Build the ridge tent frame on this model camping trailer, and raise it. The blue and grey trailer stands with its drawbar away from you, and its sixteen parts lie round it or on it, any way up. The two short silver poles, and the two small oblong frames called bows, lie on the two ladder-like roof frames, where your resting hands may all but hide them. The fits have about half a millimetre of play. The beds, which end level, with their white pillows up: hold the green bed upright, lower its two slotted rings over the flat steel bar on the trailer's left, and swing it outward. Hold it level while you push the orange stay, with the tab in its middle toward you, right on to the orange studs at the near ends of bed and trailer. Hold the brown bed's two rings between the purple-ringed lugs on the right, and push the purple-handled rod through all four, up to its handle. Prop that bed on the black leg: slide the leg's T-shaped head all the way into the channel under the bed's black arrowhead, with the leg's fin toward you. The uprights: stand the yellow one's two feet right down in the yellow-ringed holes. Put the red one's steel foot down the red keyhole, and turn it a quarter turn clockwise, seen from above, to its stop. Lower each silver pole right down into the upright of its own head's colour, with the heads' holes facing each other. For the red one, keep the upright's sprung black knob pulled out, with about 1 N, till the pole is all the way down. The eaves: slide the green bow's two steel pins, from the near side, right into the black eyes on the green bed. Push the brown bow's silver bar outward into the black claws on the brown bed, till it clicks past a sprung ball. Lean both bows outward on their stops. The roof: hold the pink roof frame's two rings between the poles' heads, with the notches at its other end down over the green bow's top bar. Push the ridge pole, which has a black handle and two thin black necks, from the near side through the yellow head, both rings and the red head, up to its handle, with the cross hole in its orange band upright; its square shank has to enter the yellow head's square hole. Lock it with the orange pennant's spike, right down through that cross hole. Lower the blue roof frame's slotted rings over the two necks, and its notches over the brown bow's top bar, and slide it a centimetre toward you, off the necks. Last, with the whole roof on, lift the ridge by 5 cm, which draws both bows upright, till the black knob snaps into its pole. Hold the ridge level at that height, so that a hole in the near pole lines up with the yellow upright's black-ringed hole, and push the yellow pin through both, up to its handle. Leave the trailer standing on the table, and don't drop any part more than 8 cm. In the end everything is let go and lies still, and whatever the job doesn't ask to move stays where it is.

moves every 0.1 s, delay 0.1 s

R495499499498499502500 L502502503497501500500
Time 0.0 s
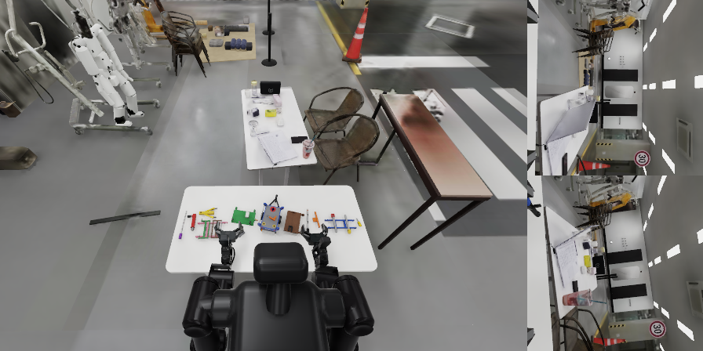C551 R572783398490495599599511510107e574765261 L457778400498491600600501502107e455767262

R491497499496499504500 L504505506494501501500
R482492497493497508500e516496489 L508507511488502501500e479500505
R475490495491496511500e521496488 L511509516484503501500e473500511
R469489494490494510500 L515505518484504502460
R469489494490495511500 L515507519483503502460
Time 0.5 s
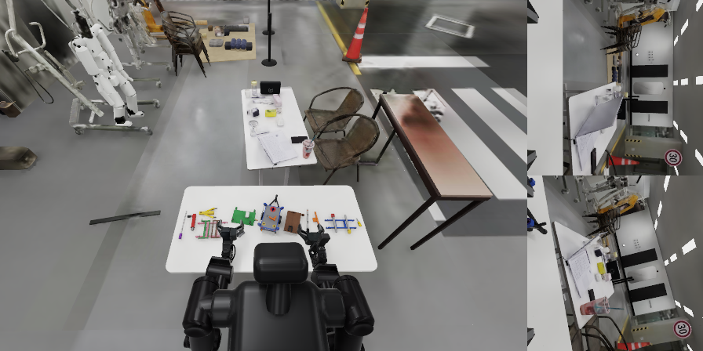C551 R565782397486506599596525512107e578763258 L460784405500512599600502499103e449766265

R472487495490496512500 L514506519484503502460e481501532
R471488495490496512500e519498502 L513505520484503501464e478499539
R472487496490496512500e525499506 L513506520483504502477
R470488496490494511500 L513505521483504502487
R471486496491495512500 L513505521484503502500
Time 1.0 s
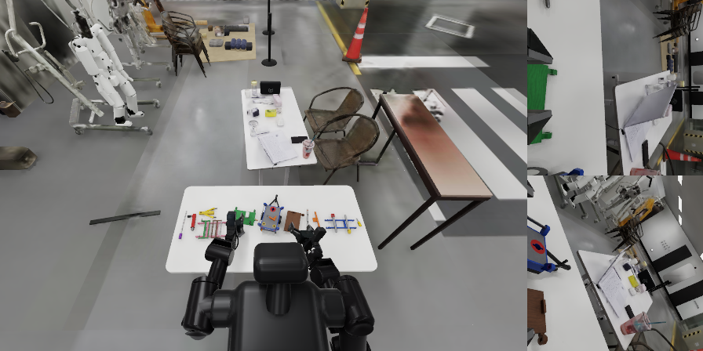C551 R550778394476523594587548511107e583763257 L466791413505545589600503493045e443766282

R472486497491496512500e508502512 L513506522484503501500e500491553
R474486497490496511500e512502515 L514507521483503501500e500486556
R472487496490494510500 L509507523483503503500
R473486497491495511500 L512506522484503502500
R477487499492497511500e504503516 L512505519485502501500
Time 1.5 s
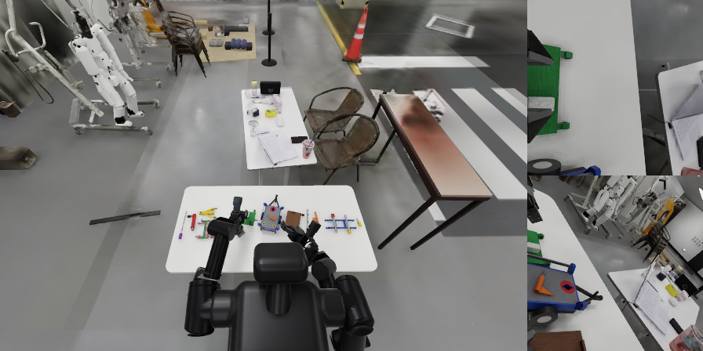C551 R535773391462535586574567506107e584764263 L472798422508571570599502487043e445762306

R485491500495498507500e514500514 L508502514490502500500e501481535
R487496499496498505500 L505499510495501500500e493485522
R487496498495498505500 L498502506496500502500
R487495499495498505500e512499512 L502502504497501501500
R491495500497498504500e519498513 L503501503497501500500
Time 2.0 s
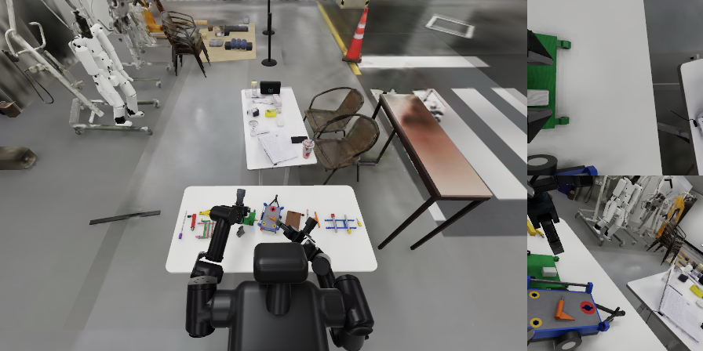C551 R528769390454538580565576500107e585765268 L475800427509581558599501484043e446754321

R492498499497498502500 L503501502e493492509
R494499499 L502500502e489493507
R494498500499499502500e511498507 L496501502
R493498499498499503500e514497508
R493499498497498502500
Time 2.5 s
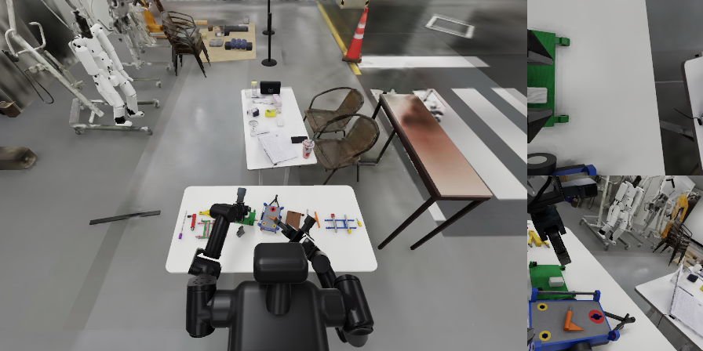C551 R524768389451540578561579498107e590764272 L475800428509582556599500484043e444752324

R494498499498499502500 Le491495503
R498499500 Le491495503
Re506499503 L497500501
Re506498503
hold
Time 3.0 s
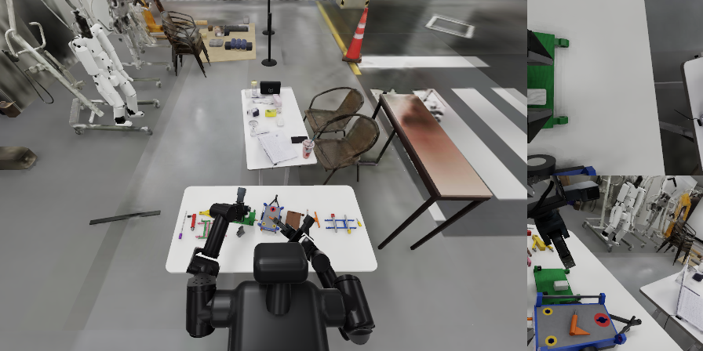C551 R523767389450540576559581497107e593764274 L475800428509582556599501484043e442751324

hold
hold
hold
hold
hold
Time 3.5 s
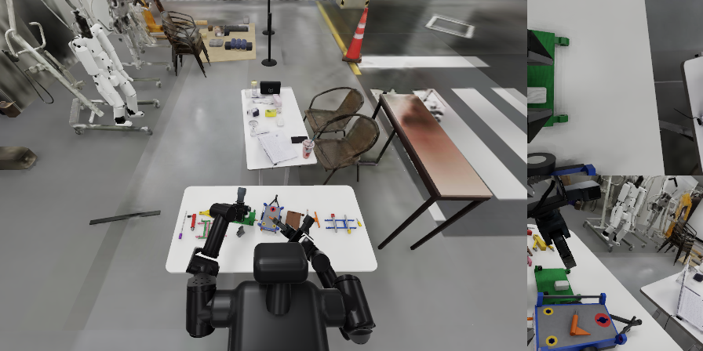C551 R523767389449540576559581497107e593764274 L476800428509582556599500484043e442751324

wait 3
L501504499
L502509499
L504517497
L506523496
L506526497e497499500
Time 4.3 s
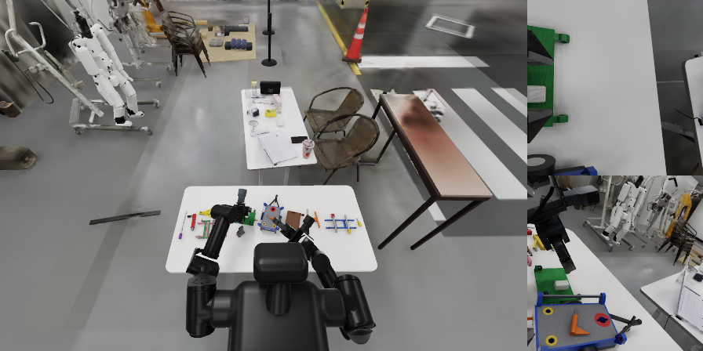C551 R523767389449540576559580497107e593764274 L476804428509582557599500484043e442751324

L506525498e497498502
L500516499
L502512501
L502512504
L502513503
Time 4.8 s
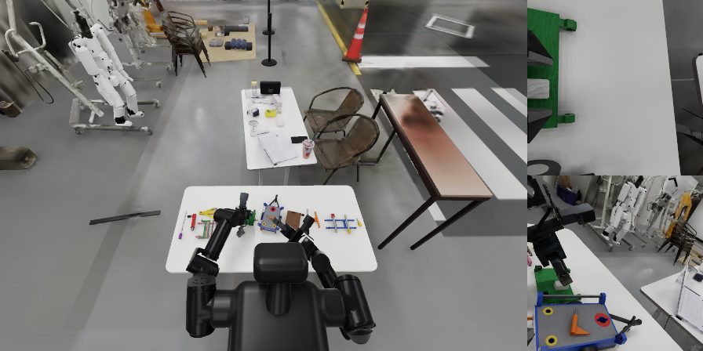C551 R523767389449540576559580497107e593764274 L478813428509582557599500484043e442751324

L502508502
L502506501
L502506502e498495505
L502507502e498495506
L498507502
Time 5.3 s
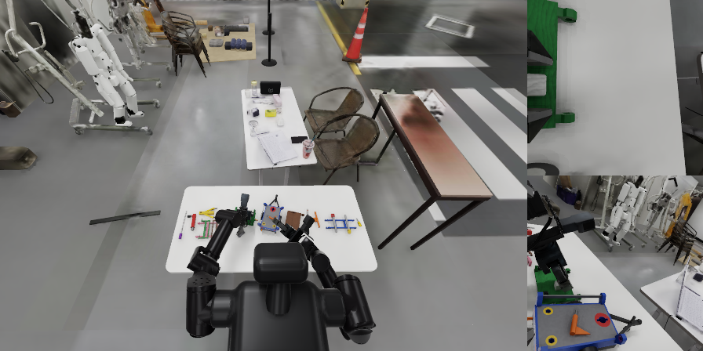C551 R523767389449540576559580497107e593764274 L479817429510582556599500484043e442750325

L500506501
L501505501
L502502501
L502500501
L502500500499501500460
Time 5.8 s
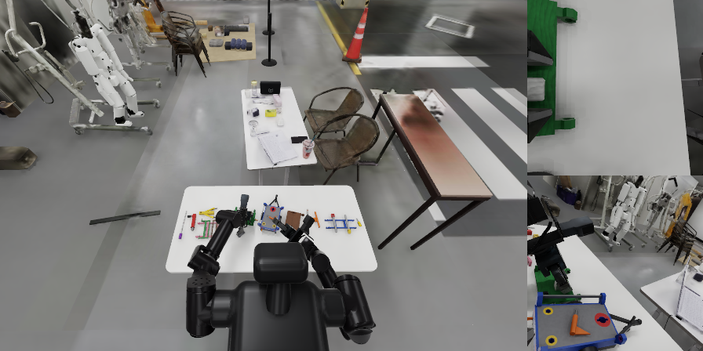C551 R523767389449540576559580497107e593764274 L478820430509582556599500484043e442749326

L502500500499501500460
L502501499500501500469
L501502498500500500478
L501502498499500500478
L500502498499500500478
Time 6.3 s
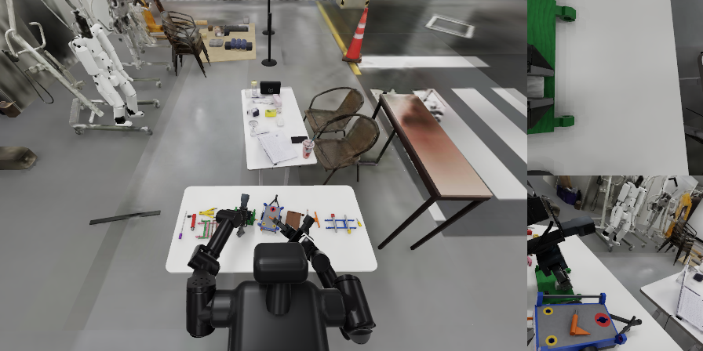C551 R523767389449540576559580497107e593764274 L479819430509582556599500483022e443749327

L500502499
L500502499
L500502499
L500501498
L500501498
L500502499
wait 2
R497501502 L500497499
R493503504 L500493499
R487506507 L500480499501502499490
R482508509e497501514 L499468501502503499490
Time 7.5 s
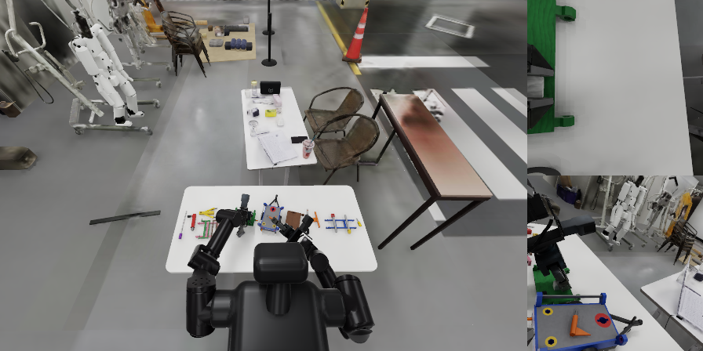C551 R521768390450541576560580497107e592764276 L479818429510583555598500482022e442749326

R480508509e498501516 L498461497504507497490
R481508508 L499460491505511495490
R487505505 L496474494504508498490
R491502504500500500460 L498476491505510497490
R492502504500500500460e504499510 L503470484505515495490
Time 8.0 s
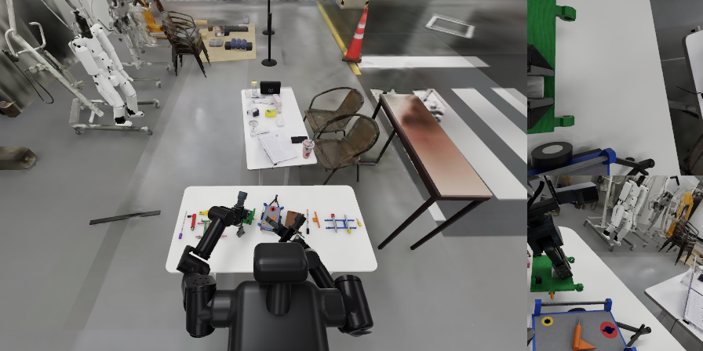C551 R513772393450541576560580496103e590765281 L479804424522580556595495468022e431747323

R494501503500500500460e509497510 L500467482506517495490
R498501500500499500460 L503468482506518495490
R500500500500499500460 L503472481507517495490
R500500500500500500469 L505472481507517495490
R500500500501500500485 L507476479506517495490
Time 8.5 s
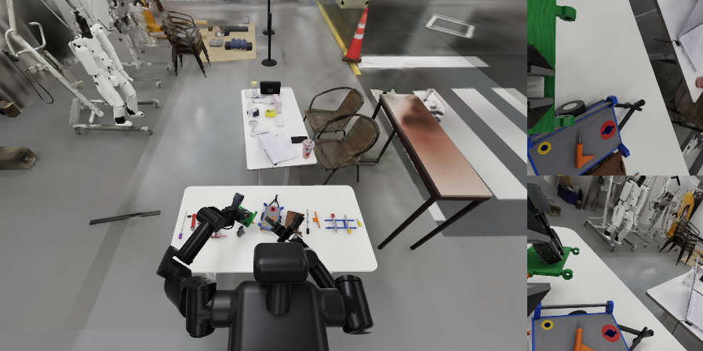C551 R512773394449541576559580496034e591764284 L481790414547572551580490440022e414742316

R500500500501500500495e507498504 L507476481506517495490
Re508497505 L509478480506518495490
L510479480506518495490
L512481479506517494490
L512483480506517494490
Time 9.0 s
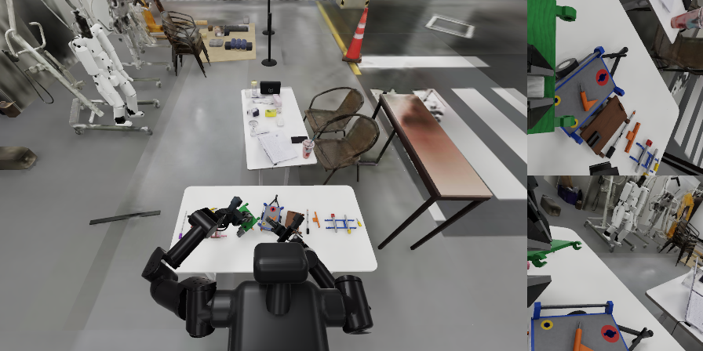C551 R512773394449540576559580497025e593764285 L486780403569562538556489418022e405735311

L514486478505517495490
L515487479506517495490
Re507498505 L517487479506518494490
Re507497505 L516490479505518494490
L517492480505516494490
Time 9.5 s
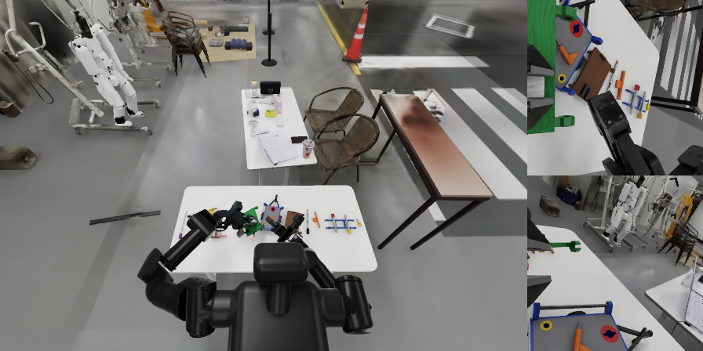C551 R512772394449540576559581497025e594763285 L494775391584552518525493404022e402733309

L517493483505514495490
L513495488504510496490
L511496492504508497490
L510496492503508497490
L510496492503507497490
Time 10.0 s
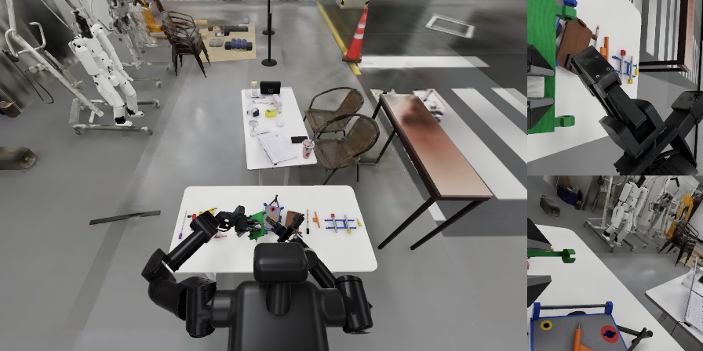C551 R512773394449540576559581497025e595763286 L500774383589545503504497400022e404735310

L508496495503506498490
L507496495502505498490
L505496498502503498490
L505496498502503499490
L506497497502504499490
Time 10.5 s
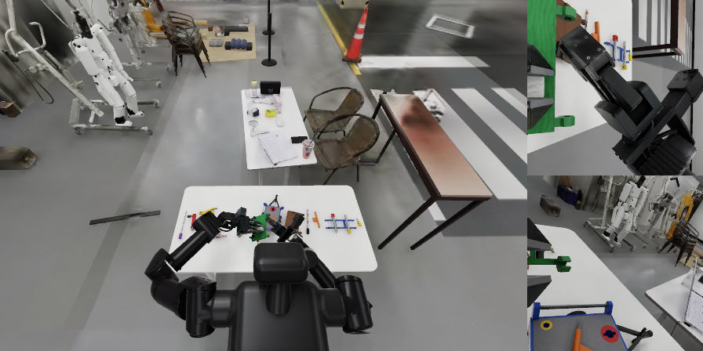C551 R512773394449540576559580497025e595763286 L503774380590543496496499400022e406737311

Re504498504 L508496496503504498490
Re504498504 L506497498502503498490
L503497499
L501497501
L501495501
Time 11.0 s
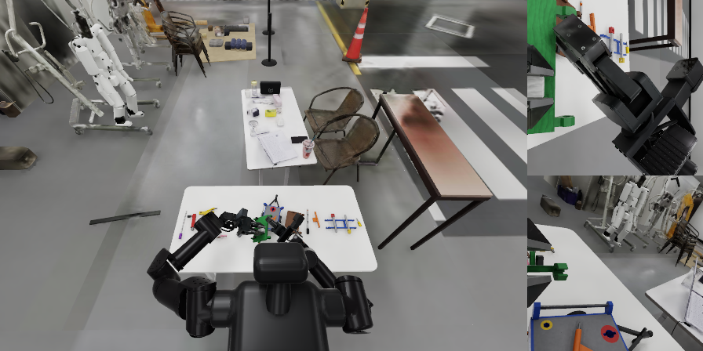C551 R512773394449540576559580497025e596763287 L505774379591541492492500400022e407738312

L501495501
L501495501
L501496501
L500498501
hold
hold
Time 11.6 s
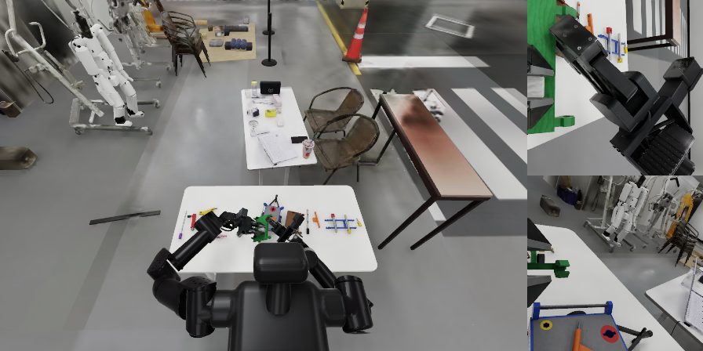C551 R512773394449540576559580497025e596763287 L505773379591541493491501400022e407738312

hold
R498502503
R495504506
R492505510499500501500
R491505510
R492503509
R494502506
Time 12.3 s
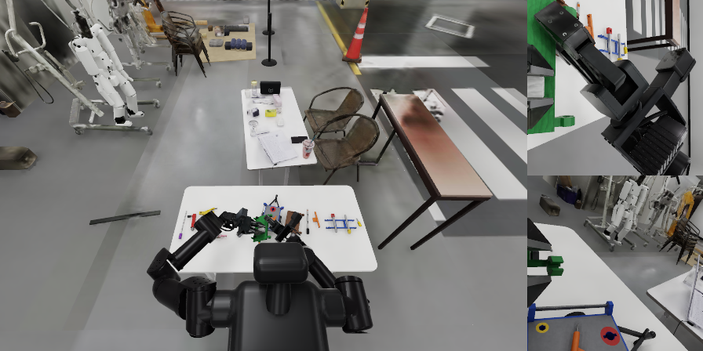C551 R509775398449541576559581496025e593763290 L505773379591541493491501400022e407738312

R495501505
R495502505e501498509
R495502506e501498510
R496503506
R497501504
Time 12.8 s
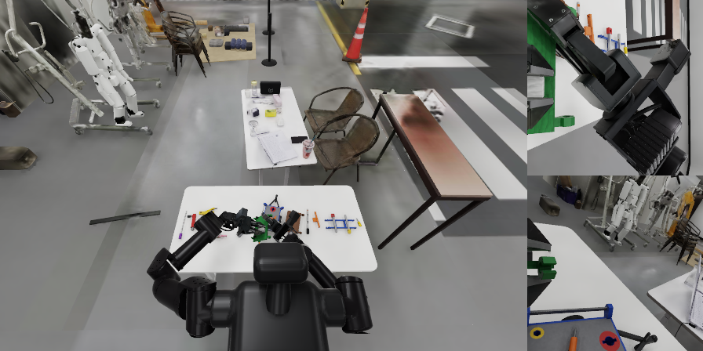C551 R507777400449541576559581496025e592763293 L505773379591541493491501400022e407738312

R497500502
R497500503
R498500502
Re503498504
R499499500500500500476e503498503
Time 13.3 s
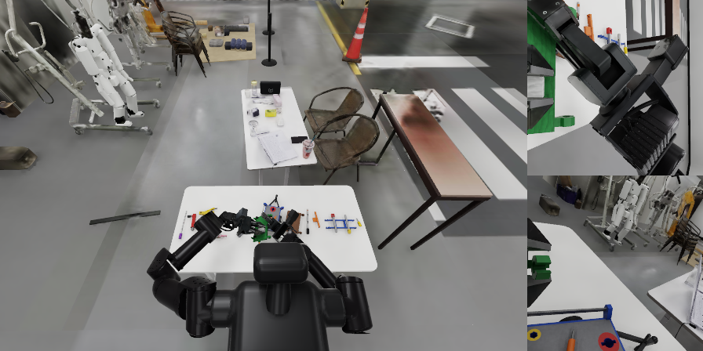C551 R506777402449541576559581496025e591763295 L505773379591541493491501400022e407738312

R499500500500500500476
R499500500500500500487
R499499500501500500493
R499499500501500500493
R499499499500500501493
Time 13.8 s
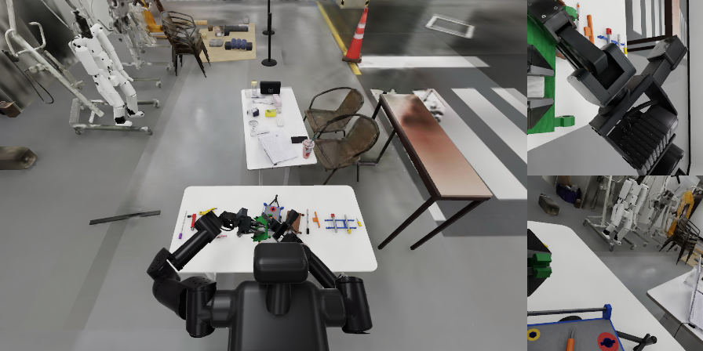C551 R506777402450541576559581496008e592762295 L505773379591541493491502400022e407738312

hold
hold
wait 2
L501500500500499500516
L501500500500499500516
L500500500500500500514
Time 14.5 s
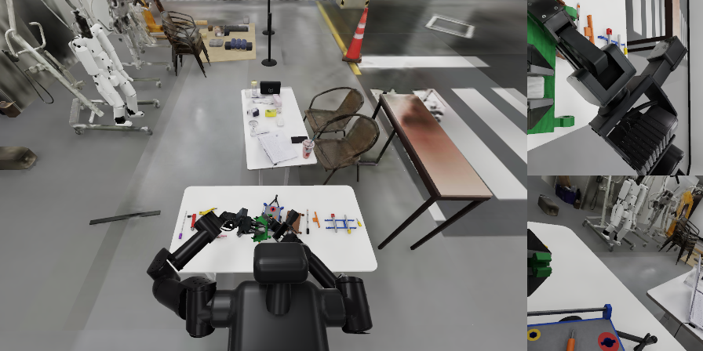C551 R506777402449540576559581496008e592762295 L505773379591541493492502400028e407738312

hold
hold
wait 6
L497495500
L493490500
L487480501
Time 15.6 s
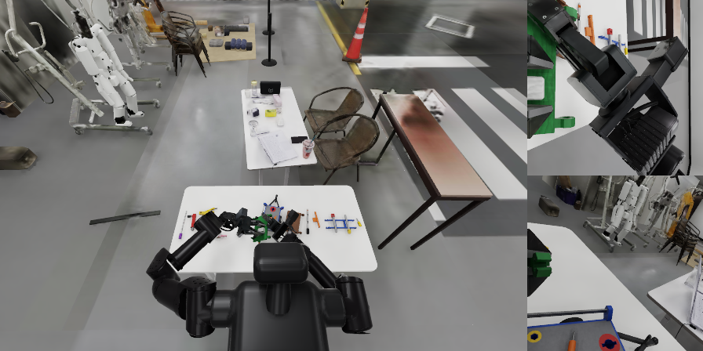C551 R506777401449540576558581496008e592762295 L505772379591541493492501400036e406737311

L484473501500499499500
R505499498500500503493 L484475501496494497500
R508497495500500506493e511498493 L486480499493490496500
R517494491500501511493 L489487496491487495500
R521491487501501516493 L491489496490485494500
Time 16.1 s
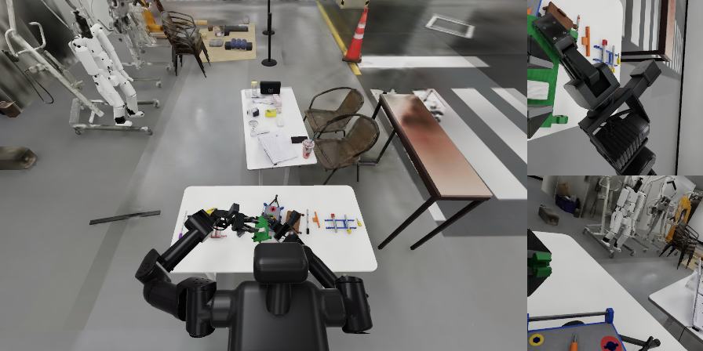C551 R508775400446536576552585497008e594762293 L497762380593537501503494400036e400731307

R523492486500502518493 L492491494489485494492
R522493487500502518493 L493490494490486495492
R520492489500502518493 L495490494490486495494
R520492491500502518493 L495489494489486494500
R517491493500502518493 L496490494489486494500
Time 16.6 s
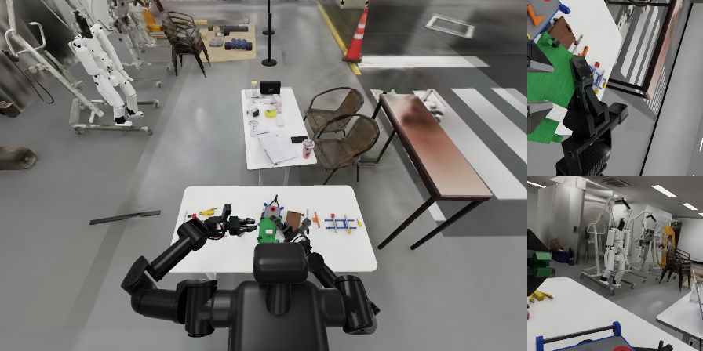C551 R517768394438515577520598497008e601761281 L494757379593528521529474408029e393726297

R515491494500501518493 L497490495490485494500
R512491496500501518493 L499490494490486494500
R511492498500502518493 L500490493489486494500
R508492499500502519493 L501489494489485494500
R506492501500501519493 L502489494490486494500
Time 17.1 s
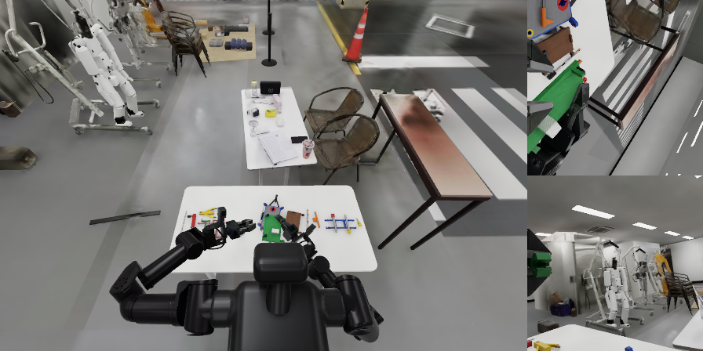C551 R522762392439492579485599497008e601761275 L492752378587525542549453426029e389720290

R504491503501501518493 L503490493490486494500e497496489
R503490504501501518493 L504490494489486493500
R500490507500501519493 L506489493489486493500
R499490509500502518493 L506489494490485493500
R497492507501501514493 L508488493490485493500
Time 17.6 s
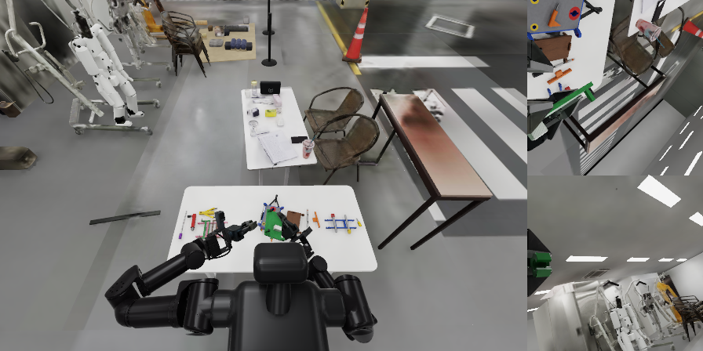C551 R523756394446472579452587498008e595763275 L493747376575526561560436453029e388719286

R496495505500500509493 L509488493489486493500
R498499503500500504493 L510487494489486493500
Re506498506 L510488495490487493500
Re510498505 L509490495494492494500
L508492496496494495500
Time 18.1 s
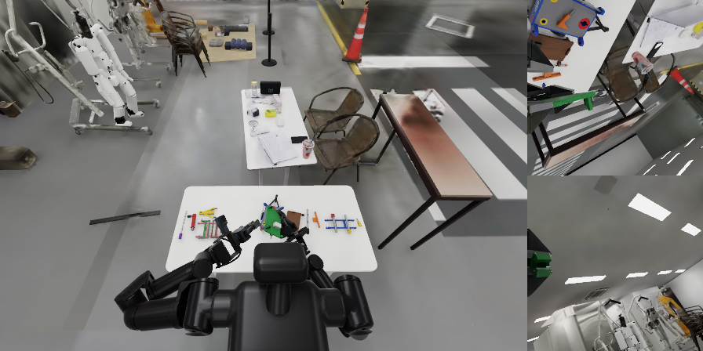C551 R522754396451465580441581499008e592764277 L496742374560531573562424481029e392729284

L506493498496493496500
L507492497495493496500
L507492497496494496500
L508492498496494496500
Re507498504 L507493498496494496500
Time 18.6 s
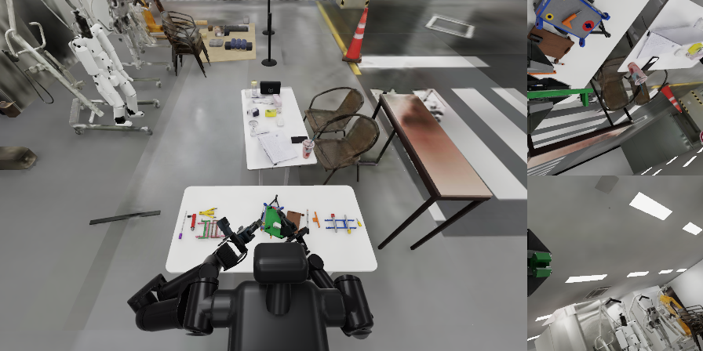C551 R522754396450465580442581499008e593764278 L499740373552534578559420496029e399739284

Re507498504 L505493498498497497500
L503497498
L501498500
hold
hold
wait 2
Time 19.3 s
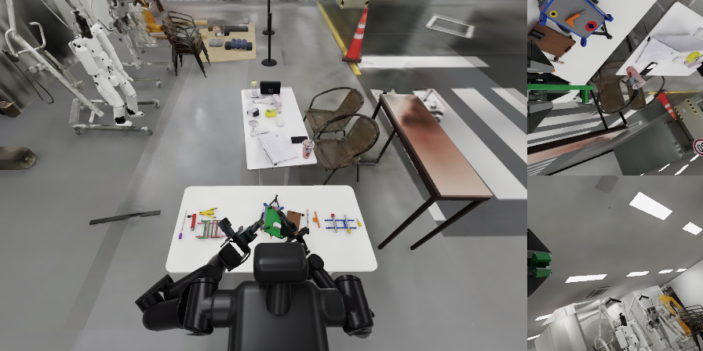C551 R522754396450465580442581499008e595763279 L500739373550535579557418500029e403744285

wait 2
L503502502
L506504504
L509508505
L510508506
L510508506
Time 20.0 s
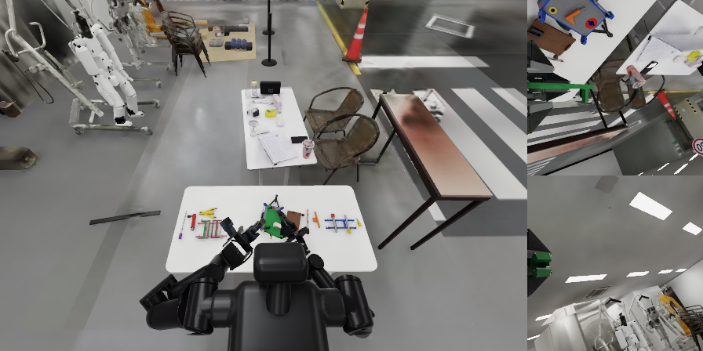C551 R522754396450465580442581499008e595763279 L503740375550535579557418500029e406747286

L506505504
L505505503
L505505503
L506505503
L506505503
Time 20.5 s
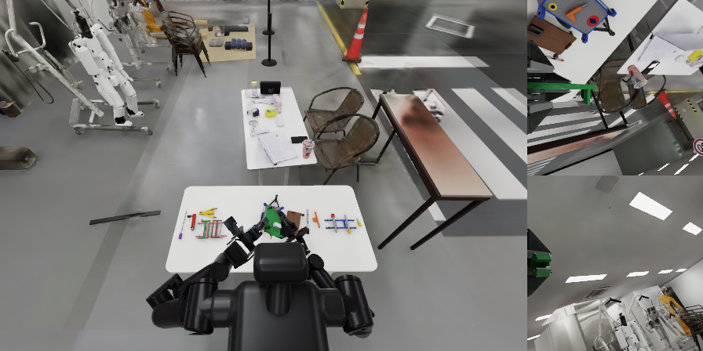C551 R522754396450465580442581499008e595763279 L506742377550535579557418500029e410750287

L505504502
L503504502
L502503501
L501502500
L500501500500500500470
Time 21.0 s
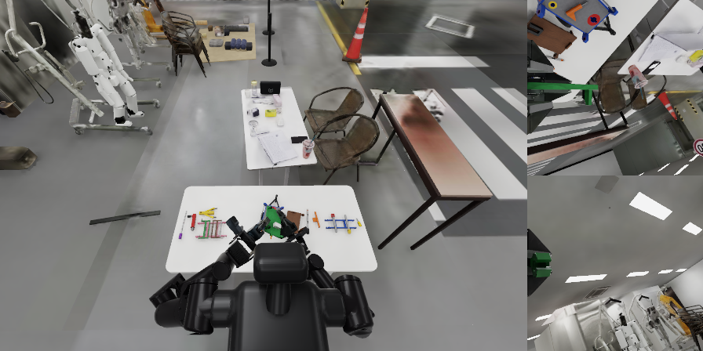C551 R522754396450465580442581499008e595763279 L508744378550535579557418500029e412752288

L500501500500500500470
L500501500500500500482
L500501500500500500493
L500501500500500500493
L500501500500500500493
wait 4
R500500500500500500522
R500500500500500500522
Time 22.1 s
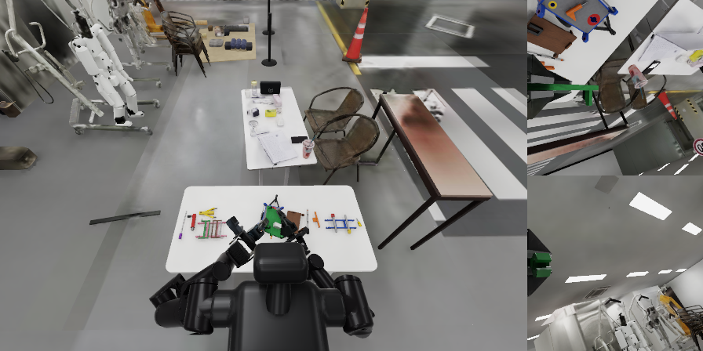C551 R522754396450465580442581499009e595763279 L508744378550535579557418500007e412752288

R500500500500500500518
R500500500500500500505
hold
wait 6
R503502496
R505504492
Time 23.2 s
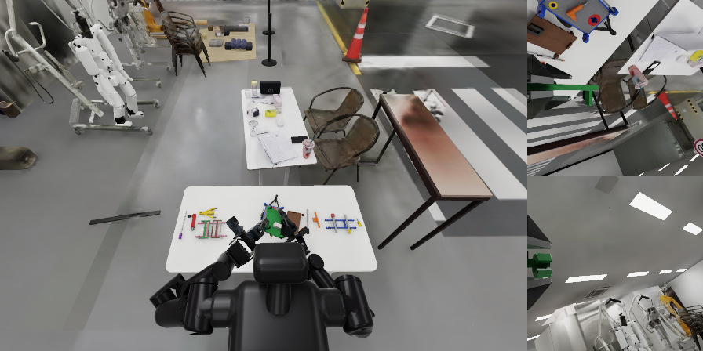C551 R522754395450465579442581499028e595763279 L508744378550535579557418500007e412752288

R510508485
R514510481
R518513483502498495500
R520513487504497490500
R523514495506496486500
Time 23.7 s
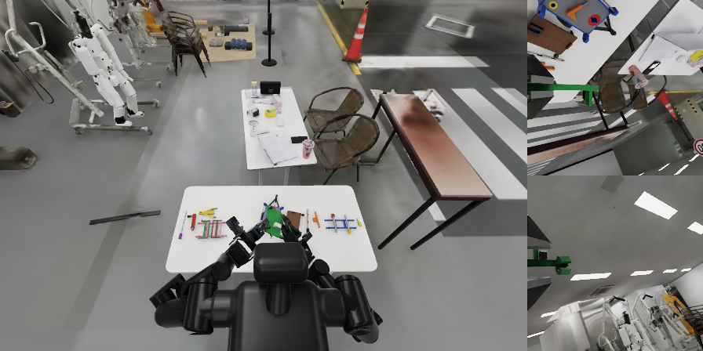C551 R528758388447465577445583500028e602760274 L508744378550535579557418500007e411752288

R521515498507494484500
R521514502508494482500 L497503501501501502493
R519512503508494482500 L493506503501501505493
R517512503508494483500 L487513507502501509493
R516512504508494483500 L484518510503501511493
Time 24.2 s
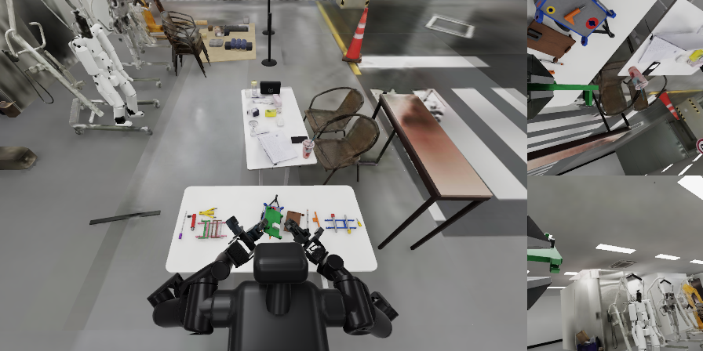C551 R536764387430473566470595508028e615753280 L506746378550536579560420498007e409750289

R514513505508494483500 L484521514503501513493
R512512505508494483500 L485521516503502514493
R510513505508494483500 L487520518504502515493
R510512505509494483500 L488520519504502515493
R508512505508494483500 L491520520504502514493
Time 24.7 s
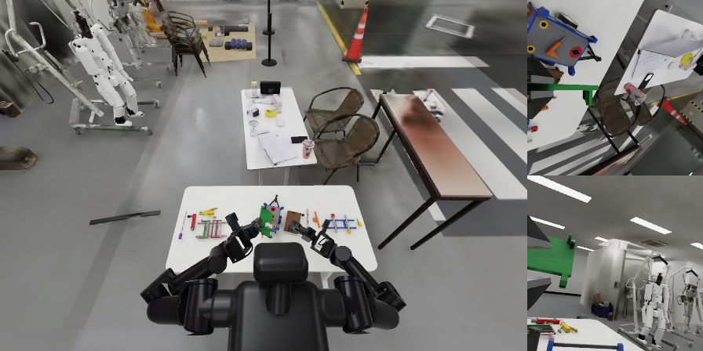C551 R541771388417487554499598521028e622747287 L499755385543543579577437492007e405745292

R507512506508494484500 L491519521504502514493
R505512506508493484500 L495518522503503515493
R504512507508494483500 L497517524504503515493
R503511508508494483500 L500515525505502514493
R502511507508493484500 L502515524504502514493
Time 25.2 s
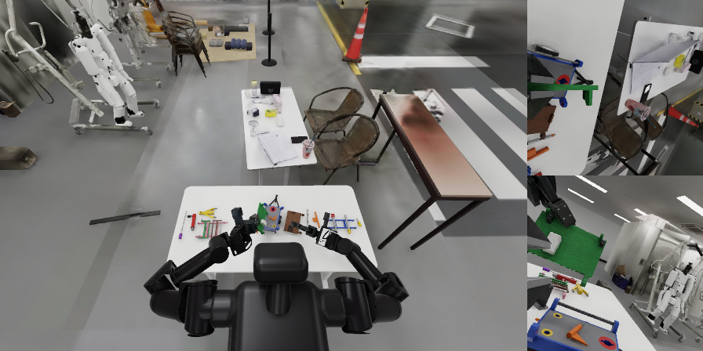C551 R543778390410506543524590537028e625743295 L496765396535548581590460484007e407744300

R500511508508493484500 L504514524503502514493
R499511508508494483500 L505512526503502513493
R497511509508494483500 L508511526504502513493
R495510509508493484500e495499514 L508511526504502513493
R493510510509493484500e493500514 L510510524503502512493
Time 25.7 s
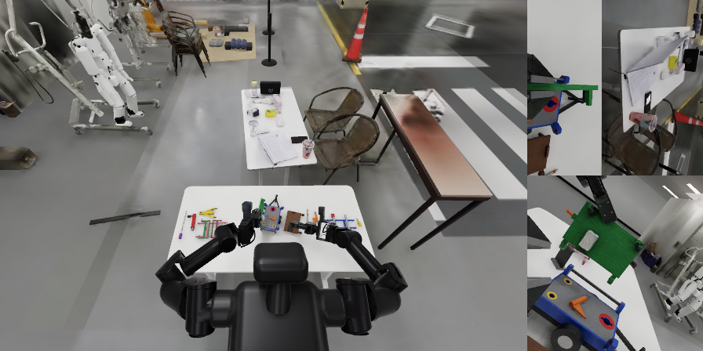C551 R543785394411529534544572554028e625740302 L498772408526550582597485479007e414745311

R492509511509494485500 L511509524503502511493
R490509510508494485500 L509506519502501508493
R488510510508493484500 L507505513501501505493
R486510510508493484500 L503502507
R485509511508493484500 L501502502
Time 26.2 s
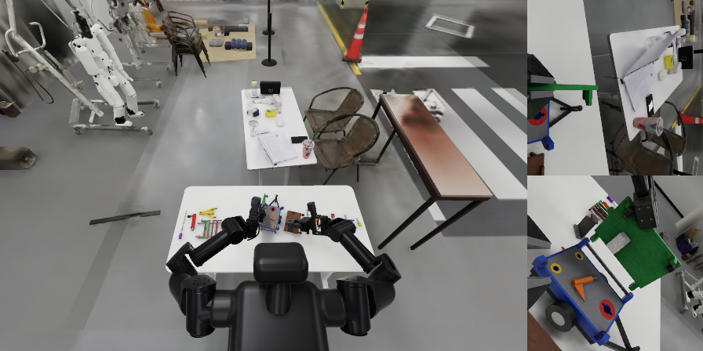C551 R539792399419549531555548569028e621739310 L502775418521551584597499476007e422745319

R483509511508493484500 Le503504498
R482509512508493484500
R480510512508493484500
R481509512507493486500
R487505507505495491500
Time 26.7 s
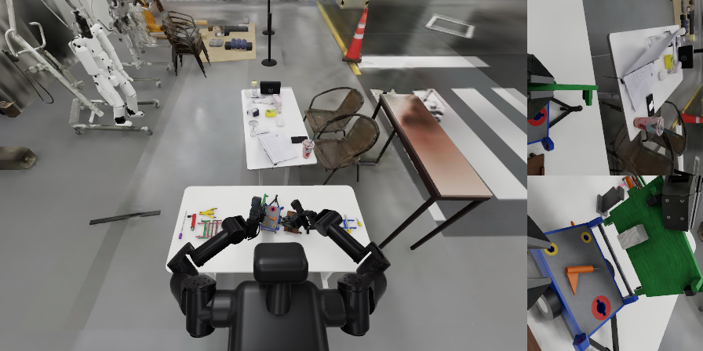C551 R531798404433567530556520581028e614739320 L502775418521551584597500476007e422745319

R490504506504497493500
R491506506503498493500
R489504506503497494500
R492503505502498495500
R493503504502498496500
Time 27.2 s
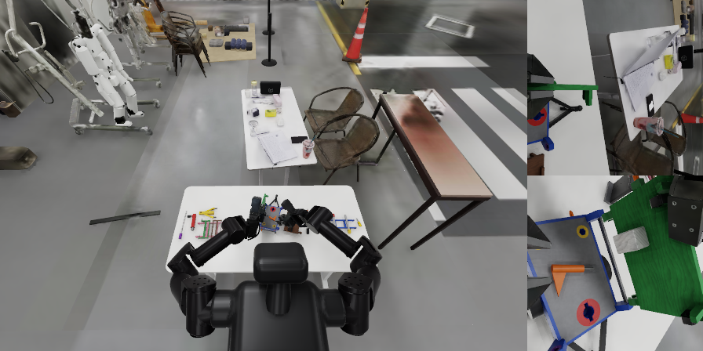C551 R526801407440573532553507585028e609738326 L502775418521551584597500476007e423745319

R496502503501499497500
R497502502501499497500
R496503504502499497500
R494503503502499497500
R495502502501499497500
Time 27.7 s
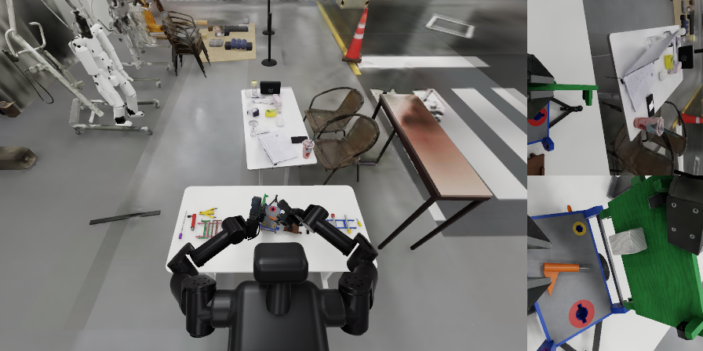C551 R524802409444576533551501586028e606738328 L502775418521551584597500476007e423746319

R498501501
hold
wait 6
L500501500
L500502500
L500502499
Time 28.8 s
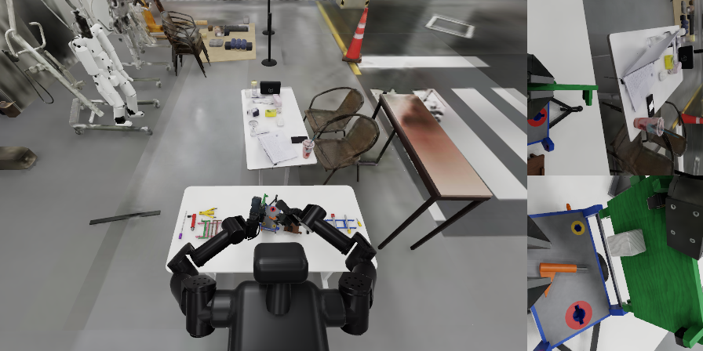C551 R523802409445577533551500586028e605737329 L502775418521551584597500476007e423746319

L501502499
hold
L501502500
L501502500
L501502499
L501502499
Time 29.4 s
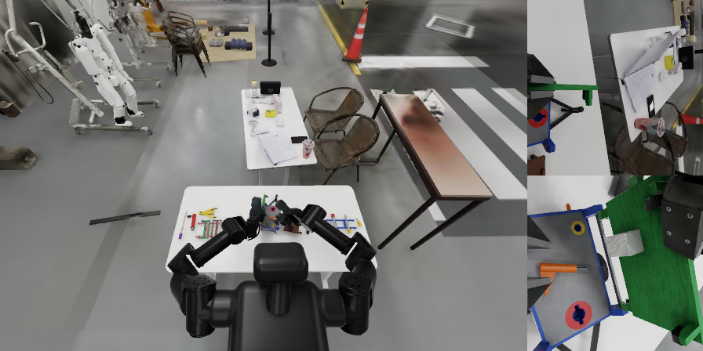C551 R523802409445577533551500586028e605737329 L502776418520551584597500476007e423746319

L501503499
L501503500
L501504500
L501504500
L501505499
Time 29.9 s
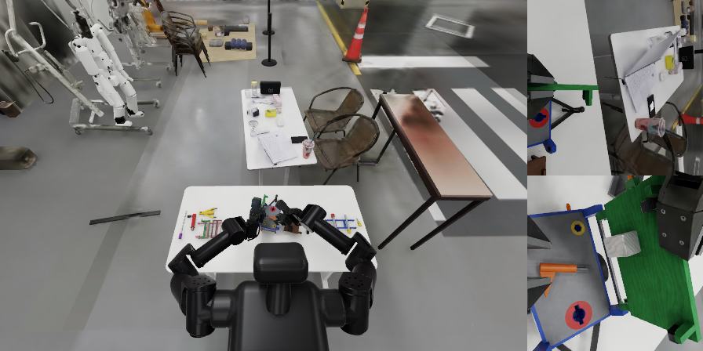C551 R523802409445577533551500586028e605737329 L502778418520551584597500476007e423746319

L501504499
L501504499
L500504500
L500505500
L500505500
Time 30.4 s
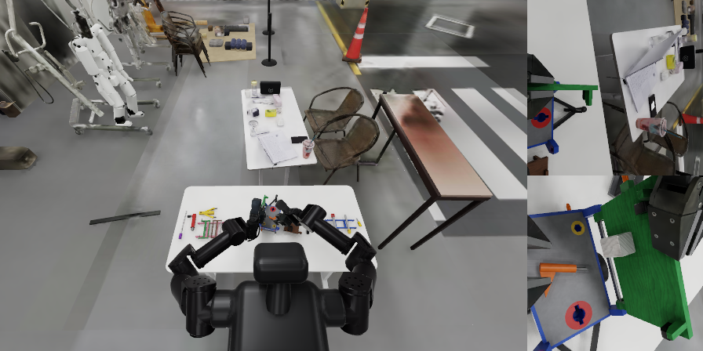C551 R523802409445577533551500586028e605737329 L502779418521551584597500476007e423747318

L500504499
L500504499
L500502500
L501501500
L501501500
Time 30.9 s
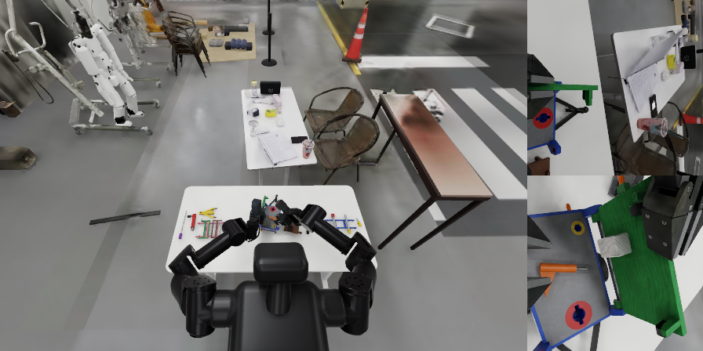C551 R523802409445577533551500586028e605738329 L502781418521551584597500476007e423747318

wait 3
R503501501499503501500 L498500500500500497493
R506501502498506501500 L495500501499500494493
R512502502496513501500 L490501502497500489493
R515502502495517501500 L486501503496500486493
R515502502494518502500 L485503504496500484493
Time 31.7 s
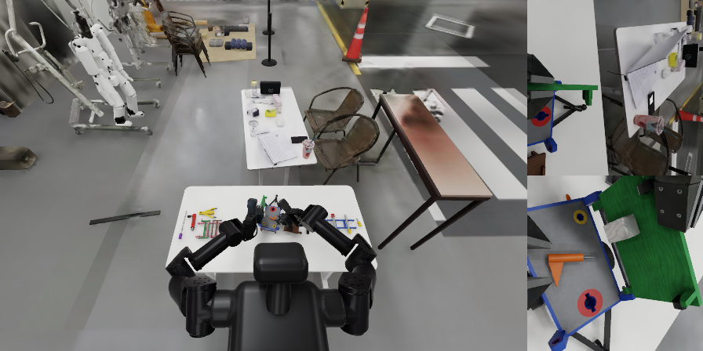C551 R527803410449578537562503579028e604739328 L499781419527550582596488476007e421747315

R515502502494518502500 L484504504495500483493
R515502502495518502522 L484505503495499483493
R516503502495519502522 L484506503495499483493
R516503502494519503514 L485507503495500483493
R516504502494519503500 L485508503495500483493
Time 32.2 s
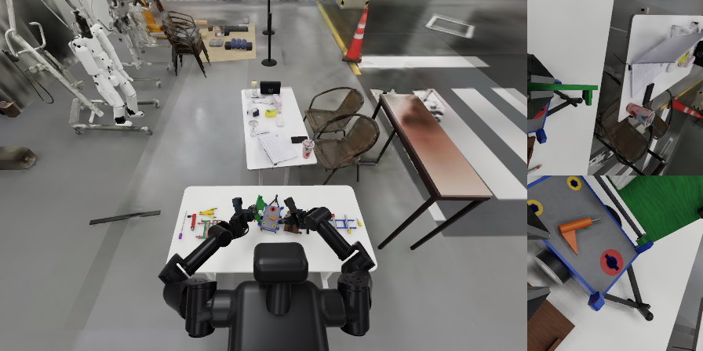C551 R535804412461581544584511553047e601745323 L492783421542546579588458478007e416747309

R517504502494519502500 L486509503495499483493
R516504502494519502500 L486510502495499483493
R517503502494519503500 L487511502495500483493
R517504502494519503500 L488511502495500483493
R517504502494519502500 L489512503495500483493
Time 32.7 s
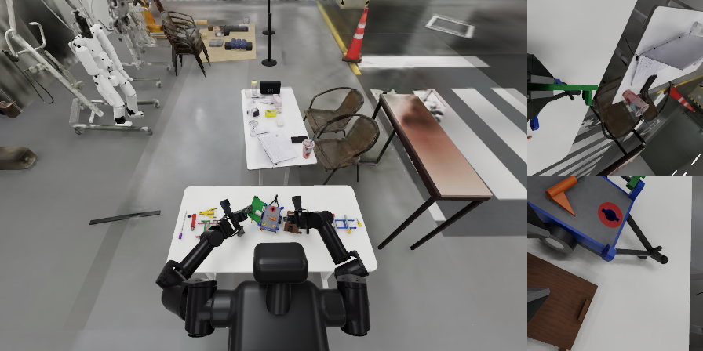C551 R544806413475585547596517521049e595751319 L485787422555536575570431482007e415748306

R516504501494519503500 L489513503495500483493
R516504501494519503500 L490514502495499483493e510508499
R517505502494519502500 L491514502495499483493e512508500
R516504502494519503500 L492515502495500483493
R516504502494519503500e496501499 L493515502495500483493
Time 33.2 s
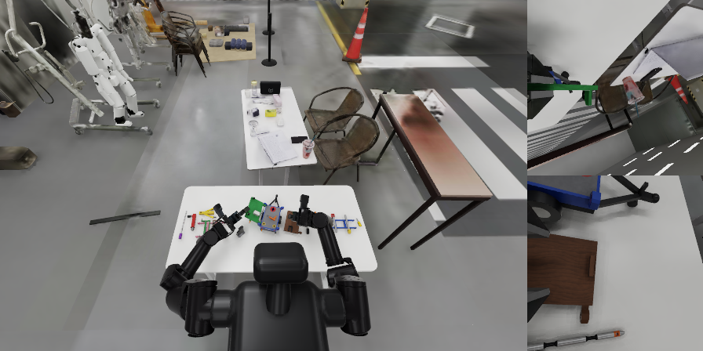C551 R553808415489589544597519485049e587755317 L480794423564523573545412489007e419751306

R517504502494519502500e500500500 L494515502495500483493
R519505501494518500500 L495515502495500483493
R517503502495518502500 L496515502495500483493
R516503502495519503500 L497515501495500484493
R517504501494519502500e501498504 L499512501496500488493
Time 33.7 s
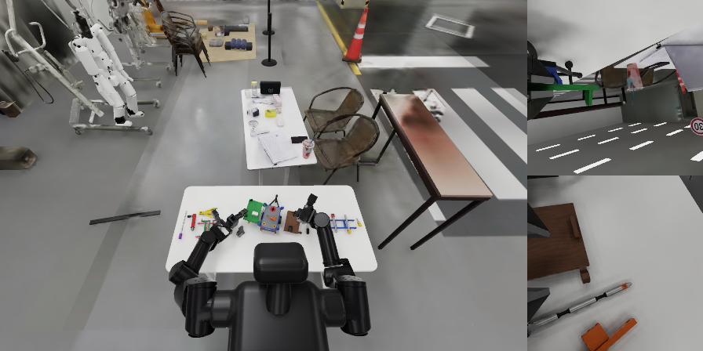C551 R561809416500593537586519452049e583755317 L477801424569508572515401496007e426752312

R515504502494519502500e504496506 L500509501497500492493
R519503503494518500500 L500504501498500496493
R517503502494518501500
R516502502495519502500
R516503503495519502500e503493510
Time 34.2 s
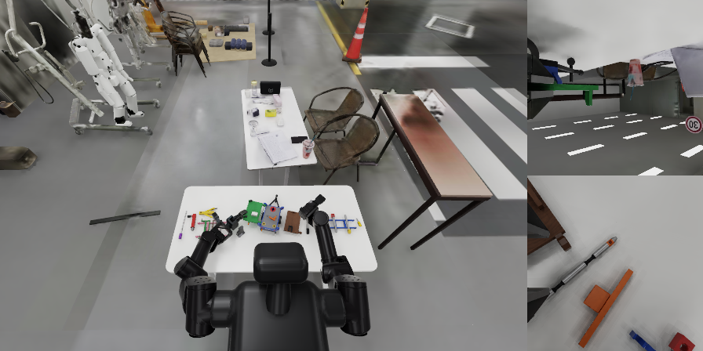C551 R570811417509596525564514424049e581754320 L477804424570503572505400499007e431751317

R516503503495518502500e506491512
R520502502494517500500
R518502502494518501500
R514501503495517501500
R509500502497511501500e505490511
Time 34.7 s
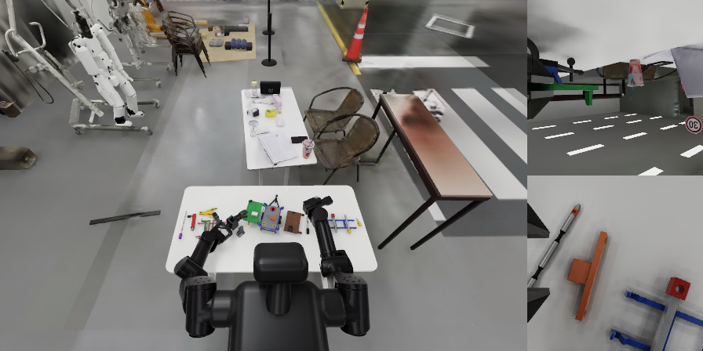C551 R579813418513599512535506406049e580750326 L477804424570503572505400499007e431751317

R507500502498509501500e508491509
R512501501497508499500
R509501501497508500500
R507501502497508501500
R505500501498505501500
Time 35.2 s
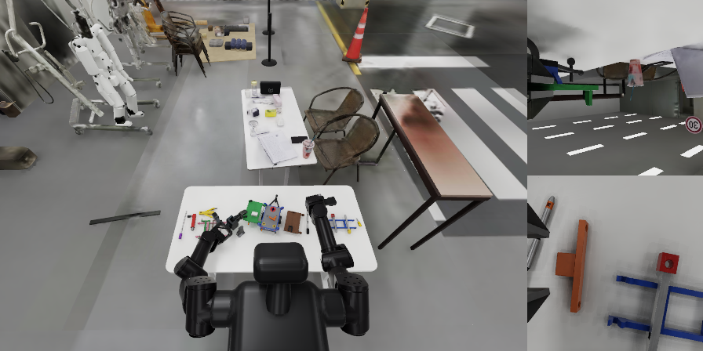C551 R583814419513599504519502402049e581746331 L477804424570503572505400499007e431751317

R505499501499506501500e506492506
R507501501498507500500e506491508
R509500501498504498500
R503498501
hold
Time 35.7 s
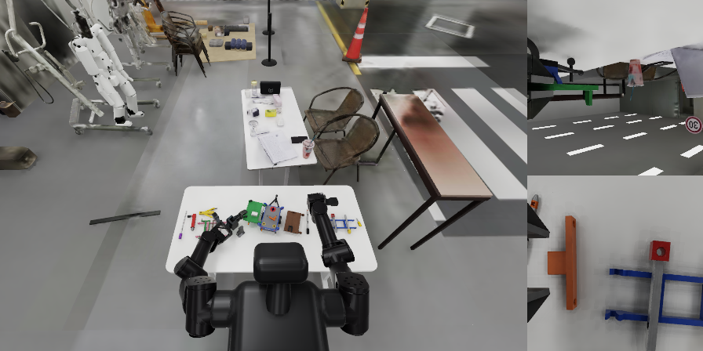C551 R585814419513599501510499400049e582742334 L477804424570503572505400499007e431751317

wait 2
R501505500
R501509500501500501500
R501513500
R501514499
R501513499499499501500
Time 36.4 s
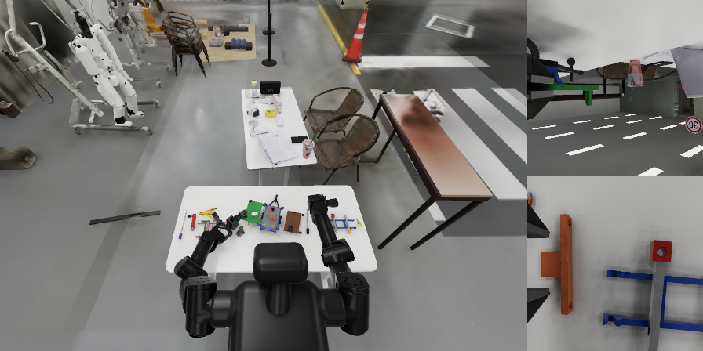C551 R586818420512599502510500400049e581741335 L477804424570503572505400499007e431751317

R500508501e503493505
R500506500
R504505501
R502507500
R500507500
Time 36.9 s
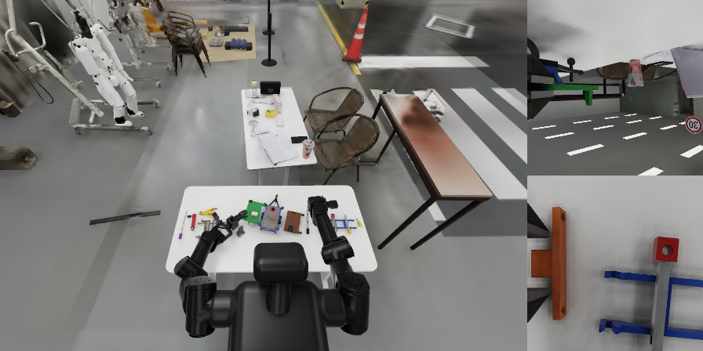C551 R586822420511599501510500401049e581739337 L477804424570503572505400499007e431751317

R499504500
R499503500
R499503500
R500502500
hold
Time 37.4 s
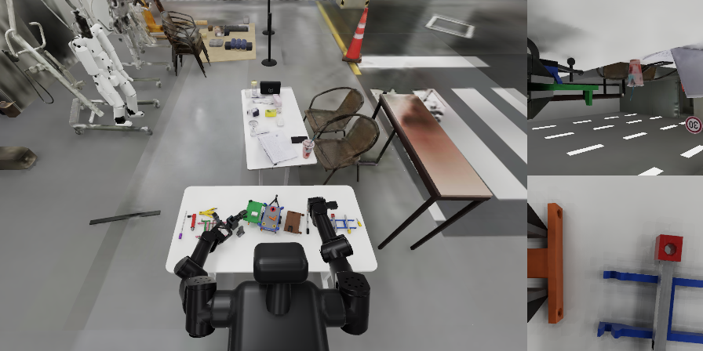C551 R586824420511599501510500401049e580738338 L477804424570503572505400499007e431751317

R499500500500500500460
R499500500500500500460
R499501500500500500463
R499501500500500500473
R500500500500500500473
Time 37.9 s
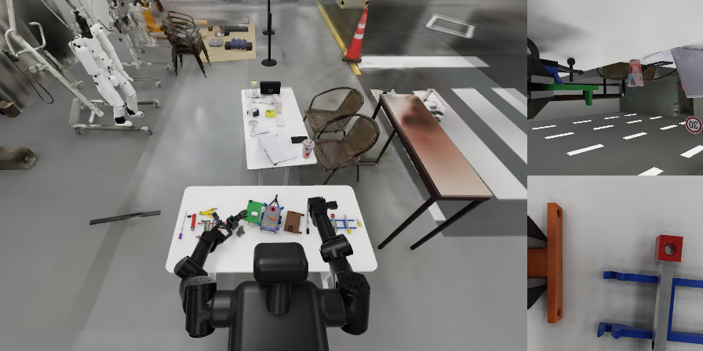C551 R586824420511599501510500401028e580737338 L477804424570503572505400499007e431751317

R500500500500500500473
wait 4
R500496500
R500492500
R499482499
R498474497501499501490
R491474492502496502490
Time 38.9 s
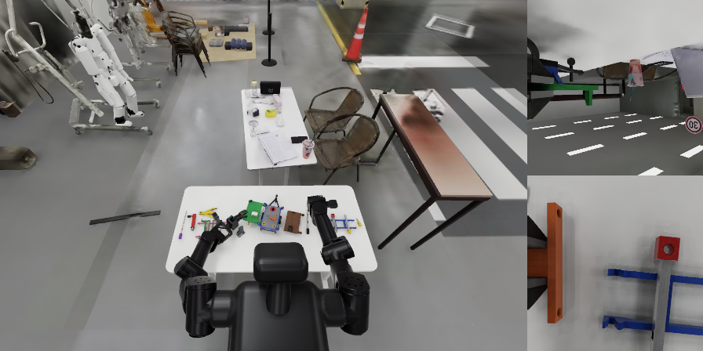C551 R585819419511599500511499401028e583740335 L477804424570503572505400499007e431751317

R487477485502494502490
R482482482503493502490e524515476
R480484482503493503490e537503482
R481485481502491501490
R481485482503490500490
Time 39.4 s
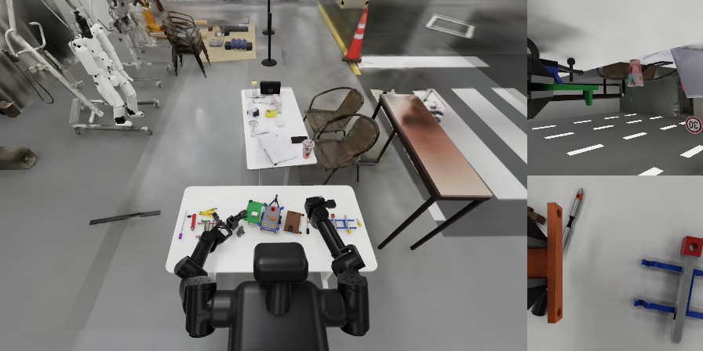C551 R575808412504600505521504402028e594747326 L477804424570503572505400499007e431751317

R479486483503491502490
R478487482502491502490
R478487484502491502490e518494494
R477487485503490502490
R477487486503490503490
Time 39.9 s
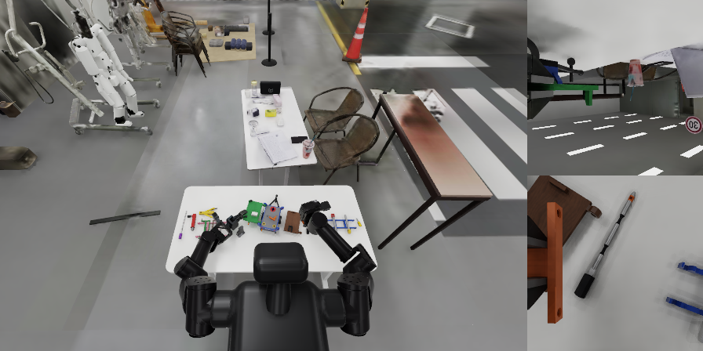C551 R564801403499600510536509407028e604745321 L477804424570503572505400499007e431751317

R475489485503491503490
R476491486503491503490e511493500
R475491486502491503490e513489503
R477491489503490502490
R474491490504490503490
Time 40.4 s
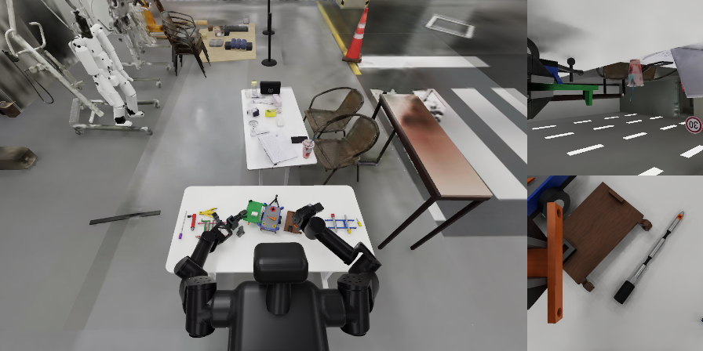C551 R551797396491599513550516415028e608743320 L477804424570503572505400499007e431751317

R474494489503490503490
R474496489502490503490e504492506
R472497490503490504490e504490508
R474496494504490503490
R473498493503490503490
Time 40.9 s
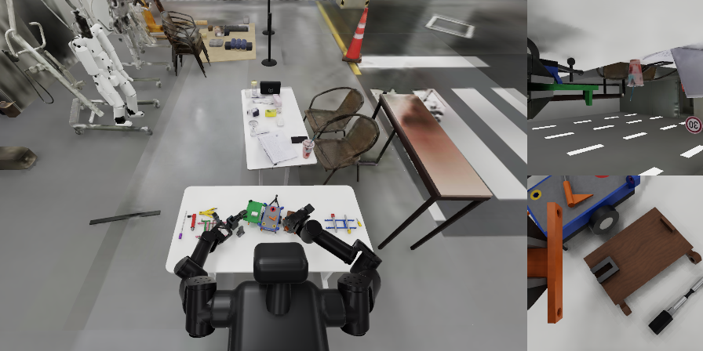C551 R537794390482597516563524426028e609742322 L477804424570503572505400499007e431751317

R471499494503490504490
R471501495503489504490e495496509
R472503496503489503490e494495510
R474505498503490502490
R472506499503490503490
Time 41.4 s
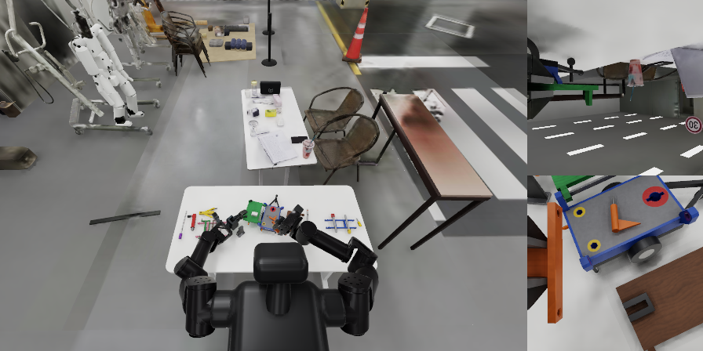C551 R522795387472595517574532441028e606741325 L477804424570503572505400499007e431751317

R472507500503490504490
R473508501503490503490
R474510502503491503490
R474510502503491503490
R475512503502491503490
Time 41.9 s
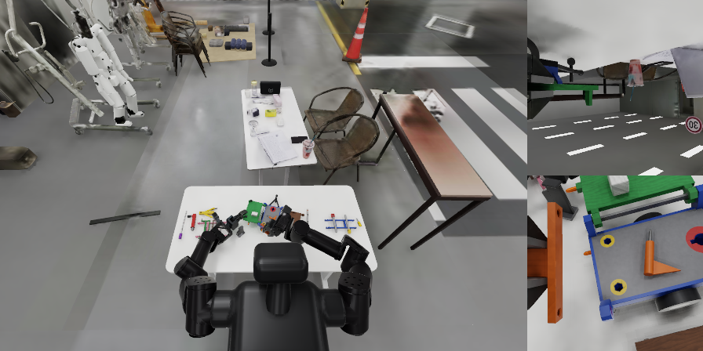C551 R508800387463591516581540457028e599742328 L477804424570503572505400499007e431751317

R475512504502491503490
R477513506503491503490
R479512506503492502490
R487508505502495501490
R489506504501497501490
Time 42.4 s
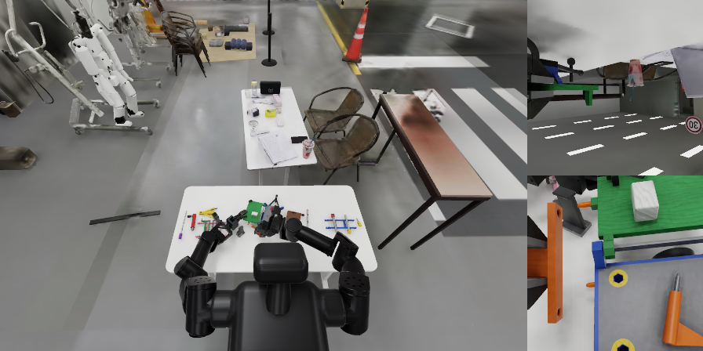C551 R496806388455589513584546471028e590742332 L477804424570503572505400499007e431751317

R491507505501497501490
R491507504501497501490
R494506504501497500490
R495505503
R497502503
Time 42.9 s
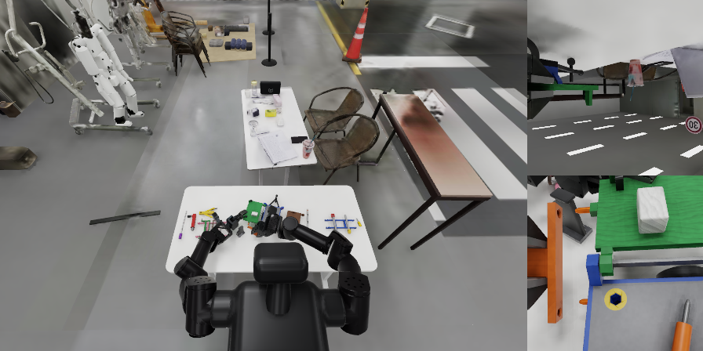C551 R491810389453588512584548476028e585741334 L477804424570503572505400499007e431751317

R496502503501498501490
R496503503
R496504504501498500490
R496503502
R499501502
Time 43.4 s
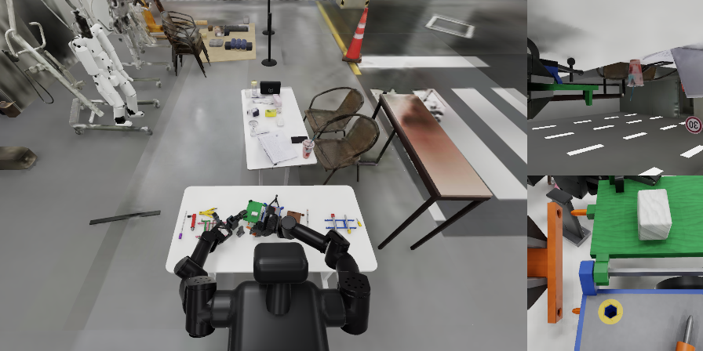C551 R489811390452587511584549479028e583741335 L477804424570503572505400499007e431751317

hold
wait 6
R501500502
R502500504
R502499505
R501499504
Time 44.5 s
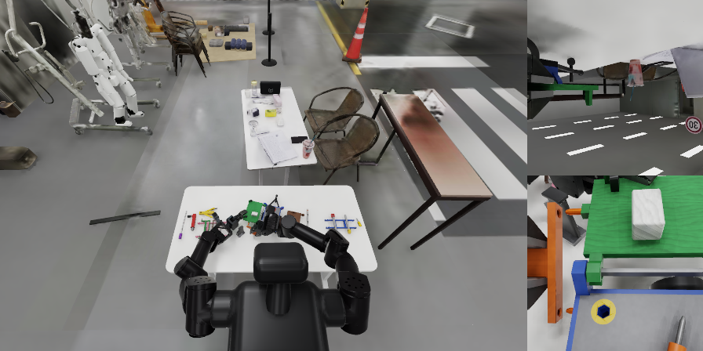C551 R490812392452587512585549479028e582740336 L477804424570503572505400499007e431751317

R500499503
R499499502
hold
R499499501
hold
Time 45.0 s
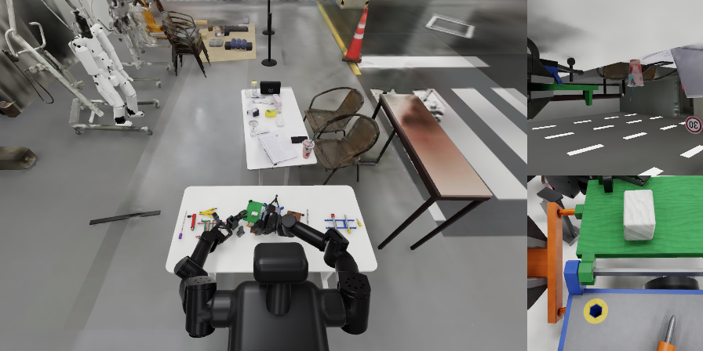C551 R490812393452587512585549479028e582739337 L477804424570503572505400499007e431751317

R500499501
R499499502e500494505
R499500503e499494505
R502500504
R501500503
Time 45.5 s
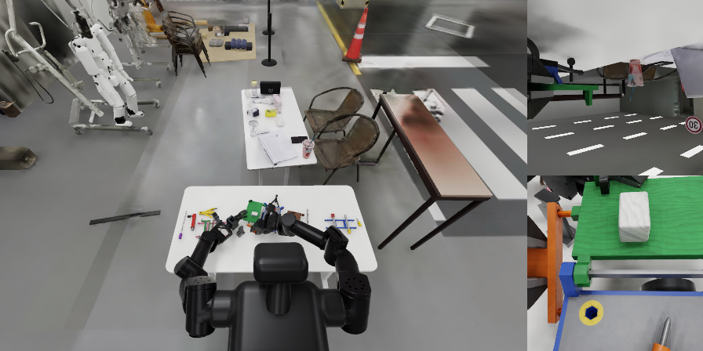C551 R490811394452587512585549479028e581738338 L477804424570503572505400499007e431751317

R501500505
R502500507
R502500508
R502500508
R502500505
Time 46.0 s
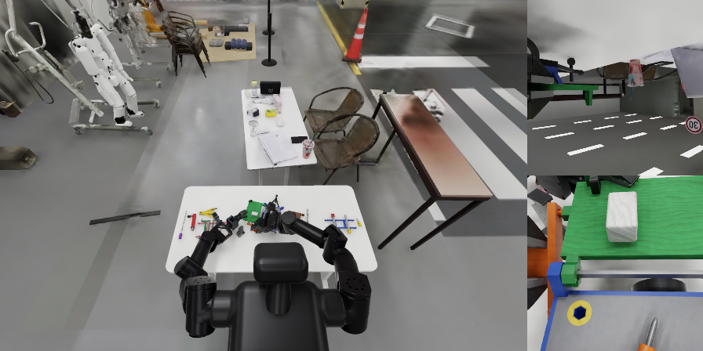C551 R491812396452587511585549480028e580737339 L477804424570503571505400499007e431751317

R501500503
R501500502
R501500502
R501500502
R501500502
R501500502
R501500502
R501500502
R501500502
R501500502500500500523 L500500500500500500522
R501500502500500500523 L500500500500500500522
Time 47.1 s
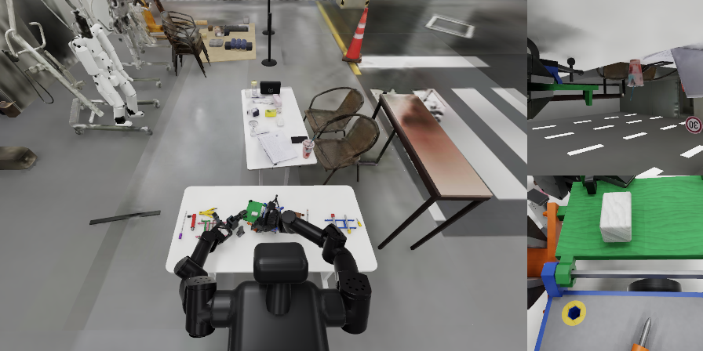C551 R491812397452587511585549480029e579736339 L477804424570503571505400499009e431751317

R501500501500501500520 L500500501500499500518
R500500500500500500506
hold
L498500501
hold
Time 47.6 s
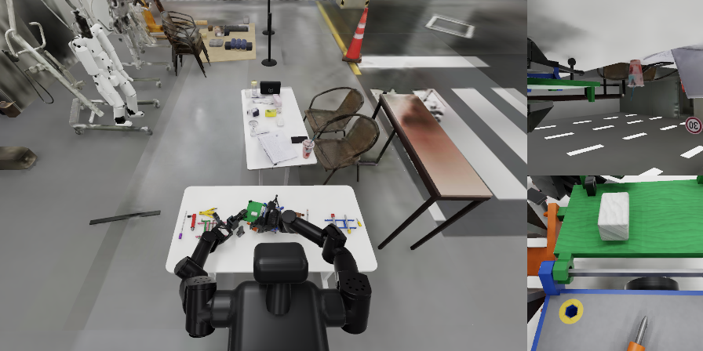C551 R491812398452587511585549480049e579736340 L478804424570503572505400499028e431752317

hold
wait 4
R501496499 L498500497
R503493498 L496499495
R508485497 L489499489
R512480496 L484499485
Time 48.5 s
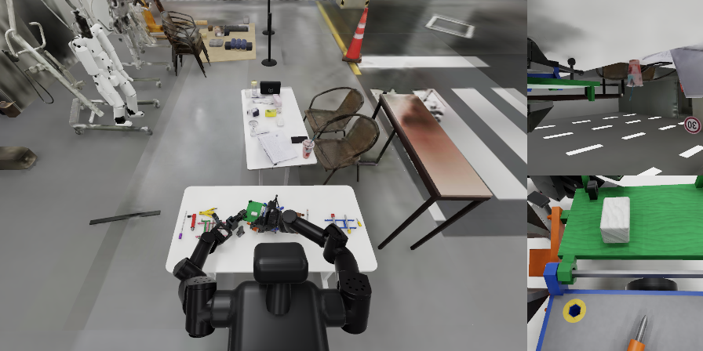C551 R492809397452587511585549480049e582736339 L476804423569503572505400499028e429752315

R518478499502501497500 L481498481503502503500
R523478500503501495500 L481494480505503505500
R526482502505501494500 L484489481509503509500
R528486505506502492500 L489486480512504511500
R528490505505502491540 L496481477513505512500
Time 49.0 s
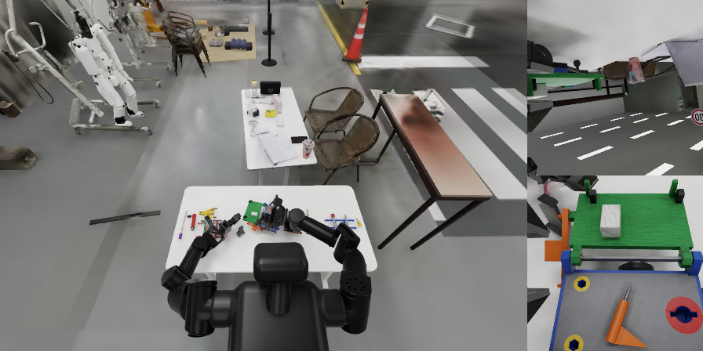C551 R503800398460590517588543480049e592734338 L468800414571503570515402489028e418751305

R527492505505502492540 L499479476514505512500
R528495505506502491540 L504477475513506512500
R529498504506502491524 L508476474513505512500
R516500501503501495513 L506484483508503507500
R516502501502501495500 L509486482506503506500
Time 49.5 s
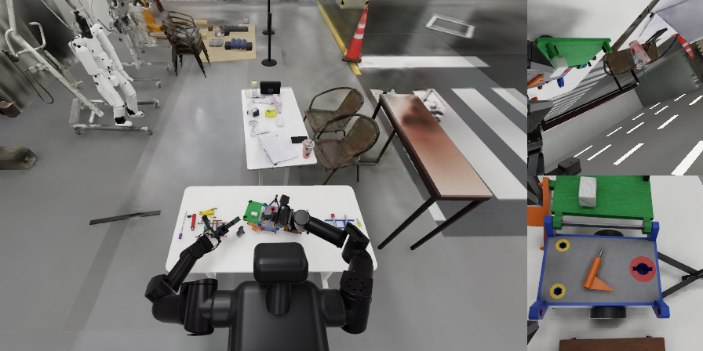C551 R516797401474593527593532480101e600732337 L468789403576503565533412466028e407747293

R522504502504501493500 L512480480509504509500
R518503502503501495500e507504494 L510483484507503506500
R517506500503501494500e505505493 L511484484506503506500
R521508502504502493500 L515480480508503508500
R516506500502501495500 L511483485506503505500e494495488
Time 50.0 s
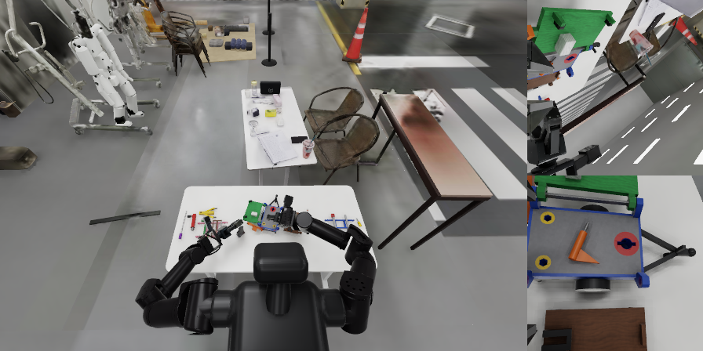C551 R526798403485593534595523480103e603732335 L474781396578505562542422454028e402743287

R517509500502501495500 L513485484505503504500e495496489
R521511502504501493500 L516480482507502506500
R516510499502501495500 L513484485505502504500
R515511499502501495500 L513485485504503504500
R520514502504501493500 L517481483506503507500
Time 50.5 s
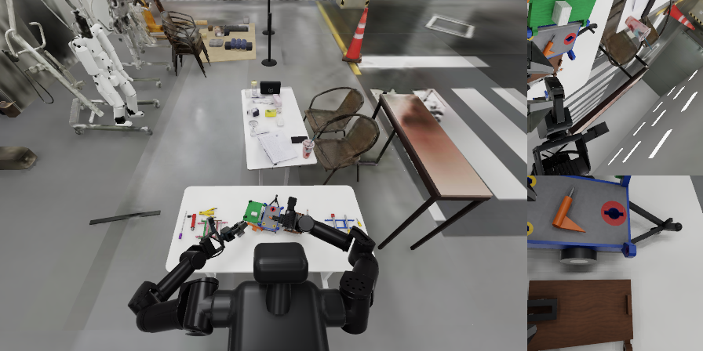C551 R534802405494592540596515479103e606732333 L480772388580507560547431445028e398739283

R515512499502501495500 L513484487505502504500
R515513499501501496500 L514485486505502503500
R519516502503502494500 L518482483506502506500
R523521501503502493500 L522476480507503506500
R518520499502501494500 L520479482506503505500
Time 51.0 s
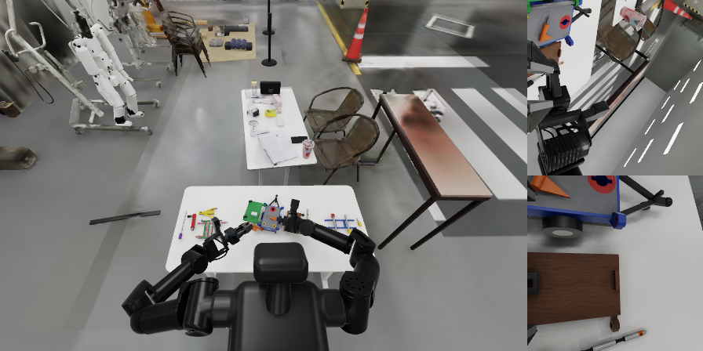C551 R543808407504589546597507477103e607733331 L488763381581509558551442437028e395735281

R513514499502501496500 L514486487504502503500
R508509498 L511489490503502503500
R505507498500500498500 L511490491502502503500
R505506499 L511490491502502502500
R503505498e499506496 L509492493503501502500
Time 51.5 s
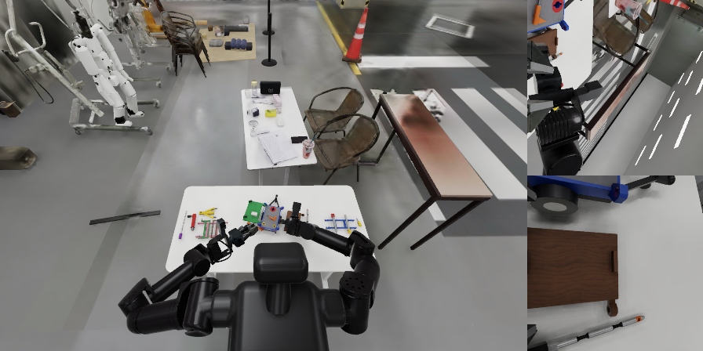C551 R548813408509587548597503476103e607735330 L495757376582510556553449432028e394732281

R502504498500500499500e499506496 L507494494
R501504498 L505497495
R500502499 L504497496501501501500
L505497496
L506496495501501502500
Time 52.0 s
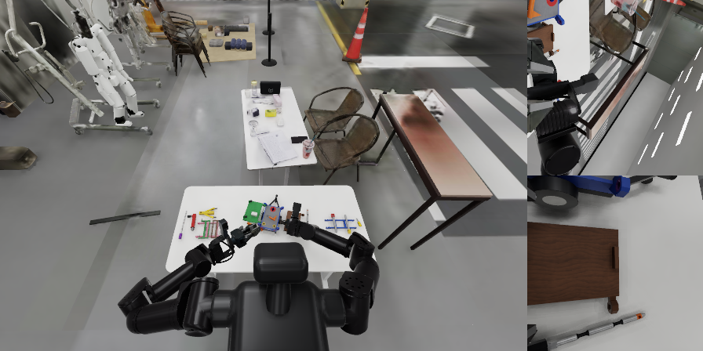C551 R549814408511587548597502476103e606736329 L498754374582510556553452431028e393732281

L506496495
L504497497
L502500498
hold
hold
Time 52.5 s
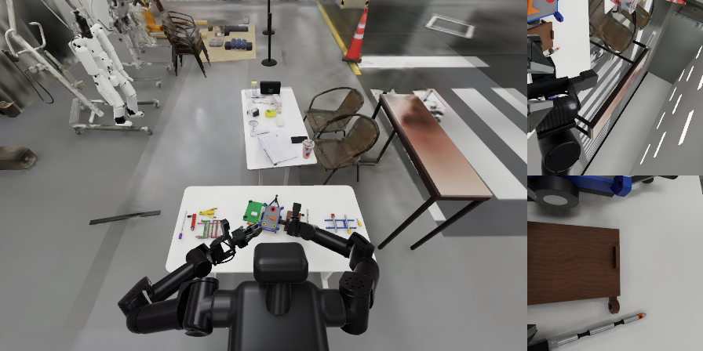C551 R549814407511587548597502476103e606736329 L499753373582511556554453430028e393732281

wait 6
R500504501
R500508502
R501513502
R501515502
R502514502500500499500
R502509501
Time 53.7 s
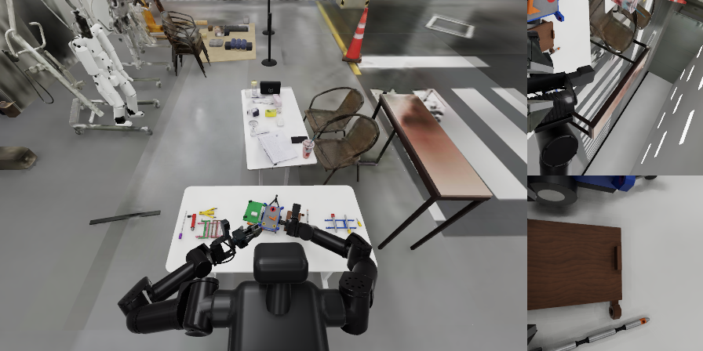C551 R549818409510587549597502476103e604737330 L499753373582511556554453430028e393732281

R501508500
R500508501
R501509501
R501508501
R501507500
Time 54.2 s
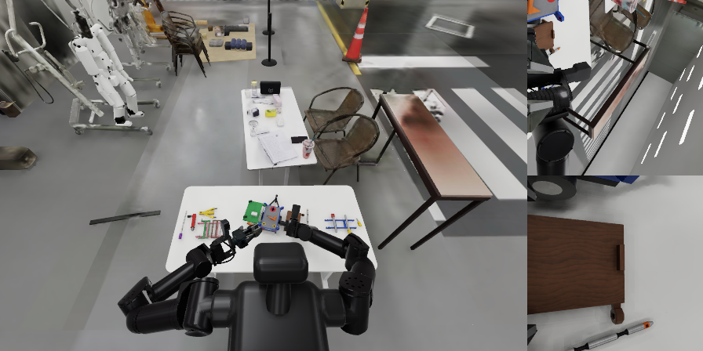C551 R549822410511587549597502476103e602739330 L499753373582511556554453430028e393732281

R501506500
R501504500
R501502499
R500501499500500500460
R500501499500500500460
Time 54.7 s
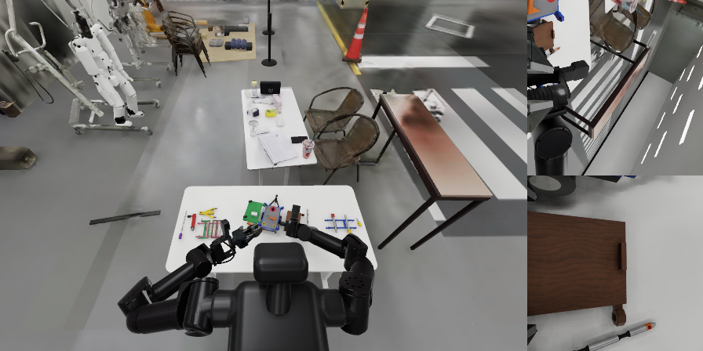C551 R549824410511587549597502476099e601739330 L499753373582511556554453430028e393732281

R500501499500499500460
R500501499500499500460
R500501499500500500460
R500501499500500500460
hold
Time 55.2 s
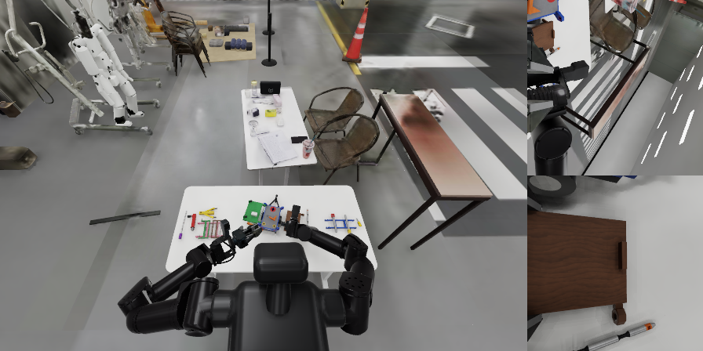C551 R549824410510586549597502476089e602739330 L499753373582511556554453430028e393732281

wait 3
R500497500
R500492500
R500480499502500500490
R500469499505500501490
R497465493511498504490
R495466485515496505490
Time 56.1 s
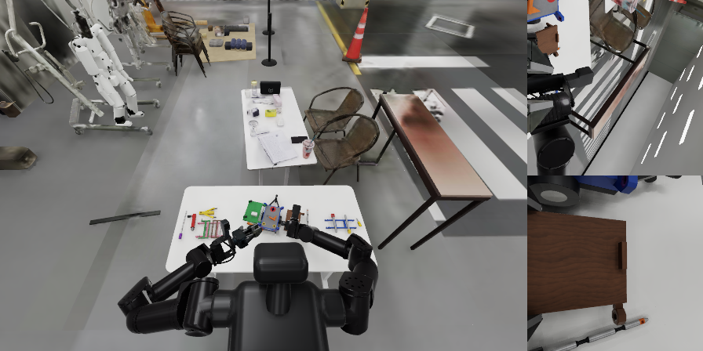C551 R549816408509584553597504478089e606738328 L499753373582511556554453430028e393732281

R494473478516495505490
R494476477517494505490
R494479478517494505490
R495480479516494504490
R494480481516493504490
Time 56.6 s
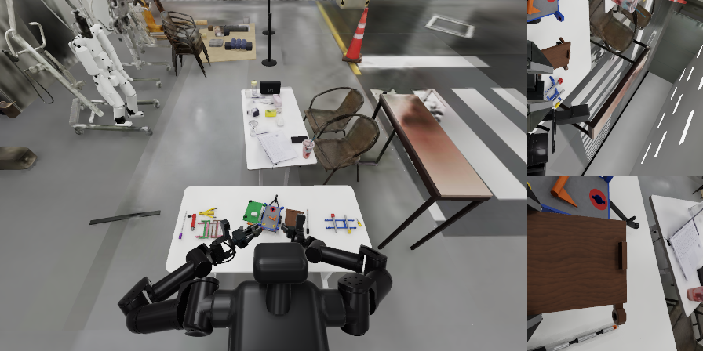C551 R545801399495564577598518491089e618738316 L499753373582511556554453430028e393732281

R495480482517492504490e512505475
R495482483517492503490e509505476
R497483484516493503490
R496482486516492503490
R496483486516491502490
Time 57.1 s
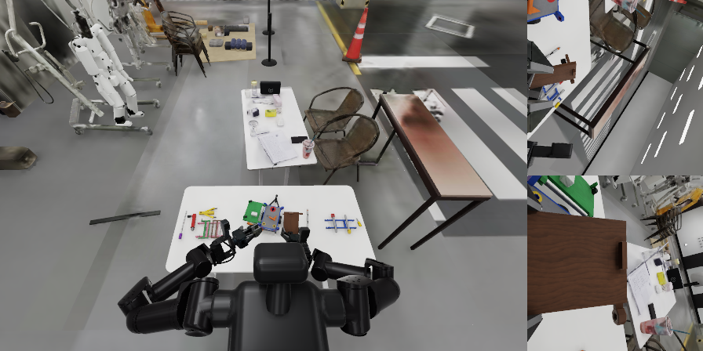C551 R541790391478536591596524514089e624740306 L499753373582511556554453430028e393732281

R497484487516491501490
R497485488516491501490
R497485489516491501490
R497485490516491501490
R497485491516490500490
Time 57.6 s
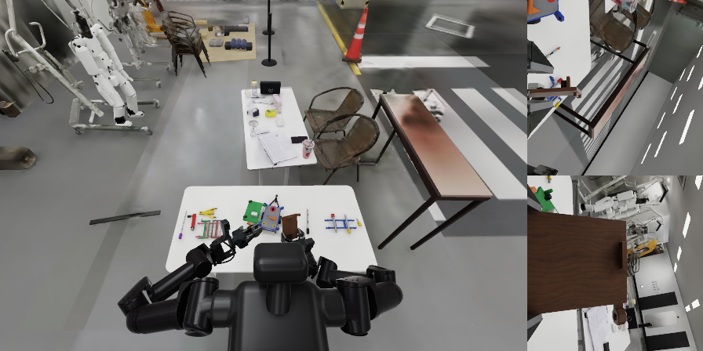C551 R538781384460507592590520538089e625740302 L499753373582511556554453430028e393732281

R496486491517490499490
R496486492517490499490
R495485493516490499490
R496484495516490498490
R496484495517490498490e494506501
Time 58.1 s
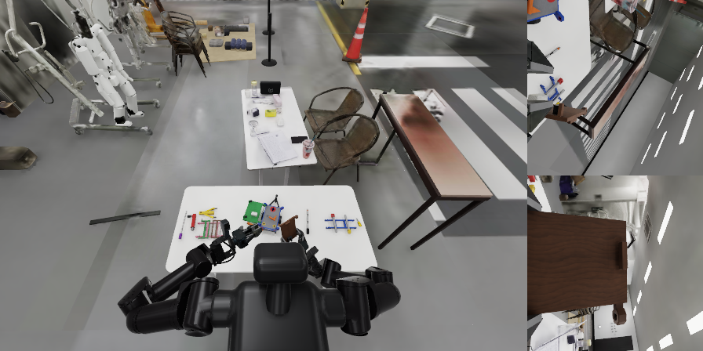C551 R535773377443481580580505559089e623742301 L499753373582511556554453430028e393732281

R497484496517490498490e493506503
R497485496516491498490
R497485497516490496490
R496484498516490496490
R497485499517490496490
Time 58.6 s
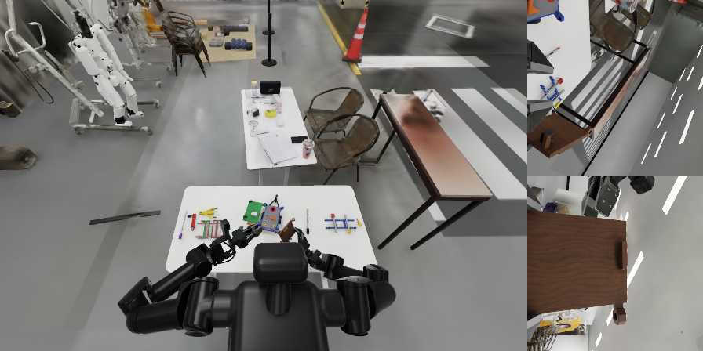C551 R532767372427465558566482573089e619744304 L499753373582511556554453430028e393732281

R495485499517490496490
R496485501517491495490
R496485500517490495490
R497485501516490495490
R496486502516491494490
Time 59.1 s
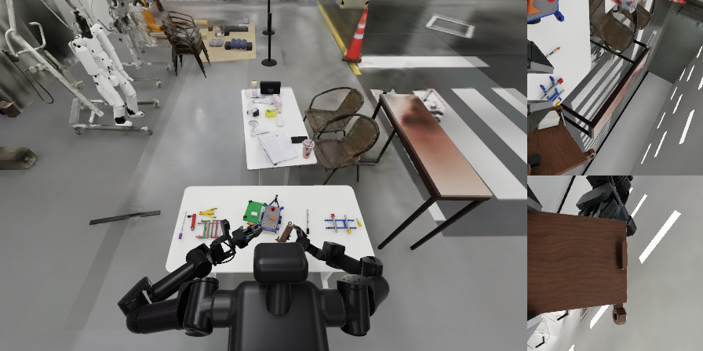C551 R529761369414458530548456576089e615744312 L499753373582511556554453430028e393732281

R496486502517491494490e490498515
R496486502517491494490e489497516
R496486503516492494490
R496486503516492493490
R498489504510495497490
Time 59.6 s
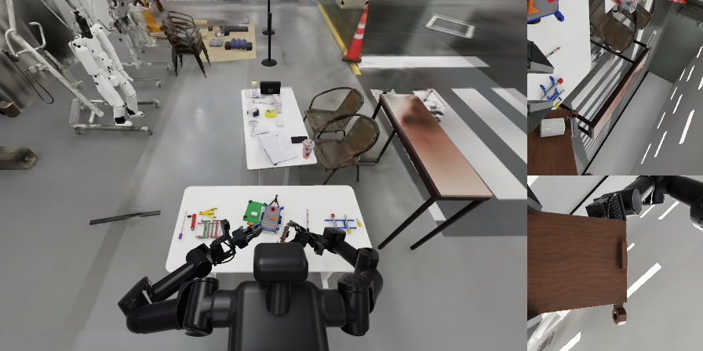C551 R527757367406465503528431567089e610742320 L499753373582511556554453430028e393732281

R500492505504499500490
R500497503
R500497502
R501497502
R501497502
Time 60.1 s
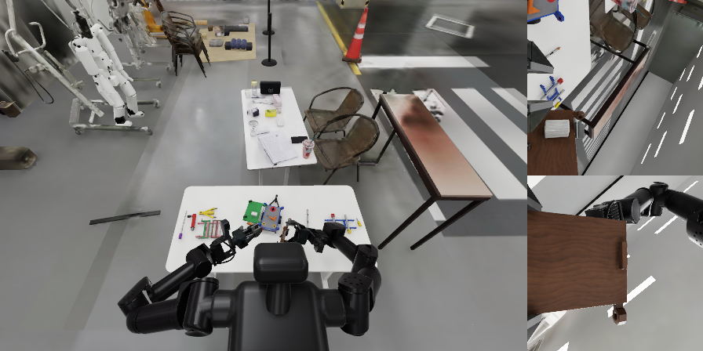C551 R526755367406467498524427563089e609741323 L499753373582511556554453430028e393732281

R501498501
hold
R498496500506497497490
R496493498513493493490
R495489501516492492490
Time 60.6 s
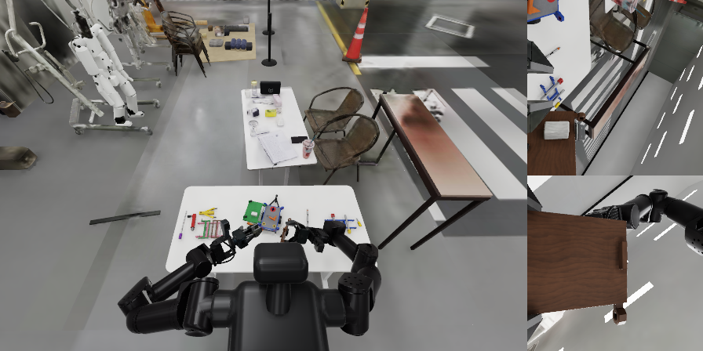C551 R526755367405471492519422559089e609740324 L499753373582511556554453430028e393732281

R495489503516492492490
R495490503515492492490
R495490503516492491490
R495491501516492490490
R495491502516492491490
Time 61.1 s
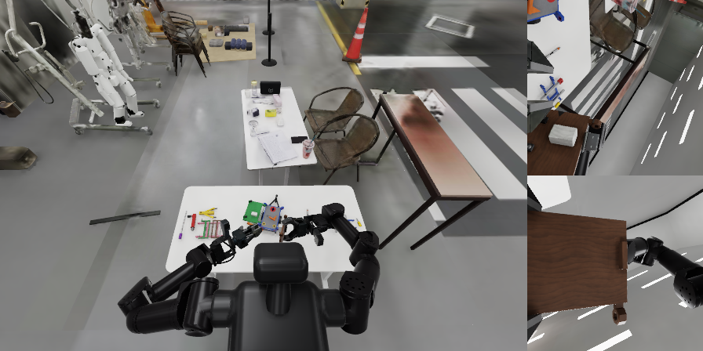C551 R523751367404491473498407536089e607731333 L499753373582511556554453430028e393732281

R495493502516493490490
R494491503516493491490
R496494502516493490490
R495492503516494490490e503474511
R494492504516494490490e505472510
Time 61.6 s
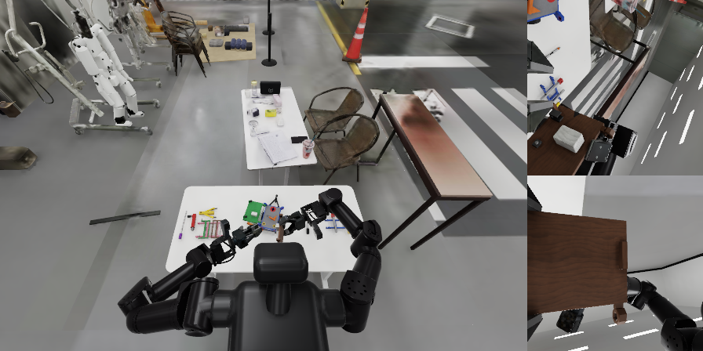C551 R521749368409517462478403508089e607721339 L499753373582511556554453430028e393732281

R496494503516494489490
R496495504516495489490
R496495504516495489490
R496496505516495489490
R495496505517496489490e502473505
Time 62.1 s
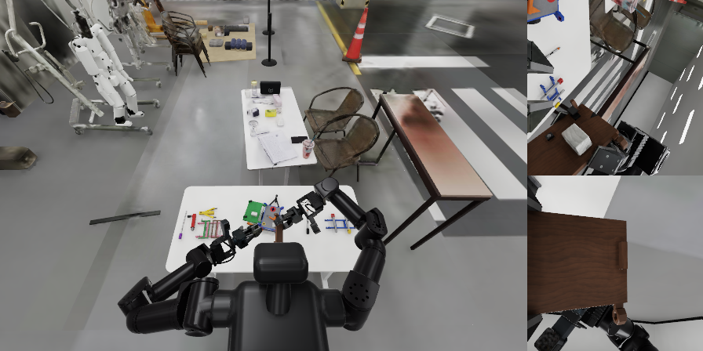C551 R519746370419545463461411477089e609709343 L499753373582511556554453430028e393732281

R495496505517496490490e503472504
R497496505517496489490
R497496506516497488490
R496496506516497489490
R495497506516497489490
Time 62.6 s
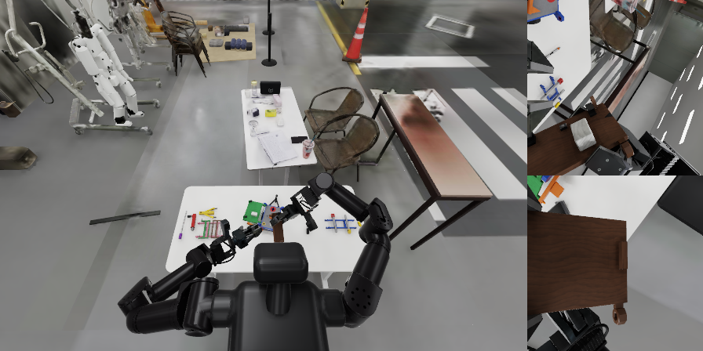C551 R517745373432569476447431450089e609698345 L499753373582511556554453430028e393732281

R495497506516497489490
R494496506516497490490
R495497507517497490490
R495498507517498489490
R495498507516498489490
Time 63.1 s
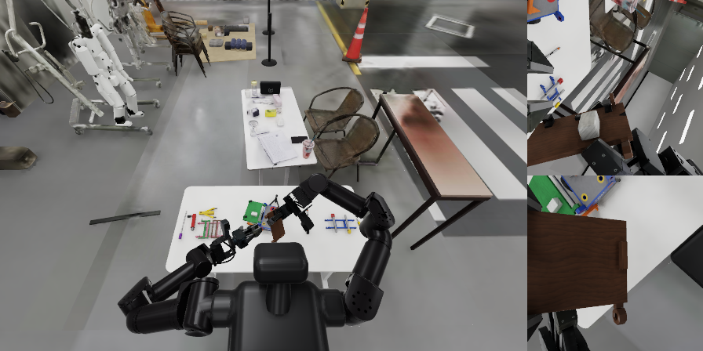C551 R516744377448585497439461432089e607690346 L499753373582511556554453430028e393732281

R494498507516498490490
R494499508517499490490
R495499508517499490490
R495499508517499490490
R495500510517499490490
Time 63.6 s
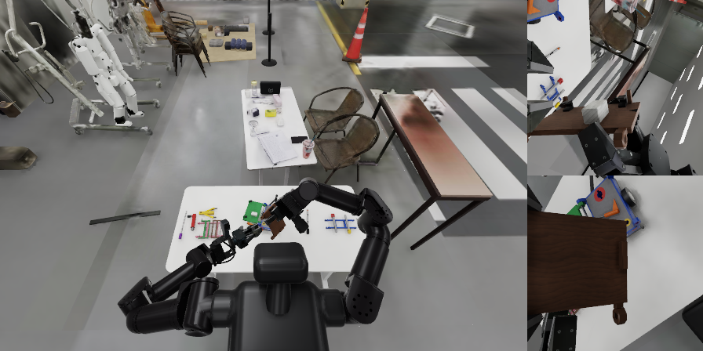C551 R514743382464590525435495424089e604685347 L499753373582511556554453430028e393732281

R494501509515499490490
R496501505509500494490
R497501504507500496490
R498502507508500495490
R497502506508500495490
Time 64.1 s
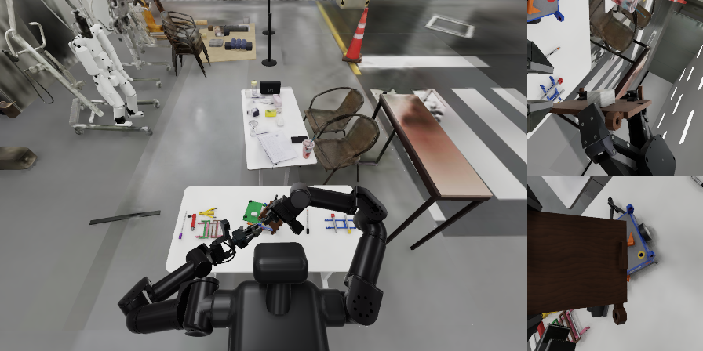C551 R512743387475587544436519426089e599682349 L499753373582511556554453430028e393732281

R497502506508500496490
R498502506507500496490
R497502505507500496490
R498502503504500498490
R499502500
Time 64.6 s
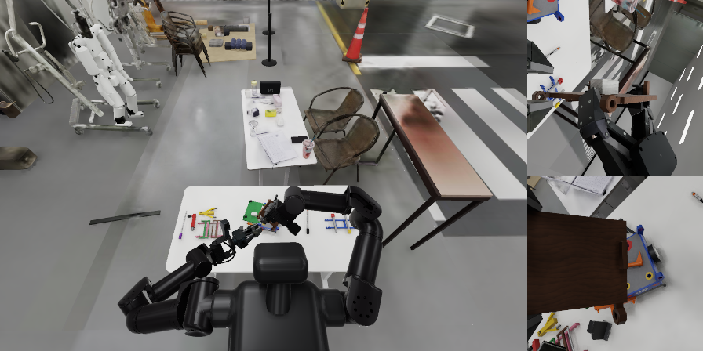C551 R511743390481582555438533429089e595682350 L499753373582511556554453430028e393732281

hold
hold
L497500497
L494500494
L491499491
L490499490
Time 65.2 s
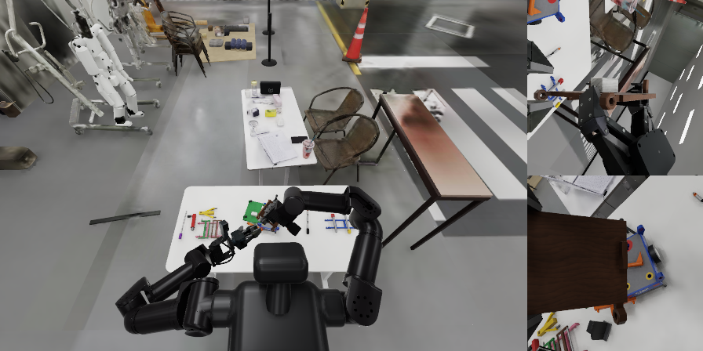C551 R511743390481581555438533429089e595682351 L498752371582511556554453430028e392730280

L501498497
L511498504
L519495510
L521496514
L522496515
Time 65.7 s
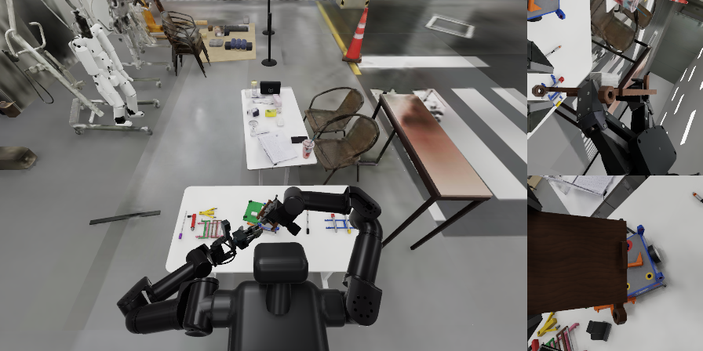C551 R511744390481581555438533429089e595682351 L501752372582512555554453430028e394732281

L519496514
L513496510
L510497509
L510499508
L510499507
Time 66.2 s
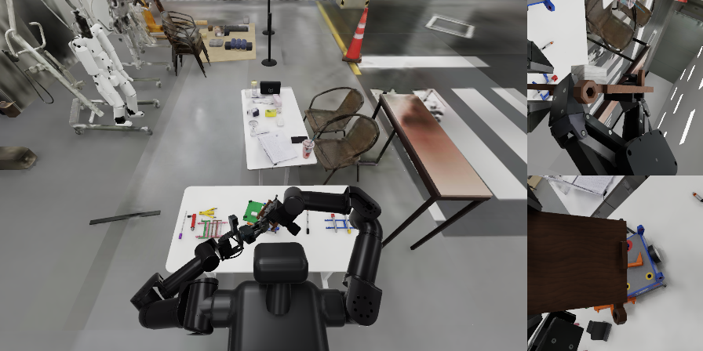C551 R511744390481581555438533429089e595682351 L509751377582511555554453430028e400741287

L508499505
L506499505
L504500503
L504500503
L505501504501500500500
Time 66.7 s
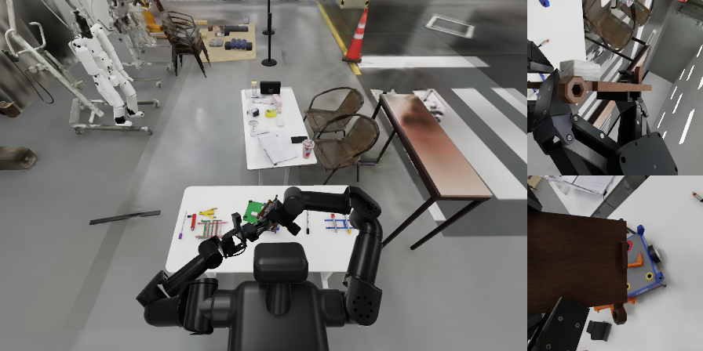C551 R511744390481581555438533429089e595682351 L512750380582511556554453430028e403743289

L506500505
L504500503
hold
hold
hold
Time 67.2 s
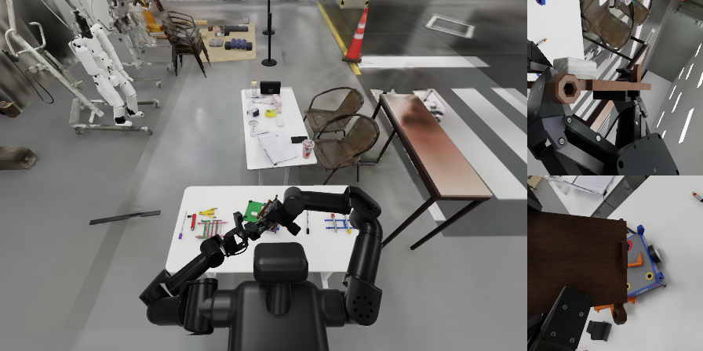C551 R511744390481581555438533429089e595682351 L514750381582510556553454429028e405745291

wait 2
L503504500
L506506501
L510509501
L511509502500501501500
L510509501
L506504502
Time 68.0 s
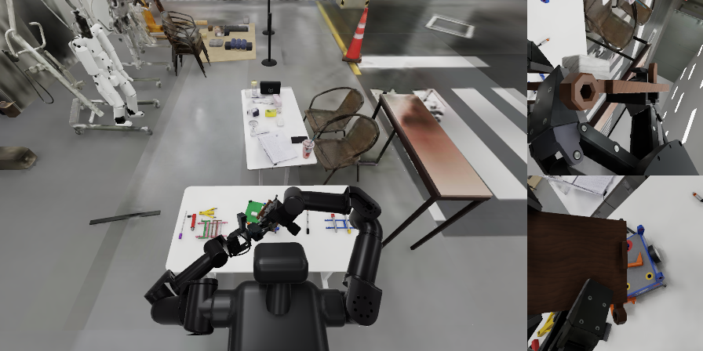C551 R511744390481581555438533429089e595682351 L517754382583511555554454429028e408748292

L505504501
L505504501
L506505500
L506505500
L504503500
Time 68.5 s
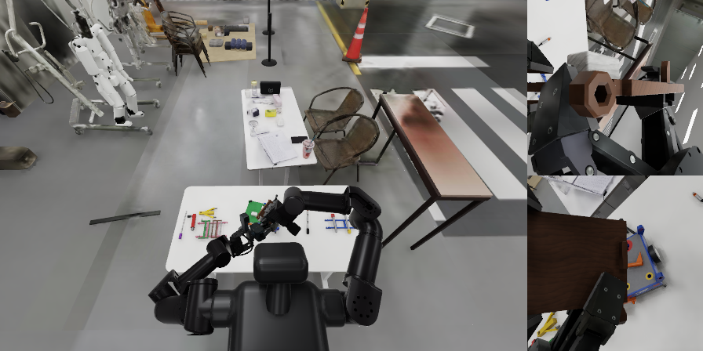C551 R511744390481581555438533429089e595682351 L520757382583512555554455429028e410750293

L503501501
L503501501
L502501500
hold
L500499500500500499472
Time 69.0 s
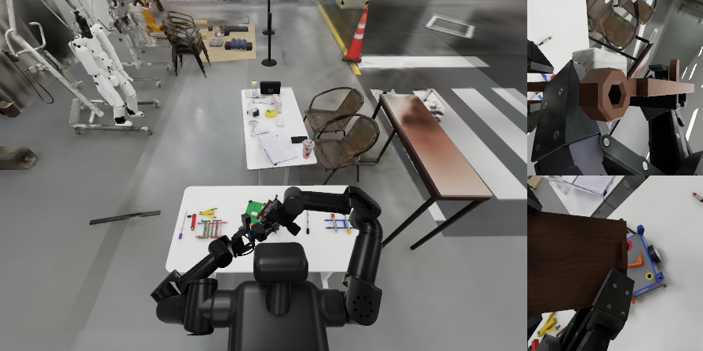C551 R511744390481581555438533429089e595682351 L522758382583512555554455429028e412751293

L500499500500500499472
L500500500500500500483
L500500500500500500493
L500500500500500500493
L500500500500500500493
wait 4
R500500500500500500515
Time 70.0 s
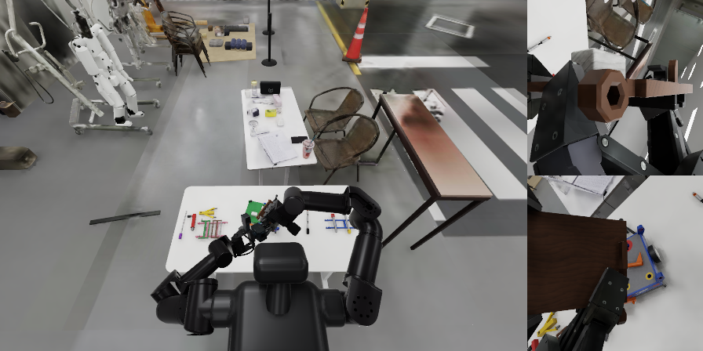C551 R511744390481581555438533429089e595682351 L522757383583511555553454429007e412751293

R500500500500500500515
R500500500500500500513
R500500500500500500505
hold
hold
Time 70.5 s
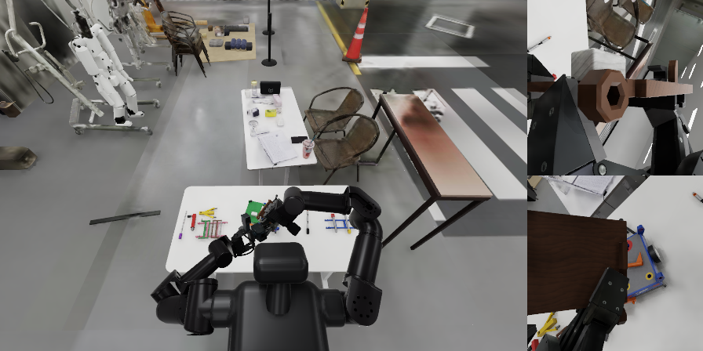C551 R511744390481581555438533429103e595682350 L522758383583511555553454429007e412751293

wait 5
R499494497
R499488495
R500480490500501501500
R501476486500502502500
R506485484497505505500 L496501501503499501493
R510496482495509508500 L493502503506499503493
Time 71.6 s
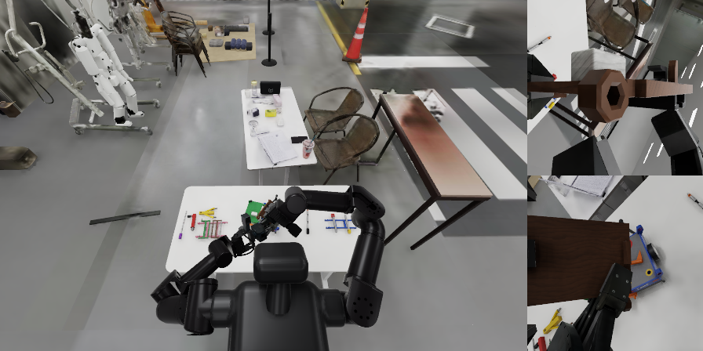C551 R511737385481582554435531431103e597679349 L521757383583511555554455429007e412751293

R513506481493512511500 L487506506511499505493
R513511480492513512500 L483507509515498507493
R514513482491513511500 L483509509516497508493
R512513482491513511500 L485508508517497508493
R512512484491514512460 L486508508517498508493
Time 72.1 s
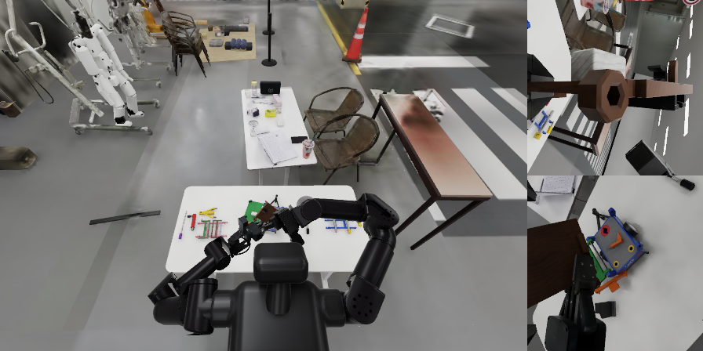C551 R517740377476585548417508445103e610686344 L515759386580506560560481422007e410750291

R512513485491513512460 L487509508516498508493
R511513486491513512460 L488508509517497508493
R510513486491514512469e522524481 L490507508517497508493
R510513487491514512481e520523480 L492507508517497508493
R509513488491513512490 L492506508517497508493
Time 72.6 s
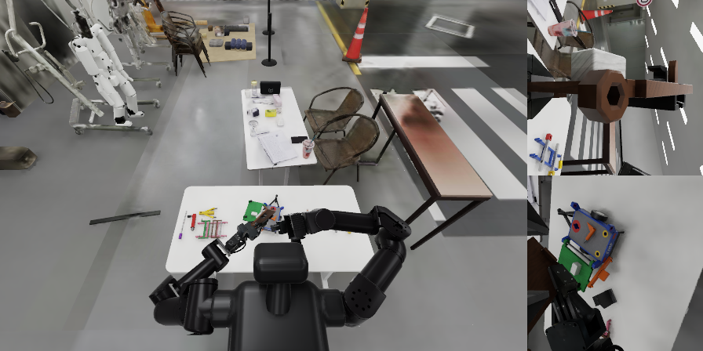C551 R522745370469586541407482468050e622696336 L509763390577498564564516425007e411751290

R509513490491513511500 L493505508517497508493
R509513491491514511500 L494504509517497508493
R508513492491514512500 L495504508517497508493
R507513492491513512500 L496504508517498508493
R507513494491513511500 L497504507517498507493
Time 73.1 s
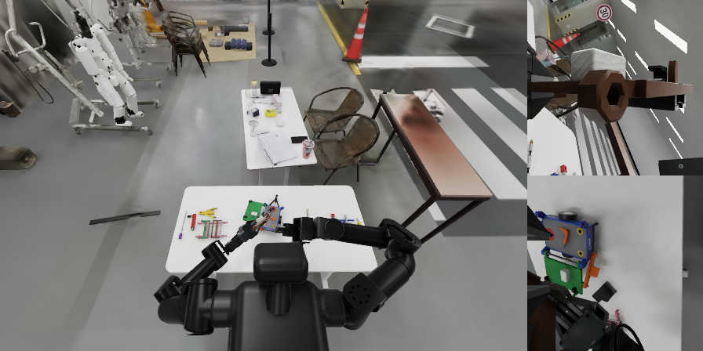C551 R526751367460584537409459496044e630703326 L506765394575489566562548438007e414753293

R506512495490513511500 L498503508518497507493
R505512496491514512500 L500503507518497508493
R505512497491514512500 L500502507517497508493
R505513497491513511500 L501501507517498507493
R505513500491513511500 L503501506518498507493
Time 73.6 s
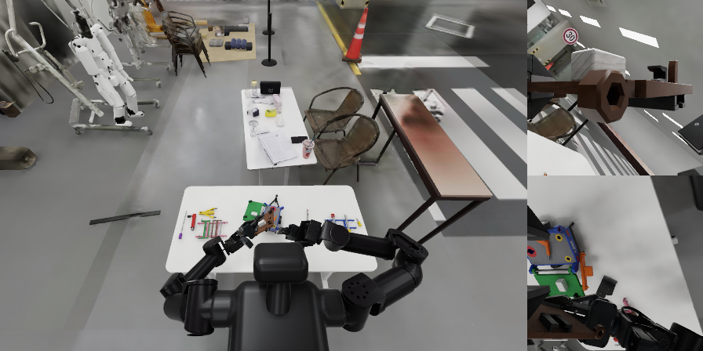C551 R528757366451580534423442526044e636707317 L505767396574480564555574460007e418754297

R504513500491513511500 L504501506518497508493e511504508
R503512502491514511500 L505501505517497508493e511504507
R502512503491514512500 L505499506517497507493
R502512504491514512500 L506499506518497507493
R503513506491514511500 L508499505518497507493
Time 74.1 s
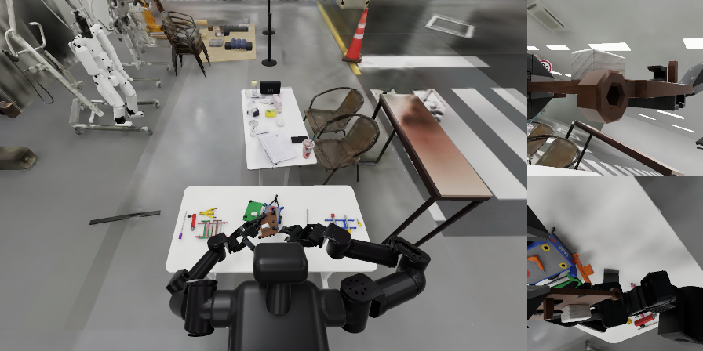C551 R529763367443574535446434552044e638710312 L508769398575471559543590490007e423756302

R502512507492513511500 L510500504517498508493
R501512508491513511500e499513493 L512500504517498508493
R499510510492514511500e497515495 L515500501518498508493
R496508514493514512500 L520501496517499508493
R493505516494513513500 L525503491517501508493
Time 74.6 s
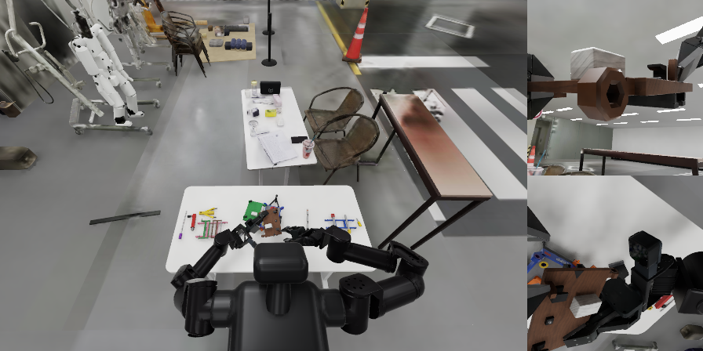C551 R531771371439570537475438575042e637715309 L510768403575464555528593523008e427756307

R492499516497509511500 L531503487517503508492
R492494515500506508500 L536505483516504509492
R492487514504503505500 L530507481508505506492
R493485511505501503500 L526509483505505504492
R498498500 L510500499508499503492
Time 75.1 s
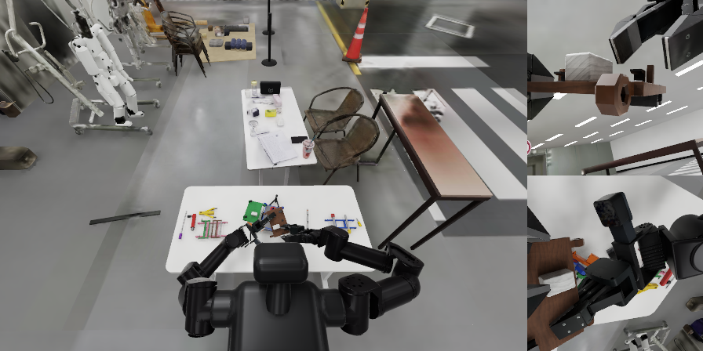C551 R529772376436564541492441580042e636718309 L520769400581462546515588546008e432757309

R498499499 L510498501508499503493
R499499499 L508499500507499503493
L506499501505499502493
L506498500505500501493
L507498500505500502493
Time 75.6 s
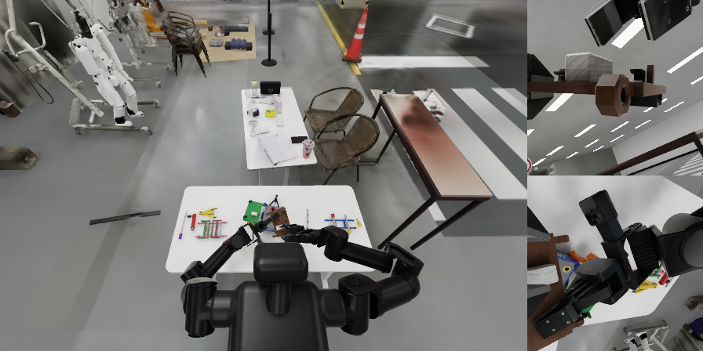C551 R528772376435564542492440580042e636719309 L524770400582461542510582556008e435757311

L507499501505499502493
L504499500503499501493
hold
hold
hold
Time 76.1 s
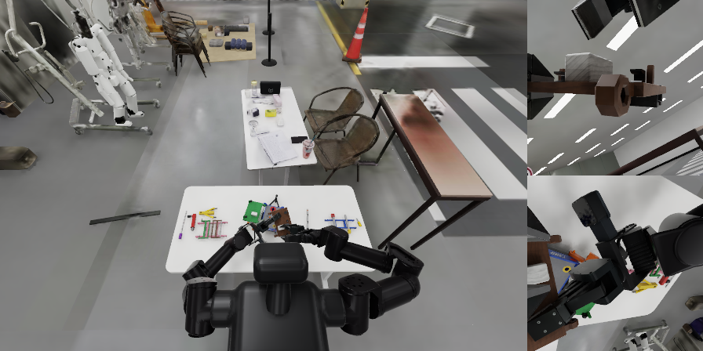C551 R528772376435564542492440580042e636719309 L527769400583461541508580560008e436757311

hold
R499500502500498499500
R499501505499495497500
R499503511499492494500
R498504514500490492500
R497506514500492494500
R496507512500495497500
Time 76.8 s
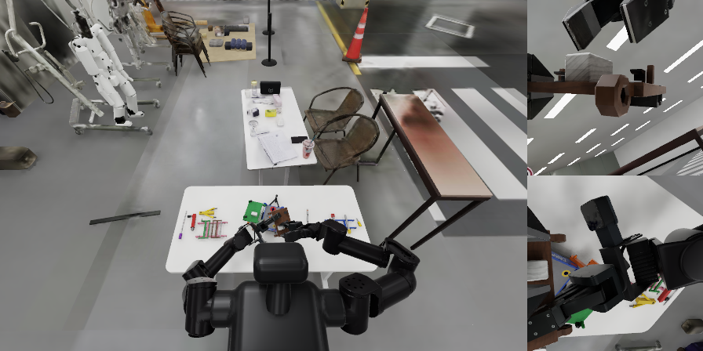C551 R528773379436570533478443579042e633719314 L527769400582461541507579560008e436757311

R497507509500496497500
R497507506
R497506505
R497507504
R498507504
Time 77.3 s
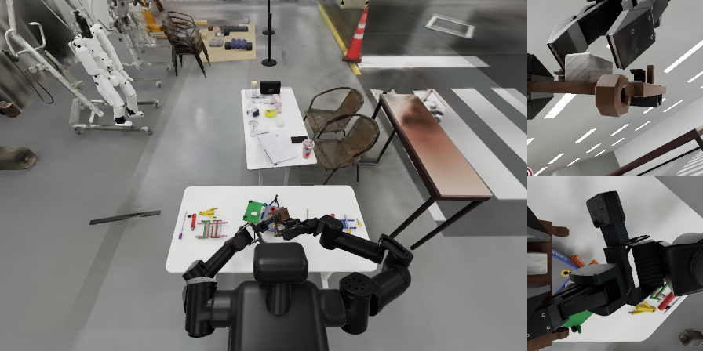C551 R526776382437572530472444578042e630720317 L527769400582461541508579560008e436757311

R498506502
R498505501
R498504501
R499503501
R500502500500500500460
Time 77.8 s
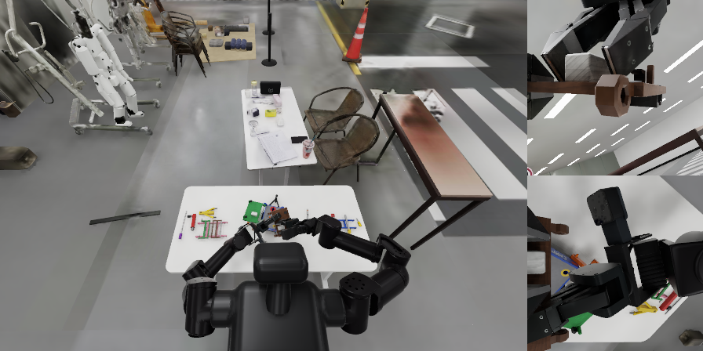C551 R525778384437572530472444578042e629721318 L527769400582461541508579560008e436757311

R500501499500500500460
R500501499500500500470
R501501500500500500479
R501501500500500500479
R501501500500500500479
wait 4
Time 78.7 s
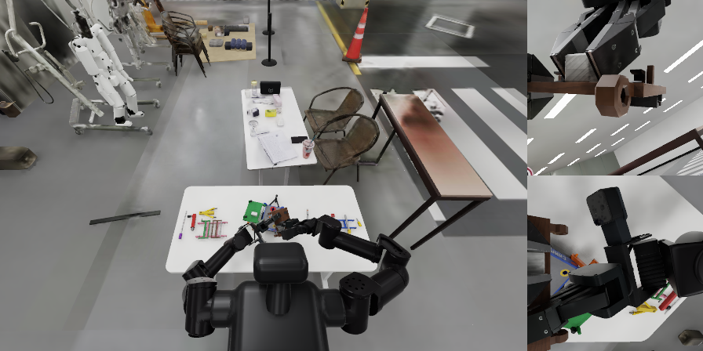C551 R525778383437572530472443578022e629721318 L526769400582461541507579560008e436757311

L500499500500500500521
L500499501500500500521
L500500501500500500517
R499498500 L499501501500500500505
R499498500
R498498500
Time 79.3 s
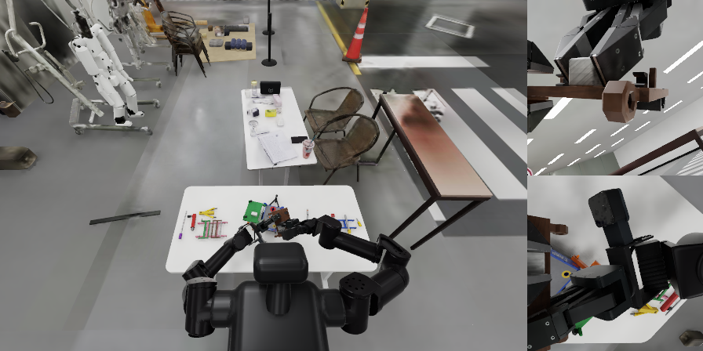C551 R526779383437572530472444578022e629721318 L526769400583461541508579560027e436757311

R499498501
R499499501
R499499500
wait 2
L496499502
L491498503
L486498505
L485498505
L487498505
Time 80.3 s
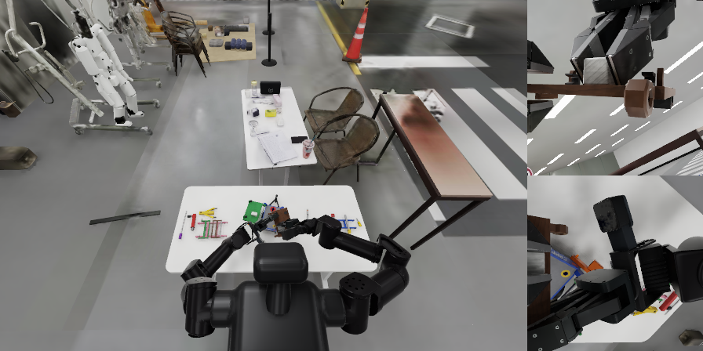C551 R525778383437572530472443578022e629721318 L523769401583461541508580560027e434756312

L490498504
L491499503
L494499502
L495499502
L494499502
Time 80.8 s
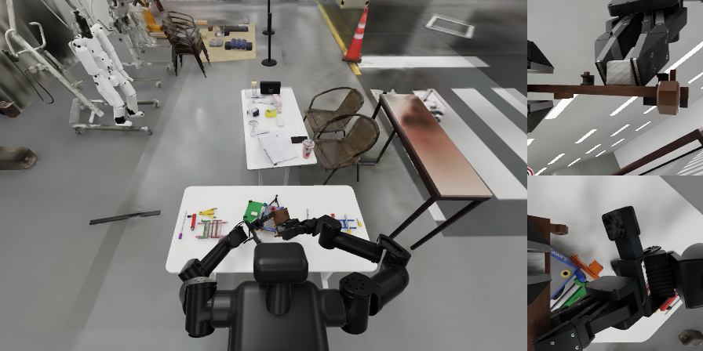C551 R525778383437572530472443578022e629721318 L519768402583461541508579560027e432755312

L492499503
L493500502
L496500501
hold
hold
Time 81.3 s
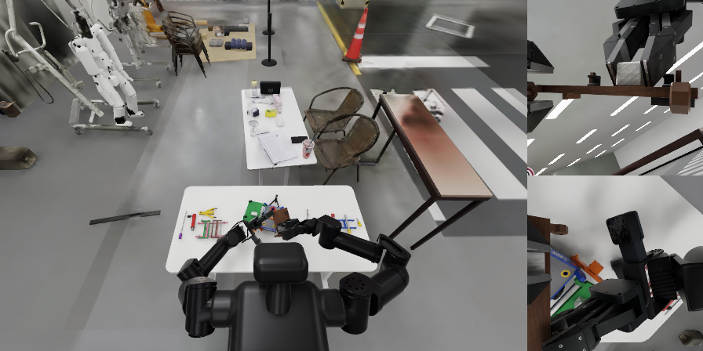C551 R525778383437572530472443578022e629721318 L517768403583461541508579560027e431755312

hold
R503502503498501500490
R506504506497502500490
R512508512496504500490
R519512518494507500490
R525515523493509499490
R526516525493509499490
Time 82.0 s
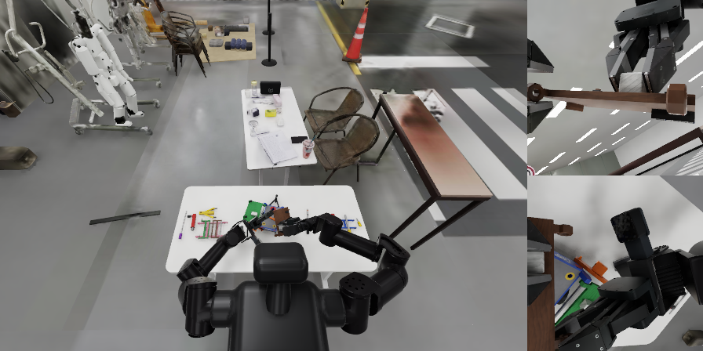C551 R528781387437573527477449583023e628722319 L517768403583461541507580560029e431755312

R525517525492510499490
R521516521490509499490
R514513519489509500490
R513512522489511501490
R509511521488511501490
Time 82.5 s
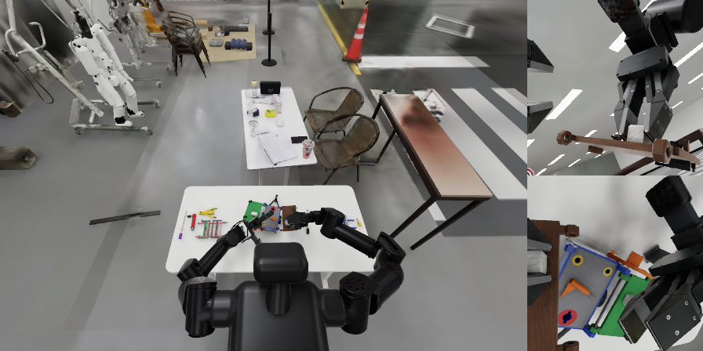C551 R538788397442578524491465593024e625723322 L517767403582461541508579560029e431755312

R507511518488511501490
R503505512493507501490
R499505509492508500490
R497506510489510501490
R496502508493506501490
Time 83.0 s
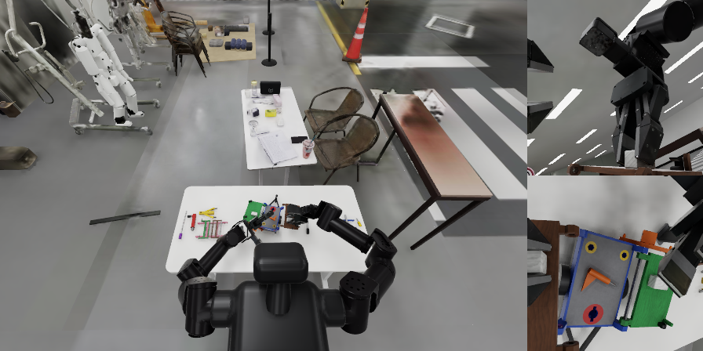C551 R540793404445582519508483598024e620725327 L517768403583461541508579560029e431755312

R496501506494505500490
R493501503493506501490
R491501504493506501490
R494501504494505501490
R493500503495504501490
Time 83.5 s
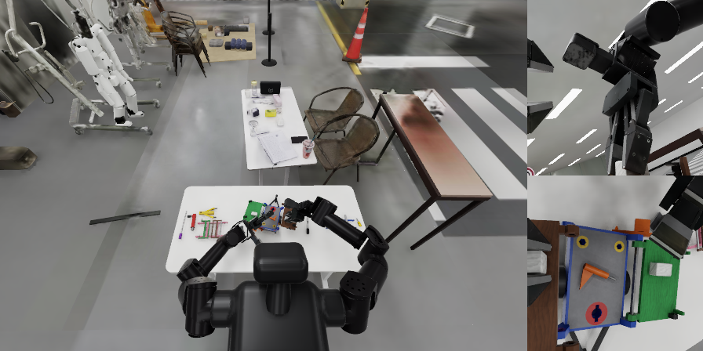C551 R537794406446583514519495598024e614727331 L517768403583461541508579560029e431755312

R493500502495505500490
R494499501497503500490
R497499501
hold
hold
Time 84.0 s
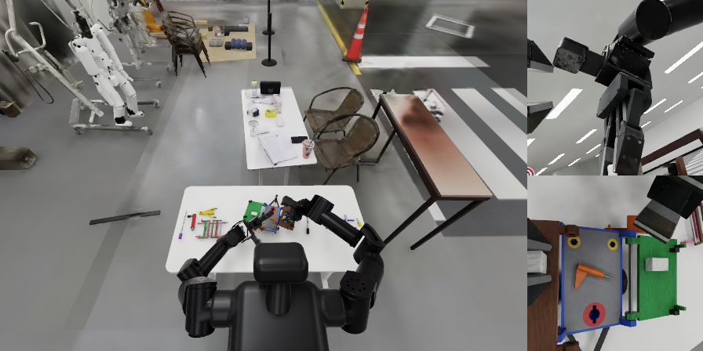C551 R535794407447584513523500597024e611727333 L517768403583461541508579560029e431755312

hold
L500502500497499499500
L500503500494498498500
L500505498488497497500
L499506498484495496500
L498508497483495495500
L498509497483495494500
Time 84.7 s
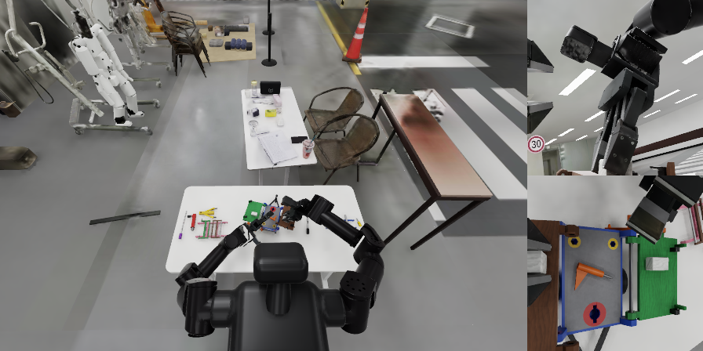C551 R535794407447584513523500597024e611727333 L517771403578466553509589544029e430757307

L498509498483495495500
L498508497483495495500
L498507497483494495500
L498508498483494495500
L499508497483494494500
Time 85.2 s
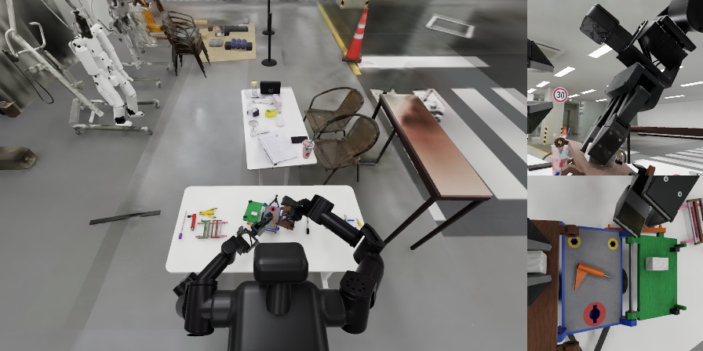C551 R535794407447584513523500597024e611727333 L516776403569479570515598514029e430760298

L499508498483494495500
L499508498482495495500
L498506498483495494500
L498506498483494494500
L499508498483494495500
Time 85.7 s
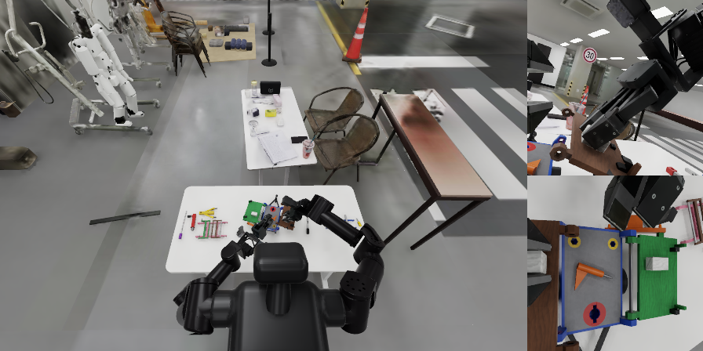C551 R535794407447584513523500597024e611727333 L515781402560498580524596484029e432763290

L499507498483494495500
L499507498483494495500
L499506498483494494500
L499506499483494494500
L499506499483494495500
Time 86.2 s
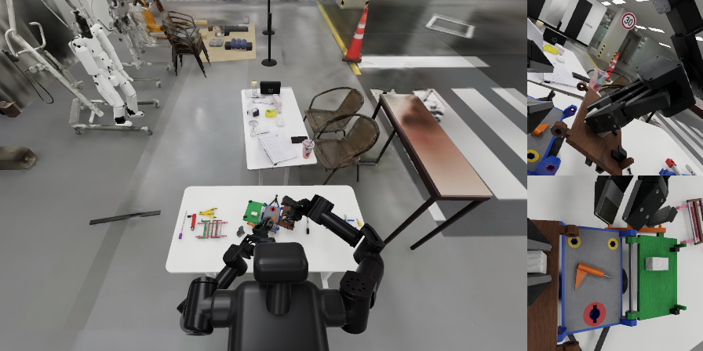C551 R535794407447584513523500597024e611727333 L515786401552520583536583457029e437765284

L499506499483494495500
L499506499483494494500
L498506499483494494500
L498506499483494495500e506501509
L499506500483494495500e504500513
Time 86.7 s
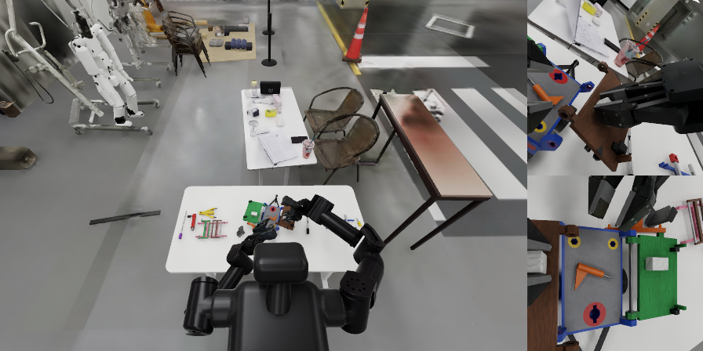C551 R535794407447584513523500597024e611727333 L514792400547542578549561438029e445767282

L500504500484495495500
L501504500483495495500
L499504501483494495500
L499503502484494495500e505497522
L499504502484494495500e502496525
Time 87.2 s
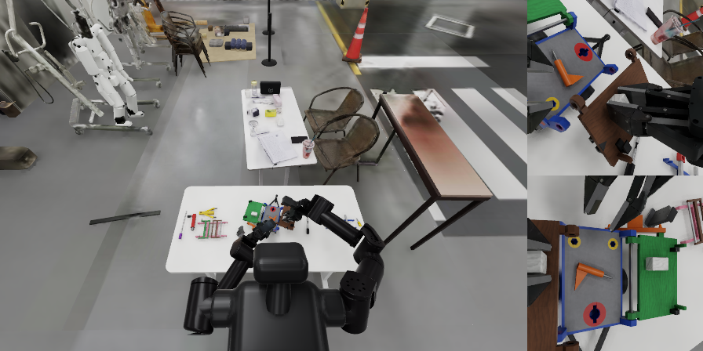C551 R535794407447584513523500597024e611727333 L514797398545562565560533427029e450767288

L498502503486495496500
L500501502491497497500
L499502502491496497500
L499505501487495497500e502495520
L499502502490496497500e498494520
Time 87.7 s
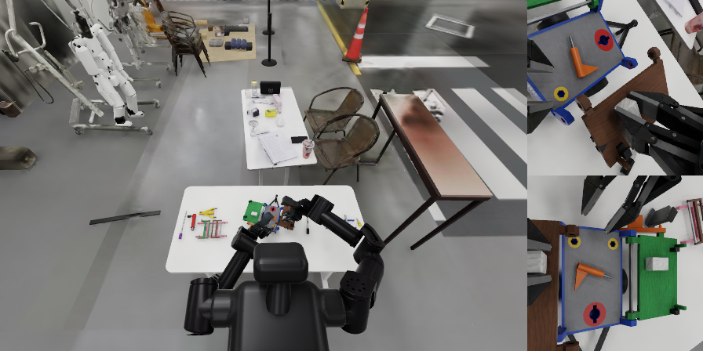C551 R535794407447584513523500597024e611727333 L514801397545573552567510427029e453766296

L496500505494498499500
L497503502493498499500
L499500502496498499500
L500498502
hold
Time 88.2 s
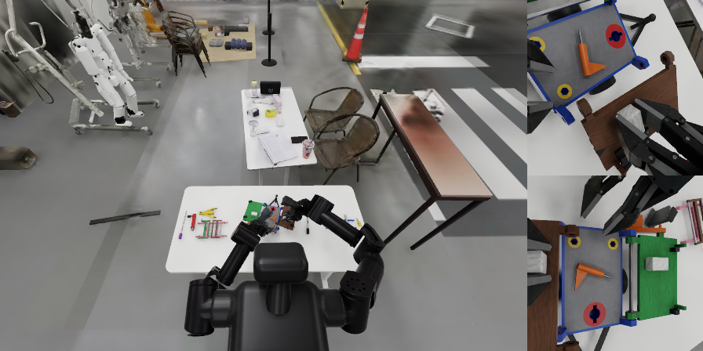C551 R535794407447584513523500597024e611727333 L513802397546577545570500429029e453764303

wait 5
R501500496499500499490
R503501491498500498490
R506504483496499496490
R509507477494499493490
R510512479493499492490
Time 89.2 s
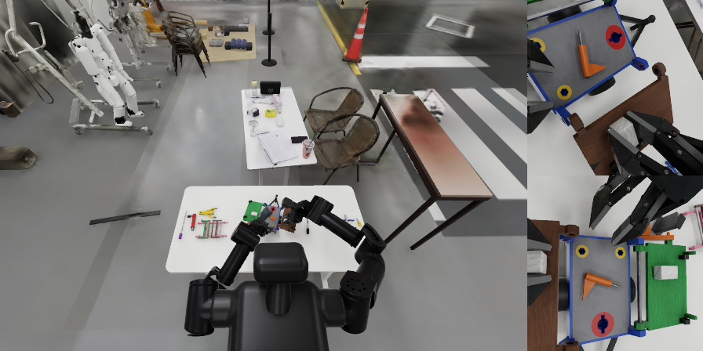C551 R537796402451587508523504597024e611727333 L513802398546577545570500429029e453764303

R510517483493499492490
R511523491493499492490
R510526496493499492490
R509525502495500493490
R506521504496500495490
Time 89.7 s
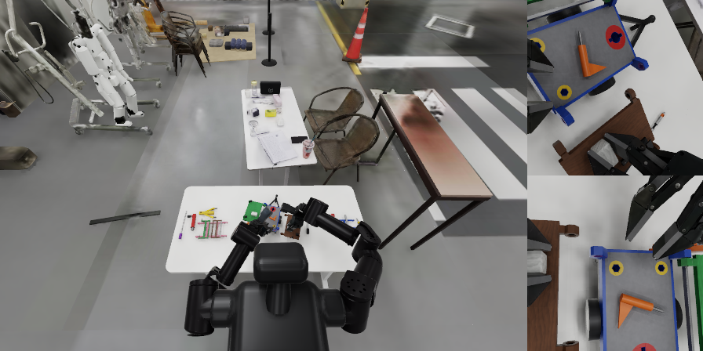C551 R542806396463593497523512597024e608726335 L513802398546577545570500429029e453764303

R505517504497500496490
R503514504498500497490
R502512503
R502510502
R502509501
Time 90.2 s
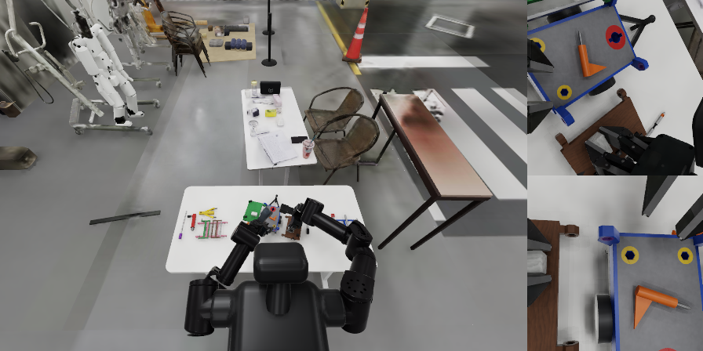C551 R544813398468594493523515596024e602728338 L513802398546577545570500429029e453764303

R501509500499500499490
R501506499
R501506499
R501507500
R501507499
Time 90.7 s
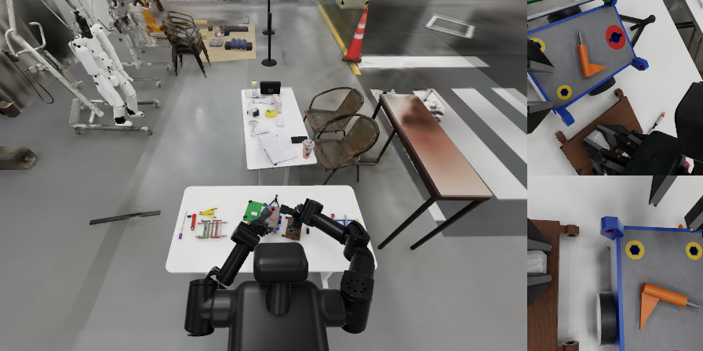C551 R544816398468595492523515596024e600729338 L513802398546577545570500429029e453764303

R500504499
R501502499
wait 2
R501502500
R500503500
R500504500
R500504500
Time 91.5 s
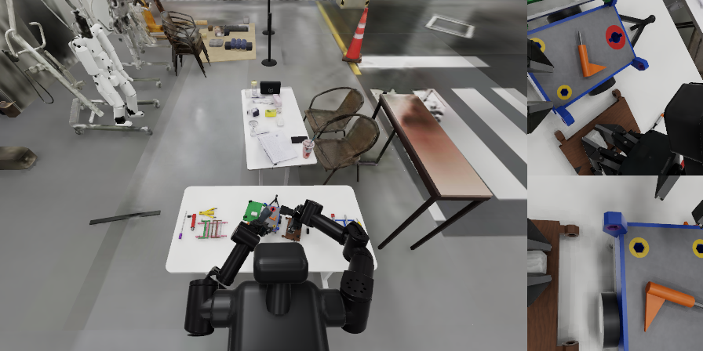C551 R544818398469595492523515596024e600730338 L513802398546577545570500429029e453764303

R500503500
R500503500
R500500500
hold
hold
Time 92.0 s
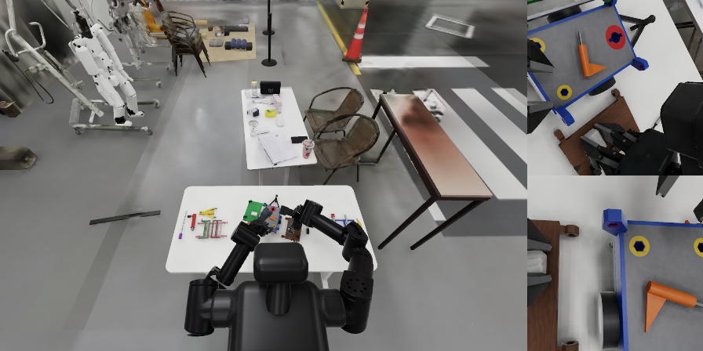C551 R544819399469595492523515596024e599730338 L513802398546577545570500429029e453764303

hold
R500500500500500500519
R500500500500500500519
R500500500500500500517
R500500500500500500505
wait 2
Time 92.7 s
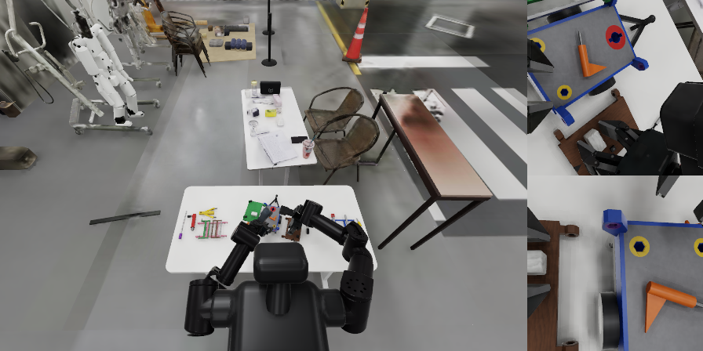C551 R544819398469595492523515596041e600730338 L513802398546577545570500429029e453764303

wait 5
R500499500503500504500
R500498500505501509500
R502499499506502512500
R501499499508502513500
R501500498508502514500
R502501498507502514500
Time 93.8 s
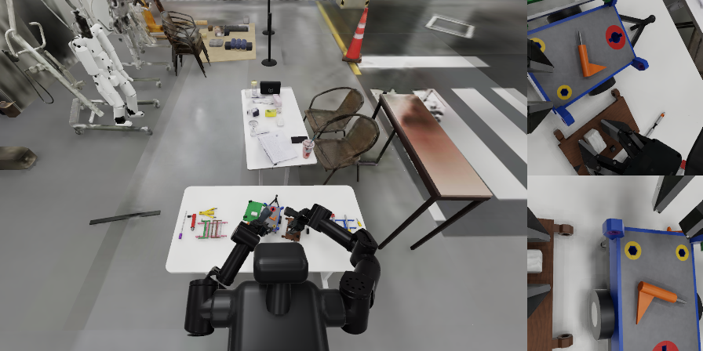C551 R543818399452588503522508597041e608733331 L513802398546577545570500429029e453764303

R503502499507502514500
R503503499508502514500
R504505498506502511500
R503505498504502508500
R502502500502502504500
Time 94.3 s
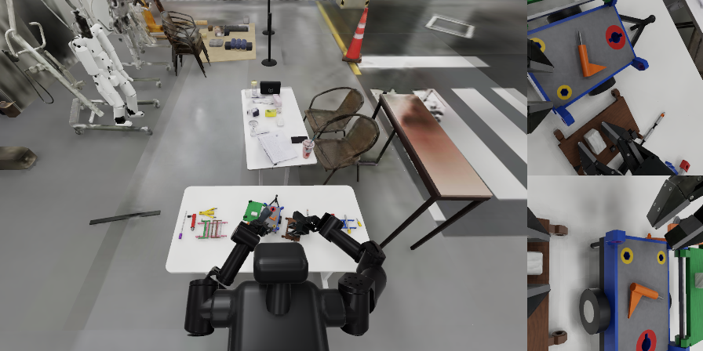C551 R543818399433573515523501597041e614737322 L513802398546577545570500429029e453764303

R502502500
R501500501500501501460
R500500501500500501460
R501500501500500500471
R500500500500500500479
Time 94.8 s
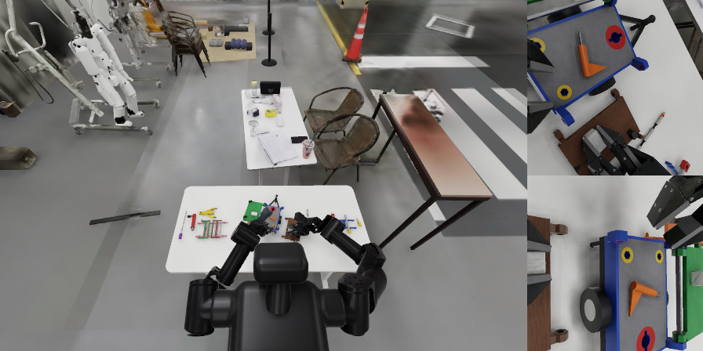C551 R543818399431571516524501597022e614738321 L513802398546577545570500429029e453764303

R500500500500500500479
R500500500500500500479
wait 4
R500497500
R500493500
R501481502
R502471505501500499490
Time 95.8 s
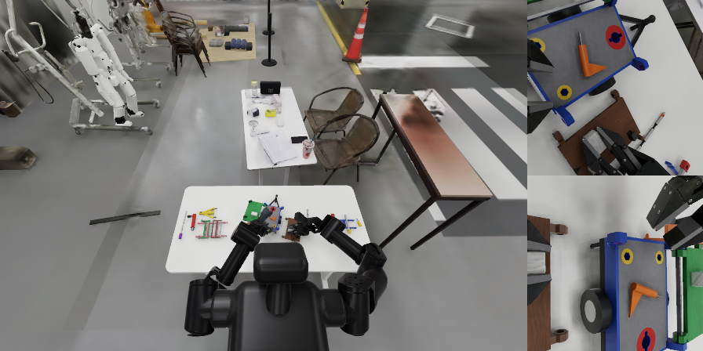C551 R544817398432571516524502597022e615737321 L513802398546577545570500429029e453764303

R503461512500500497490
R503456517500499495490
R495457521500499493490
R488462520500500492490
R482474512500499494490
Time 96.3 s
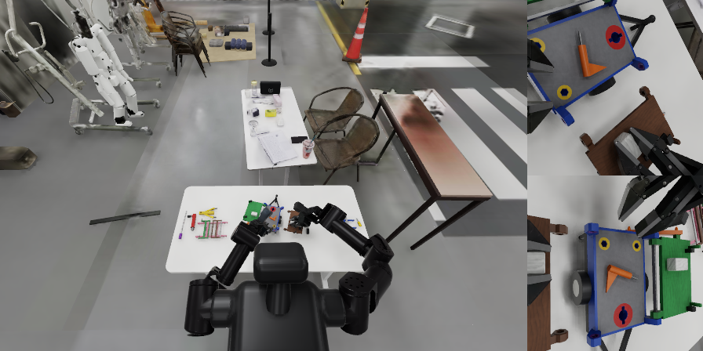C551 R545801404439578514525502597022e618730325 L513802398546577545570500429029e453764303

R483485506501498497490
R487494502500499498490
R490495502
R490495502500499498490
R493496501
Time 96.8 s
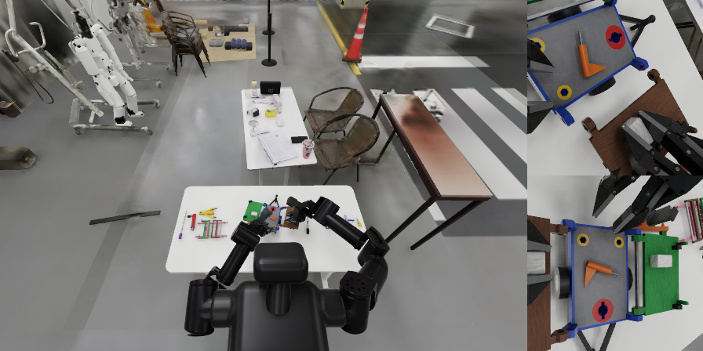C551 R539795407444582514525500597022e614727330 L513802398546577545570500429029e453764303

R492496500
R492498500
R491498501500499499490
R493498501
R497498501
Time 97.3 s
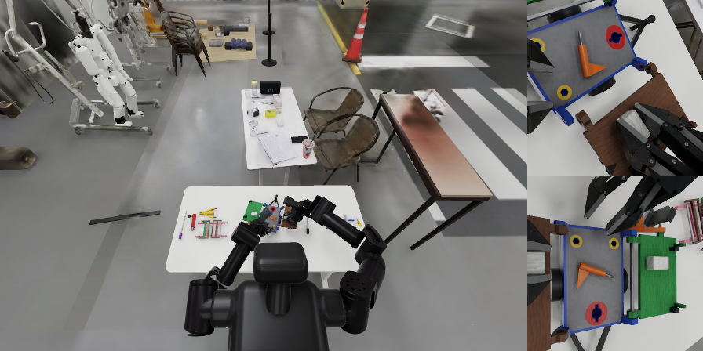C551 R536795407445583513524500597022e612727332 L513802398546577545570500429029e453764303

hold
hold
R500501500503500499490
R500504500505500498490
R499506498503500499490
R499506498
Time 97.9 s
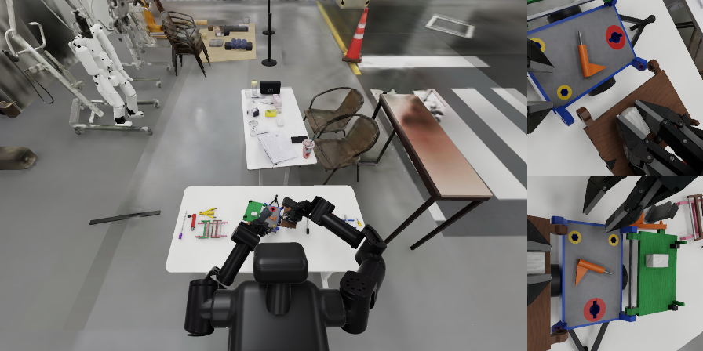C551 R535795407447583517524496597022e612728332 L513802398546577545570500429029e453764303

R499504498
R499503498
R499503498
R498502498
R499503498
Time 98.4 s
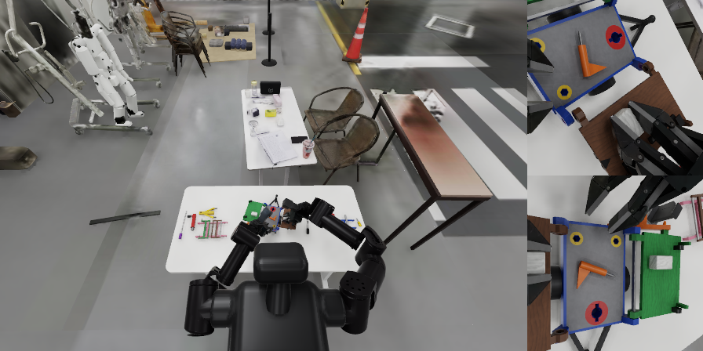C551 R535797407447583517524495597022e612728331 L513802398546577545570500429029e453764303

R499503499
R499504500499499501490
R499505501497499501490
R500506501496500501490
R499504501497500501490
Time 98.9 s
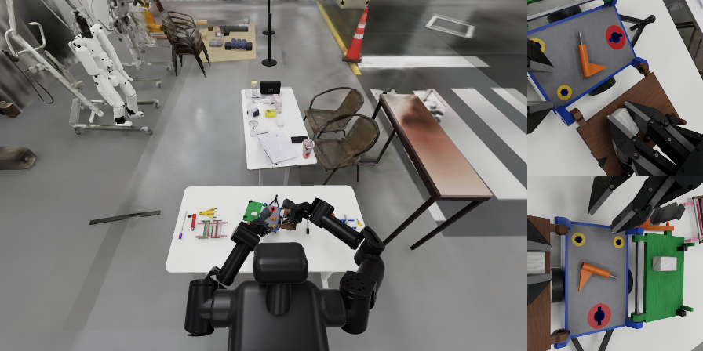C551 R536799407446583515524498597022e611729332 L513802398546577545570500429029e453764303

R499504501
R498503501
R498502500
hold
hold
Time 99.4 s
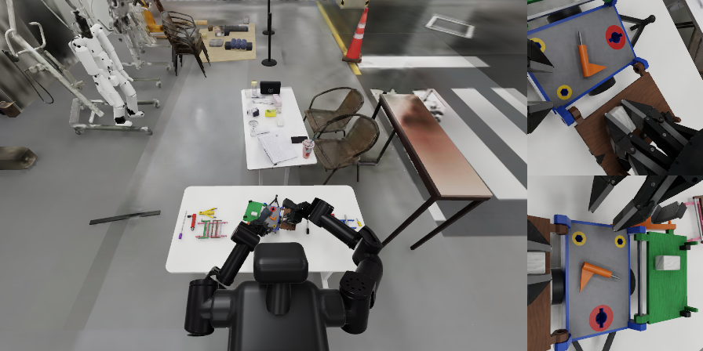C551 R535801407445583513524500597022e610730332 L513802398546577545570500429029e453764302

hold
L495499499
R499499500 L490499498501499500500
L480499496501496500500
L474500493501495499500
L470500493502495499508e479502483
L469500494502495499508e478501483
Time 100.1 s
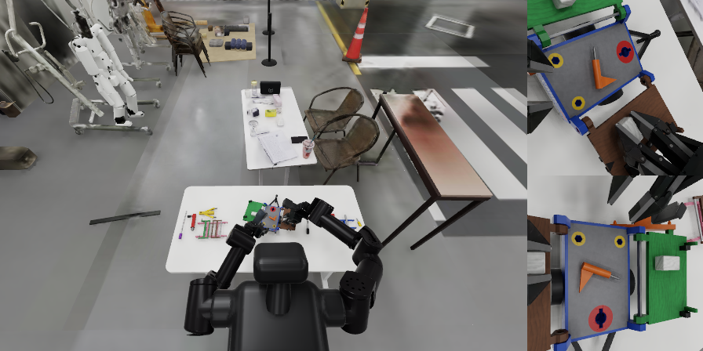C551 R535801407445583513524500597022e610730332 L506801396544575549573500432030e449765297

L468499495502495500506
L469500495502495500500
L470501494502495499500
L469501494501495499500
L469501495501495500500e484498483
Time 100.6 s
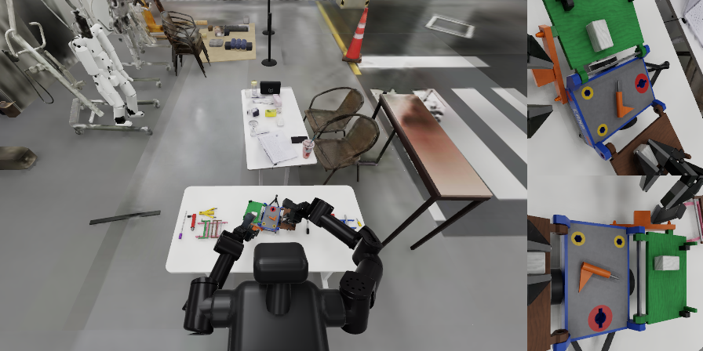C551 R535801407445583513524500597022e610729332 L491800393541573555579502439036e441766288

L469500496502495500500
L468500496502495500500
L469502495502495499500
L469501495502495499500
L469502495501495499500
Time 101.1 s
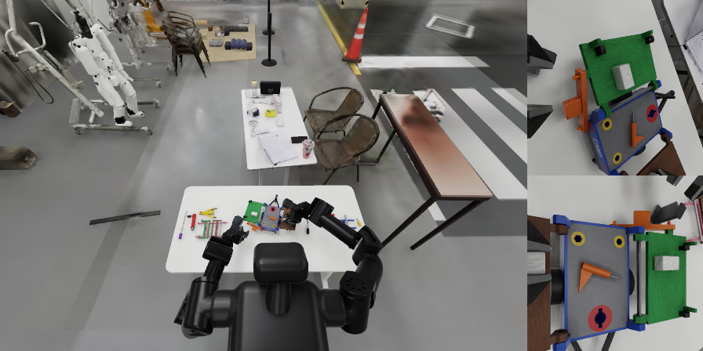C551 R535801407445583513524500597022e610729332 L476800391537570561584503446036e436765279

L469501496501495499500
L469502496502495500500
L469502496502495500500e489495485
L469503496501495499500e489495486
L467502498502495500500
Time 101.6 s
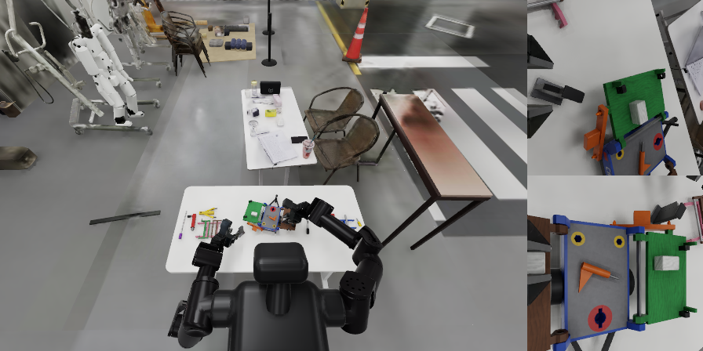C551 R535801407445583513524500597022e610729332 L461801389533568566588503453036e433764271

L468503497502495500500
L468504496501495500500
L468504497501494499500
L469504498501495499500
L469504498501495499500
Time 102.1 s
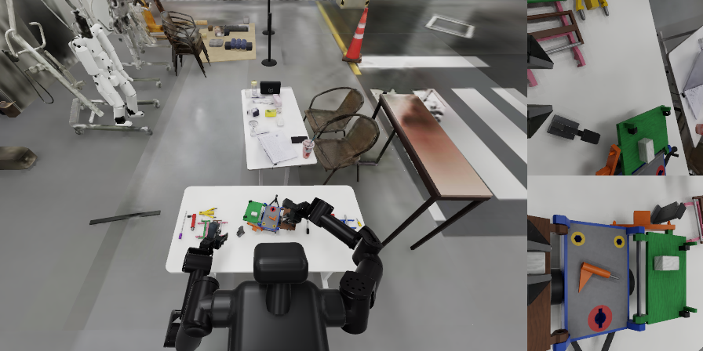C551 R535801407445583513524500597022e610729332 L446801387527565571592503461036e431762265

L468504498502495500500
L469504498502495500500
L469505498501495499500e493496494
L469504499501494499500e492496496
L467504499501494500500
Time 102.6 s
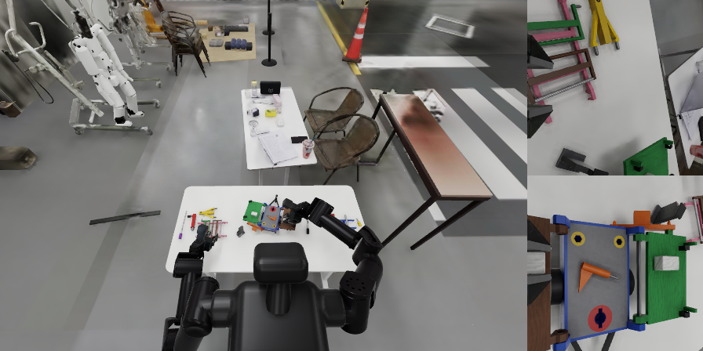C551 R535801407445583513524500597022e610729332 L431803387522562575595503470036e429761262

L469505499502495499500
L469505500502495499500
L469506500501495499500
L469504501502495499500
L469503502502495500500
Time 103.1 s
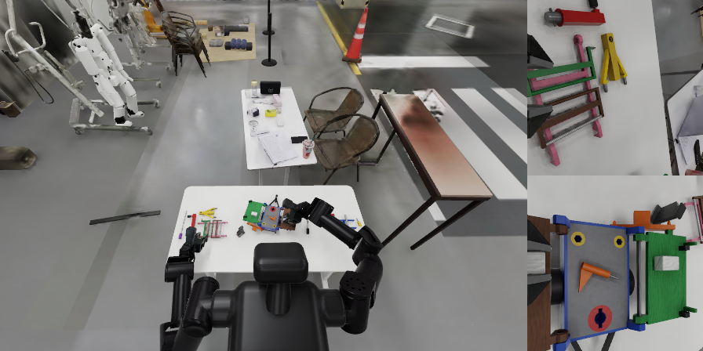C551 R535801407445583513524500597022e610729332 L416805386516560579598502478036e428760261

L469504501502495500500
L470504502502495499500
L469505502502495499500
L469504503502495499500
L469504503502495499500
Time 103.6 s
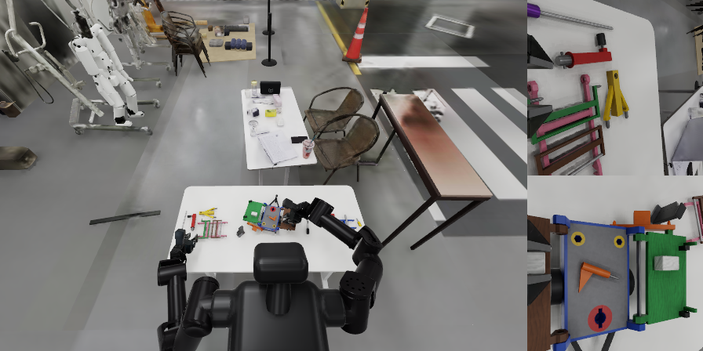C551 R535801407445583513524500597022e610729332 L401808387510557582599502487036e427760263

L469504503502495500500
L470504503502495500500e492497508
L473504503501495499500
L480503502501497500500
L485502503501498500500
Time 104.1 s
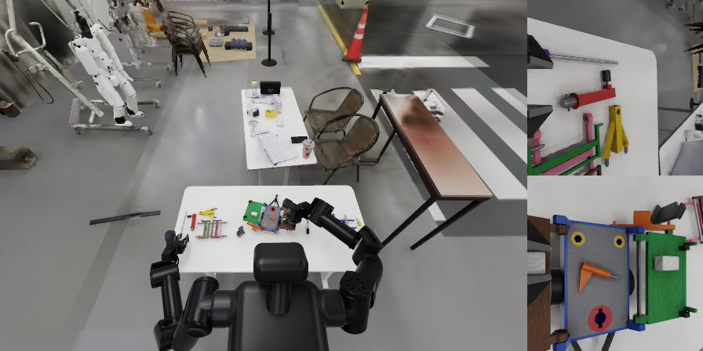C551 R535801407445583513524500597022e610729332 L387810388504555584600501495036e424759267

L486502503501498500500
L486501503501498500500
L489501502501498499500
L491500502
L494500502
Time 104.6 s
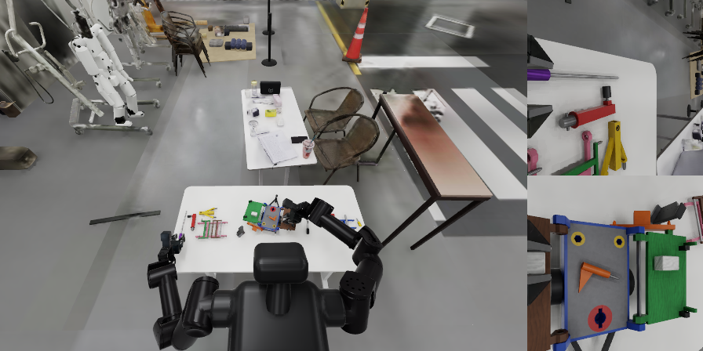C551 R535801407445583513524500597022e610729332 L381812388501554584600500498036e423759269

L494500502501499500500
L493500502
L492500502501498500500
L493500502
L497500501
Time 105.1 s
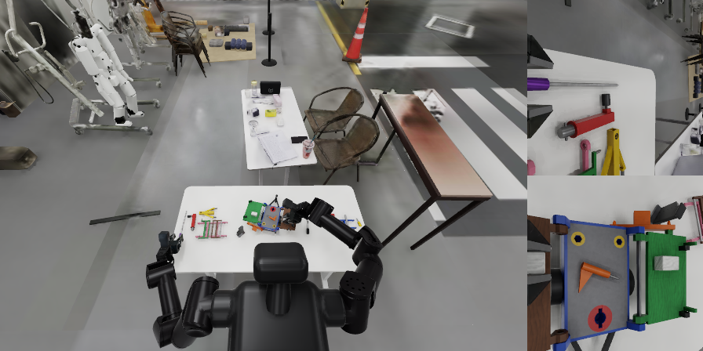C551 R535801407445583513524500597022e610729332 L378812389500553585600500500036e423759271

hold
hold
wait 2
L499503503
L499507505
L501512506
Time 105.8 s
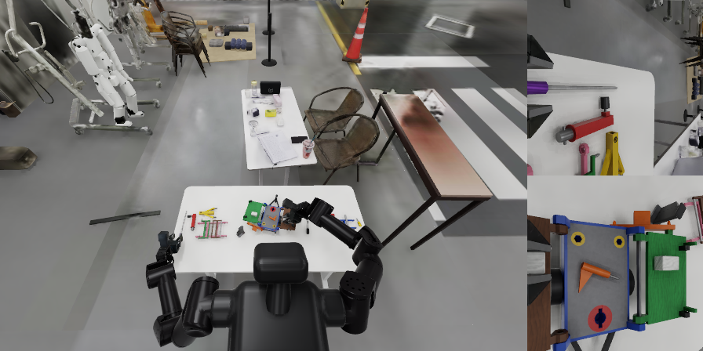C551 R535801407445583513524500597022e610729332 L377813389499552585600500501036e423759272

L501512507
L501512507500499500500
L500508505
L501507504
L501506504
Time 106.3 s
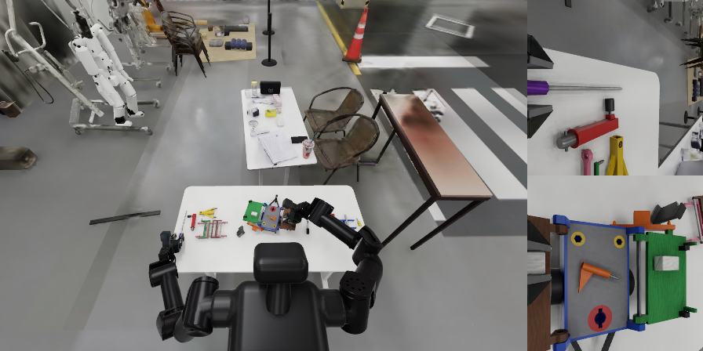C551 R535801407445583513524500597022e610729332 L377818392498552585600500502036e423760276

L501507504
L501507504
L500505502
L500503502
L500504502
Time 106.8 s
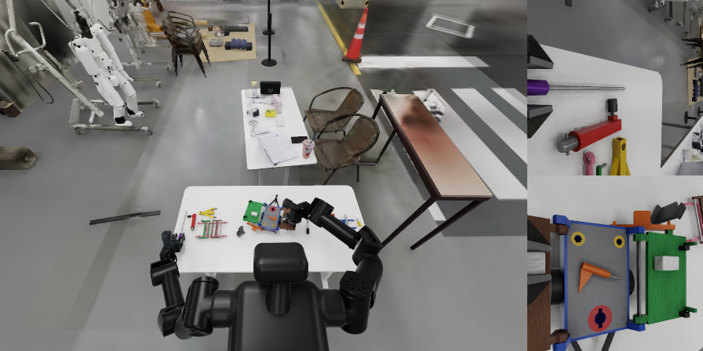C551 R535801407445583513524500597022e610729332 L377820394498552585600500502036e423760279

L501503502
hold
L500500500500500500463
L500500500500500500463
L500501500500500500475
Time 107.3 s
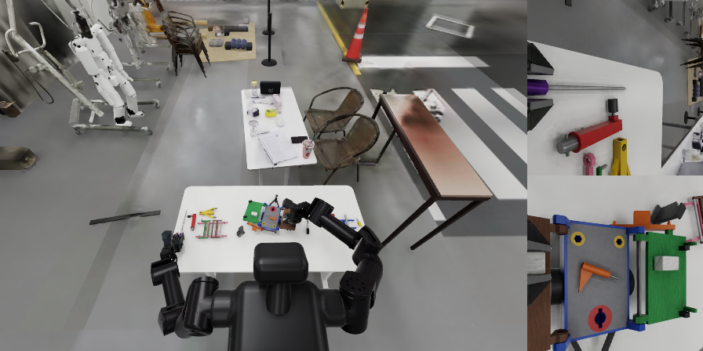C551 R535801407445583513524500597022e610729332 L377821394498552586600500502020e423760280

L500501499500500500484
L500501499500500500484
L500501500500500500484
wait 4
L500496500
L500492500
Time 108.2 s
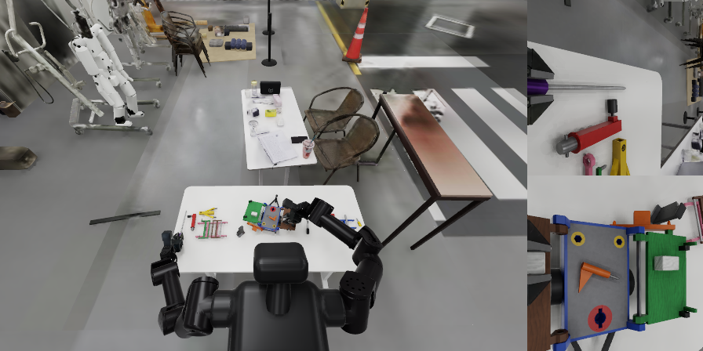C551 R535801407445583513524500597022e610729332 L377821394498552586600500502016e423760279

L502481498
L504472498
L512474494501501498490
L519480489501501496490
L524486486500501496490
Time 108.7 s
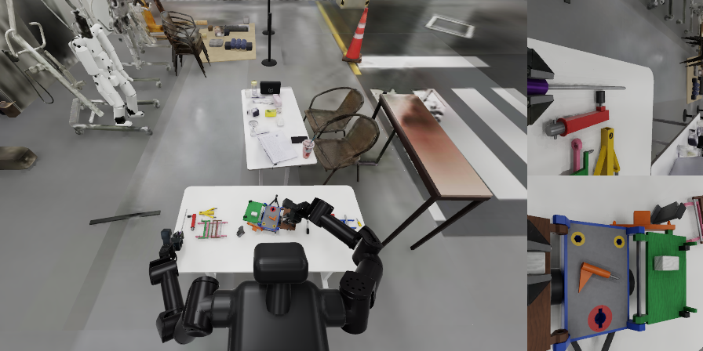C551 R535801407445583513524500597022e610729332 L381812392500552585600497501016e424760273

L525488487500501496490
L526489487500502496490
L526489487500502496490
L526489487500501496490
L526490487500501496490
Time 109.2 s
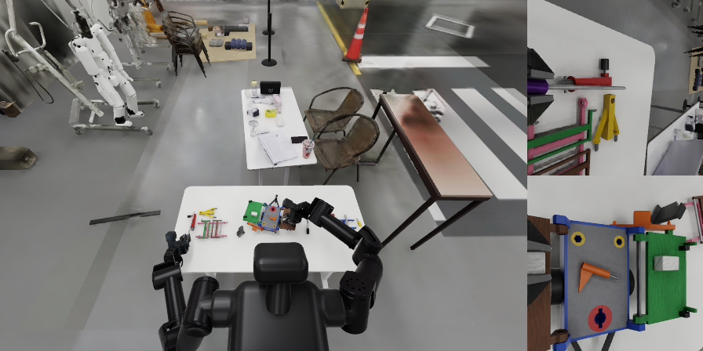C551 R535801407445583513524500597022e610729332 L395808386507553585599489499016e429761263

L529490487500501496490e503495478
L531490486500501495490e501494477
L534491484500503495490
L524493489500502497490
L525494490500501497490
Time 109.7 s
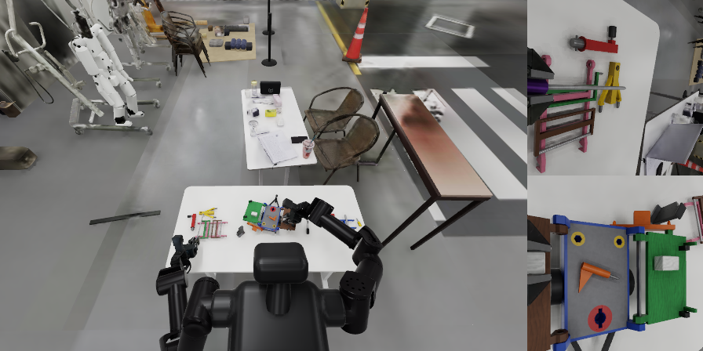C551 R535801407445583513524500597022e610729332 L410803379513552584598481496016e432760254

L530492488500502495490e502494483
L535492486500502494490e500491480
L523495489499502497490
L524495491500502497490
L526494490500501496490
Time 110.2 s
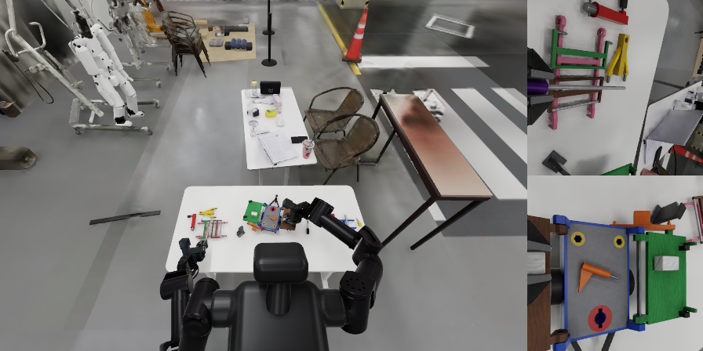C551 R535801407445583513524500597022e610729332 L423801374519552584596474494016e434757247

L530495489500502495490e498492485
L528495490500502495490e493490486
L528496489499502496490
L530495489500502496490
L530496490500502496490e498492488
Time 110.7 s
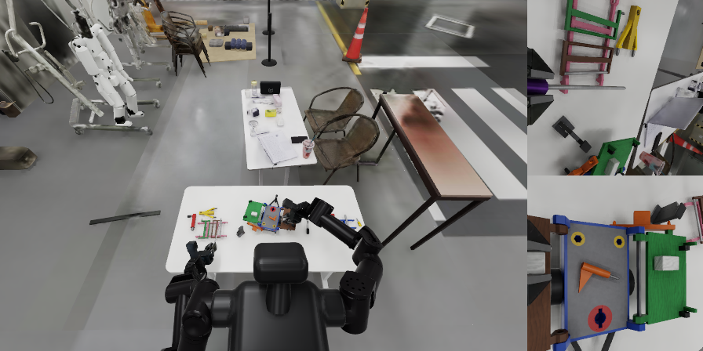C551 R535801407445583513524500597022e610729332 L437799369525550583594466492016e435754241

L529497490500501495490e493490489
L530497490500502495490
L530497490500502495490
L530496491500502495490
L530497491500502496490e493493494
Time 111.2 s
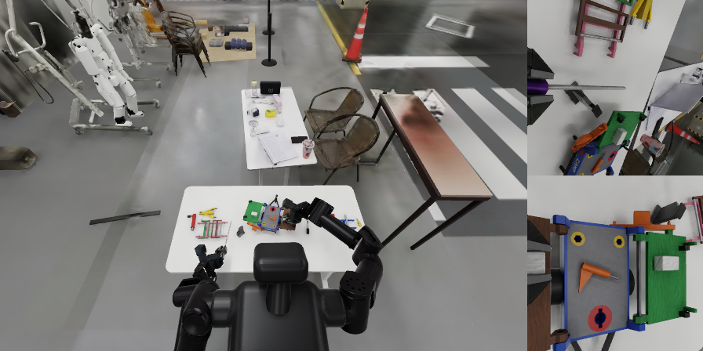C551 R535801407445583513524500597022e610729332 L452798364532548582590458490016e436752236

L530498492500501496490e490492495
L531500490499502495490
L531499491500502494490
L530498492500502495490
L530499492500502495490e494497499
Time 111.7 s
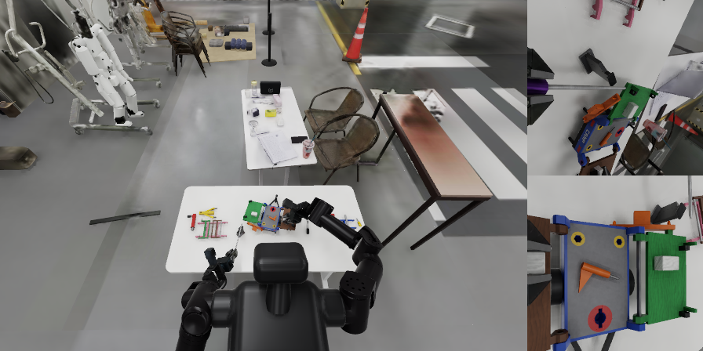C551 R535801407445583513524500597022e610729332 L467798360537546580586451488016e436750233

L530499493500502495490e491497501
L530503491499502495490
L530502492499502495490
L530502493500501495490
L530501495500501495490e498502504
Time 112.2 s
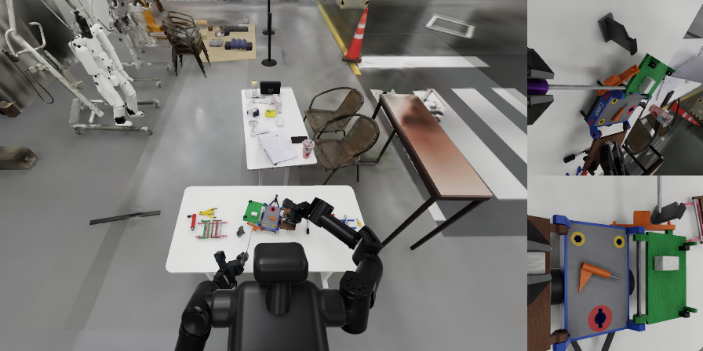C551 R535801407445583513524500597022e610729332 L482799357544544579581444486016e437749233

L531502494500501495490e494502506
L530502494500502496490
L530503494500502495490
L529502496500502495490
L529504496500502495490e501506508
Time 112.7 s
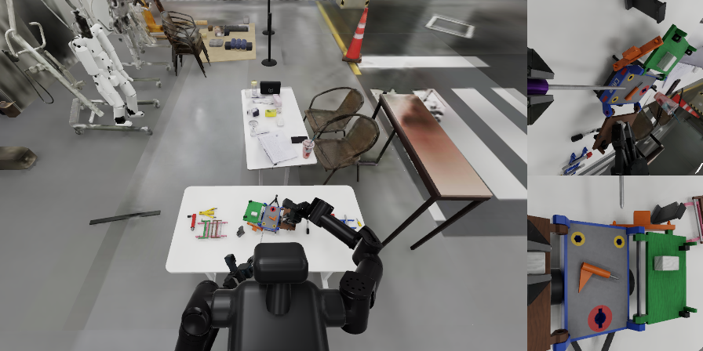C551 R535801407445583513524500597022e610729332 L497801353549540577576437485016e438751234

L526503497500501495490e498506509
L518502497500501497490
L515501499500501497490
L513501500
L512501500501500498490e495504508
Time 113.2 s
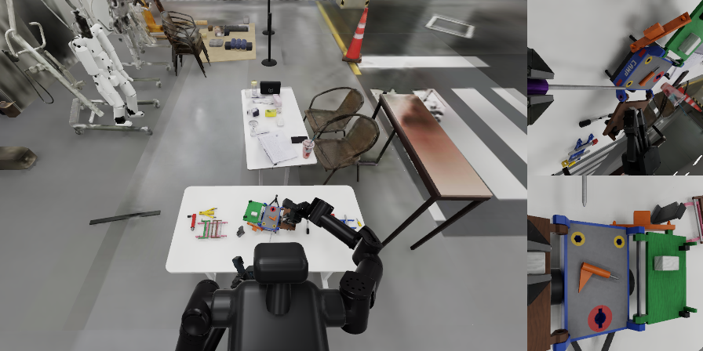C551 R535801407445583513524500597022e610729332 L507804352553538576572432484016e440753237

L510500500e492503509
L509501499500501499490
L505499500
L504500501
L506501501500500499490
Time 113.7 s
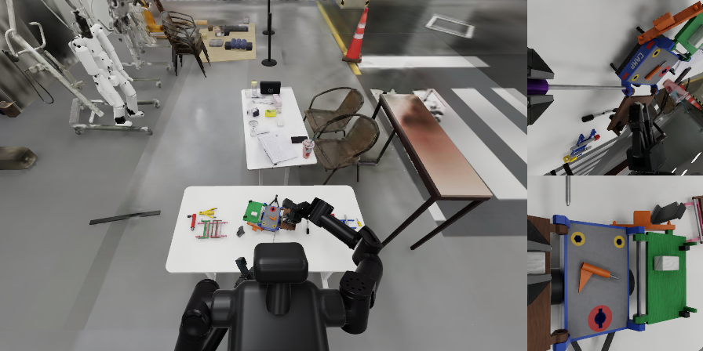C551 R535801407445583513524500597022e610729332 L511805351554537576570431483016e439755239

L507501501501500498490e495503508
L505499502e492503509
L502500501
L501498501
L499498501
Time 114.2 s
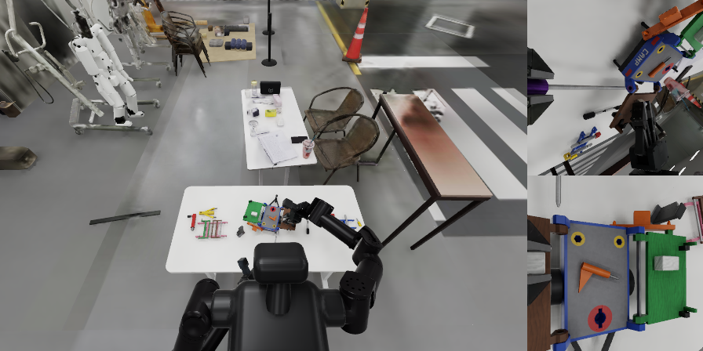C551 R535801407445583513524500597022e610729332 L514805351555535576569430483016e438756241

L499498501
L499498502
L499498502
L499498502
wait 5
L501500502
L501501504
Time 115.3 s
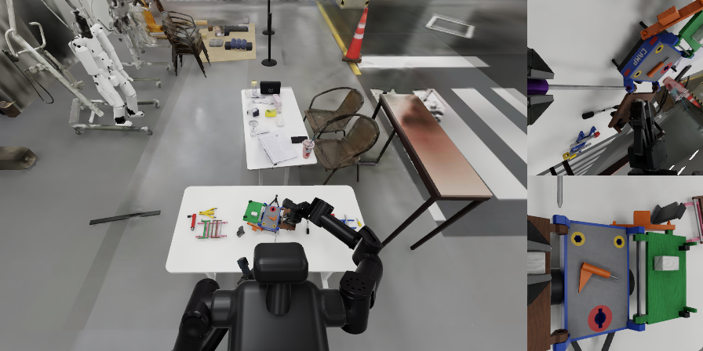C551 R535801407445583513524500597022e610729332 L514805352555535576569430483016e438756242

L502501505
L502502505
L502501504
L501502502e495502507
Le493501507
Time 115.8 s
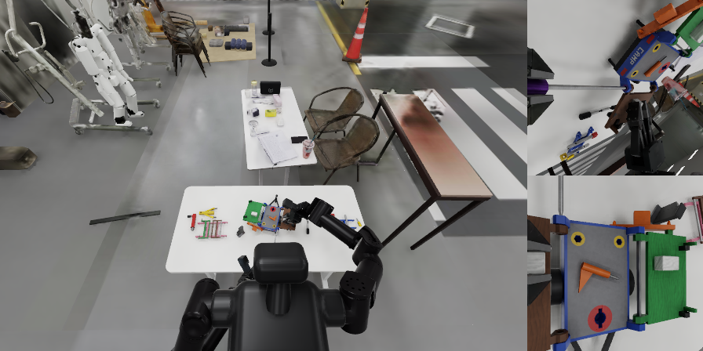C551 R535801407445583513524500597022e610729332 L514805354554535576569430483016e438757243

L502501500
L502501500
L502501500
L501501502
L501500503
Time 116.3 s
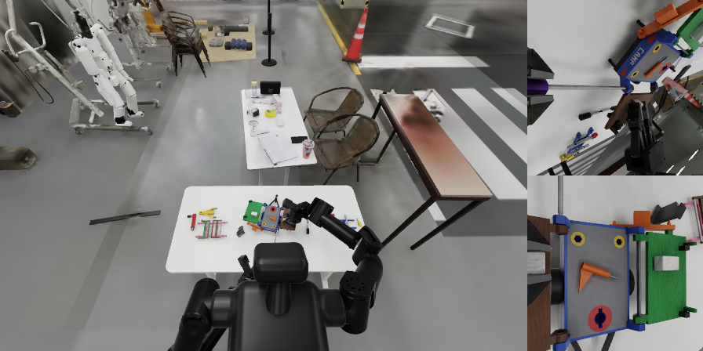C551 R535801407445583513524500597022e610729332 L514805354555535576569430483016e437757245

L501500504
L501501504
L501501505e496503509
L502500506e495503510
L501500506
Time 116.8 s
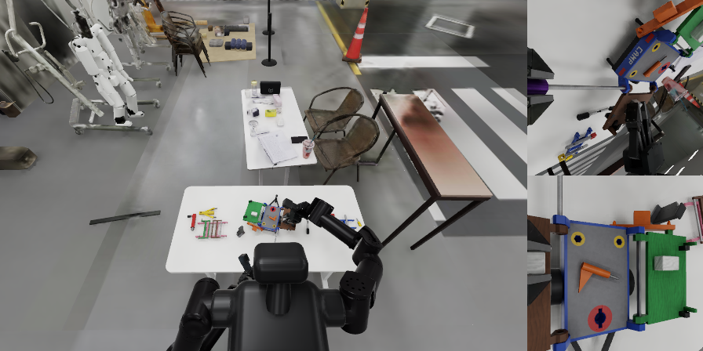C551 R535801407445583513524500597022e610729332 L515805356555535576569430483016e437758247

L501500504
L501500504
L501500505
L502500506
L502500507
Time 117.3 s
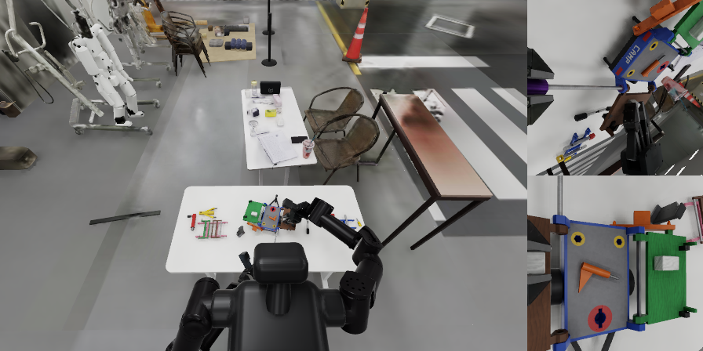C551 R535801407445583513524500597022e610729332 L515805359555535576569430483016e436759249

L502500507
L502500507
L502500507
L502500508e497503511
L502500508e496503511
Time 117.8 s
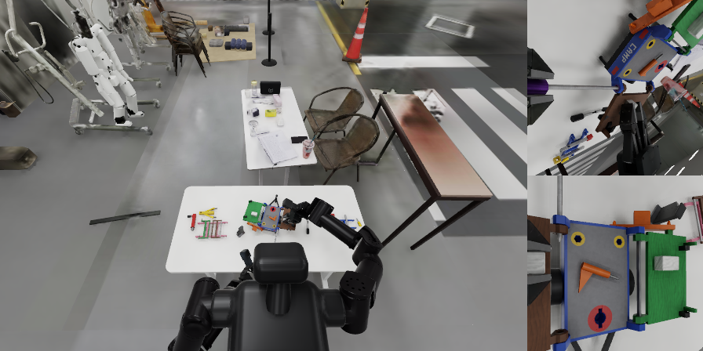C551 R535801407445583513524500597022e610729332 L516805362555535576569430483016e437761252

L502500508
L502500507
L502500508
L502500508
L502500508
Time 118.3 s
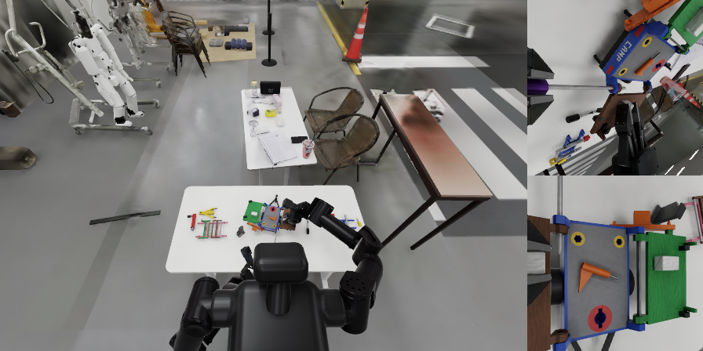C551 R535801407445583513524500597022e610729332 L517805365555535576569430483016e437762256

L502500508
L502500508
L502500508e497502511
L502500508e496502512
L501500505
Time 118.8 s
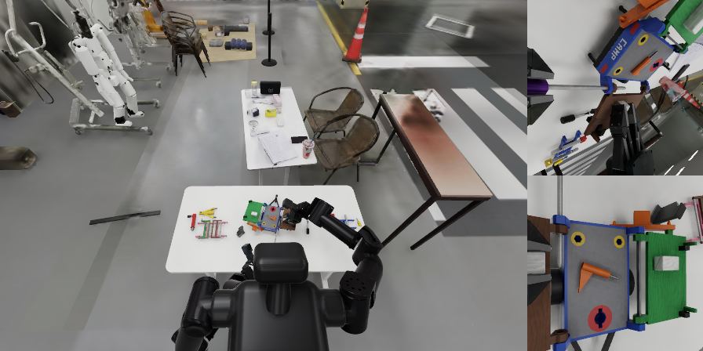C551 R535801407445583513524500597022e610729332 L518805369555535576569429483016e438763259

L501500505
L502500506
L502500507
L502500507
L502500507
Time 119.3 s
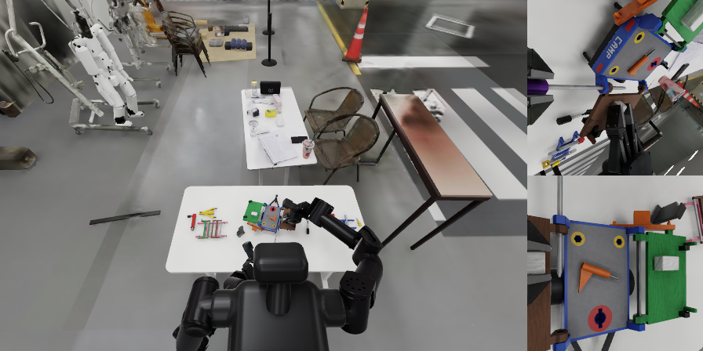C551 R535801407445583513524500597022e610729332 L519805372555535576569430483016e438764262

L502500507e497501510
L502500507e496501511
L502500507
L502500507
L502500508
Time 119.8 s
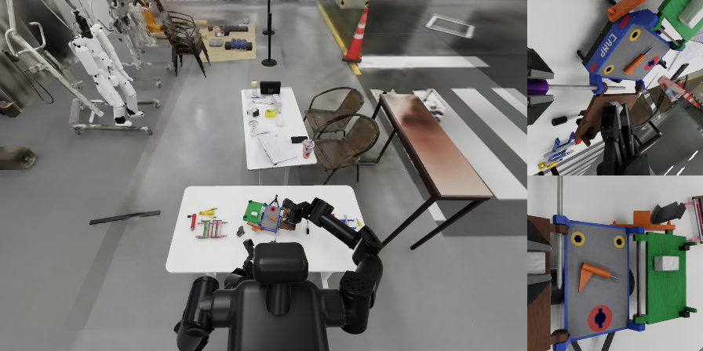C551 R535801407445583513524500597022e610729332 L519805375555535576569430483016e438765266

L502500508
L502500508
L502500508
L502500508
L502500508e497500512
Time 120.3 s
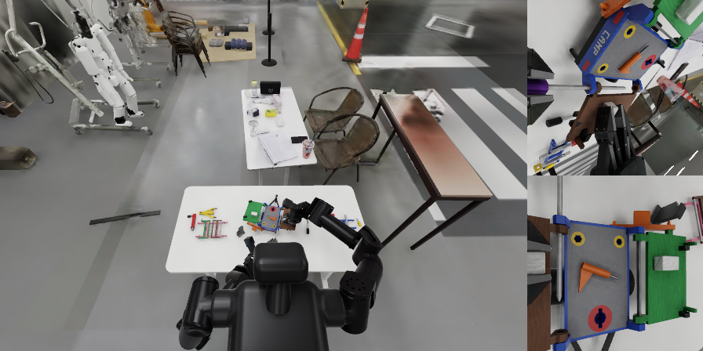C551 R535801407445583513524500597022e610729332 L520805379555535576569430483016e439765269

L502500508e496500513
L502500508
L502500508
L502500508
L502500508
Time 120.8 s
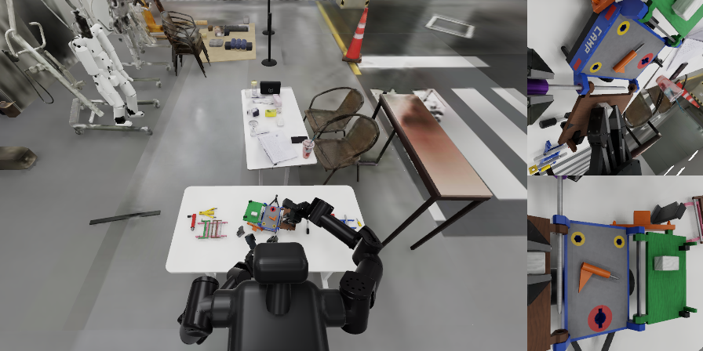C551 R535801407445583513524500597022e610729332 L521805382555535576569430483016e439766273

L502500508
L501500507
L501500507e497500511
L502500508e497499512
L501500506
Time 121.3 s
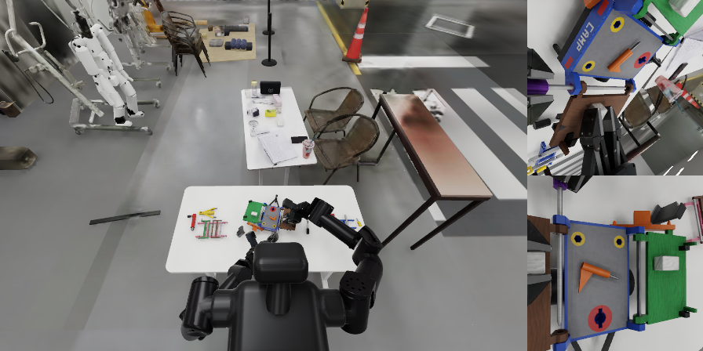C551 R535801407445583513524500597022e610729332 L522805386555535576569429483016e440766276

L501500504
L501500504
L501500505
L501500505
L501500505
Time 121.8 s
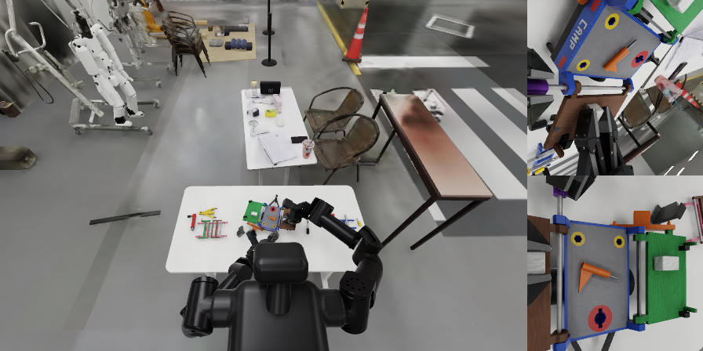C551 R535801407445583513524500597022e610729332 L523805388555535576569430483016e440766279

L501500505e496499510
L501500505e496499510
L501500505
L501500505
L501500505
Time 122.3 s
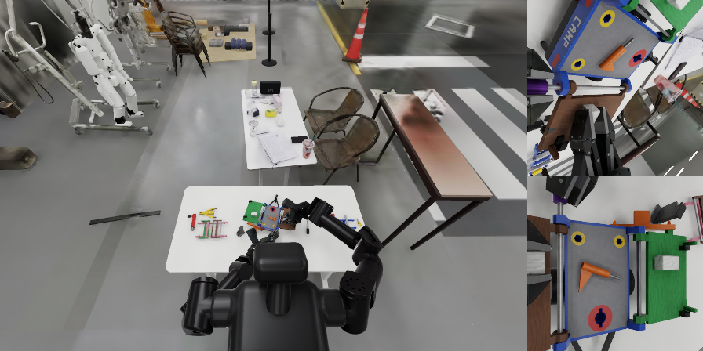C551 R535801407445583513524500597022e610729332 L523805390555535576569430483016e440766282

L501500506
L502500507
L501500506
L501500505e497498509
L502500506e497498510
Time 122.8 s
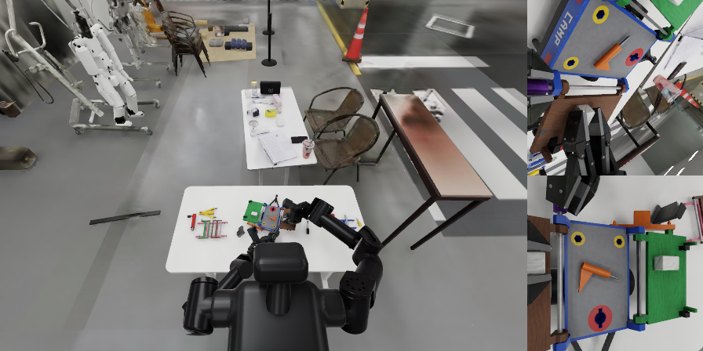C551 R535801407445583513524500597022e610729332 L524805393555535576569430483016e441766284

L501500505
L501500503
hold
L500500500
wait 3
L500500500500500500514
L500500500500500500514
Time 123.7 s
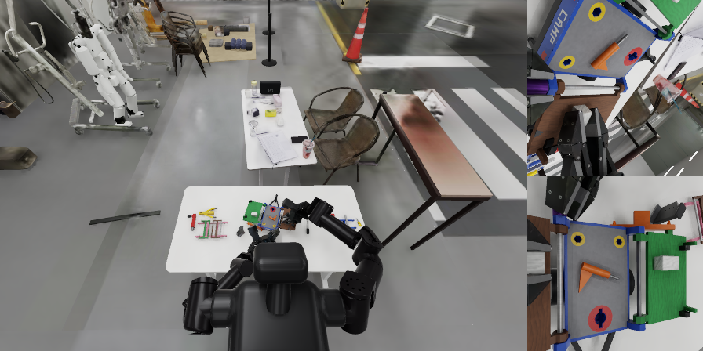C551 R535801407445583513524500597022e610729332 L524805394555535576569430483016e440766286

L500500500500500500512
hold
hold
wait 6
L497498499
L494496497
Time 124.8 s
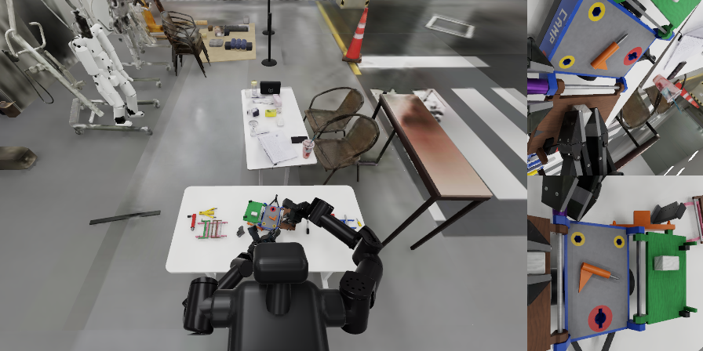C551 R535801407445583513524500597022e610729332 L524805394555535576569430483028e439765286

L487490494
L480484492500501501500
L474480494501504505500
L472479497502507508500
L470481502504509511500
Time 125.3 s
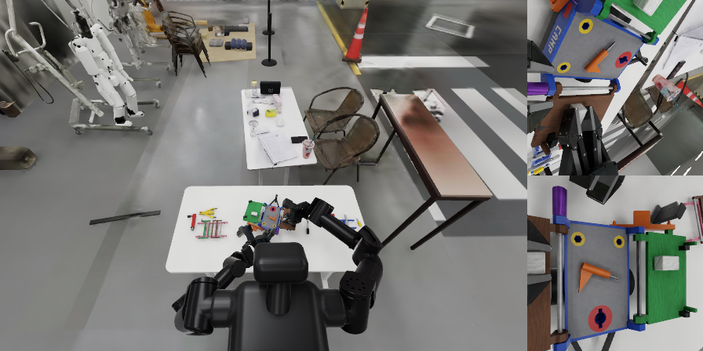C551 R535801407445583513524500597022e610729332 L516799390556538574571433480028e429762285

L469483504505510513500
L469486505504511513500
L469487505504511513500
L468491506504511514500
L469494505504511513500
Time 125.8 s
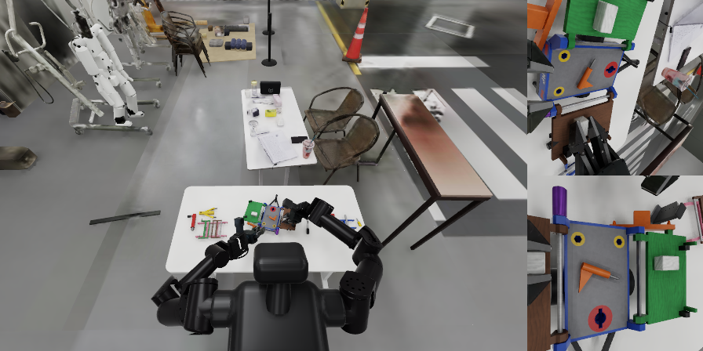C551 R535801407445583513524500597022e610729332 L501793391560547565579451462028e412751291

L469498505504510513500
L469501505504510514500
L471504504504511513500
L471507504504511513500
L470512503503509513500
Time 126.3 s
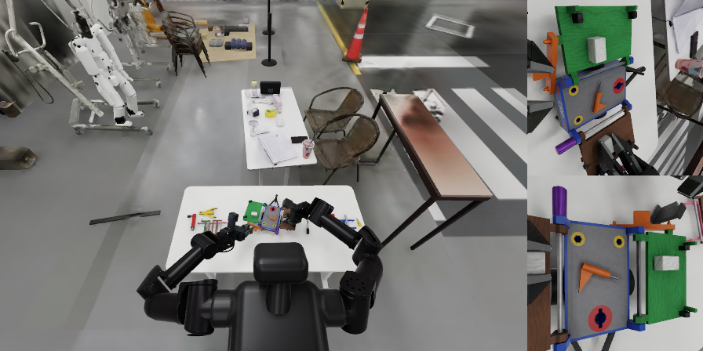C551 R535801407445583513524500597022e610729332 L486793392560557556578473444028e402740296

L471513503503509512500
L473515503503509511500
L476515503502508510500
L484510502501505507500
L488509502501504506500
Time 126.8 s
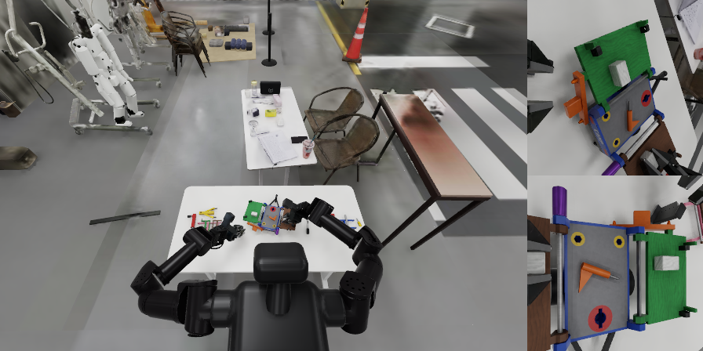C551 R535801407445583513524500597022e610729332 L473800393556566550572490431028e398734298

L489509501501504505500
L489509501501503504500
L491507501501502503500
L493506501501502503500
L496504501
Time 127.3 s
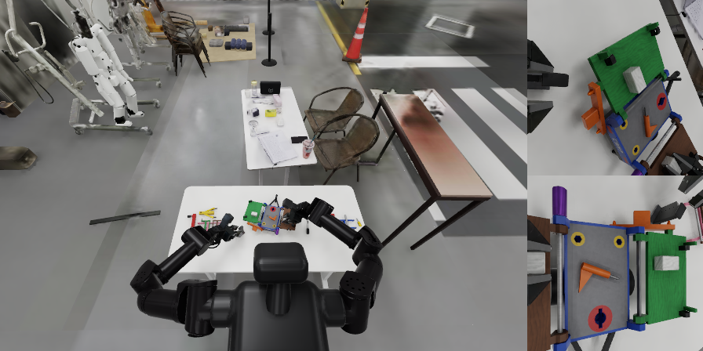C551 R535801407445583513524500597022e610729332 L468804393554569548568497427028e397733299

L496503501500501502500
L495505500500502502500
L494506501500502503500
L495505501
L498501501
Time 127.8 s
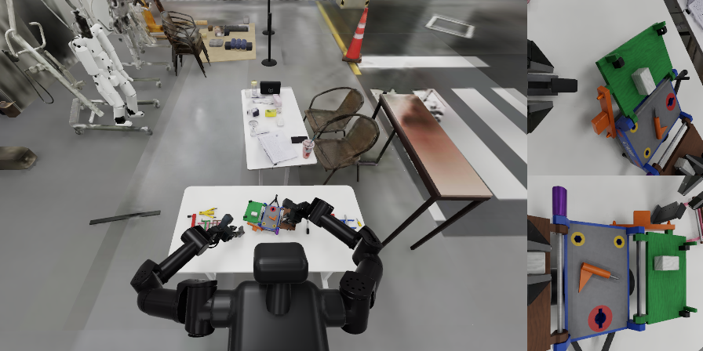C551 R535801407445583513524500597022e610729332 L466806394553571546566499425028e397733299

hold
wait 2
L501504501
L502508502
L504513503
L505514503
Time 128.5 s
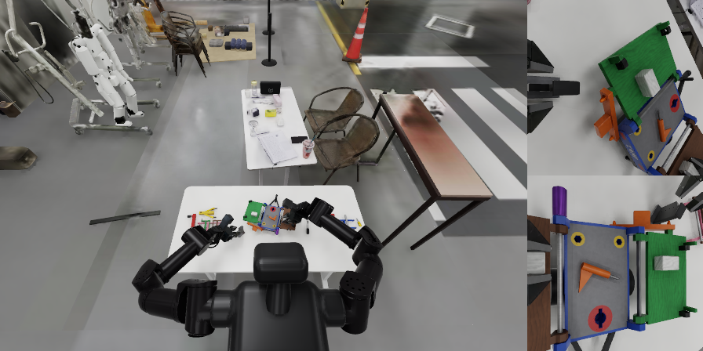C551 R535801407445583513524500597022e610729332 L466808394553571546566500425028e398734300

L505512503
L503507502
L502506502
L502507502
L503507502
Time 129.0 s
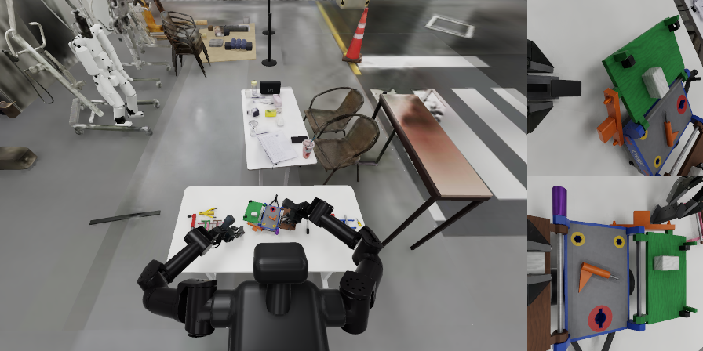C551 R535801407445583513524500597022e610729332 L467813395553571546566500425028e401737301

L503506502
L502504501
L502503501
L502504501
L502502501
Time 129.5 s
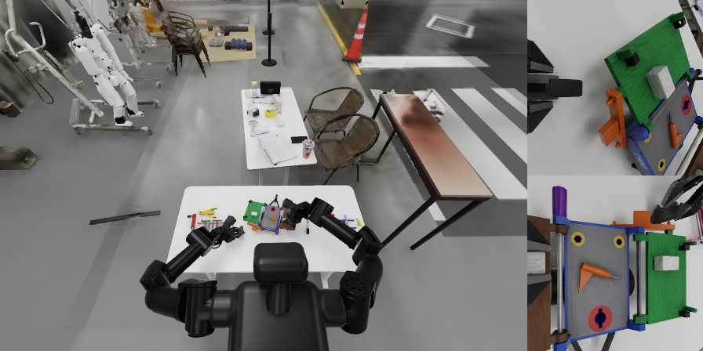C551 R535801407445583513524500597022e610729332 L468816396553571546566500425028e402738302

hold
L500500501501501500471
L500500500501501500471
L500501500500500500482
L500501500500500500492
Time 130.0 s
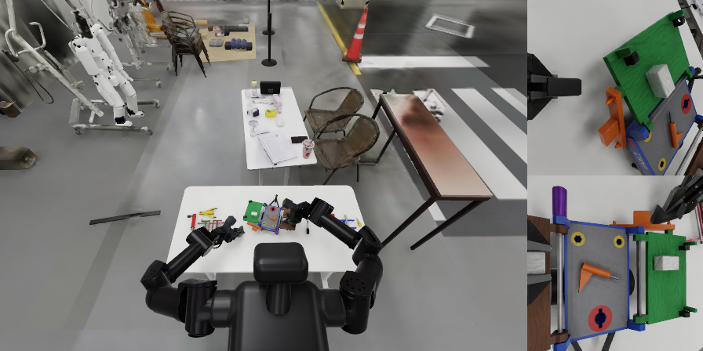C551 R535801407445583513524500597022e610729332 L468816396553571546566500425008e403739302

L500500500500500500492
L500500500500500500492
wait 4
L500496500
L500491500
L502482498
L504475497501499499492
L511478491500498499492
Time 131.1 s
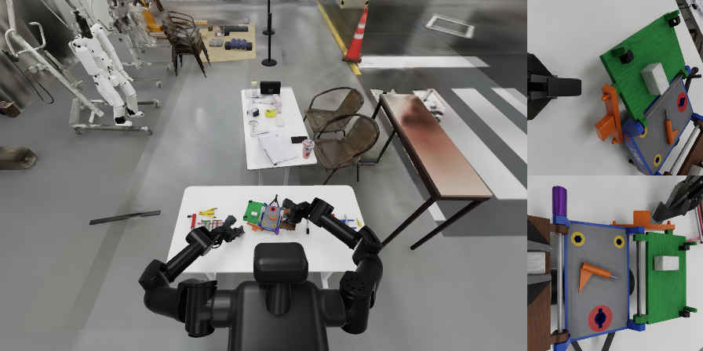C551 R535801407445583513524500597022e610729332 L469812395553571546566500425008e401737301

L516486484500496499492
L522492480499496498492
L523495479499496498492
L524495481499495498492
L526496481499495497492
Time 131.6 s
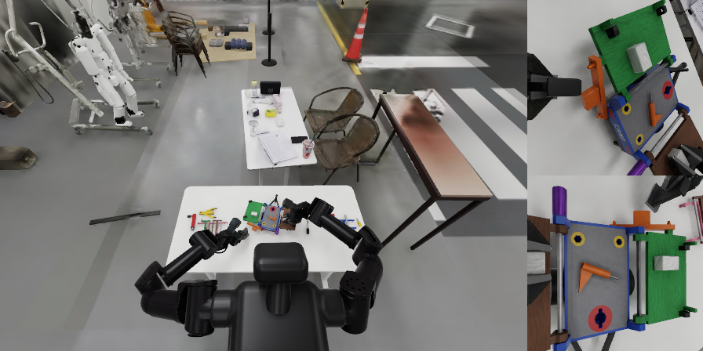C551 R535801407445583513524500597022e610729332 L478807388550571550572498431008e400737298

L527496483499495497492
L527497483499495498492
L528496484499495498492
L529497485499495497492
L530497487499494497492e518521492
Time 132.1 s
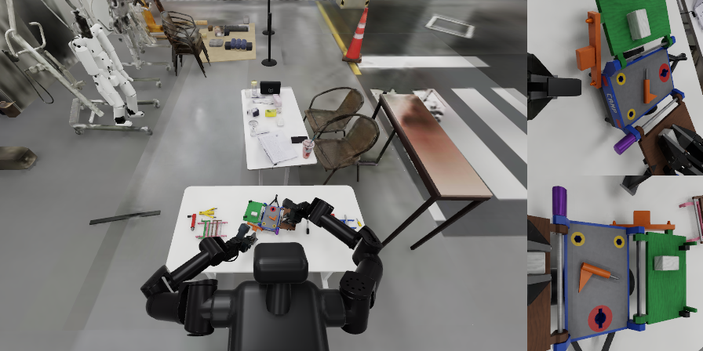C551 R535801407445583513524500597022e610729332 L490806380547570554579495439008e405744295

L530499488498494497492e521522492
L531499490498494496492
L530499492499494497492
L531500493499494497492
L532502493498494497492
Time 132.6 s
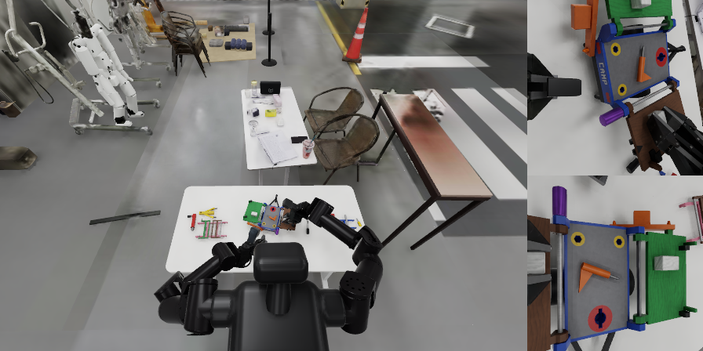C551 R535801407445583513524500597022e610729332 L505805376543569558585490449008e416753293

L531503496498493497492
L531503498498493497492
L531504501499493497492
L531505503499494497492
L530506504498494498492
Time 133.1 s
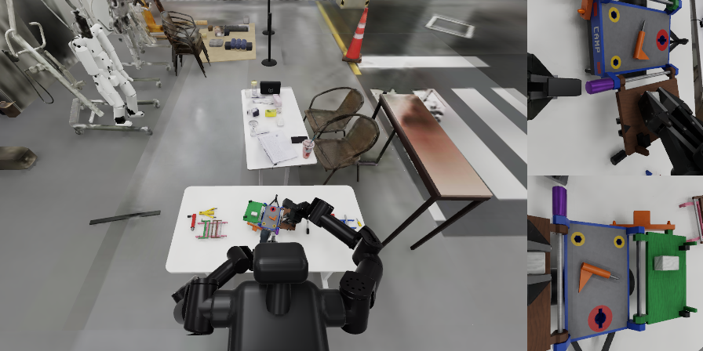C551 R535801407445583513524500597022e610729332 L520807375538569561591485460008e430762292

L529505506498494498492
L529504509499494497492
L525504509499494498492
L517503507500496499492
L514502507500497499492
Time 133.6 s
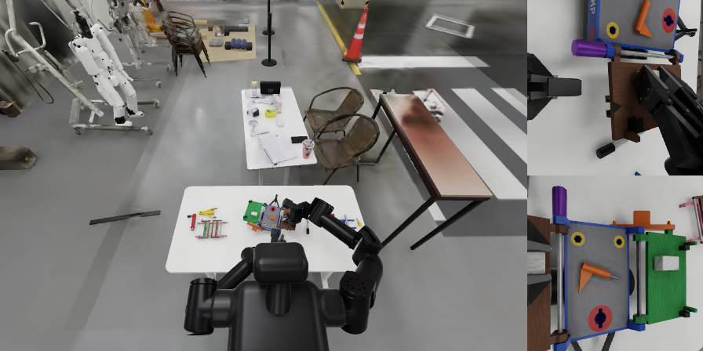C551 R535801407445583513524500597022e610729332 L533810379534570563594482470008e445766294

L512503507500497499492
L512501507e507498512
L509501506500498499492e502497513
L506500506
L505500503
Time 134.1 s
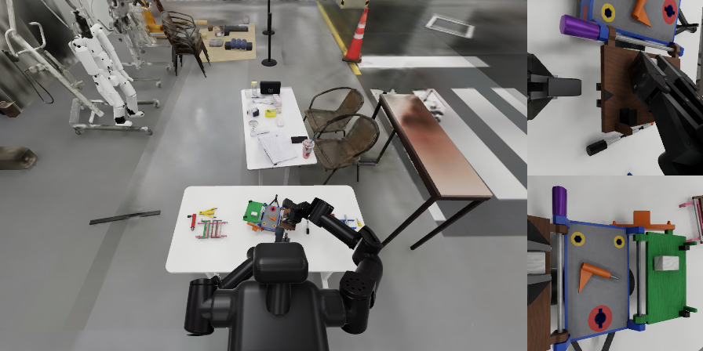C551 R535801407445583513524500597022e610729332 L538812381532570564595480474008e450766297

L505500504500499499492
L505500505
L506500506500498499492e501497512
L505499505e499496514
L502499504
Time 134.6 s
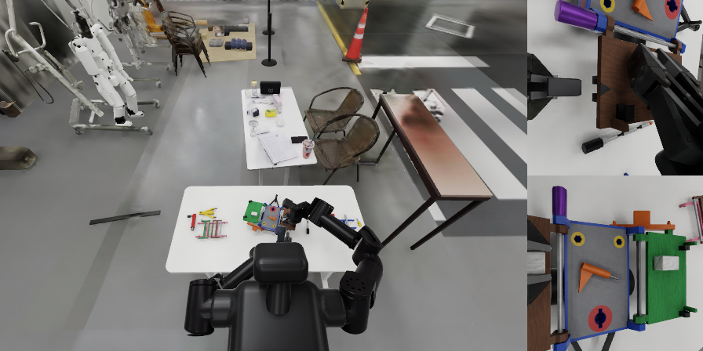C551 R535801407445583513524500597022e610729332 L541813383532570564595478477008e452765300

L500500502
hold
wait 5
L500499502
L501499504
L501499505
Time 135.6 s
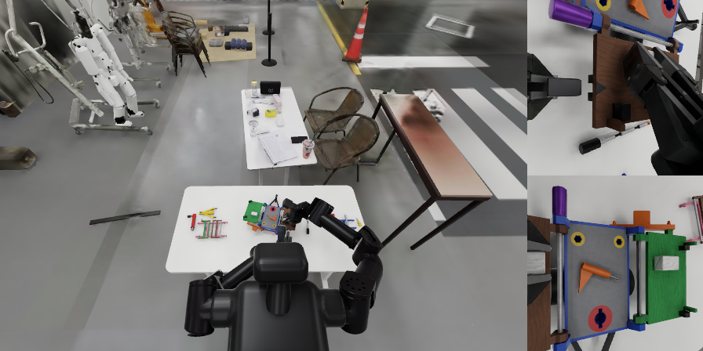C551 R535801407445583513524500597022e610729332 L541813384531569565595479476008e451764302

L502498505
L501499504e497495512
L501499503e495495513
L499500503
L500500502
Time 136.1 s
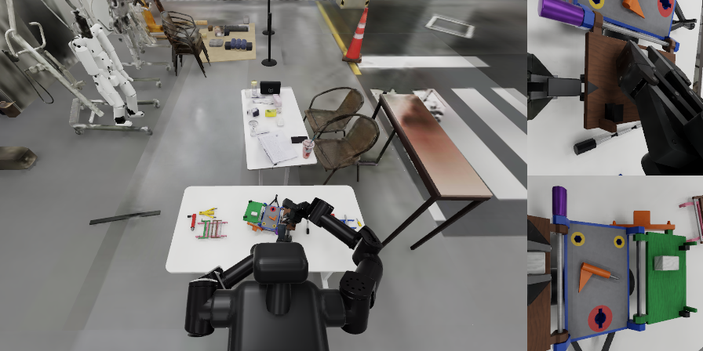C551 R535801407445583513524500597022e610729332 L541812386532569565595479477008e451763305

hold
L500500501
L501500502e498496509
L501500503e498495511
L500500505
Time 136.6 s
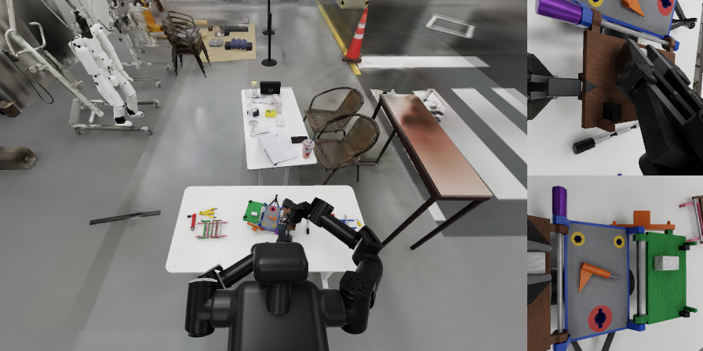C551 R535801407445583513524500597022e610729332 L542812386532570564595478477008e450762307

L500500505
L501500505
L502500505
L502500507
L502500508e501494512
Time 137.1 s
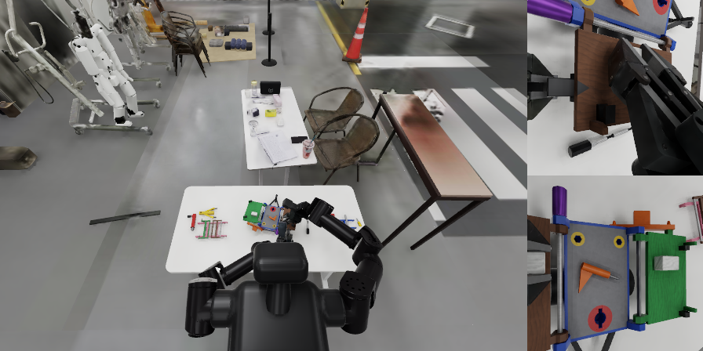C551 R535801407445583513524500597022e610729332 L542812389532569565595479476008e451761310

L501500506e500494512
L501500506
L501500507
L502500507
L502500506
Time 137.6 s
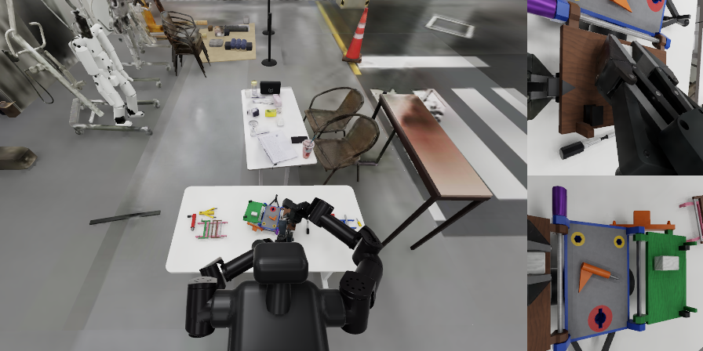C551 R535801407445583513524500597022e610729332 L543812392532569565595479476008e451759313

L502500506
L501500505e500495509
L500500503e498494510
hold
hold
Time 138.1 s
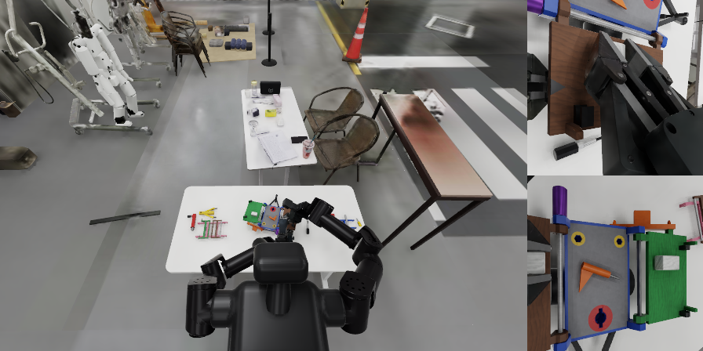C551 R535801407446583513524500597022e610729332 L543812394532570564595479476008e452758316

hold
hold
L500499501500500501532
L500500501500500501532
L500500501500500500525
L500501500500500500507
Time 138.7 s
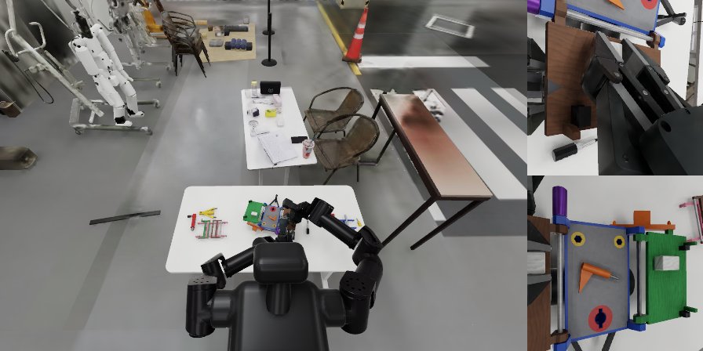C551 R535801407445583513524500597022e610729332 L543812394531570565595479476035e452758317

hold
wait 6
L499498497
L498496495
L496492491
L495490489
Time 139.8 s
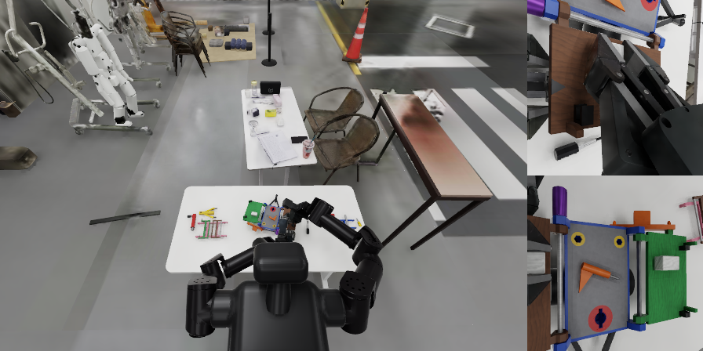C551 R535801407445583513524500597022e610729332 L543811393531570565595480476038e451758316

L496489490
L497493493
R500501500501500502490 L497494495e491497503
R501501500501500504490 L497495495e491496504
R501502500501500504490 L498493497
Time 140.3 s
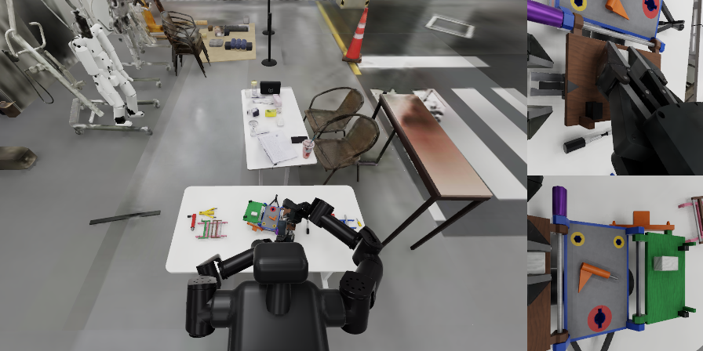C551 R535801407444582514523500597022e610730332 L541808388531570564595479477038e447758315

R501501500501500503490 L498494497
R502502500502500506490 L499497498
R502503500502500509490
R502503499502500509490
R502502499502501507490
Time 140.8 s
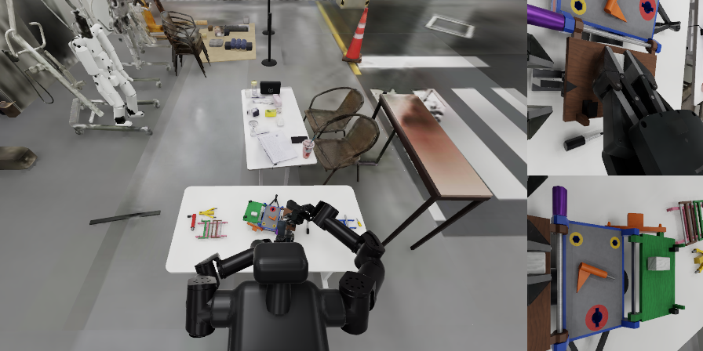C551 R536802407436575515523500597022e612732329 L540806388531570565595479476038e445757316

R502502499501501505490
R501502500501500504490
hold
Le497497504
Le497497504
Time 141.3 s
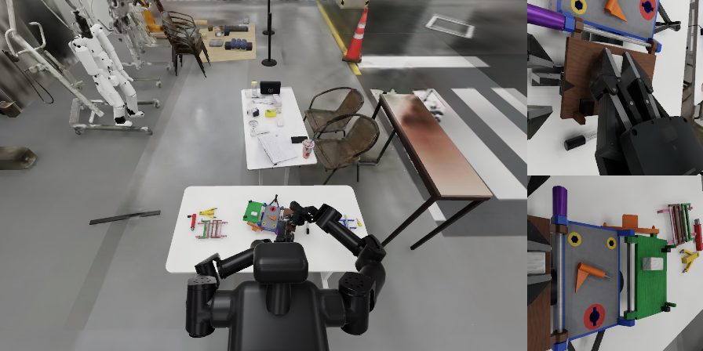C551 R536802407431570517523499597022e613734326 L541806387531570564595479476038e445757316

L499498502
hold
hold
R501500500500500500522
R501500500500500500522
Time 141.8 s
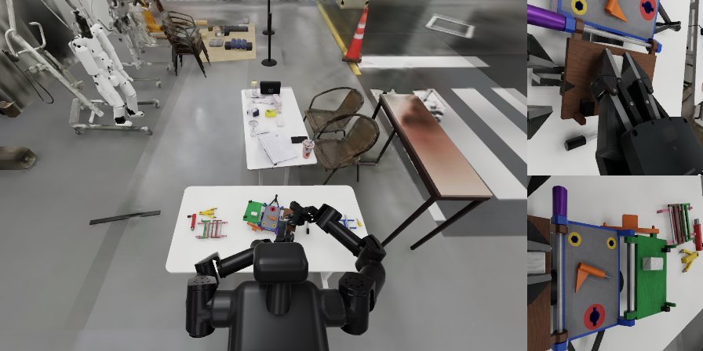C551 R536802407431570517523500597023e613734326 L540806387531570565595479476038e445757317

R501500500500500500520
R501501500500500500506
hold
hold
hold
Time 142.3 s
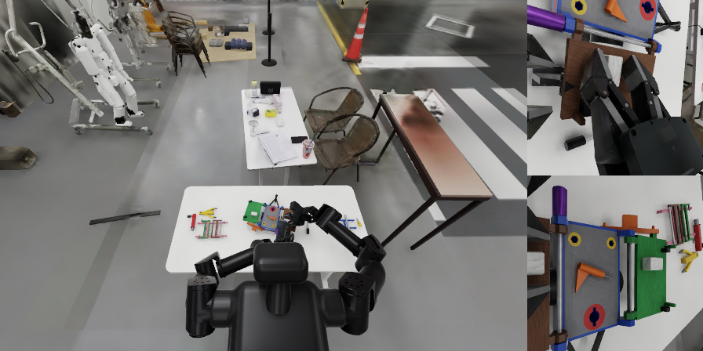C551 R536802407430570517523500597043e613734326 L540806387531570565595479476038e444756317

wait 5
R501497500 L496492501
R502494499 L492484501500499501500
R505485499 L483474505501497502500
R507477499 L477468506501496503500
R502475503500503498500 L473472509501496502500
R495476505499505496500 L473477510501497502500
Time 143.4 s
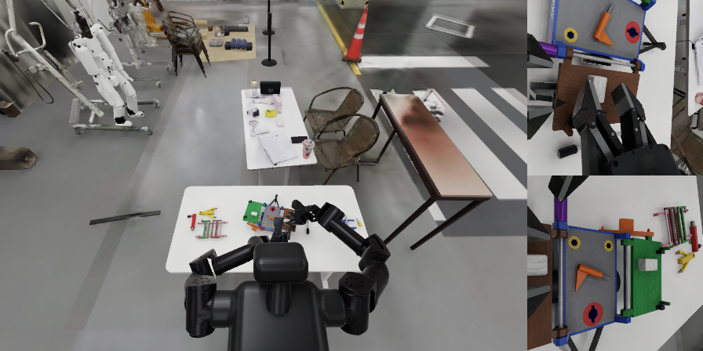C551 R538797406431571517524500597043e615732326 L533796388526571566597483481038e439754318

R483481507498507495500 L471484510501497502540
R477486510497509494500 L472486510501497502540
R470492509497508494487 L471491510501497502540
R471495510497508494487 L472492511501498502537
R472501509497509494491 L472495511501498502526
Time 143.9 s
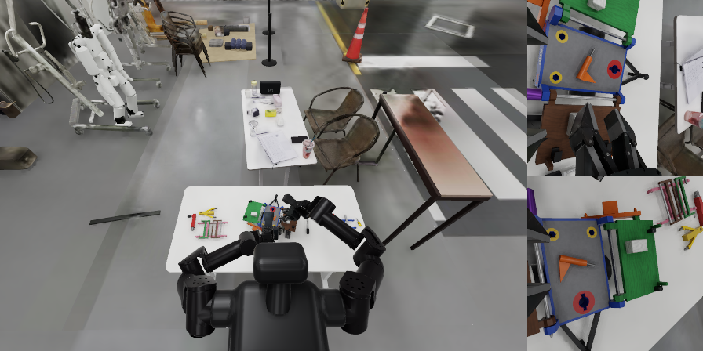C551 R530792410443579523539502592036e609730332 L518789392520571568598486485086e430750318

R474505510497509494500 L472495512501498501514
R475509508496508495500 L472498511500498501500
R477510508497508495500 L472499511500498502500e486496494
R482509506498506497500 L472500511e487496493
R486506503498503498500 L472501510500498501500
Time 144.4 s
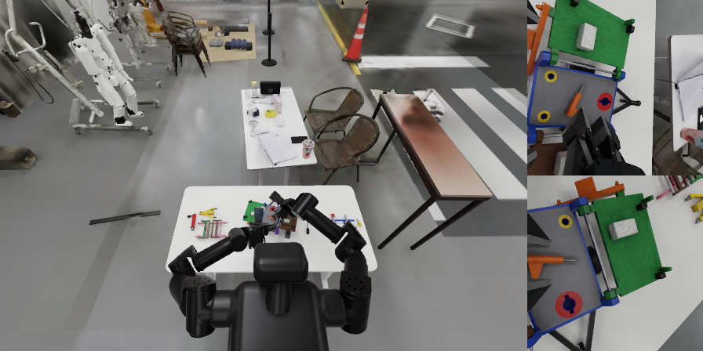C551 R519796414456586526553501585031e594732339 L504788398516571568599489488106e421747317

R495503502 L471502511501497502500
R497499501 L473503510
L471504511500498501500
L470505512
L472505511500498501500
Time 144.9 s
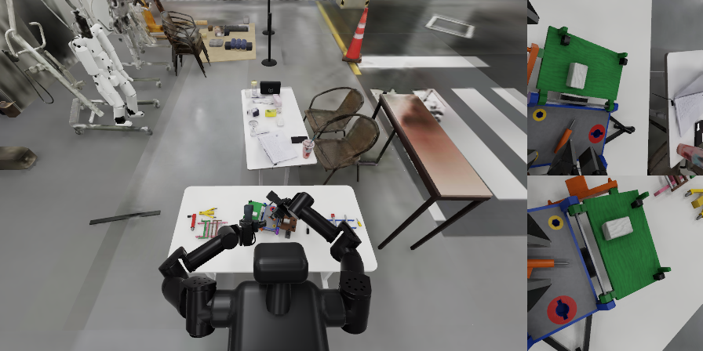C551 R517798415458587526555502584031e589733340 L491789403513571569599491491106e415743314

L471506511
L472506511500498502500
L470507511500498502500
L472506511500499501500
L470506512500498502500
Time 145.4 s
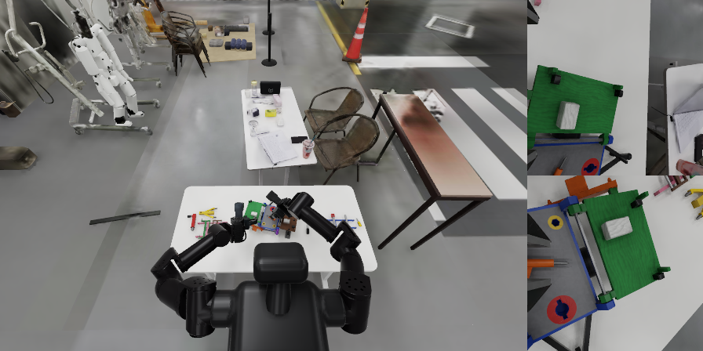C551 R517797415458587526555502584031e589733340 L477792408510571570599492493106e409740312

L471507512
L472507512501498501500
L471507512
L472508511500498502500
L471508511
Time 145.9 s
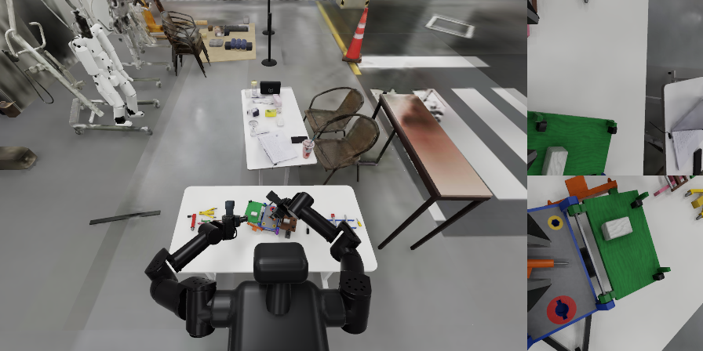C551 R517797415458587526555502584031e589733340 L463795413507571570600494496106e405736310

L472507511
L471508512500498501500e498500497
L471508512e500502497
L471511511500498501500
L467512512
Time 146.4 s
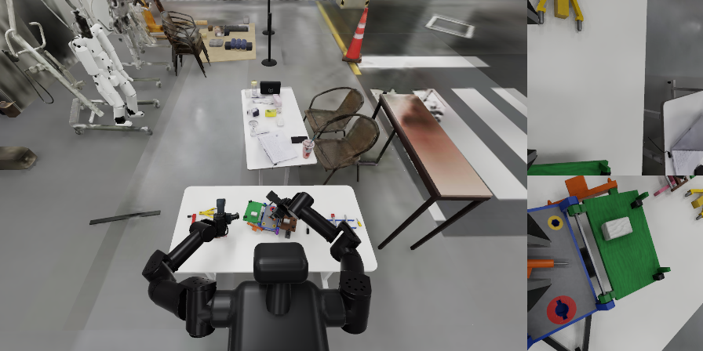C551 R517797415458587526555502584031e589733340 L450799419504571571600496498106e404735310

L465512513500498502500
L475507510
L480507508
L478508510
L473510511500498501500
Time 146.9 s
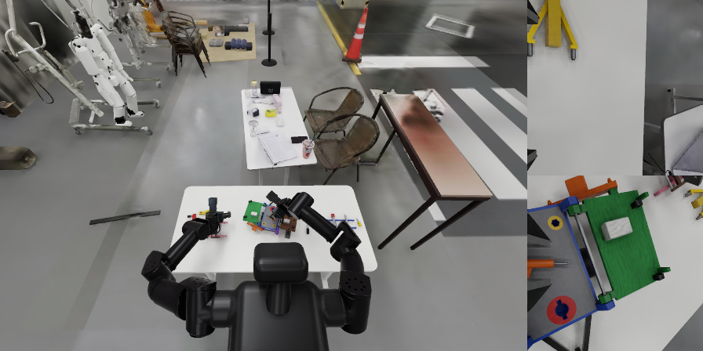C551 R517797415458587526555502584031e589733340 L436804423502571571600497499106e404734310

L474510511
L475511511
L473510511500499501500
L474510511
L478510510500498501500
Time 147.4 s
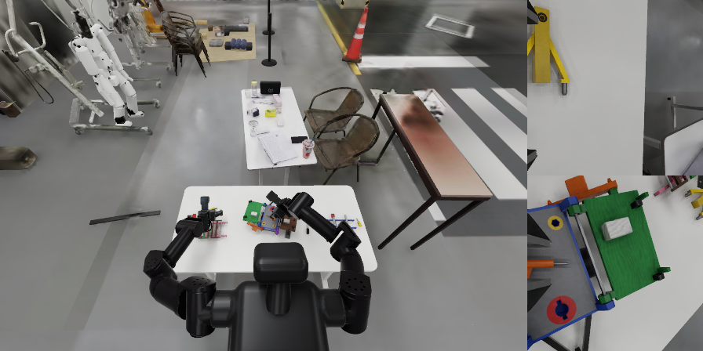C551 R517797415458587526555502584031e589733340 L423809429500571571600498501106e405734313

L485507507
L489506505
L489506505
L489506504
L492505504
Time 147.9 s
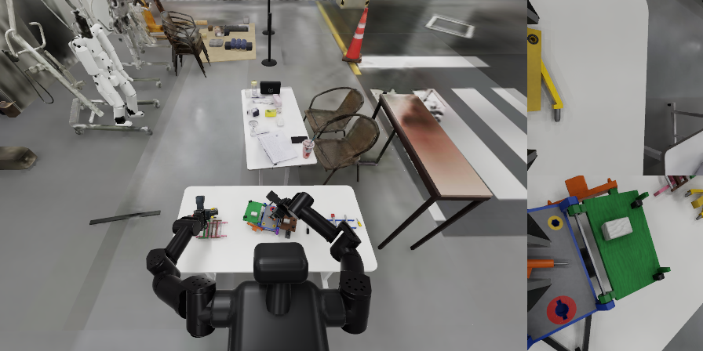C551 R517797415458587526555502584031e589732340 L415812432499571571600499503106e407734316

L494504503
Re503496502 L497503502
Re503496502 L496503502
R504501503 L495503502500500501500
R502501501 L494504503
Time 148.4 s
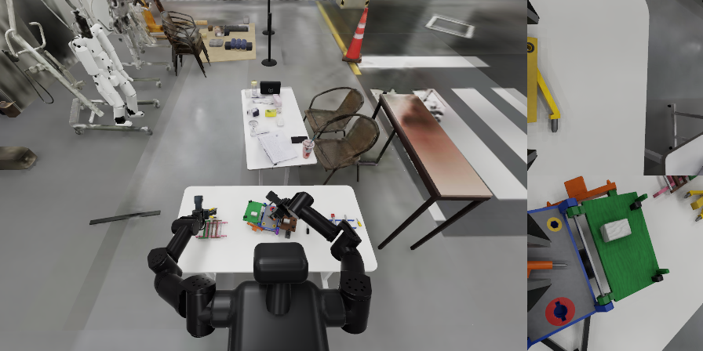C551 R517797415458587526555502584031e590732341 L412813433498571571600499503106e409735317

L497503502
L499502501
hold
hold
hold
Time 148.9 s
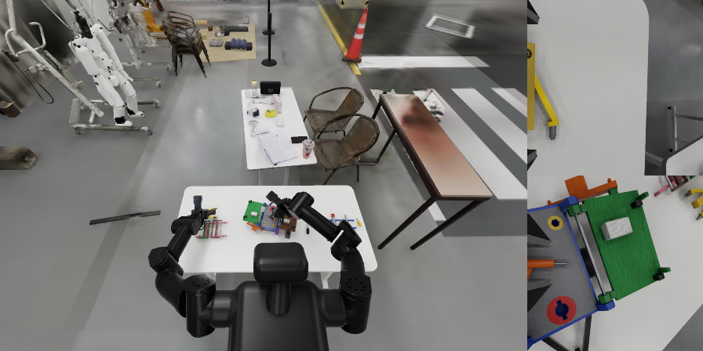C551 R517798415458587526555502584031e590732341 L411814434498571571600500503106e409735318

R499504501
R498508501
R497513501
R496515500
R496515499
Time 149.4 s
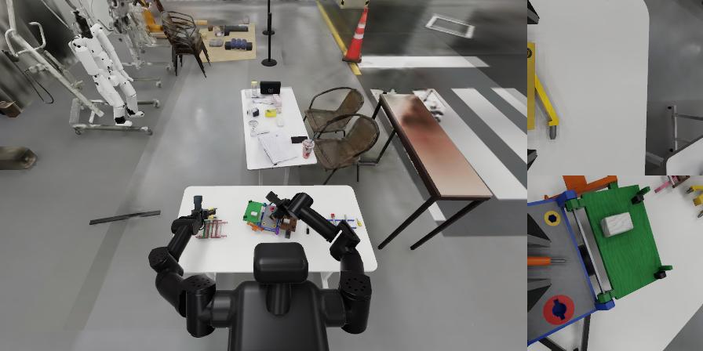C551 R516801416458587526555501584031e589732341 L411814434498571571600500503106e409735318

R496510499
R497508499
R497508500
R498509499
R497509499
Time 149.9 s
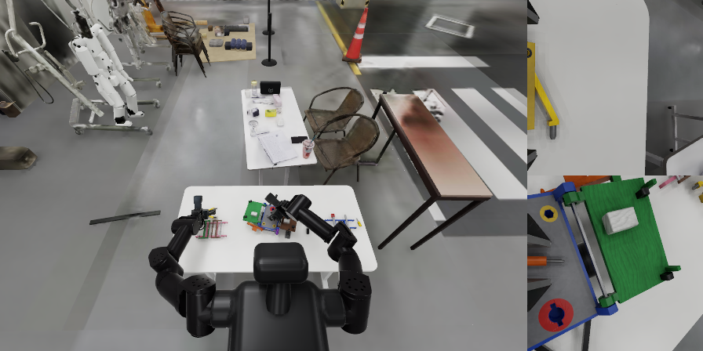C551 R515805416458587526555501584031e586733340 L411814434498571571600500503106e409735318

R498506499
R498505499
R498504499
R498503499
R498502499
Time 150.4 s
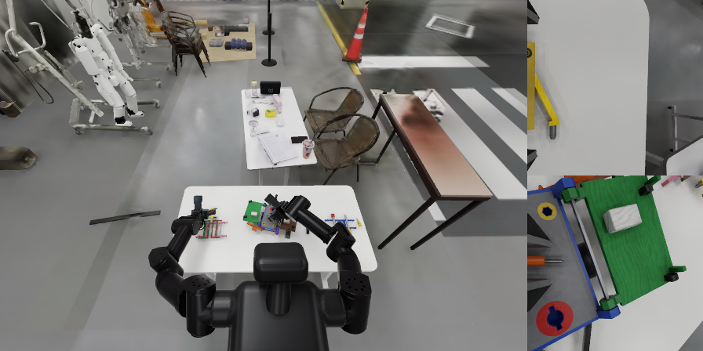C551 R515807416458587526555502584031e585734340 L411814434498571571600500503106e409735318

R499501499500500501469
R499501499500500501469
R500501499500500500481
R500500500500500500492
R500500500500500500492
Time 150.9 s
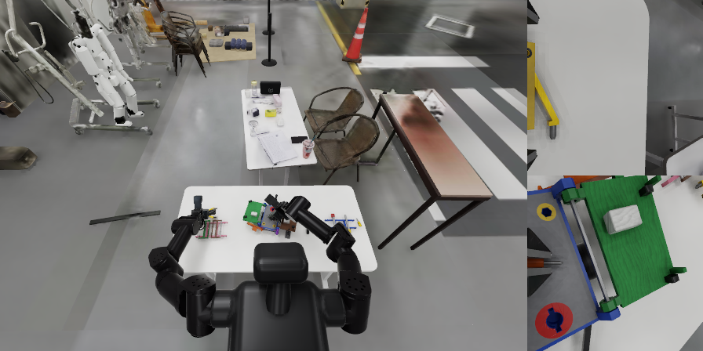C551 R515808416457587526555502584009e585734340 L411814434498571571600500503106e409735318

R500500500500500500492
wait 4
R500496500
R500491500
R503481500500501500492
R507473500501503500492
R515473499501506501492
R522478495501509501492
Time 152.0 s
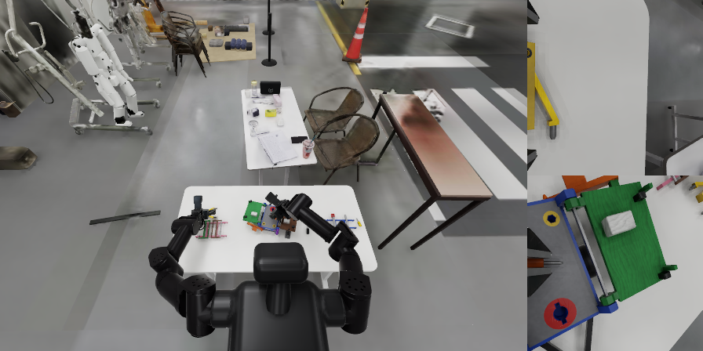C551 R517800415459587527557502582009e588733340 L411814434498571571600500503106e409735318

R528485493501512500492
R527487491500513501492
R528490491500514501492
R528492492500515501492
R528494491500514502492
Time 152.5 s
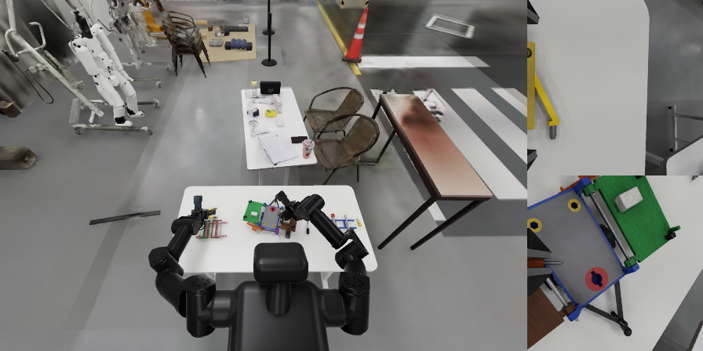C551 R531793412467587537574500567009e596739332 L411814434498571571600500503106e409735318

R527495491500514502492e511512482
R528498491500515501492e511510482
R532500494500515500492
R530502492500514501492
R528503492500514501492
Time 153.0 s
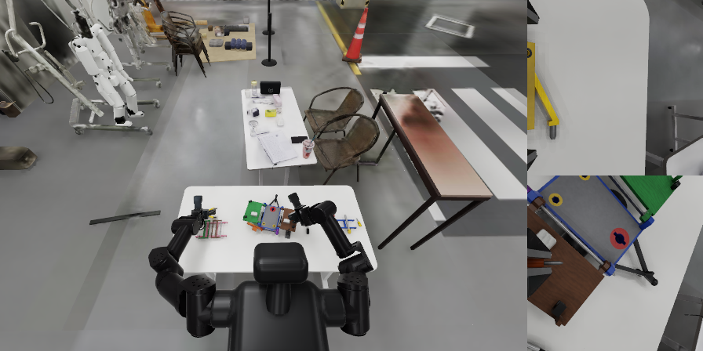C551 R546792408477586545589501545009e600746323 L411814434498571571600500503106e409735318

R527506492500515501492e509509481
R526508492500515501492e513505481
R531512492499514499492
R528512492499514500492
R527513494500514501492
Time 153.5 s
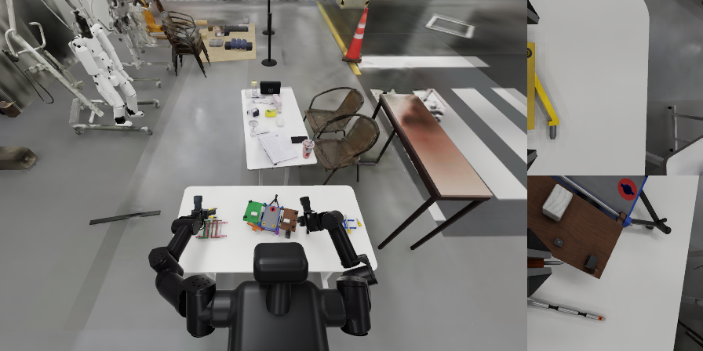C551 R560795405489586549598501521009e603751313 L411814434498571571600500503106e409735318

R525514494500513501492e512503481
R525516493500513500492e513501482
R527518493500513499492
R524520492499512500492
R524519494500512500492
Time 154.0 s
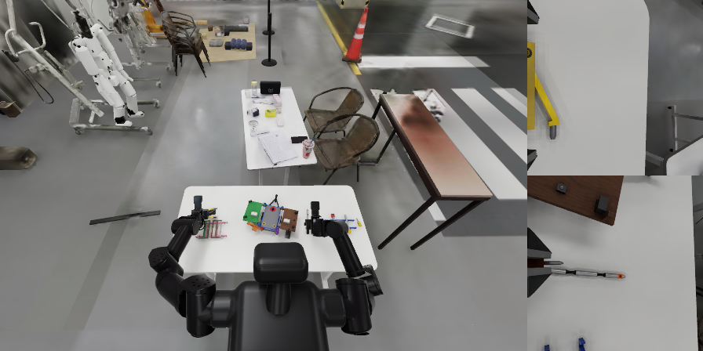C551 R573802403500586551600502497009e606754304 L411814434498571571600500503106e409735318

R523520495500512500492
R522522494499512501492
R519522495499511500492
R515519496500509500492
R510515497500507501492
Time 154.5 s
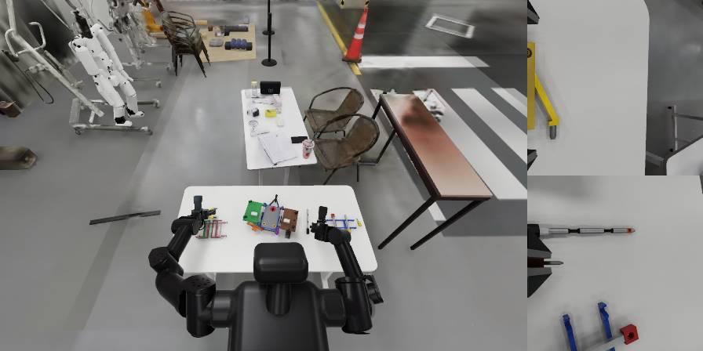C551 R584812401511586550597501477009e605756298 L411814434498571571600500503106e409735318

R507514498500505500492
R504512499500503500492
R501511498499502501492
R502509499
R501508500500502500492
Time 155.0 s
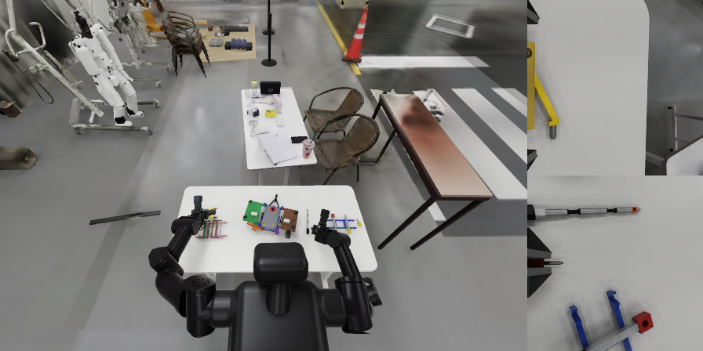C551 R587818400514586549595502470009e604758296 L411814434498571571600500503106e409735318

R501505500
R499506499
R499507500
R499506499
R498503499
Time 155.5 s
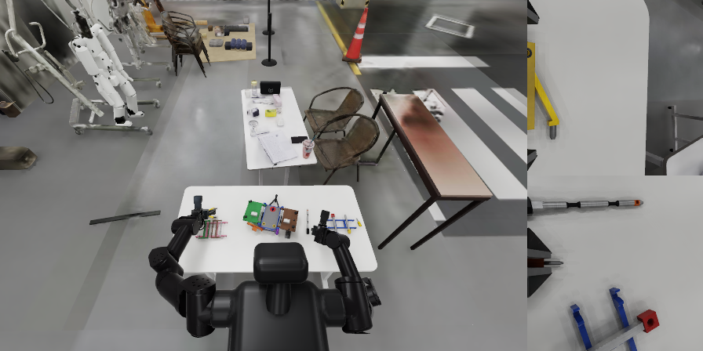C551 R588821401515586549595502469009e603758296 L411814434498571571600500503106e409735318

R499501500
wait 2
R499502500
R499503501
R500503500
R500502501
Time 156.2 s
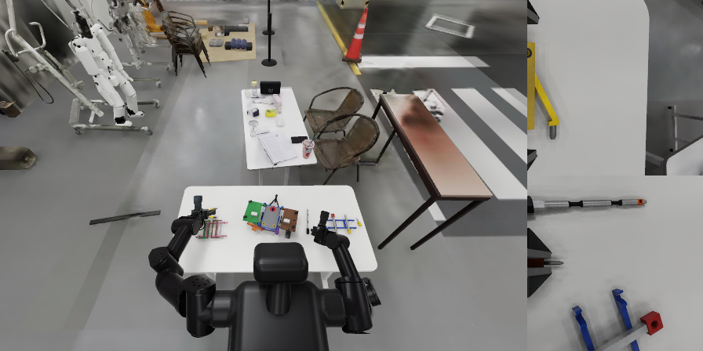C551 R588822400515586549595502469009e603758296 L411814434498571571600500503106e409735318

R500502501
R500503500
R500503500
R500500500
hold
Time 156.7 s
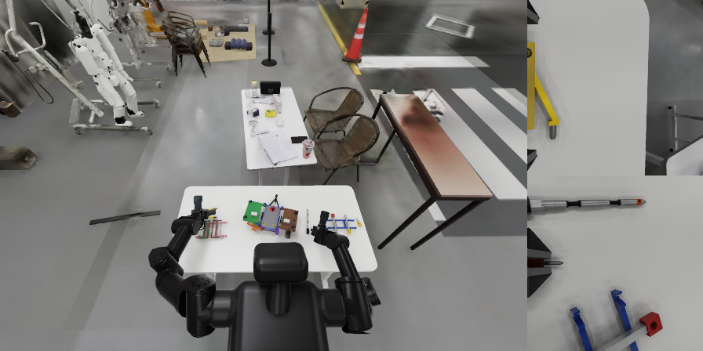C551 R588822401514586549595502469009e603758296 L411814434498571571600500503106e409735318

hold
hold
R500500500500500500524
R500500500501500500524
R500500500501500500519
R500500500500500500505
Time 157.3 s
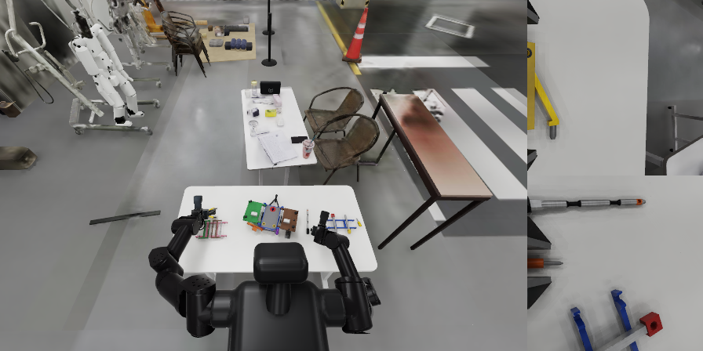C551 R588823401514586549595502469029e603758296 L411814434498571571600500503106e410735318

hold
hold
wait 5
R500494498 L500504501
R499487496 L500508503
R499483496 L500511504
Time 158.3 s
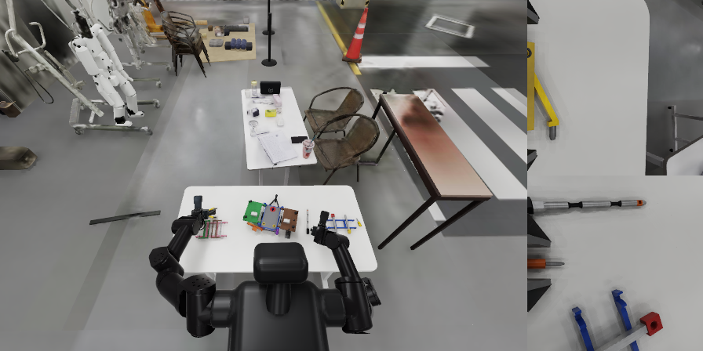C551 R587821400515586549595502469031e603758296 L411815434498571571600500503106e410735319

R500484496 L499511505500499501500
R500486497 L499510504
R500489498 L500508504
R500494499 L499507503
R501497499 L500506503
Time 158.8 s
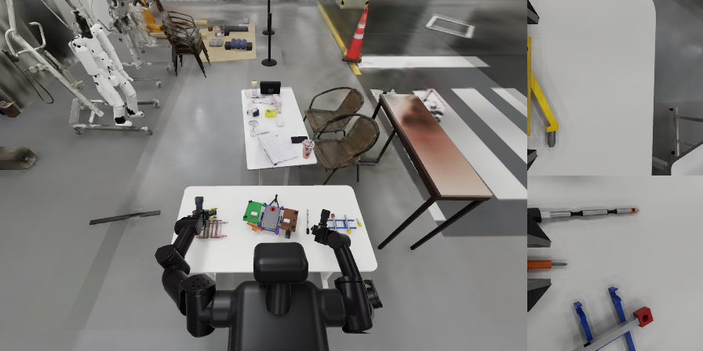C551 R587815399514586549595502469031e604758294 L411820436497571571600501504106e415737322

L500507503
L500507503
L499505502
L500504502
L500502502
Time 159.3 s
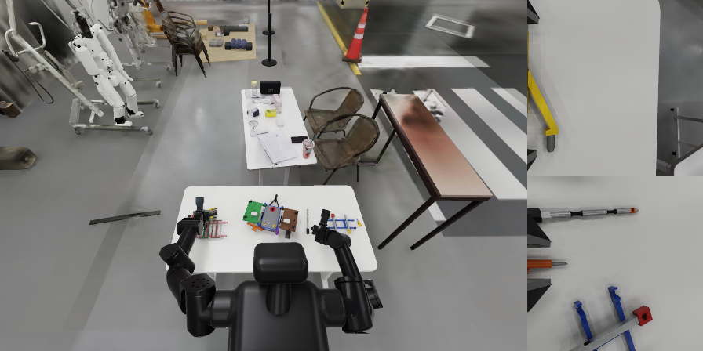C551 R587814399514586549595502469031e604758294 L411823437497571571600501504106e419738325

hold
L499499500500500500460
L499499500500500500460
L499500500500500500460
L500500500500500500460
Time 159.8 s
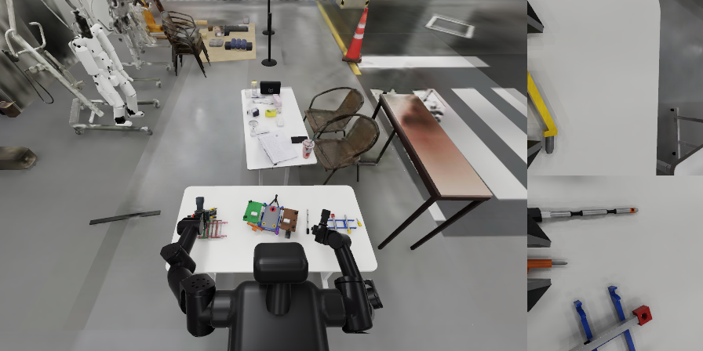C551 R587814399514586549595502469031e604758294 L411824438497571571600501504096e420738325

L500500500500500500460
L500500500500500500460
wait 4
R495495500501497500500 L500495500
R490489499502494499500 L500491500
R480480498503489498500 L502480499502501501490
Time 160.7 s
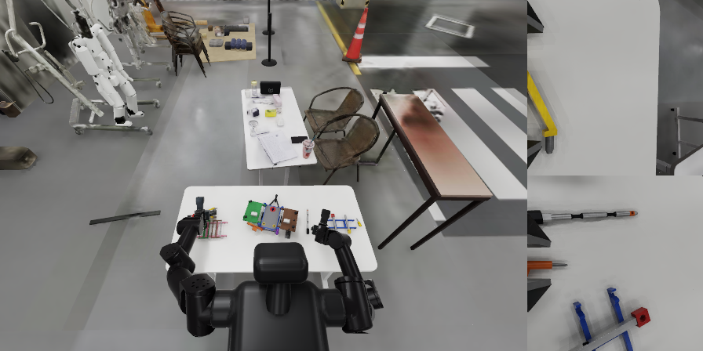C551 R586813399514585551596502471031e605758294 L411823437497571571600501504096e418738324

R473475497504485498500 L506472497504502502490
R471472498505484498500 L514470493508505504490
R471473497505484498500 L522473489511507506490
R469474497505483498500 L527478485512508507490
R470474498505483498500 L528480484513509508490
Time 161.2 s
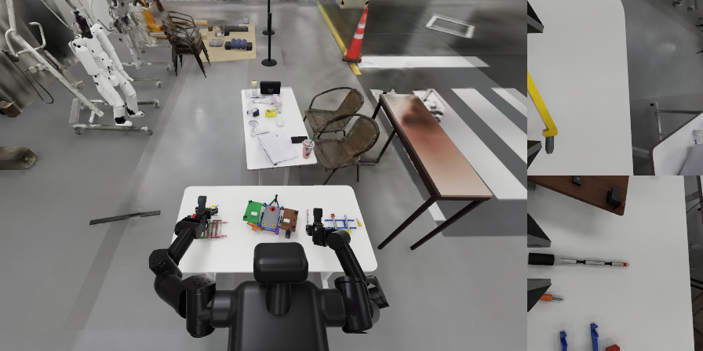C551 R573800397502581559600500497031e609755294 L417809435497560580600509498096e408736315

R470475498505483497500 L528482484513509508490
R471476498505483497500 L528483484513509508490
R470477498505483498500 L528482484513509508490
R471477499505484498500 L527483484513509508490
R471479498505483497500 L527484484513508508490
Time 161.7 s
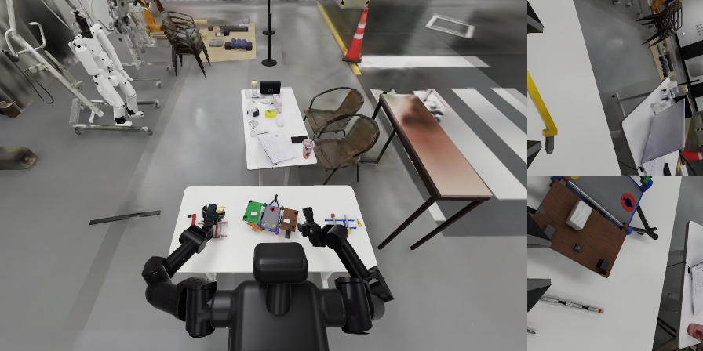C551 R558788395486576563596496526031e614751298 L431798429502539592595527486096e403736306

R470480498506483497500 L527485484513508508490
R470482498506483497500 L528485485513509508490
R470483497505483498500 L526485485513509508490e501507491
R471484497505484498500 L527486485513508507490e503508492
R471484497505484497500 L527486485513508507490
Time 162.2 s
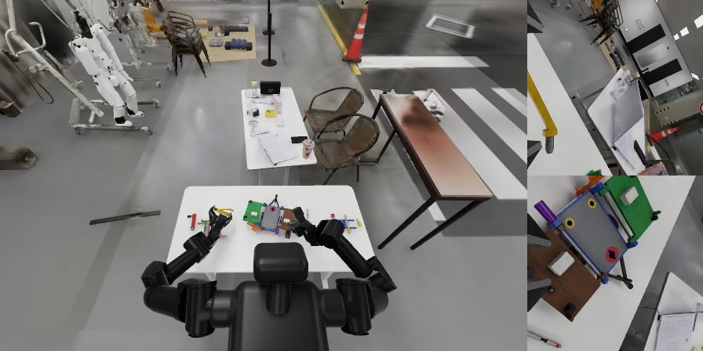C551 R543779393470571563584489553031e617746305 L445789422513516598587546481096e402738302

R470486497505483497500 L528486486513508507490
R470487498506483497500 L527487486514508507490
R471489497505483497500 L527488486514509508490
R470489496505483498500 L526490486513508508490
R471490497506483498500 L526489487513508508490
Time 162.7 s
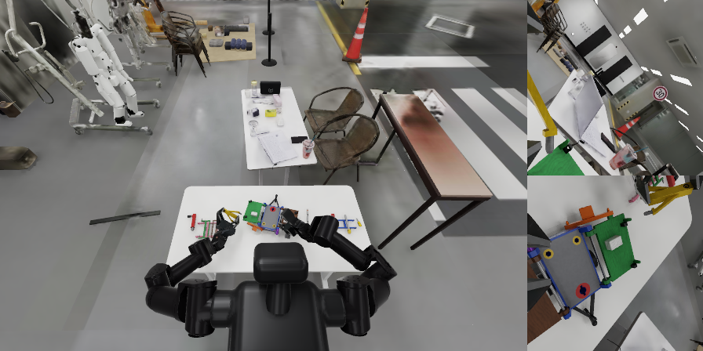C551 R528773391454567558564480574031e618740314 L459782415527495596576563482096e404740301

R470492496505483497500 L527488487513508508490
R471494496505484497500 L526489487514508508490
R470494497505484498500 L527489487514508507490
R471497496505483497500 L526491487513508507490
R471498497505484497500 L526491487514508508490
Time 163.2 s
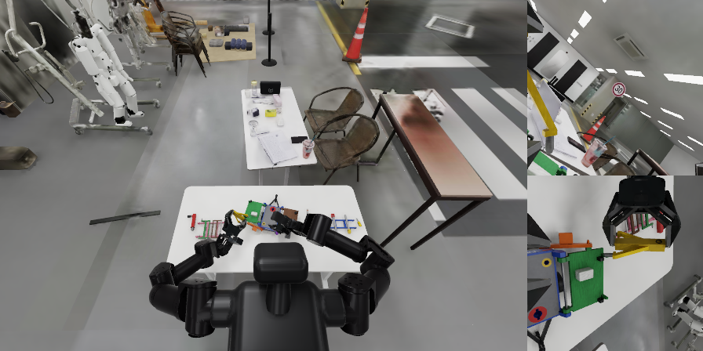C551 R514770389441565548539471587031e617734322 L473776407543477587562577489096e406742303

R478500498503488498500 L526492488514508508490
R484501498502491499500 L527492488514509508490
R493501500502496499500 L527492487514509508490e509506505
R497501500 L526493487514508508490e509506504
L525494488513507507490
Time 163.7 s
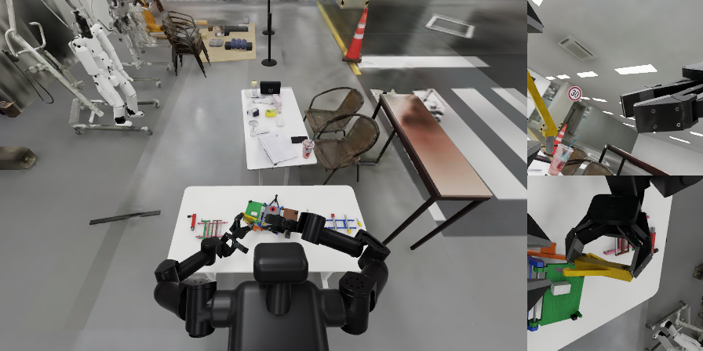C551 R506769388435564541524466591031e615731327 L488772400561465571548588502096e410744307

L525494488513508507490
L526495488514508507490
L523496490512507507490
L516497494508504505490
L512497495507504503490
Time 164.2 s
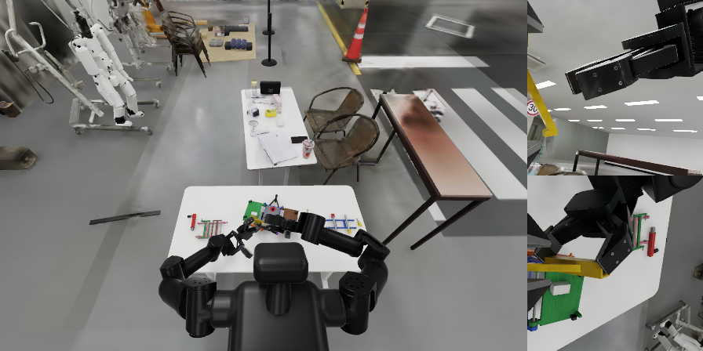C551 R505769387435564541524465591031e615731327 L500771394575461554537592516096e413745311

L513498493507504503490
L512499495506503503490
L509498496505503502490
L508498497504503502490
L505499498503501502490
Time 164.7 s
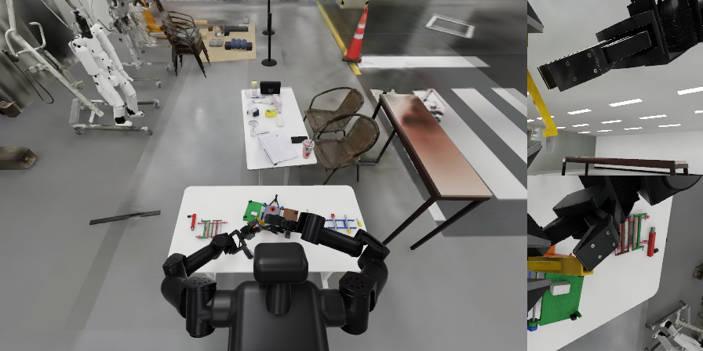C551 R505769388435564541524465591031e615731327 L505771391580460545533592523096e415745313

L505500498503501501490
L506500497503502501490
L507500497503502502490
L505499498503502501490
L503499499
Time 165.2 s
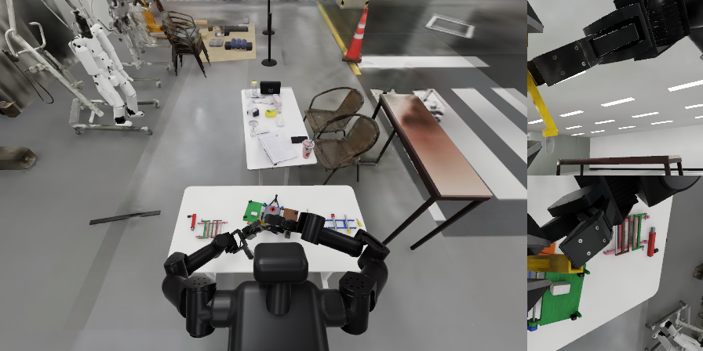C551 R505769388435564541524465591031e615731327 L508771390582461541530591527096e416745314

hold
hold
hold
R499504502
R498507504500501501500
R496512505
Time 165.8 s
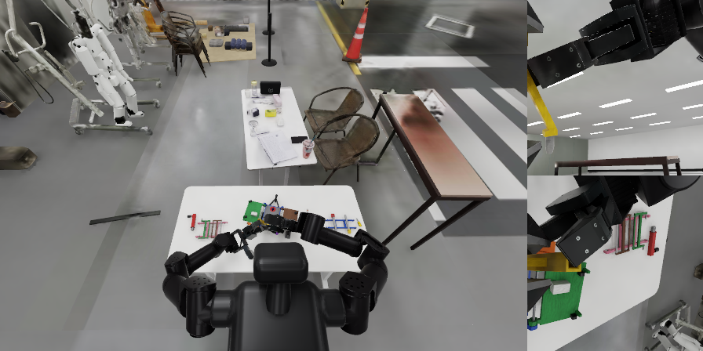C551 R505770388435564542524465591031e614731327 L508771390583460540531591527096e417745314

R496514504
R496513503
R497509502
R497507501
R497507502
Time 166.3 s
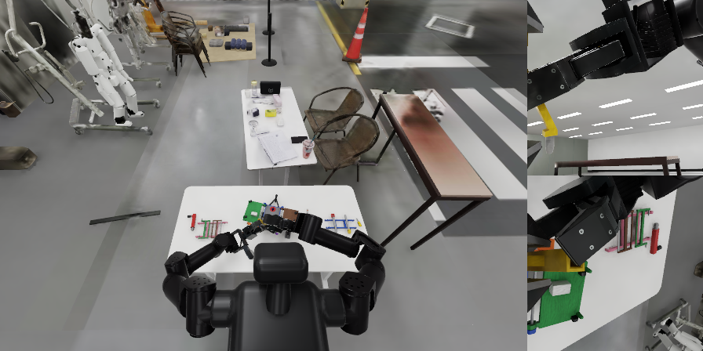C551 R504775391435563542525465590031e612733328 L508771390583460540531591527096e417745314

R497508502
R498508502
R498505500
R499504500
R498504500
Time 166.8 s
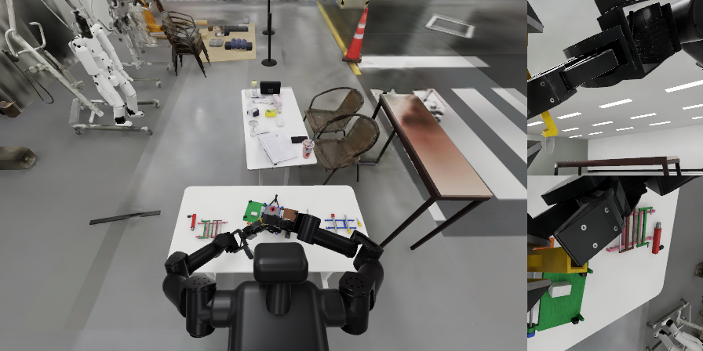C551 R503778392435563542525465590031e611734328 L508771390583460540531591527096e417745314

R499504500
R499502499
R500501499499500500469
R500500499499500501469
R500500499500500501480
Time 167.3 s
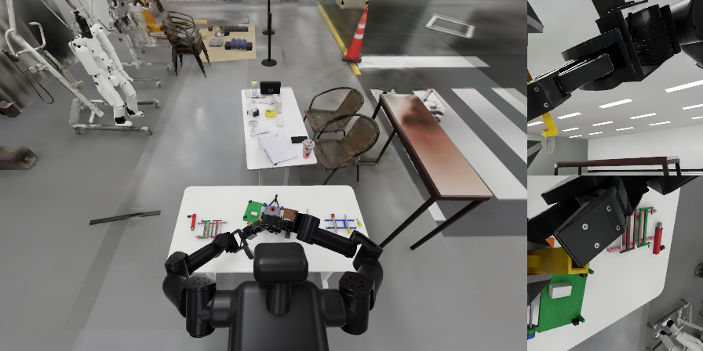C551 R502779392435563542525466591019e610734328 L508771390583460540531591527096e417745314

R500500500500500500483
R500499500500500500483
R500499500500500500483
hold
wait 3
L500499500500500500514
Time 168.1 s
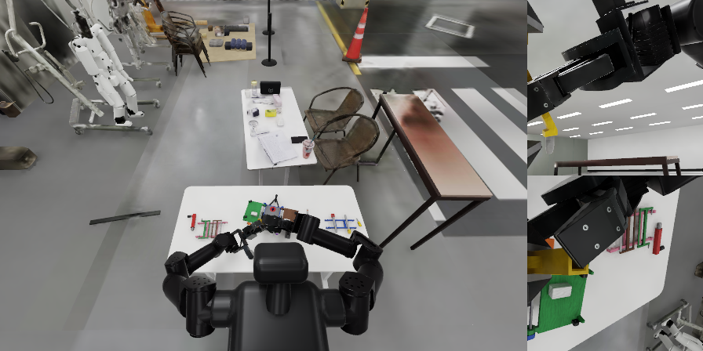C551 R502779392435563542525466591018e611734328 L509771390583460540531591527096e417745314

L500499500500500500508
L500500500500500500507
hold
hold
hold
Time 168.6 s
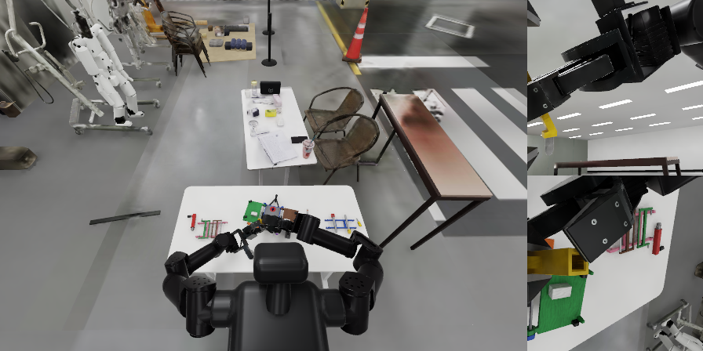C551 R502779392435563542525466591018e611734328 L509770390583460540531591528103e416745314

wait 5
L495502498
L491504496
L484509492
L479512489
R501504502498500502490 L477515488498500500500
R503507504497499503490 L478514489497499500500
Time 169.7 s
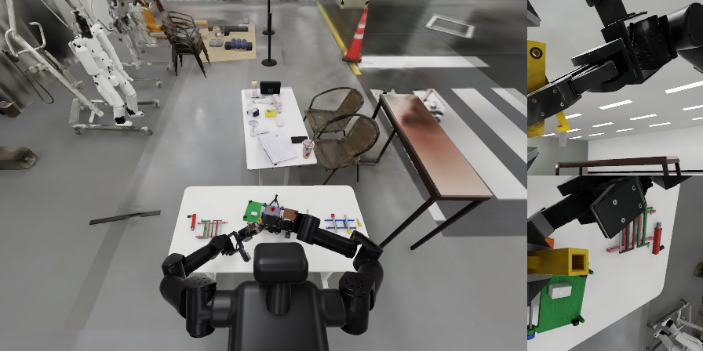C551 R502779392434563542525466591018e611734328 L502773387582460540531591528103e414744312

R508514509495499505490 L487512492492497497500
R511518513493499507490 L495510495488495494500
R514523515492500507490 L502508496485495493500
R513523515492500507490 L504508499484494492500
R511522514491499508490 L505508499484493491500
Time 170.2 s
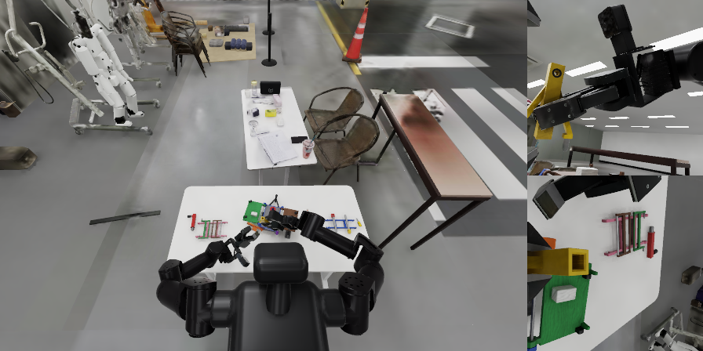C551 R505786397426559533525479594018e611736326 L497778385575462554537592513103e412745307

R511521514491499508490 L506509498483493492500
R511521514492499508490 L506509498483494492500
R510521514492499508490 L505509499484493491500
R508517511493500506490 L506510500483493491500
R506512509495500504490 L507510498483494492500
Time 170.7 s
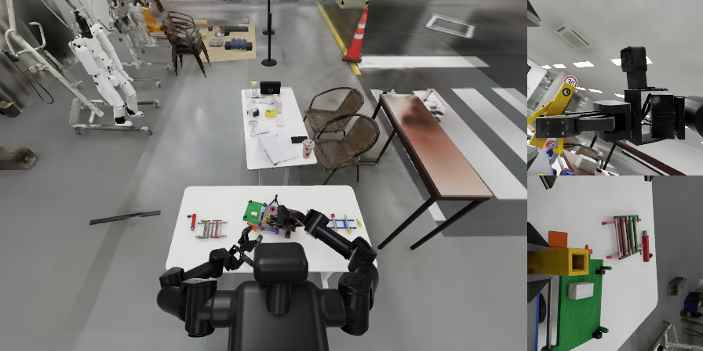C551 R510795403417552522523496597018e606739326 L499783386562471573551586492103e413749300

R502505504498500502490 L506510499484493492500
R501502502 L506510499484493491500e506510483
L506511498483493491500e507510483
L504512499483493491500
L506511499483493492500
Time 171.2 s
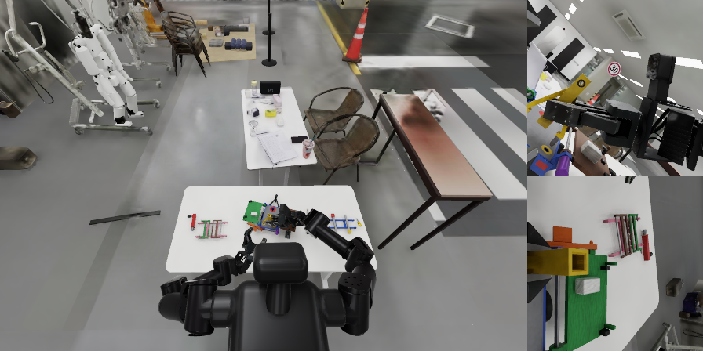C551 R511797405416550520523499597018e604740327 L501789387548487587565572475103e415753294

L506512500484493492500
L507511499484493491500
L506513499483493491500
L506513499483493491500
L506514500484493492500
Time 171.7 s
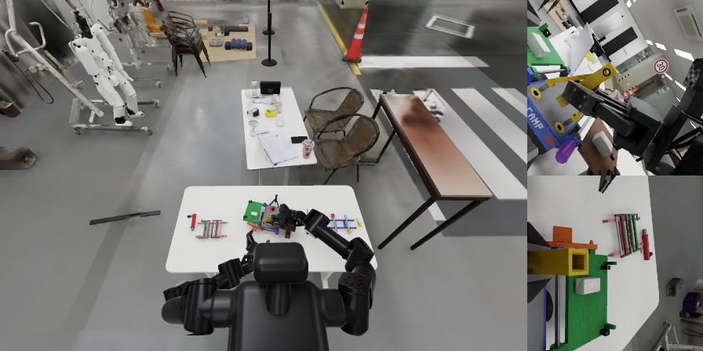C551 R511797405416550520523499597018e604740327 L503797387536509593579551465103e419757290

L506513500484493492500
L506513500484493491500
L506514500484493491500
L506515500483493492500
L506515501483493492500
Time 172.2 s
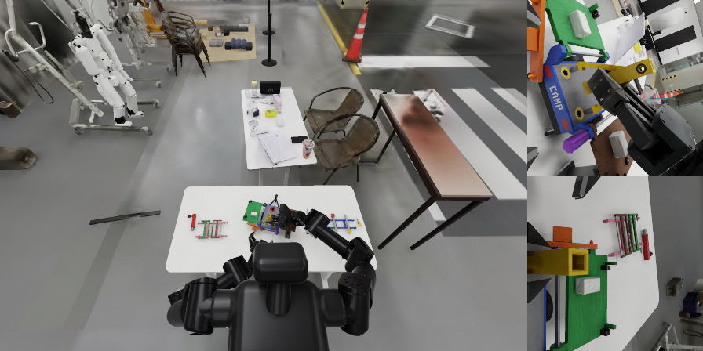C551 R511797405416550520523499597018e604740327 L505805388526532591589527464103e425760287

L505513501486493492500e517508494
L503508501491496495500e512506494
L502508499492497496500
L502508500493496496500
L503507500493496496500
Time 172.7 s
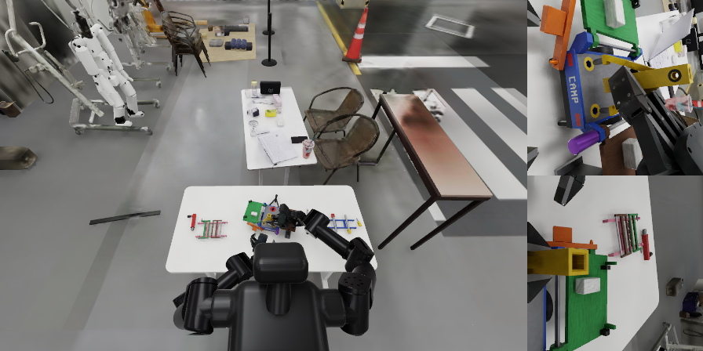C551 R511797405416550520523499597018e604740327 L507811388523548585594510469103e430763286

L502508500493497497500
L500505501495498498500
L501505501496498498500
L501506501495497498500
L501505500496498498500
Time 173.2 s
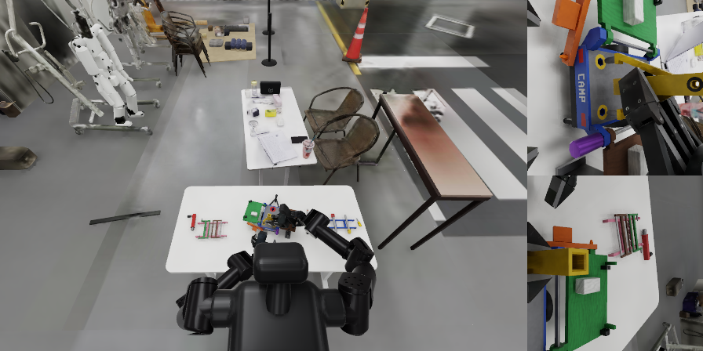C551 R511797405416550520523499597018e604740327 L508815388522555580596502472103e433764286

hold
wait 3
R500501500
R500502500
R501504499
R501505499
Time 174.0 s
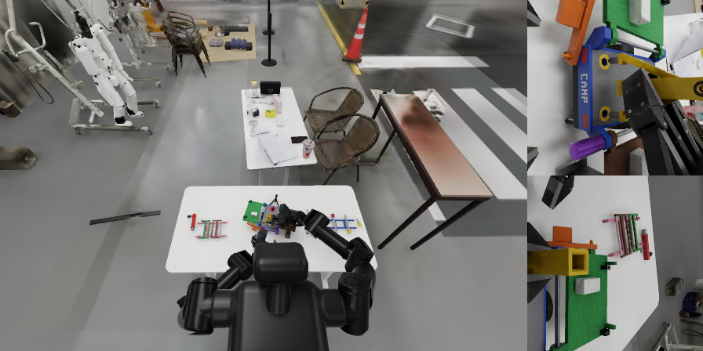C551 R511797405416550520523499597018e604741327 L508815388522557579596500473103e435764286

R501504499
R500503499
R500503499
R500503499
R500503499
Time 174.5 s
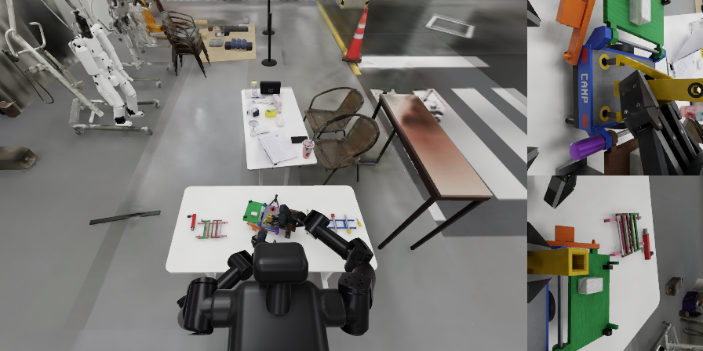C551 R511798405416550521523499597018e603741327 L508816388522557579596500473103e435764286

R500503499
R500504499
R500504499
R499504500
R499504500
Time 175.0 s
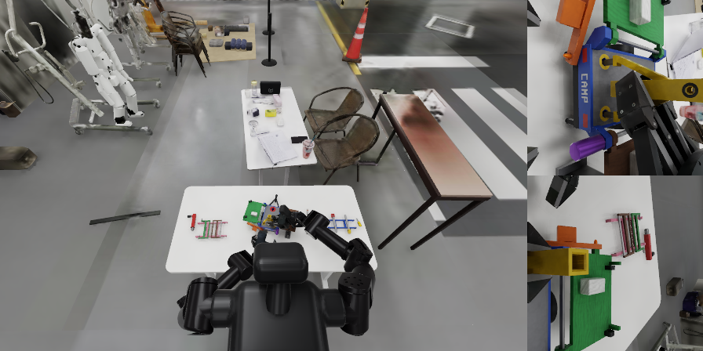C551 R511800404416550520523499597018e603741327 L508816388522557579596500473103e435764286

R500506500
R500508500
R500507500
R501506500
R501506500
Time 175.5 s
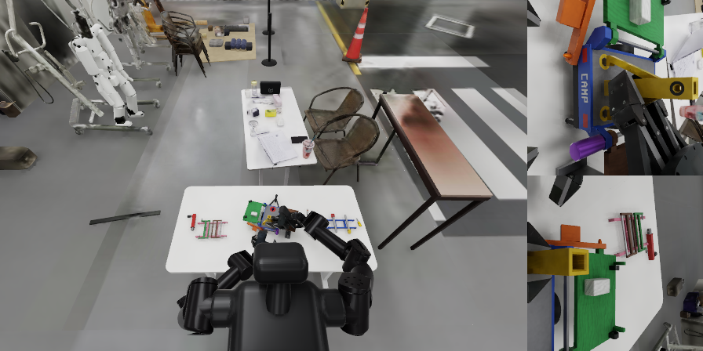C551 R511802404416550520523499597018e601742327 L508816388522557579596500473103e435764286

R500506500
R500504500
R500502500
hold
hold
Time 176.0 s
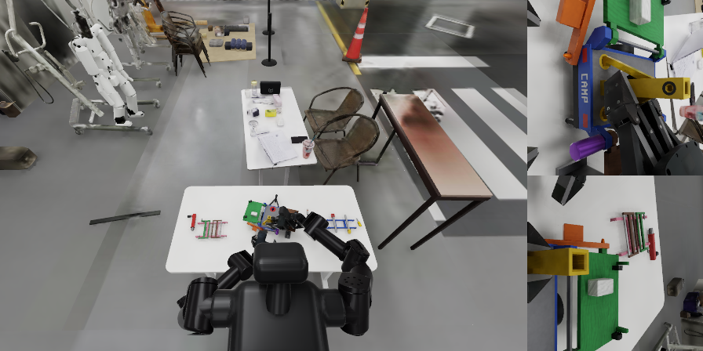C551 R511804404416550520523499597018e600743327 L508816388522557579596500473103e435764286

hold
R501501500500500501514
R501501500500500501514
R500501500499501500512
hold
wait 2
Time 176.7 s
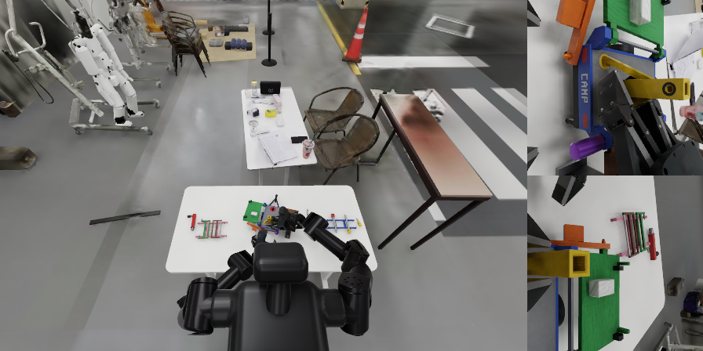C551 R510804404416550520523500597030e600743327 L508816388522557579596500473103e434764286

hold
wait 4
R502498500 L495500501
R504495499 L490500502
R507486498 L480499504500498500500
R510479497501499500500 L473498505500497500500
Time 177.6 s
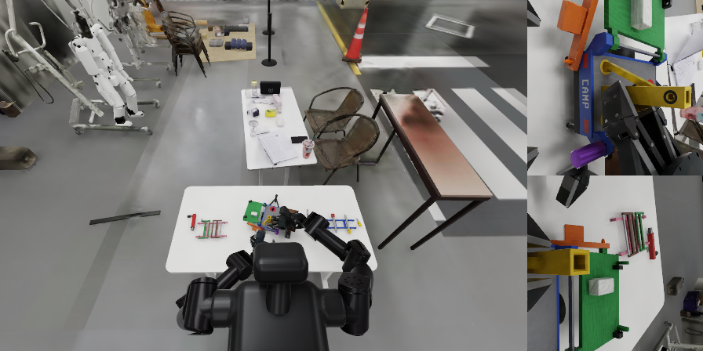C551 R512803404416550520524501597031e602742326 L505816388522557579597500474103e433764286

R516475497502498502500 L469498506501497500500
R519473495502498505500 L469498506
R523474493501498508500 L469498505500497500500
R524476491501496510500 L468498506500497500500
R525478491502496512500 L469498506501497500500
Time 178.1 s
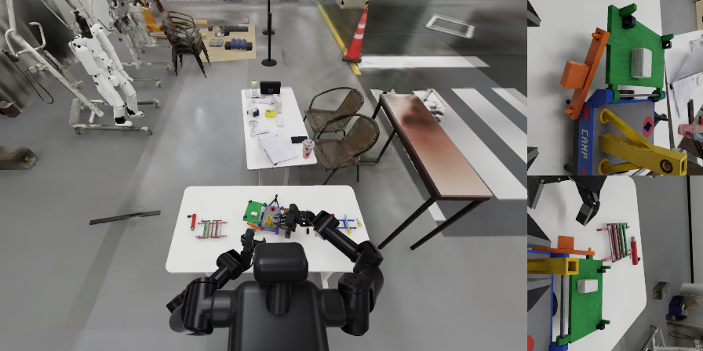C551 R520790401411542517520501598031e612739322 L491815391518557580598499478103e425761284

R525479490502496513500 L468498506
R523481488502496514500 L470498505500498500500
R521480489502495515500 L468498506501497500500e489494493
R515484488501495516500 L469498506501497500500
R510486489502495516500 L468499505500497501500
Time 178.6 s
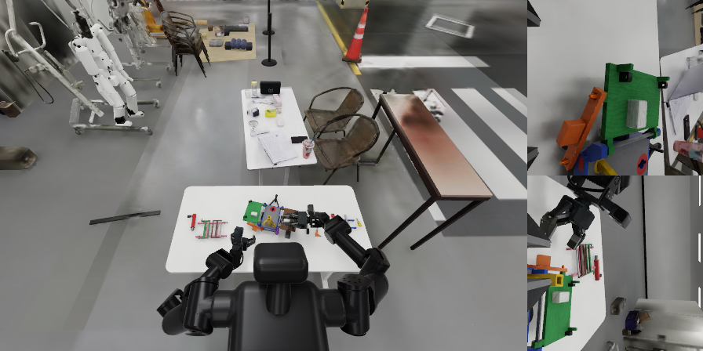C551 R532778395402516509510501600031e615741317 L476814393515555582598498483103e419757281

R503490487502495516500 L468499506500497501460
R499492489502496516500 L468499506500497500460
R496497491501496512500 L468499505500497500460
R495499494500497508500 L467499506501497500460
R497499498500499504500 L468499506501497500468
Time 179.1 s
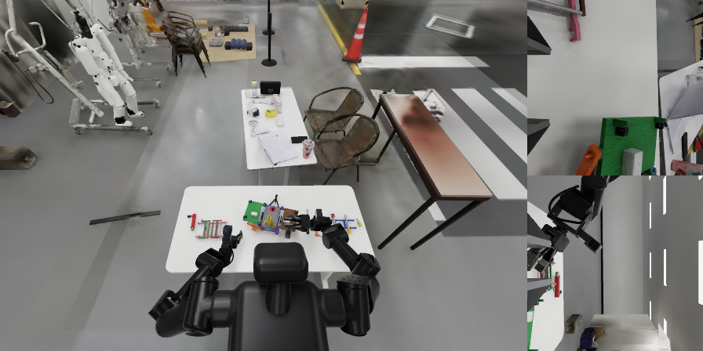C551 R533773390400491501501500600031e608747316 L460813396512555583599498488057e413754279

R498500499 L468500505500497501481
L468499505500498501494
L468498506500498500500
L467498506500497500500
L468498506500497501500
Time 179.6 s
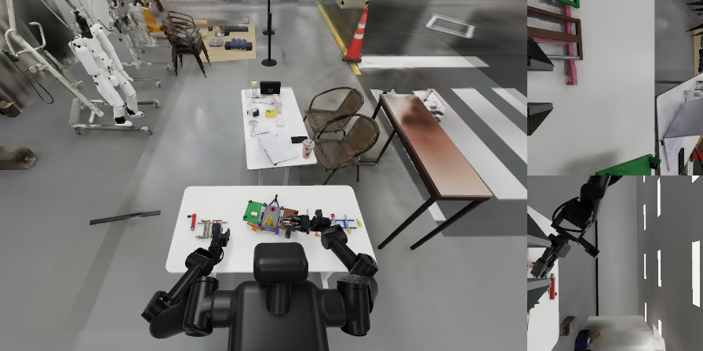C551 R533773389401489500500501600031e606748316 L445813399508555583600497492032e409750278

L468499505500497501500e496497497
L468499506501497500500e497497497
L468500505500497500500
L468499505500497500500
L468497506
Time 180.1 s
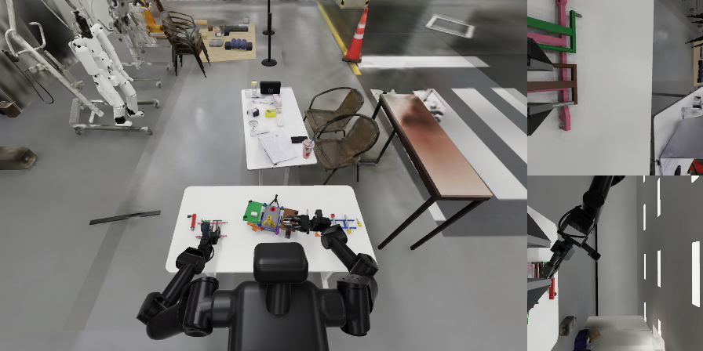C551 R533773389401488500500500600031e606748316 L430812401505554584600497497032e406748278

L468499506500497501500
L467498506500497501500
L469497507501497500500
L467497507501497500500
L469498506501497500500
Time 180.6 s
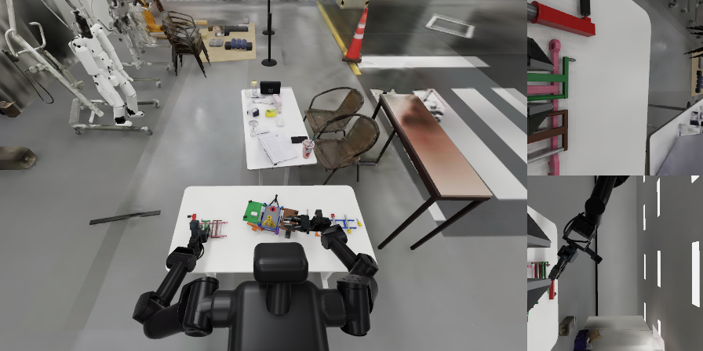C551 R533773389401488500500500600031e606748316 L414812404501554584600496501032e403745279

L468497507501497501500
L472497506
L480497505500498500500
L484497504
L486498504
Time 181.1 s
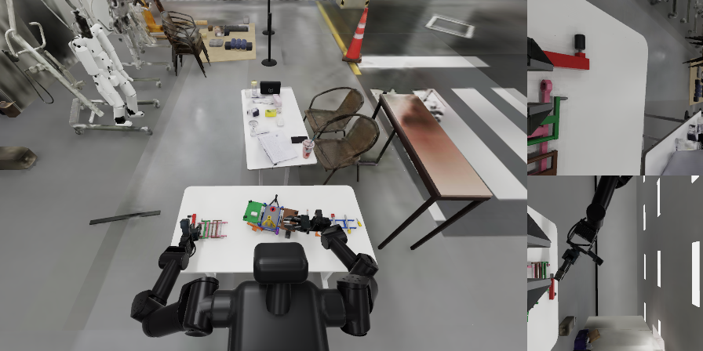C551 R533773389401488500500500600031e606748316 L402811406498554584600496505032e402744280

L485498504500499501500
L488498503
L490498503501499500500
L493498502e502503500
L494498502
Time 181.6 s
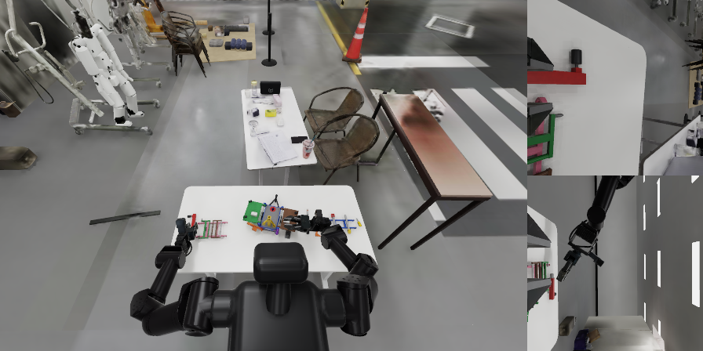C551 R533773389401488500500500600031e606748316 L396811407497553585600496506032e402743281

L494499501
L492500501499499500500
L493499502
L496498502
L498499501
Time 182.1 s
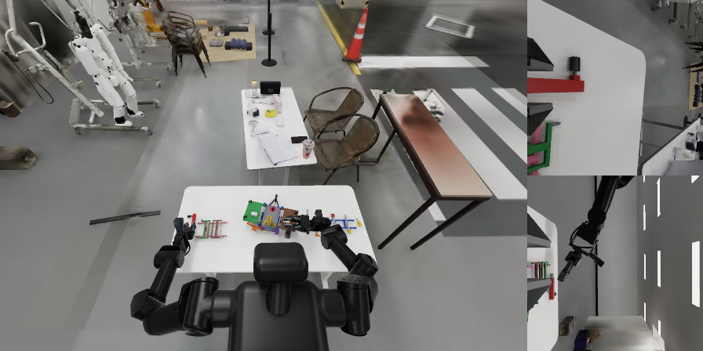C551 R533773389401488500500500600031e606748316 L394811407496554584600496507032e402744282

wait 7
L500503502
L500507505
L502512507
L502512508
L501511507
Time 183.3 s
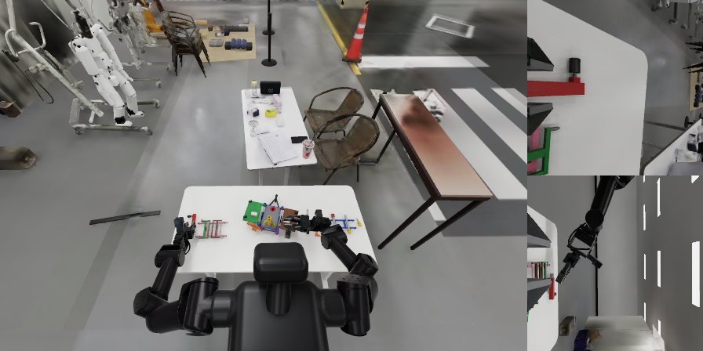C551 R533773389401488500500500600031e606748316 L393814409496554584600496507032e404745285

L501507505
L501506504
L502506504
L502506504
L502506504
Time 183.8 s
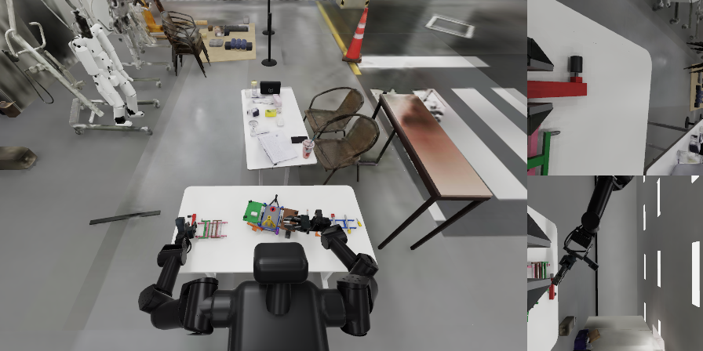C551 R533773389401488500500500600031e606748316 L393817411496554584600496507032e407747288

L501504503
L501503502
L502503502
L502503501
L502501501
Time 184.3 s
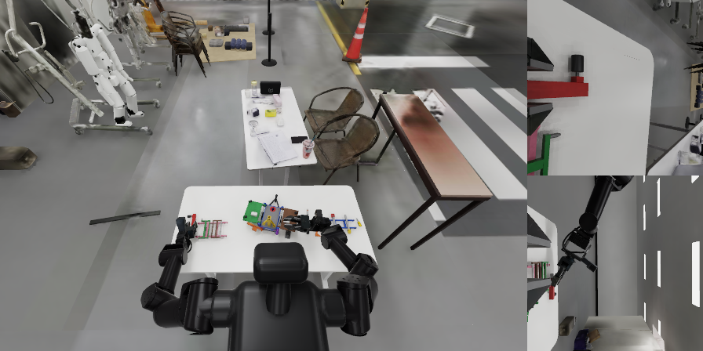C551 R533773389401488500500500600031e606748316 L393819412496554584600496507032e408748290

L501500501501500501468
L502500500501500501468
L502501499500500500480
L502502499500500500482
L501502499500500500482
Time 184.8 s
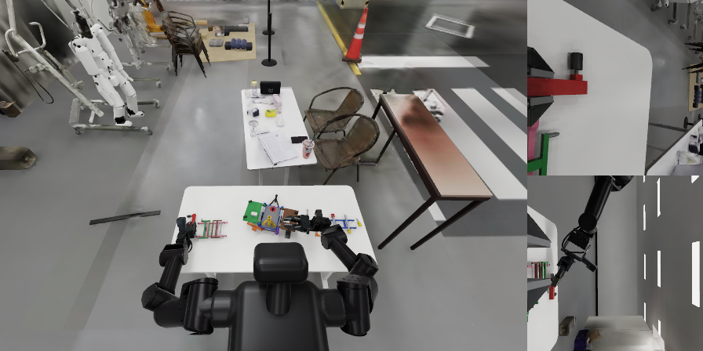C551 R533773389401488500500500600031e606748316 L393819413496553585600497507018e408749290

L501501499500500500482
hold
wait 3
R495501500 L500497500
R491501500 L500493500
R483502500 L501482500501501500490
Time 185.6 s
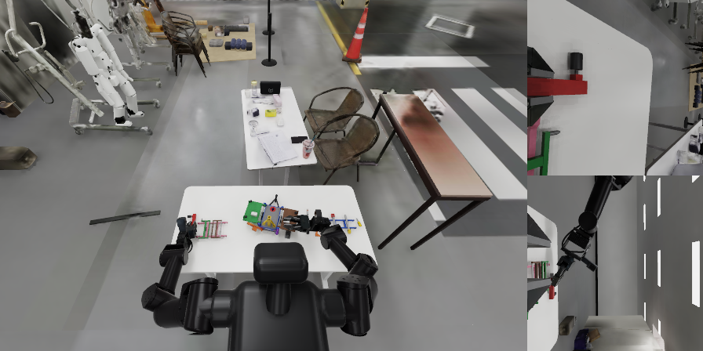C551 R532773389401488501501500600031e606748316 L393819412496553584600497507018e408748289

R478503500 L503473501502502499490
R474503500500499500509 L512473500503506498490
R475503501500500500509 L520478498504509498490
R481502501500500500506 L525484497505510497490
R487501500 L526485497506511497490
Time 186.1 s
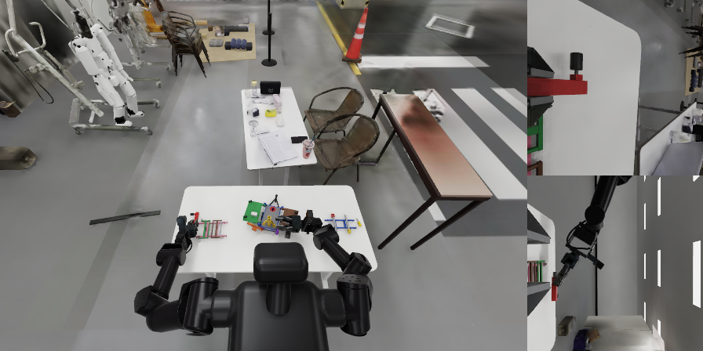C551 R521774389401488501501500600038e601750317 L400810411506551586600493497018e404745285

R494501501 L527486496505511497490
R498501500 L527487496505511497490
L528487496505512496490
L528487495505512496490
L527486496505512497490
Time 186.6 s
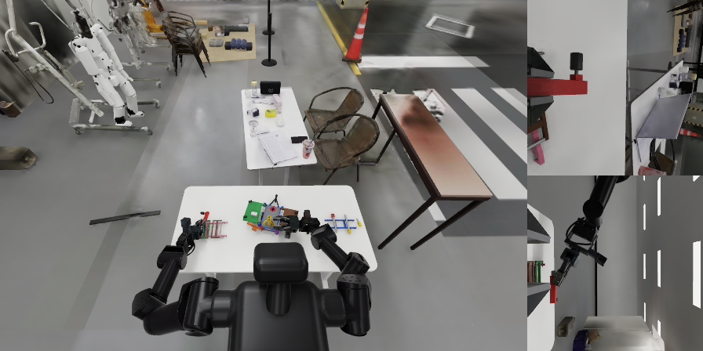C551 R518774389401488500500500600039e599750318 L415805408527542586596487476018e403744282

L528487496505511497490
L528486496506511497490
L529486496506512496490
L529487496505512496490
L527487497505511496490
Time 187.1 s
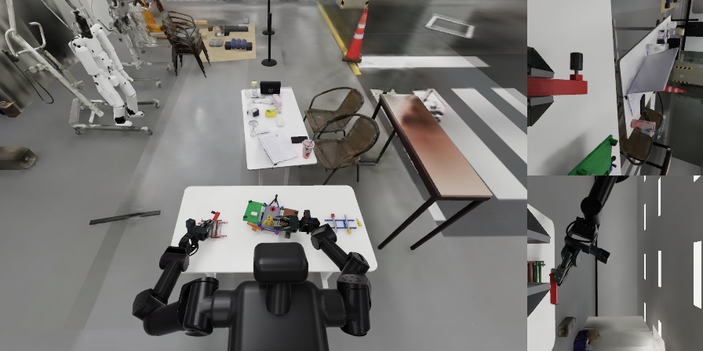C551 R518775389401488500500500600039e599750318 L430800405548533581588484455018e403745281

L527486497505511496490
L528486497505511497490
L528486497506511497490
L528486497506511496490e509509506
L528486497505511496490
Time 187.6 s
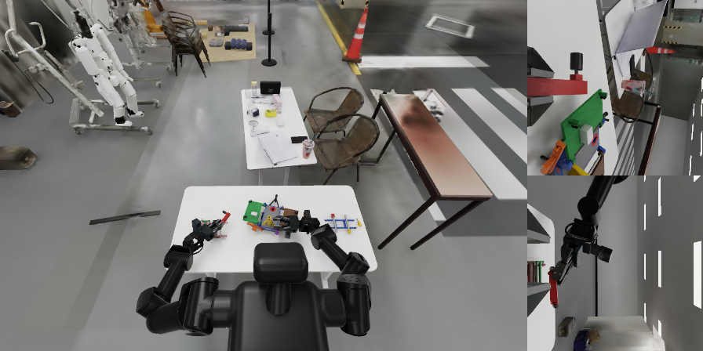C551 R518775389401488500500500600039e599750318 L445795402566524571575483436018e405747284

L527484498506511496490
L527485498506511496490
L528487497505511496490
L528486497506511496490
L527485497506511496490
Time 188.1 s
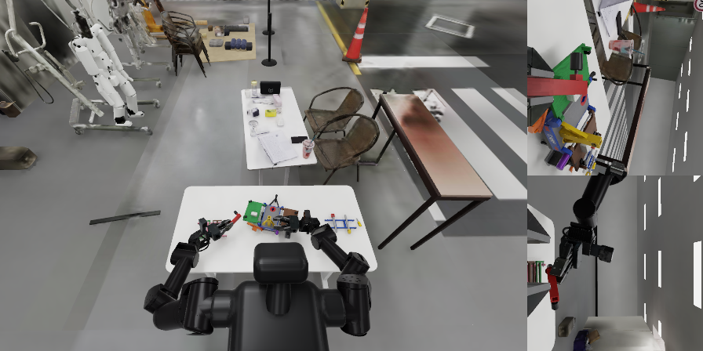C551 R518775389401488500500500600039e599750318 L460790398581513557559483421018e410750288

L528486497506512496490
L528485498506512496490
L528486498505511496490
L528486497505511496490
L528486497506511496490
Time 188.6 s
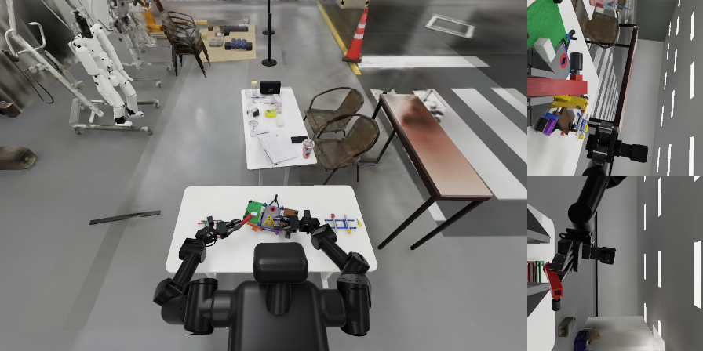C551 R518775389401488500500500600039e599750318 L474785395592503539539487409018e415753294

L528486497506511496490
L528486497506511496490
L528486497506511496490
L527486498505511497490
L524487498505510497490
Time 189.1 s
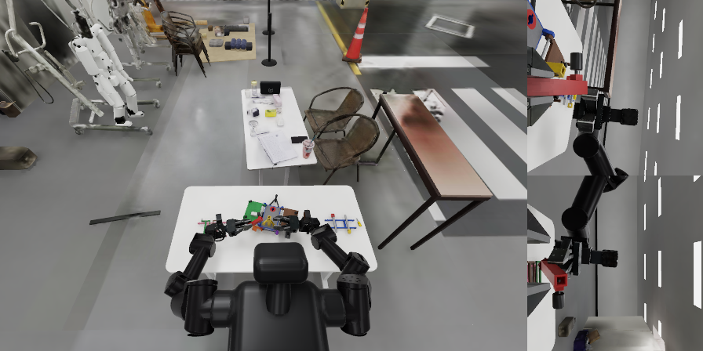C551 R518775389401488500500500600039e599750318 L489780392598494519519492402018e423756302

L516489500504507498490
L514492500503505498490
L512492500503505498490
L512493499503505498490
L509493501503503499490
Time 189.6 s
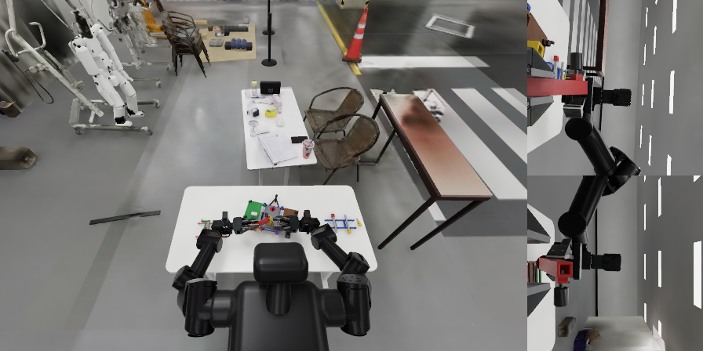C551 R518775389401488500500500600039e599750318 L497777390599490507506496400018e429756308

L508494501502503499490
L505495501502502499490
L504495501502502499490
L505495500502502499490
L507494501502502499490
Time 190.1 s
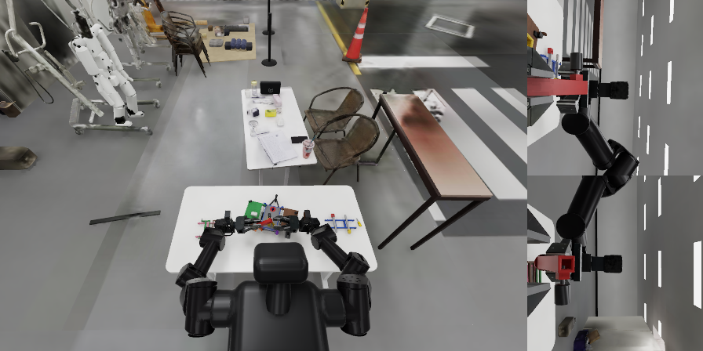C551 R518775389401488500500500600039e599750318 L501775390599488502502498400018e432756310

L505495501502502499490
L502496502
L500497502
L500497501
L500497501
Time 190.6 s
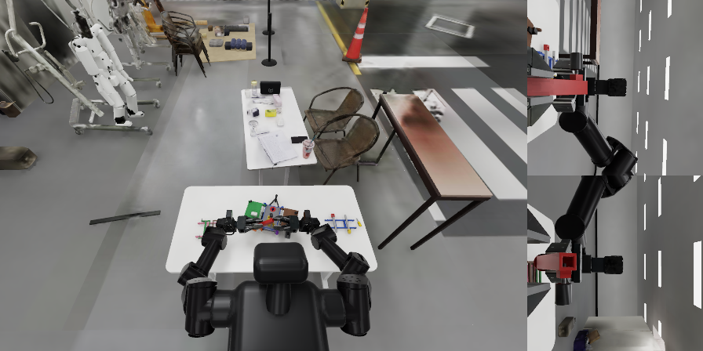C551 R518775389401488500500500600039e599750318 L503775390599487500499499400018e433756311

L499497501
L499497502
L499498501
hold
hold
hold
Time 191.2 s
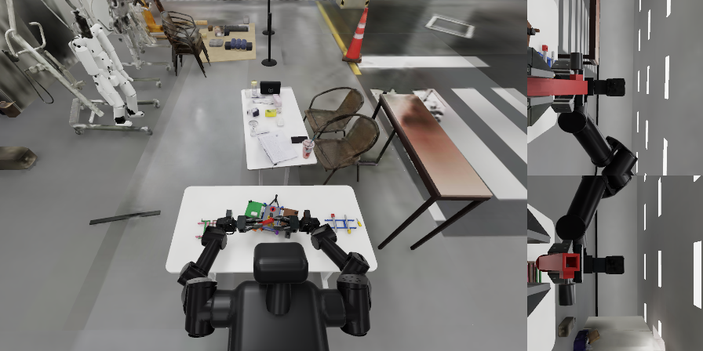C551 R518775389401488500500500600039e599750318 L503774390599487499499500400018e433756311

hold
R495499500
R491499500
R485498500
R484497499
R485497499
R490498499
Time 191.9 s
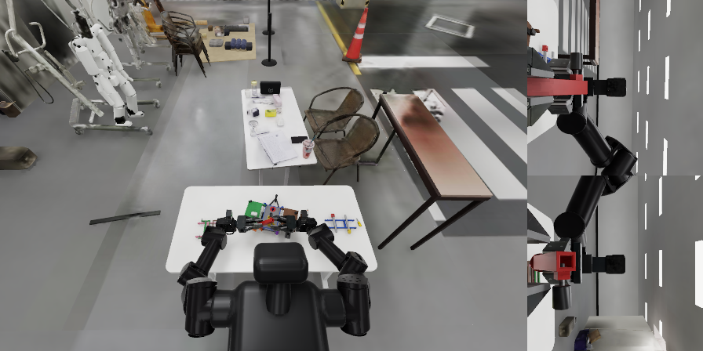C551 R513774390401489501501500600039e598750319 L502774390599487499499500400018e433756311

R491498500
R491498500
R491498500
R491498499
R493498499
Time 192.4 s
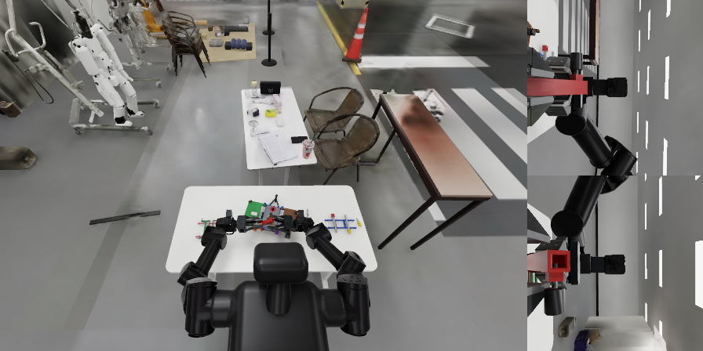C551 R510774390401489501501500600039e596751319 L502774390599487499499500400018e433756311

R495498499
R495498500
R496498500
R497498499
R498499499500500500462
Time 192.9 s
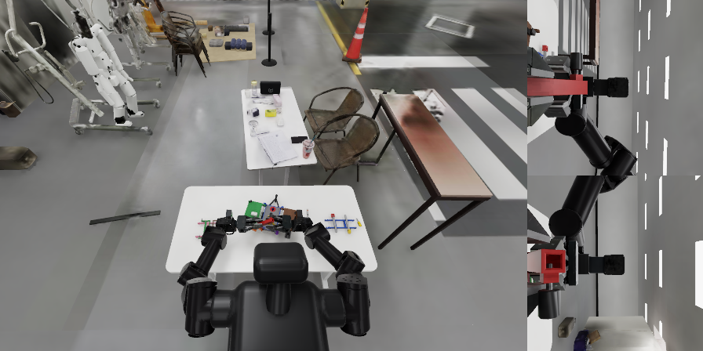C551 R508774390401489501501500600039e595751319 L502774390599487499499500400018e433756311

R498499500500500500462
R499500500500500500474
R499500500500500500483
R499500500500500500483
R499500500500500500483
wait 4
L501500500500500500522
L501500500500500500522
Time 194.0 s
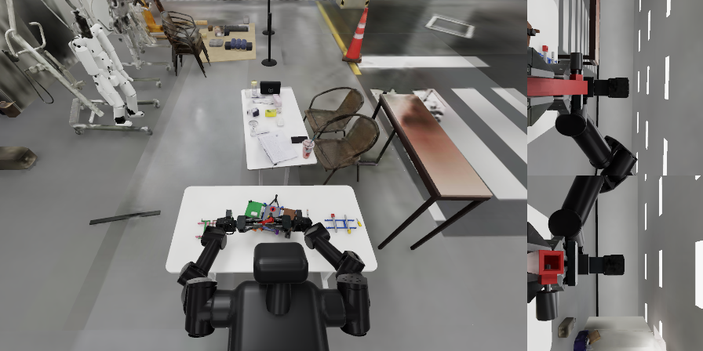C551 R508774389401489500500500600018e595751319 L502774390599487500500500400019e433756311

L501500500500500500519
L500500500500500500505
hold
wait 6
L496496500
L491492500
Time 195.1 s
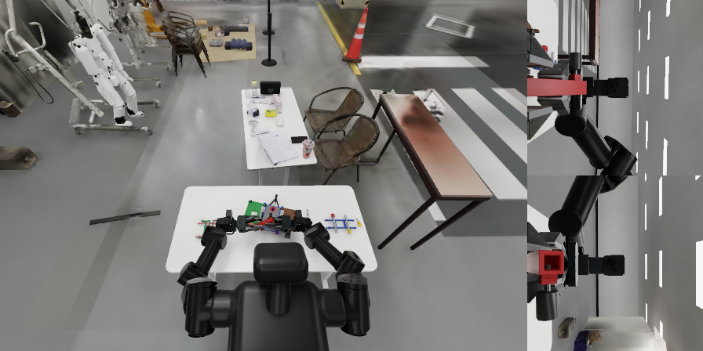C551 R507774389401489500500500600018e595751319 L502774390599487499499500400038e432756311

L482488501500499501500
L477486502499498502500
R502497505500501497490 L480495504498494506500
R503494509499501494490 L486505504497490509500
R505491517499502489490 L491513503495488511500
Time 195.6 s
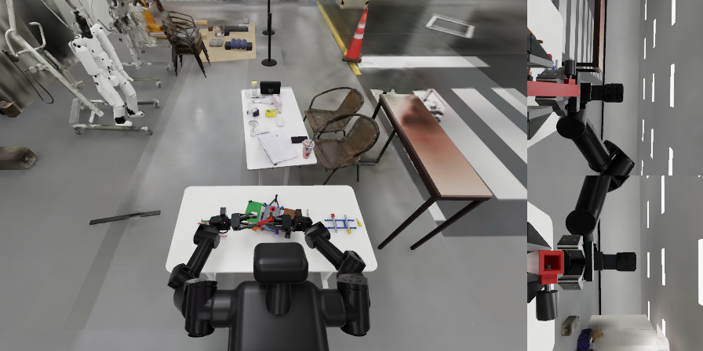C551 R508773391400492502502501600018e597749320 L495770391600493506506498400038e424753307

R505490522499503485490 L493517503495487513500
R507490526499503484490 L494519502495487514500
R507492526499502483490 L494518502495487513500
R507498526499503483490 L494518502495488513500
R508499526499503484490 L494518503495487513500
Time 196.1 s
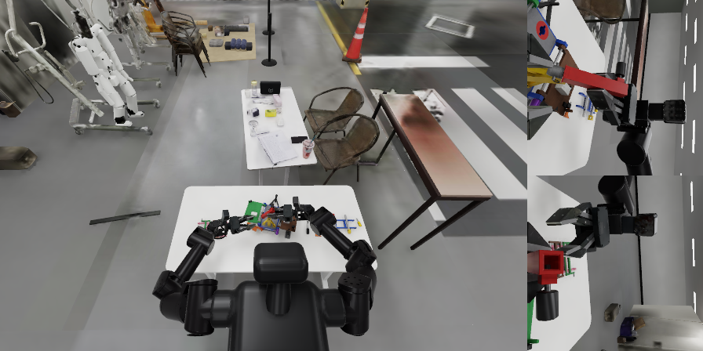C551 R511771403402519507508503600018e605740327 L491779394594517530532493405038e413750298

R507505525498503484490 L494517504495487513500
R507507526499503484490 L495517503494487513500
R506511524499503485490 L494517503495487513500
R505513524499503485490 L495516503495487513500
R504516522499503486490 L495517503495487513500
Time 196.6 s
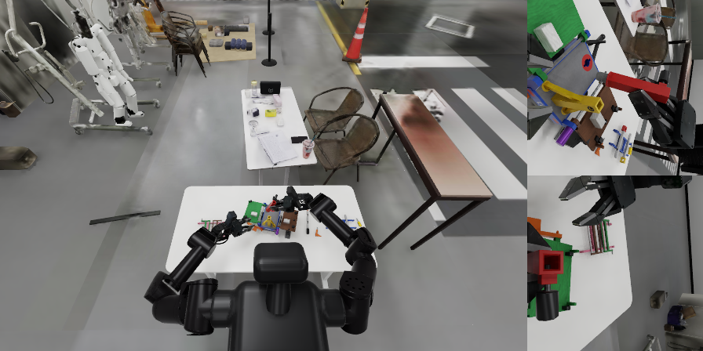C551 R516775416412546512515503599018e603731335 L488788397576542549556495418038e408747294

R504516521499503487490 L496515503495488512500
R504519519498502488490 L498511503496491509500
R503518517498502489490 L500505502498495505500
R501513512499501493490 L500502502499497503500
R501510509500501495490
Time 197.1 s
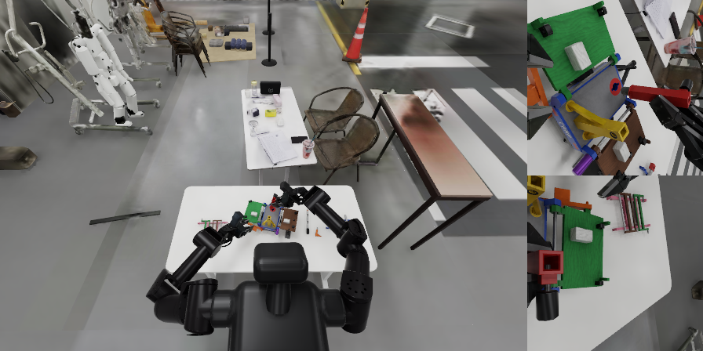C551 R518784426424564514520502598018e595727342 L486795399559557557570500428038e409748295

R502512507500501495490
R501511506499501495490
R500509505499501496490
R500507505500500496490
R500505502
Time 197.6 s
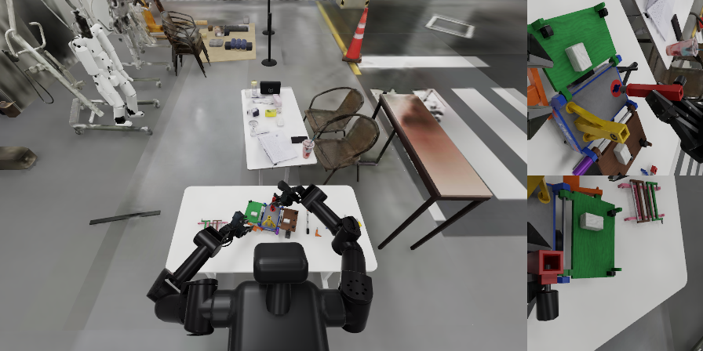C551 R519788430430569516522501598018e589725345 L486795399558558558570500429038e410748295

R499505502500500498490
R500507503499501498490
R500507503499500497490
R500505502
R499502501
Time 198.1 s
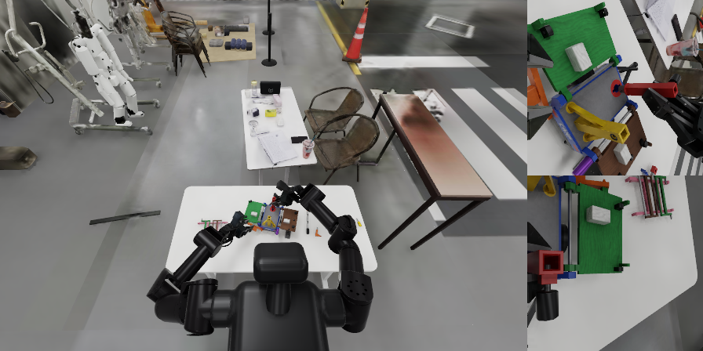C551 R520790431432572515523500597018e585725346 L486795399558558558570500429038e410748295

hold
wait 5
R500502499
R500503499
R500504499
R500505499
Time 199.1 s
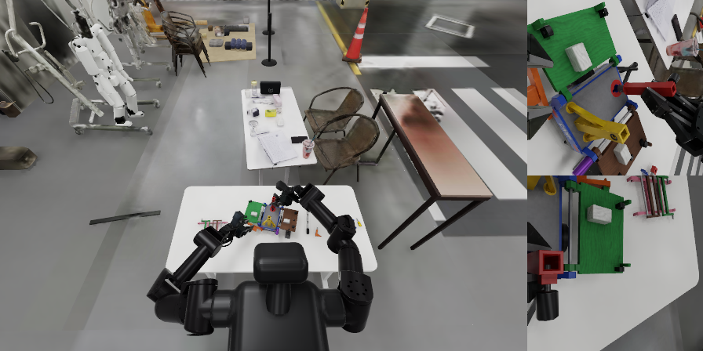C551 R520791431433572515522500598018e584724346 L486795399558558558570500429038e410748295

R500504499
R500503499
R500503499
R500503499
R500502500
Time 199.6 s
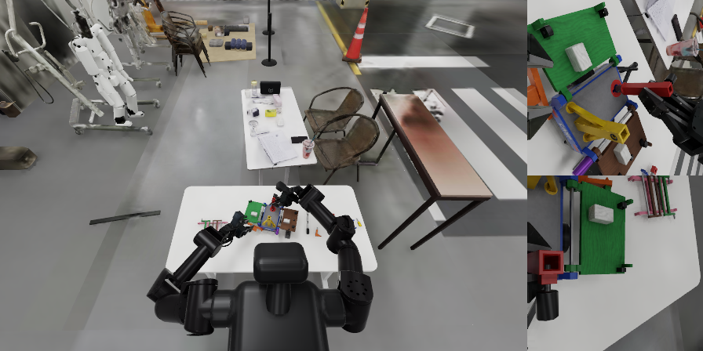C551 R519792431433572515522500598018e584725346 L486795399558558558570500429038e410748295

R500502500
R500502500
R500503500
R500504500
R500505499
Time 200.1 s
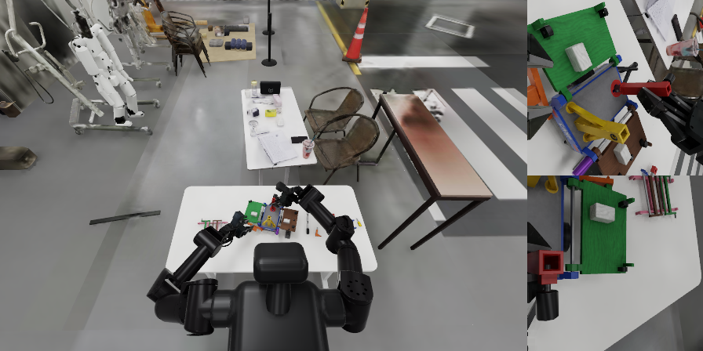C551 R520793431433572515522500597018e583725346 L486795399558558558570500429038e410748295

R500506499
R500508500
R500507500
R500507499
R500507499
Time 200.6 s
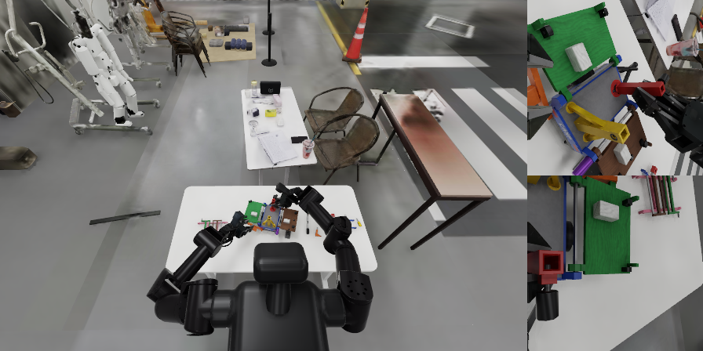C551 R519796431433572515522500598018e580726346 L486795399558558558570500429038e410748295

R500506499
R500504500
R500503500
hold
hold
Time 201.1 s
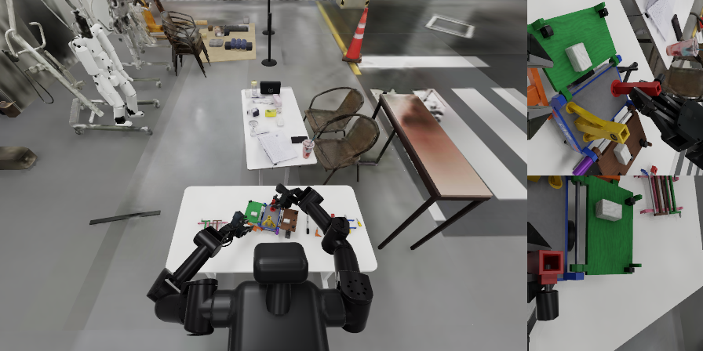C551 R519798431433572515522500598018e579726346 L486795399558558558570500429038e410748295

R500500500
hold
hold
hold
hold
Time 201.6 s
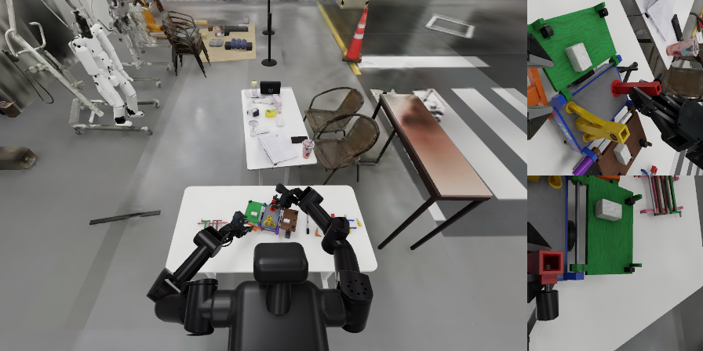C551 R519798431433573515522500598018e580727345 L486795399558558558570500429038e410748295

R500500500500506500490
R500500500500512500490
R501500499501516501490
R501500499501518501490
R501500499500518500490
R501500499500518500490
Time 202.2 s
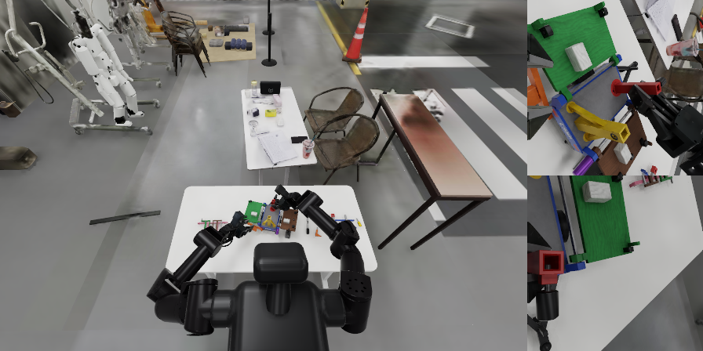C551 R519798431439572532546500589018e589731341 L486795399558558558570500429038e410748295

R501500499500519501490
R501500499500519501490
R501500499500519501490
R500500499500519500490
R500500499500519500490
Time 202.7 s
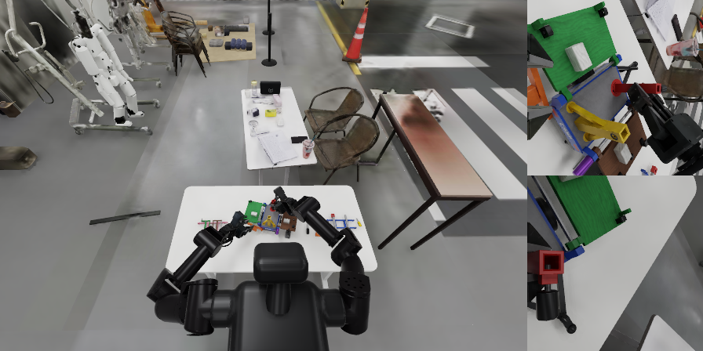C551 R519798431453572551574499568018e590738336 L486795399558558558570500429038e410748295

R500500499499519501490
R500501500499519501490
R500501500500519501490
R500500499500519501490
R500500499500519501490
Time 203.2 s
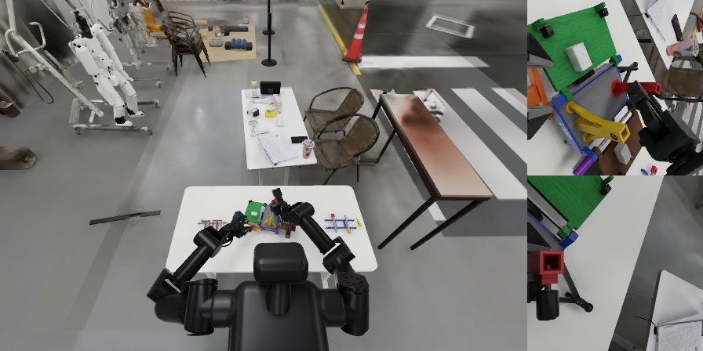C551 R519798431474572564592499539018e582745331 L486795399558558558570500429038e410748295

R500500500500519501490
R499501500500519501490e483505496
R499501500499519502490e485502499
R499501500500518500490
R499500500500519500490
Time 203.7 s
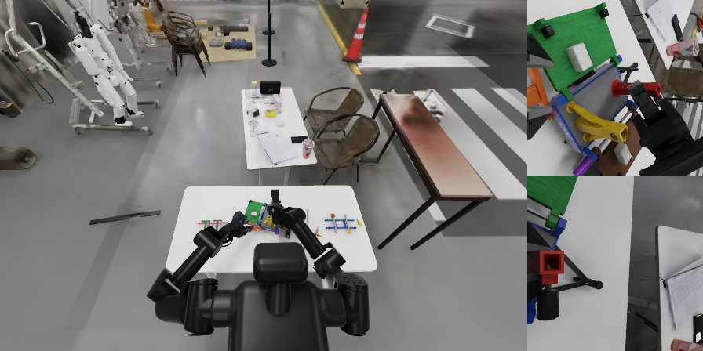C551 R520798431497572569600499505018e573749327 L486795399558558558570500429038e410748295

R499501500500519501490
R499501500500513501490e494494507
R498500500500506500490
R499500501500503499490
R499500501500503500490
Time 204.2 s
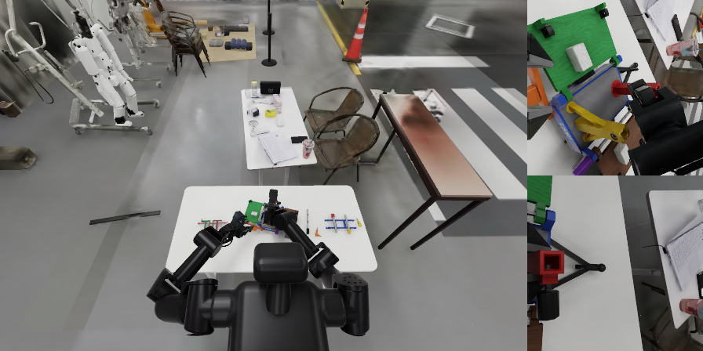C551 R520798431513572568598500482018e567749328 L486795399558558558570500429038e410748295

R499500500500503500490
R499500500500504500490e503493508
R499500500500503500490e504493509
R499500501500502499490
hold
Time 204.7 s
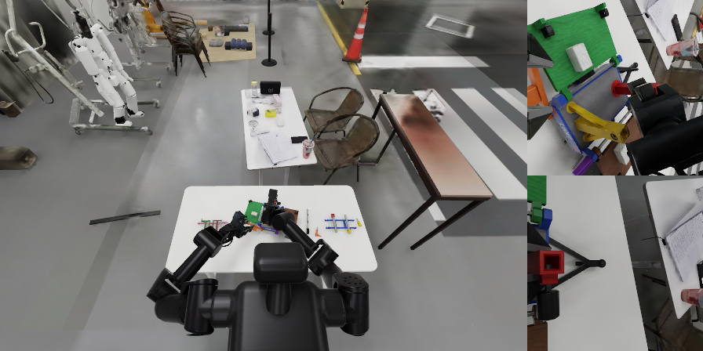C551 R520798431517572567597500476018e567747330 L486795399558558558570500429038e410748295

hold
R500500500
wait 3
R500500500500500500515
R500500500500500500515
R500500500500500500513
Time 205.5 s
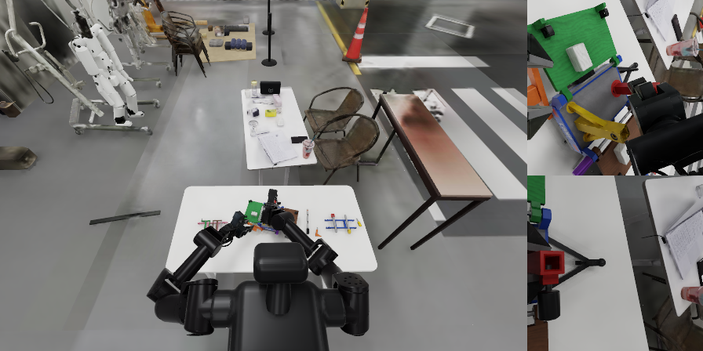C551 R520798431518572567597499475024e566746330 L486795399558558558570500429038e410748295

hold
hold
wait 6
R499498497 L501497498499498498500
R498495495 L502493496497496496500
R498489488 L504488493493492493500
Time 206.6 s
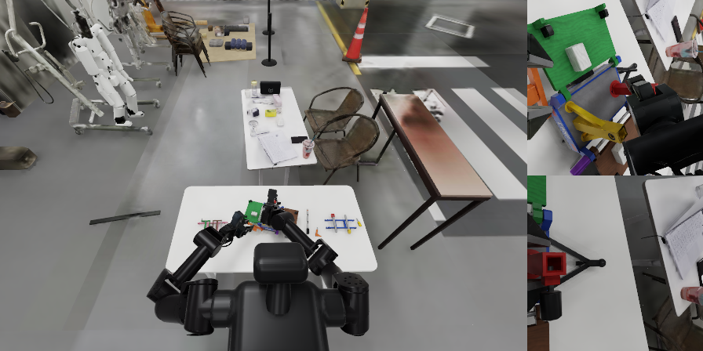C551 R519797431518572567597499475031e567747330 L486794398558557558572498430038e410749294

R499484483e517502498 L505483492491488490500
R506487481e525503497 L507480491491487489500
R514490483 L506480491490487489500
R521497482 L507479491490487489500
R524502482500499500500 L506479492491486489500
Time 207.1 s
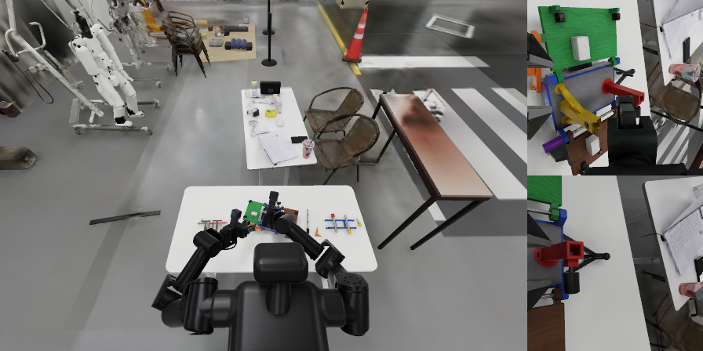C551 R522791422518572567597499475031e576749328 L490785394555557560582474449038e416755290

R528504483 L506480491491486488500
R528503483 L506481491490487488500
R527503483500499499500 L506480491490487489500
R528503484e530501485 L506479492491486489500
R528503484 L507480491491486488500
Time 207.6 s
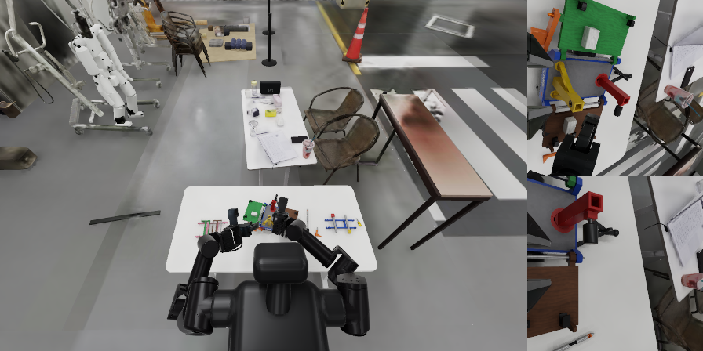C551 R534792414517572568597499477031e589752320 L493775389552557564584450477038e430763285

R528503484 L507481491490486488500
R527504484500499500511 L506481491490487488500
R528503484500499500511 L507481491490487488500e507502491
R529503484500500500507 L507481491490486489500e501501490
R528503484 L509483488490488490500
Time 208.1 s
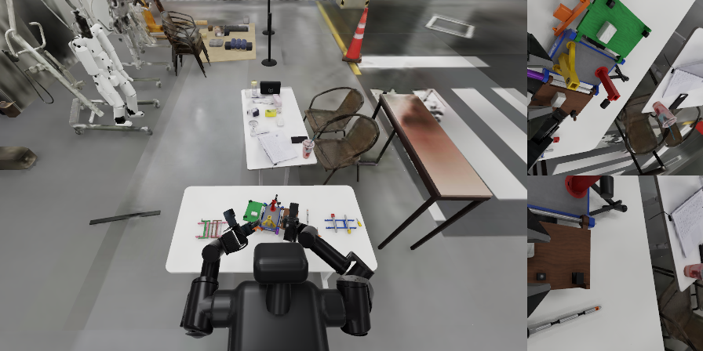C551 R547793406516572568598499478041e603751312 L496764385547558566573432508038e442767280

R528503484500499500500 L511481488491488488500
R528503484 L510481489491488488500e514502492
R532503484e523494475 L508487492493492492500e498500497
R533504482e524492473 L505494494496496496500
R535505481500499500500 L503495496498497497500
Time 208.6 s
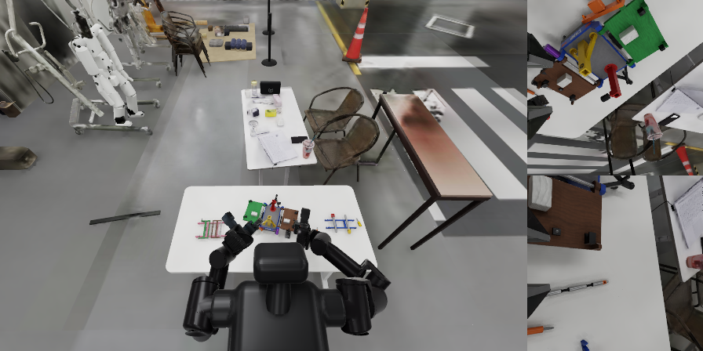C551 R561795399515571568598500479041e616748303 L500756381544560566557424531038e446768278

R525503486 L502497498498498498500e486498503
R526503486 Le476496506
R529503484
R536505482500499499500
R525503486 Le481495505
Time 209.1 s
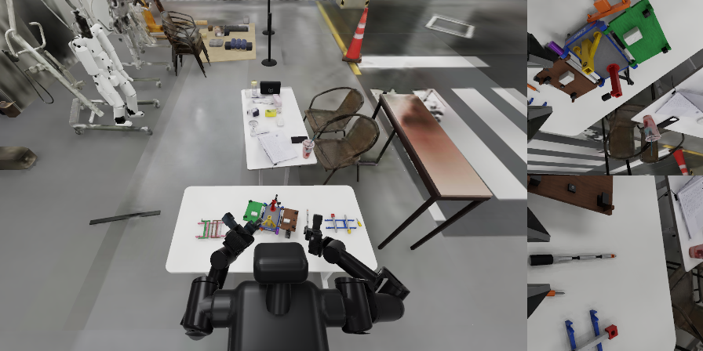C551 R575796391513571569598500481041e627741293 L500755380544560566554423534038e442767279

R526503486 Le476494506
R529503485500499500500
R536505483
R526504487
R523504488499499499500 Le482494505
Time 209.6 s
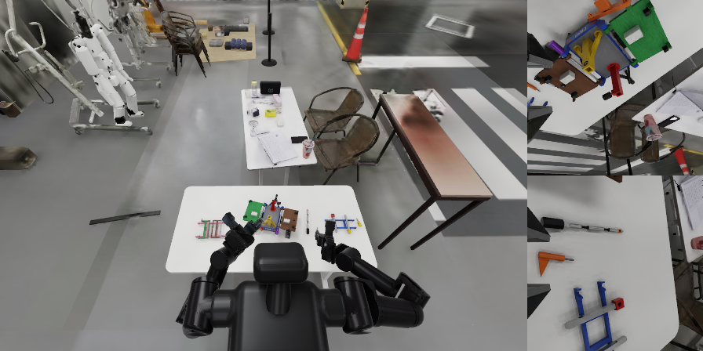C551 R589798385512571569598500483041e637729286 L501755380544560566554423534038e437766280

R524503487 Le481494505
R530504486500499499500e512476488
R529505486e511476490
R530506487500499499500
R530507487499498499500
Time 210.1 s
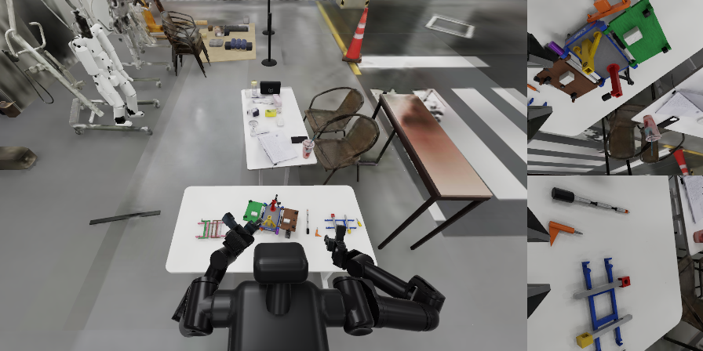C551 R601799379510571570599501485041e643718281 L501755380544560566554423534038e434764281

R531507488499498498500
R532506490 Le491496503
R531508492500498499500 Le490496503
R531509494500497499500
R530511498499497499500
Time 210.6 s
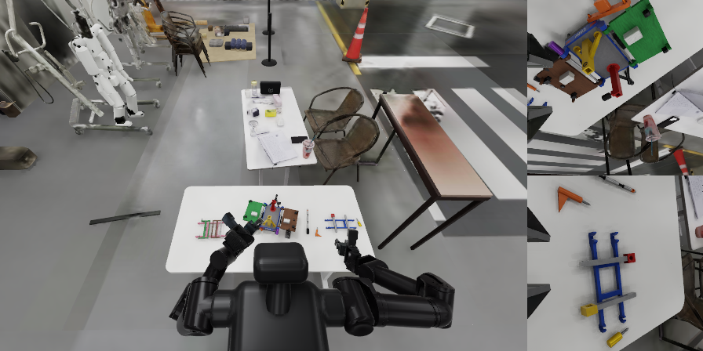C551 R615802375507570571599501489041e646707282 L500755380544560566554423534038e431763282

R528512503499497499500
R521511513500497499500
R513510522501497499500
R503506529501497500500
R497504532 Le493497502
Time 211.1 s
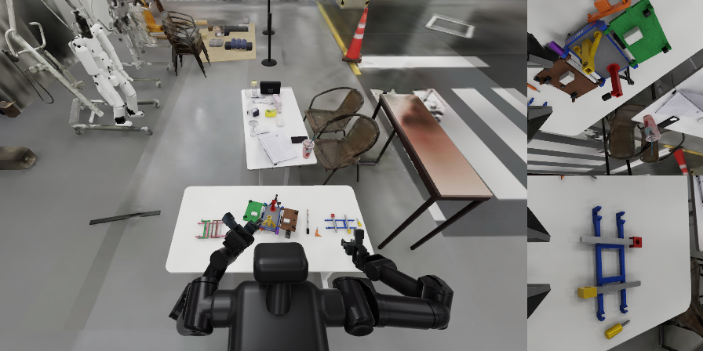C551 R624809380503572570600499496041e645711282 L501755380544560566554423534039e431763282

R491501533502499500500 Le492497503
R489501529502498501500
R492501519
R494500515
R493501513
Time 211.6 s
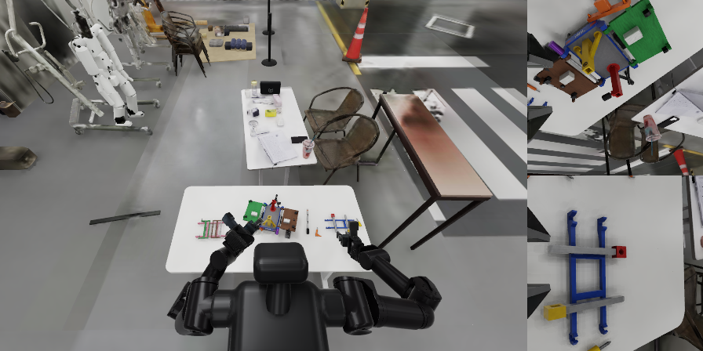C551 R621811392501571570600500499041e641723284 L501755380544560566554423534039e429763283

R494501513
R496501511
R496500509501499500500 Le493497502
R497500505 Le492497503
R498501504
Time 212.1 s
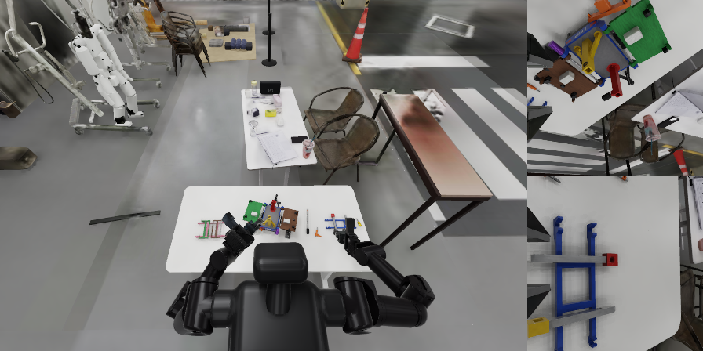C551 R618812397500571571600500500041e638727287 L500755380544560566554423534039e428762283

R497501505
R496501507
R498500506
R500500503
hold
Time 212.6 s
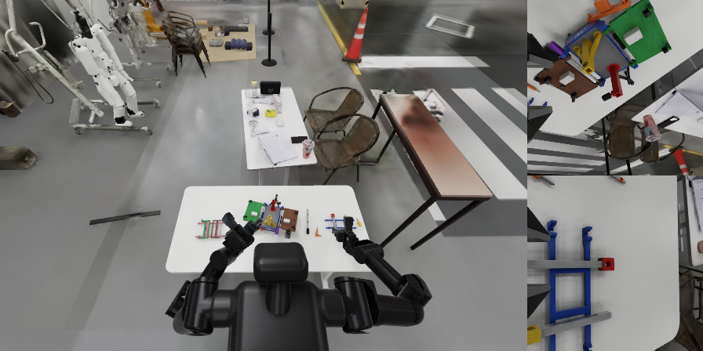C551 R616812399500570571600500500041e637729288 L501755380544560566554423534039e427762284

hold
hold
R500504502
R500508504
R499512505
R500513506
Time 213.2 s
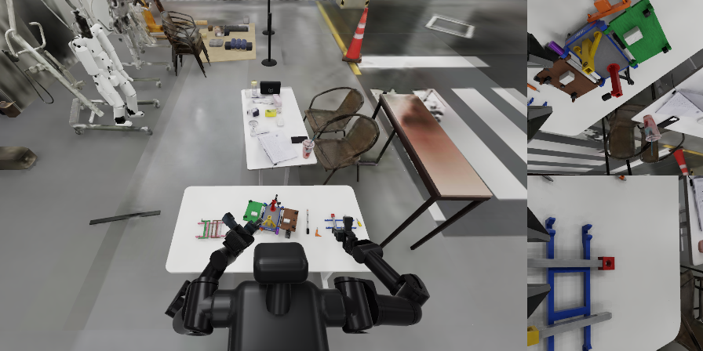C551 R616814400500570571600500500041e636731289 L501755380544560566554423534039e427762284

R500512505
R500507503
R500505503
R500506504
R499507503
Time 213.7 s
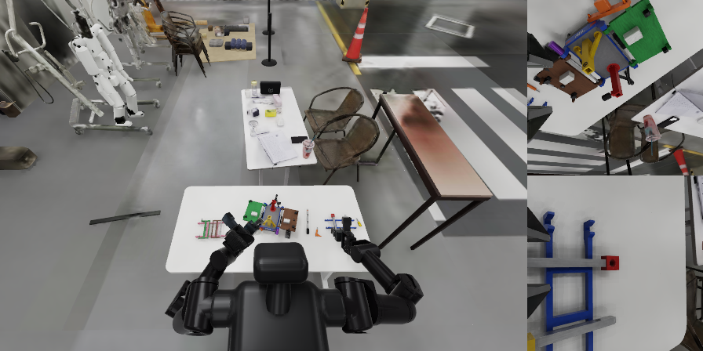C551 R616819402500571571600500500041e633734291 L501755380544560566554423534039e427762284

R499507503
R500504502
R500502502
R500502502
R500502501
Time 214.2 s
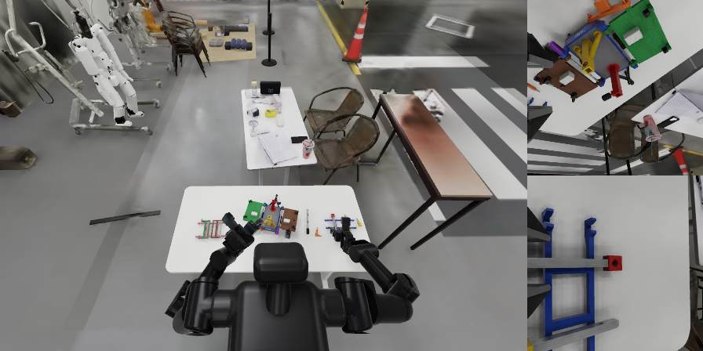C551 R616821403500571571600500500041e631736292 L501755380544560566554423534039e427762284

hold
R500500501500500500460
R500500501500500500460
R500500500500500500471
R500500500500500500491
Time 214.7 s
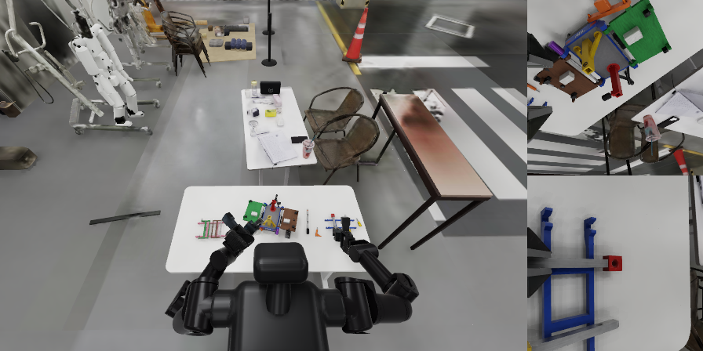C551 R616822403500571571600500500010e631736292 L501755380544560566554423534039e427762284

R500500500500500500491
R500500500500500500491
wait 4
R500495500 L503502501
R500491500 L506504503
R497481500502499499491 L511508507
R494474500503498498491 L514510509
R485476499507495497491 L517512510
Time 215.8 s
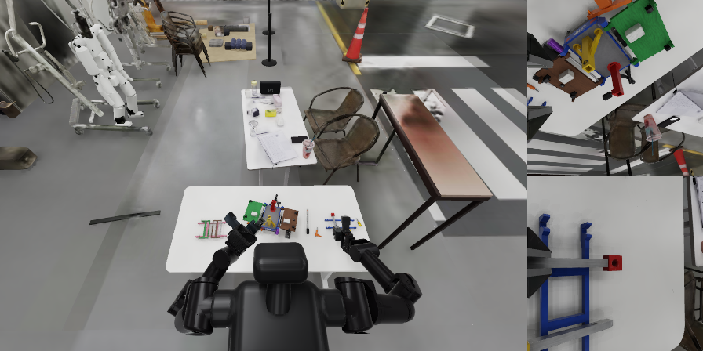C551 R615817403500570572600499501010e633735291 L503757382544560566554423534039e429762285

R478481499510492496491 L517512510
R472489494511490496491 L513509507
R471490494512490495491 L509507505
R469492493512490495491 L505504503
R468491494512490496491 L502502501
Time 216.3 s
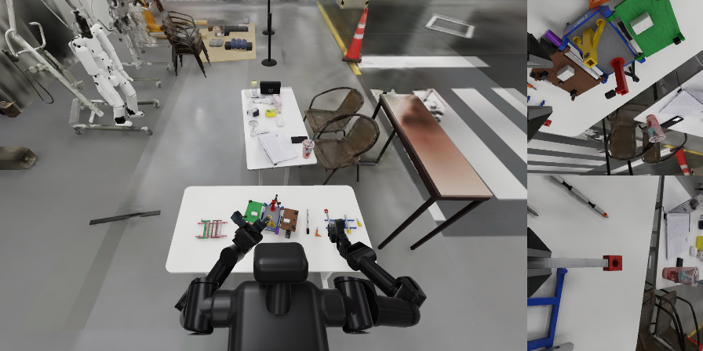C551 R603808402493554584598489515010e634733287 L510761386544560566554423534039e434764288

R469491494511491496491
R470490495511491496491
R469490495512490496491 Le495498503
R469491495512490495491e491513494 Le495498503
R470492495512491495491
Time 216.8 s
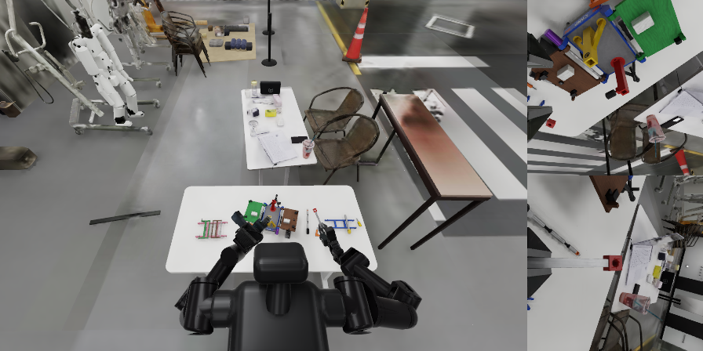C551 R588802400481535592593476529010e632737284 L510762386544560566554423534039e434764289

R472490496512491496491
R472490496512491496491
R471489497512491496491
R471489497512491496491
R472489497513491495491
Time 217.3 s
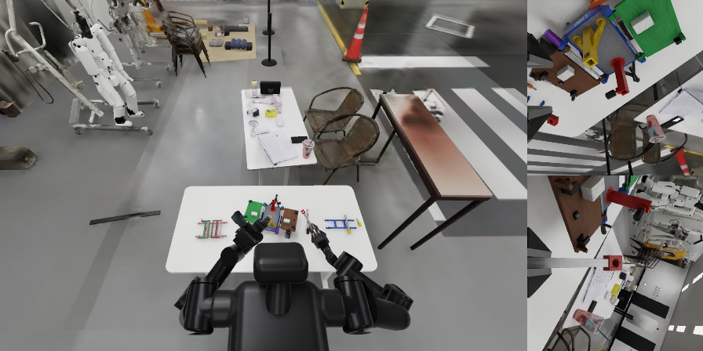C551 R572796397466516593584461537010e627743284 L510762386544560566554423534039e434764289

R472489498513491495491
R471489498512491495491
R471488498512491496491
R471487498513491496491
R472488498513491495491
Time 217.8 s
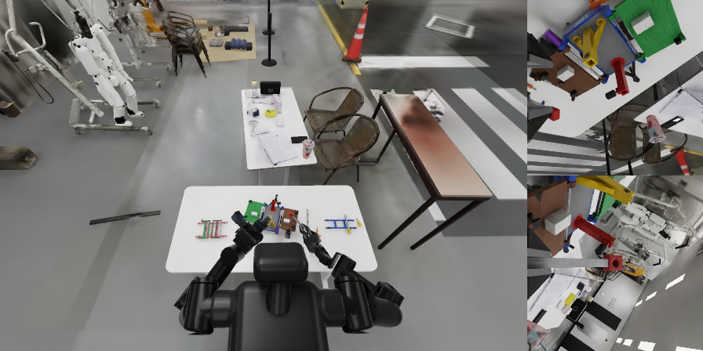C551 R557790394451498587573445540010e622747288 L510762386544560566554423534039e434764289

R472488498512491495491
R472487499512491496491
R474488499511491496491
R483492501508494497491
R487493501506496498491e492505505
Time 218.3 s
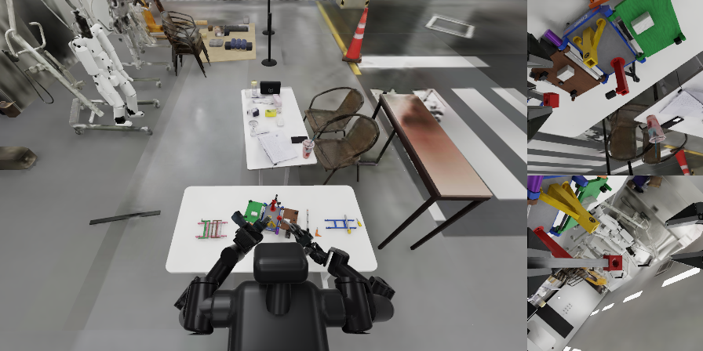C551 R543785392437486576561431538010e617750293 L510762386544560566554423534039e434764289

R487493500506496498491e492505504
R489493500506497499491
R492494501505498499491
R493495501504498499491
R495497501
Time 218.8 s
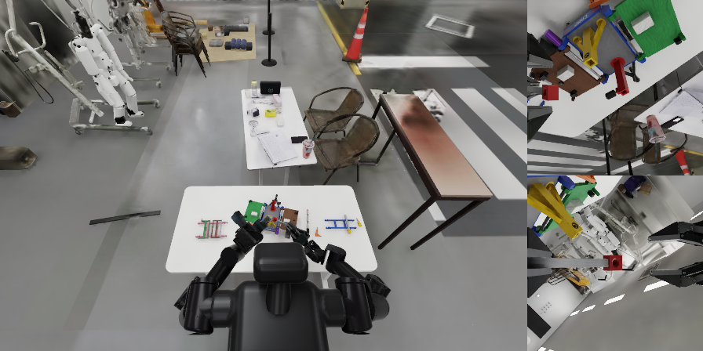C551 R537783391431481570556425535010e614752296 L510762386544560566554423534039e434764289

R495497501502498500491
R494496500503498499491
R493496500503498499491
R494496500503498499491 Le495498503
R497497500 Le495498503
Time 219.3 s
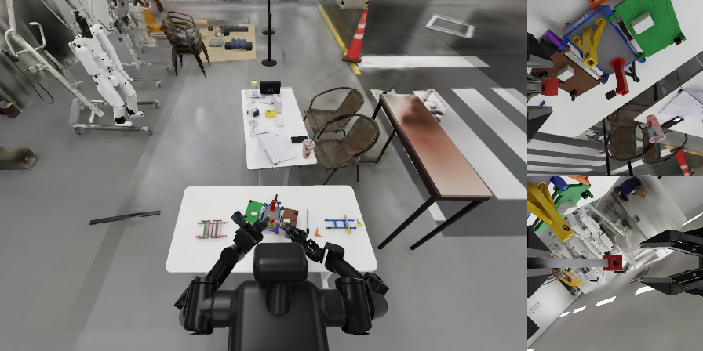C551 R534782391428480567554423534010e613752298 L510762386544560566554423534039e434764289

R500498501
hold
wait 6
L503503502
L505506504
L507509506501500500500
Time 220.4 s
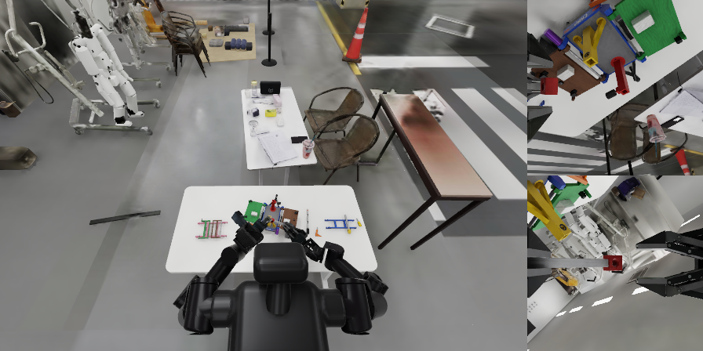C551 R534781391428479566553422533010e613752298 L511762386545560566554423534039e433763290

L508510507
L508510505
L505507504
L504505503
L504505504
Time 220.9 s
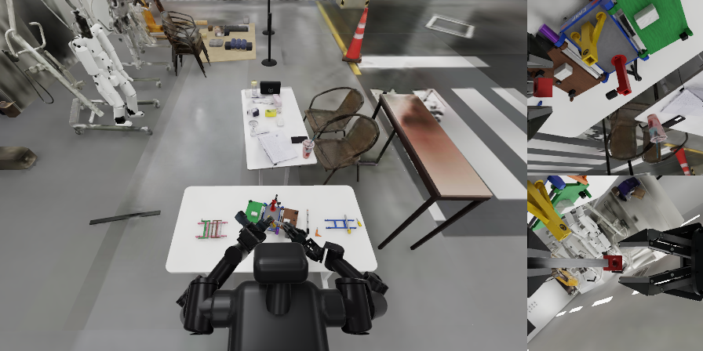C551 R534781391428479566553422533010e613752298 L514766389545560567554423533039e435764291

L505505504
L505505504
L503504503
L502503502
L502503502
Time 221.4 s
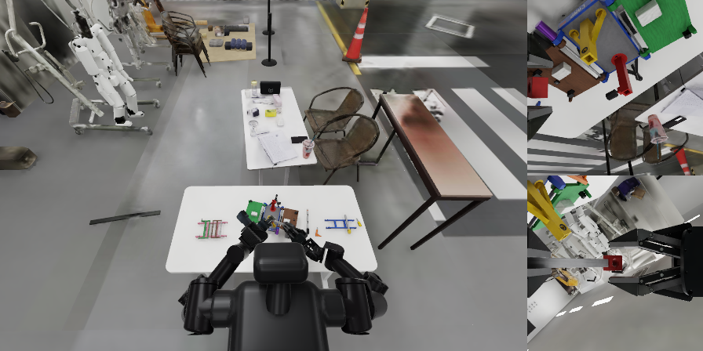C551 R534781391428479566553422533010e613752298 L515768391545560567554423533039e437764292

L502502501
Le497498503
L501501500500500500461e496498502
L500501500500500500461
L500501500500500500473
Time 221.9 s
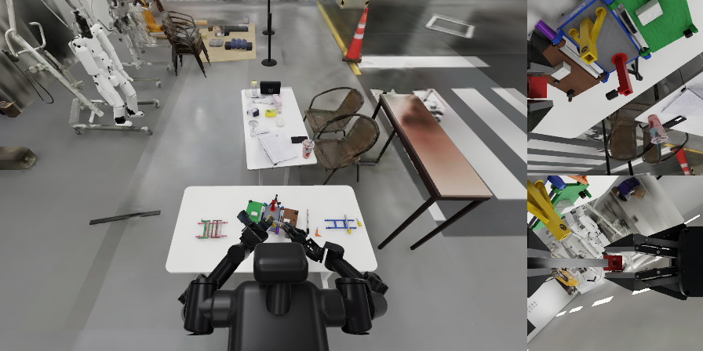C551 R534781391428479566553422533010e613752298 L516768391545559567554422533023e436764293

L500501500500500500480
L500501500500500500480
L500501500500500500480
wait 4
R500500500500500500523
R500500500500500500523
R500500500499500500519
R500501500499500500505
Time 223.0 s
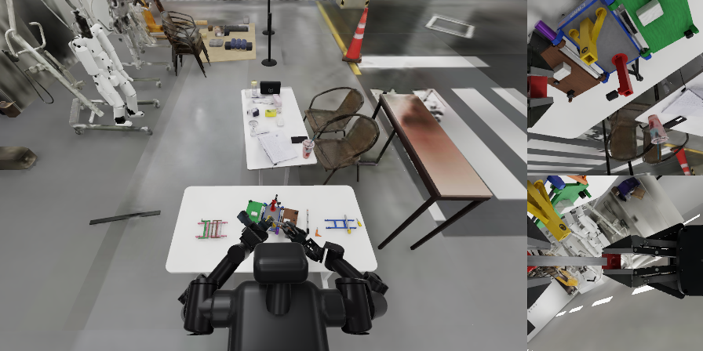C551 R534781391428479566554423534029e613752298 L516769391545559567554422533020e436764293

hold
R501502500
hold
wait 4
R500498495
R500497490
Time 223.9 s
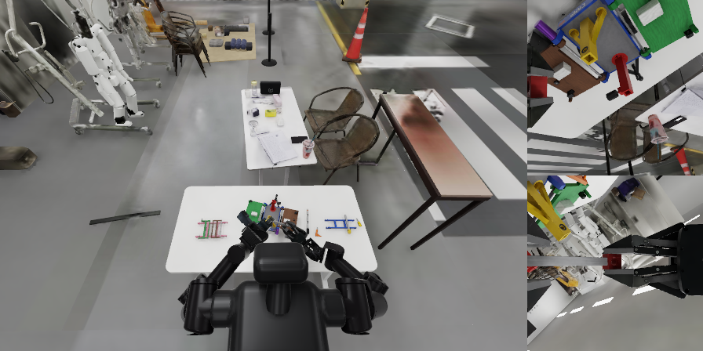C551 R534781391428479566553423534031e614752297 L516769391545559567554422533020e436764293

R500493482
R501490477500500501500
R501492482497502506500 L500494505501502503490
R500496491494503509500 L501487509502503506490
R498499501491503512500 L502478518504506510490
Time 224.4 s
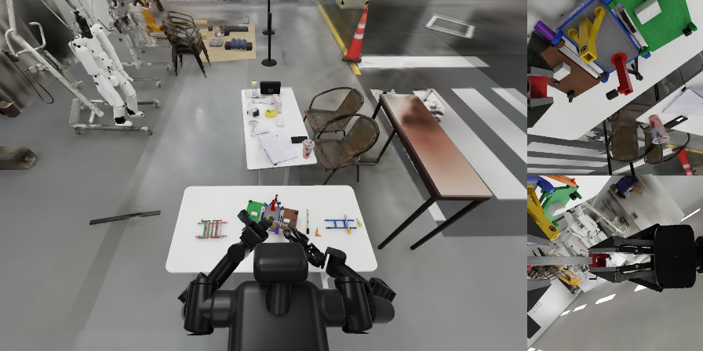C551 R535778383430478568558426535031e618750291 L516767392544560567557424532020e436763295

R497499507489504514500 L504473522505508513490
R497501504493502509500 L501479519504505509490
R496502504493502509507 L502481519504506510490
R498501508490504513507 L503482523504509515490
R495501508489504516505 L503476530507509516490
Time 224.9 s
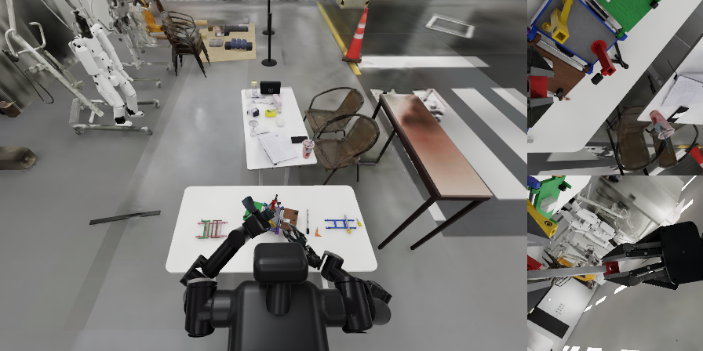C551 R535778387440477576573446541035e614753289 L517758400539566565574436520020e436756312

R496502508488504515500 L503479530507509516490
R496502508488504515500 L504484528506509517490e499466541
R495500508489504516500 L503487529506509517490e500463539
R495501508489504516500 L502492529506510517490
R495500508489504515500 L502495529505509517490
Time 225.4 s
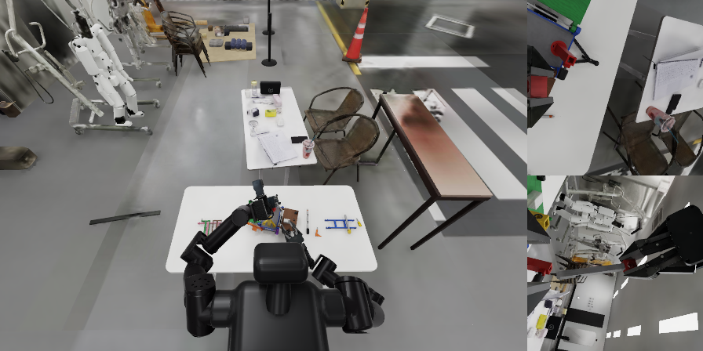C551 R534779392453480586588478543038e608757287 L518751414530569566592461500020e436741332

R495500508488504515500 L503499529505509517490
R495500508489504516500e486508491 L504501529506510516490
R496499508489504516500e485508492 L502506527505509516490
R498500509488505515500 L502509525505508516490
R497498510489505515500 L503509519503506511490
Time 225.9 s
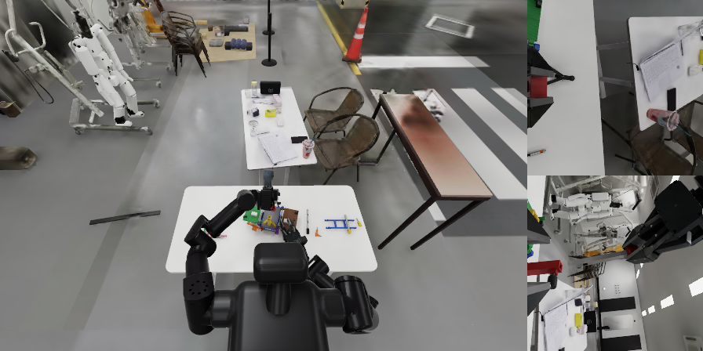C551 R533780397465489593592512537038e602760285 L519753428520571568598490482020e441728343

R497498510489505516500 L502507513502504508490
R497498509489505516500 L501504506501502504490
R497498509489504515500 L501501501e498493503
R497498510489504515500 Le496493502
R498498511490505515500
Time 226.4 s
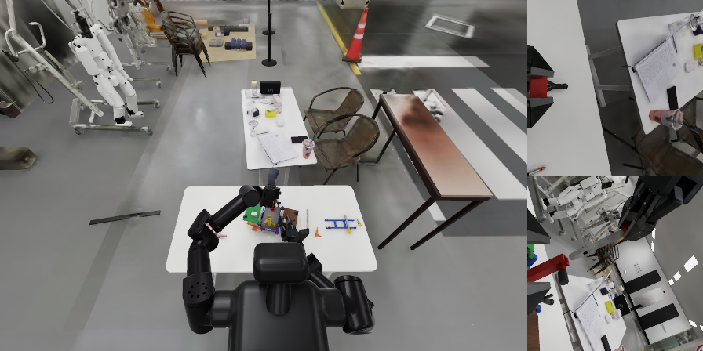C551 R532781402474502597587543522038e597762284 L520755433517571569597500476020e444723346

R497497510490505516500
R497498510489505516500
R498497511489505515500
R498497511489505515500
R498496511490505516500
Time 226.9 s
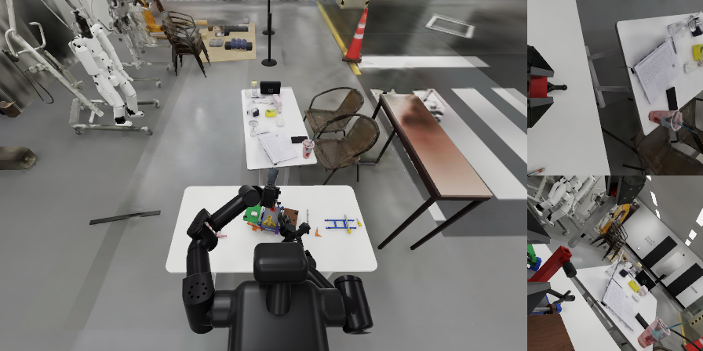C551 R532782407481517597573568502038e592764284 L519755433517571569597500476020e443722347

R497496511490505516500
R497497512489505515500
R498496512490504515500e495500513
R498495512490505516500e497499515 Le497494502
R498496511490505515500 Le496493502
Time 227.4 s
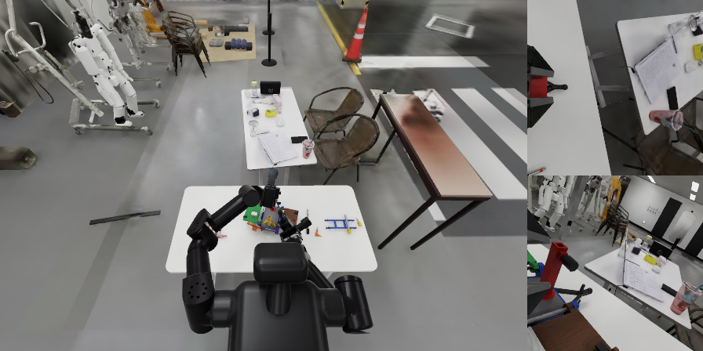C551 R531783412482533593551584480038e586765288 L520755432517571568597500476020e443722347

R495496511490504515500
R498497512489504515500
R498496512489505515500e496497518
R499497512489505515500e499496519
R497497512490504514500
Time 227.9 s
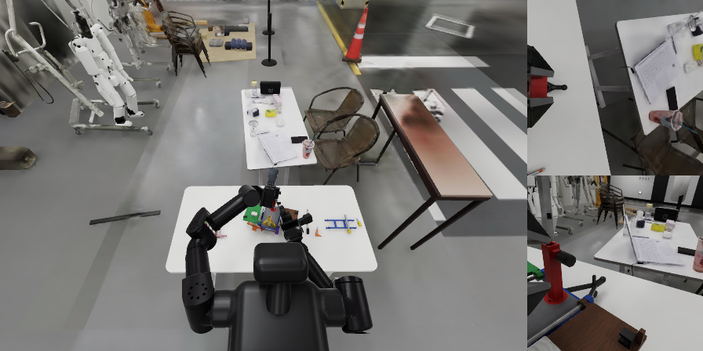C551 R530784416478548585524587457038e582765294 L520755433517571569597500476020e443720347

R498497512490505515500
R498498512489505515500
R499498511490505513500e502494520
R500497508494504509500e510493519
R499497507495502507500
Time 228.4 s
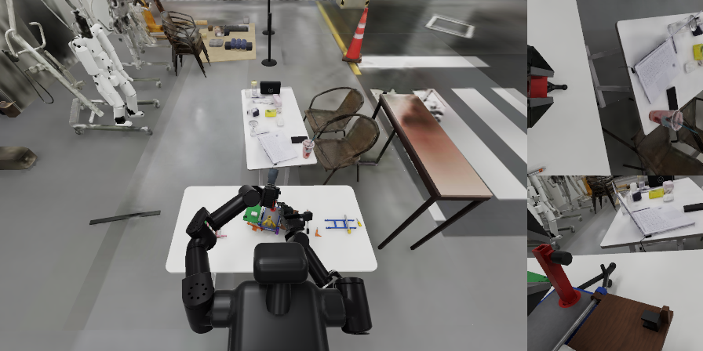C551 R529784421472557577498580440038e580763301 L520755433517571569597500476020e442720347

R497499507493502509500
R499498508494503509500 Le497494502
R499497507495503508500e507494514 Le497494502
R499499506495502507500e511493515
R501497505
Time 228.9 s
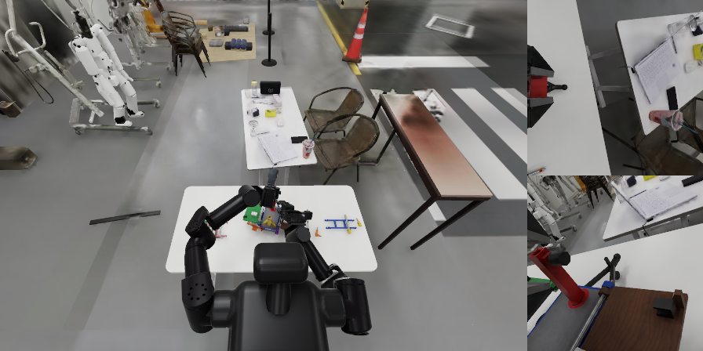C551 R528785423466561571484571431038e580761307 L519755433517571569597500476020e442719347

R500498502
hold
hold
hold
hold
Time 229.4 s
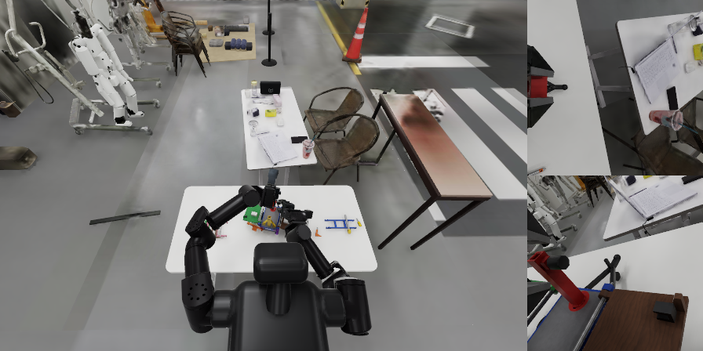C551 R528784424466562571483570431038e582760309 L520755433517571569597500476020e442719347

hold
R499502503
R499506506
R498509509
R498509510e505493513
R499508509500501500500e508492514
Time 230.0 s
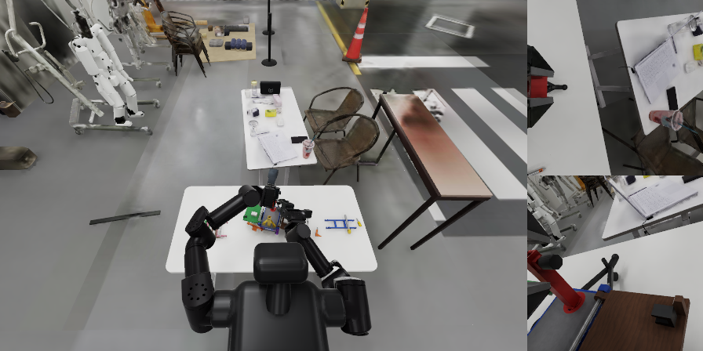C551 R527787427465562571483570431038e581759311 L520755433517571569597500476020e442719348

R501504507
R499504505
R499504505
R498505505e505495508
R498505506e506494510
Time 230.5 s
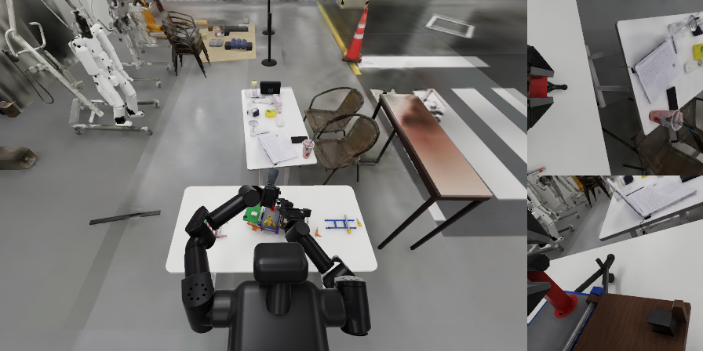C551 R527790430466562571482570431038e583757314 L520755433517571569597500476020e442719348

R502502504
R501502503
R500503502
R499502502
Re504497504
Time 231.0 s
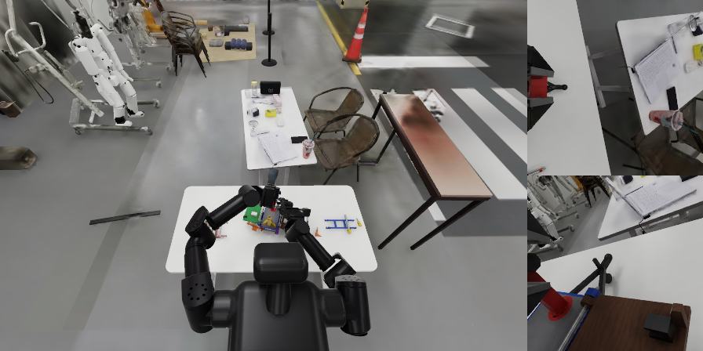C551 R528791432466562571483570431038e584756317 L520755433517571569597500476020e442719348

R498499500500500500463e504497504
R501499500500500499463
R499498500500500500475
R500499500500500500485
R500499500500500500485
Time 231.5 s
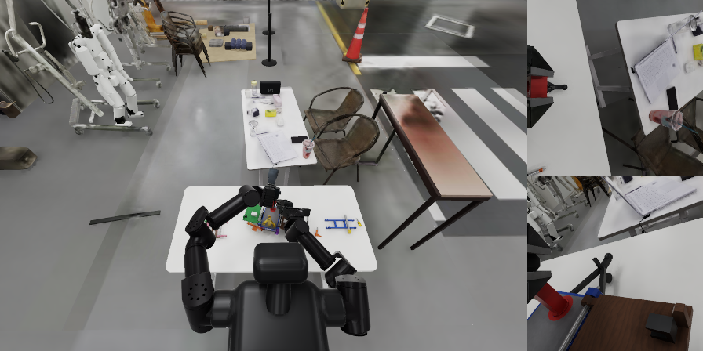C551 R527791432467562571483570431016e585755318 L520755433517571569597500476020e442719348

R500499500500500500485
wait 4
R501500500 L500502500500501500490
R503500499 L500505500500502500490
R504500499 L499504500
R505500499 L499502500
R503500499e508498501
Re506498502
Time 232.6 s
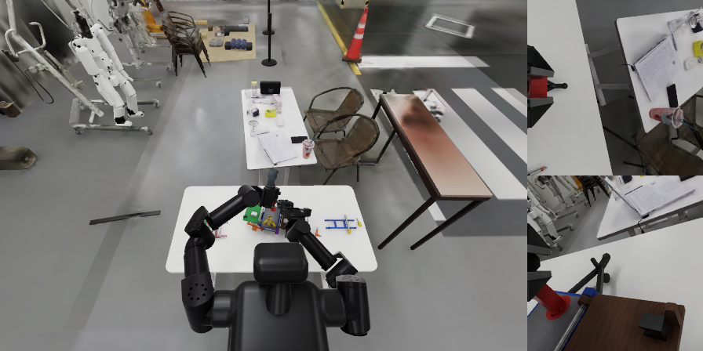C551 R529791431467562571483570431016e586755318 L520756433518571568597500475020e441719347

hold
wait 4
L500501499
L500501498
L500501497501500500490
L499501498
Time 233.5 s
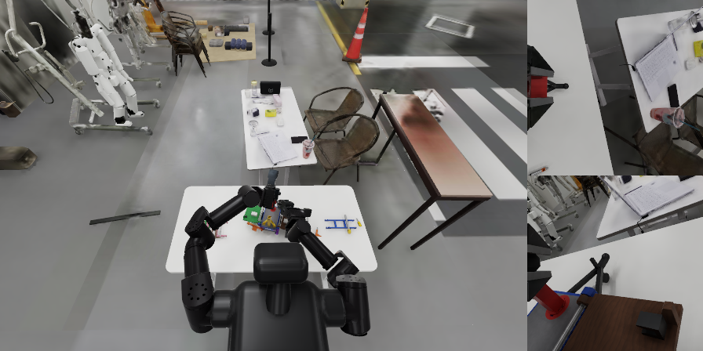C551 R529791431467562571483570431016e588754318 L520756432518571568597500475020e441719347

L499502499
hold
L500501500
hold
L500501500
L500502500
L500502500
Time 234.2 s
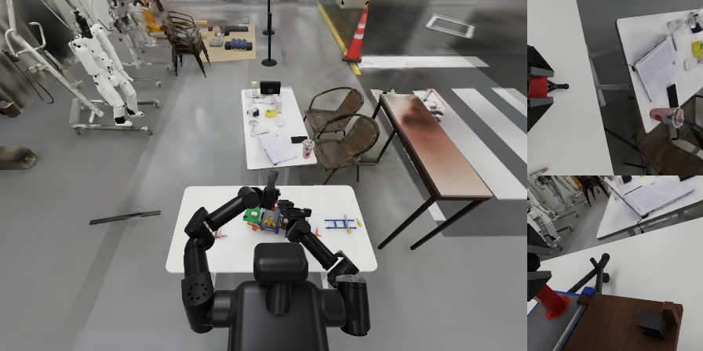C551 R529791431467562571483570431016e588754318 L520757432518570569597500475020e441720347

L500503500
L500503500
L499504500
L499506500
L499508500
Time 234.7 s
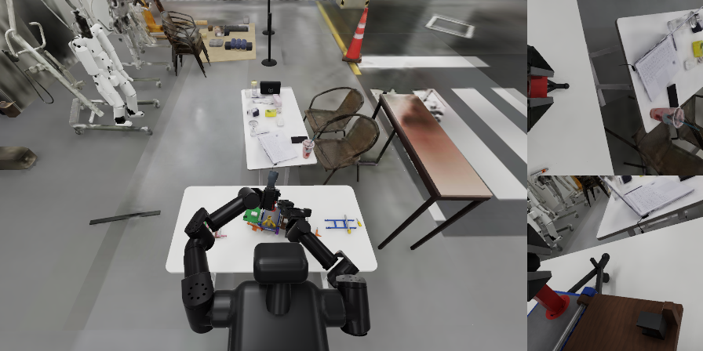C551 R529791431467562571483570431016e588754318 L520758432518570569597500475020e441720347

L499507500
L499507500
L500508500
L500508500
L500507500
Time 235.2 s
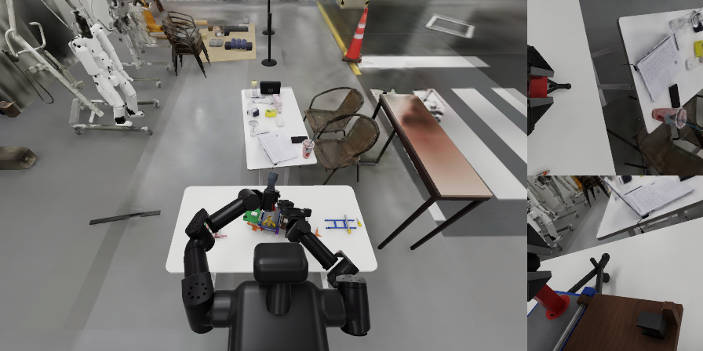C551 R529791431467562571483570431016e588754318 L520762432518570569597500475020e441721346

L500508500e498498500
L500507500e498498500
L499506500
L499507500
L499507500
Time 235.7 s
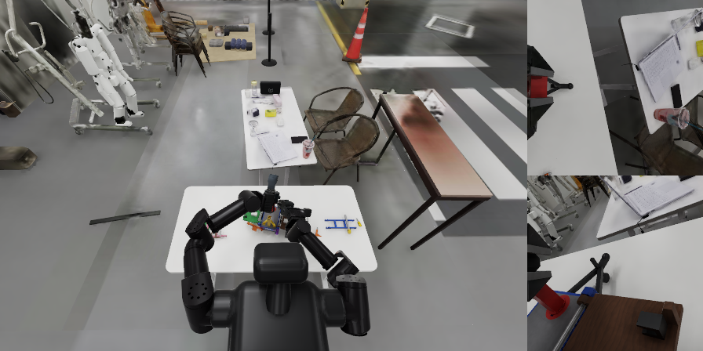C551 R529791431467562571483570431016e588754318 L520765432518570569597500475020e441721346

L499507500
L500508500
L500507500
L500507500
L500508500
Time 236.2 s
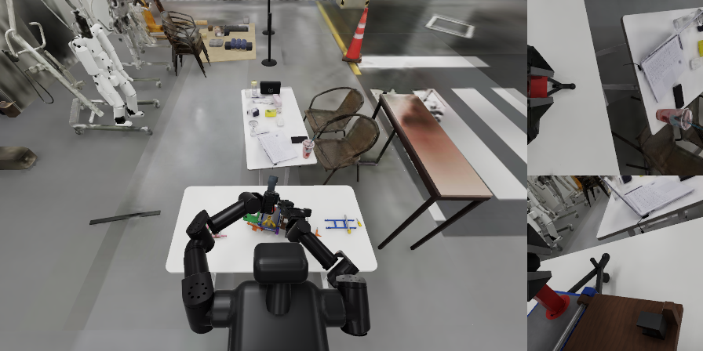C551 R529791431467562571483570431016e588754318 L520768432518570569597500475020e441723346

L500507500
L499507500
L500507500
L500507500
L500507500
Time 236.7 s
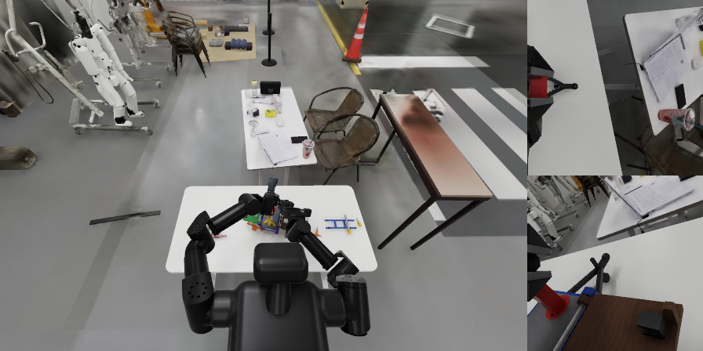C551 R529791431467562571483570431016e588754318 L520771432518570569597500475020e441724345

L500508500
L500507500
L500507500
L500507500
L499507500
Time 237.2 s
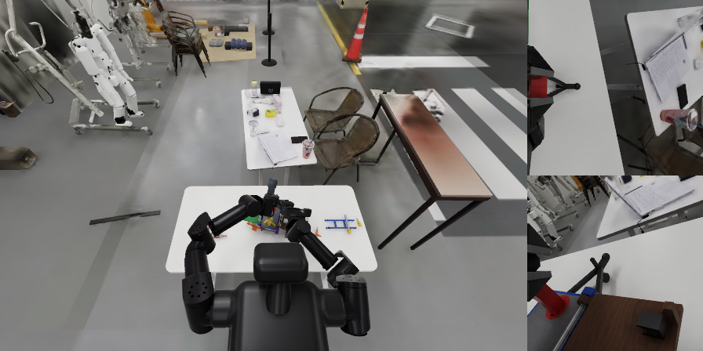C551 R529791431467562571483570431016e588754318 L520775432518570569597500475020e442725345

L500507500
L500508500
L500507500
L500506500
L500507500
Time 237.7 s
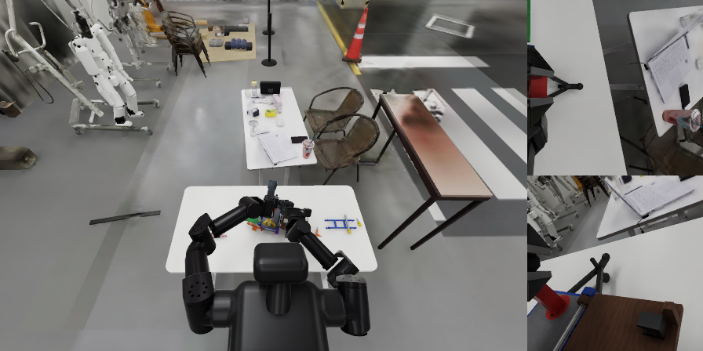C551 R529791431467562571483570431016e588754318 L520778432518570569597500475020e442726344

L500507500
L499506500
L499506500
L500505500
L500504500
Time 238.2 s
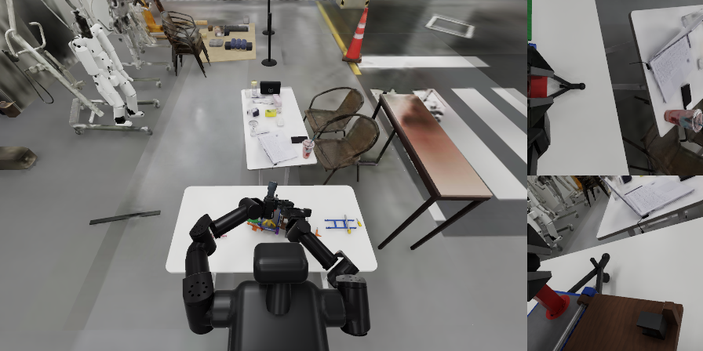C551 R529791431467562571483570431016e588754318 L520780432518570569597500475020e442727344

L500502500
L499502500
L499502500
L500502500
L499502500
L499502500
L499502500
L499502500
R500500500500500500518 L499502500500500500514
R500500500500500500518 L499502500500500500513
R500500500500500500516 L499502499500500500512
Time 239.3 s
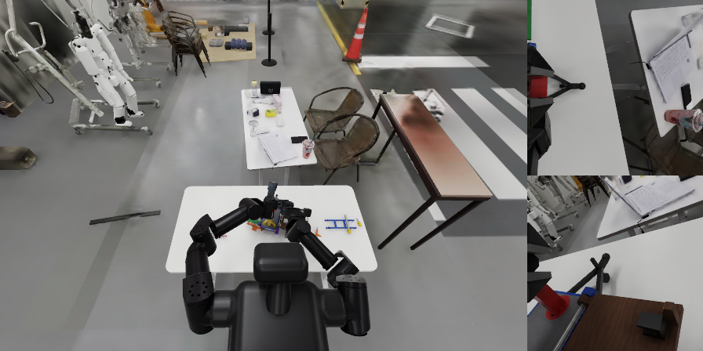C551 R529791431467562571483570431023e588754318 L520781432518570569597500474025e443727344

R501500500500500500505
hold
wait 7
R500499498 L500497499
R501497495 L500494498
R501490489 L499485495
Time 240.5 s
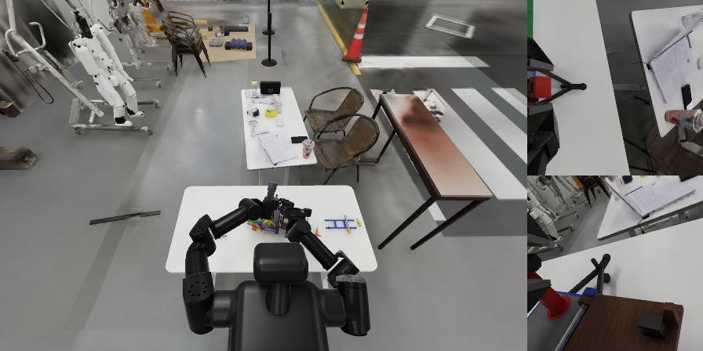C551 R529791431466562571483570431033e588754318 L519781432518570569597500474032e442727344

R502485484 L498477493
R501486485 L498477495
R501490488 L499481496
R500495493 L499490498
R499499497 L500495500
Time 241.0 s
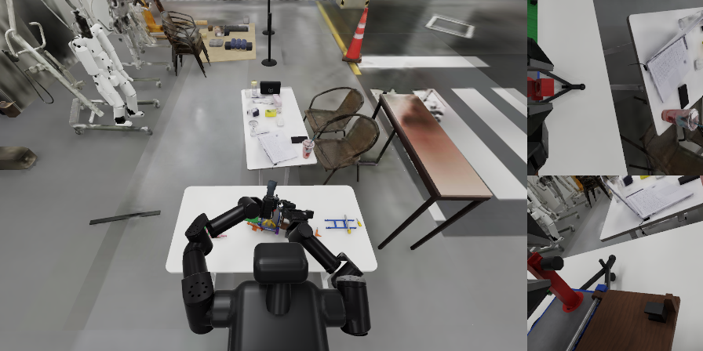C551 R530785425466562571483570431033e592755315 L519773429518570569597500475032e439726344

Re503498503
Re503497503
hold
hold
hold
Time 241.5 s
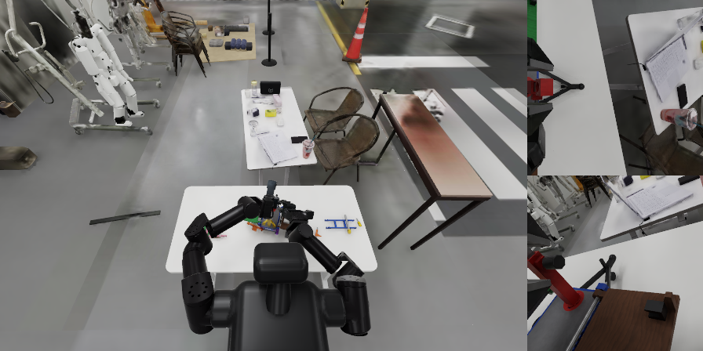C551 R530785424467562571483570431033e592755315 L519772429518570569597500474032e438725344

hold
L497500496500503500500
L495500492500505500500
L489501486499509501500
L486503480499514502500
L482504479499515502500
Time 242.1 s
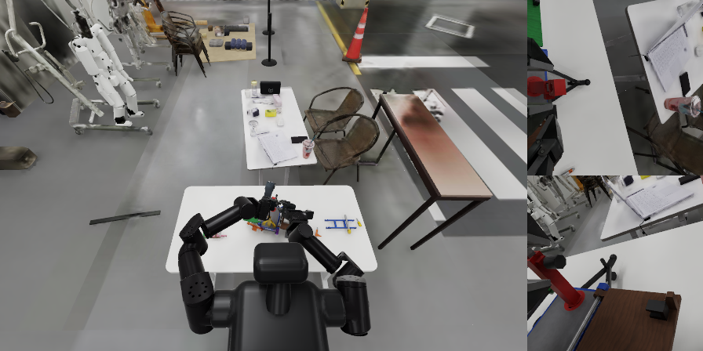C551 R530785424466562571483570431033e593755315 L516772424525571566593500464032e432724342

L482505478499515502500
L483507478499514502500
L483508478499514502500
L484511478498515502500
L483512479498514502500
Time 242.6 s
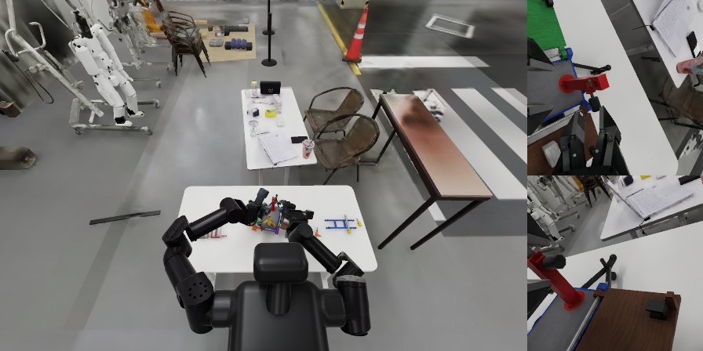C551 R530785424466562571483570431033e593755315 L509775413541573555580501440032e418720337

L484513480499513502500
L484515480499513501500
L485516480498513501500
L486515482499511502500
L491510488500507501500e492502492
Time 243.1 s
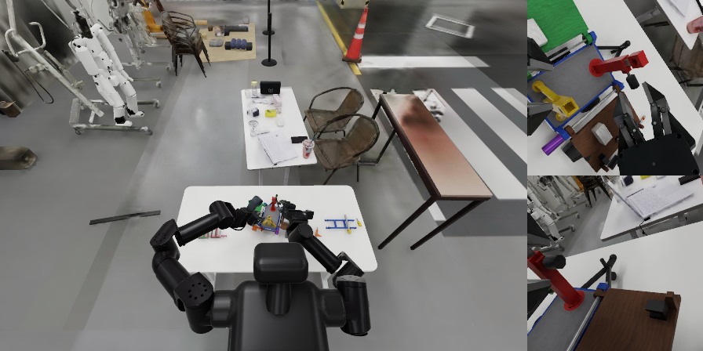C551 R530785424466562571483570431033e593755315 L501782403551575542563501422032e409717331

L494510490499506500500e494504493
L495510491499506500500
L494509492499505501500
L495508492499504501500
L496506494500503500500
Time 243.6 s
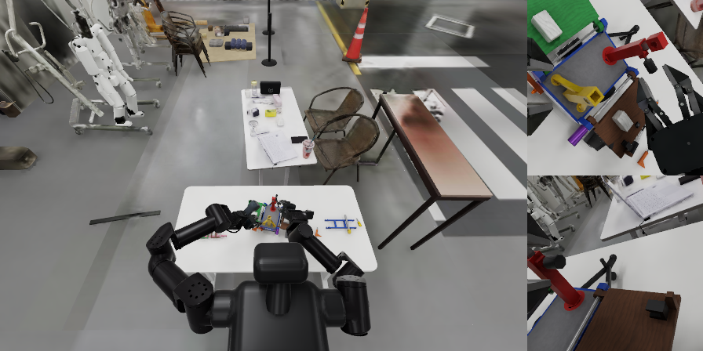C551 R530785424466562571483570431033e593755315 L498786398554576536554501416032e406717328

L498504497
L498505496499502500500
L498506494499503500500
L496507495500503501500
L497505496
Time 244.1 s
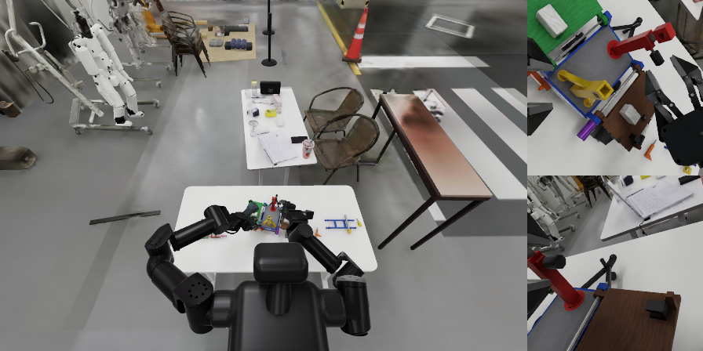C551 R530785424466562571483570431033e593755315 L497788396556576533551500414032e405717327

L500503498
L500501499
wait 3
R501497497502501497500
R502495493504502495500
R502493486508503491500
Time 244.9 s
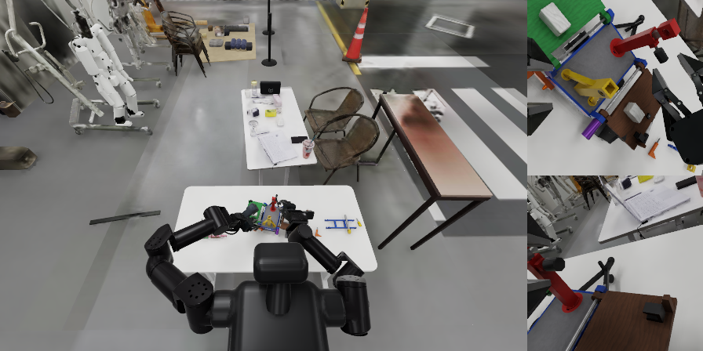C551 R531784424469561573484572433033e593755314 L496789395556577532550501413032e405717326

R504492482512504488500
R501493480512503487500
R502494481512503486500
R502494483512503486500
R502496483512503486500
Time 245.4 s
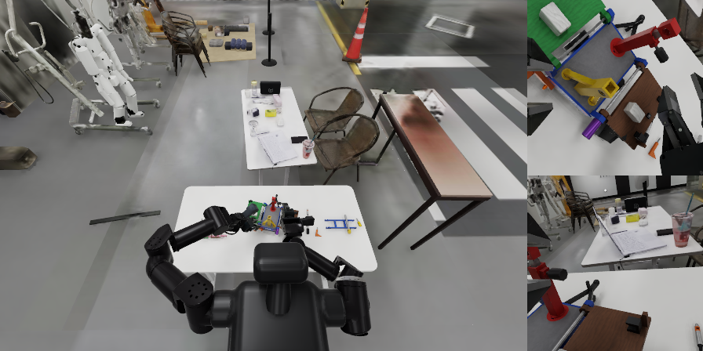C551 R534778417488547587497588452033e593757310 L496789395556577532550501413032e405717326

R503496485512503486500
R503498485512503486500
R504497486512502485500
R504498486511502485500
R506499487511502485500
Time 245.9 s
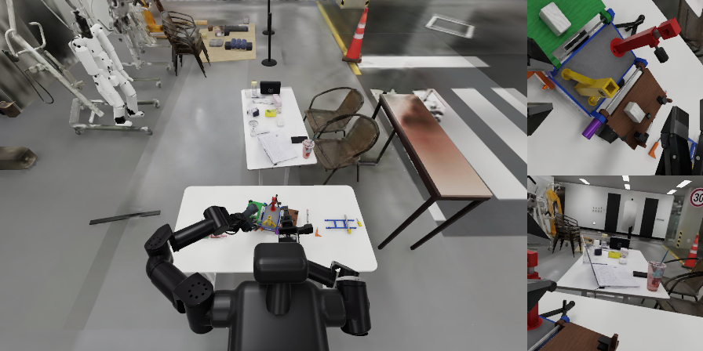C551 R537773410503525597519595475033e592758308 L496789395556577532550501413032e405717326

R505499487512502485500
R506499487512502484500
R506499488511501484500
R507500489511501484500e498506486
R509500489511501484500e498506484
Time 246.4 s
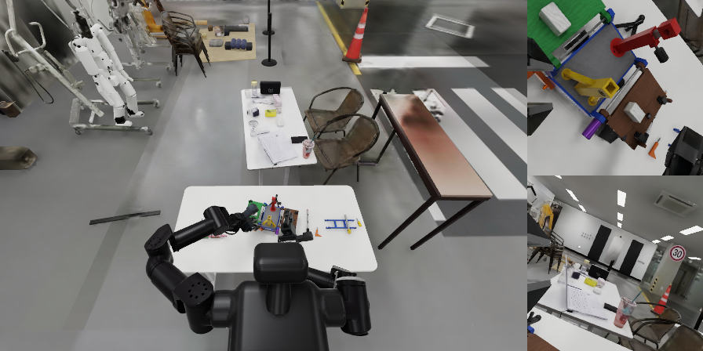C551 R540769404509499600544590497033e591760305 L496789395556577532550501413032e405717326

R511502489510502485500
R511500490511501484500
R511500491511500483500
R511500491511500483500
R511500491510500483500e501503489
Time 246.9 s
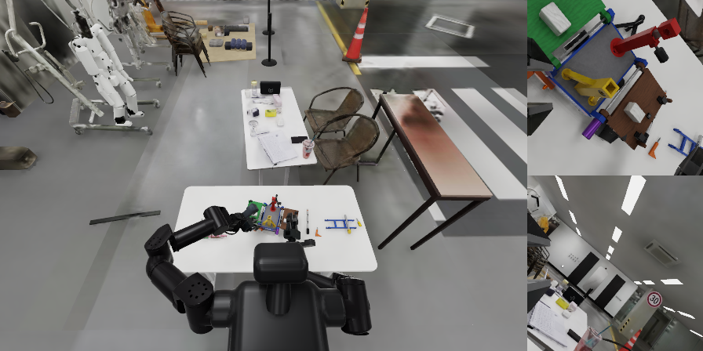C551 R544767399506475597568572515033e592761301 L496789395556577532550501413032e405717326

R512501491510501483500e501503488
R515503492510501484500
R513502493510500483500
R513501493510500482500
R514501494509499483500
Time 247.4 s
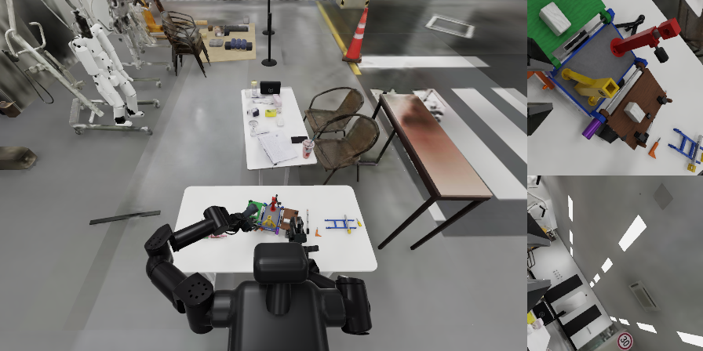C551 R548767394494456589585544528033e593761298 L496789395556577532550501413032e405717326

R514501494509499483500e505500494
R514501495510499482500e503500494
R517504495508500482500
R516503495508500482500
R517503495509499482500
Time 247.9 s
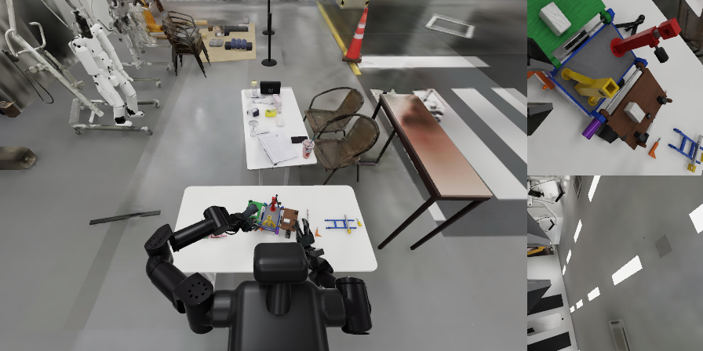C551 R554766390474445580593510537033e596760297 L496789395556577532550501413032e405717326

R516503497508499482500
R515503498507499483500e505497502
R515502499506500486500e503498502
R513503499505501490500
R507501500502500495500
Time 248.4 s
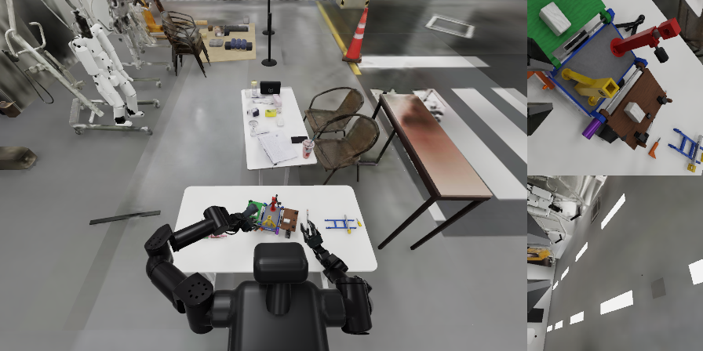C551 R560768388456445570589478539033e599759300 L496789395556577532550501413032e405717326

R506501501502500494500
R505502498503499492500
R510502500504500491500
R509501500504500491500
R507500501502501495500
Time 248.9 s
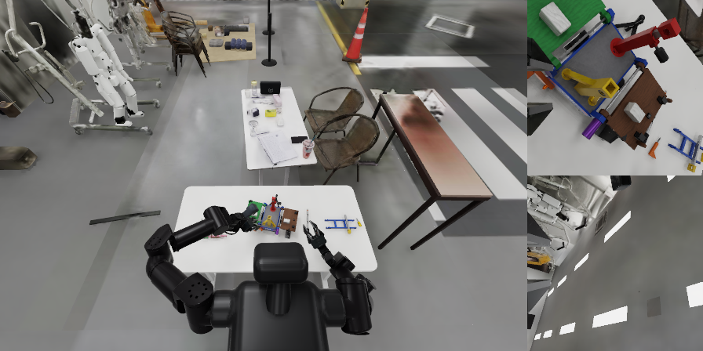C551 R562769387447447566585464539033e601757302 L496789395556577532550501413032e405717326

R505500501
hold
hold
hold
hold
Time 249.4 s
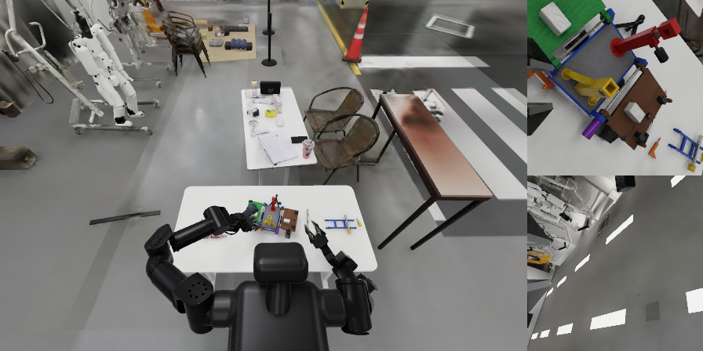C551 R564769387446448566584461538033e602756302 L496789395556577532550501413032e405717326

R505502499503498492500
R511504497506497484500
R520503500507499481500
R522502500507499482500
R521502501507498482500
R519502501507498481500
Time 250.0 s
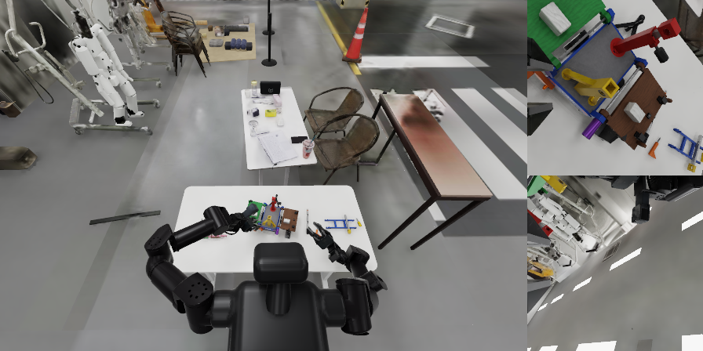C551 R568772385429460558567436538033e609752305 L496789395556577532550501413032e405717326

R519502502507498481500
R519503500506498481500
R520502501506498481500e526479497
R519505499506497481500e527477496
R516508497505496480500
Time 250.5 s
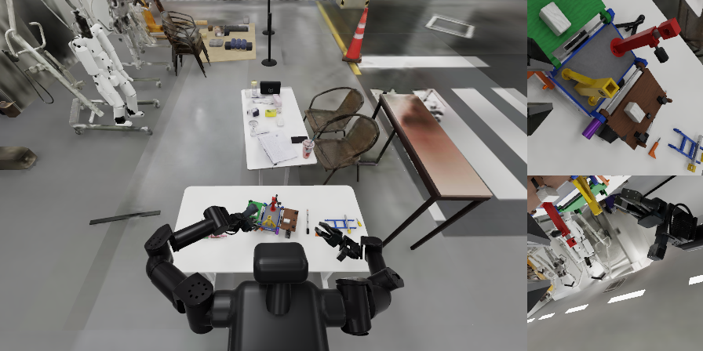C551 R577775385417480552540414531033e620743306 L496789395556577532550501413032e405717326

R516507499504497480500
R518508499504497480500
R519508499504498481500
R519507501505498481500
R519509500504497481500e517479494
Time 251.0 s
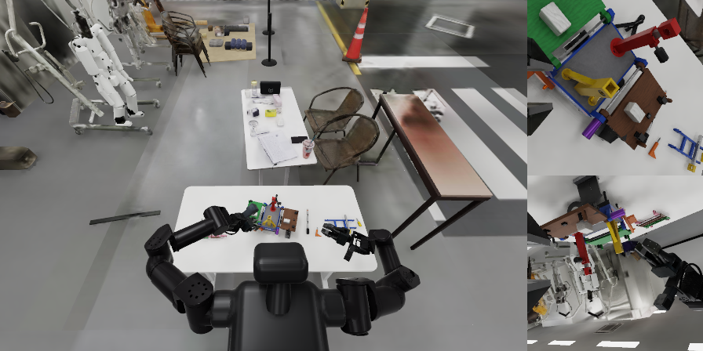C551 R586780385412508547505403525033e630734303 L496789395556577532550501413032e405717326

R519509501504497481500e516479494
R519510499503497480500
R519510500503498480500
R520510501503498480500
R520511501503498480500
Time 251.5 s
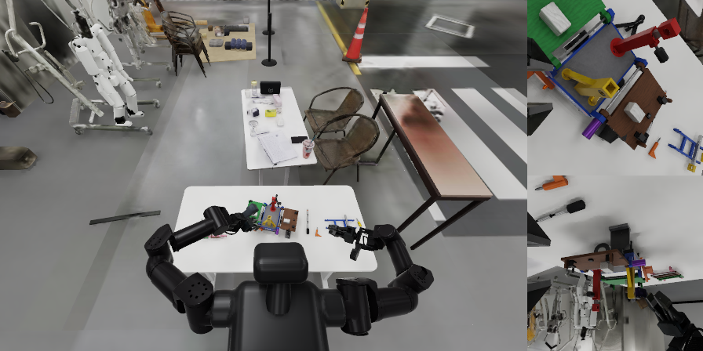C551 R596786386418535544469406518033e636725300 L496789395556577532550501413032e405717326

R520511502503498480500
R521511501503497481500
R521511502503497481500
R521511503503498480500
R520511503502498480500
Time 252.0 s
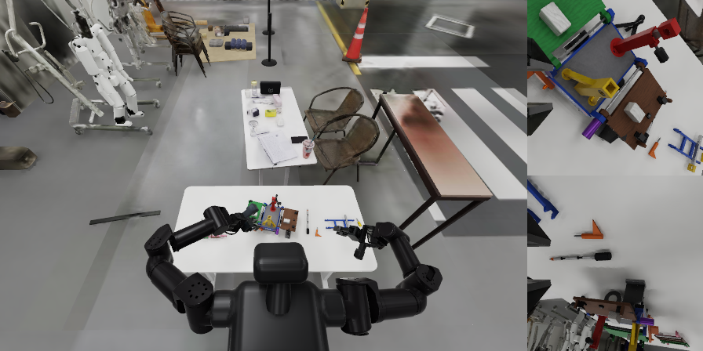C551 R607792387434560544437423511033e640719297 L496789395556577532550501413032e405717326

R521512503502498481500
R521512504503498481500
R521514503502498481500
R521515502501498481500
R521514504502498481500
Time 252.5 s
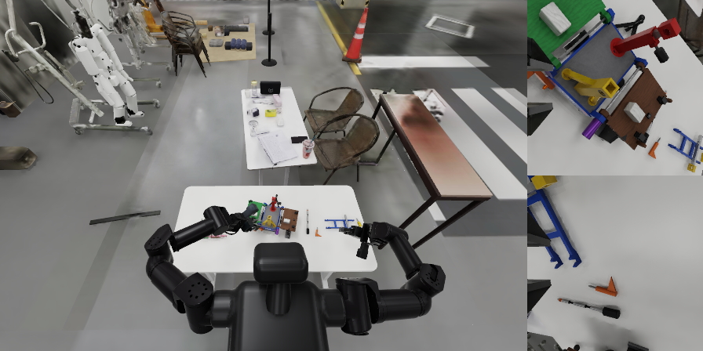C551 R619799390458578546414450506033e641716296 L496789395556577532550501413032e405717326

R521513506502498481500
R521515505502498481500
R517514506502498483500
R510510503501499489500
R507508504501499492500
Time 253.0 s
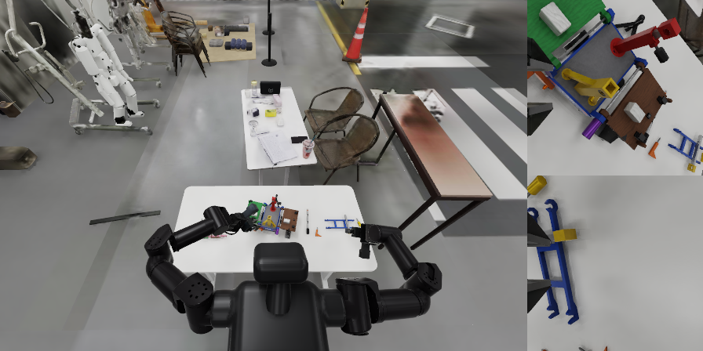C551 R630806393484586548402481502033e641717296 L496789395556577532550501413032e405717326

R509508505501499492500
R507509504500499493500
R506507503500500494500
R505506503500500495500
R503503502500499497500
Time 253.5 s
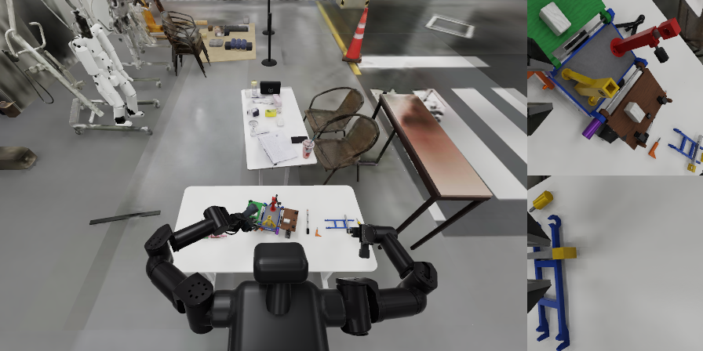C551 R634810395495587549400494501033e639720298 L496789395556577532550501413032e405717326

R502503502500499497500
R504504502501500496500
R504506502501500496500
R503506501
R501504500
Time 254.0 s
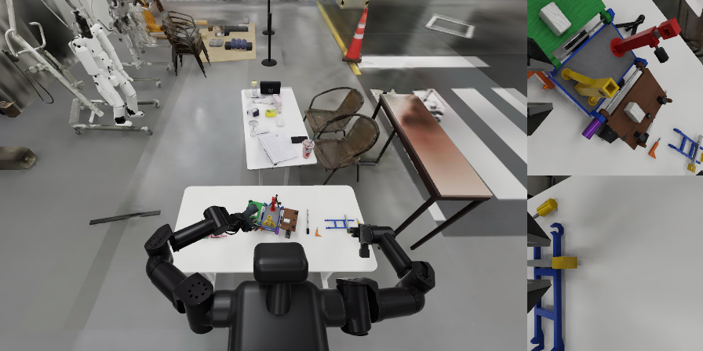C551 R637811396500586550400500500033e639721299 L496789395556577532550501413032e405717326

hold
hold
hold
R500504501
R500508502
R499513503
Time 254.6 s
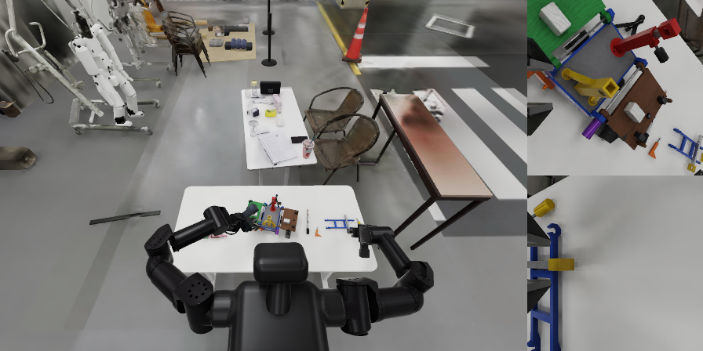C551 R637813397500586550400501500033e638722299 L496789395556577532550501413032e405717326

R499514504
R499513503
R499508502
R499506501
R500506502
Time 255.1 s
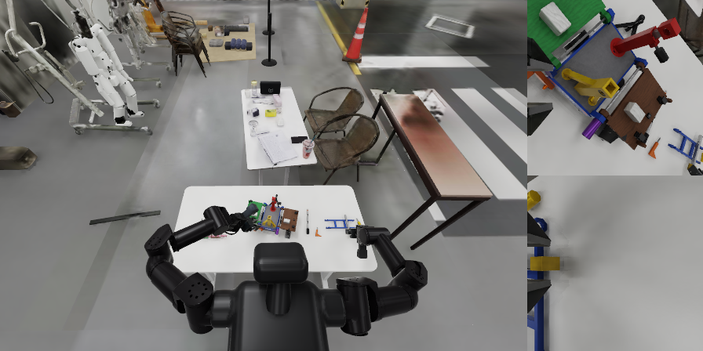C551 R637818398500586550400500500033e635726301 L496789395556577532550501413032e405717326

R500508502
R500508502
R499505501
R500503501
R500503501
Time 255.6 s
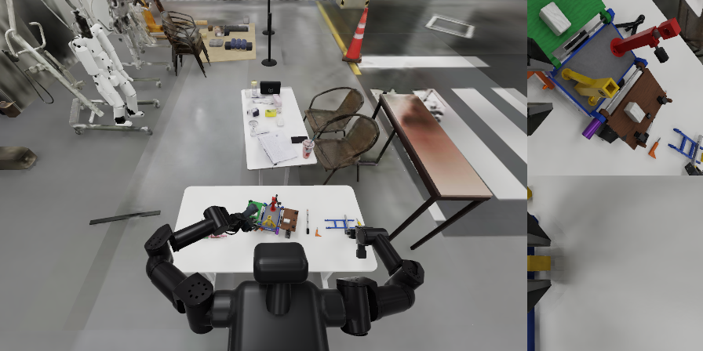C551 R637821399500586550400500500033e634727303 L496789395556577532550501413032e405717326

R500503501
hold
R500500500500500500467
R500500500500500500467
R500500500500500500479
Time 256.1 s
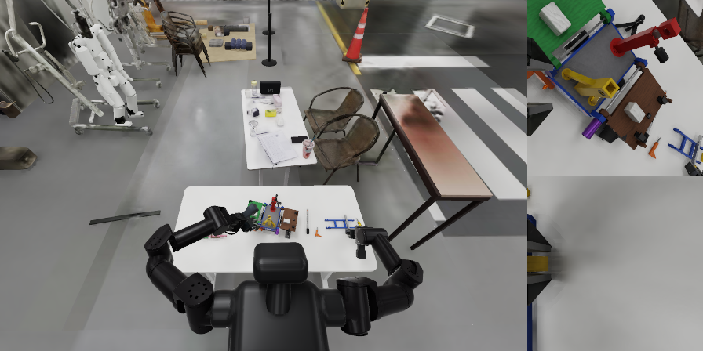C551 R637822399500586550400500500018e634728303 L496789395556577532550501413032e405717326

R500500500500500500487
R500500500500500500487
R500500500500500500487
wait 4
R500495500
R500491500
R498478500499501501490
R495469501499502502490
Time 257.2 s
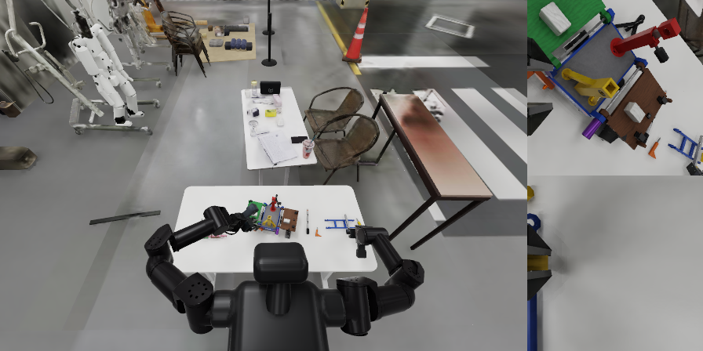C551 R636820398500587549400500500014e634727303 L496789395556577532550501413032e405717326

R487462504498504505490
R479462504495507507490
R474463506495508508490
R471465508495509509490
R470469506494509509490
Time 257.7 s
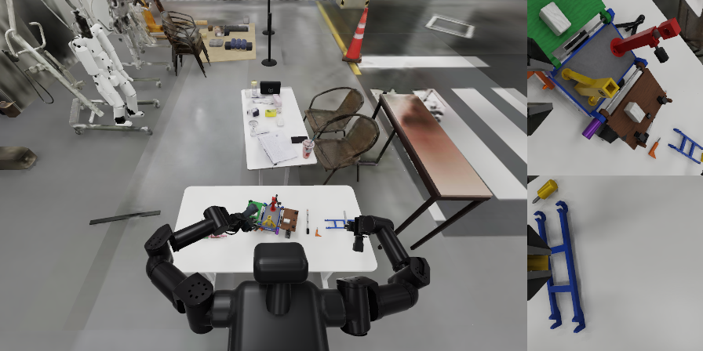C551 R627803398496591541401490512014e636723305 L496789395556577532550501413032e405717326

R470470507495509510490
R471471506495509510490
R472473505494509509490
R471474505494509509490
R470475505494509510490
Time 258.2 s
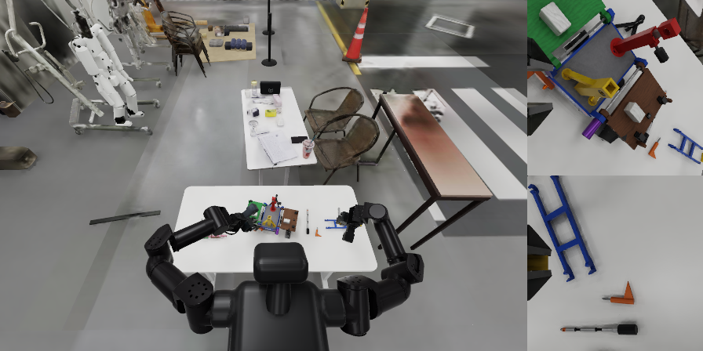C551 R611789399487594531408477531014e632724310 L496789395556577532550501413032e405717326

R471476504494509510490
R471477503494509509490
R469479503494508509490
R468480503494508509490
R469481502494508509490
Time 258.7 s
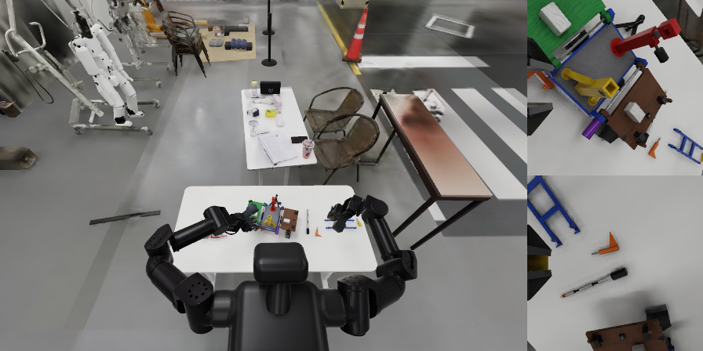C551 R596778400475594523420467550014e629726314 L496789395556577532550501413032e405717326

R469481502494508509490
R469482502493509510490
R469482502494509510490
R469482502494508509490
R469484502494508509490
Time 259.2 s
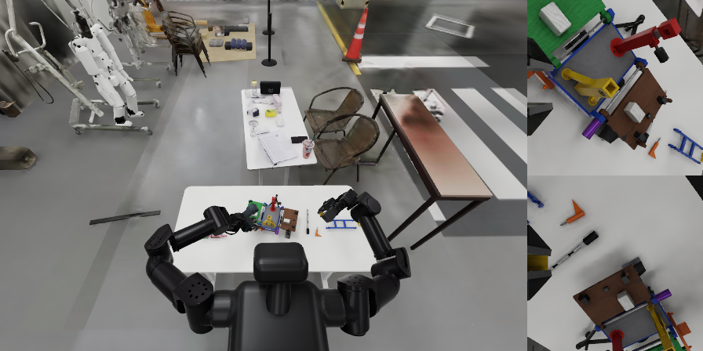C551 R581769401463592516436462567014e626729316 L496789395556577532550501413032e405717326

R468484503494509510490
R469485502494509510490
R469487501493508510490
R469487501493508510490e495501505
R469487502494509509490e496500505
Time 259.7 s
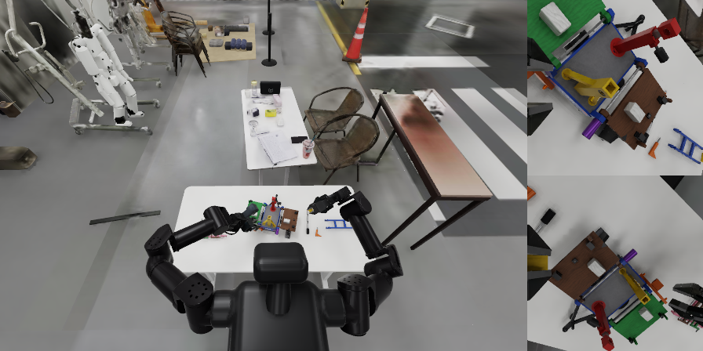C551 R565762402450586511455463581014e621733318 L496789395556577532550501413032e405717326

R470489502494508508490
R468490501494508510490
R468491501494508510490
R469492501493509509490
R468492501493509510490e489506505
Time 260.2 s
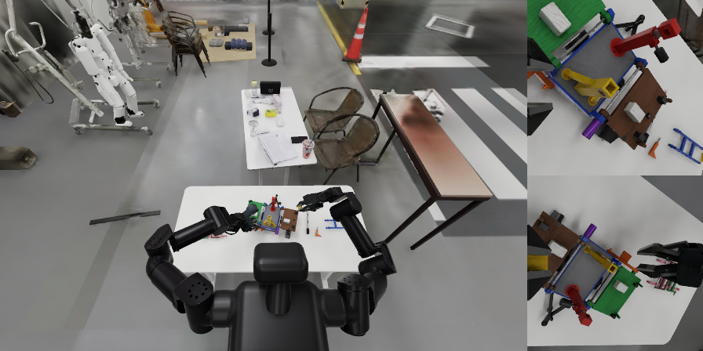C551 R550757402438578511475468591014e617736320 L496789395556577532550501413032e405717326

R468492501494508510490e488507505
R470494501494508509490
R468495501494508510490
R469496501493509510490
R469496501493509510490
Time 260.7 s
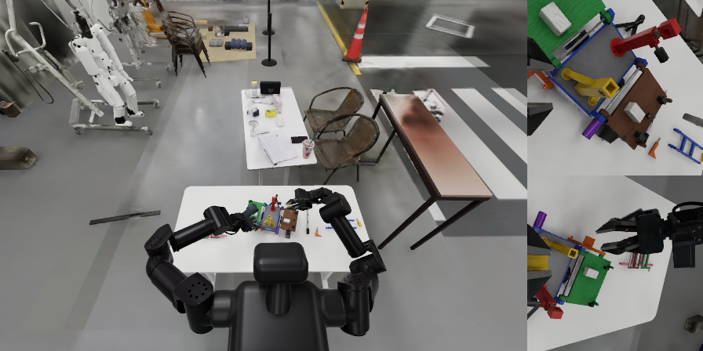C551 R535755403428568513496478597014e609741322 L496789395556577532550501413032e405717326

R468496501494508510490
R469498501493508510490
R473499501494508509490
R481499501496505506490
R485500500497504505490
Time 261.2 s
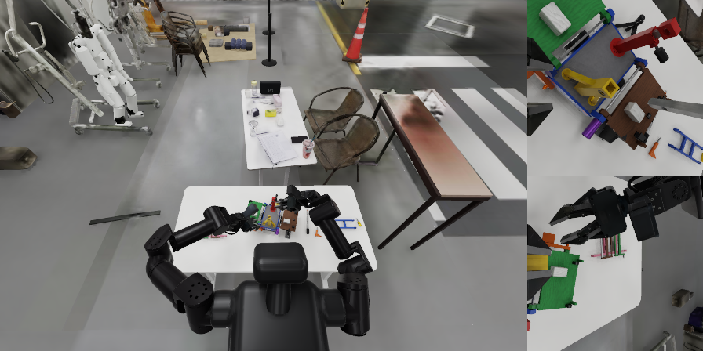C551 R520754404421558517513490599014e599747323 L496789395556577532550501413032e405717326

R487501501497504505490
R487501500497503505490
R490500501497503504490
R492501501498503503490
R495501500
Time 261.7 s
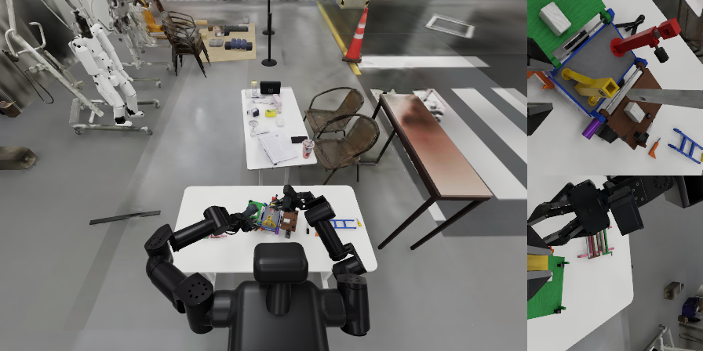C551 R514755404418554519520496598014e593750322 L496789395556577532550501413032e405717326

R495501500499502502490
R495501501498502502490e501500500
R493501500498502503490e501499501
R497501501
hold
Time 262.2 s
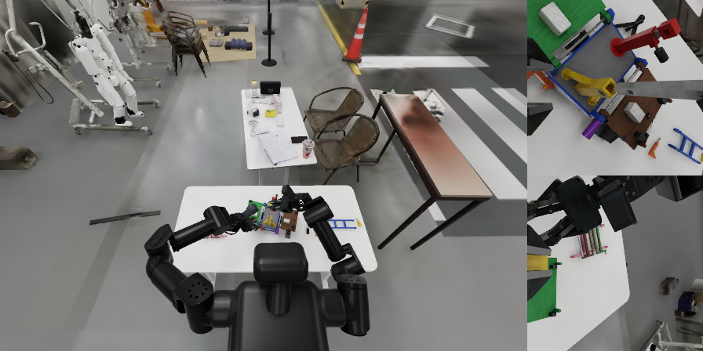C551 R511755404416551520523499597014e592750322 L496789395556577532550501413032e405717326

hold
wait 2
R500502500
R500503500
R499504500
R499504500
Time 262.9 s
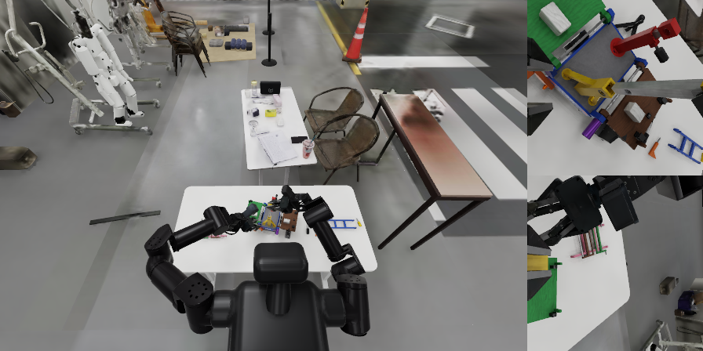C551 R511756405416551520523500597014e592750322 L496789395556577532550501413032e405717326

R500503499
R500502500
R500502500
Re507497501
R500502500e507496501
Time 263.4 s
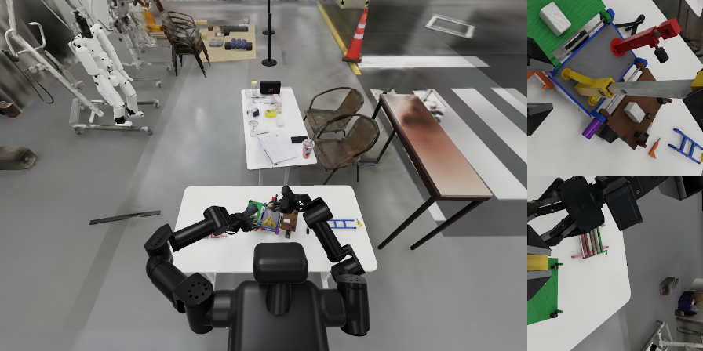C551 R511757404416551520523500597014e592751321 L496789395556577532550501413032e405717326

R502501501
R501501501
R501502501
R501503501
R500504500
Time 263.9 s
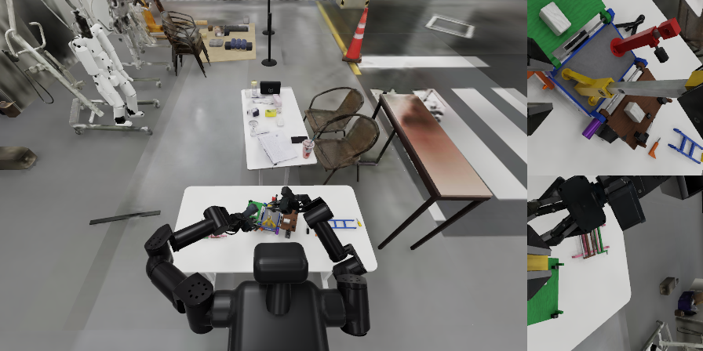C551 R511758404416551520523500597014e594750321 L496789395556577532550501413032e405717326

R500506500
R500508500
R501506500
R501506500e505498500
R500507501e505498499
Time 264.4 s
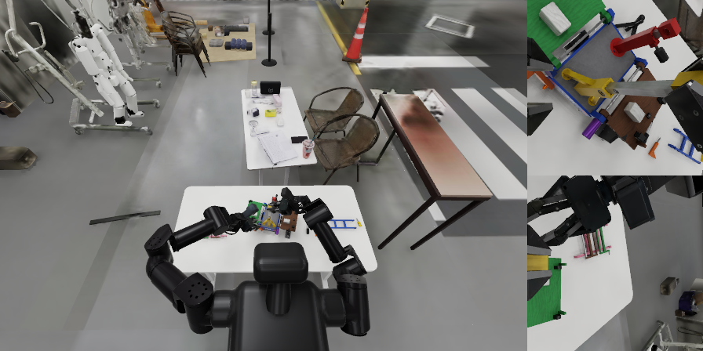C551 R511761404416551520523500597014e594751320 L496789395556577532550501413032e405717326

R501507501
R500505500
R501506500
R501507500
R501508500
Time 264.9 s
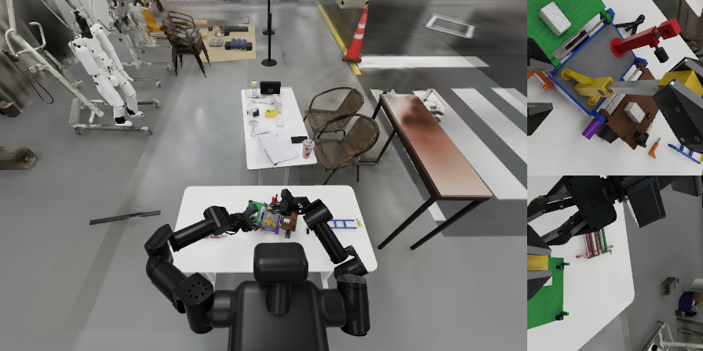C551 R511764405416551520523500597014e595751320 L496789395556577532550501413032e405717326

R500508500
R500507500
R500506500
R500507500
R500507500
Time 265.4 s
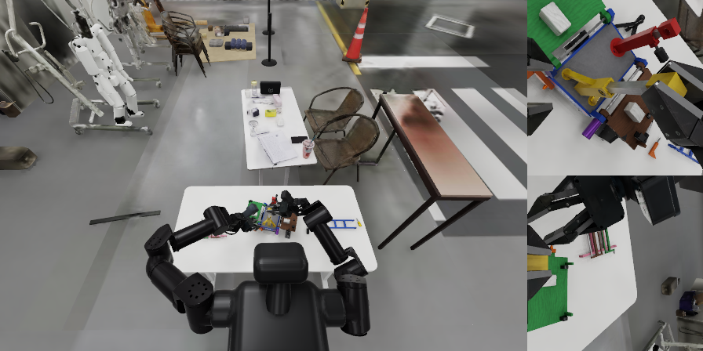C551 R511767405416551520523500597014e595751319 L496789395556577532550501413032e405717326

R500507500
R500507500
R500507500
R500507500
R500507500e504499500
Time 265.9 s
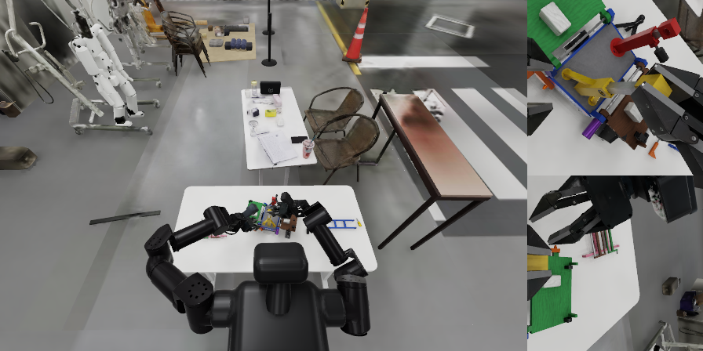C551 R511771405416551520523500597014e595752318 L496789395556577532550501413032e405717326

R499506500e504498500
R500506500
R500506500
R501506500
R501507500
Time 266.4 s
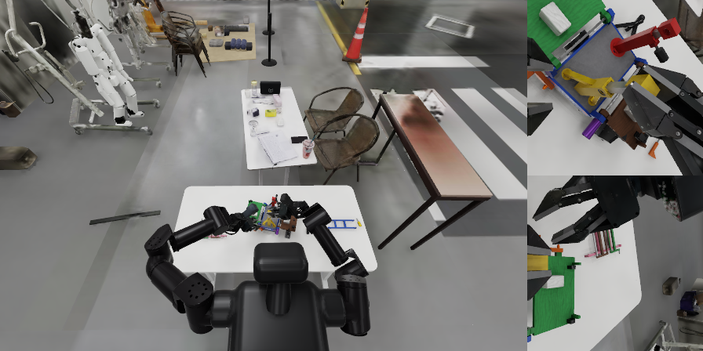C551 R511774405416551520523500597014e595752318 L496789395556577532550501413032e405717326

R500508500
R500507500
R500507500
R500507500
R500507500
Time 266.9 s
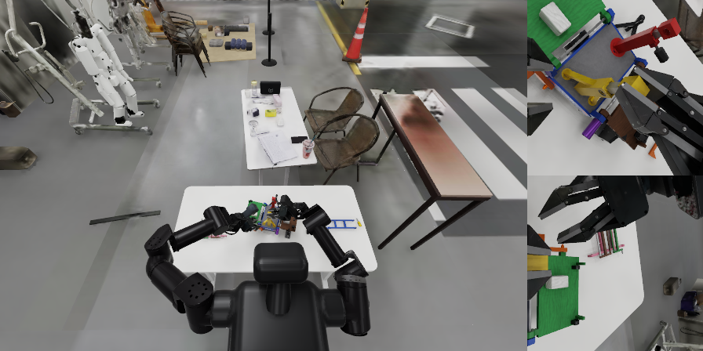C551 R511777405416551520523500597014e595752317 L496789395556577532550501413032e405717326

R500506500
R500507500
R500507500
R500506500
R499505500
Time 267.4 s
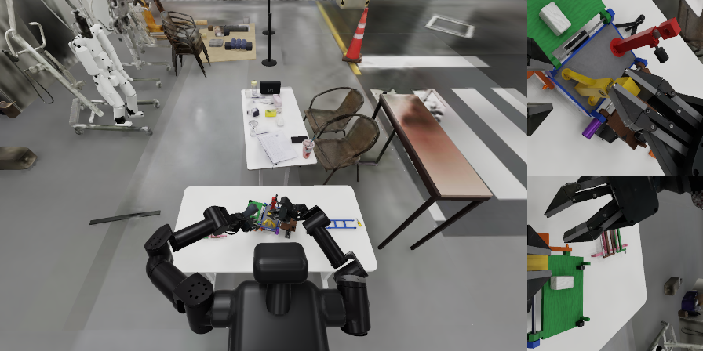C551 R511780405416551520523500597014e595753317 L496789395556577532550501413032e405717326

R499504500
R500503500
R500502500
R500502500
R500502500
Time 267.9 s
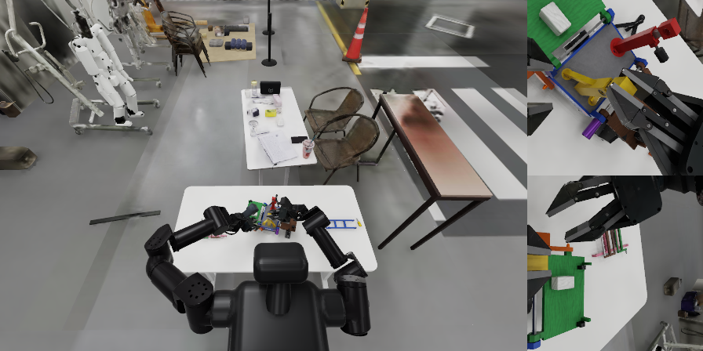C551 R511781405416551520523499597014e595753317 L496789395556577532550501413032e405717326

R500502500
R500502500
R500502500
R500502500
R500502500
R500502500500501499523
R500502500500501499523
R499501499500500500519
R499500500500500500505
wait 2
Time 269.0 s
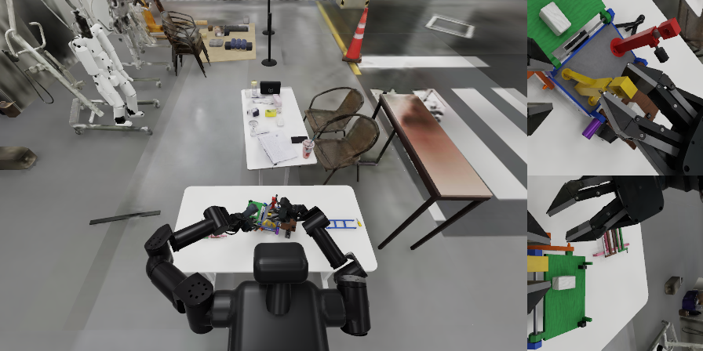C551 R511782405417551521524499597035e594753316 L496789395556577532550501413032e405717326

hold
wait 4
R501496500 L495502501499498500500
R503494499 L491503502499497500500
R508486499501499501500 L481505504499493501500
R512480498 L475506505499490501500
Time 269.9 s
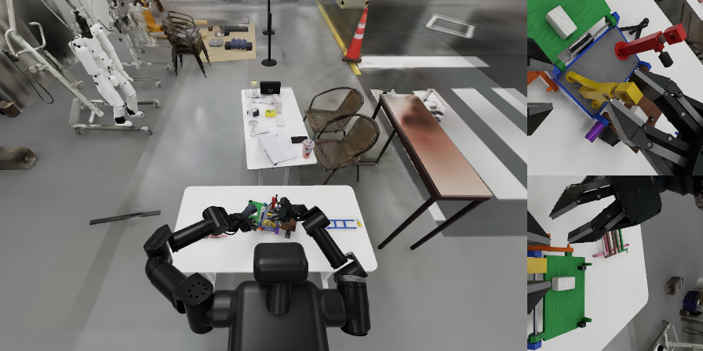C551 R511780404417551520523500597035e595753316 L493790396554577534553500415032e404717325

R515481496497501503500 L472508505498489501508
R514484493494501505500 L472508504498490500508
R515493490490502508500 L471508506499489501506
R513498488487502510500 L470508506498489501500
R514503488485502510500 L472508505498489501500
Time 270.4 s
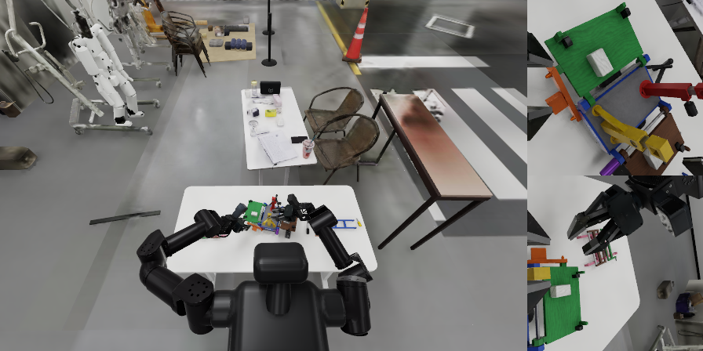C551 R517773400412545516524512596035e599753314 L479794398546579541568499426040e400717320

R513503489485503511500 L470508506499489501500
R513502489486503511500 L472508505498489500500
R513503487485502511500 L470508506498489501500
R513502488485502511500 L471508506498489501500
R512502488485503511500 L471508506498489501500e496505491
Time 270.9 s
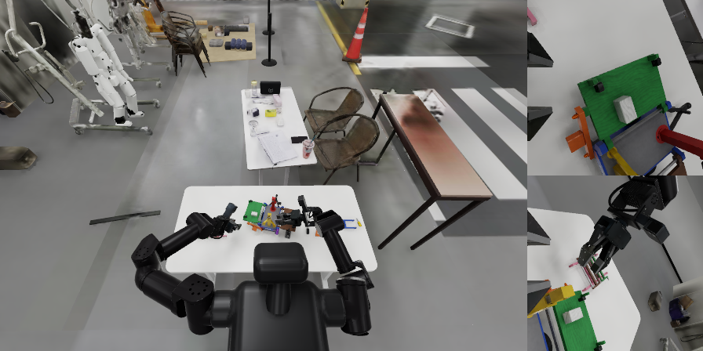C551 R523773393405531508521542588035e599755309 L465798400536581546581498441040e397717316

R512502488485503511500 L471508505499489501500e497505491
R513503488486503511500 L471509504498489501500
R513503488486503511500 L471509505498489501500
R513503488485502511500 L471508506499489501500
R512502488485502511500 L470508505498489501500
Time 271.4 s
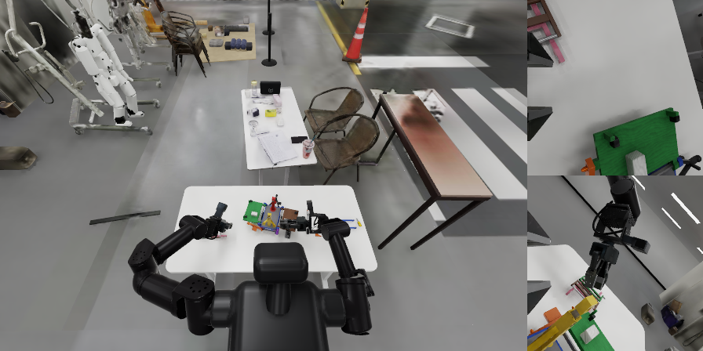C551 R528774387401514506513567573035e599757304 L450802403525583550591498458040e395718312

R512502489486503511500 L470508505498489501500
R510502491489502508500 L470508506499489501500
R508502494492502506500 L471508505498489501500
R504500498496501503500 L471508505498489501500
R502501499 L471508506498489501500
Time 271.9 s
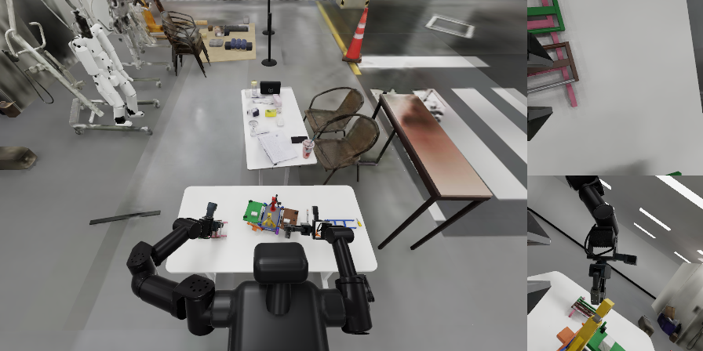C551 R532775382400501507505581558035e598759301 L436806405514585551597498477040e394718311

L472508505498489501500
L475507505499490500500
L483505504500494500500
L486505503499495501500
L488503503499495500500
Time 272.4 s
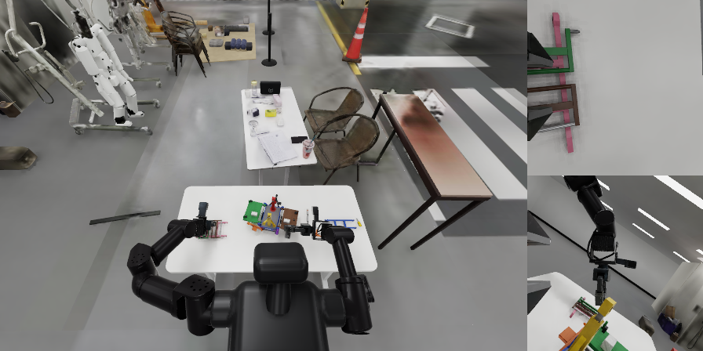C551 R533775382400501507505582557035e598759301 L423809407505586550600499492040e395719310

Re506498500 L489503503499495500500
Re506498500 L490502502500496500500e502506499
R501502500 L493502502500497500500e502506498
L496503500
L496502501499498500500
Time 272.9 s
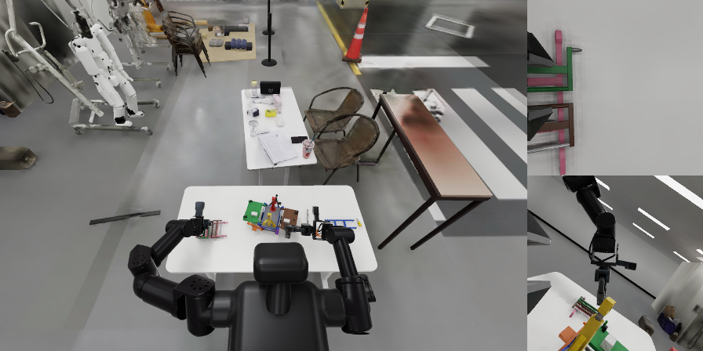C551 R533775382400501507505582557035e600758301 L418810408501587550600499499040e395720310

L495502501499497500500
L493502502
L495501502500498500500
L498500502
hold
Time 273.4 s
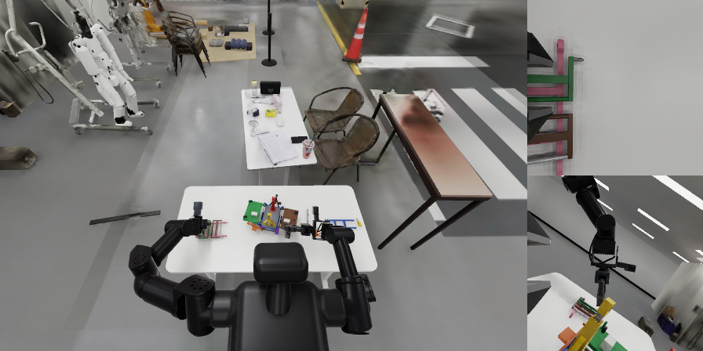C551 R533775382400501507505582557035e600758301 L416811408499587549600499503040e396721311

hold
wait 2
L500504502
L500508503
L501513503
L501515502
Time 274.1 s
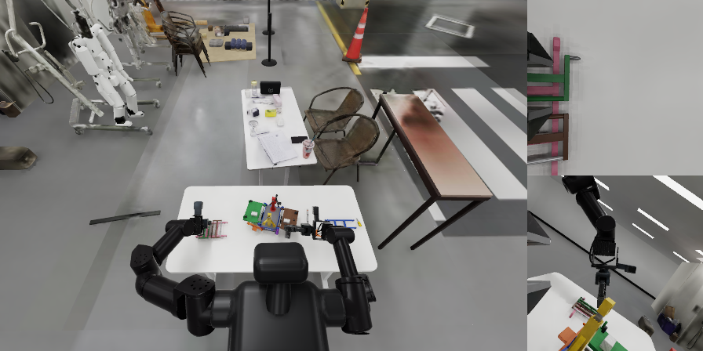C551 R533775382400501507505582557035e600758301 L416813409499587549600499503040e397722312

L500514501
L500510500
L500508500
L500508501
L500509501
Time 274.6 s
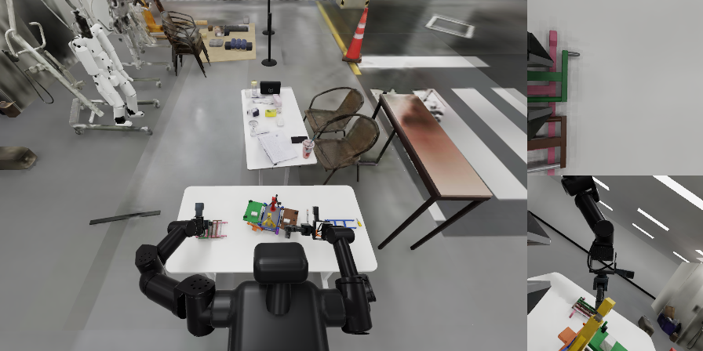C551 R533775382400501507505582557035e600758301 L416818410499587549600499503040e399724313

L500509501
L500506500
L500505499
L500505500
L501504499
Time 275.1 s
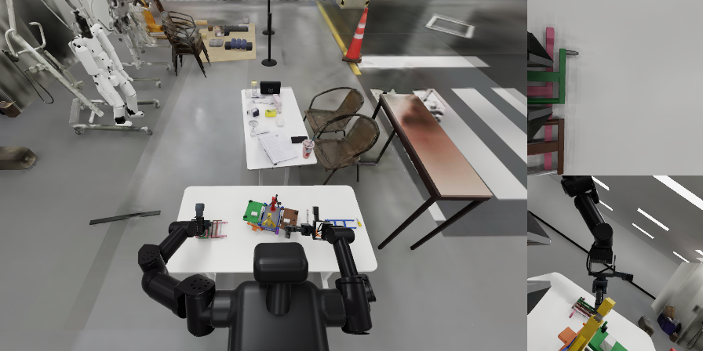C551 R533775382400501507505582557035e600758301 L416820411499587549600499503040e400726314

L500502499
L500501499500500501460
L500501499500500501460
L501501499500501500468
L501501499500501500468
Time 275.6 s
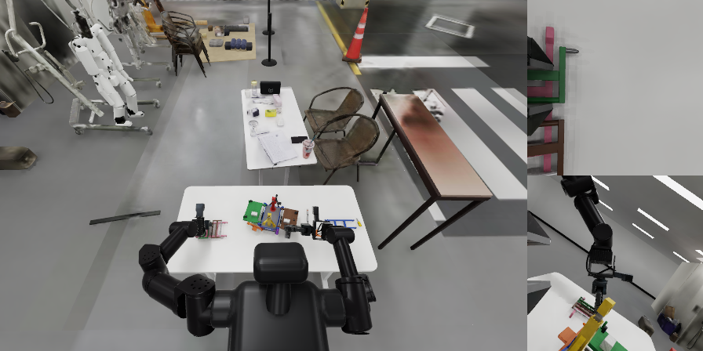C551 R533775382400501507505582557035e600758301 L416821411499587549600500503032e401726315

L500501499500500500468
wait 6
R496500501 L500497499
R492500503 L500492500
R485498506 L503482501501500499490
R480498508 L506472504503500498490
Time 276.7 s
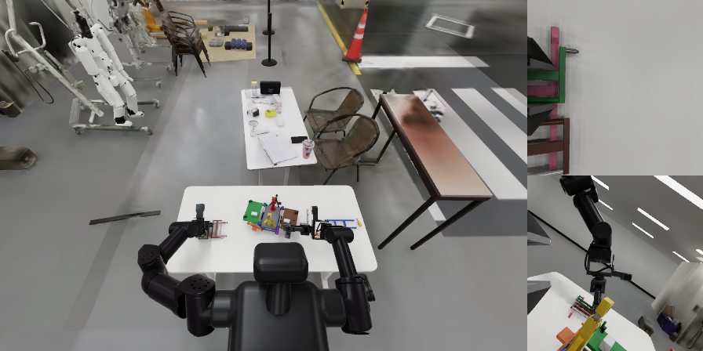C551 R531775383400501507505582557035e598758302 L416820410499587548600499503032e400725314

R477497509501500501483 L514471504505500495490
R476497509500500501483 L521475502506500492490
R476497509500500500488 L526480499507499491490
R477496509e493498512 L528483498508499491490
R483497506e497497509 L529484496508500490490
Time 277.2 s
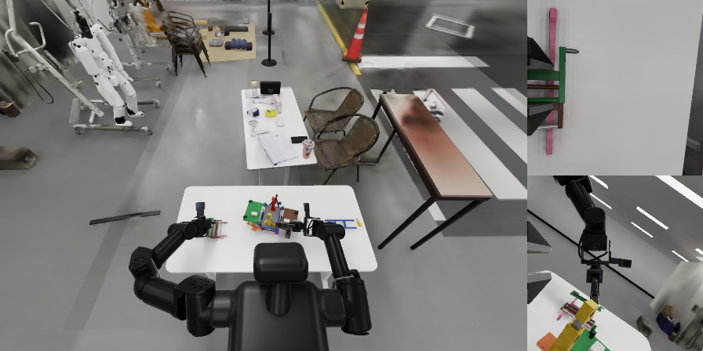C551 R520774388400501508505582557019e592759306 L425809410508582556599488504032e395722308

R489499504 L529484496507500490490
R494500502 L528483497507499490490
R496499500 L530483497508499490490
L529484496508500490490
Re507497502 L529484496507500490490
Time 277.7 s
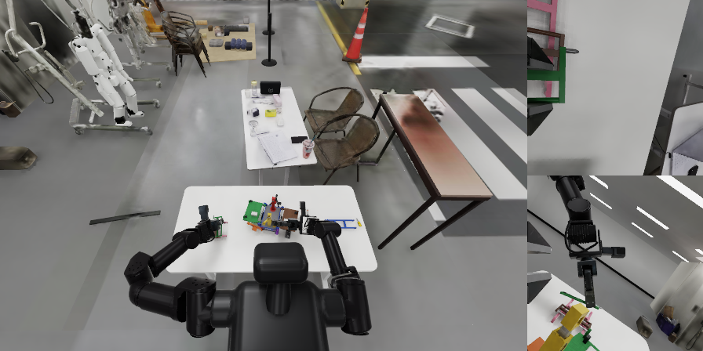C551 R516773389400501508505582558019e591758308 L440802408521571567596471502033e393722303

Re508497502 L528483497507499490490
R501502500 L529483497507500490490
L529484496507500490490e502511491
L529483497508499490490e504513492
L530483496508499489490
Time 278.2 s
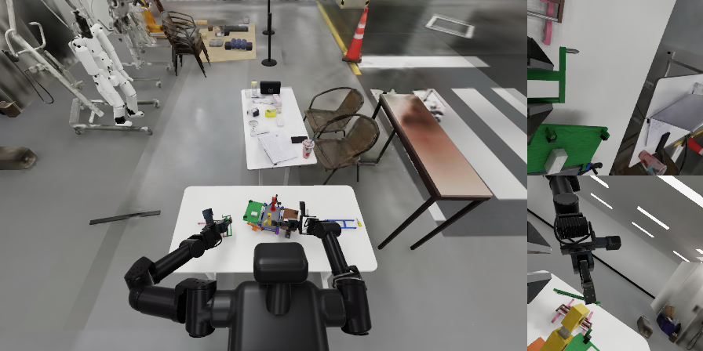C551 R516773389400501507505582558019e593758309 L454795406531558575589455498033e393725299

L530484496507500490490
L530483497507500490490
Re507497502 L530482497508500490490
Re508496502 L530483496507500490490
R501502499 L530484496507499490490
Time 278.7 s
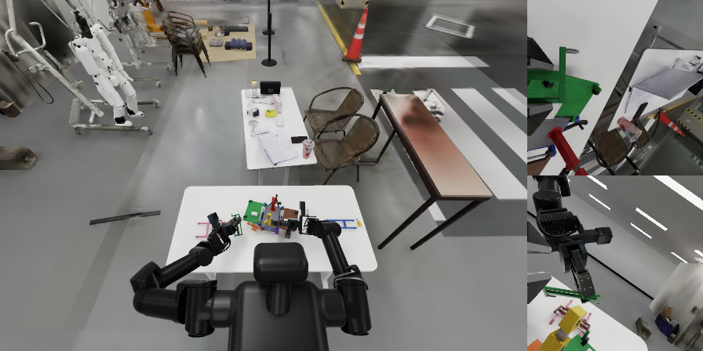C551 R516773389400500508505582558019e594757309 L469787403539542582580441492033e396732297

L530484496508499490490
L530484495507500489490
L530484496507500489490
L529483497507499490490e518523494
L528485496507499490490e520524494
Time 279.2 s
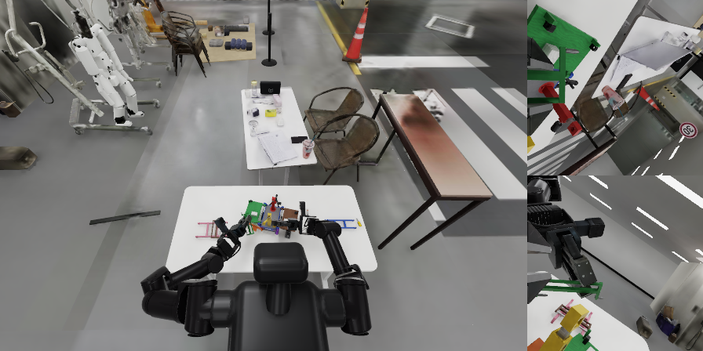C551 R516773389400501508505582558019e595757309 L484780401545523586569429484033e402741296

L523485498507499491490
L516490499504499494490
L513491499503499495490
Re505497502 L512491500504500495490
Re506497502 L512492500504500496490
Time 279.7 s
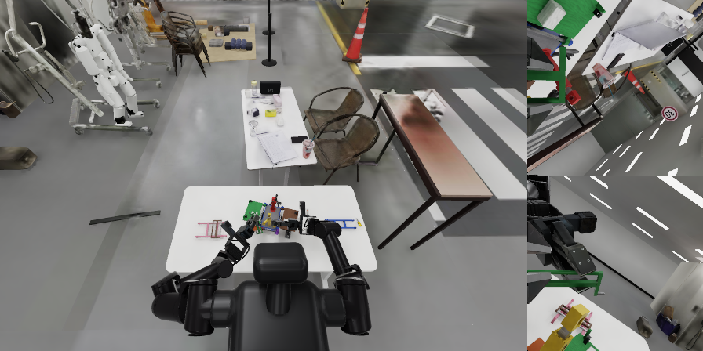C551 R516773389400500508505582558019e595757309 L494774399546510588559423478033e409749294

R501502500 L509493500503499497490
L507493500502499497490
L504495501
L504495502502500498490
L505494502503500498490
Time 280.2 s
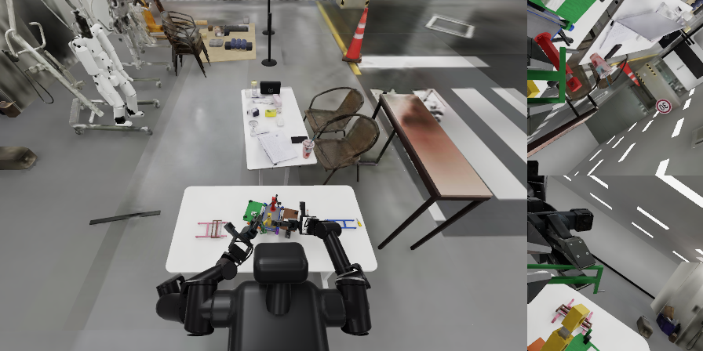C551 R516773389400501507505582558019e596756309 L498773399546505589556421476033e413751294

L506494501503499498490
L505495501502499498490
L502496501
L499497502
L499497502
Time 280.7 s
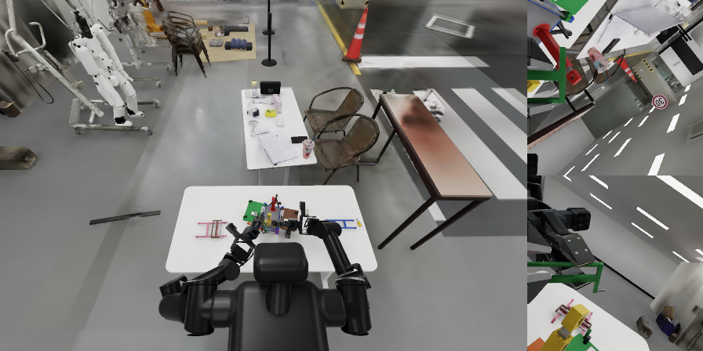C551 R516773389400501508505582558019e596756310 L501771398546502589554420474033e415753294

L499497502
L499497502
L499497502
L499497502
L500498501
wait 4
R497502498
R494504496499500501500
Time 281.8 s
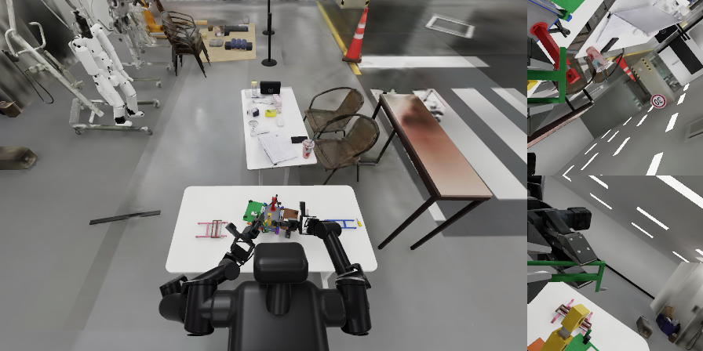C551 R516773389400501508505582558019e596756309 L501771399546501589554420474033e415753294

R489506492
R487506491
R488505491500500502500
R492503494
R494504495
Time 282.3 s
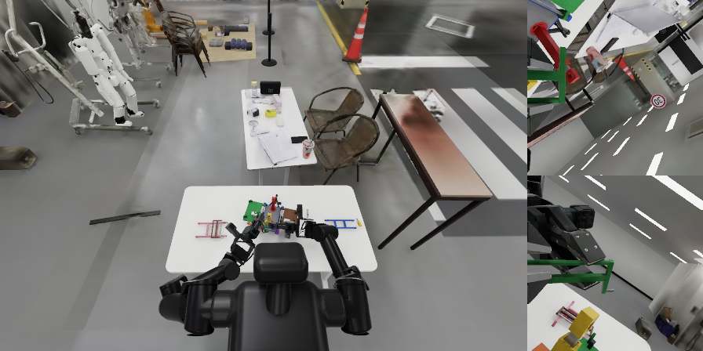C551 R512776386400499508504582557019e594758307 L501771399546501589554420474033e415753294

R494503496
R493503495e502500499
R493503494e503499499
R496503496
R497501497
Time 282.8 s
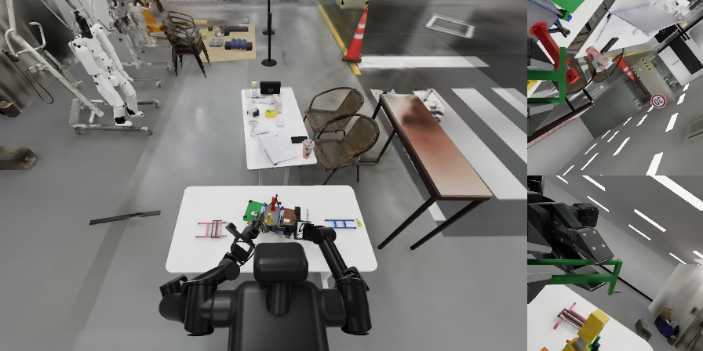C551 R509777384400499508503582557019e594758306 L501771399546501589554420474033e415753294

R496501497
R497501497
R498500498
R499500499500500500481
R499500499500500500481
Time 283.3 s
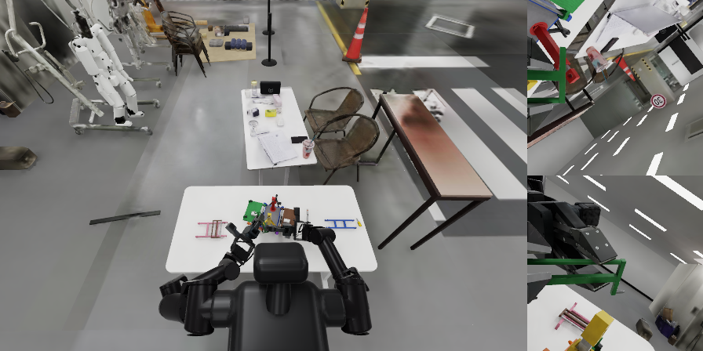C551 R508778384400499508504582557015e594758306 L501771399546501589554420474033e415753294

R499500499500499500491
R499500499500500500495
R499500499499500500495
R499500499499500500495
hold
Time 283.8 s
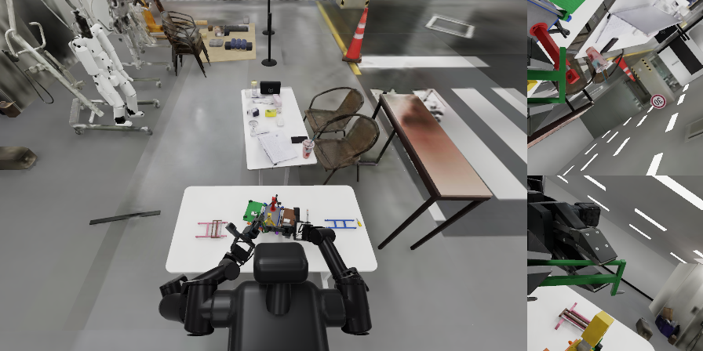C551 R508777384400499508504582557006e594758306 L500771399545502589554420474033e415753294

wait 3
L500499500500500500523
L500499500500500500523
L500500500500500500520
R501499502 L499501500500500500506
R501499502
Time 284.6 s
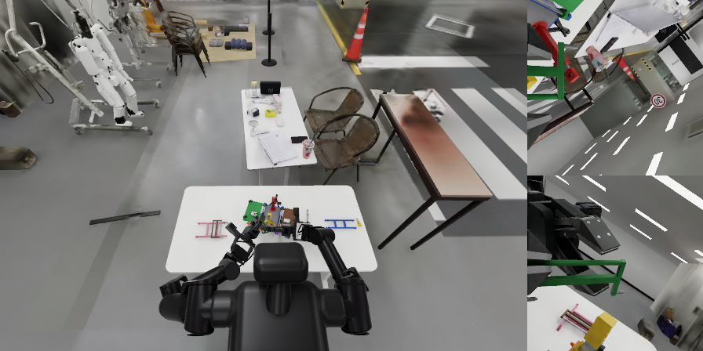C551 R508778383400499508503583556006e594759306 L501770399546501589554420473054e415753294

R501499502
hold
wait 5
L495498498
L491496496
L483490494
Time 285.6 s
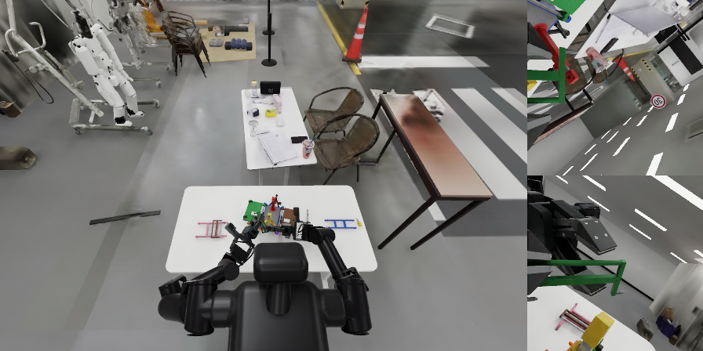C551 R508777383400499508504583556006e594759306 L499770398545502589554420474054e413752294

L478486491500501501500
R497500500499502499495 L474483496501504506500
R493499501497505497495 L475482500501507509500
R485497501494509496495 L475481507501510513500
R481496503492512495495e489508485 L476483510501512515500
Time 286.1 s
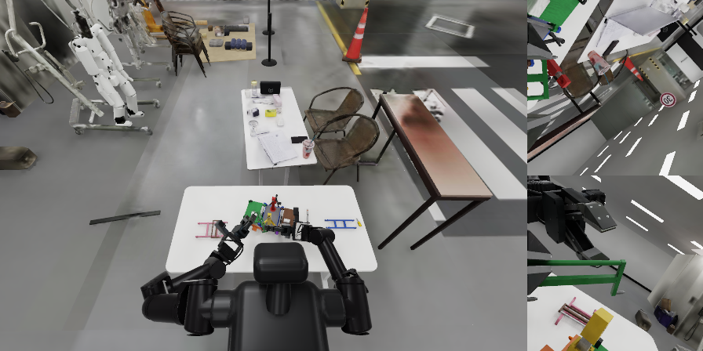C551 R506778385401503514511584553006e593760304 L488765396551507585559425470054e401740292

R479497505492513494495e486508486 L476485513502512516500
R479500507492513493495 L478489513503511516500
R477500509491513494495 L479494514502511515500
R477501511491513494495 L479497514501512515500
R478502514492513494495e482503498 L479500514502511516500
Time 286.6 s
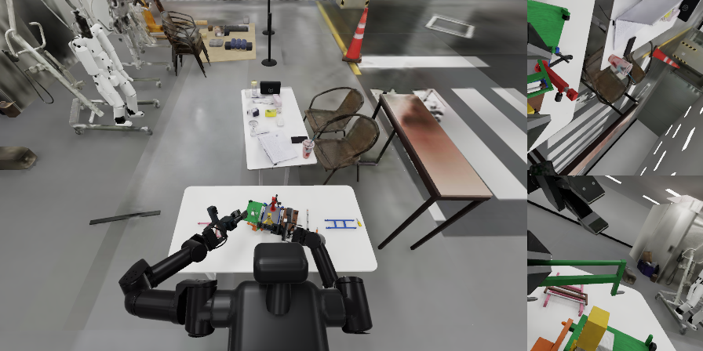C551 R496779390409521536534588534006e583764298 L477762401565523572569443456054e391723296

R478503515492513495495e486501502 L480502514503511516500
R479509514492511493495 L483508513502512516500
R478508515492511494495 L483510515501511516500
R478507518493511495495 L487514514501511515500
R479508518493511495495e490495516 L489517513501511515500
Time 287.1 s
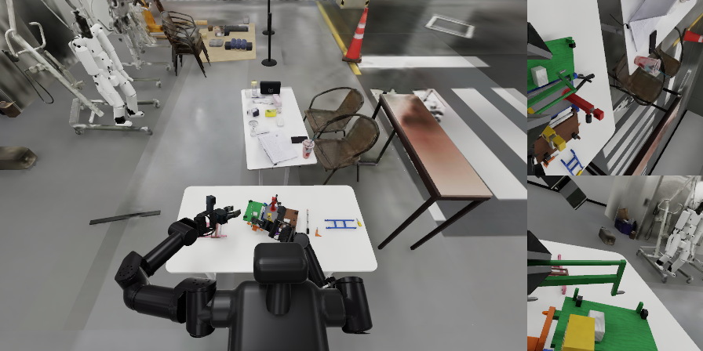C551 R488783399424538553551586511006e572764299 L468767406570542558571465439054e390718301

R480509517493510495495 L490521512501511515500
R481511517494508494495 L492522512501511514500
R481510518494508495495e496489528 L494525511501510513500
R482510518495508495495 L495526510501509512500
R487509513497505495495 L496527509500509512500
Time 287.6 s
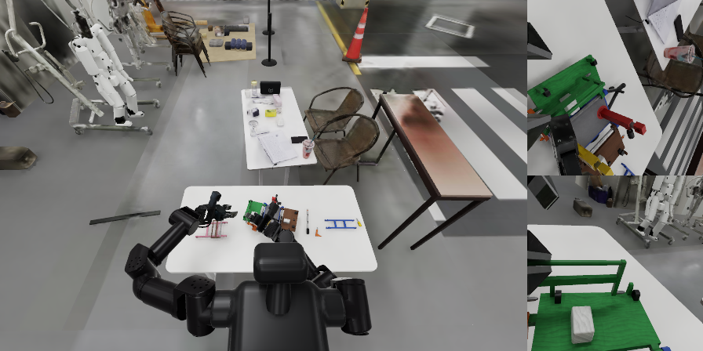C551 R480788410439552561558581489006e567761308 L462779412567559545565484425054e395720310

R490505509498502497495 L497528508500509512500
R494502504 L499527508500508510500e516512515
R496500501 L499525506500507509500e515512512
R497500498e511495511 L501517504500504505500
R498499499e514493513 L501514503500503504500
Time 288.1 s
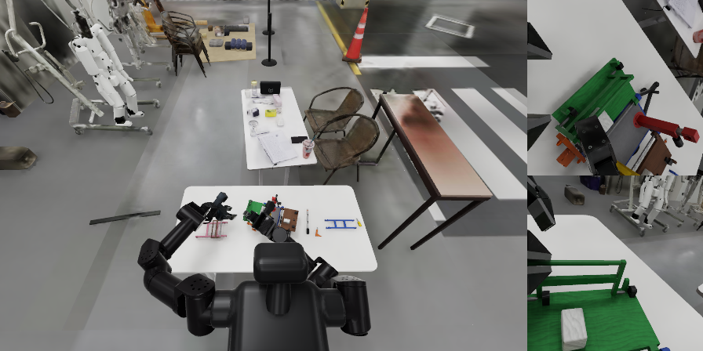C551 R477790413444555561560579484006e566758315 L460792415561571536556495417054e402724318

L501513503500503504500
R498499499 L502512502500503504500
L501510502500503503500
Re511493511 L501508502500503502500
Re513492514 L501505501
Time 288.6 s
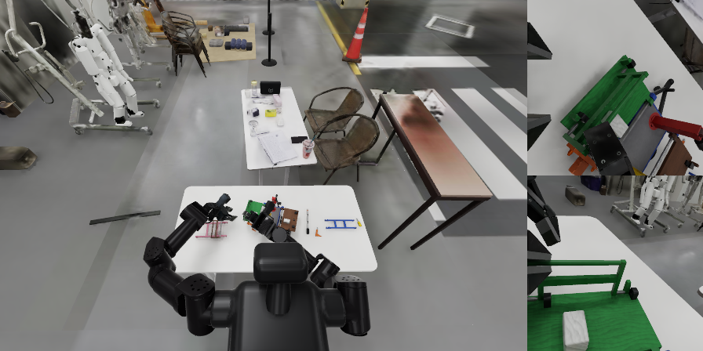C551 R476790413443555561560579484006e569756318 L460798416558575533552498414054e405726320

L502505501500501502500
L502506501
L502507501500502502500
Re508493510 L501506501
Re508493510 L501502501
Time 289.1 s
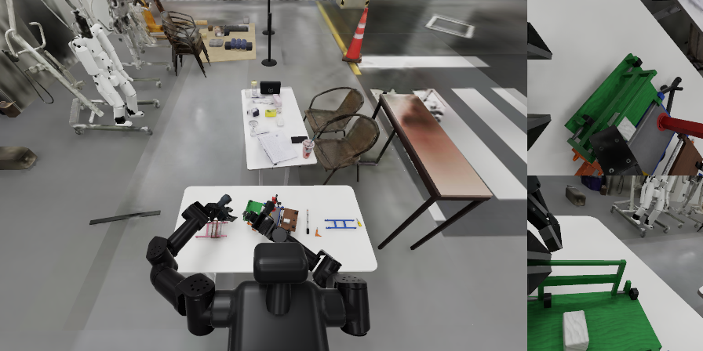C551 R476790413443555561560578485006e572755320 L460801417556576532550500413054e406727322

hold
hold
hold
hold
hold
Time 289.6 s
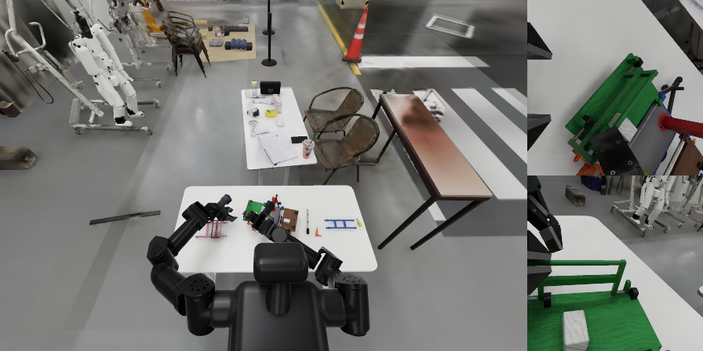C551 R477790413444555561560578485006e573753322 L460801417556576532550500413054e407727322

hold
hold
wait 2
R500500501
R501501502
R501501502499501499495
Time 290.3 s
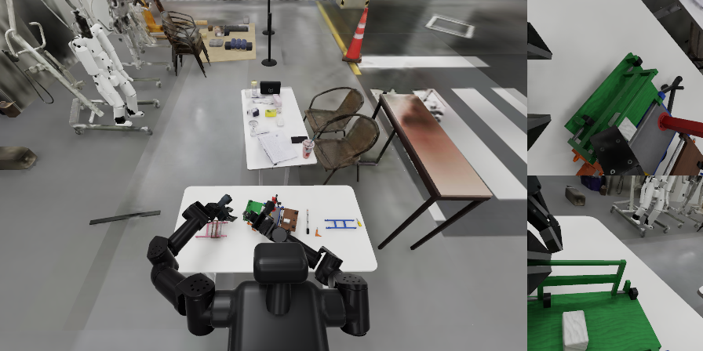C551 R477790413443555561560578485006e574753323 L460801417556576532550500413054e407727322

R501501501e504494508
R500500501e506493509
R501500502
R500500502
R501501502
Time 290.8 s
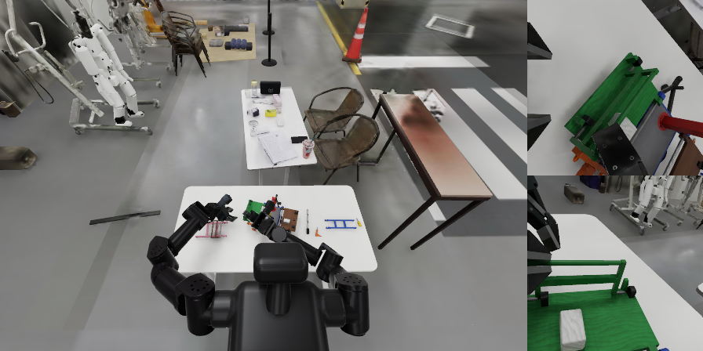C551 R477790414444556561561578484006e575751325 L460801417556576532549500413054e407727322

R500501501
R500500502e504494507
R500500502e504493508
R502500504
R502501504
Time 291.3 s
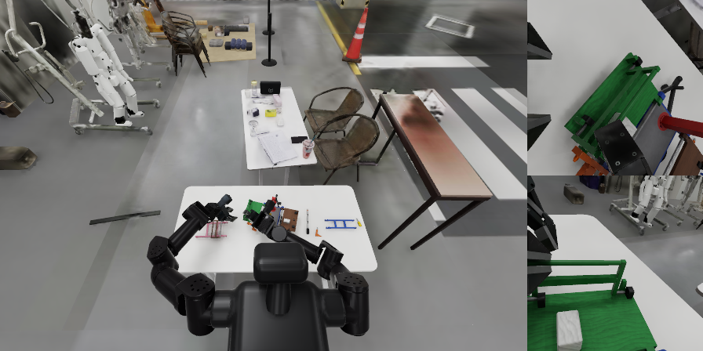C551 R477790415444556561561578484006e576749327 L460801417556576532549500413054e407727322

R501501504
R501501504
R501501506
R502500507e502493508
R502500506e503492508
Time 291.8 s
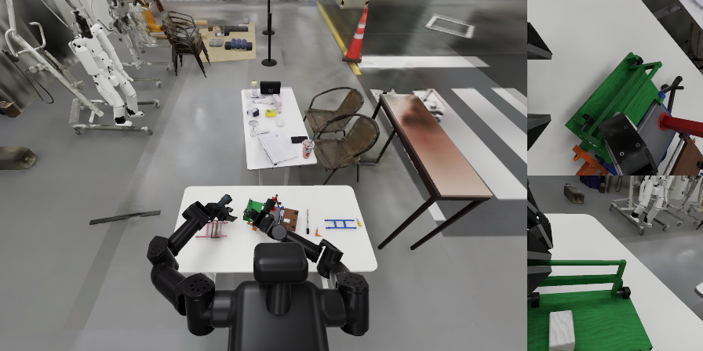C551 R477791417444556561561578484006e575748329 L460801417556576532549500413054e407727322

R503500506
R503500506
R502501504
R502501503
R502501502
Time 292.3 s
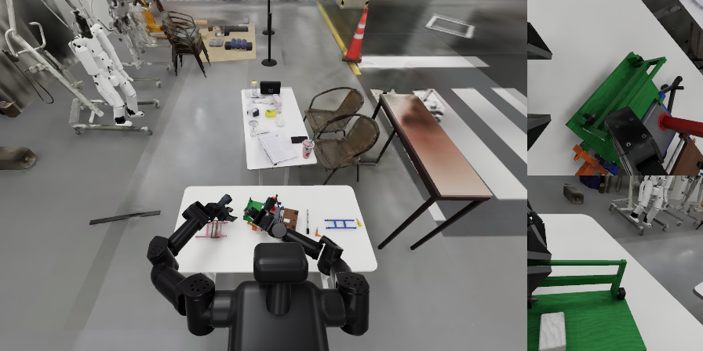C551 R478790418444556561561578484006e576746331 L460801417556576532549500413054e407727322

R501501502
R501501502
R501501501
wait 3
R501500500500500501495
hold
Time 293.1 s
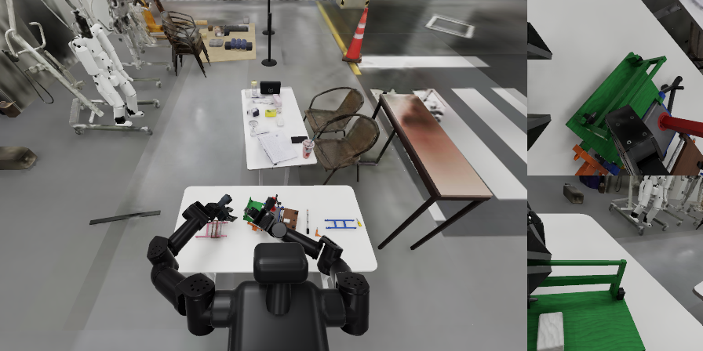C551 R478791419444556561561578484006e575746331 L460801417556576532549500413054e407727322

R501500500501500502495
R501500501
R501500502e503495505
R501500502e503494506
R501500502
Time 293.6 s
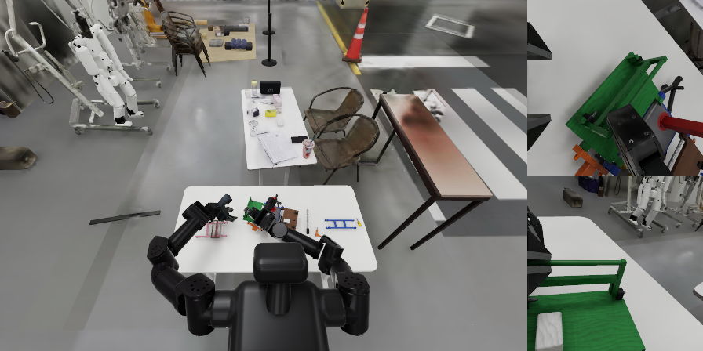C551 R478791419443555561559579484006e576746332 L460801417556576532549500413054e407727322

R501500502
R501500502
R500500500
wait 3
R498500501499500496495
R497500501498500492495
R495500502497500490495
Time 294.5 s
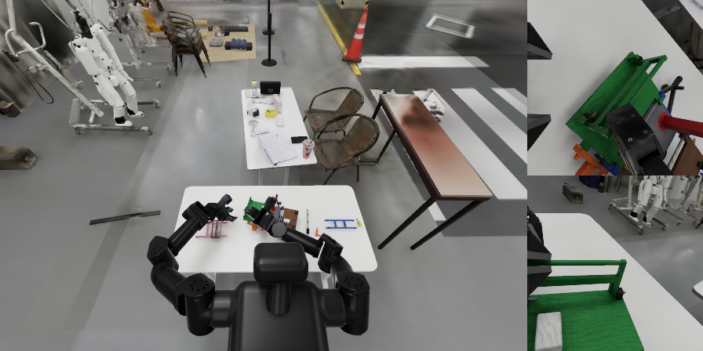C551 R478791419446558561562576483006e575744333 L460801417556576532549500413054e407727322

R494501502497500489495
R494501502497499488495
R494501502497499488495
R495501502497500489495
R495501501497500490495
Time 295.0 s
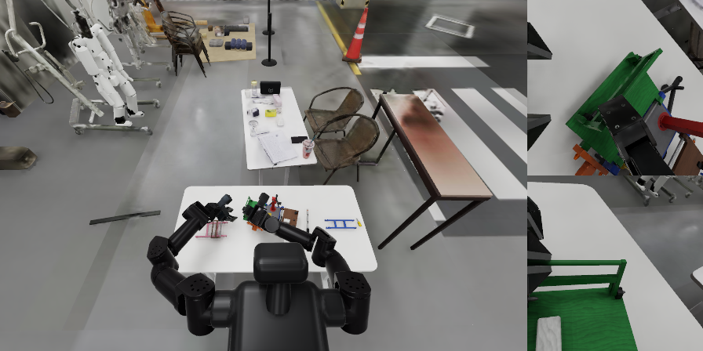C551 R476791420459571557577561480006e568739338 L460801417556576532549500413054e407727322

R497501501499500495495e491489508
Re498493505
hold
hold
R500500500500499500514
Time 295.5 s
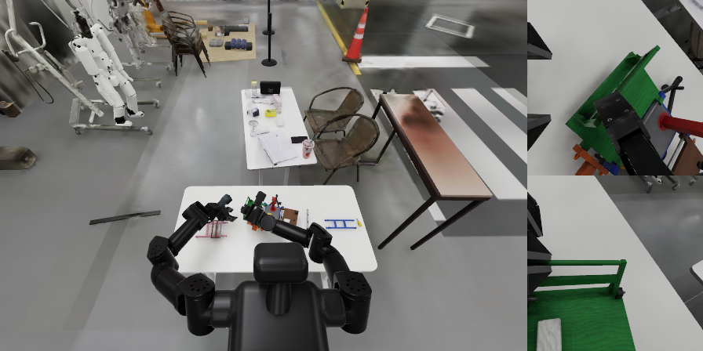C551 R475792420464574556580556478006e565735340 L460801417556576532549500413054e407727322

R500500500500499500511
R499500500500500500509
R498500499
R498499499
R498500499
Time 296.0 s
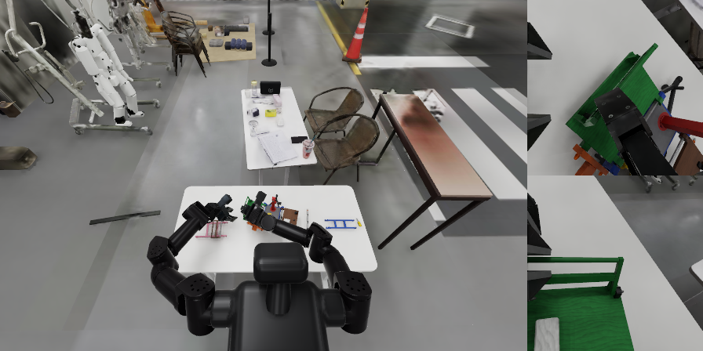C551 R475792421464574556580556479016e565735340 L460801417556576532549500413054e407727322

hold
hold
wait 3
R502497498 L498501499499497501500
R504494497 L495502497498494502500
R509487494 L489504494496490502500
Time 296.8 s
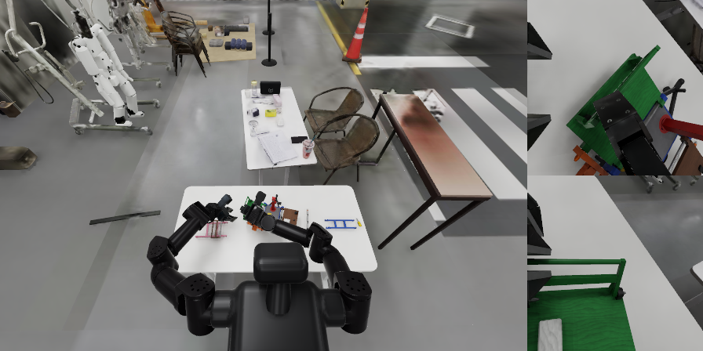C551 R475791420464574556580555479016e566735340 L460801417554577533552500415054e406727322

R513481491 L485506493494486502500
R516481488501497499500 L483506492493484503517
R518484485502494497500 L485505492494484503517
R521488483503493495500 L484506491494484504512
R521491481503491495500 L484507490494484504500
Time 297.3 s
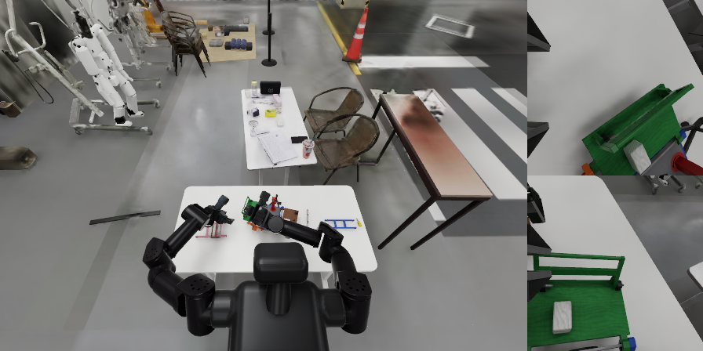C551 R482783413463575555583553484016e577735340 L452804413541583537573495432069e404727319

R521494479503490494500 L485506491494484503500
R522494481503491494500 L484506492494484503500
R520493480503491494500 L485506492494484503500
R521493480504491494500 L485506492493483503500
R521493480504490494500 L484507491493483503500
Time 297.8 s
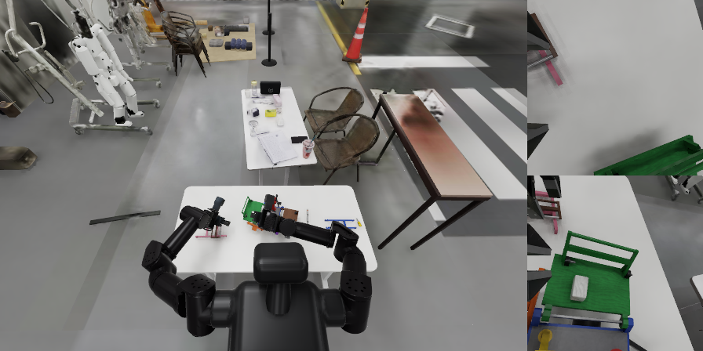C551 R492780403461576552589545501016e592732339 L444808409524590537590494457071e405729318

R522494480503491494500 L485506492494484503500
R522493481503491494500 L484507491494484503500
R521493480503491494500 L485507491493483503500e510514498
R521493481504491494500 L484508491493483503500e510514498
R521493481504490494500 L487507491494484502500
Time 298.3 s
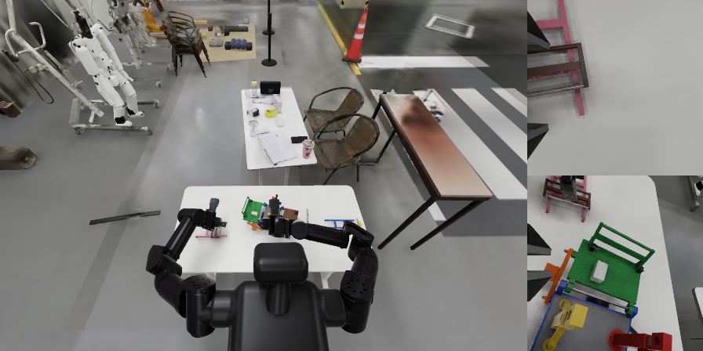C551 R502778392461577550592535519016e605727337 L436811405507595531599498487071e408734318

R521493480503490495500 L488506493495488502500
R521492481503491495500 L492505495497492501500
R521493480503491494500 L496502497499496500500
R520493480503491494500 L499501498
R520493480504491494500
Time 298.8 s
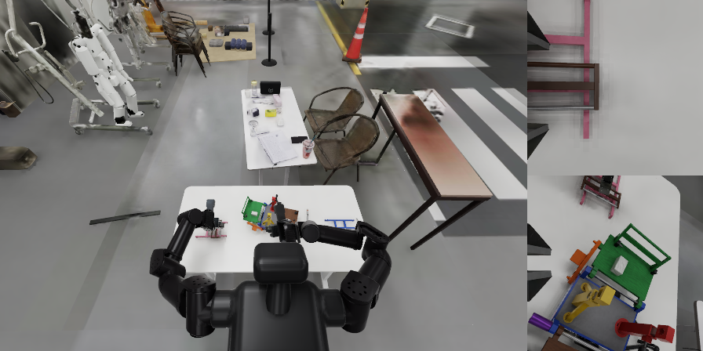C551 R512775382460579547590524537016e616720333 L432813402500596526600499502071e410737317

R521493481504491494500
R521493480503491495500
R519493483503492495500
R513495489502494496500
R510496491502495497500
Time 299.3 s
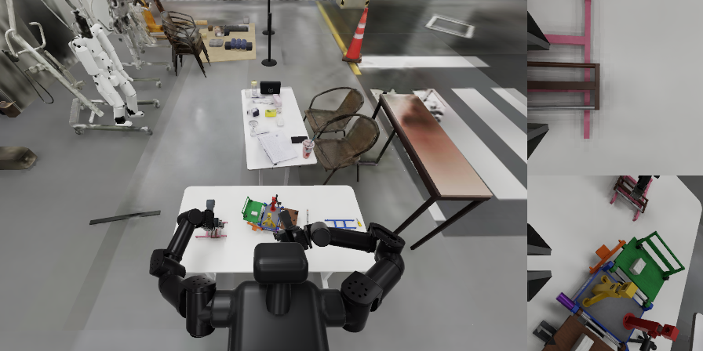C551 R521772372460580545585513551016e625714328 L432813402500596526600499503071e410737317

R509496491502496498500e508498492
R509497491501496498500
R507497493501497498500
R506497495501498498500
R504497498 Le497495502
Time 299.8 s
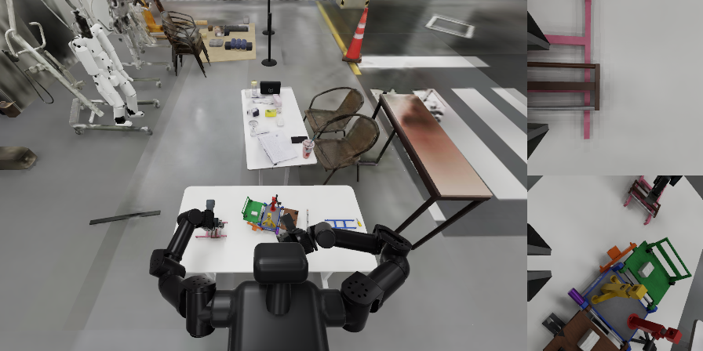C551 R526771368461581543581509557016e628712325 L432813402500596526600499503071e410737317

R504497498501499499500 Le497495502
R504497496501498499500
R505497496502497499500
R504497498
R503498499
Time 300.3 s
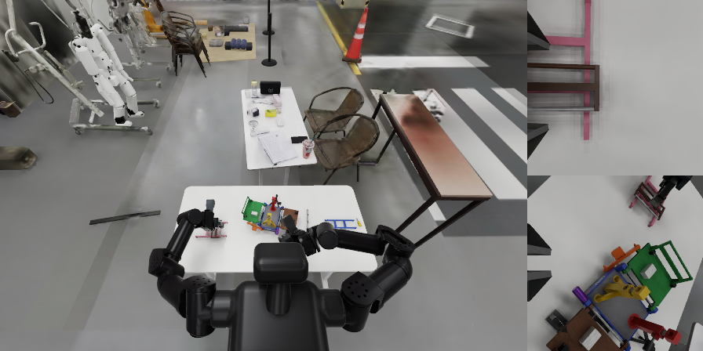C551 R528770366461581543579507560016e630711324 L431813402500596526600499503071e410736317

hold
hold
hold
hold
L500505501
L500509501
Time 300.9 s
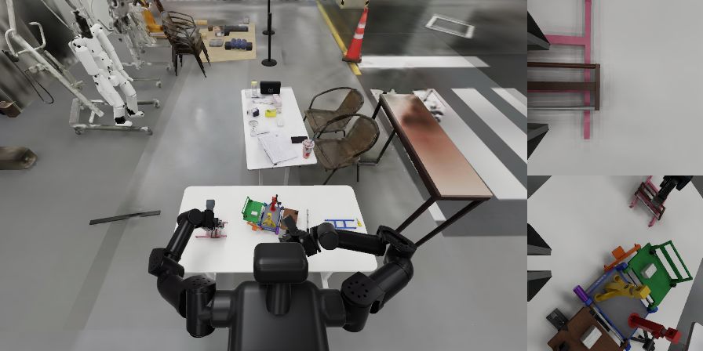C551 R528770366461581543579506560016e631711323 L432813402500596527600499503071e410736317

L500514501
L500515501
L500513501
L500508501
L501507501
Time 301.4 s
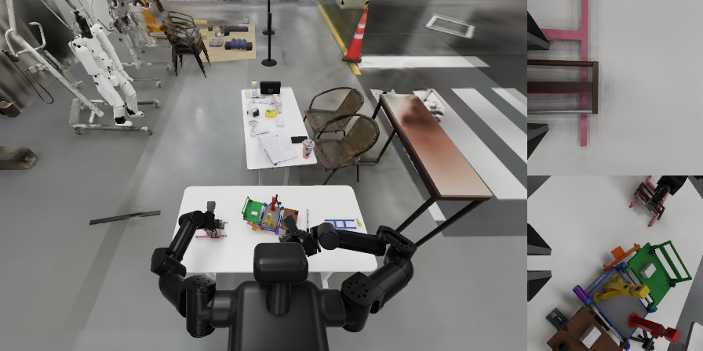C551 R528770366461581543579506561016e631710323 L431818403500596527600499503071e411737318

L500508501
L500509500
L500508500
L501505500
L500504500
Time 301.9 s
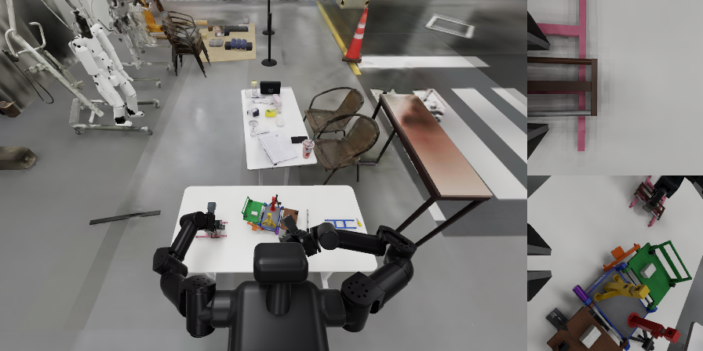C551 R528770366461581543579506561016e631710323 L432822403500596527600499503071e412737319

L500504501
L500503500
hold
L500501500500499500460
L500501500500499500460
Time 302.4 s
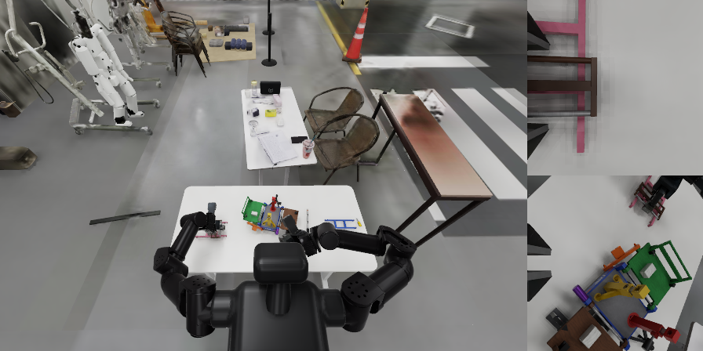C551 R528770366461581543579506561016e631710323 L432823404500596527600499503066e413738319

L500501499499500500460
L500501499499500500460
L500501499500500500460
L500501499500500500460
hold
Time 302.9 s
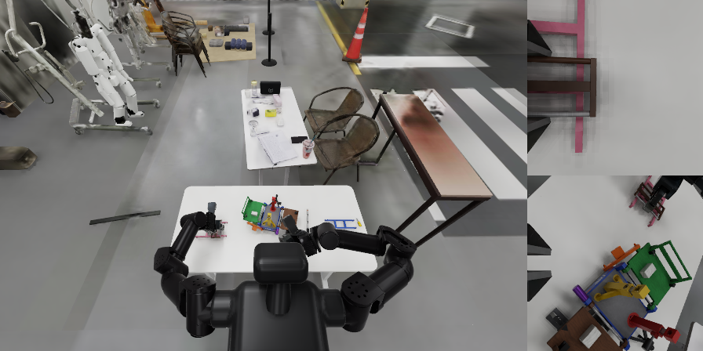C551 R528770366461581543579506561016e630711323 L432823404500596527600499503058e413738319

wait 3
R495497497 L500497499
R490494495 L500492500
R485493493 L503482501502501500490
R486493494 L505473502504502500490
R491496496 L513476499509507499490
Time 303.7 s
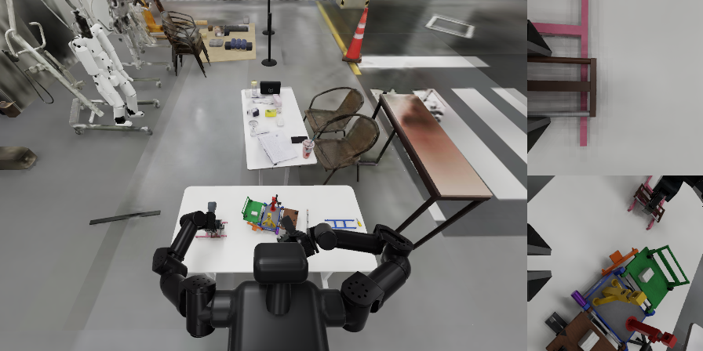C551 R525768364461581544580506560016e629711325 L433819403500596527600499502058e411737317

R496498499 L519482496513510499490
L524488490514512500490
L527489489515513500490
L528490489515513500490
L528491488514513500490
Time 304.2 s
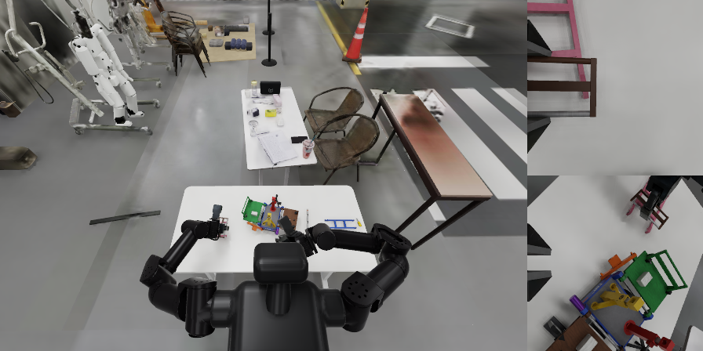C551 R523767363461581543579506561016e628711326 L443810401507587548599501483058e403737306

L529491487514513499490
L529490487515513499490
L528491487515513499490
L529491487514513500490
L528491487514513500490
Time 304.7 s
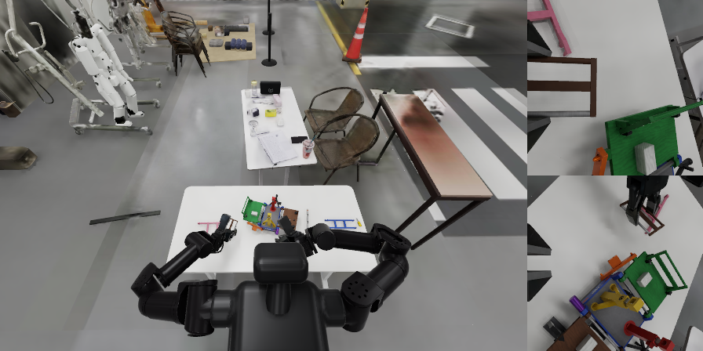C551 R523767363460581543579506561016e627712326 L457805396520571567592509463058e398735296

L529490487514513499490
L528491487514513499490
L529491487514513499490
L528491487514513499490
L528491488515513499490e504508490
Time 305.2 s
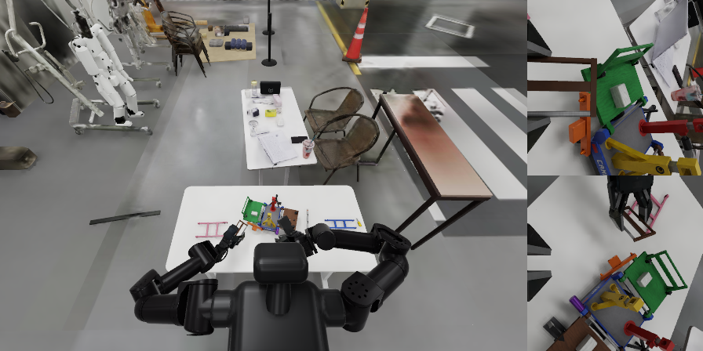C551 R523767363461581543579506561016e627712326 L471800391537552577581522446058e397736290

L527491488515513500490e506510491
L528491488514512499490
L528490489514512499490
L528491489514513499490
L527490489514513499490
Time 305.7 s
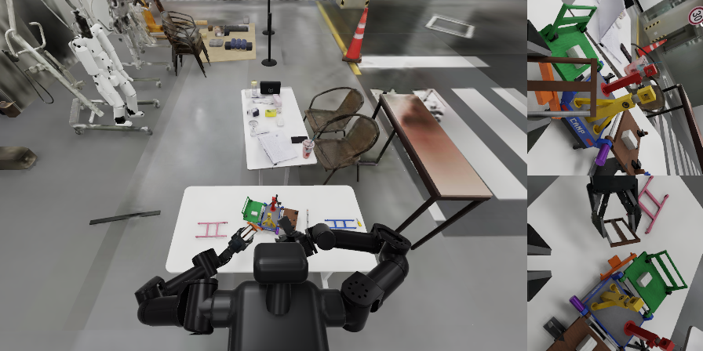C551 R523767363461581543579506561016e627712326 L485795386556531577567538437058e400740288

L526489490515512499490
L527488491515513499490
L528489491515513499490
L527488492515512499490
L527488491515512499490
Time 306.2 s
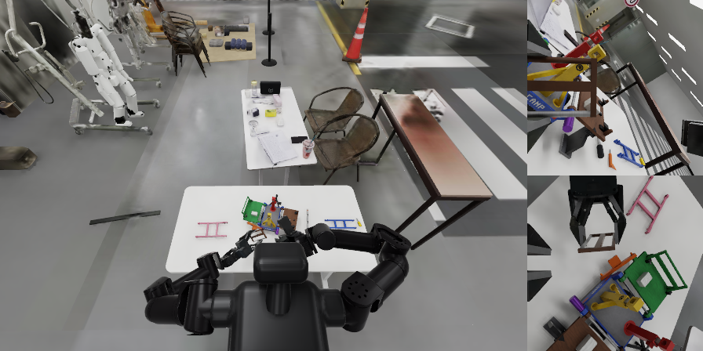C551 R523767363461581543579506561016e627712326 L499791380573511568552556435058e405745290

L526487492515512499490
L523489493514511500490
L516491496510508500490
L513492497507506499490
L513492497507506499490
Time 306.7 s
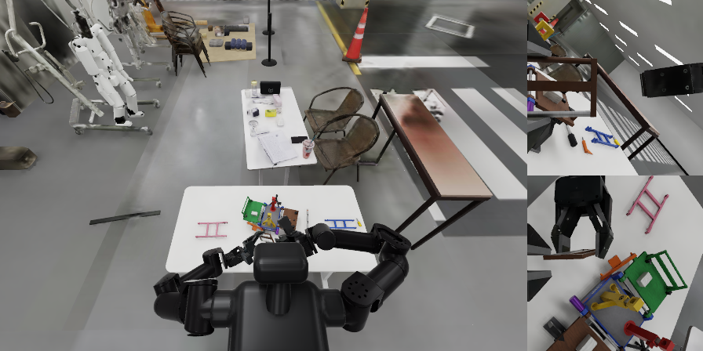C551 R523767363461581543579506561016e627712326 L510787376584498554540570440058e411749296

L512492497507506499490
L509493498506504499490
L508494498505503499490
L506495498503503500490
L505495499503503500490
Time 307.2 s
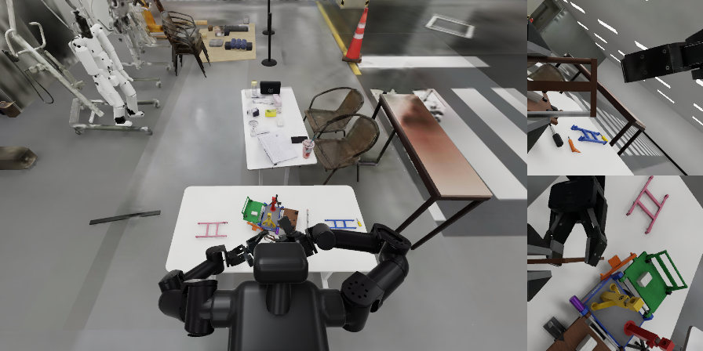C551 R523767363461581543579506561016e627712326 L515785374588493547536575444058e414751299

L506495498504503499490
L508495498504503499490
L506495499503503500490
L503495500
L501497500
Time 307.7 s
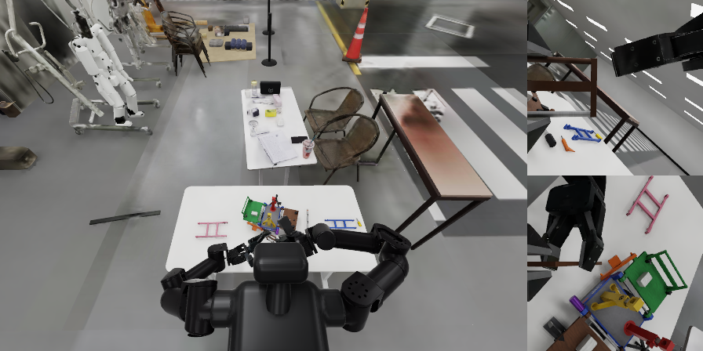C551 R523767363461581543579506561016e627712326 L517784373590491543533577446058e416751301

L501497499
L501497500
L501497500
L501498500
hold
hold
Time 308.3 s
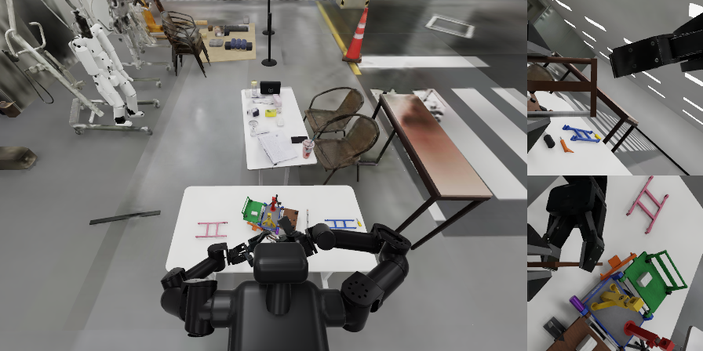C551 R523767363461581543579506561016e627712326 L518783373590491542533578447058e416751301

R499504502
R497508504
R494517506
R491523509
R489526510
R489525509
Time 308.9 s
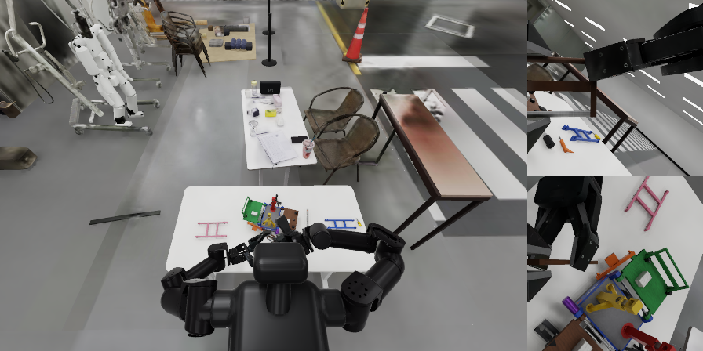C551 R520773368460580544579506560016e624715328 L518783373590491542533578447058e416751301

R493517504
R495514503
R494514505
R494515505
R496511502
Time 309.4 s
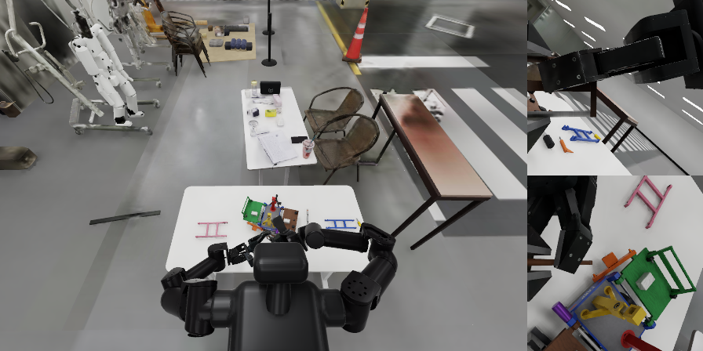C551 R516781371460581544579506560016e620719331 L518783373590491542533578447058e416751301

R497509502
R497508502
R497508502
R497508501
R498508501
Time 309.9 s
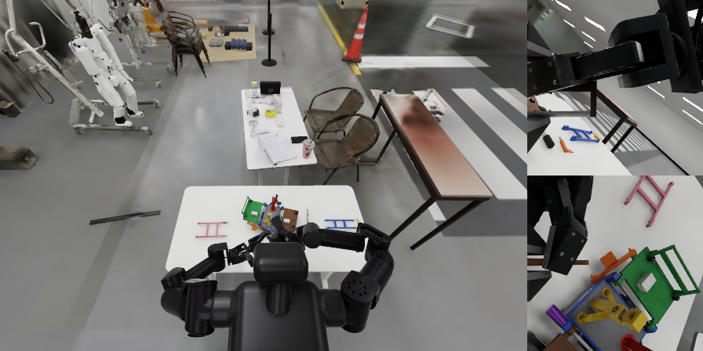C551 R515784373461581544579506560016e617721332 L518783373590491542533578447058e416751301

R498507500
R498506500
R499504499
R500503499
R500502499500499500484
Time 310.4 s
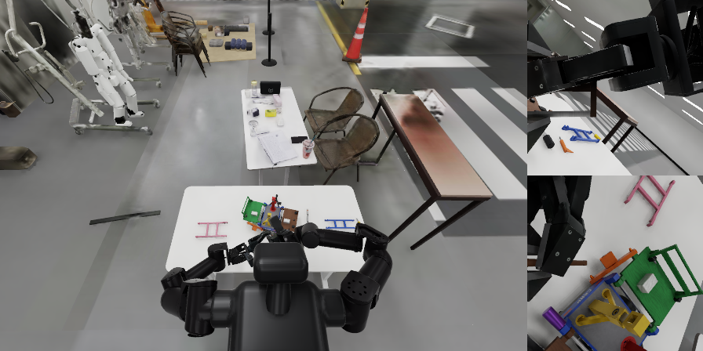C551 R514786374460581544579506560016e616721332 L518783373590491542533578447058e416751301

R500502498500499500484
R501502498500500500492
R501502498500500500493
R500502498499499500494
R500501499499499500494
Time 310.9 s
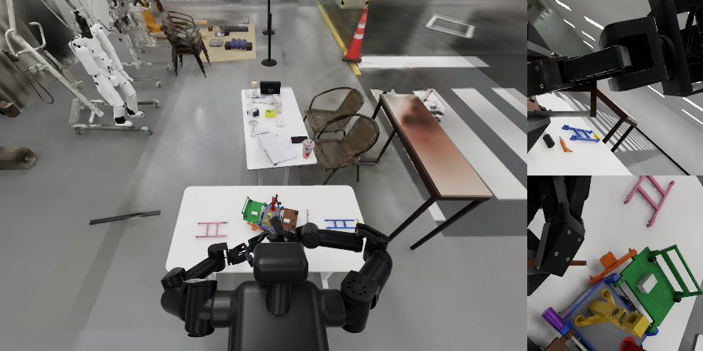C551 R514787374460580544579506561008e616722332 L518783373590491542533578447058e416751301

hold
hold
hold
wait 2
L500499500500500499514
L500499500500500499511
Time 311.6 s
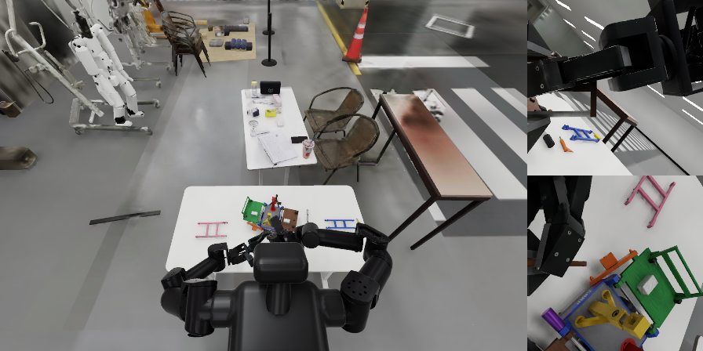C551 R514787374460581543579507561008e616721332 L518783373590491542533578446058e416751301

L499499500500500500509
hold
hold
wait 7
L498498496
L496496491
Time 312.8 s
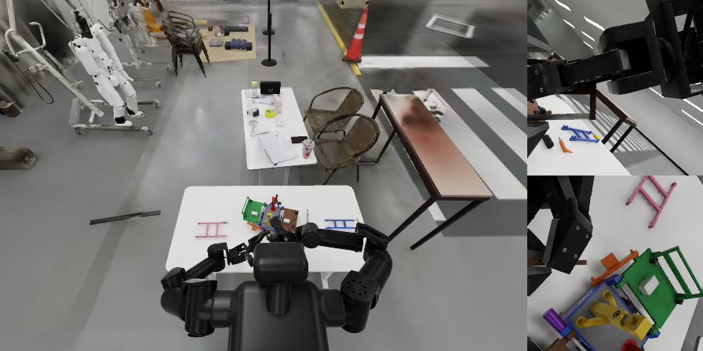C551 R514787374460581543579507561008e616721332 L518783373590490542533578447067e415751301

L492494483
L490492479498499499500
R503494504502503500493 L489501487493497498500
R507487507504505500493 L489510496489496496500
R511479511506508501493 L491519504486495495500
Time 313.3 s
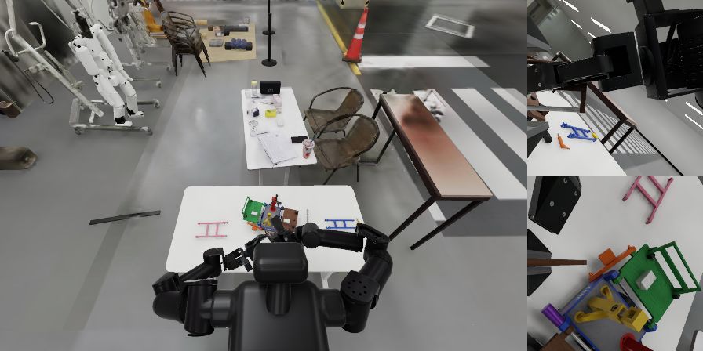C551 R515785375461580546581505559008e617721332 L513782367589491546537573443067e410749296

R514474516508510501493 L494524508484495494500
R510482511506507501493 L499517505490497496500
R511485512507508501493 L501518507489496496500
R516484517509512501493 L502522511484494494500
R518486519510513501493 L506527510482494494500
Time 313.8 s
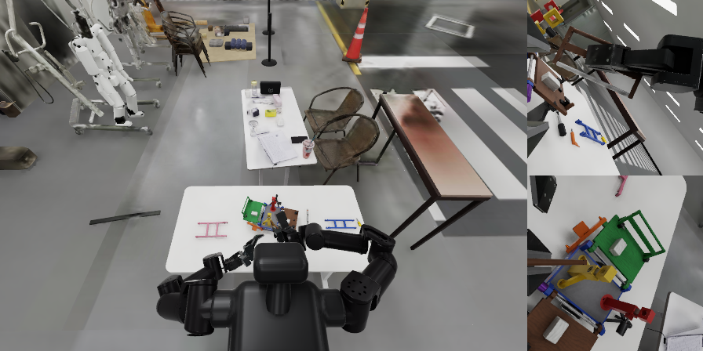C551 R521775383470572562590499545008e620721329 L510791372583495555549554431067e414752295

R518490519510513501493 L508527510483494494500
R518497518510513501493 L511526511483494493500
R518501518510513502493 L513526511483494493500
R518508517509513501493 L516524510484494494500
R517512516508513501493 L518524509484494495500
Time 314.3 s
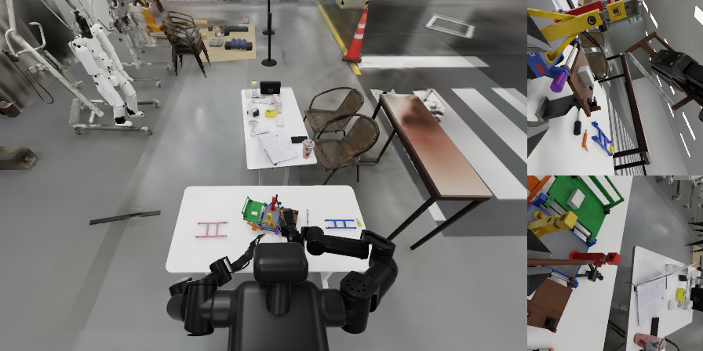C551 R531771395486556581598495520008e621725326 L514804379576504565562525426067e424758294

R515517515508511501493e491523491 L520521508485495495500
R515519514508511501493e489524490 L521520508486495494500e526511497
R515522513506511501493 L517514506490496496500e522509497
R513522513506510501493 L511510504494497497500
R512523513507510501493 L505504503497499498500
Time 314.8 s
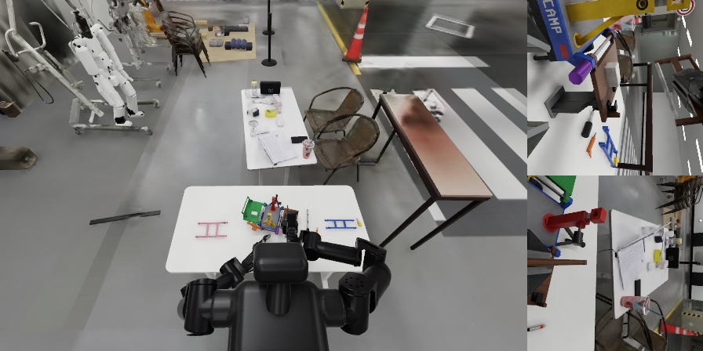C551 R540777404503542591600496498008e616735322 L522814384571513569570502428067e434763294

R511526511506509500493 L502501501
R510527509505508500493
R509524508504507500493
R505518505502505500493e486516492
R503514504502503500493e488514491
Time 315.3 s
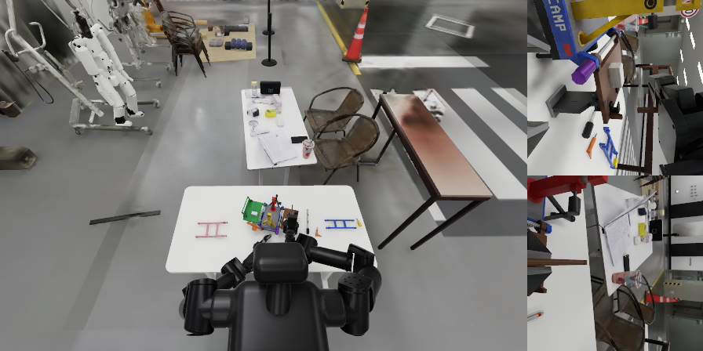C551 R546788411517532593599497483008e608743321 L523815384571514569570500428067e435763294

R503513504502503501493
R503512503502503501493
R502509503
R502508503501502500493
R501505502
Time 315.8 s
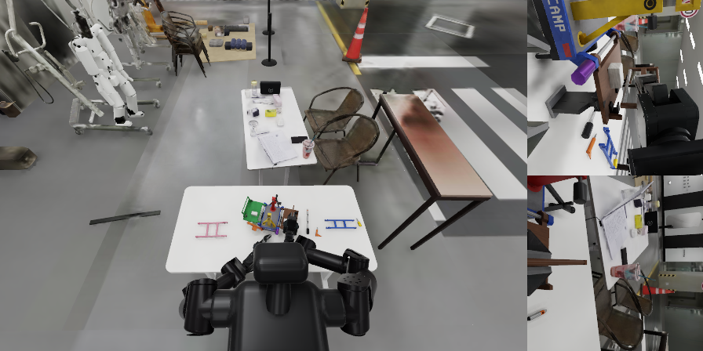C551 R548793413521529593598499478008e604748318 L523815384571514569570500429067e435763294

R499505501501501500494
R501505502501501500494
R501507502501501501493
R500505502e494507494
R499503500e496505495
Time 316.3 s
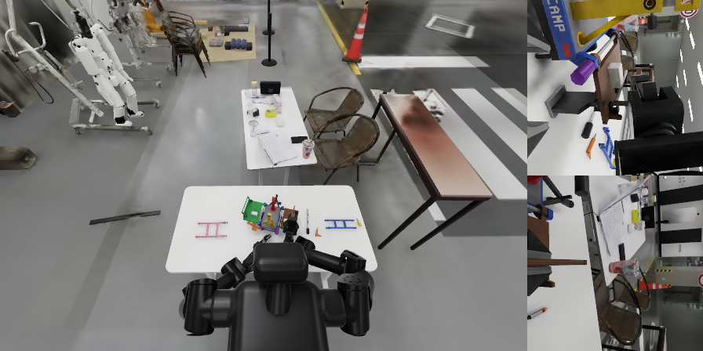C551 R549795414523527594597500476008e601749318 L523815384571514569570500429067e435763294

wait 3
R500501500
hold
R501501499
R502502499500501500494
R502502499
R502501500
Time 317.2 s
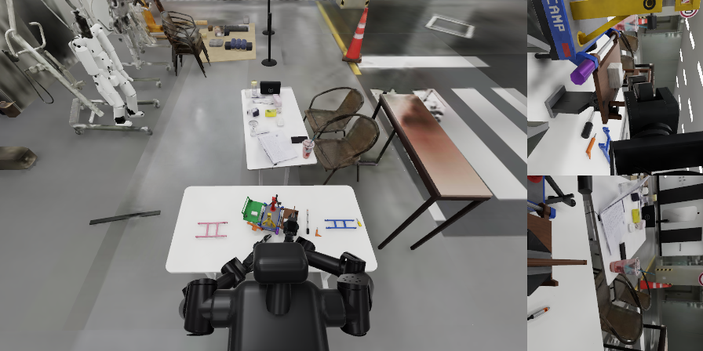C551 R549796413524527593597500475008e601751316 L523815384571514569570500429067e435763294

hold
R502500500
R502500500
R502500500
R502499499
R503499499
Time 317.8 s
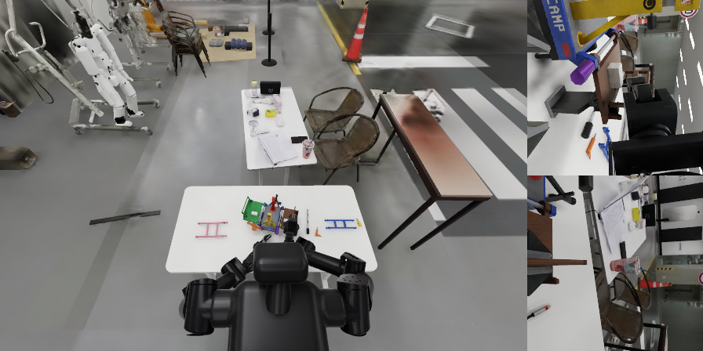C551 R550797413524527593597500475008e601751316 L523815384571514569570500429067e435763294

R504500499e502502494
R505500499e503503493
R506501497
R507500498
R506500498
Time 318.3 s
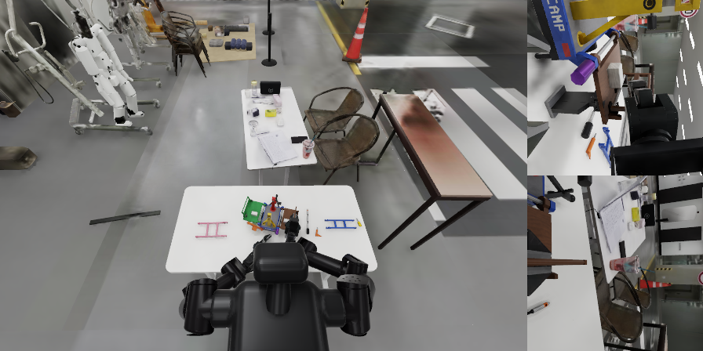C551 R551796413524527593597500475008e602751314 L523815384571514569570500429067e435763294

R505500499
R503500499
R503500500
hold
hold
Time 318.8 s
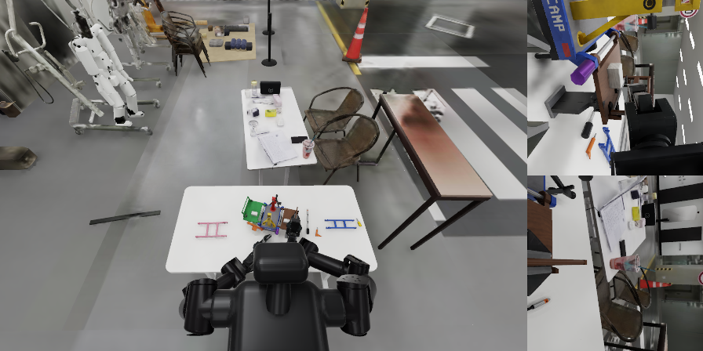C551 R553796412524527593597500475008e603751313 L523815384571514569570500429067e435763294

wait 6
R501500500501500501494
R500499499502501503494
R501500499503501506494
R501501499503500509494
R502501499502500510494
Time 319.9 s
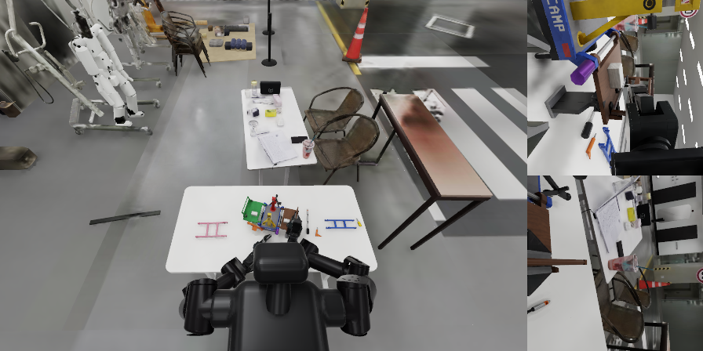C551 R553796412522526594597507475008e603752312 L523815384571514569570500429067e435763294

R502501499502500510494
R501501499503500510494
R502501499503500510494
R501501499502500510494
R501501499502500509494
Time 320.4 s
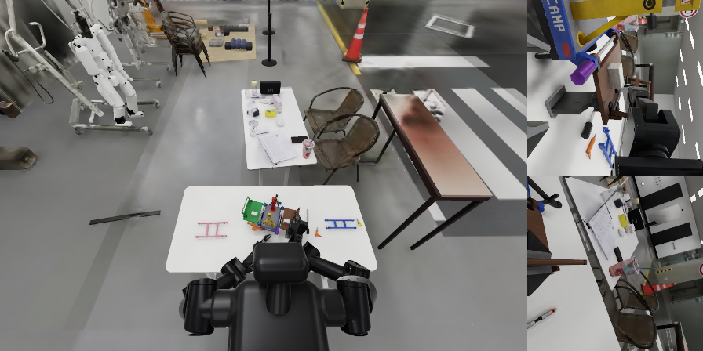C551 R555796412517525595594526476008e603753309 L523815384571514569570500429067e435763294

R500501499501500504494
hold
hold
hold
R500500500501501501521
R500500500501501501521
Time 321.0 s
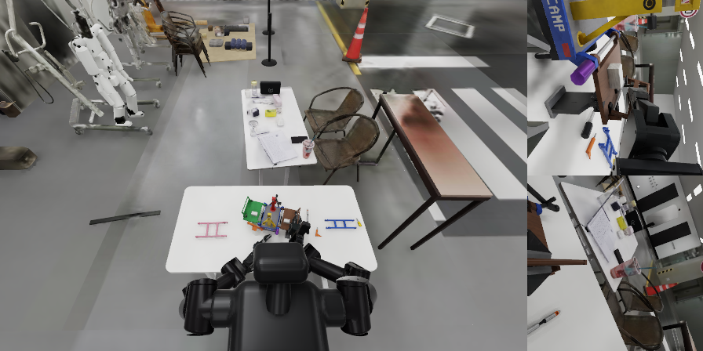C551 R555797412516525595592531476009e603754308 L523815384571514569570500429067e435763294

R498500500500500500517
R497499500500499500505
R497499500
hold
hold
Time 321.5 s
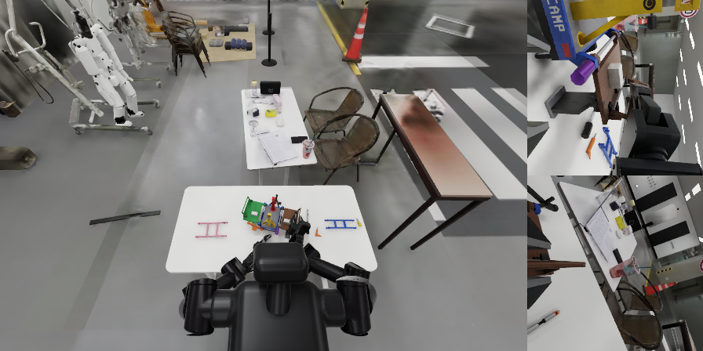C551 R555797412517525595592531476027e603754308 L523815384571514569570500429067e435763294

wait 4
R500497498 L496499500498497500500
R501495496 L491498501496494499500
R502489490 L481497500493490497500
R503484484499500499500 L475497501491486496500
R504479482497499499500 L473496501490485496460
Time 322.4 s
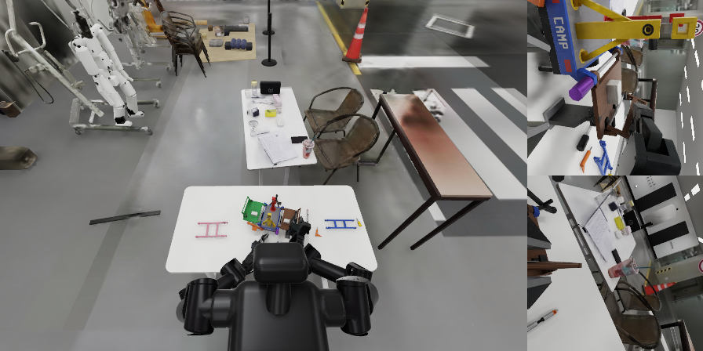C551 R555793409517525595592531476027e606752307 L518813385563517576578493437067e432763291

R507477482495498500500 L473496501489485496460
R513479487490497499500 L472496502489485496471
R517482492486496498500 L473496502489485496490
R519484496485495498500 L473497503490484496500
R519488497484495498500 L473497504490485496500
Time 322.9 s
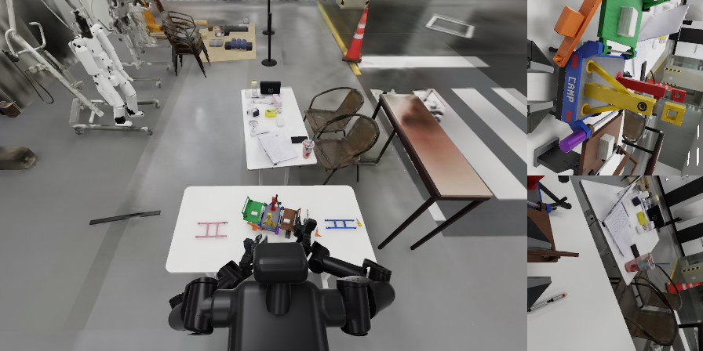C551 R560786402513542590594524475027e621742306 L504811387541528587591476465028e426761284

R518494498483495498511 L473498504489485496500
R516497499484495498511 L472496505490484496500e498500488
R515502500484496498508e511482503 L473497505490485496500e501501489
R514507500484496498500e507487505 L473498505489484496500
R513512501484496498500 L473497507490484496500
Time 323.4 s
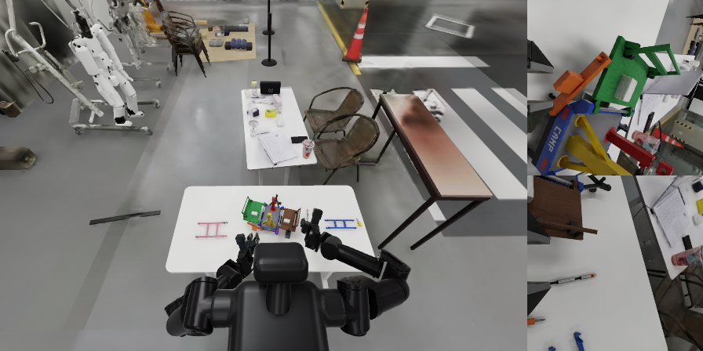C551 R567788399507569572597513478037e630730308 L490810390518543588594465498028e425761279

R512517501483496498500 L474497507490485495500
R510520502484496498500 L473498507490485496500
R507522503486496498500 L473497508490484496500
R505525502486497498500 L474498509490484496500
R503527501487497499500 L474497510490484496500
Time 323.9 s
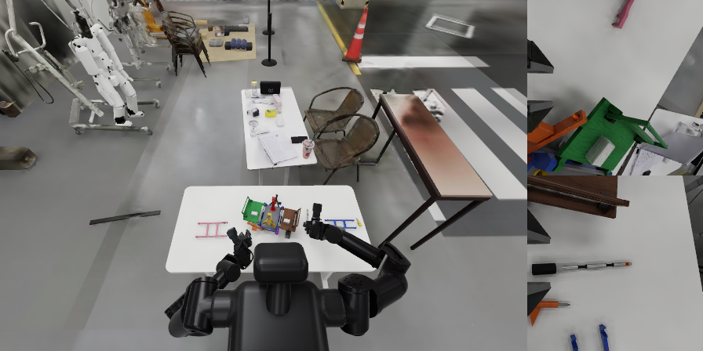C551 R572800398505587548599503484038e628727314 L476809393497559580586461532028e426761279

R502526502489497499500 L473497511490484496500
R502527501489497498500 L473497511491485496500
R501520501492498499500 L473499512491484496500
R500513501495499500500 L473500512490484496500
R500506500 L473499513490484496500
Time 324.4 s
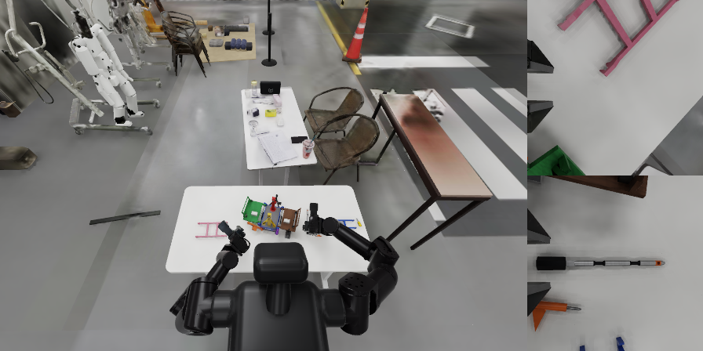C551 R573812398505595532599498488038e622729321 L462809397481574565570463562028e431763285

L472499513490484496500
L473500513490484496500
L472500514490484496500
L473500514491484496500
L472500515491484496500
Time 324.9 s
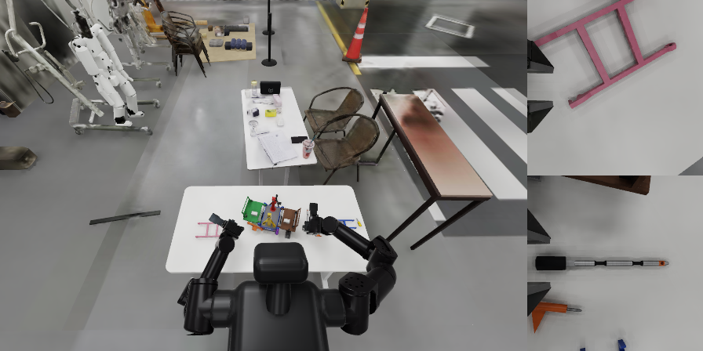C551 R573813398505595531599498488038e621729322 L448810402472586542546473585028e437763296

L473501514490484495500
L473500515490483496500
L474500515490484496500
L478501514491486496500
L483500510494490498500e489483526
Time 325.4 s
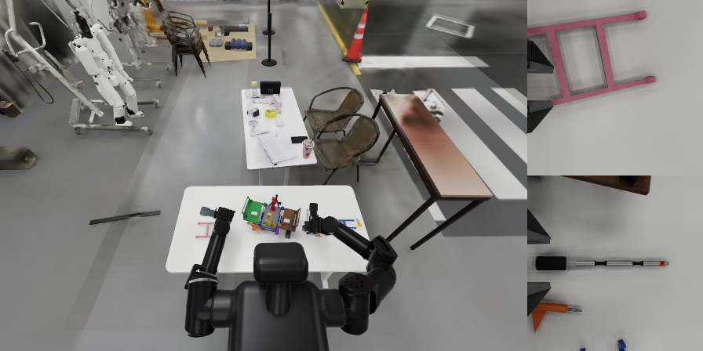C551 R573813398505595530599498488038e621729322 L435811408471594518518487597028e441758312

L488500508495492498500e472475526
L482499507495494502500e482478523
L486498508496495501500
L490500505497495499500
L490501504497496500500
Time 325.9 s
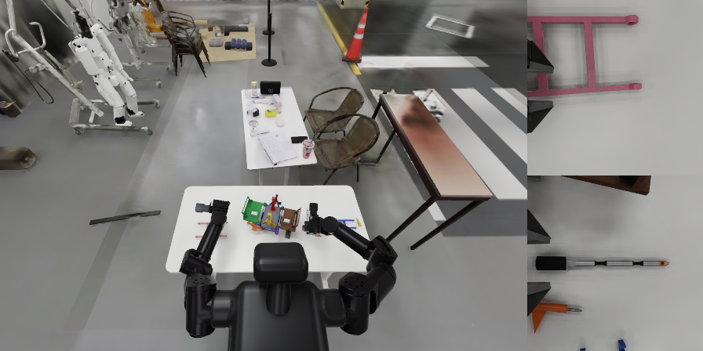C551 R573813398505595530599498488038e621729322 L429812412473596506505495600028e435749323

L495501502498498500500
L496500503498498499500
L495502503497497499500
L493501504497496499500
L496500503498497499500
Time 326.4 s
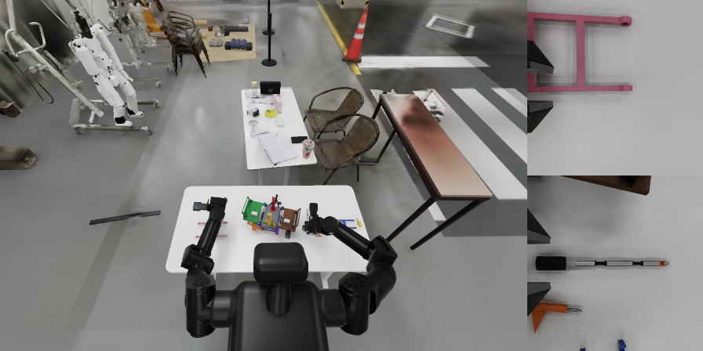C551 R573813398505595530599498488038e621729322 L426812413474597500499499600028e436746328

L498499502e496494505
Le495496502
L496500500
L498501499
L498501499
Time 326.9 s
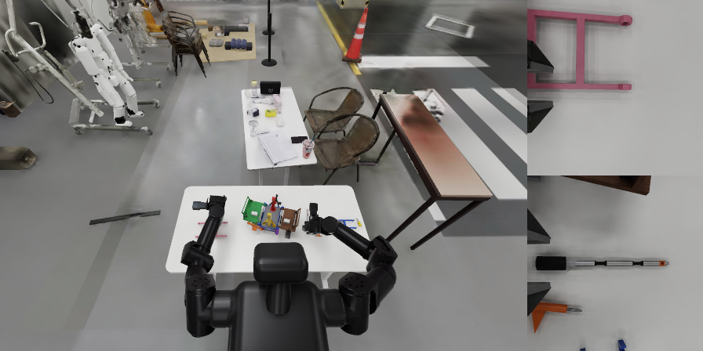C551 R573813398505595530599498488038e621729322 L426812414475597499497500600028e436744330

hold
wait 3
L499504500
L498508500
L499513500
L500514500
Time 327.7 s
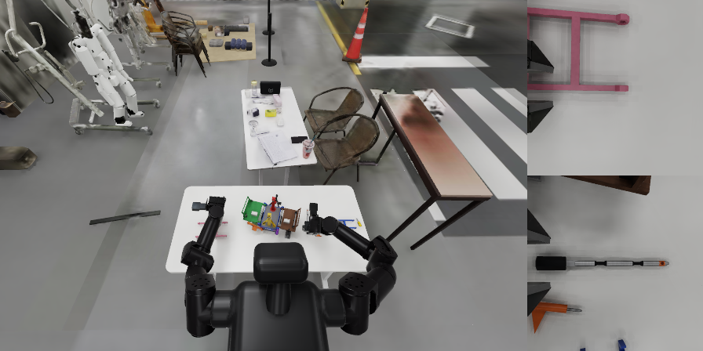C551 R573813398505595530599498488038e621729322 L425815414474597499497500600028e436743330

L500512499
L500507500
L501506501
L501506501
L501507500
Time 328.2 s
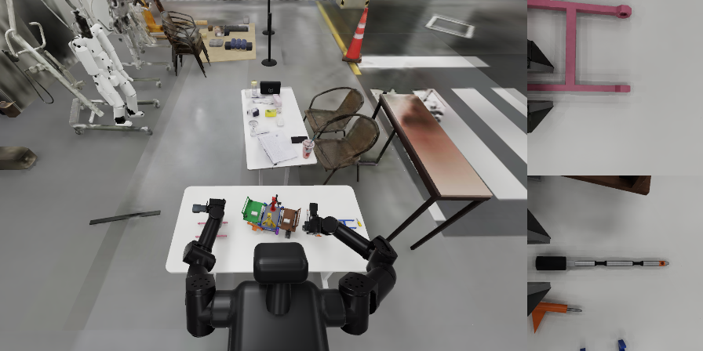C551 R573813398505595530599498488038e621729322 L424820413474597499497500600028e438743331

L501507501
L501504501e497496503
L501503501e496496502
L497501502
hold
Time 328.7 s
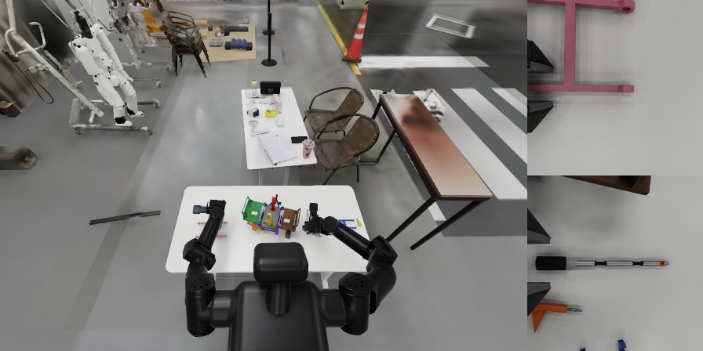C551 R573813398505595530599498488038e621729322 L424823413475597499497501600028e438742332

hold
L501500501501500500472
L501500501501500500472
L500500500500500500483
L499500499500500500493
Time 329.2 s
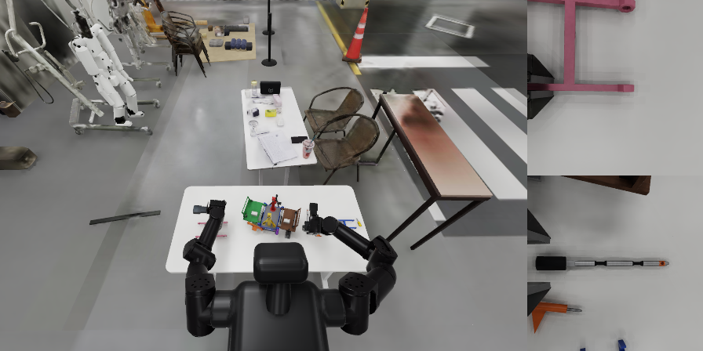C551 R573813398505595530599498488038e621729322 L424823414475597499497500600007e438742332

L500500500500500500493
L500500500500500500493
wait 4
R500504501 L500494500
R501509502 L500488500
R501514502 L499483501
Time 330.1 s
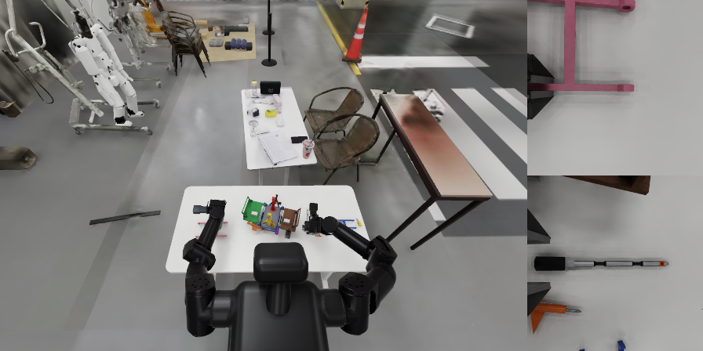C551 R573814398505595531599498489038e621730322 L424821413475597499497500600007e438742332

R501515501 L499484501
R500514500 L499486501
R500510500 L499490500
R500508500 L499495500
R501508500
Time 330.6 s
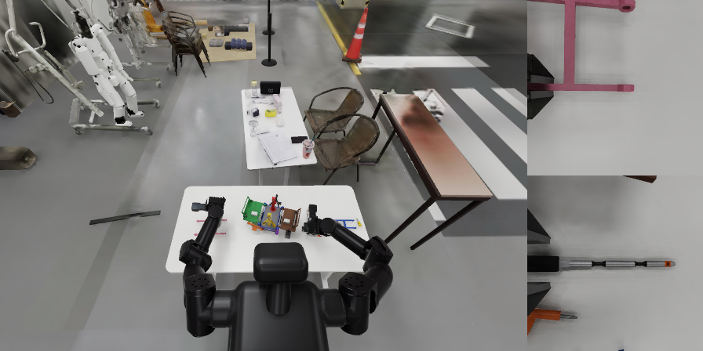C551 R573819399505595531599498489038e618732323 L424815414475597499497500600007e434742330

R501509500
R501509500 Le494495502
R500506500 Le494494502
R500505500 L498498502
R500505500
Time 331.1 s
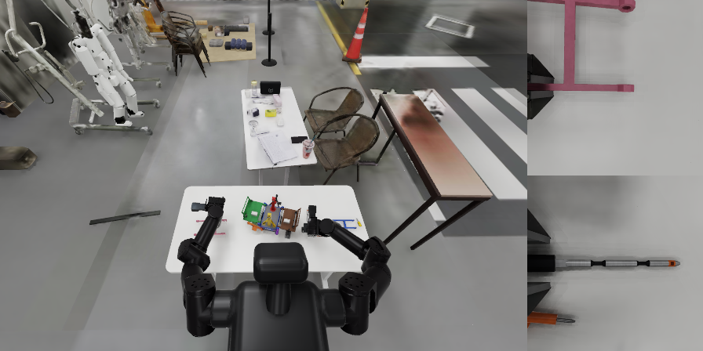C551 R573822400505595531599498489038e617733323 L423815413474597499497500600007e433741331

R501504499 L502501500
R501502499 L500501499
R501501499501500500463
R501501499501500500463
R501501498500500500475
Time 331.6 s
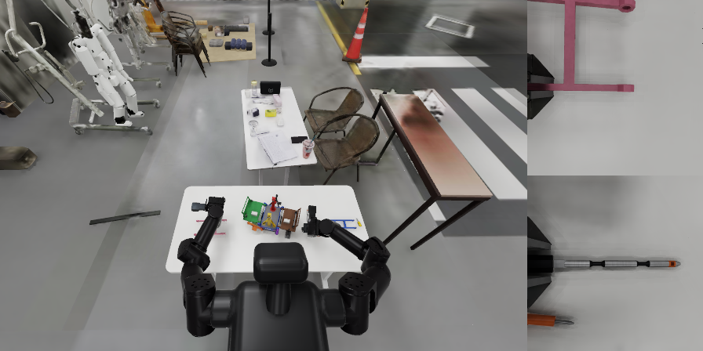C551 R573823400505595531599499489021e617733323 L424815413474597499497500600007e433741331

R500501499500500499484
R500501499500500499484
R500501500500500500484
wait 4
R500496499 L502497501503502501493
R500492500 L503493501506504503493
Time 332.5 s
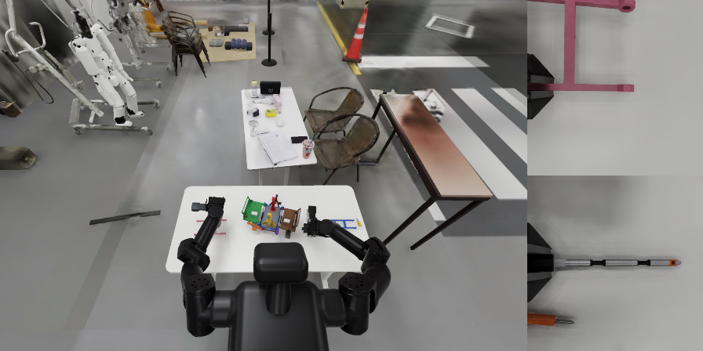C551 R573823400505595531599498489017e617733323 L424814414474597500497499600007e432741330

R501478499 L506490499509507505493
R501465499 L509487498513509507493
R500461495 L509488497513509506493
R498463490502501500490 L509491496510509505493e482503483
R498467489 L507492498509507505493e485500488
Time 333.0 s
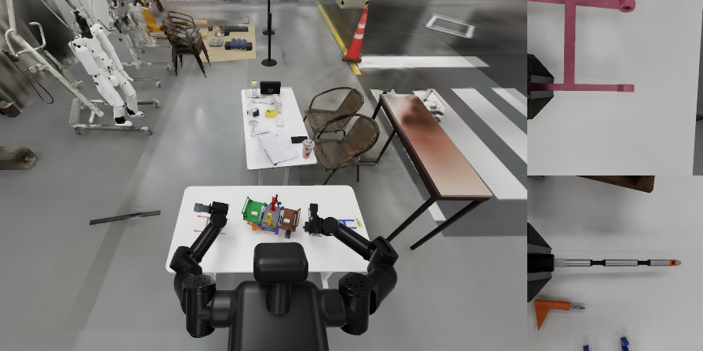C551 R573811396506595530599498488017e622729321 L427807415466591523511480597007e425745321

R493469487501502500490 L507491499510508506493
R489469485 L508491498510509506493
R488475487 L507494497508507504493
R486477487501501501490 L508492498509508505493
R482475485 L509489498512511506493
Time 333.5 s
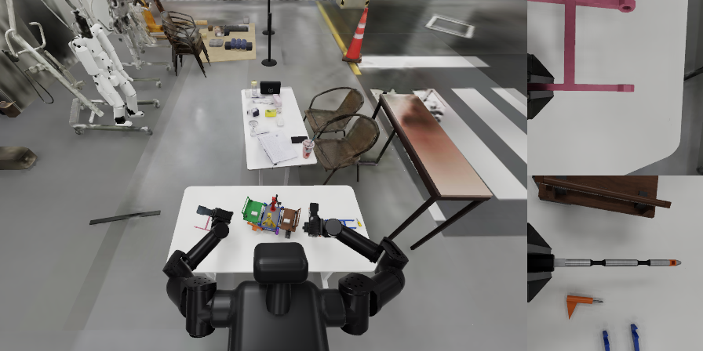C551 R569797389507595531599497486017e627726317 L431802415463582543526465590007e418746315

R485483490501501501490 L507495497508508504493
R484485491 L506496496507507505493
R480483487501502500490 L509489499512510506493
R472482486 L511489498513513507493
R471485486 L511491497512513507493
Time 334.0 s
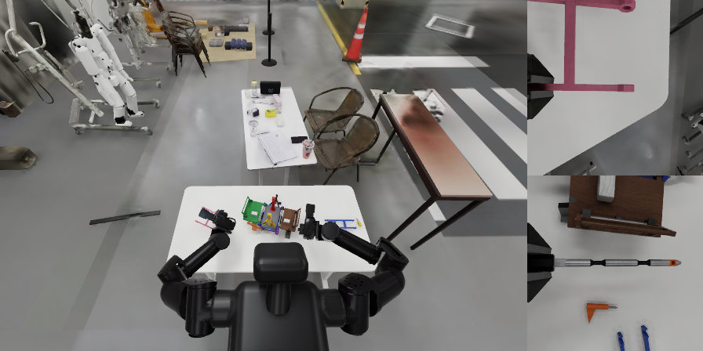C551 R561789382508595531598498483017e627726317 L435796416464567566546451574007e414746308

R470487487500501501490e491501512 L510490497512513507493
R470489487e489499515 L510490497512513507493
R471489490501500500490 L510491497511513507493
R471490490 L511492497511514507493
R470491490501500500490e487478530 L511491498511514508493
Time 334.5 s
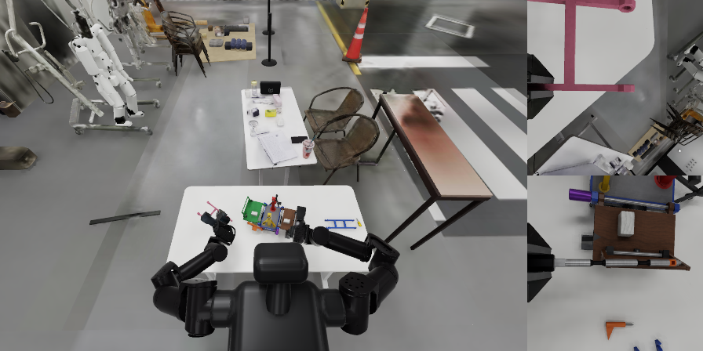C551 R547784375508595531598498480017e622727323 L441789416476545586568444548007e408745302

R471491491e484474533 L510492497510514508493
R471492492502500499490 L510492498510514508493
R471493492 L509492498510514508493
R471495491 L509493498510515508493
R471495492 L509493498510515508493
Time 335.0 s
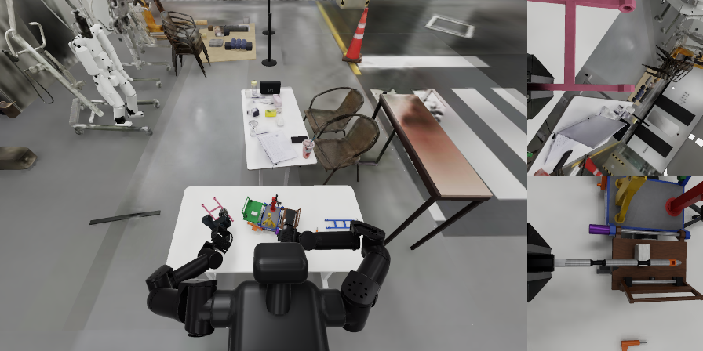C551 R533781370508595531598499478017e612718337 L447783416496524597584448516007e404742299

R471495492e469482525 L509494498509514508493
R470496492501500500490e467482524 L509494499508514508493
R482496497 L504497500505508505493
R485497497 L503497500504507505493
R483498497 L507495500505510506493
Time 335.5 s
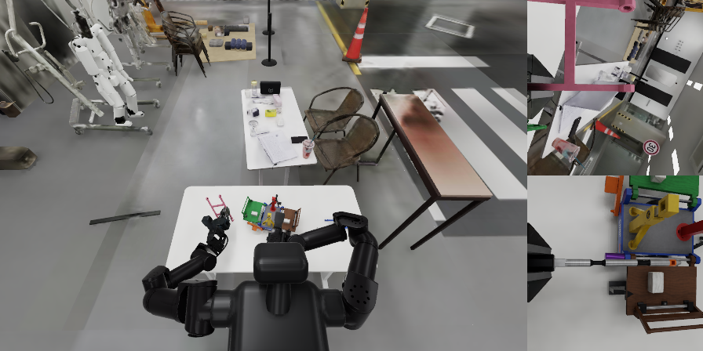C551 R521780366508594532598499478017e600712347 L452779415517511598590458489007e402739298

R481499495e475487513 L505496501505509506493
R489499498e482481511 L502498501503505503493
R492497501 L502499500502504503493
R491498499501501499490 L503498500502505503493
R491499498e484488507 L502499500502505503493
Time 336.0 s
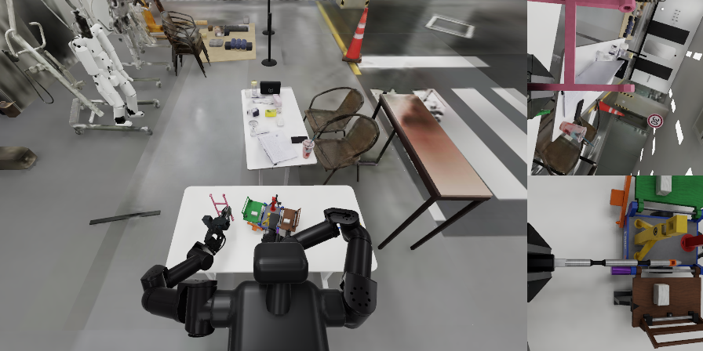C551 R515780364509594532597499478017e592708350 L455777415529506596591466475007e401738298

R491499498e484483507 L502499500502504503493
R492497500 L502499500502504503493
R492498499 L502499500501504503493
R493499499e487486505 L502500500501504503493
R495499500e487481505 L501499501501502502493e501502498
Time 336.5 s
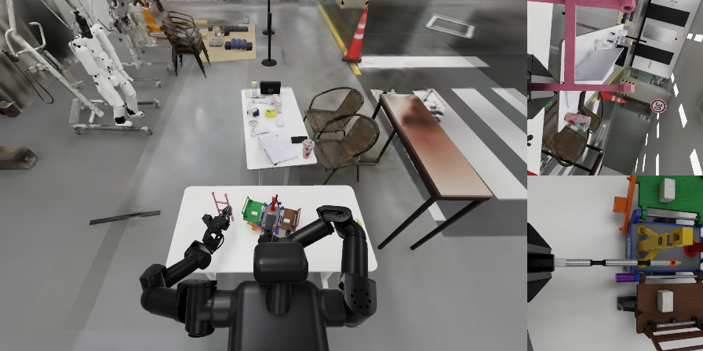C551 R511780363509594531597498477017e585704353 L456776415536504593590471467007e400737299

R498497502
R500498501
hold
hold
hold
R488500497 L506498499503507504493
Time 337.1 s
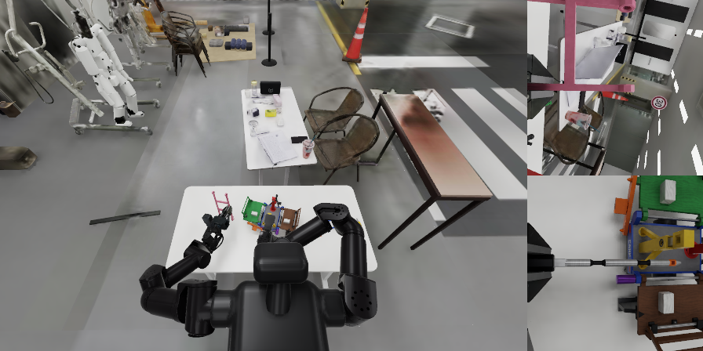C551 R510780363509594532597498477017e582700354 L456776415537504593590472466007e400737299

R477501495 L511495499506514508493
R477502495 L509494501506515510493
R484501497e479493502 L508493501506515510493
R492501498e486488502 L509493501505516510493
R498498502 L509494502505515511493
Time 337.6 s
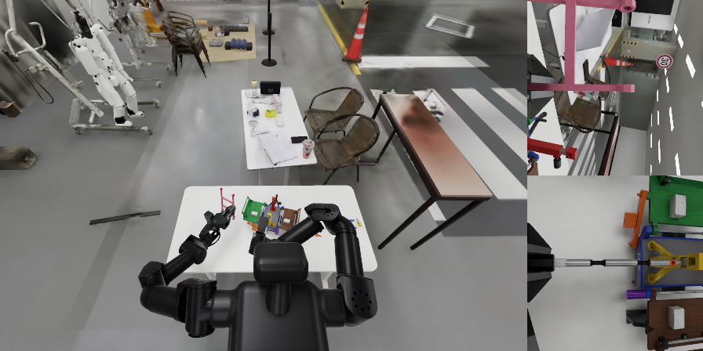C551 R502781360509594531597498477017e574700354 L463774414559504581580488442007e400735302

L509494502505515511493
L510495501504515511493
L510495502503515512493
Re496493501 L511495502503515512493
Re496493501 L511494503503515512493
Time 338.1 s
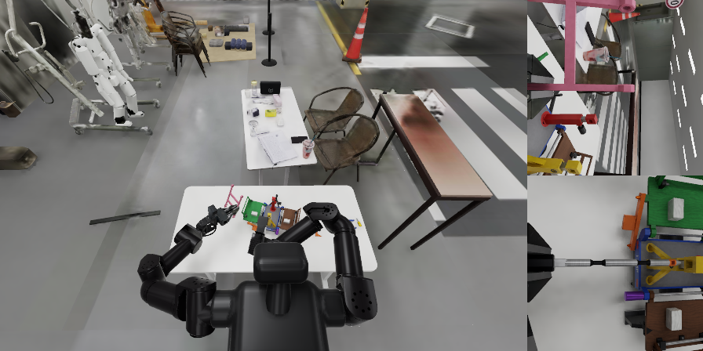C551 R502781361509594532597498477017e572698354 L469772414578514561560507420007e400731307

L512496502502515512493
L512495502501514512493
L512496502501514513493
L512496502501514514493
L513497503500513514493
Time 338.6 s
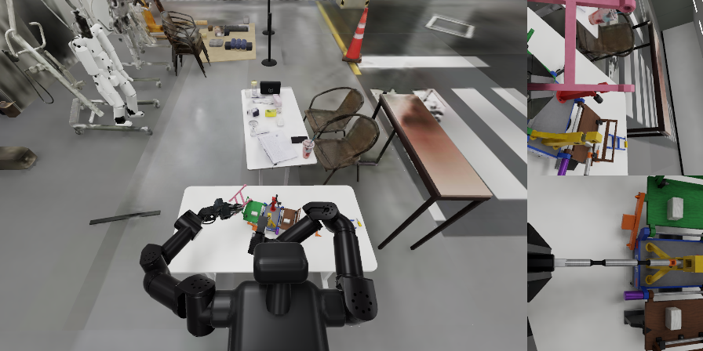C551 R502781361509594532597498477017e572697355 L476772413587533537533519407007e402727316

L513497502499513514493
L514498502499513514493
L514499502498512515493e513494519
L514500502498511515493
L515498502497510514493
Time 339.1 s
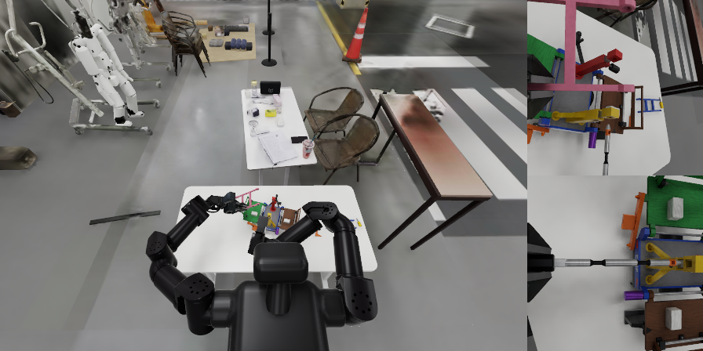C551 R502781361509594532597498477017e572696355 L482774412581557515504520402007e407722326

L515500502497510516493
L515501502496510517493
L515502501496508515493
L510501502498505509493
L507502501498503508493
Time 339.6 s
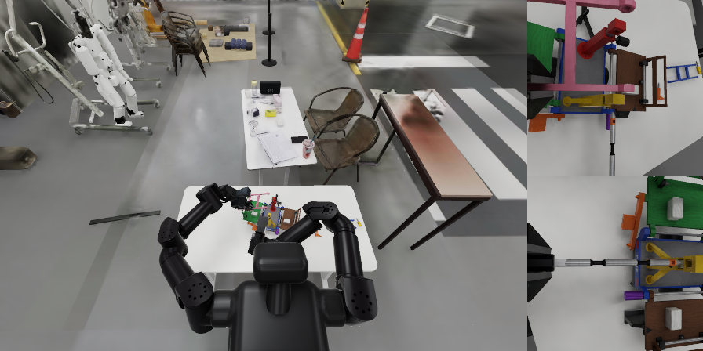C551 R502781361509594532597498477017e572696355 L489775412564577498484511402007e417717337

L505504501497502509493
L508503500497503507493
L506503501498503507493
L503503501499502505493
L505502501499502504493
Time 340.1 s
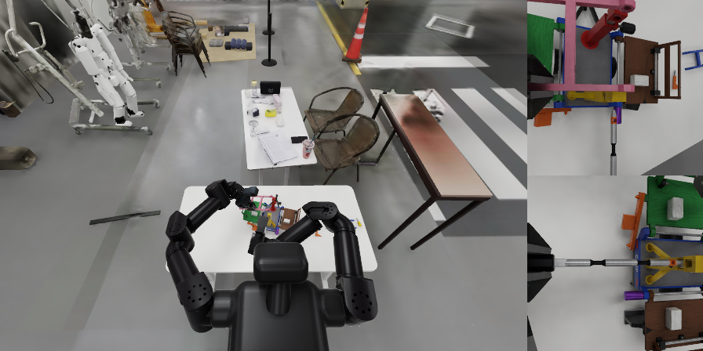C551 R502781361509594532597498477017e572696355 L492777412553585491478504403007e423715342

L503504501498501506493
L504503500498501505493
L502501501
hold
hold
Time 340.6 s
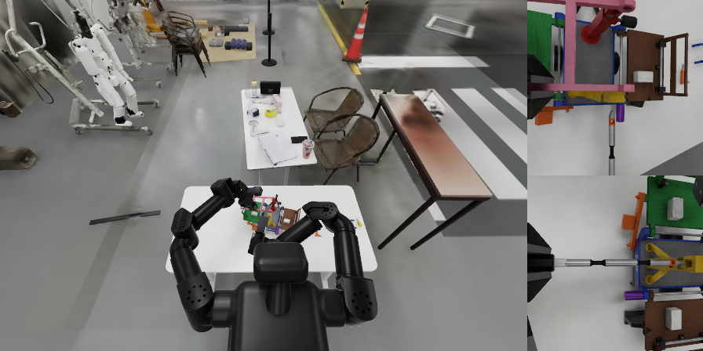C551 R502781361509594532597498477017e572696355 L493779412547587488476500403007e427714344

hold
hold
L500501501503500500493
L500503502506500499493
L500505501506500499493
L499506500504500499493
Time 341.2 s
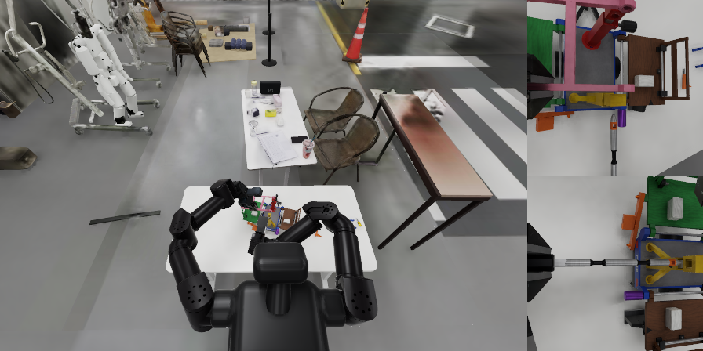C551 R502781361509594532597498477017e572696355 L493779413547588493476505403007e426714343

L500505499
L499504499
L500503498
L499503498
L499504499
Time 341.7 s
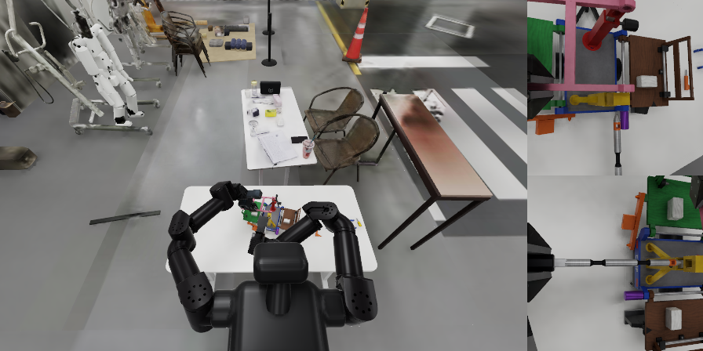C551 R502781361509594532597498477017e572696355 L493781413548588495476508403007e424715342

L499504500
L500504499498500501493
L500504499495500501493
L500504500494500501493
L500504501495500501493
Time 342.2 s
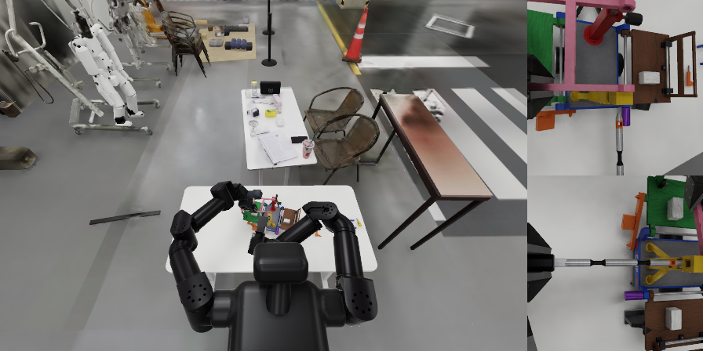C551 R502781361509594532597498477017e572696355 L493783412547588491475503403007e426716343

L501505500
L501505500
L500506500
L500506499
L500504499
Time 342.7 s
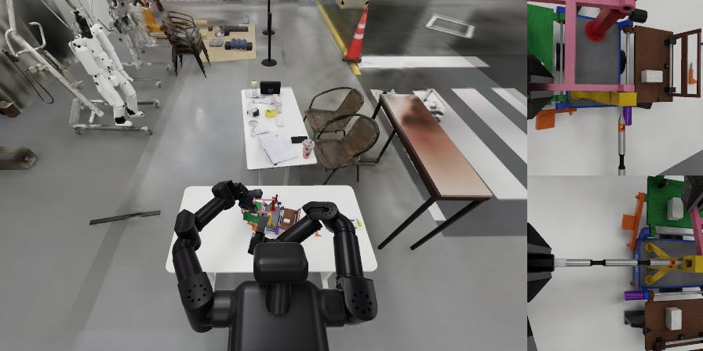C551 R502781361509594532597498477017e572696355 L493785413546588488475500403007e429717344

L500502500
hold
hold
hold
R500500502500501501490
R501500503
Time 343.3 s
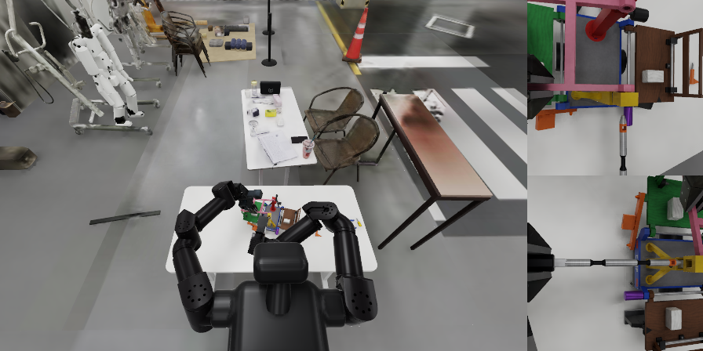C551 R502781361509594532597498477017e572696355 L493786413546588488475500403007e429717344

R502501505
R502500506
R501500505
R501499504
R500499503
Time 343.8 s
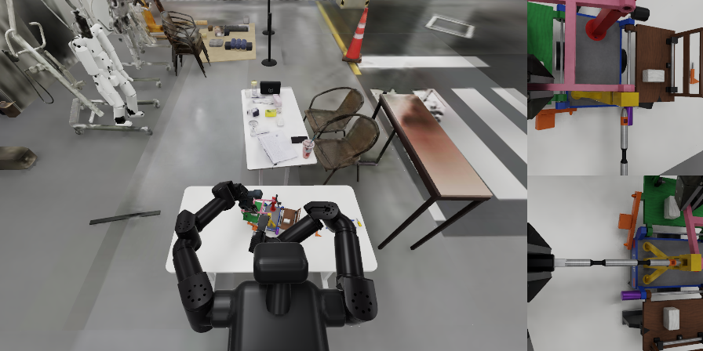C551 R503781363509594532597499476017e573696355 L493786412546588488475500403007e429717344

R500499503
R500499503
R500499503
R501499504
R501499504
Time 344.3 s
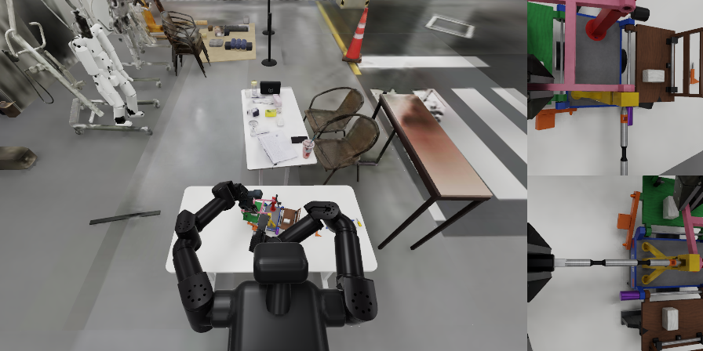C551 R503781363509594532597499476017e573696355 L493786412546588488475500403007e429717344

R501500505
R501500506
R502499508
R502499508
R502500507
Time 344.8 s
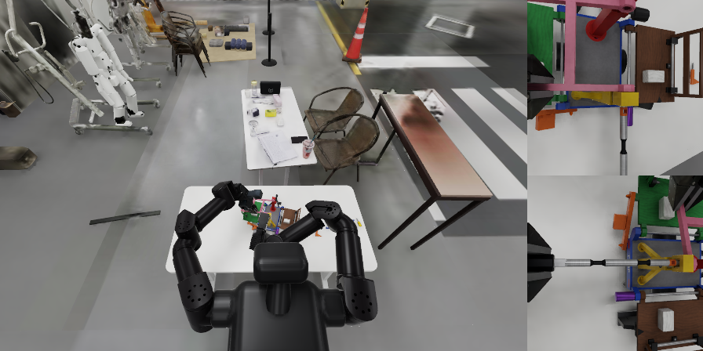C551 R503781366509594532597499477017e574696355 L493786413546588488475500403007e429717344

R502500505
R502500505
R501500505
R501500505
R502500506
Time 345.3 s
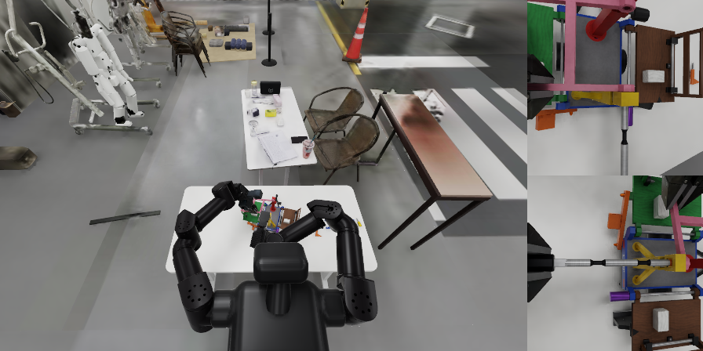C551 R504781368509594532597499476017e575695355 L493786413546588488475500403007e429717344

R503500508
R502500507
R502499507
R502499507
R502499509
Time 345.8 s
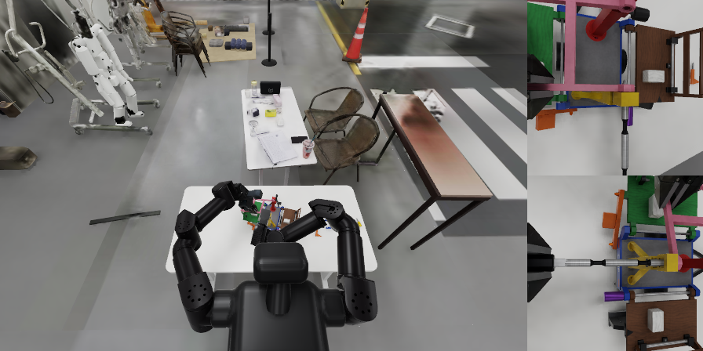C551 R505781371509594532597499476017e576695355 L493786413546588488475500403007e429717344

R502499509
R502499509
R502499508e505505499
R503499509e506505499
R502500509
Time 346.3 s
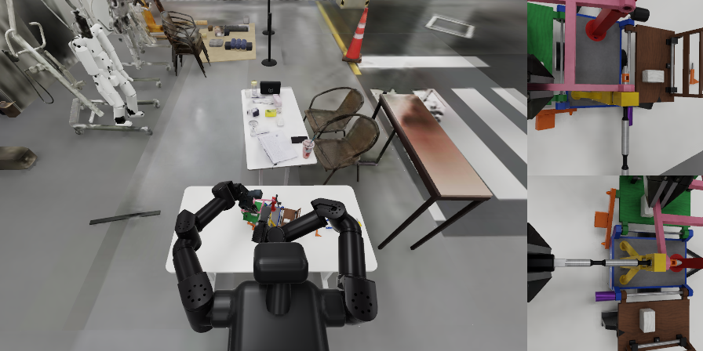C551 R506781374509594532597499477017e578695354 L493786413546588488475500403007e429717344

R502500509
R502500508
R502500508
R502499508
R503499508
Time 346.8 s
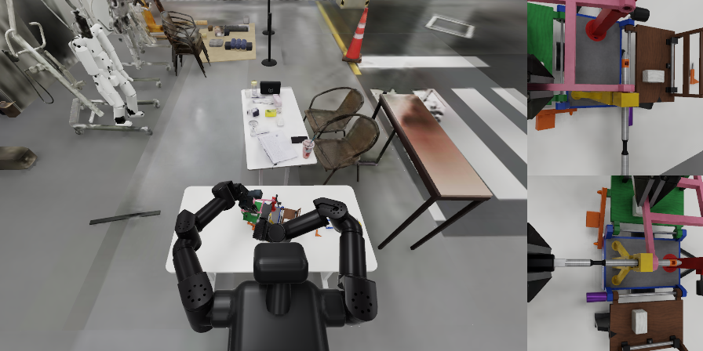C551 R506781378509594532597499476017e579696354 L493786413546588488475500403007e429717344

R502499506
R502500506
R502500507
R503499509
R502499509
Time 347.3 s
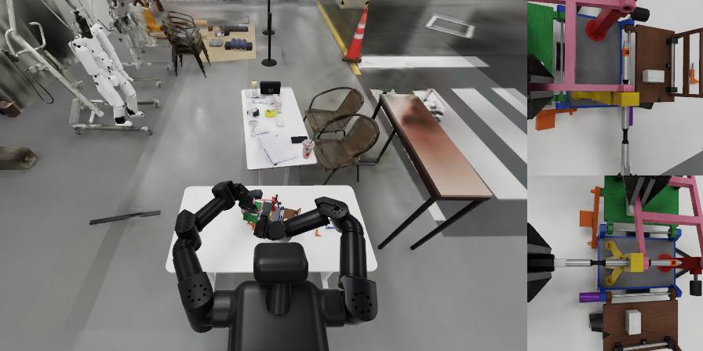C551 R507781381509594532597499476017e580695354 L493786413546588488475500403007e429717344

R502499509
R503499509e505505499
R503499509e505505499
R502500508
R502500508
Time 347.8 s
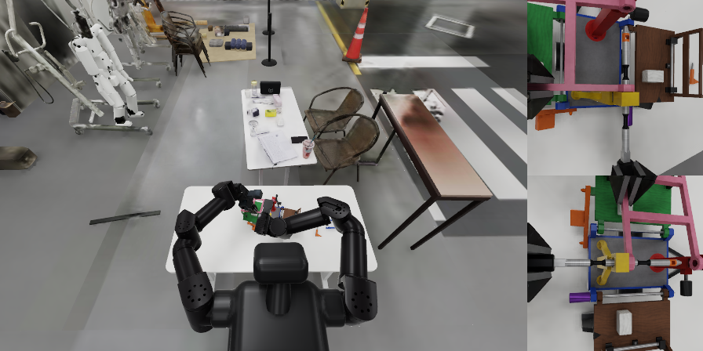C551 R508781385509594532597499476017e582696354 L493786413546588488475500403007e429717344

R503500508
R502499507
R502499507
R502499508
R502499507
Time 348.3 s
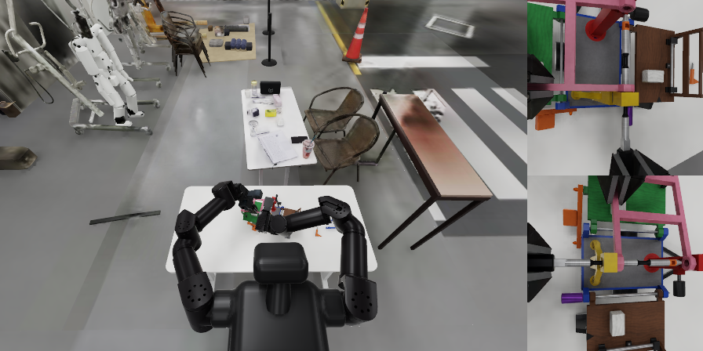C551 R509781388509594532597499476017e582696354 L493786413546588488475500403007e429717344

R502499506
R502499505
R502499505
R502499506
R502499506e503505499
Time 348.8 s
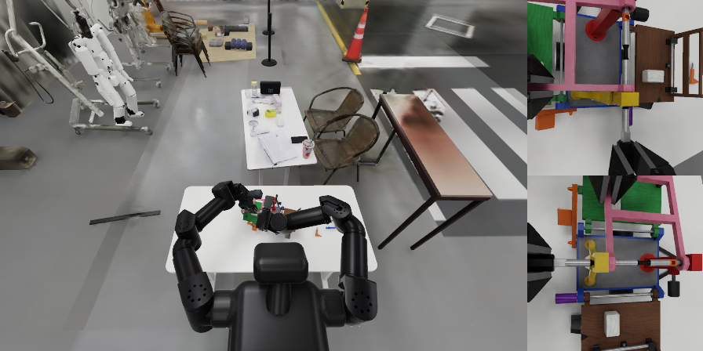C551 R510781390509594532597499477017e582696354 L493786413546588488475500403007e429717344

R502499506e503505499
R502500506
R502500508
R503499509
R503499509
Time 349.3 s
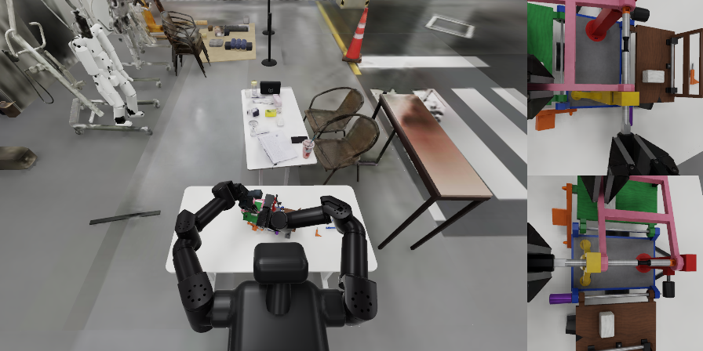C551 R510781392509594532597499477017e583697354 L493786413546588488475500403007e429717344

R503499509
R503499509
R502499508
R503499508
R503499508
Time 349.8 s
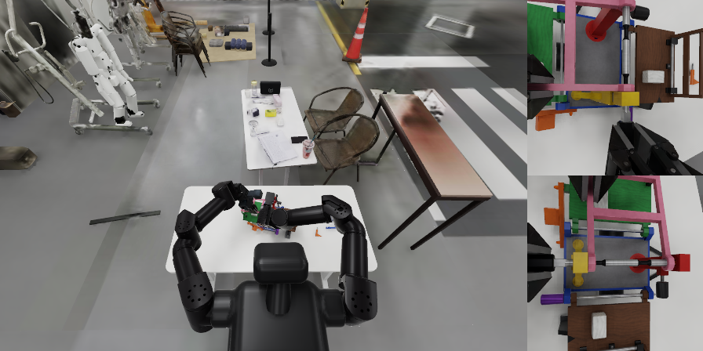C551 R511781395509594532597499477017e583697354 L493786413546588488475500403007e429717344

R502499506
R502499507
R503499508e502505499
R502499507e503505499
R502499507
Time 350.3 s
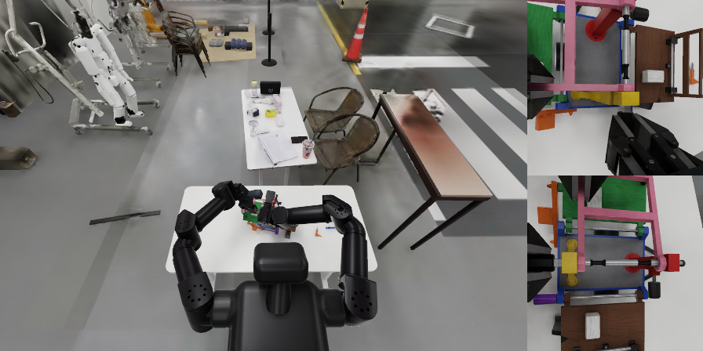C551 R511781397509594532597499477017e583697354 L493786413546588488475500403007e429717344

R502499505
R502499505
R501499504
R501499503
R501499502
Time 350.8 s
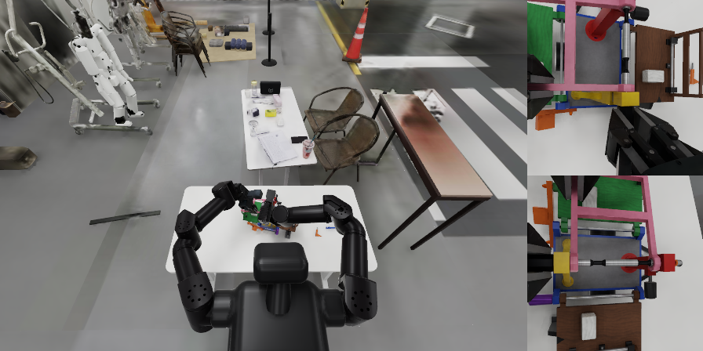C551 R512781399509594532597499476017e583698354 L493786413546588488475500403007e429717344

R501499502
R501499502
R501499501
hold
hold
hold
L500501500
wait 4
R500500501501500500522 L500501500499500500521
R500500501501500500522 L500501500499500500521
R499501498500500500519 L501500500500500500517
R499502496499499500505 L502498500500500499505
R498502497 L501498501
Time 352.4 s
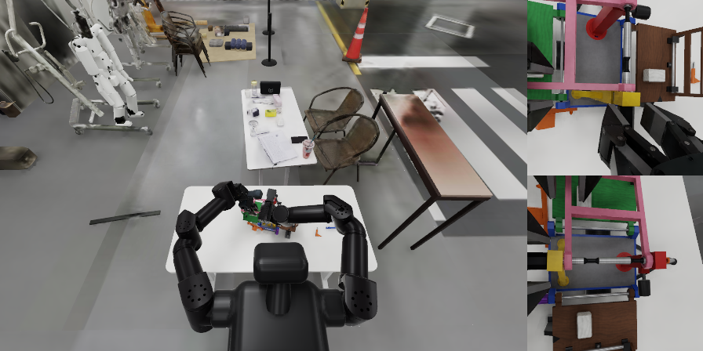C551 R512780400509594533597499475037e583698354 L493786412546588487475499403026e430717344

R499501498
hold
hold
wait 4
R500497499 L499497500
R499493498 L499493500
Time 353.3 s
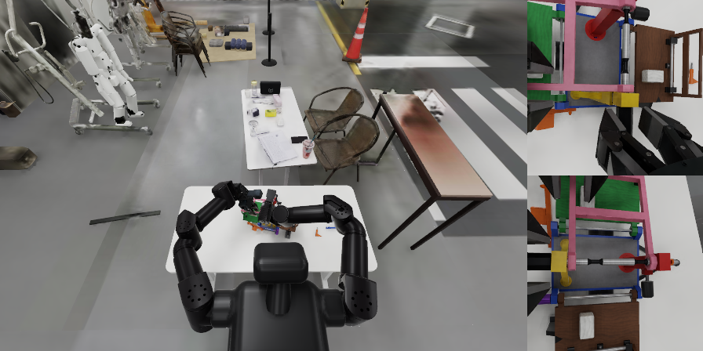C551 R512780399509594533597499476037e584697354 L493786413547587487475499403027e429717344

R500483498 L496484501501500500500
R501474497499501500500 L494477501
R510476499 L495476495502496495500
R517483501 L497479488502493491500
R526492502 L496486480502492488500
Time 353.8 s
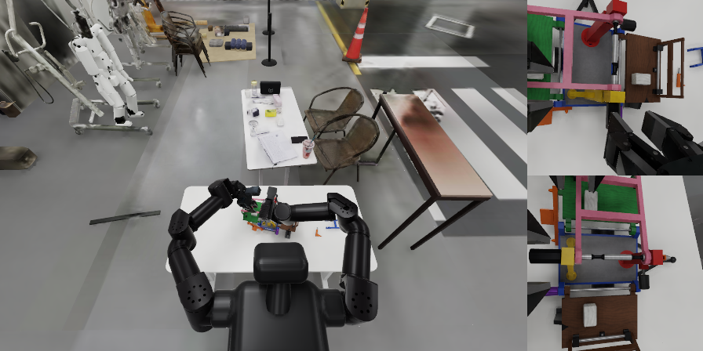C551 R514773397509595531597498476037e587694353 L492777411551585491479502402027e423715341

R529497503500501501500 L499490476503490485500
R532501504499501501489 L499494474502489485500
R532502503499501501489 L499494474501490485500
R532503503500501500492 L500493475502490484500
R532504503500501500500 L500494476502490484500
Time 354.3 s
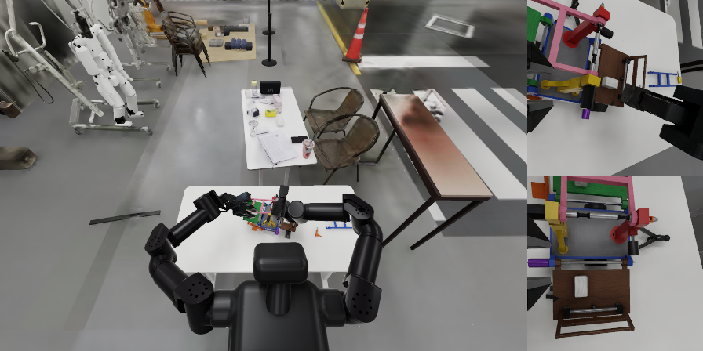C551 R529772398508595530597500476028e600692349 L493770401573568507499511401027e406718326

R532505503 L500495476502490485500
R532505503499502500500 L500495477502489485500
R531507503 L499494477501490484500
R530508503 L499495477501490484500
R531509503499501501500e520507487 L499496479501490485500
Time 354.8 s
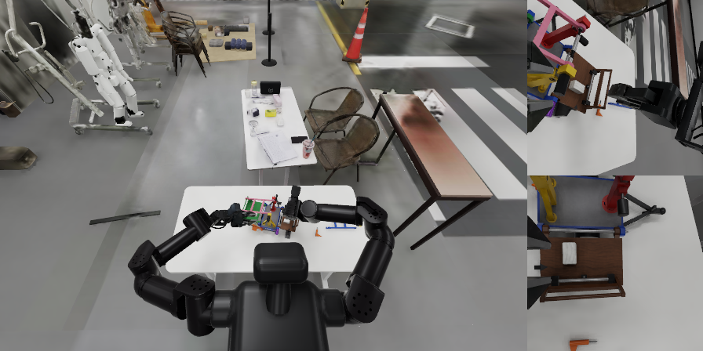C551 R543775400508595529597500474027e610692344 L494765391587543526522513403027e395720310

R531510503e519508487 L500496479501490485500
R530512504 L500495480501489485500e494508475
R529513503499502500500 L500496480501490484500e496510477
R529515503 L501496481501490484500
R529515503 L500497482501490485500
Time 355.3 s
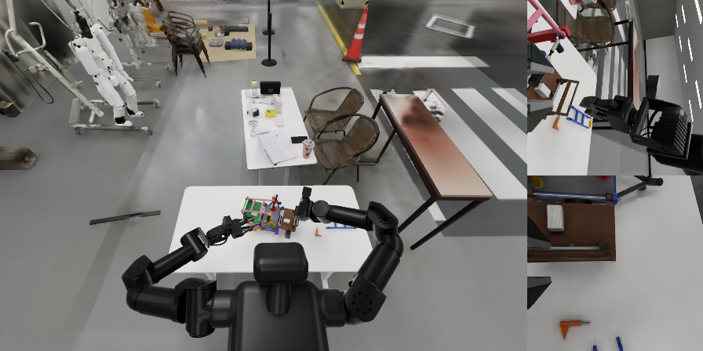C551 R557781401507596528596500474027e618694339 L494759383588515545544509411027e392723298

R528517502499502500500 L501496482501490485500
R528518502 L502496483501490484500
R527519503499502500500 L503495483501490484500
R527520503e507511492 L501497485501490484500
R526521502499501500500e506512493 L501496486501490484500
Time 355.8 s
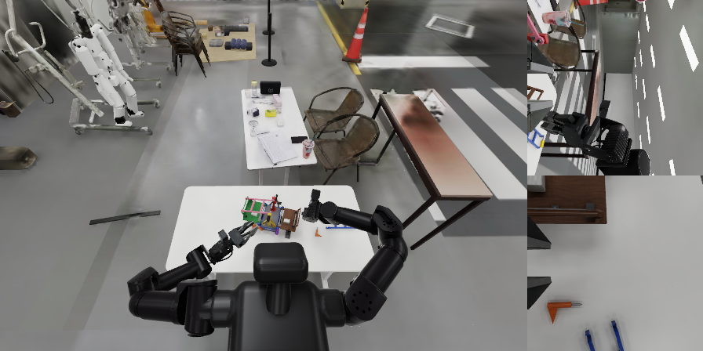C551 R570790403507596527596501472027e622696336 L494754377578487561561498421027e394731292

R524522502 L501497487501490484500
R523522503499502501500 L502495488501490484500
R524523502 L502496490501490485500
R523524502 L501496493501493489500
R519522501 L500499496500495493500
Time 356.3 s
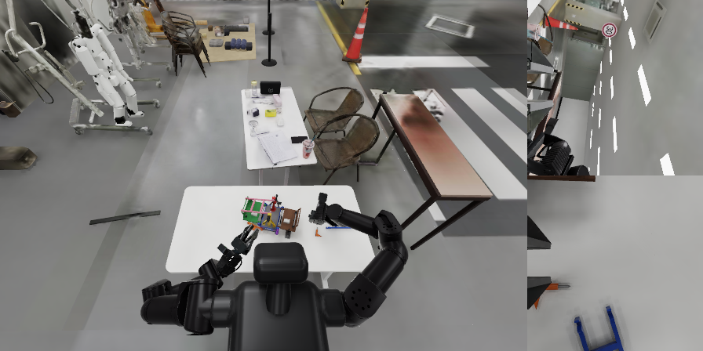C551 R581800405506597525596502471027e623701334 L494750371559465573572482433027e402743287

R513516500499501500500 L500499498500497496500e508510493
R509513500 L501501498
R508512501
R508512501
R507510501
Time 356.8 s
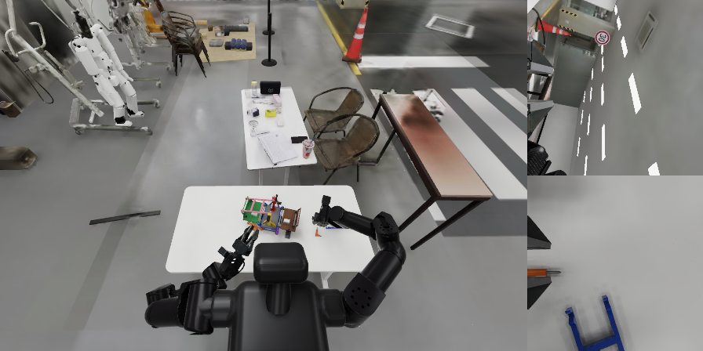C551 R587808405506597525595502470027e623704334 L494750371555462575573478435027e405747285

R505508501
R503505500499501500500
R503505500
R504506501
R504507500
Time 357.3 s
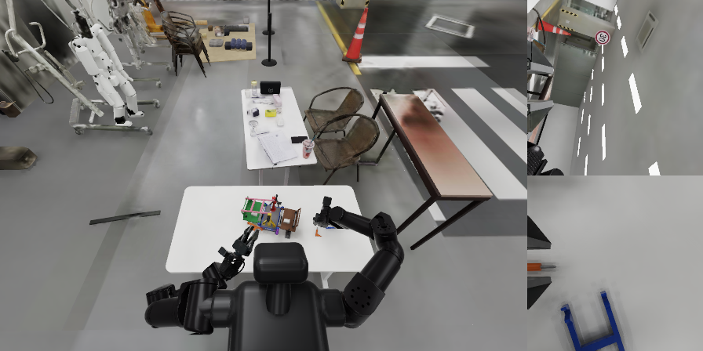C551 R588811405506597524595502469027e622705334 L494750371555462575573478435027e405747285

R504506500
R502503500
hold
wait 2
R500505501
R501509502
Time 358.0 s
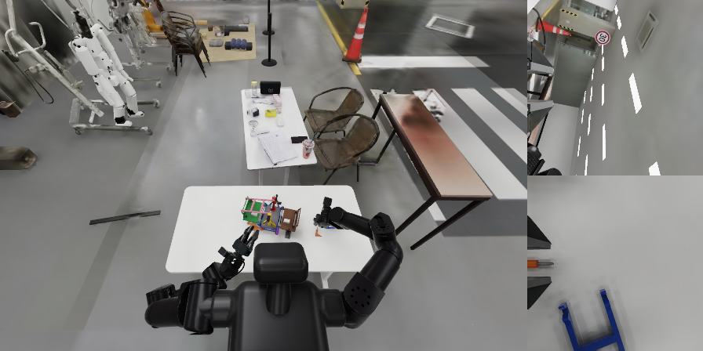C551 R589813406506597524595502469027e621706335 L494750371555462575573478435027e405747285

R501514501500499500500
R501515501
R500514500
R500508501
R501507501
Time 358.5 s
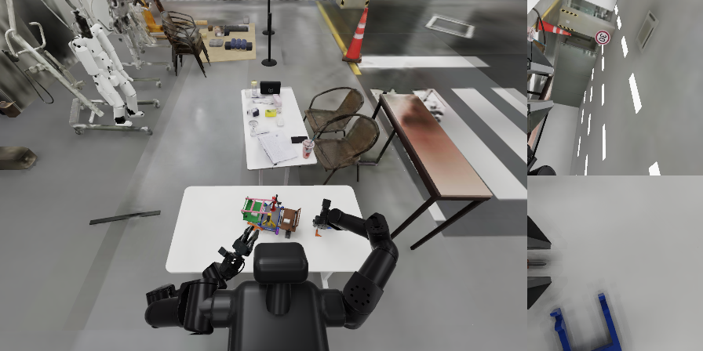C551 R589819406506597524595502470027e618709336 L494750371555462575573478435027e405747285

R501507501
R501508500
R501508501
R501505501
R501504501
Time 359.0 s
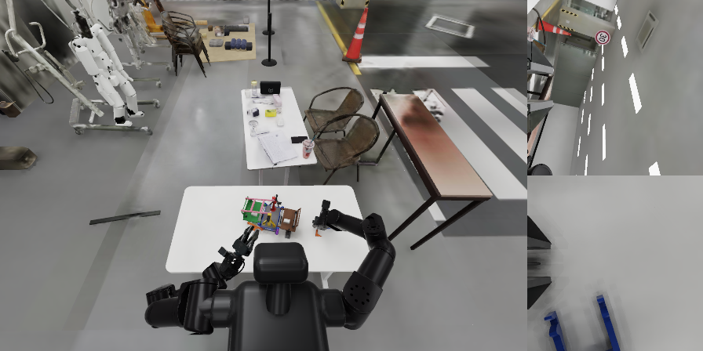C551 R589822407506597524595502470027e616711337 L494750371555462575573478435027e405747285

R500503501
R500503500
hold
R501500500500500499473
R501500500500500499473
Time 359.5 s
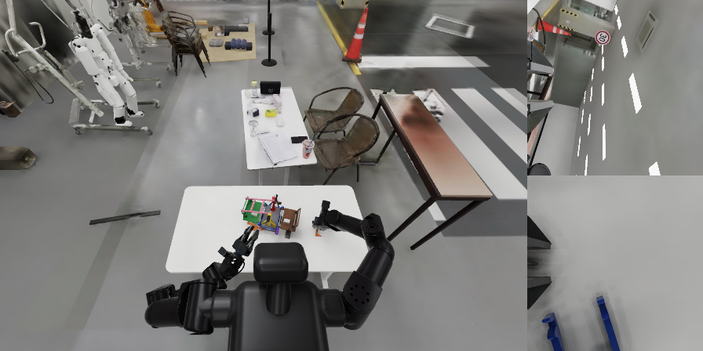C551 R590823407506597524595502470022e616712337 L494750371555462575573478435027e405747285

R500500501500500500484
hold
hold
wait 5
R500495500 L503497502
R500490500 L506494504
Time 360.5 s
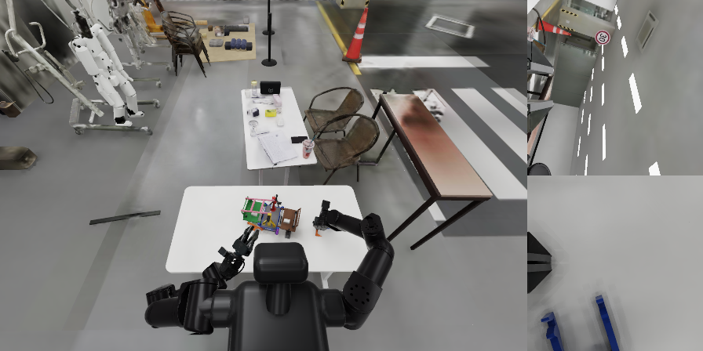C551 R590823407506597524595501470003e616711337 L495750371555463575573478435027e406747285

R496478499501501502498 L512486508
R492469499501502504498 L516482512
R485466499503504508498 L516480512
R479468498504505510498 L514481512
R483477496503504508498 L510485509
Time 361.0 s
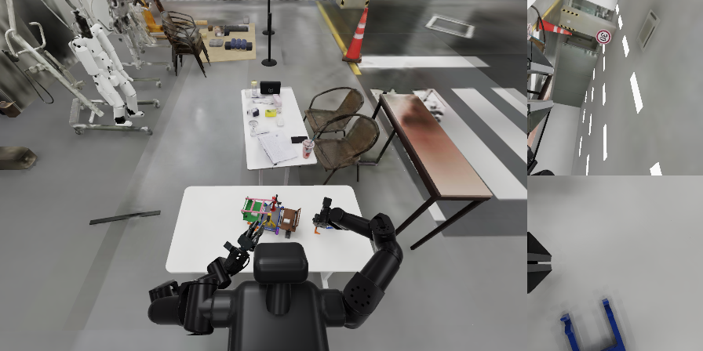C551 R585811406500597525594509466003e622706334 L501745375555463575573479435027e407748289

R481477497504505509498 L507488506
R478475496504506511498 L506492505
R481479496503505509498 L505493504
R481478496503505510498e512503485 L502495503
R476475494504506512498e513504483 L500497501
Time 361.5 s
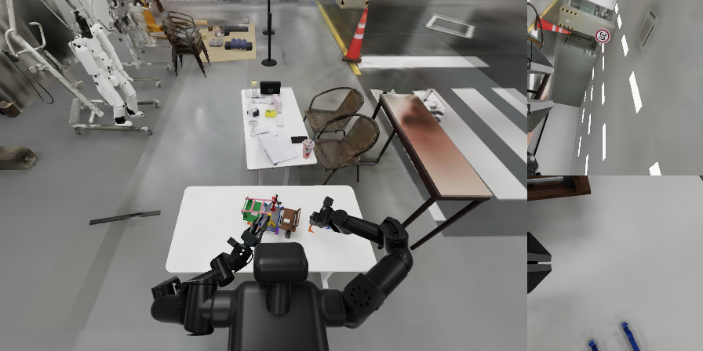C551 R575800403487594531587526459003e628704328 L505741378555463575573479435027e409749291

R481481495503505510498 L499498501
R480482494503505509498 L499498501
R478477495504507511498
R481481494503504509498
R481482494503504509498
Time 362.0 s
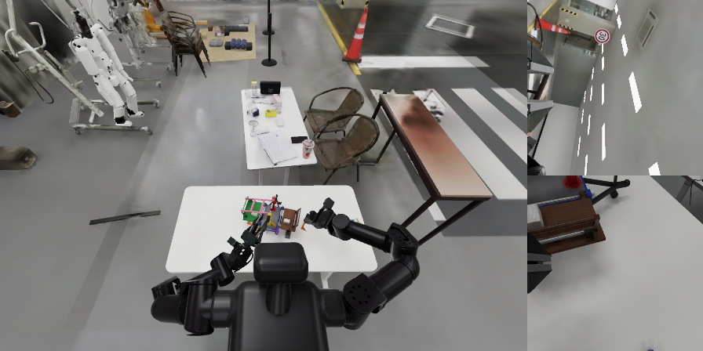C551 R565790401474589539576543452003e633705322 L505740378555462575573478435027e409749291

R476478494504507512498
R481483494503505509498
R481483494503504509498
R477478495504506512498
R481483494503504509498
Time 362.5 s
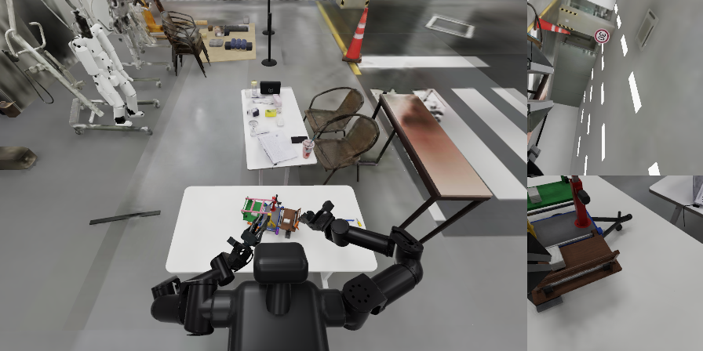C551 R555780399463580547562559448003e635705319 L505740378555462575573478435027e409749291

R481484494503505509498e501509494
R476480494504507512498e500512495
R480486493502504509498
R480486493502504509498
R475479495504507512498
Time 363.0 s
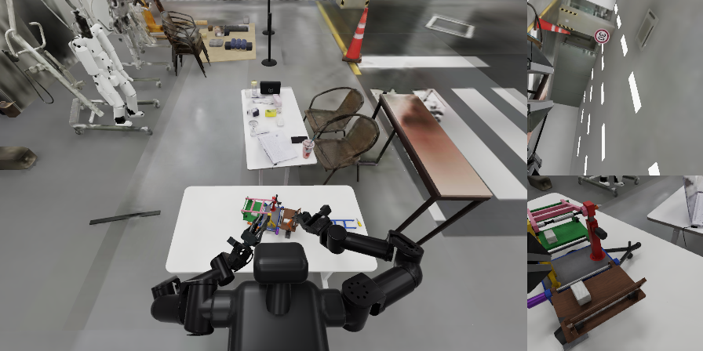C551 R545772396455571555546571446003e635709317 L505740378555462575573478435027e409749291

R479485493503504509498
R479486493503504509498e496516499
R476482494504506512498e492522500
R479487492502503509498
R480489493502504509498
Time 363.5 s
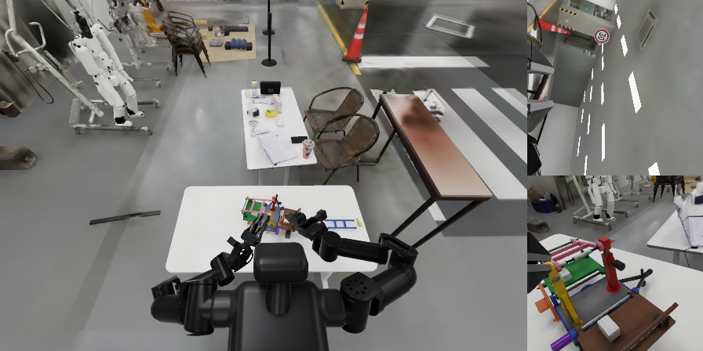C551 R534763394449558564527581447003e633715317 L505740378555462575573478435027e409749291

R479484495504506511498
R478488492502504509498
R483490494502503507498e489523498
R485490496502503507498e489525496
R487494494501503507498
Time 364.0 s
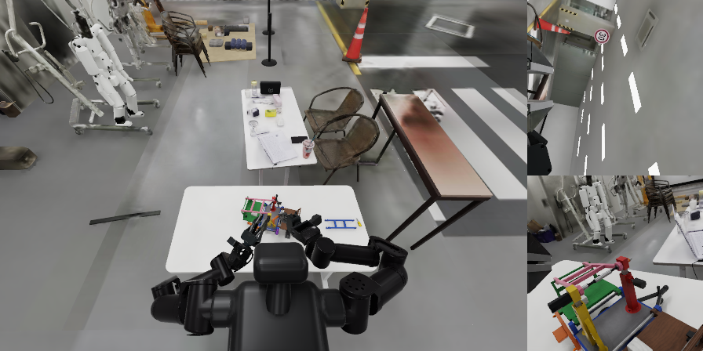C551 R526757392447547570511586450003e628723319 L505740378555462575573478435027e409749291

R489494496501503506498
R491494497501502504498
R493495498501501503498
R494495498501501503498
R494496498501502503498
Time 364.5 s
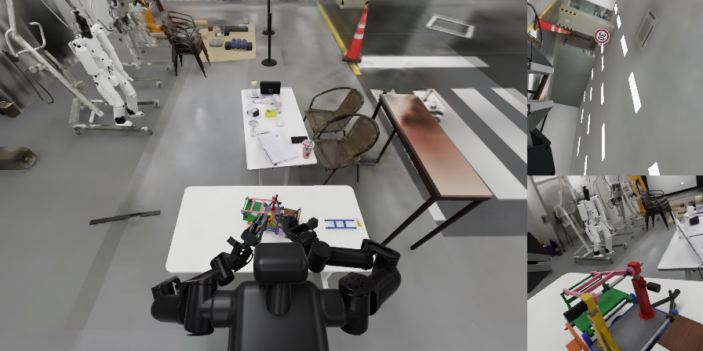C551 R521754390446542573502587451003e624729319 L505740378555462575573478435027e409749291

R493495498501502503498e493512498
R493496498501501503498e493512497
R496498498
hold
hold
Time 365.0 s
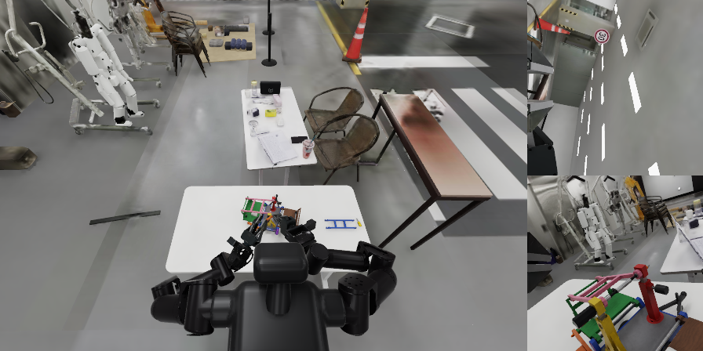C551 R519753390446539575497588452003e621733318 L505740378555462575573478435027e409749291

hold
L502503502
L505506504500500499500
L508509507
L510510508499501499500
L509508507
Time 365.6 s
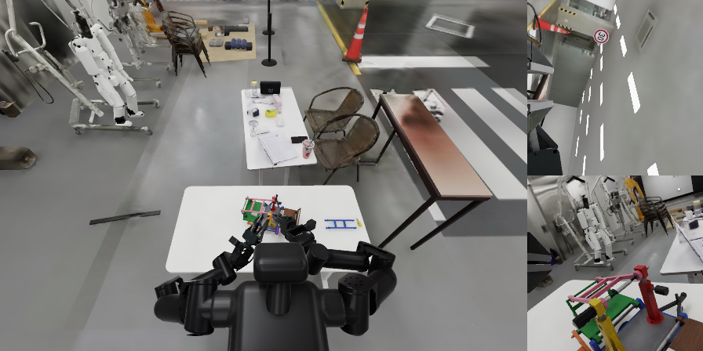C551 R519753390446539575497588452003e621733318 L506742380555462575573478435027e412751292

L506505504
L505505503
L506506503
L506505503
L506505503
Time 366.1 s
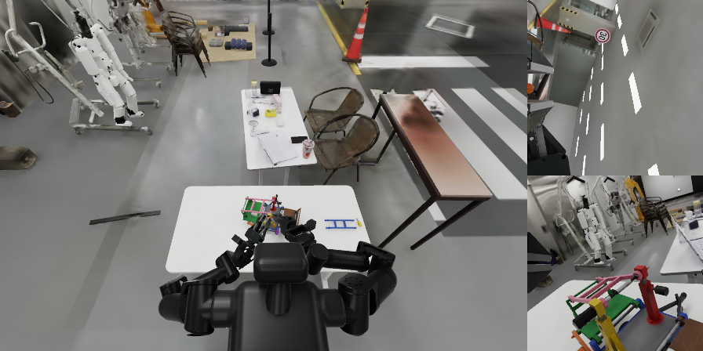C551 R519753390446539575497588452003e621733318 L509745383555462575572477435027e415753294

L505504502
L504503501
L504503501
L503503500
L502502500
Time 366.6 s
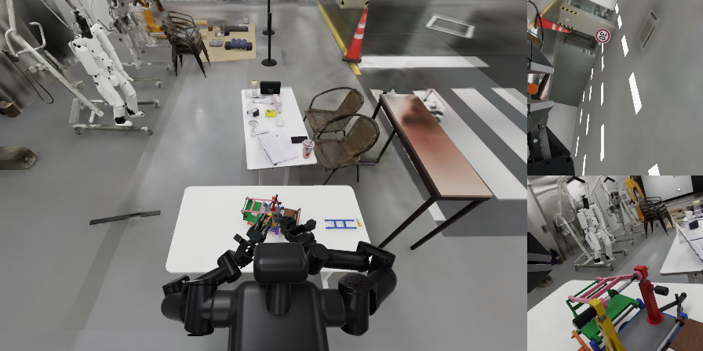C551 R519753390446539575497588452003e621733318 L511746384555462575572477435027e417754295

L502501499500501500472
L502501499500501500472
L501501499500500500483
L501501500500500500491
L501501500500500500491
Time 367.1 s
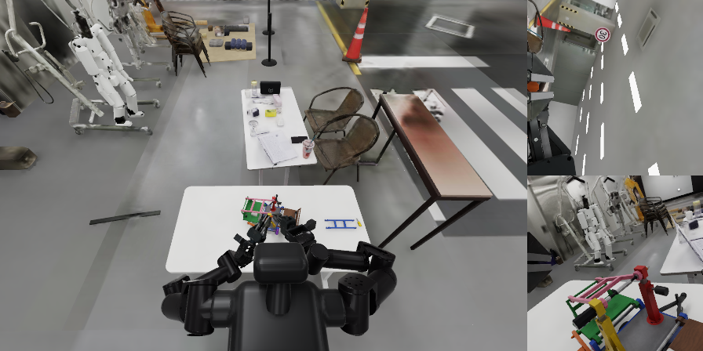C551 R519753390446539575497588452003e621733318 L511746384555461574572477435010e417754295

L500501500500500500491
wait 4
R500500500500500500525
R500500500500500500525
R500500500500500500519
R500500500500500500505
hold
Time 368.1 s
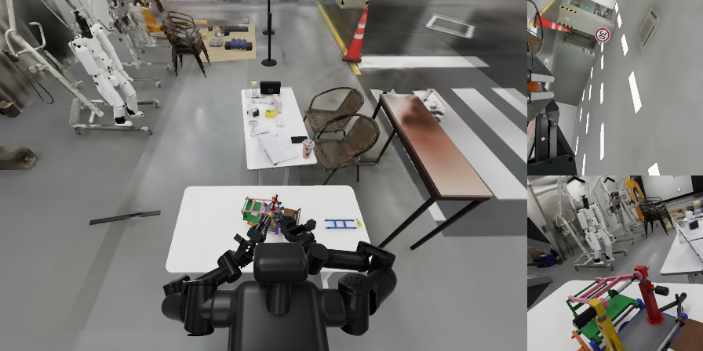C551 R519753390446539575497588452026e622733318 L511746384555462574572477435010e418755295

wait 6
R503498496
R506496492
R511494486
R515492482501500499500
R513496489503497496500 L502500505498501503491
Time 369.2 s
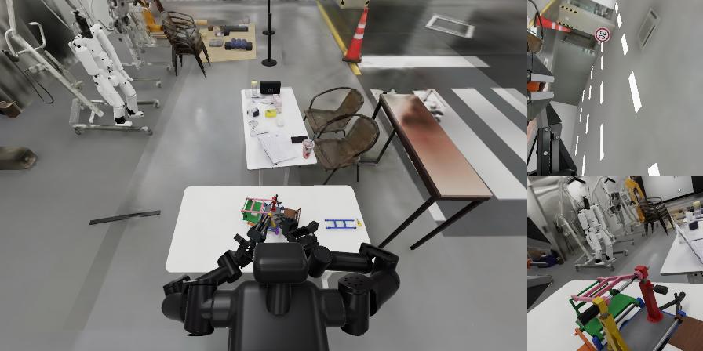C551 R522750386446538575497588453026e625731316 L511746384555461574572477435010e417754295

R510503496505494493500 L503500509497502506491
R509509507508491490500 L503497518496504510491
R509514513509490488500 L505497525494505513491
R510515517510491487500 L505495528494506515491
R508515517510490487500e506491497 L506495528494506515491
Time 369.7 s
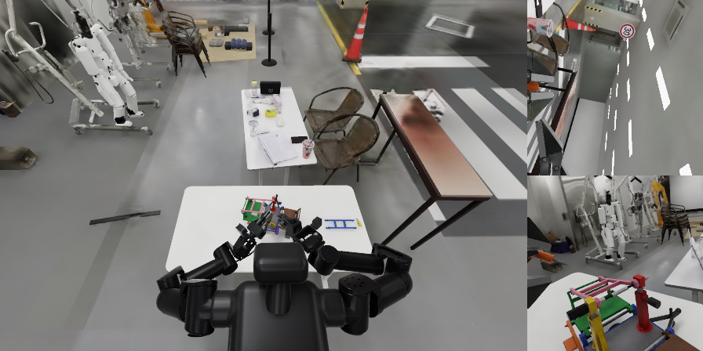C551 R525752386440536571516593466026e632723312 L513748392565480574571482432010e412748301

R508515517510490488500 L505496529494505515491
R509515517510491488500 L505497529494506515491
R508515517510490487500 L505498529494506515491
R507514516510490488500 L504498530494505515491
R508513517511490488500 L505500530494505515491
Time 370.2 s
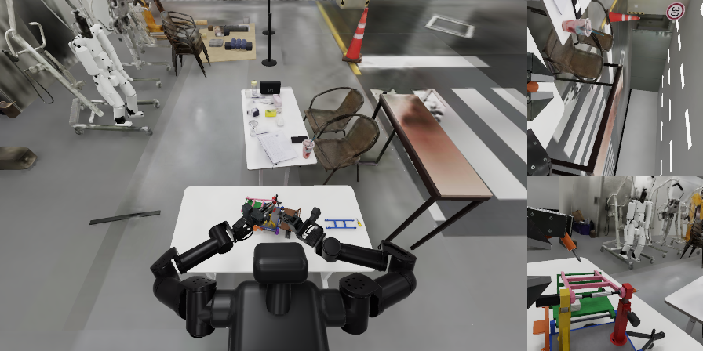C551 R526759394434536566540591490026e633719313 L517751405574510566567490427010e409738314

R508514517510490488500 L505500531494505515491
R507514517510490488500 L505502530493505515491
R506513517510490488500 L505503530493505514491
R506513516510490488500 L506504530494505514491e525485531
R506512517510490488500 L506506529494505514491e528483531
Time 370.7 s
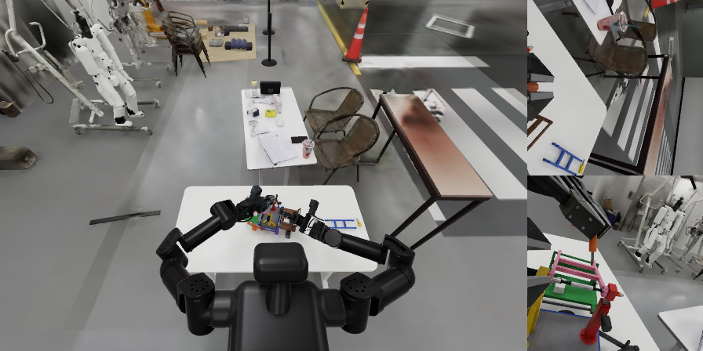C551 R529765401429538559557580517026e632717317 L519756418574540555561496421010e416728329

R506513516510490488500 L506505529494505513491
R506513517511490488500 L504507529494505514491
R505514516510490488500 L505509527494504514491
R505513516510490488500 L505509527494504513491
R505512516510489488500 L504507521495503510491
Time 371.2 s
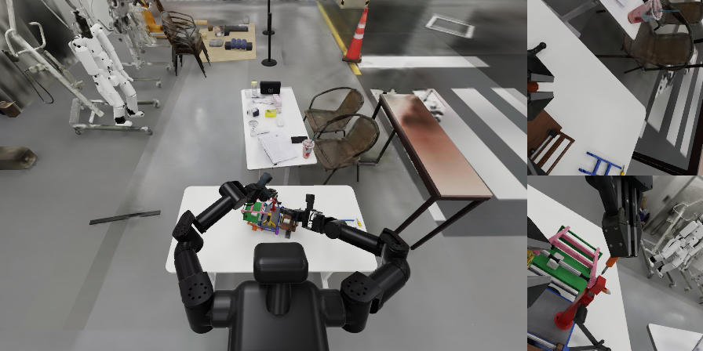C551 R531771408427542553566561543026e629715323 L522762431566563541554499416010e431719344

R506513516510490488500 L501504516497502507491
R505513517510490488500 L500502508499501504491
R505513515510489488500 L499500504
R505512516510490488500e489502511
R506513516510490488500e488503510
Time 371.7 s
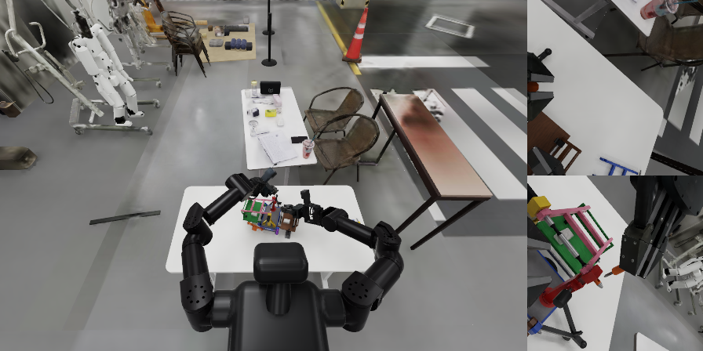C551 R533778416426548547565536566026e623714330 L523764436561570537551500414010e440713349

R504512516510490489500
R504511514509491490500
R503508510506494493500
R503507508504496494500
R503506507504496494500
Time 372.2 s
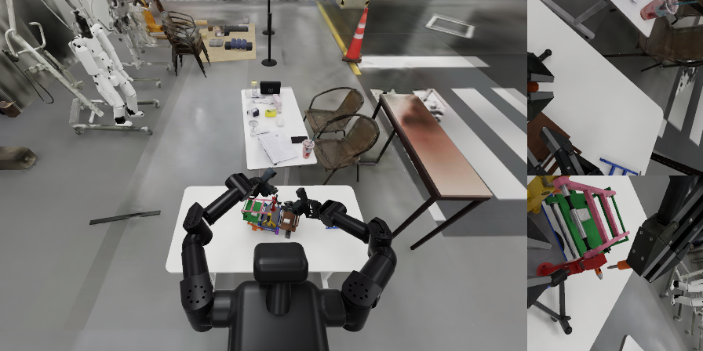C551 R534783422427554543558515580026e618715334 L523764436561570537551501414010e440713349

R503505507505495495500
R503505507505496495500
R503505505503497496500
R501504505503497497500
R503505506503497496500
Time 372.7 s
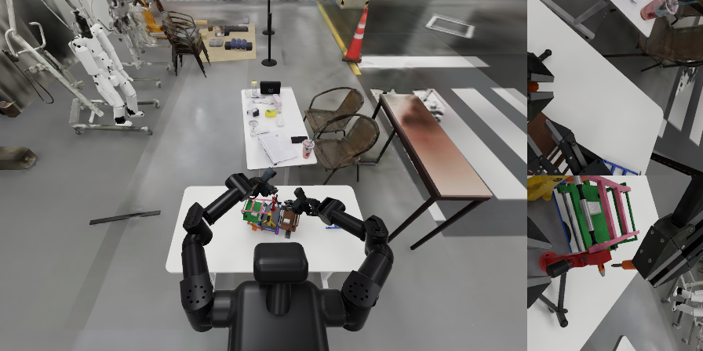C551 R535785424429556542553504585026e616715336 L523764436561570537551501414010e440713349

R502505504502498497500
R501502502
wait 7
L500502499
L500505499
L500507499
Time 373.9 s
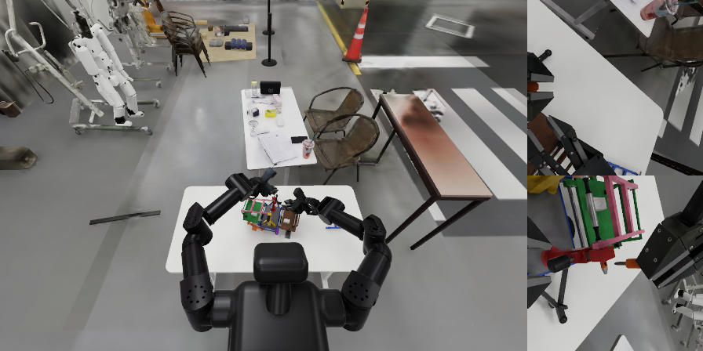C551 R535786426429557541551500586026e614715337 L523764436561570537551501414010e440713349

L499508499499499499490
L499505499
L500502499
hold
hold
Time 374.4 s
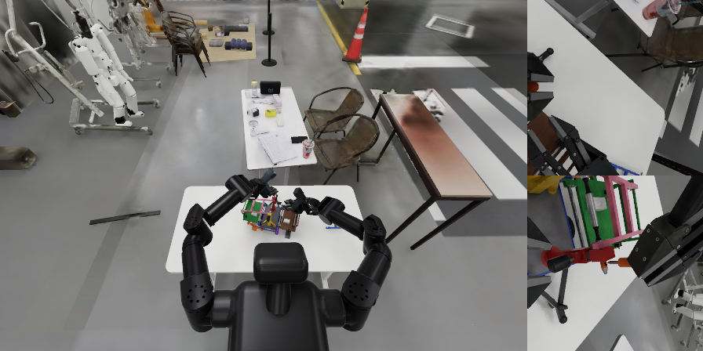C551 R535786426429557541551500586026e614715337 L522766436561570537552500415010e440714349

hold
L499500500
L499500501
hold
L500501500
hold
L501502500
hold
L500503500
L499503500
L500504500
L500505500
L500507501
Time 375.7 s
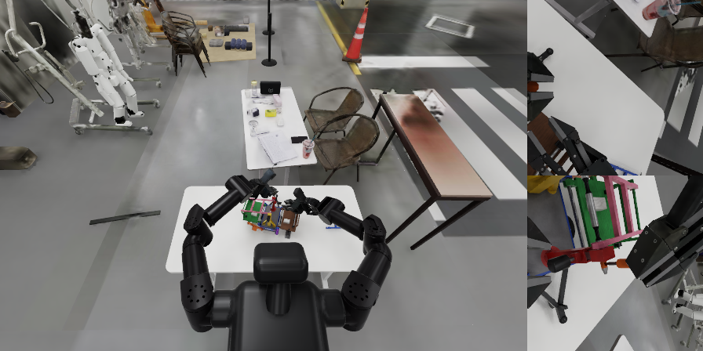C551 R535786426429557541551500586026e614715337 L522767436561570537552500415010e440715348

L500508502
L500507502
L500506500
L500506500
L500506500
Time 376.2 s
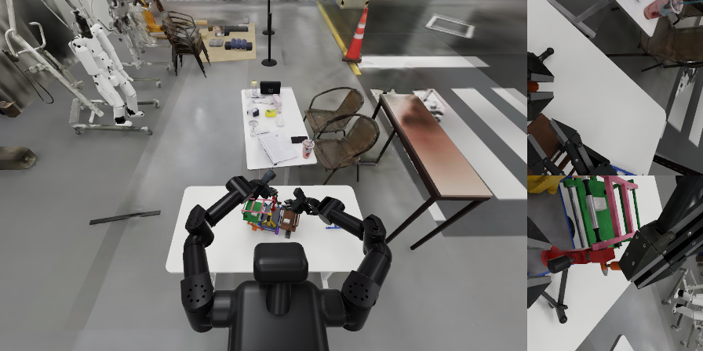C551 R535786426429557541551500586026e614715337 L523770437561570537552500415010e441716348

L500506499
L499505498
L499505498
L499504499
L499503500
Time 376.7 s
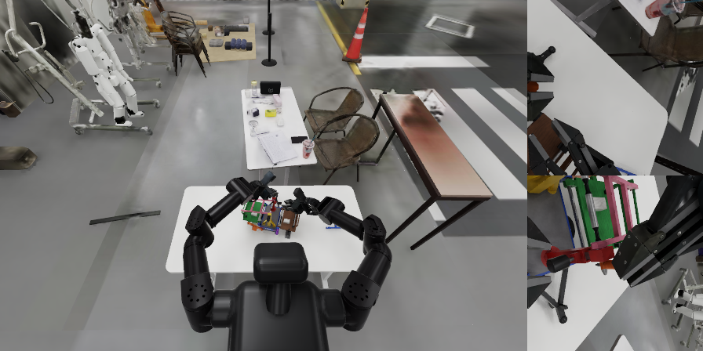C551 R535786426429557541551500586026e614715337 L523771436561570537552499415010e441716348

hold
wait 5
L500501499501500500522
L500500499501500500522
L500500499500500500519
L500499501500500500505
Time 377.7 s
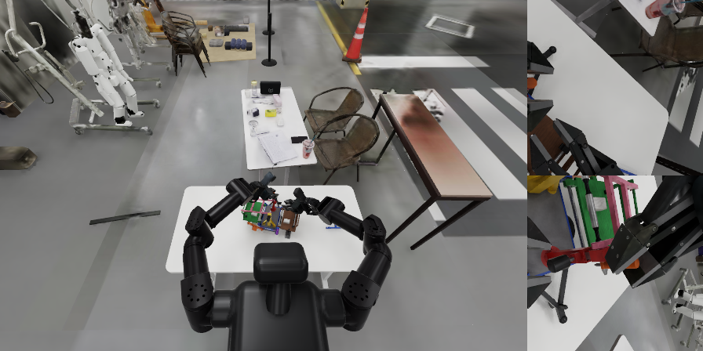C551 R535786426429557541551500586026e614715337 L522772436561570537552500415028e441717348

hold
hold
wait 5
R505499498501499498500 L499497499
R509497495501498497500 L498493498
R517496490502496495500 L493484496
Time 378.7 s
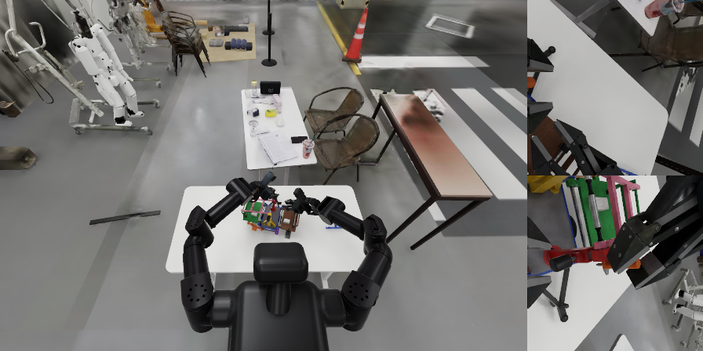C551 R537786425430558541550499587026e615714337 L523771436561570537552500414031e440717348

R522496487503494493500 L490476494499499499500
R527497487502494491500 L488474489497496496500
R527497487502494491500 L487477483495494494500
R527497488502494491500 L486484476494492492500
R528499487501494491500 L487487473493491491500
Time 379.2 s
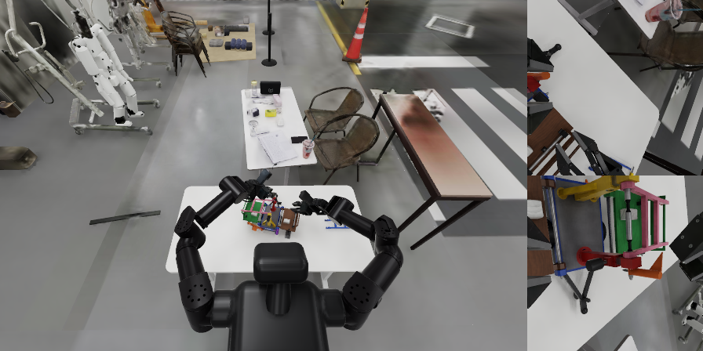C551 R549785419435566537540488591026e623708332 L518761429563568538557493418031e431715345

R528500488501494490500 L487489471492491491500
R528501489501494490500 L487488472492491491500
R528501490500495490500 L487489473492491491500
R529502490499495489500 L486489473493491491500
R528503490499495489500e508496491 L486489472493491491500e481520475
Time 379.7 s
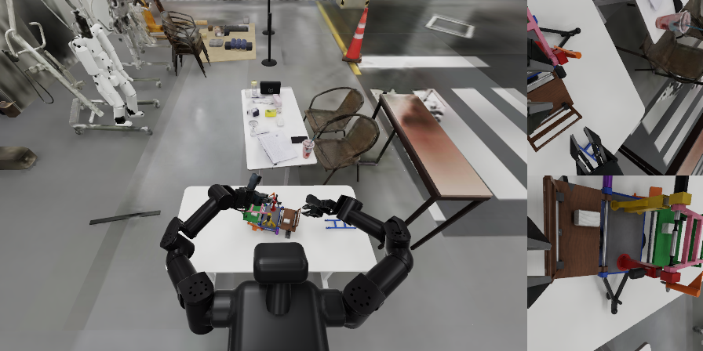C551 R564786414444577532527481594026e628703328 L512754415567562540567473431031e419723336

R527504491499495489500e507498492 L487489472492491491500e482520474
R527505492498496489500 L487490471492491491500
R527506492498496489500 L486489473493490491500
R527507493498497489500 L486490472492490491500
R528509492497497488500 L487491471492491491500
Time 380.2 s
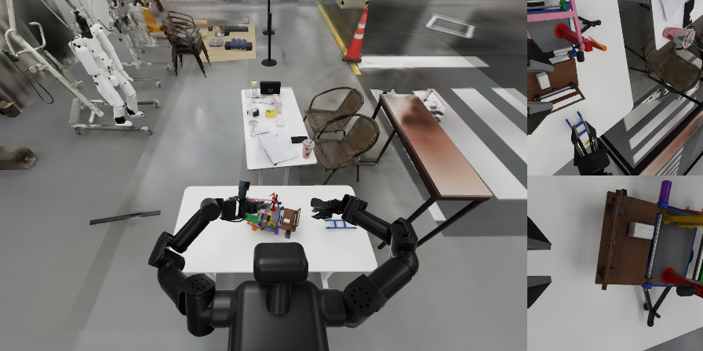C551 R579789410459588526515479597026e631700325 L507747401570556544571453448031e409729323

R527509493497497488500 L487491472493491491500
R527510494497497488500 L487490471492491491500
R527511495496497488500 L487491471492491492500
R527512496496498488500 L487491472493491492500
R526513496496499488500e497504504 L490494478494493494500
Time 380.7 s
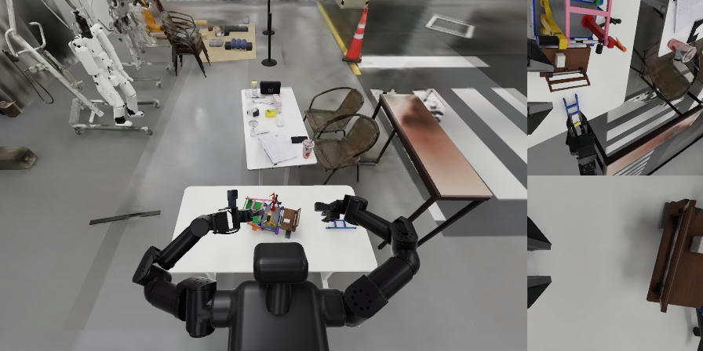C551 R594794407479596519505482598026e631699326 L501741387571550549569435467031e400730308

R526514496496499489500e496506504 L493497484496496496500
R524515497495499489500 L496499492498498498500
R525516497495499488500 L498501497
R524516497495499488500
R525517497495500489500
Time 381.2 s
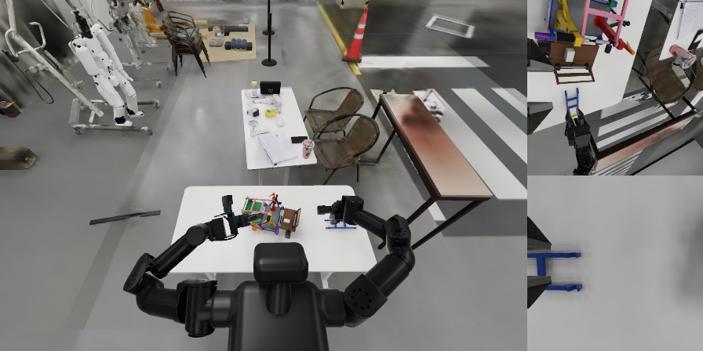C551 R608801406500599512500488599026e628700329 L499739382571549551567431474031e395729301

R524518497495500489500
R522517497495501490500
R514512498496501493500
R511510499497500494500
R510510499497500495500
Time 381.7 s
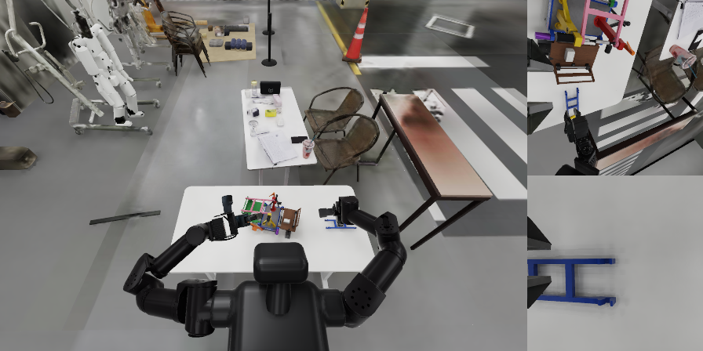C551 R618807405516599505499495600026e623703334 L499739382571549551567430474031e395729301

R509510499497500495500
R507508499498500496500
R505507499498500497500
R504505499
R503505499499500498500
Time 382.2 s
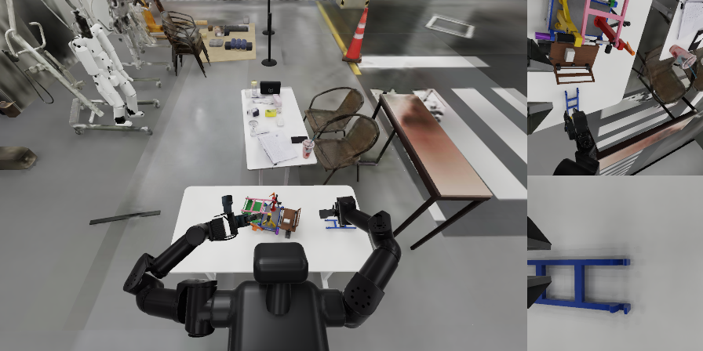C551 R623811405523597502500498600026e619706336 L499739382571549551567430474031e395729301

R504505499499500497500
R504506499498500497500
R503505500
R501504500
R499502499
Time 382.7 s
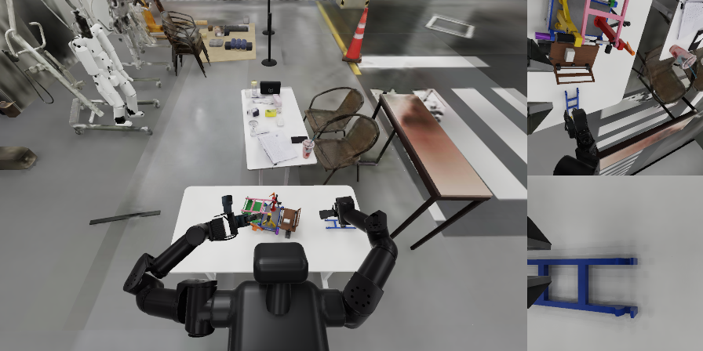C551 R625812406526596500500500600026e617707338 L499739382571549551567430474031e395729301

R498501499
R498501499
R499501499
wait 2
R499505499
R500509499
R502513500
R502514500
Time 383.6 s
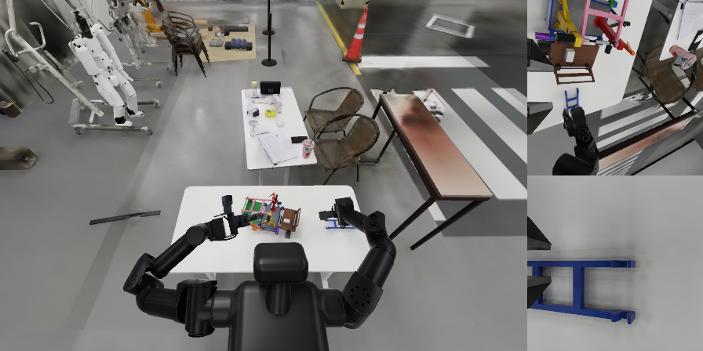C551 R625815405527596500499500600026e616709338 L499739382571549551567430474031e395729301

R501513500
R500508500
R501506501
R501506501
R501507501
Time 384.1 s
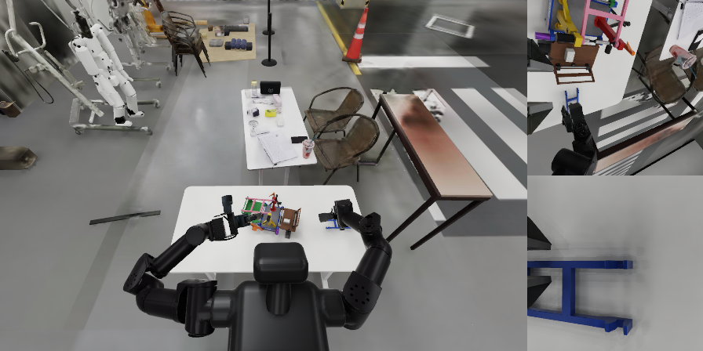C551 R626820405527596500499501600026e614713339 L499739382571549551567430474031e395729301

R501507501
R500505501
R500504501
R500503501
R501502501
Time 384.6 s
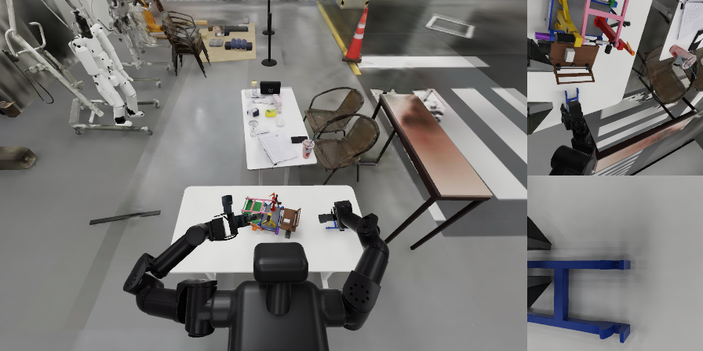C551 R626823405527596500499501600026e612715339 L499739382571549551567430474031e395729301

hold
R500499502500501500474
R499499501500501500474
R499500501501501501485
R500500501501500501494
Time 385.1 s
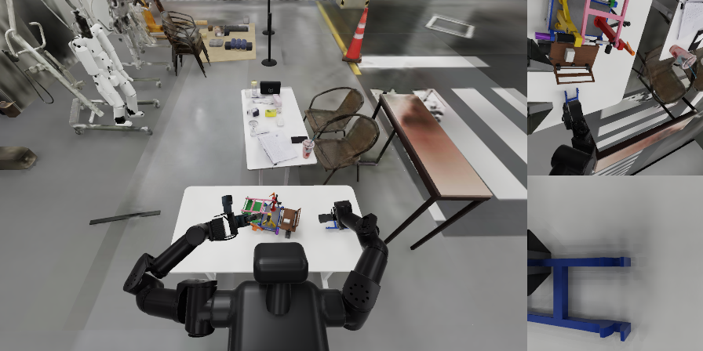C551 R626823405527596499500501600007e611715339 L499739382571549551567430474031e395729301

R500500500500500500494
R500500499500500500494
hold
hold
hold
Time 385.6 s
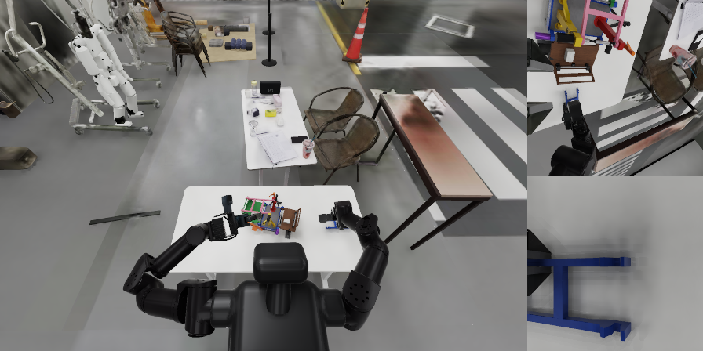C551 R626823405526596500500500600007e612715339 L499739382571549551567430474031e396729301

hold
R500495500 L504501502
R500491500 L508503504
R497479501501500502494 L515504508
R494470500501501503494 L520506510
R487467500503502508494 L522506511500501500540
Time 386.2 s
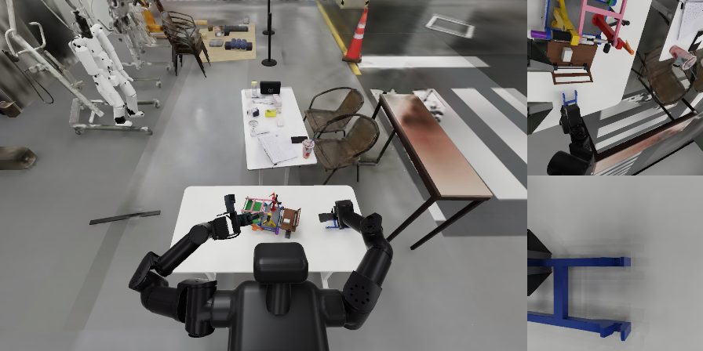C551 R625818404524597500500500600007e616711337 L502741385570550551567431475031e399732304

R478469499504502512494 L522506510500501500540
R485478500503502509494 L515503507500500500540
R482479500504502510494 L511502504500501500530
R476477497504503514494 L509502505501501500519
R483481499503502511494 L507501503501500500509
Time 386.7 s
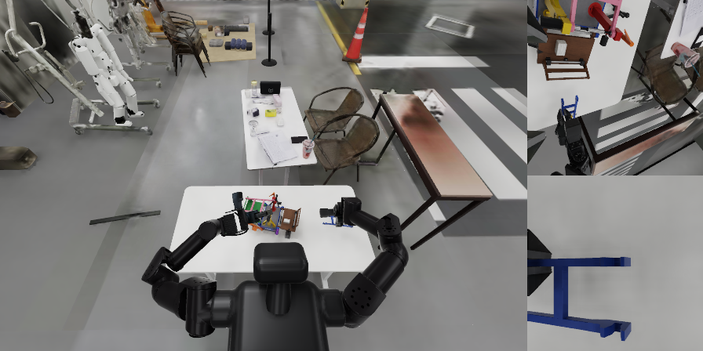C551 R615807402506600503505497600007e625703331 L509743389570550551567431474086e406737310

R482481500504502510494 L504500500
R475478497504503514494 L502499499
R482482499503502510494 L502500499
R483483499504502510494 L501500499
R475479497505503514494
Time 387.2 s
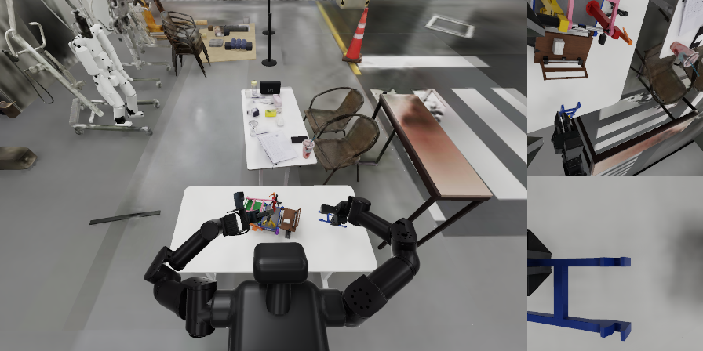C551 R605798400486599508510493599007e632700324 L511744389570550551568431474091e407738311

R484483498503502510494
R483484498503502510494
R474480497504503514494e510503483
R484486498503502509494e507504487
R483487497503502510494
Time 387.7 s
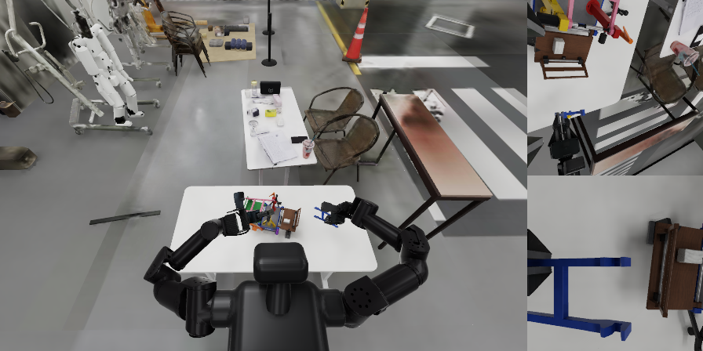C551 R594789399465593515516490598007e637699317 L511744389570549551567431474091e407738311

R474482496504503515494
R484486497503502510494
R484487496503502509494
R475482496504503514494
R471480494504503517494
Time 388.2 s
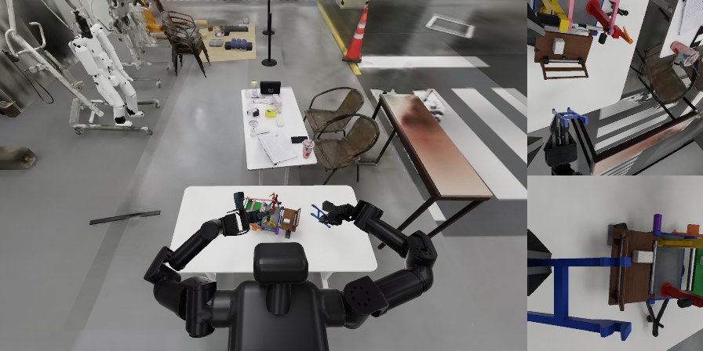C551 R583782397447582522523489597007e640700312 L511744389570549551567431474091e407738311

R472481494504503517494
R472482494504503516494
R472482494504503516494
R471483493504503516494
R471485493504503516494
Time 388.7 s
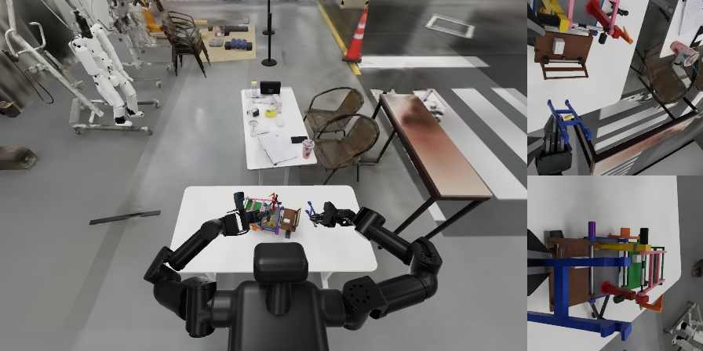C551 R568771394426560531532490594007e642701307 L511744389570549551567431474091e407738311

R471485493504503517494
R471486492504503517494
R470489491503503516494
R469490491503502517494
R469489491504502517494
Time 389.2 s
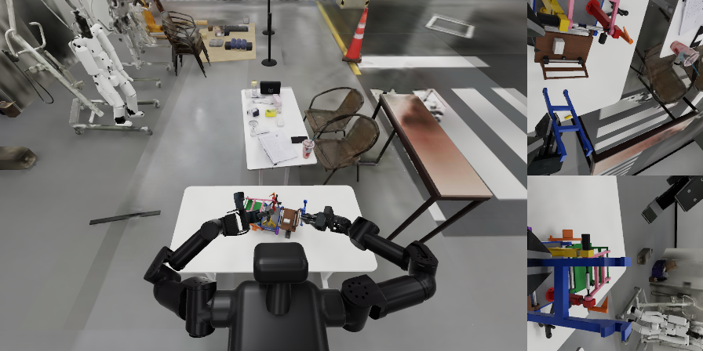C551 R553762391414532540540494591007e641705306 L511744389570549551567431474091e407738311

R470491492503503516494e493523504
R469492492503503517494e491526505
R468490492504503518494
R469493492503502517494
R470492492503502516494
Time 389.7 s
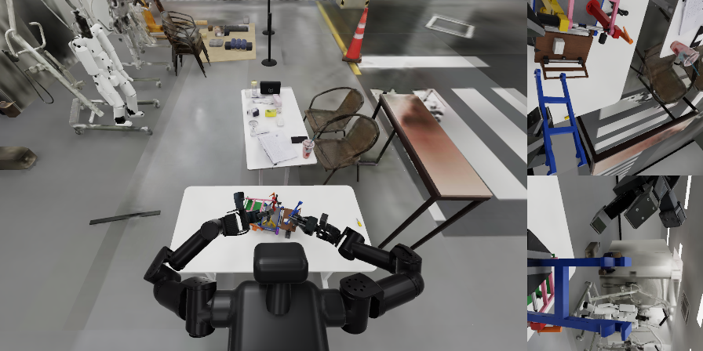C551 R538755388411501546546501589007e636717309 L511744389570549551567431474091e407738311

R469492493504503516494
R469492493504503517494
R469494493504502517494
R473495494503502515494
R480497496502502510494
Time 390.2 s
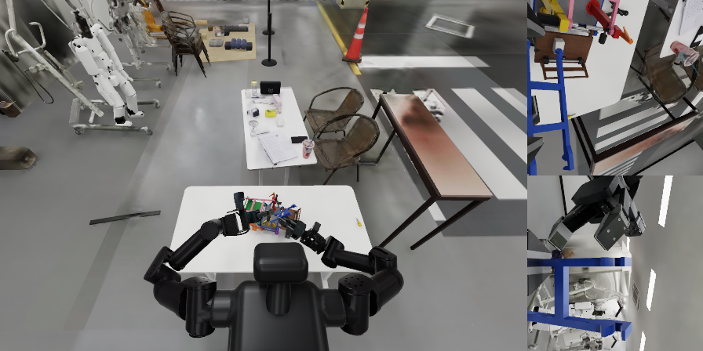C551 R523750384418472550549509587007e625732314 L511744389570549551567431474091e407738311

R484498496502502508494e481522498
R486497497502502508494e481521497
R487498498501501508494
R489499499501501506494
R491499499501501505494
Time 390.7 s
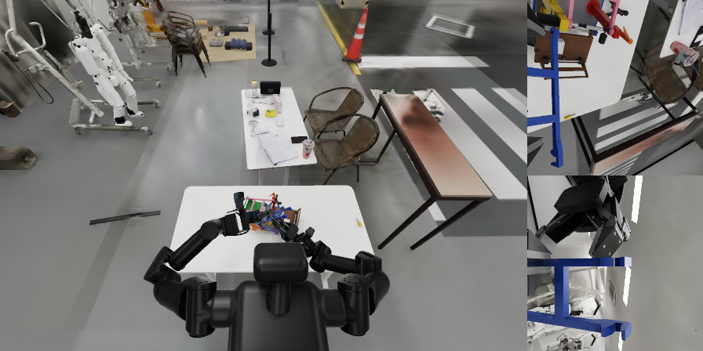C551 R516749382425459551550514585007e615742315 L511744389570549551567431474091e407738311

R494499499501501503494
R494499499501501503494
R494499499502501503494
R492499499501500504494
R494499500501500503494
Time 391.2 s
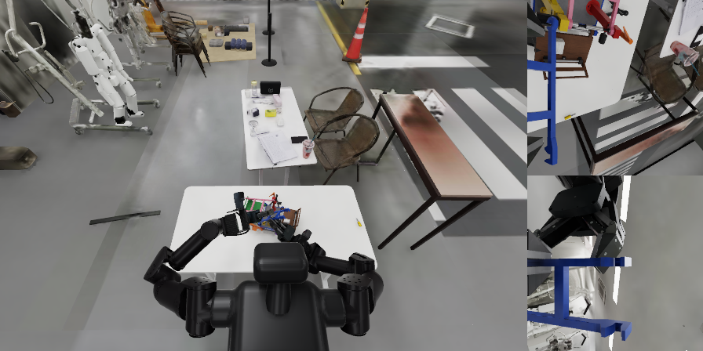C551 R513748382428453551550516585007e610746315 L511744389570549551567431474091e407738311

R496499500
hold
hold
hold
L504502501
L507505502
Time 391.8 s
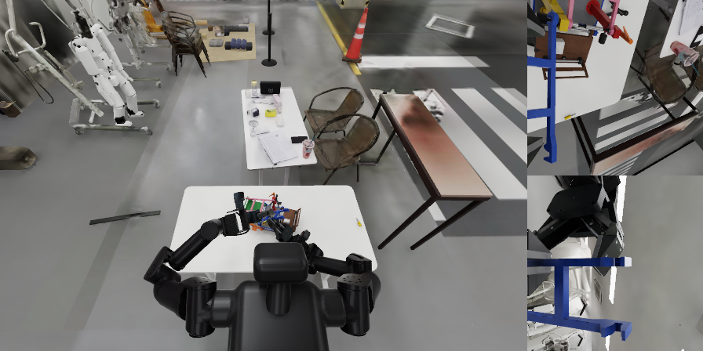C551 R512748382429451551550516585007e608747315 L511744389570549551568431474091e407738311

L511509502499500499500
L511509502
L510508502
L507506501
L506505501
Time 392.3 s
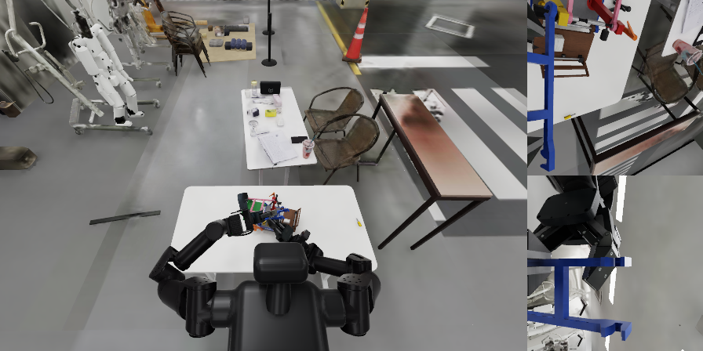C551 R512748382429451551550516585007e608748315 L515747390571549551567431474091e410741312

L506505501
L506505501
L506505501
L504504501
L504503501
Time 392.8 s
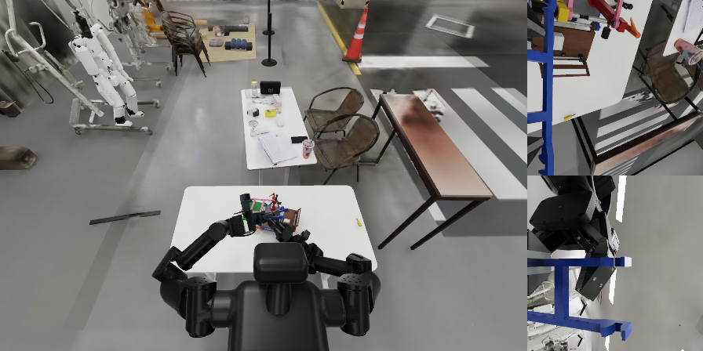C551 R512748382429451551550516585007e608748315 L517749391571549551567431474091e412742313

L503503501
L503502501
hold
L501500500500500499460
L500500500500500500460
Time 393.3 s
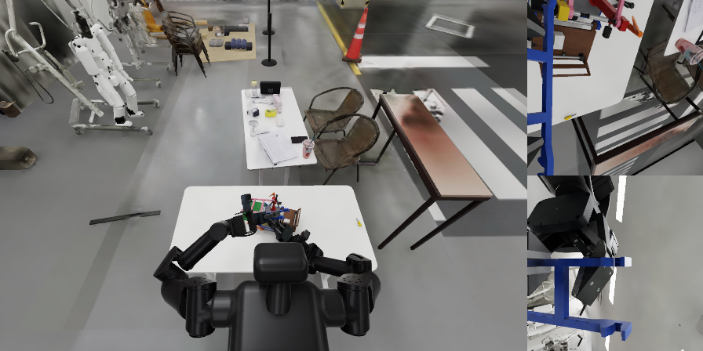C551 R512748382429451551550516585007e608748315 L519750391571549551567430474086e413743313

L500501501500500500460
L500500500500500500460
L500500500500500500460
L500500500500500500460
hold
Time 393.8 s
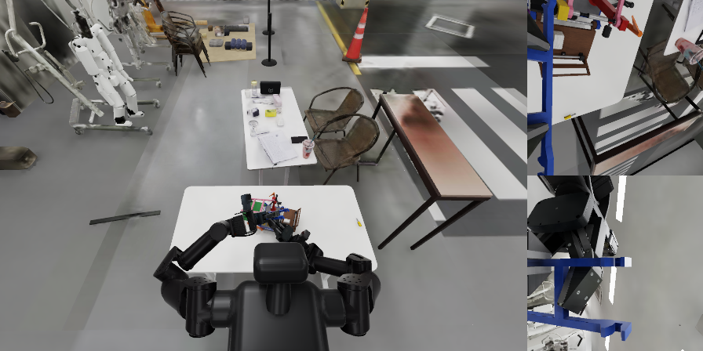C551 R512748382429451551550516585007e608748315 L518750391571549551567430474070e413743313

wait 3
R500501499500500500522
R500501499500500500522
R500500500500500500518
R500500500500501500505
hold
hold
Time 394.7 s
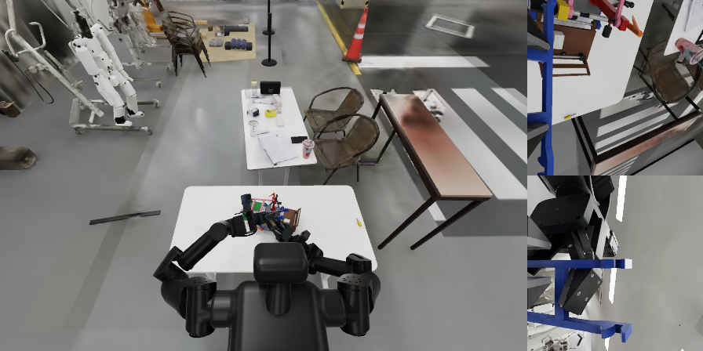C551 R512748381429451551550516585027e608748315 L519750391571549551567430474070e413743313

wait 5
R504502498
R508505495
R514511490
R519516486
R519519482497500497500 L502501503502500503490
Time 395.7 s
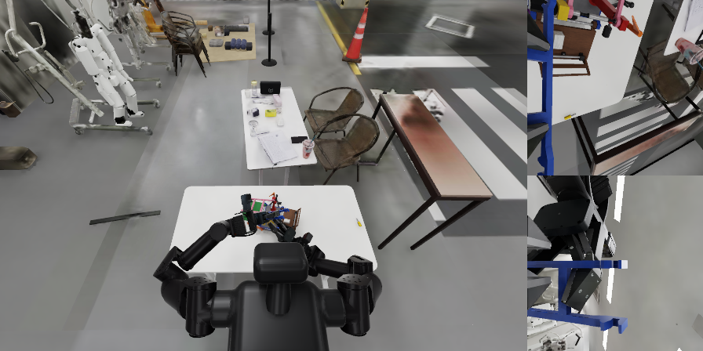C551 R516750379430450551550516585027e610748312 L518750391571549551567430474070e414743313

R517518480496501496500 L505503506503499505490
R515516477496502495500 L511506510506498510490
R513517476495503495500 L514508513508498513490
R514518477494503494500 L517509514509499514490
R514518477493503494500 L516512516509498515490
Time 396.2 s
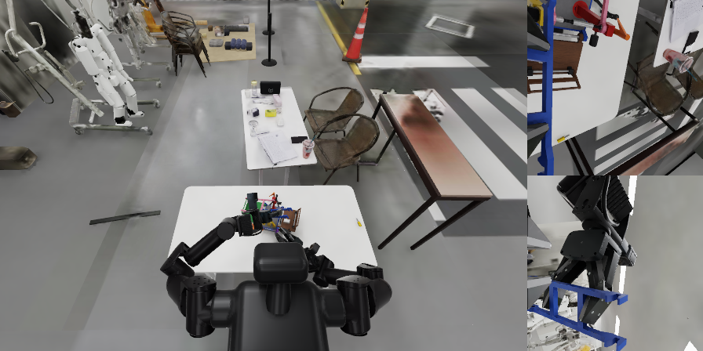C551 R523758368428459556555517582027e618745305 L522753396560554558578445471070e419744319

R516518478493504493500 L517514515509498515490
R515519478493504493500 L517515514509498515490
R516520479492504492500 L516516514509498515490
R516520480491505492500e518487478 L516517514508498515490
R518520481491505491500e518485479 L515519514508498514490
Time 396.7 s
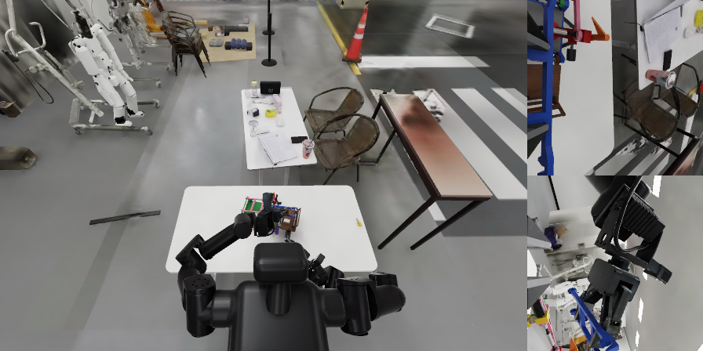C551 R531767358429476566563519575027e627740296 L528761405541558570591474469070e432744327

R519521483490506490500 L515519514508498514490
R520521487489506489500 L514521512507498514490
R519521489489506489500 L515520512508498513490
R519521496488507487500 L513522512507498513490
R517520501487508487500 L513522512507498513490
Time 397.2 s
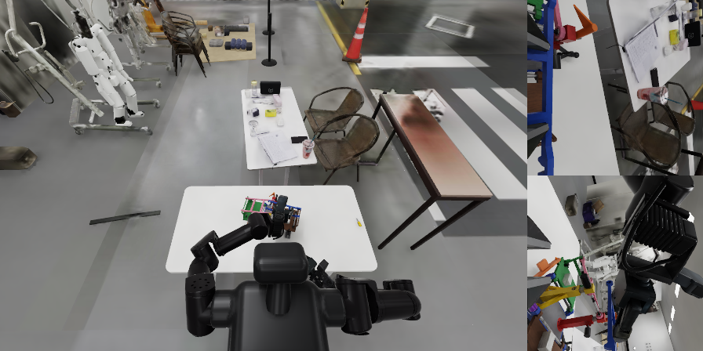C551 R540778353435502576575518564027e636731289 L534771413523555580596502471070e444743333

R516515509488508487500 L512521512507498512490
R514513515488507487500 L512522510506498511490
R512509522489507488500 L509517508504499509490
R509505527491507489500 L507512505503499506490
R507502530492506490500 L503505503502500503490
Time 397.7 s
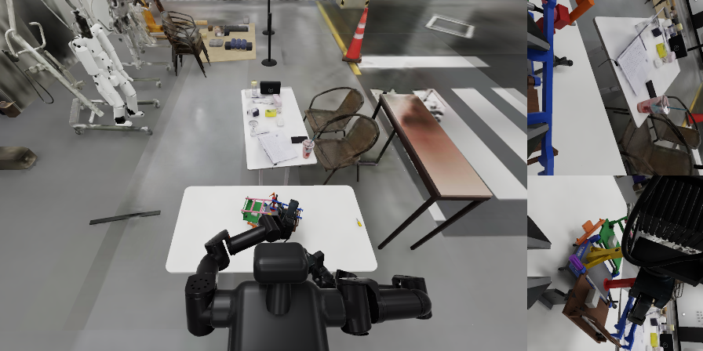C551 R548787359451535580587511548027e640722290 L539780419510550586594522476070e456743335

R505500531493505491500 L502503499e500495504
R504497532494504492500 Le498494505
R501496529495503494500
R500495521498502497500
R499496517499502498500
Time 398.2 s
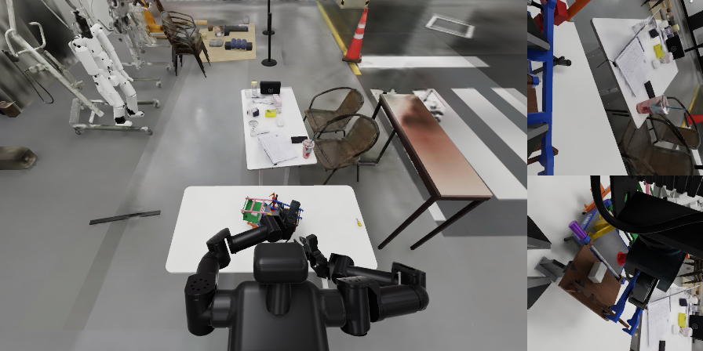C551 R550789373464551578592504540027e639721296 L540781419510549587594524476070e457741336

R501500515498502497500
R501498515499501497500
R501498513499501498500
R501499511499501498500 Le499495505
R501499507e498504500 Le499494505
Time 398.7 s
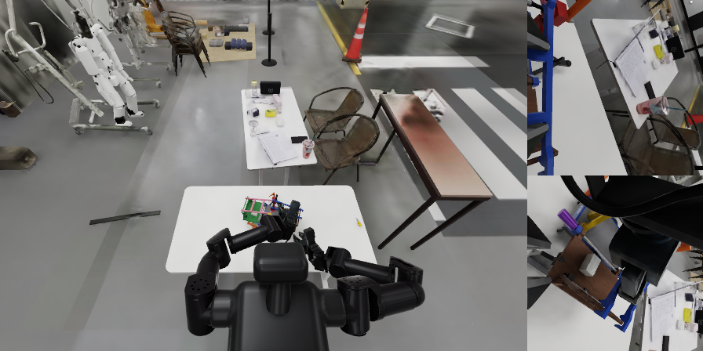C551 R550789379468555577593502537027e638722300 L540781419510549586594524476070e457741336

R501499506499501499500e498504500 L499498502
R501501506
R500500508499501499500
R501500507
R500499504
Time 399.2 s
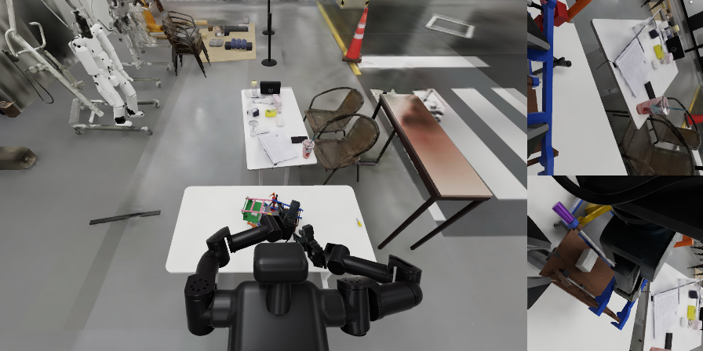C551 R550789382470557576593501536027e637723301 L540781419510549587594524476070e457740337

hold
hold
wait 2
L499502500
L499503500
L498505499
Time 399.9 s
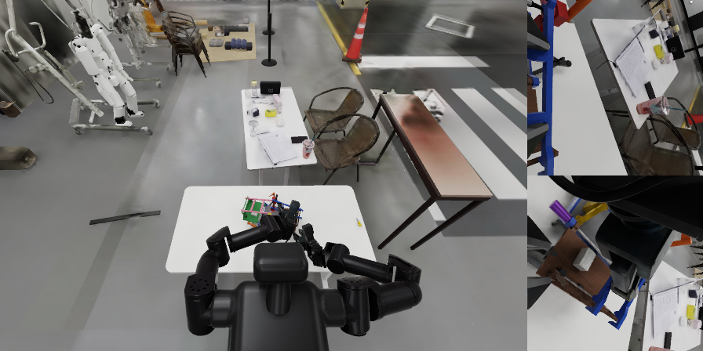C551 R550789383470557577593500536027e637723302 L540781419510549587594524476070e457740337

L498505499500499500490
L499505499
L501503499
L502502499
L501502499
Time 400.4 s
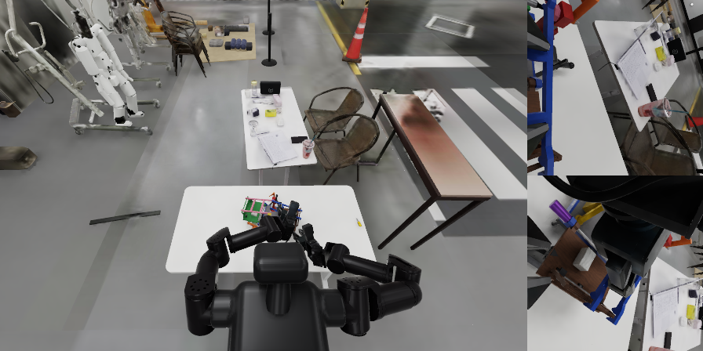C551 R550789383470557577593500536027e637723302 L539783419508549587594524477070e456740337

L501502499e499496503
L501502499e499496504
L499501501
L499502500
L499503500
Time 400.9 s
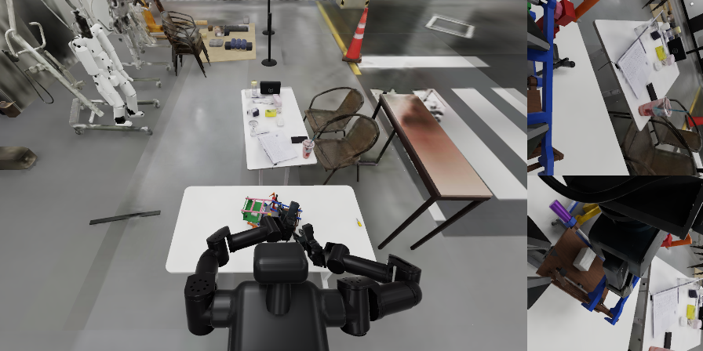C551 R550789383470557577593500536027e637723302 L539784419509549587594524477070e456740338

L500504500
L500505500
L500505500
L500505500
L500504500
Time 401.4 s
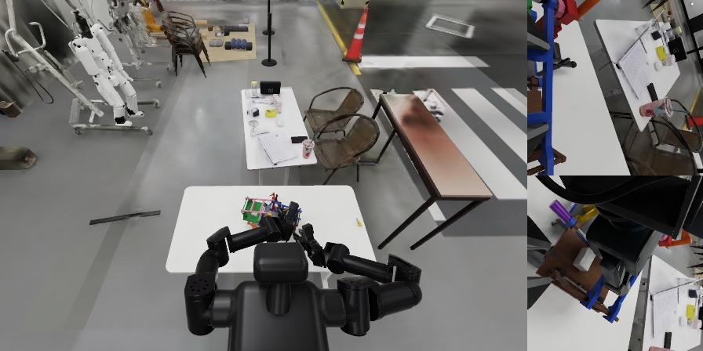C551 R550789383470557577593500536027e637723302 L538785419509549587594524477070e456740337

L500504499
L501503499
L501502499
hold
hold
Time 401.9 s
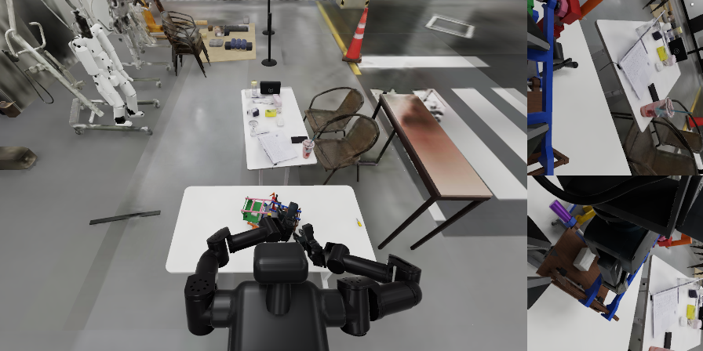C551 R550789383470557577593500536027e637723302 L538786419509549587594524477070e456740337

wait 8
L501500499
hold
L500500498
L499500497
L499500496
L498500496
L498501496
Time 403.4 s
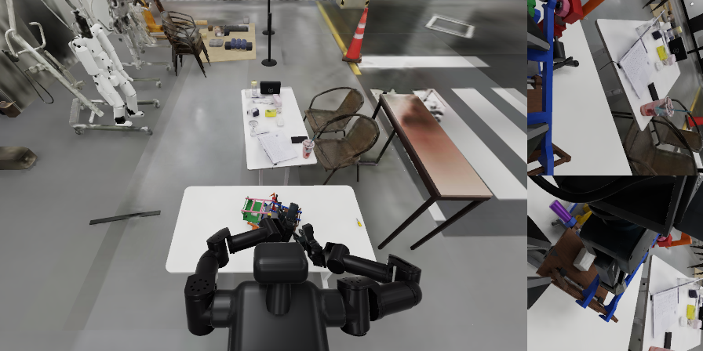C551 R550789383470557577593500536027e637723302 L538786418509549587594524477070e456741337

L498501495
L498501495
L499501496
L499501497e496496503
L499501497e496496503
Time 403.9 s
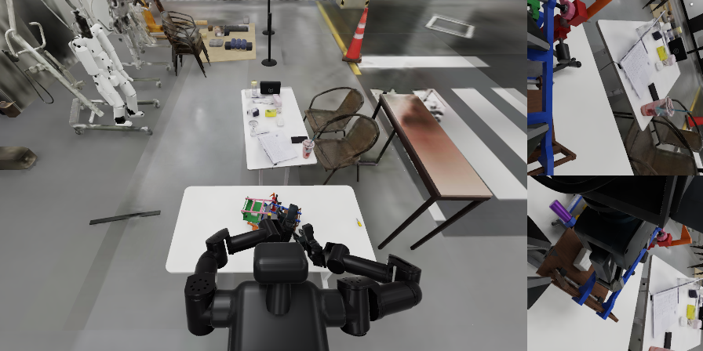C551 R550789383470557577593500536027e637723302 L538786417509549587594524477070e455741336

hold
hold
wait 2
L499500498
L499501497
hold
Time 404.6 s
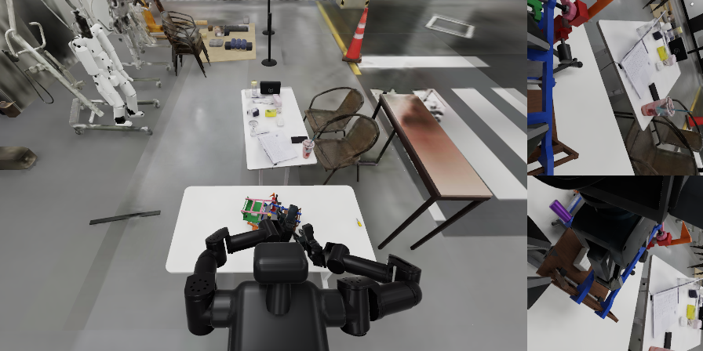C551 R550789383470557577593500536027e637723302 L537786416509549587594524477070e454740337

hold
hold
hold
L500500500500501500522
L500500500500501500522
L500500500501500500520
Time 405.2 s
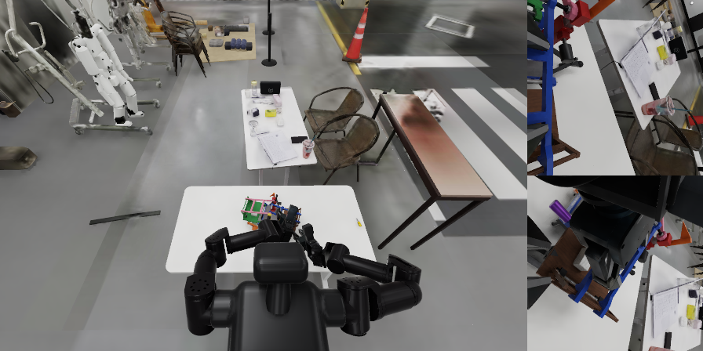C551 R550789383470557577593500536027e637723302 L537786415509549587594524476078e454740337

L500499500501500500506
hold
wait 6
R505501502 L501497499
R510502503500501500500 L501494497
R520504505500502499500 L501486493499500500500
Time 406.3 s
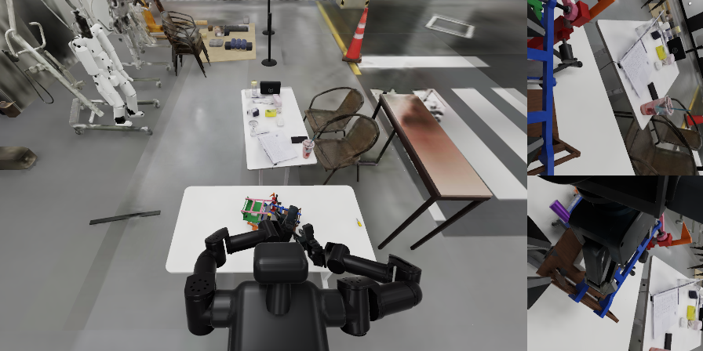C551 R551789383470557576593501536027e637723301 L538786415509548587594525476091e453740337

R526506505500503500500 L501479490
R530507506500503500510 L497475492495499499500
R531507506500503499510 L492476495490498499500
R531506507500503499507 L486476503487498499500
R530506507500503499500 L484479506484498499500
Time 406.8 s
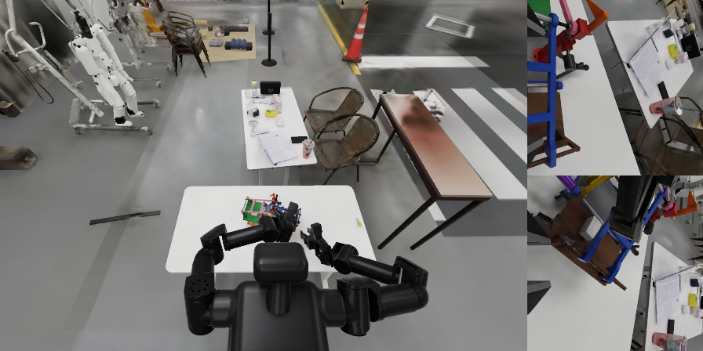C551 R563792386473557578595501532036e640719298 L536777410508558581594522475091e450737339

R531506507500504499500 L480482509483497499460
R531506506500503500500 L480485510483497499460
R531506506500503500500 L479489510483497499460
R531507506500503499500 L480491510483497499460
R530506507500503499500 L479494510483497500471
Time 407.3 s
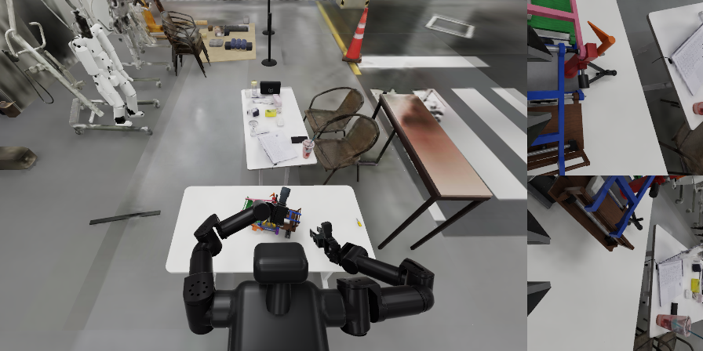C551 R578795390477557579596500528037e642715296 L527772412508581557595511472044e448727345

R531506507500503499500 L480496509483497500484e501470513
R531505507500503500500 L481499508483497500500e503469513
R531506506500503500500 L479502510484497501500
R530506506500503499500 L485503507488498500500
R530506506500503499500 L490503505492498500500
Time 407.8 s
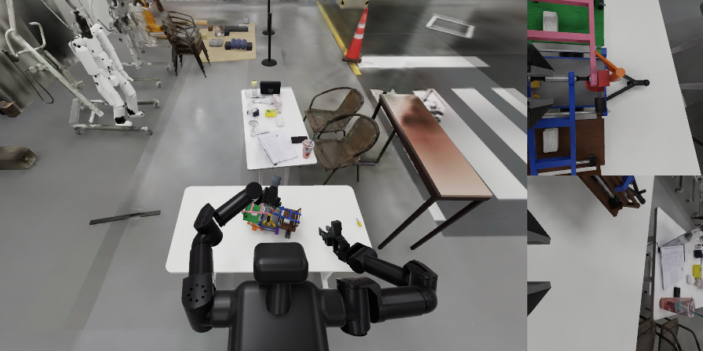C551 R592798393480558579597501524037e643714294 L517772414507595530596501474022e450715350

R530505507500503500500 L495502502496499500500
R531505506500504500500 Le499488503
R531505506500504499500 Le497488503
R530506506 L497499502
R530505507501503499500
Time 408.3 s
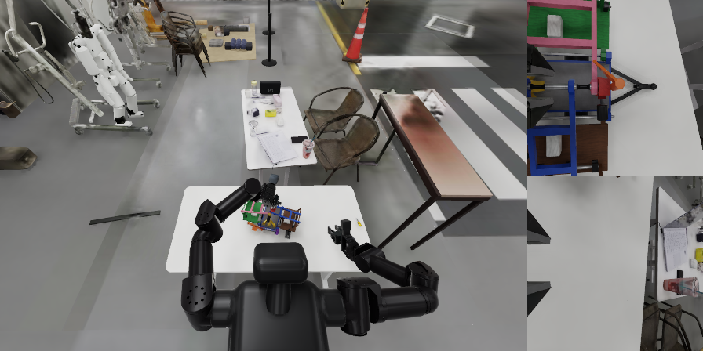C551 R606801396485558580598500519037e643713294 L515773415507597525597499475022e451711351

R531505507501503500500
R528506506500503500500
R530506507500503499500
R528506507500503500500e498508498 Le499492502
R529505507500503500500e498508498 Le499491502
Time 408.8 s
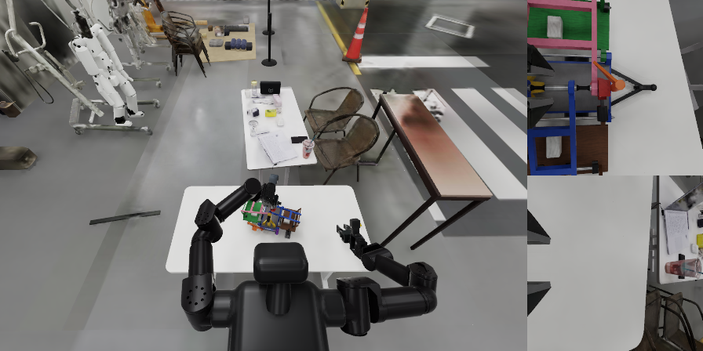C551 R620805400488558581599500514037e642714294 L516773415507597525597499475022e451710351

R529506505500503500500 L498498502
R529507506500503500500
R529506507500503500500
R529505507501503499500
R529504508501503499500
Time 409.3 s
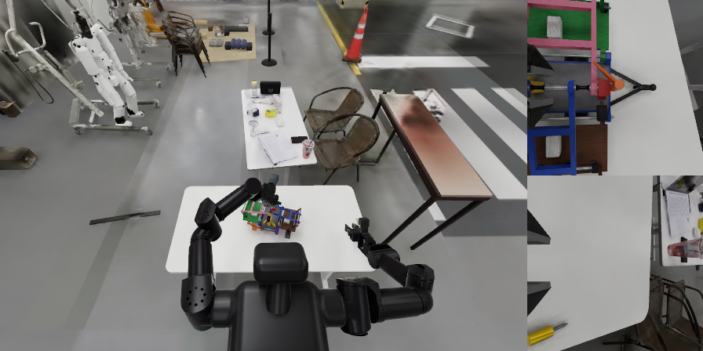C551 R635808403492558581600500510037e641718295 L515773415507597525597500475022e450709352

R528504508500503500500
R528504508500503500500
R526503507
R518502505501502500500
R515501505 Le499494501
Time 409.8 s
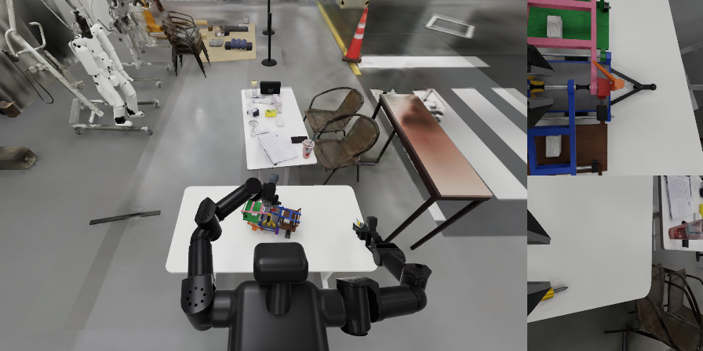C551 R648811406495558581600500506037e639722297 L515772415507597525597500475022e450708352

R513502504500502500500 Le499493501
R513501504 L498500501
R510500504
R508500503
R505499502
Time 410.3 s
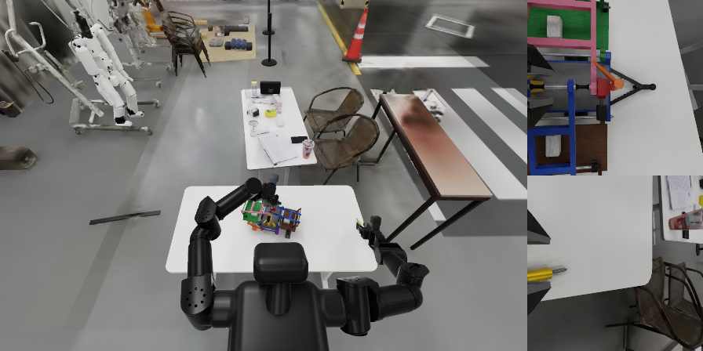C551 R654812407497558581600500503037e637724299 L515772415507597525597500475022e450707352

R505500502
R507500503501501500500
R508500503
R505499502
R503499502
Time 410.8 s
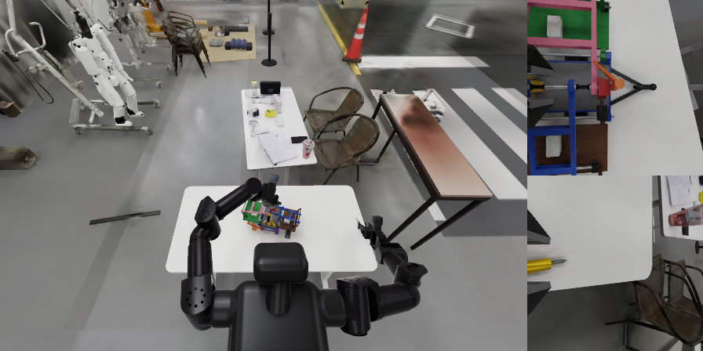C551 R656813408498558581600500503037e636726301 L515773415507597525597500475022e450707352

R501499502
R500498501
R500498501
R500498501
hold
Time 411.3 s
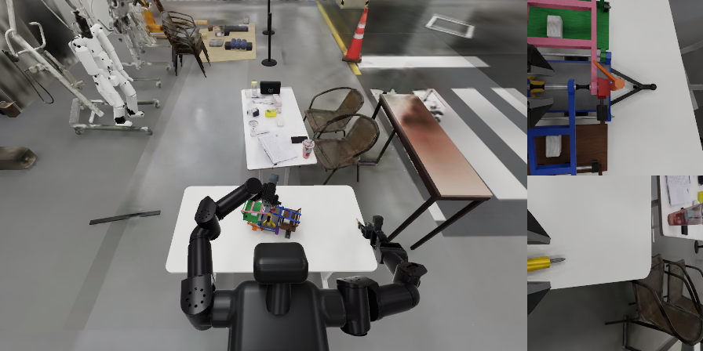C551 R657813408498558582600500503037e635726301 L515773415507597525597500475022e450707352

hold
R500503502 L500504500
R500507504 L500508501
R499512507 L500514501
R499513508 L501516501
R499512507 L501515501
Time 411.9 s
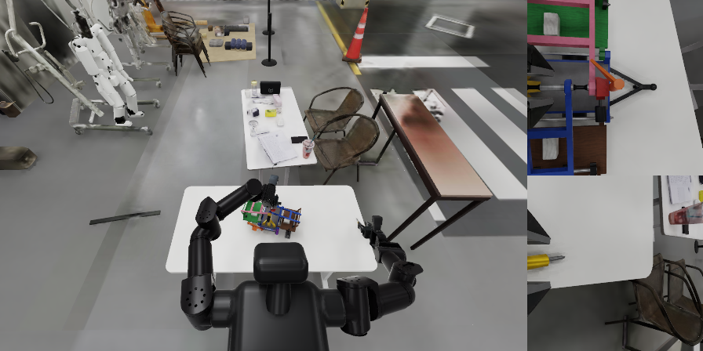C551 R657815410498558582600500503037e633729303 L516776416507596525597499475022e451708352

R499508504 L500510500500499501500
R499507503 L500508500
R499507503 L501508500
R499507504 L501508500
R499507504 L500509500
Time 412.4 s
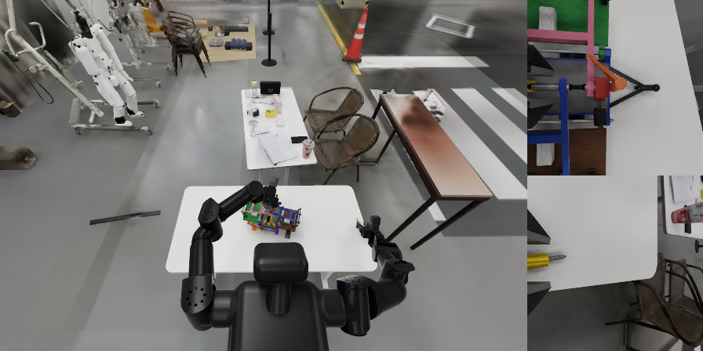C551 R657819412498557582600500502037e628733308 L516780416507596526597500476022e452709352

R499505503 L500506500
R499504502 L500505500
R499504502 L501505500
R499503501 L500504500
R498502501 L500502500
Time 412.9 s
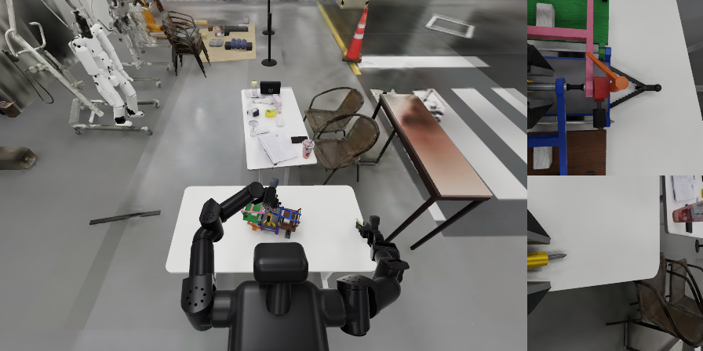C551 R657821413498557582600500502037e624736310 L516782417507596526597500476022e453710352

R499501500499500500463 L500501500500500500478
R498501500499500500463 L500501499500500500478
R499500500500499500476 L500501499500500500488
R500500500500499500486 L500501500499500500492
R500501500500500500486 L500501500499500500492
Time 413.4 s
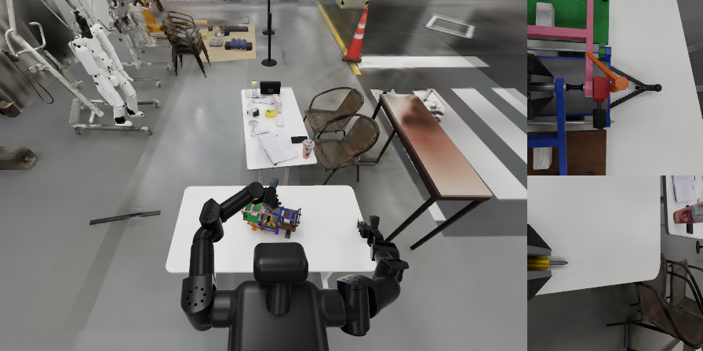C551 R657821413498558582600500503015e624736311 L516783417507596525597500476008e453710352

R499500501500500500486 L500501499500500500492
hold
hold
hold
hold
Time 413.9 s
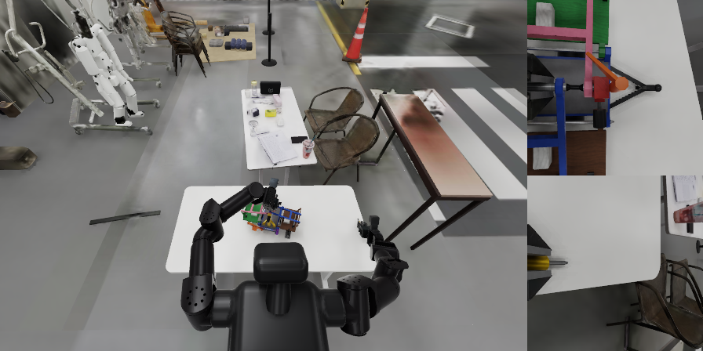C551 R657821414498558582600500503015e625735310 L516783417507596526597500476008e453710352

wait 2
R499496499
R498492498
R495484493
R492478490
R485479487
R480485486500501500490
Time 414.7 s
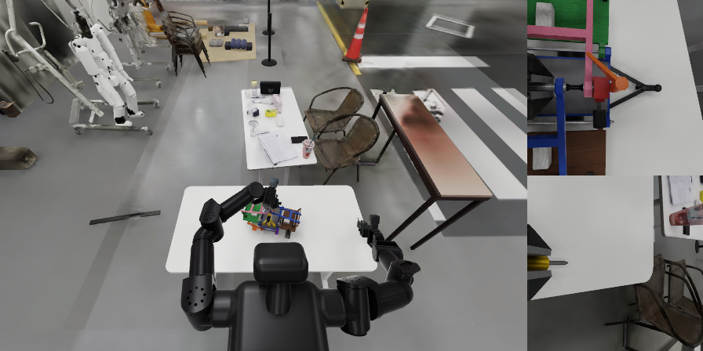C551 R654815411499558582600499502015e633729304 L516783417507596525597500476008e453710352

R474491485
R472493486
R470493485500500501490
R467494484500501501490
R466494484
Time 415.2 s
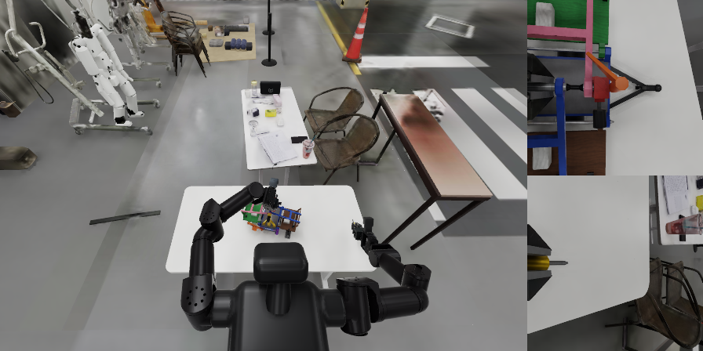C551 R641810405500557582600499500015e640721296 L516783417507596525597500476008e453710352

R474496488
R475495489499501500490
R471494488
R464493486
R475495489500501501490
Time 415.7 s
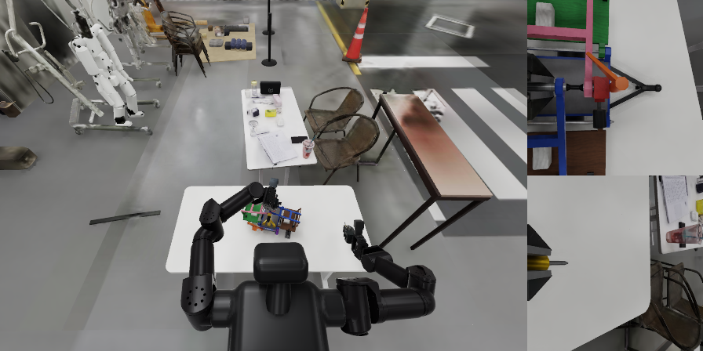C551 R626806398502558582600499498015e642717292 L516783417507596525597500476008e453710352

R475495490
R470494488
R464493487500501500490
R474495490
R473496491
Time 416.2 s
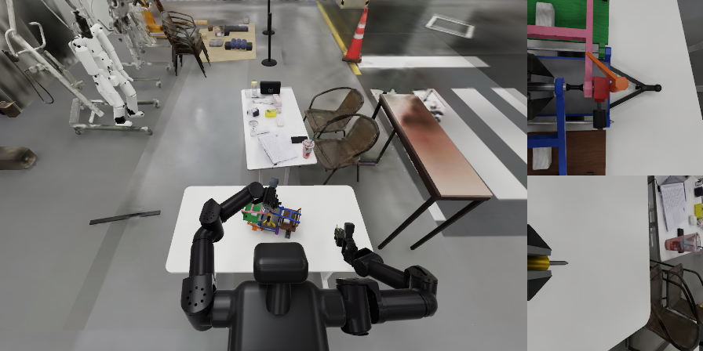C551 R612803393504558582600499496015e642716291 L516783417507596525597500476008e453710352

R469494489499501501490
R462494488
R472495491500501501490e497510496
R475496492e496511496
R474496492
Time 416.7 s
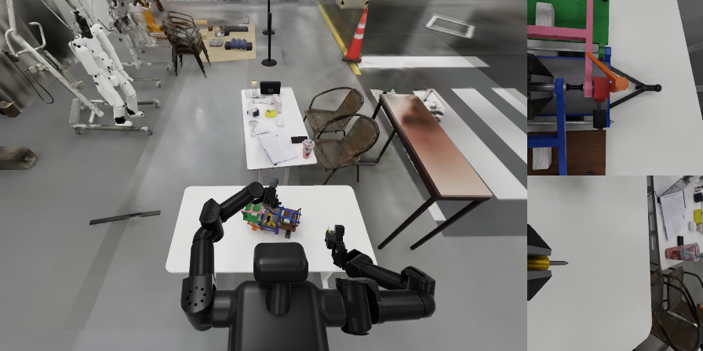C551 R599800388505558581600499494015e642718291 L516783417507596525597500476008e453710352

R469495492500501501490
R469494492
R468494492500501501490
R469494493
R468494494500501501490
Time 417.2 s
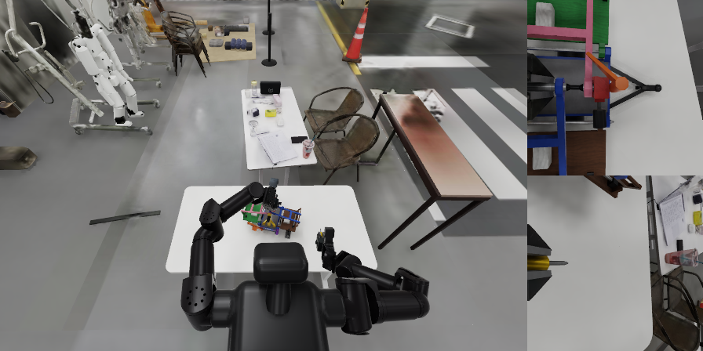C551 R585798384508558581600499491015e639724291 L516783417507596525597500476008e453710352

R468494494
R467493494500501501490
R468493495
R467494496500501501490
R468494496
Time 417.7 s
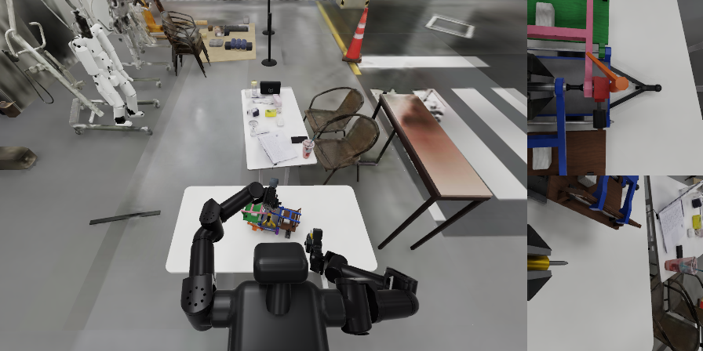C551 R570795381510558581599499489015e633733294 L516783417507596525597500476008e453710352

R467494496500501501490
R468494497e480524503
R467494498500502501490e477525502
R469494499500503501490
R468495500
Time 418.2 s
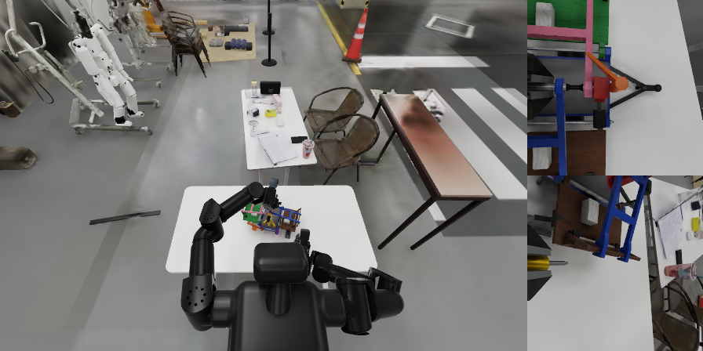C551 R555793379512558580599499486015e624743296 L516783417507596525597500476008e453710352

R469495501500501501490
R469495501500502501490
R469495502e468522501
R469496503500502501490e466522498
R471497503499504501490
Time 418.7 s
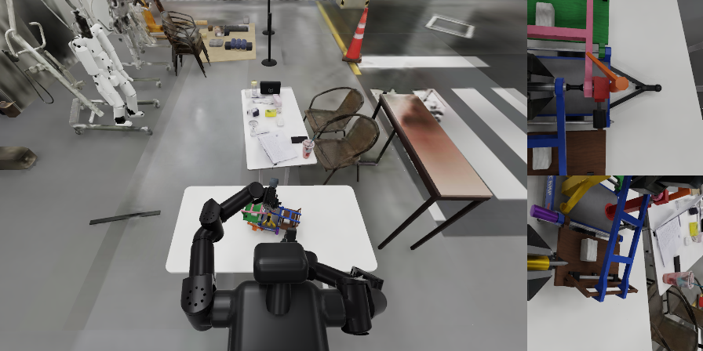C551 R539790379514558580599499484015e610753300 L516783417507596525597500476008e453710352

R470497505
R470496507500502501490
R471497508e461516497
R470497509500502500490e458515494
R473500509499504501490
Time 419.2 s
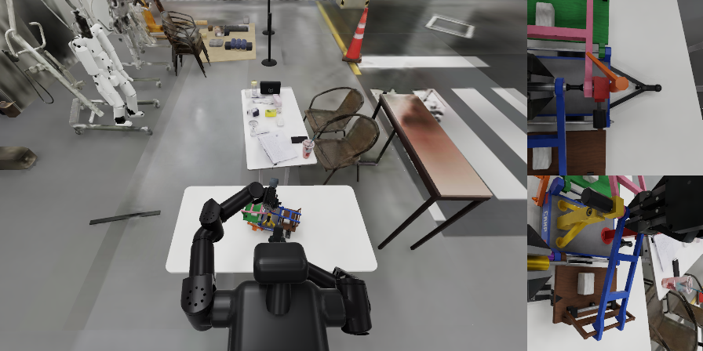C551 R524788382517558580598499480015e594760301 L516783417507596525597500476008e453710352

R476499510500503501490
R484498509
R487499507e479504498
R489500507500502500490e478504496
R490501505
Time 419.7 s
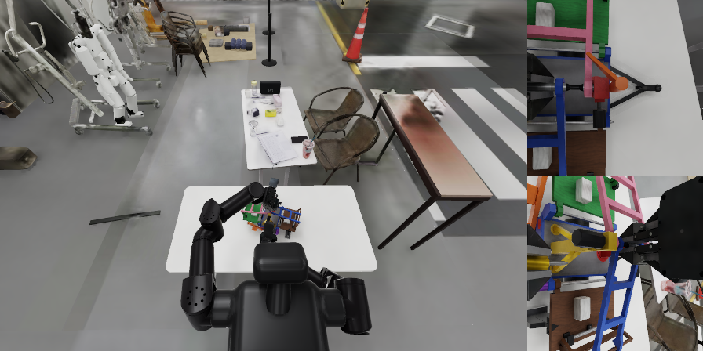C551 R515788386519558579597500477015e580763302 L516783417507596525597500476008e453710352

R492500505
R494499506
R497500504
R497500504
R496500505e489501498
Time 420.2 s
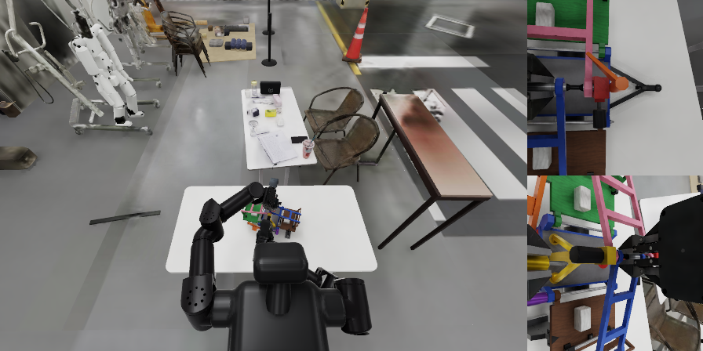C551 R511788388520558579597500476015e575763302 L516783417507596525597500476008e453710352

R495499505500501500490e487501498
R496501502
hold
hold
R502499501
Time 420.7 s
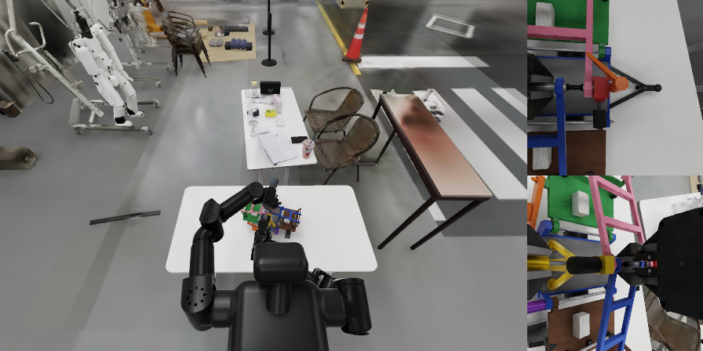C551 R509788390520558579597500475015e571763302 L516783417507596525597500476008e453710352

R502499501
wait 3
L500499500
L500497501
L500494502
L501492503
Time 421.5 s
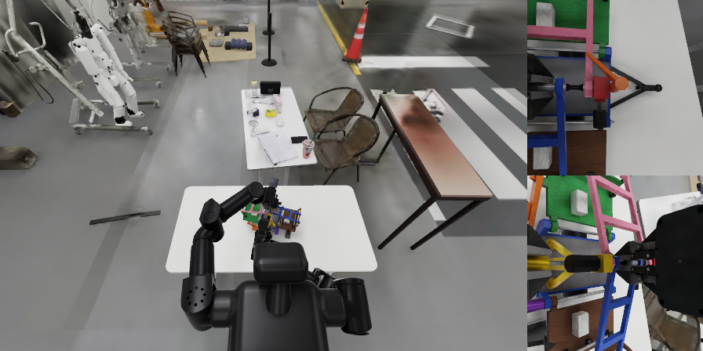C551 R509788390521558579597500475015e571763302 L516783417507597525597500476008e453710352

L501492503
L501491503
L501489502
L501489503
L501489503
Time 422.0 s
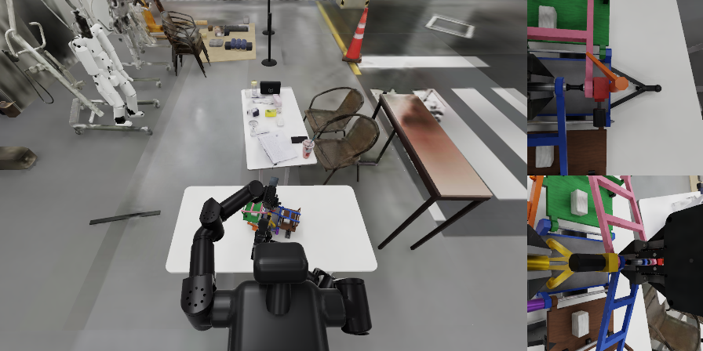C551 R509788390521558579597500475015e571763302 L516780417506597524597500476008e454709352

L501488503
L501488503
L501488503
L501488502
L501489502
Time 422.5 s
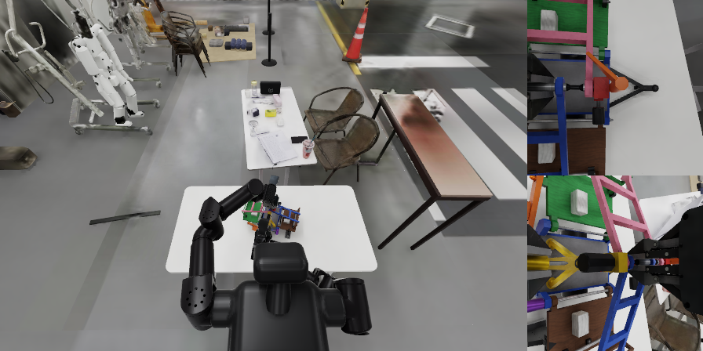C551 R509788390521558579597500475015e571763302 L516777417506597524597500476008e453708352

L501489503
L500488503
L500489503
L501489503
L501488502
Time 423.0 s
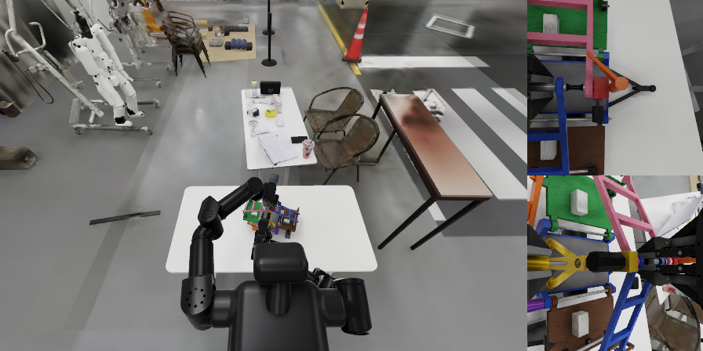C551 R509788390521558579597500475015e571763302 L516774417506597524597500476008e453707352

L501489502
L501491502
L501492502
L501492503
L501492503e498492501
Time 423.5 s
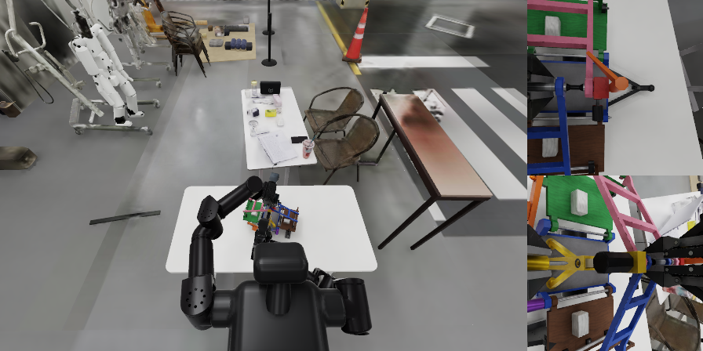C551 R509788390521558579597500475015e571763302 L516772417506597525597500476008e453706353

L501492503e498492501
L499493503
L500494502
L500494502
L501494502
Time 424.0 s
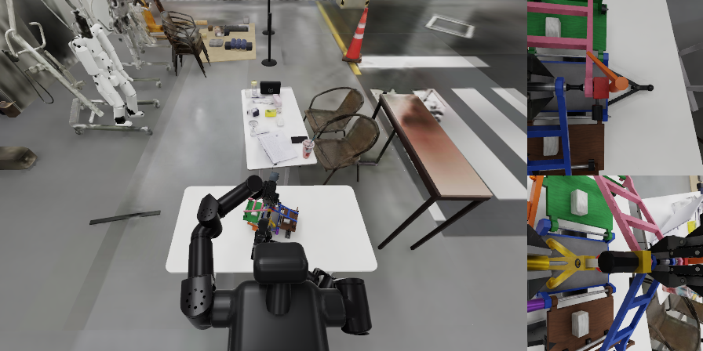C551 R509788390521558579597500475015e571763302 L516771417506597524597500475008e452704353

L501495503
L501495503
L501495502
L501496502
L500497502
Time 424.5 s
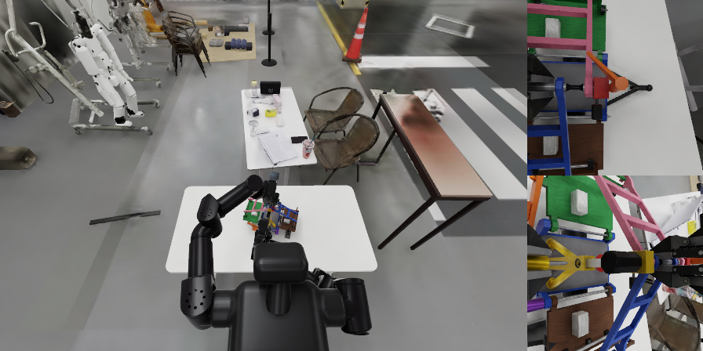C551 R509788390521558579597500475015e571763302 L516770417506597525597500476008e452704353

L500498502
hold
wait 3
R501500502
R501500504502500500490
R502500506
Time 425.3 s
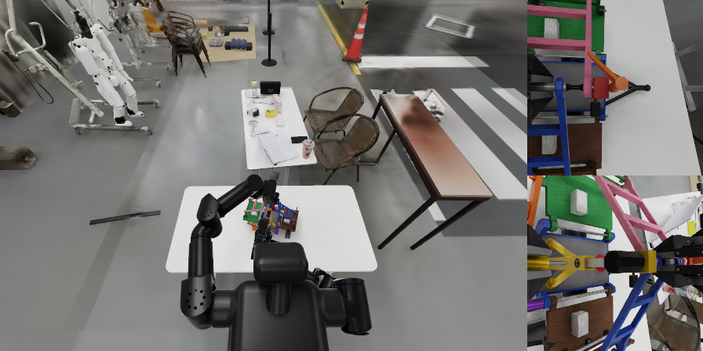C551 R509788390521558579597500475015e572763302 L516769417507597525597500476008e452703353

R502501506502499499490
R502500504
R501501502
R499501501
R499501501
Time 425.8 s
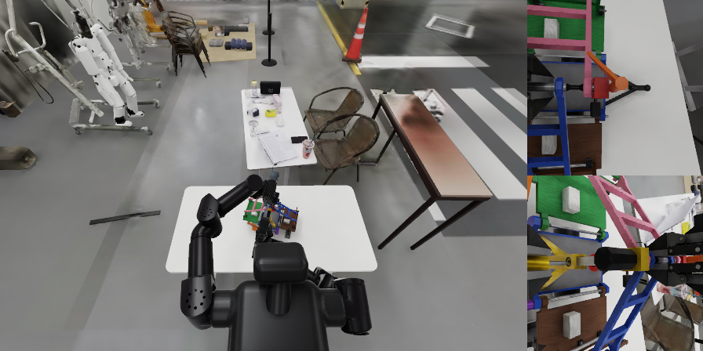C551 R510788393521556580597500475015e572763303 L516769417507597525597500476008e452703353

R499500501
R499500502
R500500502
R500501503
R500501503
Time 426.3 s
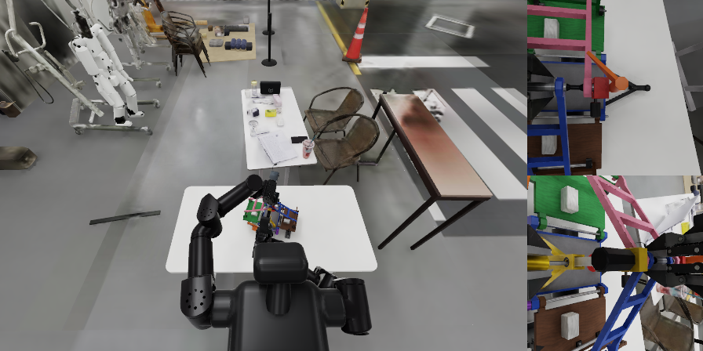C551 R511788393521556580597500475015e572763303 L516769417507597525597500476008e452703353

R500501504
R500500504
R500500504
R501500505
R501500506
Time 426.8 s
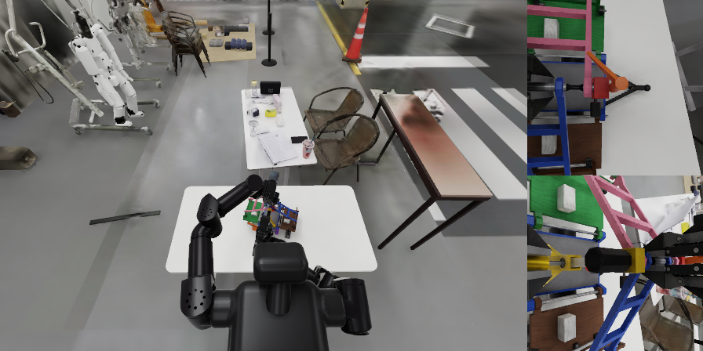C551 R511788395520556580597500475015e572762304 L516769417507597525597500476008e452703353

R501500507
R501500507
R501500507
R501500506
R501500505
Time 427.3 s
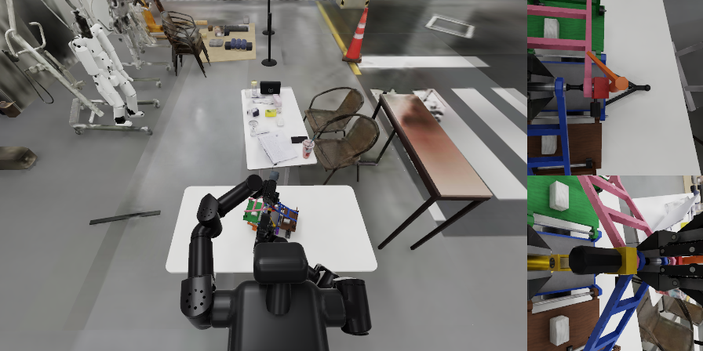C551 R512788398520556580597500475015e572762306 L516769417507597525597500476008e452703353

R500500504
R500500503
hold
hold
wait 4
R500500500501500500523 L500500499500500500532
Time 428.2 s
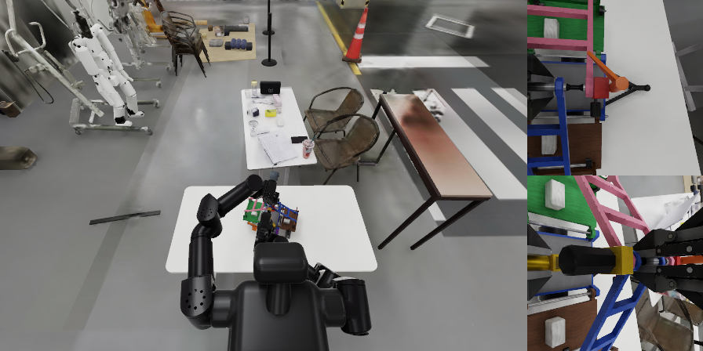C551 R512788400520556580597500475015e572762307 L516769417507597525597500476008e452703353

R500500500501500500523 L500500499500500500532
R500501499500500500520 L500500500500500500526
R499502499499500500506 L499500500500500500508
hold
hold
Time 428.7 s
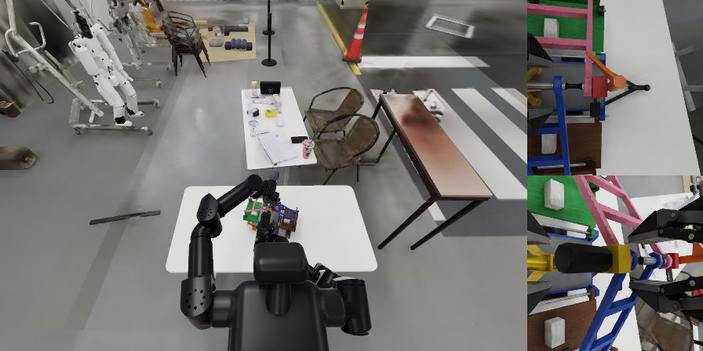C551 R512788400520556580597500475036e572762307 L516769417507596525597500476039e452703353

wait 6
R500496498 L500497500
R500493496 L499493499
R499486492 L498484498
R499481488500499500500 L498477498
R505483486500495500500 L491479499502502498500
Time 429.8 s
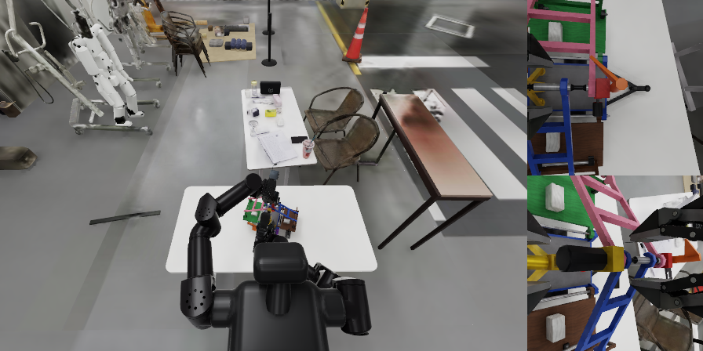C551 R512784397521556580597500475036e573762306 L515765416507597525597500476039e450702353

R511489485500493500500 L484485500504503498500
R520498484500491500500 L475494500505504497500
R523502483500489500500 L475498499506506496500
R527505483500489499540 L471503497506507496540
R526504483499488499540 L473504495507507496540
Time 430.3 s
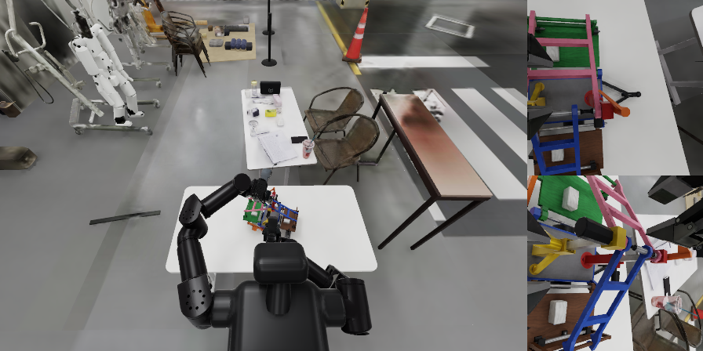C551 R518781390508556582600500491042e588761302 L506760416514594533595497468044e436702350

R526504483499488499532e540492477 L473506494507507495529
R526503484500489499513e539490476 L474507493507508495510
R526505482499489500505 L473509491507508495500
R526505482500488499500 L475509490507508495500
R527504482500489499500 L476511488507507495500
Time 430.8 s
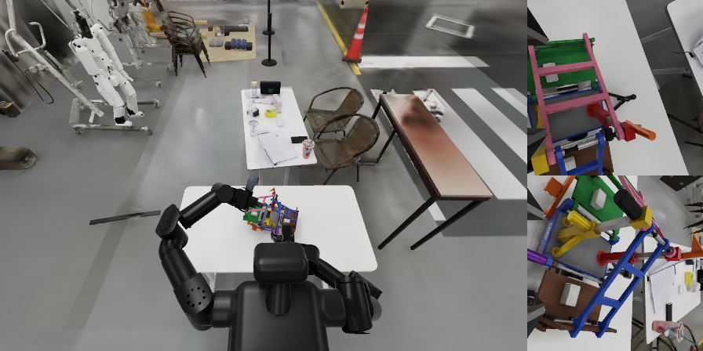C551 R530783381489557582599501513079e609755293 L492763413527586542589495454079e416706340

R526505482499489499500 L477512487508507495500
R526505483499489499500 L478515484508508495500
R526505483500489499500 L480516483507508495500
R520504486500492499500 L483517481507508495500
R515503490499494498500 L484519480507507495500
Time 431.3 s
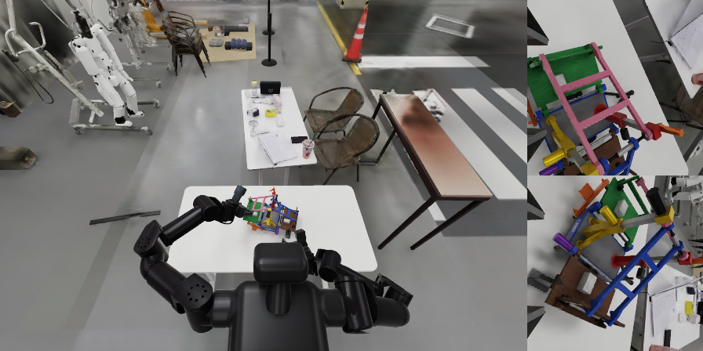C551 R541785374473557578595501532080e628741287 L481768408541576551581495441079e400709324

R507501495500497499500 L485522477506507496500
R504500498 L487522477505507496500
L489522477505507496500
L491521479505506496500
L494517484503504498500
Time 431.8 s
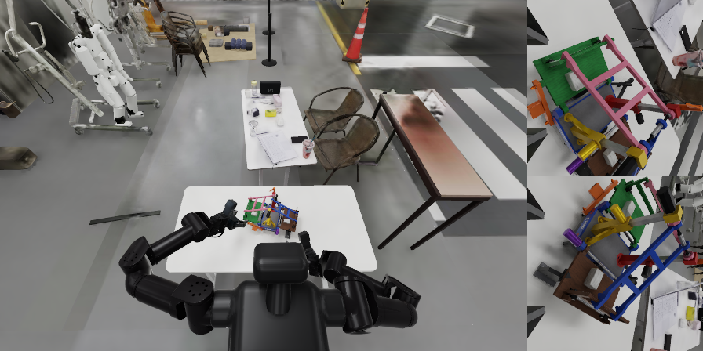C551 R544785372471557577594500535080e632736285 L475776398554565554572498431079e391711309

L496514486502503498500
L499510488502503498500
L498512488501503499500
L499509491501503498500
L498508493501502499500
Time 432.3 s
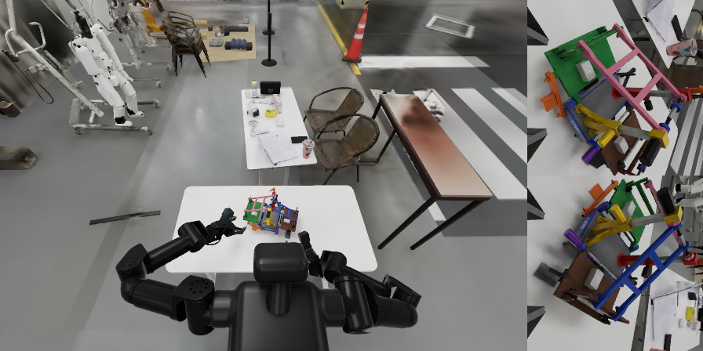C551 R544785372471557577594499535080e633736285 L474781393559560554568499426079e389711304

L497507495
L499506495501501499500
L500506494
L499508493501501499500
L500505495
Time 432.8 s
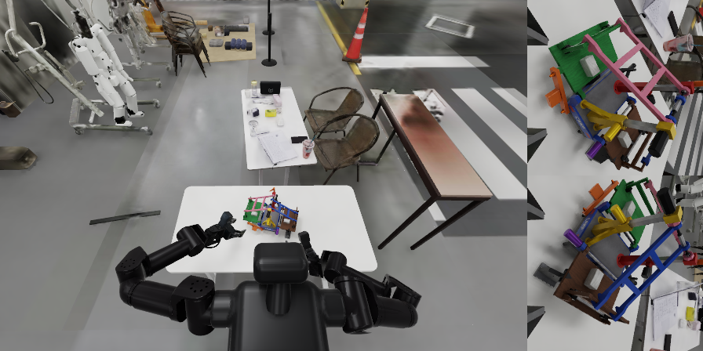C551 R544785372471557577594499535080e633736285 L474783390561558554566500425079e389712302

L499505497
L499502499
hold
hold
hold
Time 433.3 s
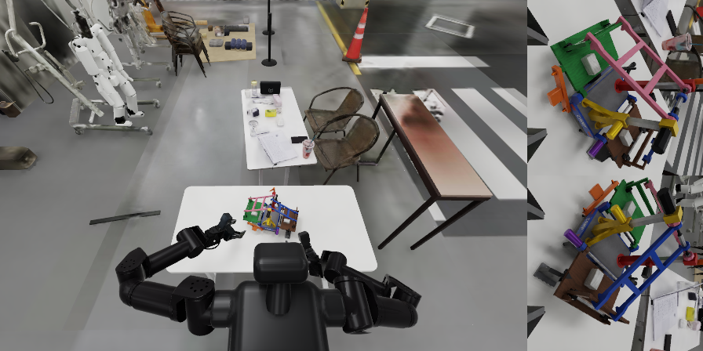C551 R544785372471557577594499535080e633736285 L474784390562557554566500425079e389712302

hold
hold
hold
hold
hold
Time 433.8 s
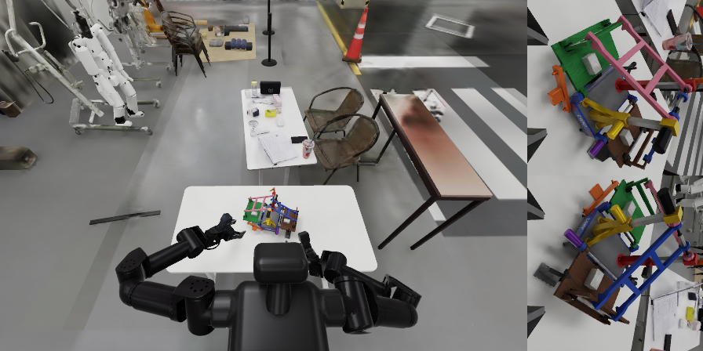C551 R544785372471557577594499535080e633736285 L474784389562557554566500425079e389712302

hold
hold
hold
hold
hold
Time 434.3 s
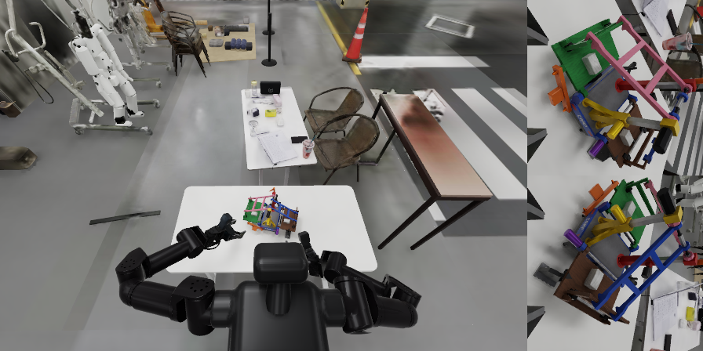C551 R544785372471557577594499535080e633736285 L474785389562557554566500425079e389712302

done
